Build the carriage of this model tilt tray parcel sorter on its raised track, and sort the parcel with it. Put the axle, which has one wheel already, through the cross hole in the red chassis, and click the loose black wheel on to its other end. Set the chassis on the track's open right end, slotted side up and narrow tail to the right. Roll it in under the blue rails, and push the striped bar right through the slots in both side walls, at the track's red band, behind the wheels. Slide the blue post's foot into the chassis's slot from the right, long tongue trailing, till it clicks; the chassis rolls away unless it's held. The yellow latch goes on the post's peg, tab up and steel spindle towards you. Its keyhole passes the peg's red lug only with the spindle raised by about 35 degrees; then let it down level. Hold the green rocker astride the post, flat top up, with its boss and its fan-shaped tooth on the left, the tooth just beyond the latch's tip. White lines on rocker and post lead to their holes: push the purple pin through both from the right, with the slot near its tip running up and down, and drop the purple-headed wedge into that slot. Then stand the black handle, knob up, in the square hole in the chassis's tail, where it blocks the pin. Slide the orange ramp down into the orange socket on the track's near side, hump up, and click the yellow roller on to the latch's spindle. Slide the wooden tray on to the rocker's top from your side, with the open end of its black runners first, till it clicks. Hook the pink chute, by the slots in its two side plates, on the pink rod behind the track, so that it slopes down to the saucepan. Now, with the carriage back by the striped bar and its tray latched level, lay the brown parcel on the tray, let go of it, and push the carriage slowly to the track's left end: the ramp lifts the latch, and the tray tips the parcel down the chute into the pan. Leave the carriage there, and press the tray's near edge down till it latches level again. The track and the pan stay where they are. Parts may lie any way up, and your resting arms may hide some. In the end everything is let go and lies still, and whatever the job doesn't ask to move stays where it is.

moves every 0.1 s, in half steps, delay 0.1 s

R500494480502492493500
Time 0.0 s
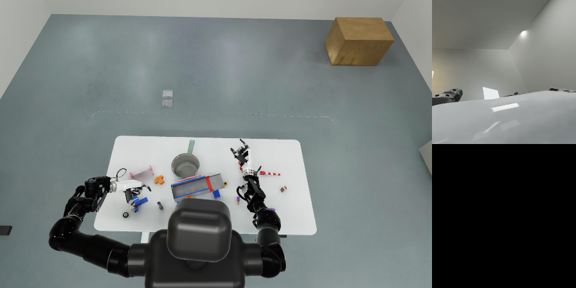C559 R533796428455434560550538578096e565776316 L416807357570549448549520585094e371736297

R501490460503486486500
R511496442506474469494
R511500431509462455494
R518506438511460448493
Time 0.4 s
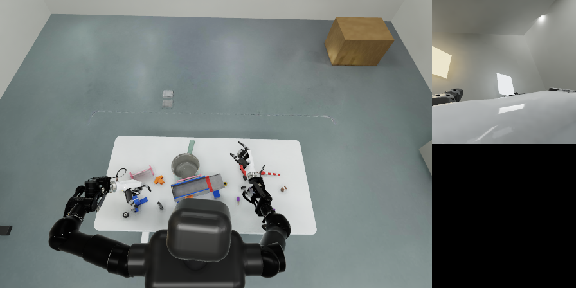C559 R533794417432443546540524589092e575774313 L416807357570549448549520585094e371736297

R517510448512462446500
R516510456515464447495
R513508459517464448500
R515510463518466447495
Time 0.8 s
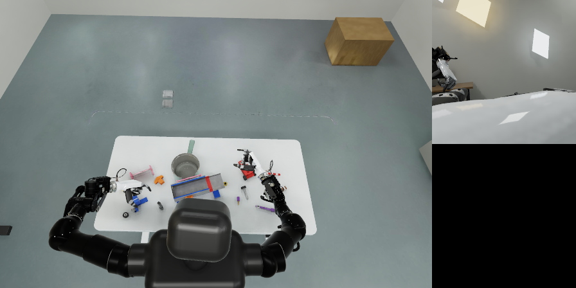C559 R534797405404477514514500599083e588764312 L416807357570549448549520585094e371736297

R512510466521466447500
R510512468521466447495
R510512468524468447500
R509512469525468448500e518468502
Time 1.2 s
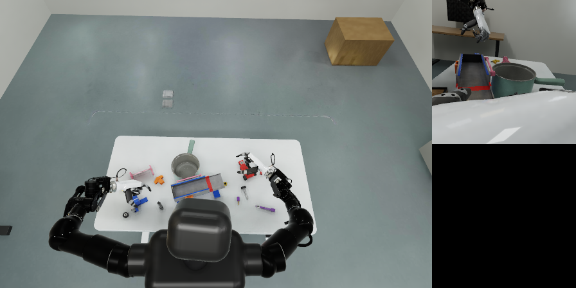C559 R536801398401511491489486598077e592756314 L416807357570549448549520585094e371736297

R508512470526468450500e517470500
R508512473528470451494
R506514472529468450494
R508516473529468450494
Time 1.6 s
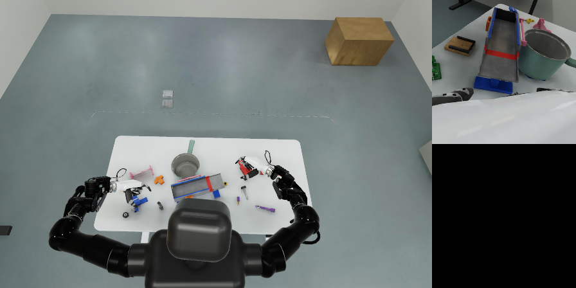C559 R537805392417551475459477588071e595750314 L416807357570549448549520585094e371736297

R506518475531468451500
R506518475532468452500
R506520475532468452500
R506520475531466454494
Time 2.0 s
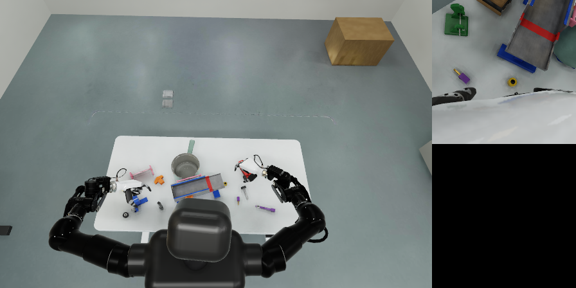C559 R539809386449582474431479569067e598743314 L416807357570549448549520585094e371736297

R505522476532464455494
R505524479532464455494
R503526477530462457500
R505528479529460458494
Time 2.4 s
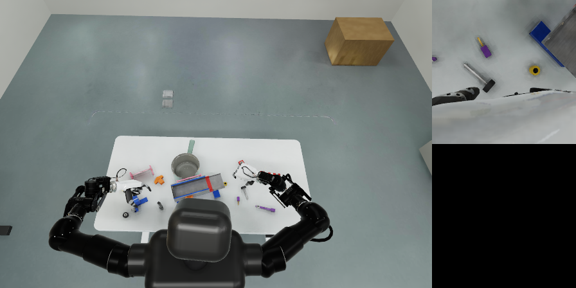C559 R540815382486598487410493543058e599739314 L416807357570549448549520585094e371736297

R505530479526460458500
R503532483525458459494
R502536487523456458500
R503542492521454458500e441428574
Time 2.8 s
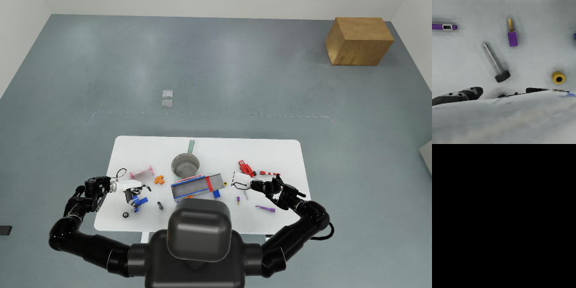C559 R542825377522597508403521511049e592733321 L416807357570549448549520585094e371736297

R504540501519452457500
R507540524518452458500e382438591
R505544537512454461500e376472578
R499534540508472476500
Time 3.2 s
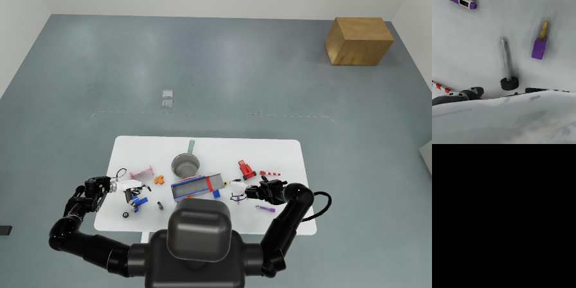C559 R545833380541588525411545488049e580725332 L416807357570549448549520585094e371736297

R497524531503486489500
R501514516501494496500
R500506503e481500507
Re484496507
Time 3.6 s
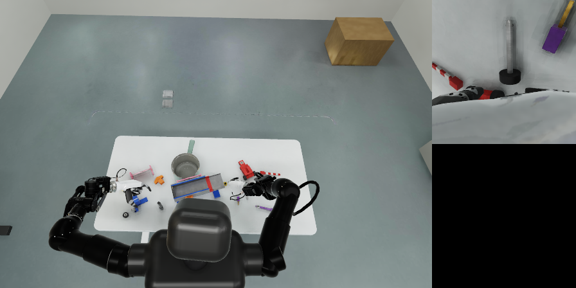C559 R545836384543586528414549483049e571726337 L416807357570549448549520585094e371736297

hold
hold
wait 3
R503482511500508503500
R507464521500514506500
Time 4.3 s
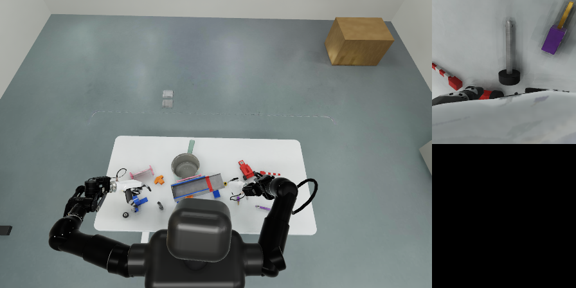C559 R544835384543586527414548485048e571725337 L416807357570549448549520585094e371736297

R516444534503534514500
R525436537502552523500e517458486
R532446530505558526500e521466485
R531458523507558524500
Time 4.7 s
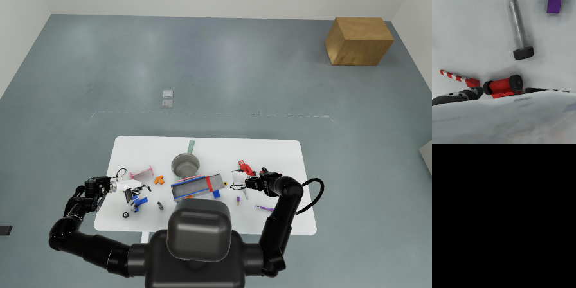C559 R549824391537591516408535516048e574719334 L416807357570549448549520585094e371736297

R531470512505560526500
R530472510505560526500
R530478505505560526500
R528482503505558526500
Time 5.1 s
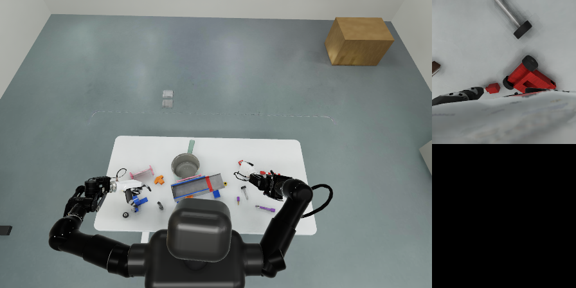C559 R555817394522597505422514561048e581718330 L416807357570549448549520585094e371736297

R530488499505558526500
R531490501505560526500
R530492496505560526500
R528492498507558524500
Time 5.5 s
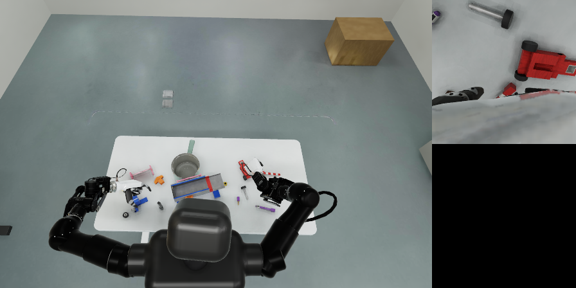C559 R561815394507600504451500587048e585720328 L416807357570549448549520585094e371736297

R528496495507558524500
R526498495507560524500
R526500492505560526500
R523500495507556524500e406444549
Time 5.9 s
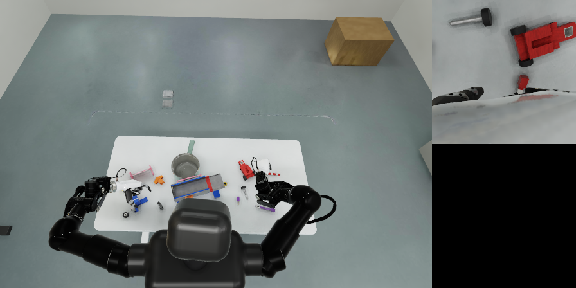C559 R567816392489599507496492600048e584720329 L416807357570549448549520585094e371736297

R523488506510554519500
R517488506508554520500
R521500496505558523500e469492514
R524500496507556521500e474496511
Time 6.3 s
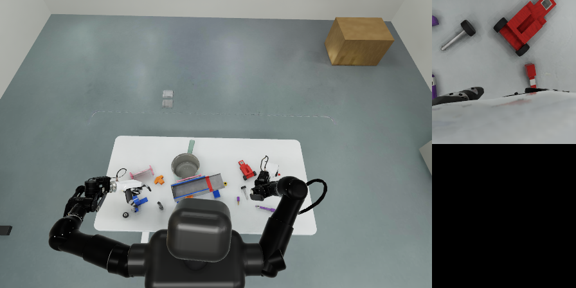C559 R573815391479596520541490591048e573715334 L416807357570549448549520585094e371736297

R523502498508556523500
R524504496507558524500
R527508491507558524500
R528508492507558524500
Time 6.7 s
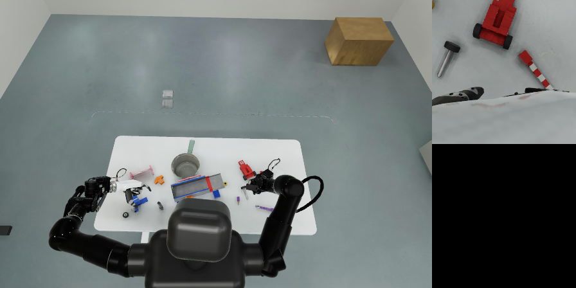C559 R578816390475590535576497565048e572716335 L416807357570549448549520585094e371736297

R528512489505558526500
R530512491505558526500
R531516486505558526500
R531518486505558526500
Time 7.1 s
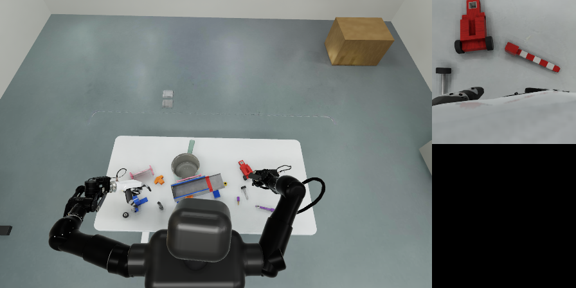C559 R583818388476584549596512527048e574718334 L416807357570549448549520585094e371736297

R530524482504560527500
R531526481505560528500
R532532478505556528500
R533538474505556528500
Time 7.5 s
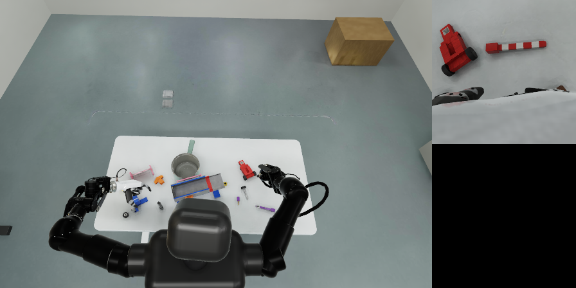C559 R588824384482578561593533485048e578722333 L416807357570549448549520585094e371736297

R530550468505552526500
R528556465504544521500
R518548469503528514500
R513538476500514508500
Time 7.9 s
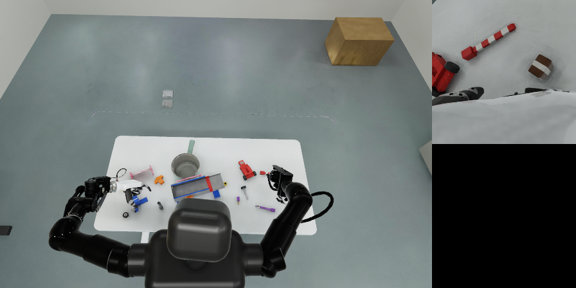C559 R593834378490573568578548460048e583728330 L416807357570549448549520585094e371736297

R506518489500506503500e493504504
R503506494e490496507
hold
hold
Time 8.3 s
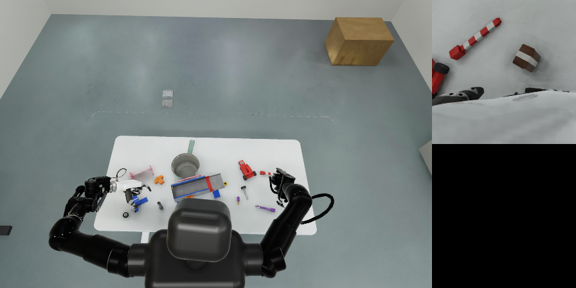C559 R594836376491573568576549457048e584728330 L416807357570549448549520585094e371736297

hold
R509482494
R520462489
R564454471500502500500
R600456454500504500500e537450464
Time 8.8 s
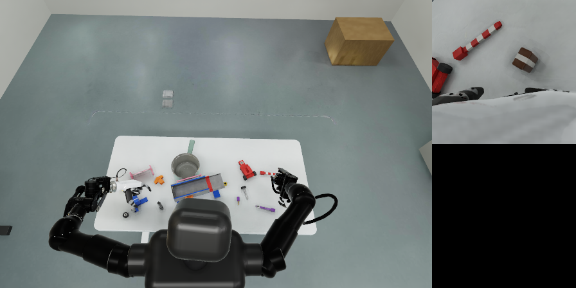C559 R599831374490573568576549458048e587725327 L416807357570549448549520585094e371736297

R624478441500508500500e536470462
R624496444501506499500
R611522454501506499500
R597540462499506499500
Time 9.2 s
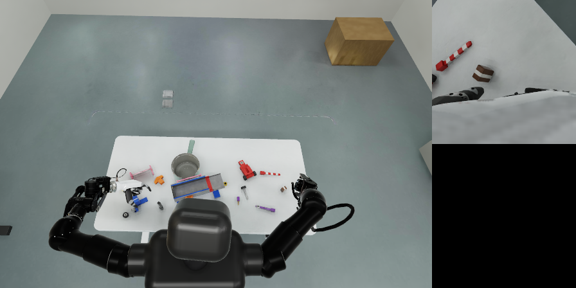C559 R622829364492572569575550456048e593723321 L416807357570549448549520585094e371736297

R558542480
R527536493
R506522500
R501508496
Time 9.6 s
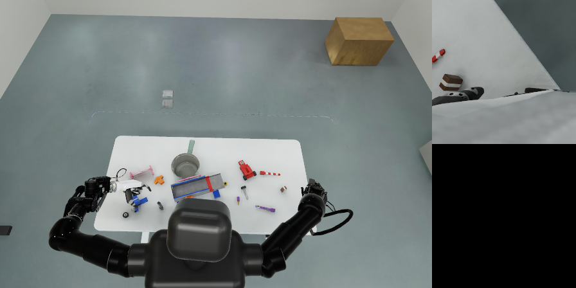C559 R631836362494573568575549454048e594730321 L416807357570549448549520585094e371736297

hold
hold
hold
hold
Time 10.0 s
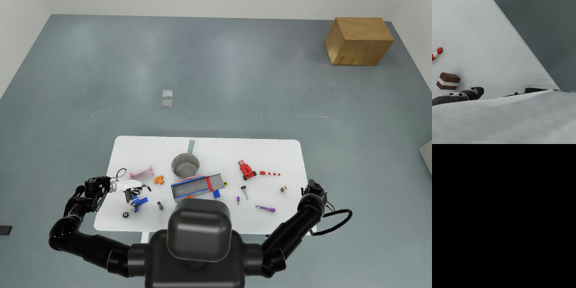C559 R630836361494573568574549454048e593730322 L416807357570549448549520585094e371736297

R497482514499496496500
R492464527496490493500
R478444549490470481500
R465432562485452470500
R454440564485444467500
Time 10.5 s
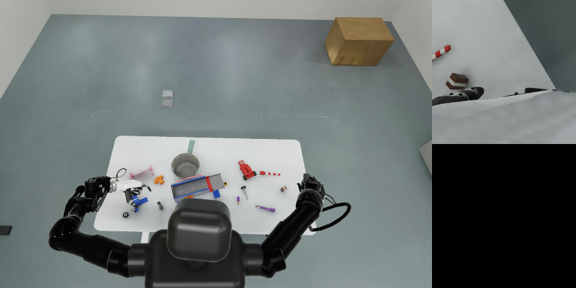C559 R627826369492579561588534467048e588725326 L416807357570549448549520585094e371736297

R454454553485444467500
R454466542485444467500e429466541
R457470539486442469500e423472538
R457474536488440467500
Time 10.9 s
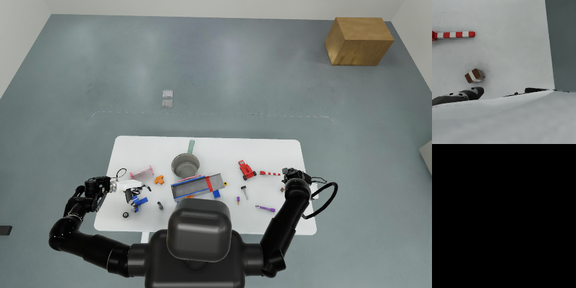C559 R618818378490588546599507509048e575717333 L416807357570549448549520585094e371736297

R457478533488440467500
R456482526488440470500
R459484526488440470500
R460488522488442470500e437498516
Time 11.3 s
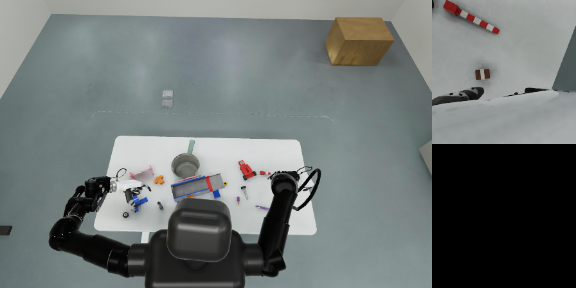C559 R611814383492593536588489546048e564715337 L416807357570549448549520585094e371736297

R459490520489440472500e439502514
R459490520489438472500
R461492518488440473500
R462494515489440474500
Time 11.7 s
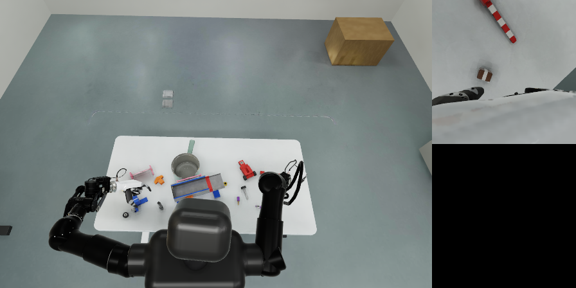C559 R604812388498596527556479580048e551717339 L416807357570549448549520585094e371736297

R462496515489438474500
R460500513488438473500
R453504520478436477500
R470508509483464488500
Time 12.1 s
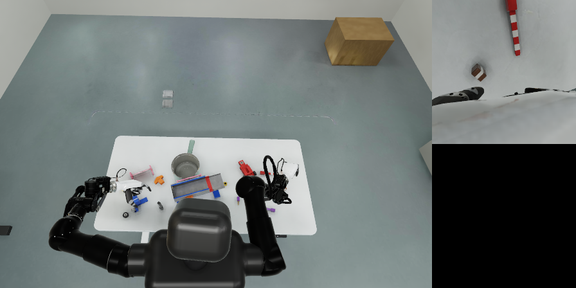C559 R596812391504598517512482598048e536725340 L416807357570549448549520585094e371736297

R496498504497492497500
hold
hold
hold
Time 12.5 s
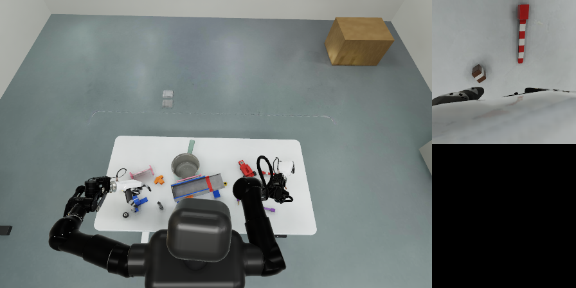C559 R595811392504599516509484598048e534727340 L416807357570549448549520585094e371736297

hold
R500502497e500500500
R497506497497498500500e501500501
R493512496494496500500e503500500
R490516493493494501500e506498500
R487522490490492501500e507498502
R483526488489492503500e510498502
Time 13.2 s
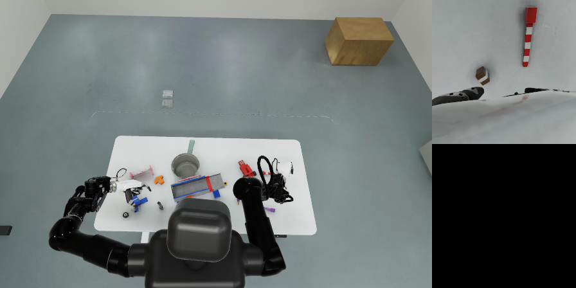C559 R593815390503599510503490599048e535727340 L416807357570549448549520585094e371736297

R480528485486490503500e511496503
R479530484486488503500e513496502
R476530484486486503500e514496503
R473532481483484503500e516496502
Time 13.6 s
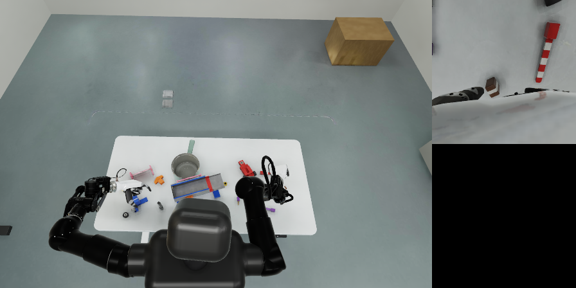C559 R589821387502600500494500600048e538726341 L416807357570549448549520585094e371736297

R474532478483482503500e517496503
R472532480483480503500e518496502
R471532478483478503500e520496503
R469530477483478503500e521496502
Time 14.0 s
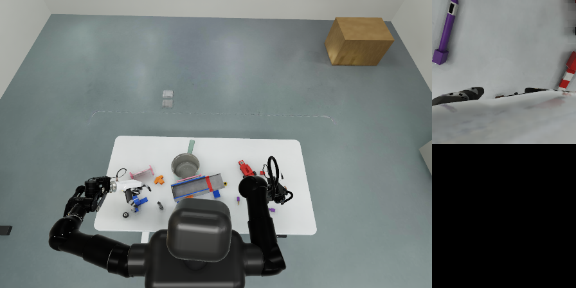C559 R581829381502599485476515596048e541726341 L416807357570549448549520585094e371736297

R469528477483476503500e521496502
R468526478484474501500e521496502
R469522480484472501500e523496500
R468520481486470503500e523496500
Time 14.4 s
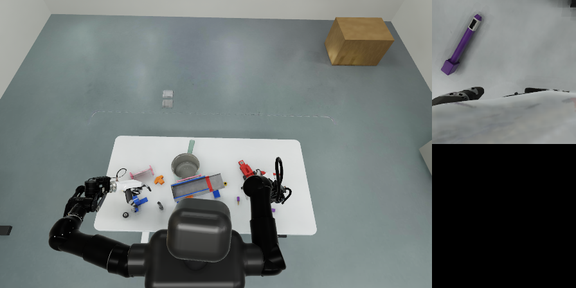C559 R574834376505596473456527586048e546725341 L416807357570549448549520585094e371736297

R471518484489470500500e525496500
R472516485490468498500e525496500
R475510488492468500500e524496499
R478508491494468500500e526496498
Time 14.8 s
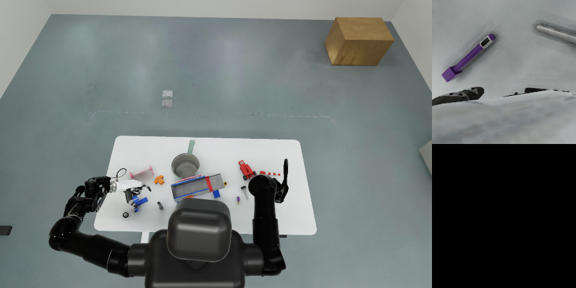C559 R569837373513594468439533572048e550724341 L416807357570549448549520585094e371736297

R479506495496466499500e526496498
R480504500497466500500e526496498
R483500503500466500500e526496498
R486500505503464497500e527496496
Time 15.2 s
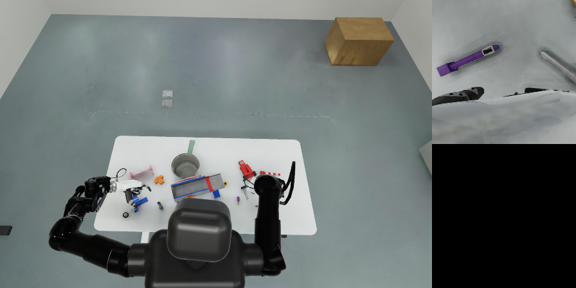C559 R564838372524593471421536549048e555723341 L416807357570549448549520585094e371736297

R484498510504464496500e526494495
R487494512504468496500e524494496
R491492517506468497500e523496495
R494490520509468497500e523496495
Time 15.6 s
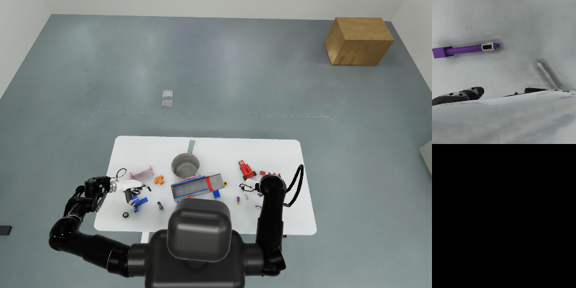C559 R562837373532592479412537530048e559722340 L416807357570549448549520585094e371736297

R493490521510468496500e523496495
R494490523511468495500e523496495
R497488525511472495500e521496493
R498486524511474495500e521496493
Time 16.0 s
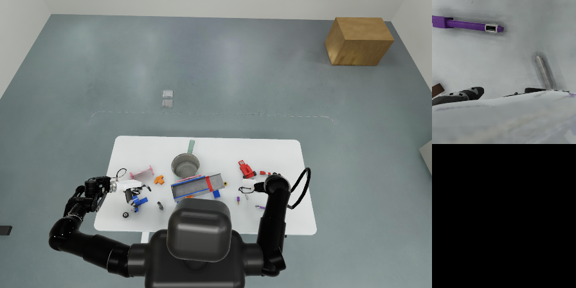C559 R560836377539592494409539511048e563722339 L416807357570549448549520585094e371736297

R500484525513474496500e520496495
R501484527513476496500e517498495
R501484527511476495500e517498495
R500486525511478495500e517498495
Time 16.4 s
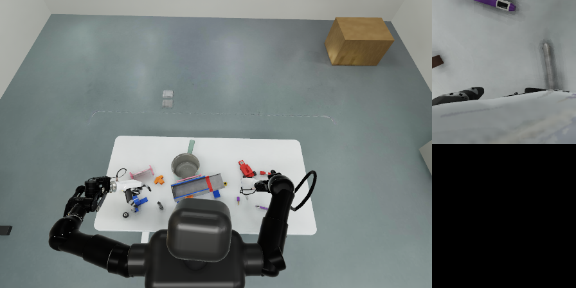C559 R560833382542590511410543494048e567721338 L416807357570549448549520585094e371736297

R501486524513482496500e514498495
R502486523510484496500e513498496
R502486520510486496500e511498495
R501488518509486497500e510498496
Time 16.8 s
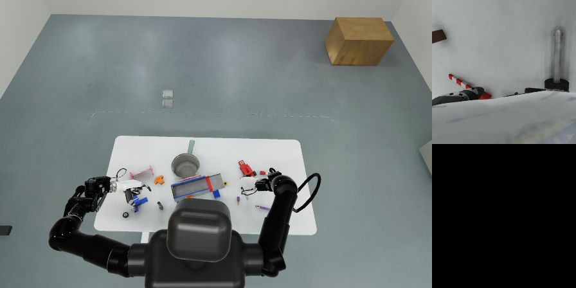C559 R560830386543588522412546487048e569721337 L416807357570549448549520585094e371736297

R503490514506488497500e509500497
R503492514506492497500e507498496
R501494510504496499500e506498497
R501496507e504498499
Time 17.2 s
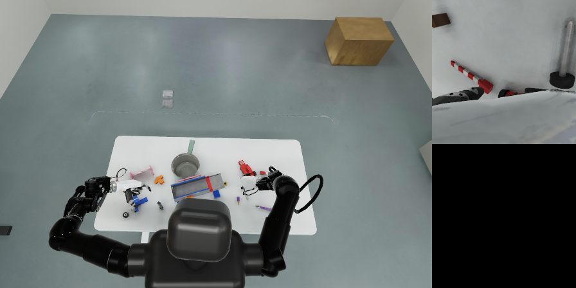C559 R560829388543586527414548483048e571720336 L416807357570549448549520585094e371736297

R501496504e501498499
hold
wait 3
R475512494
R448524486
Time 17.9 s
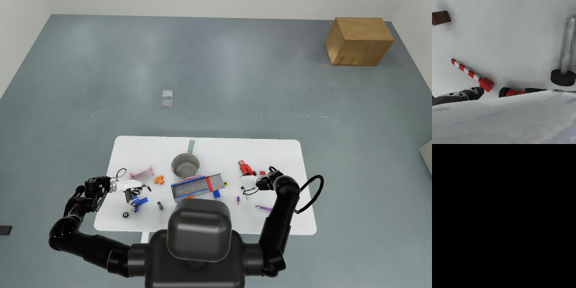C559 R557830388544585528414549484048e569721337 L416807357570549448549520585094e371736297

R447522485
R454524486e459510515
R454526489e452514516
R452526485
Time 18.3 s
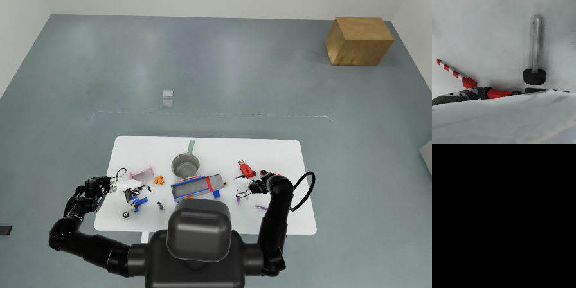C559 R549834386543586528414548484048e564723339 L416807357570549448549520585094e371736297

R470516490
R487520496
R496526501
R499526501e480526505
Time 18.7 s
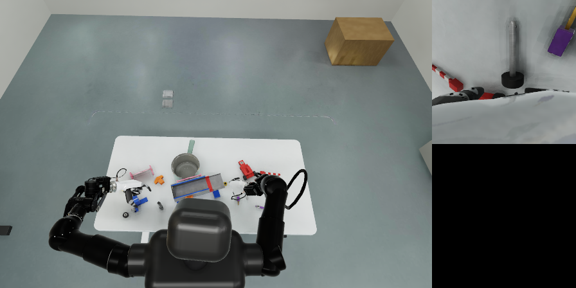C559 R546838385543586528414549483048e560726340 L416807357570549448549520585094e371736297

R497522500e480520505
R497516500
R499514499
R501514501
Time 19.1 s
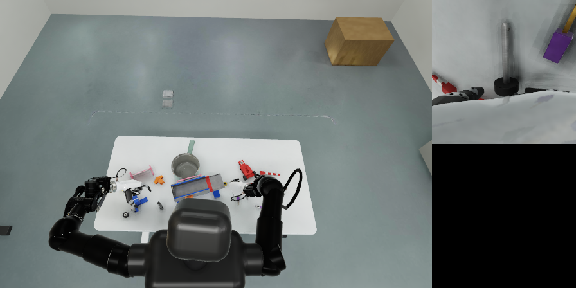C559 R546842385543586528414549483048e558730340 L416807357570549448549520585094e371736297

R501516501
R501516501
R500510500500498500460
R501506499501500499460
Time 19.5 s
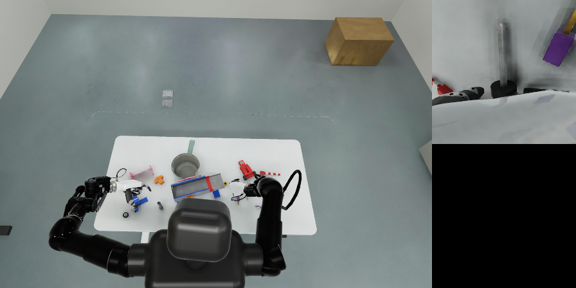C559 R546844385543586528414548483029e558732340 L416807357570549448549520585094e371736297

R499502499501498499476
R500502497500498500476
R500502497499500499476
hold
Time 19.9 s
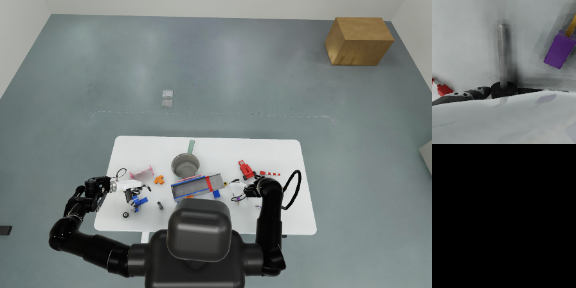C559 R546844385543586529414549483029e558732340 L416807357570549448549520585094e371736297

hold
hold
hold
R500492497
R500484497
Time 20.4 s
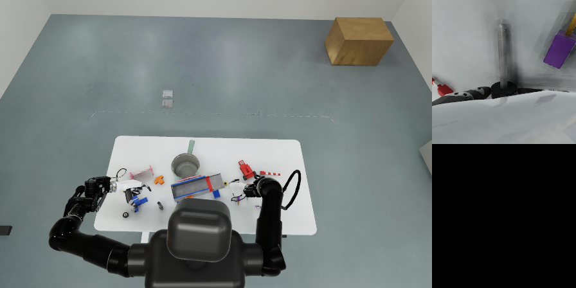C559 R546844385543585528415549483029e558731340 L416807357570549448549520585094e371736297

R500470503
R501460504
R496444504494510511490
R490432504490520521490
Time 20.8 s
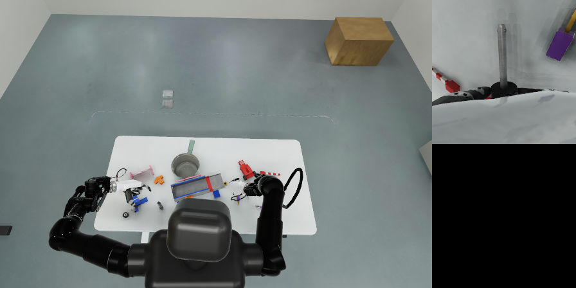C559 R546837384542588525413546484029e560725340 L416807357570549448549520585094e371736297

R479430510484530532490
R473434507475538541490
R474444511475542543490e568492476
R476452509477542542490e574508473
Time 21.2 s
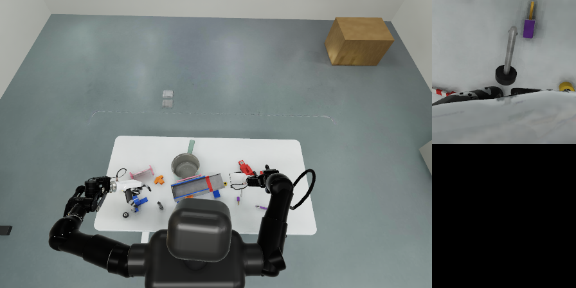C559 R540824385520598501402520502000e568719337 L416807357570549448549520585094e371736297

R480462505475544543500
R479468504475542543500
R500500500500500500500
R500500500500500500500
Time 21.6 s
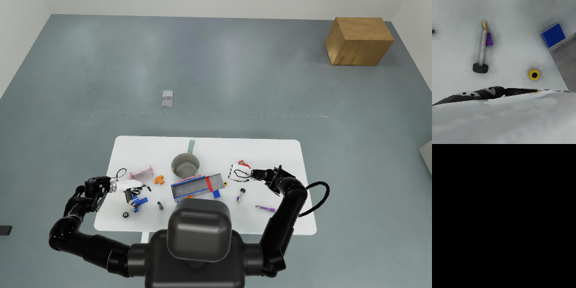C559 R537819385498599487402501521000e577721334 L416807357570549448549520585094e371736297

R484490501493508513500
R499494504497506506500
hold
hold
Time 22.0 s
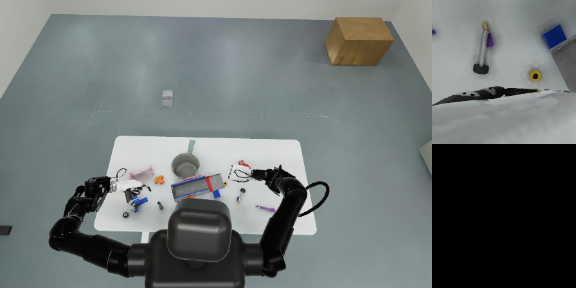C559 R536818385494599484403498524000e577721334 L416807357570549448549520585094e371736297

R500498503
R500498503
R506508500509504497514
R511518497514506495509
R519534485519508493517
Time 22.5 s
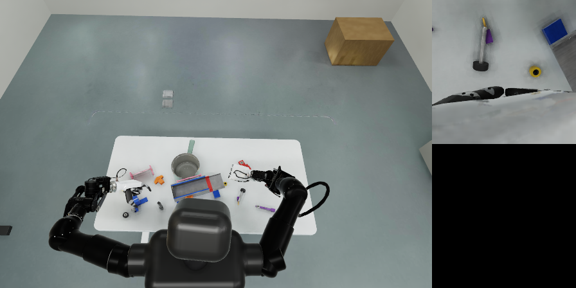C559 R537821385496600493404498528008e578722333 L416807357570549448549520585094e371736297

R523542483524512491515e529524486
R526550475524512488523e536538482
R527548476527514491519
R526554478524514491516
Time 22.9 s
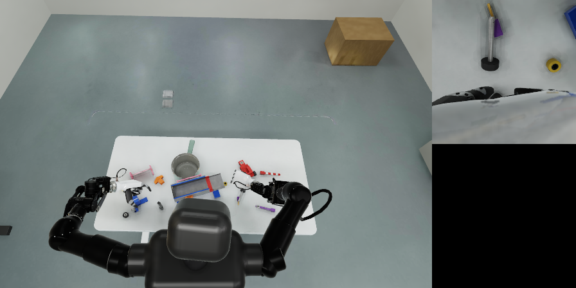C559 R542828383504599512406499535030e581727331 L416807357570549448549520585094e371736297

R522556479520510492510
R512542480513506493506e513552488
R506536489504502496500e514542486
R506532497
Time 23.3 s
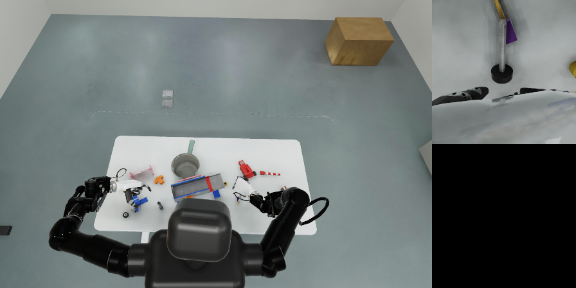C559 R545837381509597523408500540036e582736330 L416807357570549448549520585094e371736297

R504530499
R497526497
R496518499500500500500
R496516499e506520492
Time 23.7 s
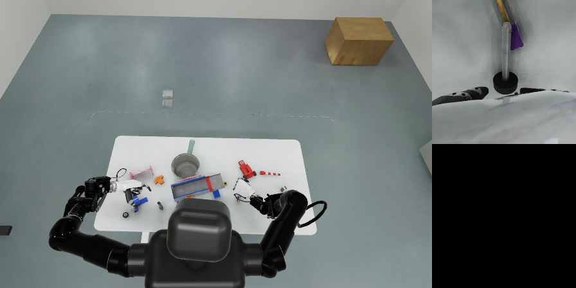C559 R546841381510597522409500540036e582741329 L416807357570549448549520585094e371736297

R497516500e509522489
R504518499
R504516499
R499510499
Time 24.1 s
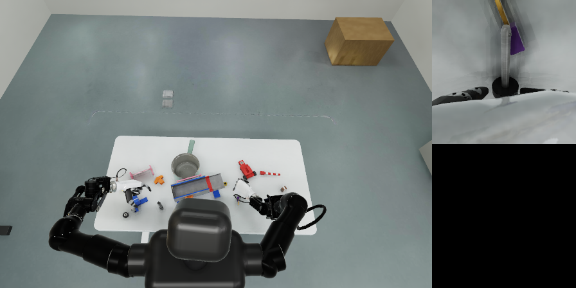C559 R546844381510597523409500541037e583744328 L416807357570549448549520585094e371736297

R496506499500498500460
R496502499500500500460
R496502499500500500476
R497502497500500500476
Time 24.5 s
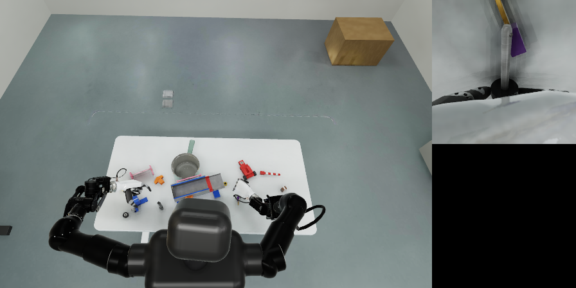C559 R546845381510597523409500541028e582745328 L416807357570549448549520585094e371736297

R497502497500498500476
hold
hold
hold
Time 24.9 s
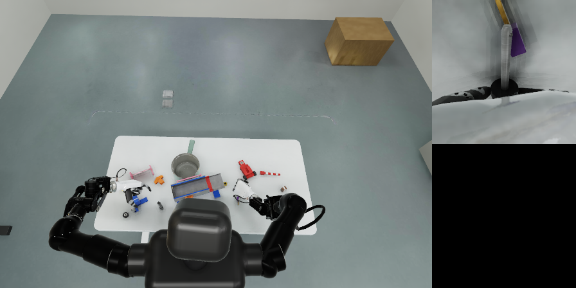C559 R546845381510597523409500540028e583744328 L416807357570549448549520585094e371736297

hold
R499492499
R500484500
R503470503
R504460504
R494438506494506508490
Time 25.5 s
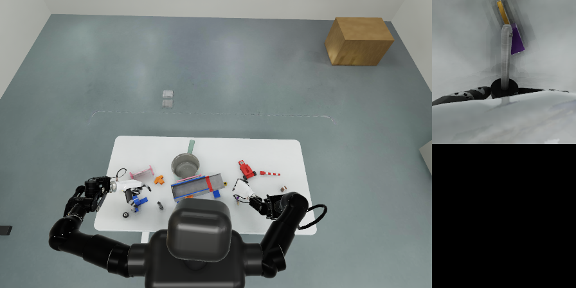C559 R545840380510597522408500540028e584740328 L416807357570549448549520585094e371736297

R486422508487510515490
R473412515477518531490
R463410519468524542490
R459422520467526543490
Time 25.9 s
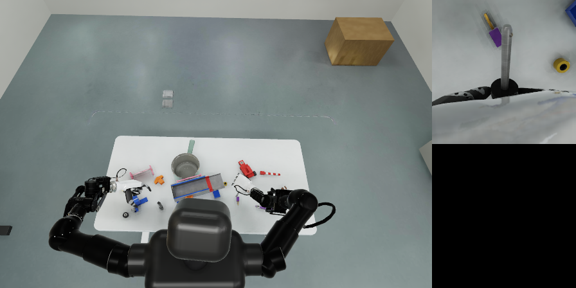C559 R539824381487599499417489554028e588729326 L416807357570549448549520585094e371736297

R457436519467526543490
R459450515465526542490
R460456516465526542490
R459466515464526543490
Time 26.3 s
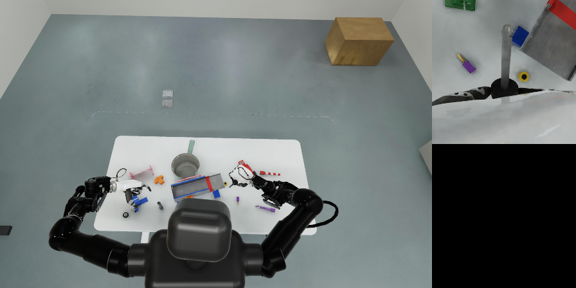C559 R530815383458589481431483571028e590727325 L416807357570549448549520585094e371736297

R459474512464526543490
R457484511464524543490
R457490511464524543490
R457500508462526542490
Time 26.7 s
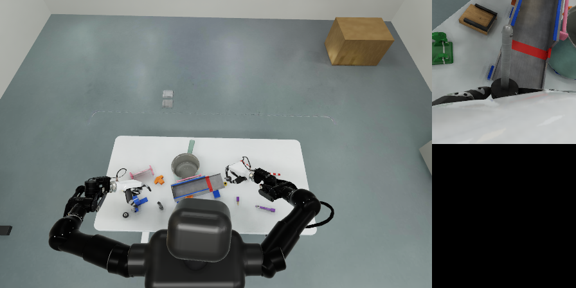C559 R521811385429563470451486586028e589733326 L416807357570549448549520585094e371736297

R456508506461526543490
R460528505465522539490
R465544506471518533490
R476544501481512521490
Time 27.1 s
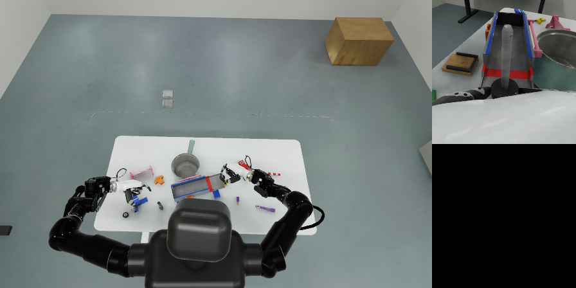C559 R513815386410532471469498595028e585743327 L416807357570549448549520585094e371736297

R486536500490506510490
R494518503496504504490
R499504504
R501498504
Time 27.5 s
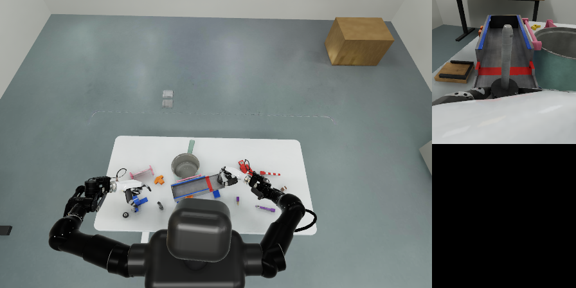C559 R511820386408527472471501596028e582750327 L416807357570549448549520585094e371736297

R501496504
R500496503
R501496504
R503498503
hold
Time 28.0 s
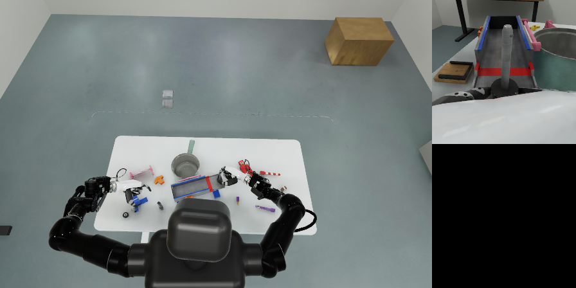C559 R511820386408527473472501596028e582750327 L416807357570549448549520585094e371736297

hold
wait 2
R496498499501498499490
R494498497504496496490
R496500496
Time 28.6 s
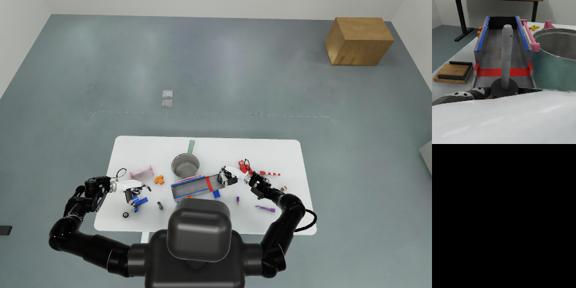C559 R511819386408528472471499596028e582749327 L416807357570549448549520585094e371736297

hold
R501502499
hold
R501504499
R501502499
hold
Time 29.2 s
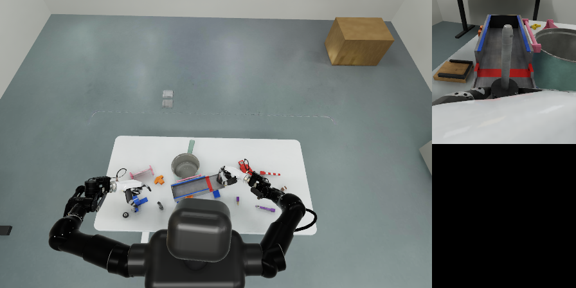C559 R511819386408529472471499596028e582749327 L416807357570549448549520585094e371736297

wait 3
R500502497497500500490
R500502497496502499490
R501506499
R501510501
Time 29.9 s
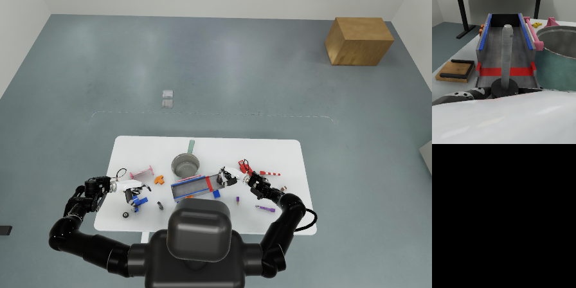C559 R511820385409529472471501596028e582749327 L416807357570549448549520585094e371736297

R500514500
R497510500
R497508500
R497510500
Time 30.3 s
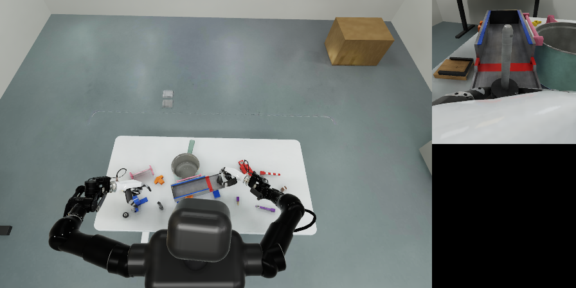C559 R511822386409530472471501596028e581750327 L416807357570549448549520585094e371736297

R499506499
hold
hold
hold
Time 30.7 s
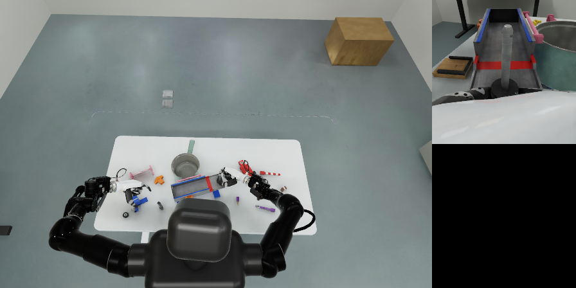C559 R511823386408529472471501596028e581751327 L416807357570549448549520585094e371736297

R499502499499500501519
R499502499499500501519
R499502499500500500514
R499502499500500500506
hold
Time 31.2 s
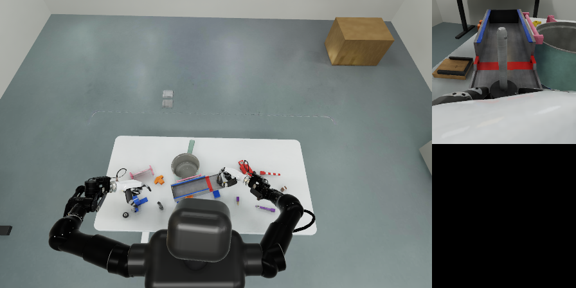C559 R511823386408529472471501596035e581751327 L416807357570549448549520585094e371736297

hold
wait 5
R506494500
R511486503
R521472507
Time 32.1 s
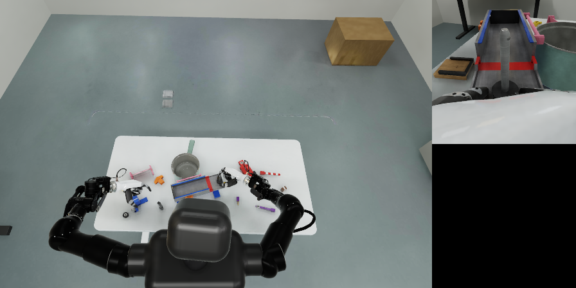C559 R512821385408529472471502596036e583749327 L416807357570549448549520585094e371736297

R528462512
R546464519500512494505
R562468527497524489505
R577478531493542484508
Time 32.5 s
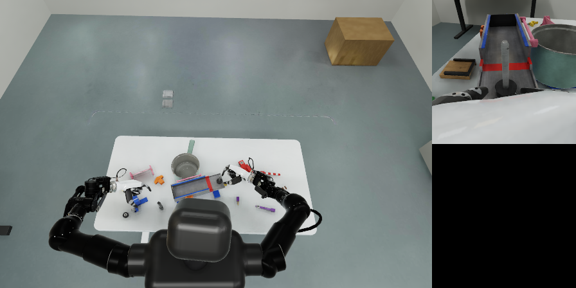C559 R520816388408532478479505598038e587744325 L416807357570549448549520585094e371736297

R587486533492552480507
R586498528489554477508
R580504531491554476507
R570508527490554479508
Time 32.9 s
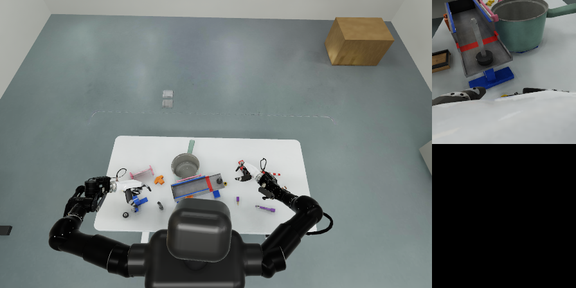C559 R538817394413548512520512597045e593737321 L416807357570549448549520585094e371736297

R567512527490554479506
R562520527490552479508
R555522525490550479507
R550528526489552477508
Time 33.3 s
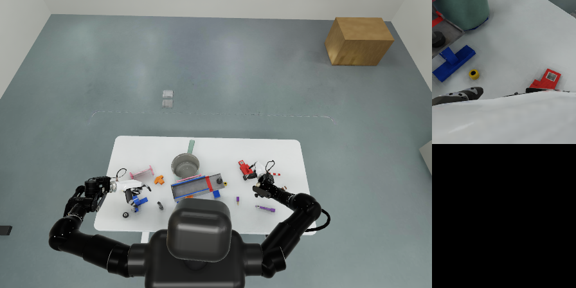C559 R553821400433563539559512580051e588737325 L416807357570549448549520585094e371736297

R548532529489552477507
R531536526492546480506
R519538526493540481500
R500528525496524487500
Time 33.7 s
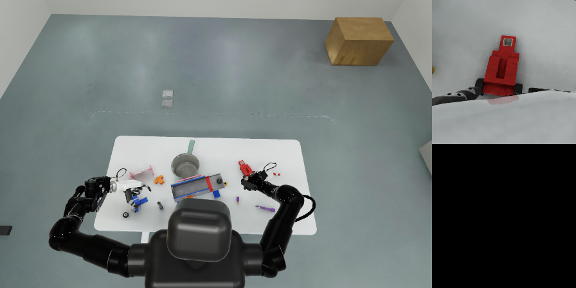C559 R563830404461576553585507552056e574739334 L416807357570549448549520585094e371736297

R485516522500512492500
R489510508501506496500
R491500506
hold
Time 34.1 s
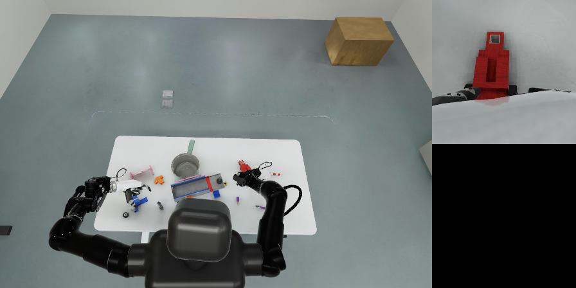C559 R561832406467577554588504548057e563741338 L416807357570549448549520585094e371736297

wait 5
R480512502
R465522506
R458528502
R475518500
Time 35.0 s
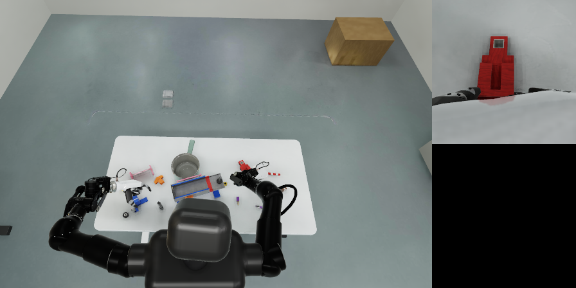C559 R556835408467576556588503547057e558743339 L416807357570549448549520585094e371736297

R487518501
R496522504e470512501
R494524503e467512501
R491514508
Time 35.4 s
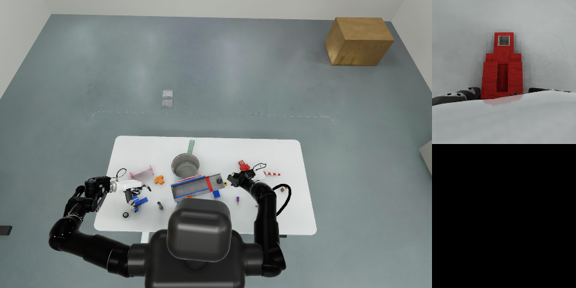C559 R555839408467577555588503547057e553747339 L416807357570549448549520585094e371736297

R493512504
R496514501
R496516501
R496516501
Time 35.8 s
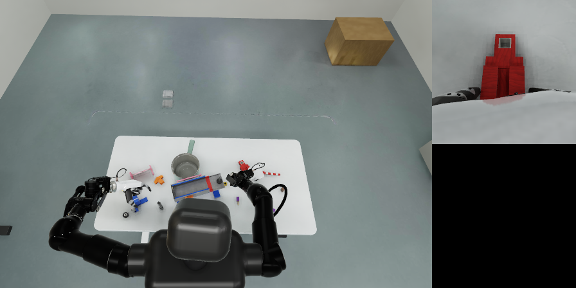C559 R554841410467576556588503547057e550750338 L416807357570549448549520585094e371736297

R497516500
R499510499499500501460
R499504499499500501460e490498501
R500502500500500500460e491496503
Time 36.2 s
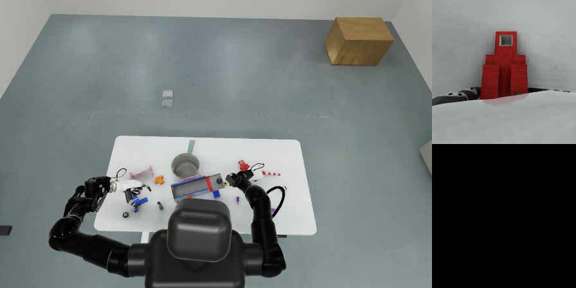C559 R554842410467576556588504547052e549752337 L416807357570549448549520585094e371736297

R499502499499498499460
R499502499500498500460
hold
hold
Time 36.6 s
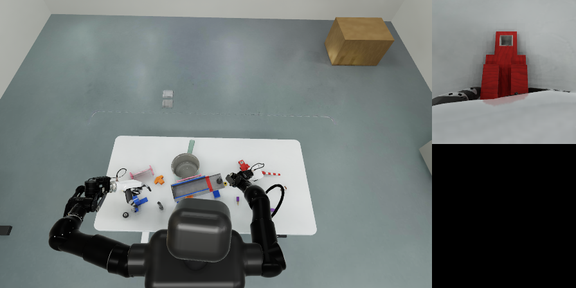C559 R553842410467576555588503548052e548751337 L416807357570549448549520585094e371736297

hold
hold
R500492497
R501484499
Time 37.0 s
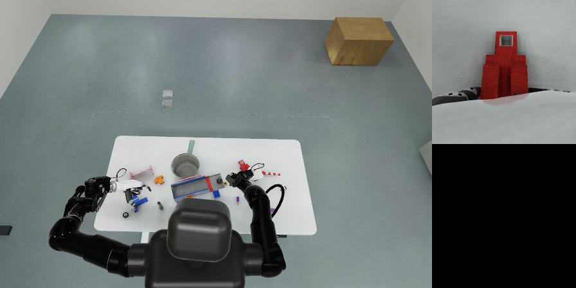C559 R553842409467577555588504548052e549750338 L416807357570549448549520585094e371736297

R501468504
R503456506
R510450493501486499490
R517446481500472500490e551412509
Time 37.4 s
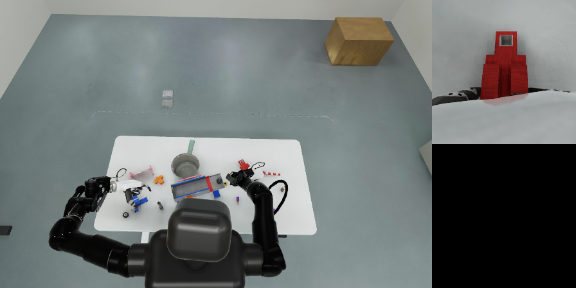C559 R553836408464577553585504552052e554741339 L416807357570549448549520585094e371736297

R532452467503456500490e574412499
R538458458503444500490
R546474447500442500490
R546480450503442500490
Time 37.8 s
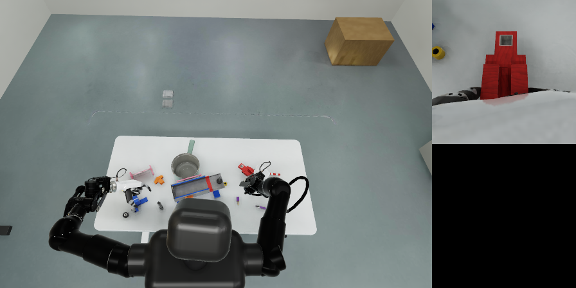C559 R559829397444577532553504584052e570727337 L416807357570549448549520585094e371736297

R543490447501444501490
R543494447500444500490
R543500450501442499490
R542504451503442500490
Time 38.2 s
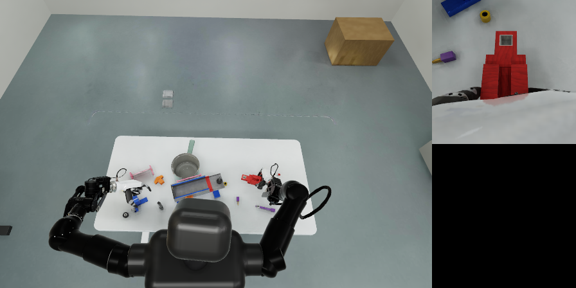C559 R565828387436576508517504599052e581724331 L416807357570549448549520585094e371736297

R543512450500444500490e547524468
R543518447501442499490e543536470
R540528455503450500490
R535538458500456500490
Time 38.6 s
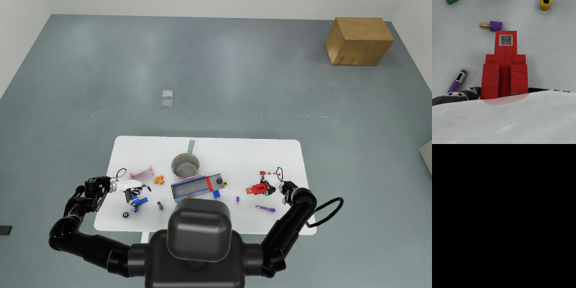C559 R573832377438576481475503597052e588730326 L416807357570549448549520585094e371736297

R520536472499470499490
R512532483500482497490e522546474
R504516496503492500490
R510504502
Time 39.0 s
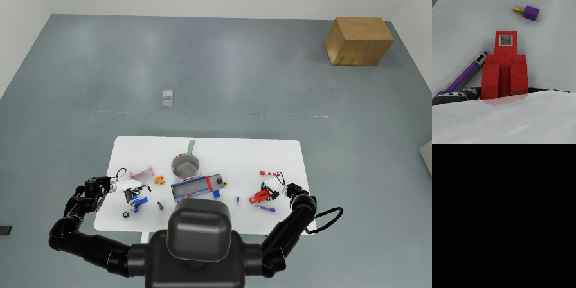C559 R576838372442576471460504592052e591738323 L416807357570549448549520585094e371736297

hold
R500498503
hold
R500496503
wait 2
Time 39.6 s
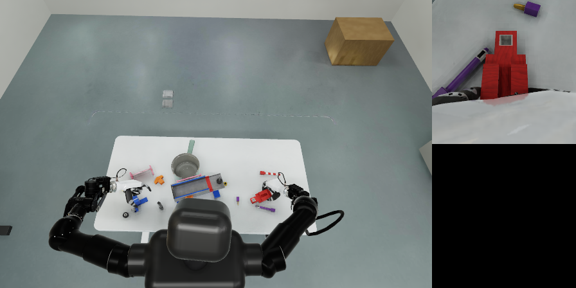C559 R576838373442576472460503592052e591740322 L416807357570549448549520585094e371736297

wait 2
R501506501499500499490
R501514501
R501516499
R501516499499502499490
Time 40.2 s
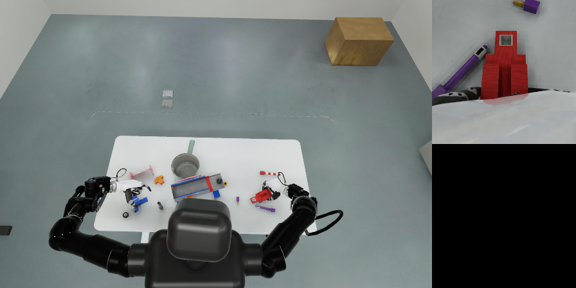C559 R577840373442577472460504592052e591741322 L416807357570549448549520585094e371736297

R501516499
R500514500e507518487
R500510500e509512486
R506504500
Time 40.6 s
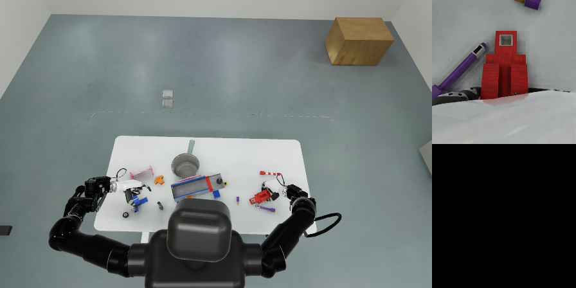C559 R576842373443577472461504592052e591743321 L416807357570549448549520585094e371736297

R504502499
hold
R501502499499500499516
R501502499499500499516
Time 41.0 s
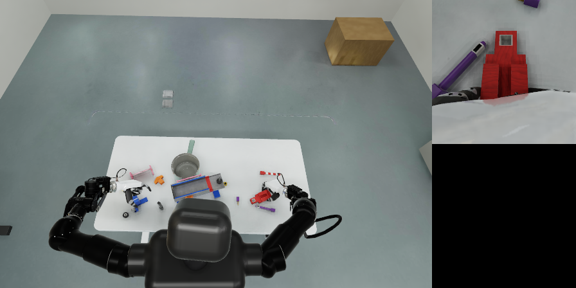C559 R577842373443577472461505592052e592744321 L416807357570549448549520585094e371736297

R500500500500500500511
hold
hold
hold
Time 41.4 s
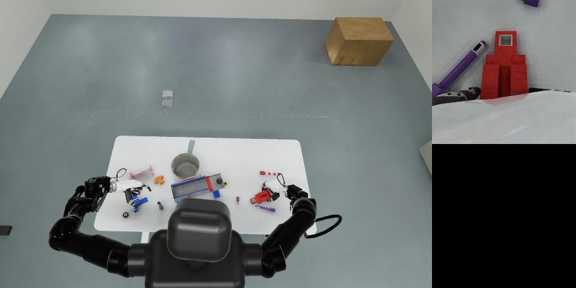C559 R577842373443577472461505592056e592743321 L416807357570549448549520585094e371736297

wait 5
R503492500
R507482502
R513466507
R515456510
R511444509498512513500
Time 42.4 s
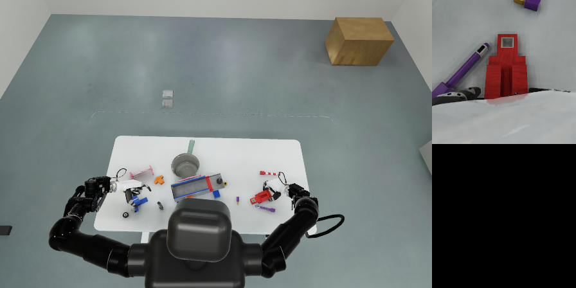C559 R578837374443577471461505592056e594740319 L416807357570549448549520585094e371736297

R504438504497524525500e536476462
R500442503494534537500e542494448
R501452499488542545500
R499466493485542548500
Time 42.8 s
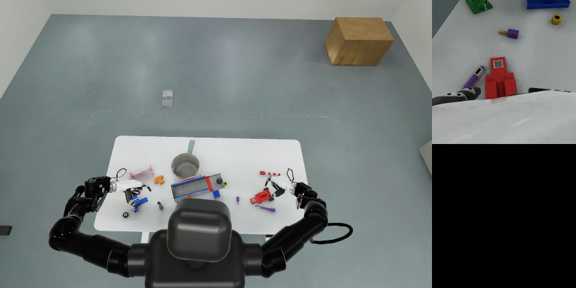C559 R577824374417554486485503599056e600738312 L416807357570549448549520585094e371736297

R497476491482540548500
R496482490478540549500
R494484491476538548500
R492488491475536546496
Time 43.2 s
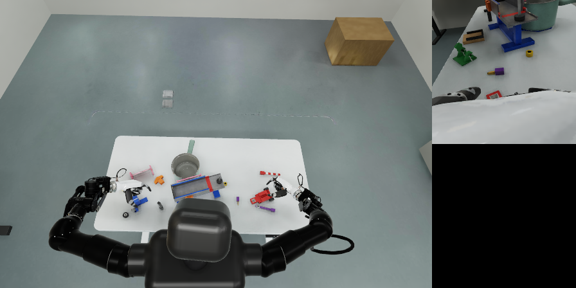C559 R576820373403524504508516598056e603741306 L416807357570549448549520585094e371736297

R490490493472534546500
R490492493471532548500e506522472
R490492493471532548500e508524470
R493498490469530549500
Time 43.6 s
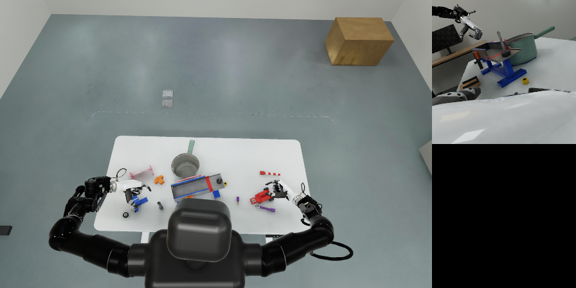C559 R574817373404492527522541589056e604744302 L416807357570549448549520585094e371736297

R490498490469528549500
R489498494469528549500
R485496493469526552500
R485498493469524552500
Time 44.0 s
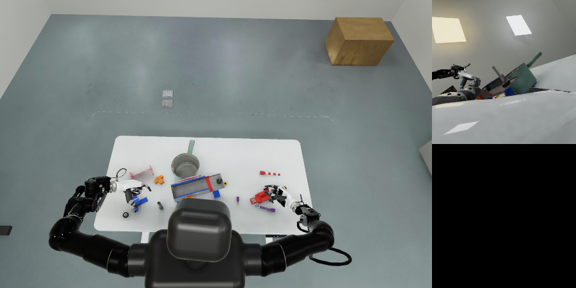C559 R572816372421467551519567572056e604747299 L416807357570549448549520585094e371736297

R485500493469524552500
R485500493471524553500
R483500491472522555500
R483502491474522553500
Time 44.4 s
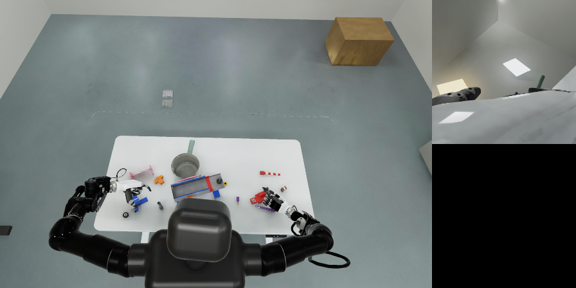C559 R570815371453454575496586551056e604750297 L416807357570549448549520585094e371736297

R485502493474522553500
R483502491472522555495
R482502493475522555495e498524474
R482504493476522556500e496528470
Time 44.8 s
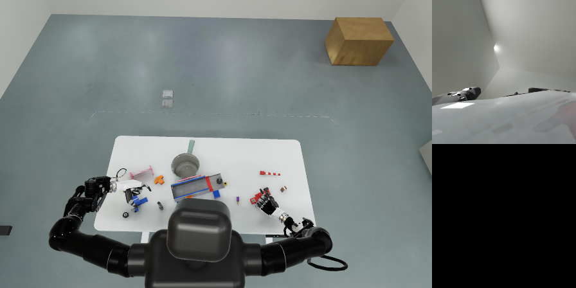C559 R567815370481456588472588538054e603754294 L416807357570549448549520585094e371736297

R486506491476524556500
R483508491476524556500
R485506493479524556500
R483506491482526556500
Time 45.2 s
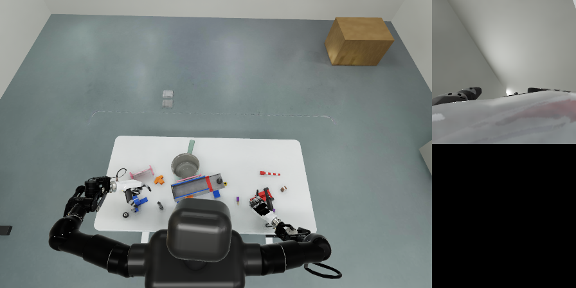C559 R566816369514471595444576532054e602759290 L416807357570549448549520585094e371736297

R483508491482528556500
R482508493482528556500
R483508494482530556500
R483508494482532556495e481534460
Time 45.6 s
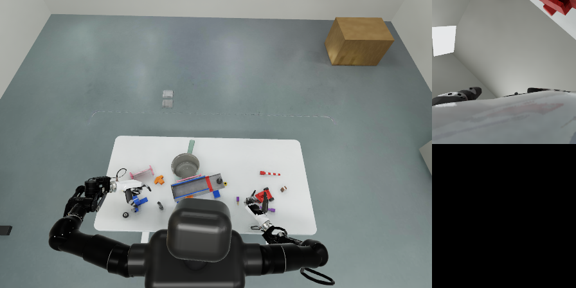C559 R563818368545499589423551539052e599765284 L416807357570549448549520585094e371736297

R482510493483532555495e477538459
R486516491483536555500
R483516494485536553500
R483514494486538552500
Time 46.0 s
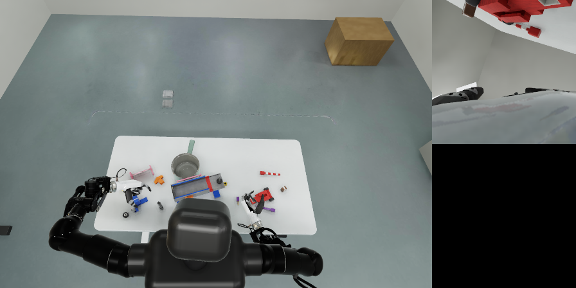C559 R561821367560526576420528553049e594772278 L416807357570549448549520585094e371736297

R485516495485540551500
R485520495485540551500e439550454
R485520495486542549500e427552451
R486532491484544549500
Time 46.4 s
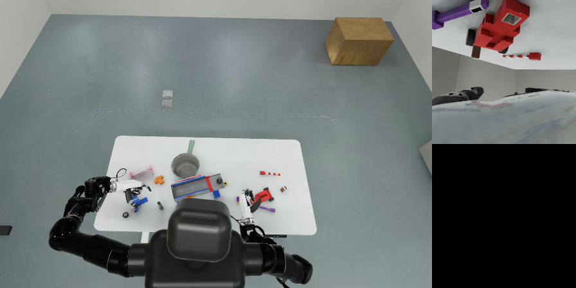C559 R559825366564556552433509574049e583780272 L416807357570549448549520585094e371736297

R485534495484544549500
R487536498487540541500e408540480
R489542500488536537500e403536480
R494546494490528527500
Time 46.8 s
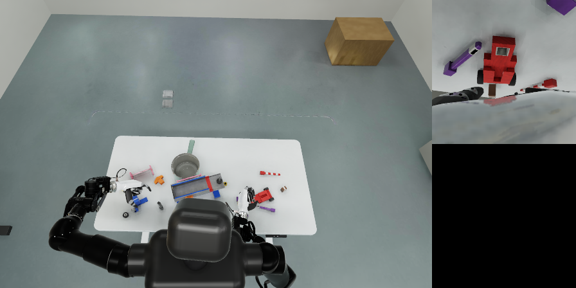C559 R557834365554580525458500591049e568788268 L416807357570549448549520585094e371736297

R496536499494518517500
R499518501498508507500
R500504503e485502495
Re489502494
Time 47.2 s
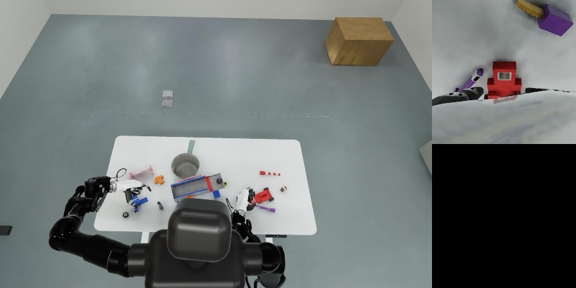C559 R556837365551583521462500593049e561790268 L416807357570549448549520585094e371736297

hold
hold
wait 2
R504512501
R507524502
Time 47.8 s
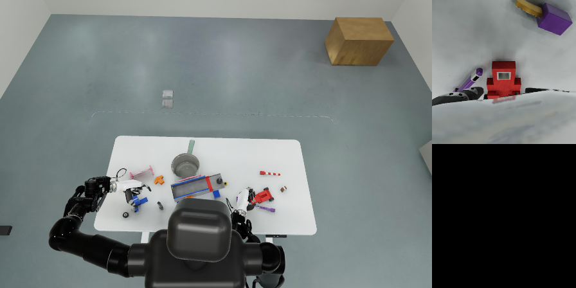C559 R557839365551583521463500593049e560790267 L416807357570549448549520585094e371736297

R508526503501500499500
R506520503e480504500
R503514503e480504497
R501516499
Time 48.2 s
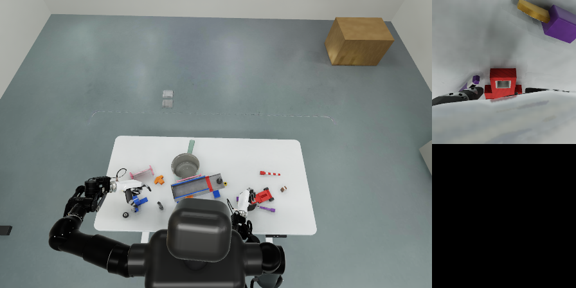C559 R558843366552583522463499593049e558791267 L416807357570549448549520585094e371736297

R503514500
R504514501
R504516501
R504514499
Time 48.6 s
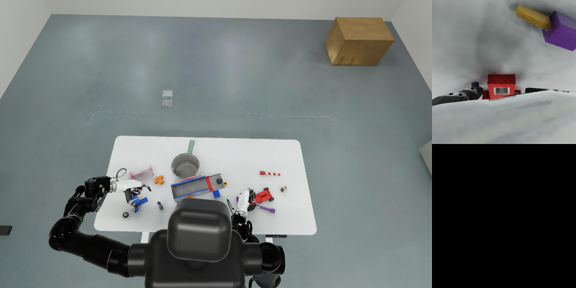C559 R558845367552582523462498592049e557791268 L416807357570549448549520585094e371736297

R504512493497502500460
R504512493497502500460
R500504497500502500475
R500504497499502501475
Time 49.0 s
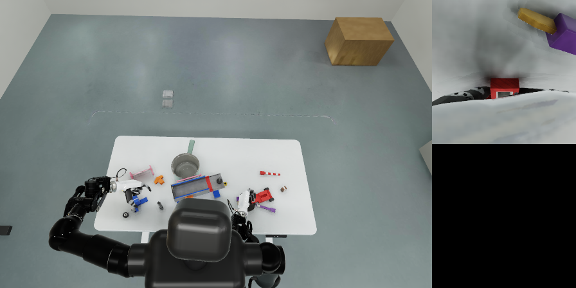C559 R559846366552582522463498593029e557791268 L416807357570549448549520585094e371736297

R500504497497500500475
R500504497
hold
hold
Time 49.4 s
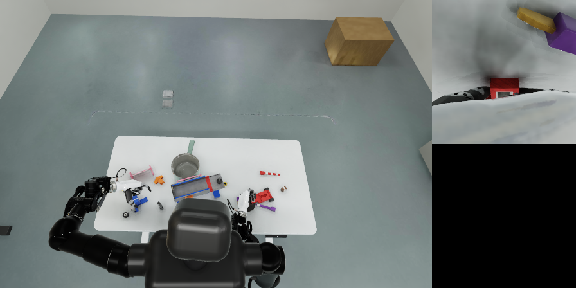C559 R559846366552582522463499593029e557791268 L416807357570549448549520585094e371736297

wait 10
R500494497
R500486497
R500470500
R500456506
R491442511506488489490
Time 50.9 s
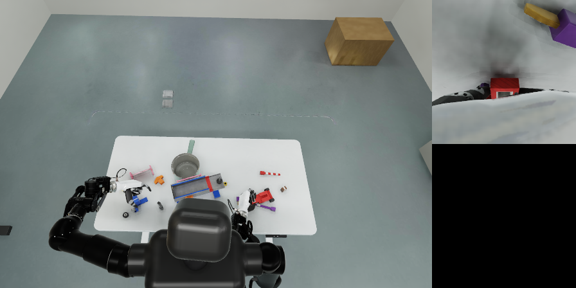C559 R559840366553582521462501592029e560790267 L416807357570549448549520585094e371736297

R484436512508476476490
R476434515508464462490
R470432518508456456490
R469436519509454455490
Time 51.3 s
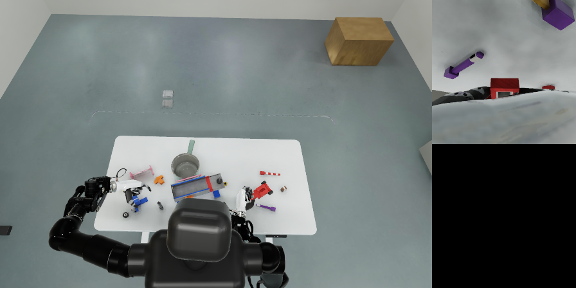C559 R553829368565565540440511579029e570787268 L416807357570549448549520585094e371736297

R471438519511454454490
R470444521509454452490
R468444522509454452490
R468446522509454455490
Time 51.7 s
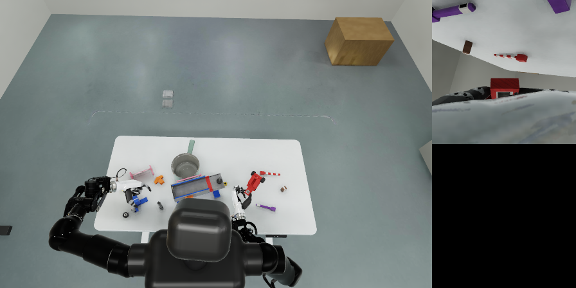C559 R547820371566543561426529560029e581782273 L416807357570549448549520585094e371736297

R469448519509454455490
R469450519508454453490
R467450521508452453490
R467450521511452454490
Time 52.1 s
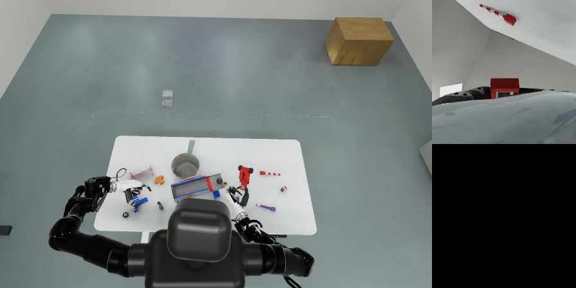C559 R540812374552521583423553535029e592773281 L416807357570549448549520585094e371736297

R469452519511454454490
R469454519509454455490
R467454521509454455490
R467456521509454455490
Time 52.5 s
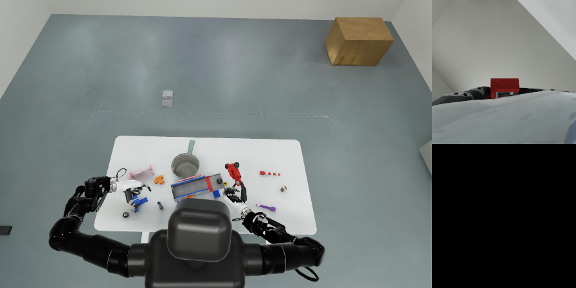C559 R533804378521502598440579511029e600761291 L416807357570549448549520585094e371736297

R466456519509452455490
R466458519509452455490
R466460519511454456490
R463464519511454456490
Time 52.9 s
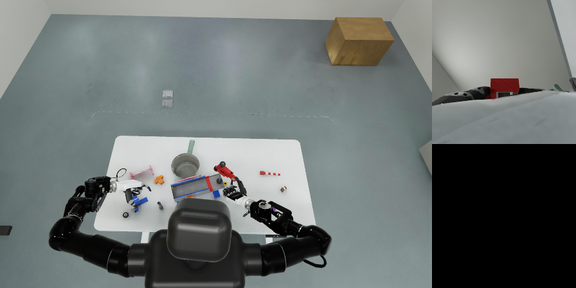C559 R526798381487496599468595499029e602752300 L416807357570549448549520585094e371736297

R463468519509454455490
R467476518509458461490
R470482518509462466490
R474496511505474476490e485462545
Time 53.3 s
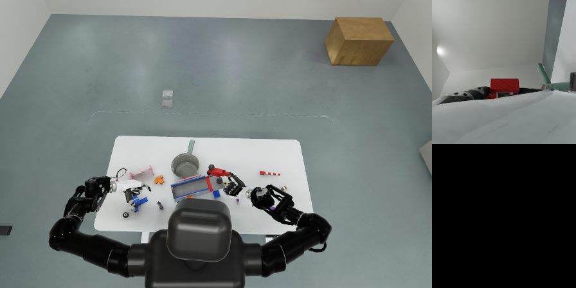C559 R522796384461500592494600498029e601746308 L416807357570549448549520585094e371736297

R480500508503484486490e487466535
R489496503504490493490
R493494501
R494498497
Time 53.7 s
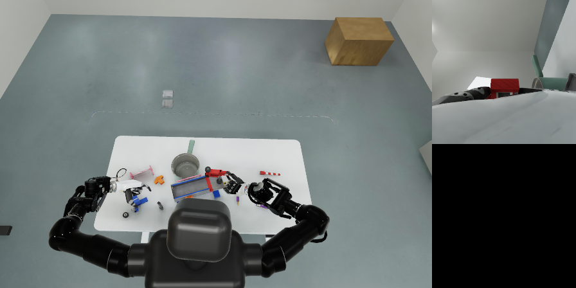C559 R520796385455501589500600500029e599742313 L416807357570549448549520585094e371736297

R494496497
R494496497
R494498497
R496498499
R497498497
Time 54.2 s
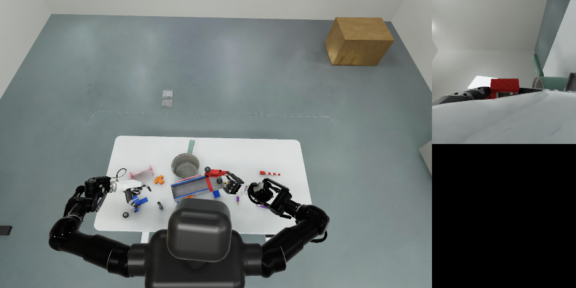C559 R520796385454500589500600500029e599741313 L416807357570549448549520585094e371736297

hold
hold
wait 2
R501498501497502497490
R504494501494502494490
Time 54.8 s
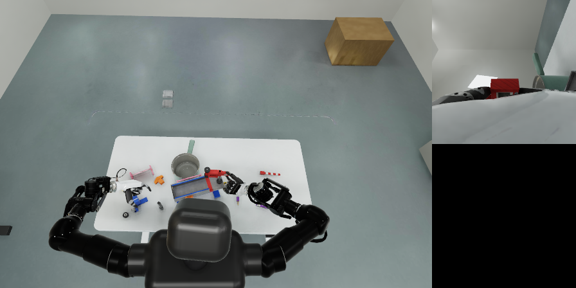C559 R520797385454502589501600498029e599741313 L416807357570549448549520585094e371736297

R501498504
R500508503e496480513
R500510500e494476514
R503504503
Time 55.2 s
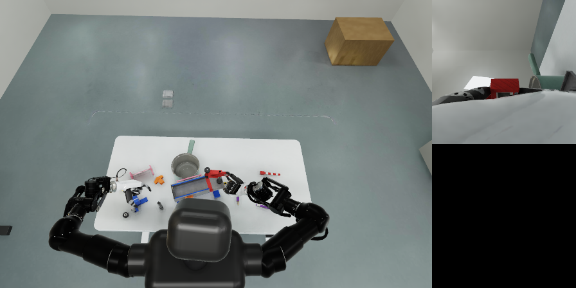C559 R519797385454504589502600497029e598739314 L416807357570549448549520585094e371736297

R504506504
R503512500
R500514500
R500510500e496488510
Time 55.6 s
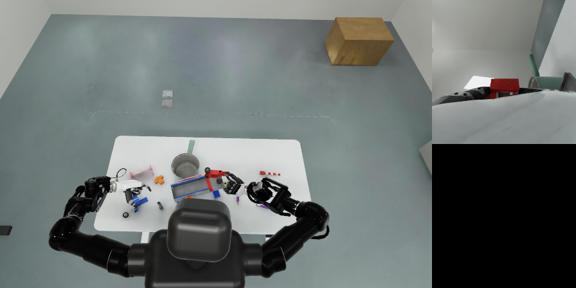C559 R520798385454503589502600498029e598738315 L416807357570549448549520585094e371736297

R500506500e497486508
hold
hold
hold
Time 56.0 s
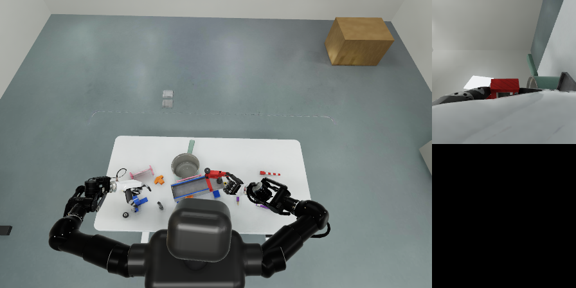C559 R519799385454503589502600498029e597737316 L416807357570549448549520585094e371736297

hold
hold
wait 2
R501518499
R501536499
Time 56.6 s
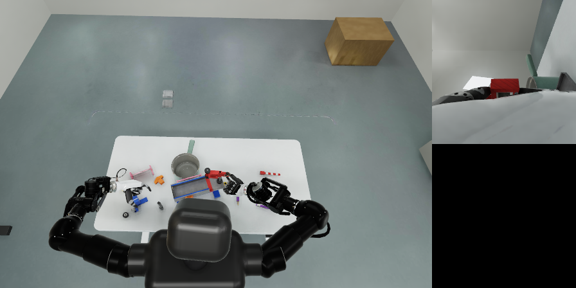C559 R520800385455503589502600498029e597738316 L416807357570549448549520585094e371736297

R500546497
R499542499
R500528497
R499524496e491502508
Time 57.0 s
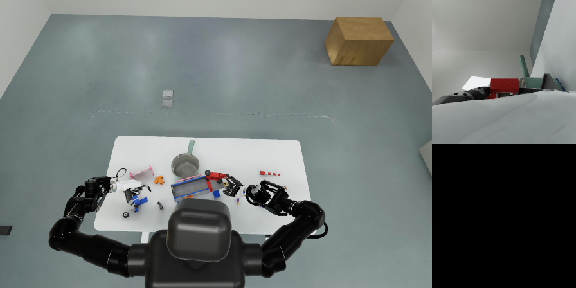C559 R520807385455503589503600498029e595741318 L416807357570549448549520585094e371736297

R499522499e493502510
R500518500
R499514499
R499518496
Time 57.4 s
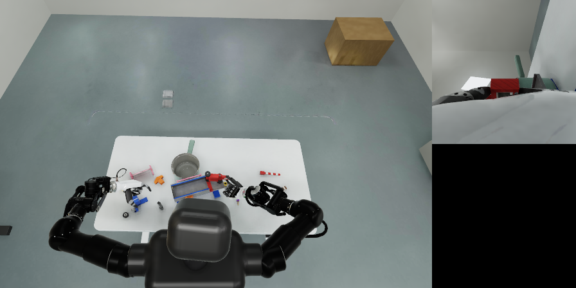C559 R520811385455503589503600498029e594742319 L416807357570549448549520585094e371736297

R499512499
R500512497
R499512499
R500510497
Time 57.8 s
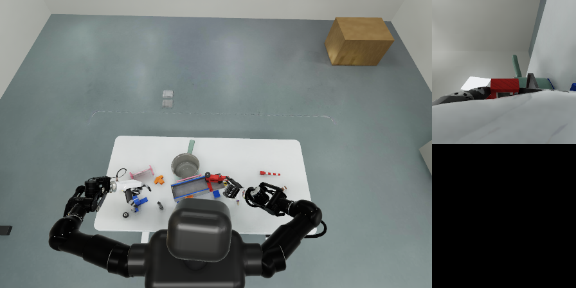C559 R520814385455503589503600498029e594743319 L416807357570549448549520585094e371736297

R497504497
R499504499
R500502497
hold
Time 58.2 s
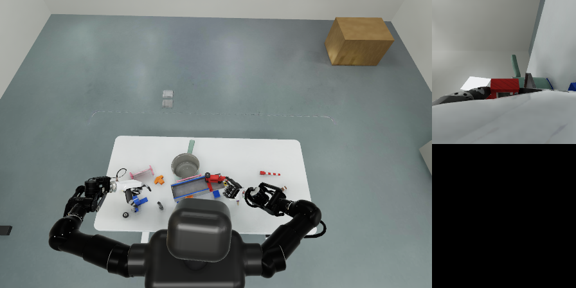C559 R520814385455503589503600498029e594743319 L416807357570549448549520585094e371736297

R500502497
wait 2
R501502499500500497518
R501502499500500497518
R501502499500500500513
R499498501501500501505
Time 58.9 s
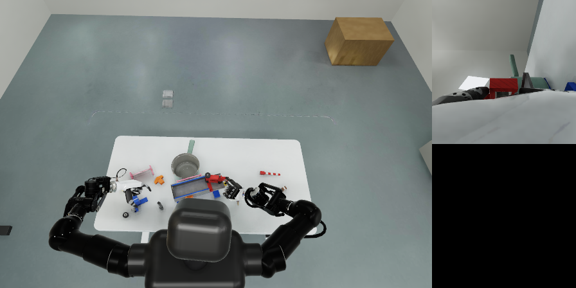C559 R520814385455504589503600498036e594743319 L416807357570549448549520585094e371736297

hold
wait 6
R503498492 L487490496503496503500
R509498483 L475482494506492503500
R516502468 L434508483514478509480
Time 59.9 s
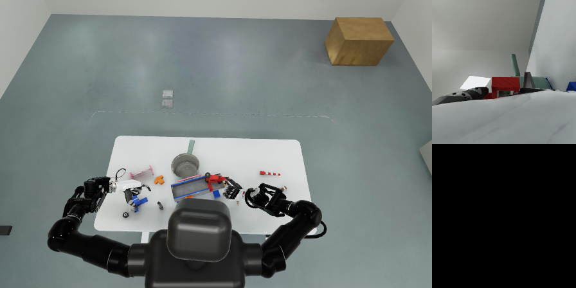C559 R520814384455503589503600498036e595743318 L414804357571551451547518587094e370734294

R523504458 L403538474520468515480
R532496464509492489500 L388568461515464516480
R541488474519484479500 L395580460514466514488
R544478491529476469500 L406594460514468514483
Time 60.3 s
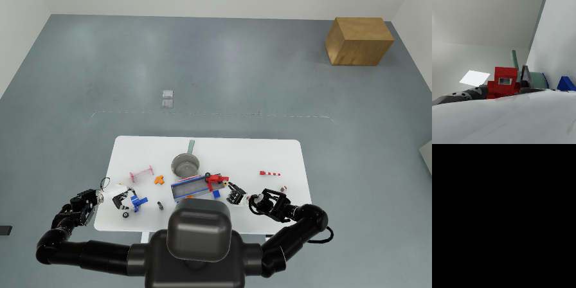C559 R526813377449500586511599506036e599739313 L394815353574563478524506597063e368731285

R545474504535472464500 L414598463515468513488
R544470514539472463500 L440598466511474509493
R542470518539470463500 L458596471506480506500
R538470519537470464500 L485570484504488501500
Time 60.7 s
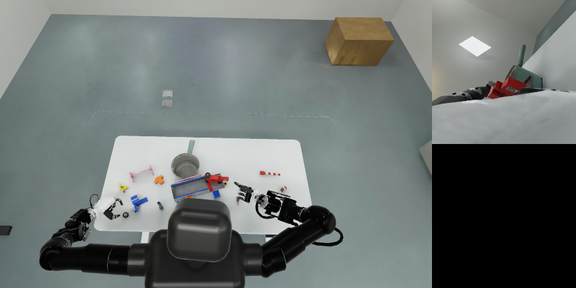C559 R535807379428495569534584542036e602732310 L379834348571571499504497600048e368739281

R541470522537472461500 L503546489503494500500
R539470523537472461500 L507522496
R539470526539470463500 L501510496
R538470528539470463500
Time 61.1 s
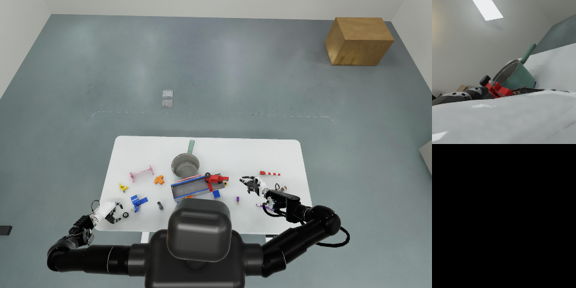C559 R541801382414499552541561568036e603728309 L379838347571571501502496600048e369745281

R538472528539472463500
R536470529537472464500
R536472529536472462500
R535470530537472461500
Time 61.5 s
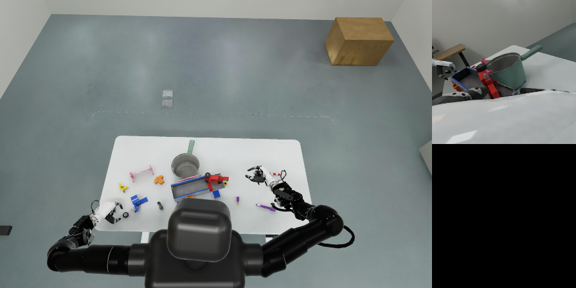C559 R548796388406513533535527590036e603724308 L379838347571571501502496600048e369745281

R535472530539470463500
R535472530539470463500
R535472530537472461500
R529474527535474467500
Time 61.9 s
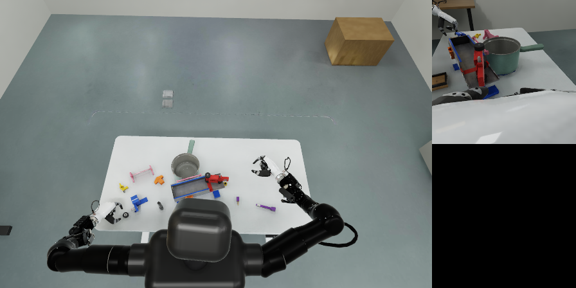C559 R555790394407533518516492598037e603722308 L379838347571571501502496600048e369745281

R528476526530476471500
R519486517519484479500
R511492512512492489500
R504498504506496494500
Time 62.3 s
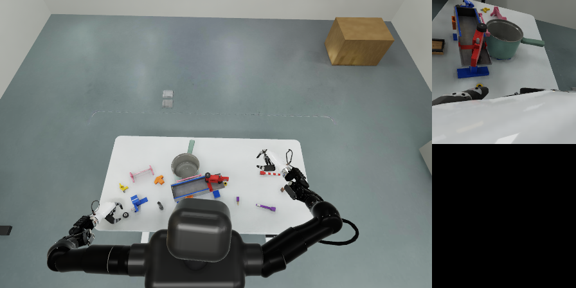C559 R559786398411544512500474597037e602722309 L379838347571571501502496600048e369745281

hold
hold
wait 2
L503506500
L506512500
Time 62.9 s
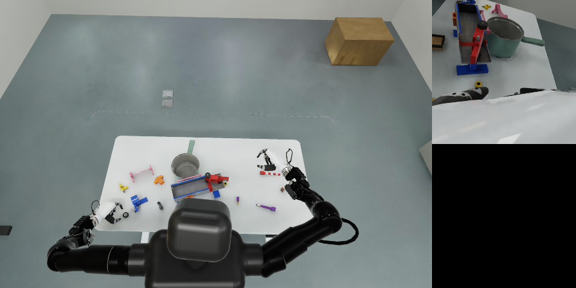C559 R559786398412545512500474596037e602722309 L379839347571571501502496600047e370745281

L507514502
L506512503
L506510503
L503510503
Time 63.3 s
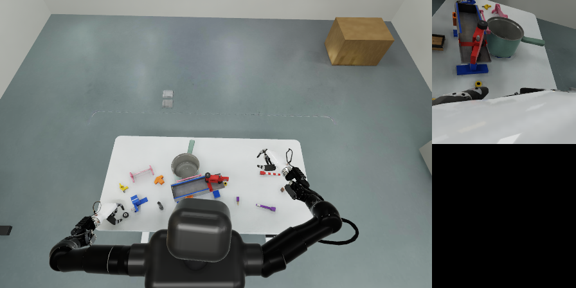C559 R559786398412545512500474596037e602722309 L381842347571571501502496600047e370747281

L503510503
L503508503
L506506503
L503504503
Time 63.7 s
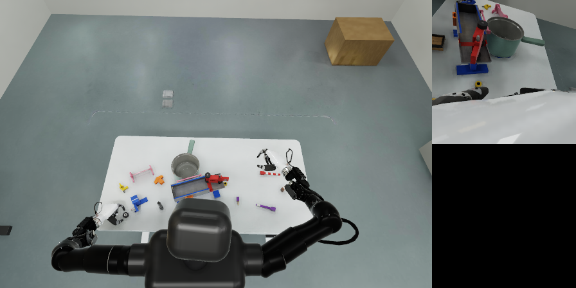C559 R559786398412545512500474596037e602722309 L381843347571571501502496600047e371749281

L503506503
L503506503
L506506503
L503506503
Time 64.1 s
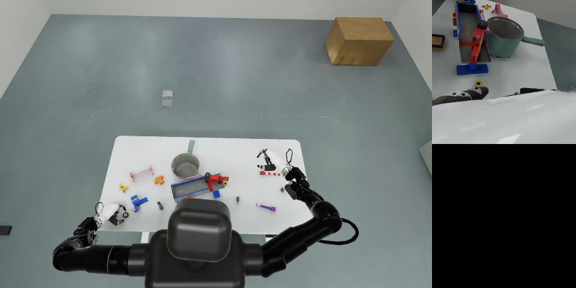C559 R559786398412545512500474596037e602722309 L382845347571571501502496600047e371750282

L503508503
L503508503
L503506503
L503504503
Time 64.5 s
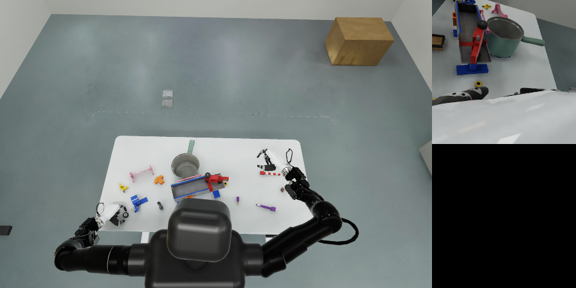C559 R559786398412545512500474596037e602722309 L382846347571571501502496600047e372751282

L503502503500500500460
L503502503500500500460
L500500503500498500477
L499498501500498500477
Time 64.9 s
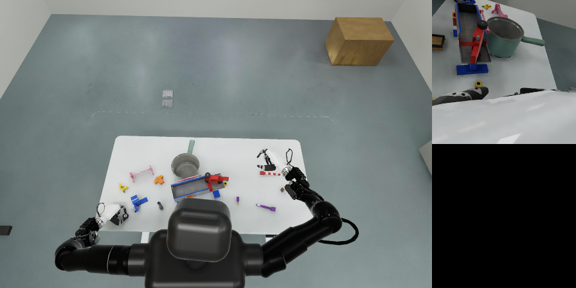C559 R559786398412545512500474596037e602722309 L383846347571571501502496600028e372752282

L499498501500498500477
hold
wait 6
L499492501
L499484501
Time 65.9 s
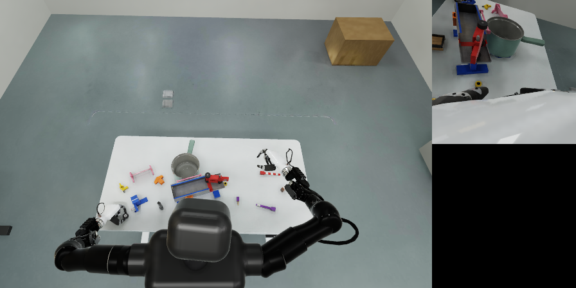C559 R559786398412545512500474596037e602722309 L383845347571570502502496600028e371750281

L497472500
L499462499
L491442506499506501490
L486426514499510501490
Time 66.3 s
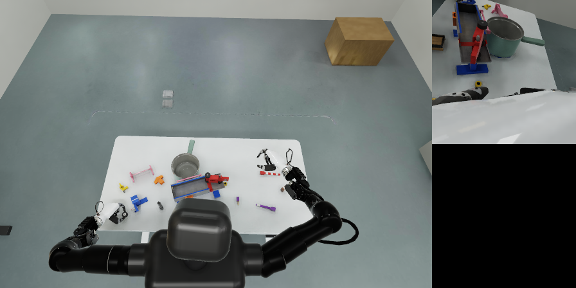C559 R559786398412545512500474596037e602722309 L383839347571570500503497600028e369743281

L521406536501516501490
L561400546501522501490
L592406553501526501490
L605418551501524501490
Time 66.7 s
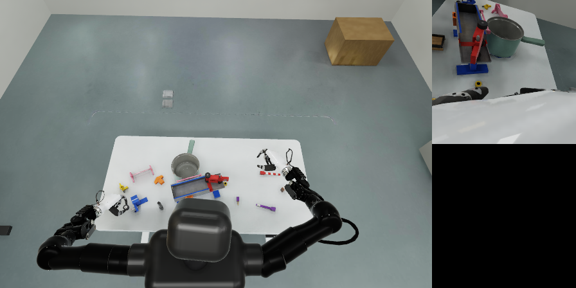C559 R559786398412545512500474596037e602722309 L394821354570570489516499599028e368733283

L618428550503524500490
L622436549503526500490
L628444549504524499490
L633446549504524499490
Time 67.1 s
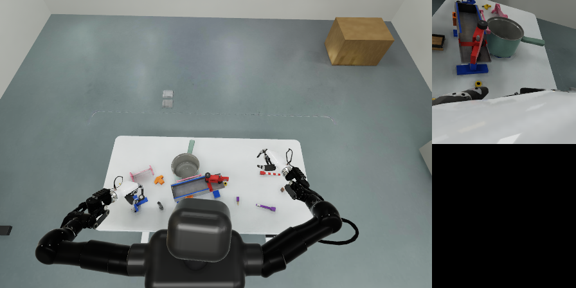C559 R559786398412545512500474596037e602722309 L417808363567571478532499595028e369732289

L638452545503524497490
L641454548503524497490
L643460545503524497490
L646460545503524497490
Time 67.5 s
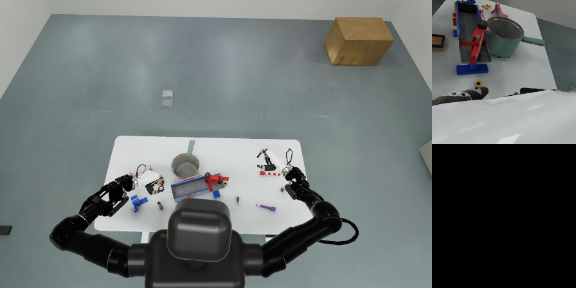C559 R559786398412545512500474596037e602722309 L443801372563571468546499589028e375740303

L648466541503524497490
L651470538501524496490
L651478535500522497490
L652482534501522499490
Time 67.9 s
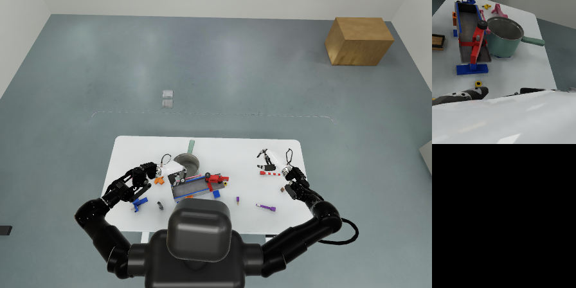C559 R559786398412545512500474596037e602722309 L474796381557571459559499581028e393746323

L654492530501520499490
L655498525501520499490
L640510515501516499490
L624516508501514499490
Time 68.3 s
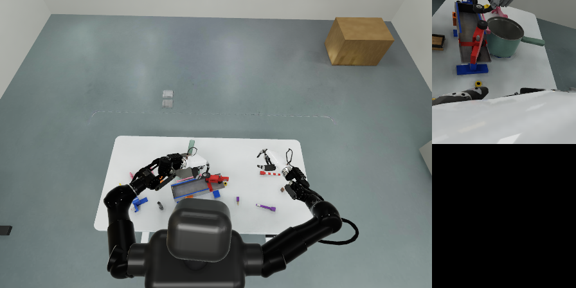C559 R559786398412545512500474596037e602722310 L501798387553571453567499574028e414748334

L585520502499510499490
L557512498
L527508499
L513502496
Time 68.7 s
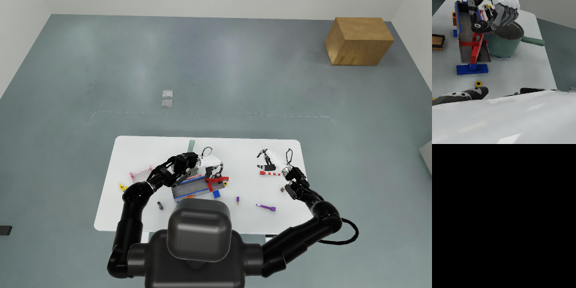C559 R559786398412545512500474596037e602722310 L510800387552570451569499572028e425748337

hold
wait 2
L503500503503502500490
L504498507
L504498507501500499490
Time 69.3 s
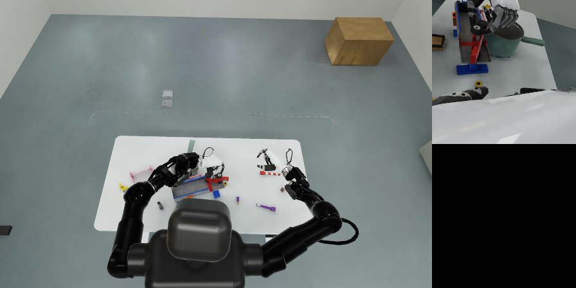C559 R559786398412545512500474596037e602722310 L511800388552570452570498572028e426748337

L504498507
L503500503
hold
hold
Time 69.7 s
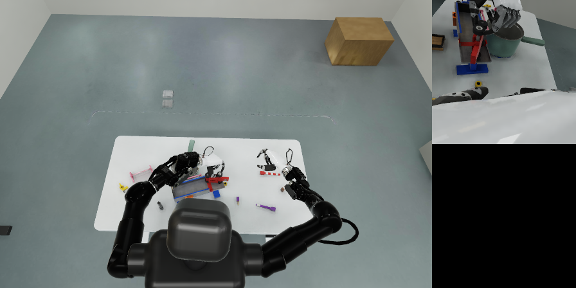C559 R559786398412545512500474596037e602722310 L511800389552570452570497572028e427748337

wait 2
L503500500504500499490
hold
L499506499
L497510503
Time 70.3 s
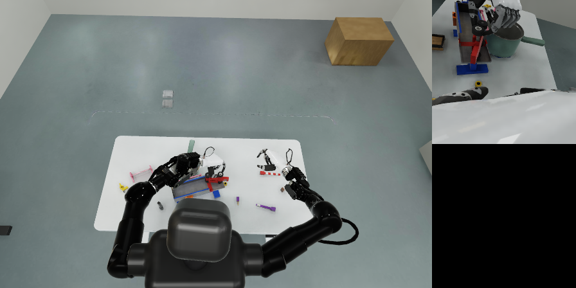C559 R559786398412545512500474596037e602722310 L512800389553571453570496572028e426748337

L499510501
L501506499
L504506499
L503508500
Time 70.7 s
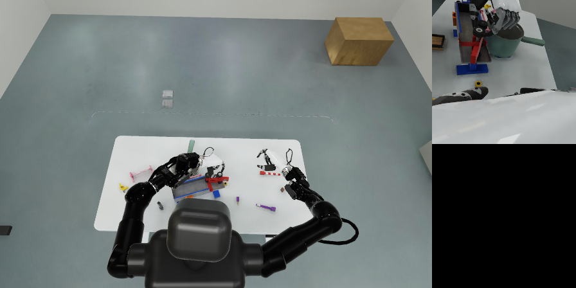C559 R559786398412545512500474596037e602722310 L511802389553571453569496572028e427748337

L503506497
L503506497e497492503
L501508499e500492503
L500500506
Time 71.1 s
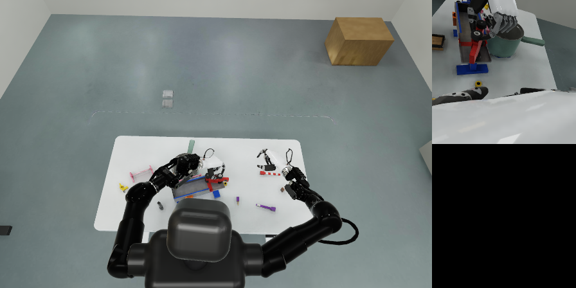C559 R559786398412545512500474596037e602722310 L512803388552571453570496572028e427748337

hold
hold
hold
hold
hold
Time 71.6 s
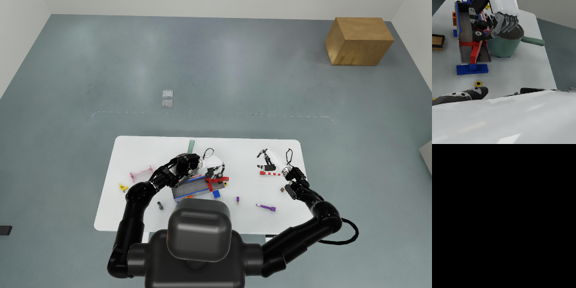C559 R559786398412545512500474596037e602722310 L512803389553571453570496572028e427748337

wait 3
L499504501
L499506501
L500508500501500501490
L501508499
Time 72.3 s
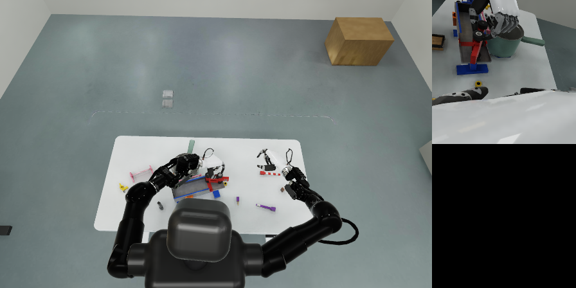C559 R559786398412545512500474596037e602722310 L511804389553571454569495572028e427748337

L501506499
L501508499
L501510499
L503506497
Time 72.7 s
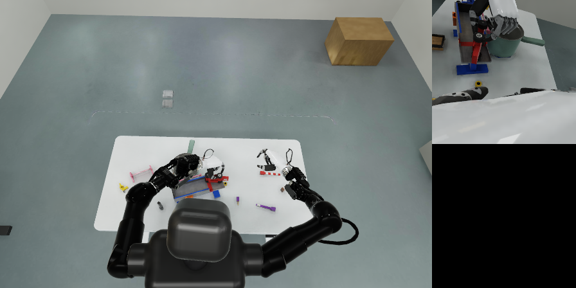C559 R559786398412545512500474596037e602722310 L511806389553572454569495572028e427749337

L501502499
hold
hold
hold
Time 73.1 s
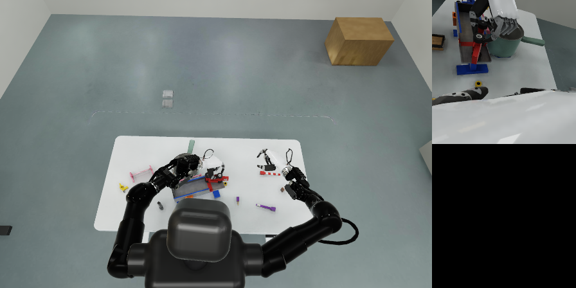C559 R559786398412545512500474596037e602722310 L512806389553571454569495572028e427749336

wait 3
L499504499500498497490
L497506500500496497490
L494508500
L494506500
L494506500
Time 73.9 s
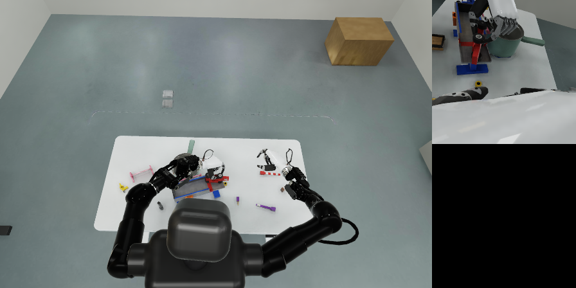C559 R559786398412545512500474596037e602722310 L512806389554571455569493572028e427749336

L494506500
L496506501
L496506501
L494506500
L494506500
L494506500
L494506500
L496506501
L496506501
L494506500
L494506500499498501521
L494506500499498501521
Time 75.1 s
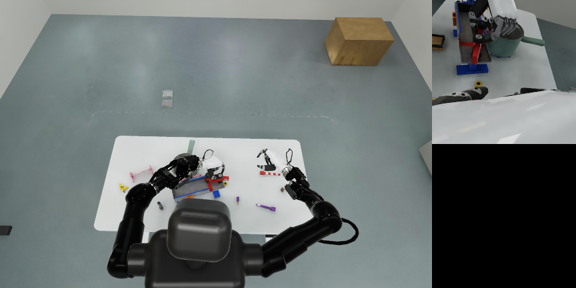C559 R559786398412545512500474596037e602722310 L512806389554571455569494573032e427750336

L494506500499498501516
L494506503499498501505
L496506501
L493506501
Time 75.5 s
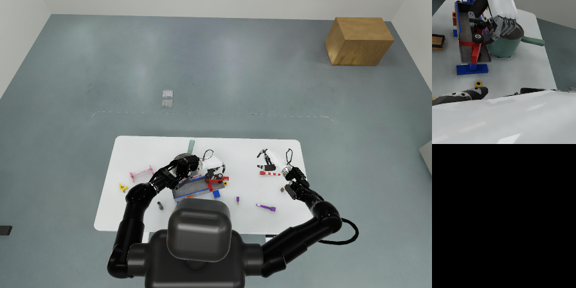C559 R559786398412545512500474596038e602722310 L512806389555570455568494573037e427750336

L493506501
L494506500
L494506500
L494506500
L494506500
L494506500
L494506500
L494506500
L494506500
L494506500
L494506500
L494506500
L494506500
L494506500
L491498503
L489488505
L484470512
L484454518
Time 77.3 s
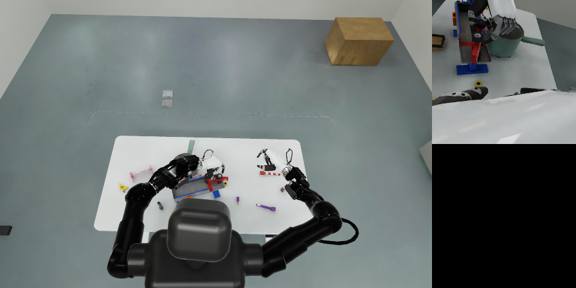C559 R559786398412545512500474596038e602722310 L510804389553571454568496573038e425749336

L473450518501486499500
L462454515501472499500
L448478503500458500495
L439496495500448500495
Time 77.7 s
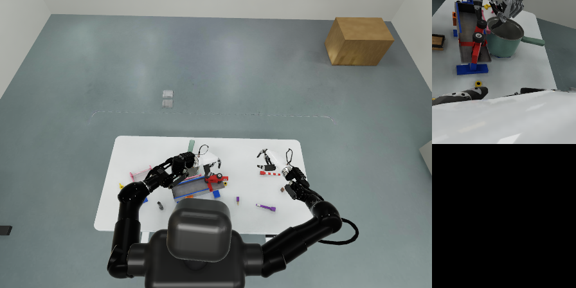C559 R559786398412545512500474596038e602722310 L502796392563571469549495587038e416749334

L439514486499446499493e447532471
L445524483496446499495e464530474
L456534486497452500500
L471540487499458499500
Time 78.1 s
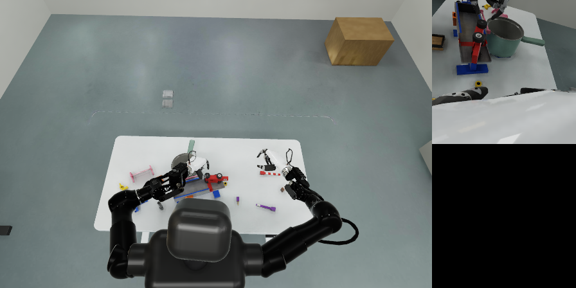C559 R559786398412545512500474596038e602722310 L495803387571569488518497598033e412745334

L467516515507464502500e544352546
L466524514503472506500e545414526
L477522505500488508500
L493522490496498504500
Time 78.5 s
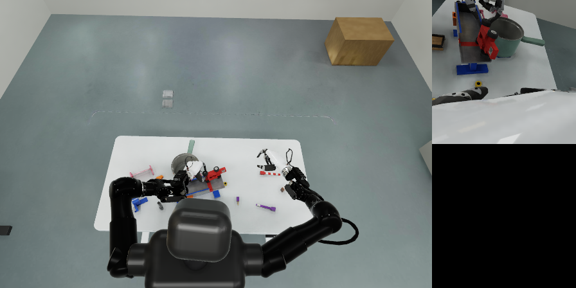C559 R559786398412545512500474596038e602722310 L492803390572569503504493600033e416731339

L493520484493500504500
L493520484493500504500
L493520484493500504500
L493520484493500504500
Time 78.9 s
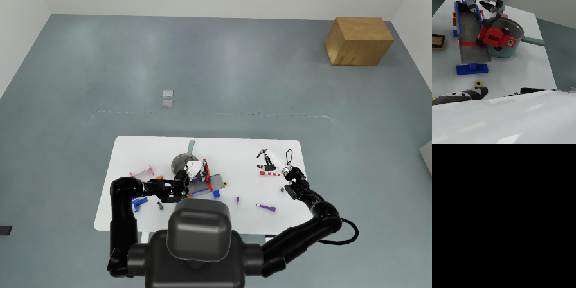C559 R559786398412545512500474596038e602722310 L492803390572569503504492600033e416731339

L493520484493500504500
L493520484493500504500
L493520484493500504500
L493520484493500504500
L493520484494500503500
L492520486494500503500
L493520484493500504500
L492528483491500503500
L492536480490500504500
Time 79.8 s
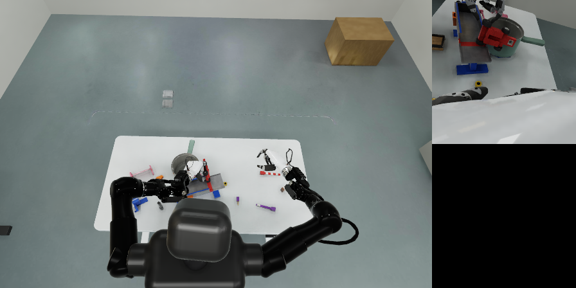C559 R559786398412545512500474596038e602722310 L492803391572569503504492600033e417730339

L490542479489502505500
L491548476487502504500e515494505
L489552472486502505500e518492505
L489552469486502508500
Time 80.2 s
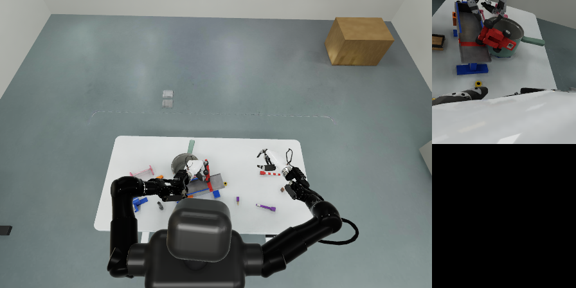C559 R559786398412545512500474596038e602722310 L492804392573568502505492600033e418729339

L489558466486502508500
L489562463486502508500
L489564460484502507500
L489568460484502507500e520508503
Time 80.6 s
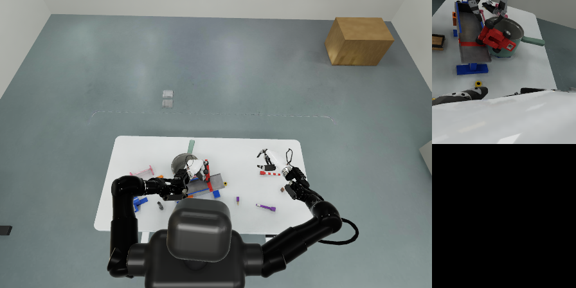C559 R559786398412545512500474596038e602722310 L492804392573568502505492600033e419728339

L491572459484502507500e523508503
L491574459487502510500
L492578457487502507500
L491582456484502507500
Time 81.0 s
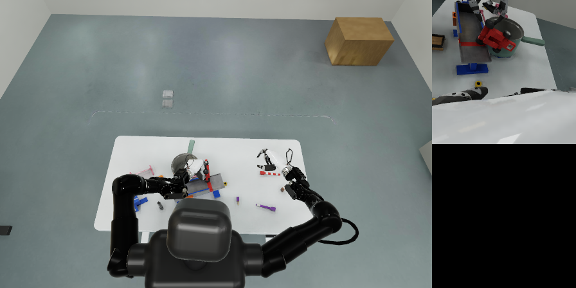C559 R559786398412545512500474596038e602722310 L492804392573569501506493600033e420726339

L494584456484502507500
L495586455484500507500
L495590455484500507500
L497594453486502505500
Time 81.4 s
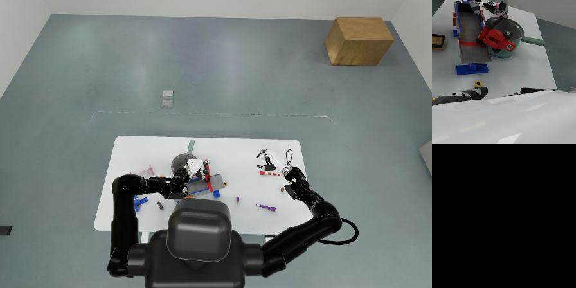C559 R559786398412545512500474596038e602722310 L492804393573569501506493600033e421725340

L498596452487502507500e528540503
L499598450487502507500e528540503
L500596448486502508470
L500598448484502507470
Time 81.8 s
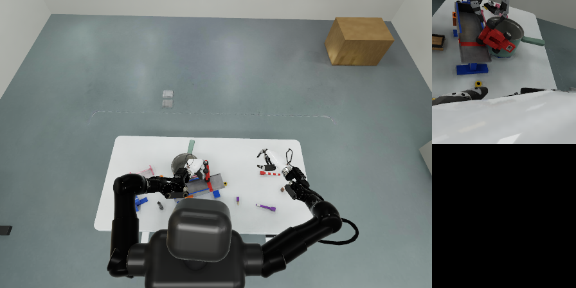C559 R559786398412545512500474596038e602722310 L492804394572569502505492600025e422725340

L500596445484504507481
L500596445484504507481
L500596445484502507481
L500596445486502505490
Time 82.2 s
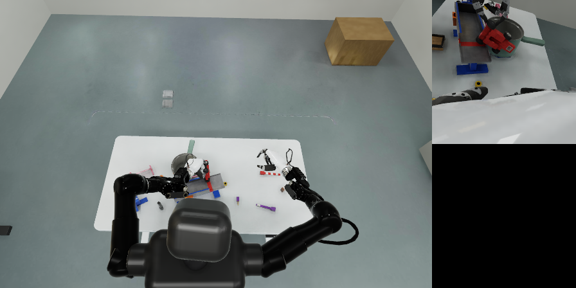C559 R559786398412545512500474596038e602722310 L492804394572569501505492600024e422725340

L498596446484502507490
L500596445484502507490
L500596445484502507490
L500596445484502507490
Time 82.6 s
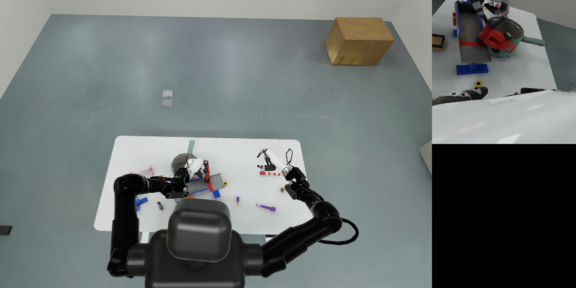C559 R559786398412545512500474596038e602722310 L492804394572569501505492600024e422725340

L500596445486502505490
L500596445486504505490
L500596445486504505490
L498596446484502507490
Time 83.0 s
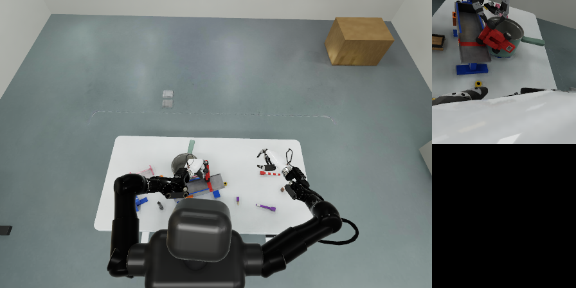C559 R559786398412545512500474596038e602722310 L492804394572569501506492600024e422725340

L498596446484502507490
L498596446484502507490
L498596446484502507490
L498596446484502507490
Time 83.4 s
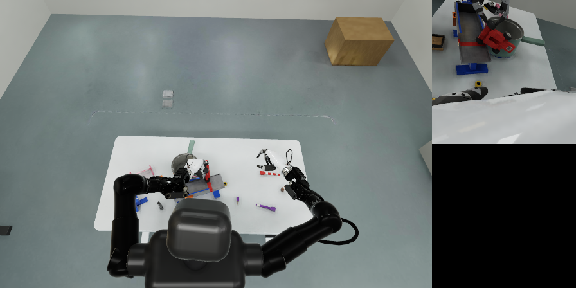C559 R559786398412545512500474596038e602722310 L492804394572569501505493600024e422725340

L500500500500500500490
hold
L499506496
L500506494
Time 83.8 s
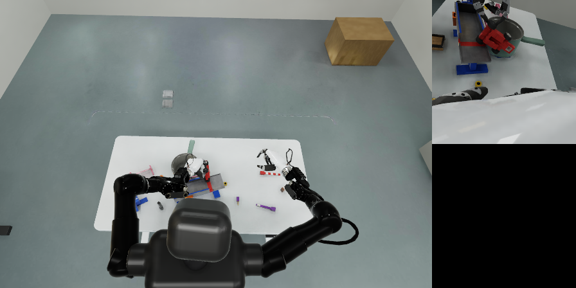C559 R559786398412545512500474596038e602722310 L492804394572569502505492600023e422725340

L502506493
L502506493
L502506493
L503500494
L504496493
L509486494
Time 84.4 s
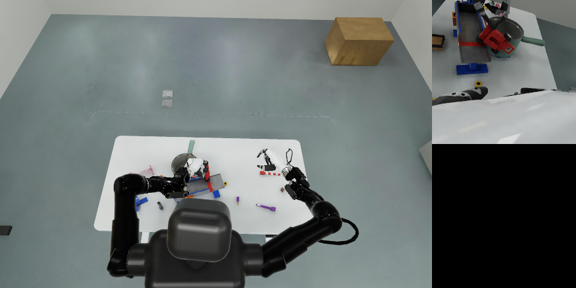C559 R559786398412545512500474596038e602722310 L492804394572570501506492600020e422724340

L511480497497500500485
L510472502500500500492
L508466503e510468499
L506462506e510462496
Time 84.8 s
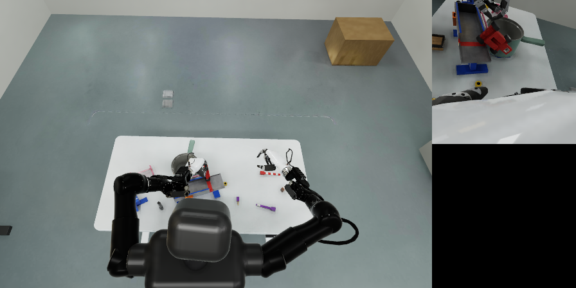C559 R559786398412545512500474596038e602722310 L493801393571570500506495600000e423721340

L508468509
L507470507
L504468504
L506460506
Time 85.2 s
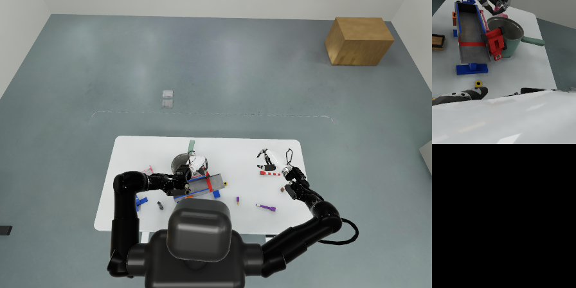C559 R559786398412545512500474596038e602722310 L495795393571570500507494600000e425715339

L501468507e507468493
L500470503e509464492
L506462500
L506460500
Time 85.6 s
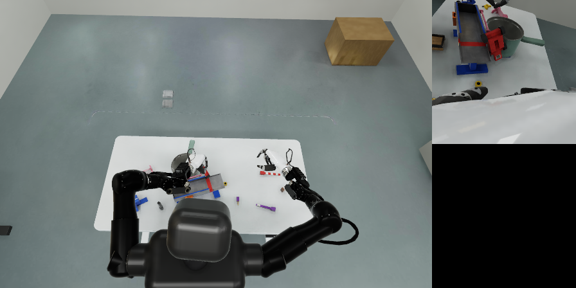C559 R559786398412545512500474596038e602722310 L495790393571570500507494600000e425711338

L499462501
L499462501
L500462500e506462486
L500462500e510458485
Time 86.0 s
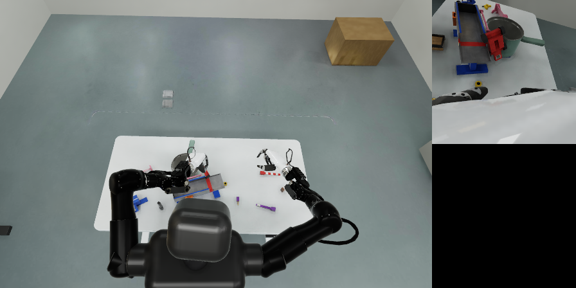C559 R559786398412545512500474596038e602722310 L494785392571570500505495600000e425706336

L507462502
L504470501
L501482501
L501488504
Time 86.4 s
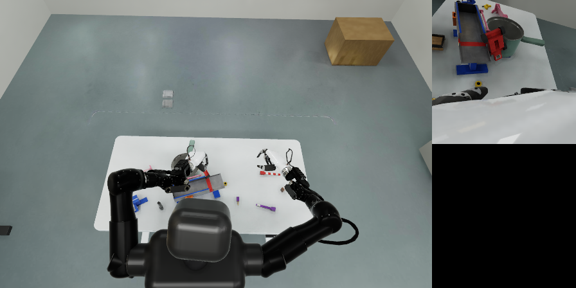C559 R559786398412545512500474596038e602722310 L495781391571570500506494600000e426702335

L501492504
L501494504
L501494504
L500492503
L500494503
L500496503
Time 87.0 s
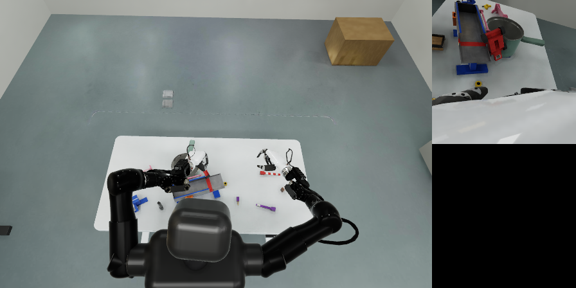C559 R559786398412545512500474596038e602722310 L495780391572570500506493600000e425701334

hold
hold
L496488504503506503514
L493478507507514507506
L481484515520528515500
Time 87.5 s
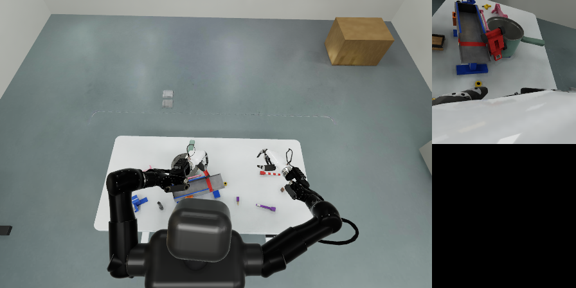C559 R559786398412545512500474596038e602722310 L494778392570571498511492599006e424701334

L474498522525540520505
L471514519525544523512
L471518522526542522508
L471528522525542523510
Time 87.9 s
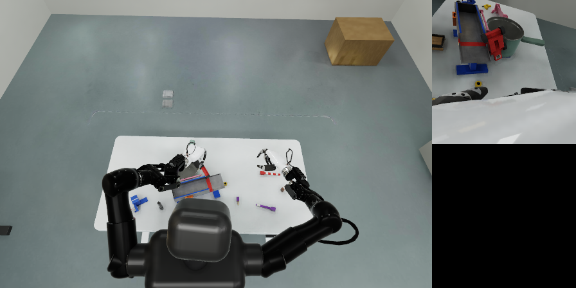C559 R559786398412545512500474596038e602722310 L488780397554584494548476585010e423700334

L471532522525544523508
L473536521525544523510
L474540519525544523508
L474544519525544523512
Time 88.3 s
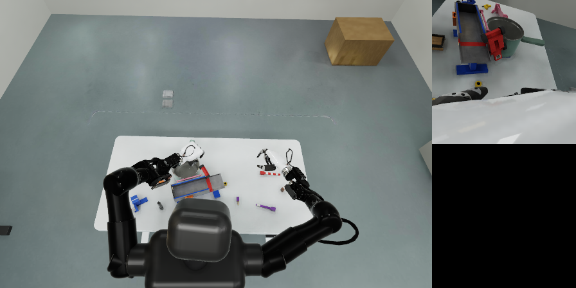C559 R559786398412545512500474596038e602722310 L483785402539592496573472562018e423704335

L473546518525544523510
L477542514521540522507
L481538512519534520505e486546511
L487528510514524514500e479540507
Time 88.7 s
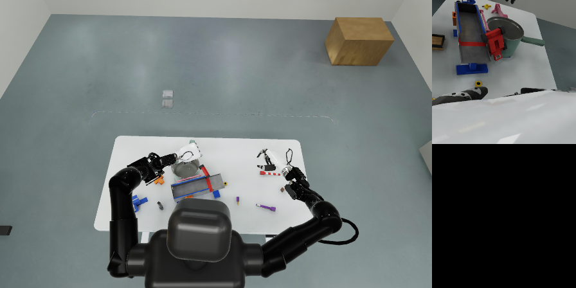C559 R559786398412545512500474596038e602722310 L480792405523597505592476531026e423711337

L479524507506510509500
L489514503503504503500
L499508499
L497506497
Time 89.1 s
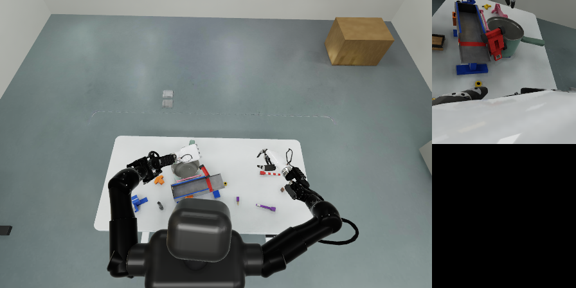C559 R559786398412545512500474596038e602722310 L478794406521598507594478527026e421715338

L499504499
L499504499
L497504497
L500504497
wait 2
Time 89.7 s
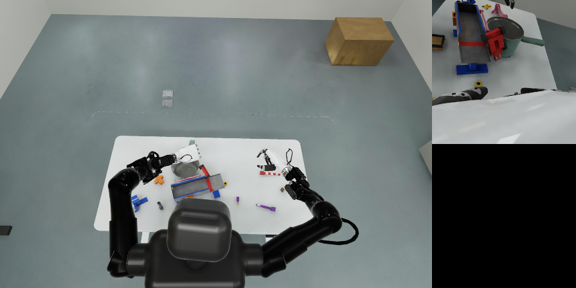C559 R559786398412545512500474596038e602722310 L478795406521598507594478527026e421715338

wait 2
L507508493
L514514489499498501500
L519518485
L520518483499498499500e490516501
L520518483499496499500e487518501
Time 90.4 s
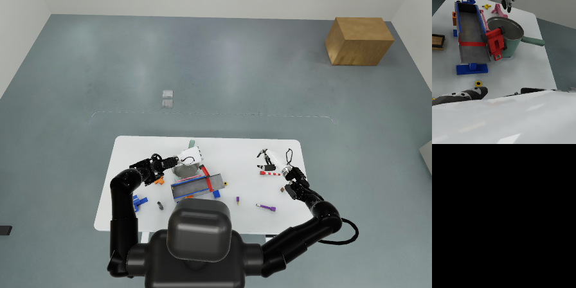C559 R559786398412545512500474596038e602722310 L482798403520598506594479527026e422716339

L506520489497494500500
L512516489
L519516488500498500500
L520520486e496520501
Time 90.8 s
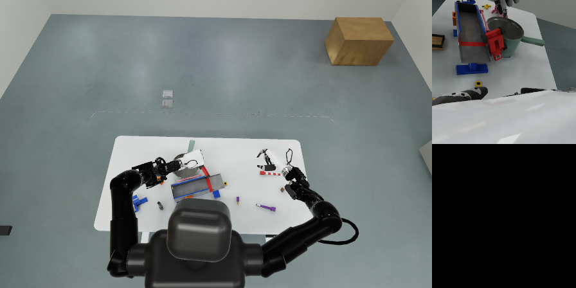C559 R559786398412545512500474596038e602722310 L484801401520598506593479530026e421719339

L517520486500498500500e491522503
L507520490
L509516492499496499500
L511510492
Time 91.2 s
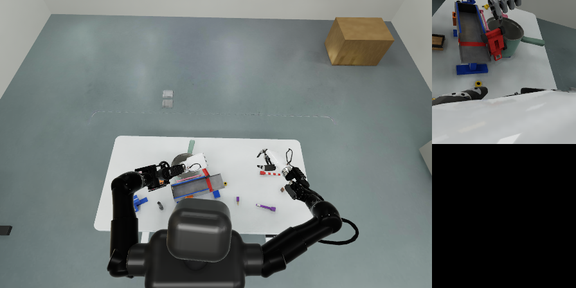C559 R559786398412545512500474596038e602722310 L487805399520598507592479532026e422721339

L509512494
L507514499
L506514500e492522500
L506512500e489522500
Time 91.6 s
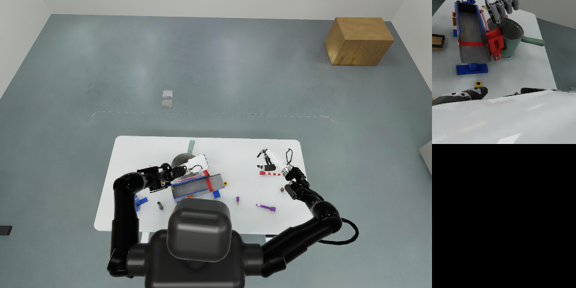C559 R559786398412545512500474596038e602722310 L489807398521598507593478531026e422724340

L496514501
L497510503
L501508501
L504508499
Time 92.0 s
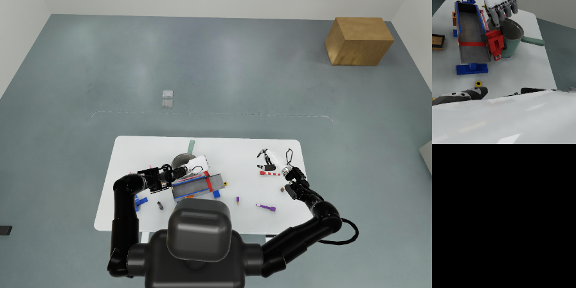C559 R559786398412545512500474596038e602722310 L489810398520598506592479532026e422727340

L504506499
L503504503
L503504503e490516498
L503506500e490516498
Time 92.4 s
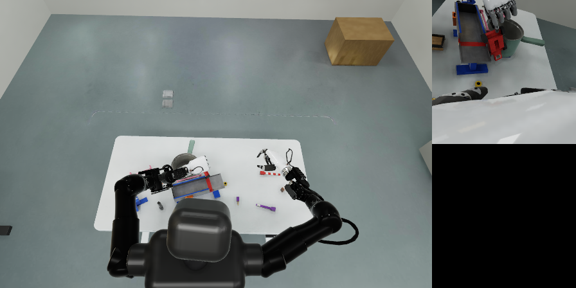C559 R559786398412545512500474596039e602722310 L490810398521598507593478531027e422728340

L493512501
L496510504
L500508503
L501510499
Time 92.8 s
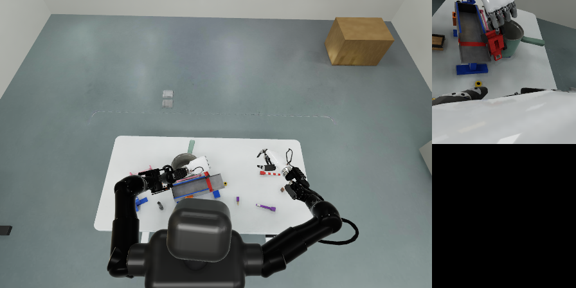C559 R559786398412545512500474596039e602722310 L489812399520598507592479532027e421731340

L501508499
L501506499500500500471
L503502500500500500471
L500500500500500500490
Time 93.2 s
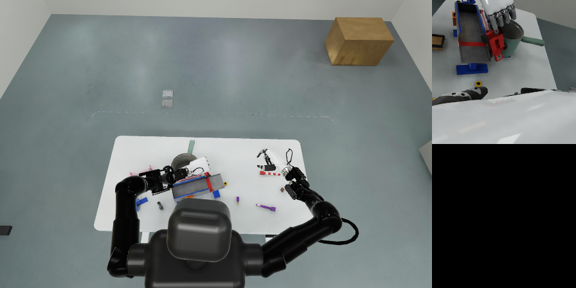C559 R559786398412545512500474596039e602722310 L490814398521598506592479532015e422731340

L500500500500500500490
L500500500500500500490
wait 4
L503490503
L507482507
L510476510
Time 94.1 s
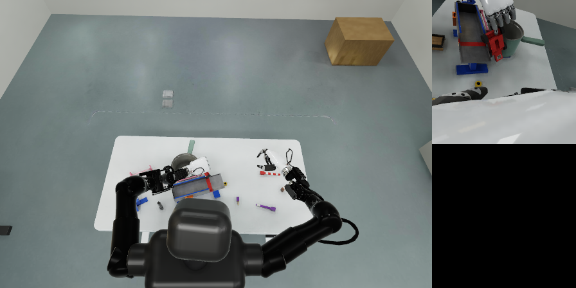C559 R559786398412545512500474596039e602722310 L490813399520598506592479532014e422731340

L508476511
L510474513
L511470514
L512468513
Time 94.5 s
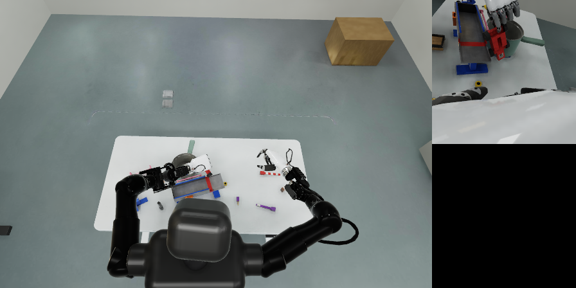C559 R559786398412545512500474596039e602722310 L492808401520598506592479532014e422728340

L508478509
L507478507e493498498
L508474509e492498500
L503474511
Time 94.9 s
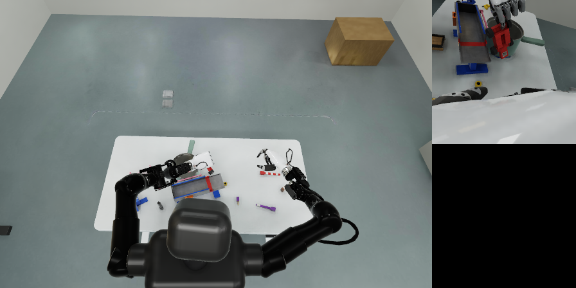C559 R559786398412545512500474596039e602722310 L494803402520598506592479532014e422727340

L501482507
L501474507
L501470504
L503464506
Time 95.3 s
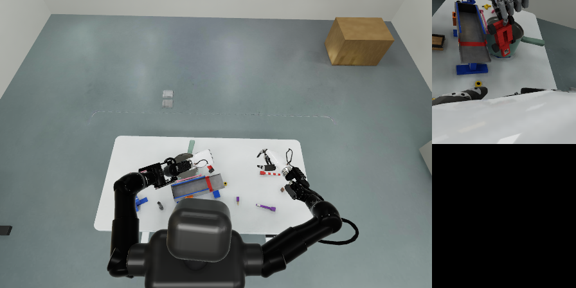C559 R559786398412545512500474596039e602722310 L494800402520598506592479532014e422725340

L503466506
L503470506
L501470504
L501468504
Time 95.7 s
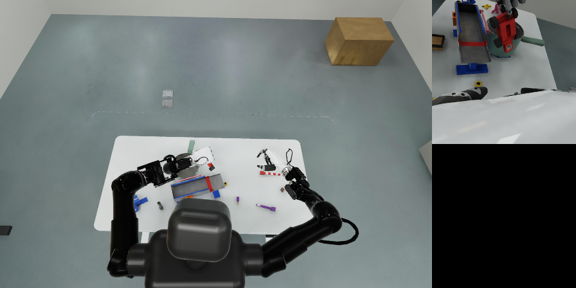C559 R559786398412545512500474596039e602722310 L495794403520598506592479532014e421721339

L501466504
L501464504
L500472503
L501474504
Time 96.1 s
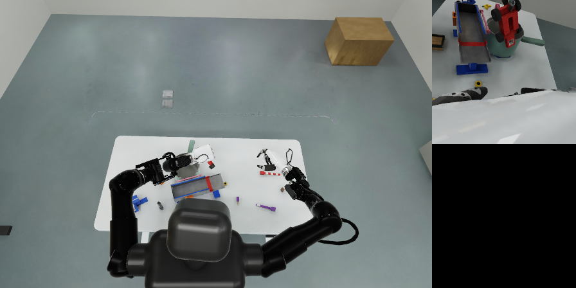C559 R559786398412545512500474596039e602722310 L495788403520598506592479532014e420718339

L500474503
L500480503e490498498
L500490503e492504500
hold
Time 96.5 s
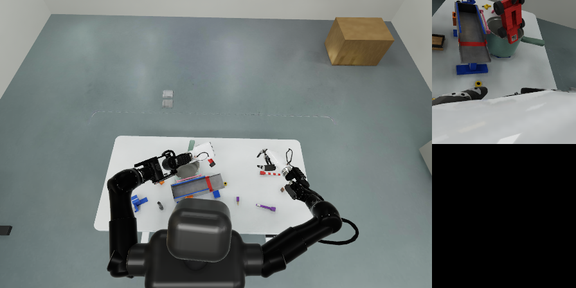C559 R559786398412545512500474596039e602722310 L495785404520598506592479532014e419717338

hold
hold
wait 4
R490484498499496504500 L499480493501500499491
R480468494498492507500 L496462487501502496491
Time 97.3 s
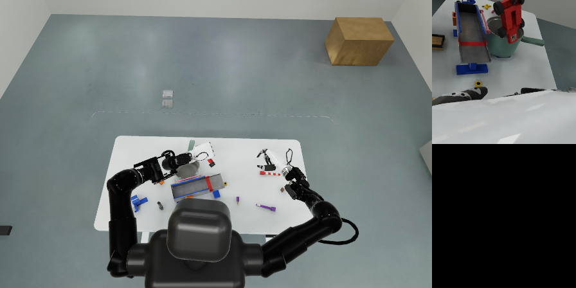C559 R558786397411545510499475597039e602722310 L495785403520598506592479532014e417715337

R448454486498480518500 L487432463509506489491
R417452477495468530500 L476416437512510483491
R399466476494462534500 L467412423513512479491
R394480474494460534500 L463416419515512478491
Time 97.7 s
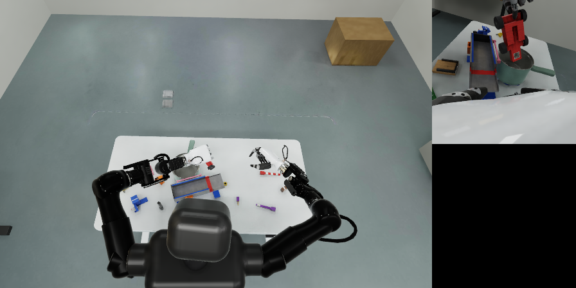C559 R544776393404527491484476596039e600724312 L492771390531594510592467523014e405709331

R392490468494460534500e477570536 L461424410516512476491
R390494467492462535500e480610519 L459430409516512476491
R395502466491466534500 L462442417513512479491
R395506463491468531500 L465448429513510479491e430514434
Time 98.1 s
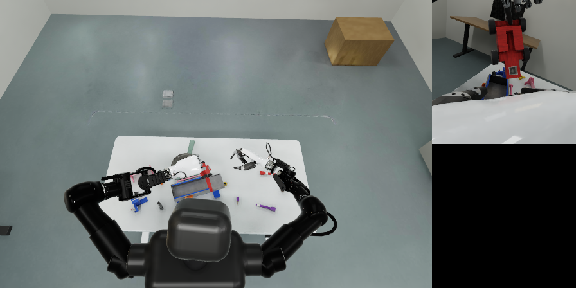C559 R521774387407504462463473589039e594739318 L486757371547587516587451507014e389706320

R403502463491474525500 L474464453509504486491e450518451
R414500466493480521500 L479486473503500492491
R442498475497488511500e472544502 L490494490
R464496482498496507500 L496498499
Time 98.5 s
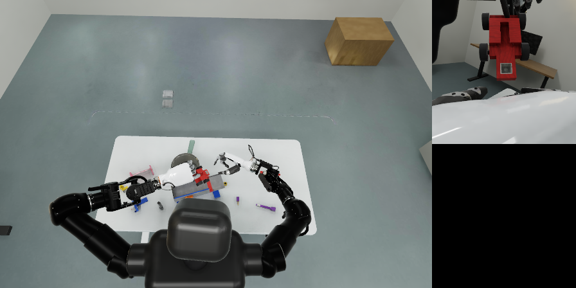C559 R505773381415490449454471584039e587754320 L482752363554582518584445502014e382707312

R483500491 L500498500
R494500497
hold
hold
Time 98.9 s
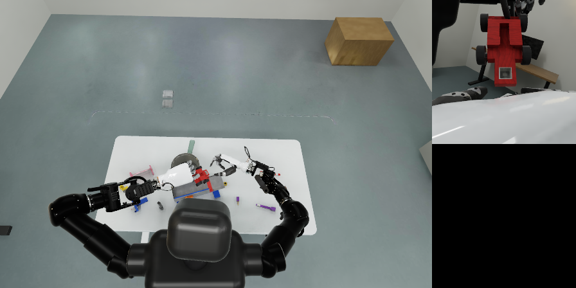C559 R503773379415489449453470583039e586756320 L482752363554582518583445502014e381707312

hold
R487498493500498500500
R476496487500496497500
R473494484
R479492487
R485494490501498499500e497514494
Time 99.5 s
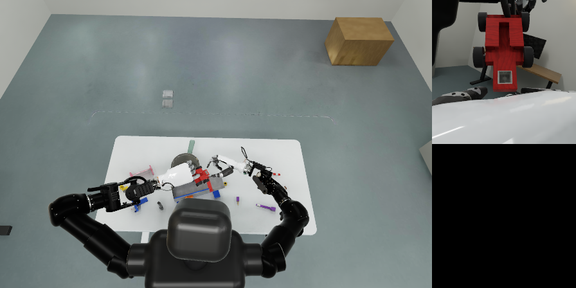C559 R498772377416490447452471583039e586757320 L482751363554582518583445502014e381707312

R489496491e496518493
R486498491
R486500488
R487500490
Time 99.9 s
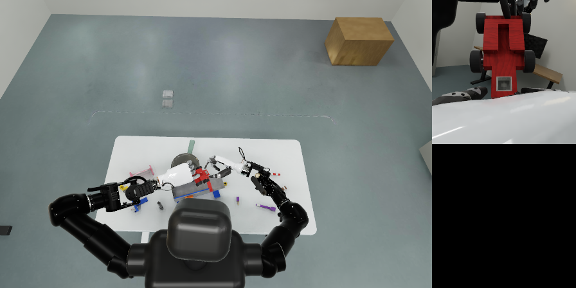C559 R496772375416491447451471582039e586758319 L482751363554582518583445502014e381707312

R490498493
R494498497500500500460
R499498499500500500460e496510496
R499500499499500501475e496510496
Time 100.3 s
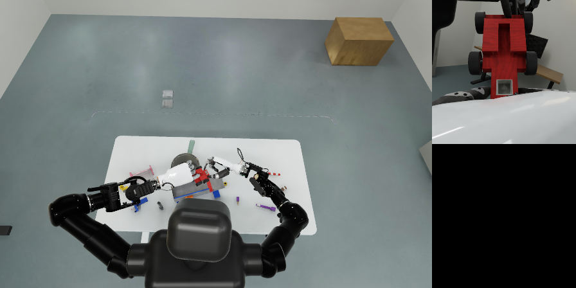C559 R495772375416492447451471582029e586759319 L482751363554582519583445503014e381707312

R499500499499498501475
R499500499500498500475
hold
hold
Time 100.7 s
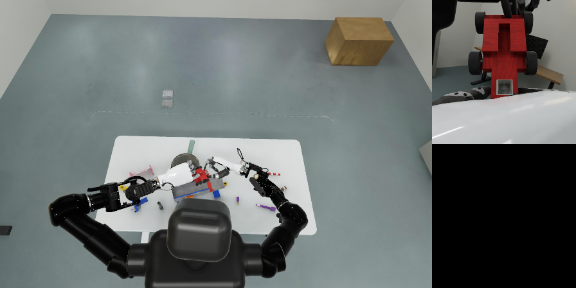C559 R495772375416491447451471582029e585760318 L482751363554582519583445503014e381707312

hold
hold
L500502500500500500518
L500502500500500500518
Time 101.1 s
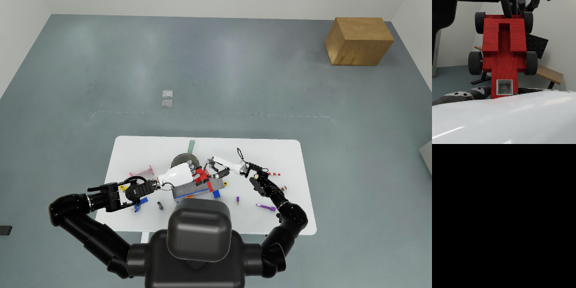C559 R495772375416491446451471582029e585760318 L482751363554582519583445503014e381707312

L500500500500500500510
L500500500500500500505
hold
hold
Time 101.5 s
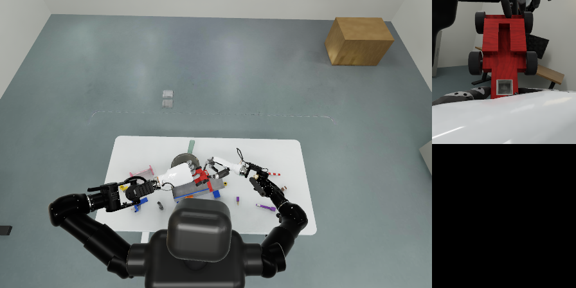C559 R494772374416491446450471582029e586759318 L482751363554582519583445502023e381707311

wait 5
R511494506502504493490 L493490498
R522488512502508484490 L487480496
R548514524505514468490 L477464494
R566544531508518453490 L470454492
R574568537507520446490 L448466500496490496500
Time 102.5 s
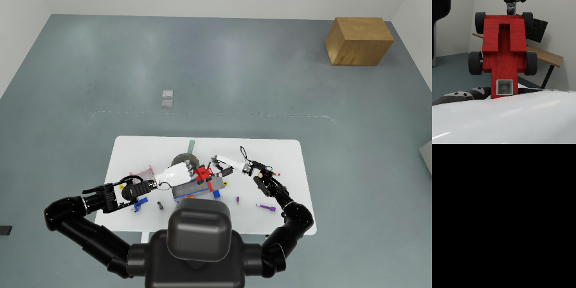C559 R504778380412516456453481586029e591753316 L477745361554582517583444504023e377706303

R573576535505520448490 L426484507489480491500
R570584532507520449490 L398512515479470487500
R565588529507520452490 L381528520473462484500
R556594526505518453490 L374540525471458484500
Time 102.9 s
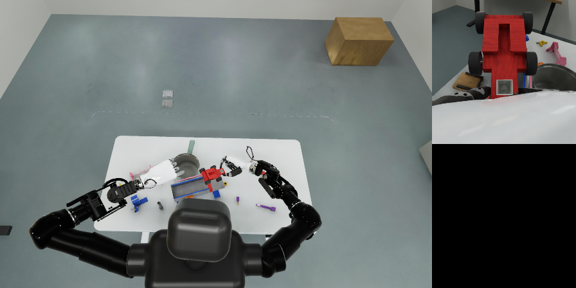C559 R517793386417546469461492592029e595750315 L460747364558580516576440526023e372707292

R552598525505518456490 L375546523472458483500
R536590518505514465490 L376550525472458483500
R524586510503510472490 L378552523471458484500
R510562504500506483490 L381554523471460484500
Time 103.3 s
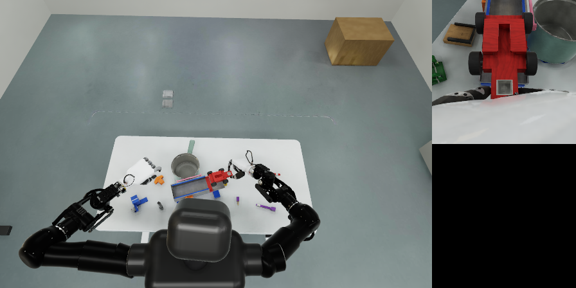C559 R526812391430568480470497595029e593751316 L435757369563576517556441558023e370710281

R500540500499504493490e488506511 L382558522471460484500
R497518500 L384560523469460485500
R500506500 L386560523469460485500
L388560522472460485500
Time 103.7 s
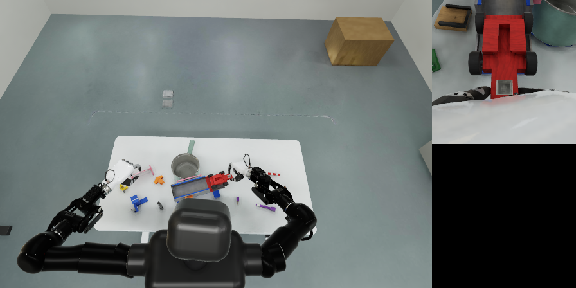C559 R526817391431570480471498596029e592752317 L411769374567572520527451583023e369710279

L391562522471462484500
L392562521469464485500
L394562522469464485500
L395564524471462484500
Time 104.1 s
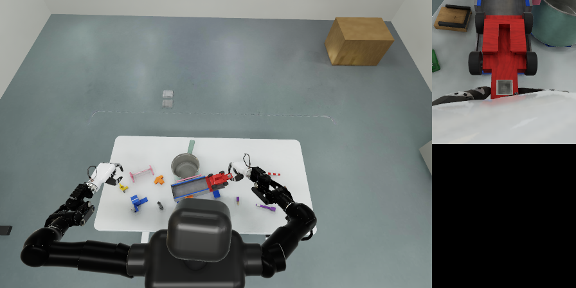C559 R526817391431570481471498596029e592752317 L387782379569568525496469595023e370712285

L395566524471464484500e501528547
L408562520473468487500e501534544
L411576503469470488500
L442548506479480493500
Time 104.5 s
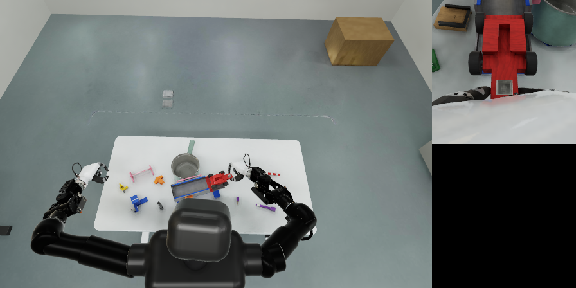C559 R526817391432570481471499596029e592752317 L366793383570565530469490595023e370716293

L469524511490490496500
L487512504494494497500
L497506500
hold
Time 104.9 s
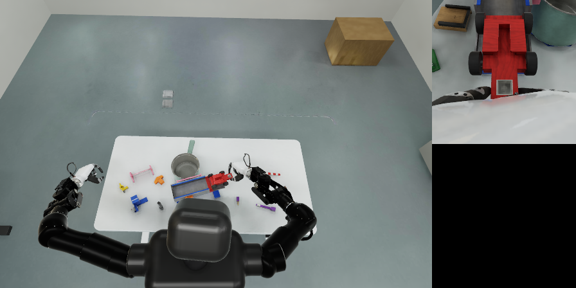C559 R526817391432570481471499596029e592752317 L362797384569566530464495593023e371718297

hold
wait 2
R499500499500498500490
R497504500
R496510499
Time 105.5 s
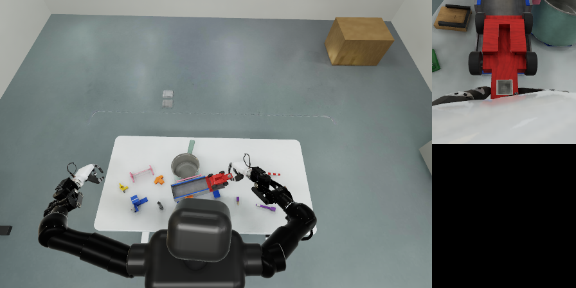C559 R526817391432570480471499596029e591753317 L362797384569565530464495593023e371718297

R494512497
R493514496
R489512494
R487512493
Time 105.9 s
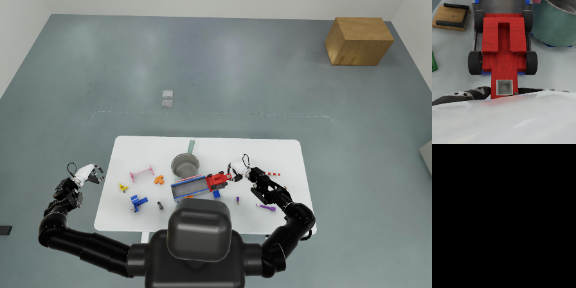C559 R523819390431570480471498596029e590754317 L362797384569565530464495593023e371718297

R492510494
R499506496
R503506497
R503506497
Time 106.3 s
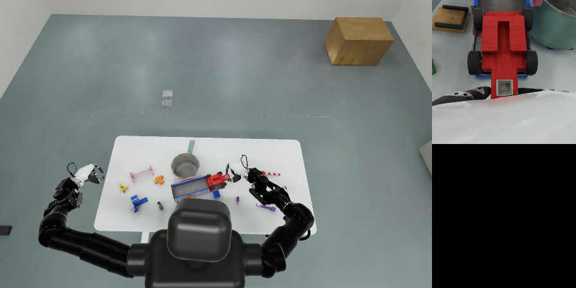C559 R522819390431570480471498596029e590754318 L362797384569565530464495593023e371718297

R503504497
R503504497
R503504497
R503504497
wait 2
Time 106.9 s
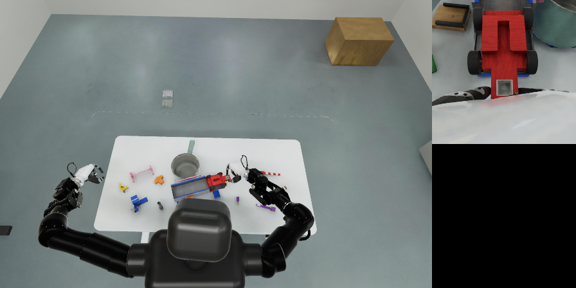C559 R523820390432570480471499596029e590754318 L362797384569565530464495593023e371718297

R500498500500500500514
hold
R499498501500500500496
R499498501500500500492
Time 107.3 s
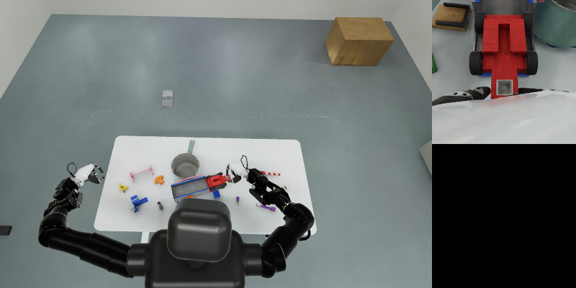C559 R523820390432570480470499596031e590754318 L362797384569565530464495593023e371718297

hold
hold
hold
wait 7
R482500495
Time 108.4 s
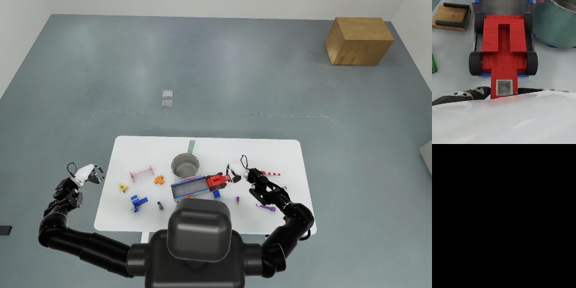C559 R523820390432571480471499596030e589755318 L362797384569565530464495593023e371718297

R463500488
R451500484
R451500484
R451500484
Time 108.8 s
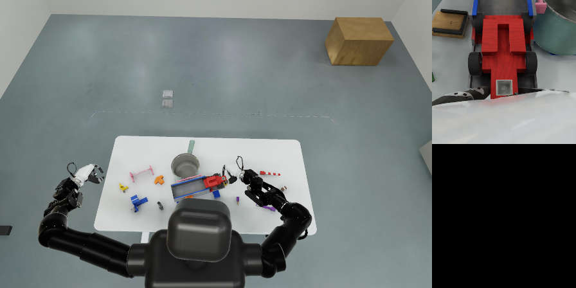C559 R515820388432571480471499596030e587756319 L362797384569565530464495593023e371718297

R451500484
R455502485
R462500487
R470500490
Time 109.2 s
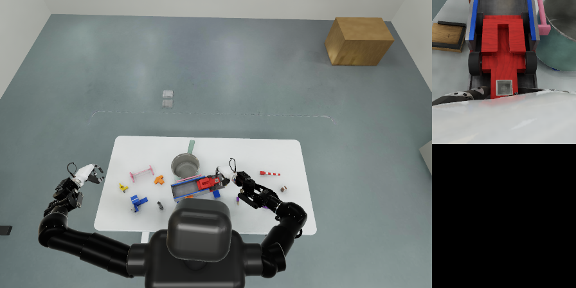C559 R507820385432570480471499596030e584758321 L362797384569565530464495593023e371718297

R483500494
R486500494
R485500495
R483500494
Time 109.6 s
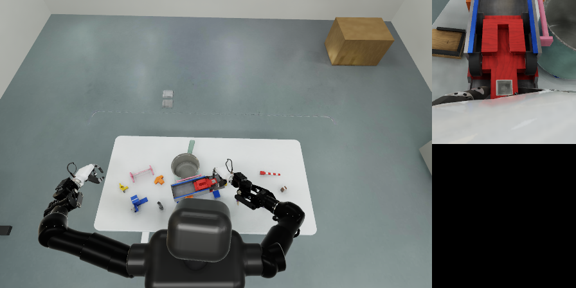C559 R503820384432570480471499596030e582759321 L362797384569565530464495593023e371718297

R485500495
R485502495
R485502495
R490500496
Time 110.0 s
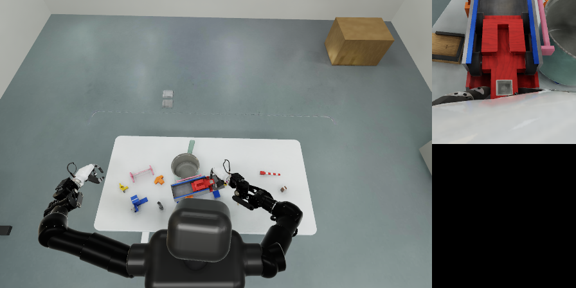C559 R500820383432570480471499596030e581760322 L362797384569565530464495593023e371718297

R497500497
hold
hold
hold
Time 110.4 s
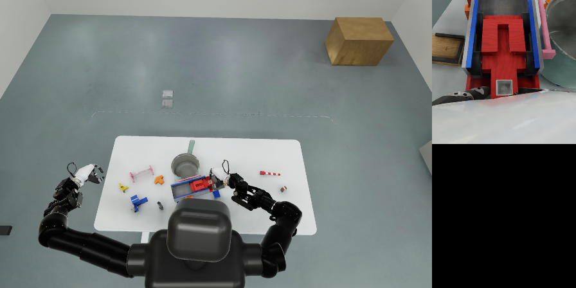C559 R500820383432570480471499596030e581760322 L362797384569565530464495593023e371718297

R500500500500500500516
R500500500500500500516
R500500500500500500507
hold
hold
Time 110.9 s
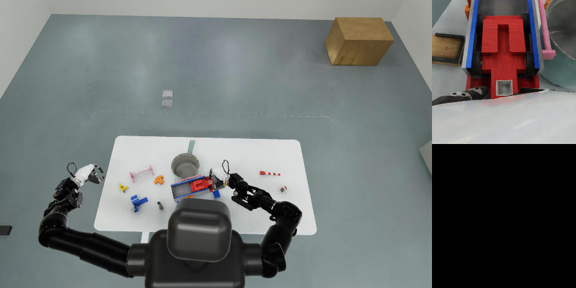C559 R500820383432570480471499596036e581760322 L362797384569565530464495593023e371718297

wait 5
R504492501
R507482502
R514466506
R518456507
R542462515503502497500
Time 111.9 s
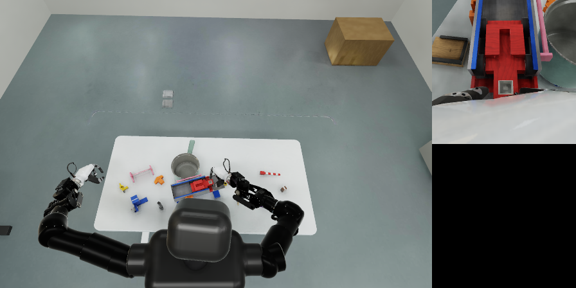C559 R502814383432570479470499596036e584757322 L362797384569565530464495593023e371718297

R563472520502506493500
R594488529502512487500
R612496536503514483500
R624510536502514482496e534460484
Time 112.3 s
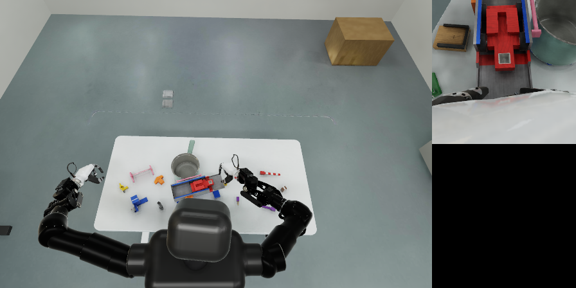C559 R519811388437576484476501597036e590751319 L362797384569565530464495593023e371718297

R624516536503514483500e529464486
R622522535502516482500
R620526535502516482500
R617530532502514482495
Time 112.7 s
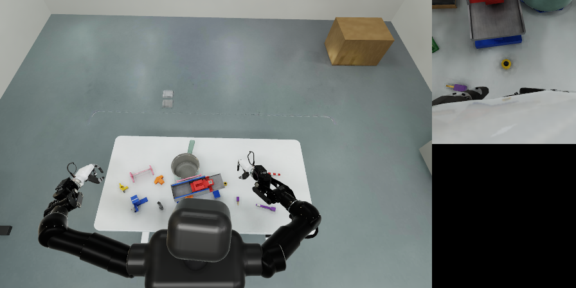C559 R546816396447584492488501599036e594747317 L362797384569565530464495593023e371718297

R618536530502514482495
R615540530502514482500
R614544529502516482500
R608550529500514483495
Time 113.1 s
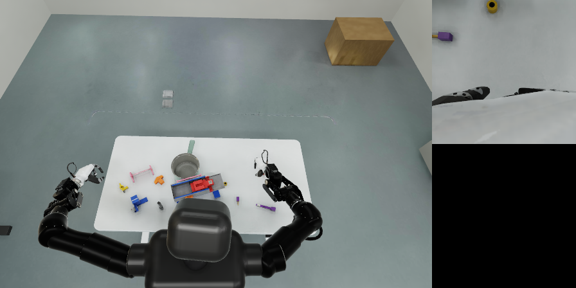C559 R567823402456590498497500600033e594747317 L362797384569565530464495593023e371718297

R604556527500514483495
R587558524502512484500
R569560520500510489500
R539548512499506493500
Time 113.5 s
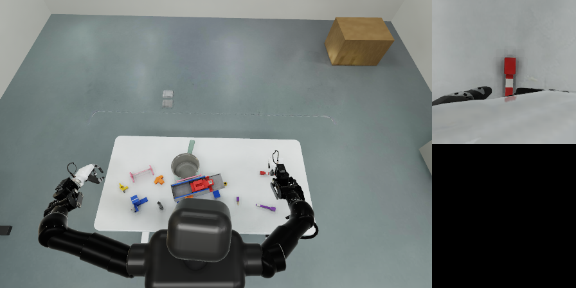C559 R587834407467594503506499600028e589752320 L362797384569565530464495593023e371718297

R517536506
R501520501
R500508497
hold
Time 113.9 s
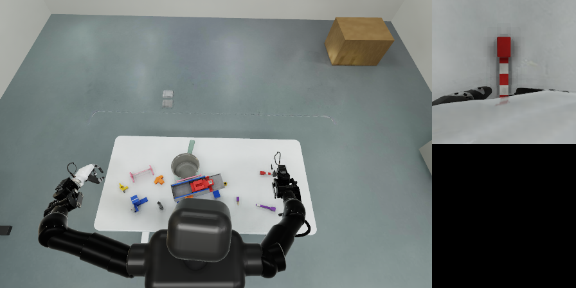C559 R589838408468595503507499600028e584756322 L362797384569565530464495593023e371718297

hold
hold
hold
R500514500500502497500
R497526500
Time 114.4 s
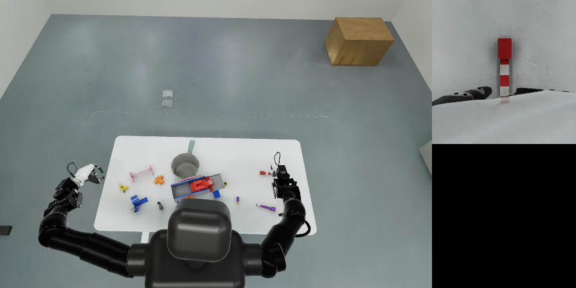C559 R589840408469595503507499600028e583757323 L362797384569565530464495593023e371718297

R492530500
R492524500
R493516498
R493514498
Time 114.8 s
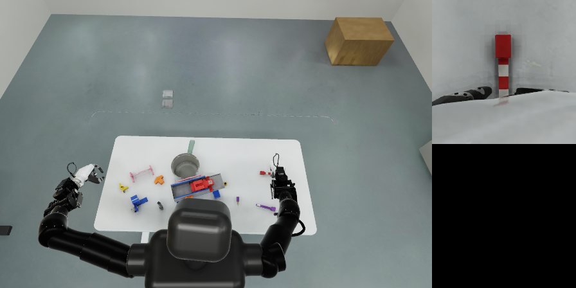C559 R588844408469595503508499600028e579760324 L362797384569565530464495593023e371718297

R494516500
R494516500
R494516500
R494512500
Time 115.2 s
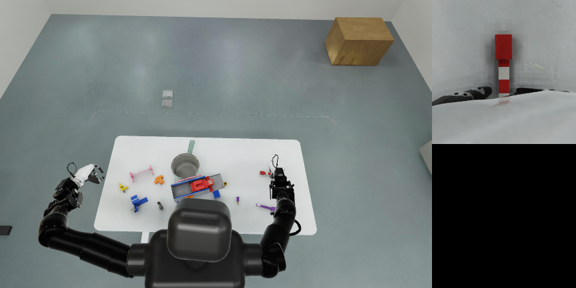C559 R588847408469595503508499600028e576761324 L362797384569565530464495593023e371718297

R494506500500500500474
R496502499500498500474
R497500500500498500493
R500500500500500500493
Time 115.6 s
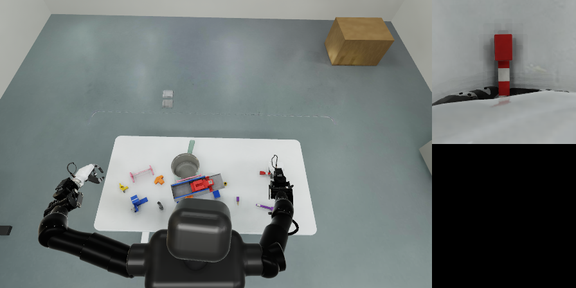C559 R587847408469595503507499600011e576762325 L362797384569565530464495593023e371717296

R500500500500500500493
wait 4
R500492500 L516484496497500494500
R500484500 L530470491493498490500
R504470499 L561452483486494480500
R506460500 L590446472478492468500
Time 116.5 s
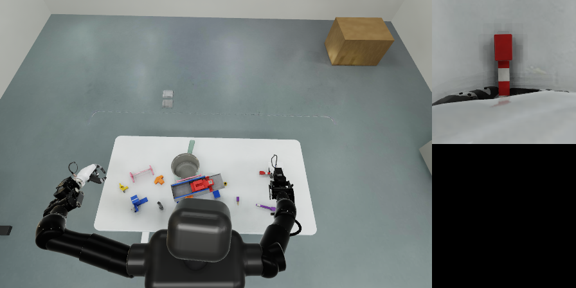C559 R587844408469595502506500600011e581758323 L372792380576560526462510592023e370715292

R487444496501494499493 L608446468477492464500
R469432488503486497493 L610452467474492464500
R441418476504472493493 L614460465472492463500
R426410466506464489493 L612466467474492464500
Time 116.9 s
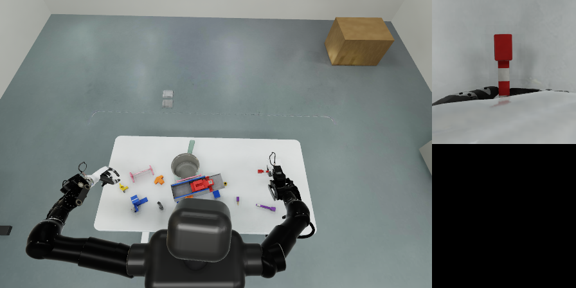C559 R579832405472596500495498600011e590751319 L393785374587544521462536585023e370711287

R412408463507462490493 L614470462472492463505
R410412462507462490493 L615472464472492463505
R407416462507460487493 L615476464472492466505
R406418463507458487493 L617478465472494466500
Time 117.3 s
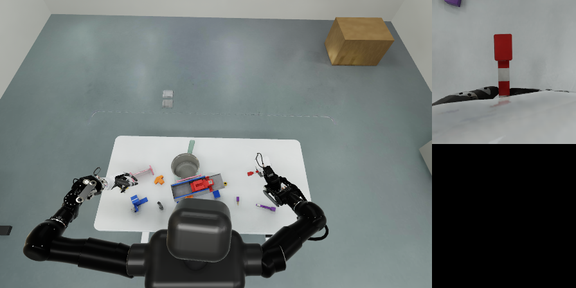C559 R560815396480598497467496594011e597740315 L417780366595522521469562572025e370711288

R403418463507458490493 L619478465472494463500
R402420461507458490493 L619480465472494463500
R399420461509456489493 L619484465472494466500
R396420461509456489493e485454522 L621486467471494467500
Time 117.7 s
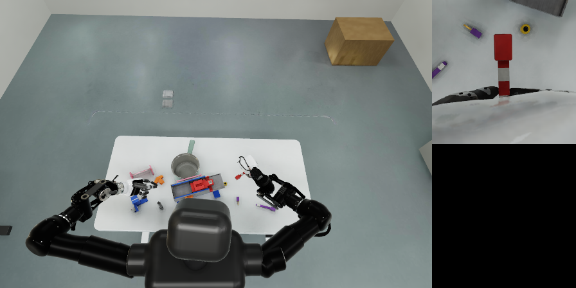C559 R539799388489599497439496579011e597732316 L442775359597500525486582555026e371711293

R396422461506456489493e478454529 L624484467472494466500
R393422461506456489493 L622484468474496467500
R392420463509456489493 L611488474478496474500
R390420461510456490493 L601490481482498478500
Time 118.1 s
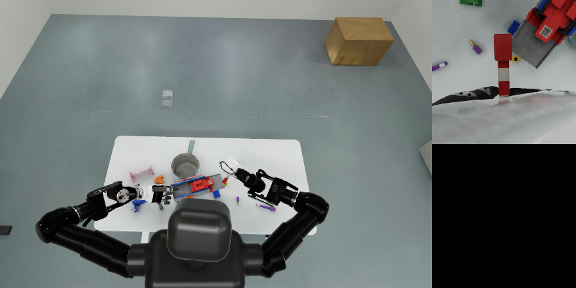C559 R519784379499600498417500556011e592724322 L467771354593483533504592539026e374713302

R390422458509456489493 L571492487489500486500
R389424457509454489493 L545496492493502493500
R400430463506458492493 L520498498
R413438470506464492493e440446524 L506500500e499510501
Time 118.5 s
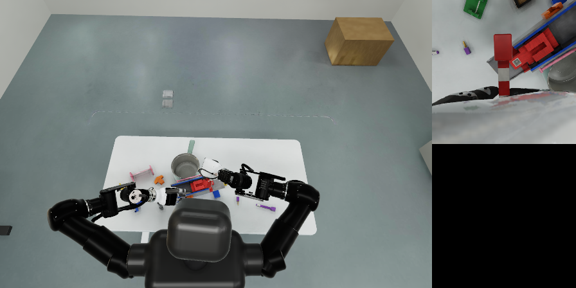C559 R497770371506600503404505528011e582716329 L477770352592478533511594533026e377715309

R440456481506476494493e454456513 Le497510497
R462472487504486496493 L496506501
R483488494501494499493 L497504503
R493496498
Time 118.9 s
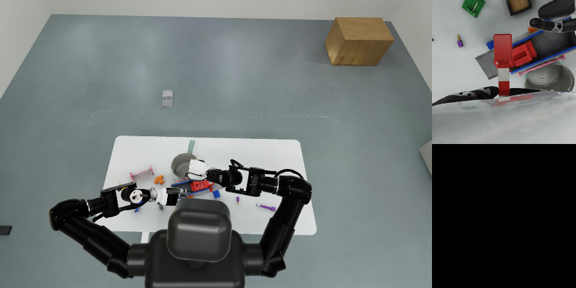C559 R489764368509599507402507516011e575710332 L477770352592478533511594533026e377716310

hold
hold
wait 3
L507498504
L514498506
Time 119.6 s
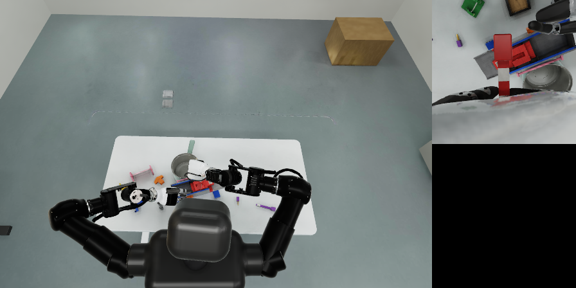C559 R489763368508599507402507516011e575710332 L478770353591478534510594533026e378716311

L517496503
L518496502
L517496503
L516498502
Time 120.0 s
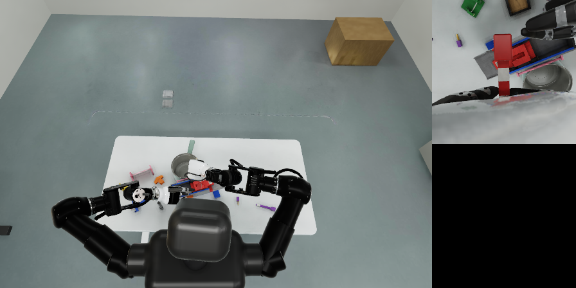C559 R489763368508599507402507516011e575710332 L480770354591478534510594533026e379717312

L513498502500498500500
L513498502
L513498499
L511498500
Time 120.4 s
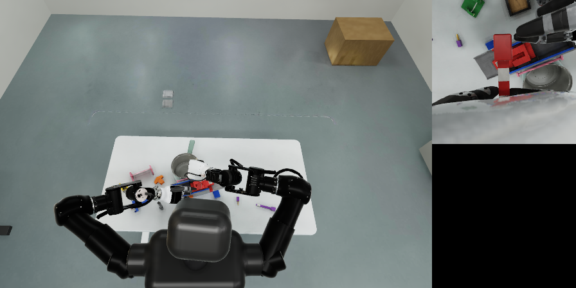C559 R489763368508599507402507516011e575710332 L482770354591478535510594534026e380717314

L507498502
L508496500
L510496502
L510496502
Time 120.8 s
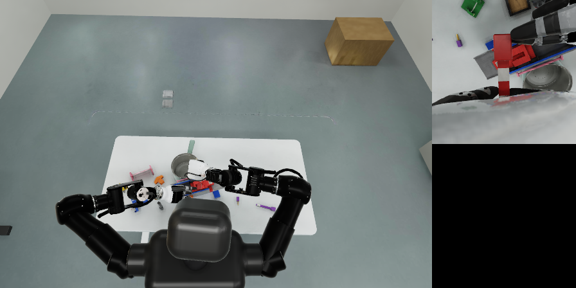C559 R489763368508599507402507516011e575710332 L484769355591478535510594533026e381717315

L510498502
L511498500
L511496500
L510496502
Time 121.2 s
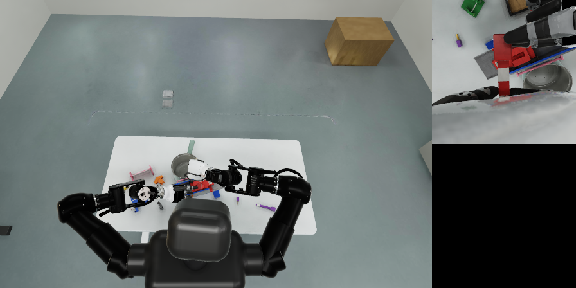C559 R489763368508599507402507516011e575710332 L485769355591478535510594533026e382717316

L510496502
L507498499500502500471
L504498499500502500471
L503500497499500499487
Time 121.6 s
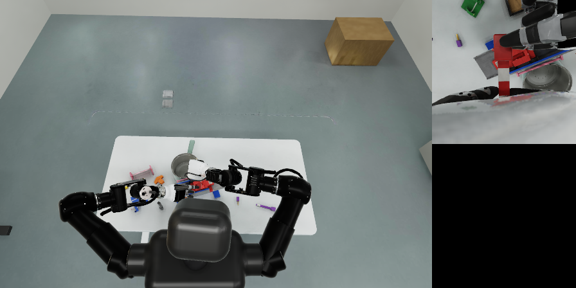C559 R489763368508599507402507516011e575710332 L486768356591478535510594534018e382717317

L503500497499500499487
L503500497500502500487
hold
hold
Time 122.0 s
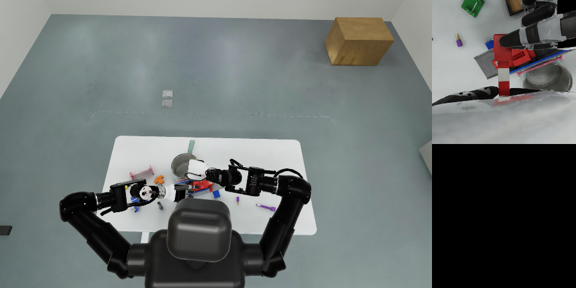C559 R489763368508599507402507516011e575710332 L486768356591478535510594534017e383717317

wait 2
R500498500500500500518
R500498500500500500518
R500500500500500500510
R500500500500500500505
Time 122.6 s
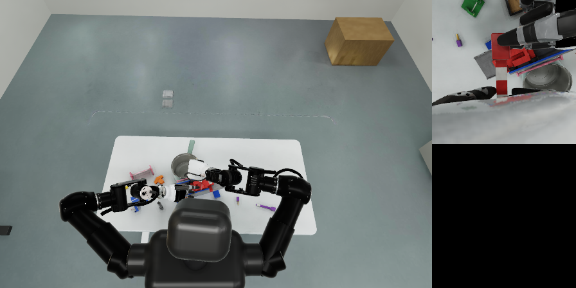C559 R488763368508599507402507516019e575710332 L486768356591478534510594533017e383717318

hold
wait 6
R499488499 L509504492497494500490
R499478499 L519510482492488500490
R496458499 L537546464484484501490
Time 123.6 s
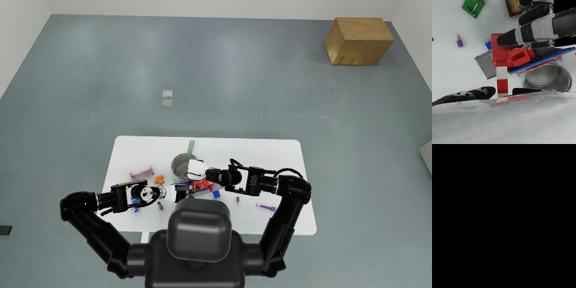C559 R488761368508599507401507516019e575709331 L488769354590479539508595532017e384720320

R496448499 L548582454483480503490
R528448506497506506500 L552604444480482502490
R562458510491512508500 L552610444479484501490
R584486527480528519500e570506455 L550612449479482501490
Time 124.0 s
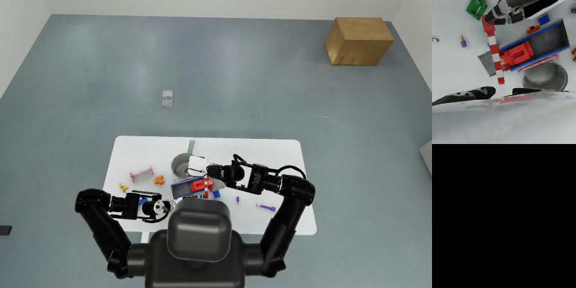C559 R493752368506600503402505519019e579707328 L496787347582486555502597523017e392733326

R590510536470542532500e574526453 L549614453477482502490
R580540545465548533500 L547614457479482501490e569604506
R561558544465546533500 L546614464479480501490
R543574539464544535500 L540602478482482501490
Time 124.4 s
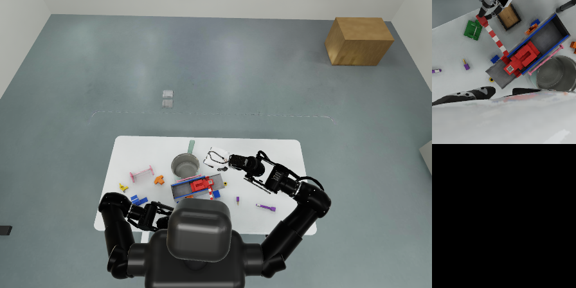C559 R507758375479596482413490547019e590713321 L504810341573496568497600509017e404752329

R535582539463544533500 L533592488483486500490
R523592539464544532500 L518560505489490500490
R513598537464544532500 L507534513494494500490
R498610532463542533500 L501512510
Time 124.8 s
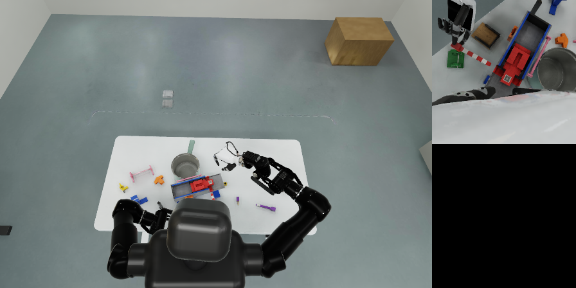C559 R511774383448580471436486575019e593724321 L508824341568502573496600501017e412762326

R487616532463542533500 L501504501
R466624528464538529500 Le496510493
R447626523468536528500 Le494510491
R433610512476524521500
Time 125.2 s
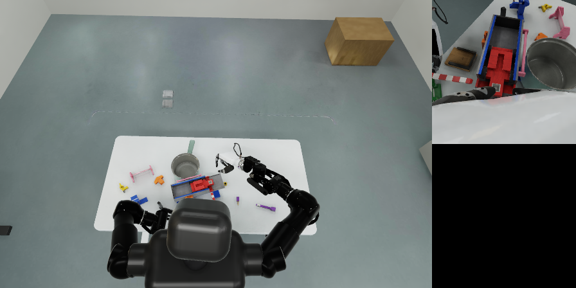C559 R505797391423558474464494593019e587739326 L509824342568501574497600501017e412763326

R429592502483516514500e440558527
R443558499491508508500e453534520
R463536494494502503500
R483514500
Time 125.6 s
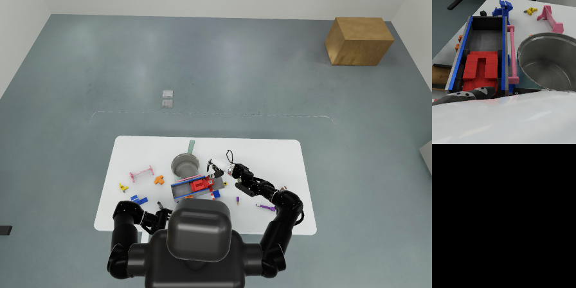C559 R494810391417550475471499596019e579748330 L509824341567502574497600501017e412764325

R496506499
R501504499
hold
hold
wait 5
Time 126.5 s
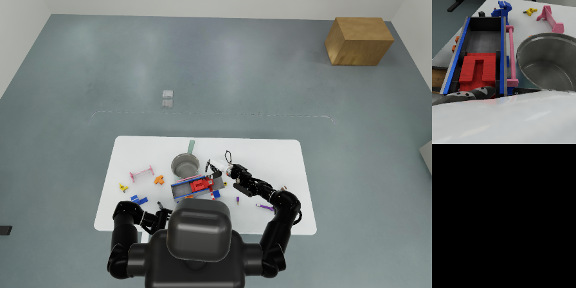C559 R494811391417550475471500596019e577750330 L509824342567501574497600501017e412764325

R494510500
R490518498
R487520496
R490516496
R492512497
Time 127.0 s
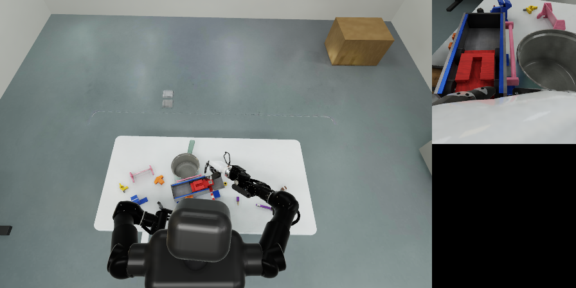C559 R492814391417550475471500596019e576751330 L509824342567501574497600501017e412764325

R492512497
R492512497
R492512497
R493510498
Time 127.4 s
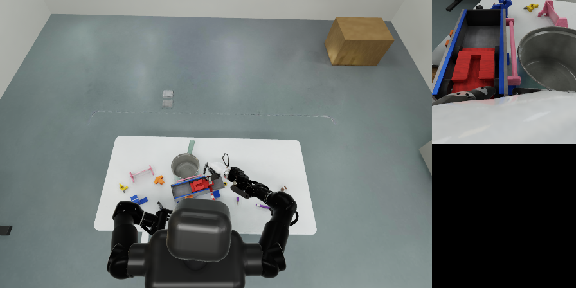C559 R491817390417550475472500596020e574753330 L509824342567501574497600501017e412764325

R496504499500500500477
R499502499501500499477
R499500501501500499492
R500500503500500500492
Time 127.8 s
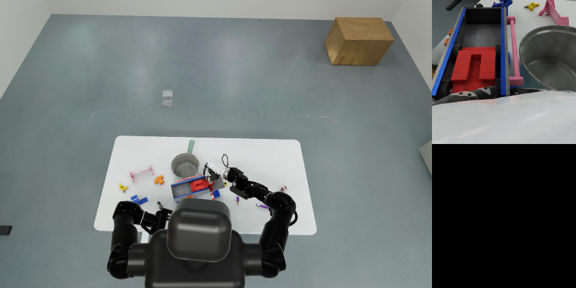C559 R490817390417551475471500596010e574753330 L509824342567501574497600501017e412764325

R499500501500500500494
R499500501500500500494
R499500501500500500494
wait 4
L500500503501502501490
L500500506501504501490
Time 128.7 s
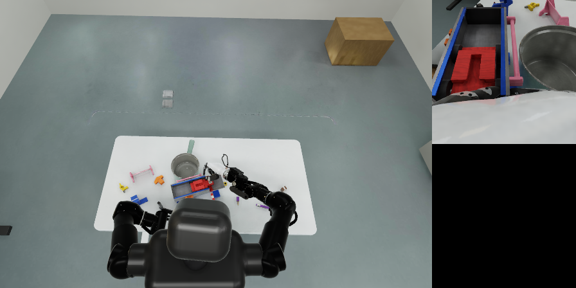C559 R490817390417550475471500596010e574753330 L509824342568502574496600501017e411764325

L500500508
L497500508
L497500508
L497500508
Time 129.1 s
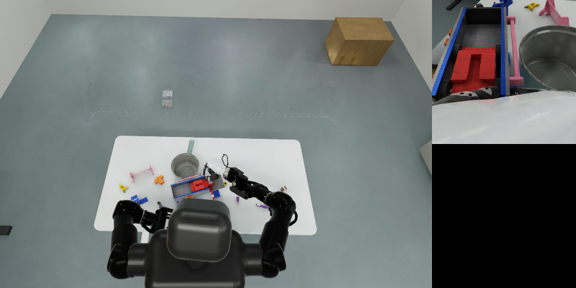C559 R490817390417550475471500596010e574753330 L508824343569502573496600501017e411763326

L498500507
L498498507
L498498507
L498498507
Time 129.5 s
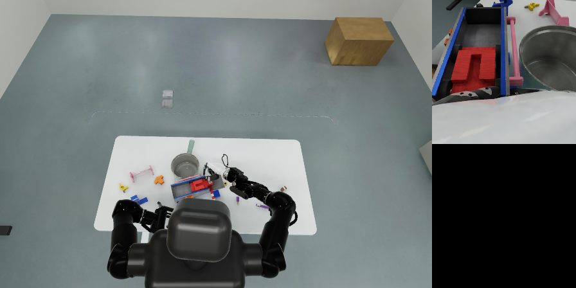C559 R490817390417550475471500596010e574753330 L508824344569502573496600501017e411762326

L498498507
L500498508
L498498507
L499498504
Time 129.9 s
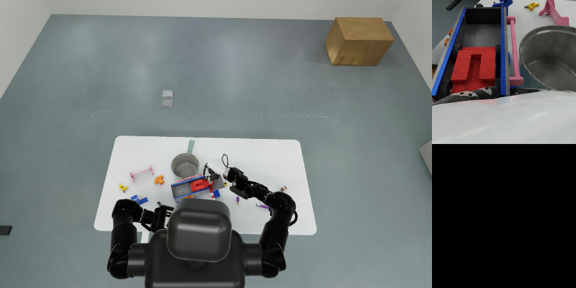C559 R490817390417550475471500596010e574753330 L507824345569502573496600501017e411762327

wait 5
L500500503
L498500507
L498500510
L498500510
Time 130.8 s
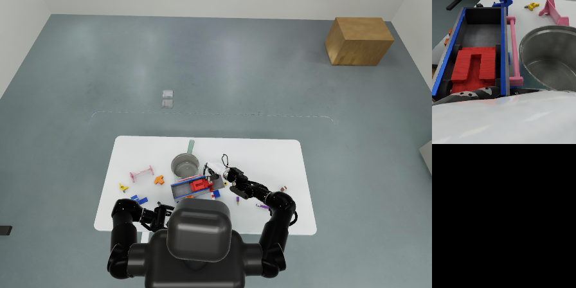C559 R490817390417550475471500596010e574753330 L507824347569502573496600501017e411761327

L497500508
L498498507
L499498504
hold
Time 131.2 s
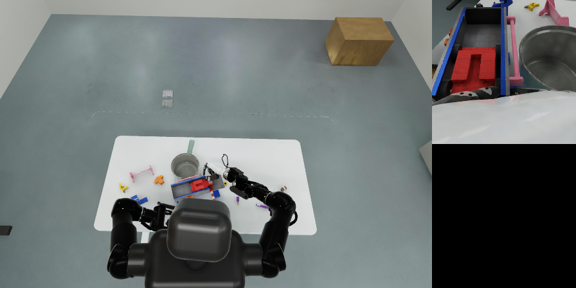C559 R490817390417550475471500596010e574753330 L507824348569502573496600501017e410760327

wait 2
L498500510500498500504
L495500518
L494500523503498500500
L493500521
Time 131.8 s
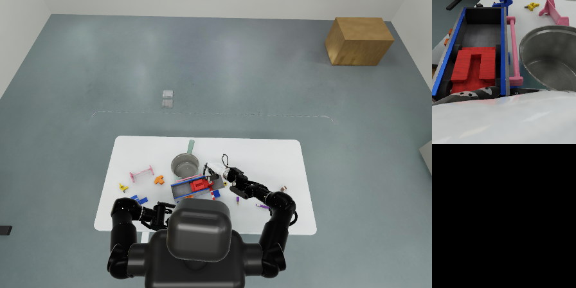C559 R490817390417550475471500596010e574753330 L506824350568501573496600502017e410760328

L492500524
L491500528
L492500527
L494500523
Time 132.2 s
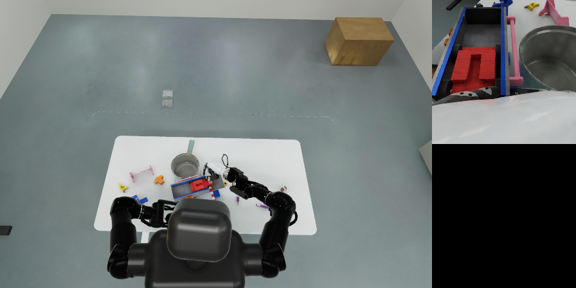C559 R490817390417551475471500596010e574753330 L504824355568501574496600502017e410758328

L494500520
L494500517
L495500515
L497500511
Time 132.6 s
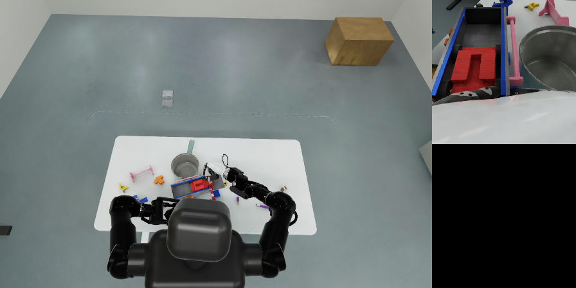C559 R490817390417551475471500596010e574753330 L503824359568501574496600502017e409757329

L497500511
L497500511
L497500511
L496500510
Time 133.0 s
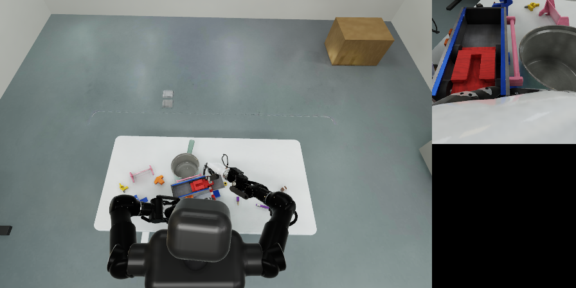C559 R490817390417551475471500596010e574753330 L502824361568501574496600502017e409756330

L497500508
L496500510
L497500511
L497500508
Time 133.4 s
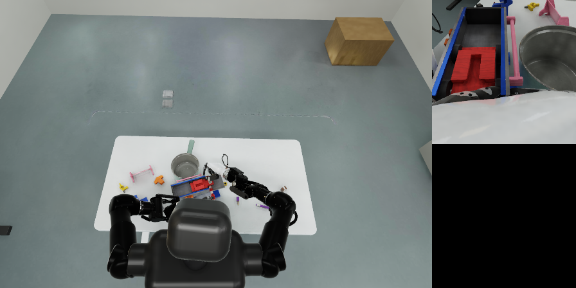C559 R490817390417551475471500596010e574753330 L502824363568501573496600502017e409755330

L497500508
L497500508
L496500510
L497500508
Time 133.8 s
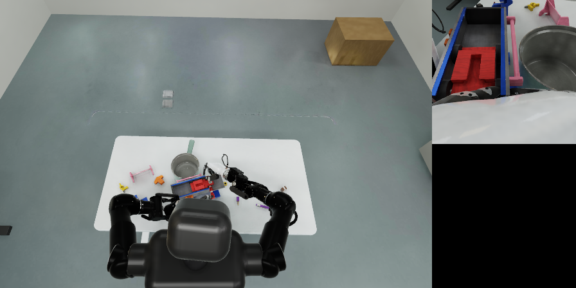C559 R490817390417551475471500596010e574753330 L502824364568501573496600502017e409755330

L497500508
L496500510
L496500510
L497500508
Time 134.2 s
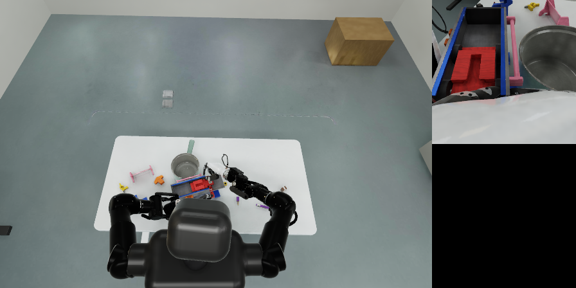C559 R490817390417551475471500596010e574753330 L501824365568501573496600502017e409755330

L496500507
L497500506
L497500506
L497500506
L497500506
L497500503
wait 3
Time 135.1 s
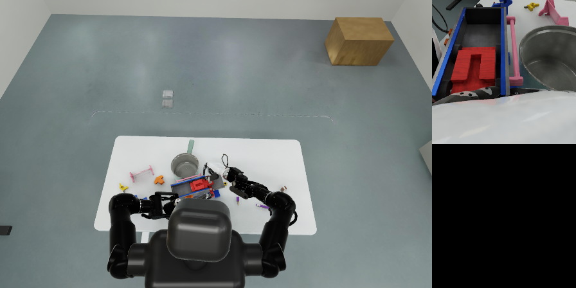C559 R490817390417550475471500596010e574753330 L501824366568501573496600502017e409754330

L497500506
L497500508
L497500508
L496500510
L496500510
L497500508
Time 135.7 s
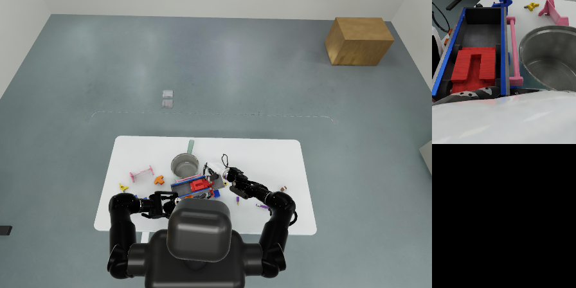C559 R490817390417550475471500596010e574753330 L501824367568501573496600502017e409754330

L497500506
hold
hold
hold
R503500500500500500518 L499500501500500500520
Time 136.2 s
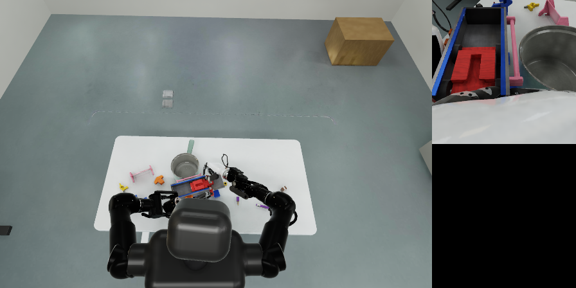C559 R490817390417550475471500596010e574753330 L500824368568501573496600502017e409754331

R501500499500500500518 L499500501500500500520
R500500500500500500509 L499500501500500500510
L504502493
L504502493
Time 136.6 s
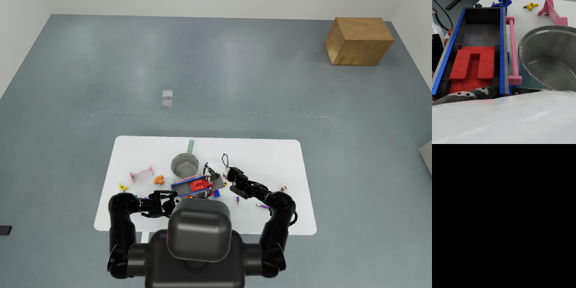C559 R490817390417550476472500596017e574753330 L500824369567501574496600503027e409754331

L503502494
L503502494
L501502496
L501502496
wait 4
R506492500 L493500493
R510484502 L486500486
R520466509 L474500478
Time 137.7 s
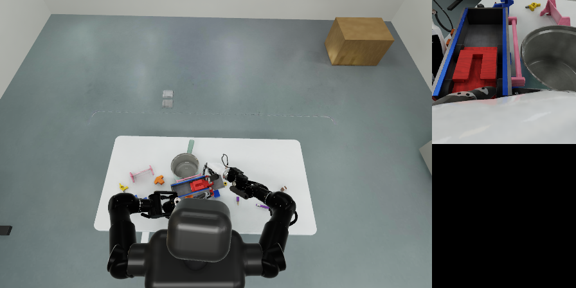C559 R491816389418551474470501596019e576751330 L499824365568501573496600503027e406753330

R527452516 L465500472
R542444521506504503500 L460478461
R558444522507506502500 L460454455
R586442523510510502500 L444428457
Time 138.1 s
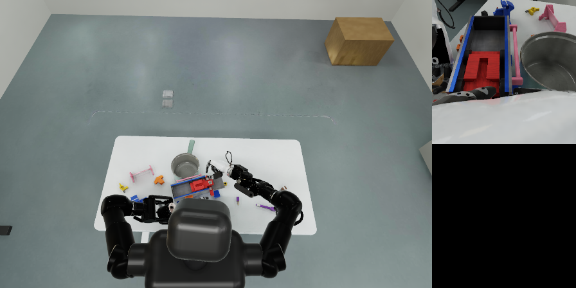C559 R498808390417551475471500596020e582747328 L493820357569501573497600502027e399750327

R607438525513514504500 L427410462
R621442525515518505500 L418416504520494506506
R624450522515518505500 L417428541535490511506
R627454519515518505500 L423442555548490515505
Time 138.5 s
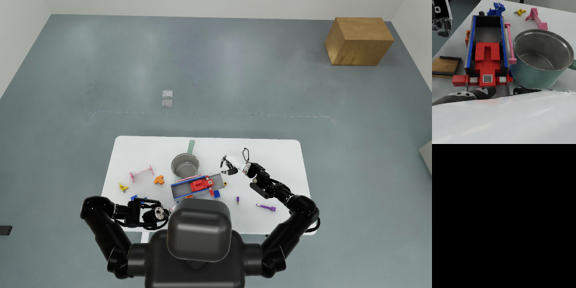C559 R519798393414550487480491598020e594741319 L480803355567494574494599514030e387740321

R627456519515518505500 L427448557558492519500
R626460518515518505500 L427452559559498524505
R628462518517518503500 L424452562557502528500
R619466516516518502500 L420452564556504532500
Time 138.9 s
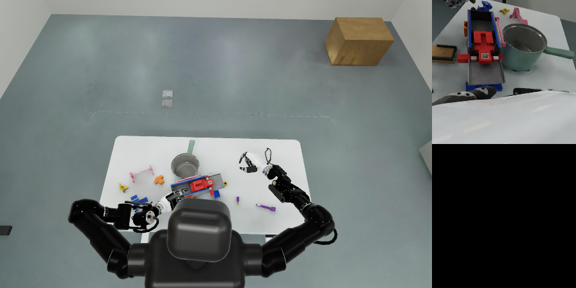C559 R543791396412547501491481598020e602736308 L466793367570474567479582554032e381733316

R606468515514516503500 L420454558553508535500e470468460
R572474511510512502500 L421458548550512541505e470466457
R549482511506508500500 L414476535543512545505
R521486507506504500500 L420476527539518546505
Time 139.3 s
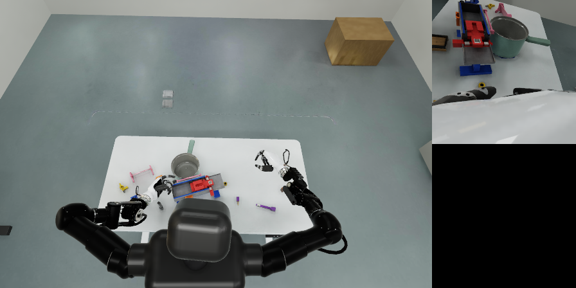C559 R558788397412546510498475597020e605733303 L451786375584475548468549581034e376726309

R513490507 L427474523539520546500
R504490504 L428480517537520547505
R506490506 L431490509532522550505
R506490506 L429498504529524550505
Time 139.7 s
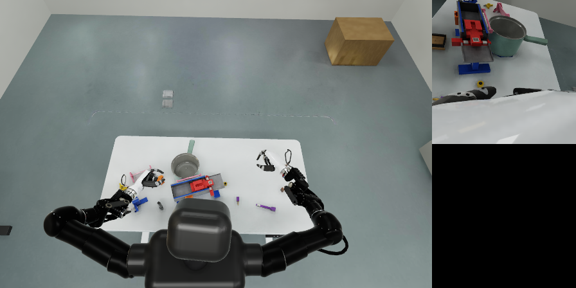C559 R558788397412546511499475597020e606733302 L438784376596499527474516595036e373719303

R506490506 L431500503527526551505e488482462
R504492504 L428508497525526551505e488486464
R503496503 L421522490520524553505
L425524492520526553505
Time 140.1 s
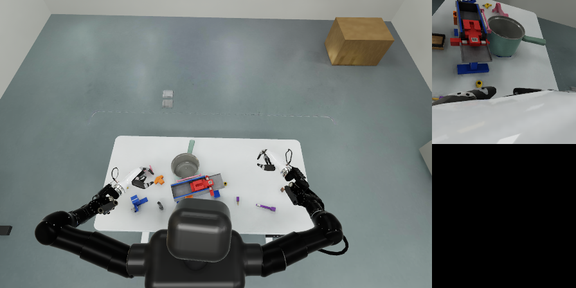C559 R559787398412546512500474596020e606733302 L423788374592538506498491600038e372715297

L427520493519528551505
L427526490516530551505
L427528493517532550505
L432530493516536548506
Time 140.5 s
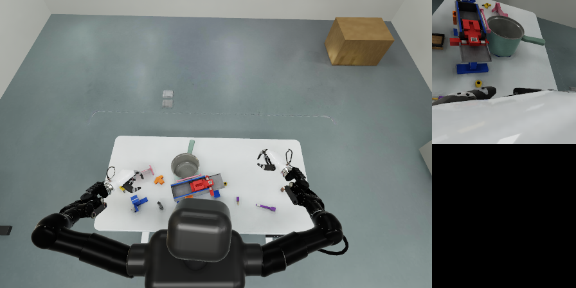C559 R559787398412546512500474596020e606733302 L408795371571570491527484595041e372713296

L436534495516538548505
L445536498518540544505
L453538498515544541500
L465542498512548538500
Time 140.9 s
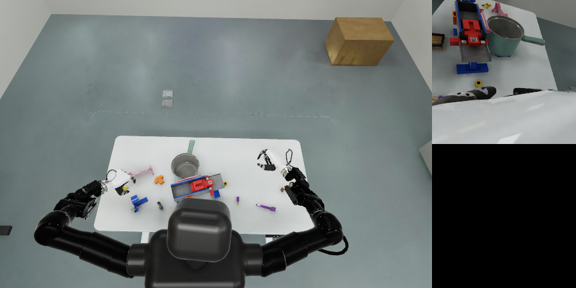C559 R559787398412546512500474596020e606733302 L398802369543589484556488582043e373714299

L476544501514550534500
L490546501514554529500e508532534
L499548501512556527500e509538533
L497570489505536517500
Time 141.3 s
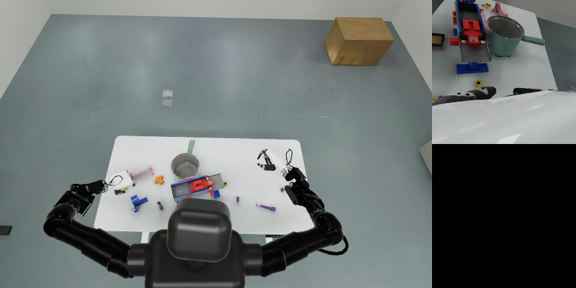C559 R559787398412546512500474596020e606733302 L395811370514598483585497552043e375719306

L503582489501516504500
L504568490499506501500
L503550489
L501522496e496524493
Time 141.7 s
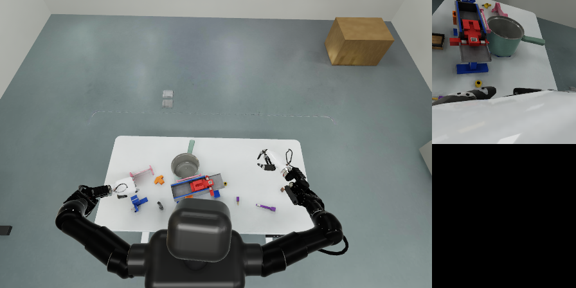C559 R559787398412546512500473596020e606733302 L395824368510598482589499546043e377727310

L500508497e493514490
L492506491
L494500497
L496498501
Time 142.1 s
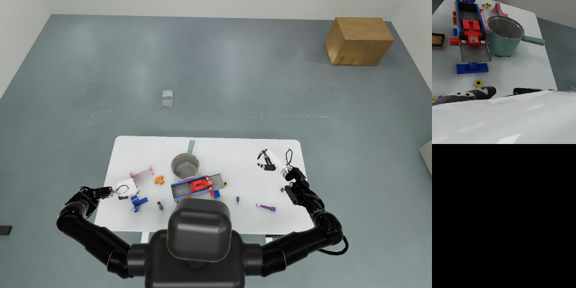C559 R559787398412546512500473596020e606733302 L396825368510598482589499545043e376729310

L496498501
hold
hold
hold
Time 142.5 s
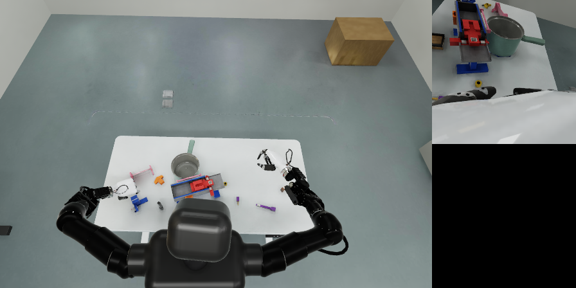C559 R559787398412546512500473596020e606733302 L395825368510598482589499546043e376729310

L501506501
L503512500
L504516499
L503516497
L503514497e495520489
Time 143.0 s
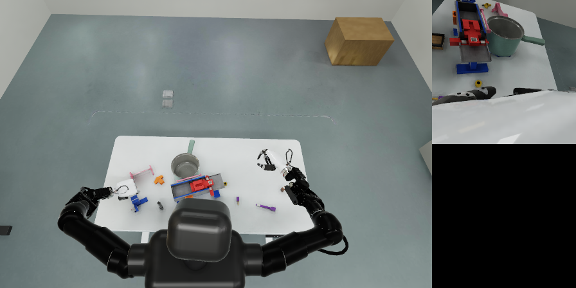C559 R559787398412546512500473596020e606733302 L395827367510598482589499546044e376731310

L504514499e493520487
L493522484
L496516490
L501510499
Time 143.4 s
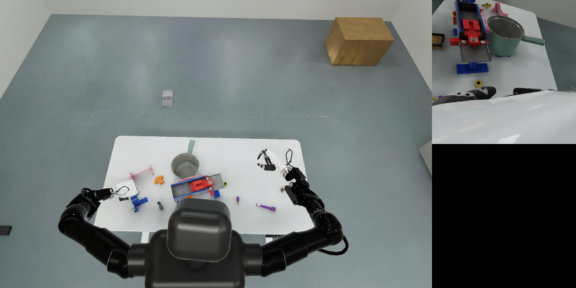C559 R559787398412546512500473596020e606733302 L395829367510598482589499546044e376733309

L503508500
L504508499
L504510499e496516490
L503510500e496520487
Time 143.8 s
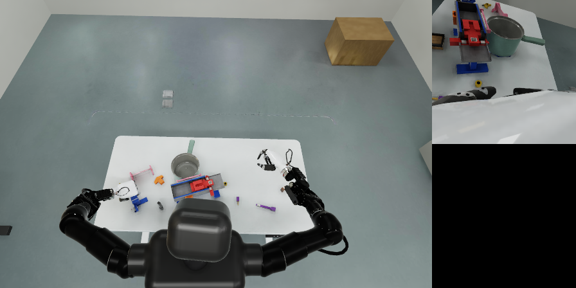C559 R559787398412546512500473596020e606733302 L396829369511598484589498545044e376735309

L496520487
L499516490
L504512496
L504510499
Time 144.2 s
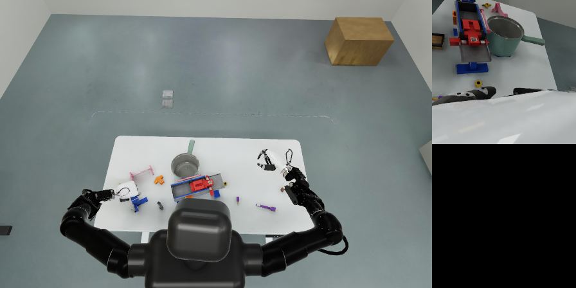C559 R559787398412546512500473596020e606733302 L395832367510598482589499546044e376737308

L503508500
L503504500500500500460
L503502500500500500460e497508491
L501502499500500500471e497508491
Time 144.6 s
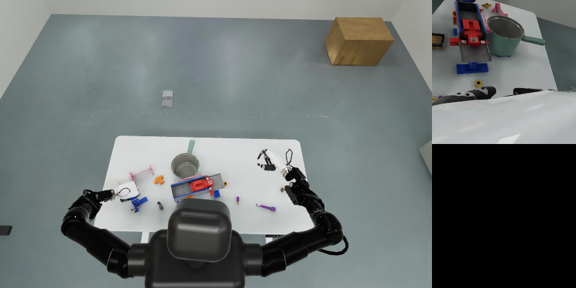C559 R559787398412546512500473596020e606733302 L396832368510598484589498546034e376738308

L497508489497500500471
L500502497500500500471
hold
hold
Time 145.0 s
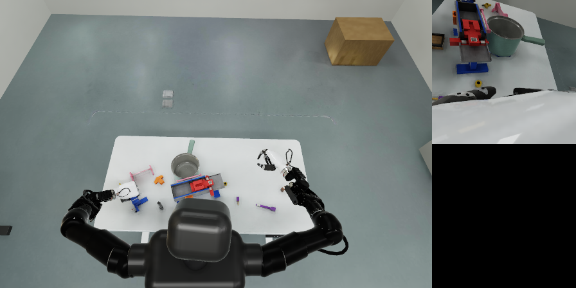C559 R559787398412546512500473596020e606733302 L396833367510598483589499546034e376739307

hold
hold
hold
L500492500
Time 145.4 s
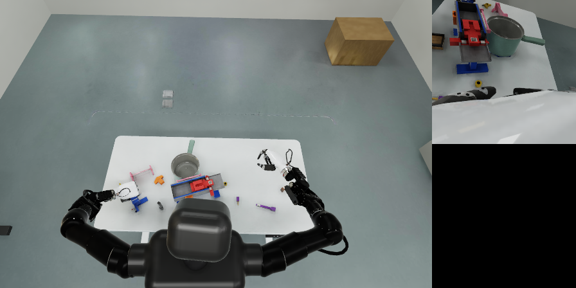C559 R559787398412546512500473596020e606733302 L396833367510598483589498546034e375738307

L500484500
L500470503
L498458507
L511436509
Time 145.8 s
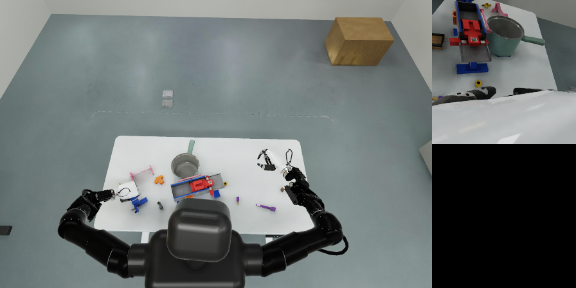C559 R559787398412546512500473596020e606733302 L397828366510598481589500546034e374733305

L524420513504500499490
L555402525506502494490
L579396530506502492490
L601402533507502490490
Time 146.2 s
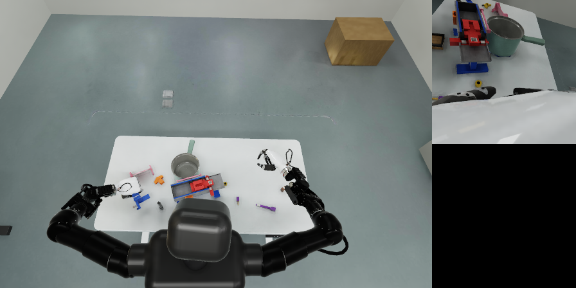C559 R559787398412546512500473596020e606733302 L407813368513597481589497545034e372726303

L608414535506502492490
L618426533504506493490
L625434535504508493490
L634442532503510494490
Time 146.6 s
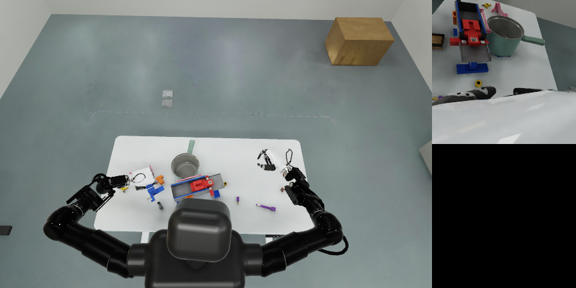C559 R559787398412546512500473596020e606733302 L429799373516597481590493543034e375722306

L635448531503510494490
L639458529503512497490
L639464529503512500490
L645472530503514500490e571520579
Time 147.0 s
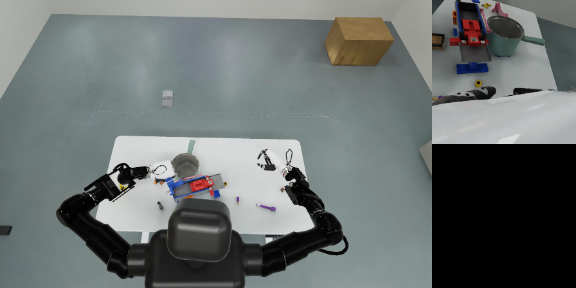C559 R559787398412546512500473596020e606733302 L454792379516597480592493538034e384723319

L647478528503516500490e583522578
L645502524501516504490
L647508525504516507490
L624530516504514507490
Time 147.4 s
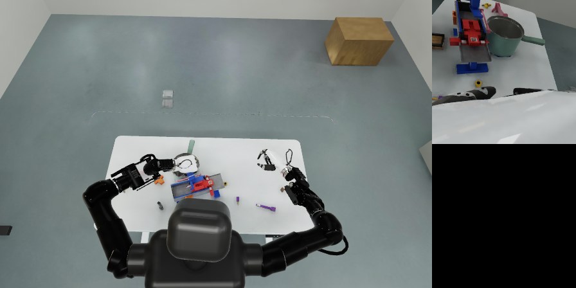C559 R559787398412546512500473596020e606733302 L481792385510598480595496530034e400727332

L600550509503514506490
L558548505503508503490
L531536498
L510516499
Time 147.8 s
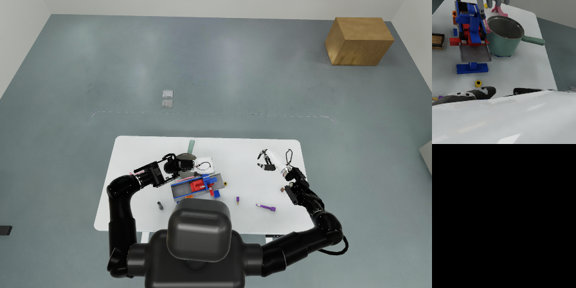C559 R559787398412546512500473596020e606733302 L494802386505598481597499524034e414732338

L506502500
L504496504
L504494504
L504494501
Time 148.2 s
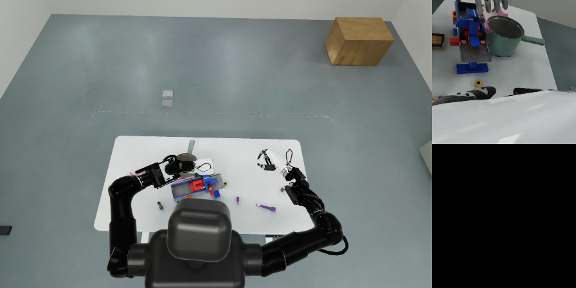C559 R559787398412546512500473596020e606733302 L494802386505598481597499524034e415733338

L504496501
L503496503
L503496503
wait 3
L500498503
L499498504
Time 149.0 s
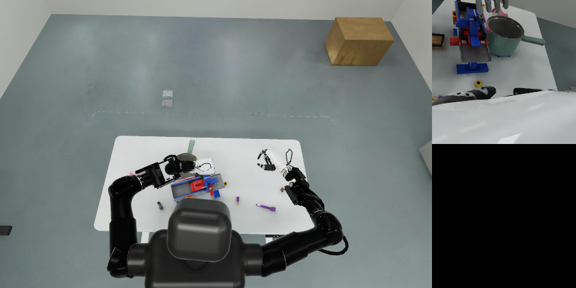C559 R559787398412546512500473596020e606733302 L494802387506598482597499524033e415733338

L499502501
L499506499
L499506499
L496508499
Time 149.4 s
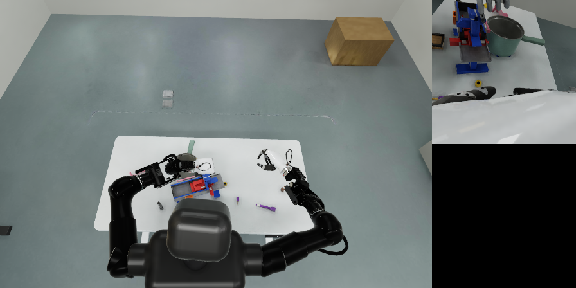C559 R559787398412546512500473596020e606733302 L494802387506598482597498524033e415733338

L493510498
L492510497
L494506497
L496504499
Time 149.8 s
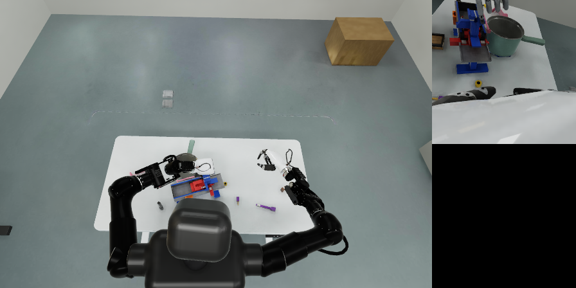C559 R559787398412546512500473596020e606733302 L494803387506598482597498524033e415733338

L496504501
L494504500
L496504499
hold
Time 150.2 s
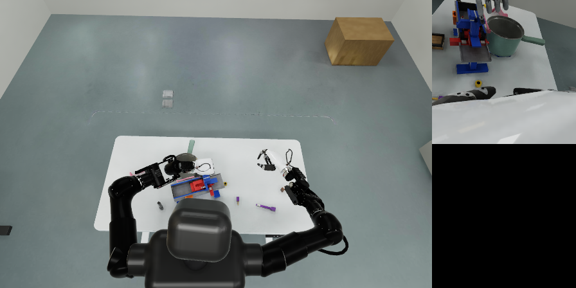C559 R559787398412546512500473596020e606733302 L494803387506598482597498524033e414733338

hold
L486500497
L475500494
L470500495
L472500494499500501490
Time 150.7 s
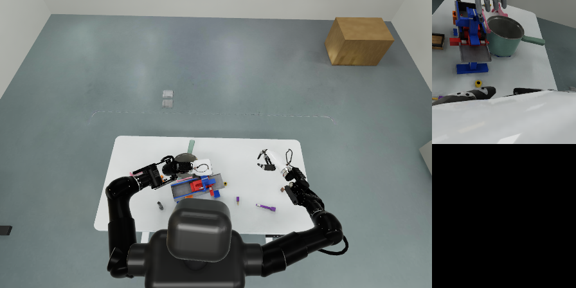C559 R559787398412546512500473596020e606733302 L490803385506598482597499524033e411733337

L470500492
L470500492
L470500492
L470500492
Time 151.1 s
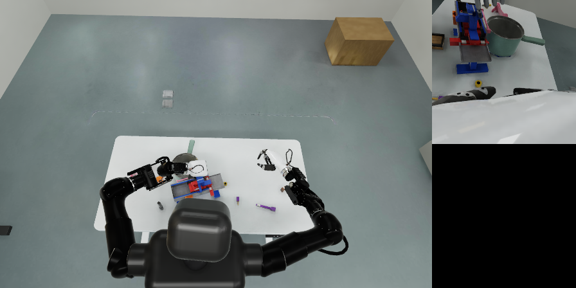C559 R559787398412546512500473596020e606733302 L484803384505598481597499524033e406732335

L472500491
L482500495
L485500495
L483500494
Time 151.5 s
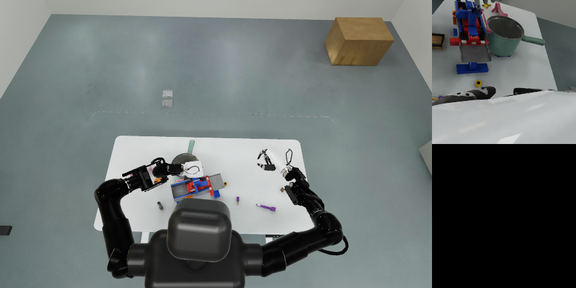C559 R559787398412546512500473596020e606733302 L480803383505598481597499524033e403731334

L479500495
L480500494
L485500495
L486500497
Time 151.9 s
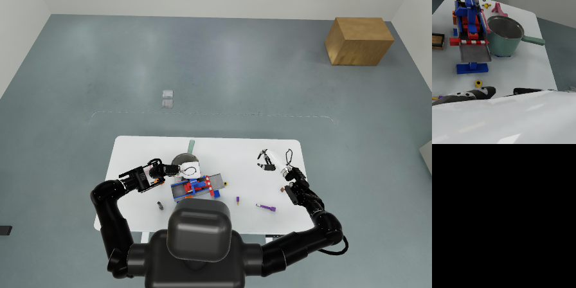C559 R559787398412546512500473596020e606733302 L476803382505598481597499524033e400730332

L487500496
L487500496
L489498497
L490500498
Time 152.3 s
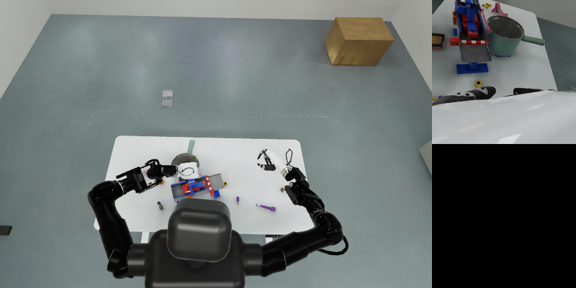C559 R559787398412546512500473596020e606733302 L474803381505598481597499524033e398730331

L492500497
L492500497
L492500497
L492500497
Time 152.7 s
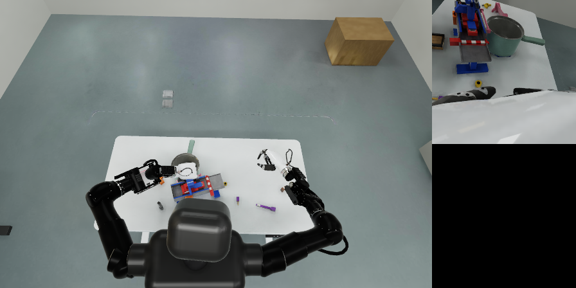C559 R559787398412546512500473596020e606733302 L472803380505598481597499524033e397730331

L492500497
L492500497
L492500497
L496500499
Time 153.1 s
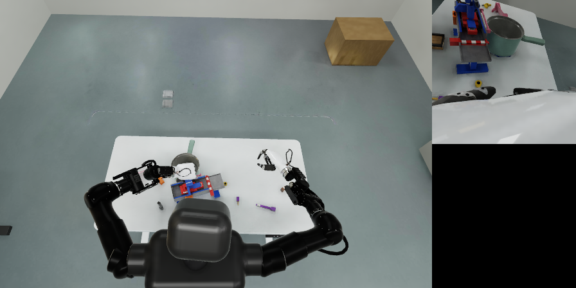C559 R559787398412546512500473596020e606733302 L471803380505598481597499524033e396730330

L496500499
L493500498
L492500497
L493500498
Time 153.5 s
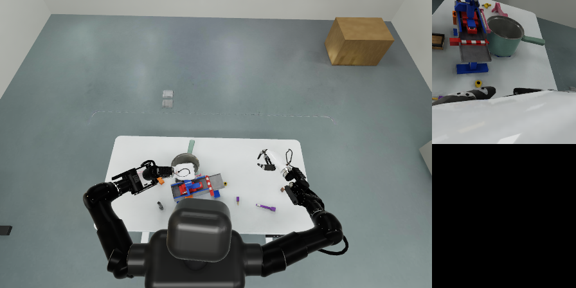C559 R559787398412546512500473596020e606733302 L470803380505598481597499524033e395729329

hold
hold
hold
hold
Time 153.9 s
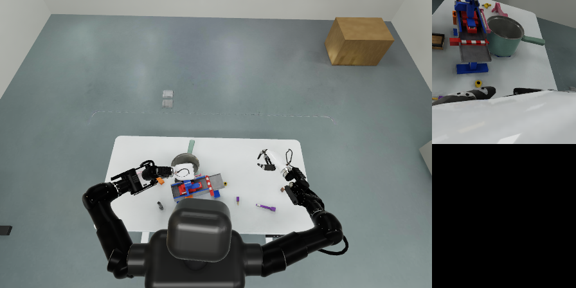C559 R559787398412546512500473596020e606733302 L470803380505598481597499524033e394729329

L492500497
L486500494
L483500494
L485500495
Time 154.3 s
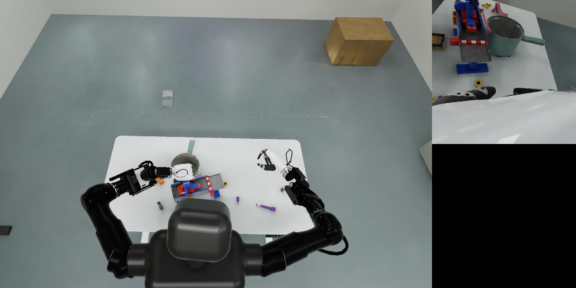C559 R559787398412546512500473596020e606733302 L467803379505598481597499524033e393729328

L489500497
L489500497
L489500497
L489500497
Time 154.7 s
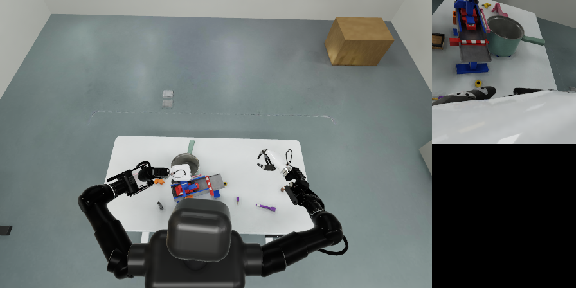C559 R559787398412546512500473596020e606733302 L465803378505598481597499524033e391728327

L492500497
L492500497
L492500497
L492500497499502501490
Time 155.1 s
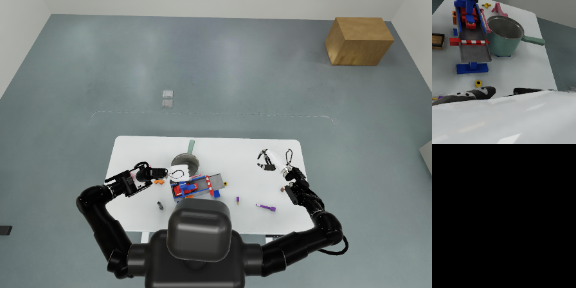C559 R559787398412546512500473596020e606733302 L463803378505598481597499524033e390728326

L492500497
L494498500
L494498500
L494498500
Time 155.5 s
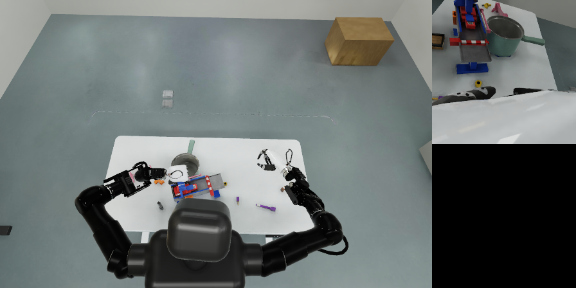C559 R559787398412546512500473596020e606733302 L462803377505598480597500523033e389728325

L496500499
L494500497
L493500498
L493500498
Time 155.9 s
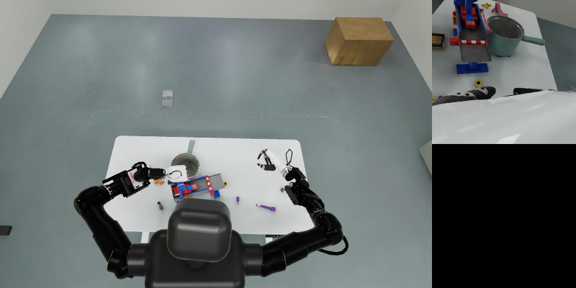C559 R559787398412546512500473596020e606733302 L461803377505598481597499523033e389728325

L493502498
L494502500
L496502499
L496502499
L496502499
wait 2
L508502503
L521502507
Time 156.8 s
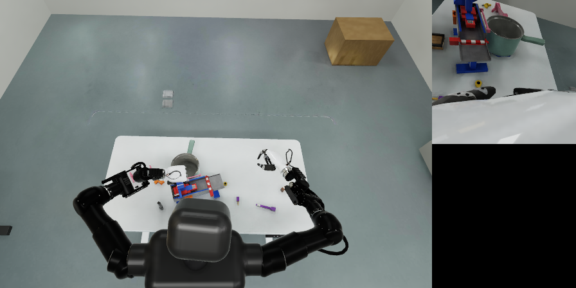C559 R559787398412546512500473596020e606733302 L461803377505598481597500523033e389728325

L528500509
L534498509
L537498509
L535498508
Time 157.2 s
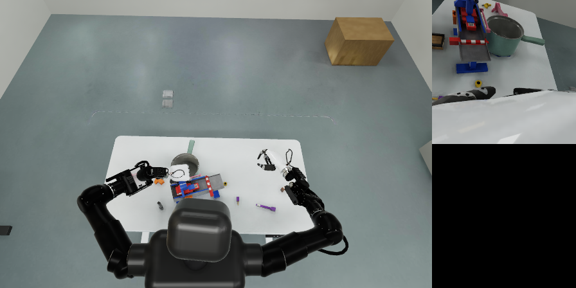C559 R559787398412546512500473596020e606733302 L465803378504598480597501523033e392728327

L535498508
L537498509
L538498508
L525498503
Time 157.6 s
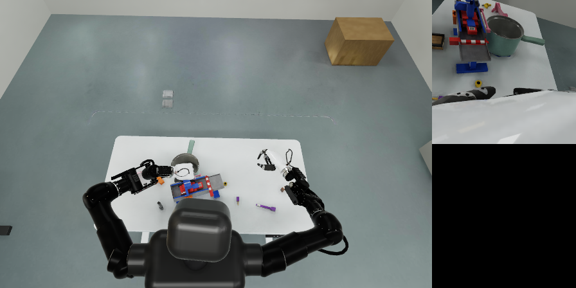C559 R559787398412546512500473596020e606733302 L471803380504598480597501523033e396729330

L523498503
L527498505
L528498506
L527498505
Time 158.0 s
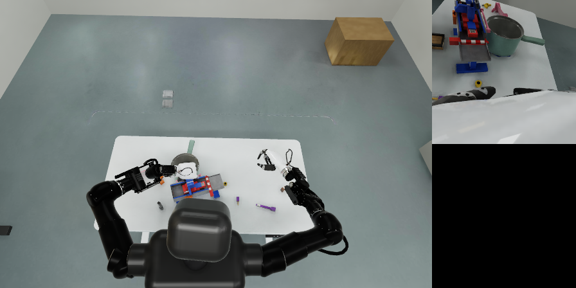C559 R559787398412546512500473596020e606733302 L474803381504598480597501523033e398730332

L521498502
L520498503
L520498503
L521498502
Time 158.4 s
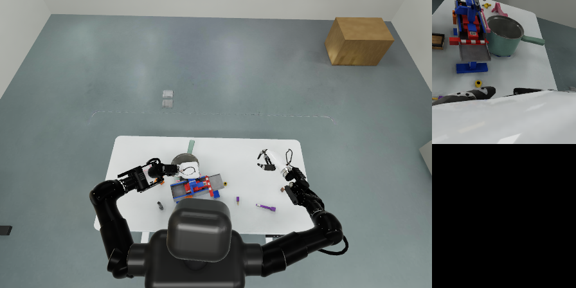C559 R559787398412546512500473596020e606733302 L476803382504598480597501523033e400730333

L521498502
L520498503
L518498502
L517498500
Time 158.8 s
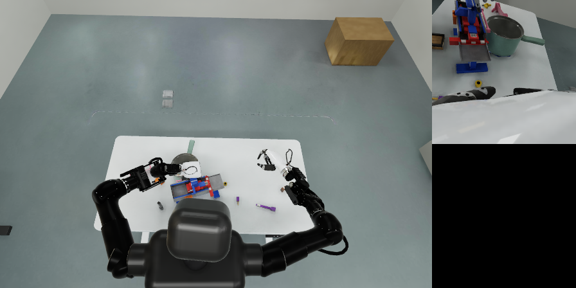C559 R559787398412546512500473596021e606733302 L478803382504598481597501523033e402731334

L517498500
L518498502
L518498502
L517498500
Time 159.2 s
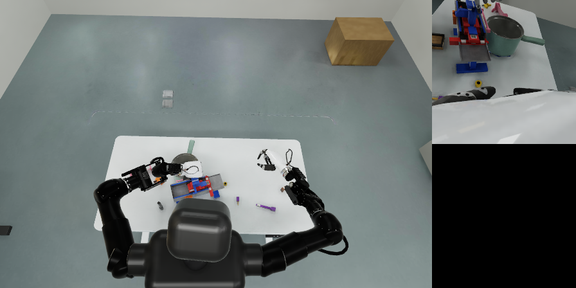C559 R559787398412546512500473596021e606733302 L480803383504598481597501523033e403731334

L514498500
L516498502
L517498500
L517498500
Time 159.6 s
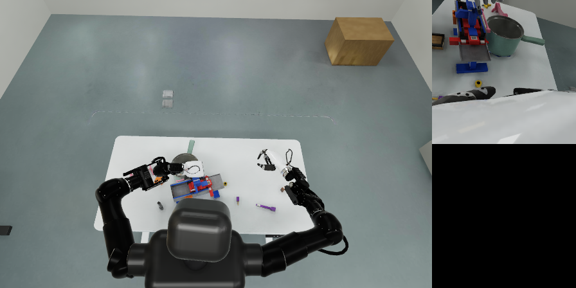C559 R559787398412546512500473596021e606733302 L481803383504598481597501523033e404731335

L516498502
L513498499
L510498499
L510498499
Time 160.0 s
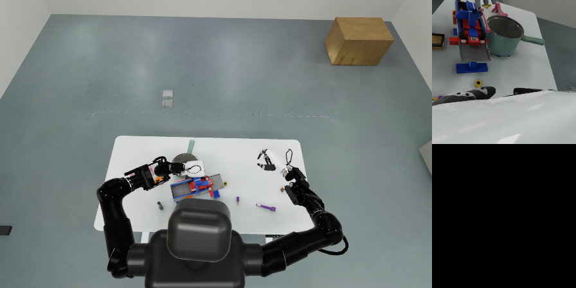C559 R559787398412546512500473596021e606733302 L482803384504598481597501523033e405731335

L510498499
L510498499
L507498499
L504498499
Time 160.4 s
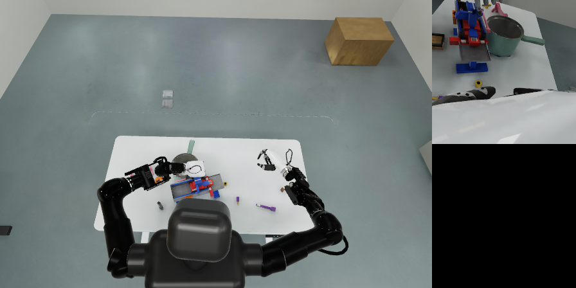C559 R559787398412546512500473596021e606733302 L483803384504598481597501523033e406731335

hold
hold
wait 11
L500500500501500499521
L500500500501500499521
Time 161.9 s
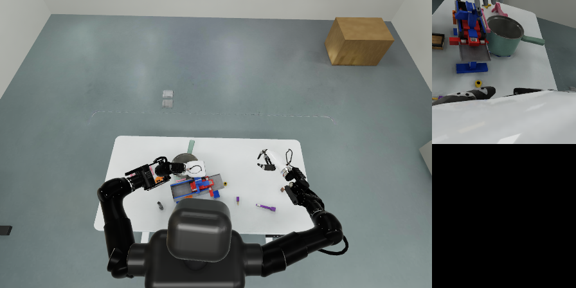C559 R559787398412546512500473596021e606733302 L483803383505598481597499523037e406731335

L497502500500500500517
L496502501500500500505
hold
hold
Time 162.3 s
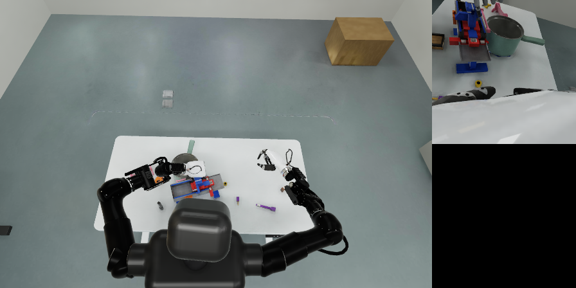C559 R559787398412546512500473596021e606733302 L483803383505598481597499523043e405731335

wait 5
L500490500
L500480503
L501462504
L501452504
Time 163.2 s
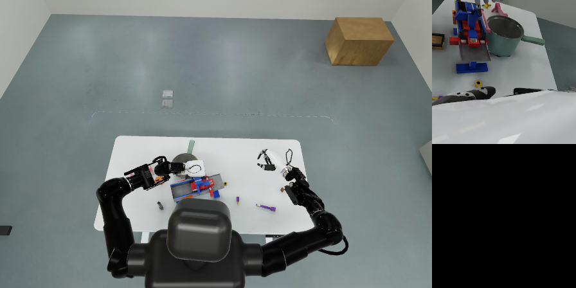C559 R559787398412546512500473596021e606733302 L483800384505598481597500523043e404730334

L470460507500484500500
L438474507500468500500
L399498505500450497496
L378518503500440497500
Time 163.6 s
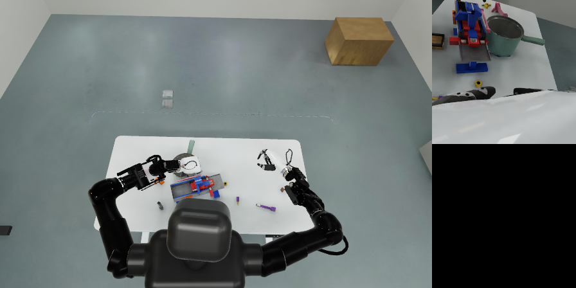C559 R559787398412546512500473596021e606733302 L473794385510598483591498542043e396727330

L366534499499436499500
L367538498497436497500
L369544496497436497496
L370548495497436497500
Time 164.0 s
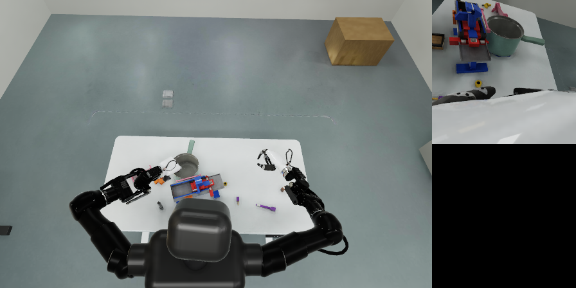C559 R559787398412546512500473596021e606733302 L445801386519598490562496579043e383730319

L374550493497436497500
L376554495496438499500
L378556495497438497494
L377556496499438499494e486536471
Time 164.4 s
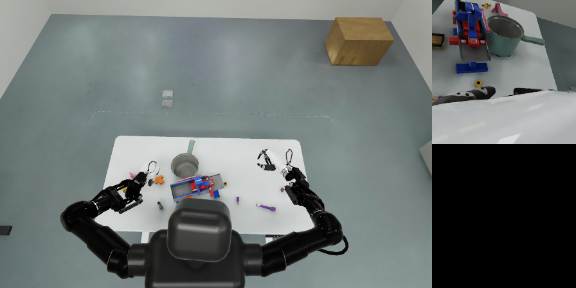C559 R559787398412546512500473596021e606733302 L419811386525597499520496598037e378735311

L380560494497440497495e492540477
L381570489494438497500
L387572492496440499500
L395570498499442499500
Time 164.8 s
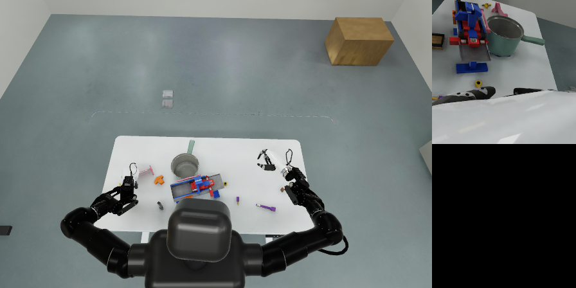C559 R559787398412546512500473596021e606733302 L393825385525596508475499597031e378740310

L411558508503450500500
L419532542510452502500e541512552
L453534523504472501500e532524530
L490532510501490499500
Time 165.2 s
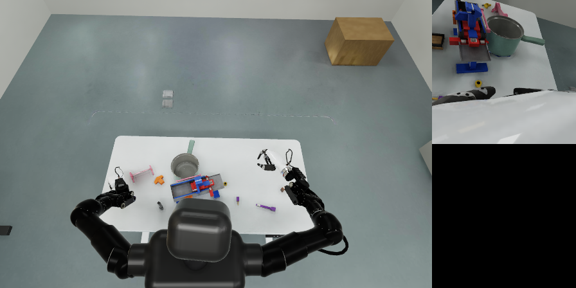C559 R559787398412546512500473596021e606733302 L376836385521596516447498585031e383740317

L503520503
L503508500
L507502502
L504500501
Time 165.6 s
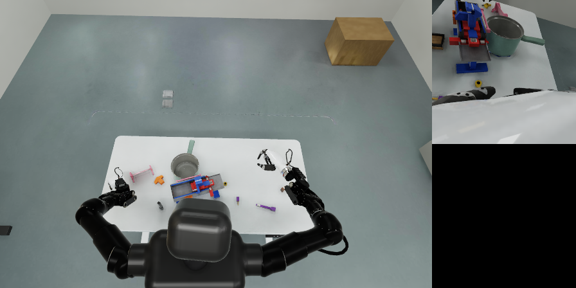C559 R559787398412546512500473596021e606733302 L376838386521596516445498584031e385743319

L504500501
L504500501
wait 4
L501508501
L503514500
L504516499
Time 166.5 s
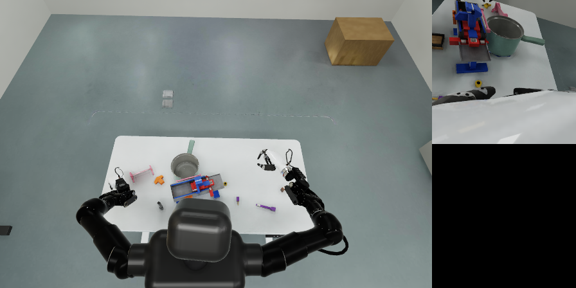C559 R559787398412546512500473596021e606733302 L377839386522596516445498584031e386744319

L503516500
L500514500
L501512499e514500514
L501512499e515496516
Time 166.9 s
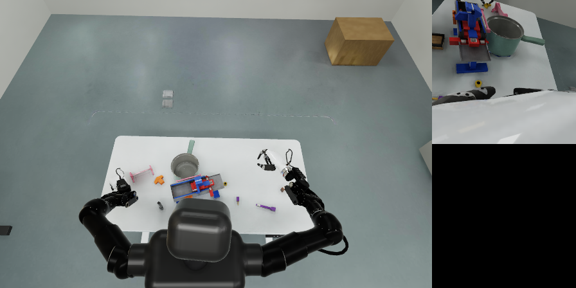C559 R559787398412546512500473596021e606733302 L376843385522596515445499583031e387745320

L507502513
L504504507
L500508500
L500510497
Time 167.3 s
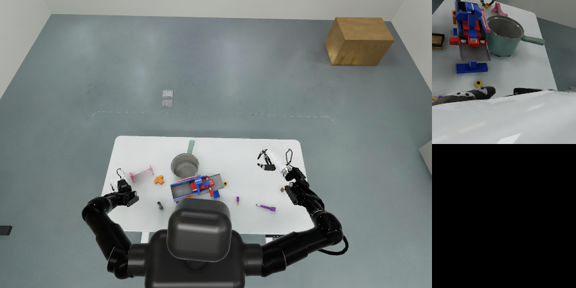C559 R559787398412546512500473596021e606733302 L377843386522596516445498584031e389745322

L501510499
L501510499e514500512
L501510499e515498513
L505502511
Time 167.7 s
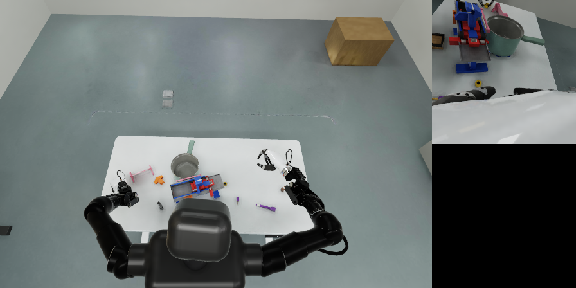C559 R559787398412546512500473596021e606733302 L377846385522596516445499584031e391746323

L503504506
L500508500
L500508497
L500504497500500500472
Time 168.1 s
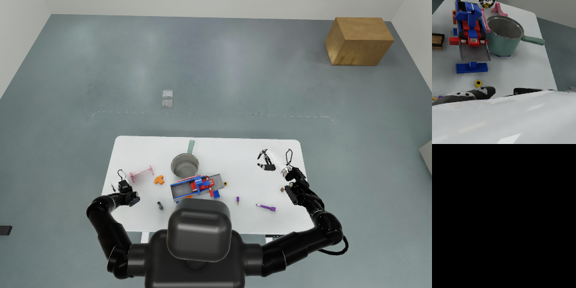C559 R559787398412546512500473596021e606733302 L378846387522596516445498584031e392747324

L499502499500498500472e507498507
L499502499500498500495e507496507
L503502500500502500495
L503502500500502500495
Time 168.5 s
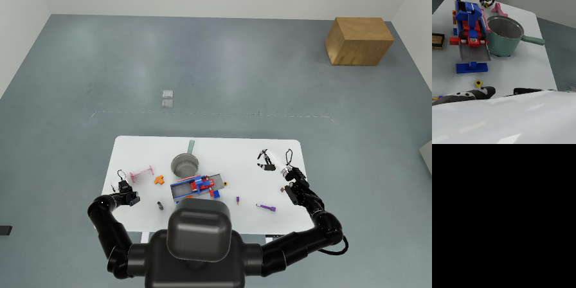C559 R559787398412546512500473596021e606733302 L377847387522596517445498584009e393747324

hold
hold
hold
hold
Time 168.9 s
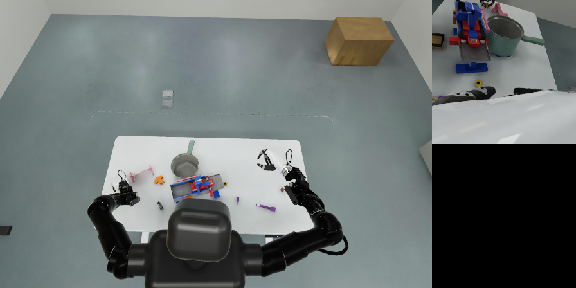C559 R559787398412546512500473596021e606733302 L377847387522596517445498584009e393746324

R484486498497496503500 L500492500
R470472498497492506500 L500484500
R431466497494482511505 L497468500
R400474494488474514505 L493456504
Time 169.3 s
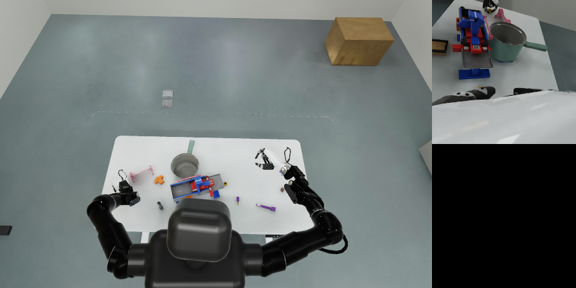C559 R553783397410543505494477597021e604733305 L379845385522596515445500584009e391743324

R378484495488470517505 L513440507504496490495
R377494496488468517505 L532430505507494479495e475430494
R374502491488468517506 L559416504512490461495e466422480
R374506491488470517505 L585402513518488447495
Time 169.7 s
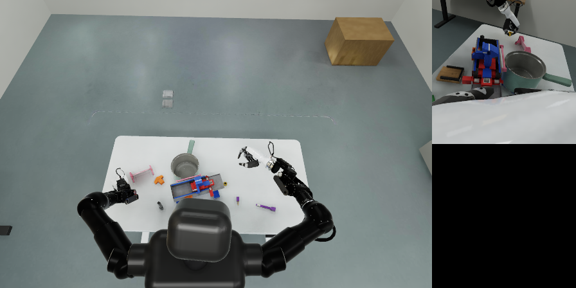C559 R529781396407532481475484595024e598737315 L387834384538591519443507582009e386733322

R373512486488470517506 L590404510519486442495
R373514486488470517505 L586416500517484442495
R372516482487470515506 L588424496515484444495
R373518481488472514505 L586430495515486444495
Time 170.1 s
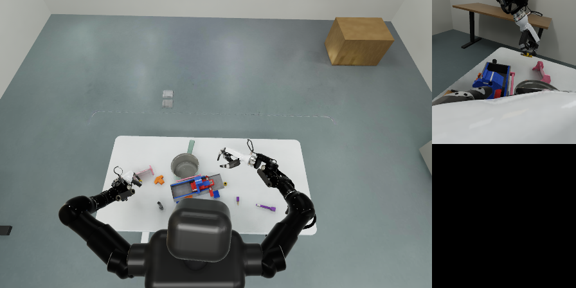C559 R504784393410518460457488590028e585744326 L409816385570563534441523577009e379726314

R386516477491478511500 L589436492514486442495
R400514474493482510500 L589440492514486442495
R431508478496488507500 L592444492514486442495
R456506484499494501500 L594448490514486442495
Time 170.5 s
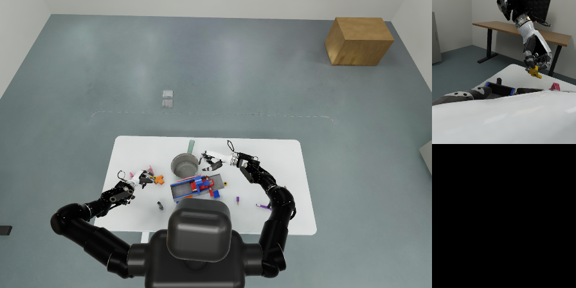C559 R484786388415509448447489584029e572749333 L431802385585522547448540576009e375728308

R483504494 L596452488512486444495
R494500497 L601454486511488442495
L606456486512490441495
L606458486511490439495
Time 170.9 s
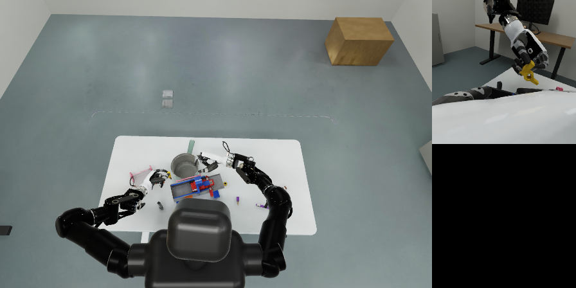C559 R482787388416510447446489584029e570750334 L454788384579474556462552577009e377741308

L599464485508490445495
L589470486508492453495
L565480490505496468495
L541488494502496479495
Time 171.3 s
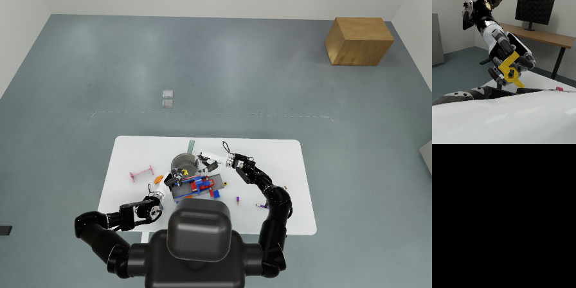C559 R482787388416510447446489584029e570750334 L469782382565451558474557578009e382753309

L517494500502498490495e513530490
Re499510496 L506500500e504516490
Re499510496 L499506499
hold
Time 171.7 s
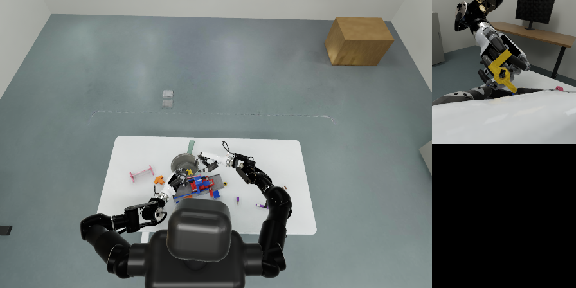C559 R483787388416510447446489584029e570751333 L471781382562448558476558578009e385758309

hold
hold
hold
hold
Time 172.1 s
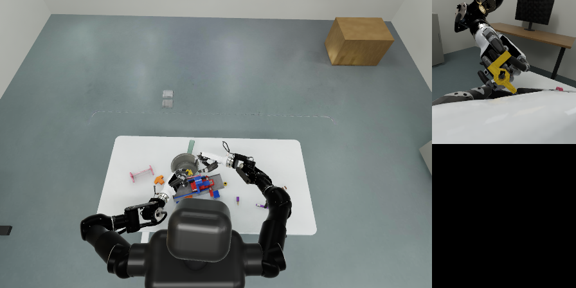C559 R482787388416510447446489584029e570751333 L471781382562448558476558578009e385758309

hold
hold
R486500488499498504500
R476500481497498506500
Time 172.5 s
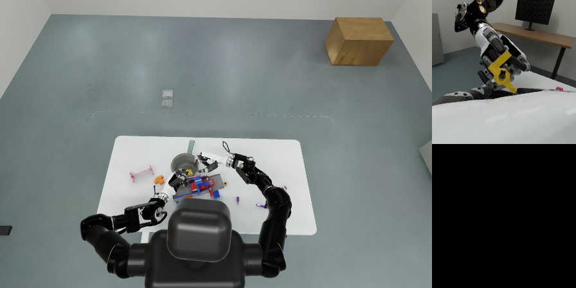C559 R482787387416509447446489584029e570752333 L471781382562448558476558578009e385758309

R475500480497498506500
R480498485497500506500
R485500490
R487500493
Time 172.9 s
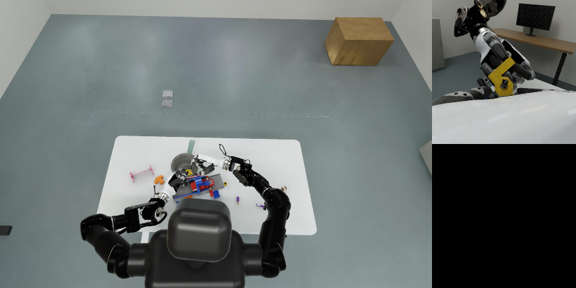C559 R477787384416505446446489583029e569753332 L471781382563448558476558578009e385758309

R489500494
R487500493
R487500493
R490498493
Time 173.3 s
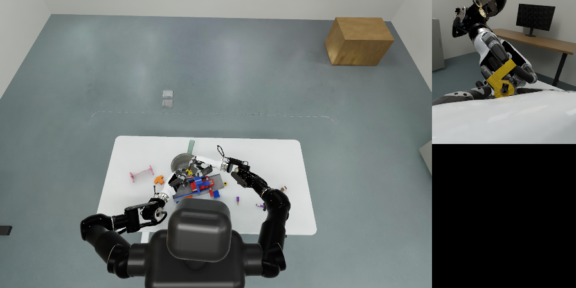C559 R475787382416505446446489583029e569754332 L471781382563448558476558578009e385758309

R494498497500500503467
R499498501501500501467
R500500503500500500481
R501500501500500500481
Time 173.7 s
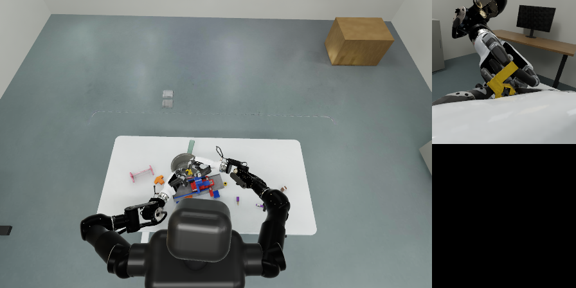C559 R474787381416505446445489583023e569754332 L471781382562448558476557578009e385758309

R503498503500500500481
R503498503
R500500503
hold
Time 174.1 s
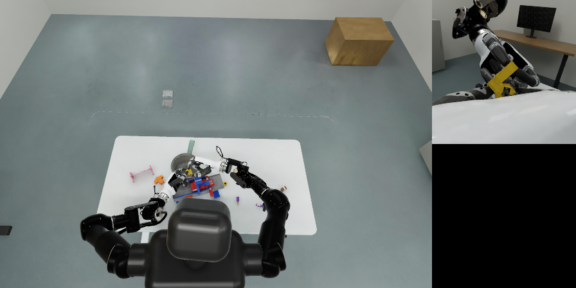C559 R474787381416505445445489583023e569754332 L471781382562448558476557578009e385758309

hold
L500500500500500500521
L500500500500500500521
L500500500500500500512
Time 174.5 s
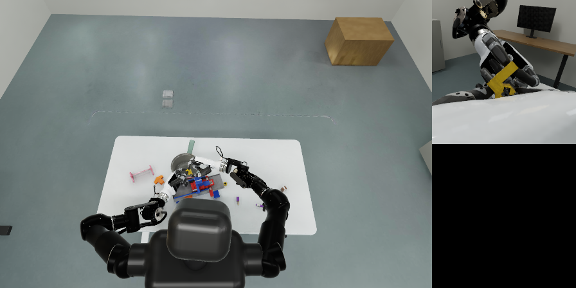C559 R474787382416505446446489583023e568754332 L471781382562448558476557578019e385758309

hold
hold
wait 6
L493508493
L485514487
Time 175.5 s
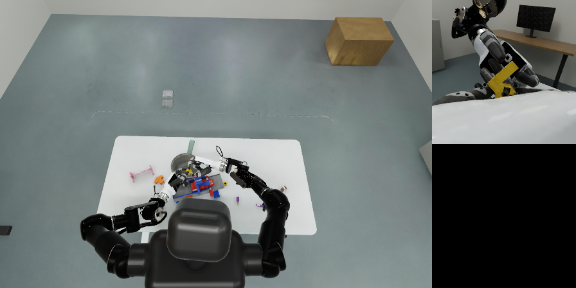C559 R474787382416505446445489583023e568754332 L471781382563447557476557578020e384758308

L471522478
L464528471
L468508478510506513500e475490466
L475484488519514526500e472472477
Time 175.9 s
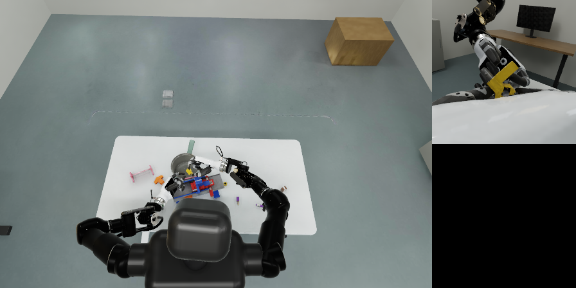C559 R474787382416505446445489583023e568754332 L466784377566448554476554581020e381756304

L479476498528522534500
L483470505536528543500
L484464515540528545500
L486464517540528545500
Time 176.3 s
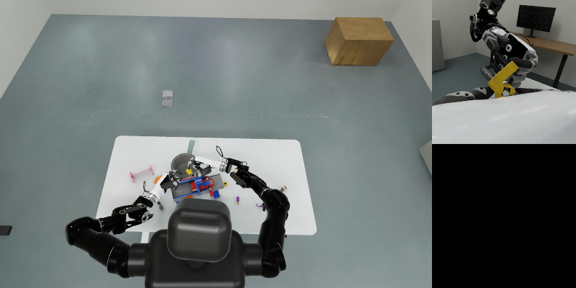C559 R474787382416505446445489583023e568754332 L464779376587460527483527595020e376747304

L490466518542528546500
L491466520543528545500
L494468520542528543505
L495470518539528543505
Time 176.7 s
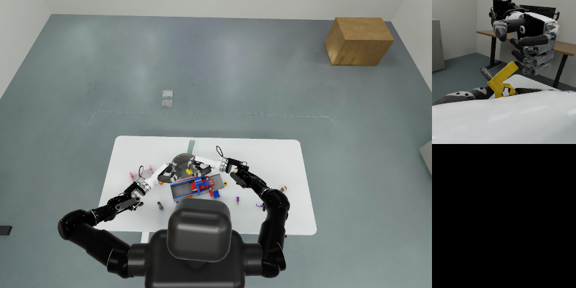C559 R474787382416505446445489583023e568754332 L463773379600492495505492600022e376735308

L498470518539528543500
L498470518542530543500
L500472520542530543500
L501472518540530542500
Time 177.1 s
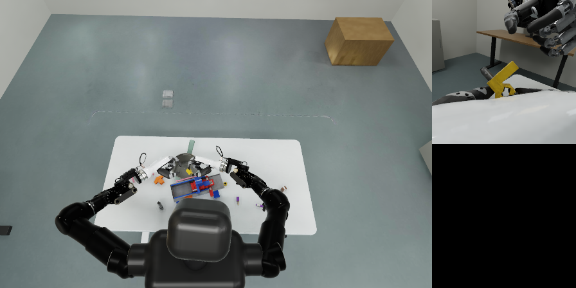C559 R474787382416505446445489583023e568754332 L462770381594524477529472592022e377729311

L505476517540530542500
L510478516540530542500
L512482513540532542500
L514486512540532542500
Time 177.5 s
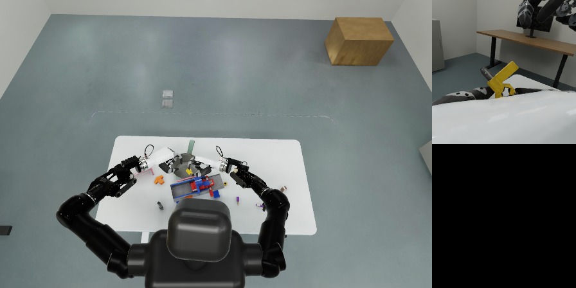C559 R474787382416505446445489583023e568754332 L463767384574560470559463572022e380723315

L515498510536528537500
L518506507531526532500
L516514502521518522500
L516516499512510513500
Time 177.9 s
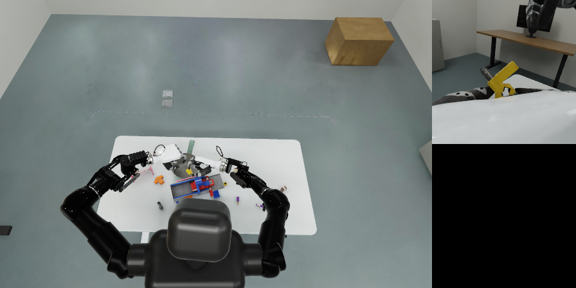C559 R474787382416505446445489583023e568754332 L466770385551582475579466551022e384719319

L509512497506504506500e503510506
L507502499e500510503
L501504499
hold
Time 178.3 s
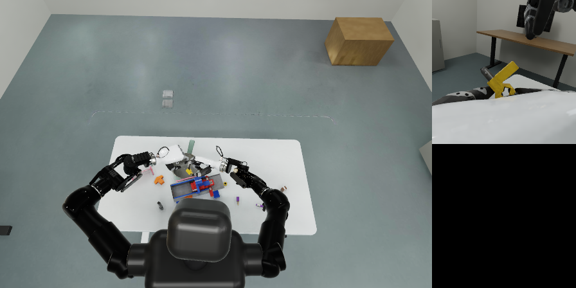C559 R474787382416505446445489583023e568754332 L467770385550583476580467550022e384720320

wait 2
L506508497
L507514496497500500500
L510516493
L509516494
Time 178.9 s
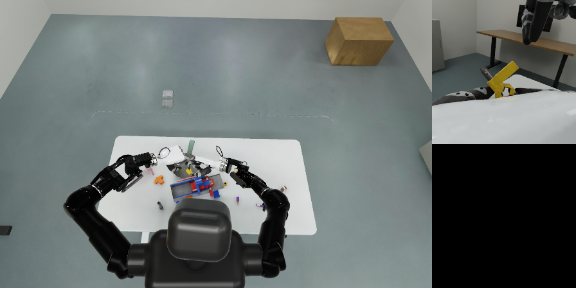C559 R474787382416505446445489583023e568754332 L468772385549583475580467550022e385721321

L507514496
L507512496
L507510496
L506510494497500500500
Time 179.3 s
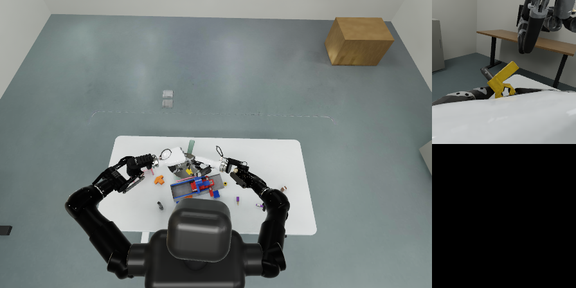C559 R474787382416505446445489583023e568754332 L469775384550583475580467550022e385722321

L504508496
L506508497
L506508497
L506508497
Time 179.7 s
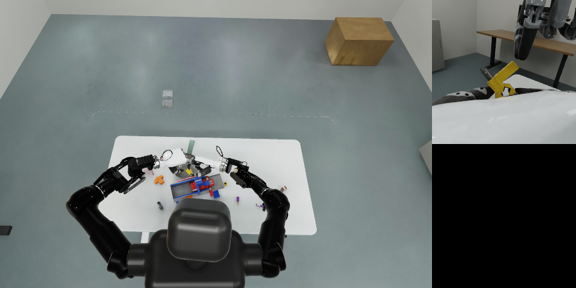C559 R474787382416505446445489583023e568754332 L470776384550583474580468551022e386722322

L504508496
L504506496
L504506496
L506506497
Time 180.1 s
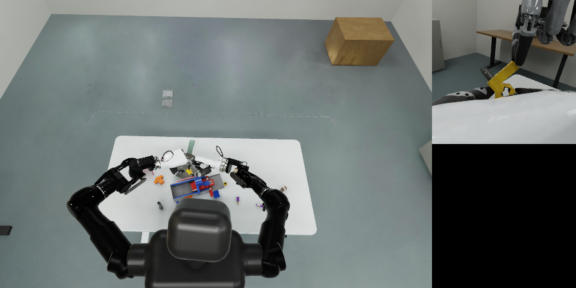C559 R474787382416505446445489583023e568754332 L470778384550583474580468551022e386723322

L507508496
L507508496
L504508496
L504506496
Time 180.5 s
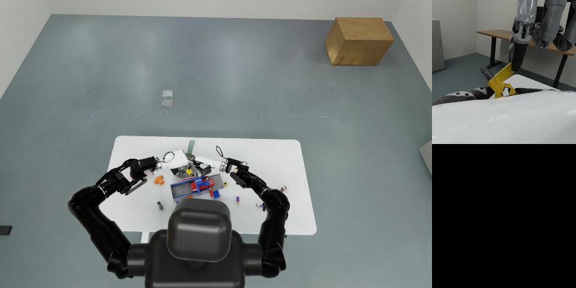C559 R474787382416505446445489583023e568754332 L471779383550583474580468551022e386724322

L503504497500500500475
L503502497500500500475
L501500499500500500492
L501500499500500500491
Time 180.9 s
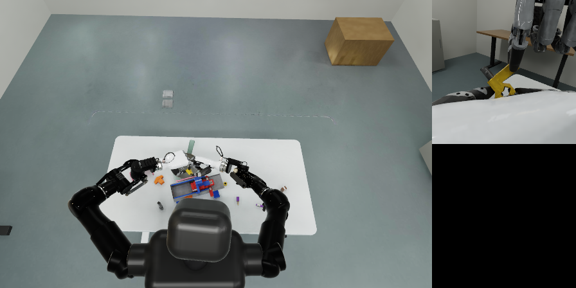C559 R474787382416505446446489583022e568754332 L471780383550583475580468551013e386724323

L501500499500500500491
hold
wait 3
R500498500500500500518
R500498500500500500518
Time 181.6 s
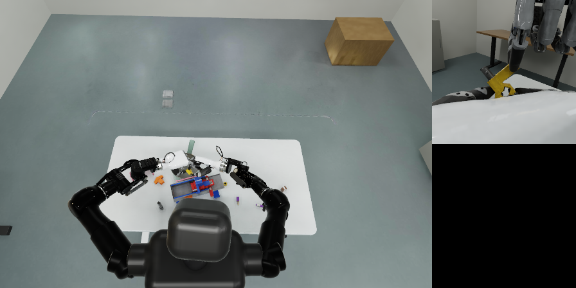C559 R474787382416505446445489583025e568754332 L472780383550583475580468551013e386724323

R500498500501500501511
hold
hold
hold
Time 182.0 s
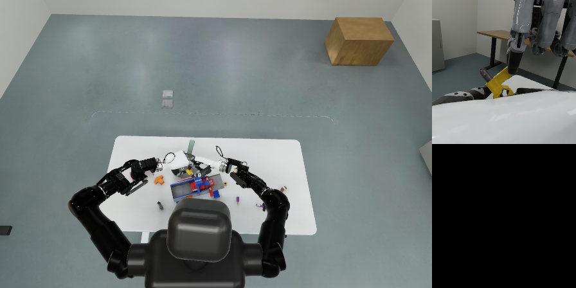C559 R474787382416505446446488583029e568754332 L472780383550583475580468551013e386724322

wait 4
R511500506
R521500513
R535500522 L494492491499504504491
R543498528 L492484483498508507491
R562498532501506496500 L484518466497518517491
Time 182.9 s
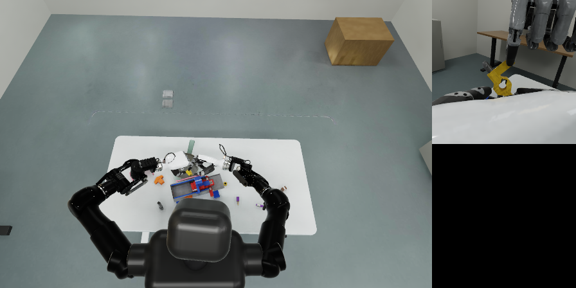C559 R480787385416504445445488583029e570753332 L471779381547584472582471549013e387723323

R574498531504510493500 L475558451497524525491
R606498529507520487500 L483580450495524527491
R628498526510526485500 L497584453495526524491
R642498524513530482500 L515578463495522521491
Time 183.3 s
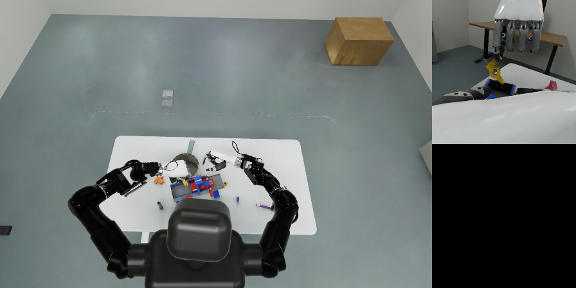C559 R500786391411513457455487588029e581749327 L467794371524590463593489534013e389723324

R642500521512532480500 L529568475497518517491
R643500515512534480500 L533540488498510510491
R641502514515536480500 L531520495499504504491
R641502511513536479500 L517506500
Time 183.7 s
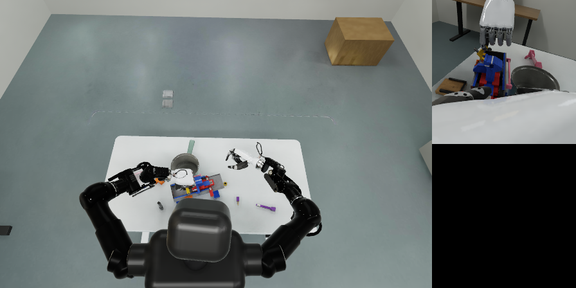C559 R528786396406529482476482595029e596742315 L472803368513591460596498526013e394726329

R640502510513536479500 L508500500
R626500507513532479500
R612502503510528482500
R575500503506518489500
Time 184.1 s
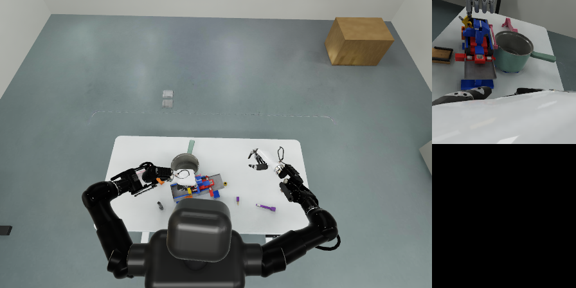C559 R555786398410543508496475597029e605736304 L473803368513591460597498526013e395726330

R548502501504512493500
R520502500503506497500
R507502499
hold
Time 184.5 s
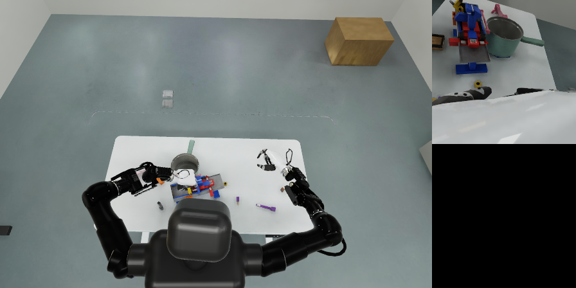C559 R559786398412545512500473596029e606735301 L473803368513591460596498526013e395726330

hold
L501498499508502503491
L501496499518502505491
L501496499513502504491
L503498500
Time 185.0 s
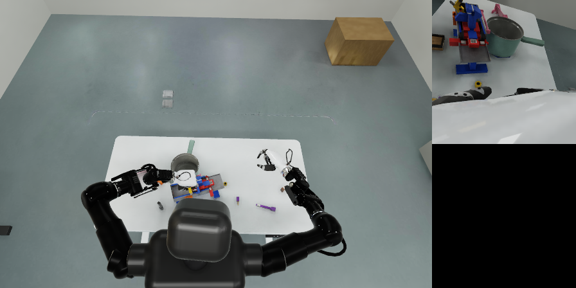C559 R559786398412545512500473596029e606735301 L474803368511594467597498525013e395725330

L504500501
L504502501
L506502503
L508500503
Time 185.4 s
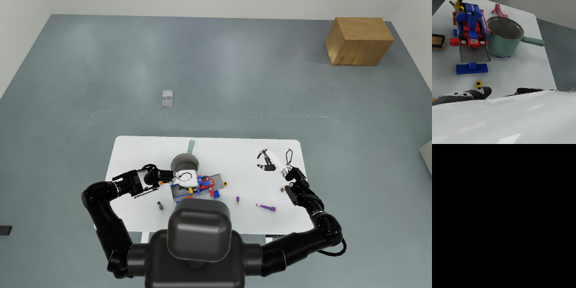C559 R559786398412545512500473596029e606735301 L475803368510594468597498525013e396725330

L508500503
L506500503
L504500501
L506500503
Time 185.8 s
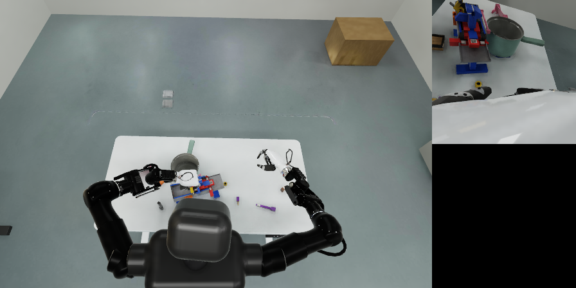C559 R559786398412545512500473596029e606735301 L476803368510594468597498525013e397725331

L508500503
L506500503
hold
hold
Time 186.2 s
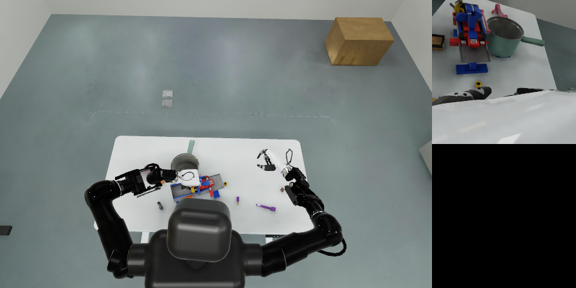C559 R559786398412545512500473596029e606735301 L477803369510594468597498525013e397726331

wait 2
L503500500
L507500502503498500491
L508500503
L508500500
L507500502
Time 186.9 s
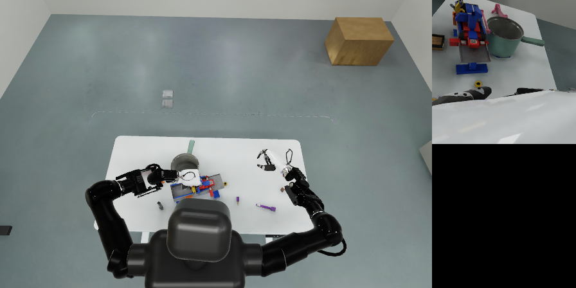C559 R559786398412545512500473596029e606735301 L479803369510595469597498526013e398726332

L508500503501498501491
L507500502
L508500500
L507500502
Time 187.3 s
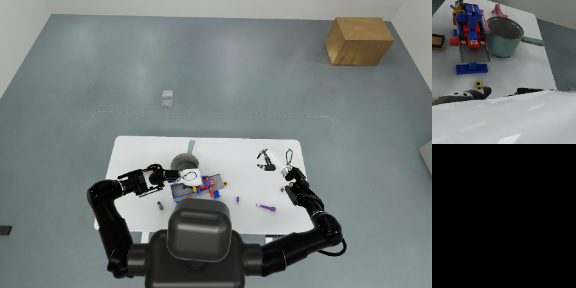C559 R559786398412545512500473596029e606735301 L480803370510595470596498526013e399726332

L508500503
L506500503
hold
hold
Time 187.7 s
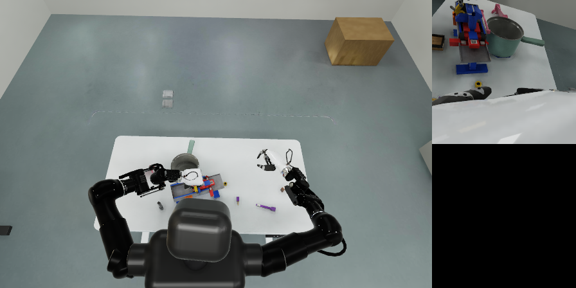C559 R559786398412545512500473596029e606735301 L481803370510595470596498526013e400726333

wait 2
L504500501
L506500503499502499491
L507500504497504497491
L506500503
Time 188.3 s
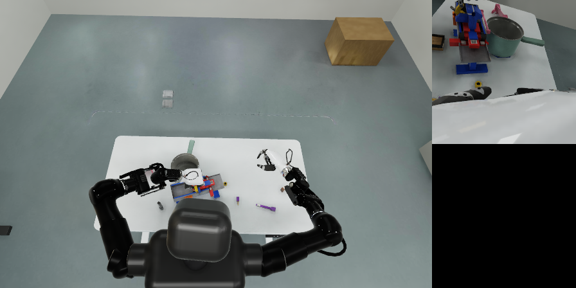C559 R559786398412545512500473596029e606735301 L482803371510594468597498525013e401726333

hold
hold
hold
L501500496510500504491
L502500493520500506491
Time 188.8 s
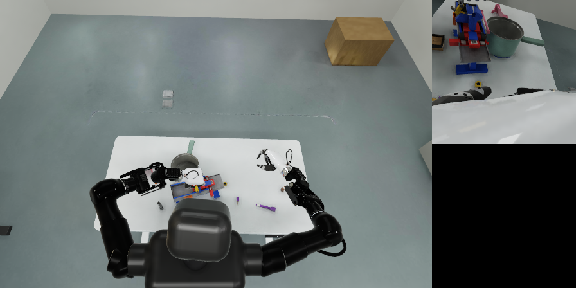C559 R559786398412545512500473596029e606735301 L483803371510595471597498525013e401726333

L497498491522500509491
L494500491522498509491
L496500490521500507491
L493502490520500506491
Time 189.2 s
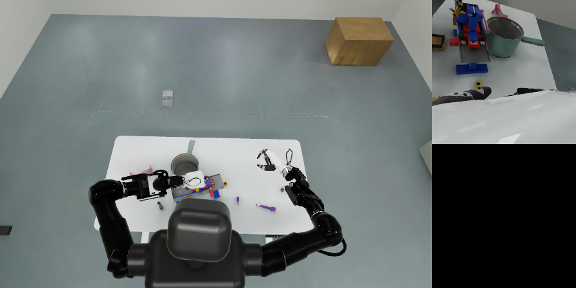C559 R559786398412545512500473596029e606735301 L483802369504599489597499525013e400725333

L493502493520500506491
L493504490518500507491
L493504490518500507491
L493504490518500507491
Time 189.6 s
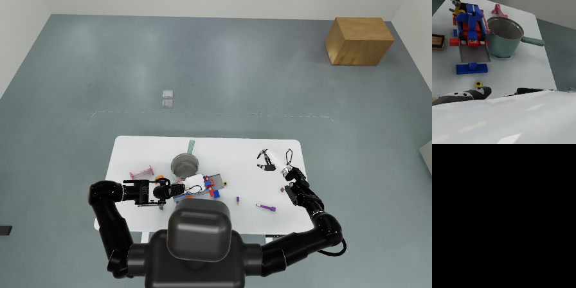C559 R559786398412545512500473596030e606735301 L482803368500600502597499525013e400726332

L497504491518500507491
L499506493520502506491
L500506492520502506491
L500506492520500506491
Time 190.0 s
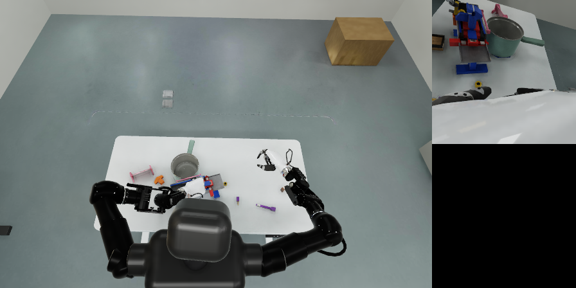C559 R559786398412545512500473596030e606735301 L482803366496598518597500525013e401728333

L500504494511500506491
L500504497
hold
hold
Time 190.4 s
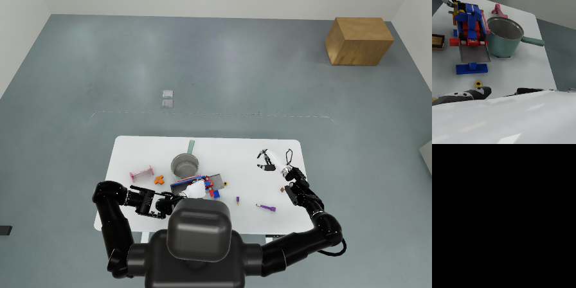C559 R559786398412545512500473596030e606735301 L482804366494598521597501525013e402729334

hold
L487500496
L476500492
L472500494
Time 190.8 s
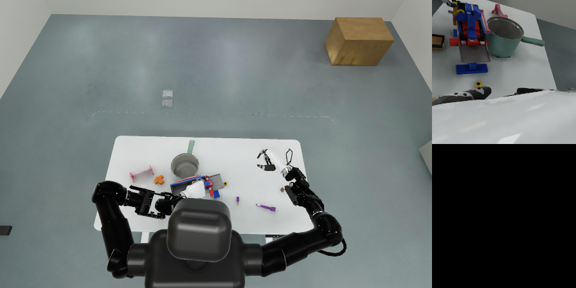C559 R559786398412545512500473596030e606735301 L480804365494597521597501524013e401728333

L472500494
L469500491
L470500492
L472502494
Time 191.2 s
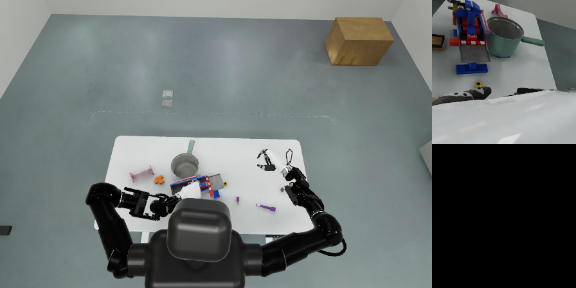C559 R559786398412545512500473596030e606735301 L475803364494597522597501525013e397727331

L470502492
L472502491
L473500492
L476500492
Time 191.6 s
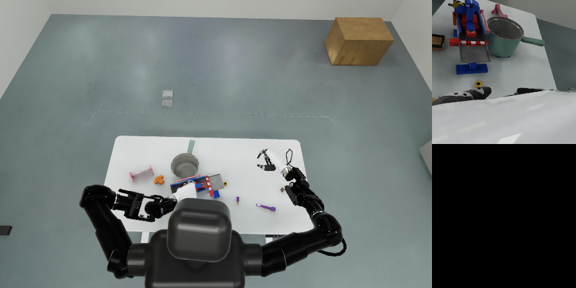C559 R559786398412545512500473596030e606735301 L470803362494597522597501525013e393726328

L476502492
L479502493
L480502494
L483500494
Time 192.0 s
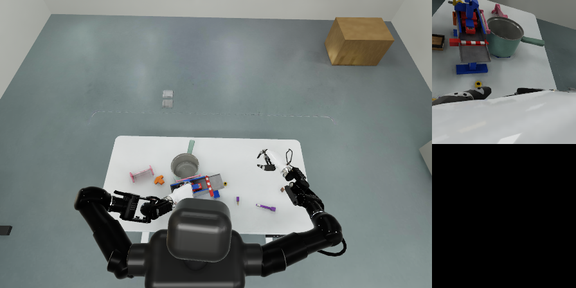C559 R559786398412545512500473596030e606735301 L466803361494597522597501525013e390725326

L485502495
L486502494
L486502494
L487502496
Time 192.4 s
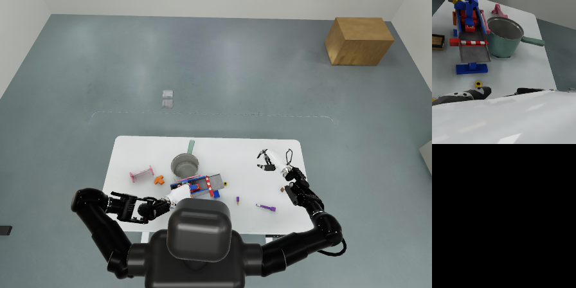C559 R559786398412545512500473596030e606735301 L463803360494597522597501525013e388723324

L489502497
L490502496e500486500
L490500496e501486499
L493496498
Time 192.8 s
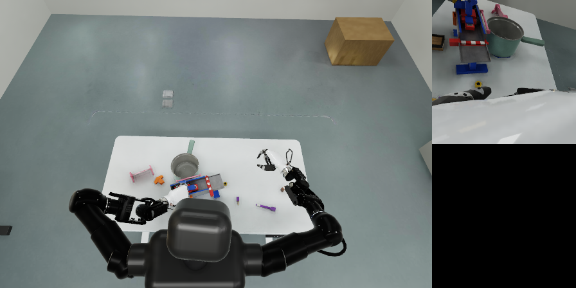C559 R559786398412545512500473596030e606735301 L462804360494597521597501525013e387722323

L492500497
L492500497
L490500496
L490500496
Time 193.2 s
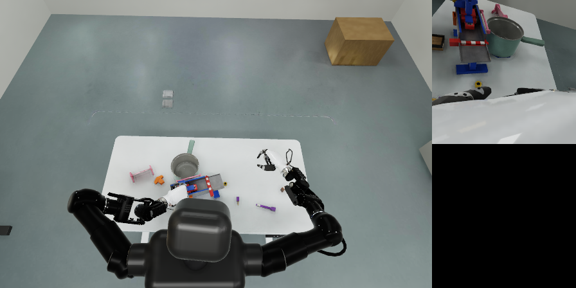C559 R559786398412545512500473596030e606735301 L461803360494597522597501525013e387722322

L490502496
L489502497
L490500496e501488499
L492502497e503490500
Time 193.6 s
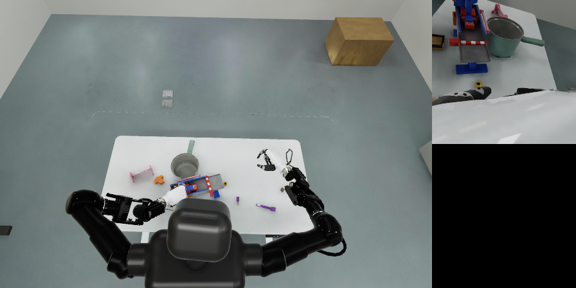C559 R559786398412545512500473596030e606735301 L459804359494598521597501525013e386721322

hold
hold
hold
L511500503
L523500506
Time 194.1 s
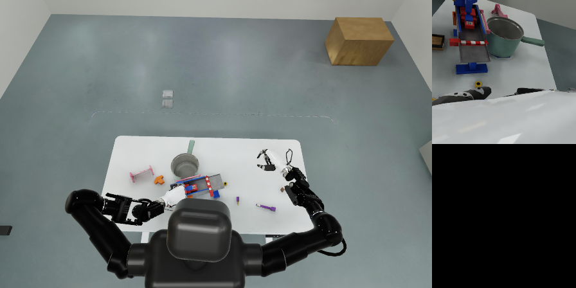C559 R559786398412545512500473596030e606735301 L459804359493598521597501525013e387720322

L527500508
L530500508
L530500508
L528500506
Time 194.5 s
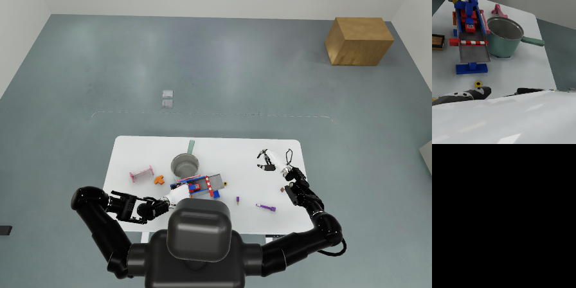C559 R559786398412545512500473596030e606735301 L465804361493598521597501525013e390722326

L528500506
L530500508
L530500508
L518500505
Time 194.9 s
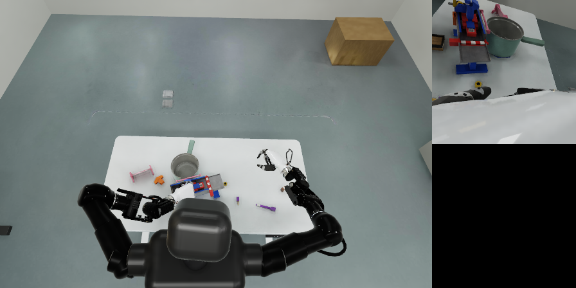C559 R559786398412545512500473596030e606735301 L470804362493598521597501525013e394723329

L517500503
L518498505e506516506
L520498506e506518506
L516504502
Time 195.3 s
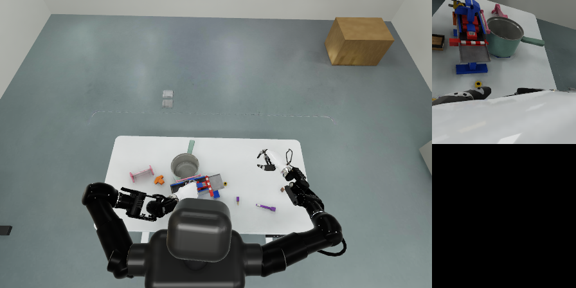C559 R559786398412545512500473596030e606735301 L473803363494597521597501525013e396725330

L513504502
L513502502
L513500502
L513500502
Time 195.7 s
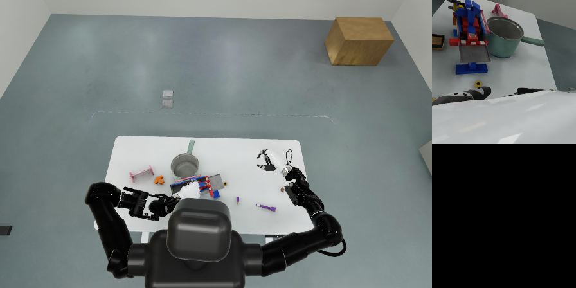C559 R559786398412545512500473596030e606735301 L476804364493597521597501525013e398726332

L511500503
L511500503
L510500502e500514500
L508500503e500516500
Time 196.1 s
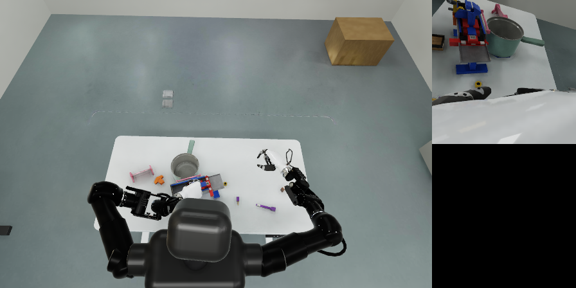C559 R559786398412545512500473596030e606735301 L478803365494597522597501525013e400727332

L506504500
L507502502
L508502500
L508502500
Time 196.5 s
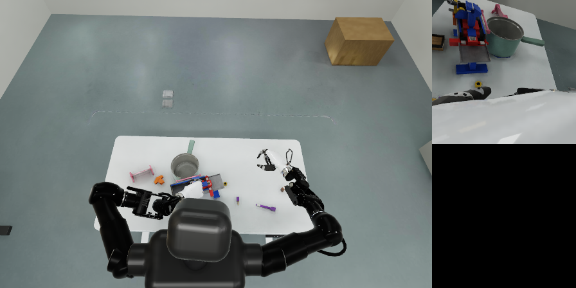C559 R559786398412545512500473596030e606735301 L479804365493597522597501525013e400729333

L510500502
L508500503
L508500503
L508500500
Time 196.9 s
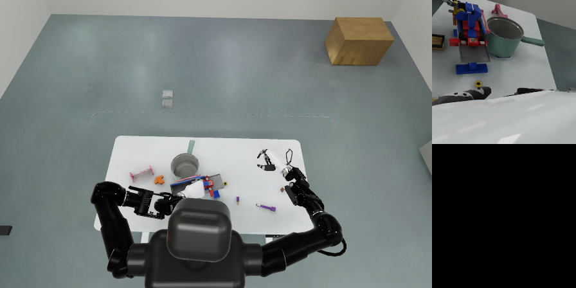C559 R559786398412545512500473596030e606735301 L481804366494597521597501525013e401729333

L506500500
Le497510497
Le496510499
L499504499
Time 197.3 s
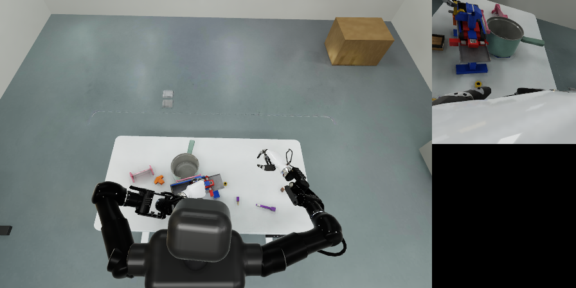C559 R559786398412545512500473596030e606735301 L482803366494597521597501525013e402730333

hold
hold
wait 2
L500500500499498499520
L500500500500498500520
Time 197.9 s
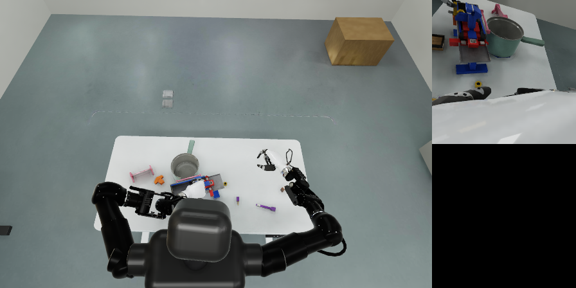C559 R559786398412545512500473596030e606735301 L482804366494598521597501525018e401731333

L497500500500500500511
L501500499
hold
hold
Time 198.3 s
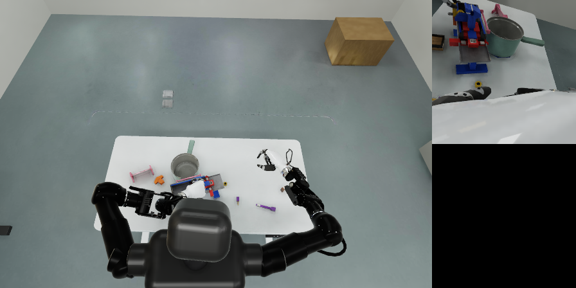C559 R559786398412545512500473596030e606735301 L482804366494598521597501525023e401730333

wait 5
R496494493497506508500 L499490499
R489490486493512518500 L500480497
R482496470485522531500 L500464500
R477502461478532541500 L500454500
R473514454472534543500 L499456499487492496500
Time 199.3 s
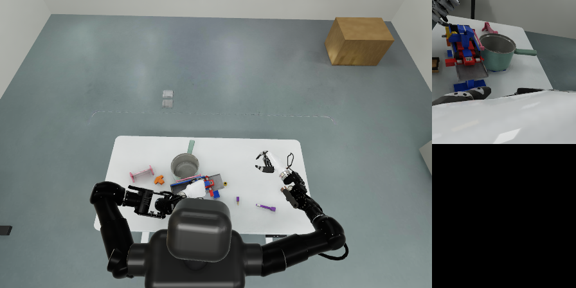C559 R555784393407526524521485597030e607734297 L482798365494598520597501525023e400727333

R471518453471534545500 L497462494472484494500
R471520453470534543500 L492468494459478492507
R471522453467534540500 L493472496451472489507e486492491
R471522456464534540500 L492476497446470488508e487500493
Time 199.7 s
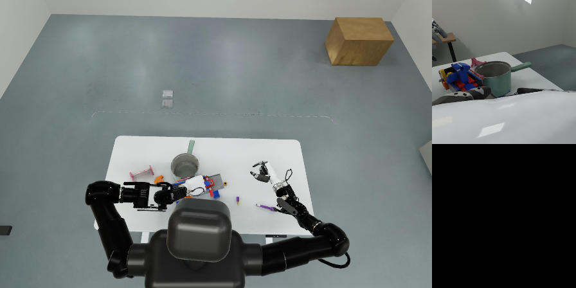C559 R550788384411504545545517587030e609735293 L482791362500599490592504539026e398724332

R470522457463534539500 L490486493445470489507
R470522457461534537496 L490488496446468488507
R467524457461532537500 L493486496448470486506
R465524458460532536500 L492488494446470488507
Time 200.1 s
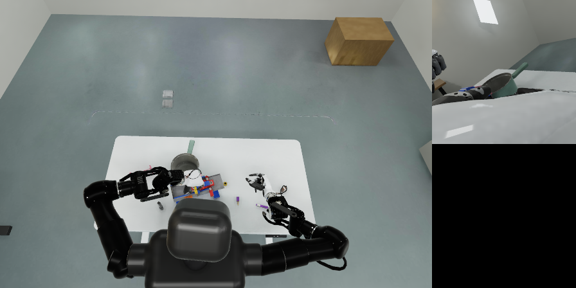C559 R545792376426497568556554563030e608735293 L480788360515586452583516554032e397724331

R467524460457530536500 L492490494446468488506
R470516465458532532500 L493492493446468488507
R475510471456536532500e481444560 L494494491446468488506
R471512467453536534500e484468541 L496494493446468488507e504498501
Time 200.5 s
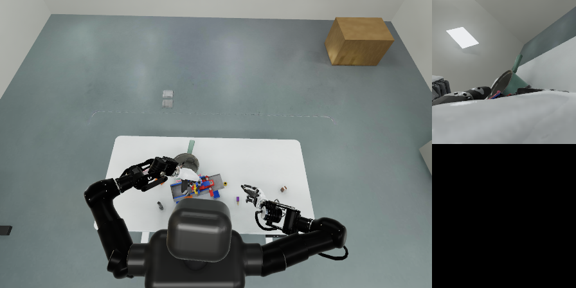C559 R539798368443504582549582530030e607731300 L479786357536559427571533562037e397726331

R467516463451534536500 L493496493446468488506e504496501
R468518467456528532500 L496488496449468488507
R472520468457526530500 L494492494448468489506
R472526466454528533500e491490520 L492500491446468491506
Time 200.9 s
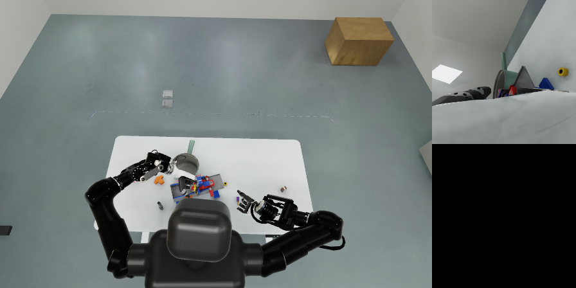C559 R533802360460524589528595487030e604728305 L478785355558522422561552560042e398727331

R474526467454528533500e488486522 L492500491446468491505
R475524471456526529500 L493500490446468491507e497502497
R475526471454528530500 L492500491446468491506e494500497
R474530467453528532495 L493494493449468491506
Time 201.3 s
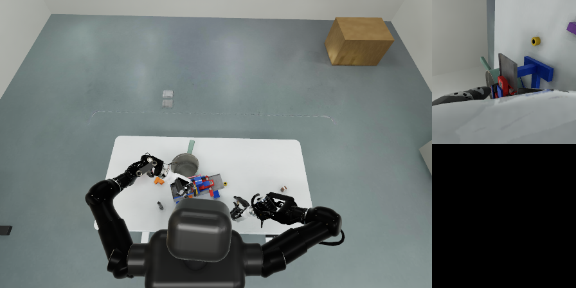C559 R527809352471549582495585447030e602727309 L477784351578483439552572546046e396729330

R474532467453528532495e487502521 L490498490448468492506
R474534467451528530500e485502525 L489500488446468493507
R477532470454528527500 L492498489448468492506
R475534468453530529500 L492498489446470491506
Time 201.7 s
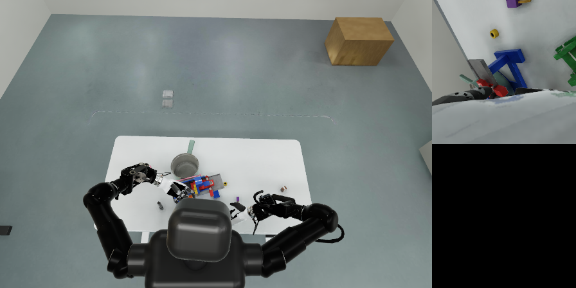C559 R521815345474570567464557426027e601731312 L476783349586459471549583526051e394730329

R475540463451530530500 L490500487445470492506
R475544463451530530500 L490502484445470492507
R475548460451532530500e481540521 L490500484445468492506
R477548464457530525500e478540521 L490500484444468490506
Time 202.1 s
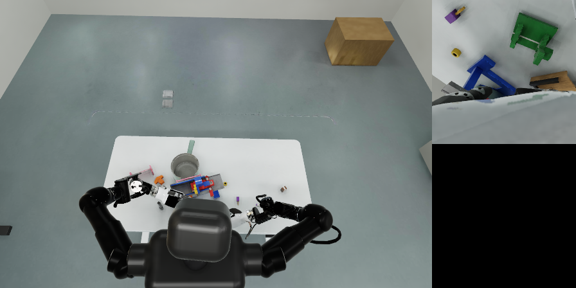C559 R516823339470583547437519425027e598739314 L475783346585449511551586503056e389732325

R477546470464524521500 L490498484444470490505
R481538480476516515500 L492500483444472490507
R488534484483510508500 L492498483444472490506
R493516493490506504500 L490500481444470490507
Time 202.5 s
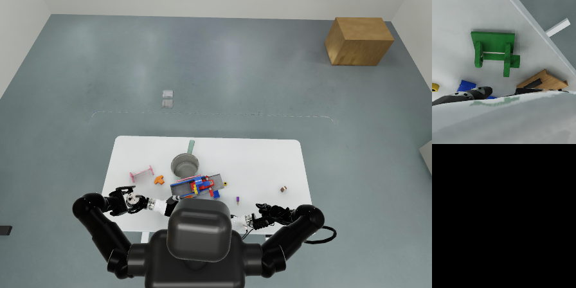C559 R513830335467587537428502431027e596745316 L475782342575455549560578480061e384733320

R497506494 L490500481444470490506
L490500484444470488507
L492498486444472488506
L492500483442472486500
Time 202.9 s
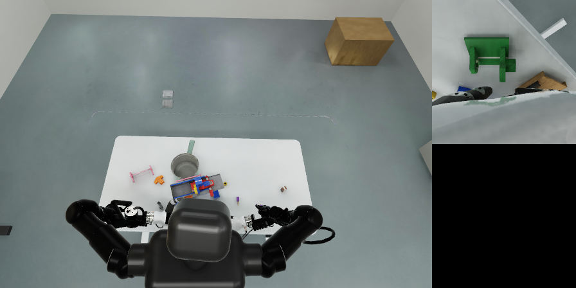C559 R513830335467587536427501431027e595746316 L474781340560473575570562466065e380734315

L492498483444470485500
L493500484449474488500
L493500487456478489500
L494498491470484492500
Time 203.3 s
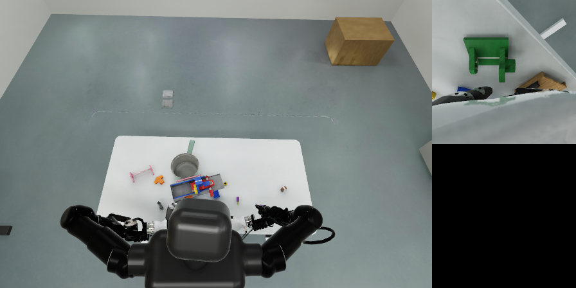C559 R513830335467587536427501431027e595746316 L473780337542499591583541462066e377735311

L496500493482490495500e488504479
L497502497490496498500e490504484
L494506497
L497500500
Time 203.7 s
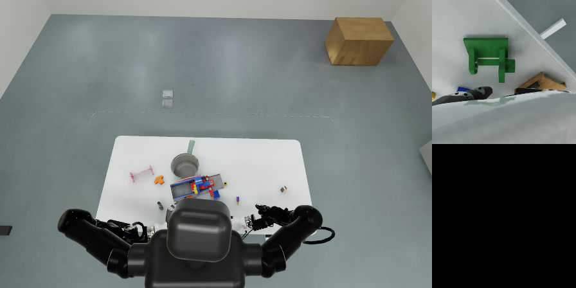C559 R513830335466587536427500431027e595747316 L473780336539506592585536462066e376736308

hold
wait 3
R497514503
R496524504
R494524503
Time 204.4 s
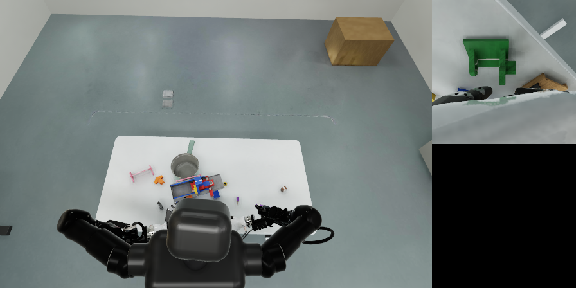C559 R513833335467587536427501431027e594748316 L472780336539506592585536462066e376736308

R494520503
R496514504
R496512504
R496512504
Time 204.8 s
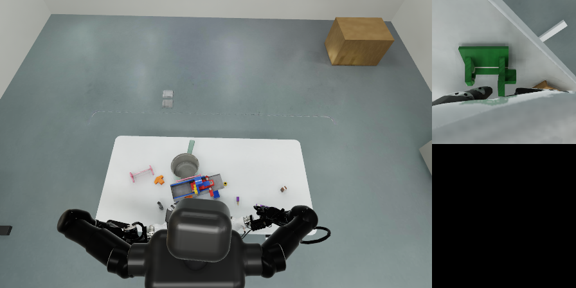C559 R512836336467587536427500431027e592751317 L472780336539506592585536462066e376736308

R496512504e497518491
R496512504e499518490
R499510501
R499504499501500499475
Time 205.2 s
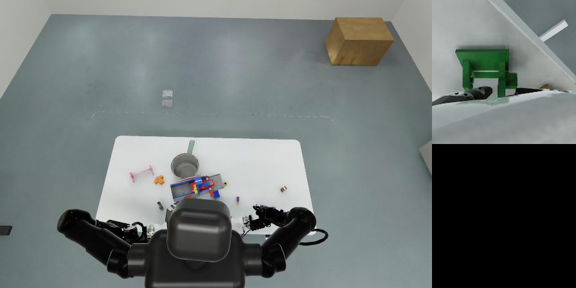C559 R512839336467587536427500431027e592754316 L472780336539506592585536462066e376736308

R499500501503500500475
hold
hold
hold
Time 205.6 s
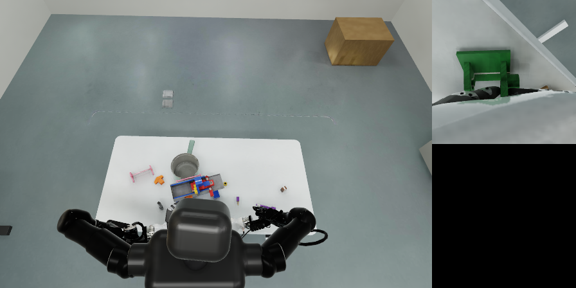C559 R511839336466587536427501431007e592754316 L472780336539506592585536462066e376736308

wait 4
R500492500
R500482500
R501468501
R501462501
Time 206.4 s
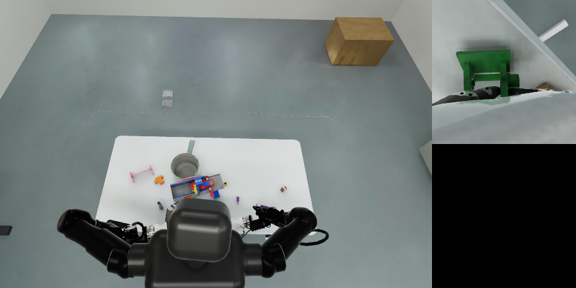C559 R511836336467587536427501431007e593751316 L472780336539506592585536462066e376736308

R497458506513490493497
R494458508523478486497
R491456511537470481497
R490458513547464477497
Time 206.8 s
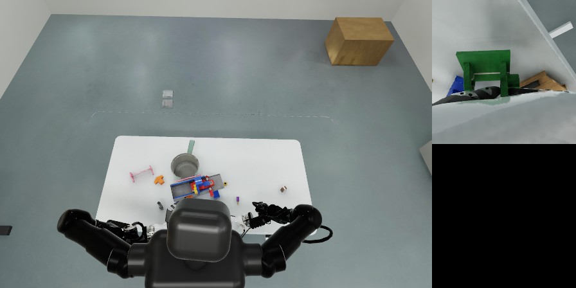C559 R511828337469583546438520424007e595744317 L472780336539506592585536462066e376736308

R487460510549464475497
R488462511550466477497
R487466510551466478497 Le496506490
R489468508551466478497e485466522 Le495506489
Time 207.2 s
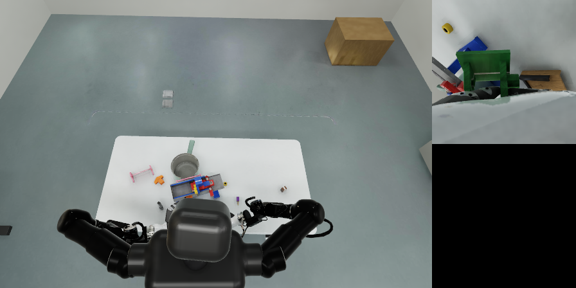C559 R509820340468567567466558426007e594737320 L473779337539505592585536462066e375736308

R486470505551466478497e483470522 L497508497
R484470507553466477497
R486472505553468480497
R484474504554468481497
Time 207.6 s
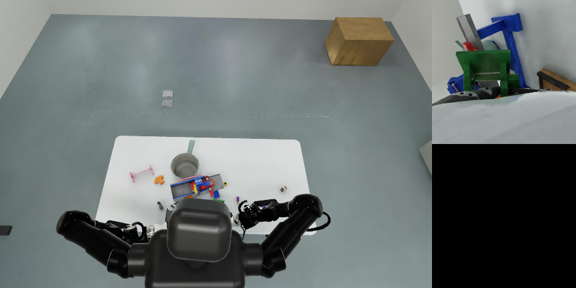C559 R506814342460543581493587451007e591733324 L472780336539506592585536462066e375736307

R486476503553468483497
R484478501553468483497
R489480503554470484497
R486480500554468484497
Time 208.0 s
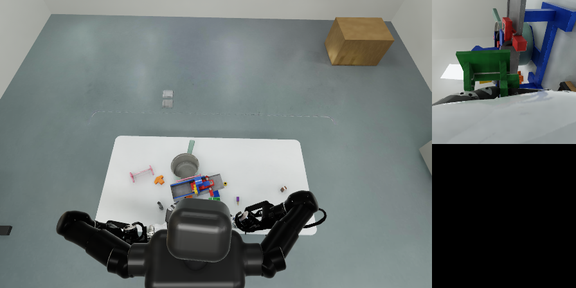C559 R504809345445514582513599492007e589735325 L472780336539506592585536462066e375737307

R487482501551468484497
R487482501553468485497
R500488506551474487497e539568443
R500494503550474485497
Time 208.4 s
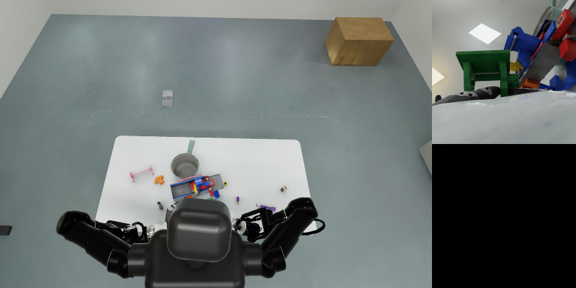C559 R501804346426489567519591537007e591743322 L472780336539506592585536462066e375737306

R496490504553472485497
R494488506553470485497 Le496504490
R493488507551468487497 Le495504489
R493486510554466487497 L497504497
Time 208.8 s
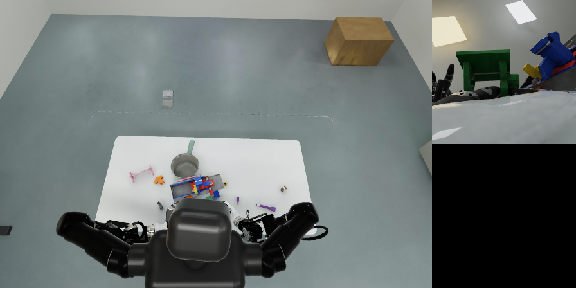C559 R499801347412475540514567573007e592746319 L472780336539506592585536462066e375737306

R491484511554466487497e506494497
R493484513553466485497e506492497
R497486514551468484497
R494486514553466483497
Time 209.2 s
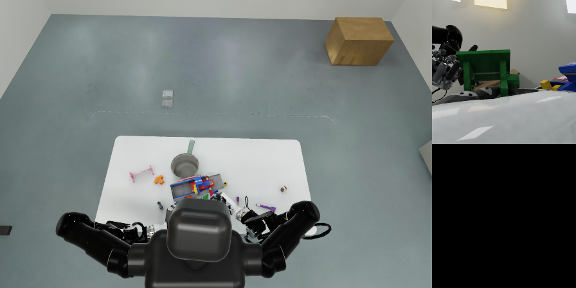C559 R497796349403476501494527596007e592742321 L472780336539506592585536462066e374737305

R490482513553464483497
R488480514553462483497e501482504
R490480515551462481497e504484499
R497484520550468480497
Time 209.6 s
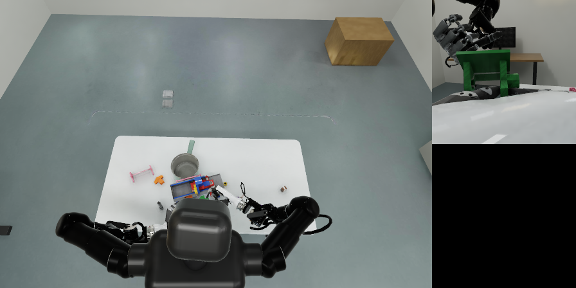C559 R495793351405492470471496595007e590737324 L472780336539506592585536462066e374737305

R493480518550464480497
R488478514550462477497
R488476517550464474497e491466511
R487476515549464473497e493468507
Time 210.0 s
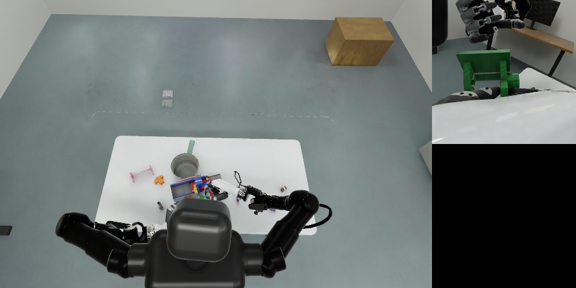C559 R493789353418523447443471577007e588730327 L472780336539506592585536462066e374737305

R490476521549468473497 L506490497
R487476518547466471497 L513480493
R488476514543470472497 L538498485e511532509
R488478514539476474497 L560522481e526566522
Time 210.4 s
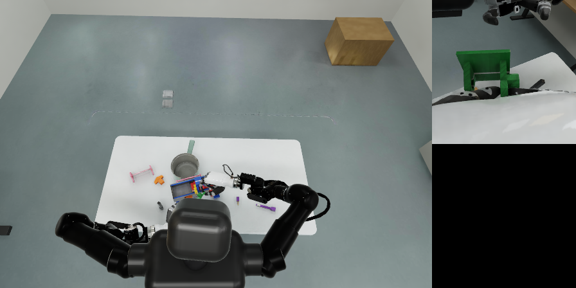C559 R491785357442560445419464546007e584720329 L477779335538505592585538463066e377741307

R491486508526484481497 L564536486
R491490503516488488497 L558534502
R497498500507494493497e501500499 L539520509
Re509508497 L524508513
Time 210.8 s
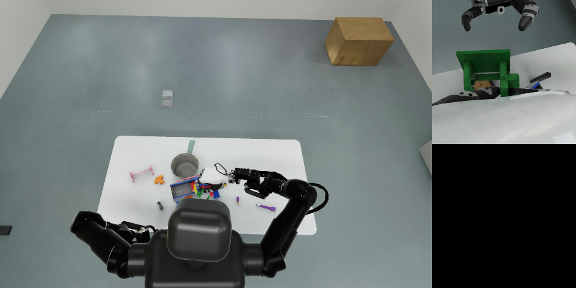C559 R490783357451570447413467536007e581716330 L486784335539506592585537462066e381749310

L511502509
L504500501
hold
hold
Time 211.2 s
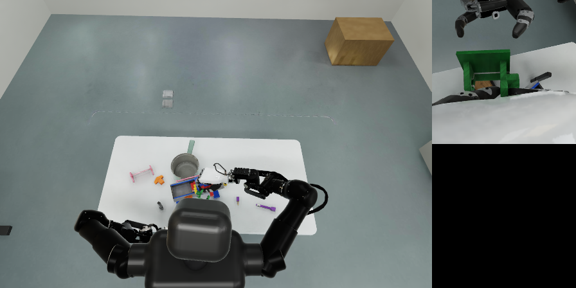C559 R490783358451570447413466537007e582716329 L487785336539506592585536462066e383751312

L504500507
L505500514500498500500
L508498517
L507500516501498499500
L505500514
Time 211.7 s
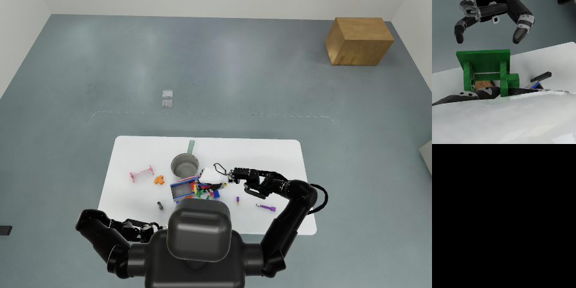C559 R490783357451570447413466537007e582716329 L488785340537506593586536463066e384751313

L505500511500498500500
L505500511
L505500511501498499500
L504498510
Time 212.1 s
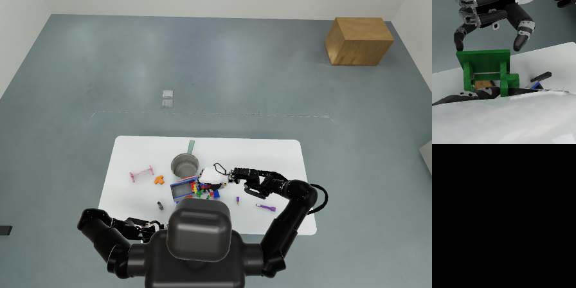C559 R490783357451570447413466537007e582716329 L489785342536505593586537465066e385752314

L504498507
L503500506
L504500504
L504500507
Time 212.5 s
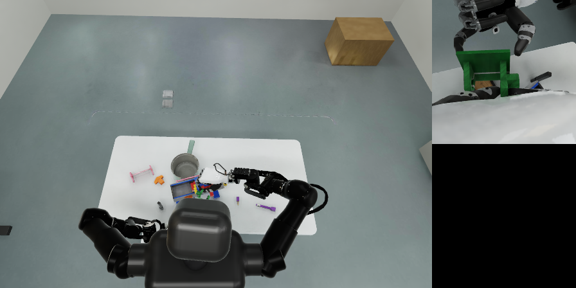C559 R490783357451570447413466537007e582716329 L489785343536505593586536465066e385752314

L506498509
L506498509
L504498507
L504500507
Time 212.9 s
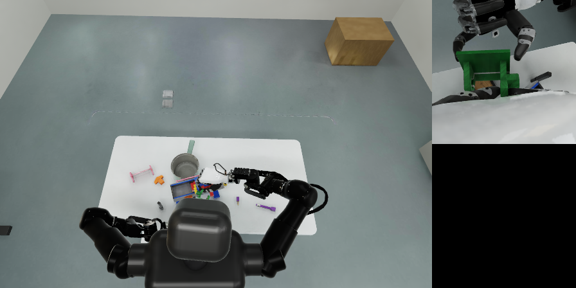C559 R490783357451570447413466537007e582716329 L490785345536505593586536465066e386752315

L504500507
L506500509
L504498507
L503498503500500500460
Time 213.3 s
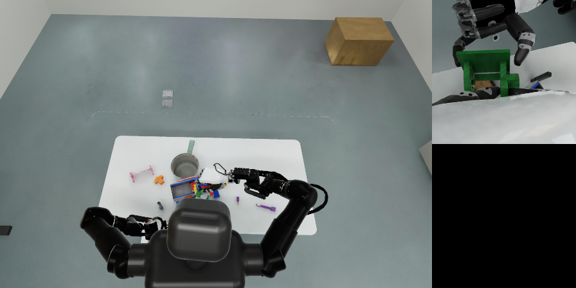C559 R490783357451570447413466537007e582716329 L491785346536505593586536465066e386752315

L501498499500500500460
L500498500500500500460
L500498500500500500460
L500498500500500500460
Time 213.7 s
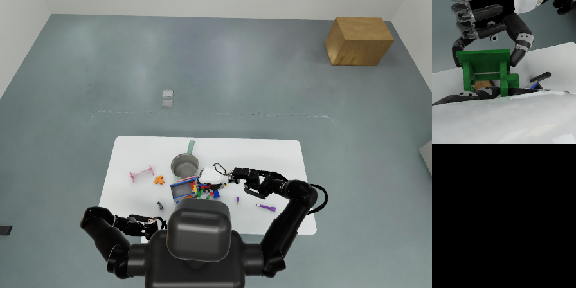C559 R490783357451570448413466536007e582716329 L491785346536505593586537465060e386752315

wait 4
R501500499500500500519
R501500499500500500519
R500500500500500500510
R499498501501500501505
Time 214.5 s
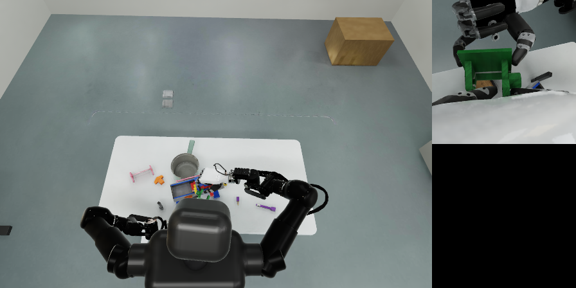C559 R490783357451569447413467537016e582716329 L491785346536505593586536465060e386752315

hold
hold
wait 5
R506492506
R511484512
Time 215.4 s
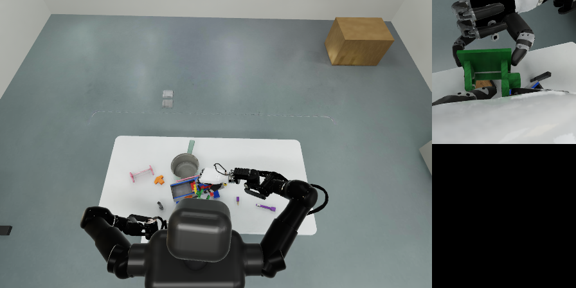C559 R490783358451570448413466536016e583716329 L491785346536505593586536465060e386752316

R519470523 L499490504510504504490
R525462529 L498480507521508507490
R549476528497512500500 L495476515538516516490
R572496520494522500500 L494476520550522524490
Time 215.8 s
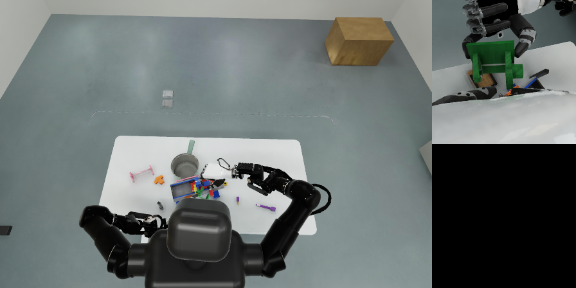C559 R496777362449569448414466539017e587714325 L491782347542493590581547465060e386748317

R602526508490534498505 L491478525558522525490
R617544501489544497505 L492482524559522524490
R625556494486548497506e569518416 L494486525559522524490
R620556489486548497505e558518419 L494486525559520524490
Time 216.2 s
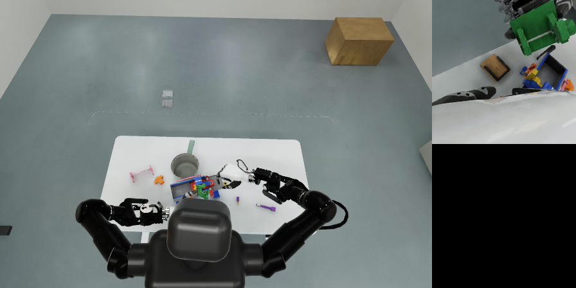C559 R521786363436567461431472567020e599715311 L489778351562464569564575481060e386740320

R620562487486548497505 L494488525560518522490e501476507
R618566484487548498500 L494488525559518521490e503480506
R616570482486548500505 L491492525558516522490
R615572481484546498500 L494488525560518519490
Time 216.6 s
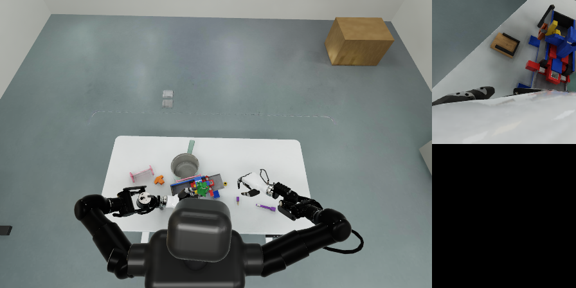C559 R542797360427565477454478586022e605718301 L488777355576452544551586505060e387735322

R615576481485546495505 L495486527562518518490
R612578481486548497505 L497490525562518518490
R609580478486548497505 L498488524561518517490
R608584477486546497500 L500488523561518517490
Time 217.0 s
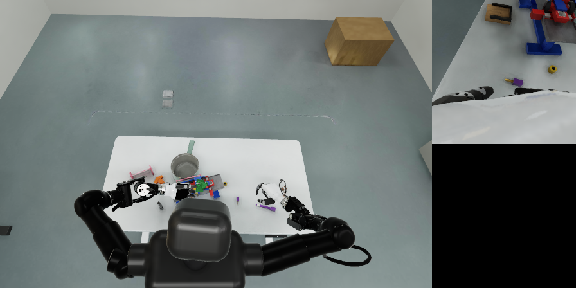C559 R568814357424565500490488599025e607722297 L486776360588453505541581542060e389730325

R602588476484544498505 L498490521562518515490
R595592475484542498505 L498490521561520514490
R577588479486536497500 L498492521558520514490
R561584483489530497500 L500490523561522514490
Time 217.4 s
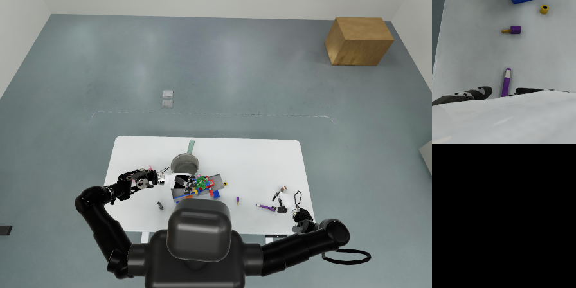C559 R585829354427567516518497598027e607729298 L485775364591466476541564565060e390727326

R533562491494518500500e497548500 L500492520561524514490
R511544492496508501500e499538493 L500492520559524512490
R503524492496504501500 L500494520558524514490
R500510494 L500494520558526514490
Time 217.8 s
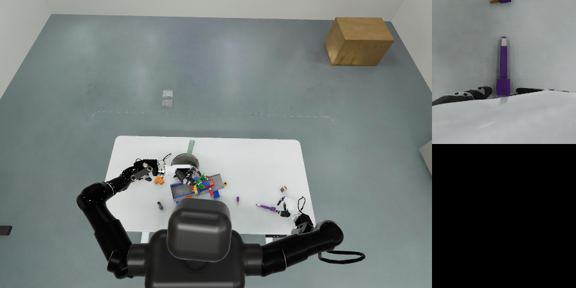C559 R590838353429567520527500596027e607736299 L483775369587493450548536580060e392725328

L502492520558528514490e510496507
L502494520558528514490e510496507
L500500517555528514490
Re504504487 L500500517555530517490
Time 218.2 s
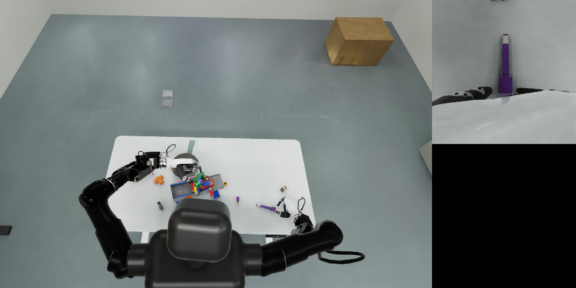C559 R590839353429567520527500596027e607736299 L482774373573528438563508577060e395723329

Re505504485 L501498518553532518490
R506502497 L503498517552532519490
L503500517553534521490
L501502516552536522490
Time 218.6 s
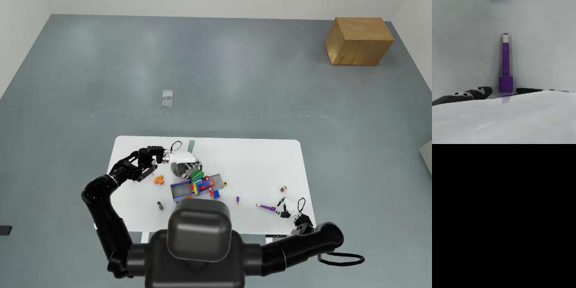C559 R590839353429567520527500596028e607737297 L481775377551562441579491560060e398718331

L501504516549534525490
L501508516550534526490
L505510511543532525490e517486506
Re505504485 L506514509536528523490e517490506
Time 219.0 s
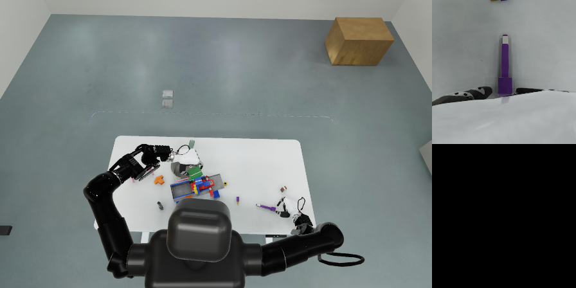C559 R590839353429567520527500596028e607737297 L480777382524588460593491536060e402714332

Re505504482 L506518503524518516490
R504502496 L506516500515512510490
L504508499507508504490
R500496503 L503502497
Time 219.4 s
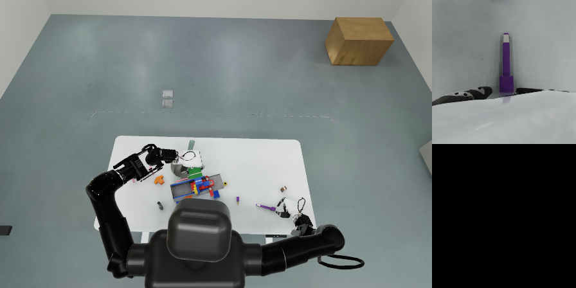C559 R590839353429567520527500596028e608737295 L481780382513594470596495526060e404713333

R499498501
L503502497
L501502496
L501502496
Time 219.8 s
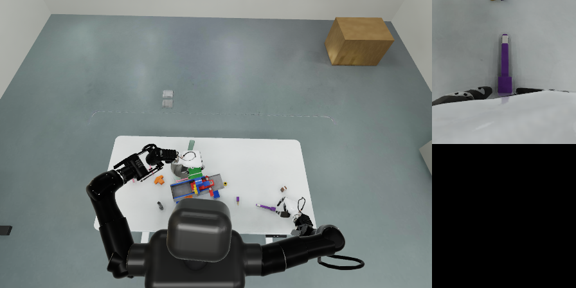C559 R590839353429567520527500596028e608737295 L481780382513594470596495526060e404713333

hold
hold
hold
R496512501
R491522503
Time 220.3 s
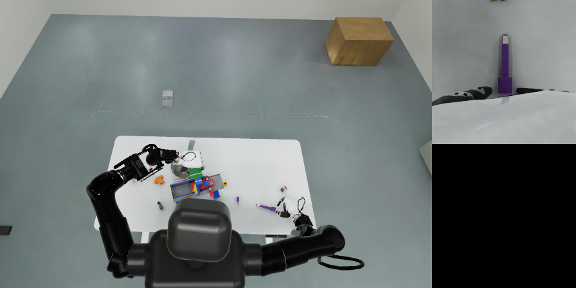C559 R590839353429567520527500596028e608738295 L481780382513594470597495526060e404713333

R487526504
R489520503
R491514503
R494512503
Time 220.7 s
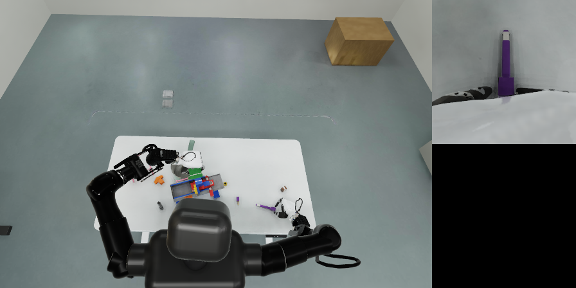C559 R588843353429567519526500596028e607742296 L481780382513594470597495525060e404713333

R496514504e499518490
R493514504e499518487
R494516497
R496512499
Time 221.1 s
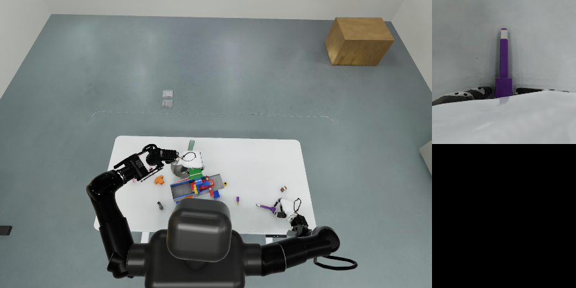C559 R587846354429567520527500596028e606745295 L481780382513594470597495525060e404713333

R499504501500500497469
R499500501501500499469
R497500500500500500485
R500500500500500500485
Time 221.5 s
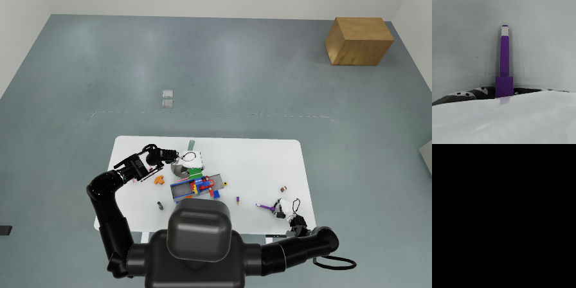C559 R587847354429568520527500596019e606745295 L481780382513594470597495525060e404713333

R500500500500500500485
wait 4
R500492500 L500498500
R500484500 L500498500497498500490
R501470501 L501518501
R501462501 L501540501
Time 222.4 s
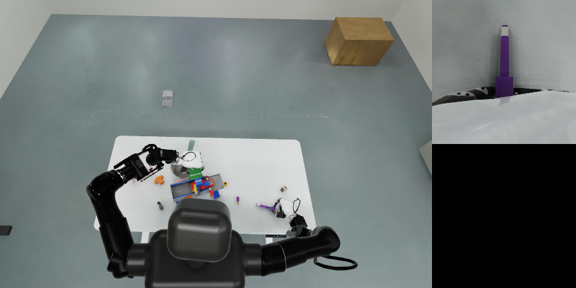C559 R586844354429568520527500596019e607742295 L481781382513594469596495526060e404713333

R486448511500496500490 L499540499
R470438518500492500490 L501526499
R441424537503484500490e507460487 L501512501
R423420550503480500490e504466496 L499506501
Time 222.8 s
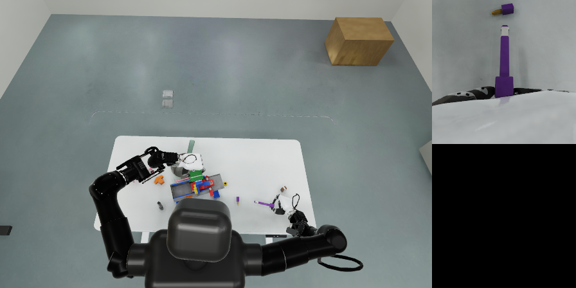C559 R579832357428568514520501598019e608735294 L482786382513594469597495526060e405716334

R410424556504478501490
R404430559504476501490
R398434562504474501490
R394436560504474501490
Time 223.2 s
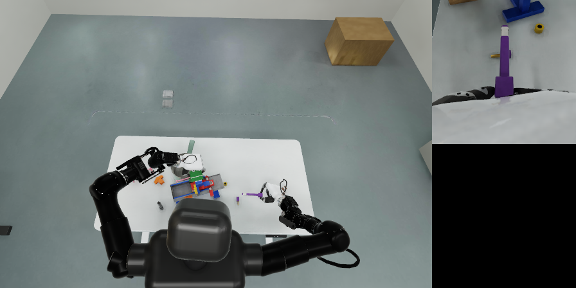C559 R561818368426568503504500600019e607731298 L482787382513594469596495526060e405716334

R390440559506474503490
R386444557506474503490
R386452554503474503490
R382456553503476503490
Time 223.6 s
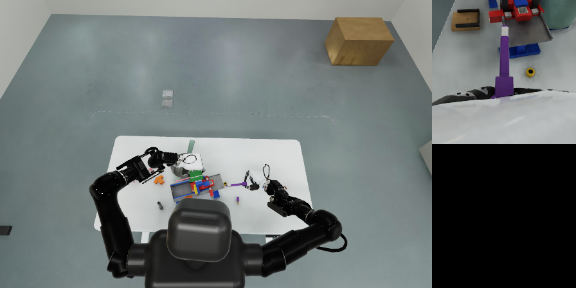C559 R536807381426566489484498599019e601733310 L481787382513594469596495526060e405716334

R390468542503480500490
R396478531501482501490
R426490518501488501490
R452498508501494501490
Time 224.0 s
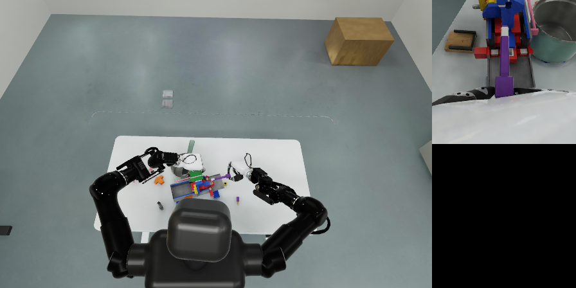C559 R519804386427566482474497597019e595735319 L481787382513594469596495526060e405716334

R480502502
R493498501
hold
hold
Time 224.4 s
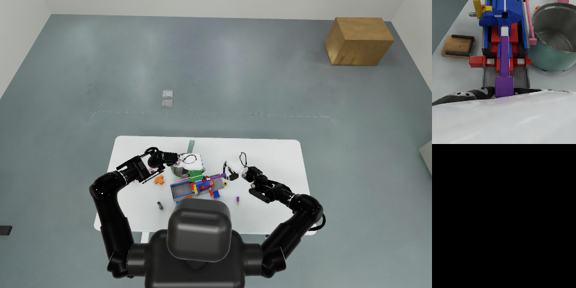C559 R517804386427566482474497596019e593736322 L481787382513594469596495526060e405716334

hold
L500508500
L499514501500498500490
L500514500
L500512500
L501514499
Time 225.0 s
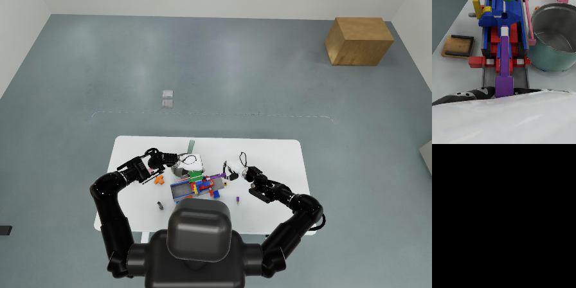C559 R517804386427566482474497596019e593736322 L481789382514594469596495527060e405717334

L500514500500498500490
L500510500
L504504499
L510502499
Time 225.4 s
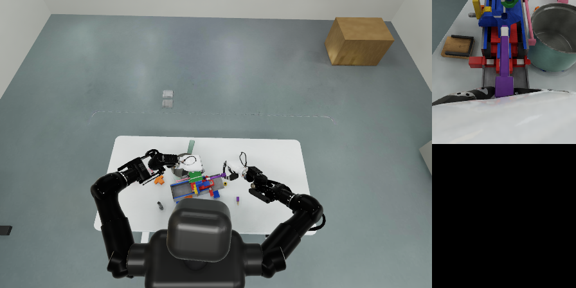C559 R517804386427566482474497596019e593736322 L481791383514594469596495528060e406719335

L508502500
L508500500
L508500503
L508500503
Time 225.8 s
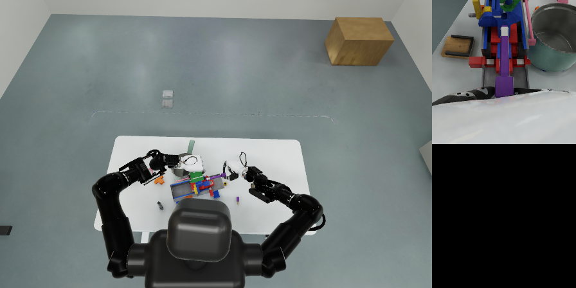C559 R517804386427566482474497596019e593736322 L482792383514594469596496528060e406719335

L508498500
L507498499
L504502499
L504504499
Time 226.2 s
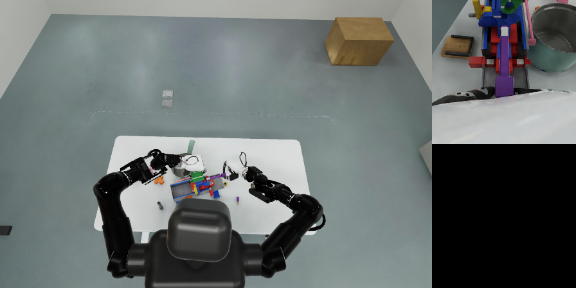C559 R517804386427566482474497596019e593736322 L483792383513594469596496528060e407719335

L504506499
L503506500
L501508499
L501508499
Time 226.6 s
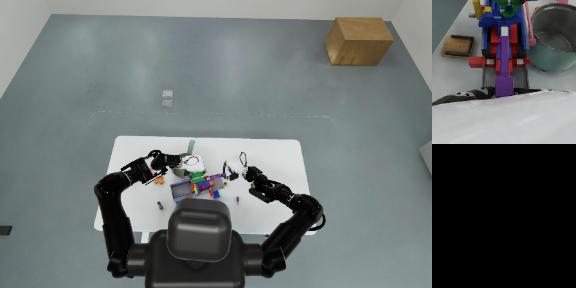C559 R517804386427566482474497596019e593736322 L483793383514594469596495528060e407720336

L501504499
hold
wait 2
L500504500
L500508500499502499490
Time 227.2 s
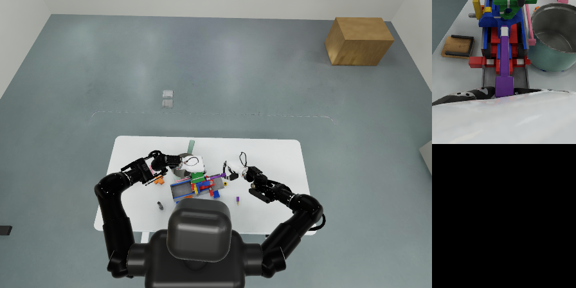C559 R517804386427566482474497596019e593736322 L483794383514594469596495528060e407721336

L499510499
L500510497497502497490
L500508497
L500506497
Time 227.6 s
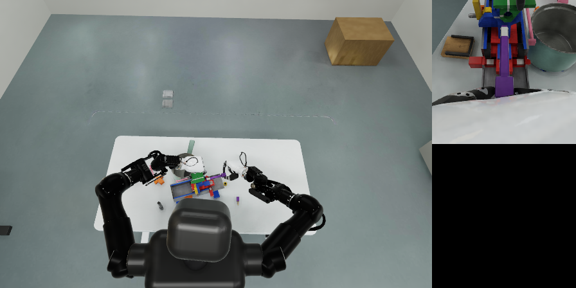C559 R517804386427566482474497596019e593736322 L483796383515593468596494527060e408722336

L501506496
L501508496
L501508496
L500508494
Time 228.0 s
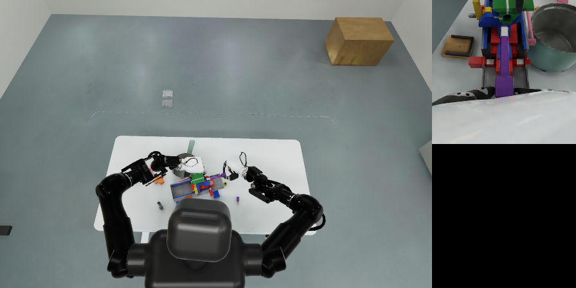C559 R517804386427566482474497596019e593736322 L483797383515593468596494527060e408723336

L501506496
hold
hold
hold
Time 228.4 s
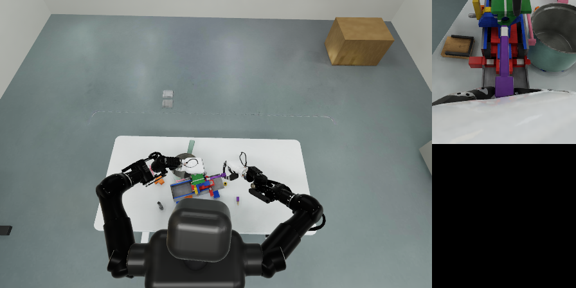C559 R517804386427566482474497596019e593736322 L483798382515593467596494527060e408723336

hold
R499500504501498499490
R500500508500496497490
R496502504
R492502500
R492502497
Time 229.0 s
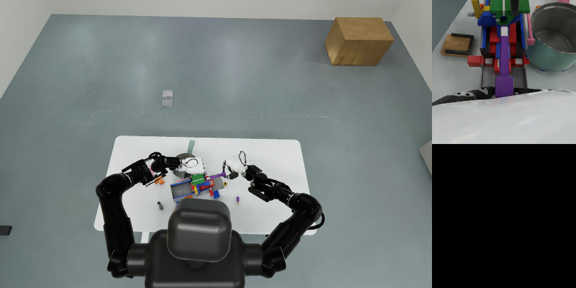C559 R516804387428567481472497596019e592736322 L483798382515593467596494527060e408723336

R492502497
R492502497
R494500497
R494500497
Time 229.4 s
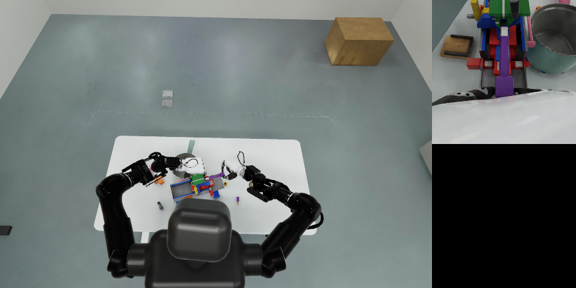C559 R515804387428567481472497596019e591736323 L483798382515593467596494527060e408723336

R493502498
R492502497
R492502497
R490500496
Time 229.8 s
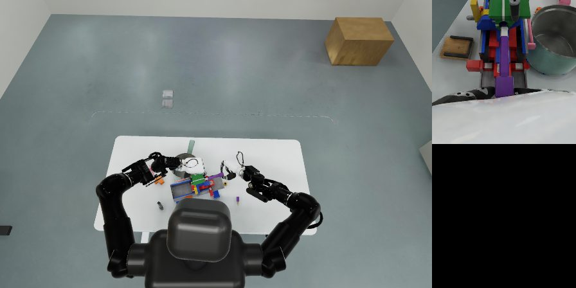C559 R514804386428567481472497596019e591736323 L483798382515593467596494527060e408723336

R490500496
R494500497
hold
hold
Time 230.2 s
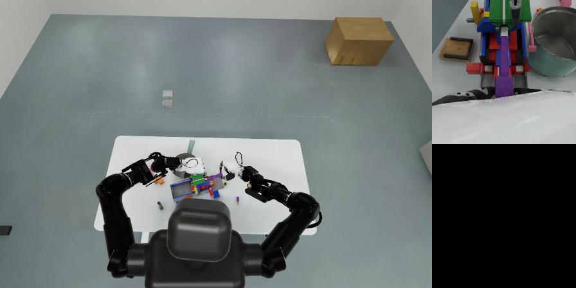C559 R513804386428567481472497596019e591737324 L483798382515593467596494527060e408723336

hold
R496502499
R493502498
R492502497
R492502497
R490500496500502503490
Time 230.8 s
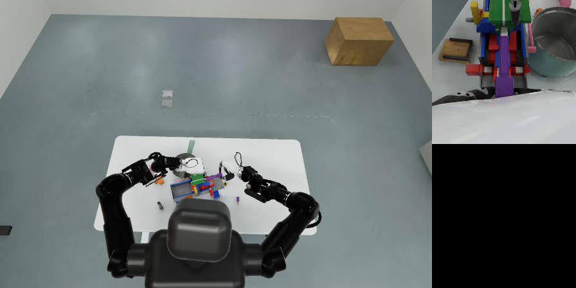C559 R511804386428567481472497596019e590737324 L483798382515593468596494527060e408723336

R492500494
R490500496
R490500496
R492500497
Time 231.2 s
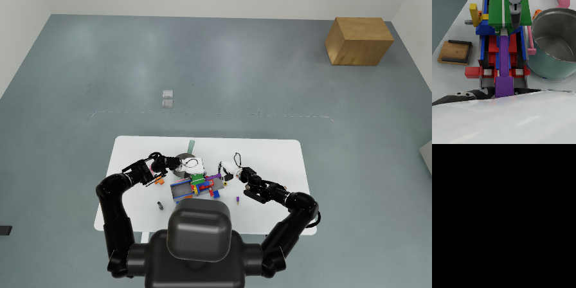C559 R511804385428567482474497596019e590737325 L483798382515593468596494527060e408723336

R492500497
R492498497
R492498497
R492498497
R493498496
R493498496
R493498496
R493498496
R493498496
R493498496
R493498496
R493498496
R492498497492498497490
R490500496482498495490
R489498497479498495490
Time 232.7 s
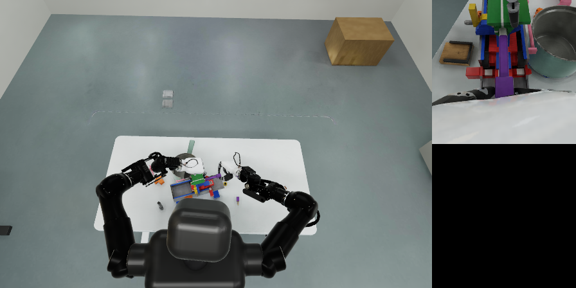C559 R511804385429567478474504597018e589737326 L483798382515593467596494527060e408723336

R489498497479498495490
R487496498500498500490
R487496498520498506490
R492498494525498512490
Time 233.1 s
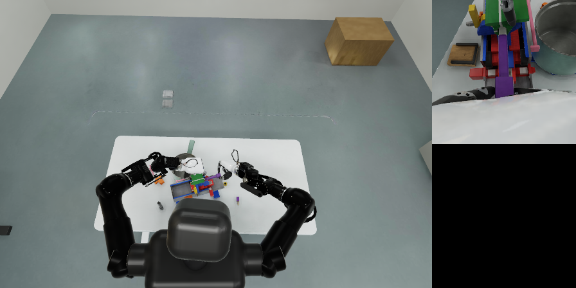C559 R510805386430568478475505597018e587736327 L482798383515593468596494528060e407723336

R492498494525498512490 L503498497
R493498493527498510490 L503498497
R493498493527496510490 L504498499
R493498493504498504490 L504498499
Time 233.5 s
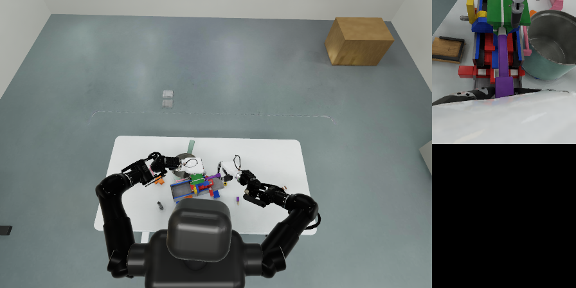C559 R510804386426566491474484595018e590739324 L482798382515593467596495528060e407723336

R493500493484498498490 L504498499
R493496496480496494490 L504498499
R493496496480498494490 L504498501
R492496497490498498490
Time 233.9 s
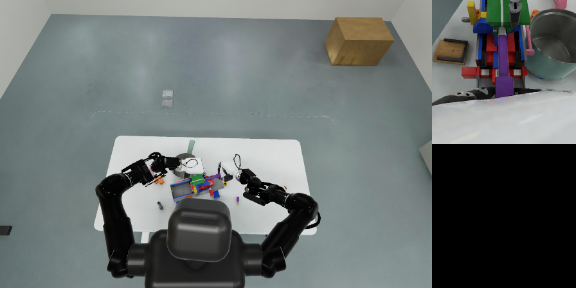C559 R510805385428567483474498597018e590738324 L483798382515593467596495527060e407723336

R490496498
R492498497
R492498497
R492498497
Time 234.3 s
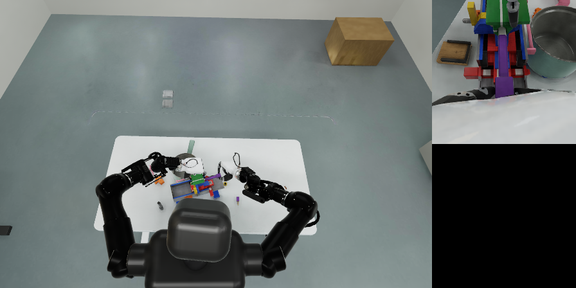C559 R510805386428567482474498597018e589737325 L483798382515593467596495527060e407723336

R490496496
R492496494
R492498494
R492498494
R493498496
R492496497
R490496496
R492498494
R494498497
R499498499500498500490
R500498500
R503498500
R504500501500500500490
hold
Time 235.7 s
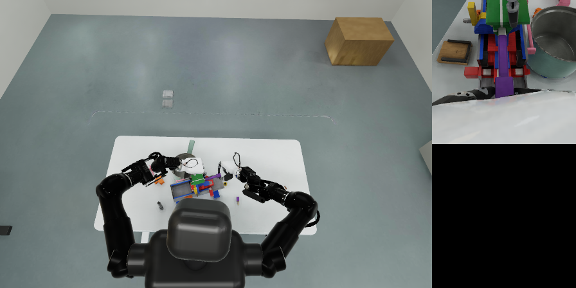C559 R511804386428567482474498596018e589737325 L483798382515593467596494527060e408723336

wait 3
L497500500
L494500500500500503490
L494500500
L494500500
L496502499
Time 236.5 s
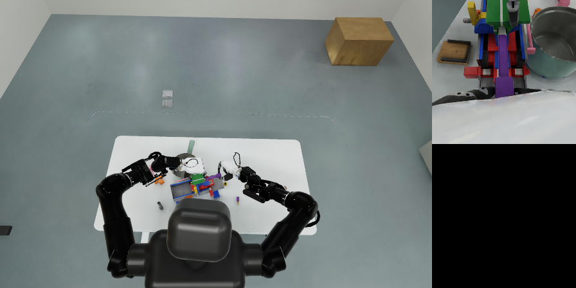C559 R511804386428567482474498596018e589737325 L483798382514593468596495527060e408723336

L496502499
L496502499
L496502499
L496502499
L496502499
L497502500
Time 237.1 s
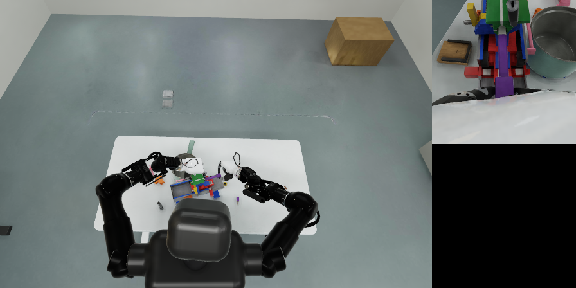C559 R510804386428567482474498596018e589737325 L483797382514593467596495527060e408723336

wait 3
R497500500
R493500498501500499490
R490500496
R490500496503498497490
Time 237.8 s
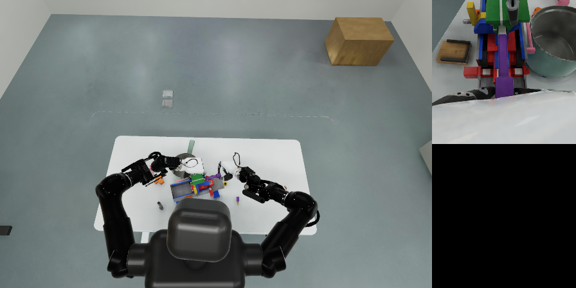C559 R510804386429568483474498597018e589737325 L482798382514594467596495527060e408723336

R492500497
R494500497
R494500497
R494500497
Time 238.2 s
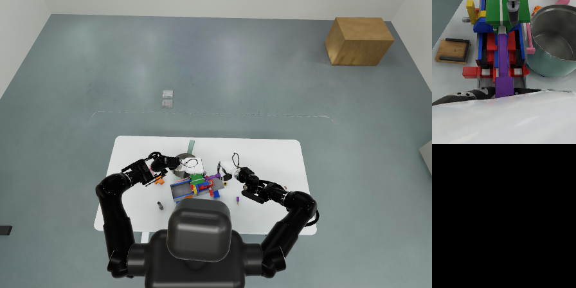C559 R510805386430569483474497597018e588737326 L482798382514594467596496527060e408723336

R494500497
R494500497
R494500497
R494500497
R494498497
R494498497
R494498497
R494498497
R494498497
R494498497490500498490
R493498496482500495490
R489496497479498493490
R489496497479498493490
R487496498500498500490
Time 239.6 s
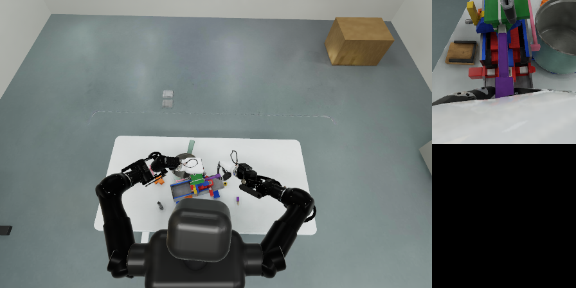C559 R510805385434570473475513596018e586736328 L482798382514594467596496527060e408723336

R489494500521498507490
R490496496525498512490
R492496494525498512490
R492496494525498512490
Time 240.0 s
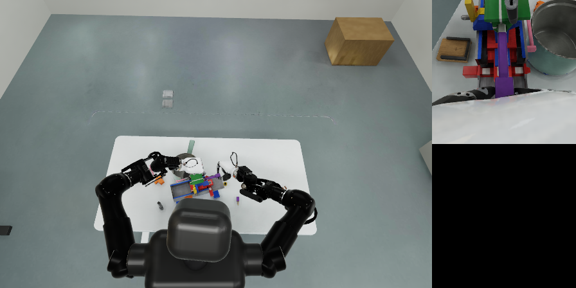C559 R509805386430571487474492596018e588737326 L482798382513594467596496527060e407723336

R492496494525498512490e512510489
R492496494506498506490e500494500
R493496493487498498490
R492494497482496495490
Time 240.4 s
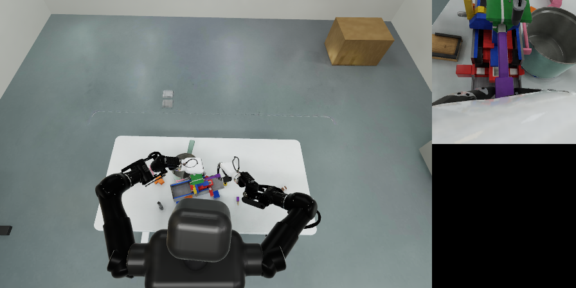C559 R509805385429570489475489596018e589737325 L482798382513593467596496527060e407723336

R492494497480498497490
R490494498490498498490
R490494498
R490494498
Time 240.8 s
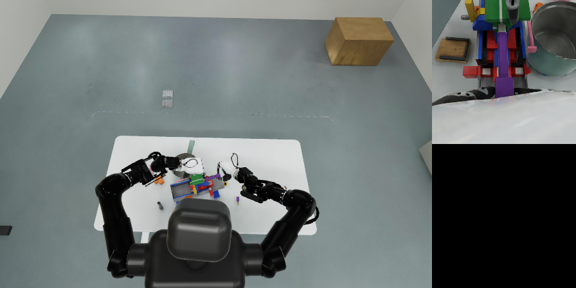C559 R509805385431570483475498597018e587735327 L482798382513593467596496527060e407723336

R492494497
R492494497
R492494497
R492494497
R492494497
R492494497
R492494497
R492494497
R492494497
R492494497
R493496498
R497496500500498500490
R500496500
R503496500501498499490
R504498501
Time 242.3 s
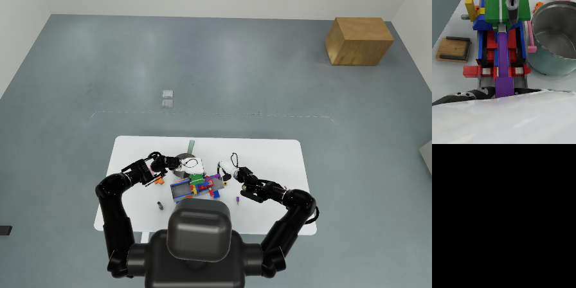C559 R510805386432571483474498597018e587735327 L482798382514593467596495527060e407723336

hold
hold
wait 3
L496500501499500499490
L493500501496500499490
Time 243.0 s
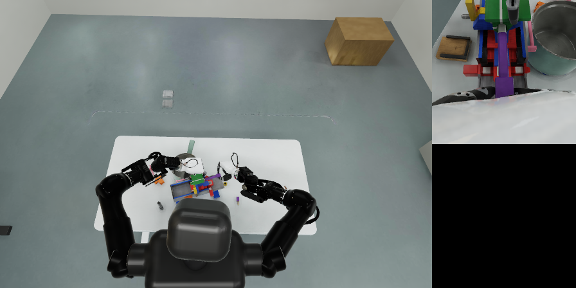C559 R510805386432571483473498596018e587735327 L482798382514593467596495527060e408723336

L493500501
L494500503
L496502501
L496502501
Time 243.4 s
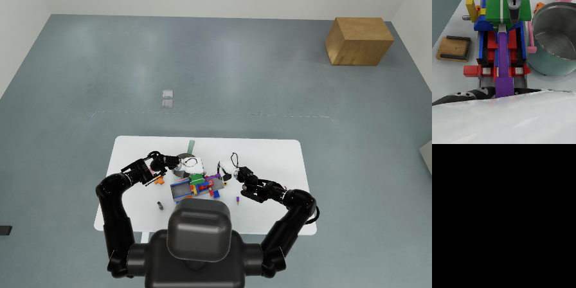C559 R510805385432571483473498596018e587735327 L482798382515593466596495527060e408723336

L496502501
L496502501
L496502501
hold
R497500500
R493500498
R492498497501502499490
R489498497
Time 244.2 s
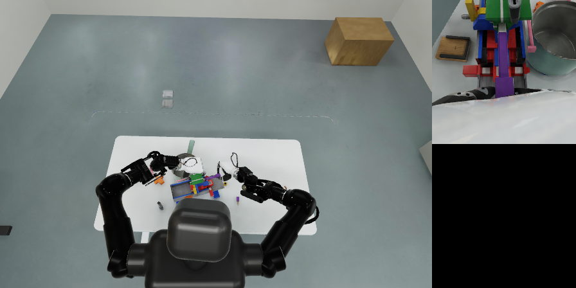C559 R509805385432572484474498597018e587735327 L482798382514593466596495527060e407723336

R490498498
R493498498
R493498498
R493498498
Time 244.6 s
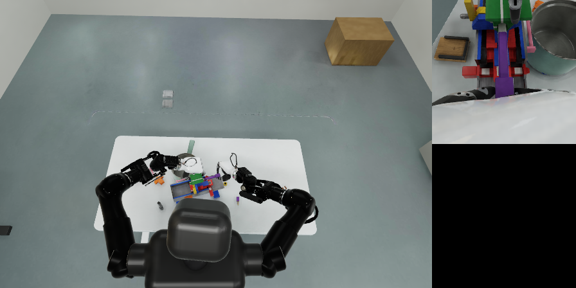C559 R509805385432572484475498597018e586735328 L481798383514593466596495527060e407723336

R493498498
R493498498
R494498497
R494498497
R494498497
R494498497
R496498499
R496498499
R494498497
R496498499
R493498498492498497490
R492496497483498494490 L501498499
R490494498479496493490
R489494500479496493490
R489494503500498500490
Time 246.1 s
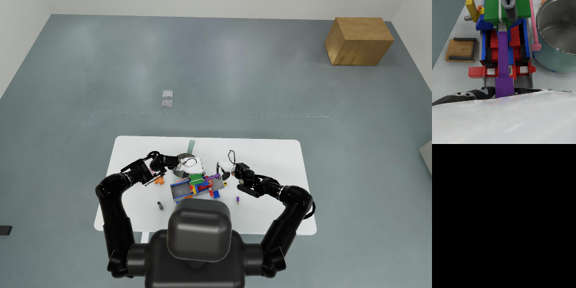C559 R509805385437573473474513596018e584733329 L481798382514593465596496527060e407723336

R490496501521498507490
R494498497527500510490e519502488 L506498500
R494498497525500512490e516502488 L506498500
R494496497527498510490 L506498497
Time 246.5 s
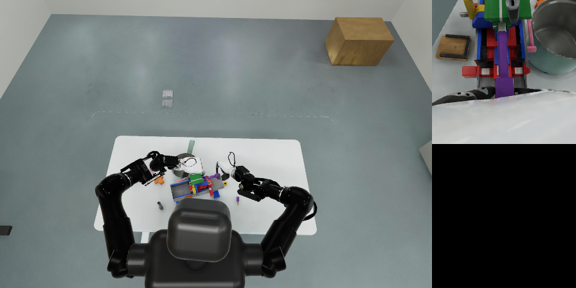C559 R508805386434574486474495596018e585734329 L481798383514593466596496527060e407723336

R494496497527498510490 L506498497
R493496496504498504490 L506498500
R494498494484500498490 L506498500
R493496498482498495490 L506498500
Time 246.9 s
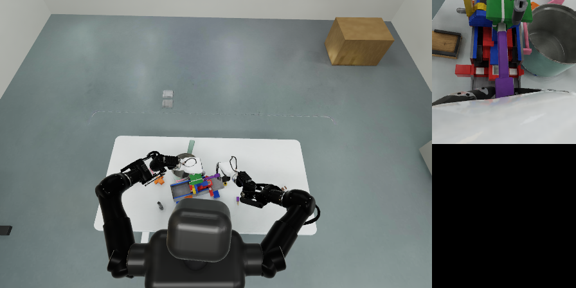C559 R508805386432573489474490596019e586734328 L481798382514593465596496527060e407723336

R493494498482498495490 L506498500
R493494498490498498490 L504498501
R493494498 L504498501
R493496498 L504498501
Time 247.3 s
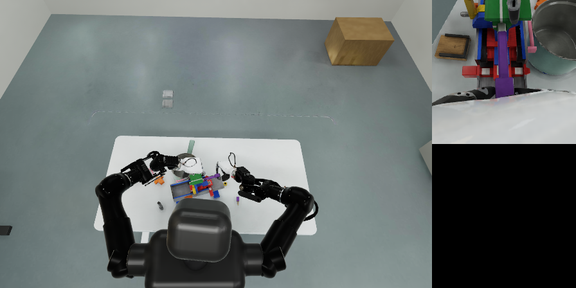C559 R508805386435574483474498596019e585733329 L481798382514593465596496527060e407723336

R493496498 L504496501
R493496498 L504496501
R493496498 L504498501
R493496498 L504498501
R493496498 L504498501
R493496498 L504498501
R493496498 L504496501
R493496498 L504496501
R493496498 L504498501
R493496498 L504498501
R497498500 L504498501
R499498501 L504498501
R501498501500502503490 L504498501
R504500501 L504498501
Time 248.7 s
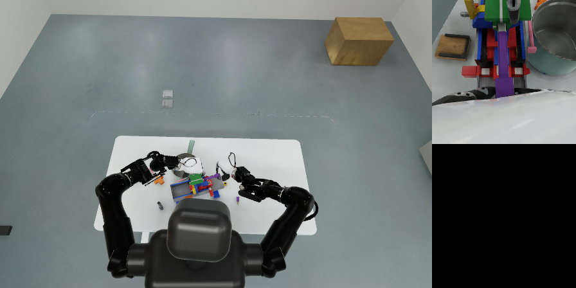C559 R508805386434573483473498596019e585733329 L481798382514593465596496527060e407723336

L504498501
hold
hold
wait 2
L499498499503500500490
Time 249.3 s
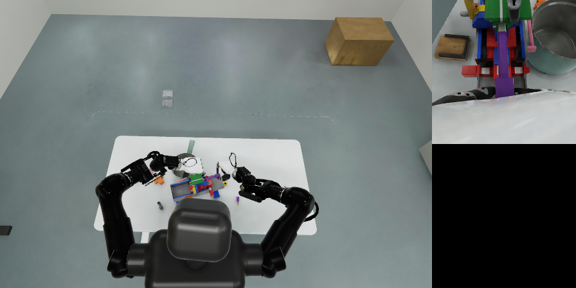C559 R509805386434573483474498597019e585733329 L481798382514593466596495527060e407723336

L496498496506500500490
L494496494
L496498496
L497500497
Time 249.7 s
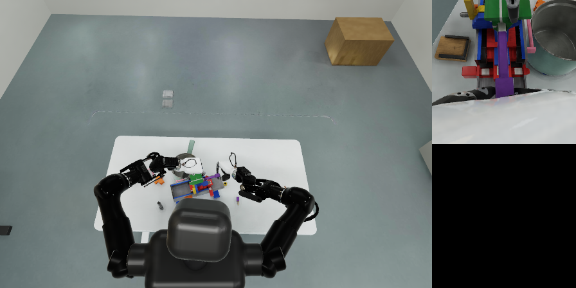C559 R509805386433573483474498596019e585733329 L481797382515594468596494527060e406722335

hold
hold
hold
hold
hold
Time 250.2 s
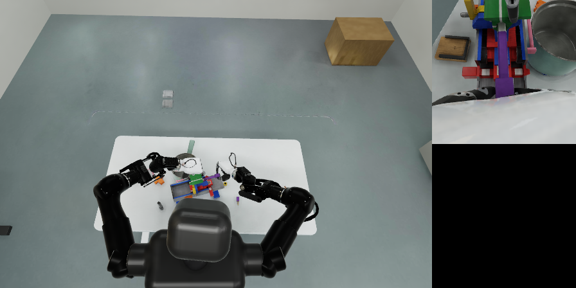C559 R508805385433573483474498596019e585733329 L481797382514594468596494527060e406722335

hold
R500500500
R496500499
R494500497
R493498496
R490498496
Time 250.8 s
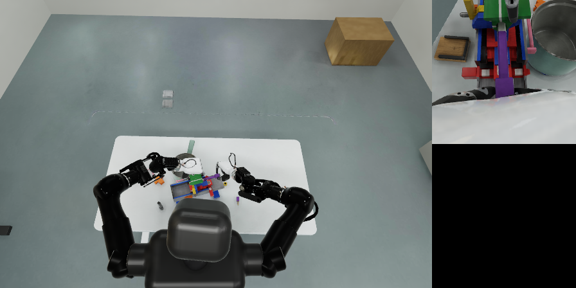C559 R508805385434573484475498597019e585733329 L481798382514594468596495527060e406722335

R490498496
R493498496
R493496496
R493496496
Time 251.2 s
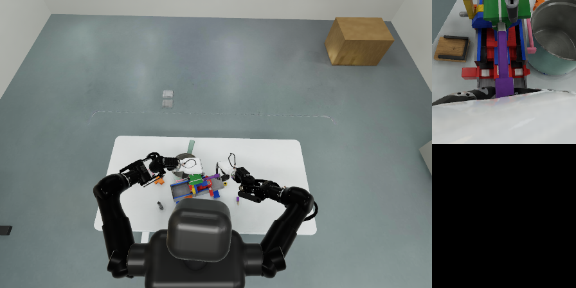C559 R508805385434573483475500597019e584732329 L481798382514594468596495527060e406722335

R493498496
R493498496
R494498497
R494498497
R493498496
R494498497
R494498497
R494498497
R494498497
R493498496492498500490 L501498499
R492498494483498497490
R489496497482498495490
R489498497482498495490 L503498503
R489498497501498501490 L503498503
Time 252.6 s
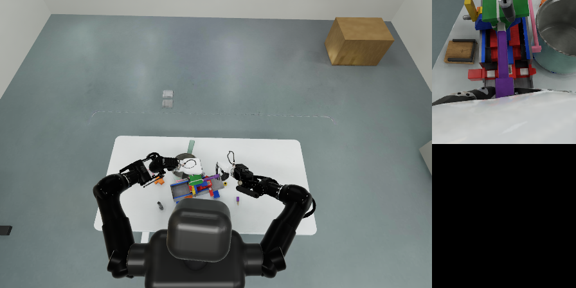C559 R508805385436573475475512596019e583732330 L480798381514594467596495527060e406722335

R490496498521498507490 L503496503
R492498494524498510490e513500490 L503496500
R492498494524498510490e511502492 L504498499
R492496497527496510490 L506498500
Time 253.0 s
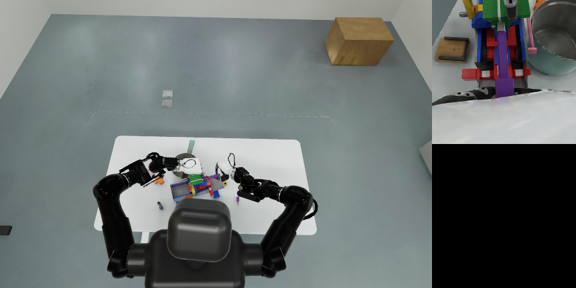C559 R507805385433573487475494597019e584732329 L480798382514594468596495527060e406722335

R493498496527496510490 L506498500
R493498493506498503490 L506498500
R493498493484498498490 L506498500
R493496496482498495490 L504498501
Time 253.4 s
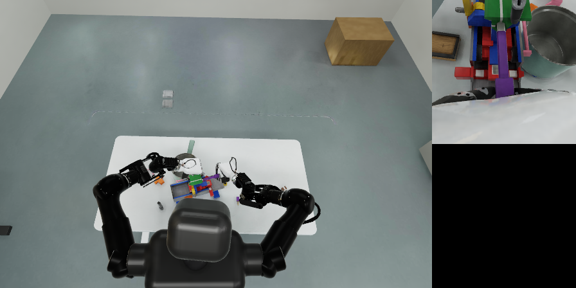C559 R508805385431572490475489596019e585733329 L480798381514594467596495527060e406722335

R492496497482498495490 L503498503
R492496497489498497490e487482510 L503498503
R490496498e491488506 L503498503
R492496497 L503498503
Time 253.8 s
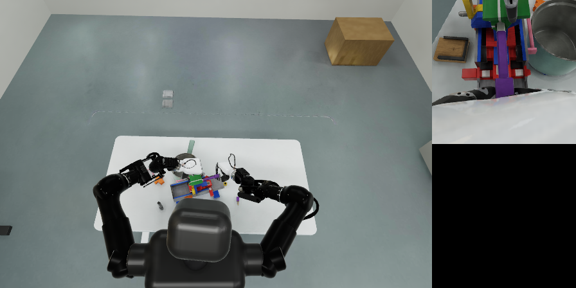C559 R508805385434573485475498597019e584731330 L480798381514594467596495527060e406722335

R492498497 L503498503
R490498496 L504498501
R490498496 L504498501
R490498496 L504498501
R490498496 L504498501
R490496496 L504498501
R490496496 L504498501
R490498496 L504498501
R490498496 L504498501
R492498494 L504498501
R494496497 L504498501
R497496497
R501496499500496500490
R503498500
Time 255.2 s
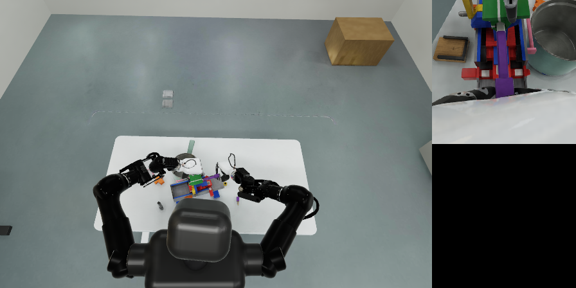C559 R508805385434573484475498597019e584730330 L481797381514594467596495527060e406722335

hold
hold
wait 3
L496500501497498500490
L492498500494498500490
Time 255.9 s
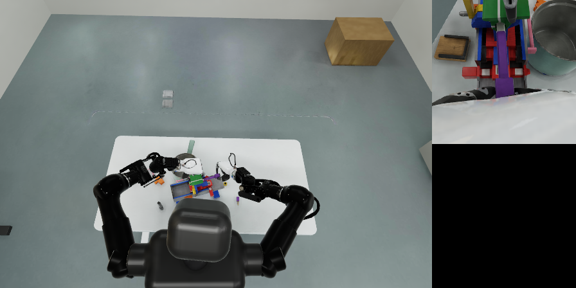C559 R508805385434573484474498597019e584730330 L481797381514593467596495527060e406722335

L492498500
L494500500
L496500501
L496500501
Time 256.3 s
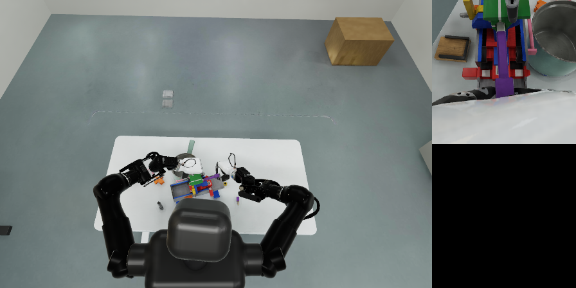C559 R508805385434573484473498596019e584730330 L480797381515593465596495527060e406722335

L496500501
L496500501
L496500501
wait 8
R499500499
R496500499
R492500497
R490500496
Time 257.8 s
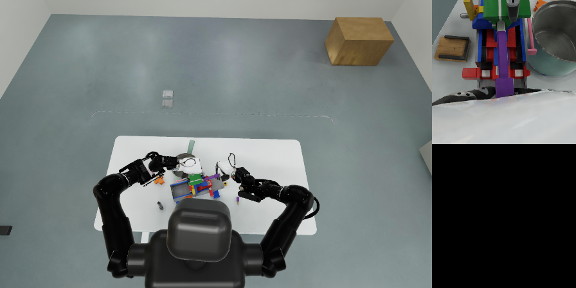C559 R508805385434573484474498597019e584730330 L480797381514593465596495528060e406722335

R490500496
R492500497
R493500496
R493498496
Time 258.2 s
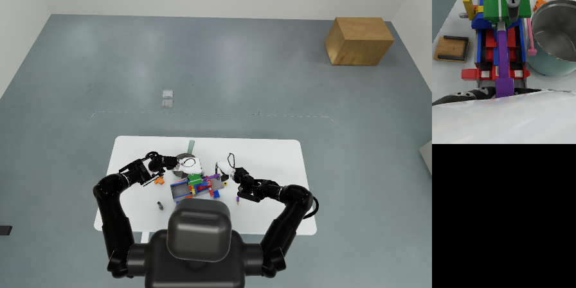C559 R507805385434574484474498597019e583730331 L480797381514593465596496528060e406722335

R493498496
R494498497
R494498497
R494500497
R494500497
R494498497
R494498497
R494498497
R494498497
R494498497
R494498497493500498490
R493498496483500494490
R493496496480498491490
R492496497480498491490
R492496500500500500490
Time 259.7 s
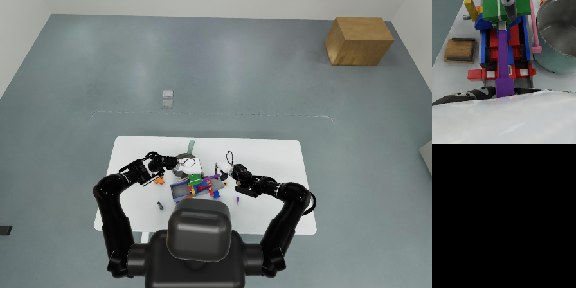C559 R507805384439575475475511596019e581728332 L480797381514593465596496528060e406722335

R490496501521498507490
R494496497527498510490e513498493 L503498497
R494496497527498510490e509498494 L506498497
R493494498525498509490 L504498499
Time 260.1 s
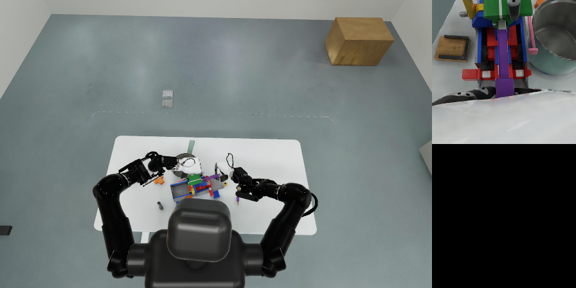C559 R507805385435575488475494597019e582729331 L479797381514593465596496528060e406722335

R494496497525498509490 L504500499
R494498497507498504490 L504500499
R496498496486500500490 L504500499
R494496497482498495490 L504498499
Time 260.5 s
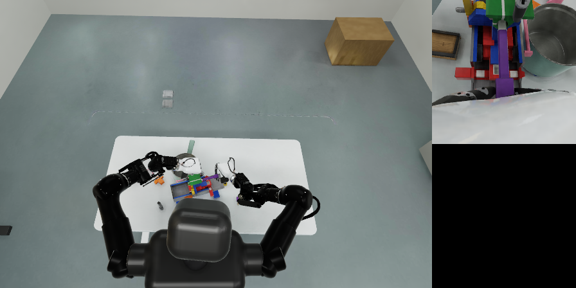C559 R507805384434574491475489596019e582729331 L480797381514593465596496528060e406722335

R494494500482498495490 L504498499
R493494501489498497490
R493494501e491488506
R493496501
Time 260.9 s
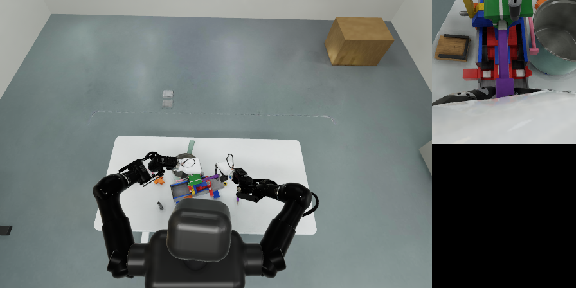C559 R507805384436575484475499597019e581727332 L480797381514593465596496528060e406722335

R494496500
R494496500
R494496500
R494496500
R494496500
R494496500
R494496500
R494496500
R494496500
R494496500
R499496501501498499490 L503500500
R501498504503498497490
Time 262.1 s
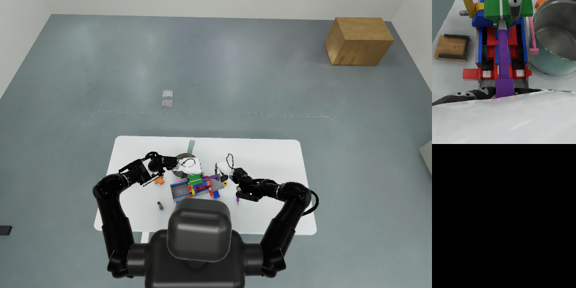C559 R507805384437576484474498597019e581726332 L480797381514593465596496528060e406722335

R504500504503498494490
R503500503514500500490
R501500504525500506490
R503502500528500509490
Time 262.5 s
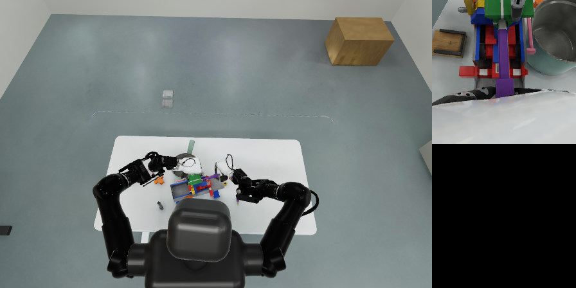C559 R507805385436577492473488596019e581727332 L480797382514593466596496528060e406722335

R503502500528500509490e507520496
R503502500528500509490
R501500501528500509490
R500502500528500509490
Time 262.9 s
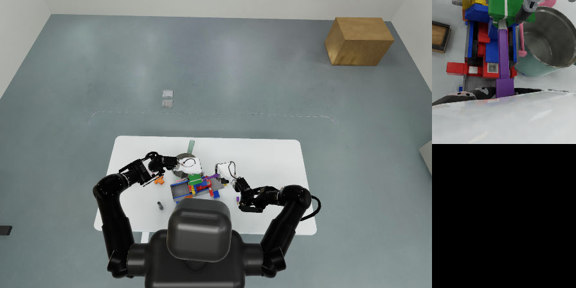C559 R507805385431572507474466590019e583734330 L480797382515593466596495528060e406722335

R500502500528500509490e519568476
R500502500528500509490e532592458
R501504499528502512490
R500506497515502507490
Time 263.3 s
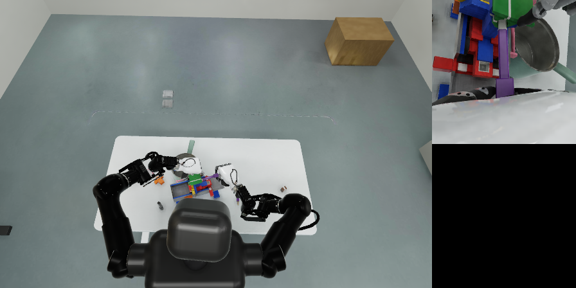C559 R507805386427565522476445580019e586745326 L480797381514593465596495528060e406722335

R496506496
R492500497e507528479
R489500497e509534475
R489500494
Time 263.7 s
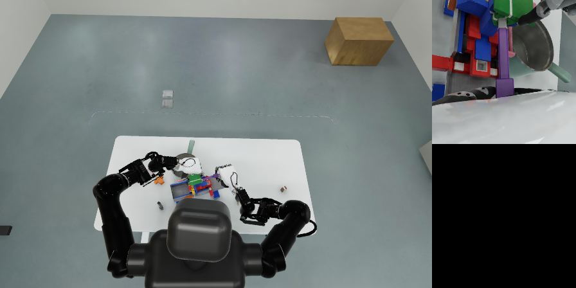C559 R507806386427564524478445580019e587752322 L480797381514593466596496528060e406722335

R485498493
R482496493
R480494491e500530480
R480494491e503528480
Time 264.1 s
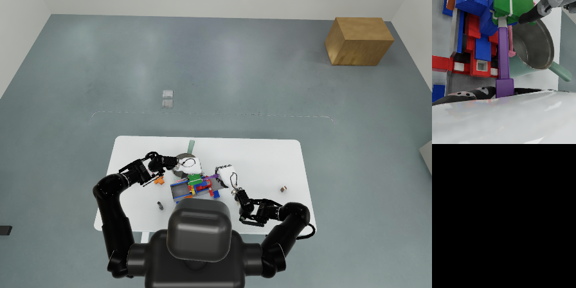C559 R506806386428565525478445580019e587755320 L479797382514593466596496528060e406722335

R482494490500496506490
R483492491501494504490
R483492491501494504490
R483492491503494503490
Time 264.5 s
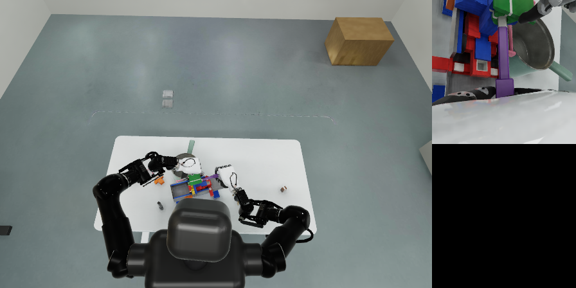C559 R506806386428564525479445581019e588757318 L479797381514593465596496528060e406722335

R483492491503494503490
R482492493503494503490
R482492493501494501490
R483492491501494501490
R483492491503494503490
R483492491503494503490
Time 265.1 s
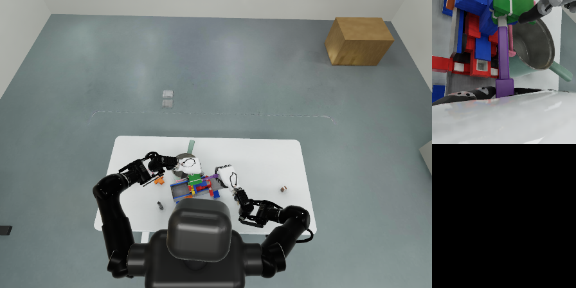C559 R506806386428564525479445581019e588757318 L479797381514593465596496528060e406722335

R483492491503494503490
R483492491503494503490
R487490493513496504490
R493488496523498506490
R497492497525500506490
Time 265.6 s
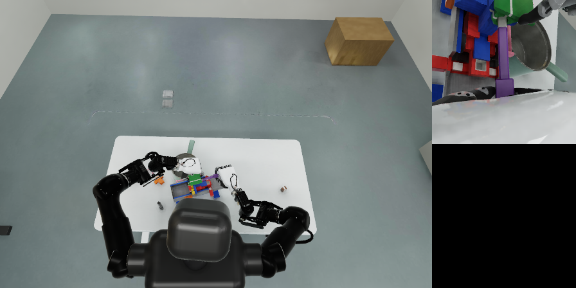C559 R506805386427561530479438576019e587760316 L480797381514593465596496528060e406722335

R501494499525500506490e494550462
R500496497514500503490e496538467
hold
R496498499
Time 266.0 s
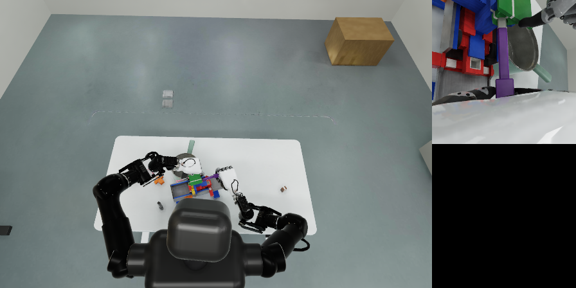C559 R507805386426556537481430569019e587765312 L480797381514593465596495528060e406722335

R496498499
R496498499
R496498499
R496498499
R496498499
R496498499
R496498499
R496496499
R496496499
R497498497
R497498497501498501523
R496496499501498501523
R496496499501498501513
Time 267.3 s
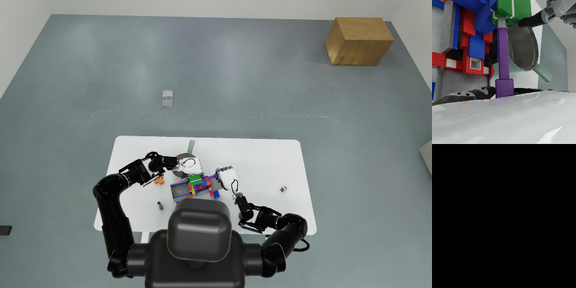C559 R505804385425555536481430568030e586765312 L481797381515593465596495527060e406722335

R507502504 L496502501
R508504503 L496502501
R506502503 L496502501
R504502501 L496502501
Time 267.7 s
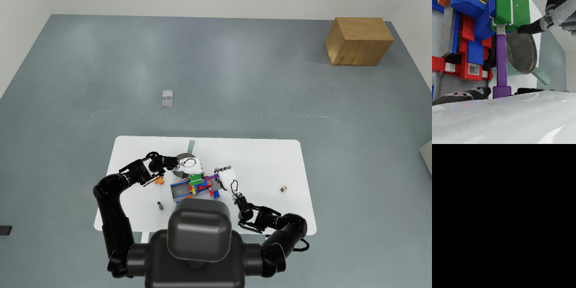C559 R506804385425555536481429568031e587765312 L481797381515593465596495528060e406722335

R514498500
R524496499499502499500
R525494500490502501500
R524494499482502504500e525494474
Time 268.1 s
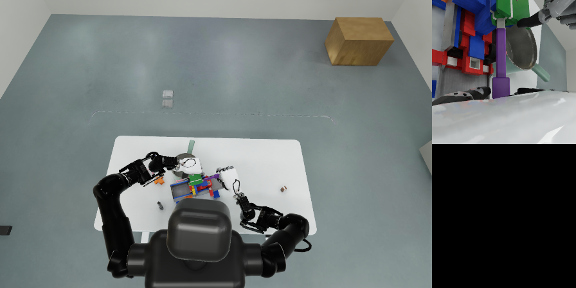C559 R509804385425556535482432571031e589764311 L480797381515593465596495528060e406722335

R516492502474500508500e522496474
R510502499467500512500
R504498501464500512500
R501494504460500513500
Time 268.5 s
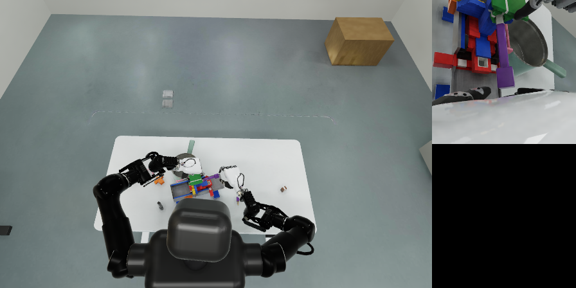C559 R512805385421558522487450586031e593761309 L480797381515593465596495528060e406722335

R500492506454500516500e510478507
R500492506450500517500e507478510
R500492506449498519500
R501494507449500516500
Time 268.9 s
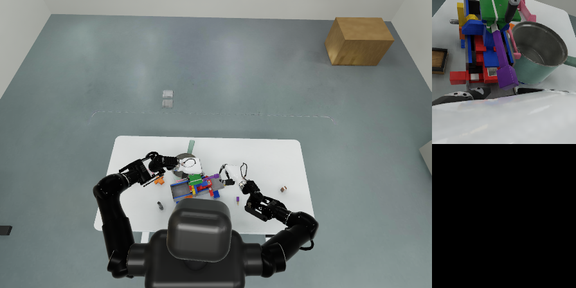C559 R512805385413550497491490599031e593756312 L480797381515593465596495528060e406722335

R503494509449500516500
R500494508449500519500
R500494511449502519500
R498496510447502517500
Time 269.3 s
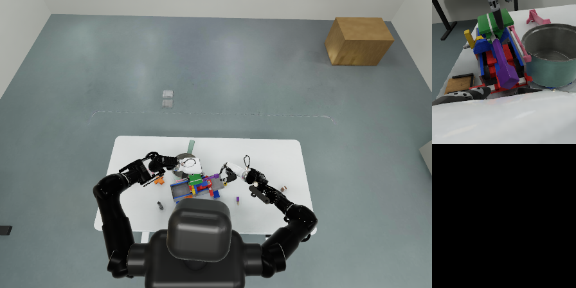C559 R512805385408534480490529595031e589753318 L480797381515593465596495528060e406722335

R496496510447500517500
R496498510447500517500
R496498510450500517500
R494498508450500517500e431484555
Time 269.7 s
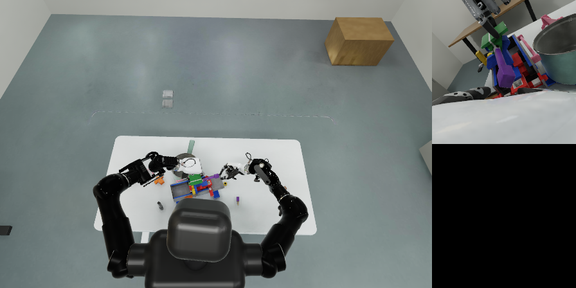C559 R512805385405511471483563576031e580752327 L480797381515593465596495528060e406722335

R494500508464502512500e440480544
R497500511480502505500
R494498503490500504500
R496500501
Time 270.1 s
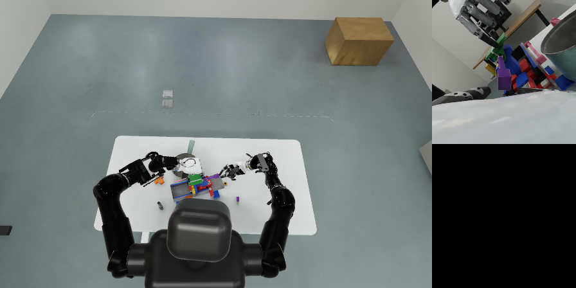C559 R512805387404503471481572567031e573750332 L480797381515593465596495528060e406722335

R496498501
hold
hold
hold
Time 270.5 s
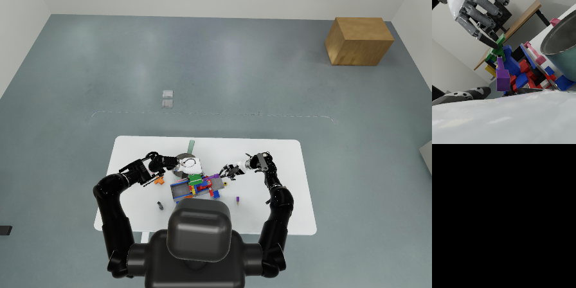C559 R512805387404502470481572567031e572750332 L480797381515593465596495528060e406722335

hold
R492496497499498504500
R486494494498498507500
R485496495497500508500
R492498497
R492500497e501486504
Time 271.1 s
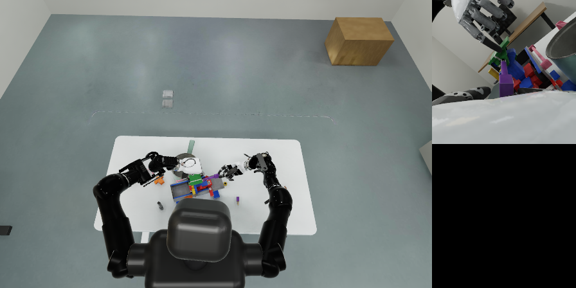C559 R510805386405498470477572565031e571751333 L480797381515593465596495528060e406722335

R489498497e504482504
R492500497
R493498498
R499500499500500500466
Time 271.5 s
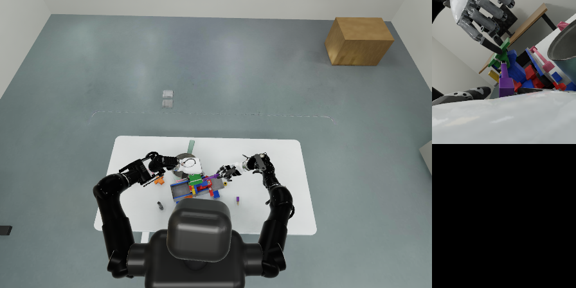C559 R507804385405497470477572565031e571749333 L480797381515593465596495528060e406722335

R503502500500500500465
R501502501500500500489
R500500500500500500489
R500500500501500499489
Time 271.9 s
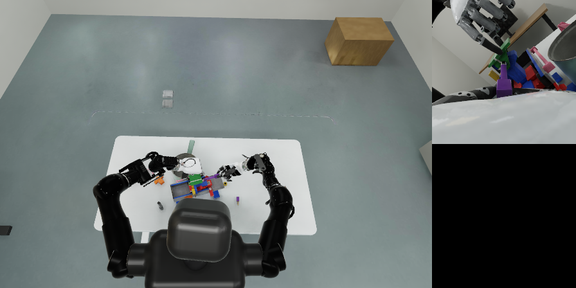C559 R507804385405497470477572565015e571749333 L480797381515593465596495528060e406722335

hold
hold
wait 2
R500500500510502502490
R501498499521502505490 L501502501
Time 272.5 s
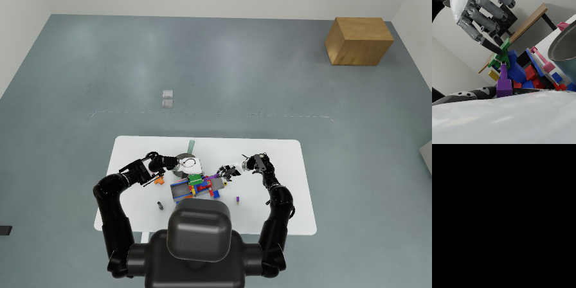C559 R507804385405498470477570568015e574749332 L480797381515593466596495528060e406722335

R503498497525502506490
R504498499525502506490
R503498497525502506490
R503498497524502505490
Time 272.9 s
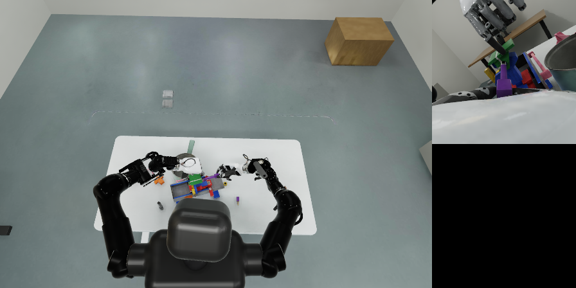C559 R507804385404500471475554580015e581750328 L480797382514593466596495528060e406722335

R501498496524502505490
R500498497525502506490
R501498499525502506490
R503498497525502506490
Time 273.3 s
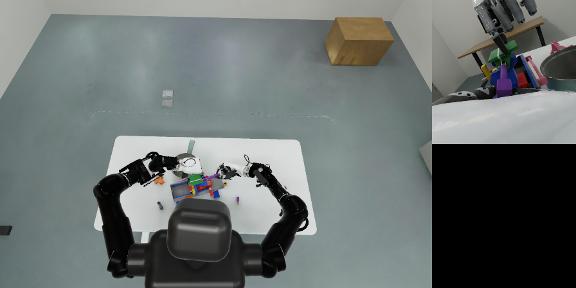C559 R507804385404502472475537589015e585751324 L480797382515593466596495528060e406722335

R501498499527500508490
R500500497528500509490
R499500499528500509490
R500500497528500509490
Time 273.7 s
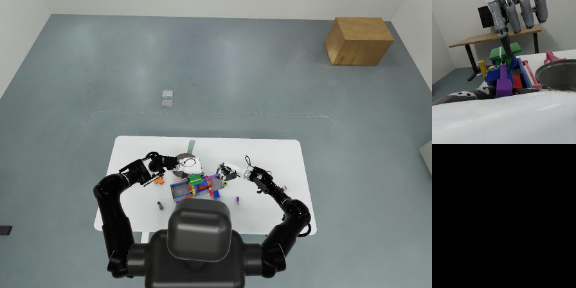C559 R507804385404503472473516595015e587754320 L480797381515593465596495528060e406722335

R499500499530500510490
R499500499528500512490
R494502497514500506490
R492500497
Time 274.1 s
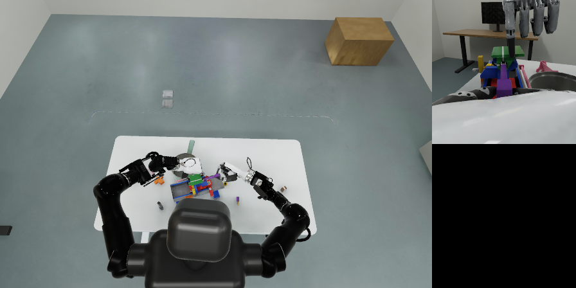C559 R507804385404502473473497596015e587757318 L480797381515593465596495528060e406722335

R492498497
R492500497
R490500498
R492500497
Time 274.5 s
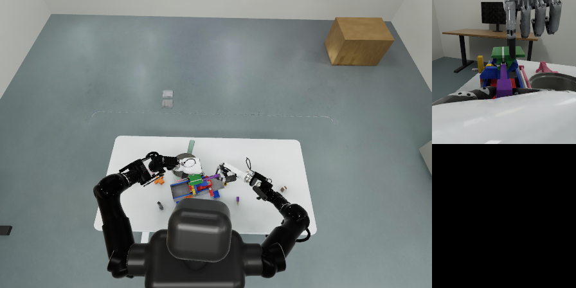C559 R506804384404502473473497596015e587758318 L480797381515593465596495528060e406722335

R494498497
hold
hold
hold
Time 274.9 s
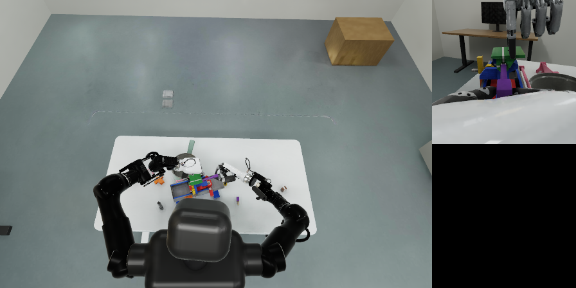C559 R506804384404502473473497596015e587758318 L480797381515593465596495528060e406722335

R492498497
R485500495
R482500495
R485498495
R486498494
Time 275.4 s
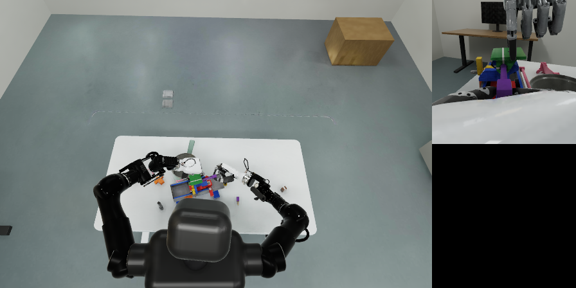C559 R503804383404503473473497596015e586758318 L480797381515593465596495528060e406722335

R485500495
R486500497
R487498496
R489498497
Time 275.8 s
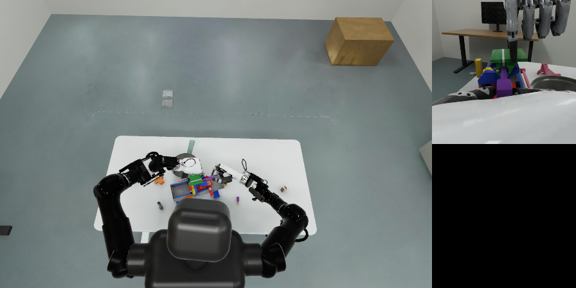C559 R501804383404503473473497596015e586759319 L480797381515593465596495528060e406722335

R489500497
R489500497
R492498497
R492498497
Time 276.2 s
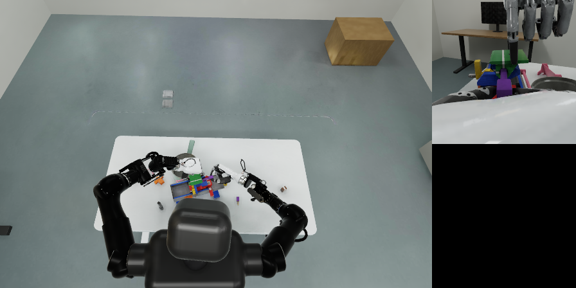C559 R499804382404502473473497596015e586759319 L480797381515593465596495528060e406722335

R489500497
R492500497
R492498497
R490498496
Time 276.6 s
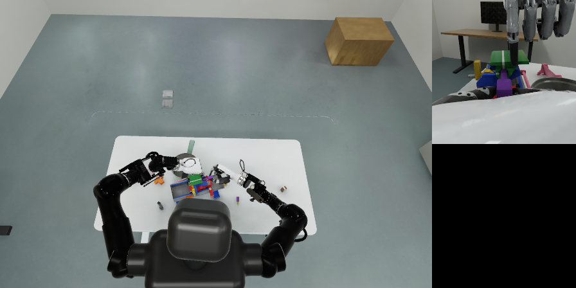C559 R498804382404503473473497596015e585759319 L480798382514593466596496528060e406722335

R487498496
R485498493
R486498494
R487498493 L503498497
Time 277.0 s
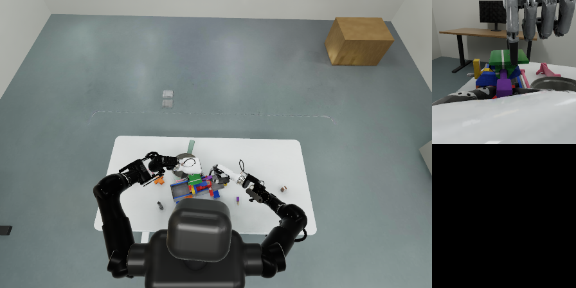C559 R498804382404503474474497596015e585760319 L480798382514593466596496528060e406722335

R489498494 L503498497
R490496493 L504498499
R492496494 L504498499
R492496494 L504498499
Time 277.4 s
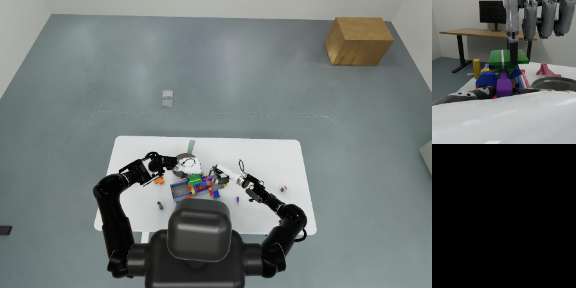C559 R497805382404503474474497596015e585759319 L479798381514593465596496528060e406722335

R492496494 L504498499
R492496494 L504498499
R492496494 L504498499
R492496494 L504498499
R492496494 L504498499
R492496494 L503498500
R492496494 L503498500
R492496494 L503498500
R493496496493498498490 L503496500
R493496496486498497490 L503496500
R497496497483498497490 L503496500
R503498503483500497490
R501498501500500500490
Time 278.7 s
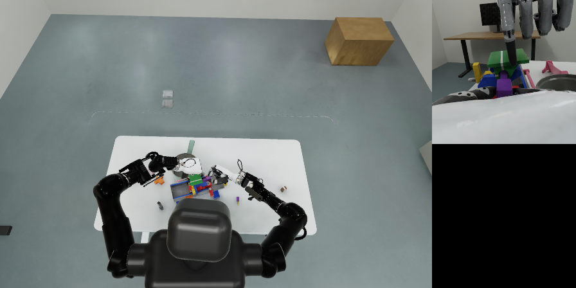C559 R496804381404502472473510596015e585759320 L480797381515593465596495528060e406722335

R499498501515500505490
R499498501521500507490
R497500500521500507490
R497500500520500506490
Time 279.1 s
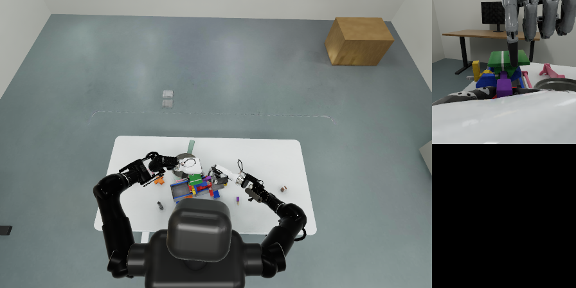C559 R496804381404502472472495596015e584760319 L480797381514593465596495528060e406722335

R497500500520500506490
R497500500506500503490
R497498500490500498490
R497496500485500495490
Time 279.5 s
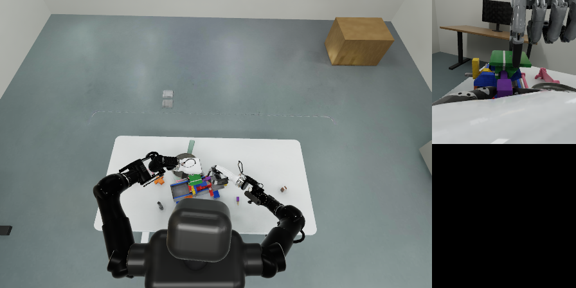C559 R496805381404502472472491596015e584761319 L480797381514593465596496528060e406722335

R499496499485500495490
R500498500492500497490
hold
hold
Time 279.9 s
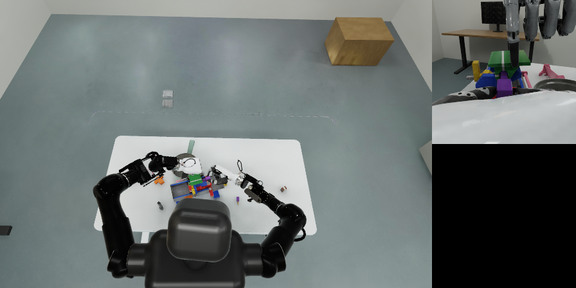C559 R496804381404503472472498596015e584760319 L480797381514593465596496528060e406722335

hold
R494498500
R489498497
R486500497
R487500496
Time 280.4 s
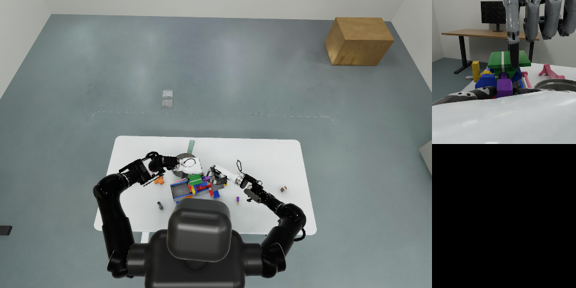C559 R494804381404503472472499596015e584760319 L480797381514593465596495528060e406722335

R489500497
R489500497
R489500497
R489500497
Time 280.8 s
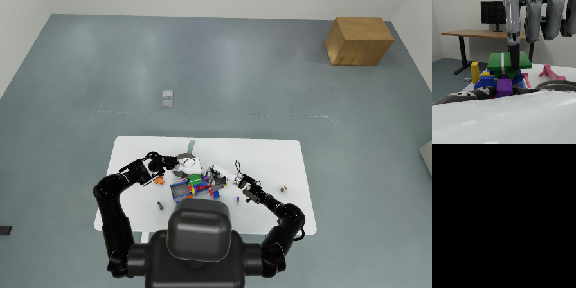C559 R493804380404503473472499596015e584760320 L480797381514593465596496528060e406722335

R489500497
R489500497501500501490
R490500496
R492500497
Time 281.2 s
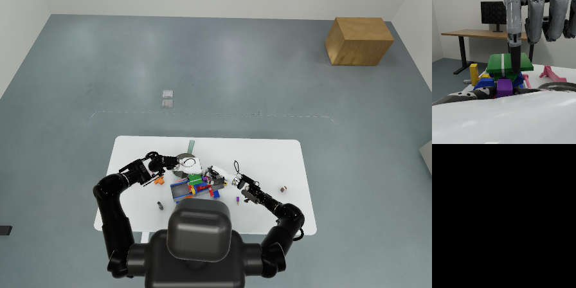C559 R491804380404502473473498596015e583761320 L480797381514593465596495528060e406722335

R492500497
R490500496
R489500497
R489500497
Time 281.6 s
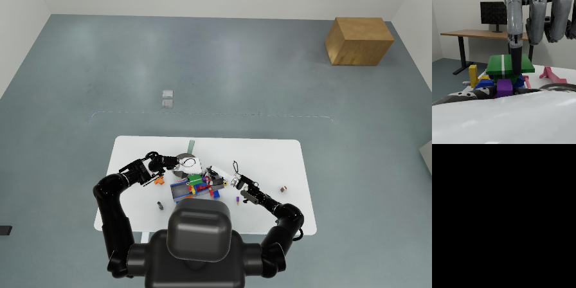C559 R490804380404502473473498596015e583761320 L480797381514593465596495528060e406722335

R492500497
R494500497
R496500499
hold
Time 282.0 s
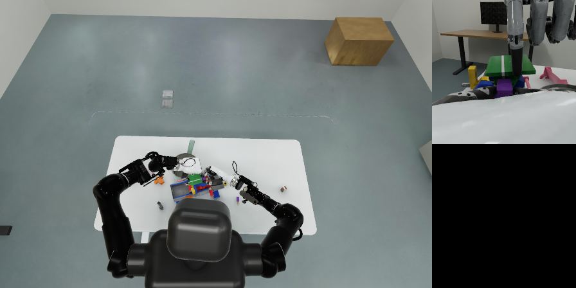C559 R489804379404502473473498596015e582761320 L480797382514593466596495528060e406722335

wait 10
R497500497500500500517 L500500500497500500517
R497500497500500500517 L500500500497500500517
R499500499500500500511 L501500499500500500513
R503504503 L494506500500500503505
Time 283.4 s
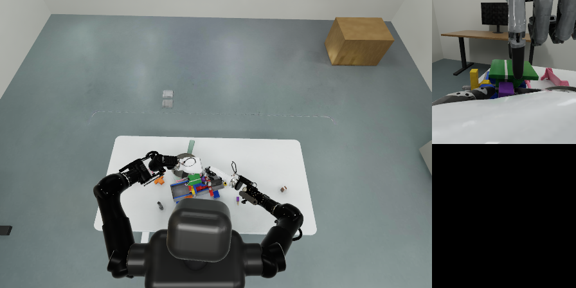C559 R488804379404502472472498596021e582761320 L481796381515592465596495527066e406722335

R504504504 L493506501
L493504501
L496504499
hold
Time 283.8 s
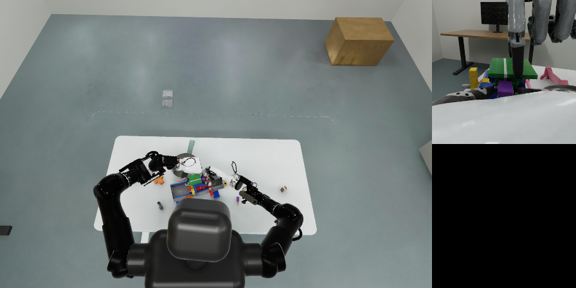C559 R488804379404502473473498596021e582761320 L480797381515592465596495528066e406722335

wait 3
R510496502 L500490500
R518494505 L500480503
R532488510 L500462508
R541484516 L498452510
R546480514491514508500 L501454510492486494500
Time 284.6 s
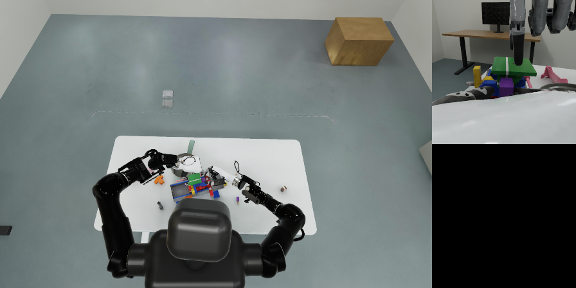C559 R494803380404502472472498596021e585760318 L480792382514592464596496527066e405720335

R545476506480524517500 L503462506480474488500
R543490492467534521500 L501474504471462487495
R541496488461542523500 L501480504463454485495
R537504481459542526500 L503486500461452482493
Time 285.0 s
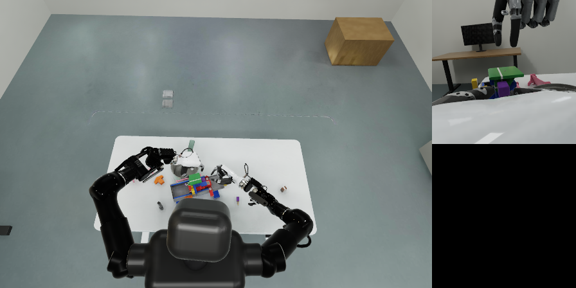C559 R502799381401484498495516599021e591760311 L481785383534581452585496552066e403719334

R533506482459540526500 L501488499461452482495
R529510481456538526500 L500492497462452484493
R527510482456538526500 L500492497462454484495
R524510482456538526500 L501494496459454484495
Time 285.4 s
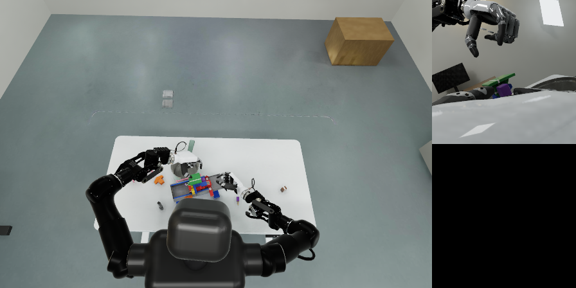C559 R509801378411471534518548586021e595763302 L482783382561559448562505579057e399722332

R523510481454536527500 L500496497459452484500
R522512479454534527500 L501496496461452485495
R522512482456534529500 L501496496462454484500
R519512482454532530496 L503496494461454482494
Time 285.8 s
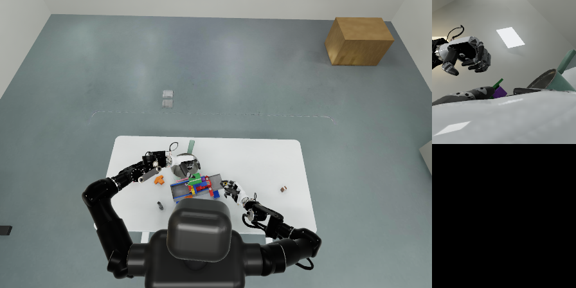C559 R514803375430472566525577559021e596766294 L483781381584535460533525591050e395725330

R517514481454532533500 L501498496459452484500
R517514483454532533500 L501496496461452485495
R517514483454530533500e499504487 L503496494462454484500
R517514483457530536500e513482504 L503496494461454482494
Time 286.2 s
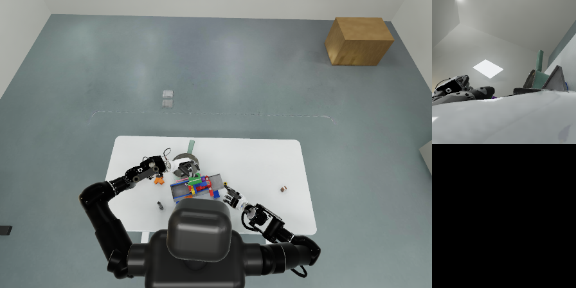C559 R518806371455485588512597522021e595769289 L484780380598515485506549587041e392727328

R521514488460530533500 L503498494459454484500
R521514488460528533500 L503498494459454484495
R521514488460530536500e507494490 L504498493459454484500
R523520486460530536500 L503500492465458487500e500488500
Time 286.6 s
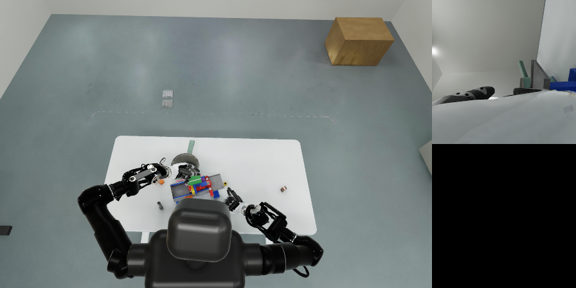C559 R522810368477506597487599491021e597768288 L484779380598502518486574566032e391728327

R524520491461530537500 L503500492469464488500e503482503
R523522489462530542500 L504488501483476491500
R520524486464530543500e514482489 L503492500489486494500
R521528485464532543500e519476493 L501498499494494497500
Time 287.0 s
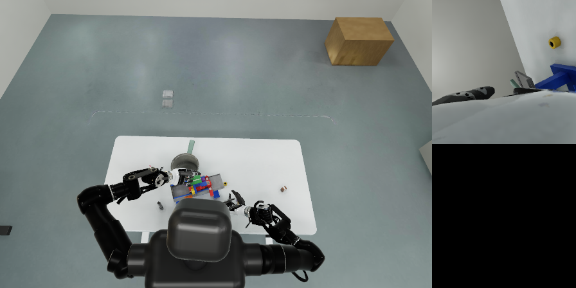C559 R526814365492530595453583470021e597767283 L485779378593500536480584550032e391727327

R527528488467532540500 Le506478503
R524530488470532543500 Le507472504
R523532486469534546500e506492483 L504486504
R520536486469534546500e504494487 L503492503
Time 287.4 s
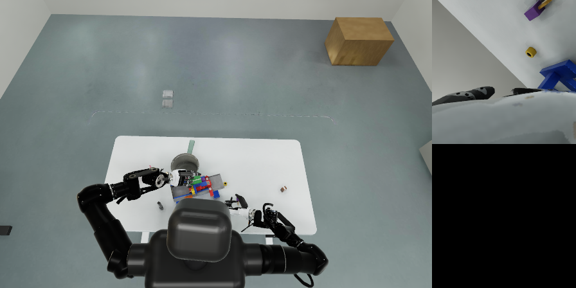C559 R531821363501553585419551469021e599766279 L485779378593500537480585550032e392725327

R524538488472534543500
R523542489477536545500
R520546489478538546500 Le506478503
R519552490479536542500e479524487 Le506474503
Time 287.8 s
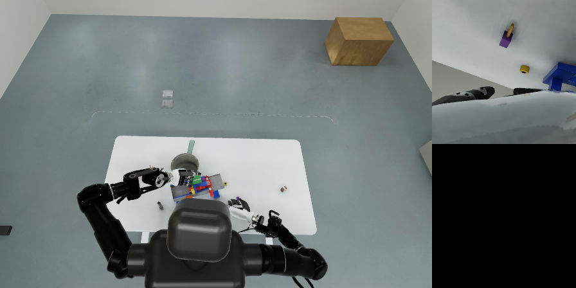C559 R535829361502566575404521484021e597768276 L485781377593501537480585548032e392724327

R516552493482532536500e479524495 L504486504
R510544499490522524500
R503536503494514514500 L499504499
R499520501497506508500 L497504500
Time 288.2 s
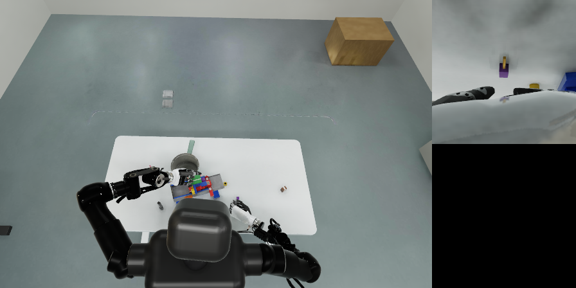C559 R538838360501573569400502500021e593773274 L485779378593500537480585549032e393722328

R499504501
hold
hold
hold
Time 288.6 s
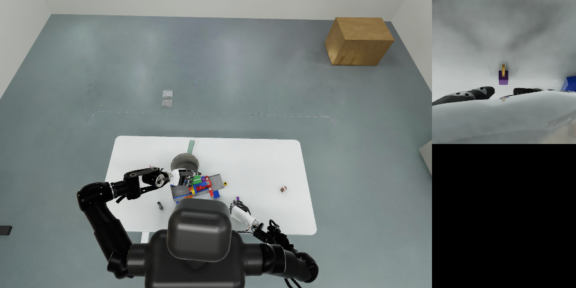C559 R538839360500573568400500500021e592774275 L485779378593500537480585549032e393721328

hold
R498512507
R498522510
R497524511500502500500
R498518510
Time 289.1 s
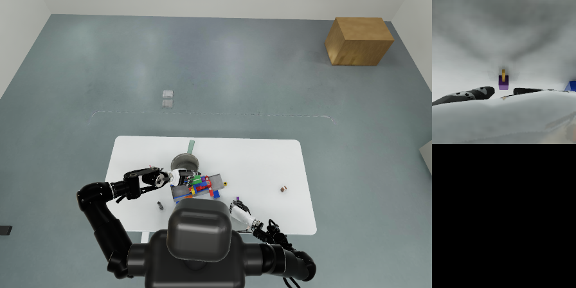C559 R538842361501573568400500501021e590776276 L485780378593500537480585549032e393721328

R498512507
R497512506
R497512506
R499514504
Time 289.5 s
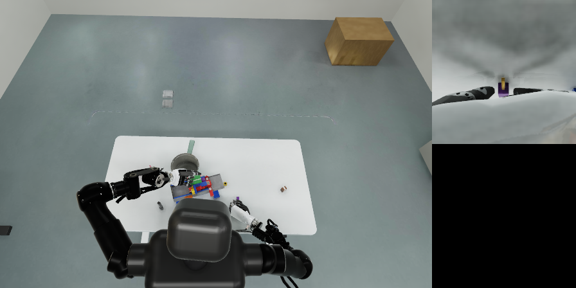C559 R538845363501573569400500501021e588778278 L485780378593500537480585549032e393721328

R500512506
R499508504e501500513
R497502503500502500479
R501500501500502500479
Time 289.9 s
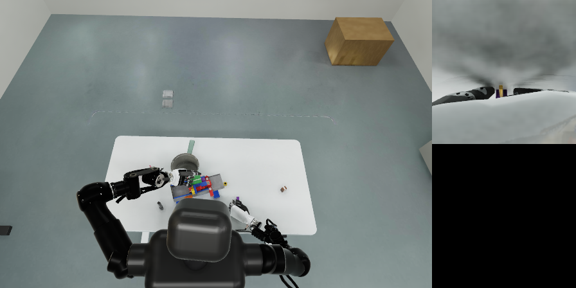C559 R537847363501573569400500502003e587778280 L485780378593500537480585549032e393721328

hold
hold
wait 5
R500492500 L506486500
R500484500 L511472500
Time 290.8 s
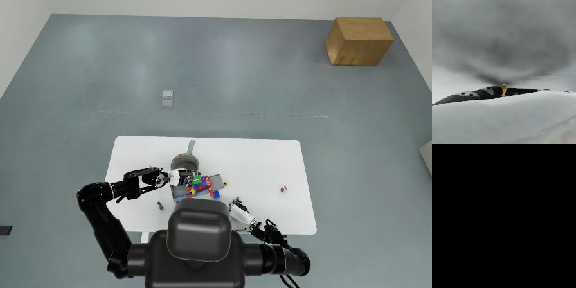C559 R537846363501573568400499502003e588777279 L486778378593500537480585549032e395721329

R501470501 L545482504
R503462503 L576504507
R498444507509498486500 L586516506
R493430510516498473500 L581518506e571504537
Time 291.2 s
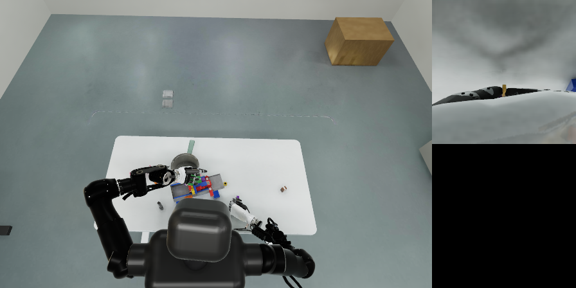C559 R537837364506570571400506502003e592774277 L498779381592500538480585549032e402721333

R486420514526496461500 L558512505e556494524
R481418515531494451500 L541500502
R478420518532494450500 L518498502
R476424518532494450500 L507500499
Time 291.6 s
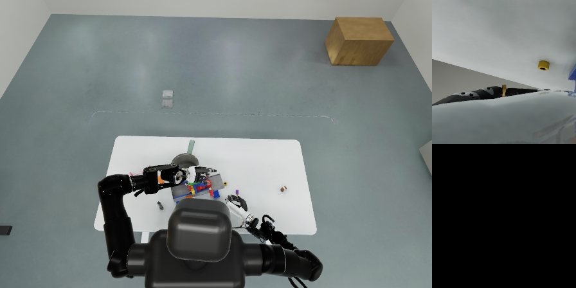C559 R534821367525547584409541504003e595771277 L504779382593500537480585550032e409721336

R476428521532494450500
R476430521533494451500 L503502497e508484500
R474432522533494451500 L503502497e510480502
R474434522532494450500 L506492500
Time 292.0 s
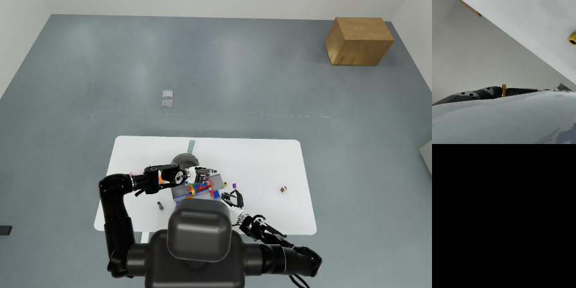C559 R529808371533514593431571514003e594772282 L504779382593500537480585550032e410720336

R474434522533496451500
R474436522533496451500 L499504499
R474440522533494451500 L499504499
R474438522535494450500
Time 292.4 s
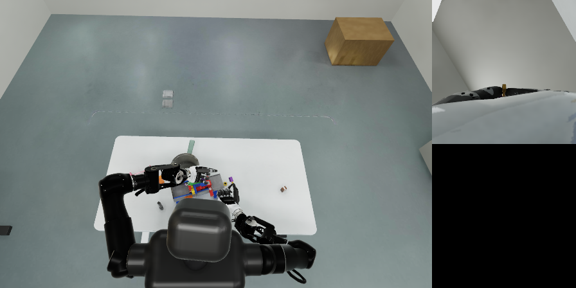C559 R526797375530483594457585529003e590775286 L504780382593500537480585549032e410719336

R476440521533494448500 Le510480499
R478444521531496451500 Le510478499
R483456517526498458500 L504492501
R484458515525498462500
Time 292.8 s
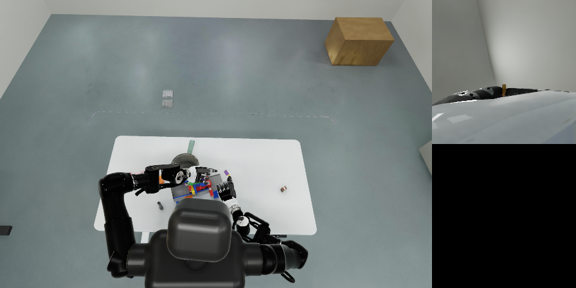C559 R521786379514454588488587548003e584780287 L505779382593500537481585550032e411717336

R490468513517500475500e480514497 L497504500
R496478510512500486500 L497504500
R499492504504500493500
R500496503e494506494 Le507486499
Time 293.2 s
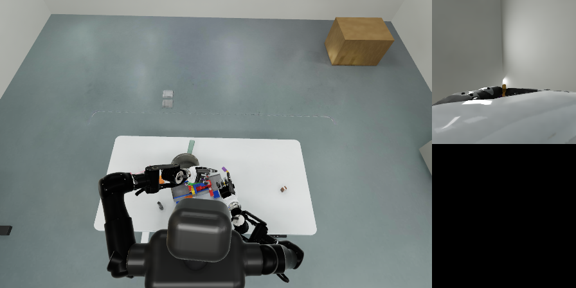C559 R519782380506445583499583555003e581782287 L504779382593500537480585549032e412716336

R500496500e493506493 Le506488500
L503494500
R500496500
R501496501
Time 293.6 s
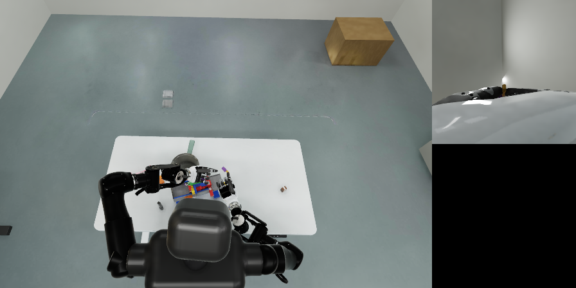C559 R519782380506445583500583555003e581782286 L505779382593500537481585550032e412715336

R501496501
hold
hold
hold
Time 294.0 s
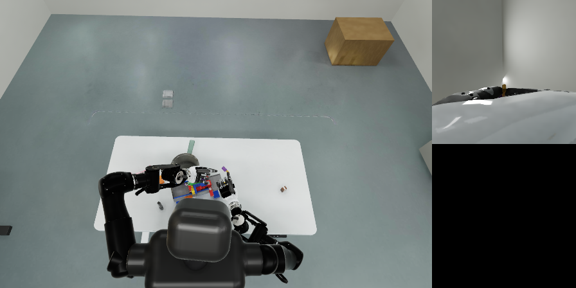C559 R519781380506444583500583556003e581782286 L504779382593500537480585549032e412715336

hold
L508500503
L514500506
L517500506
L517500503
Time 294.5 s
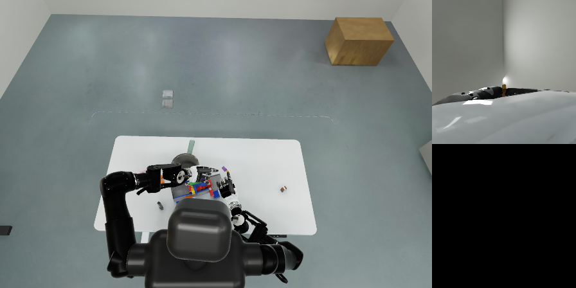C559 R519781381506444583500583556003e581782286 L506779383593500537480585550032e414715337

L517500503
L514500503
L511500503e518490502
L511500503e518488502
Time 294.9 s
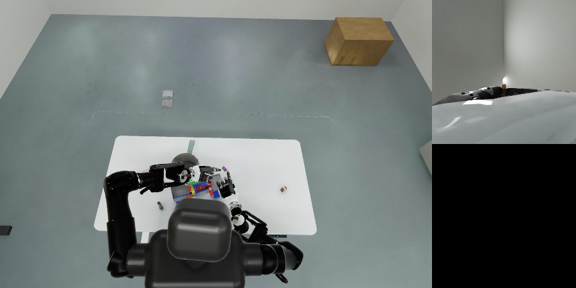C559 R519781381506444583500583556003e581782286 L509780383593500537480585549032e417715338

L513496504
L511498503
L507500502
L507500502
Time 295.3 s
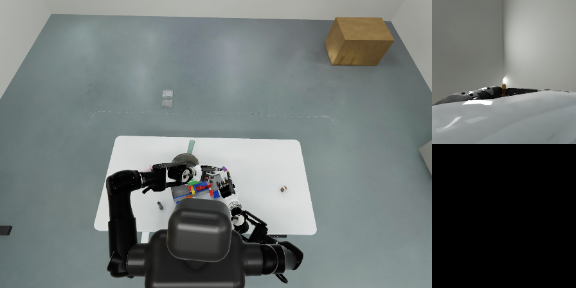C559 R519781381506444583500583556003e581782286 L511780384593500537480585549032e419715338

L507500504
L508500503
L510498502e514490500
L510498502e516490499
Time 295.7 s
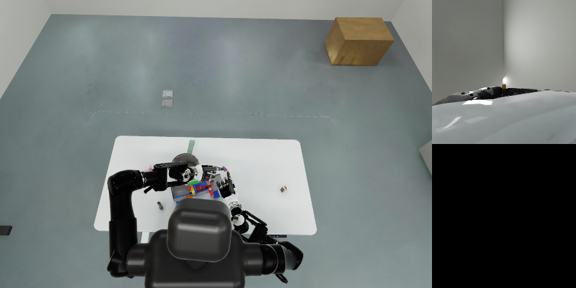C559 R519781381506444583500583556003e581782286 L512780384593500537480585549032e421715338

L510496504
L508498503
L508500503
L506500503
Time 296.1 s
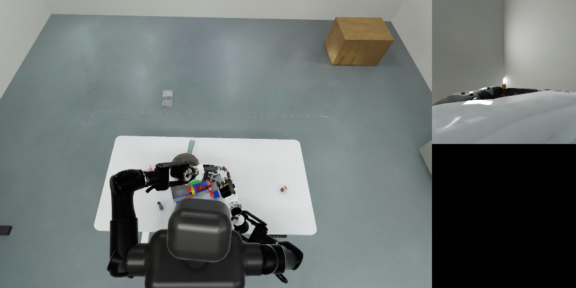C559 R519781381506444583500583556002e581782286 L514779385593500537480585550032e422714338

L503500500499498499471
L501500499499498499471
L500500500500500500491
L500500500500500500491
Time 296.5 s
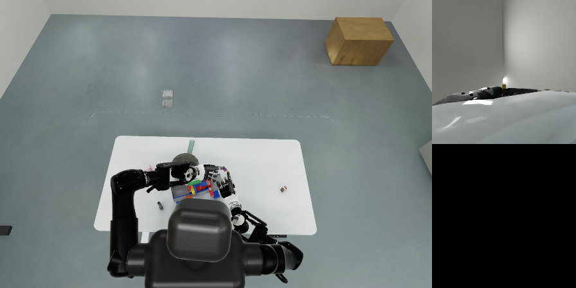C559 R519781381506444583500583556003e581782286 L514779385593500538480585549014e423714338

L500500500500500500491
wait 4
R500500500500500500518
R500500500500500500518
R500500500500500500509
hold
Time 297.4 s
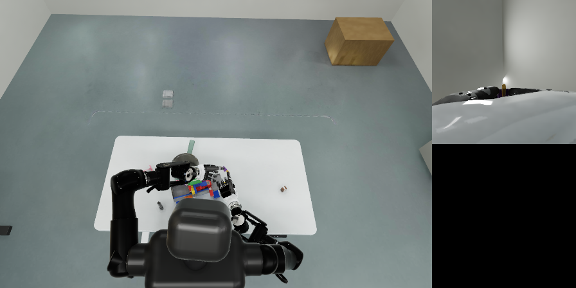C559 R519781381506444583500583556012e581782286 L514779385593500538480585549014e422714338

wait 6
R499506490 L480494500501504501491
R498514480 L459486498501506501491
R498526466 L417476497508518503491
R498532458e484512437 L386470494515532505491
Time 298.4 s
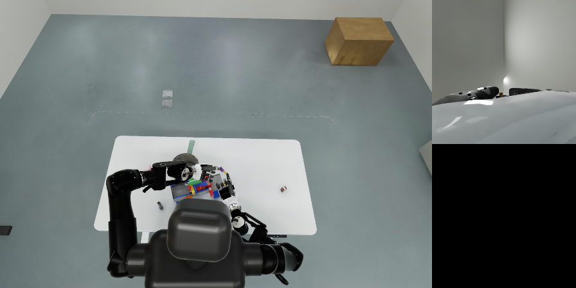C559 R518783376506443582500582557012e581782282 L503777382597501525485582555014e413711335

R508532465505494485500e501502441 L369476496528534498491
R522534476508490470500 L369482493540534492491
R537524495514486454500 L379500486548522490491
R541518508517480442500e558454505 L393504487555508485491e403534443
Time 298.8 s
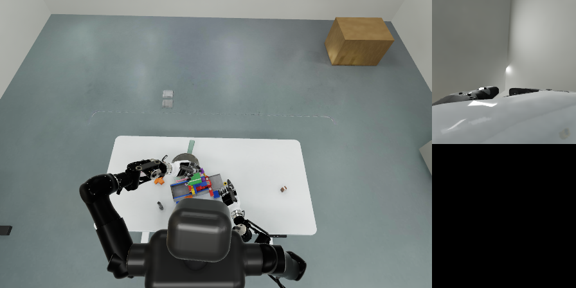C559 R521788372489439578511578562012e585779277 L482775381600495502502563577014e397710327

R545508518519478440500e556450510 L410514479554494490491e418538443
R549508522521480441500 L417524483552480494491
R548502526522480440500 L438524479551474501491
R546500528519480440500 L449526479549468508491
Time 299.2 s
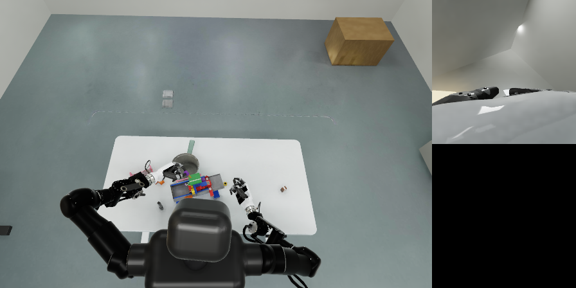C559 R530789376450441564529558576012e596769281 L466778378599490508495525597014e384718319

R545498529519480440500 L464530477545466515491
R546498531522480440500 L451532486541460522491
R531498520513488465500 L490526479520482512491e441672382
R531498520511488465500 L454558486522460526491e466726332
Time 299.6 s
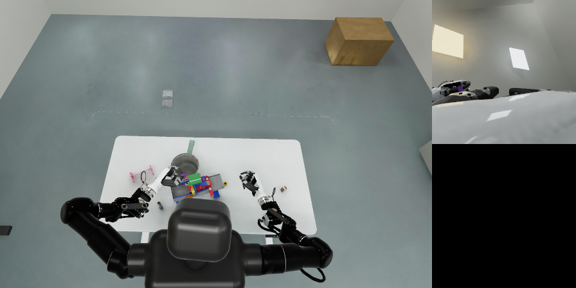C559 R538788381424457549536535587012e603757287 L467776375598491516483497599014e380733312

R535500525515482449500 L441576488530444537491e513742318
R550492535522482440500 L455580491536436543491e561742324
R547492535521480441500 L460578499540428545491e599730335
R546492536521480441500 L463566508536430537491e609696351
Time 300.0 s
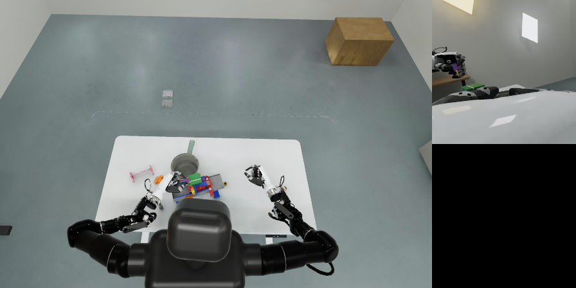C559 R546789387405490530529506595012e606748292 L469785370596504526475476594014e382761295

R547490538522480442500 L467558512528436529491e614662368
R547488538522480442500 L467544509517448520491e597620387
R547490538521480441500 L476534501506464509491e574578412
R542488535519482448500 L494526491494484497491e545538446
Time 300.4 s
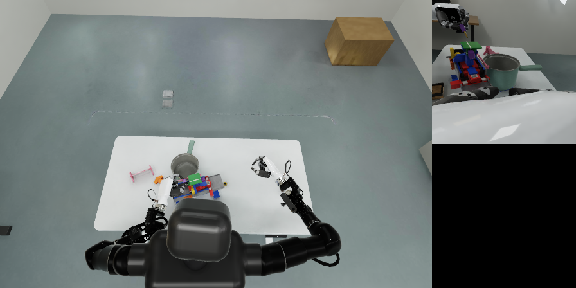C559 R553788393404524517513484598012e606743296 L465790372586510549457462582014e391777284

R536488532518486455500 L501510496494496497491
R525492520512490469500 L503502497
R515494513506494483500 Le519512473
R508498506503498492500 Le519512473
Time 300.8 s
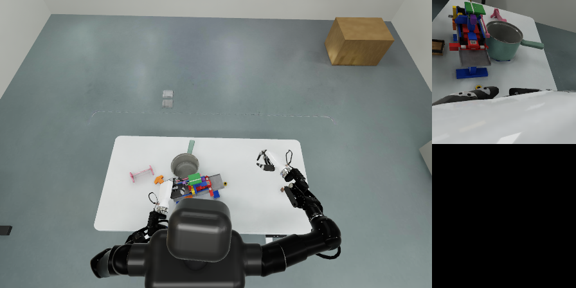C559 R559786398411544512500474597012e606740299 L464791372585510551456463582014e396781278

L506506494
hold
L497498503
hold
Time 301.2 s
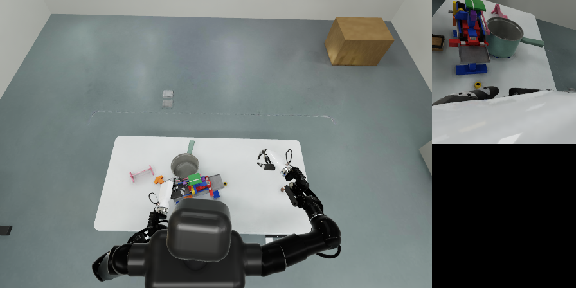C559 R559786398412545512500473596012e606739299 L465791372586510551455465582014e398782276

hold
hold
hold
hold
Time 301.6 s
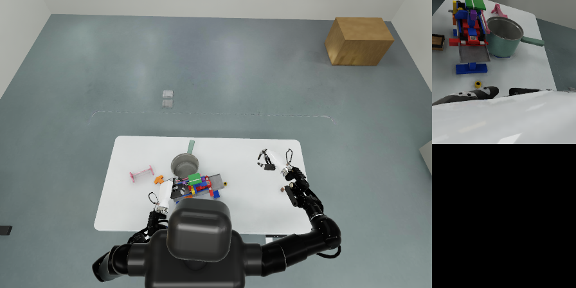C559 R559786398412545512500473596012e606739299 L465791372586510551455465582014e398782275

hold
L500504500
L500506500
L500510500e520510475
L501510499e527512468
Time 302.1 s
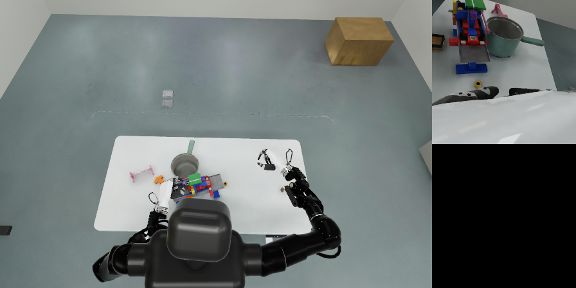C559 R559786398412545512500473596012e606739299 L465791372586510551456463582014e399782274

L503514494499500499491
L500510497
L499510501e523508478
L500510500e527510474
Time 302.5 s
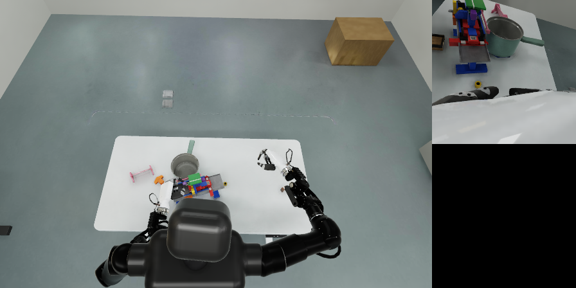C559 R559786398412545512500473596012e606739299 L465793372586510550456463582014e403784270

L504510496
L501504499
hold
hold
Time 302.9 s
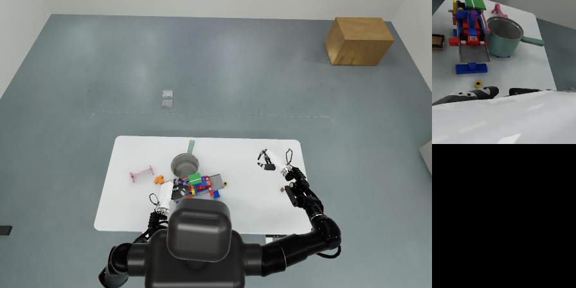C559 R559786398412545512500473596012e606739299 L466794371586509551456464582014e405785268

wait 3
L499502499
L500502497
hold
L501502496
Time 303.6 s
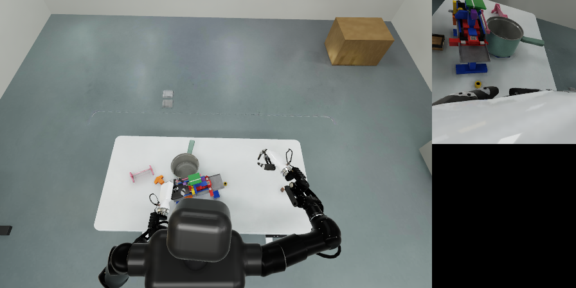C559 R559786398412545512500473596012e606739299 L466794371586509551456464582014e405785267

L500502494e509502486
L502502493e510502485
L503502494
L503502494
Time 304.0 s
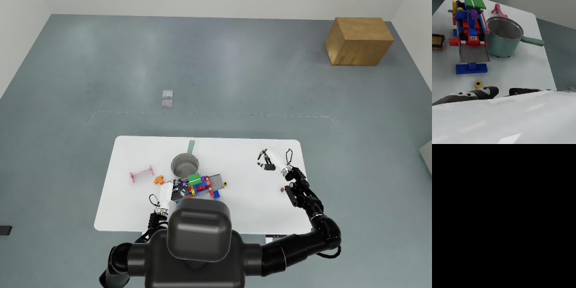C559 R559786398412545512500473596012e606739299 L465794371586509551455464582014e406785267

L501502499489504500491
L501502504480506497491
L500502503487504498491
L500504503487504498491
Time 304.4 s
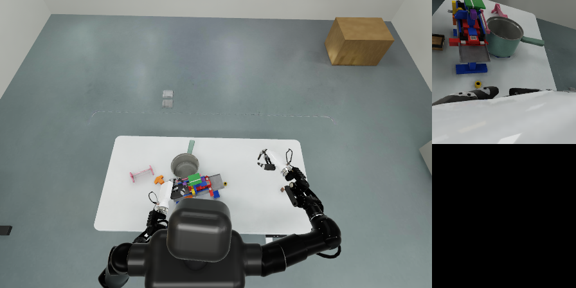C559 R559786398412545512500473596012e606739299 L466794371587512548456471585014e405785268

L500504506480506497491
L500502503486506500491
L501504501486504500491
L500506506482504498491e507504513
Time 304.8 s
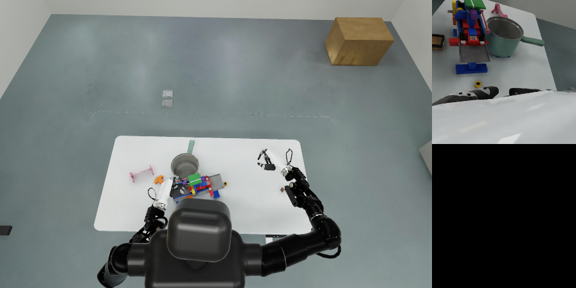C559 R559786398412545512500473596012e606739299 L465794372588515545458482589014e404785271

L501504504486504500491e510506507
L504504501484504498491
L503506503479506495491
L503506503486506497491
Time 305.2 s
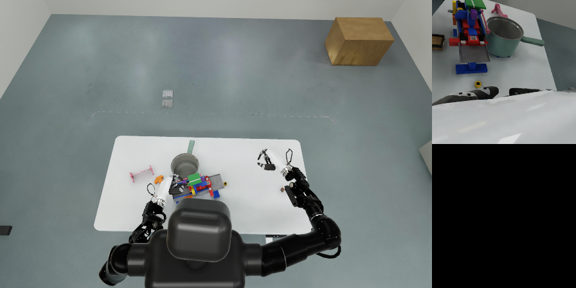C559 R559786398412545512500473596012e606739299 L465794374590518540461494592014e405785274

L501510501494502500491
L500512500
L501512499
L500510497
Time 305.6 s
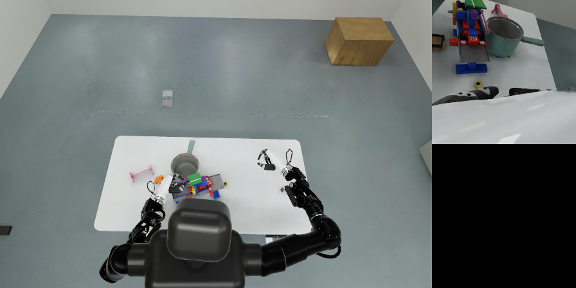C559 R559786398412545512500473596012e606739299 L465794374590518539461495592014e405785275

L500510497
L500510497
L500510497
L500510497
L500510497
L500510497
L500510497
L500510497
L500510497
L500510497
L500510497
L500508494506500506491
L503506492514500509491
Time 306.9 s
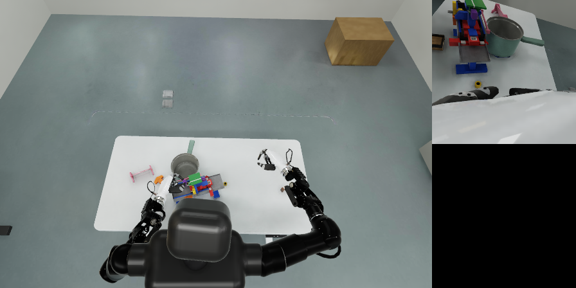C559 R559786398412545512500473596012e606739299 L466794374590518540461491592014e405785274

L502506490517500506491
L500506489517500506491
L500506492510500504491
L500506494
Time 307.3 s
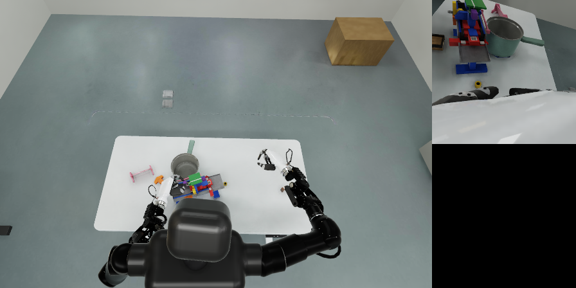C559 R559786398412545512500473596012e606739299 L466794373589517542461480590014e405785271

L500504494
L500504494e509502489
L501504496e509502492
L501504496
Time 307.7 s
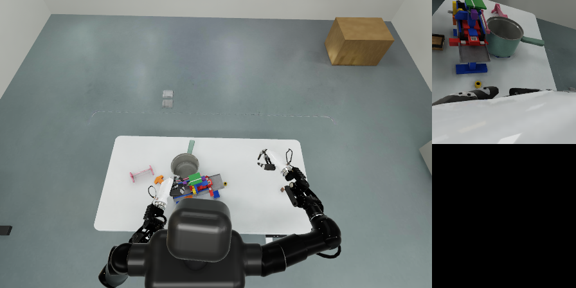C559 R559786398412545512500473596012e606739299 L466794372589517542462480590014e405785270

L500504497
L500504497
hold
hold
hold
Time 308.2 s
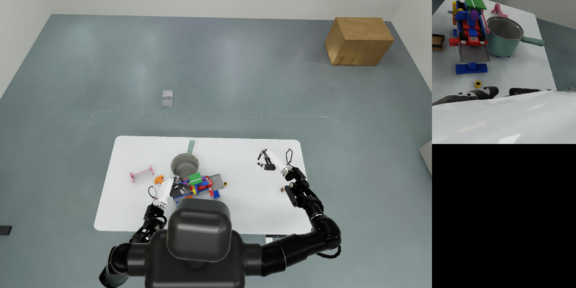C559 R559786398412545512500473596012e606739299 L466794372589517542462480590014e406786270

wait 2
L500502503490492496491
L499502504480484488491
L500504506479490490491
L503504506482500493491
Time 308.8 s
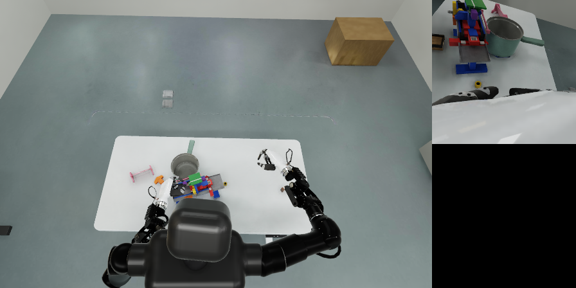C559 R559786398412545512500473596012e606739299 L465795373587517546455492589014e408787271

L503502506489504497491
L503504503
L501506501
L501508501
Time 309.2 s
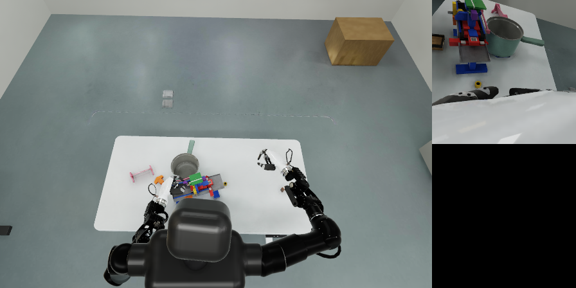C559 R559786398412545512500473596012e606739299 L466795373588518543456497590014e409787273

L500506500
L500506500
L500506500
L500506500
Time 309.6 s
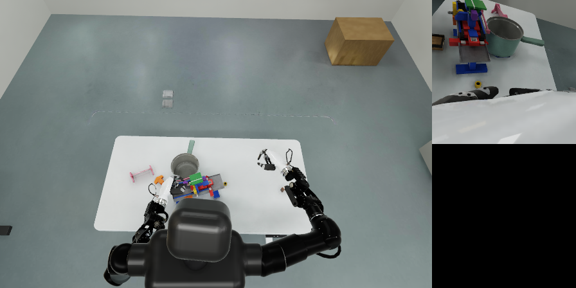C559 R559786398412545512500473596013e606739299 L466795373588517543457496590014e409787273

L500506500
L500506500
L499506499
L497506500
L499506501
L500506500
L499506499
L497506500
L497506500
L501504501
L504502501
L504502501
L507502502
L508502503
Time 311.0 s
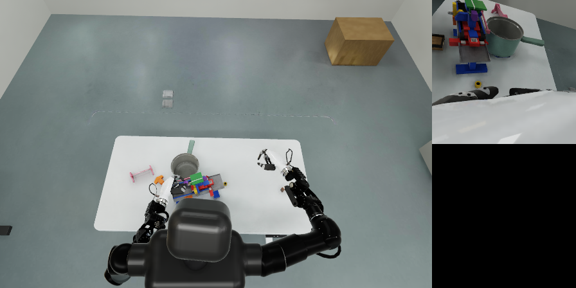C559 R559786398412545512500473596013e606739299 L467795374588518543457496590014e410787273

L508502503
L508502503
L508502503
L508502503
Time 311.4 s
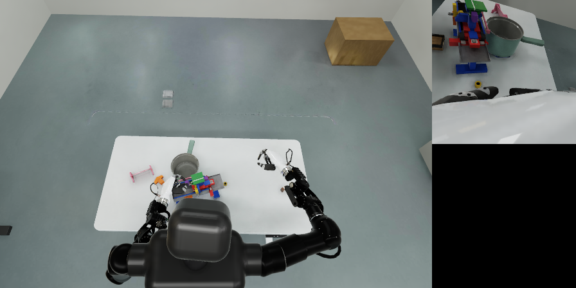C559 R559786398412545512500473596013e606739299 L468796374588518543456497590014e411788274

L507502502
L507502502
L507504502
L507504502
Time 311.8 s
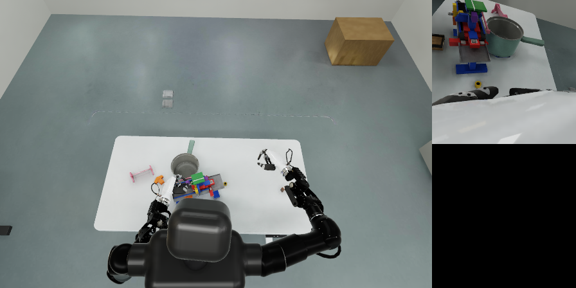C559 R559786398412545512500473596013e606739299 L469797374588518544456497590014e411788275

L506502500
L506500500
L506500500
L504500501
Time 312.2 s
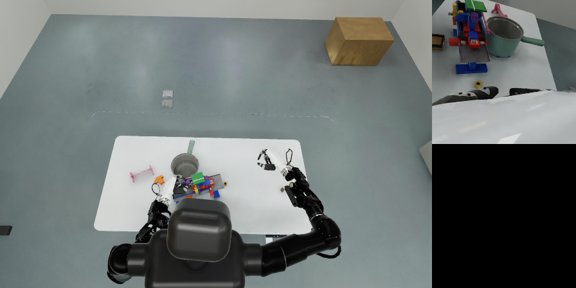C559 R559786398412545512500473596013e606739299 L469797374588519544456497590014e412788275

L503498500
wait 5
L503502500500500503504
L500504500
L500508500499500504507
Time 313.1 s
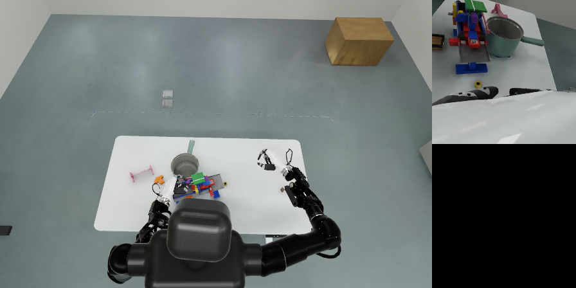C559 R559786398412545512500473596013e606739299 L470797375588519544456496590014e412788275

L500510500
L500510500
L499510499
L499510499
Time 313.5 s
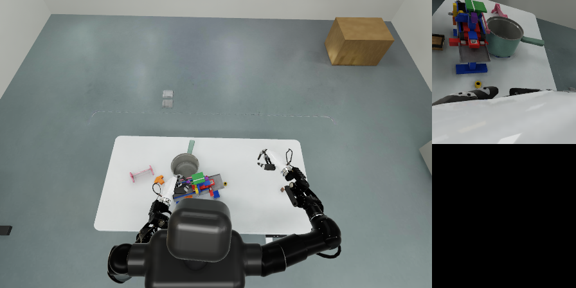C559 R559786398412545512500473596013e606739299 L470797375588520544456495590014e412788275

L499510499
L499510499
L499510499
L499510499
L499510499
L499510499
L499510499
L499510499
L499510499
L499510499
L499504499
L501498499497500497500
L504498499
L507500502
L507500502
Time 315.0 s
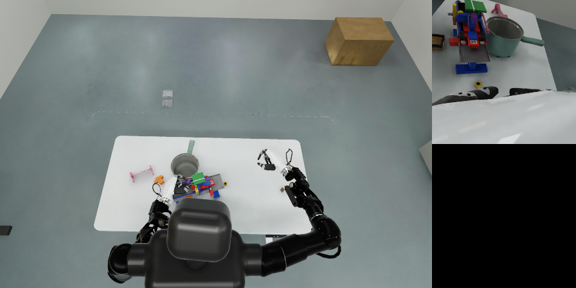C559 R559786398412545512500473596013e606739299 L470797375588519543456497590014e412788275

L504502501
L501504501
L501506501
L501510501
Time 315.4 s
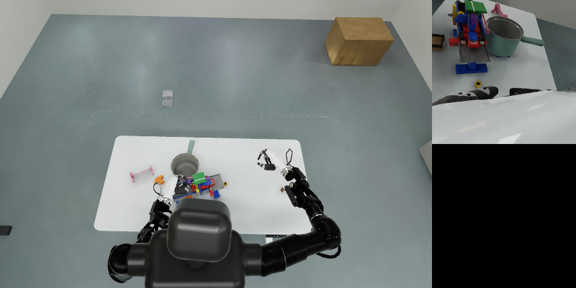C559 R559786398412545512500473596013e606739299 L471797375588519543456497590014e413788275

L500508500
L500508500
L499506499
L499506499
L499506499
L499506499
L499506499
L499506499
L499506499
L499506499
L499506499
L499506499
L499506499
L496504499499500501490
L496500499
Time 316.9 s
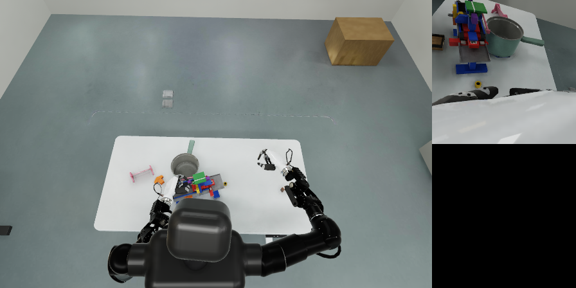C559 R559786398412545512500473596013e606739299 L471797375588518543456496590014e413788275

L485500495
L473500492
L465502492
L462502495
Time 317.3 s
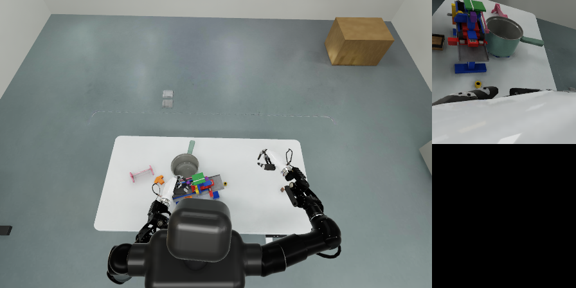C559 R559786398412545512500473596013e606739299 L468798373588519543457498590014e410788273

L466500494
L466500494
L465500492
L465498492
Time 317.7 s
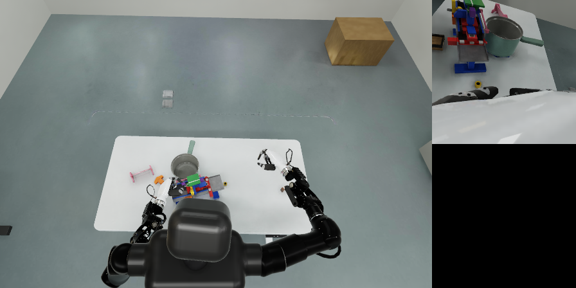C559 R559786398412545512500473596013e606739299 L462798372588519543457498590014e406786270

L465500492
L466500494
L469500494
L473498495e496494482
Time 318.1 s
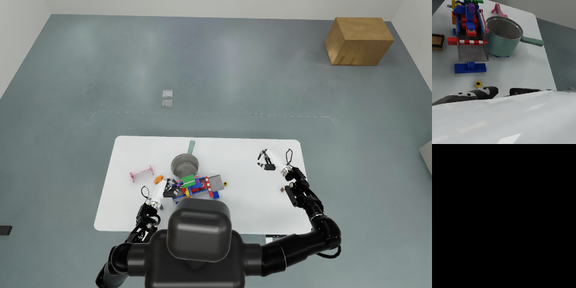C559 R559786398412545512500473596013e606739299 L457798370588519543457498590014e403784267

L476498495e500496483
L480500497
L480498497
L477500497
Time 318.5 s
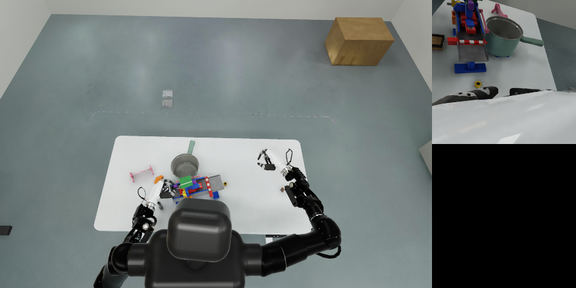C559 R559786398412545512500473596013e606739299 L453798369588519543457498590014e402783264

L480498497
L482498498
L480500500e504500487
L486498500e509502489
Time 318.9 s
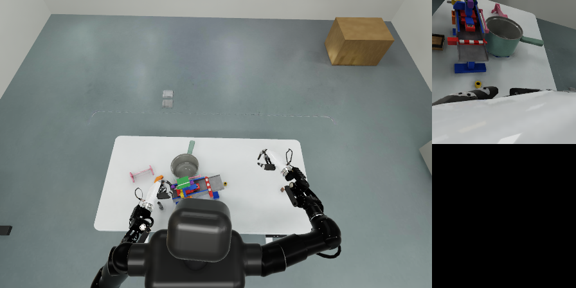C559 R559786398412545512500473596013e606739299 L450798368588519542457497590014e401782262

L489498500
L489498500
L487498501
L486498500
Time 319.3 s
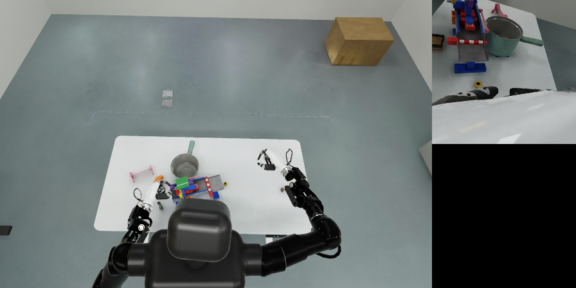C559 R559786398412545512500473596013e606739299 L449798368588519543457498590014e401782261

L489498500
L486498500
L483498500
L486498500e506500492
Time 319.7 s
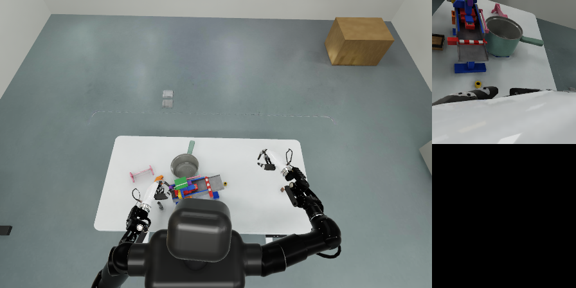C559 R559786398412545512500473596013e606739299 L448798367588519543457498590014e401781260

L489498500e509502492
L489498500
L486498500
L484498501
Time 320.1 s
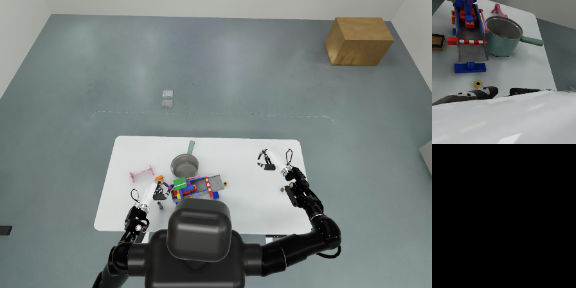C559 R559786398412545512500473596013e606739299 L447798367589518542457498590014e401781259

L487498501
L489500503
L490500504
L490500504
L490498504
L490498504
L490500504
L490500504
L490500504
L490498504
L491498503
L491498503
L490500504
L491500503
L491500503
L491500503
L491500503
L493500504
L493500504
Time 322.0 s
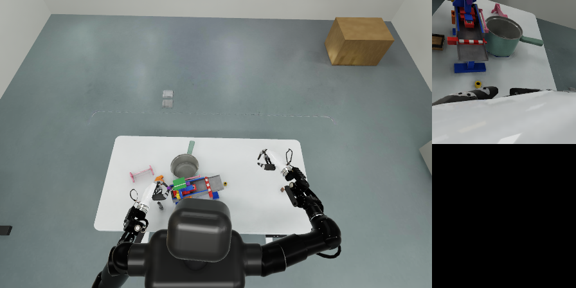C559 R559786398412545512500473596013e606739299 L446798367589519542457497590014e401781259

L494500503
L494500503
L494500503
L494498503
L497498503499498501491
L501498504496496501491
L503496503
L506496503497500500491
L510496504494500500491
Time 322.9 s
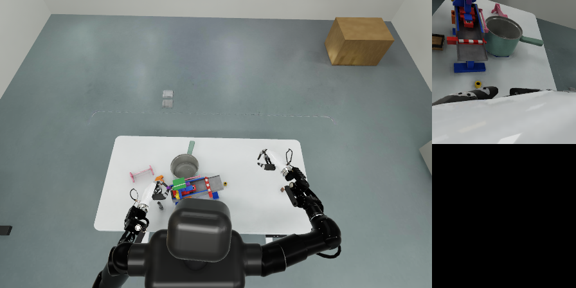C559 R559786398412545512500473596013e606739299 L446798367587522544455500589014e402782260

L511494503
L510494502496500507491
L510496502495500515491
L513494502497500520491e556528512
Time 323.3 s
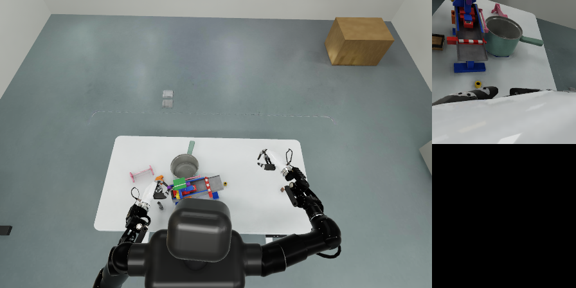C559 R559786398412545512500473596013e606739299 L446798367585528544454501589014e406784262

L513494502497498520491e619542499
L516496502498496507491
L514500503499498499491
L508500500
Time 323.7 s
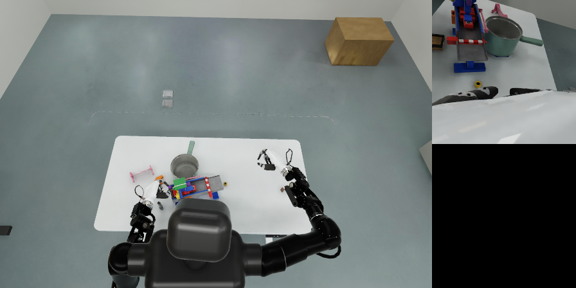C559 R559786398412545512500473596013e606739299 L447798368581538544453497588014e417788263

L506498500
L506498500
L504498499
L504498499
L503498500
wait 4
L503498500501500499520
L503500500501500499520
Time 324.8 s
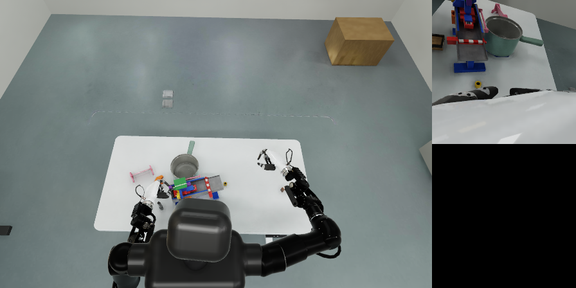C559 R559786398412545512500473596013e606739299 L448798368582538543454497589014e418788263

L500500500500500500511
hold
hold
hold
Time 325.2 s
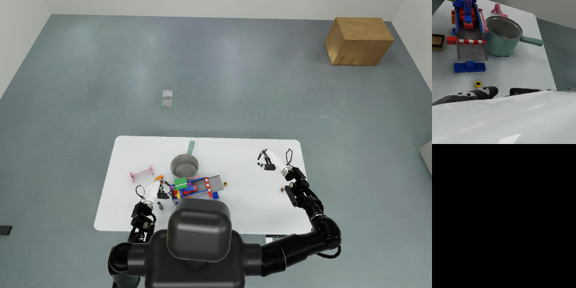C559 R559786398411544512500474597013e606739299 L448798368582538543454497589023e418788263

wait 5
R489486494496500510500 L492494497
R479472487490498518500 L486488494
R457466475482498536500 L478482485
R438464465476500550500 L469478480
R429478458472498555505 L464484477498512507500
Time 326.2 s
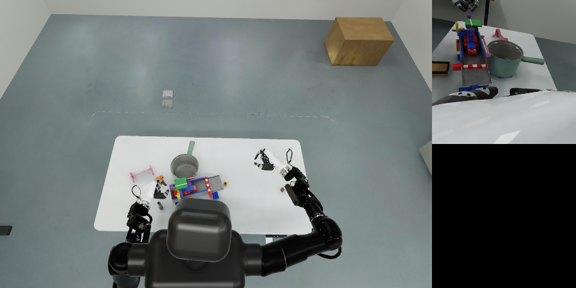C559 R550779393403522508505486599013e607739298 L443794366582538544454497589023e415787262

R430484456472498555505 L457492475500524517500
R427490456471496556506 L458508479502540528500
R424494456469496557505 L462524481501550535500
R424494456469498557505 L465536484499550537500
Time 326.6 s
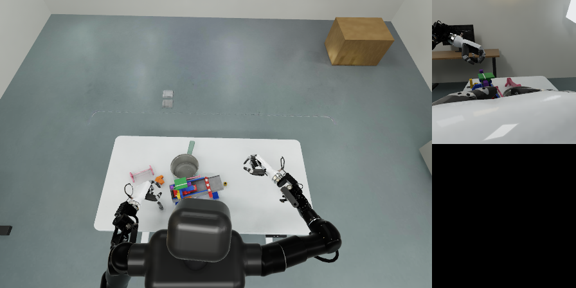C559 R536776385402482506504509599016e606744297 L436794362584550522480490597023e402781262

R424496456471498556500 L468538490501550538500
R424496456472498557505 L472544491501552538500e403426535
R424498456471496559500 L473544492501550538500e414426544
R423500455471496559505e473556504 L469550497502550540500
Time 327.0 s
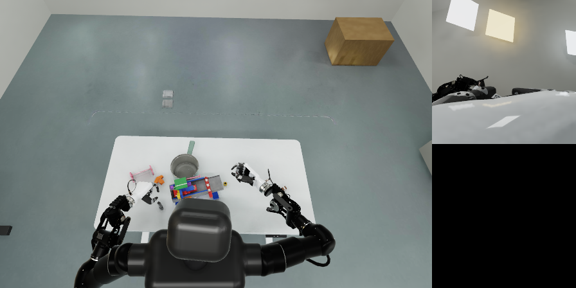C559 R521774376417445512495530595019e602754296 L433802359571570494520489597023e385770268

R423500455471498559500e466560502 L476554498502550537500
R423500455471498559505 L479556501504544533500
R422500456471498559500 L483558503504538527500
R427500459474496553500 L489546503503524517500
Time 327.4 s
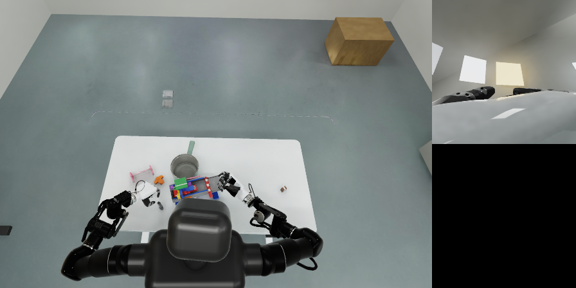C559 R504774366450418528475544586021e593768295 L430817358546585474555496584023e377761278

R436498462476496548500 L494530506501510510500e490482524
R458500477482498534500 L499516501e487478518
R473500484487500521500 L490500507
R489500494494502508500 L494500503
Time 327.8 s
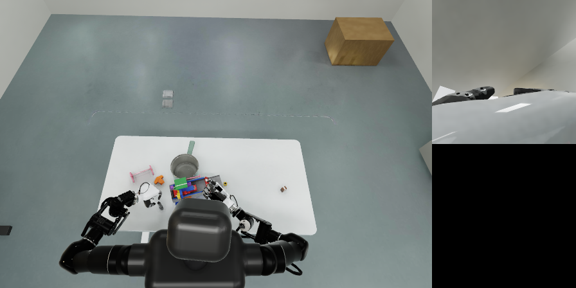C559 R497774362466413536465547581022e587776293 L430819358542586473557498582023e375759281

R494500497e492510489
Re494506491
hold
hold
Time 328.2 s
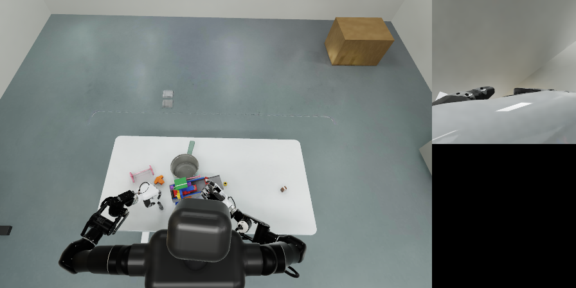C559 R496774362468413537465547581022e585778292 L430819358542586473557498582023e375759281

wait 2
L501508499
L503514497500502500500
L504516499
L504514499e496492510
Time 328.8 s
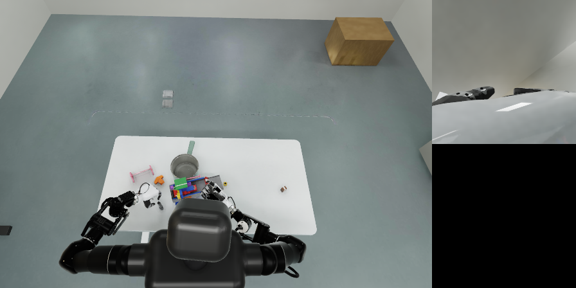C559 R496774362468413537465547581022e585778292 L430823357542586472558498582023e375759282

L506514497e494488511
L497508506
L500508503500502500500
L503508500
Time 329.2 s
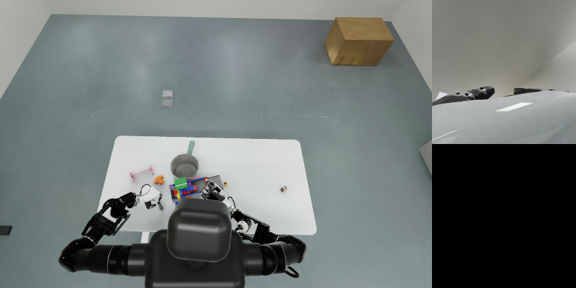C559 R496774362468413537465547581022e585778292 L430825358542586472558498581023e375758283

L504508499
L504508499e497490508
L504506499e494486508
L497500506
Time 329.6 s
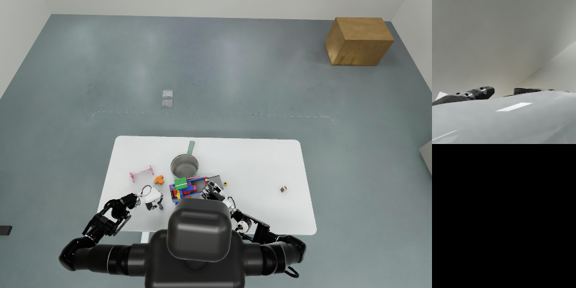C559 R496774362468413537465547581022e585778292 L431826357542586471559498581023e375758284

L500504503
L501508499
L504508499
L504508499
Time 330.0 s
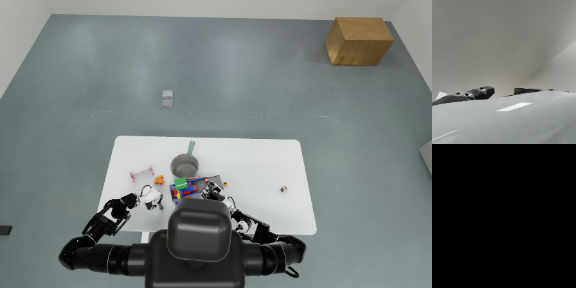C559 R496774362468413537465547581022e585778292 L431827357542586472558498581023e375757284

L504508499e497494508
L504510499e497492508
L499504504
hold
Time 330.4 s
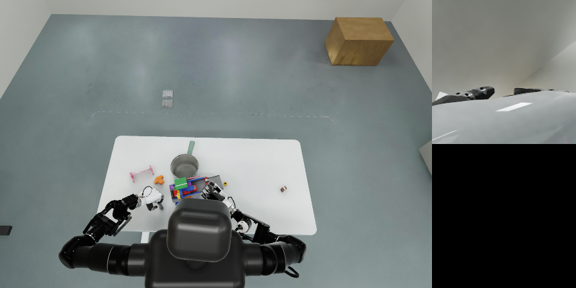C559 R496774362468413537465547581022e585778292 L431829357542586472558498581023e375757285

L500500500500502500475
L500500500500502500475
L503500500501500499491
L501500499501500499491
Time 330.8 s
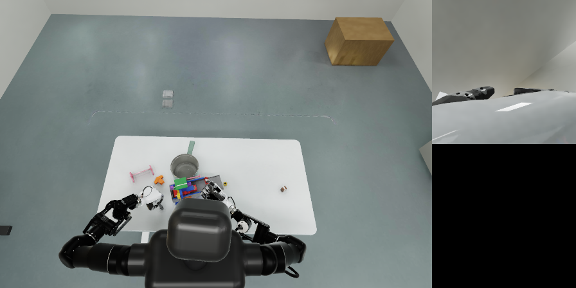C559 R496774362468413537465547581022e585778292 L431829357542586472559498581014e375757285

L501502499500500500491
L500500500
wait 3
L500492500
L500484500
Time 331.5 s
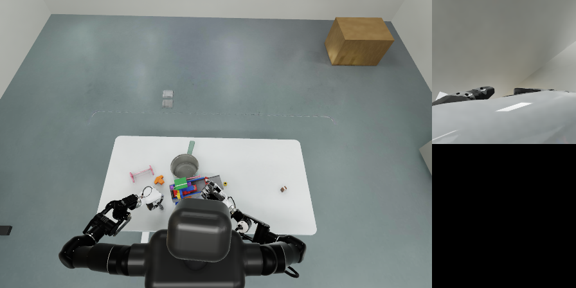C559 R496774362468413537465547581022e585778292 L431829357542586472559498581014e374756285

L500470500
L499462501
L502446484501500499491
Re495508489 L508432468503502494491
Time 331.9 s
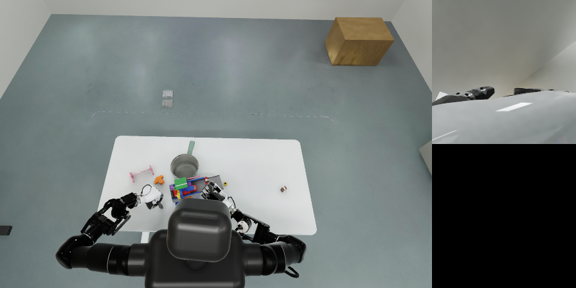C559 R496774362467413537465547581022e585778291 L433818355544585473559495581014e372750282

Re493508487 L519414454504504487491
L531396451506504480491
L542392457506506475491
L549396464506506472491e488422481
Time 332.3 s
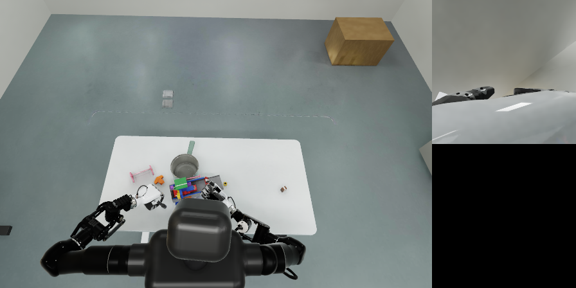C559 R496774362468413537465548581022e584779290 L442795348558577476559480578014e368739277

L560398476508508465491e494448491
L565398490512510461491
L576400501514510456491
L582400510514510454491
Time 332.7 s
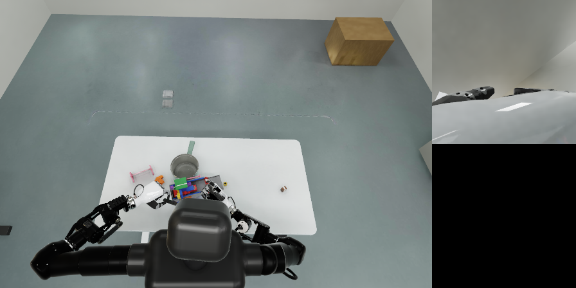C559 R496774362468413537465548581022e584779290 L454777346574563477556460573014e368737277

L591400526517510448491
L596402536518510444491
L599410554518510441491
L601420567519510442491
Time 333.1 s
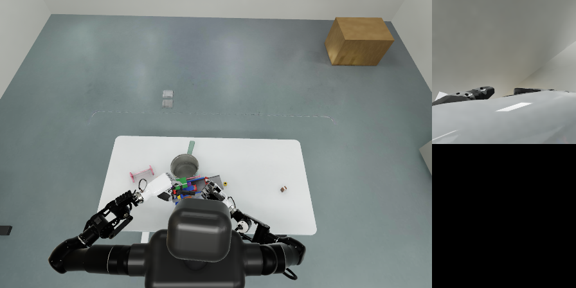C559 R496774362468413537465548581022e584779290 L472760353591534476541435564014e375755286

L582448579516510451491
L566474583512508461491
R500488500e499502493 L540496564506504477491
R499476501e501500496 L522502540503502489491
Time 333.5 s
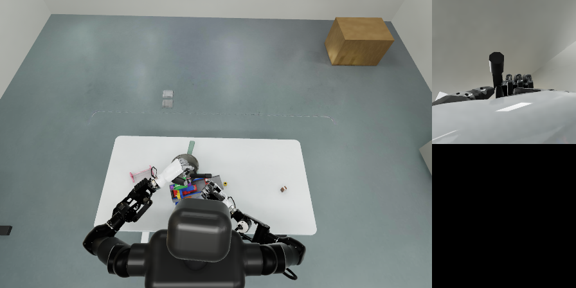C559 R496772362467413537465547581022e584779291 L485755368596511473525421556014e390771300

R490466513 L510502519
R483462522 L504498504
R484466518 Le494492506
R490476510 Le493490507
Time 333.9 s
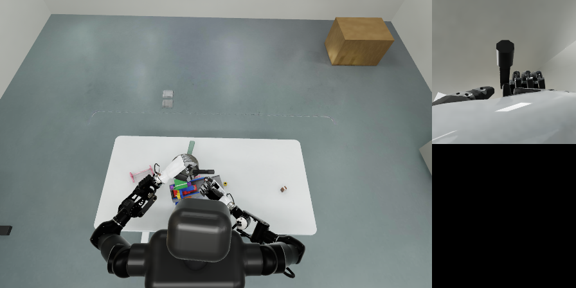C559 R493766365467413537465547581022e584779292 L486755370596510473524420556014e393772303

R496490504
R500496503
hold
hold
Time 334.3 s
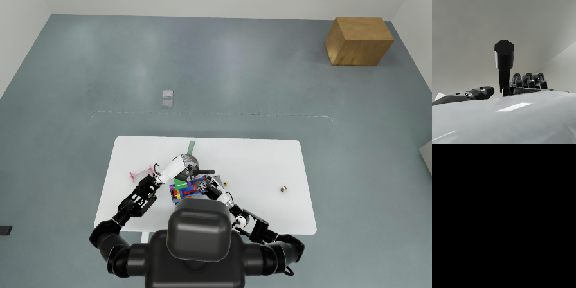C559 R493765365467413537465547581022e583779293 L485754370596510473524420555014e392771303

hold
R490478510500498497500
R478456518502498493500
R480452517
R486464511
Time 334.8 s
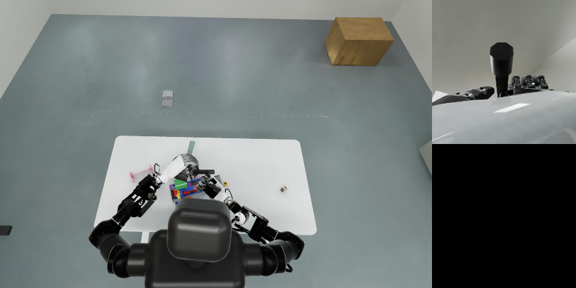C559 R490759368464414536466548581022e583778296 L485754370596510473524420555014e392771303

R493482504500500500475
R499492501500500500475
R499498501500500500491
R500500500500500500491
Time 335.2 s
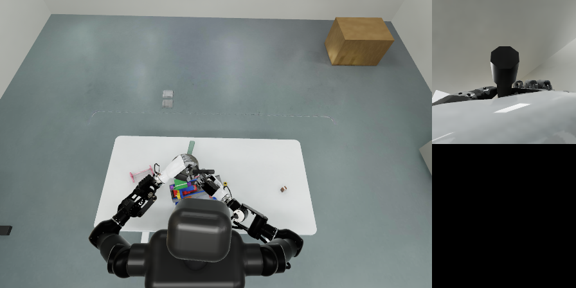C559 R489757369464414536466548581013e582778298 L485754370596510473524420555014e392771303

R500500500500500500491
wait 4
L501502499500500500520
L501502499500500500520
L500500500500500500511
hold
hold
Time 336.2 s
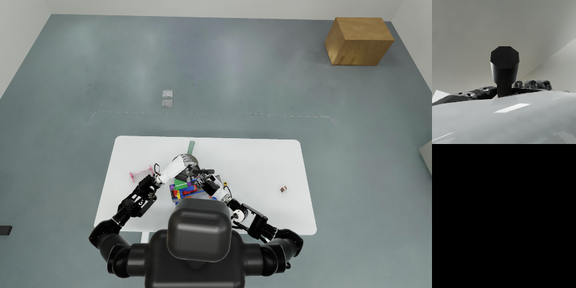C559 R489757369464414536466548581013e582778298 L485754370596510473524420555023e392770303

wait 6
L490500504
L479498507
L460498511
L447498515
L432508519494494506500
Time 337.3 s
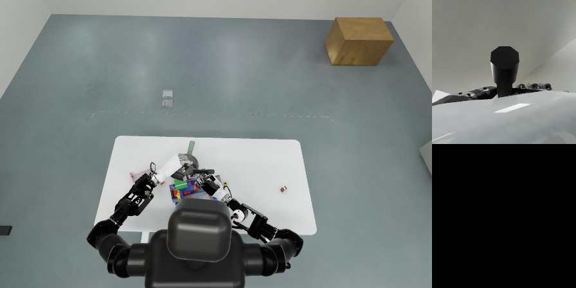C559 R489757369464414536466548581013e582778298 L479753372596509473523420555023e389768301

L421516516490488510500
R500494520503498494491 L395532515483480514500
R499490540507496487491 L375544515477476517500
R498496555518494469491 L367554515474472519500
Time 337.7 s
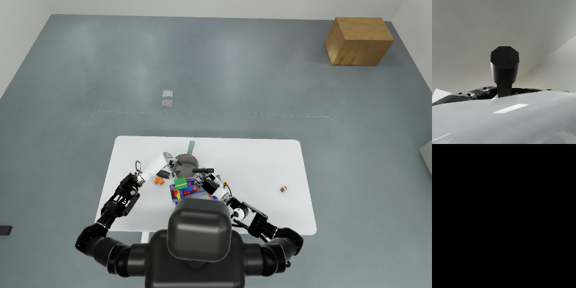C559 R489756372460415534467548581013e583775302 L458757375598513484521428566023e380762294

R495508561525490454491 L367554512471470519500
R498520552531488448491 L368556510470468521500
R498528541532488447491 L368558510470468521500
R495538532529488447491 L370558509470468521500
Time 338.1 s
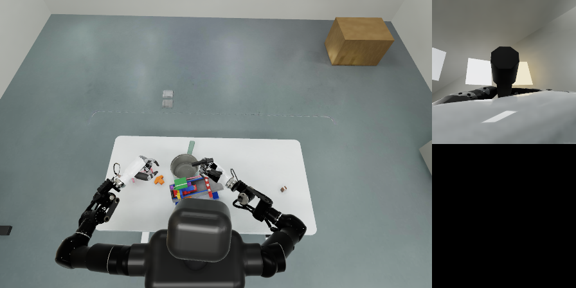C559 R487761382430430514475542588013e585766312 L432767379597524502512445583023e372751283

R495538527529488447491 L367560509470468521500
R494542520528488448491 L368558507470468521500
R494544517528488448491 L370556509470468521500
R494548511529488447491 L371554510470468521500
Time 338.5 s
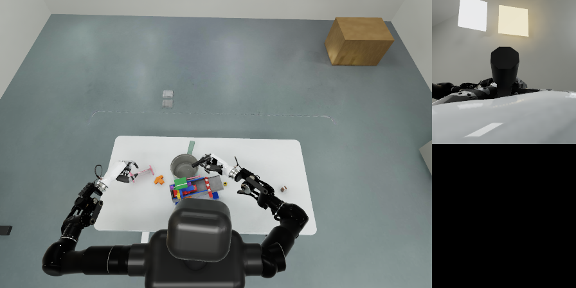C559 R486772387406466493482530594013e585756321 L401780381589541519495467594023e368741278

R494548508531488448491 L370550512470466521500
R491550506529488450491 L371550510469466519500
R490552501528488448491 L372546512471468519500
R487554493528488448491 L388538514476472518500
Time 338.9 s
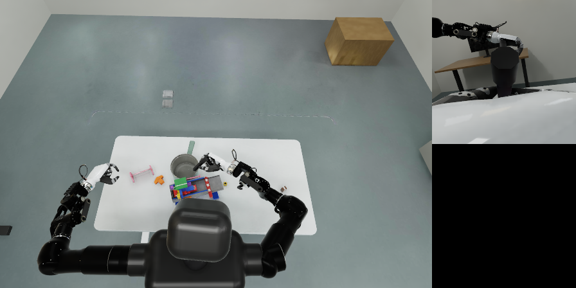C559 R485782387402501482483518597013e583750326 L378791382579556526478486596023e368738280

R486556488528486448491 L402530517480474514500
R483564477526486450491 L436520514487482510500
R481566471528486451491 L463510511494488506500
R480566456523488458491 L486504505
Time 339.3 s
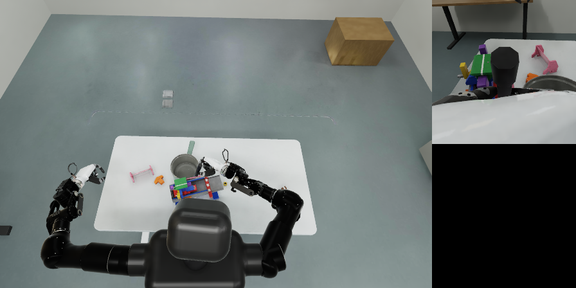C559 R482798383414546479478504597013e577745332 L362796384570565531465494593023e368739284

R478562446520490464491e463484525 L496502501
R482546453512492478491e471484519
R486524469504494490491
R496510487
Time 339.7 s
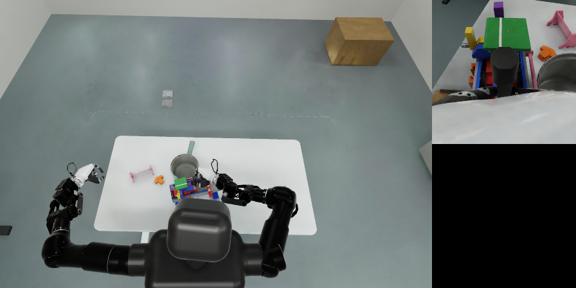C559 R480806376422558479474500597013e573744334 L362796384570565531464494593023e368739284

R497504494
hold
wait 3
R503510500
R503518500
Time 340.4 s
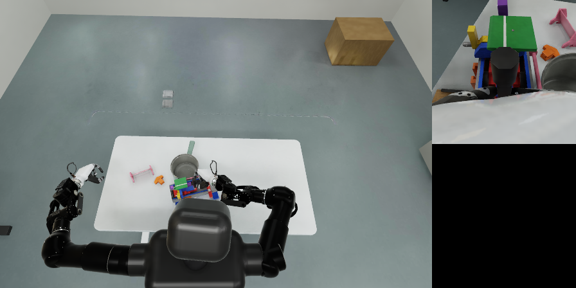C559 R480807375422559479474500597013e572744334 L362796384569565531464494593023e368739284

R500518500
R499512499
R493506498e487486510
R487502496e481480512
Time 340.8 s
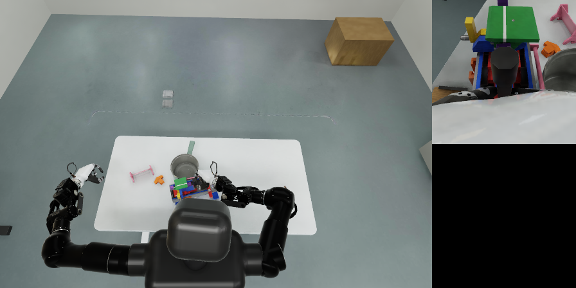C559 R479809375421558479474500597013e571745335 L362796384569565531464494593023e368739284

R492500497
R493500496
R493500496
R492500497
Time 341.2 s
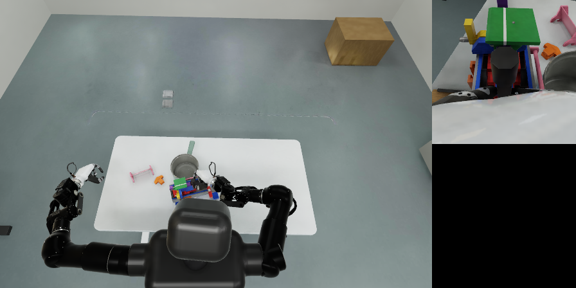C559 R478809375422559479474500597013e569743336 L362796384569565531464494593023e368739284

R490500496e486484508
R490500496e484482510
R489500494
R493500496
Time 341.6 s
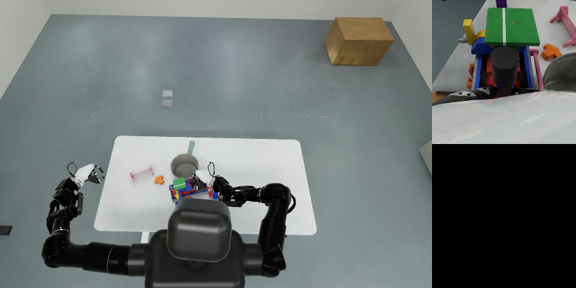C559 R476809374422559479474500597013e567741337 L362796384569565531464494593023e368739284

hold
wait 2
R497500500
R496500501500498503491
R497502500
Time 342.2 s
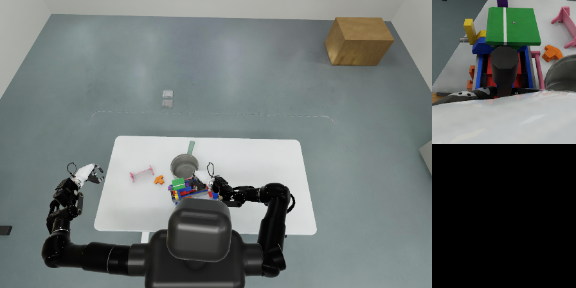C559 R476809374422559479474500596013e567741337 L362796384569565531464494593023e368739284

R500504500
R500508500e493492504
R499512499e491492506
R499508499
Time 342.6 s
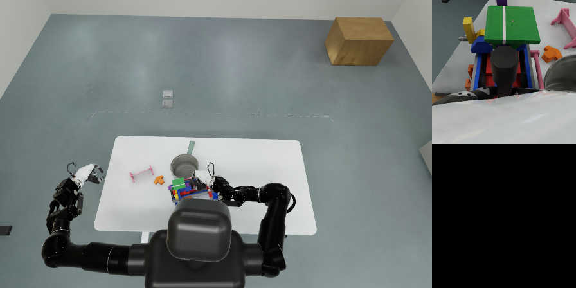C559 R475810375421558479473499596013e566741337 L362796384569565531464494593023e368739284

R500508497
R503508497
R503508497
R503508497
R503508497
R503508497
R503508497
R503508497
R503508497
R503508497
R503508497
R503508497
R506508497496494501491
R510508496496486504491
R507508496497498500491
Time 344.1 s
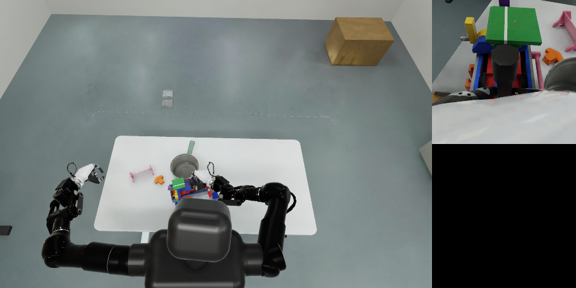C559 R476810375421556474468499595013e566740338 L362796384569565531464494593023e368739284

R504508496500512494491
R501508496500516492491
R494502494502514493491
R496502496501500499491
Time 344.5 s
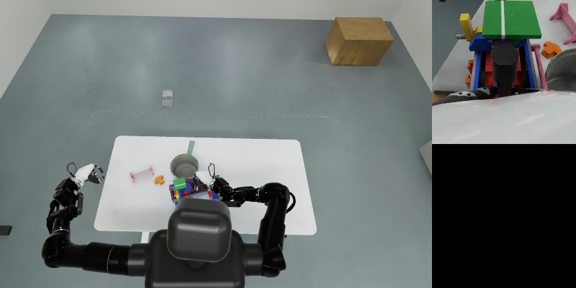C559 R476812374422559482477500597013e566741338 L362796384569565531464494593023e368739284

R499504499500488506491
R504504501499492504491
R504504501e500494500
hold
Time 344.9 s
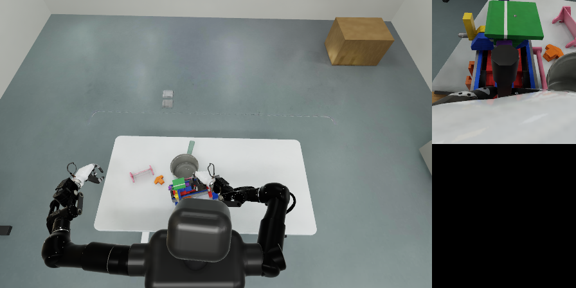C559 R476812374421557478473500596013e566741338 L362796384569565531464494593023e368739284

hold
hold
hold
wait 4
R520502503
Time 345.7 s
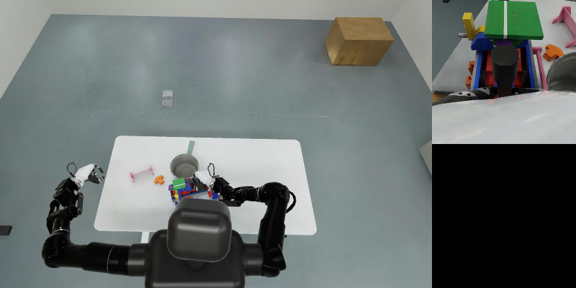C559 R476812374421557478473500596013e567740337 L362796384569565531464494593023e368739284

R537502509
R545502512
R545502512
R545500512
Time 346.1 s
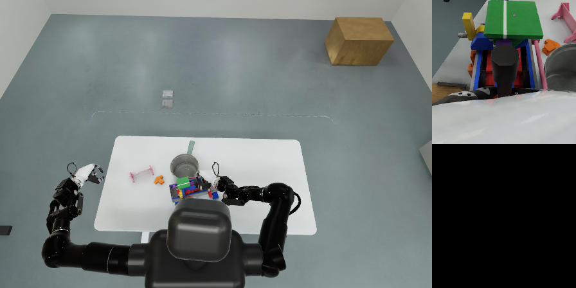C559 R483812376421557478473500596013e571739336 L362796384569565531464494593023e368739284

R545500512
R544500511
R544500511
R527500508
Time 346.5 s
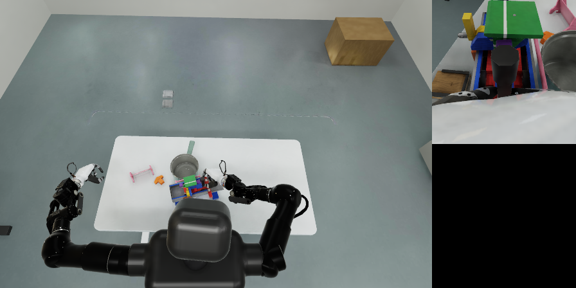C559 R492812379421557478473500596013e576737334 L362796384569565531464494593023e368739284

R524500508
R525500506
R528500509
R517500506
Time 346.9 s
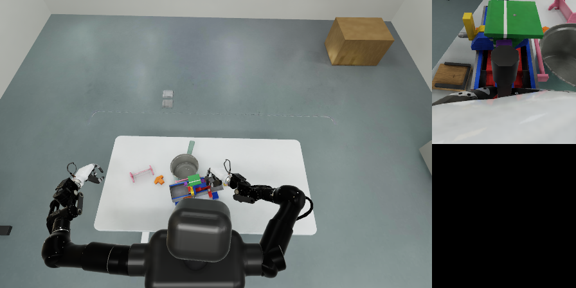C559 R496812380421557478473500596013e579736332 L362796384569565531464494593023e368739284

R511500503
R511500503
R511500503
R511500503
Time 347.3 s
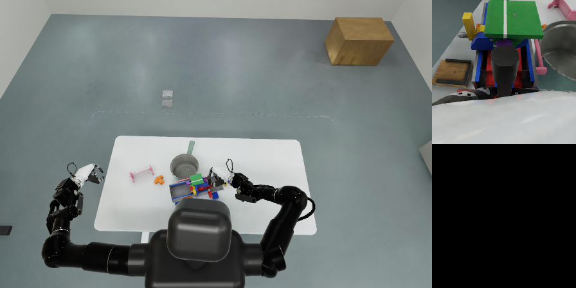C559 R498812380421557478473500596013e580736332 L362796384569565531464494593024e368739284

R511500503
R513500504
R514500503
R517502506
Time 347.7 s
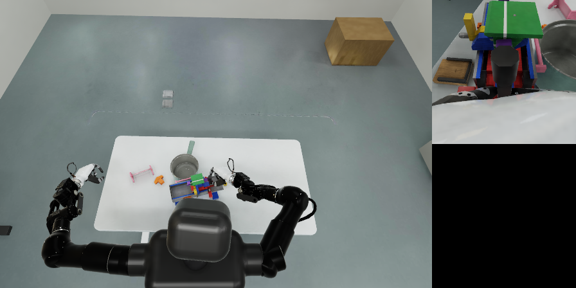C559 R500811381421557477472500596013e581736331 L362796384569565531464494593024e368739284

R514504506
R511502506
R511502506
R510502504
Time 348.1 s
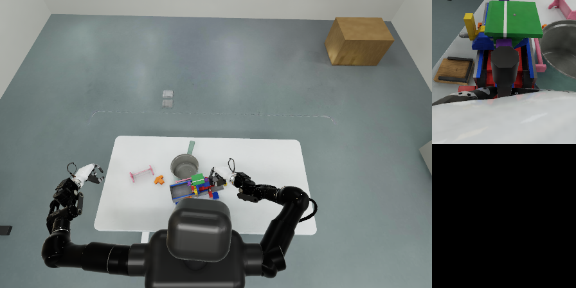C559 R500812381421557477472500596013e582736331 L362796384569565531464494593024e368739284

R510502504
R510502504
R510502504
R510502504
R510502504
R510502504
R510502504
R508502506
R508502506
R510502507
R513502510
R514502512
R515500513
R517500514
R515500516
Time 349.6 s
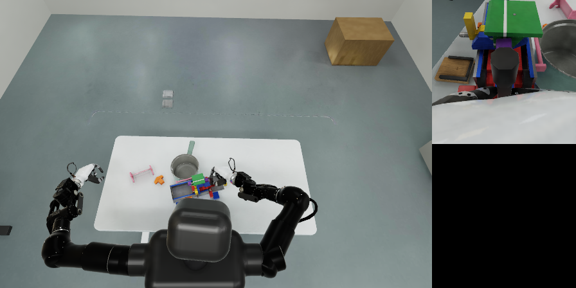C559 R501812381421557476471501596013e582736331 L362796384569565531464494593024e368739284

R508500511
R501498507
R498498507
R500498506
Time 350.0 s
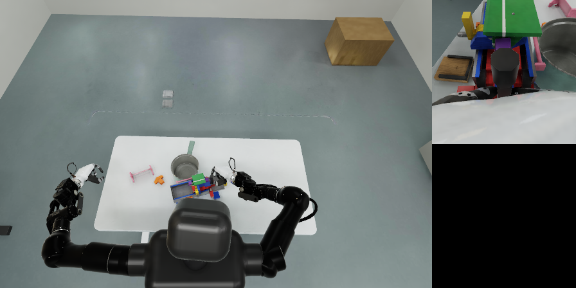C559 R501812381421557477472501596013e582736331 L362796384569565531464494593024e368739284

R503498506
R503498506
R501498504
R501498504
R501498504
R501498504
R501498504
R501498504
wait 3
R501500501501500499519
R501500501501500499519
R500500500500500500511
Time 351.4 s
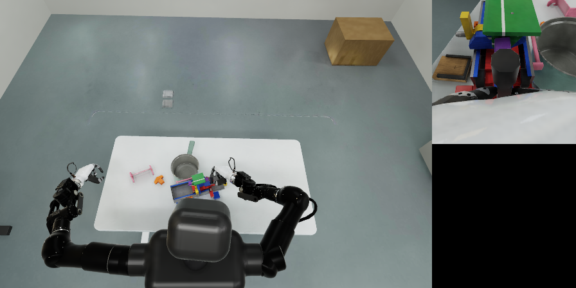C559 R502812383422558479474500597020e582736331 L362796384569565531464494593024e368739284

R492498491
R493500493
R496500496
R496500496
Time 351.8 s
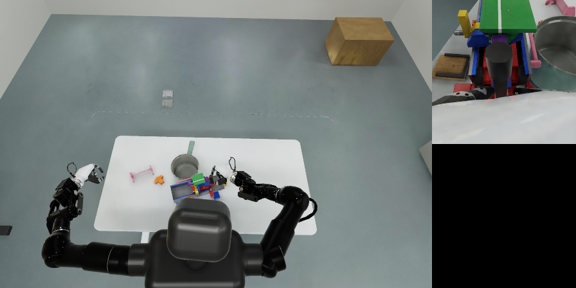C559 R501812383422558478473500596022e582736331 L362796384569565531464494593024e368739284

hold
hold
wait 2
R507494502 L514492503500508506500
R515486505 L530484505501514513500
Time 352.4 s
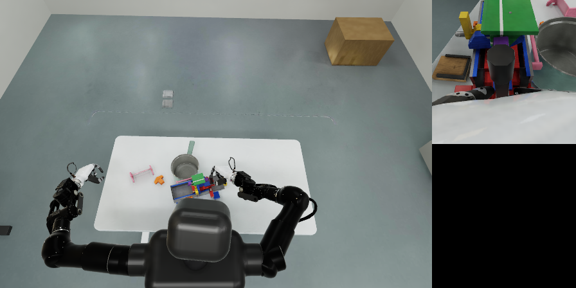C559 R502811382422558477473501596022e583734330 L364796384569567528468494594024e368739284

R527474510 L563492511505528526506
R534466512 L587510516505540537506
R528448515503502503500 L604526519505546537506
R521434516503500506500 L608530523508546537505
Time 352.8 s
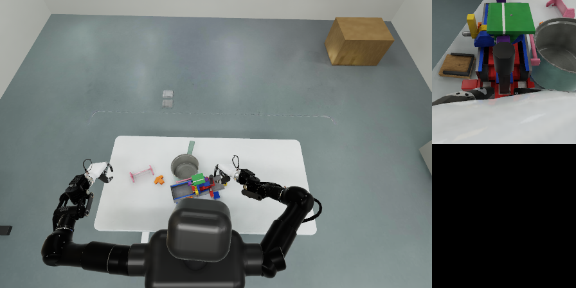C559 R507805383421557477473501596022e586731328 L378799386556582514494487599027e369740287

R507408519505498517514 L611540523508546534505
R498392524507498524514 L613542525508546534505
R487388527507498530519 L614550526508546534506
R477390528508498534514 L617552526508546534505
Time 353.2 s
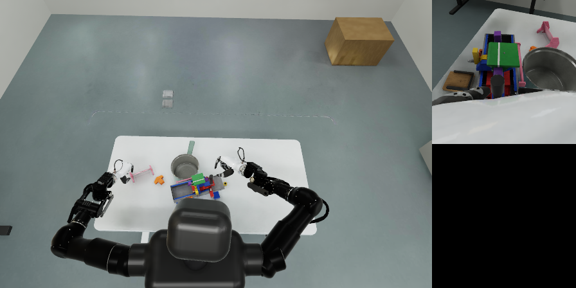C559 R506785387413544477471494596038e590726325 L399810390533595502531488594031e373746295

R464396526508496540520 L616558525508546534505
R456402526508494543516 L613562525508544534505
R453424523508494540518 L596564522507536527500
R452440519506496538514 L582562518505530520500e547514563
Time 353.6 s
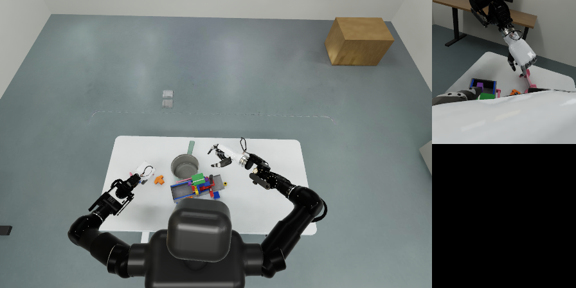C559 R497765392405519475472479594061e589728326 L420824393507600500560496580033e380753306

R464472512504498527507 L551546512503518511500e533498549
R479498507504498516500 L528514520504508504500
R491504506501498507500 L511506512
R497502503 L507506502
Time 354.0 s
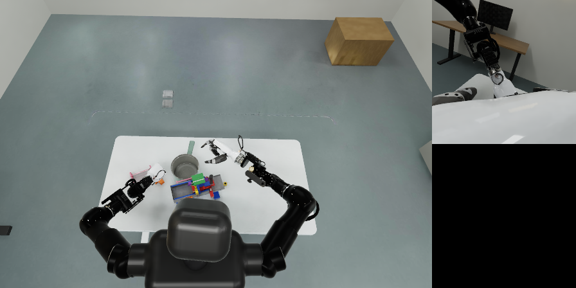C559 R492762394404506474473474593066e586733328 L427832395501600500567499574033e386755313

hold
hold
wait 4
L500512500
L500522500
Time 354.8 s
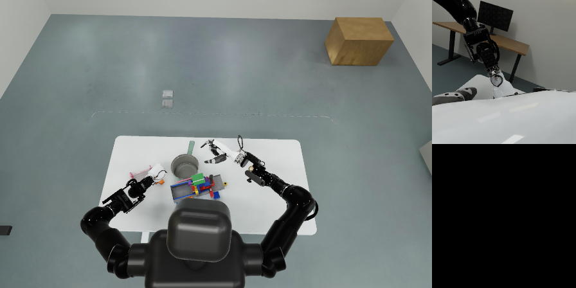C559 R492762394404506474473473593066e586733328 L427832396501600501567499574033e387755314

L500528497
L500526497e510492516
L500524497e508486520
L500498511
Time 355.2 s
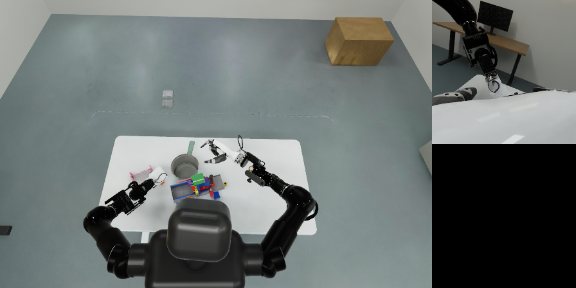C559 R492762394404506474473473593066e586733328 L427838394501600499568500574033e388756315

L501502507
L501514501
L501516499e510492516
L500516497e510488519
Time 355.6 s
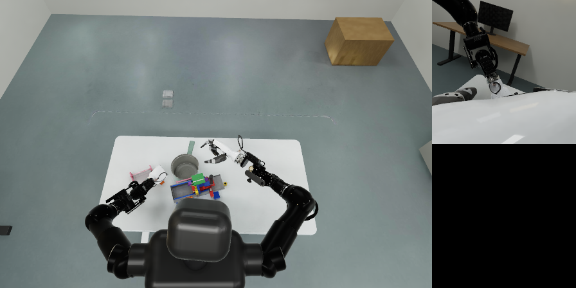C559 R492762394404506474473473593066e586733328 L427841394501600499567500574033e390755317

L500502508
L500506506
L501510501
L501512499
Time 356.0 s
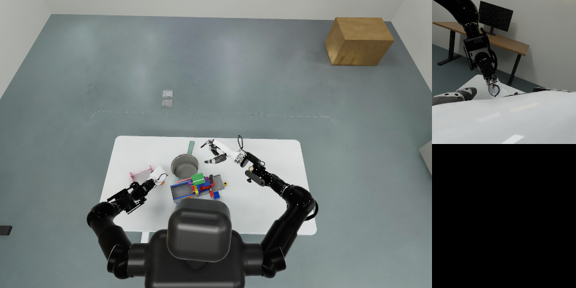C559 R492762394404506474473473593066e586733328 L427842396501600501567499574033e391754319

L501512496e508494511
L500510497e507490513
L501498510
L500502506
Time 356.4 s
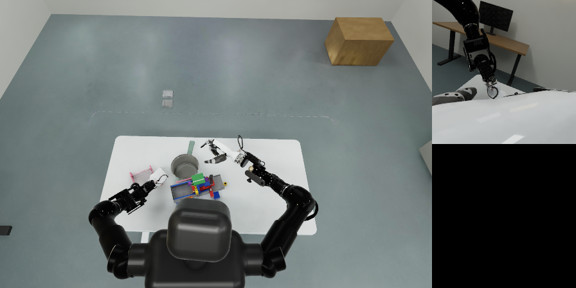C559 R492762394404506474473473593066e586733328 L427844395501600500568499574033e393754320

L499510499
L500512497
L501512496
L500510497
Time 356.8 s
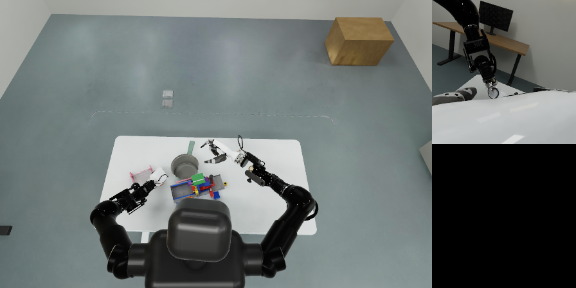C559 R492762394404506474473473593066e586733328 L427845396501600501567499574033e394755321

L500510497
L500508497e507496507
L500506497500500500465e506494509
L501500501501500501465
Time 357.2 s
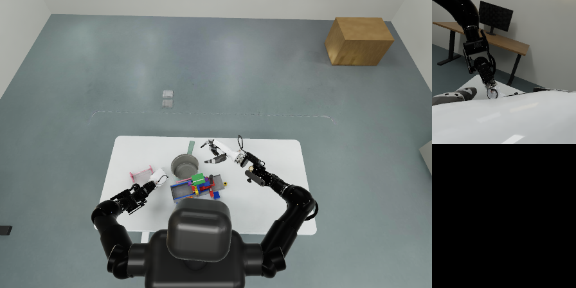C559 R492762394404506474473473593066e586733328 L427847395501600500568499574024e394755321

L500500500500500500482
L500500500500500500482
L500500500500500500482
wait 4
R492488497 L500492500
R482476495 L500484500
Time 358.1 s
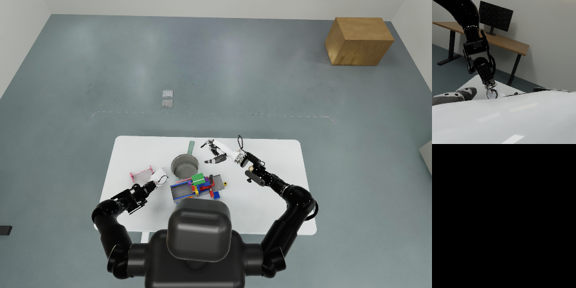C559 R491762394404506474473474593066e585733329 L428846395501600501568499573024e394754322

R458492488 L496470501
R438516482 L496460501
R444522479 L502448479500496492490
R463514485 L506440455499496484490
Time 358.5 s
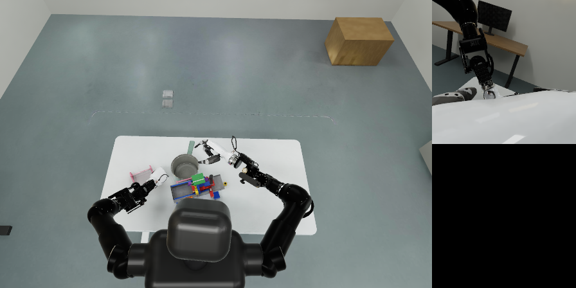C559 R482762392404505474473473593066e582734331 L429839393504600500567497574023e389749319

R485506495 L514420439495492466490
R494504497 L525398437494486450490
L526396444494486445490
L528402451493486440490
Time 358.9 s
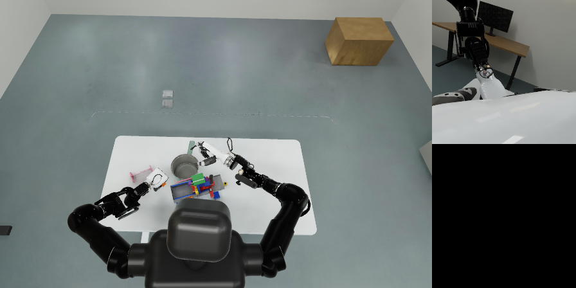C559 R480762391404505474473473592066e581734332 L437819381537593498558479579023e378741310

L529406464493484440490
L532410469491484442490
L537414475491486439490
L540416481491488439490
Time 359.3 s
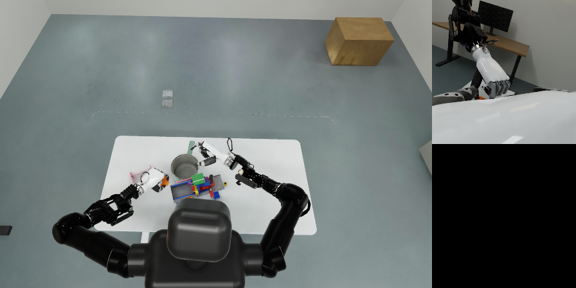C559 R480762391404506474473473593066e581734332 L446796375579561500530461587023e372737301

L540420487493486440490
L544418491493486440490
L545422495491488439490
L550420499493488438490e507554487
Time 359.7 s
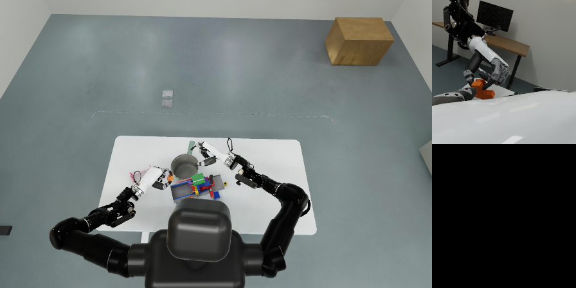C559 R480763391404506474473473593066e581734332 L453780375596526507505457590023e372740298

L552422511491488436490e517572492
L554434512487488435490
L549438531493490443490
L546438545495492452490
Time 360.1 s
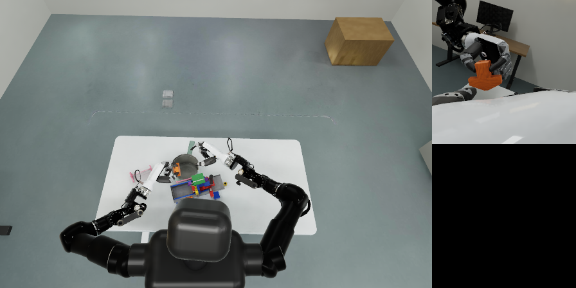C559 R480763391404506474473473593066e581734332 L463763382596480517477467592023e377754299

L530460543498494469490e544564514
L519478531499498484490e534552503
L508506514496500493490
L503504503
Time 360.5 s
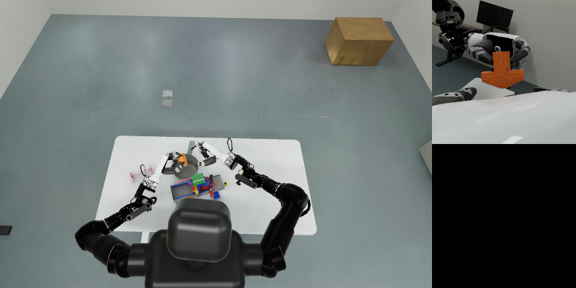C559 R480763391404506474473473593066e581734332 L467759387593469519472471591023e382761301

hold
hold
hold
R483502494500498503500
R470504492
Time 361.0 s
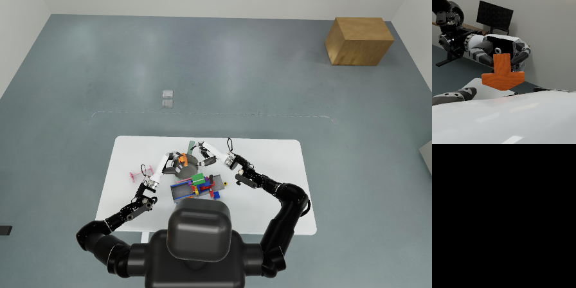C559 R479763391404505474473473593066e580735332 L467759387593469519472471591023e383762301

R472504491500496503500
R477502494
R480502494
R482500495500498503500
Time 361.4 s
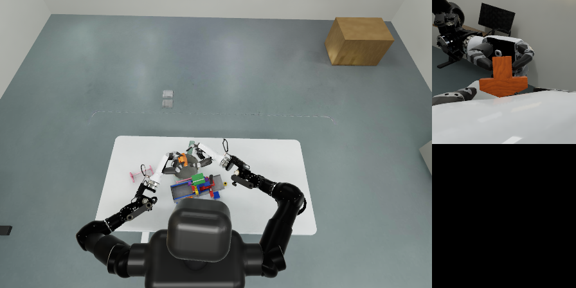C559 R474764390404504472472473592066e577736334 L467759387593469519472471591023e383762301

R485500495
R485500495
R485500495
R485498495
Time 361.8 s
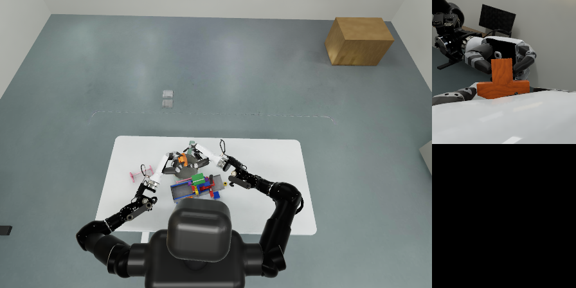C559 R470764389404503471472473592066e575737335 L467759387593469519472471591023e383762301

R490498496
R494498497500498500460
R499498499500500500460
R500496500501500501460
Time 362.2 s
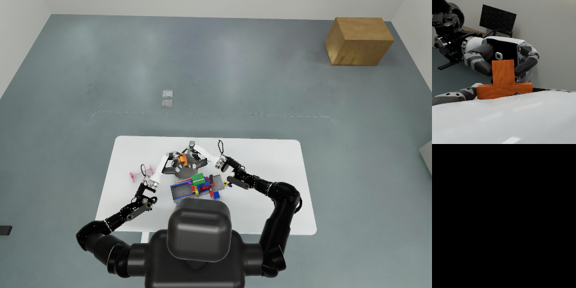C559 R469764388404503471471473592061e574737335 L466759387593469519471471591023e383762301

R500496500501500501460
R500496500501500501460
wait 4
L500500500499500501520
L500500500499500501520
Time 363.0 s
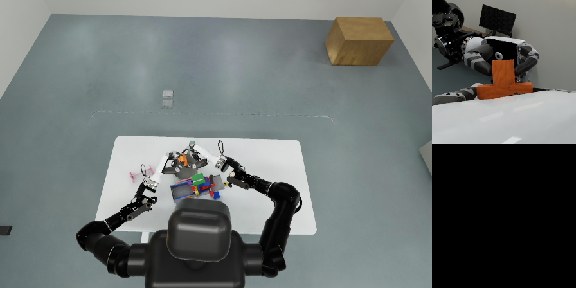C559 R470764388404503471471473592061e574737335 L466759387593469519471471591023e383762301

L500500500500500500516
R500504500 L499500501500500500505
R500504500
R500504500
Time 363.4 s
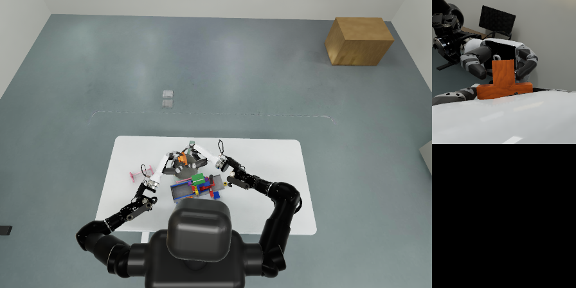C559 R469764388404503471471472592061e574737335 L467759387593469519472471592033e383762301

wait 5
L489502500
L477506497
L462514492
L451520489e485504459
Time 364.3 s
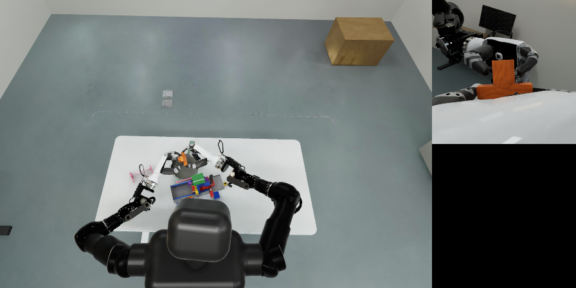C559 R469764388404503471471473592061e575737335 L463759386593469518472471592033e381761298

R501486496490504504490 L434528492497498506500e477492453
R502474493480508508490 L425540489491496511500
R502470484466512516490 L400542494487492521500
R503478477453518523490 L383546494485492528500
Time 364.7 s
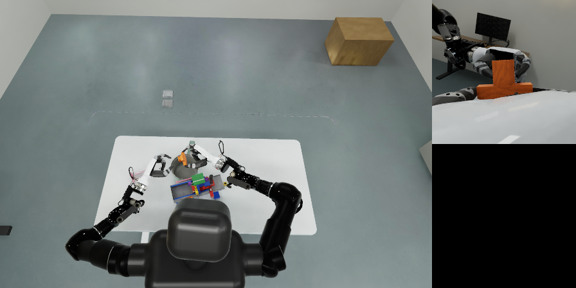C559 R469760387403493477478485596061e576738334 L447765385595476522472474592033e375755290

R505492473446518524490 L373548495482492534500
R505500473443518524490 L371550496480492534500
R506506475443518524490 L371548496481490535500
R505510473444516523490 L373546498481490535500
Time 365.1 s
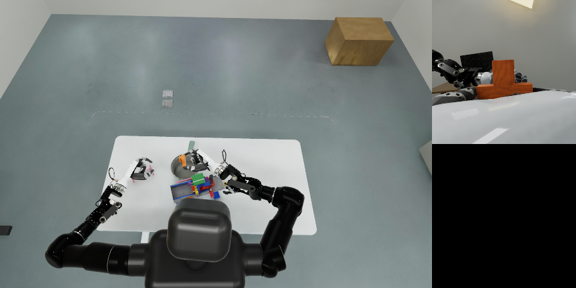C559 R470759381405470498491524597061e579742331 L422775384596501529472480594033e369741284

R505514473443514522490 L373544498480490536500
R502514473442514523490 L373544500480490536500
R503518475443514524490 L374544499480490536500
R502520473443512524490 L377540502481490538500
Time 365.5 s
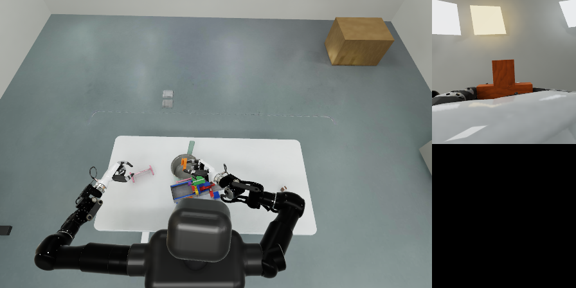C559 R471762376412459524493561579061e581749328 L396785384590530532470487595033e367732282

R503522475442510526490 L377540502481490538500
R500520475443510527490 L377538505481490535500
R502524476443512527490 L391534505482492531500
R502526476443510527490e502528482 L409530507485492525500
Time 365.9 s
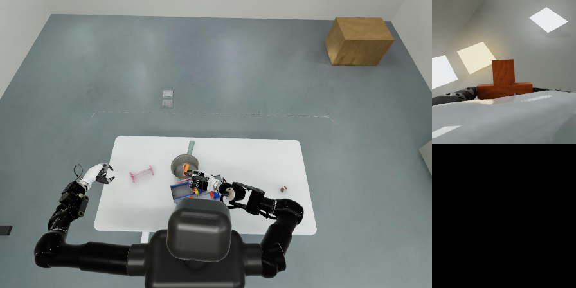C559 R471767372423459549484586548061e581758324 L371793384576557531467493594033e367730284

R502528476444510529490e506520480 L442520506491496517500
R506526480446510527490 L466512505494498511500
R505528479446510530490 L489506503
R503530477446510533490 L500502503
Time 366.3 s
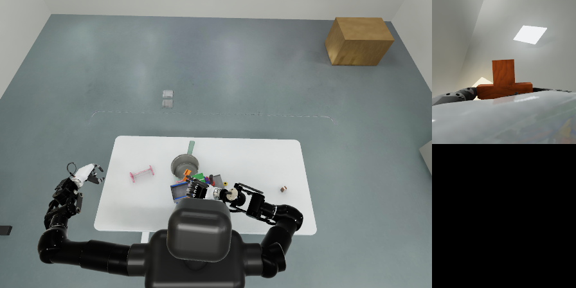C559 R472772367435468569466593511061e581764318 L362796384569566530465494593033e368732287

R503534477446512533490e506526469 L503504500
R505536479446512533490e509516472 L503504500
R507540482448512533490 L501504499
R506542480448512536490 L501504499
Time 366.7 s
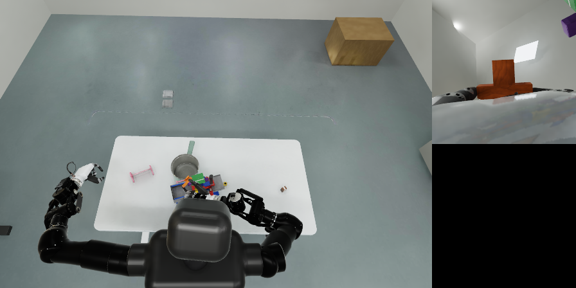C559 R472779362447483583443580480061e581771311 L362796384569566530465494593033e368732287

R503542480450514537490 L501504499
R503542480451514539490e492532452
R502546479451516542490e490532449
R502552479453518540490
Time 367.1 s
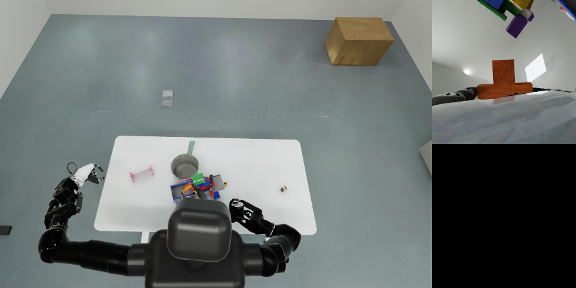C559 R473787359458501591421549464061e579779300 L362796384569566530465495593033e368732287

R502556479454518542490
R500560480454520542490
R499564484458520537490
R497564486467518535490
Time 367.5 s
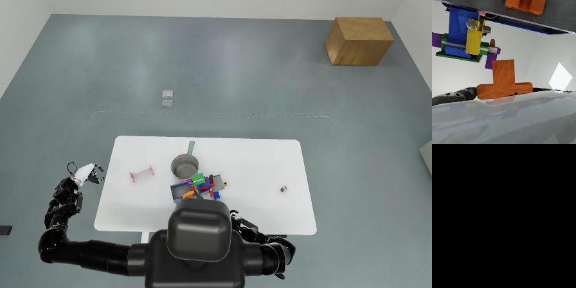C559 R473798355468519593407512466061e574785289 L362796384569566530465495593033e368732287

R496554493478512524490
R496542499487508512490
R499518501494504506490
R499506499
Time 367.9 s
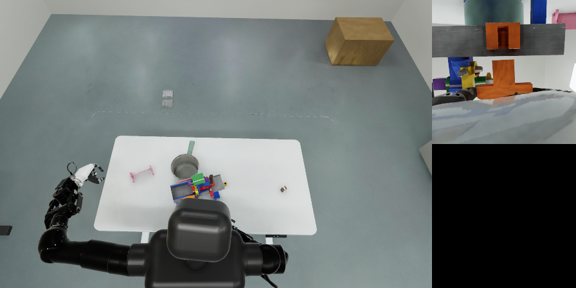C559 R473807355472525593404498472061e568789284 L362796384569566530465495593033e368732287

hold
hold
R499500499494502500490
R497498500489502500490
R499502501494502500490
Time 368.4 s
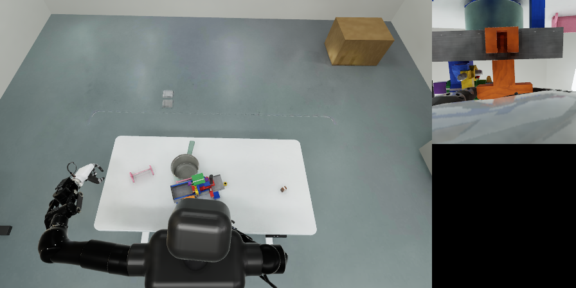C559 R472807354472529592404496472061e567789284 L362796384569566530465495593033e368732287

R500510506
R501512504
hold
Re507498510
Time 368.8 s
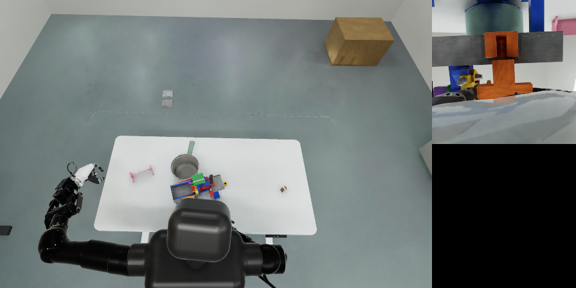C559 R473808355473529592404496473061e567789284 L362796384569566530465495593033e368732287

Re507498510
hold
R499504504
R498504507
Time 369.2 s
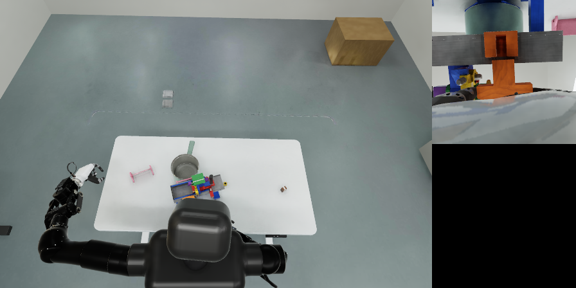C559 R472809355473529592404496473061e567789285 L362796384569566530465495593033e368732287

R498506507
R499508504
R499510501
R500512500
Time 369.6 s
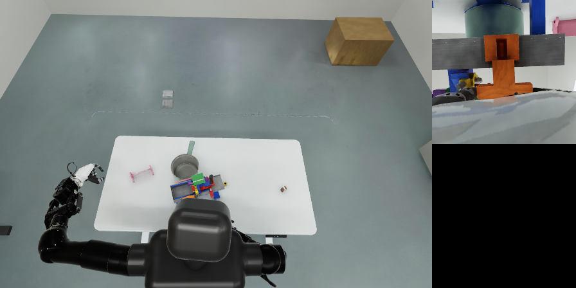C559 R472809356473529592404496473061e566789286 L362796384569566530465495593033e368732287

R500512500e504496513
R500510500e505496511
R501510499
R501510499
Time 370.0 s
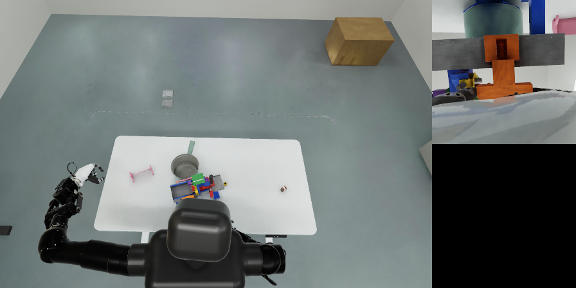C559 R472809356473528592404495473061e566789287 L362796384569566530465495593033e368732287

R501510499
R500510497
hold
hold
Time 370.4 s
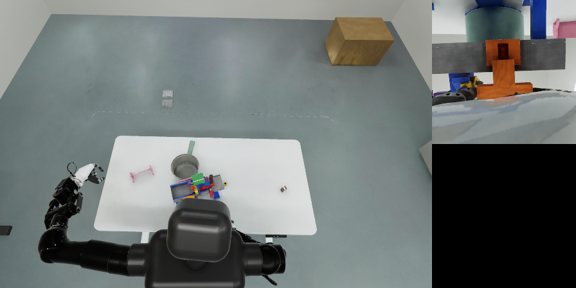C559 R472811356473529592404496473061e566789287 L362796384569566530465495593033e368732287

hold
R499508499
R499516499
R497514500
R497510500
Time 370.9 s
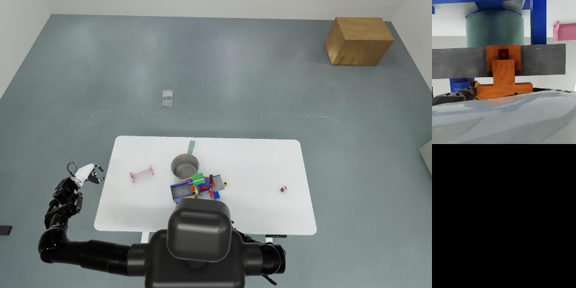C559 R472813356473530592404496473061e566789287 L362796384569566530465495593033e368732287

R497510500
R497510500
R497510500
R497512500
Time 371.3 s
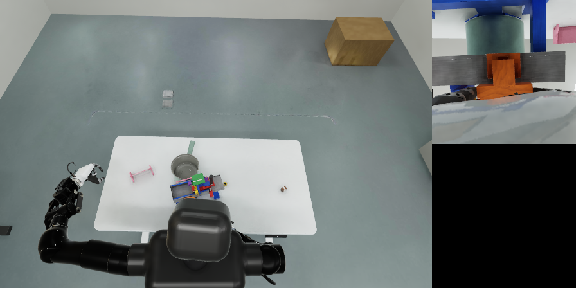C559 R472815356473529592404496473061e565789288 L362796384569566530465495593033e368732287

R497512500
R499510499e503498509
R499504499e506498509
R499504499
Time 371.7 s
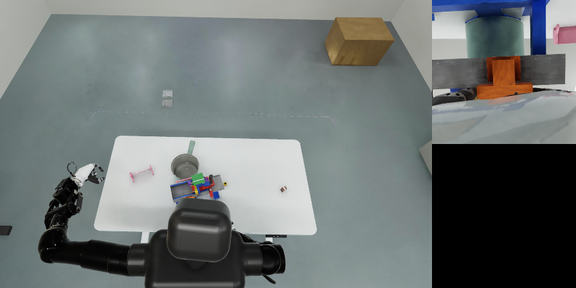C559 R472816356473529592404496473061e564789288 L362796384569566530465495593034e368732287

R499504499
R499504499
R499504499
R499504499
R499504499
R499504499
R499504499
R499504499
R499504499
R499504499497500497516
R499504499497500497516
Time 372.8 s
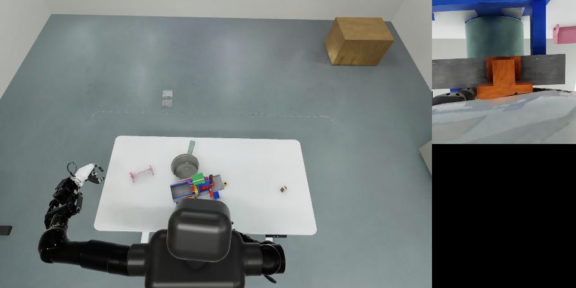C559 R472816356473529592404496473061e565789289 L362796384569566530465495593034e368732287

R499504499499500499511
hold
hold
hold
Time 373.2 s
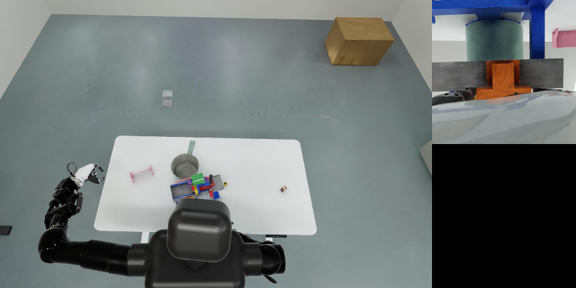C559 R472816356474530592404497473066e566789288 L362796384569566530465495593034e368732287

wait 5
R503492494
R503484489
R507474479
R510468473
R534462481507498490500
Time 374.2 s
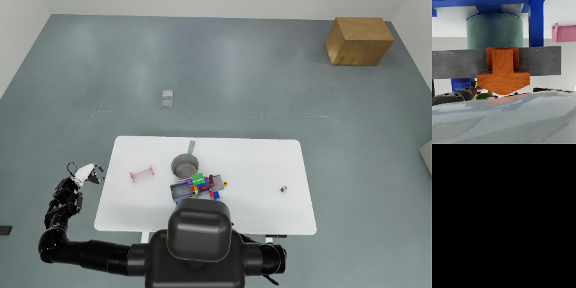C559 R473811353474530592404496474066e570787286 L362796384569566530465495593034e368732287

R557458490516496482500
R576460501530494468500
R583464509540492455500
R577474517546492453496
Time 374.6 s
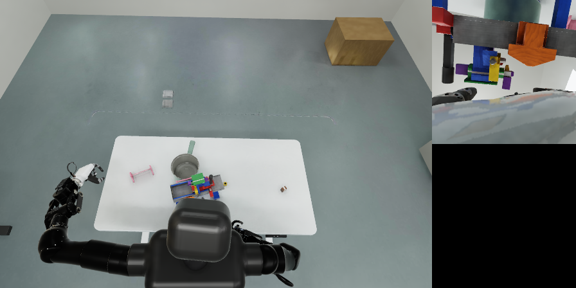C559 R488801352474513596408528472066e584779287 L362796384569566530465495593034e368732287

R569484520548492454500
R559492521546492456500
R555492522547490457500
R550496524547488457495
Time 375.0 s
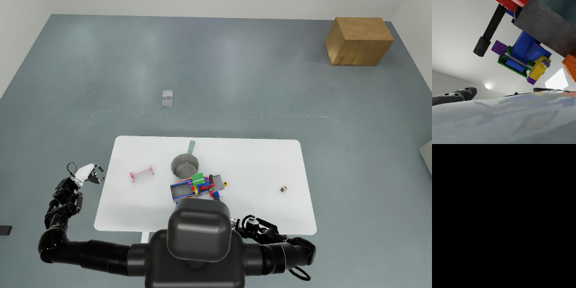C559 R499799356468488594425563482066e595769291 L362796384569566530465495593034e368732287

R548500524547488457495
R546504525547488460500
R543506525547488460500
R541508525547486460500
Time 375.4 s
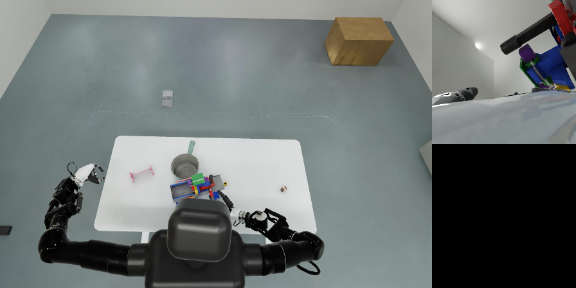C559 R506799360455470584445583500063e599763294 L362796384569566530465495593034e368732287

R541508525547486460500
R539508526547484460493
R538510528547482460493
R536512529546482458500
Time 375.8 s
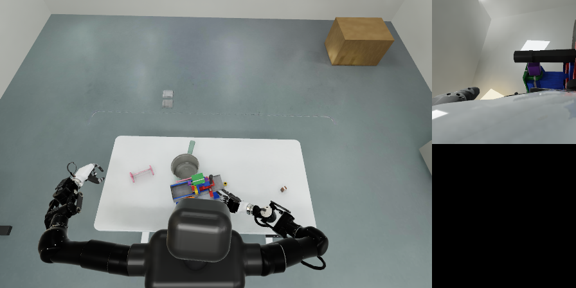C559 R514801365432459561472591530056e601757298 L362796384569566530465495593034e368732287

R535512528545482460500
R532512527545480460500
R531514529543478458500
R529514530542478460494
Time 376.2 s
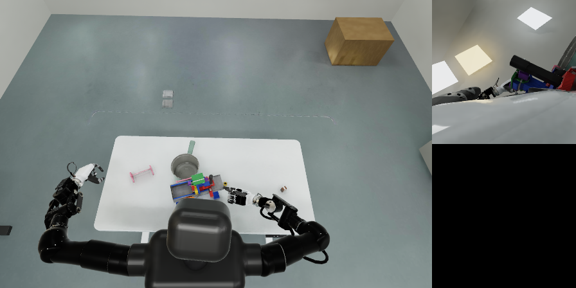C559 R520804370412467535491582556055e601753302 L362796384569566530465495593034e368732287

R529516530543478458494
R528518529542478457500
R525516529539478457500
R522518529538476455495
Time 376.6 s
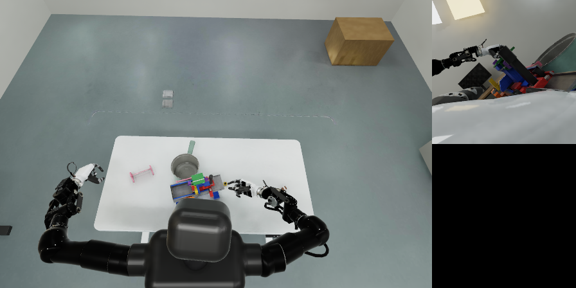C559 R525808374402486514502565576050e600750305 L362796384569566530465495593034e368732287

R521520530536476454495
R518522530536478454500
R515524530535478453500
R509526527533478451495
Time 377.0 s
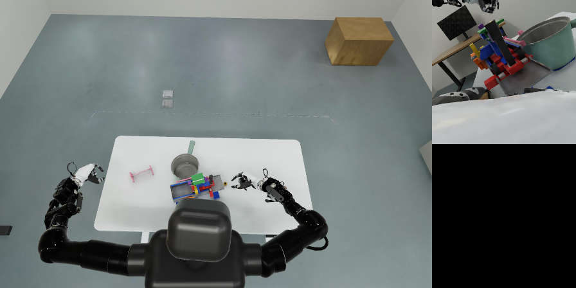C559 R529814380402520497506541591046e599748310 L362796384569566530465495593034e368732287

R507528527531478451495
R501534527529480450500
R498538530529480447500
R487544527526480447500e458498549
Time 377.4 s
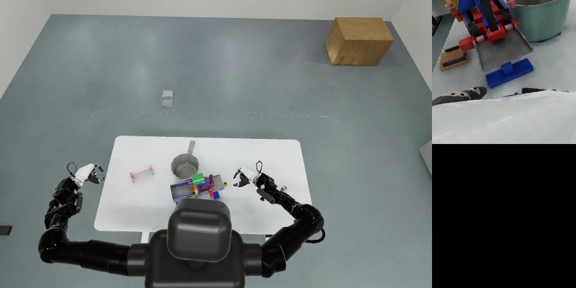C559 R531822386419558492503517598041e594747317 L362796384569566530465495593034e368732287

R481552527526484447500
R466560522524486452500
R454566516518490461500
R457552508510494476500
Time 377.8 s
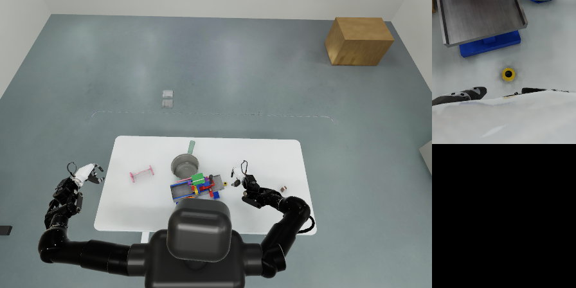C559 R527834391445583498497500600041e583750325 L362796384569566530465495593034e368732287

R466534502503496489500
R487518501e477502514
R497506500e491494508
R501498504
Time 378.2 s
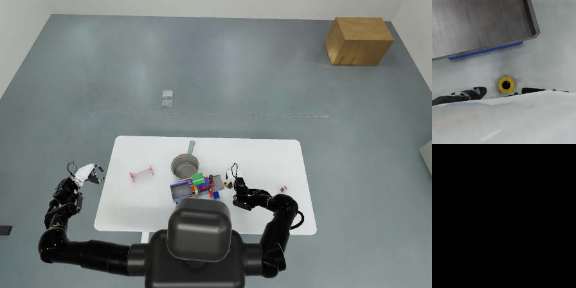C559 R522838391449586498495499600041e576753329 L362796384569566530465495593034e368732287

hold
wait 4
R499512501
R496524501
R492528497
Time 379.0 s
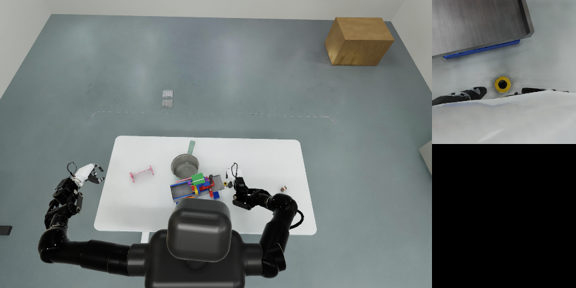C559 R522840392449586499495499600041e575754329 L362796384569566530465495593034e368732287

R492522497
R494516497
R497514497
R496516499
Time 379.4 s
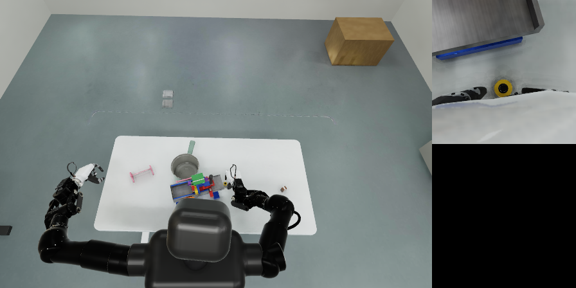C559 R521844391449586499495499600041e572757329 L362796384569566530465495593034e368732287

R496516499
R496516499e487500507
R499510499e489496508
R499500501503498500461
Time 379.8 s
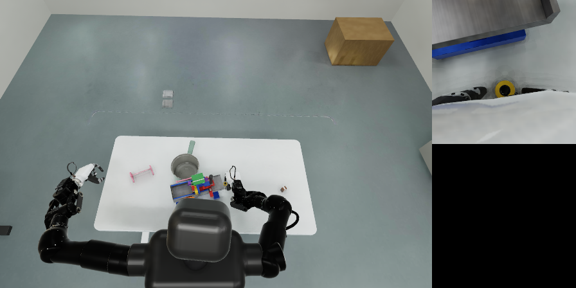C559 R521847391449586498495499600040e571758330 L362796384569566530465495593034e368732287

R499500501503500500462
R500500500500500500484
R500502497499500499484
R501502499500500500484
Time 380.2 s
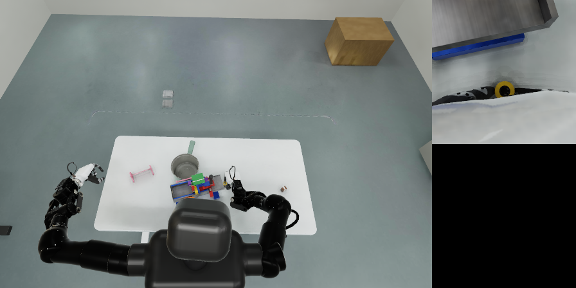C559 R520847391449586499495498600020e570757330 L362796384569566530465495593034e368732287

hold
hold
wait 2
R500492500
R500482500
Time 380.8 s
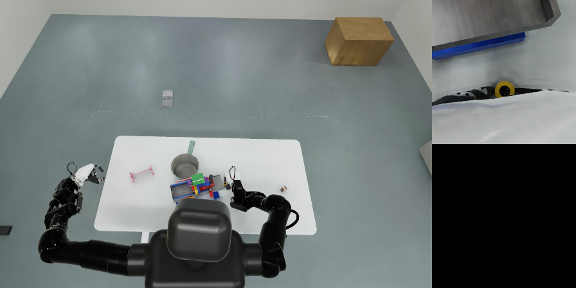C559 R520846391449586499495498600020e571757330 L362796384569566530465495594034e368732287

R500468503
R500460503
R520452498490506510490
R538446491480514519490
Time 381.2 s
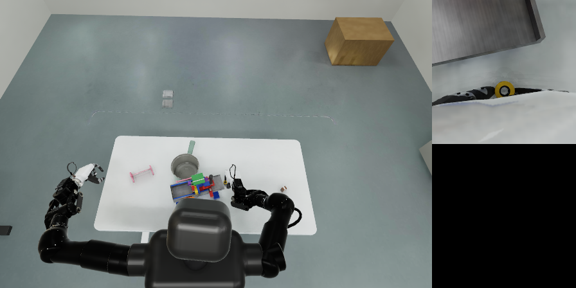C559 R521839390446584496496502600020e575752330 L362796384569566530465495594034e368732287

R545442490470524529490e558446486
R536446482461528537490e553450483
R524450485461530540490
R517458483461532540490
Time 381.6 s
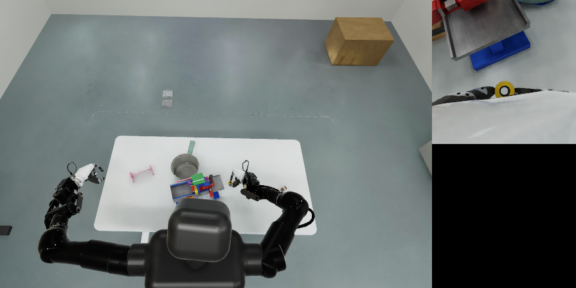C559 R527829386425565488511530595020e585744327 L362796384569566530465495594034e368732287

R512468480460532539490
R509472478458532537490
R503476477458532537490
R502478479458532537490
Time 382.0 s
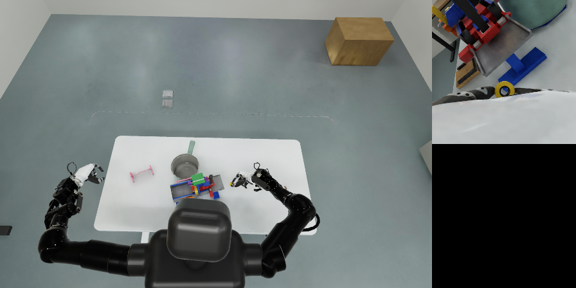C559 R528822380406533492517565574020e590743323 L362796384569566530465495594034e368732287

R499482476458534537490e509496494
R498484477457536536490e509494494
R498484477458534535490
R493484476458534535490
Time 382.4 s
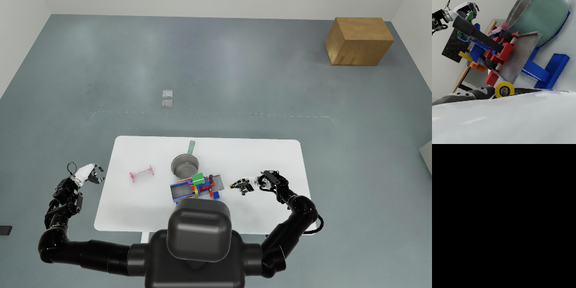C559 R526817375401506512511589545020e592744321 L362796384569566530465495594034e368732287

R491488473456534535490
R489488474456534535490e506502492
R486490474456536535490e507496493
R488490476457534530490
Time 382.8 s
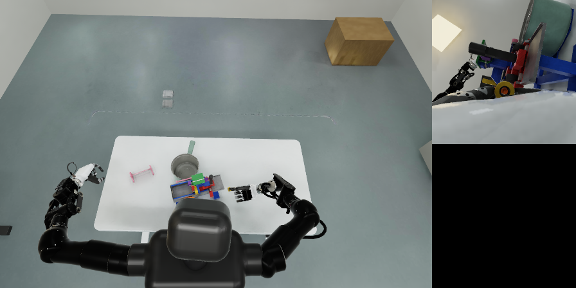C559 R523814371407490535496599517020e594746318 L362796384569566530465495594034e368732287

R484490471454534530490
R481490471453534532490
R478490471454534533490
R478492471453534532490e510506485
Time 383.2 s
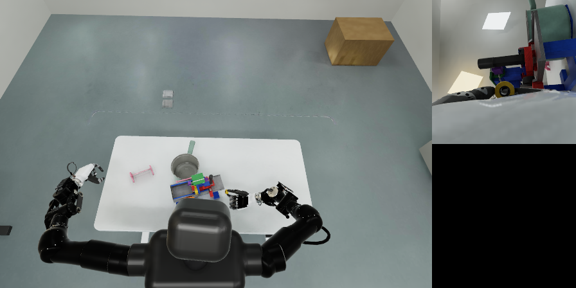C559 R519812366422486562473595487020e596748314 L362796384569566530465495594034e368732287

R476494473451534530490e507502487
R474494473453532529490
R471494473451532530490
R468494473450532532490
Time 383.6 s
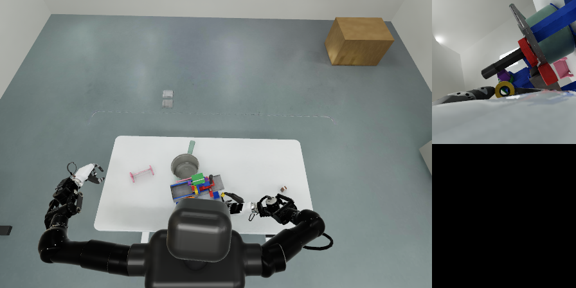C559 R514810361443497582446577466020e598751310 L362796384569566530465495594034e368732287

R464494474450532532490
R461496474450532532490
R455496474450530532490
R451496475450528532490
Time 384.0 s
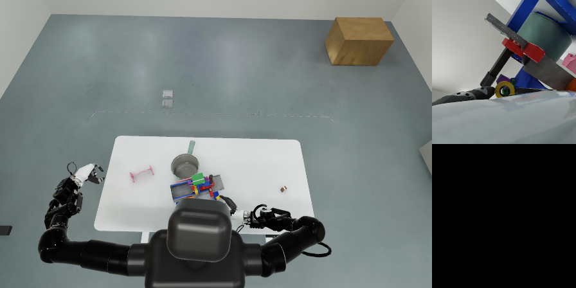C559 R507809357463518591422548459020e597756306 L362796384569566530465495594034e368732287

R442498481450528534490
R435500482450528534490
R425502489457524530490
R418504496463520528490
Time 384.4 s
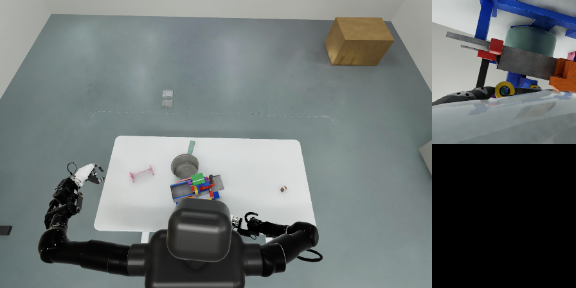C559 R493810355476545586406512468020e592766304 L362796384569566530465495594034e368732287

R433504503476512521490
R450504503488504511490
R476504504496502504490
R492500500e494510491
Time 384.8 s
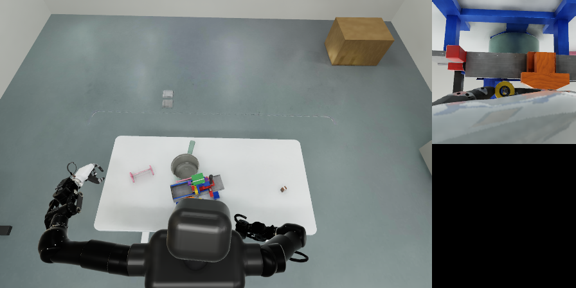C559 R485811355476551583405503470020e586772304 L362796384569566530465495594034e368732287

R500500503e500506492
R500500500
hold
hold
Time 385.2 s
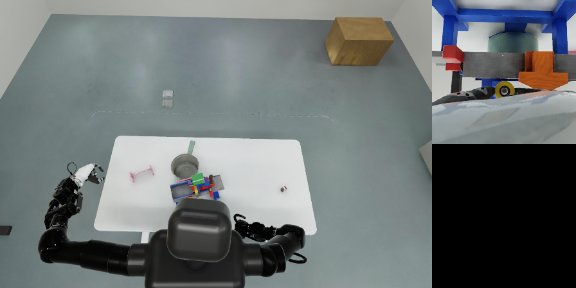C559 R485811355476551583404502471020e585773303 L362796384569566530465495594034e368732287

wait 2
R497500506
R497500511
R498500510
R497500508
R496500510
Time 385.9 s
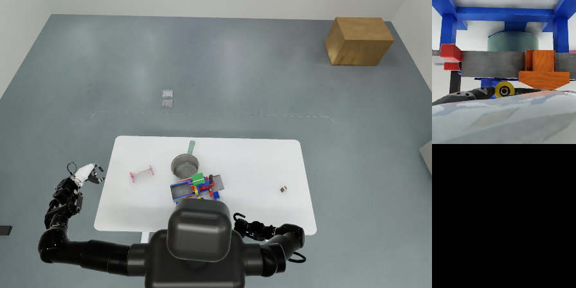C559 R485811357476551583404502471020e585773304 L362796384569566530465495594034e368732287

R497500511
R497500511
R498498507
R500498503
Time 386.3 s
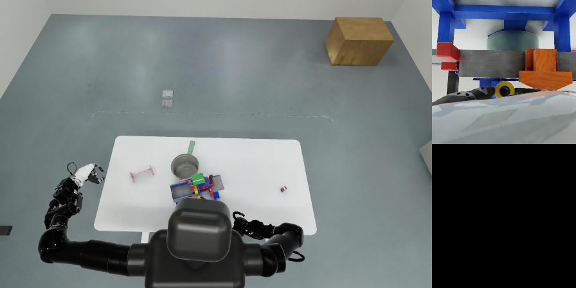C559 R484811359476551583404502471020e584773305 L362796384569566530465495594034e368732287

R501500501
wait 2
R498500507501500501490
R497502511
R494502514504502501490
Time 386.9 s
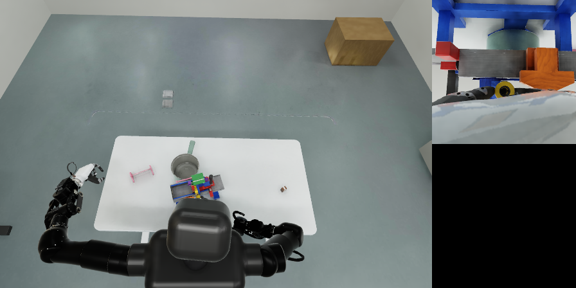C559 R484811360476550583404502471020e583774305 L362796384569566530465495594034e368732287

R495500515
R496500507
hold
hold
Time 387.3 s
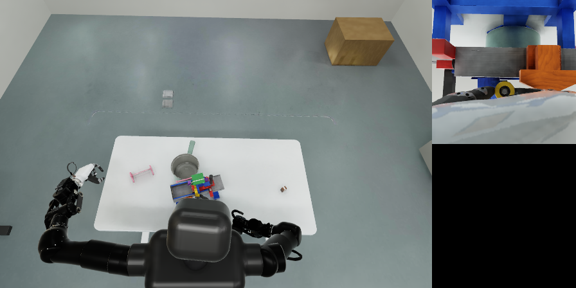C559 R483811361476549584404502471020e582774306 L362796384569566530465495594034e368732287

hold
R501500501500502500519
R501500501500502500519
R501500501500500500513
R499500499500500500505
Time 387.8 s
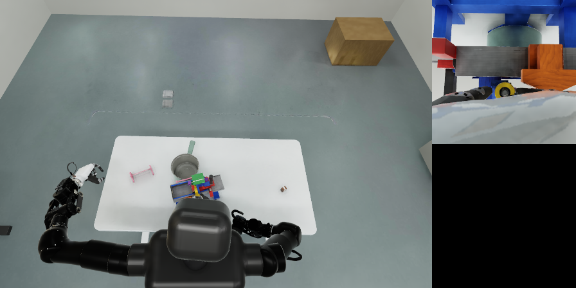C559 R483811361476549584404502472029e582774306 L362796384569566530465495594034e368732287

hold
hold
hold
hold
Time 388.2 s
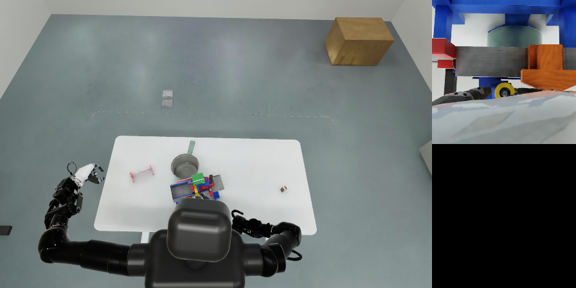C559 R483811361477549584404502472029e583774305 L362796384569566530465495594034e368732287

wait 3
R501492496
R503484492
R507472485
R509462480
R508462462511490495500
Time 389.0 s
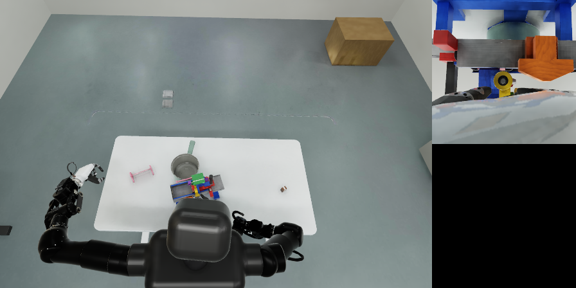C559 R484806358476549584404502472029e585772305 L362796384569566530465495594034e368732287

R509466446523482489500
R511478445537474481506e531472492
R511482451548468478506e530468499
R512492461548468478508
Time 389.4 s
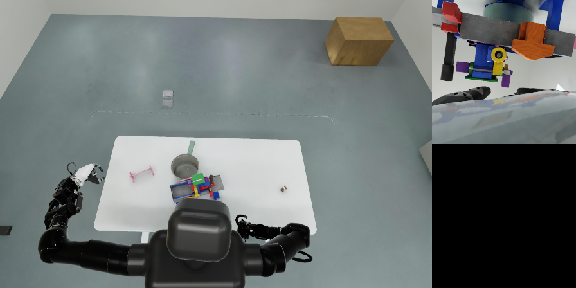C559 R485799346462525589414525456033e591766305 L362796384569566530465495594034e368732287

R510496468548466478507
R510500476550466477507
R510502482553468477506
R510502485553468477507
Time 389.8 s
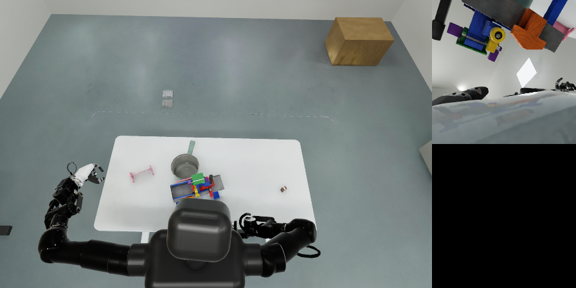C559 R486799340445503583430553452038e594760308 L362796384569566530465495594034e368732287

R509504486551468478506
R507506487553468480507
R506506489554470481506
R506506492554470481506
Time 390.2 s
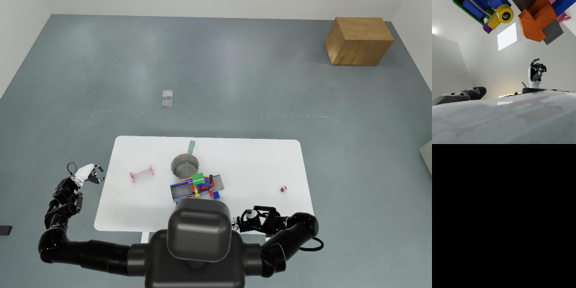C559 R487799336425483564450579464043e594755312 L362796384569566530465495594034e368732287

R507506493554470481505
R506506494554470481506
R506506494554470484506
R506508494555470485507
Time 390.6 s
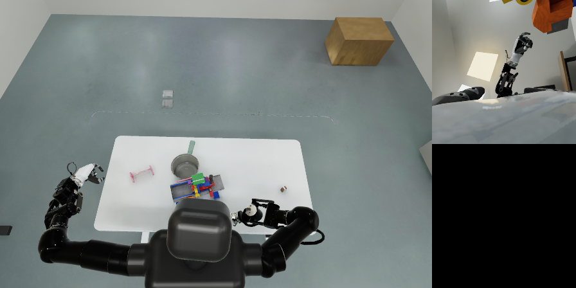C559 R488801333411473535467594490047e593750316 L362796384569566530465495594035e368732287

R506510497555470485505
R504508496555470485506
R503506494554468487505
R503508494554468487506
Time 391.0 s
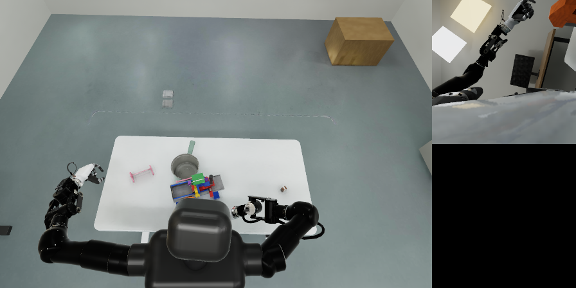C559 R489803332403475502476594523051e592745320 L362796384569566530465495594035e368732287

R501510496555468488505
R501510496555468491506
R500510497555468491506
R500512497554468493506
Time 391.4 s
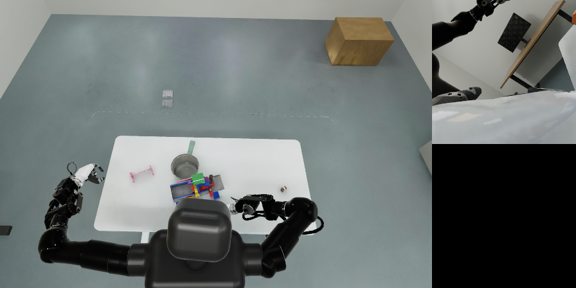C559 R489806331405489471474580554056e590742323 L362796384569566530465495594035e368732287

R500510497554466493505
R501512499554466493506
R500512497552464494505
R500514497552462494506
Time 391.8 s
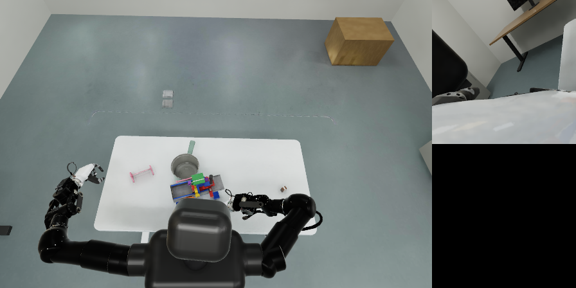C559 R490809330416510447460555573060e588739326 L362796384569566530465495594035e368732287

R500514500552462494505
R500516500551462495506
R500516500550462497506
R499518501548460495507
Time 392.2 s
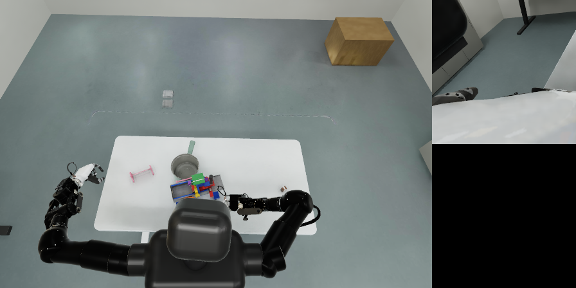C559 R490813330434537434440527575064e584736329 L362796384569566530465495594035e368732287

R499518501548458495505
R499518504548456495506
R500520506547456497506
R498522510545456495507
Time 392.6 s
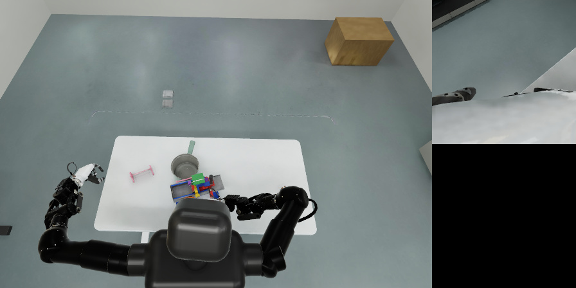C559 R490817331458563435418504557069e579734333 L362796384569566530465495594035e368732287

R498526510544454494506e460484522
R497526511544452494505
R496526513544452494500
R494530517541452494500
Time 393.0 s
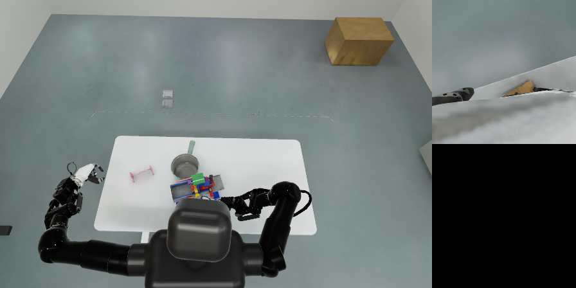C559 R490822333482584449403494525073e571732337 L362796384569566530465495594035e368732287

R493534518540450492500
R491536525536454491500
R488536528530460491500
R490532527521472493500
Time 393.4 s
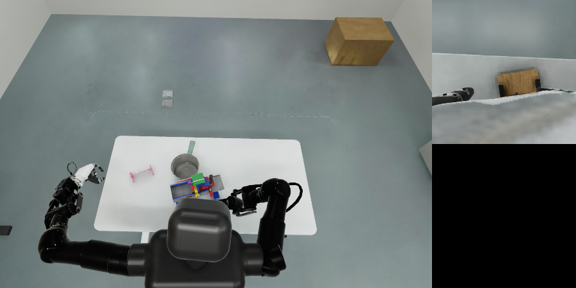C559 R488830338501595469400498490073e562732339 L362796384569566530465495594035e368732287

R490526521513482496500
R496514513504492499500
R499506504
hold
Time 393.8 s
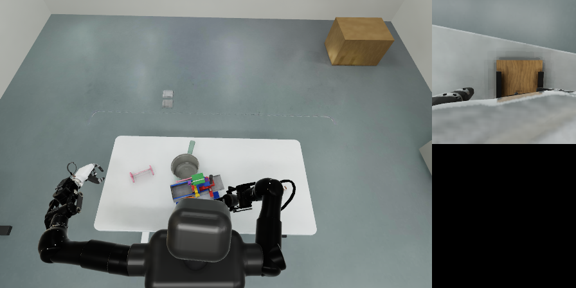C559 R487833341505597475402500482073e558734340 L362796384569566530465495594035e368732287

hold
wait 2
R483514491
R469524485
R465524481
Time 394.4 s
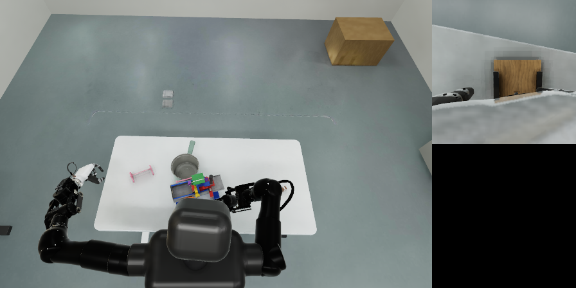C559 R484836339505597475402501482073e556736340 L362796384569566530465495594035e368732287

R479512490
R492516494
R497522500e510530493
R500522497e513532493
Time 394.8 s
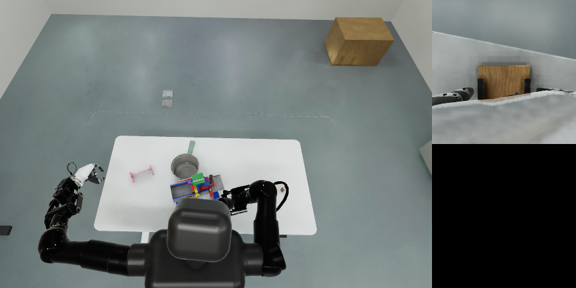C559 R481839338506597475402501481073e553740340 L362796384569566530465495594035e368732287

R500516497
R500512500
R500510500
R500512500
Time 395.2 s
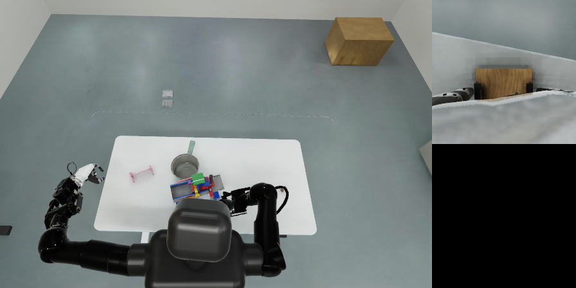C559 R481842337505597474402500482073e554745339 L362796384569566530465495594035e368732287

R501516499e510522493
R500514497e511524492
R501506499500502500460
R501502501501502499460
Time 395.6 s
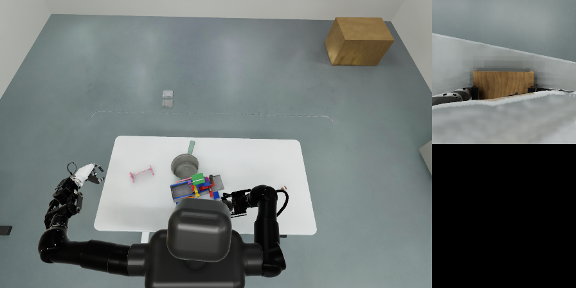C559 R481844337505597475402501482068e555748338 L362796384569566530465495594035e368732287

R500500503501502499460
R500500503500500500460
R500500503501500501460
hold
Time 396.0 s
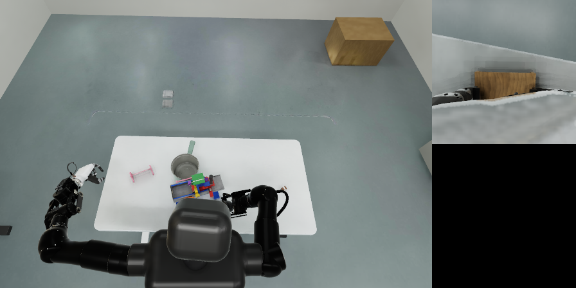C559 R481844337505597475402501482068e555748338 L362796384569566530465495594035e368732287

hold
hold
hold
R500492500
R500482500
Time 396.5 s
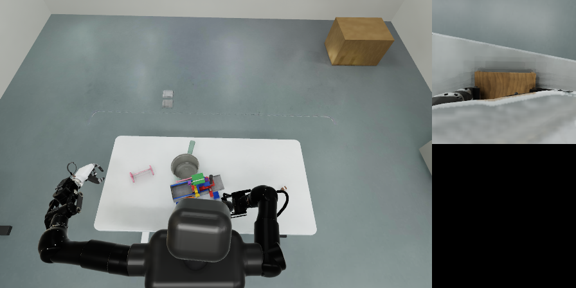C559 R482844337505597475402501482068e556747338 L362796384569566530465495594035e368732287

R500470503
R499460504
R499440490496502501490
R499424479490504501490
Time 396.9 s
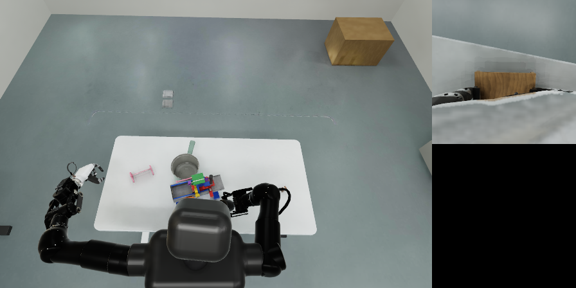C559 R482836335505596473401501483068e559741339 L362796384569566530465495594035e368732287

R502396470476506504490e545446498
R505374468465508506490e555438491
R507368479453514509490
R512370486445516509490
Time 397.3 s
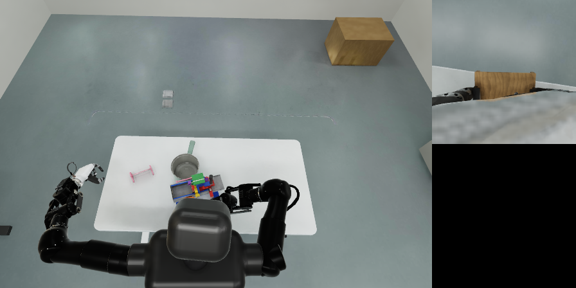C559 R483813327500585448401493490068e567731338 L362796384569566530465495594035e368732287

R511382497443516510490
R511392503442516512490
R511404506440518510490 L514484495504506501500
R511412509439518509490 L527466491508512503500
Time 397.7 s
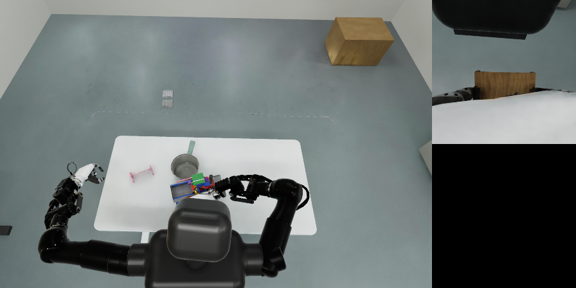C559 R485789325487553416401485506068e575728335 L363796384570565529467494594035e368730286

R511420509439516509490 L557444476520528509508
R510424510440516510490 L583430462528542515508
R511428512436518512490 L596434452529548519511
R512432513435520510490 L597440451529548522509
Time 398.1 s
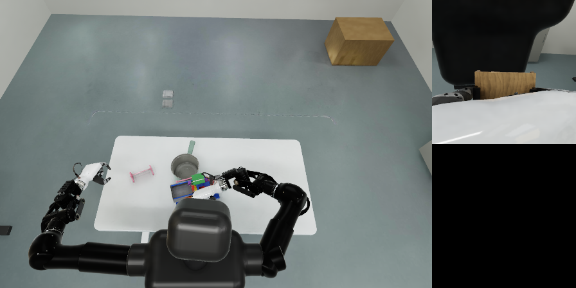C559 R487771327473504404404487527068e581737331 L383780378571567522499470595042e368719280

R511438514436518509490 L601444450529550519511
R511442517438516510490 L604448450529550519509
R511448520438516510490e520538475 L604450452532550519510
R512454521438516507490e525536471 L607448455531552518508
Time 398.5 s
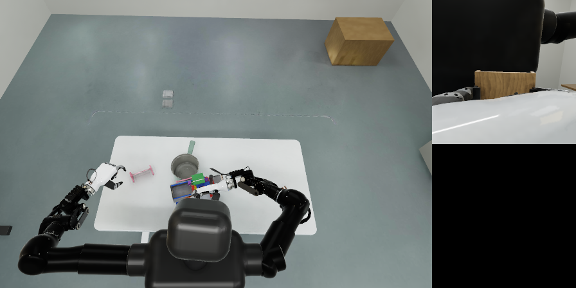C559 R489759330464464414409495540068e585743327 L403770369569572513533453582051e369710277

R514456523438516510490 L607450455531552518510
R514458523439516509490 L610448458535552516508
R514466526438514507490 L613450458535552516509
R512470530438514507490 L613450458535552516508
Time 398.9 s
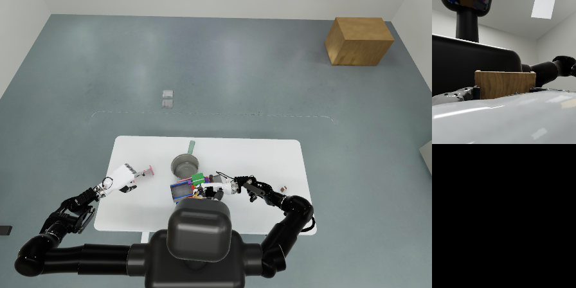C559 R492749336460423450414512550068e589745323 L429759359561579505570444544061e370709277

R512480536438514507490 L614452460534552515510
R512488541439514509490 L615454458534552515508
R509510552446514507490 L618456458534552515510
R507528560453510506490 L621456458535554513508
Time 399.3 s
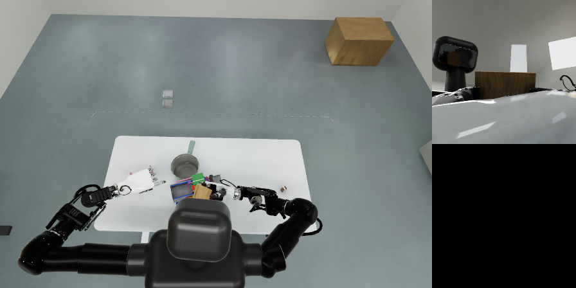C559 R494747345462409487418527551068e591745322 L450752351552585504585448508070e369716282

R503530544472506502490 L627456458535554511509
R500526525489502500490e492524500 L631454457535556511508e525568621
R500514514e497522494 L622462460534552509505e540536625
R500506506 L611464468534546509500
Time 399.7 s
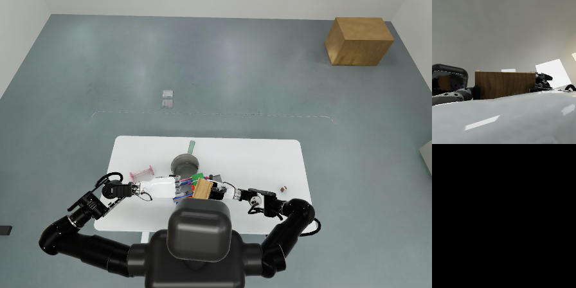C559 R495752352462407500419533549068e589748322 L473747342544590505585460465077e371730299

L578482477523530506500
L551492484513520502500
L523500492504508501500e511482520
L509496497e501480504
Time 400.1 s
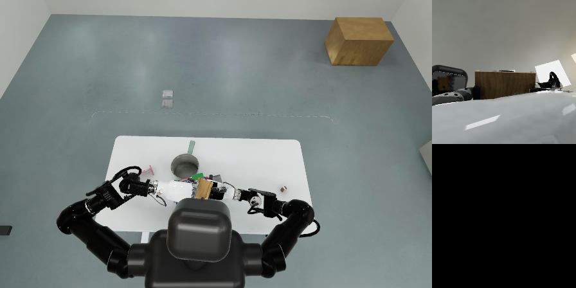C559 R495752352463407501419533549068e589749321 L485746339542590507580467449077e378732312

L500492503
hold
hold
hold
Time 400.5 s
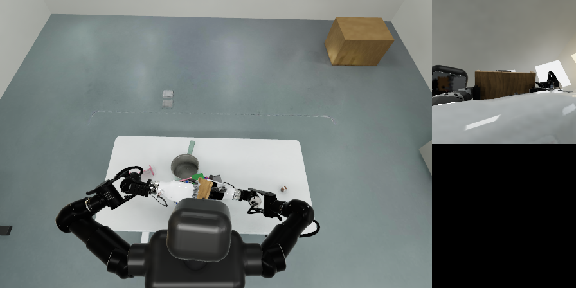C559 R495752352463407501419533549068e589749321 L485745339542590509580468449077e378730313

L503508500
L507514502
L508516500500500497500
L507514499e497480497
L506516497e497472497
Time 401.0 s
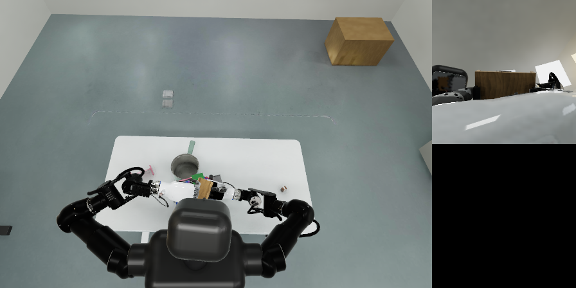C559 R495752352463407501419533549068e589749321 L486749339543590507579466450077e378730313

L504502504
L504506501501498499500
L506508500
L504512499e500484500
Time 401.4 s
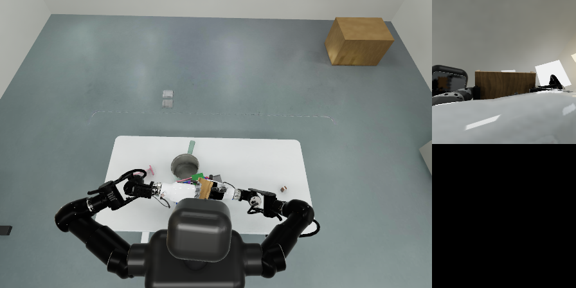C559 R495752352463407501419533549068e589749321 L487750340544590509580466450077e378727313

L504510499e501478501
L503496503
L503502500
L503506500
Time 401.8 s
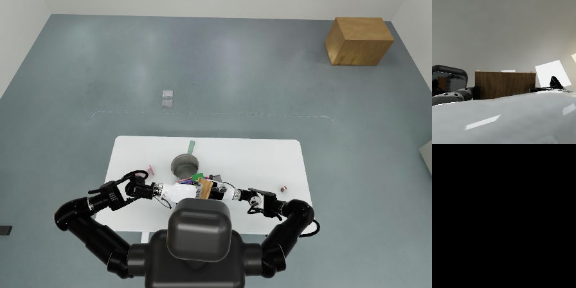C559 R495752352463407501419533549068e589749321 L487752340544589509580466450077e378725313

L504508499
L504508499e503484503
L504508499e503482503
L504498504
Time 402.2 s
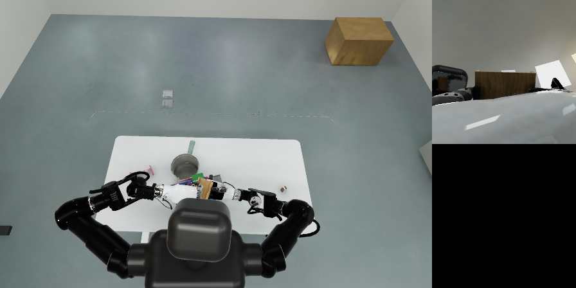C559 R495752352463407501419533549068e589749321 L488753339544590508580466450077e379724313

L504506501
L504508501
L503506500
L503502500500500500460e501488501
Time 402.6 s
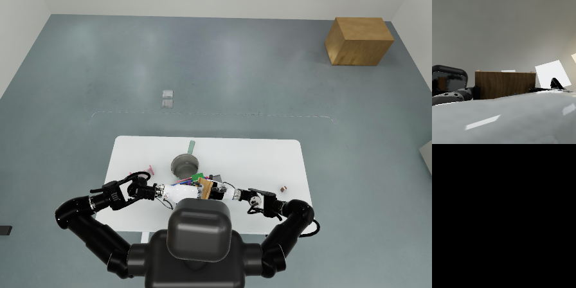C559 R495752352463407501419533549068e589749321 L489754340544590509580466450077e379724314

L503502500500500500460e501488501
L500496503503500500460
L499498501503500500460
L500500500501500499460
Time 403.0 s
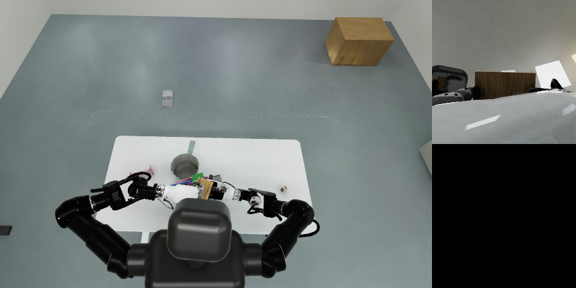C559 R495752352463407501419533549068e589749321 L489754340544589509580466450069e379723314

hold
hold
hold
hold
R500500500500500500516
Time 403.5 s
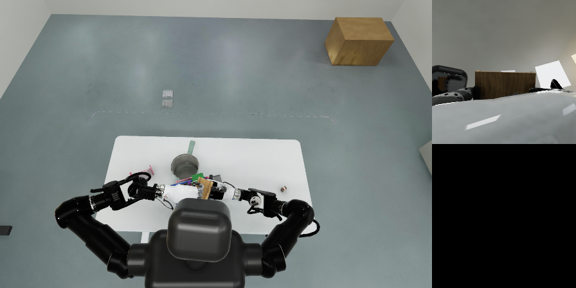C559 R495752352463407501419533549068e589749322 L489755340544589509580466450069e379723314

R500500500500500500516
R500500500500500500512
hold
hold
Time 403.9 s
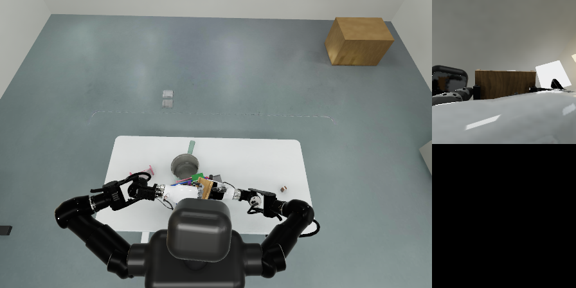C559 R495752352463407501419533549074e589749321 L489754340544589509580466450069e379723314

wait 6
R506510500
R508520500
R514538500 L501492504496494504490
R518548499 L503484509493486507490
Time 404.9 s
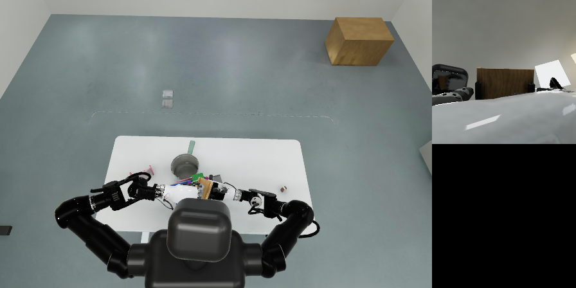C559 R497756352463407500419533549074e589750321 L489755340543590508581465453069e379722314

R535542513509506489500 L507502516487474512490
R550528526520510478500 L510526521478462518490
R568520545532516464500 L511546520474460519490
R574522551540520455500 L515556519476462518490
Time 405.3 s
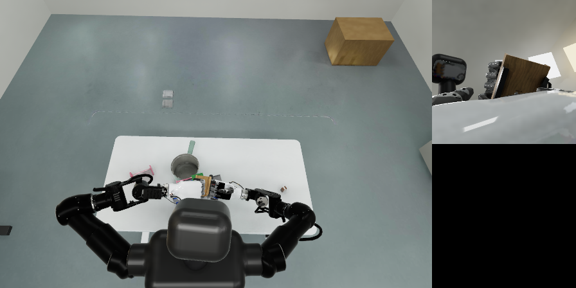C559 R505764356449415491427538558074e593749317 L490759346530595504594471482069e383721318

R577520557543522453500e540456470 L515566519476462518490
R575516558542522454500 L517572517474462519490
R575516555542522454500 L519584520474460519490
R573516555542520454500 L519592523474460519490
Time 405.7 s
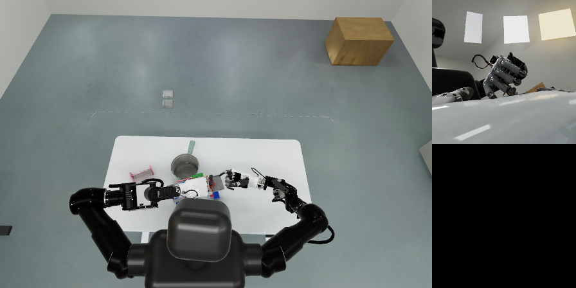C559 R520769367421443478451537579074e599740312 L491775353517598494597485518069e391725326

R571516554542520454500 L517592517477470514490
R570514555543520456500 L515584516483478511490
R570514552543520456500 L510560510487486507490
R567516552542520454500 L508538503494494503490
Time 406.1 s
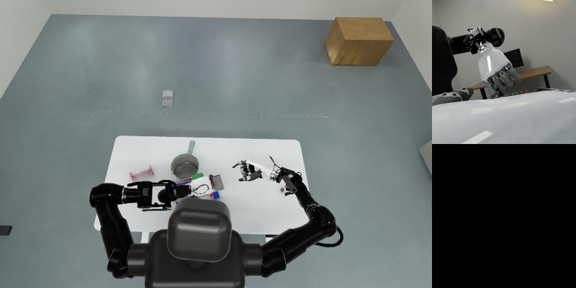C559 R536774379403486480477520595074e603733307 L493792357510598484593497537069e401733333

R566518551540520455500 L506518500
R564518549542520457500 L504504499
R564522549540518455500
R563524548540518455500
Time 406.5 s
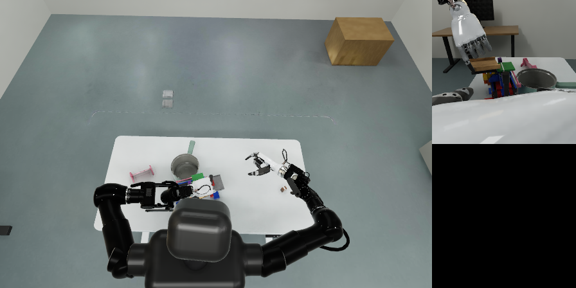C559 R550779391403524496494494600074e605730304 L493794357509598483593498538069e402734333

R556530543536518460500
R549536533530514465500
R532534522519508476500
R517530512510506487500
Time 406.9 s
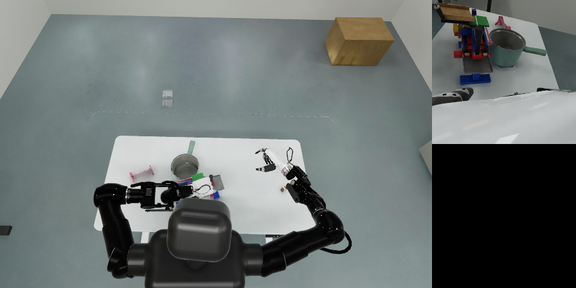C559 R559784397411544511499474597074e606730303 L493794357510598483593497538069e402734333

R507518504504504493500
R501510499
hold
hold
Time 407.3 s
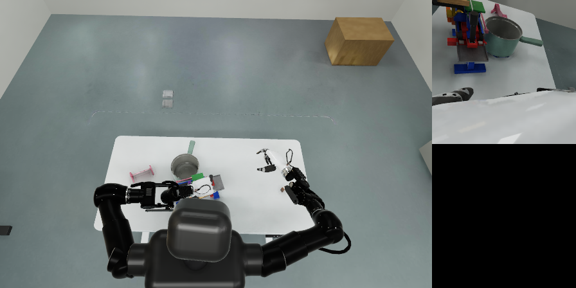C559 R559786398412545513500473596074e605731303 L493794357510598483593497537069e402735333

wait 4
L499500499499500499490
L496500496499500496490
L496506499
L499514501
L499512501
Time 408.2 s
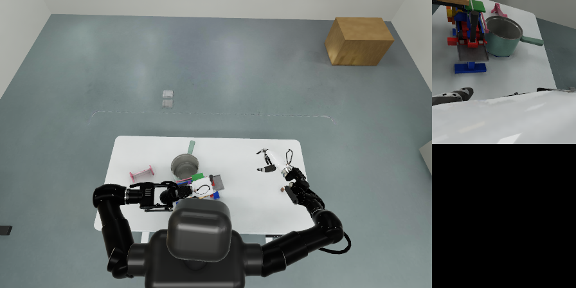C559 R559786398412546513500473596074e605731303 L493794357512598483593496538069e401735333

L500510500
L500510500
L497508503
L496504507
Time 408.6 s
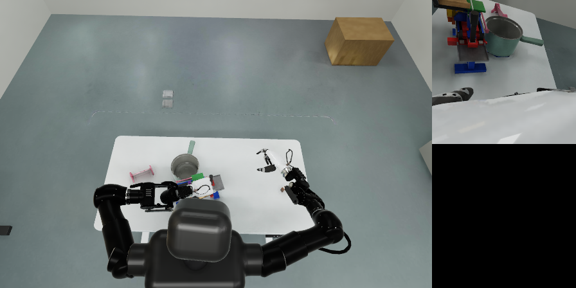C559 R559786398412546513500473596074e605731303 L493796357512598483593495537069e402736333

L496504510
L494504511
L496502507
L491502503
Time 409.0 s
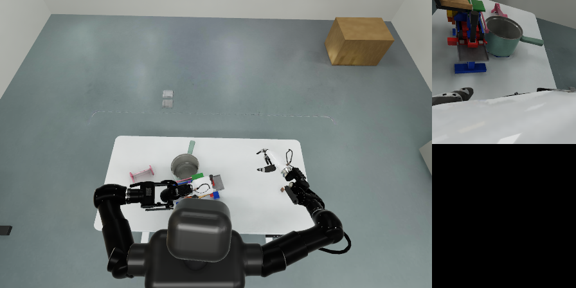C559 R559786398412546513500473596074e605731303 L493796359512598483593495537069e401735333

L489502500
L489504497
L490504498499506501490
L489504500499510501490
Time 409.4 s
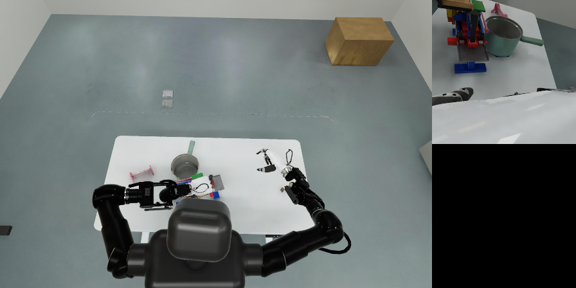C559 R559786398412546513500473596074e605731303 L492796359511598482593496535069e400735332

L486502503500510500490
L489502503
L490502504501506501490
L489502503501510501490
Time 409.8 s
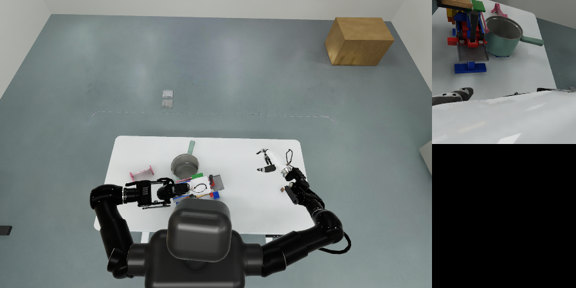C559 R559786398412546513500473596074e605731303 L491796359510598482596495529069e398733331

L487502504500512500490
L490502504500506500490
L493502507
L496502507
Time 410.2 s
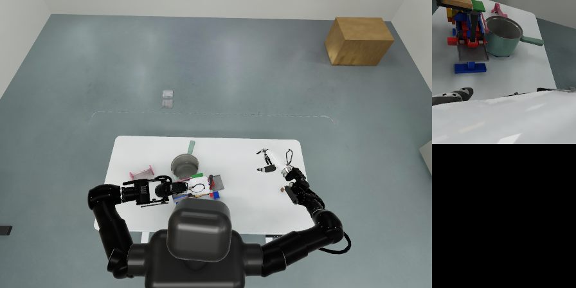C559 R559786398412546513500473596074e605731303 L489796359510598481597495524069e397732331

L497502506
L497502503
hold
hold
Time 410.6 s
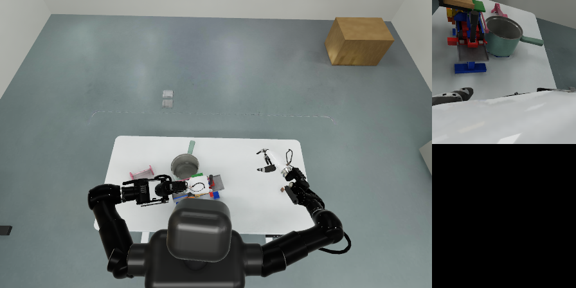C559 R559786398412546513500473596074e605731303 L489796360510598482597495524069e397732331

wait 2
L497502506
L496502510
L496502513
L496502510
L497502508500500503490
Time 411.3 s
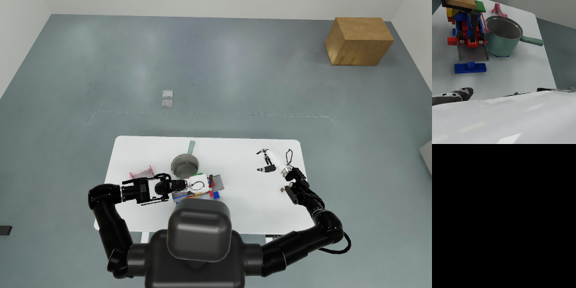C559 R559786398412546513500473596074e605731303 L489796362510598481597495524069e398732331

L496502510
L497502508
L498500507
L500500506
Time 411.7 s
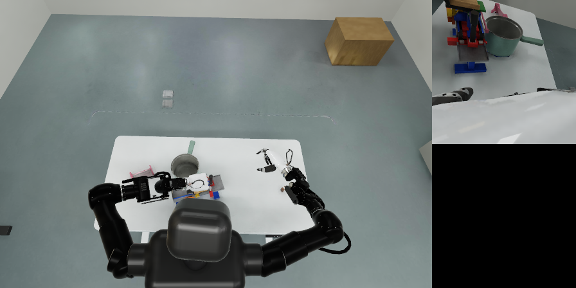C559 R559786398412546513500473596074e605731303 L488796364508598481597496524069e398731331

L498500507
L498502507
L500502508
L498500507
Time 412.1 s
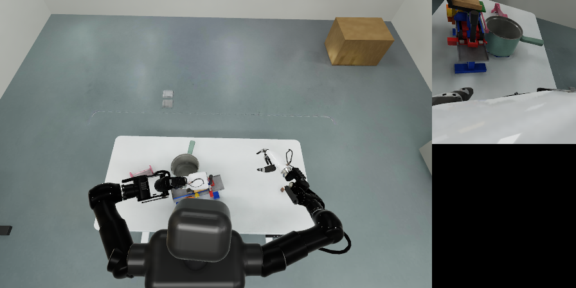C559 R559786398412546513500473596074e605731303 L488796365508598481597496524069e398731331

L498500507501502501490
L498500507
L500500506
hold
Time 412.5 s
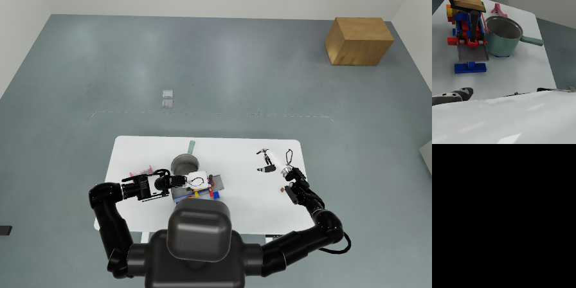C559 R559786398412546513500473596074e605731303 L487796367508598482597497524069e398731332

hold
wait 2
L498500507
L498500513
L497500514499500499490
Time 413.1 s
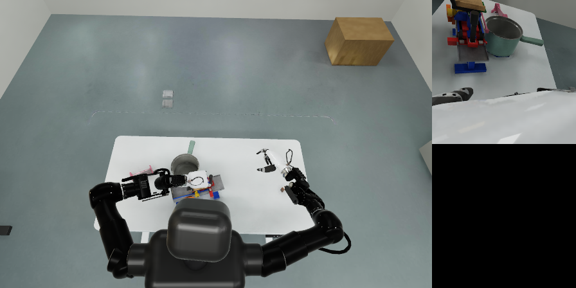C559 R559786398412546513500473596074e605731303 L487796368508598482597497523069e399731332

L497500511
L497500508
L497500508
L497500508
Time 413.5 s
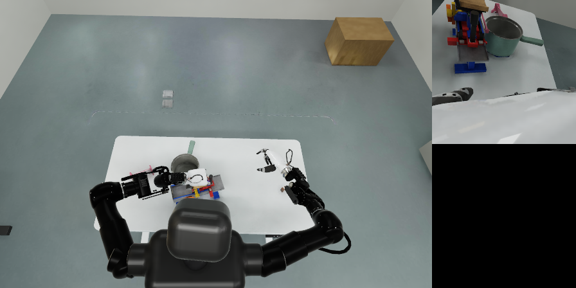C559 R559786398412546513500473596074e605731303 L486796370508598481597496523069e399731332

L498500510499498499490
L498500507
L500498506
L500498506
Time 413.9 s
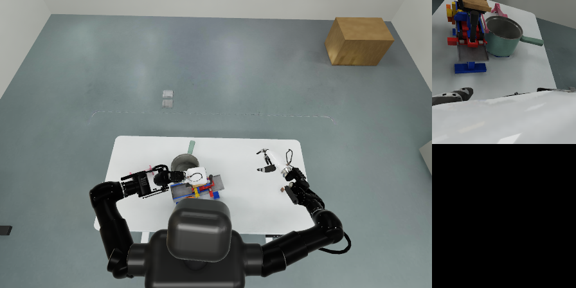C559 R559786398412546513500473596074e605731303 L486796372509598481597496524068e399731332

L500498508
L500498508
L498500507
L500500506
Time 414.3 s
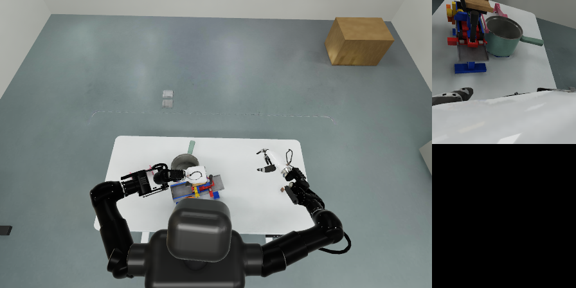C559 R559786398412546513500473596074e605731303 L486796373509598481597496524068e399731332

L500500506
L498500507
L499500504
hold
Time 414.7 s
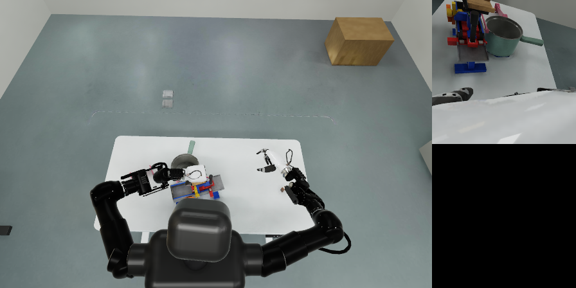C559 R559786398412546513500473596074e605731303 L485796374509598481597496524068e400731332

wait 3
L500500503
L500500503500500503490
hold
hold
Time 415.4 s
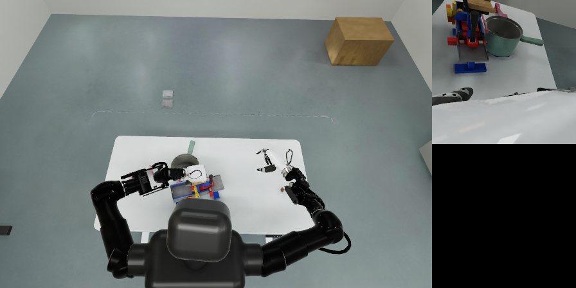C559 R559786398412546513500473596074e605731303 L485796374508598481597497524068e400730333

hold
hold
L499500501500500500518
L499500501500500500518
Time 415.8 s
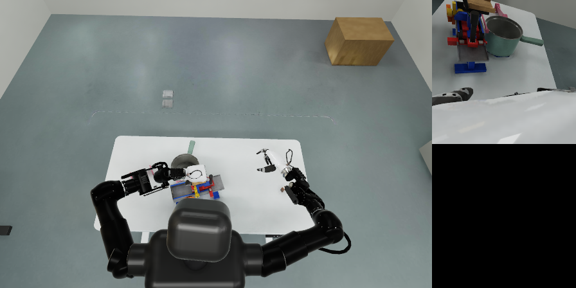C559 R559786398412546513500473596074e605731303 L485797374508598480597497524069e400730333

L499500501500500500514
L500500500500500500505
hold
hold
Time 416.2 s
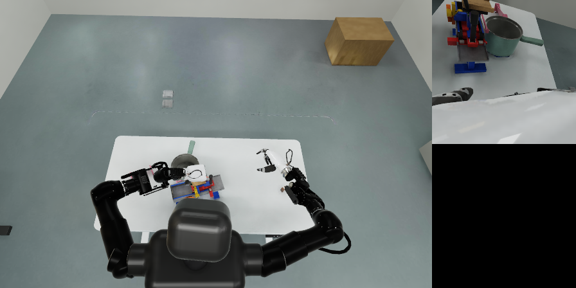C559 R559786397412545512500474596075e606730303 L485796375508598481597497524077e400730333

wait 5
R489482500500498503500 L500490500
R477466497498496507500 L500480500
R441444496498492516485 L500464503
R411436494497488520485 L499454504
R388440491498484524481 L469462514503486494496
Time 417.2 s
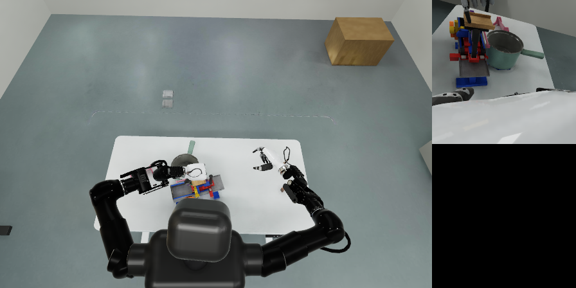C559 R545776396407535505496476597061e605730305 L485789375509598481597496526077e396728330

R383448491497484525487 L437476521507470490500
R376458489495482527484 L398506529506452486487
R373460489495482527488 L378526532507442482489
R374464488495482527483 L366544531507438482487
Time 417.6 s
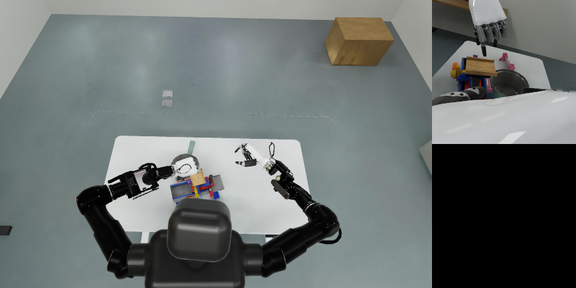C559 R521767394402517493490478597035e600733312 L465789383525597495581482555064e386730321

R374466488497482528487 L369550529506438480491
R384472489495484527489 L371556527505438482488
R396476490495486524494 L372562526505438482491
R429482493498490516500 L376564525506440480488
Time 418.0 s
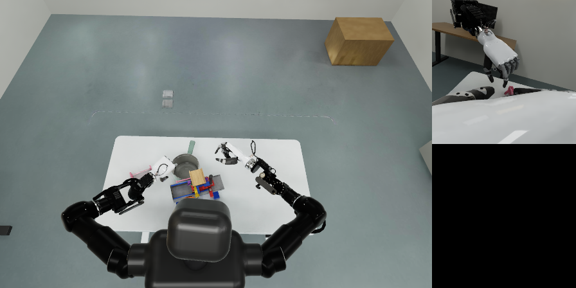C559 R501763392401501484484479596019e594738319 L443797389536592513551469580048e378736311

R456486495498494510500 L376568525506440480492
R482492501 L382572525505440482489
R493496501 L388574525505442482491e509570478
L395578526506446480487e519578482
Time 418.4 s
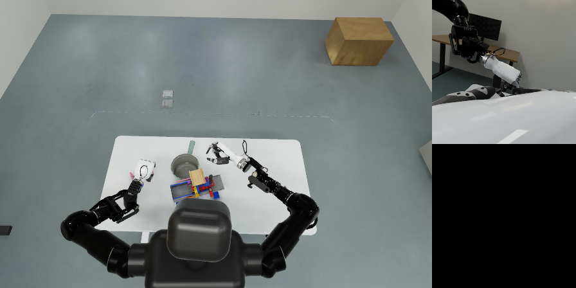C559 R495761392402497481482478596019e591740323 L418807398539585537508457590030e377746306

L396594519503446480491
L418588521503452483500
L437578524503460486500
L466560516502476490500
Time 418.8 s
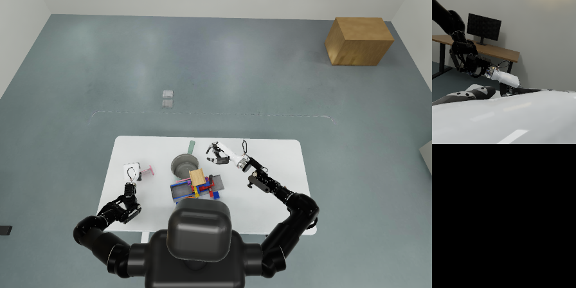C559 R495761392402496481482478596019e591740323 L397824403532579553471455585020e383758305

L488542511500488494500e534546495
L500520506500494497500e520532492
L506522489
L503508494
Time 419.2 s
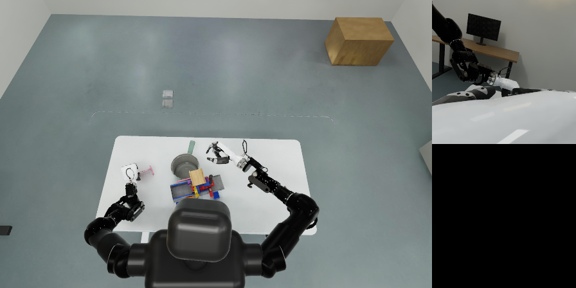C559 R495761392402496481482478596019e591740323 L396828404531578555466455583020e388765305

hold
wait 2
L503510500
L503514503
L506516503
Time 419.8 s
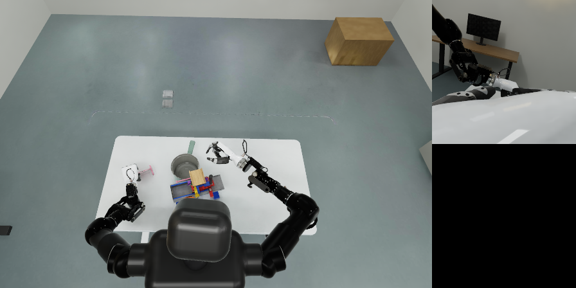C559 R495761392402496481482478596019e591740323 L396830404531578555466455583019e389766305

L504514504
L504512504e514520492
L504508504e514522489
L506520494
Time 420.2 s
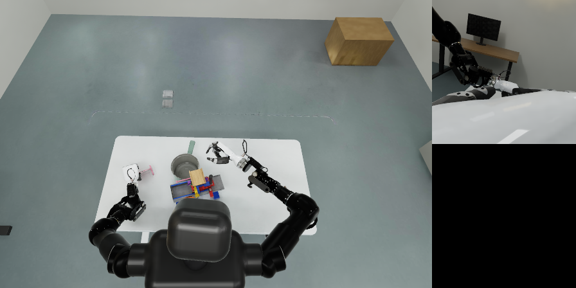C559 R495761392402496481482478596019e591740323 L396832406531577555466455582019e391769305

L504516499
L503508503
L503504503
L504504504
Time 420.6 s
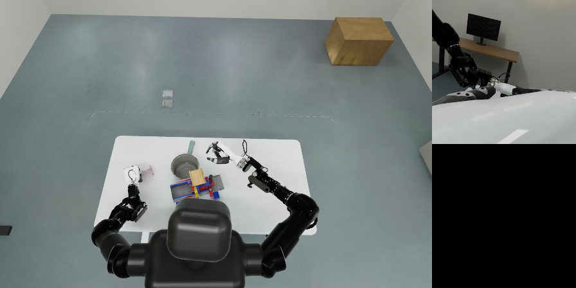C559 R495761392402496481482478596019e591740323 L396835405531578555466456583019e393771305

L503506506e513514493
L503506506e513516493
L506516497
L504512499
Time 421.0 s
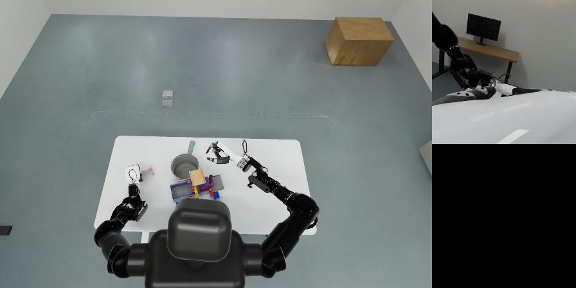C559 R495761392402496481482478596019e591740323 L397836406531578555466455583019e395772305

L503508503
L501506504
L504502504
L503500503501502499483
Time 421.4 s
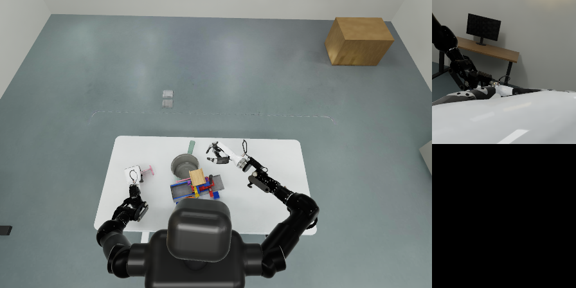C559 R495761392402496481482478596019e591740323 L397837406531578555466456583011e397774305

L500498503501502499483e506506494
Le504506493
L503506497
hold
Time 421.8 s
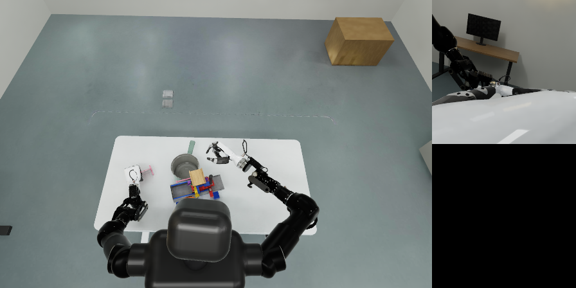C559 R495761392402496481482478596019e591740323 L397837406532577555466455583002e397774304

hold
hold
hold
hold
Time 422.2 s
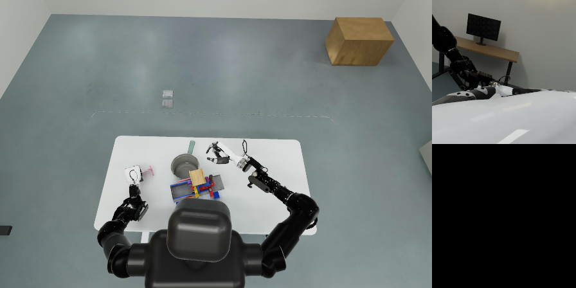C559 R495761392402496481482478596019e591740323 L397837407532577555466455583002e397774304

hold
R497490500 L499492499
R493482498 L499484499
R475492494 L494468500
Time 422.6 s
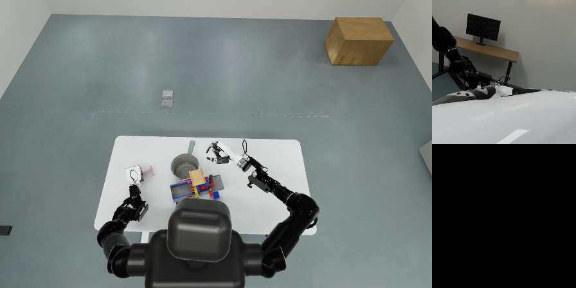C559 R494759392402496481483479596019e590740323 L398836406533577554466456583002e396773304

R462510492 L494460500
R463512488 L509444497503502492500
R475508491 L521432493505508482500
R489504494 L543414484508516468500e457482453
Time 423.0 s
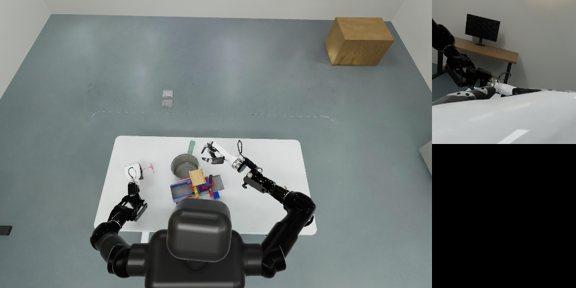C559 R488760391402496482483478596019e588741325 L403822406543571555465457583002e389770299

R496504496 L556404477511520456500e457482447
R499504499 L568412467511524451500
L570412469509524449500
L573414472509524449500
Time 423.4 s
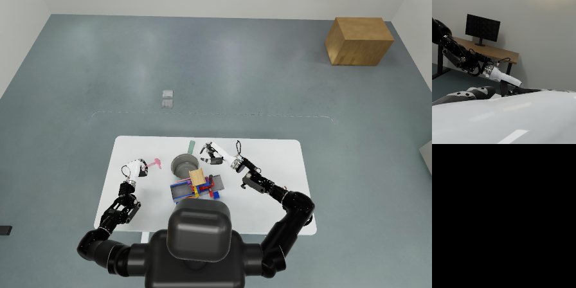C559 R488760391402496482483478596019e588741325 L416805402571548551464463586002e383768292

L574418473511524448500
L575420472511524448500
L577422473511524448500
L581424475511524448500
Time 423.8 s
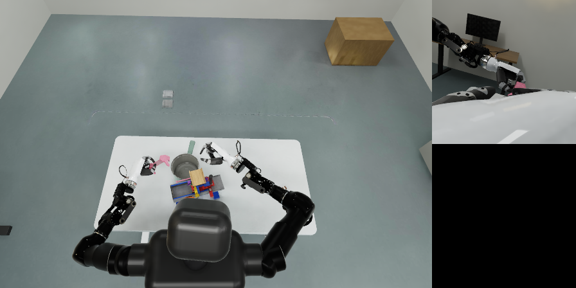C559 R488761391402496481483478596019e588741325 L432787397591512539466470589002e383768288

L582424476511524445500
L582422476511524445500
L582422476511524445500
L584420477512524444500
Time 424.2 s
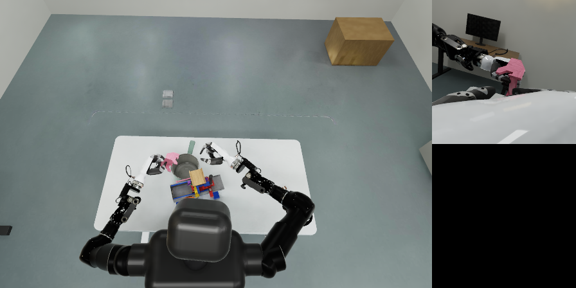C559 R488761391402496481483478596019e588741325 L451769391592467519472475593002e390775289

L582420479512524444500
L577428482509522449500
L570436483509520455500
L548454487508514468500
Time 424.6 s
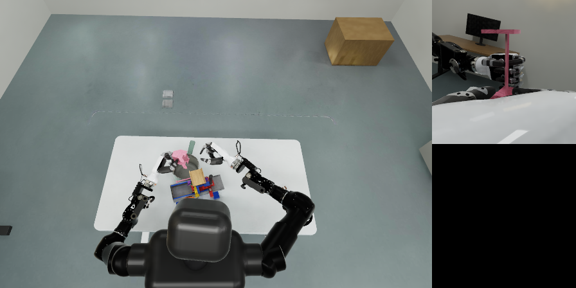C559 R488761391402496481483478596019e588741325 L464757387579439504478477595002e399780292

L531470492503508480500
L514486497502504490500
L507494499
hold
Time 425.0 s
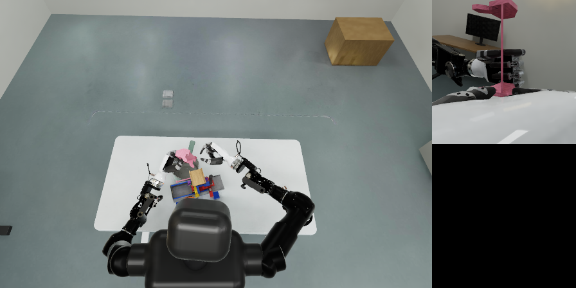C559 R488761391402496481483478596019e588741326 L468754387574432500479477595002e404783294

hold
hold
R485500495
R470500492
R469500491
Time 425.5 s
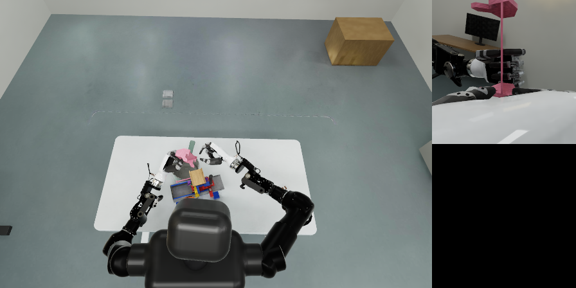C559 R485761390402496482483478596019e587741326 L468753387573432500479477595002e404783294

R475500494
R479500495
R480498494
R485498495
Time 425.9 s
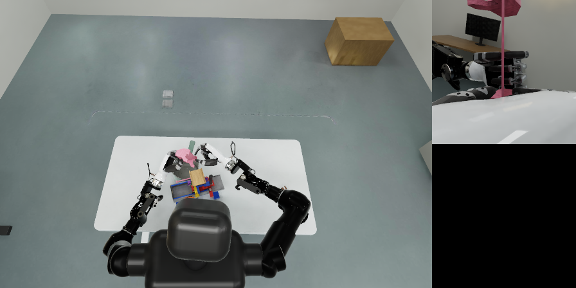C559 R481761389402496481483478596019e584742328 L468753387573432500479477595002e404783294

R485500495
R486500497
R485498495
R489498497
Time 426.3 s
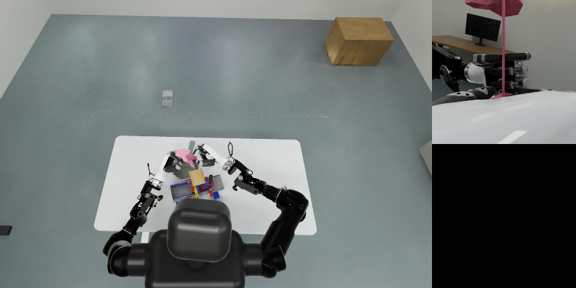C559 R478761388402496481483478596019e583743329 L468753387573432500479477595002e404783294

R496500499501498501483
R500500500501500501483
hold
hold
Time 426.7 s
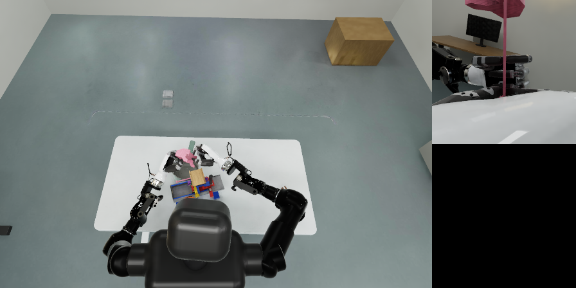C559 R477761388402496481482477596002e582743329 L468753387573432500479477595002e404783294

hold
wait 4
L499500501500500500517
L499500501500500500517
L500500500500500500510
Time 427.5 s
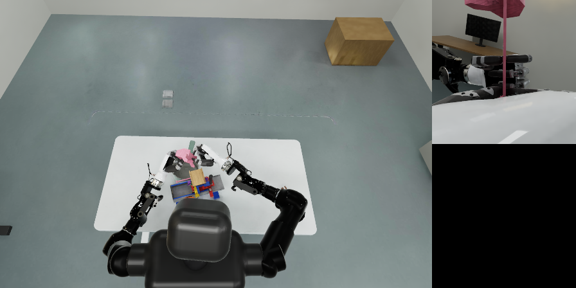C559 R477761388402496481483478596002e582743329 L468753387573432500479477595011e404783294

hold
hold
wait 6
L490508501
L482516501
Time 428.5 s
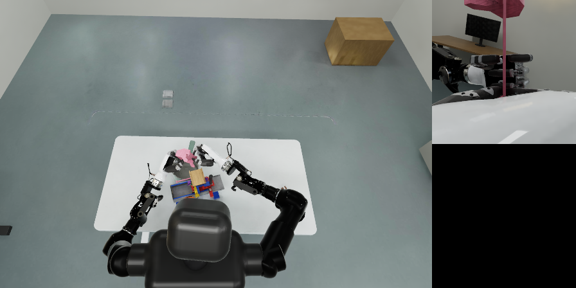C559 R477761388402496481483478596002e582743329 L468754386573432499480477595012e404782294

L467528501
L459536501
L450534503503500517500
L449528505506502533500
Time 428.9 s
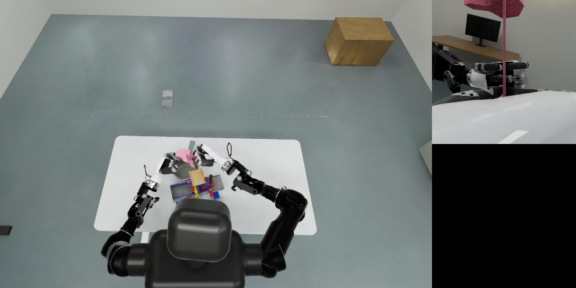C559 R477761388402496481483478596002e582742329 L461760386576434499481476595012e399780293

R496488504507498493500 L445512506512502550500
R490474507516498485500 L446502507513504560500
R480474514532498472500 L449492508516504563500e436438512
R473482518543496461500 L453488506517504564500e445436512
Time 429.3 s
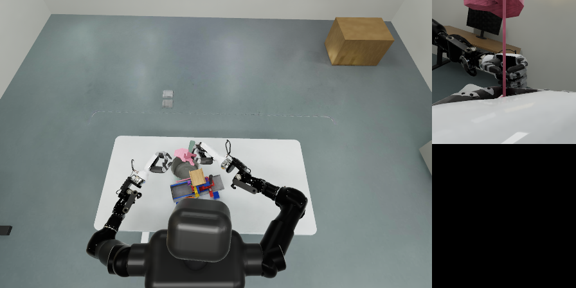C559 R475758391403514481477465591002e579737332 L450761388596474491498462592012e386769295

R469490519546494458500 L460488505516504563505
R467494521549494458500 L459486506514504564505
R467500521549496458500 L462484506514504564500
R466502519547496460500 L465482506516504563500
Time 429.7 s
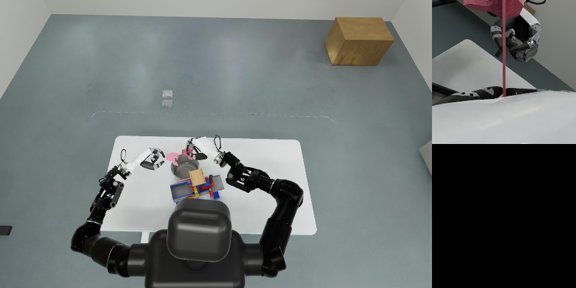C559 R470757395412545488462447576002e573729336 L443760388598514487518457589014e379757298

R464506518547494460500 L467482506516506563500
R466510519547494457500 L470484507516506563500
R466512519547494457500 L473482507517504561500
R464512518549494458500 L476484507517504561500
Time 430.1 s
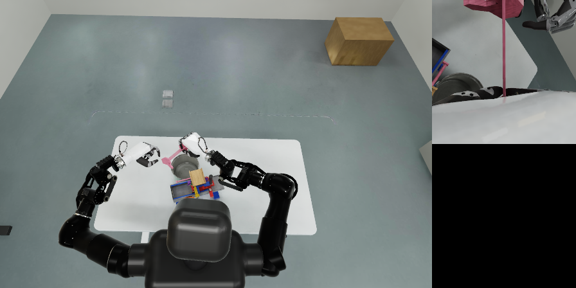C559 R464760400433574509439439550002e561721339 L437759389578562487543463583014e374743301

R467512515542496463500 L483492505516506554500
R470510512537496467500 L490494504515506547500
R480506508526496478500 L500504500509502533500
R486506503514498486500 L506506500507502519500
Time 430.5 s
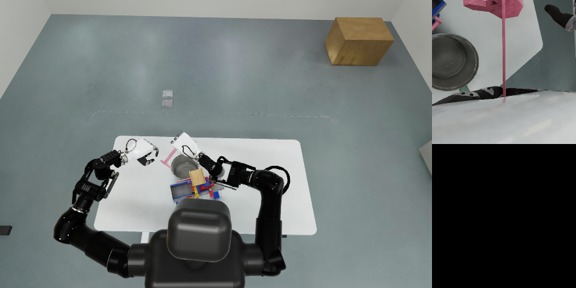C559 R459761403448582524426442535002e554717340 L436759390557581491554471579014e374737304

R494502503507500493500 L504510499503502509500
hold
hold
hold
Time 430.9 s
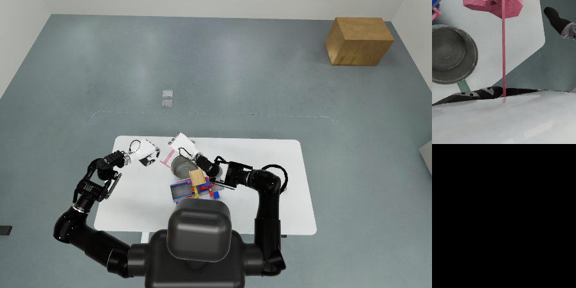C559 R458762403450582527425443534002e552716340 L436761389554584492556472578014e374737304

hold
L504506499
L510512499
L511516497
L509516497
L509514497
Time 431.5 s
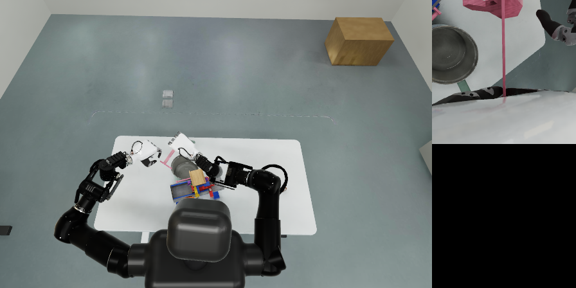C559 R458762403450582527425443534002e551716340 L438763389554584492556472578014e374738304

L509512497
L507512499
L504512499499498501500
L506510497
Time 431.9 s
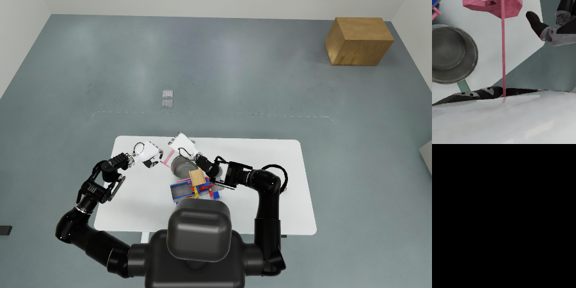C559 R458762403450582527425443534002e551716340 L439765389554584492555472578014e374739304

L507508496
L504506496
L503506497
L504508499
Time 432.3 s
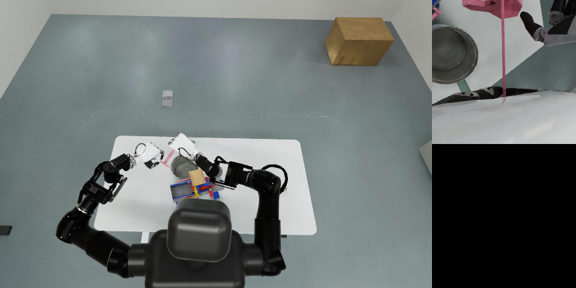C559 R458762403450582527425443534002e551716340 L440766389553584492555472579014e375740305

L504510499
L504508499
L504508499
L504508499
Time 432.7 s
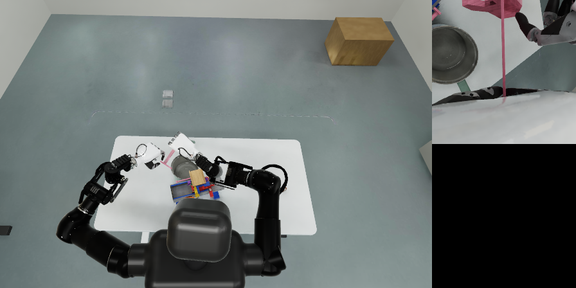C559 R458762403450582527425443534002e551716340 L441767388554584492555472579014e375740305

L504510499
L504510499
L504506499
L501504499500500500483
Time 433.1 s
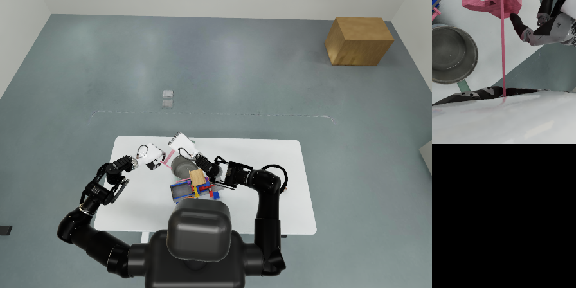C559 R458762403450582527425443534002e551716340 L442769388554584492555472579010e375741305

L500502500500500500483
hold
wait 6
R500500500500500500517
R500500500500500500517
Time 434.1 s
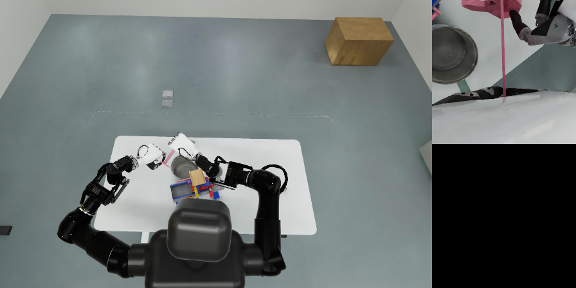C559 R458762403450582527425443534003e551716340 L442769388554584492555472579006e375741305

R500500500500500500509
hold
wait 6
R506492497
R511482495
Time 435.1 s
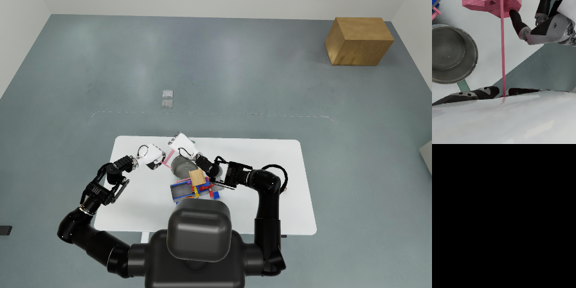C559 R459761403450582527425444533011e553715340 L442769388554584492555473579006e375741305

R521466490 L504492501503506506499
R527454488 L508486506505512511499
R551464490494506506500 L515510519510524521499
R572480489488508511500 L524540527514534531499
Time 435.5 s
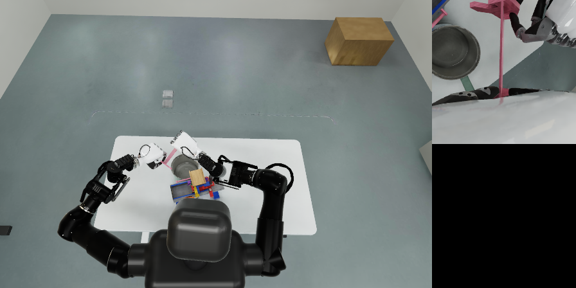C559 R464754400449582526426443535011e560712337 L443771389544589490565476572006e377740309

R605504493481514518500 L532564527515538533499
R625518497473520524500 L535576528516538531499
R634534498468522525500 L535592522514536531499
R632538498471522525500 L535596519512534530499e540500545
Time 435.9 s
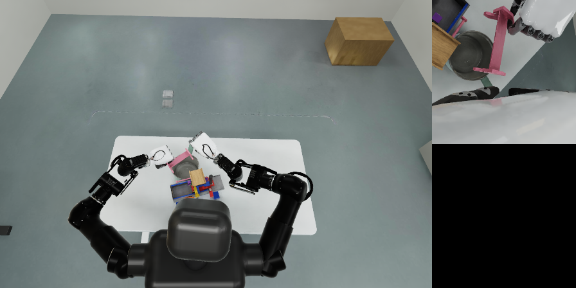C559 R490758398438577518442441555011e579714330 L448792394513599491588493547006e384741318

R632544501471524525500 L531590509510528521499e535496536
R632548501470522526500 L522568512511520514499
R632550501468522525500 L515548505506510509499
R632550501468524525500 L511534497501504504499
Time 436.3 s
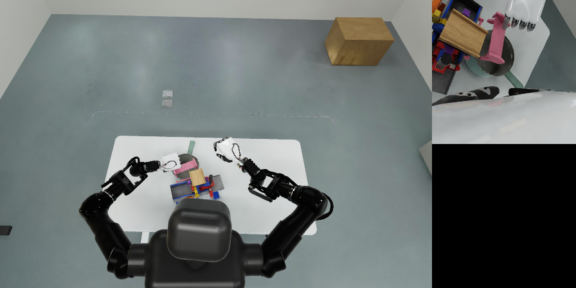C559 R512767398428569512460445573011e593719320 L452805395502600495593500536006e389741323

R627550502471524525500 L506516500e505482511
R630554502471522525500 L501508499e503470511
R629556501470522523500 L500486511
R629556501470524523500 L500490508
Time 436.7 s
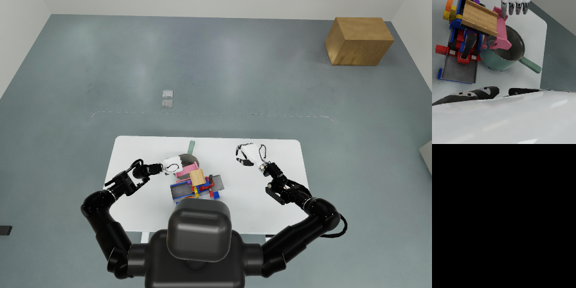C559 R538777398418557510481458589011e601723311 L453807395501600495594500535006e390740324

R612550501474520522500
R600544500477518519500 Le501476507
R569530500484512512500 Le503470509
R545520501490508507500 L498486510
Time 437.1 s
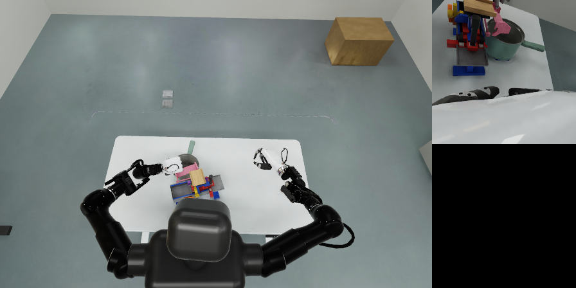C559 R557785398412547512497471596011e604725307 L453807395502600496594500535006e390738325

R518508502496504504500
R506502500 L497506494
L500504497
hold
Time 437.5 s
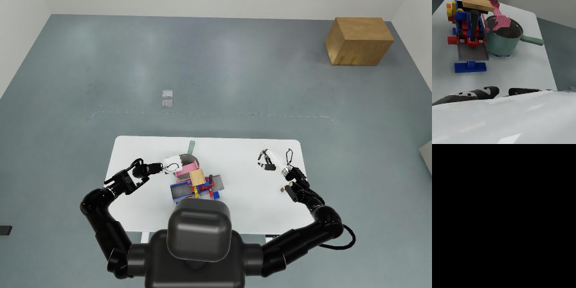C559 R559786398412546512499473596011e604726306 L453807395501600495594500535006e390736325

hold
hold
hold
hold
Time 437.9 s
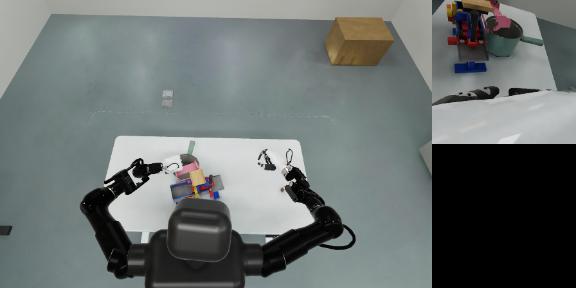C559 R559786398412546512500473596011e604726306 L453807395501600496594500535006e390736326

hold
L501498499501498499499
L501504499
L499514496
L499514499e507490507
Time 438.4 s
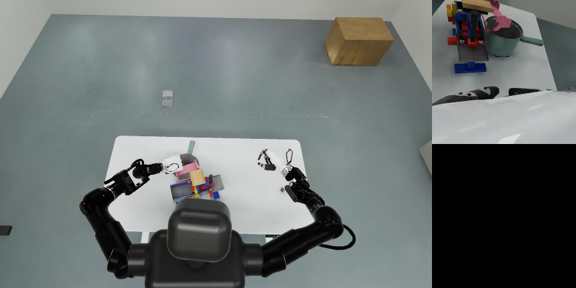C559 R559786398412545512500473596011e604726306 L452808394502600496593500536006e391735326

L501514499e508486509
L506500509
L504506504
L503510500
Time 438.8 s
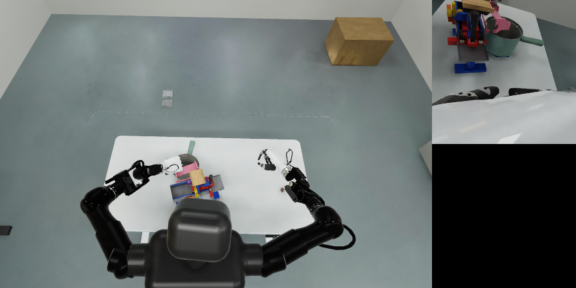C559 R559786398412545512500473596011e604726306 L453810395502600496593499536006e391735326

L503508494
L503504492
L503504489e501488501
L499504493e503486503
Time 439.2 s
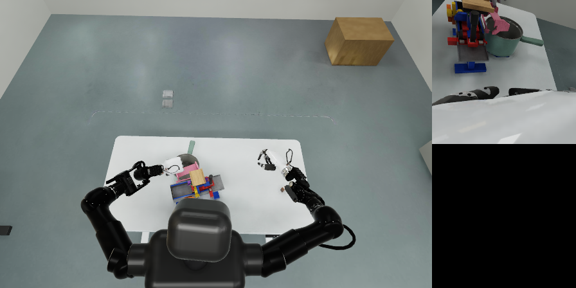C559 R559786398412545512500473596011e604726306 L453812393502600495593500536006e392735327

L504492499
L504496496
L503502492
L500502494
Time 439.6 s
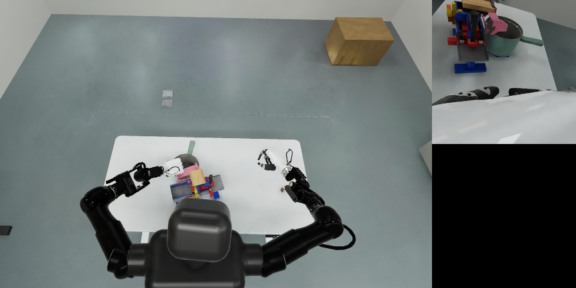C559 R559786398412545512500473596011e604726306 L454811393502600496593499536006e391733327

L499504493
L499504493
L500506492
L500504494
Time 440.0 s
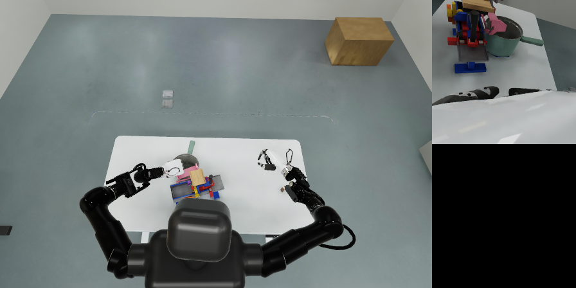C559 R559786398412545512500473596011e604726306 L454811392502600496593499536006e391733327

L499504496e503492503
Le503492503
L503494503
L504496501
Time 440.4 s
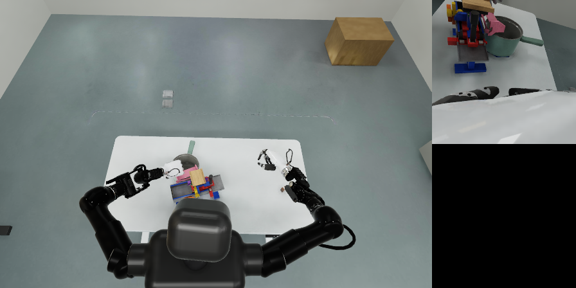C559 R559786398412545512500473596011e604726306 L453812391502600496593500536006e391732327

L503498500
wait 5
L496500499
L493498498499502499499
L493498498
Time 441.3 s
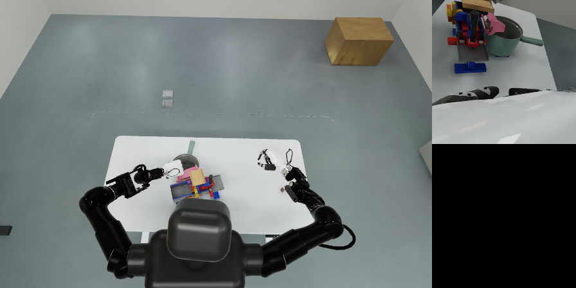C559 R559786398412545512500473596011e604726306 L454812391503600496594499535006e391732327

L499500501500512500499
L504500501499524501499
L501502501499516501499
hold
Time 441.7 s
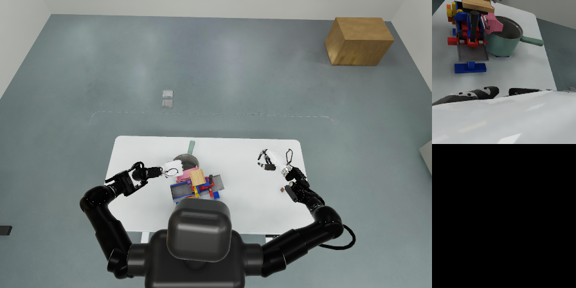C559 R559786398412545512500473596011e604726306 L454811391502600495597499525006e392732327

hold
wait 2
L501500496
L502500493
L502500493
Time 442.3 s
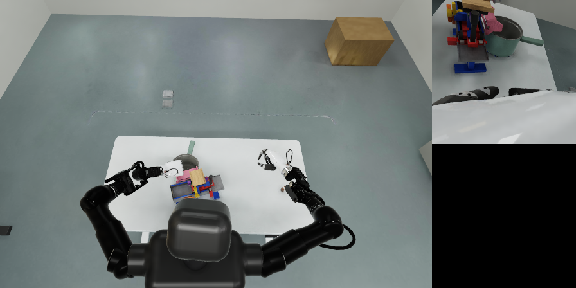C559 R559786398412545512500473596011e604726306 L454812391502600495597499525006e392732327

L502500493
L502500493
L503500494
L501500496
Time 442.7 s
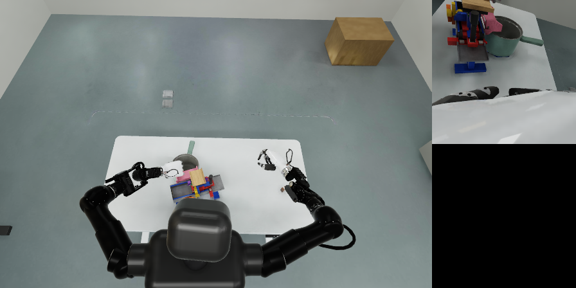C559 R559786398412545512500473596011e604726306 L454811390502600496597499525006e392732327

L501500496
L501500496
L501500496
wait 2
L501502499
L501504499
L501508499501500501499
L500508500
L500510503
L500510503503500500499
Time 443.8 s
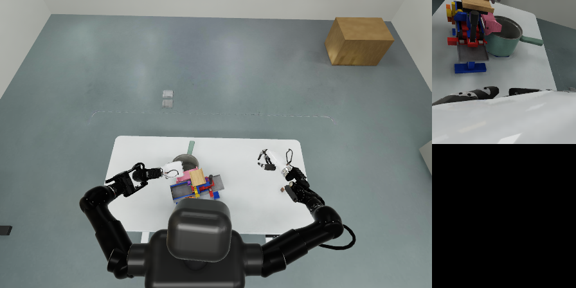C559 R559786398412545512500473596011e604726306 L454813390502600496597499525006e392732327

L500510503
L500506503e507492507
L500504503e507490507
hold
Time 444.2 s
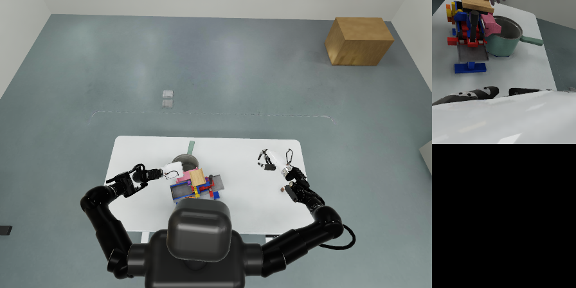C559 R559786398412545512500473596011e604726306 L454814390502600497597499525006e392732327

hold
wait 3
L499500501500500500520
L499500501500500500520
L499500501500500500510
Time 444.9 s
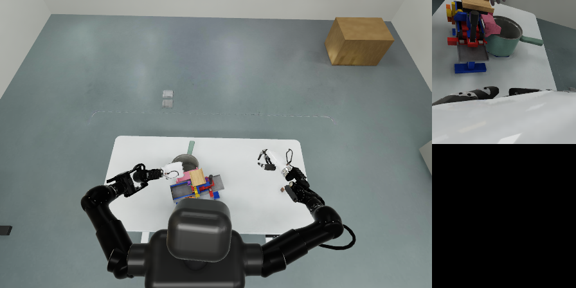C559 R559786398412545512500473596011e604726306 L454814390501600497597500525015e393732328

hold
hold
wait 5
R516496493499510501505 L501488501
R530492485494520503505 L501480501
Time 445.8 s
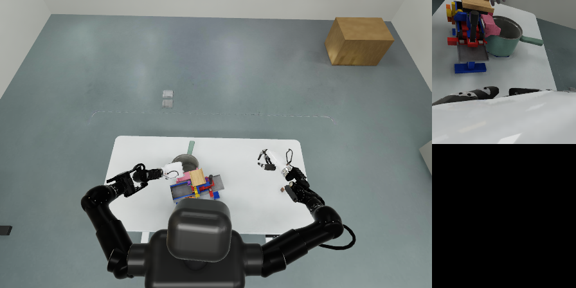C559 R560786397412545514502473596012e605725304 L454814390502600497597499525015e392731328

R566524467490540504510 L499464501
R591552456489556505509 L496454501
R600584445481562507511 L470448501499486493500
R596590447483560508508 L443448499496472487500
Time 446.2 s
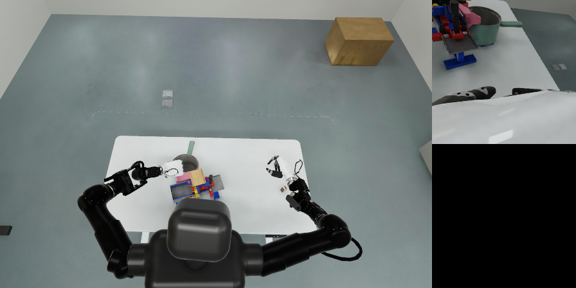C559 R579796389423543546544483588023e607726298 L452804389506600495595496530015e388727323

R589600448484556507510 L402460500492456480500
R584604452483556505508 L381470498488446473500
R574610456483554505510 L367486492485442473500
R574612462486552505508 L369490491488442473500
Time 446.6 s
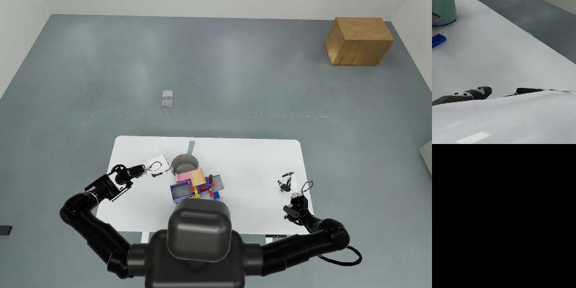C559 R592811383439545565570491571031e607735295 L433798389525596492579484559015e379724313

R584628458484556507506e483648430 L371494491488442473500
R593644449483560508500e468646444 L370496489485442473500
R563620456486544508500e465610467 L370498489485442473500
R516578476490520507500 L373500489485444473500
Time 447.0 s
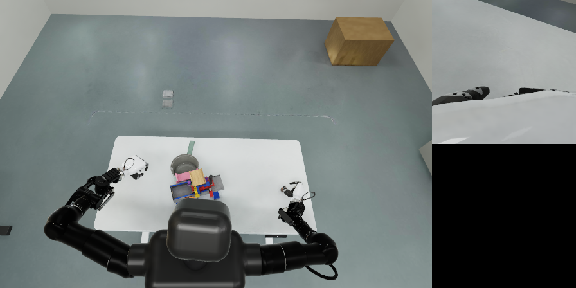C559 R606832378460549578589498546034e605754288 L409796388549587498543478587015e372723301

R497526503 L374504488485444473500
R497506503 L374504488485444473500
Re492518486 L374504485485444473500
Re490520481 L376504486485444473500
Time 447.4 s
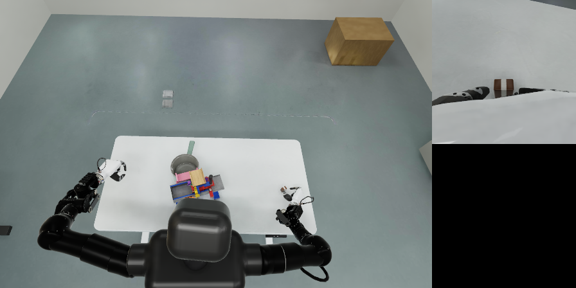C559 R606834379462549578589499545034e602759287 L384796387565575513500482598015e370722295

R497508494 L390506487486452477500
R497506497 L405506488489458480500
L435504490492470486500
Re489520483 L456504492493482493500
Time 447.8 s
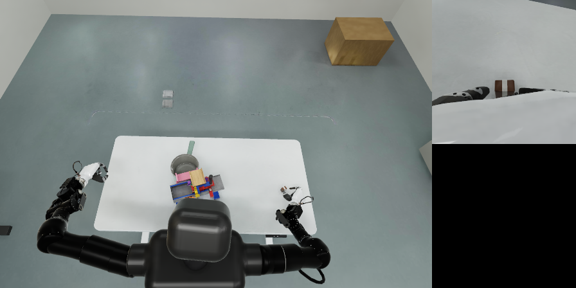C559 R606835379461549578590500544034e601762285 L365796385570566528468493595015e369722293

Re489520483 L480500497497492497500
R500506494 L493502498
hold
R503496503
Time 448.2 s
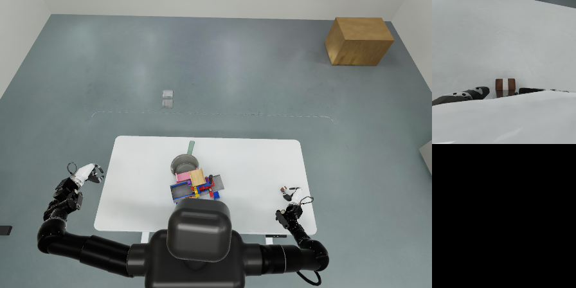C559 R606835378461549578590500544034e600763284 L362796385569565530465494594015e369722293

hold
hold
hold
hold
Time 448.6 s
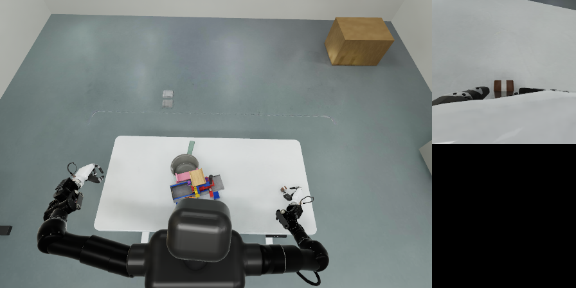C559 R606835378461549578590500544034e600764284 L362797384569565530465494594015e369722293

hold
R497512506
R496522510500502500500
R490522513
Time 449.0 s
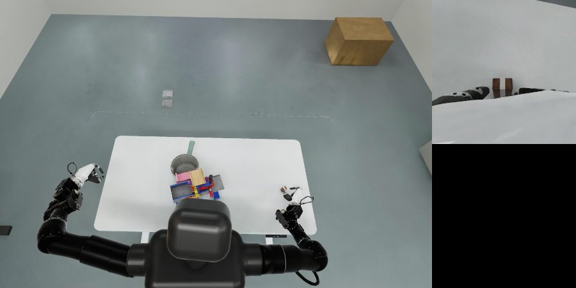C559 R606837379462550578590500544034e599765284 L362797384569565530465494594015e369722293

R488518511500502500500
R493512510e479526498
R494510508e479526493
R494516503
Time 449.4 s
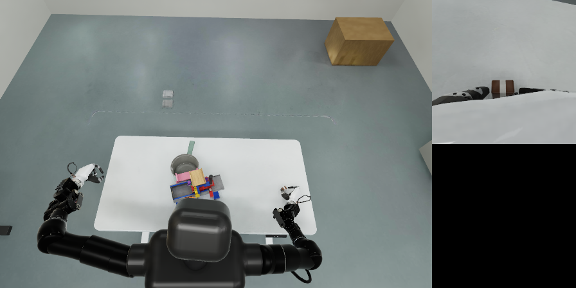C559 R605840381463550579590499543034e596769286 L362797384569565530465494594016e369722293

R494516503
R494512508
R496506507
R496502504500500500462e489512494
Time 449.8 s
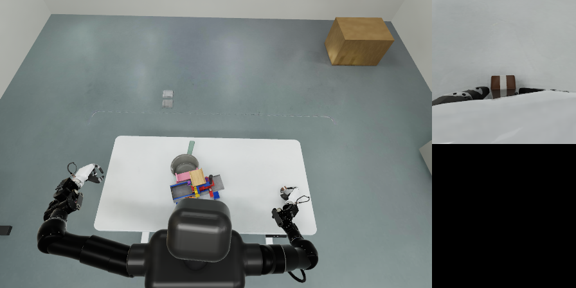C559 R604843382463550579591500542034e593772286 L362797384569565530465494594016e369722293

R499498501500500500462e492510494
R499502499500500503477
R499500501500500500477
R500500500500500500477
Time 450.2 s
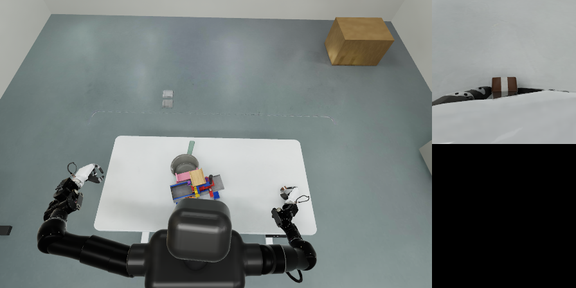C559 R604843382463550579591500542027e592773285 L362797384569565530465494594016e369722293

hold
hold
hold
hold
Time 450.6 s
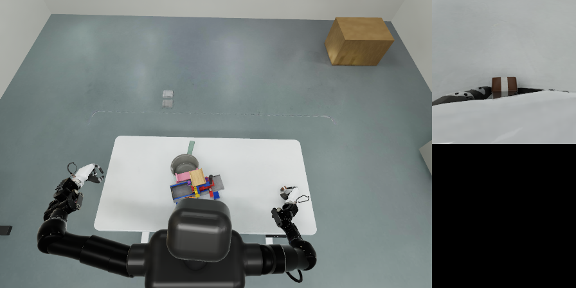C559 R604843382463550578590500543027e593773285 L362797384569565530465494594016e369722293

R500492500
R500484500
R501470501
R503460500
R488446520502494493490
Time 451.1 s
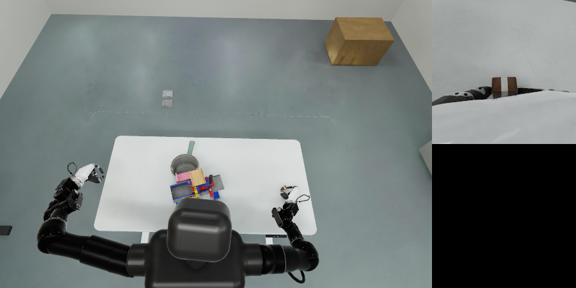C559 R603837382463551578590500543027e595771285 L362797384569565530465494593016e369722293

R474438539502486484490e505492511
R437422550505470470490e504492518
R410416548506462463490
R395420538506456458490
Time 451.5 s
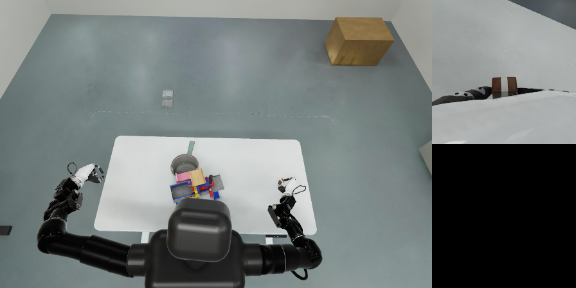C559 R592824389459557571579483559027e594771286 L362797384569565530465494593016e369722293

R396424531506454455490
R391442516504458458490e434572475
R387452509504458460490e465532498
R385448511505454459490
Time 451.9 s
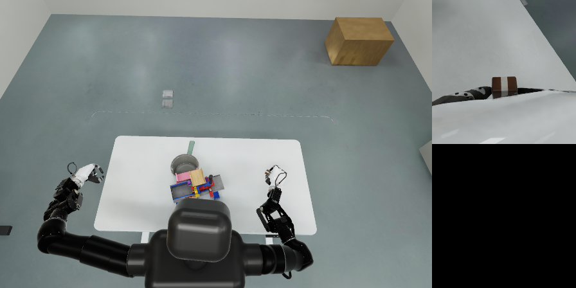C559 R568809394459571558539457581027e589776287 L362797384569565530465494593016e369722293

R390446509506454458490
R392448507506452455490
R394450505508452453490e501490538
R394450505508454453490e498486547
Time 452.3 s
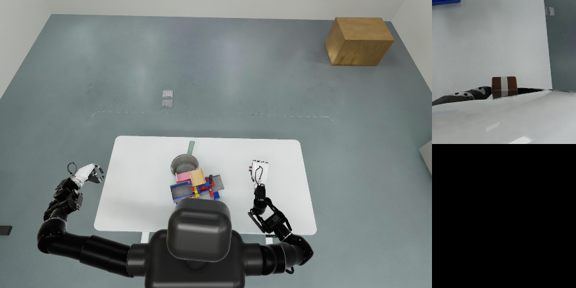C559 R549801395466581548499448585027e589774293 L362797384569565530465494593016e369722293

R390456501505454456490
R390454498506452455490
R393454498509452455490
R393458495509452455490e496442588
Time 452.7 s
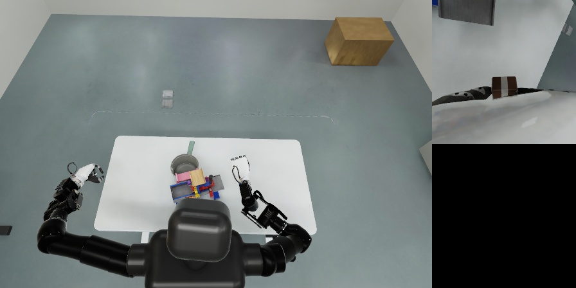C559 R526794394479589541454454576027e588768305 L362797384569565530465494593016e369722293

R393462492508452453490e487430596
R396462490508452453490
R391462485509452455490
R389472477509452455490
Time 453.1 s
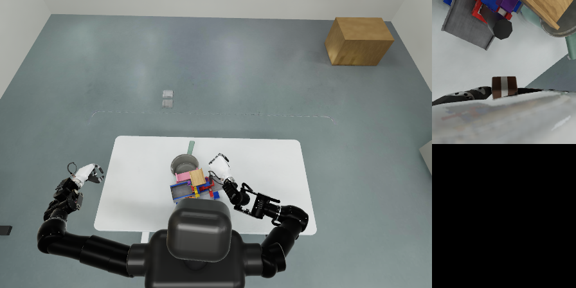C559 R505789391496592539419474552027e583756322 L362797384569565530465494593016e369722293

R387478472509452455490
R400494463508458459490
R415508455506464466490
R444516459505476479490e451456530
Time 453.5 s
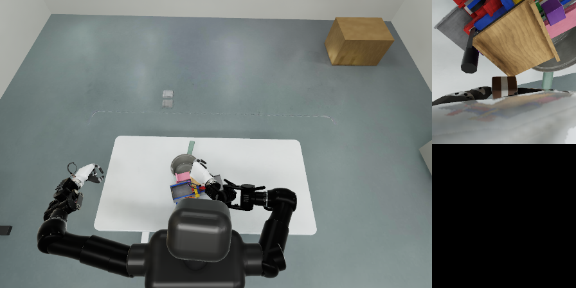C559 R485790382512589544403501523027e571743335 L362797384569565530465494593016e369722293

R469514471504488490490e470468518
R489504488503494497490
R493498496
hold
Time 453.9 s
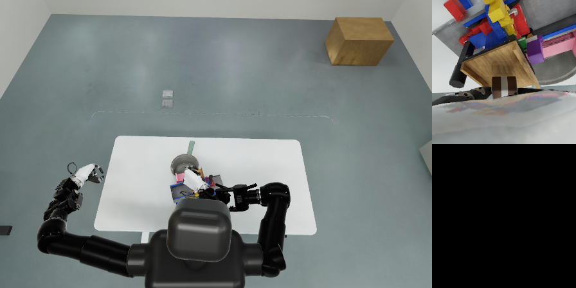C559 R482791379512588546402503519027e566740338 L362797384569565530465494593016e369722293

hold
hold
R500498503499502499490
R498496507
R497494506
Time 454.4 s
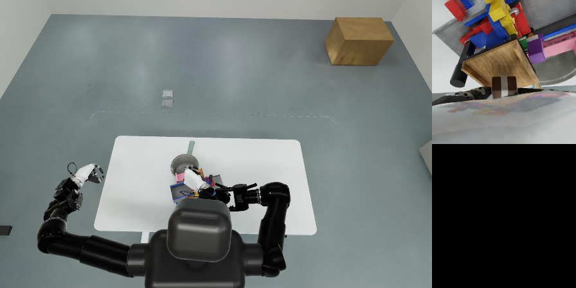C559 R482791380513588545402504520027e566738338 L362797384569565530465494593016e369722293

R499496501e494484506
Re496484504
R499496501
hold
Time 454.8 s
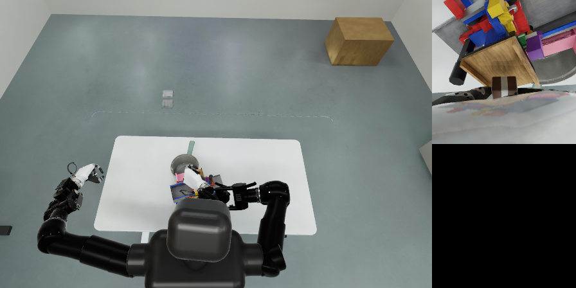C559 R482790380513588545402504520027e565737338 L362797384569565530465494593016e369722293

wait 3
R497498500503500500490
R499506499
R499514499e489476505
R500516500e487472507
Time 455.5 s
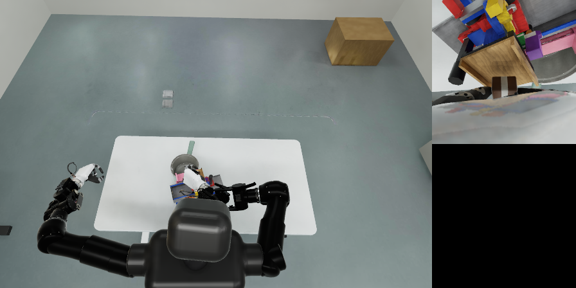C559 R482792379513588545402504520027e565737339 L362797384569565530465494593016e369722293

R501508504
R501510501
R500512500
R500506500e494490503
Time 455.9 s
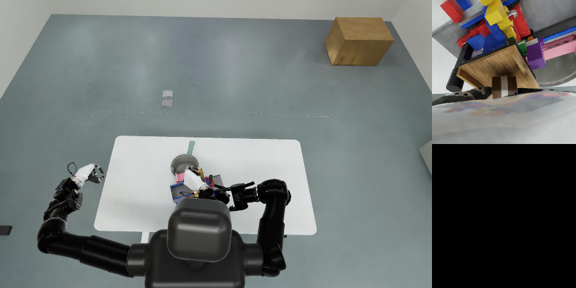C559 R482794380513588546402504520027e563734339 L362797384569565530465494593016e369722293

Re494486503
hold
hold
R500500500500500500519
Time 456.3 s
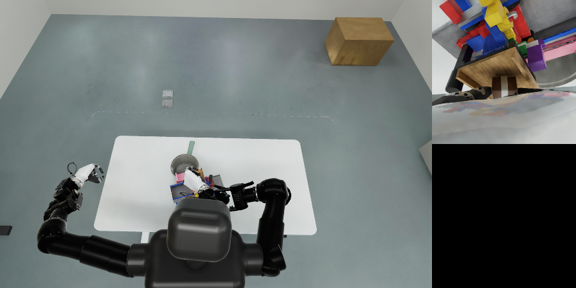C559 R482794380513588546402504520027e562733339 L362797384569565530465494593016e369722293

R500500500500500500519
R500500500500500500514
hold
hold
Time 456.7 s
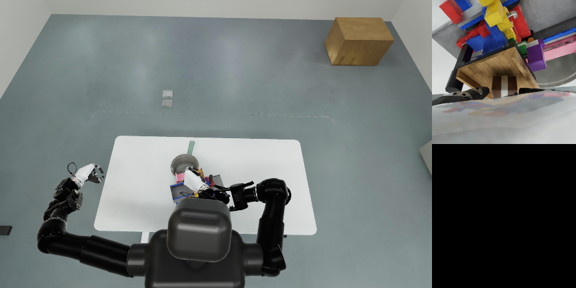C559 R482794380513588546402504520034e562733339 L362797384569565530465494593016e369722293

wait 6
R499490499
R499480496
R497464494
R497456491
R506456494491508511500
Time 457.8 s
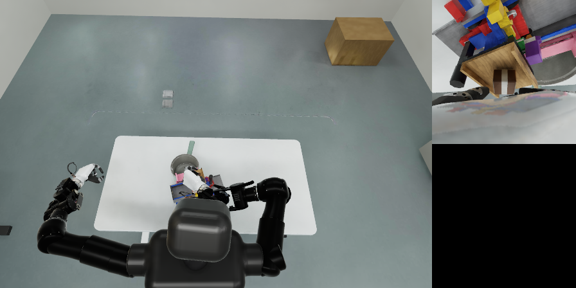C559 R481788378513588546402504520034e564731339 L362797384569565530465494593016e369722293

R516460496480516522500
R530472505468526531500
R534482509463530536500
R539494512460532539500
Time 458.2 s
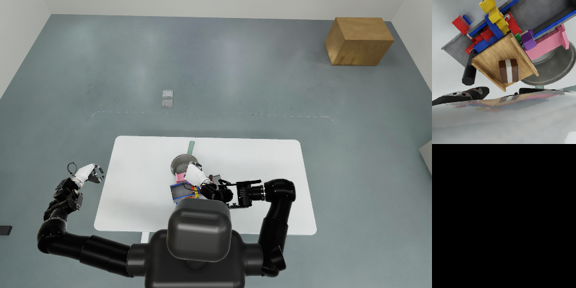C559 R485782377499597524407490536034e571731336 L362797384569565530465494593016e369722293

R541500513460534539500
R542504515461534537500
R542506515461534537500
R542510515458534537496
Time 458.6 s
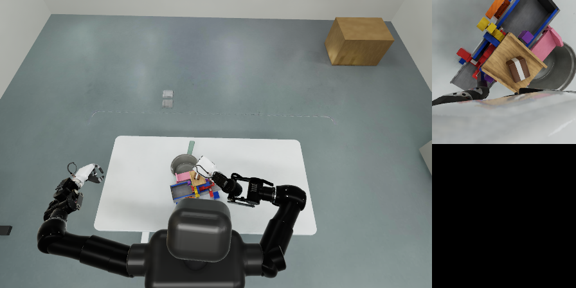C559 R492783379473596498423480561034e581737331 L362797384569565530465494593016e369722293

R539512515458532537500
R538516513460532539500
R538518513460534539500
R538524513458534537500
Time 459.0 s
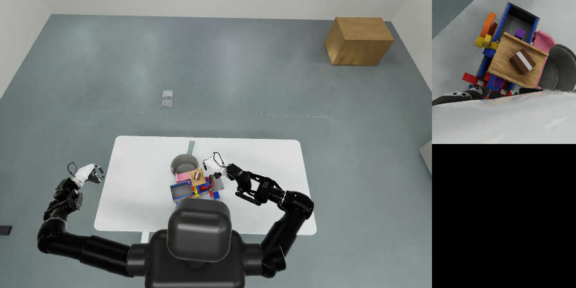C559 R499785381444580480445483582034e587742325 L362797384569565530465494593016e369722293

R535526513460532536500
R528532509464528532500
R523534506468526531500
R511532503478518521500
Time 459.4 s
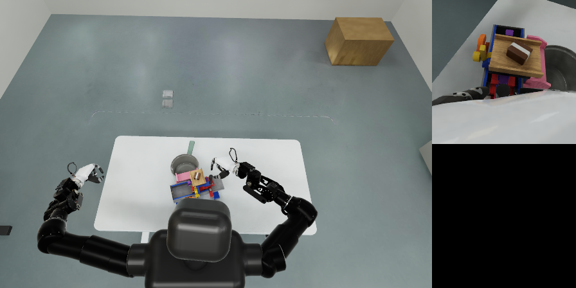C559 R504792383421555475468497595034e591748320 L362797384569565530465494593016e369722293

R504530501486512511500
R497514500494504506500
R500504500
hold
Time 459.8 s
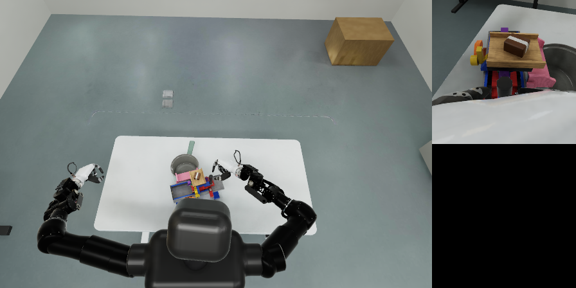C559 R504794382418552475471500596034e591751319 L362797384569565530465494593016e369722293

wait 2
R494512500
R490522498
R486526494
R489520494
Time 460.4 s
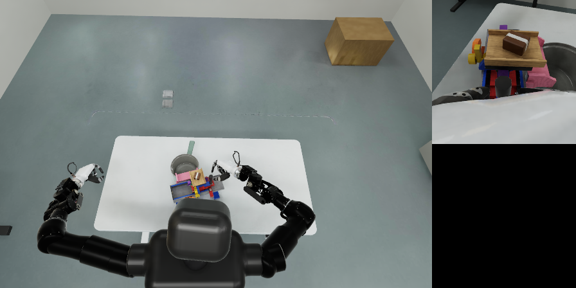C559 R502798382418552476471499596034e590752319 L362797384569565530465494593016e369722293

R490514496
R494514497
R494514497
R492516497
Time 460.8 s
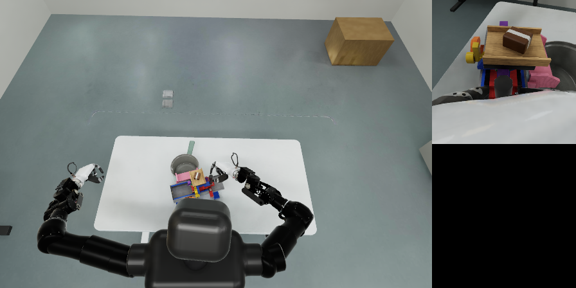C559 R501800382418552476471500596034e589754319 L362797384569565530465494593016e369722293

R492516497
R494510497
R499504499499498499466
R500502500499500499466
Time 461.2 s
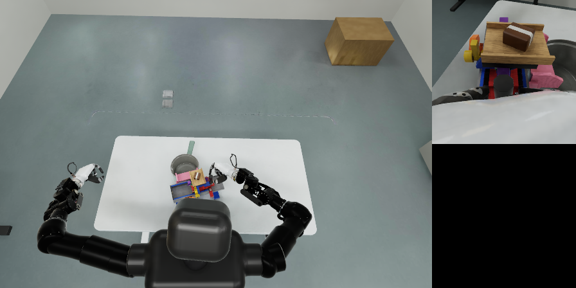C559 R500802382418552475471500596018e588755319 L362797384569565530465494593016e369722293

R500500500500500500486
R499500499500500500485
R499500499500500500485
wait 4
R494502497
R487502496
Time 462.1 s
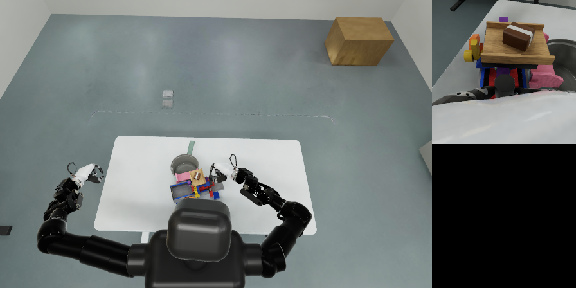C559 R499802381418552476471500596019e587755320 L362797384569565530465494593016e369722293

R483500494
R483500494
R483500494
R483500494
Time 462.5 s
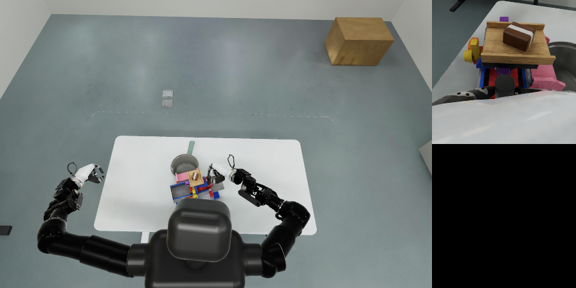C559 R496802380418552476472500596019e586756320 L362797384569565530465494593016e369722293

R483500494
R483500494
R483500494
R482500495
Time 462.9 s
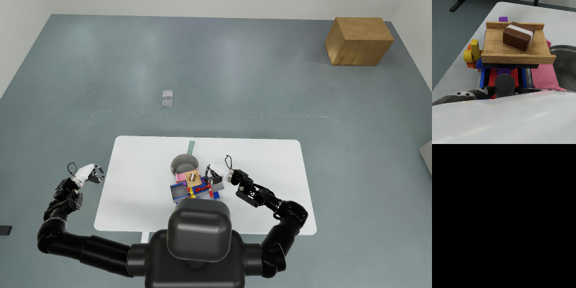C559 R493802379418552476472500596019e584757322 L362797384569565530465494593016e369722293

R482500495
R483500494
R483500494e493490513
R483500494e493490513
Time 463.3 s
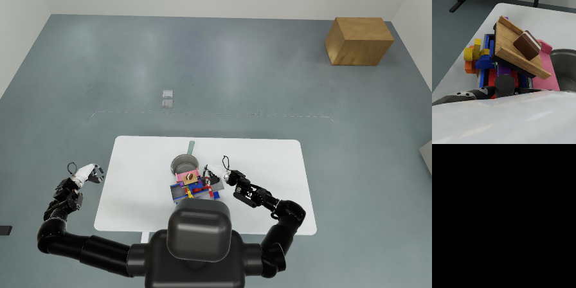C559 R490802379418552476472500596019e583757323 L362797384569565530465494593016e369722293

R485500495
R483500494
R483500494
R483500494
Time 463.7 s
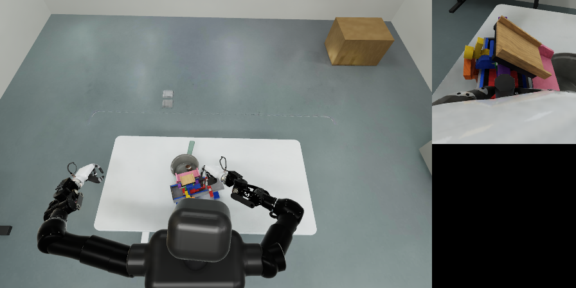C559 R487802378418552476472500596019e581756324 L362797384569565530465494593016e369722293

R483500494
R483500494e490490513
R483500494e491488514
R483500494
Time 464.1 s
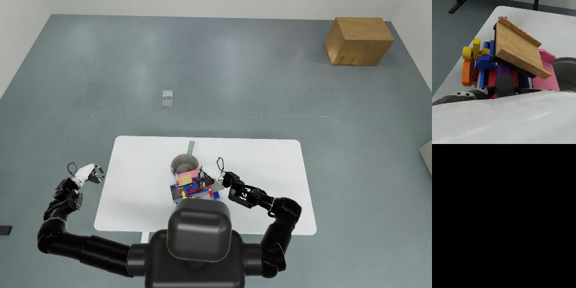C559 R483802377418552476472500596019e579756326 L362797384569565530465494593016e369722293

R483500494
R483500494
R483500494
R482500495e488488514
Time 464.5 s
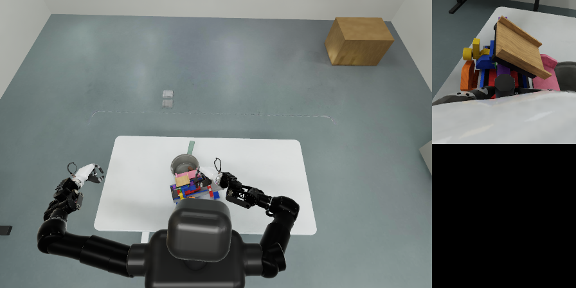C559 R480802376418552476471500596019e577756327 L362797384569565530465494593016e369722293

R485500495e488484514
R486500497
R490500498
R489500497
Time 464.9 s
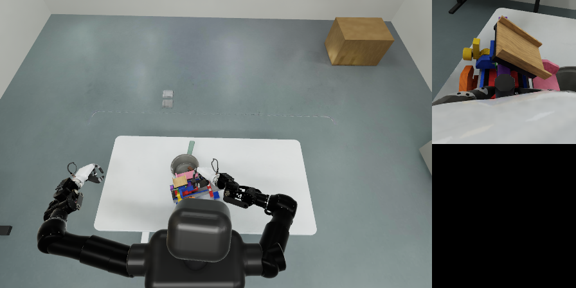C559 R477802375418552475471500596019e575754329 L362797384569565530465494593016e369722293

R489500497
R489500497e491484511
R494500500e496484510
hold
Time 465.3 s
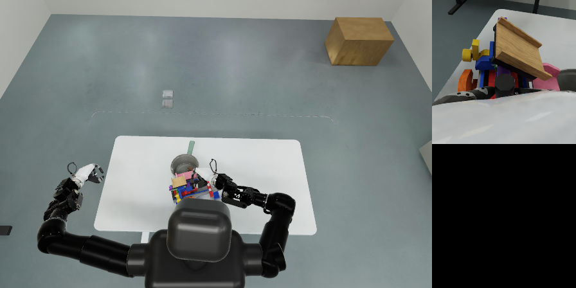C559 R476802374418552476471500596019e574753330 L362797384569565530465494593016e369722293

hold
hold
R499500499
R496500499
R496500499
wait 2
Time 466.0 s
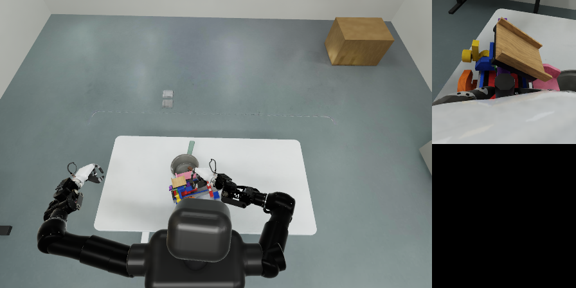C559 R475802374418552475471500596019e574753331 L362797384569565530465494593016e369722293

hold
R499500499500500500519
R499500499500500500519
R499500499500500500513
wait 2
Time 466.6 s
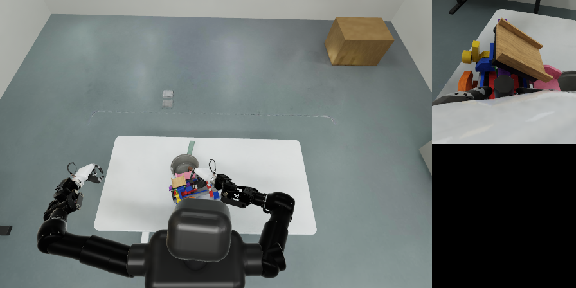C559 R475802374418552475471500596027e574753331 L362797384569565530465494593016e369722293

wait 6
R506492503
R511482503
R518470507
R522460509
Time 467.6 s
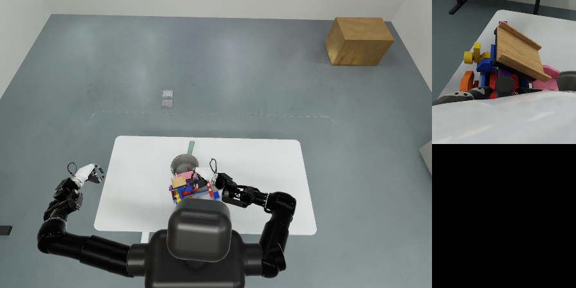C559 R477799374418552475471500596027e575749331 L362797384569565530465494593016e369722293

R514444509509490494500e515440513
R503434509516480490500e505424520
R487436512529468484491
R476446512534458478491
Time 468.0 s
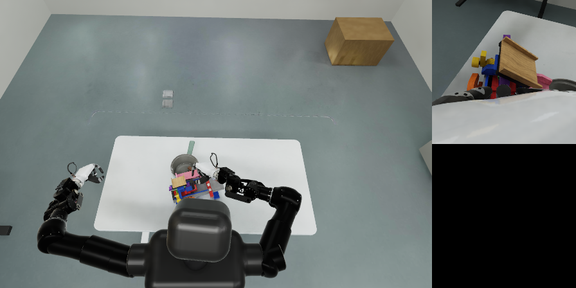C559 R478787376426560471458493590027e576739334 L362797384569565530465494593016e369722293

R466464508536456477491
R462474506539456477493
R459490501537454475492
R459496501536454477494
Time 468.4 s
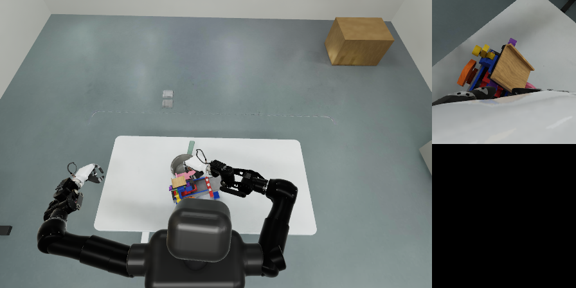C559 R470782378452582470426480564013e567730338 L362797384569565530465494593016e369722293

R459508498534454475495
R459516495534456475500
R462534489532460478495
R469546485527464482500
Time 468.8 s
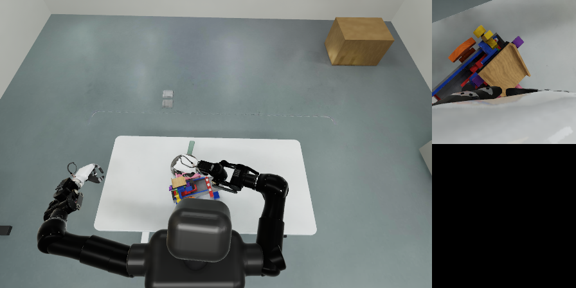C559 R463787377474595481407482533000e559727340 L362797384569565530465494593017e369722293

R482544484516478488500
R492534486506490494500
R497520494
R501510499
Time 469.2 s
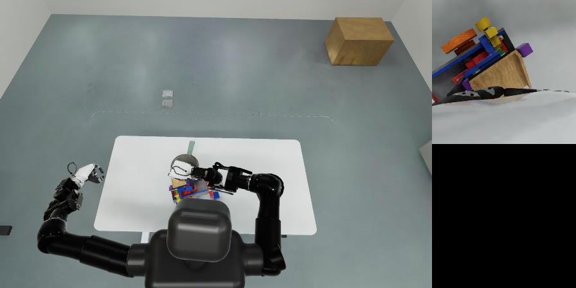C559 R461792375479597484405484525000e555728341 L362797384569565530465494593017e369722293

hold
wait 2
R503516489
R506526480
R506522486
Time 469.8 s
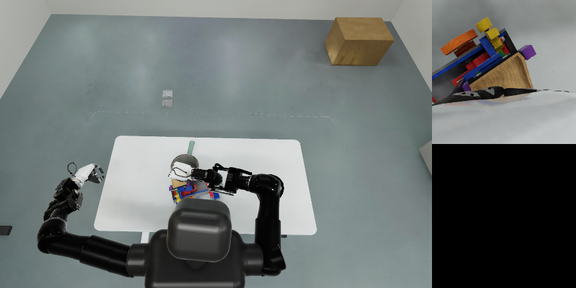C559 R461795373480597484404484525000e555729341 L362797384569565530465494593017e369722293

R507512487
R506506483
R506504486
R506506489
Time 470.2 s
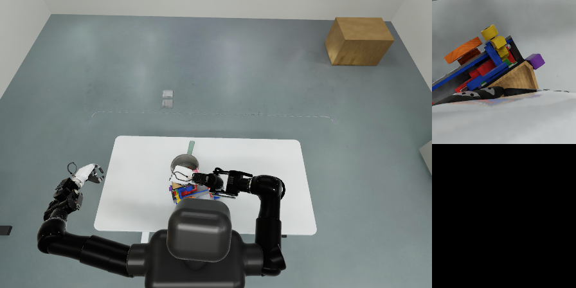C559 R462796370479597484404484525000e556730341 L362797384569565530465494593017e369722293

R506506489
R506506486
R504504490
R506506492
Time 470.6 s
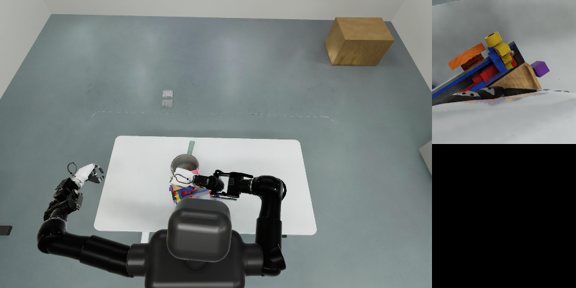C559 R463797368479596484404484525000e557730341 L362797384569565530465494593017e369722293

R506510492
R504510490
R503504494
hold
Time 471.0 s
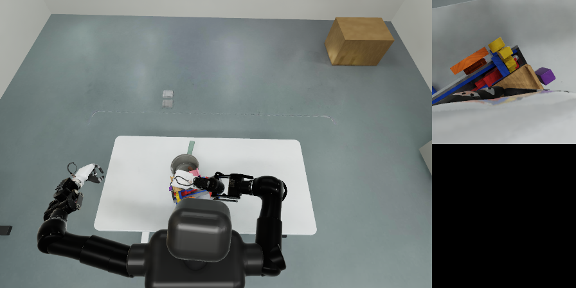C559 R463798366480597484404484525000e558730341 L362797384569565530465494593017e369722293

hold
hold
R501490501
R501480501
R499464501
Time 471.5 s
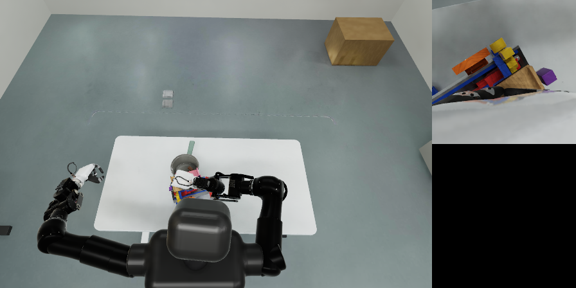C559 R464797366480597484404484525000e559729340 L362797384569565530465494593017e369722293

R499454501
R525450509498508507500
R553454518493516513500
R591466534488528520500
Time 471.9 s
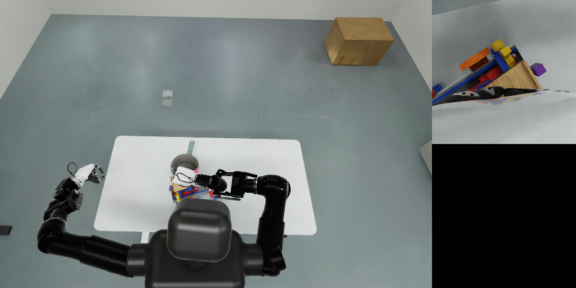C559 R468788368475595482407481530000e566726338 L362797384569565530465494593017e369722293

R615474542485536525500
R631488546483540528500
R632492545483540528500
R634498543481540527500
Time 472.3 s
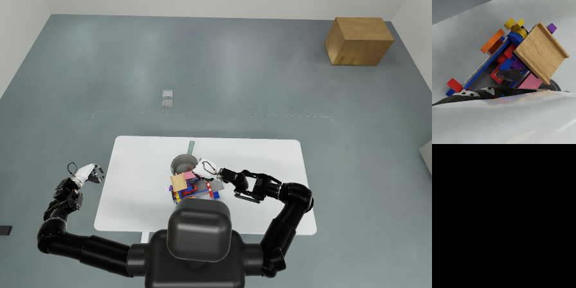C559 R495784377449584482425468558000e588727326 L362797384569565530465494593017e369722293

R631500543483540528500
R632504545484540527500
R632506545483540525500
R632506545483540525500
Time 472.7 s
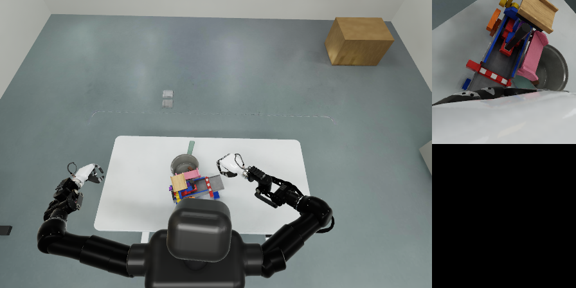C559 R517784384431572487448464578000e599729314 L362797384569565530465494593017e369722293

R631506543484540527500
R629508542484540527500
R629510542484540527500e513496473
R617510538484536524500e509496483
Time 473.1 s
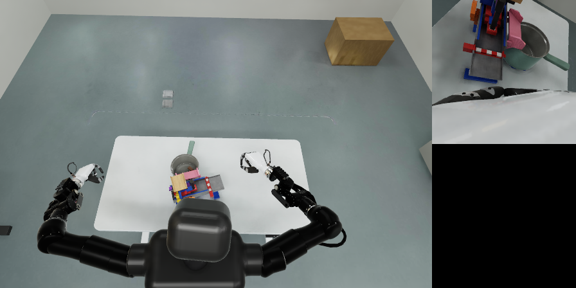C559 R546786394415553503484469594000e604729306 L362797384569565530465494593017e369722293

R604508533487530518500
R569504522491520514500
R544502514496512510500
R517498506499506504500
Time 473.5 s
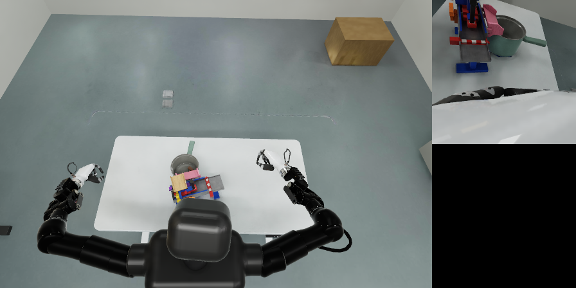C559 R559787398412546512499473596000e605729304 L362797384569565530465494593017e369722293

R504500501
hold
hold
hold
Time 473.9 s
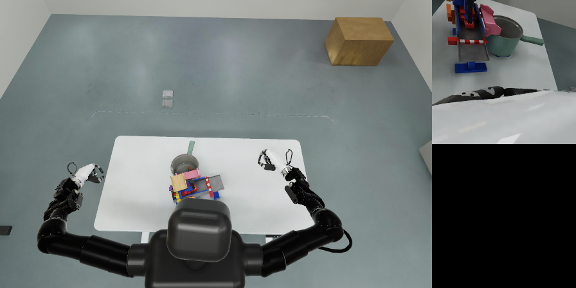C559 R559787398412546512500474596000e605730304 L362797384569565530465494593017e369722293

hold
R500498503500500500540 L500500500500500500540
R499498501500500500540 L500500500500500500540
R500498500500500500540 L500500500500500500520
R500498500500500500523 L500500500500500500505
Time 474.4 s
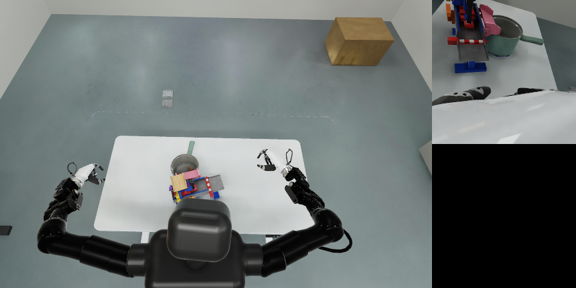C559 R559787398412546512500474596042e605729304 L362797384569565530465494593052e369722293

R500498500500500500511
hold
hold
hold
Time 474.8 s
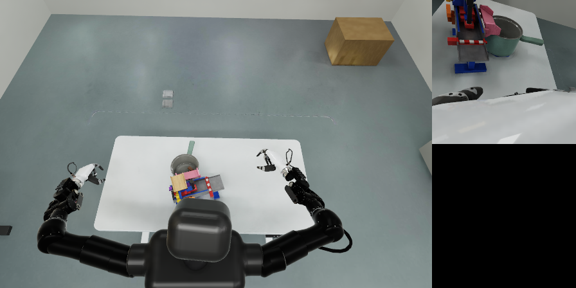C559 R559786398412546512500473596051e605729304 L362797384569565530465494593052e369722293

hold
hold
hold
hold
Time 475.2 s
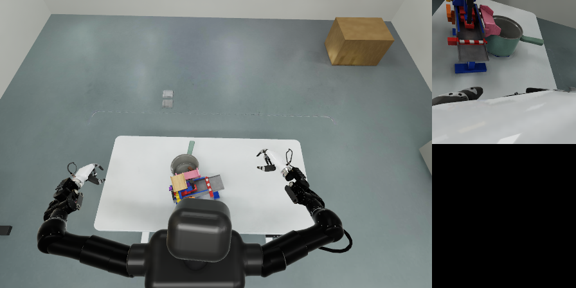C559 R559786398412546512500474596051e605729304 L362797384569565530465494593052e369722293

hold
hold
hold
hold
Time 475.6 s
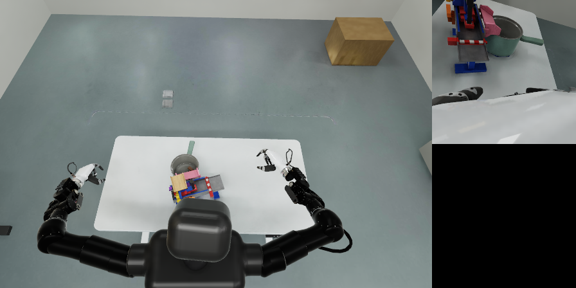C559 R559786398412546512500474596051e605729304 L362797384569565530465494593052e369722293

hold
hold
hold
hold
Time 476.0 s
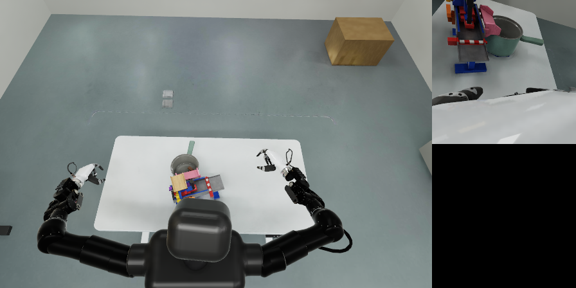C559 R559786398412546512500474596051e605729304 L362797384569565530465494593052e369722293

done
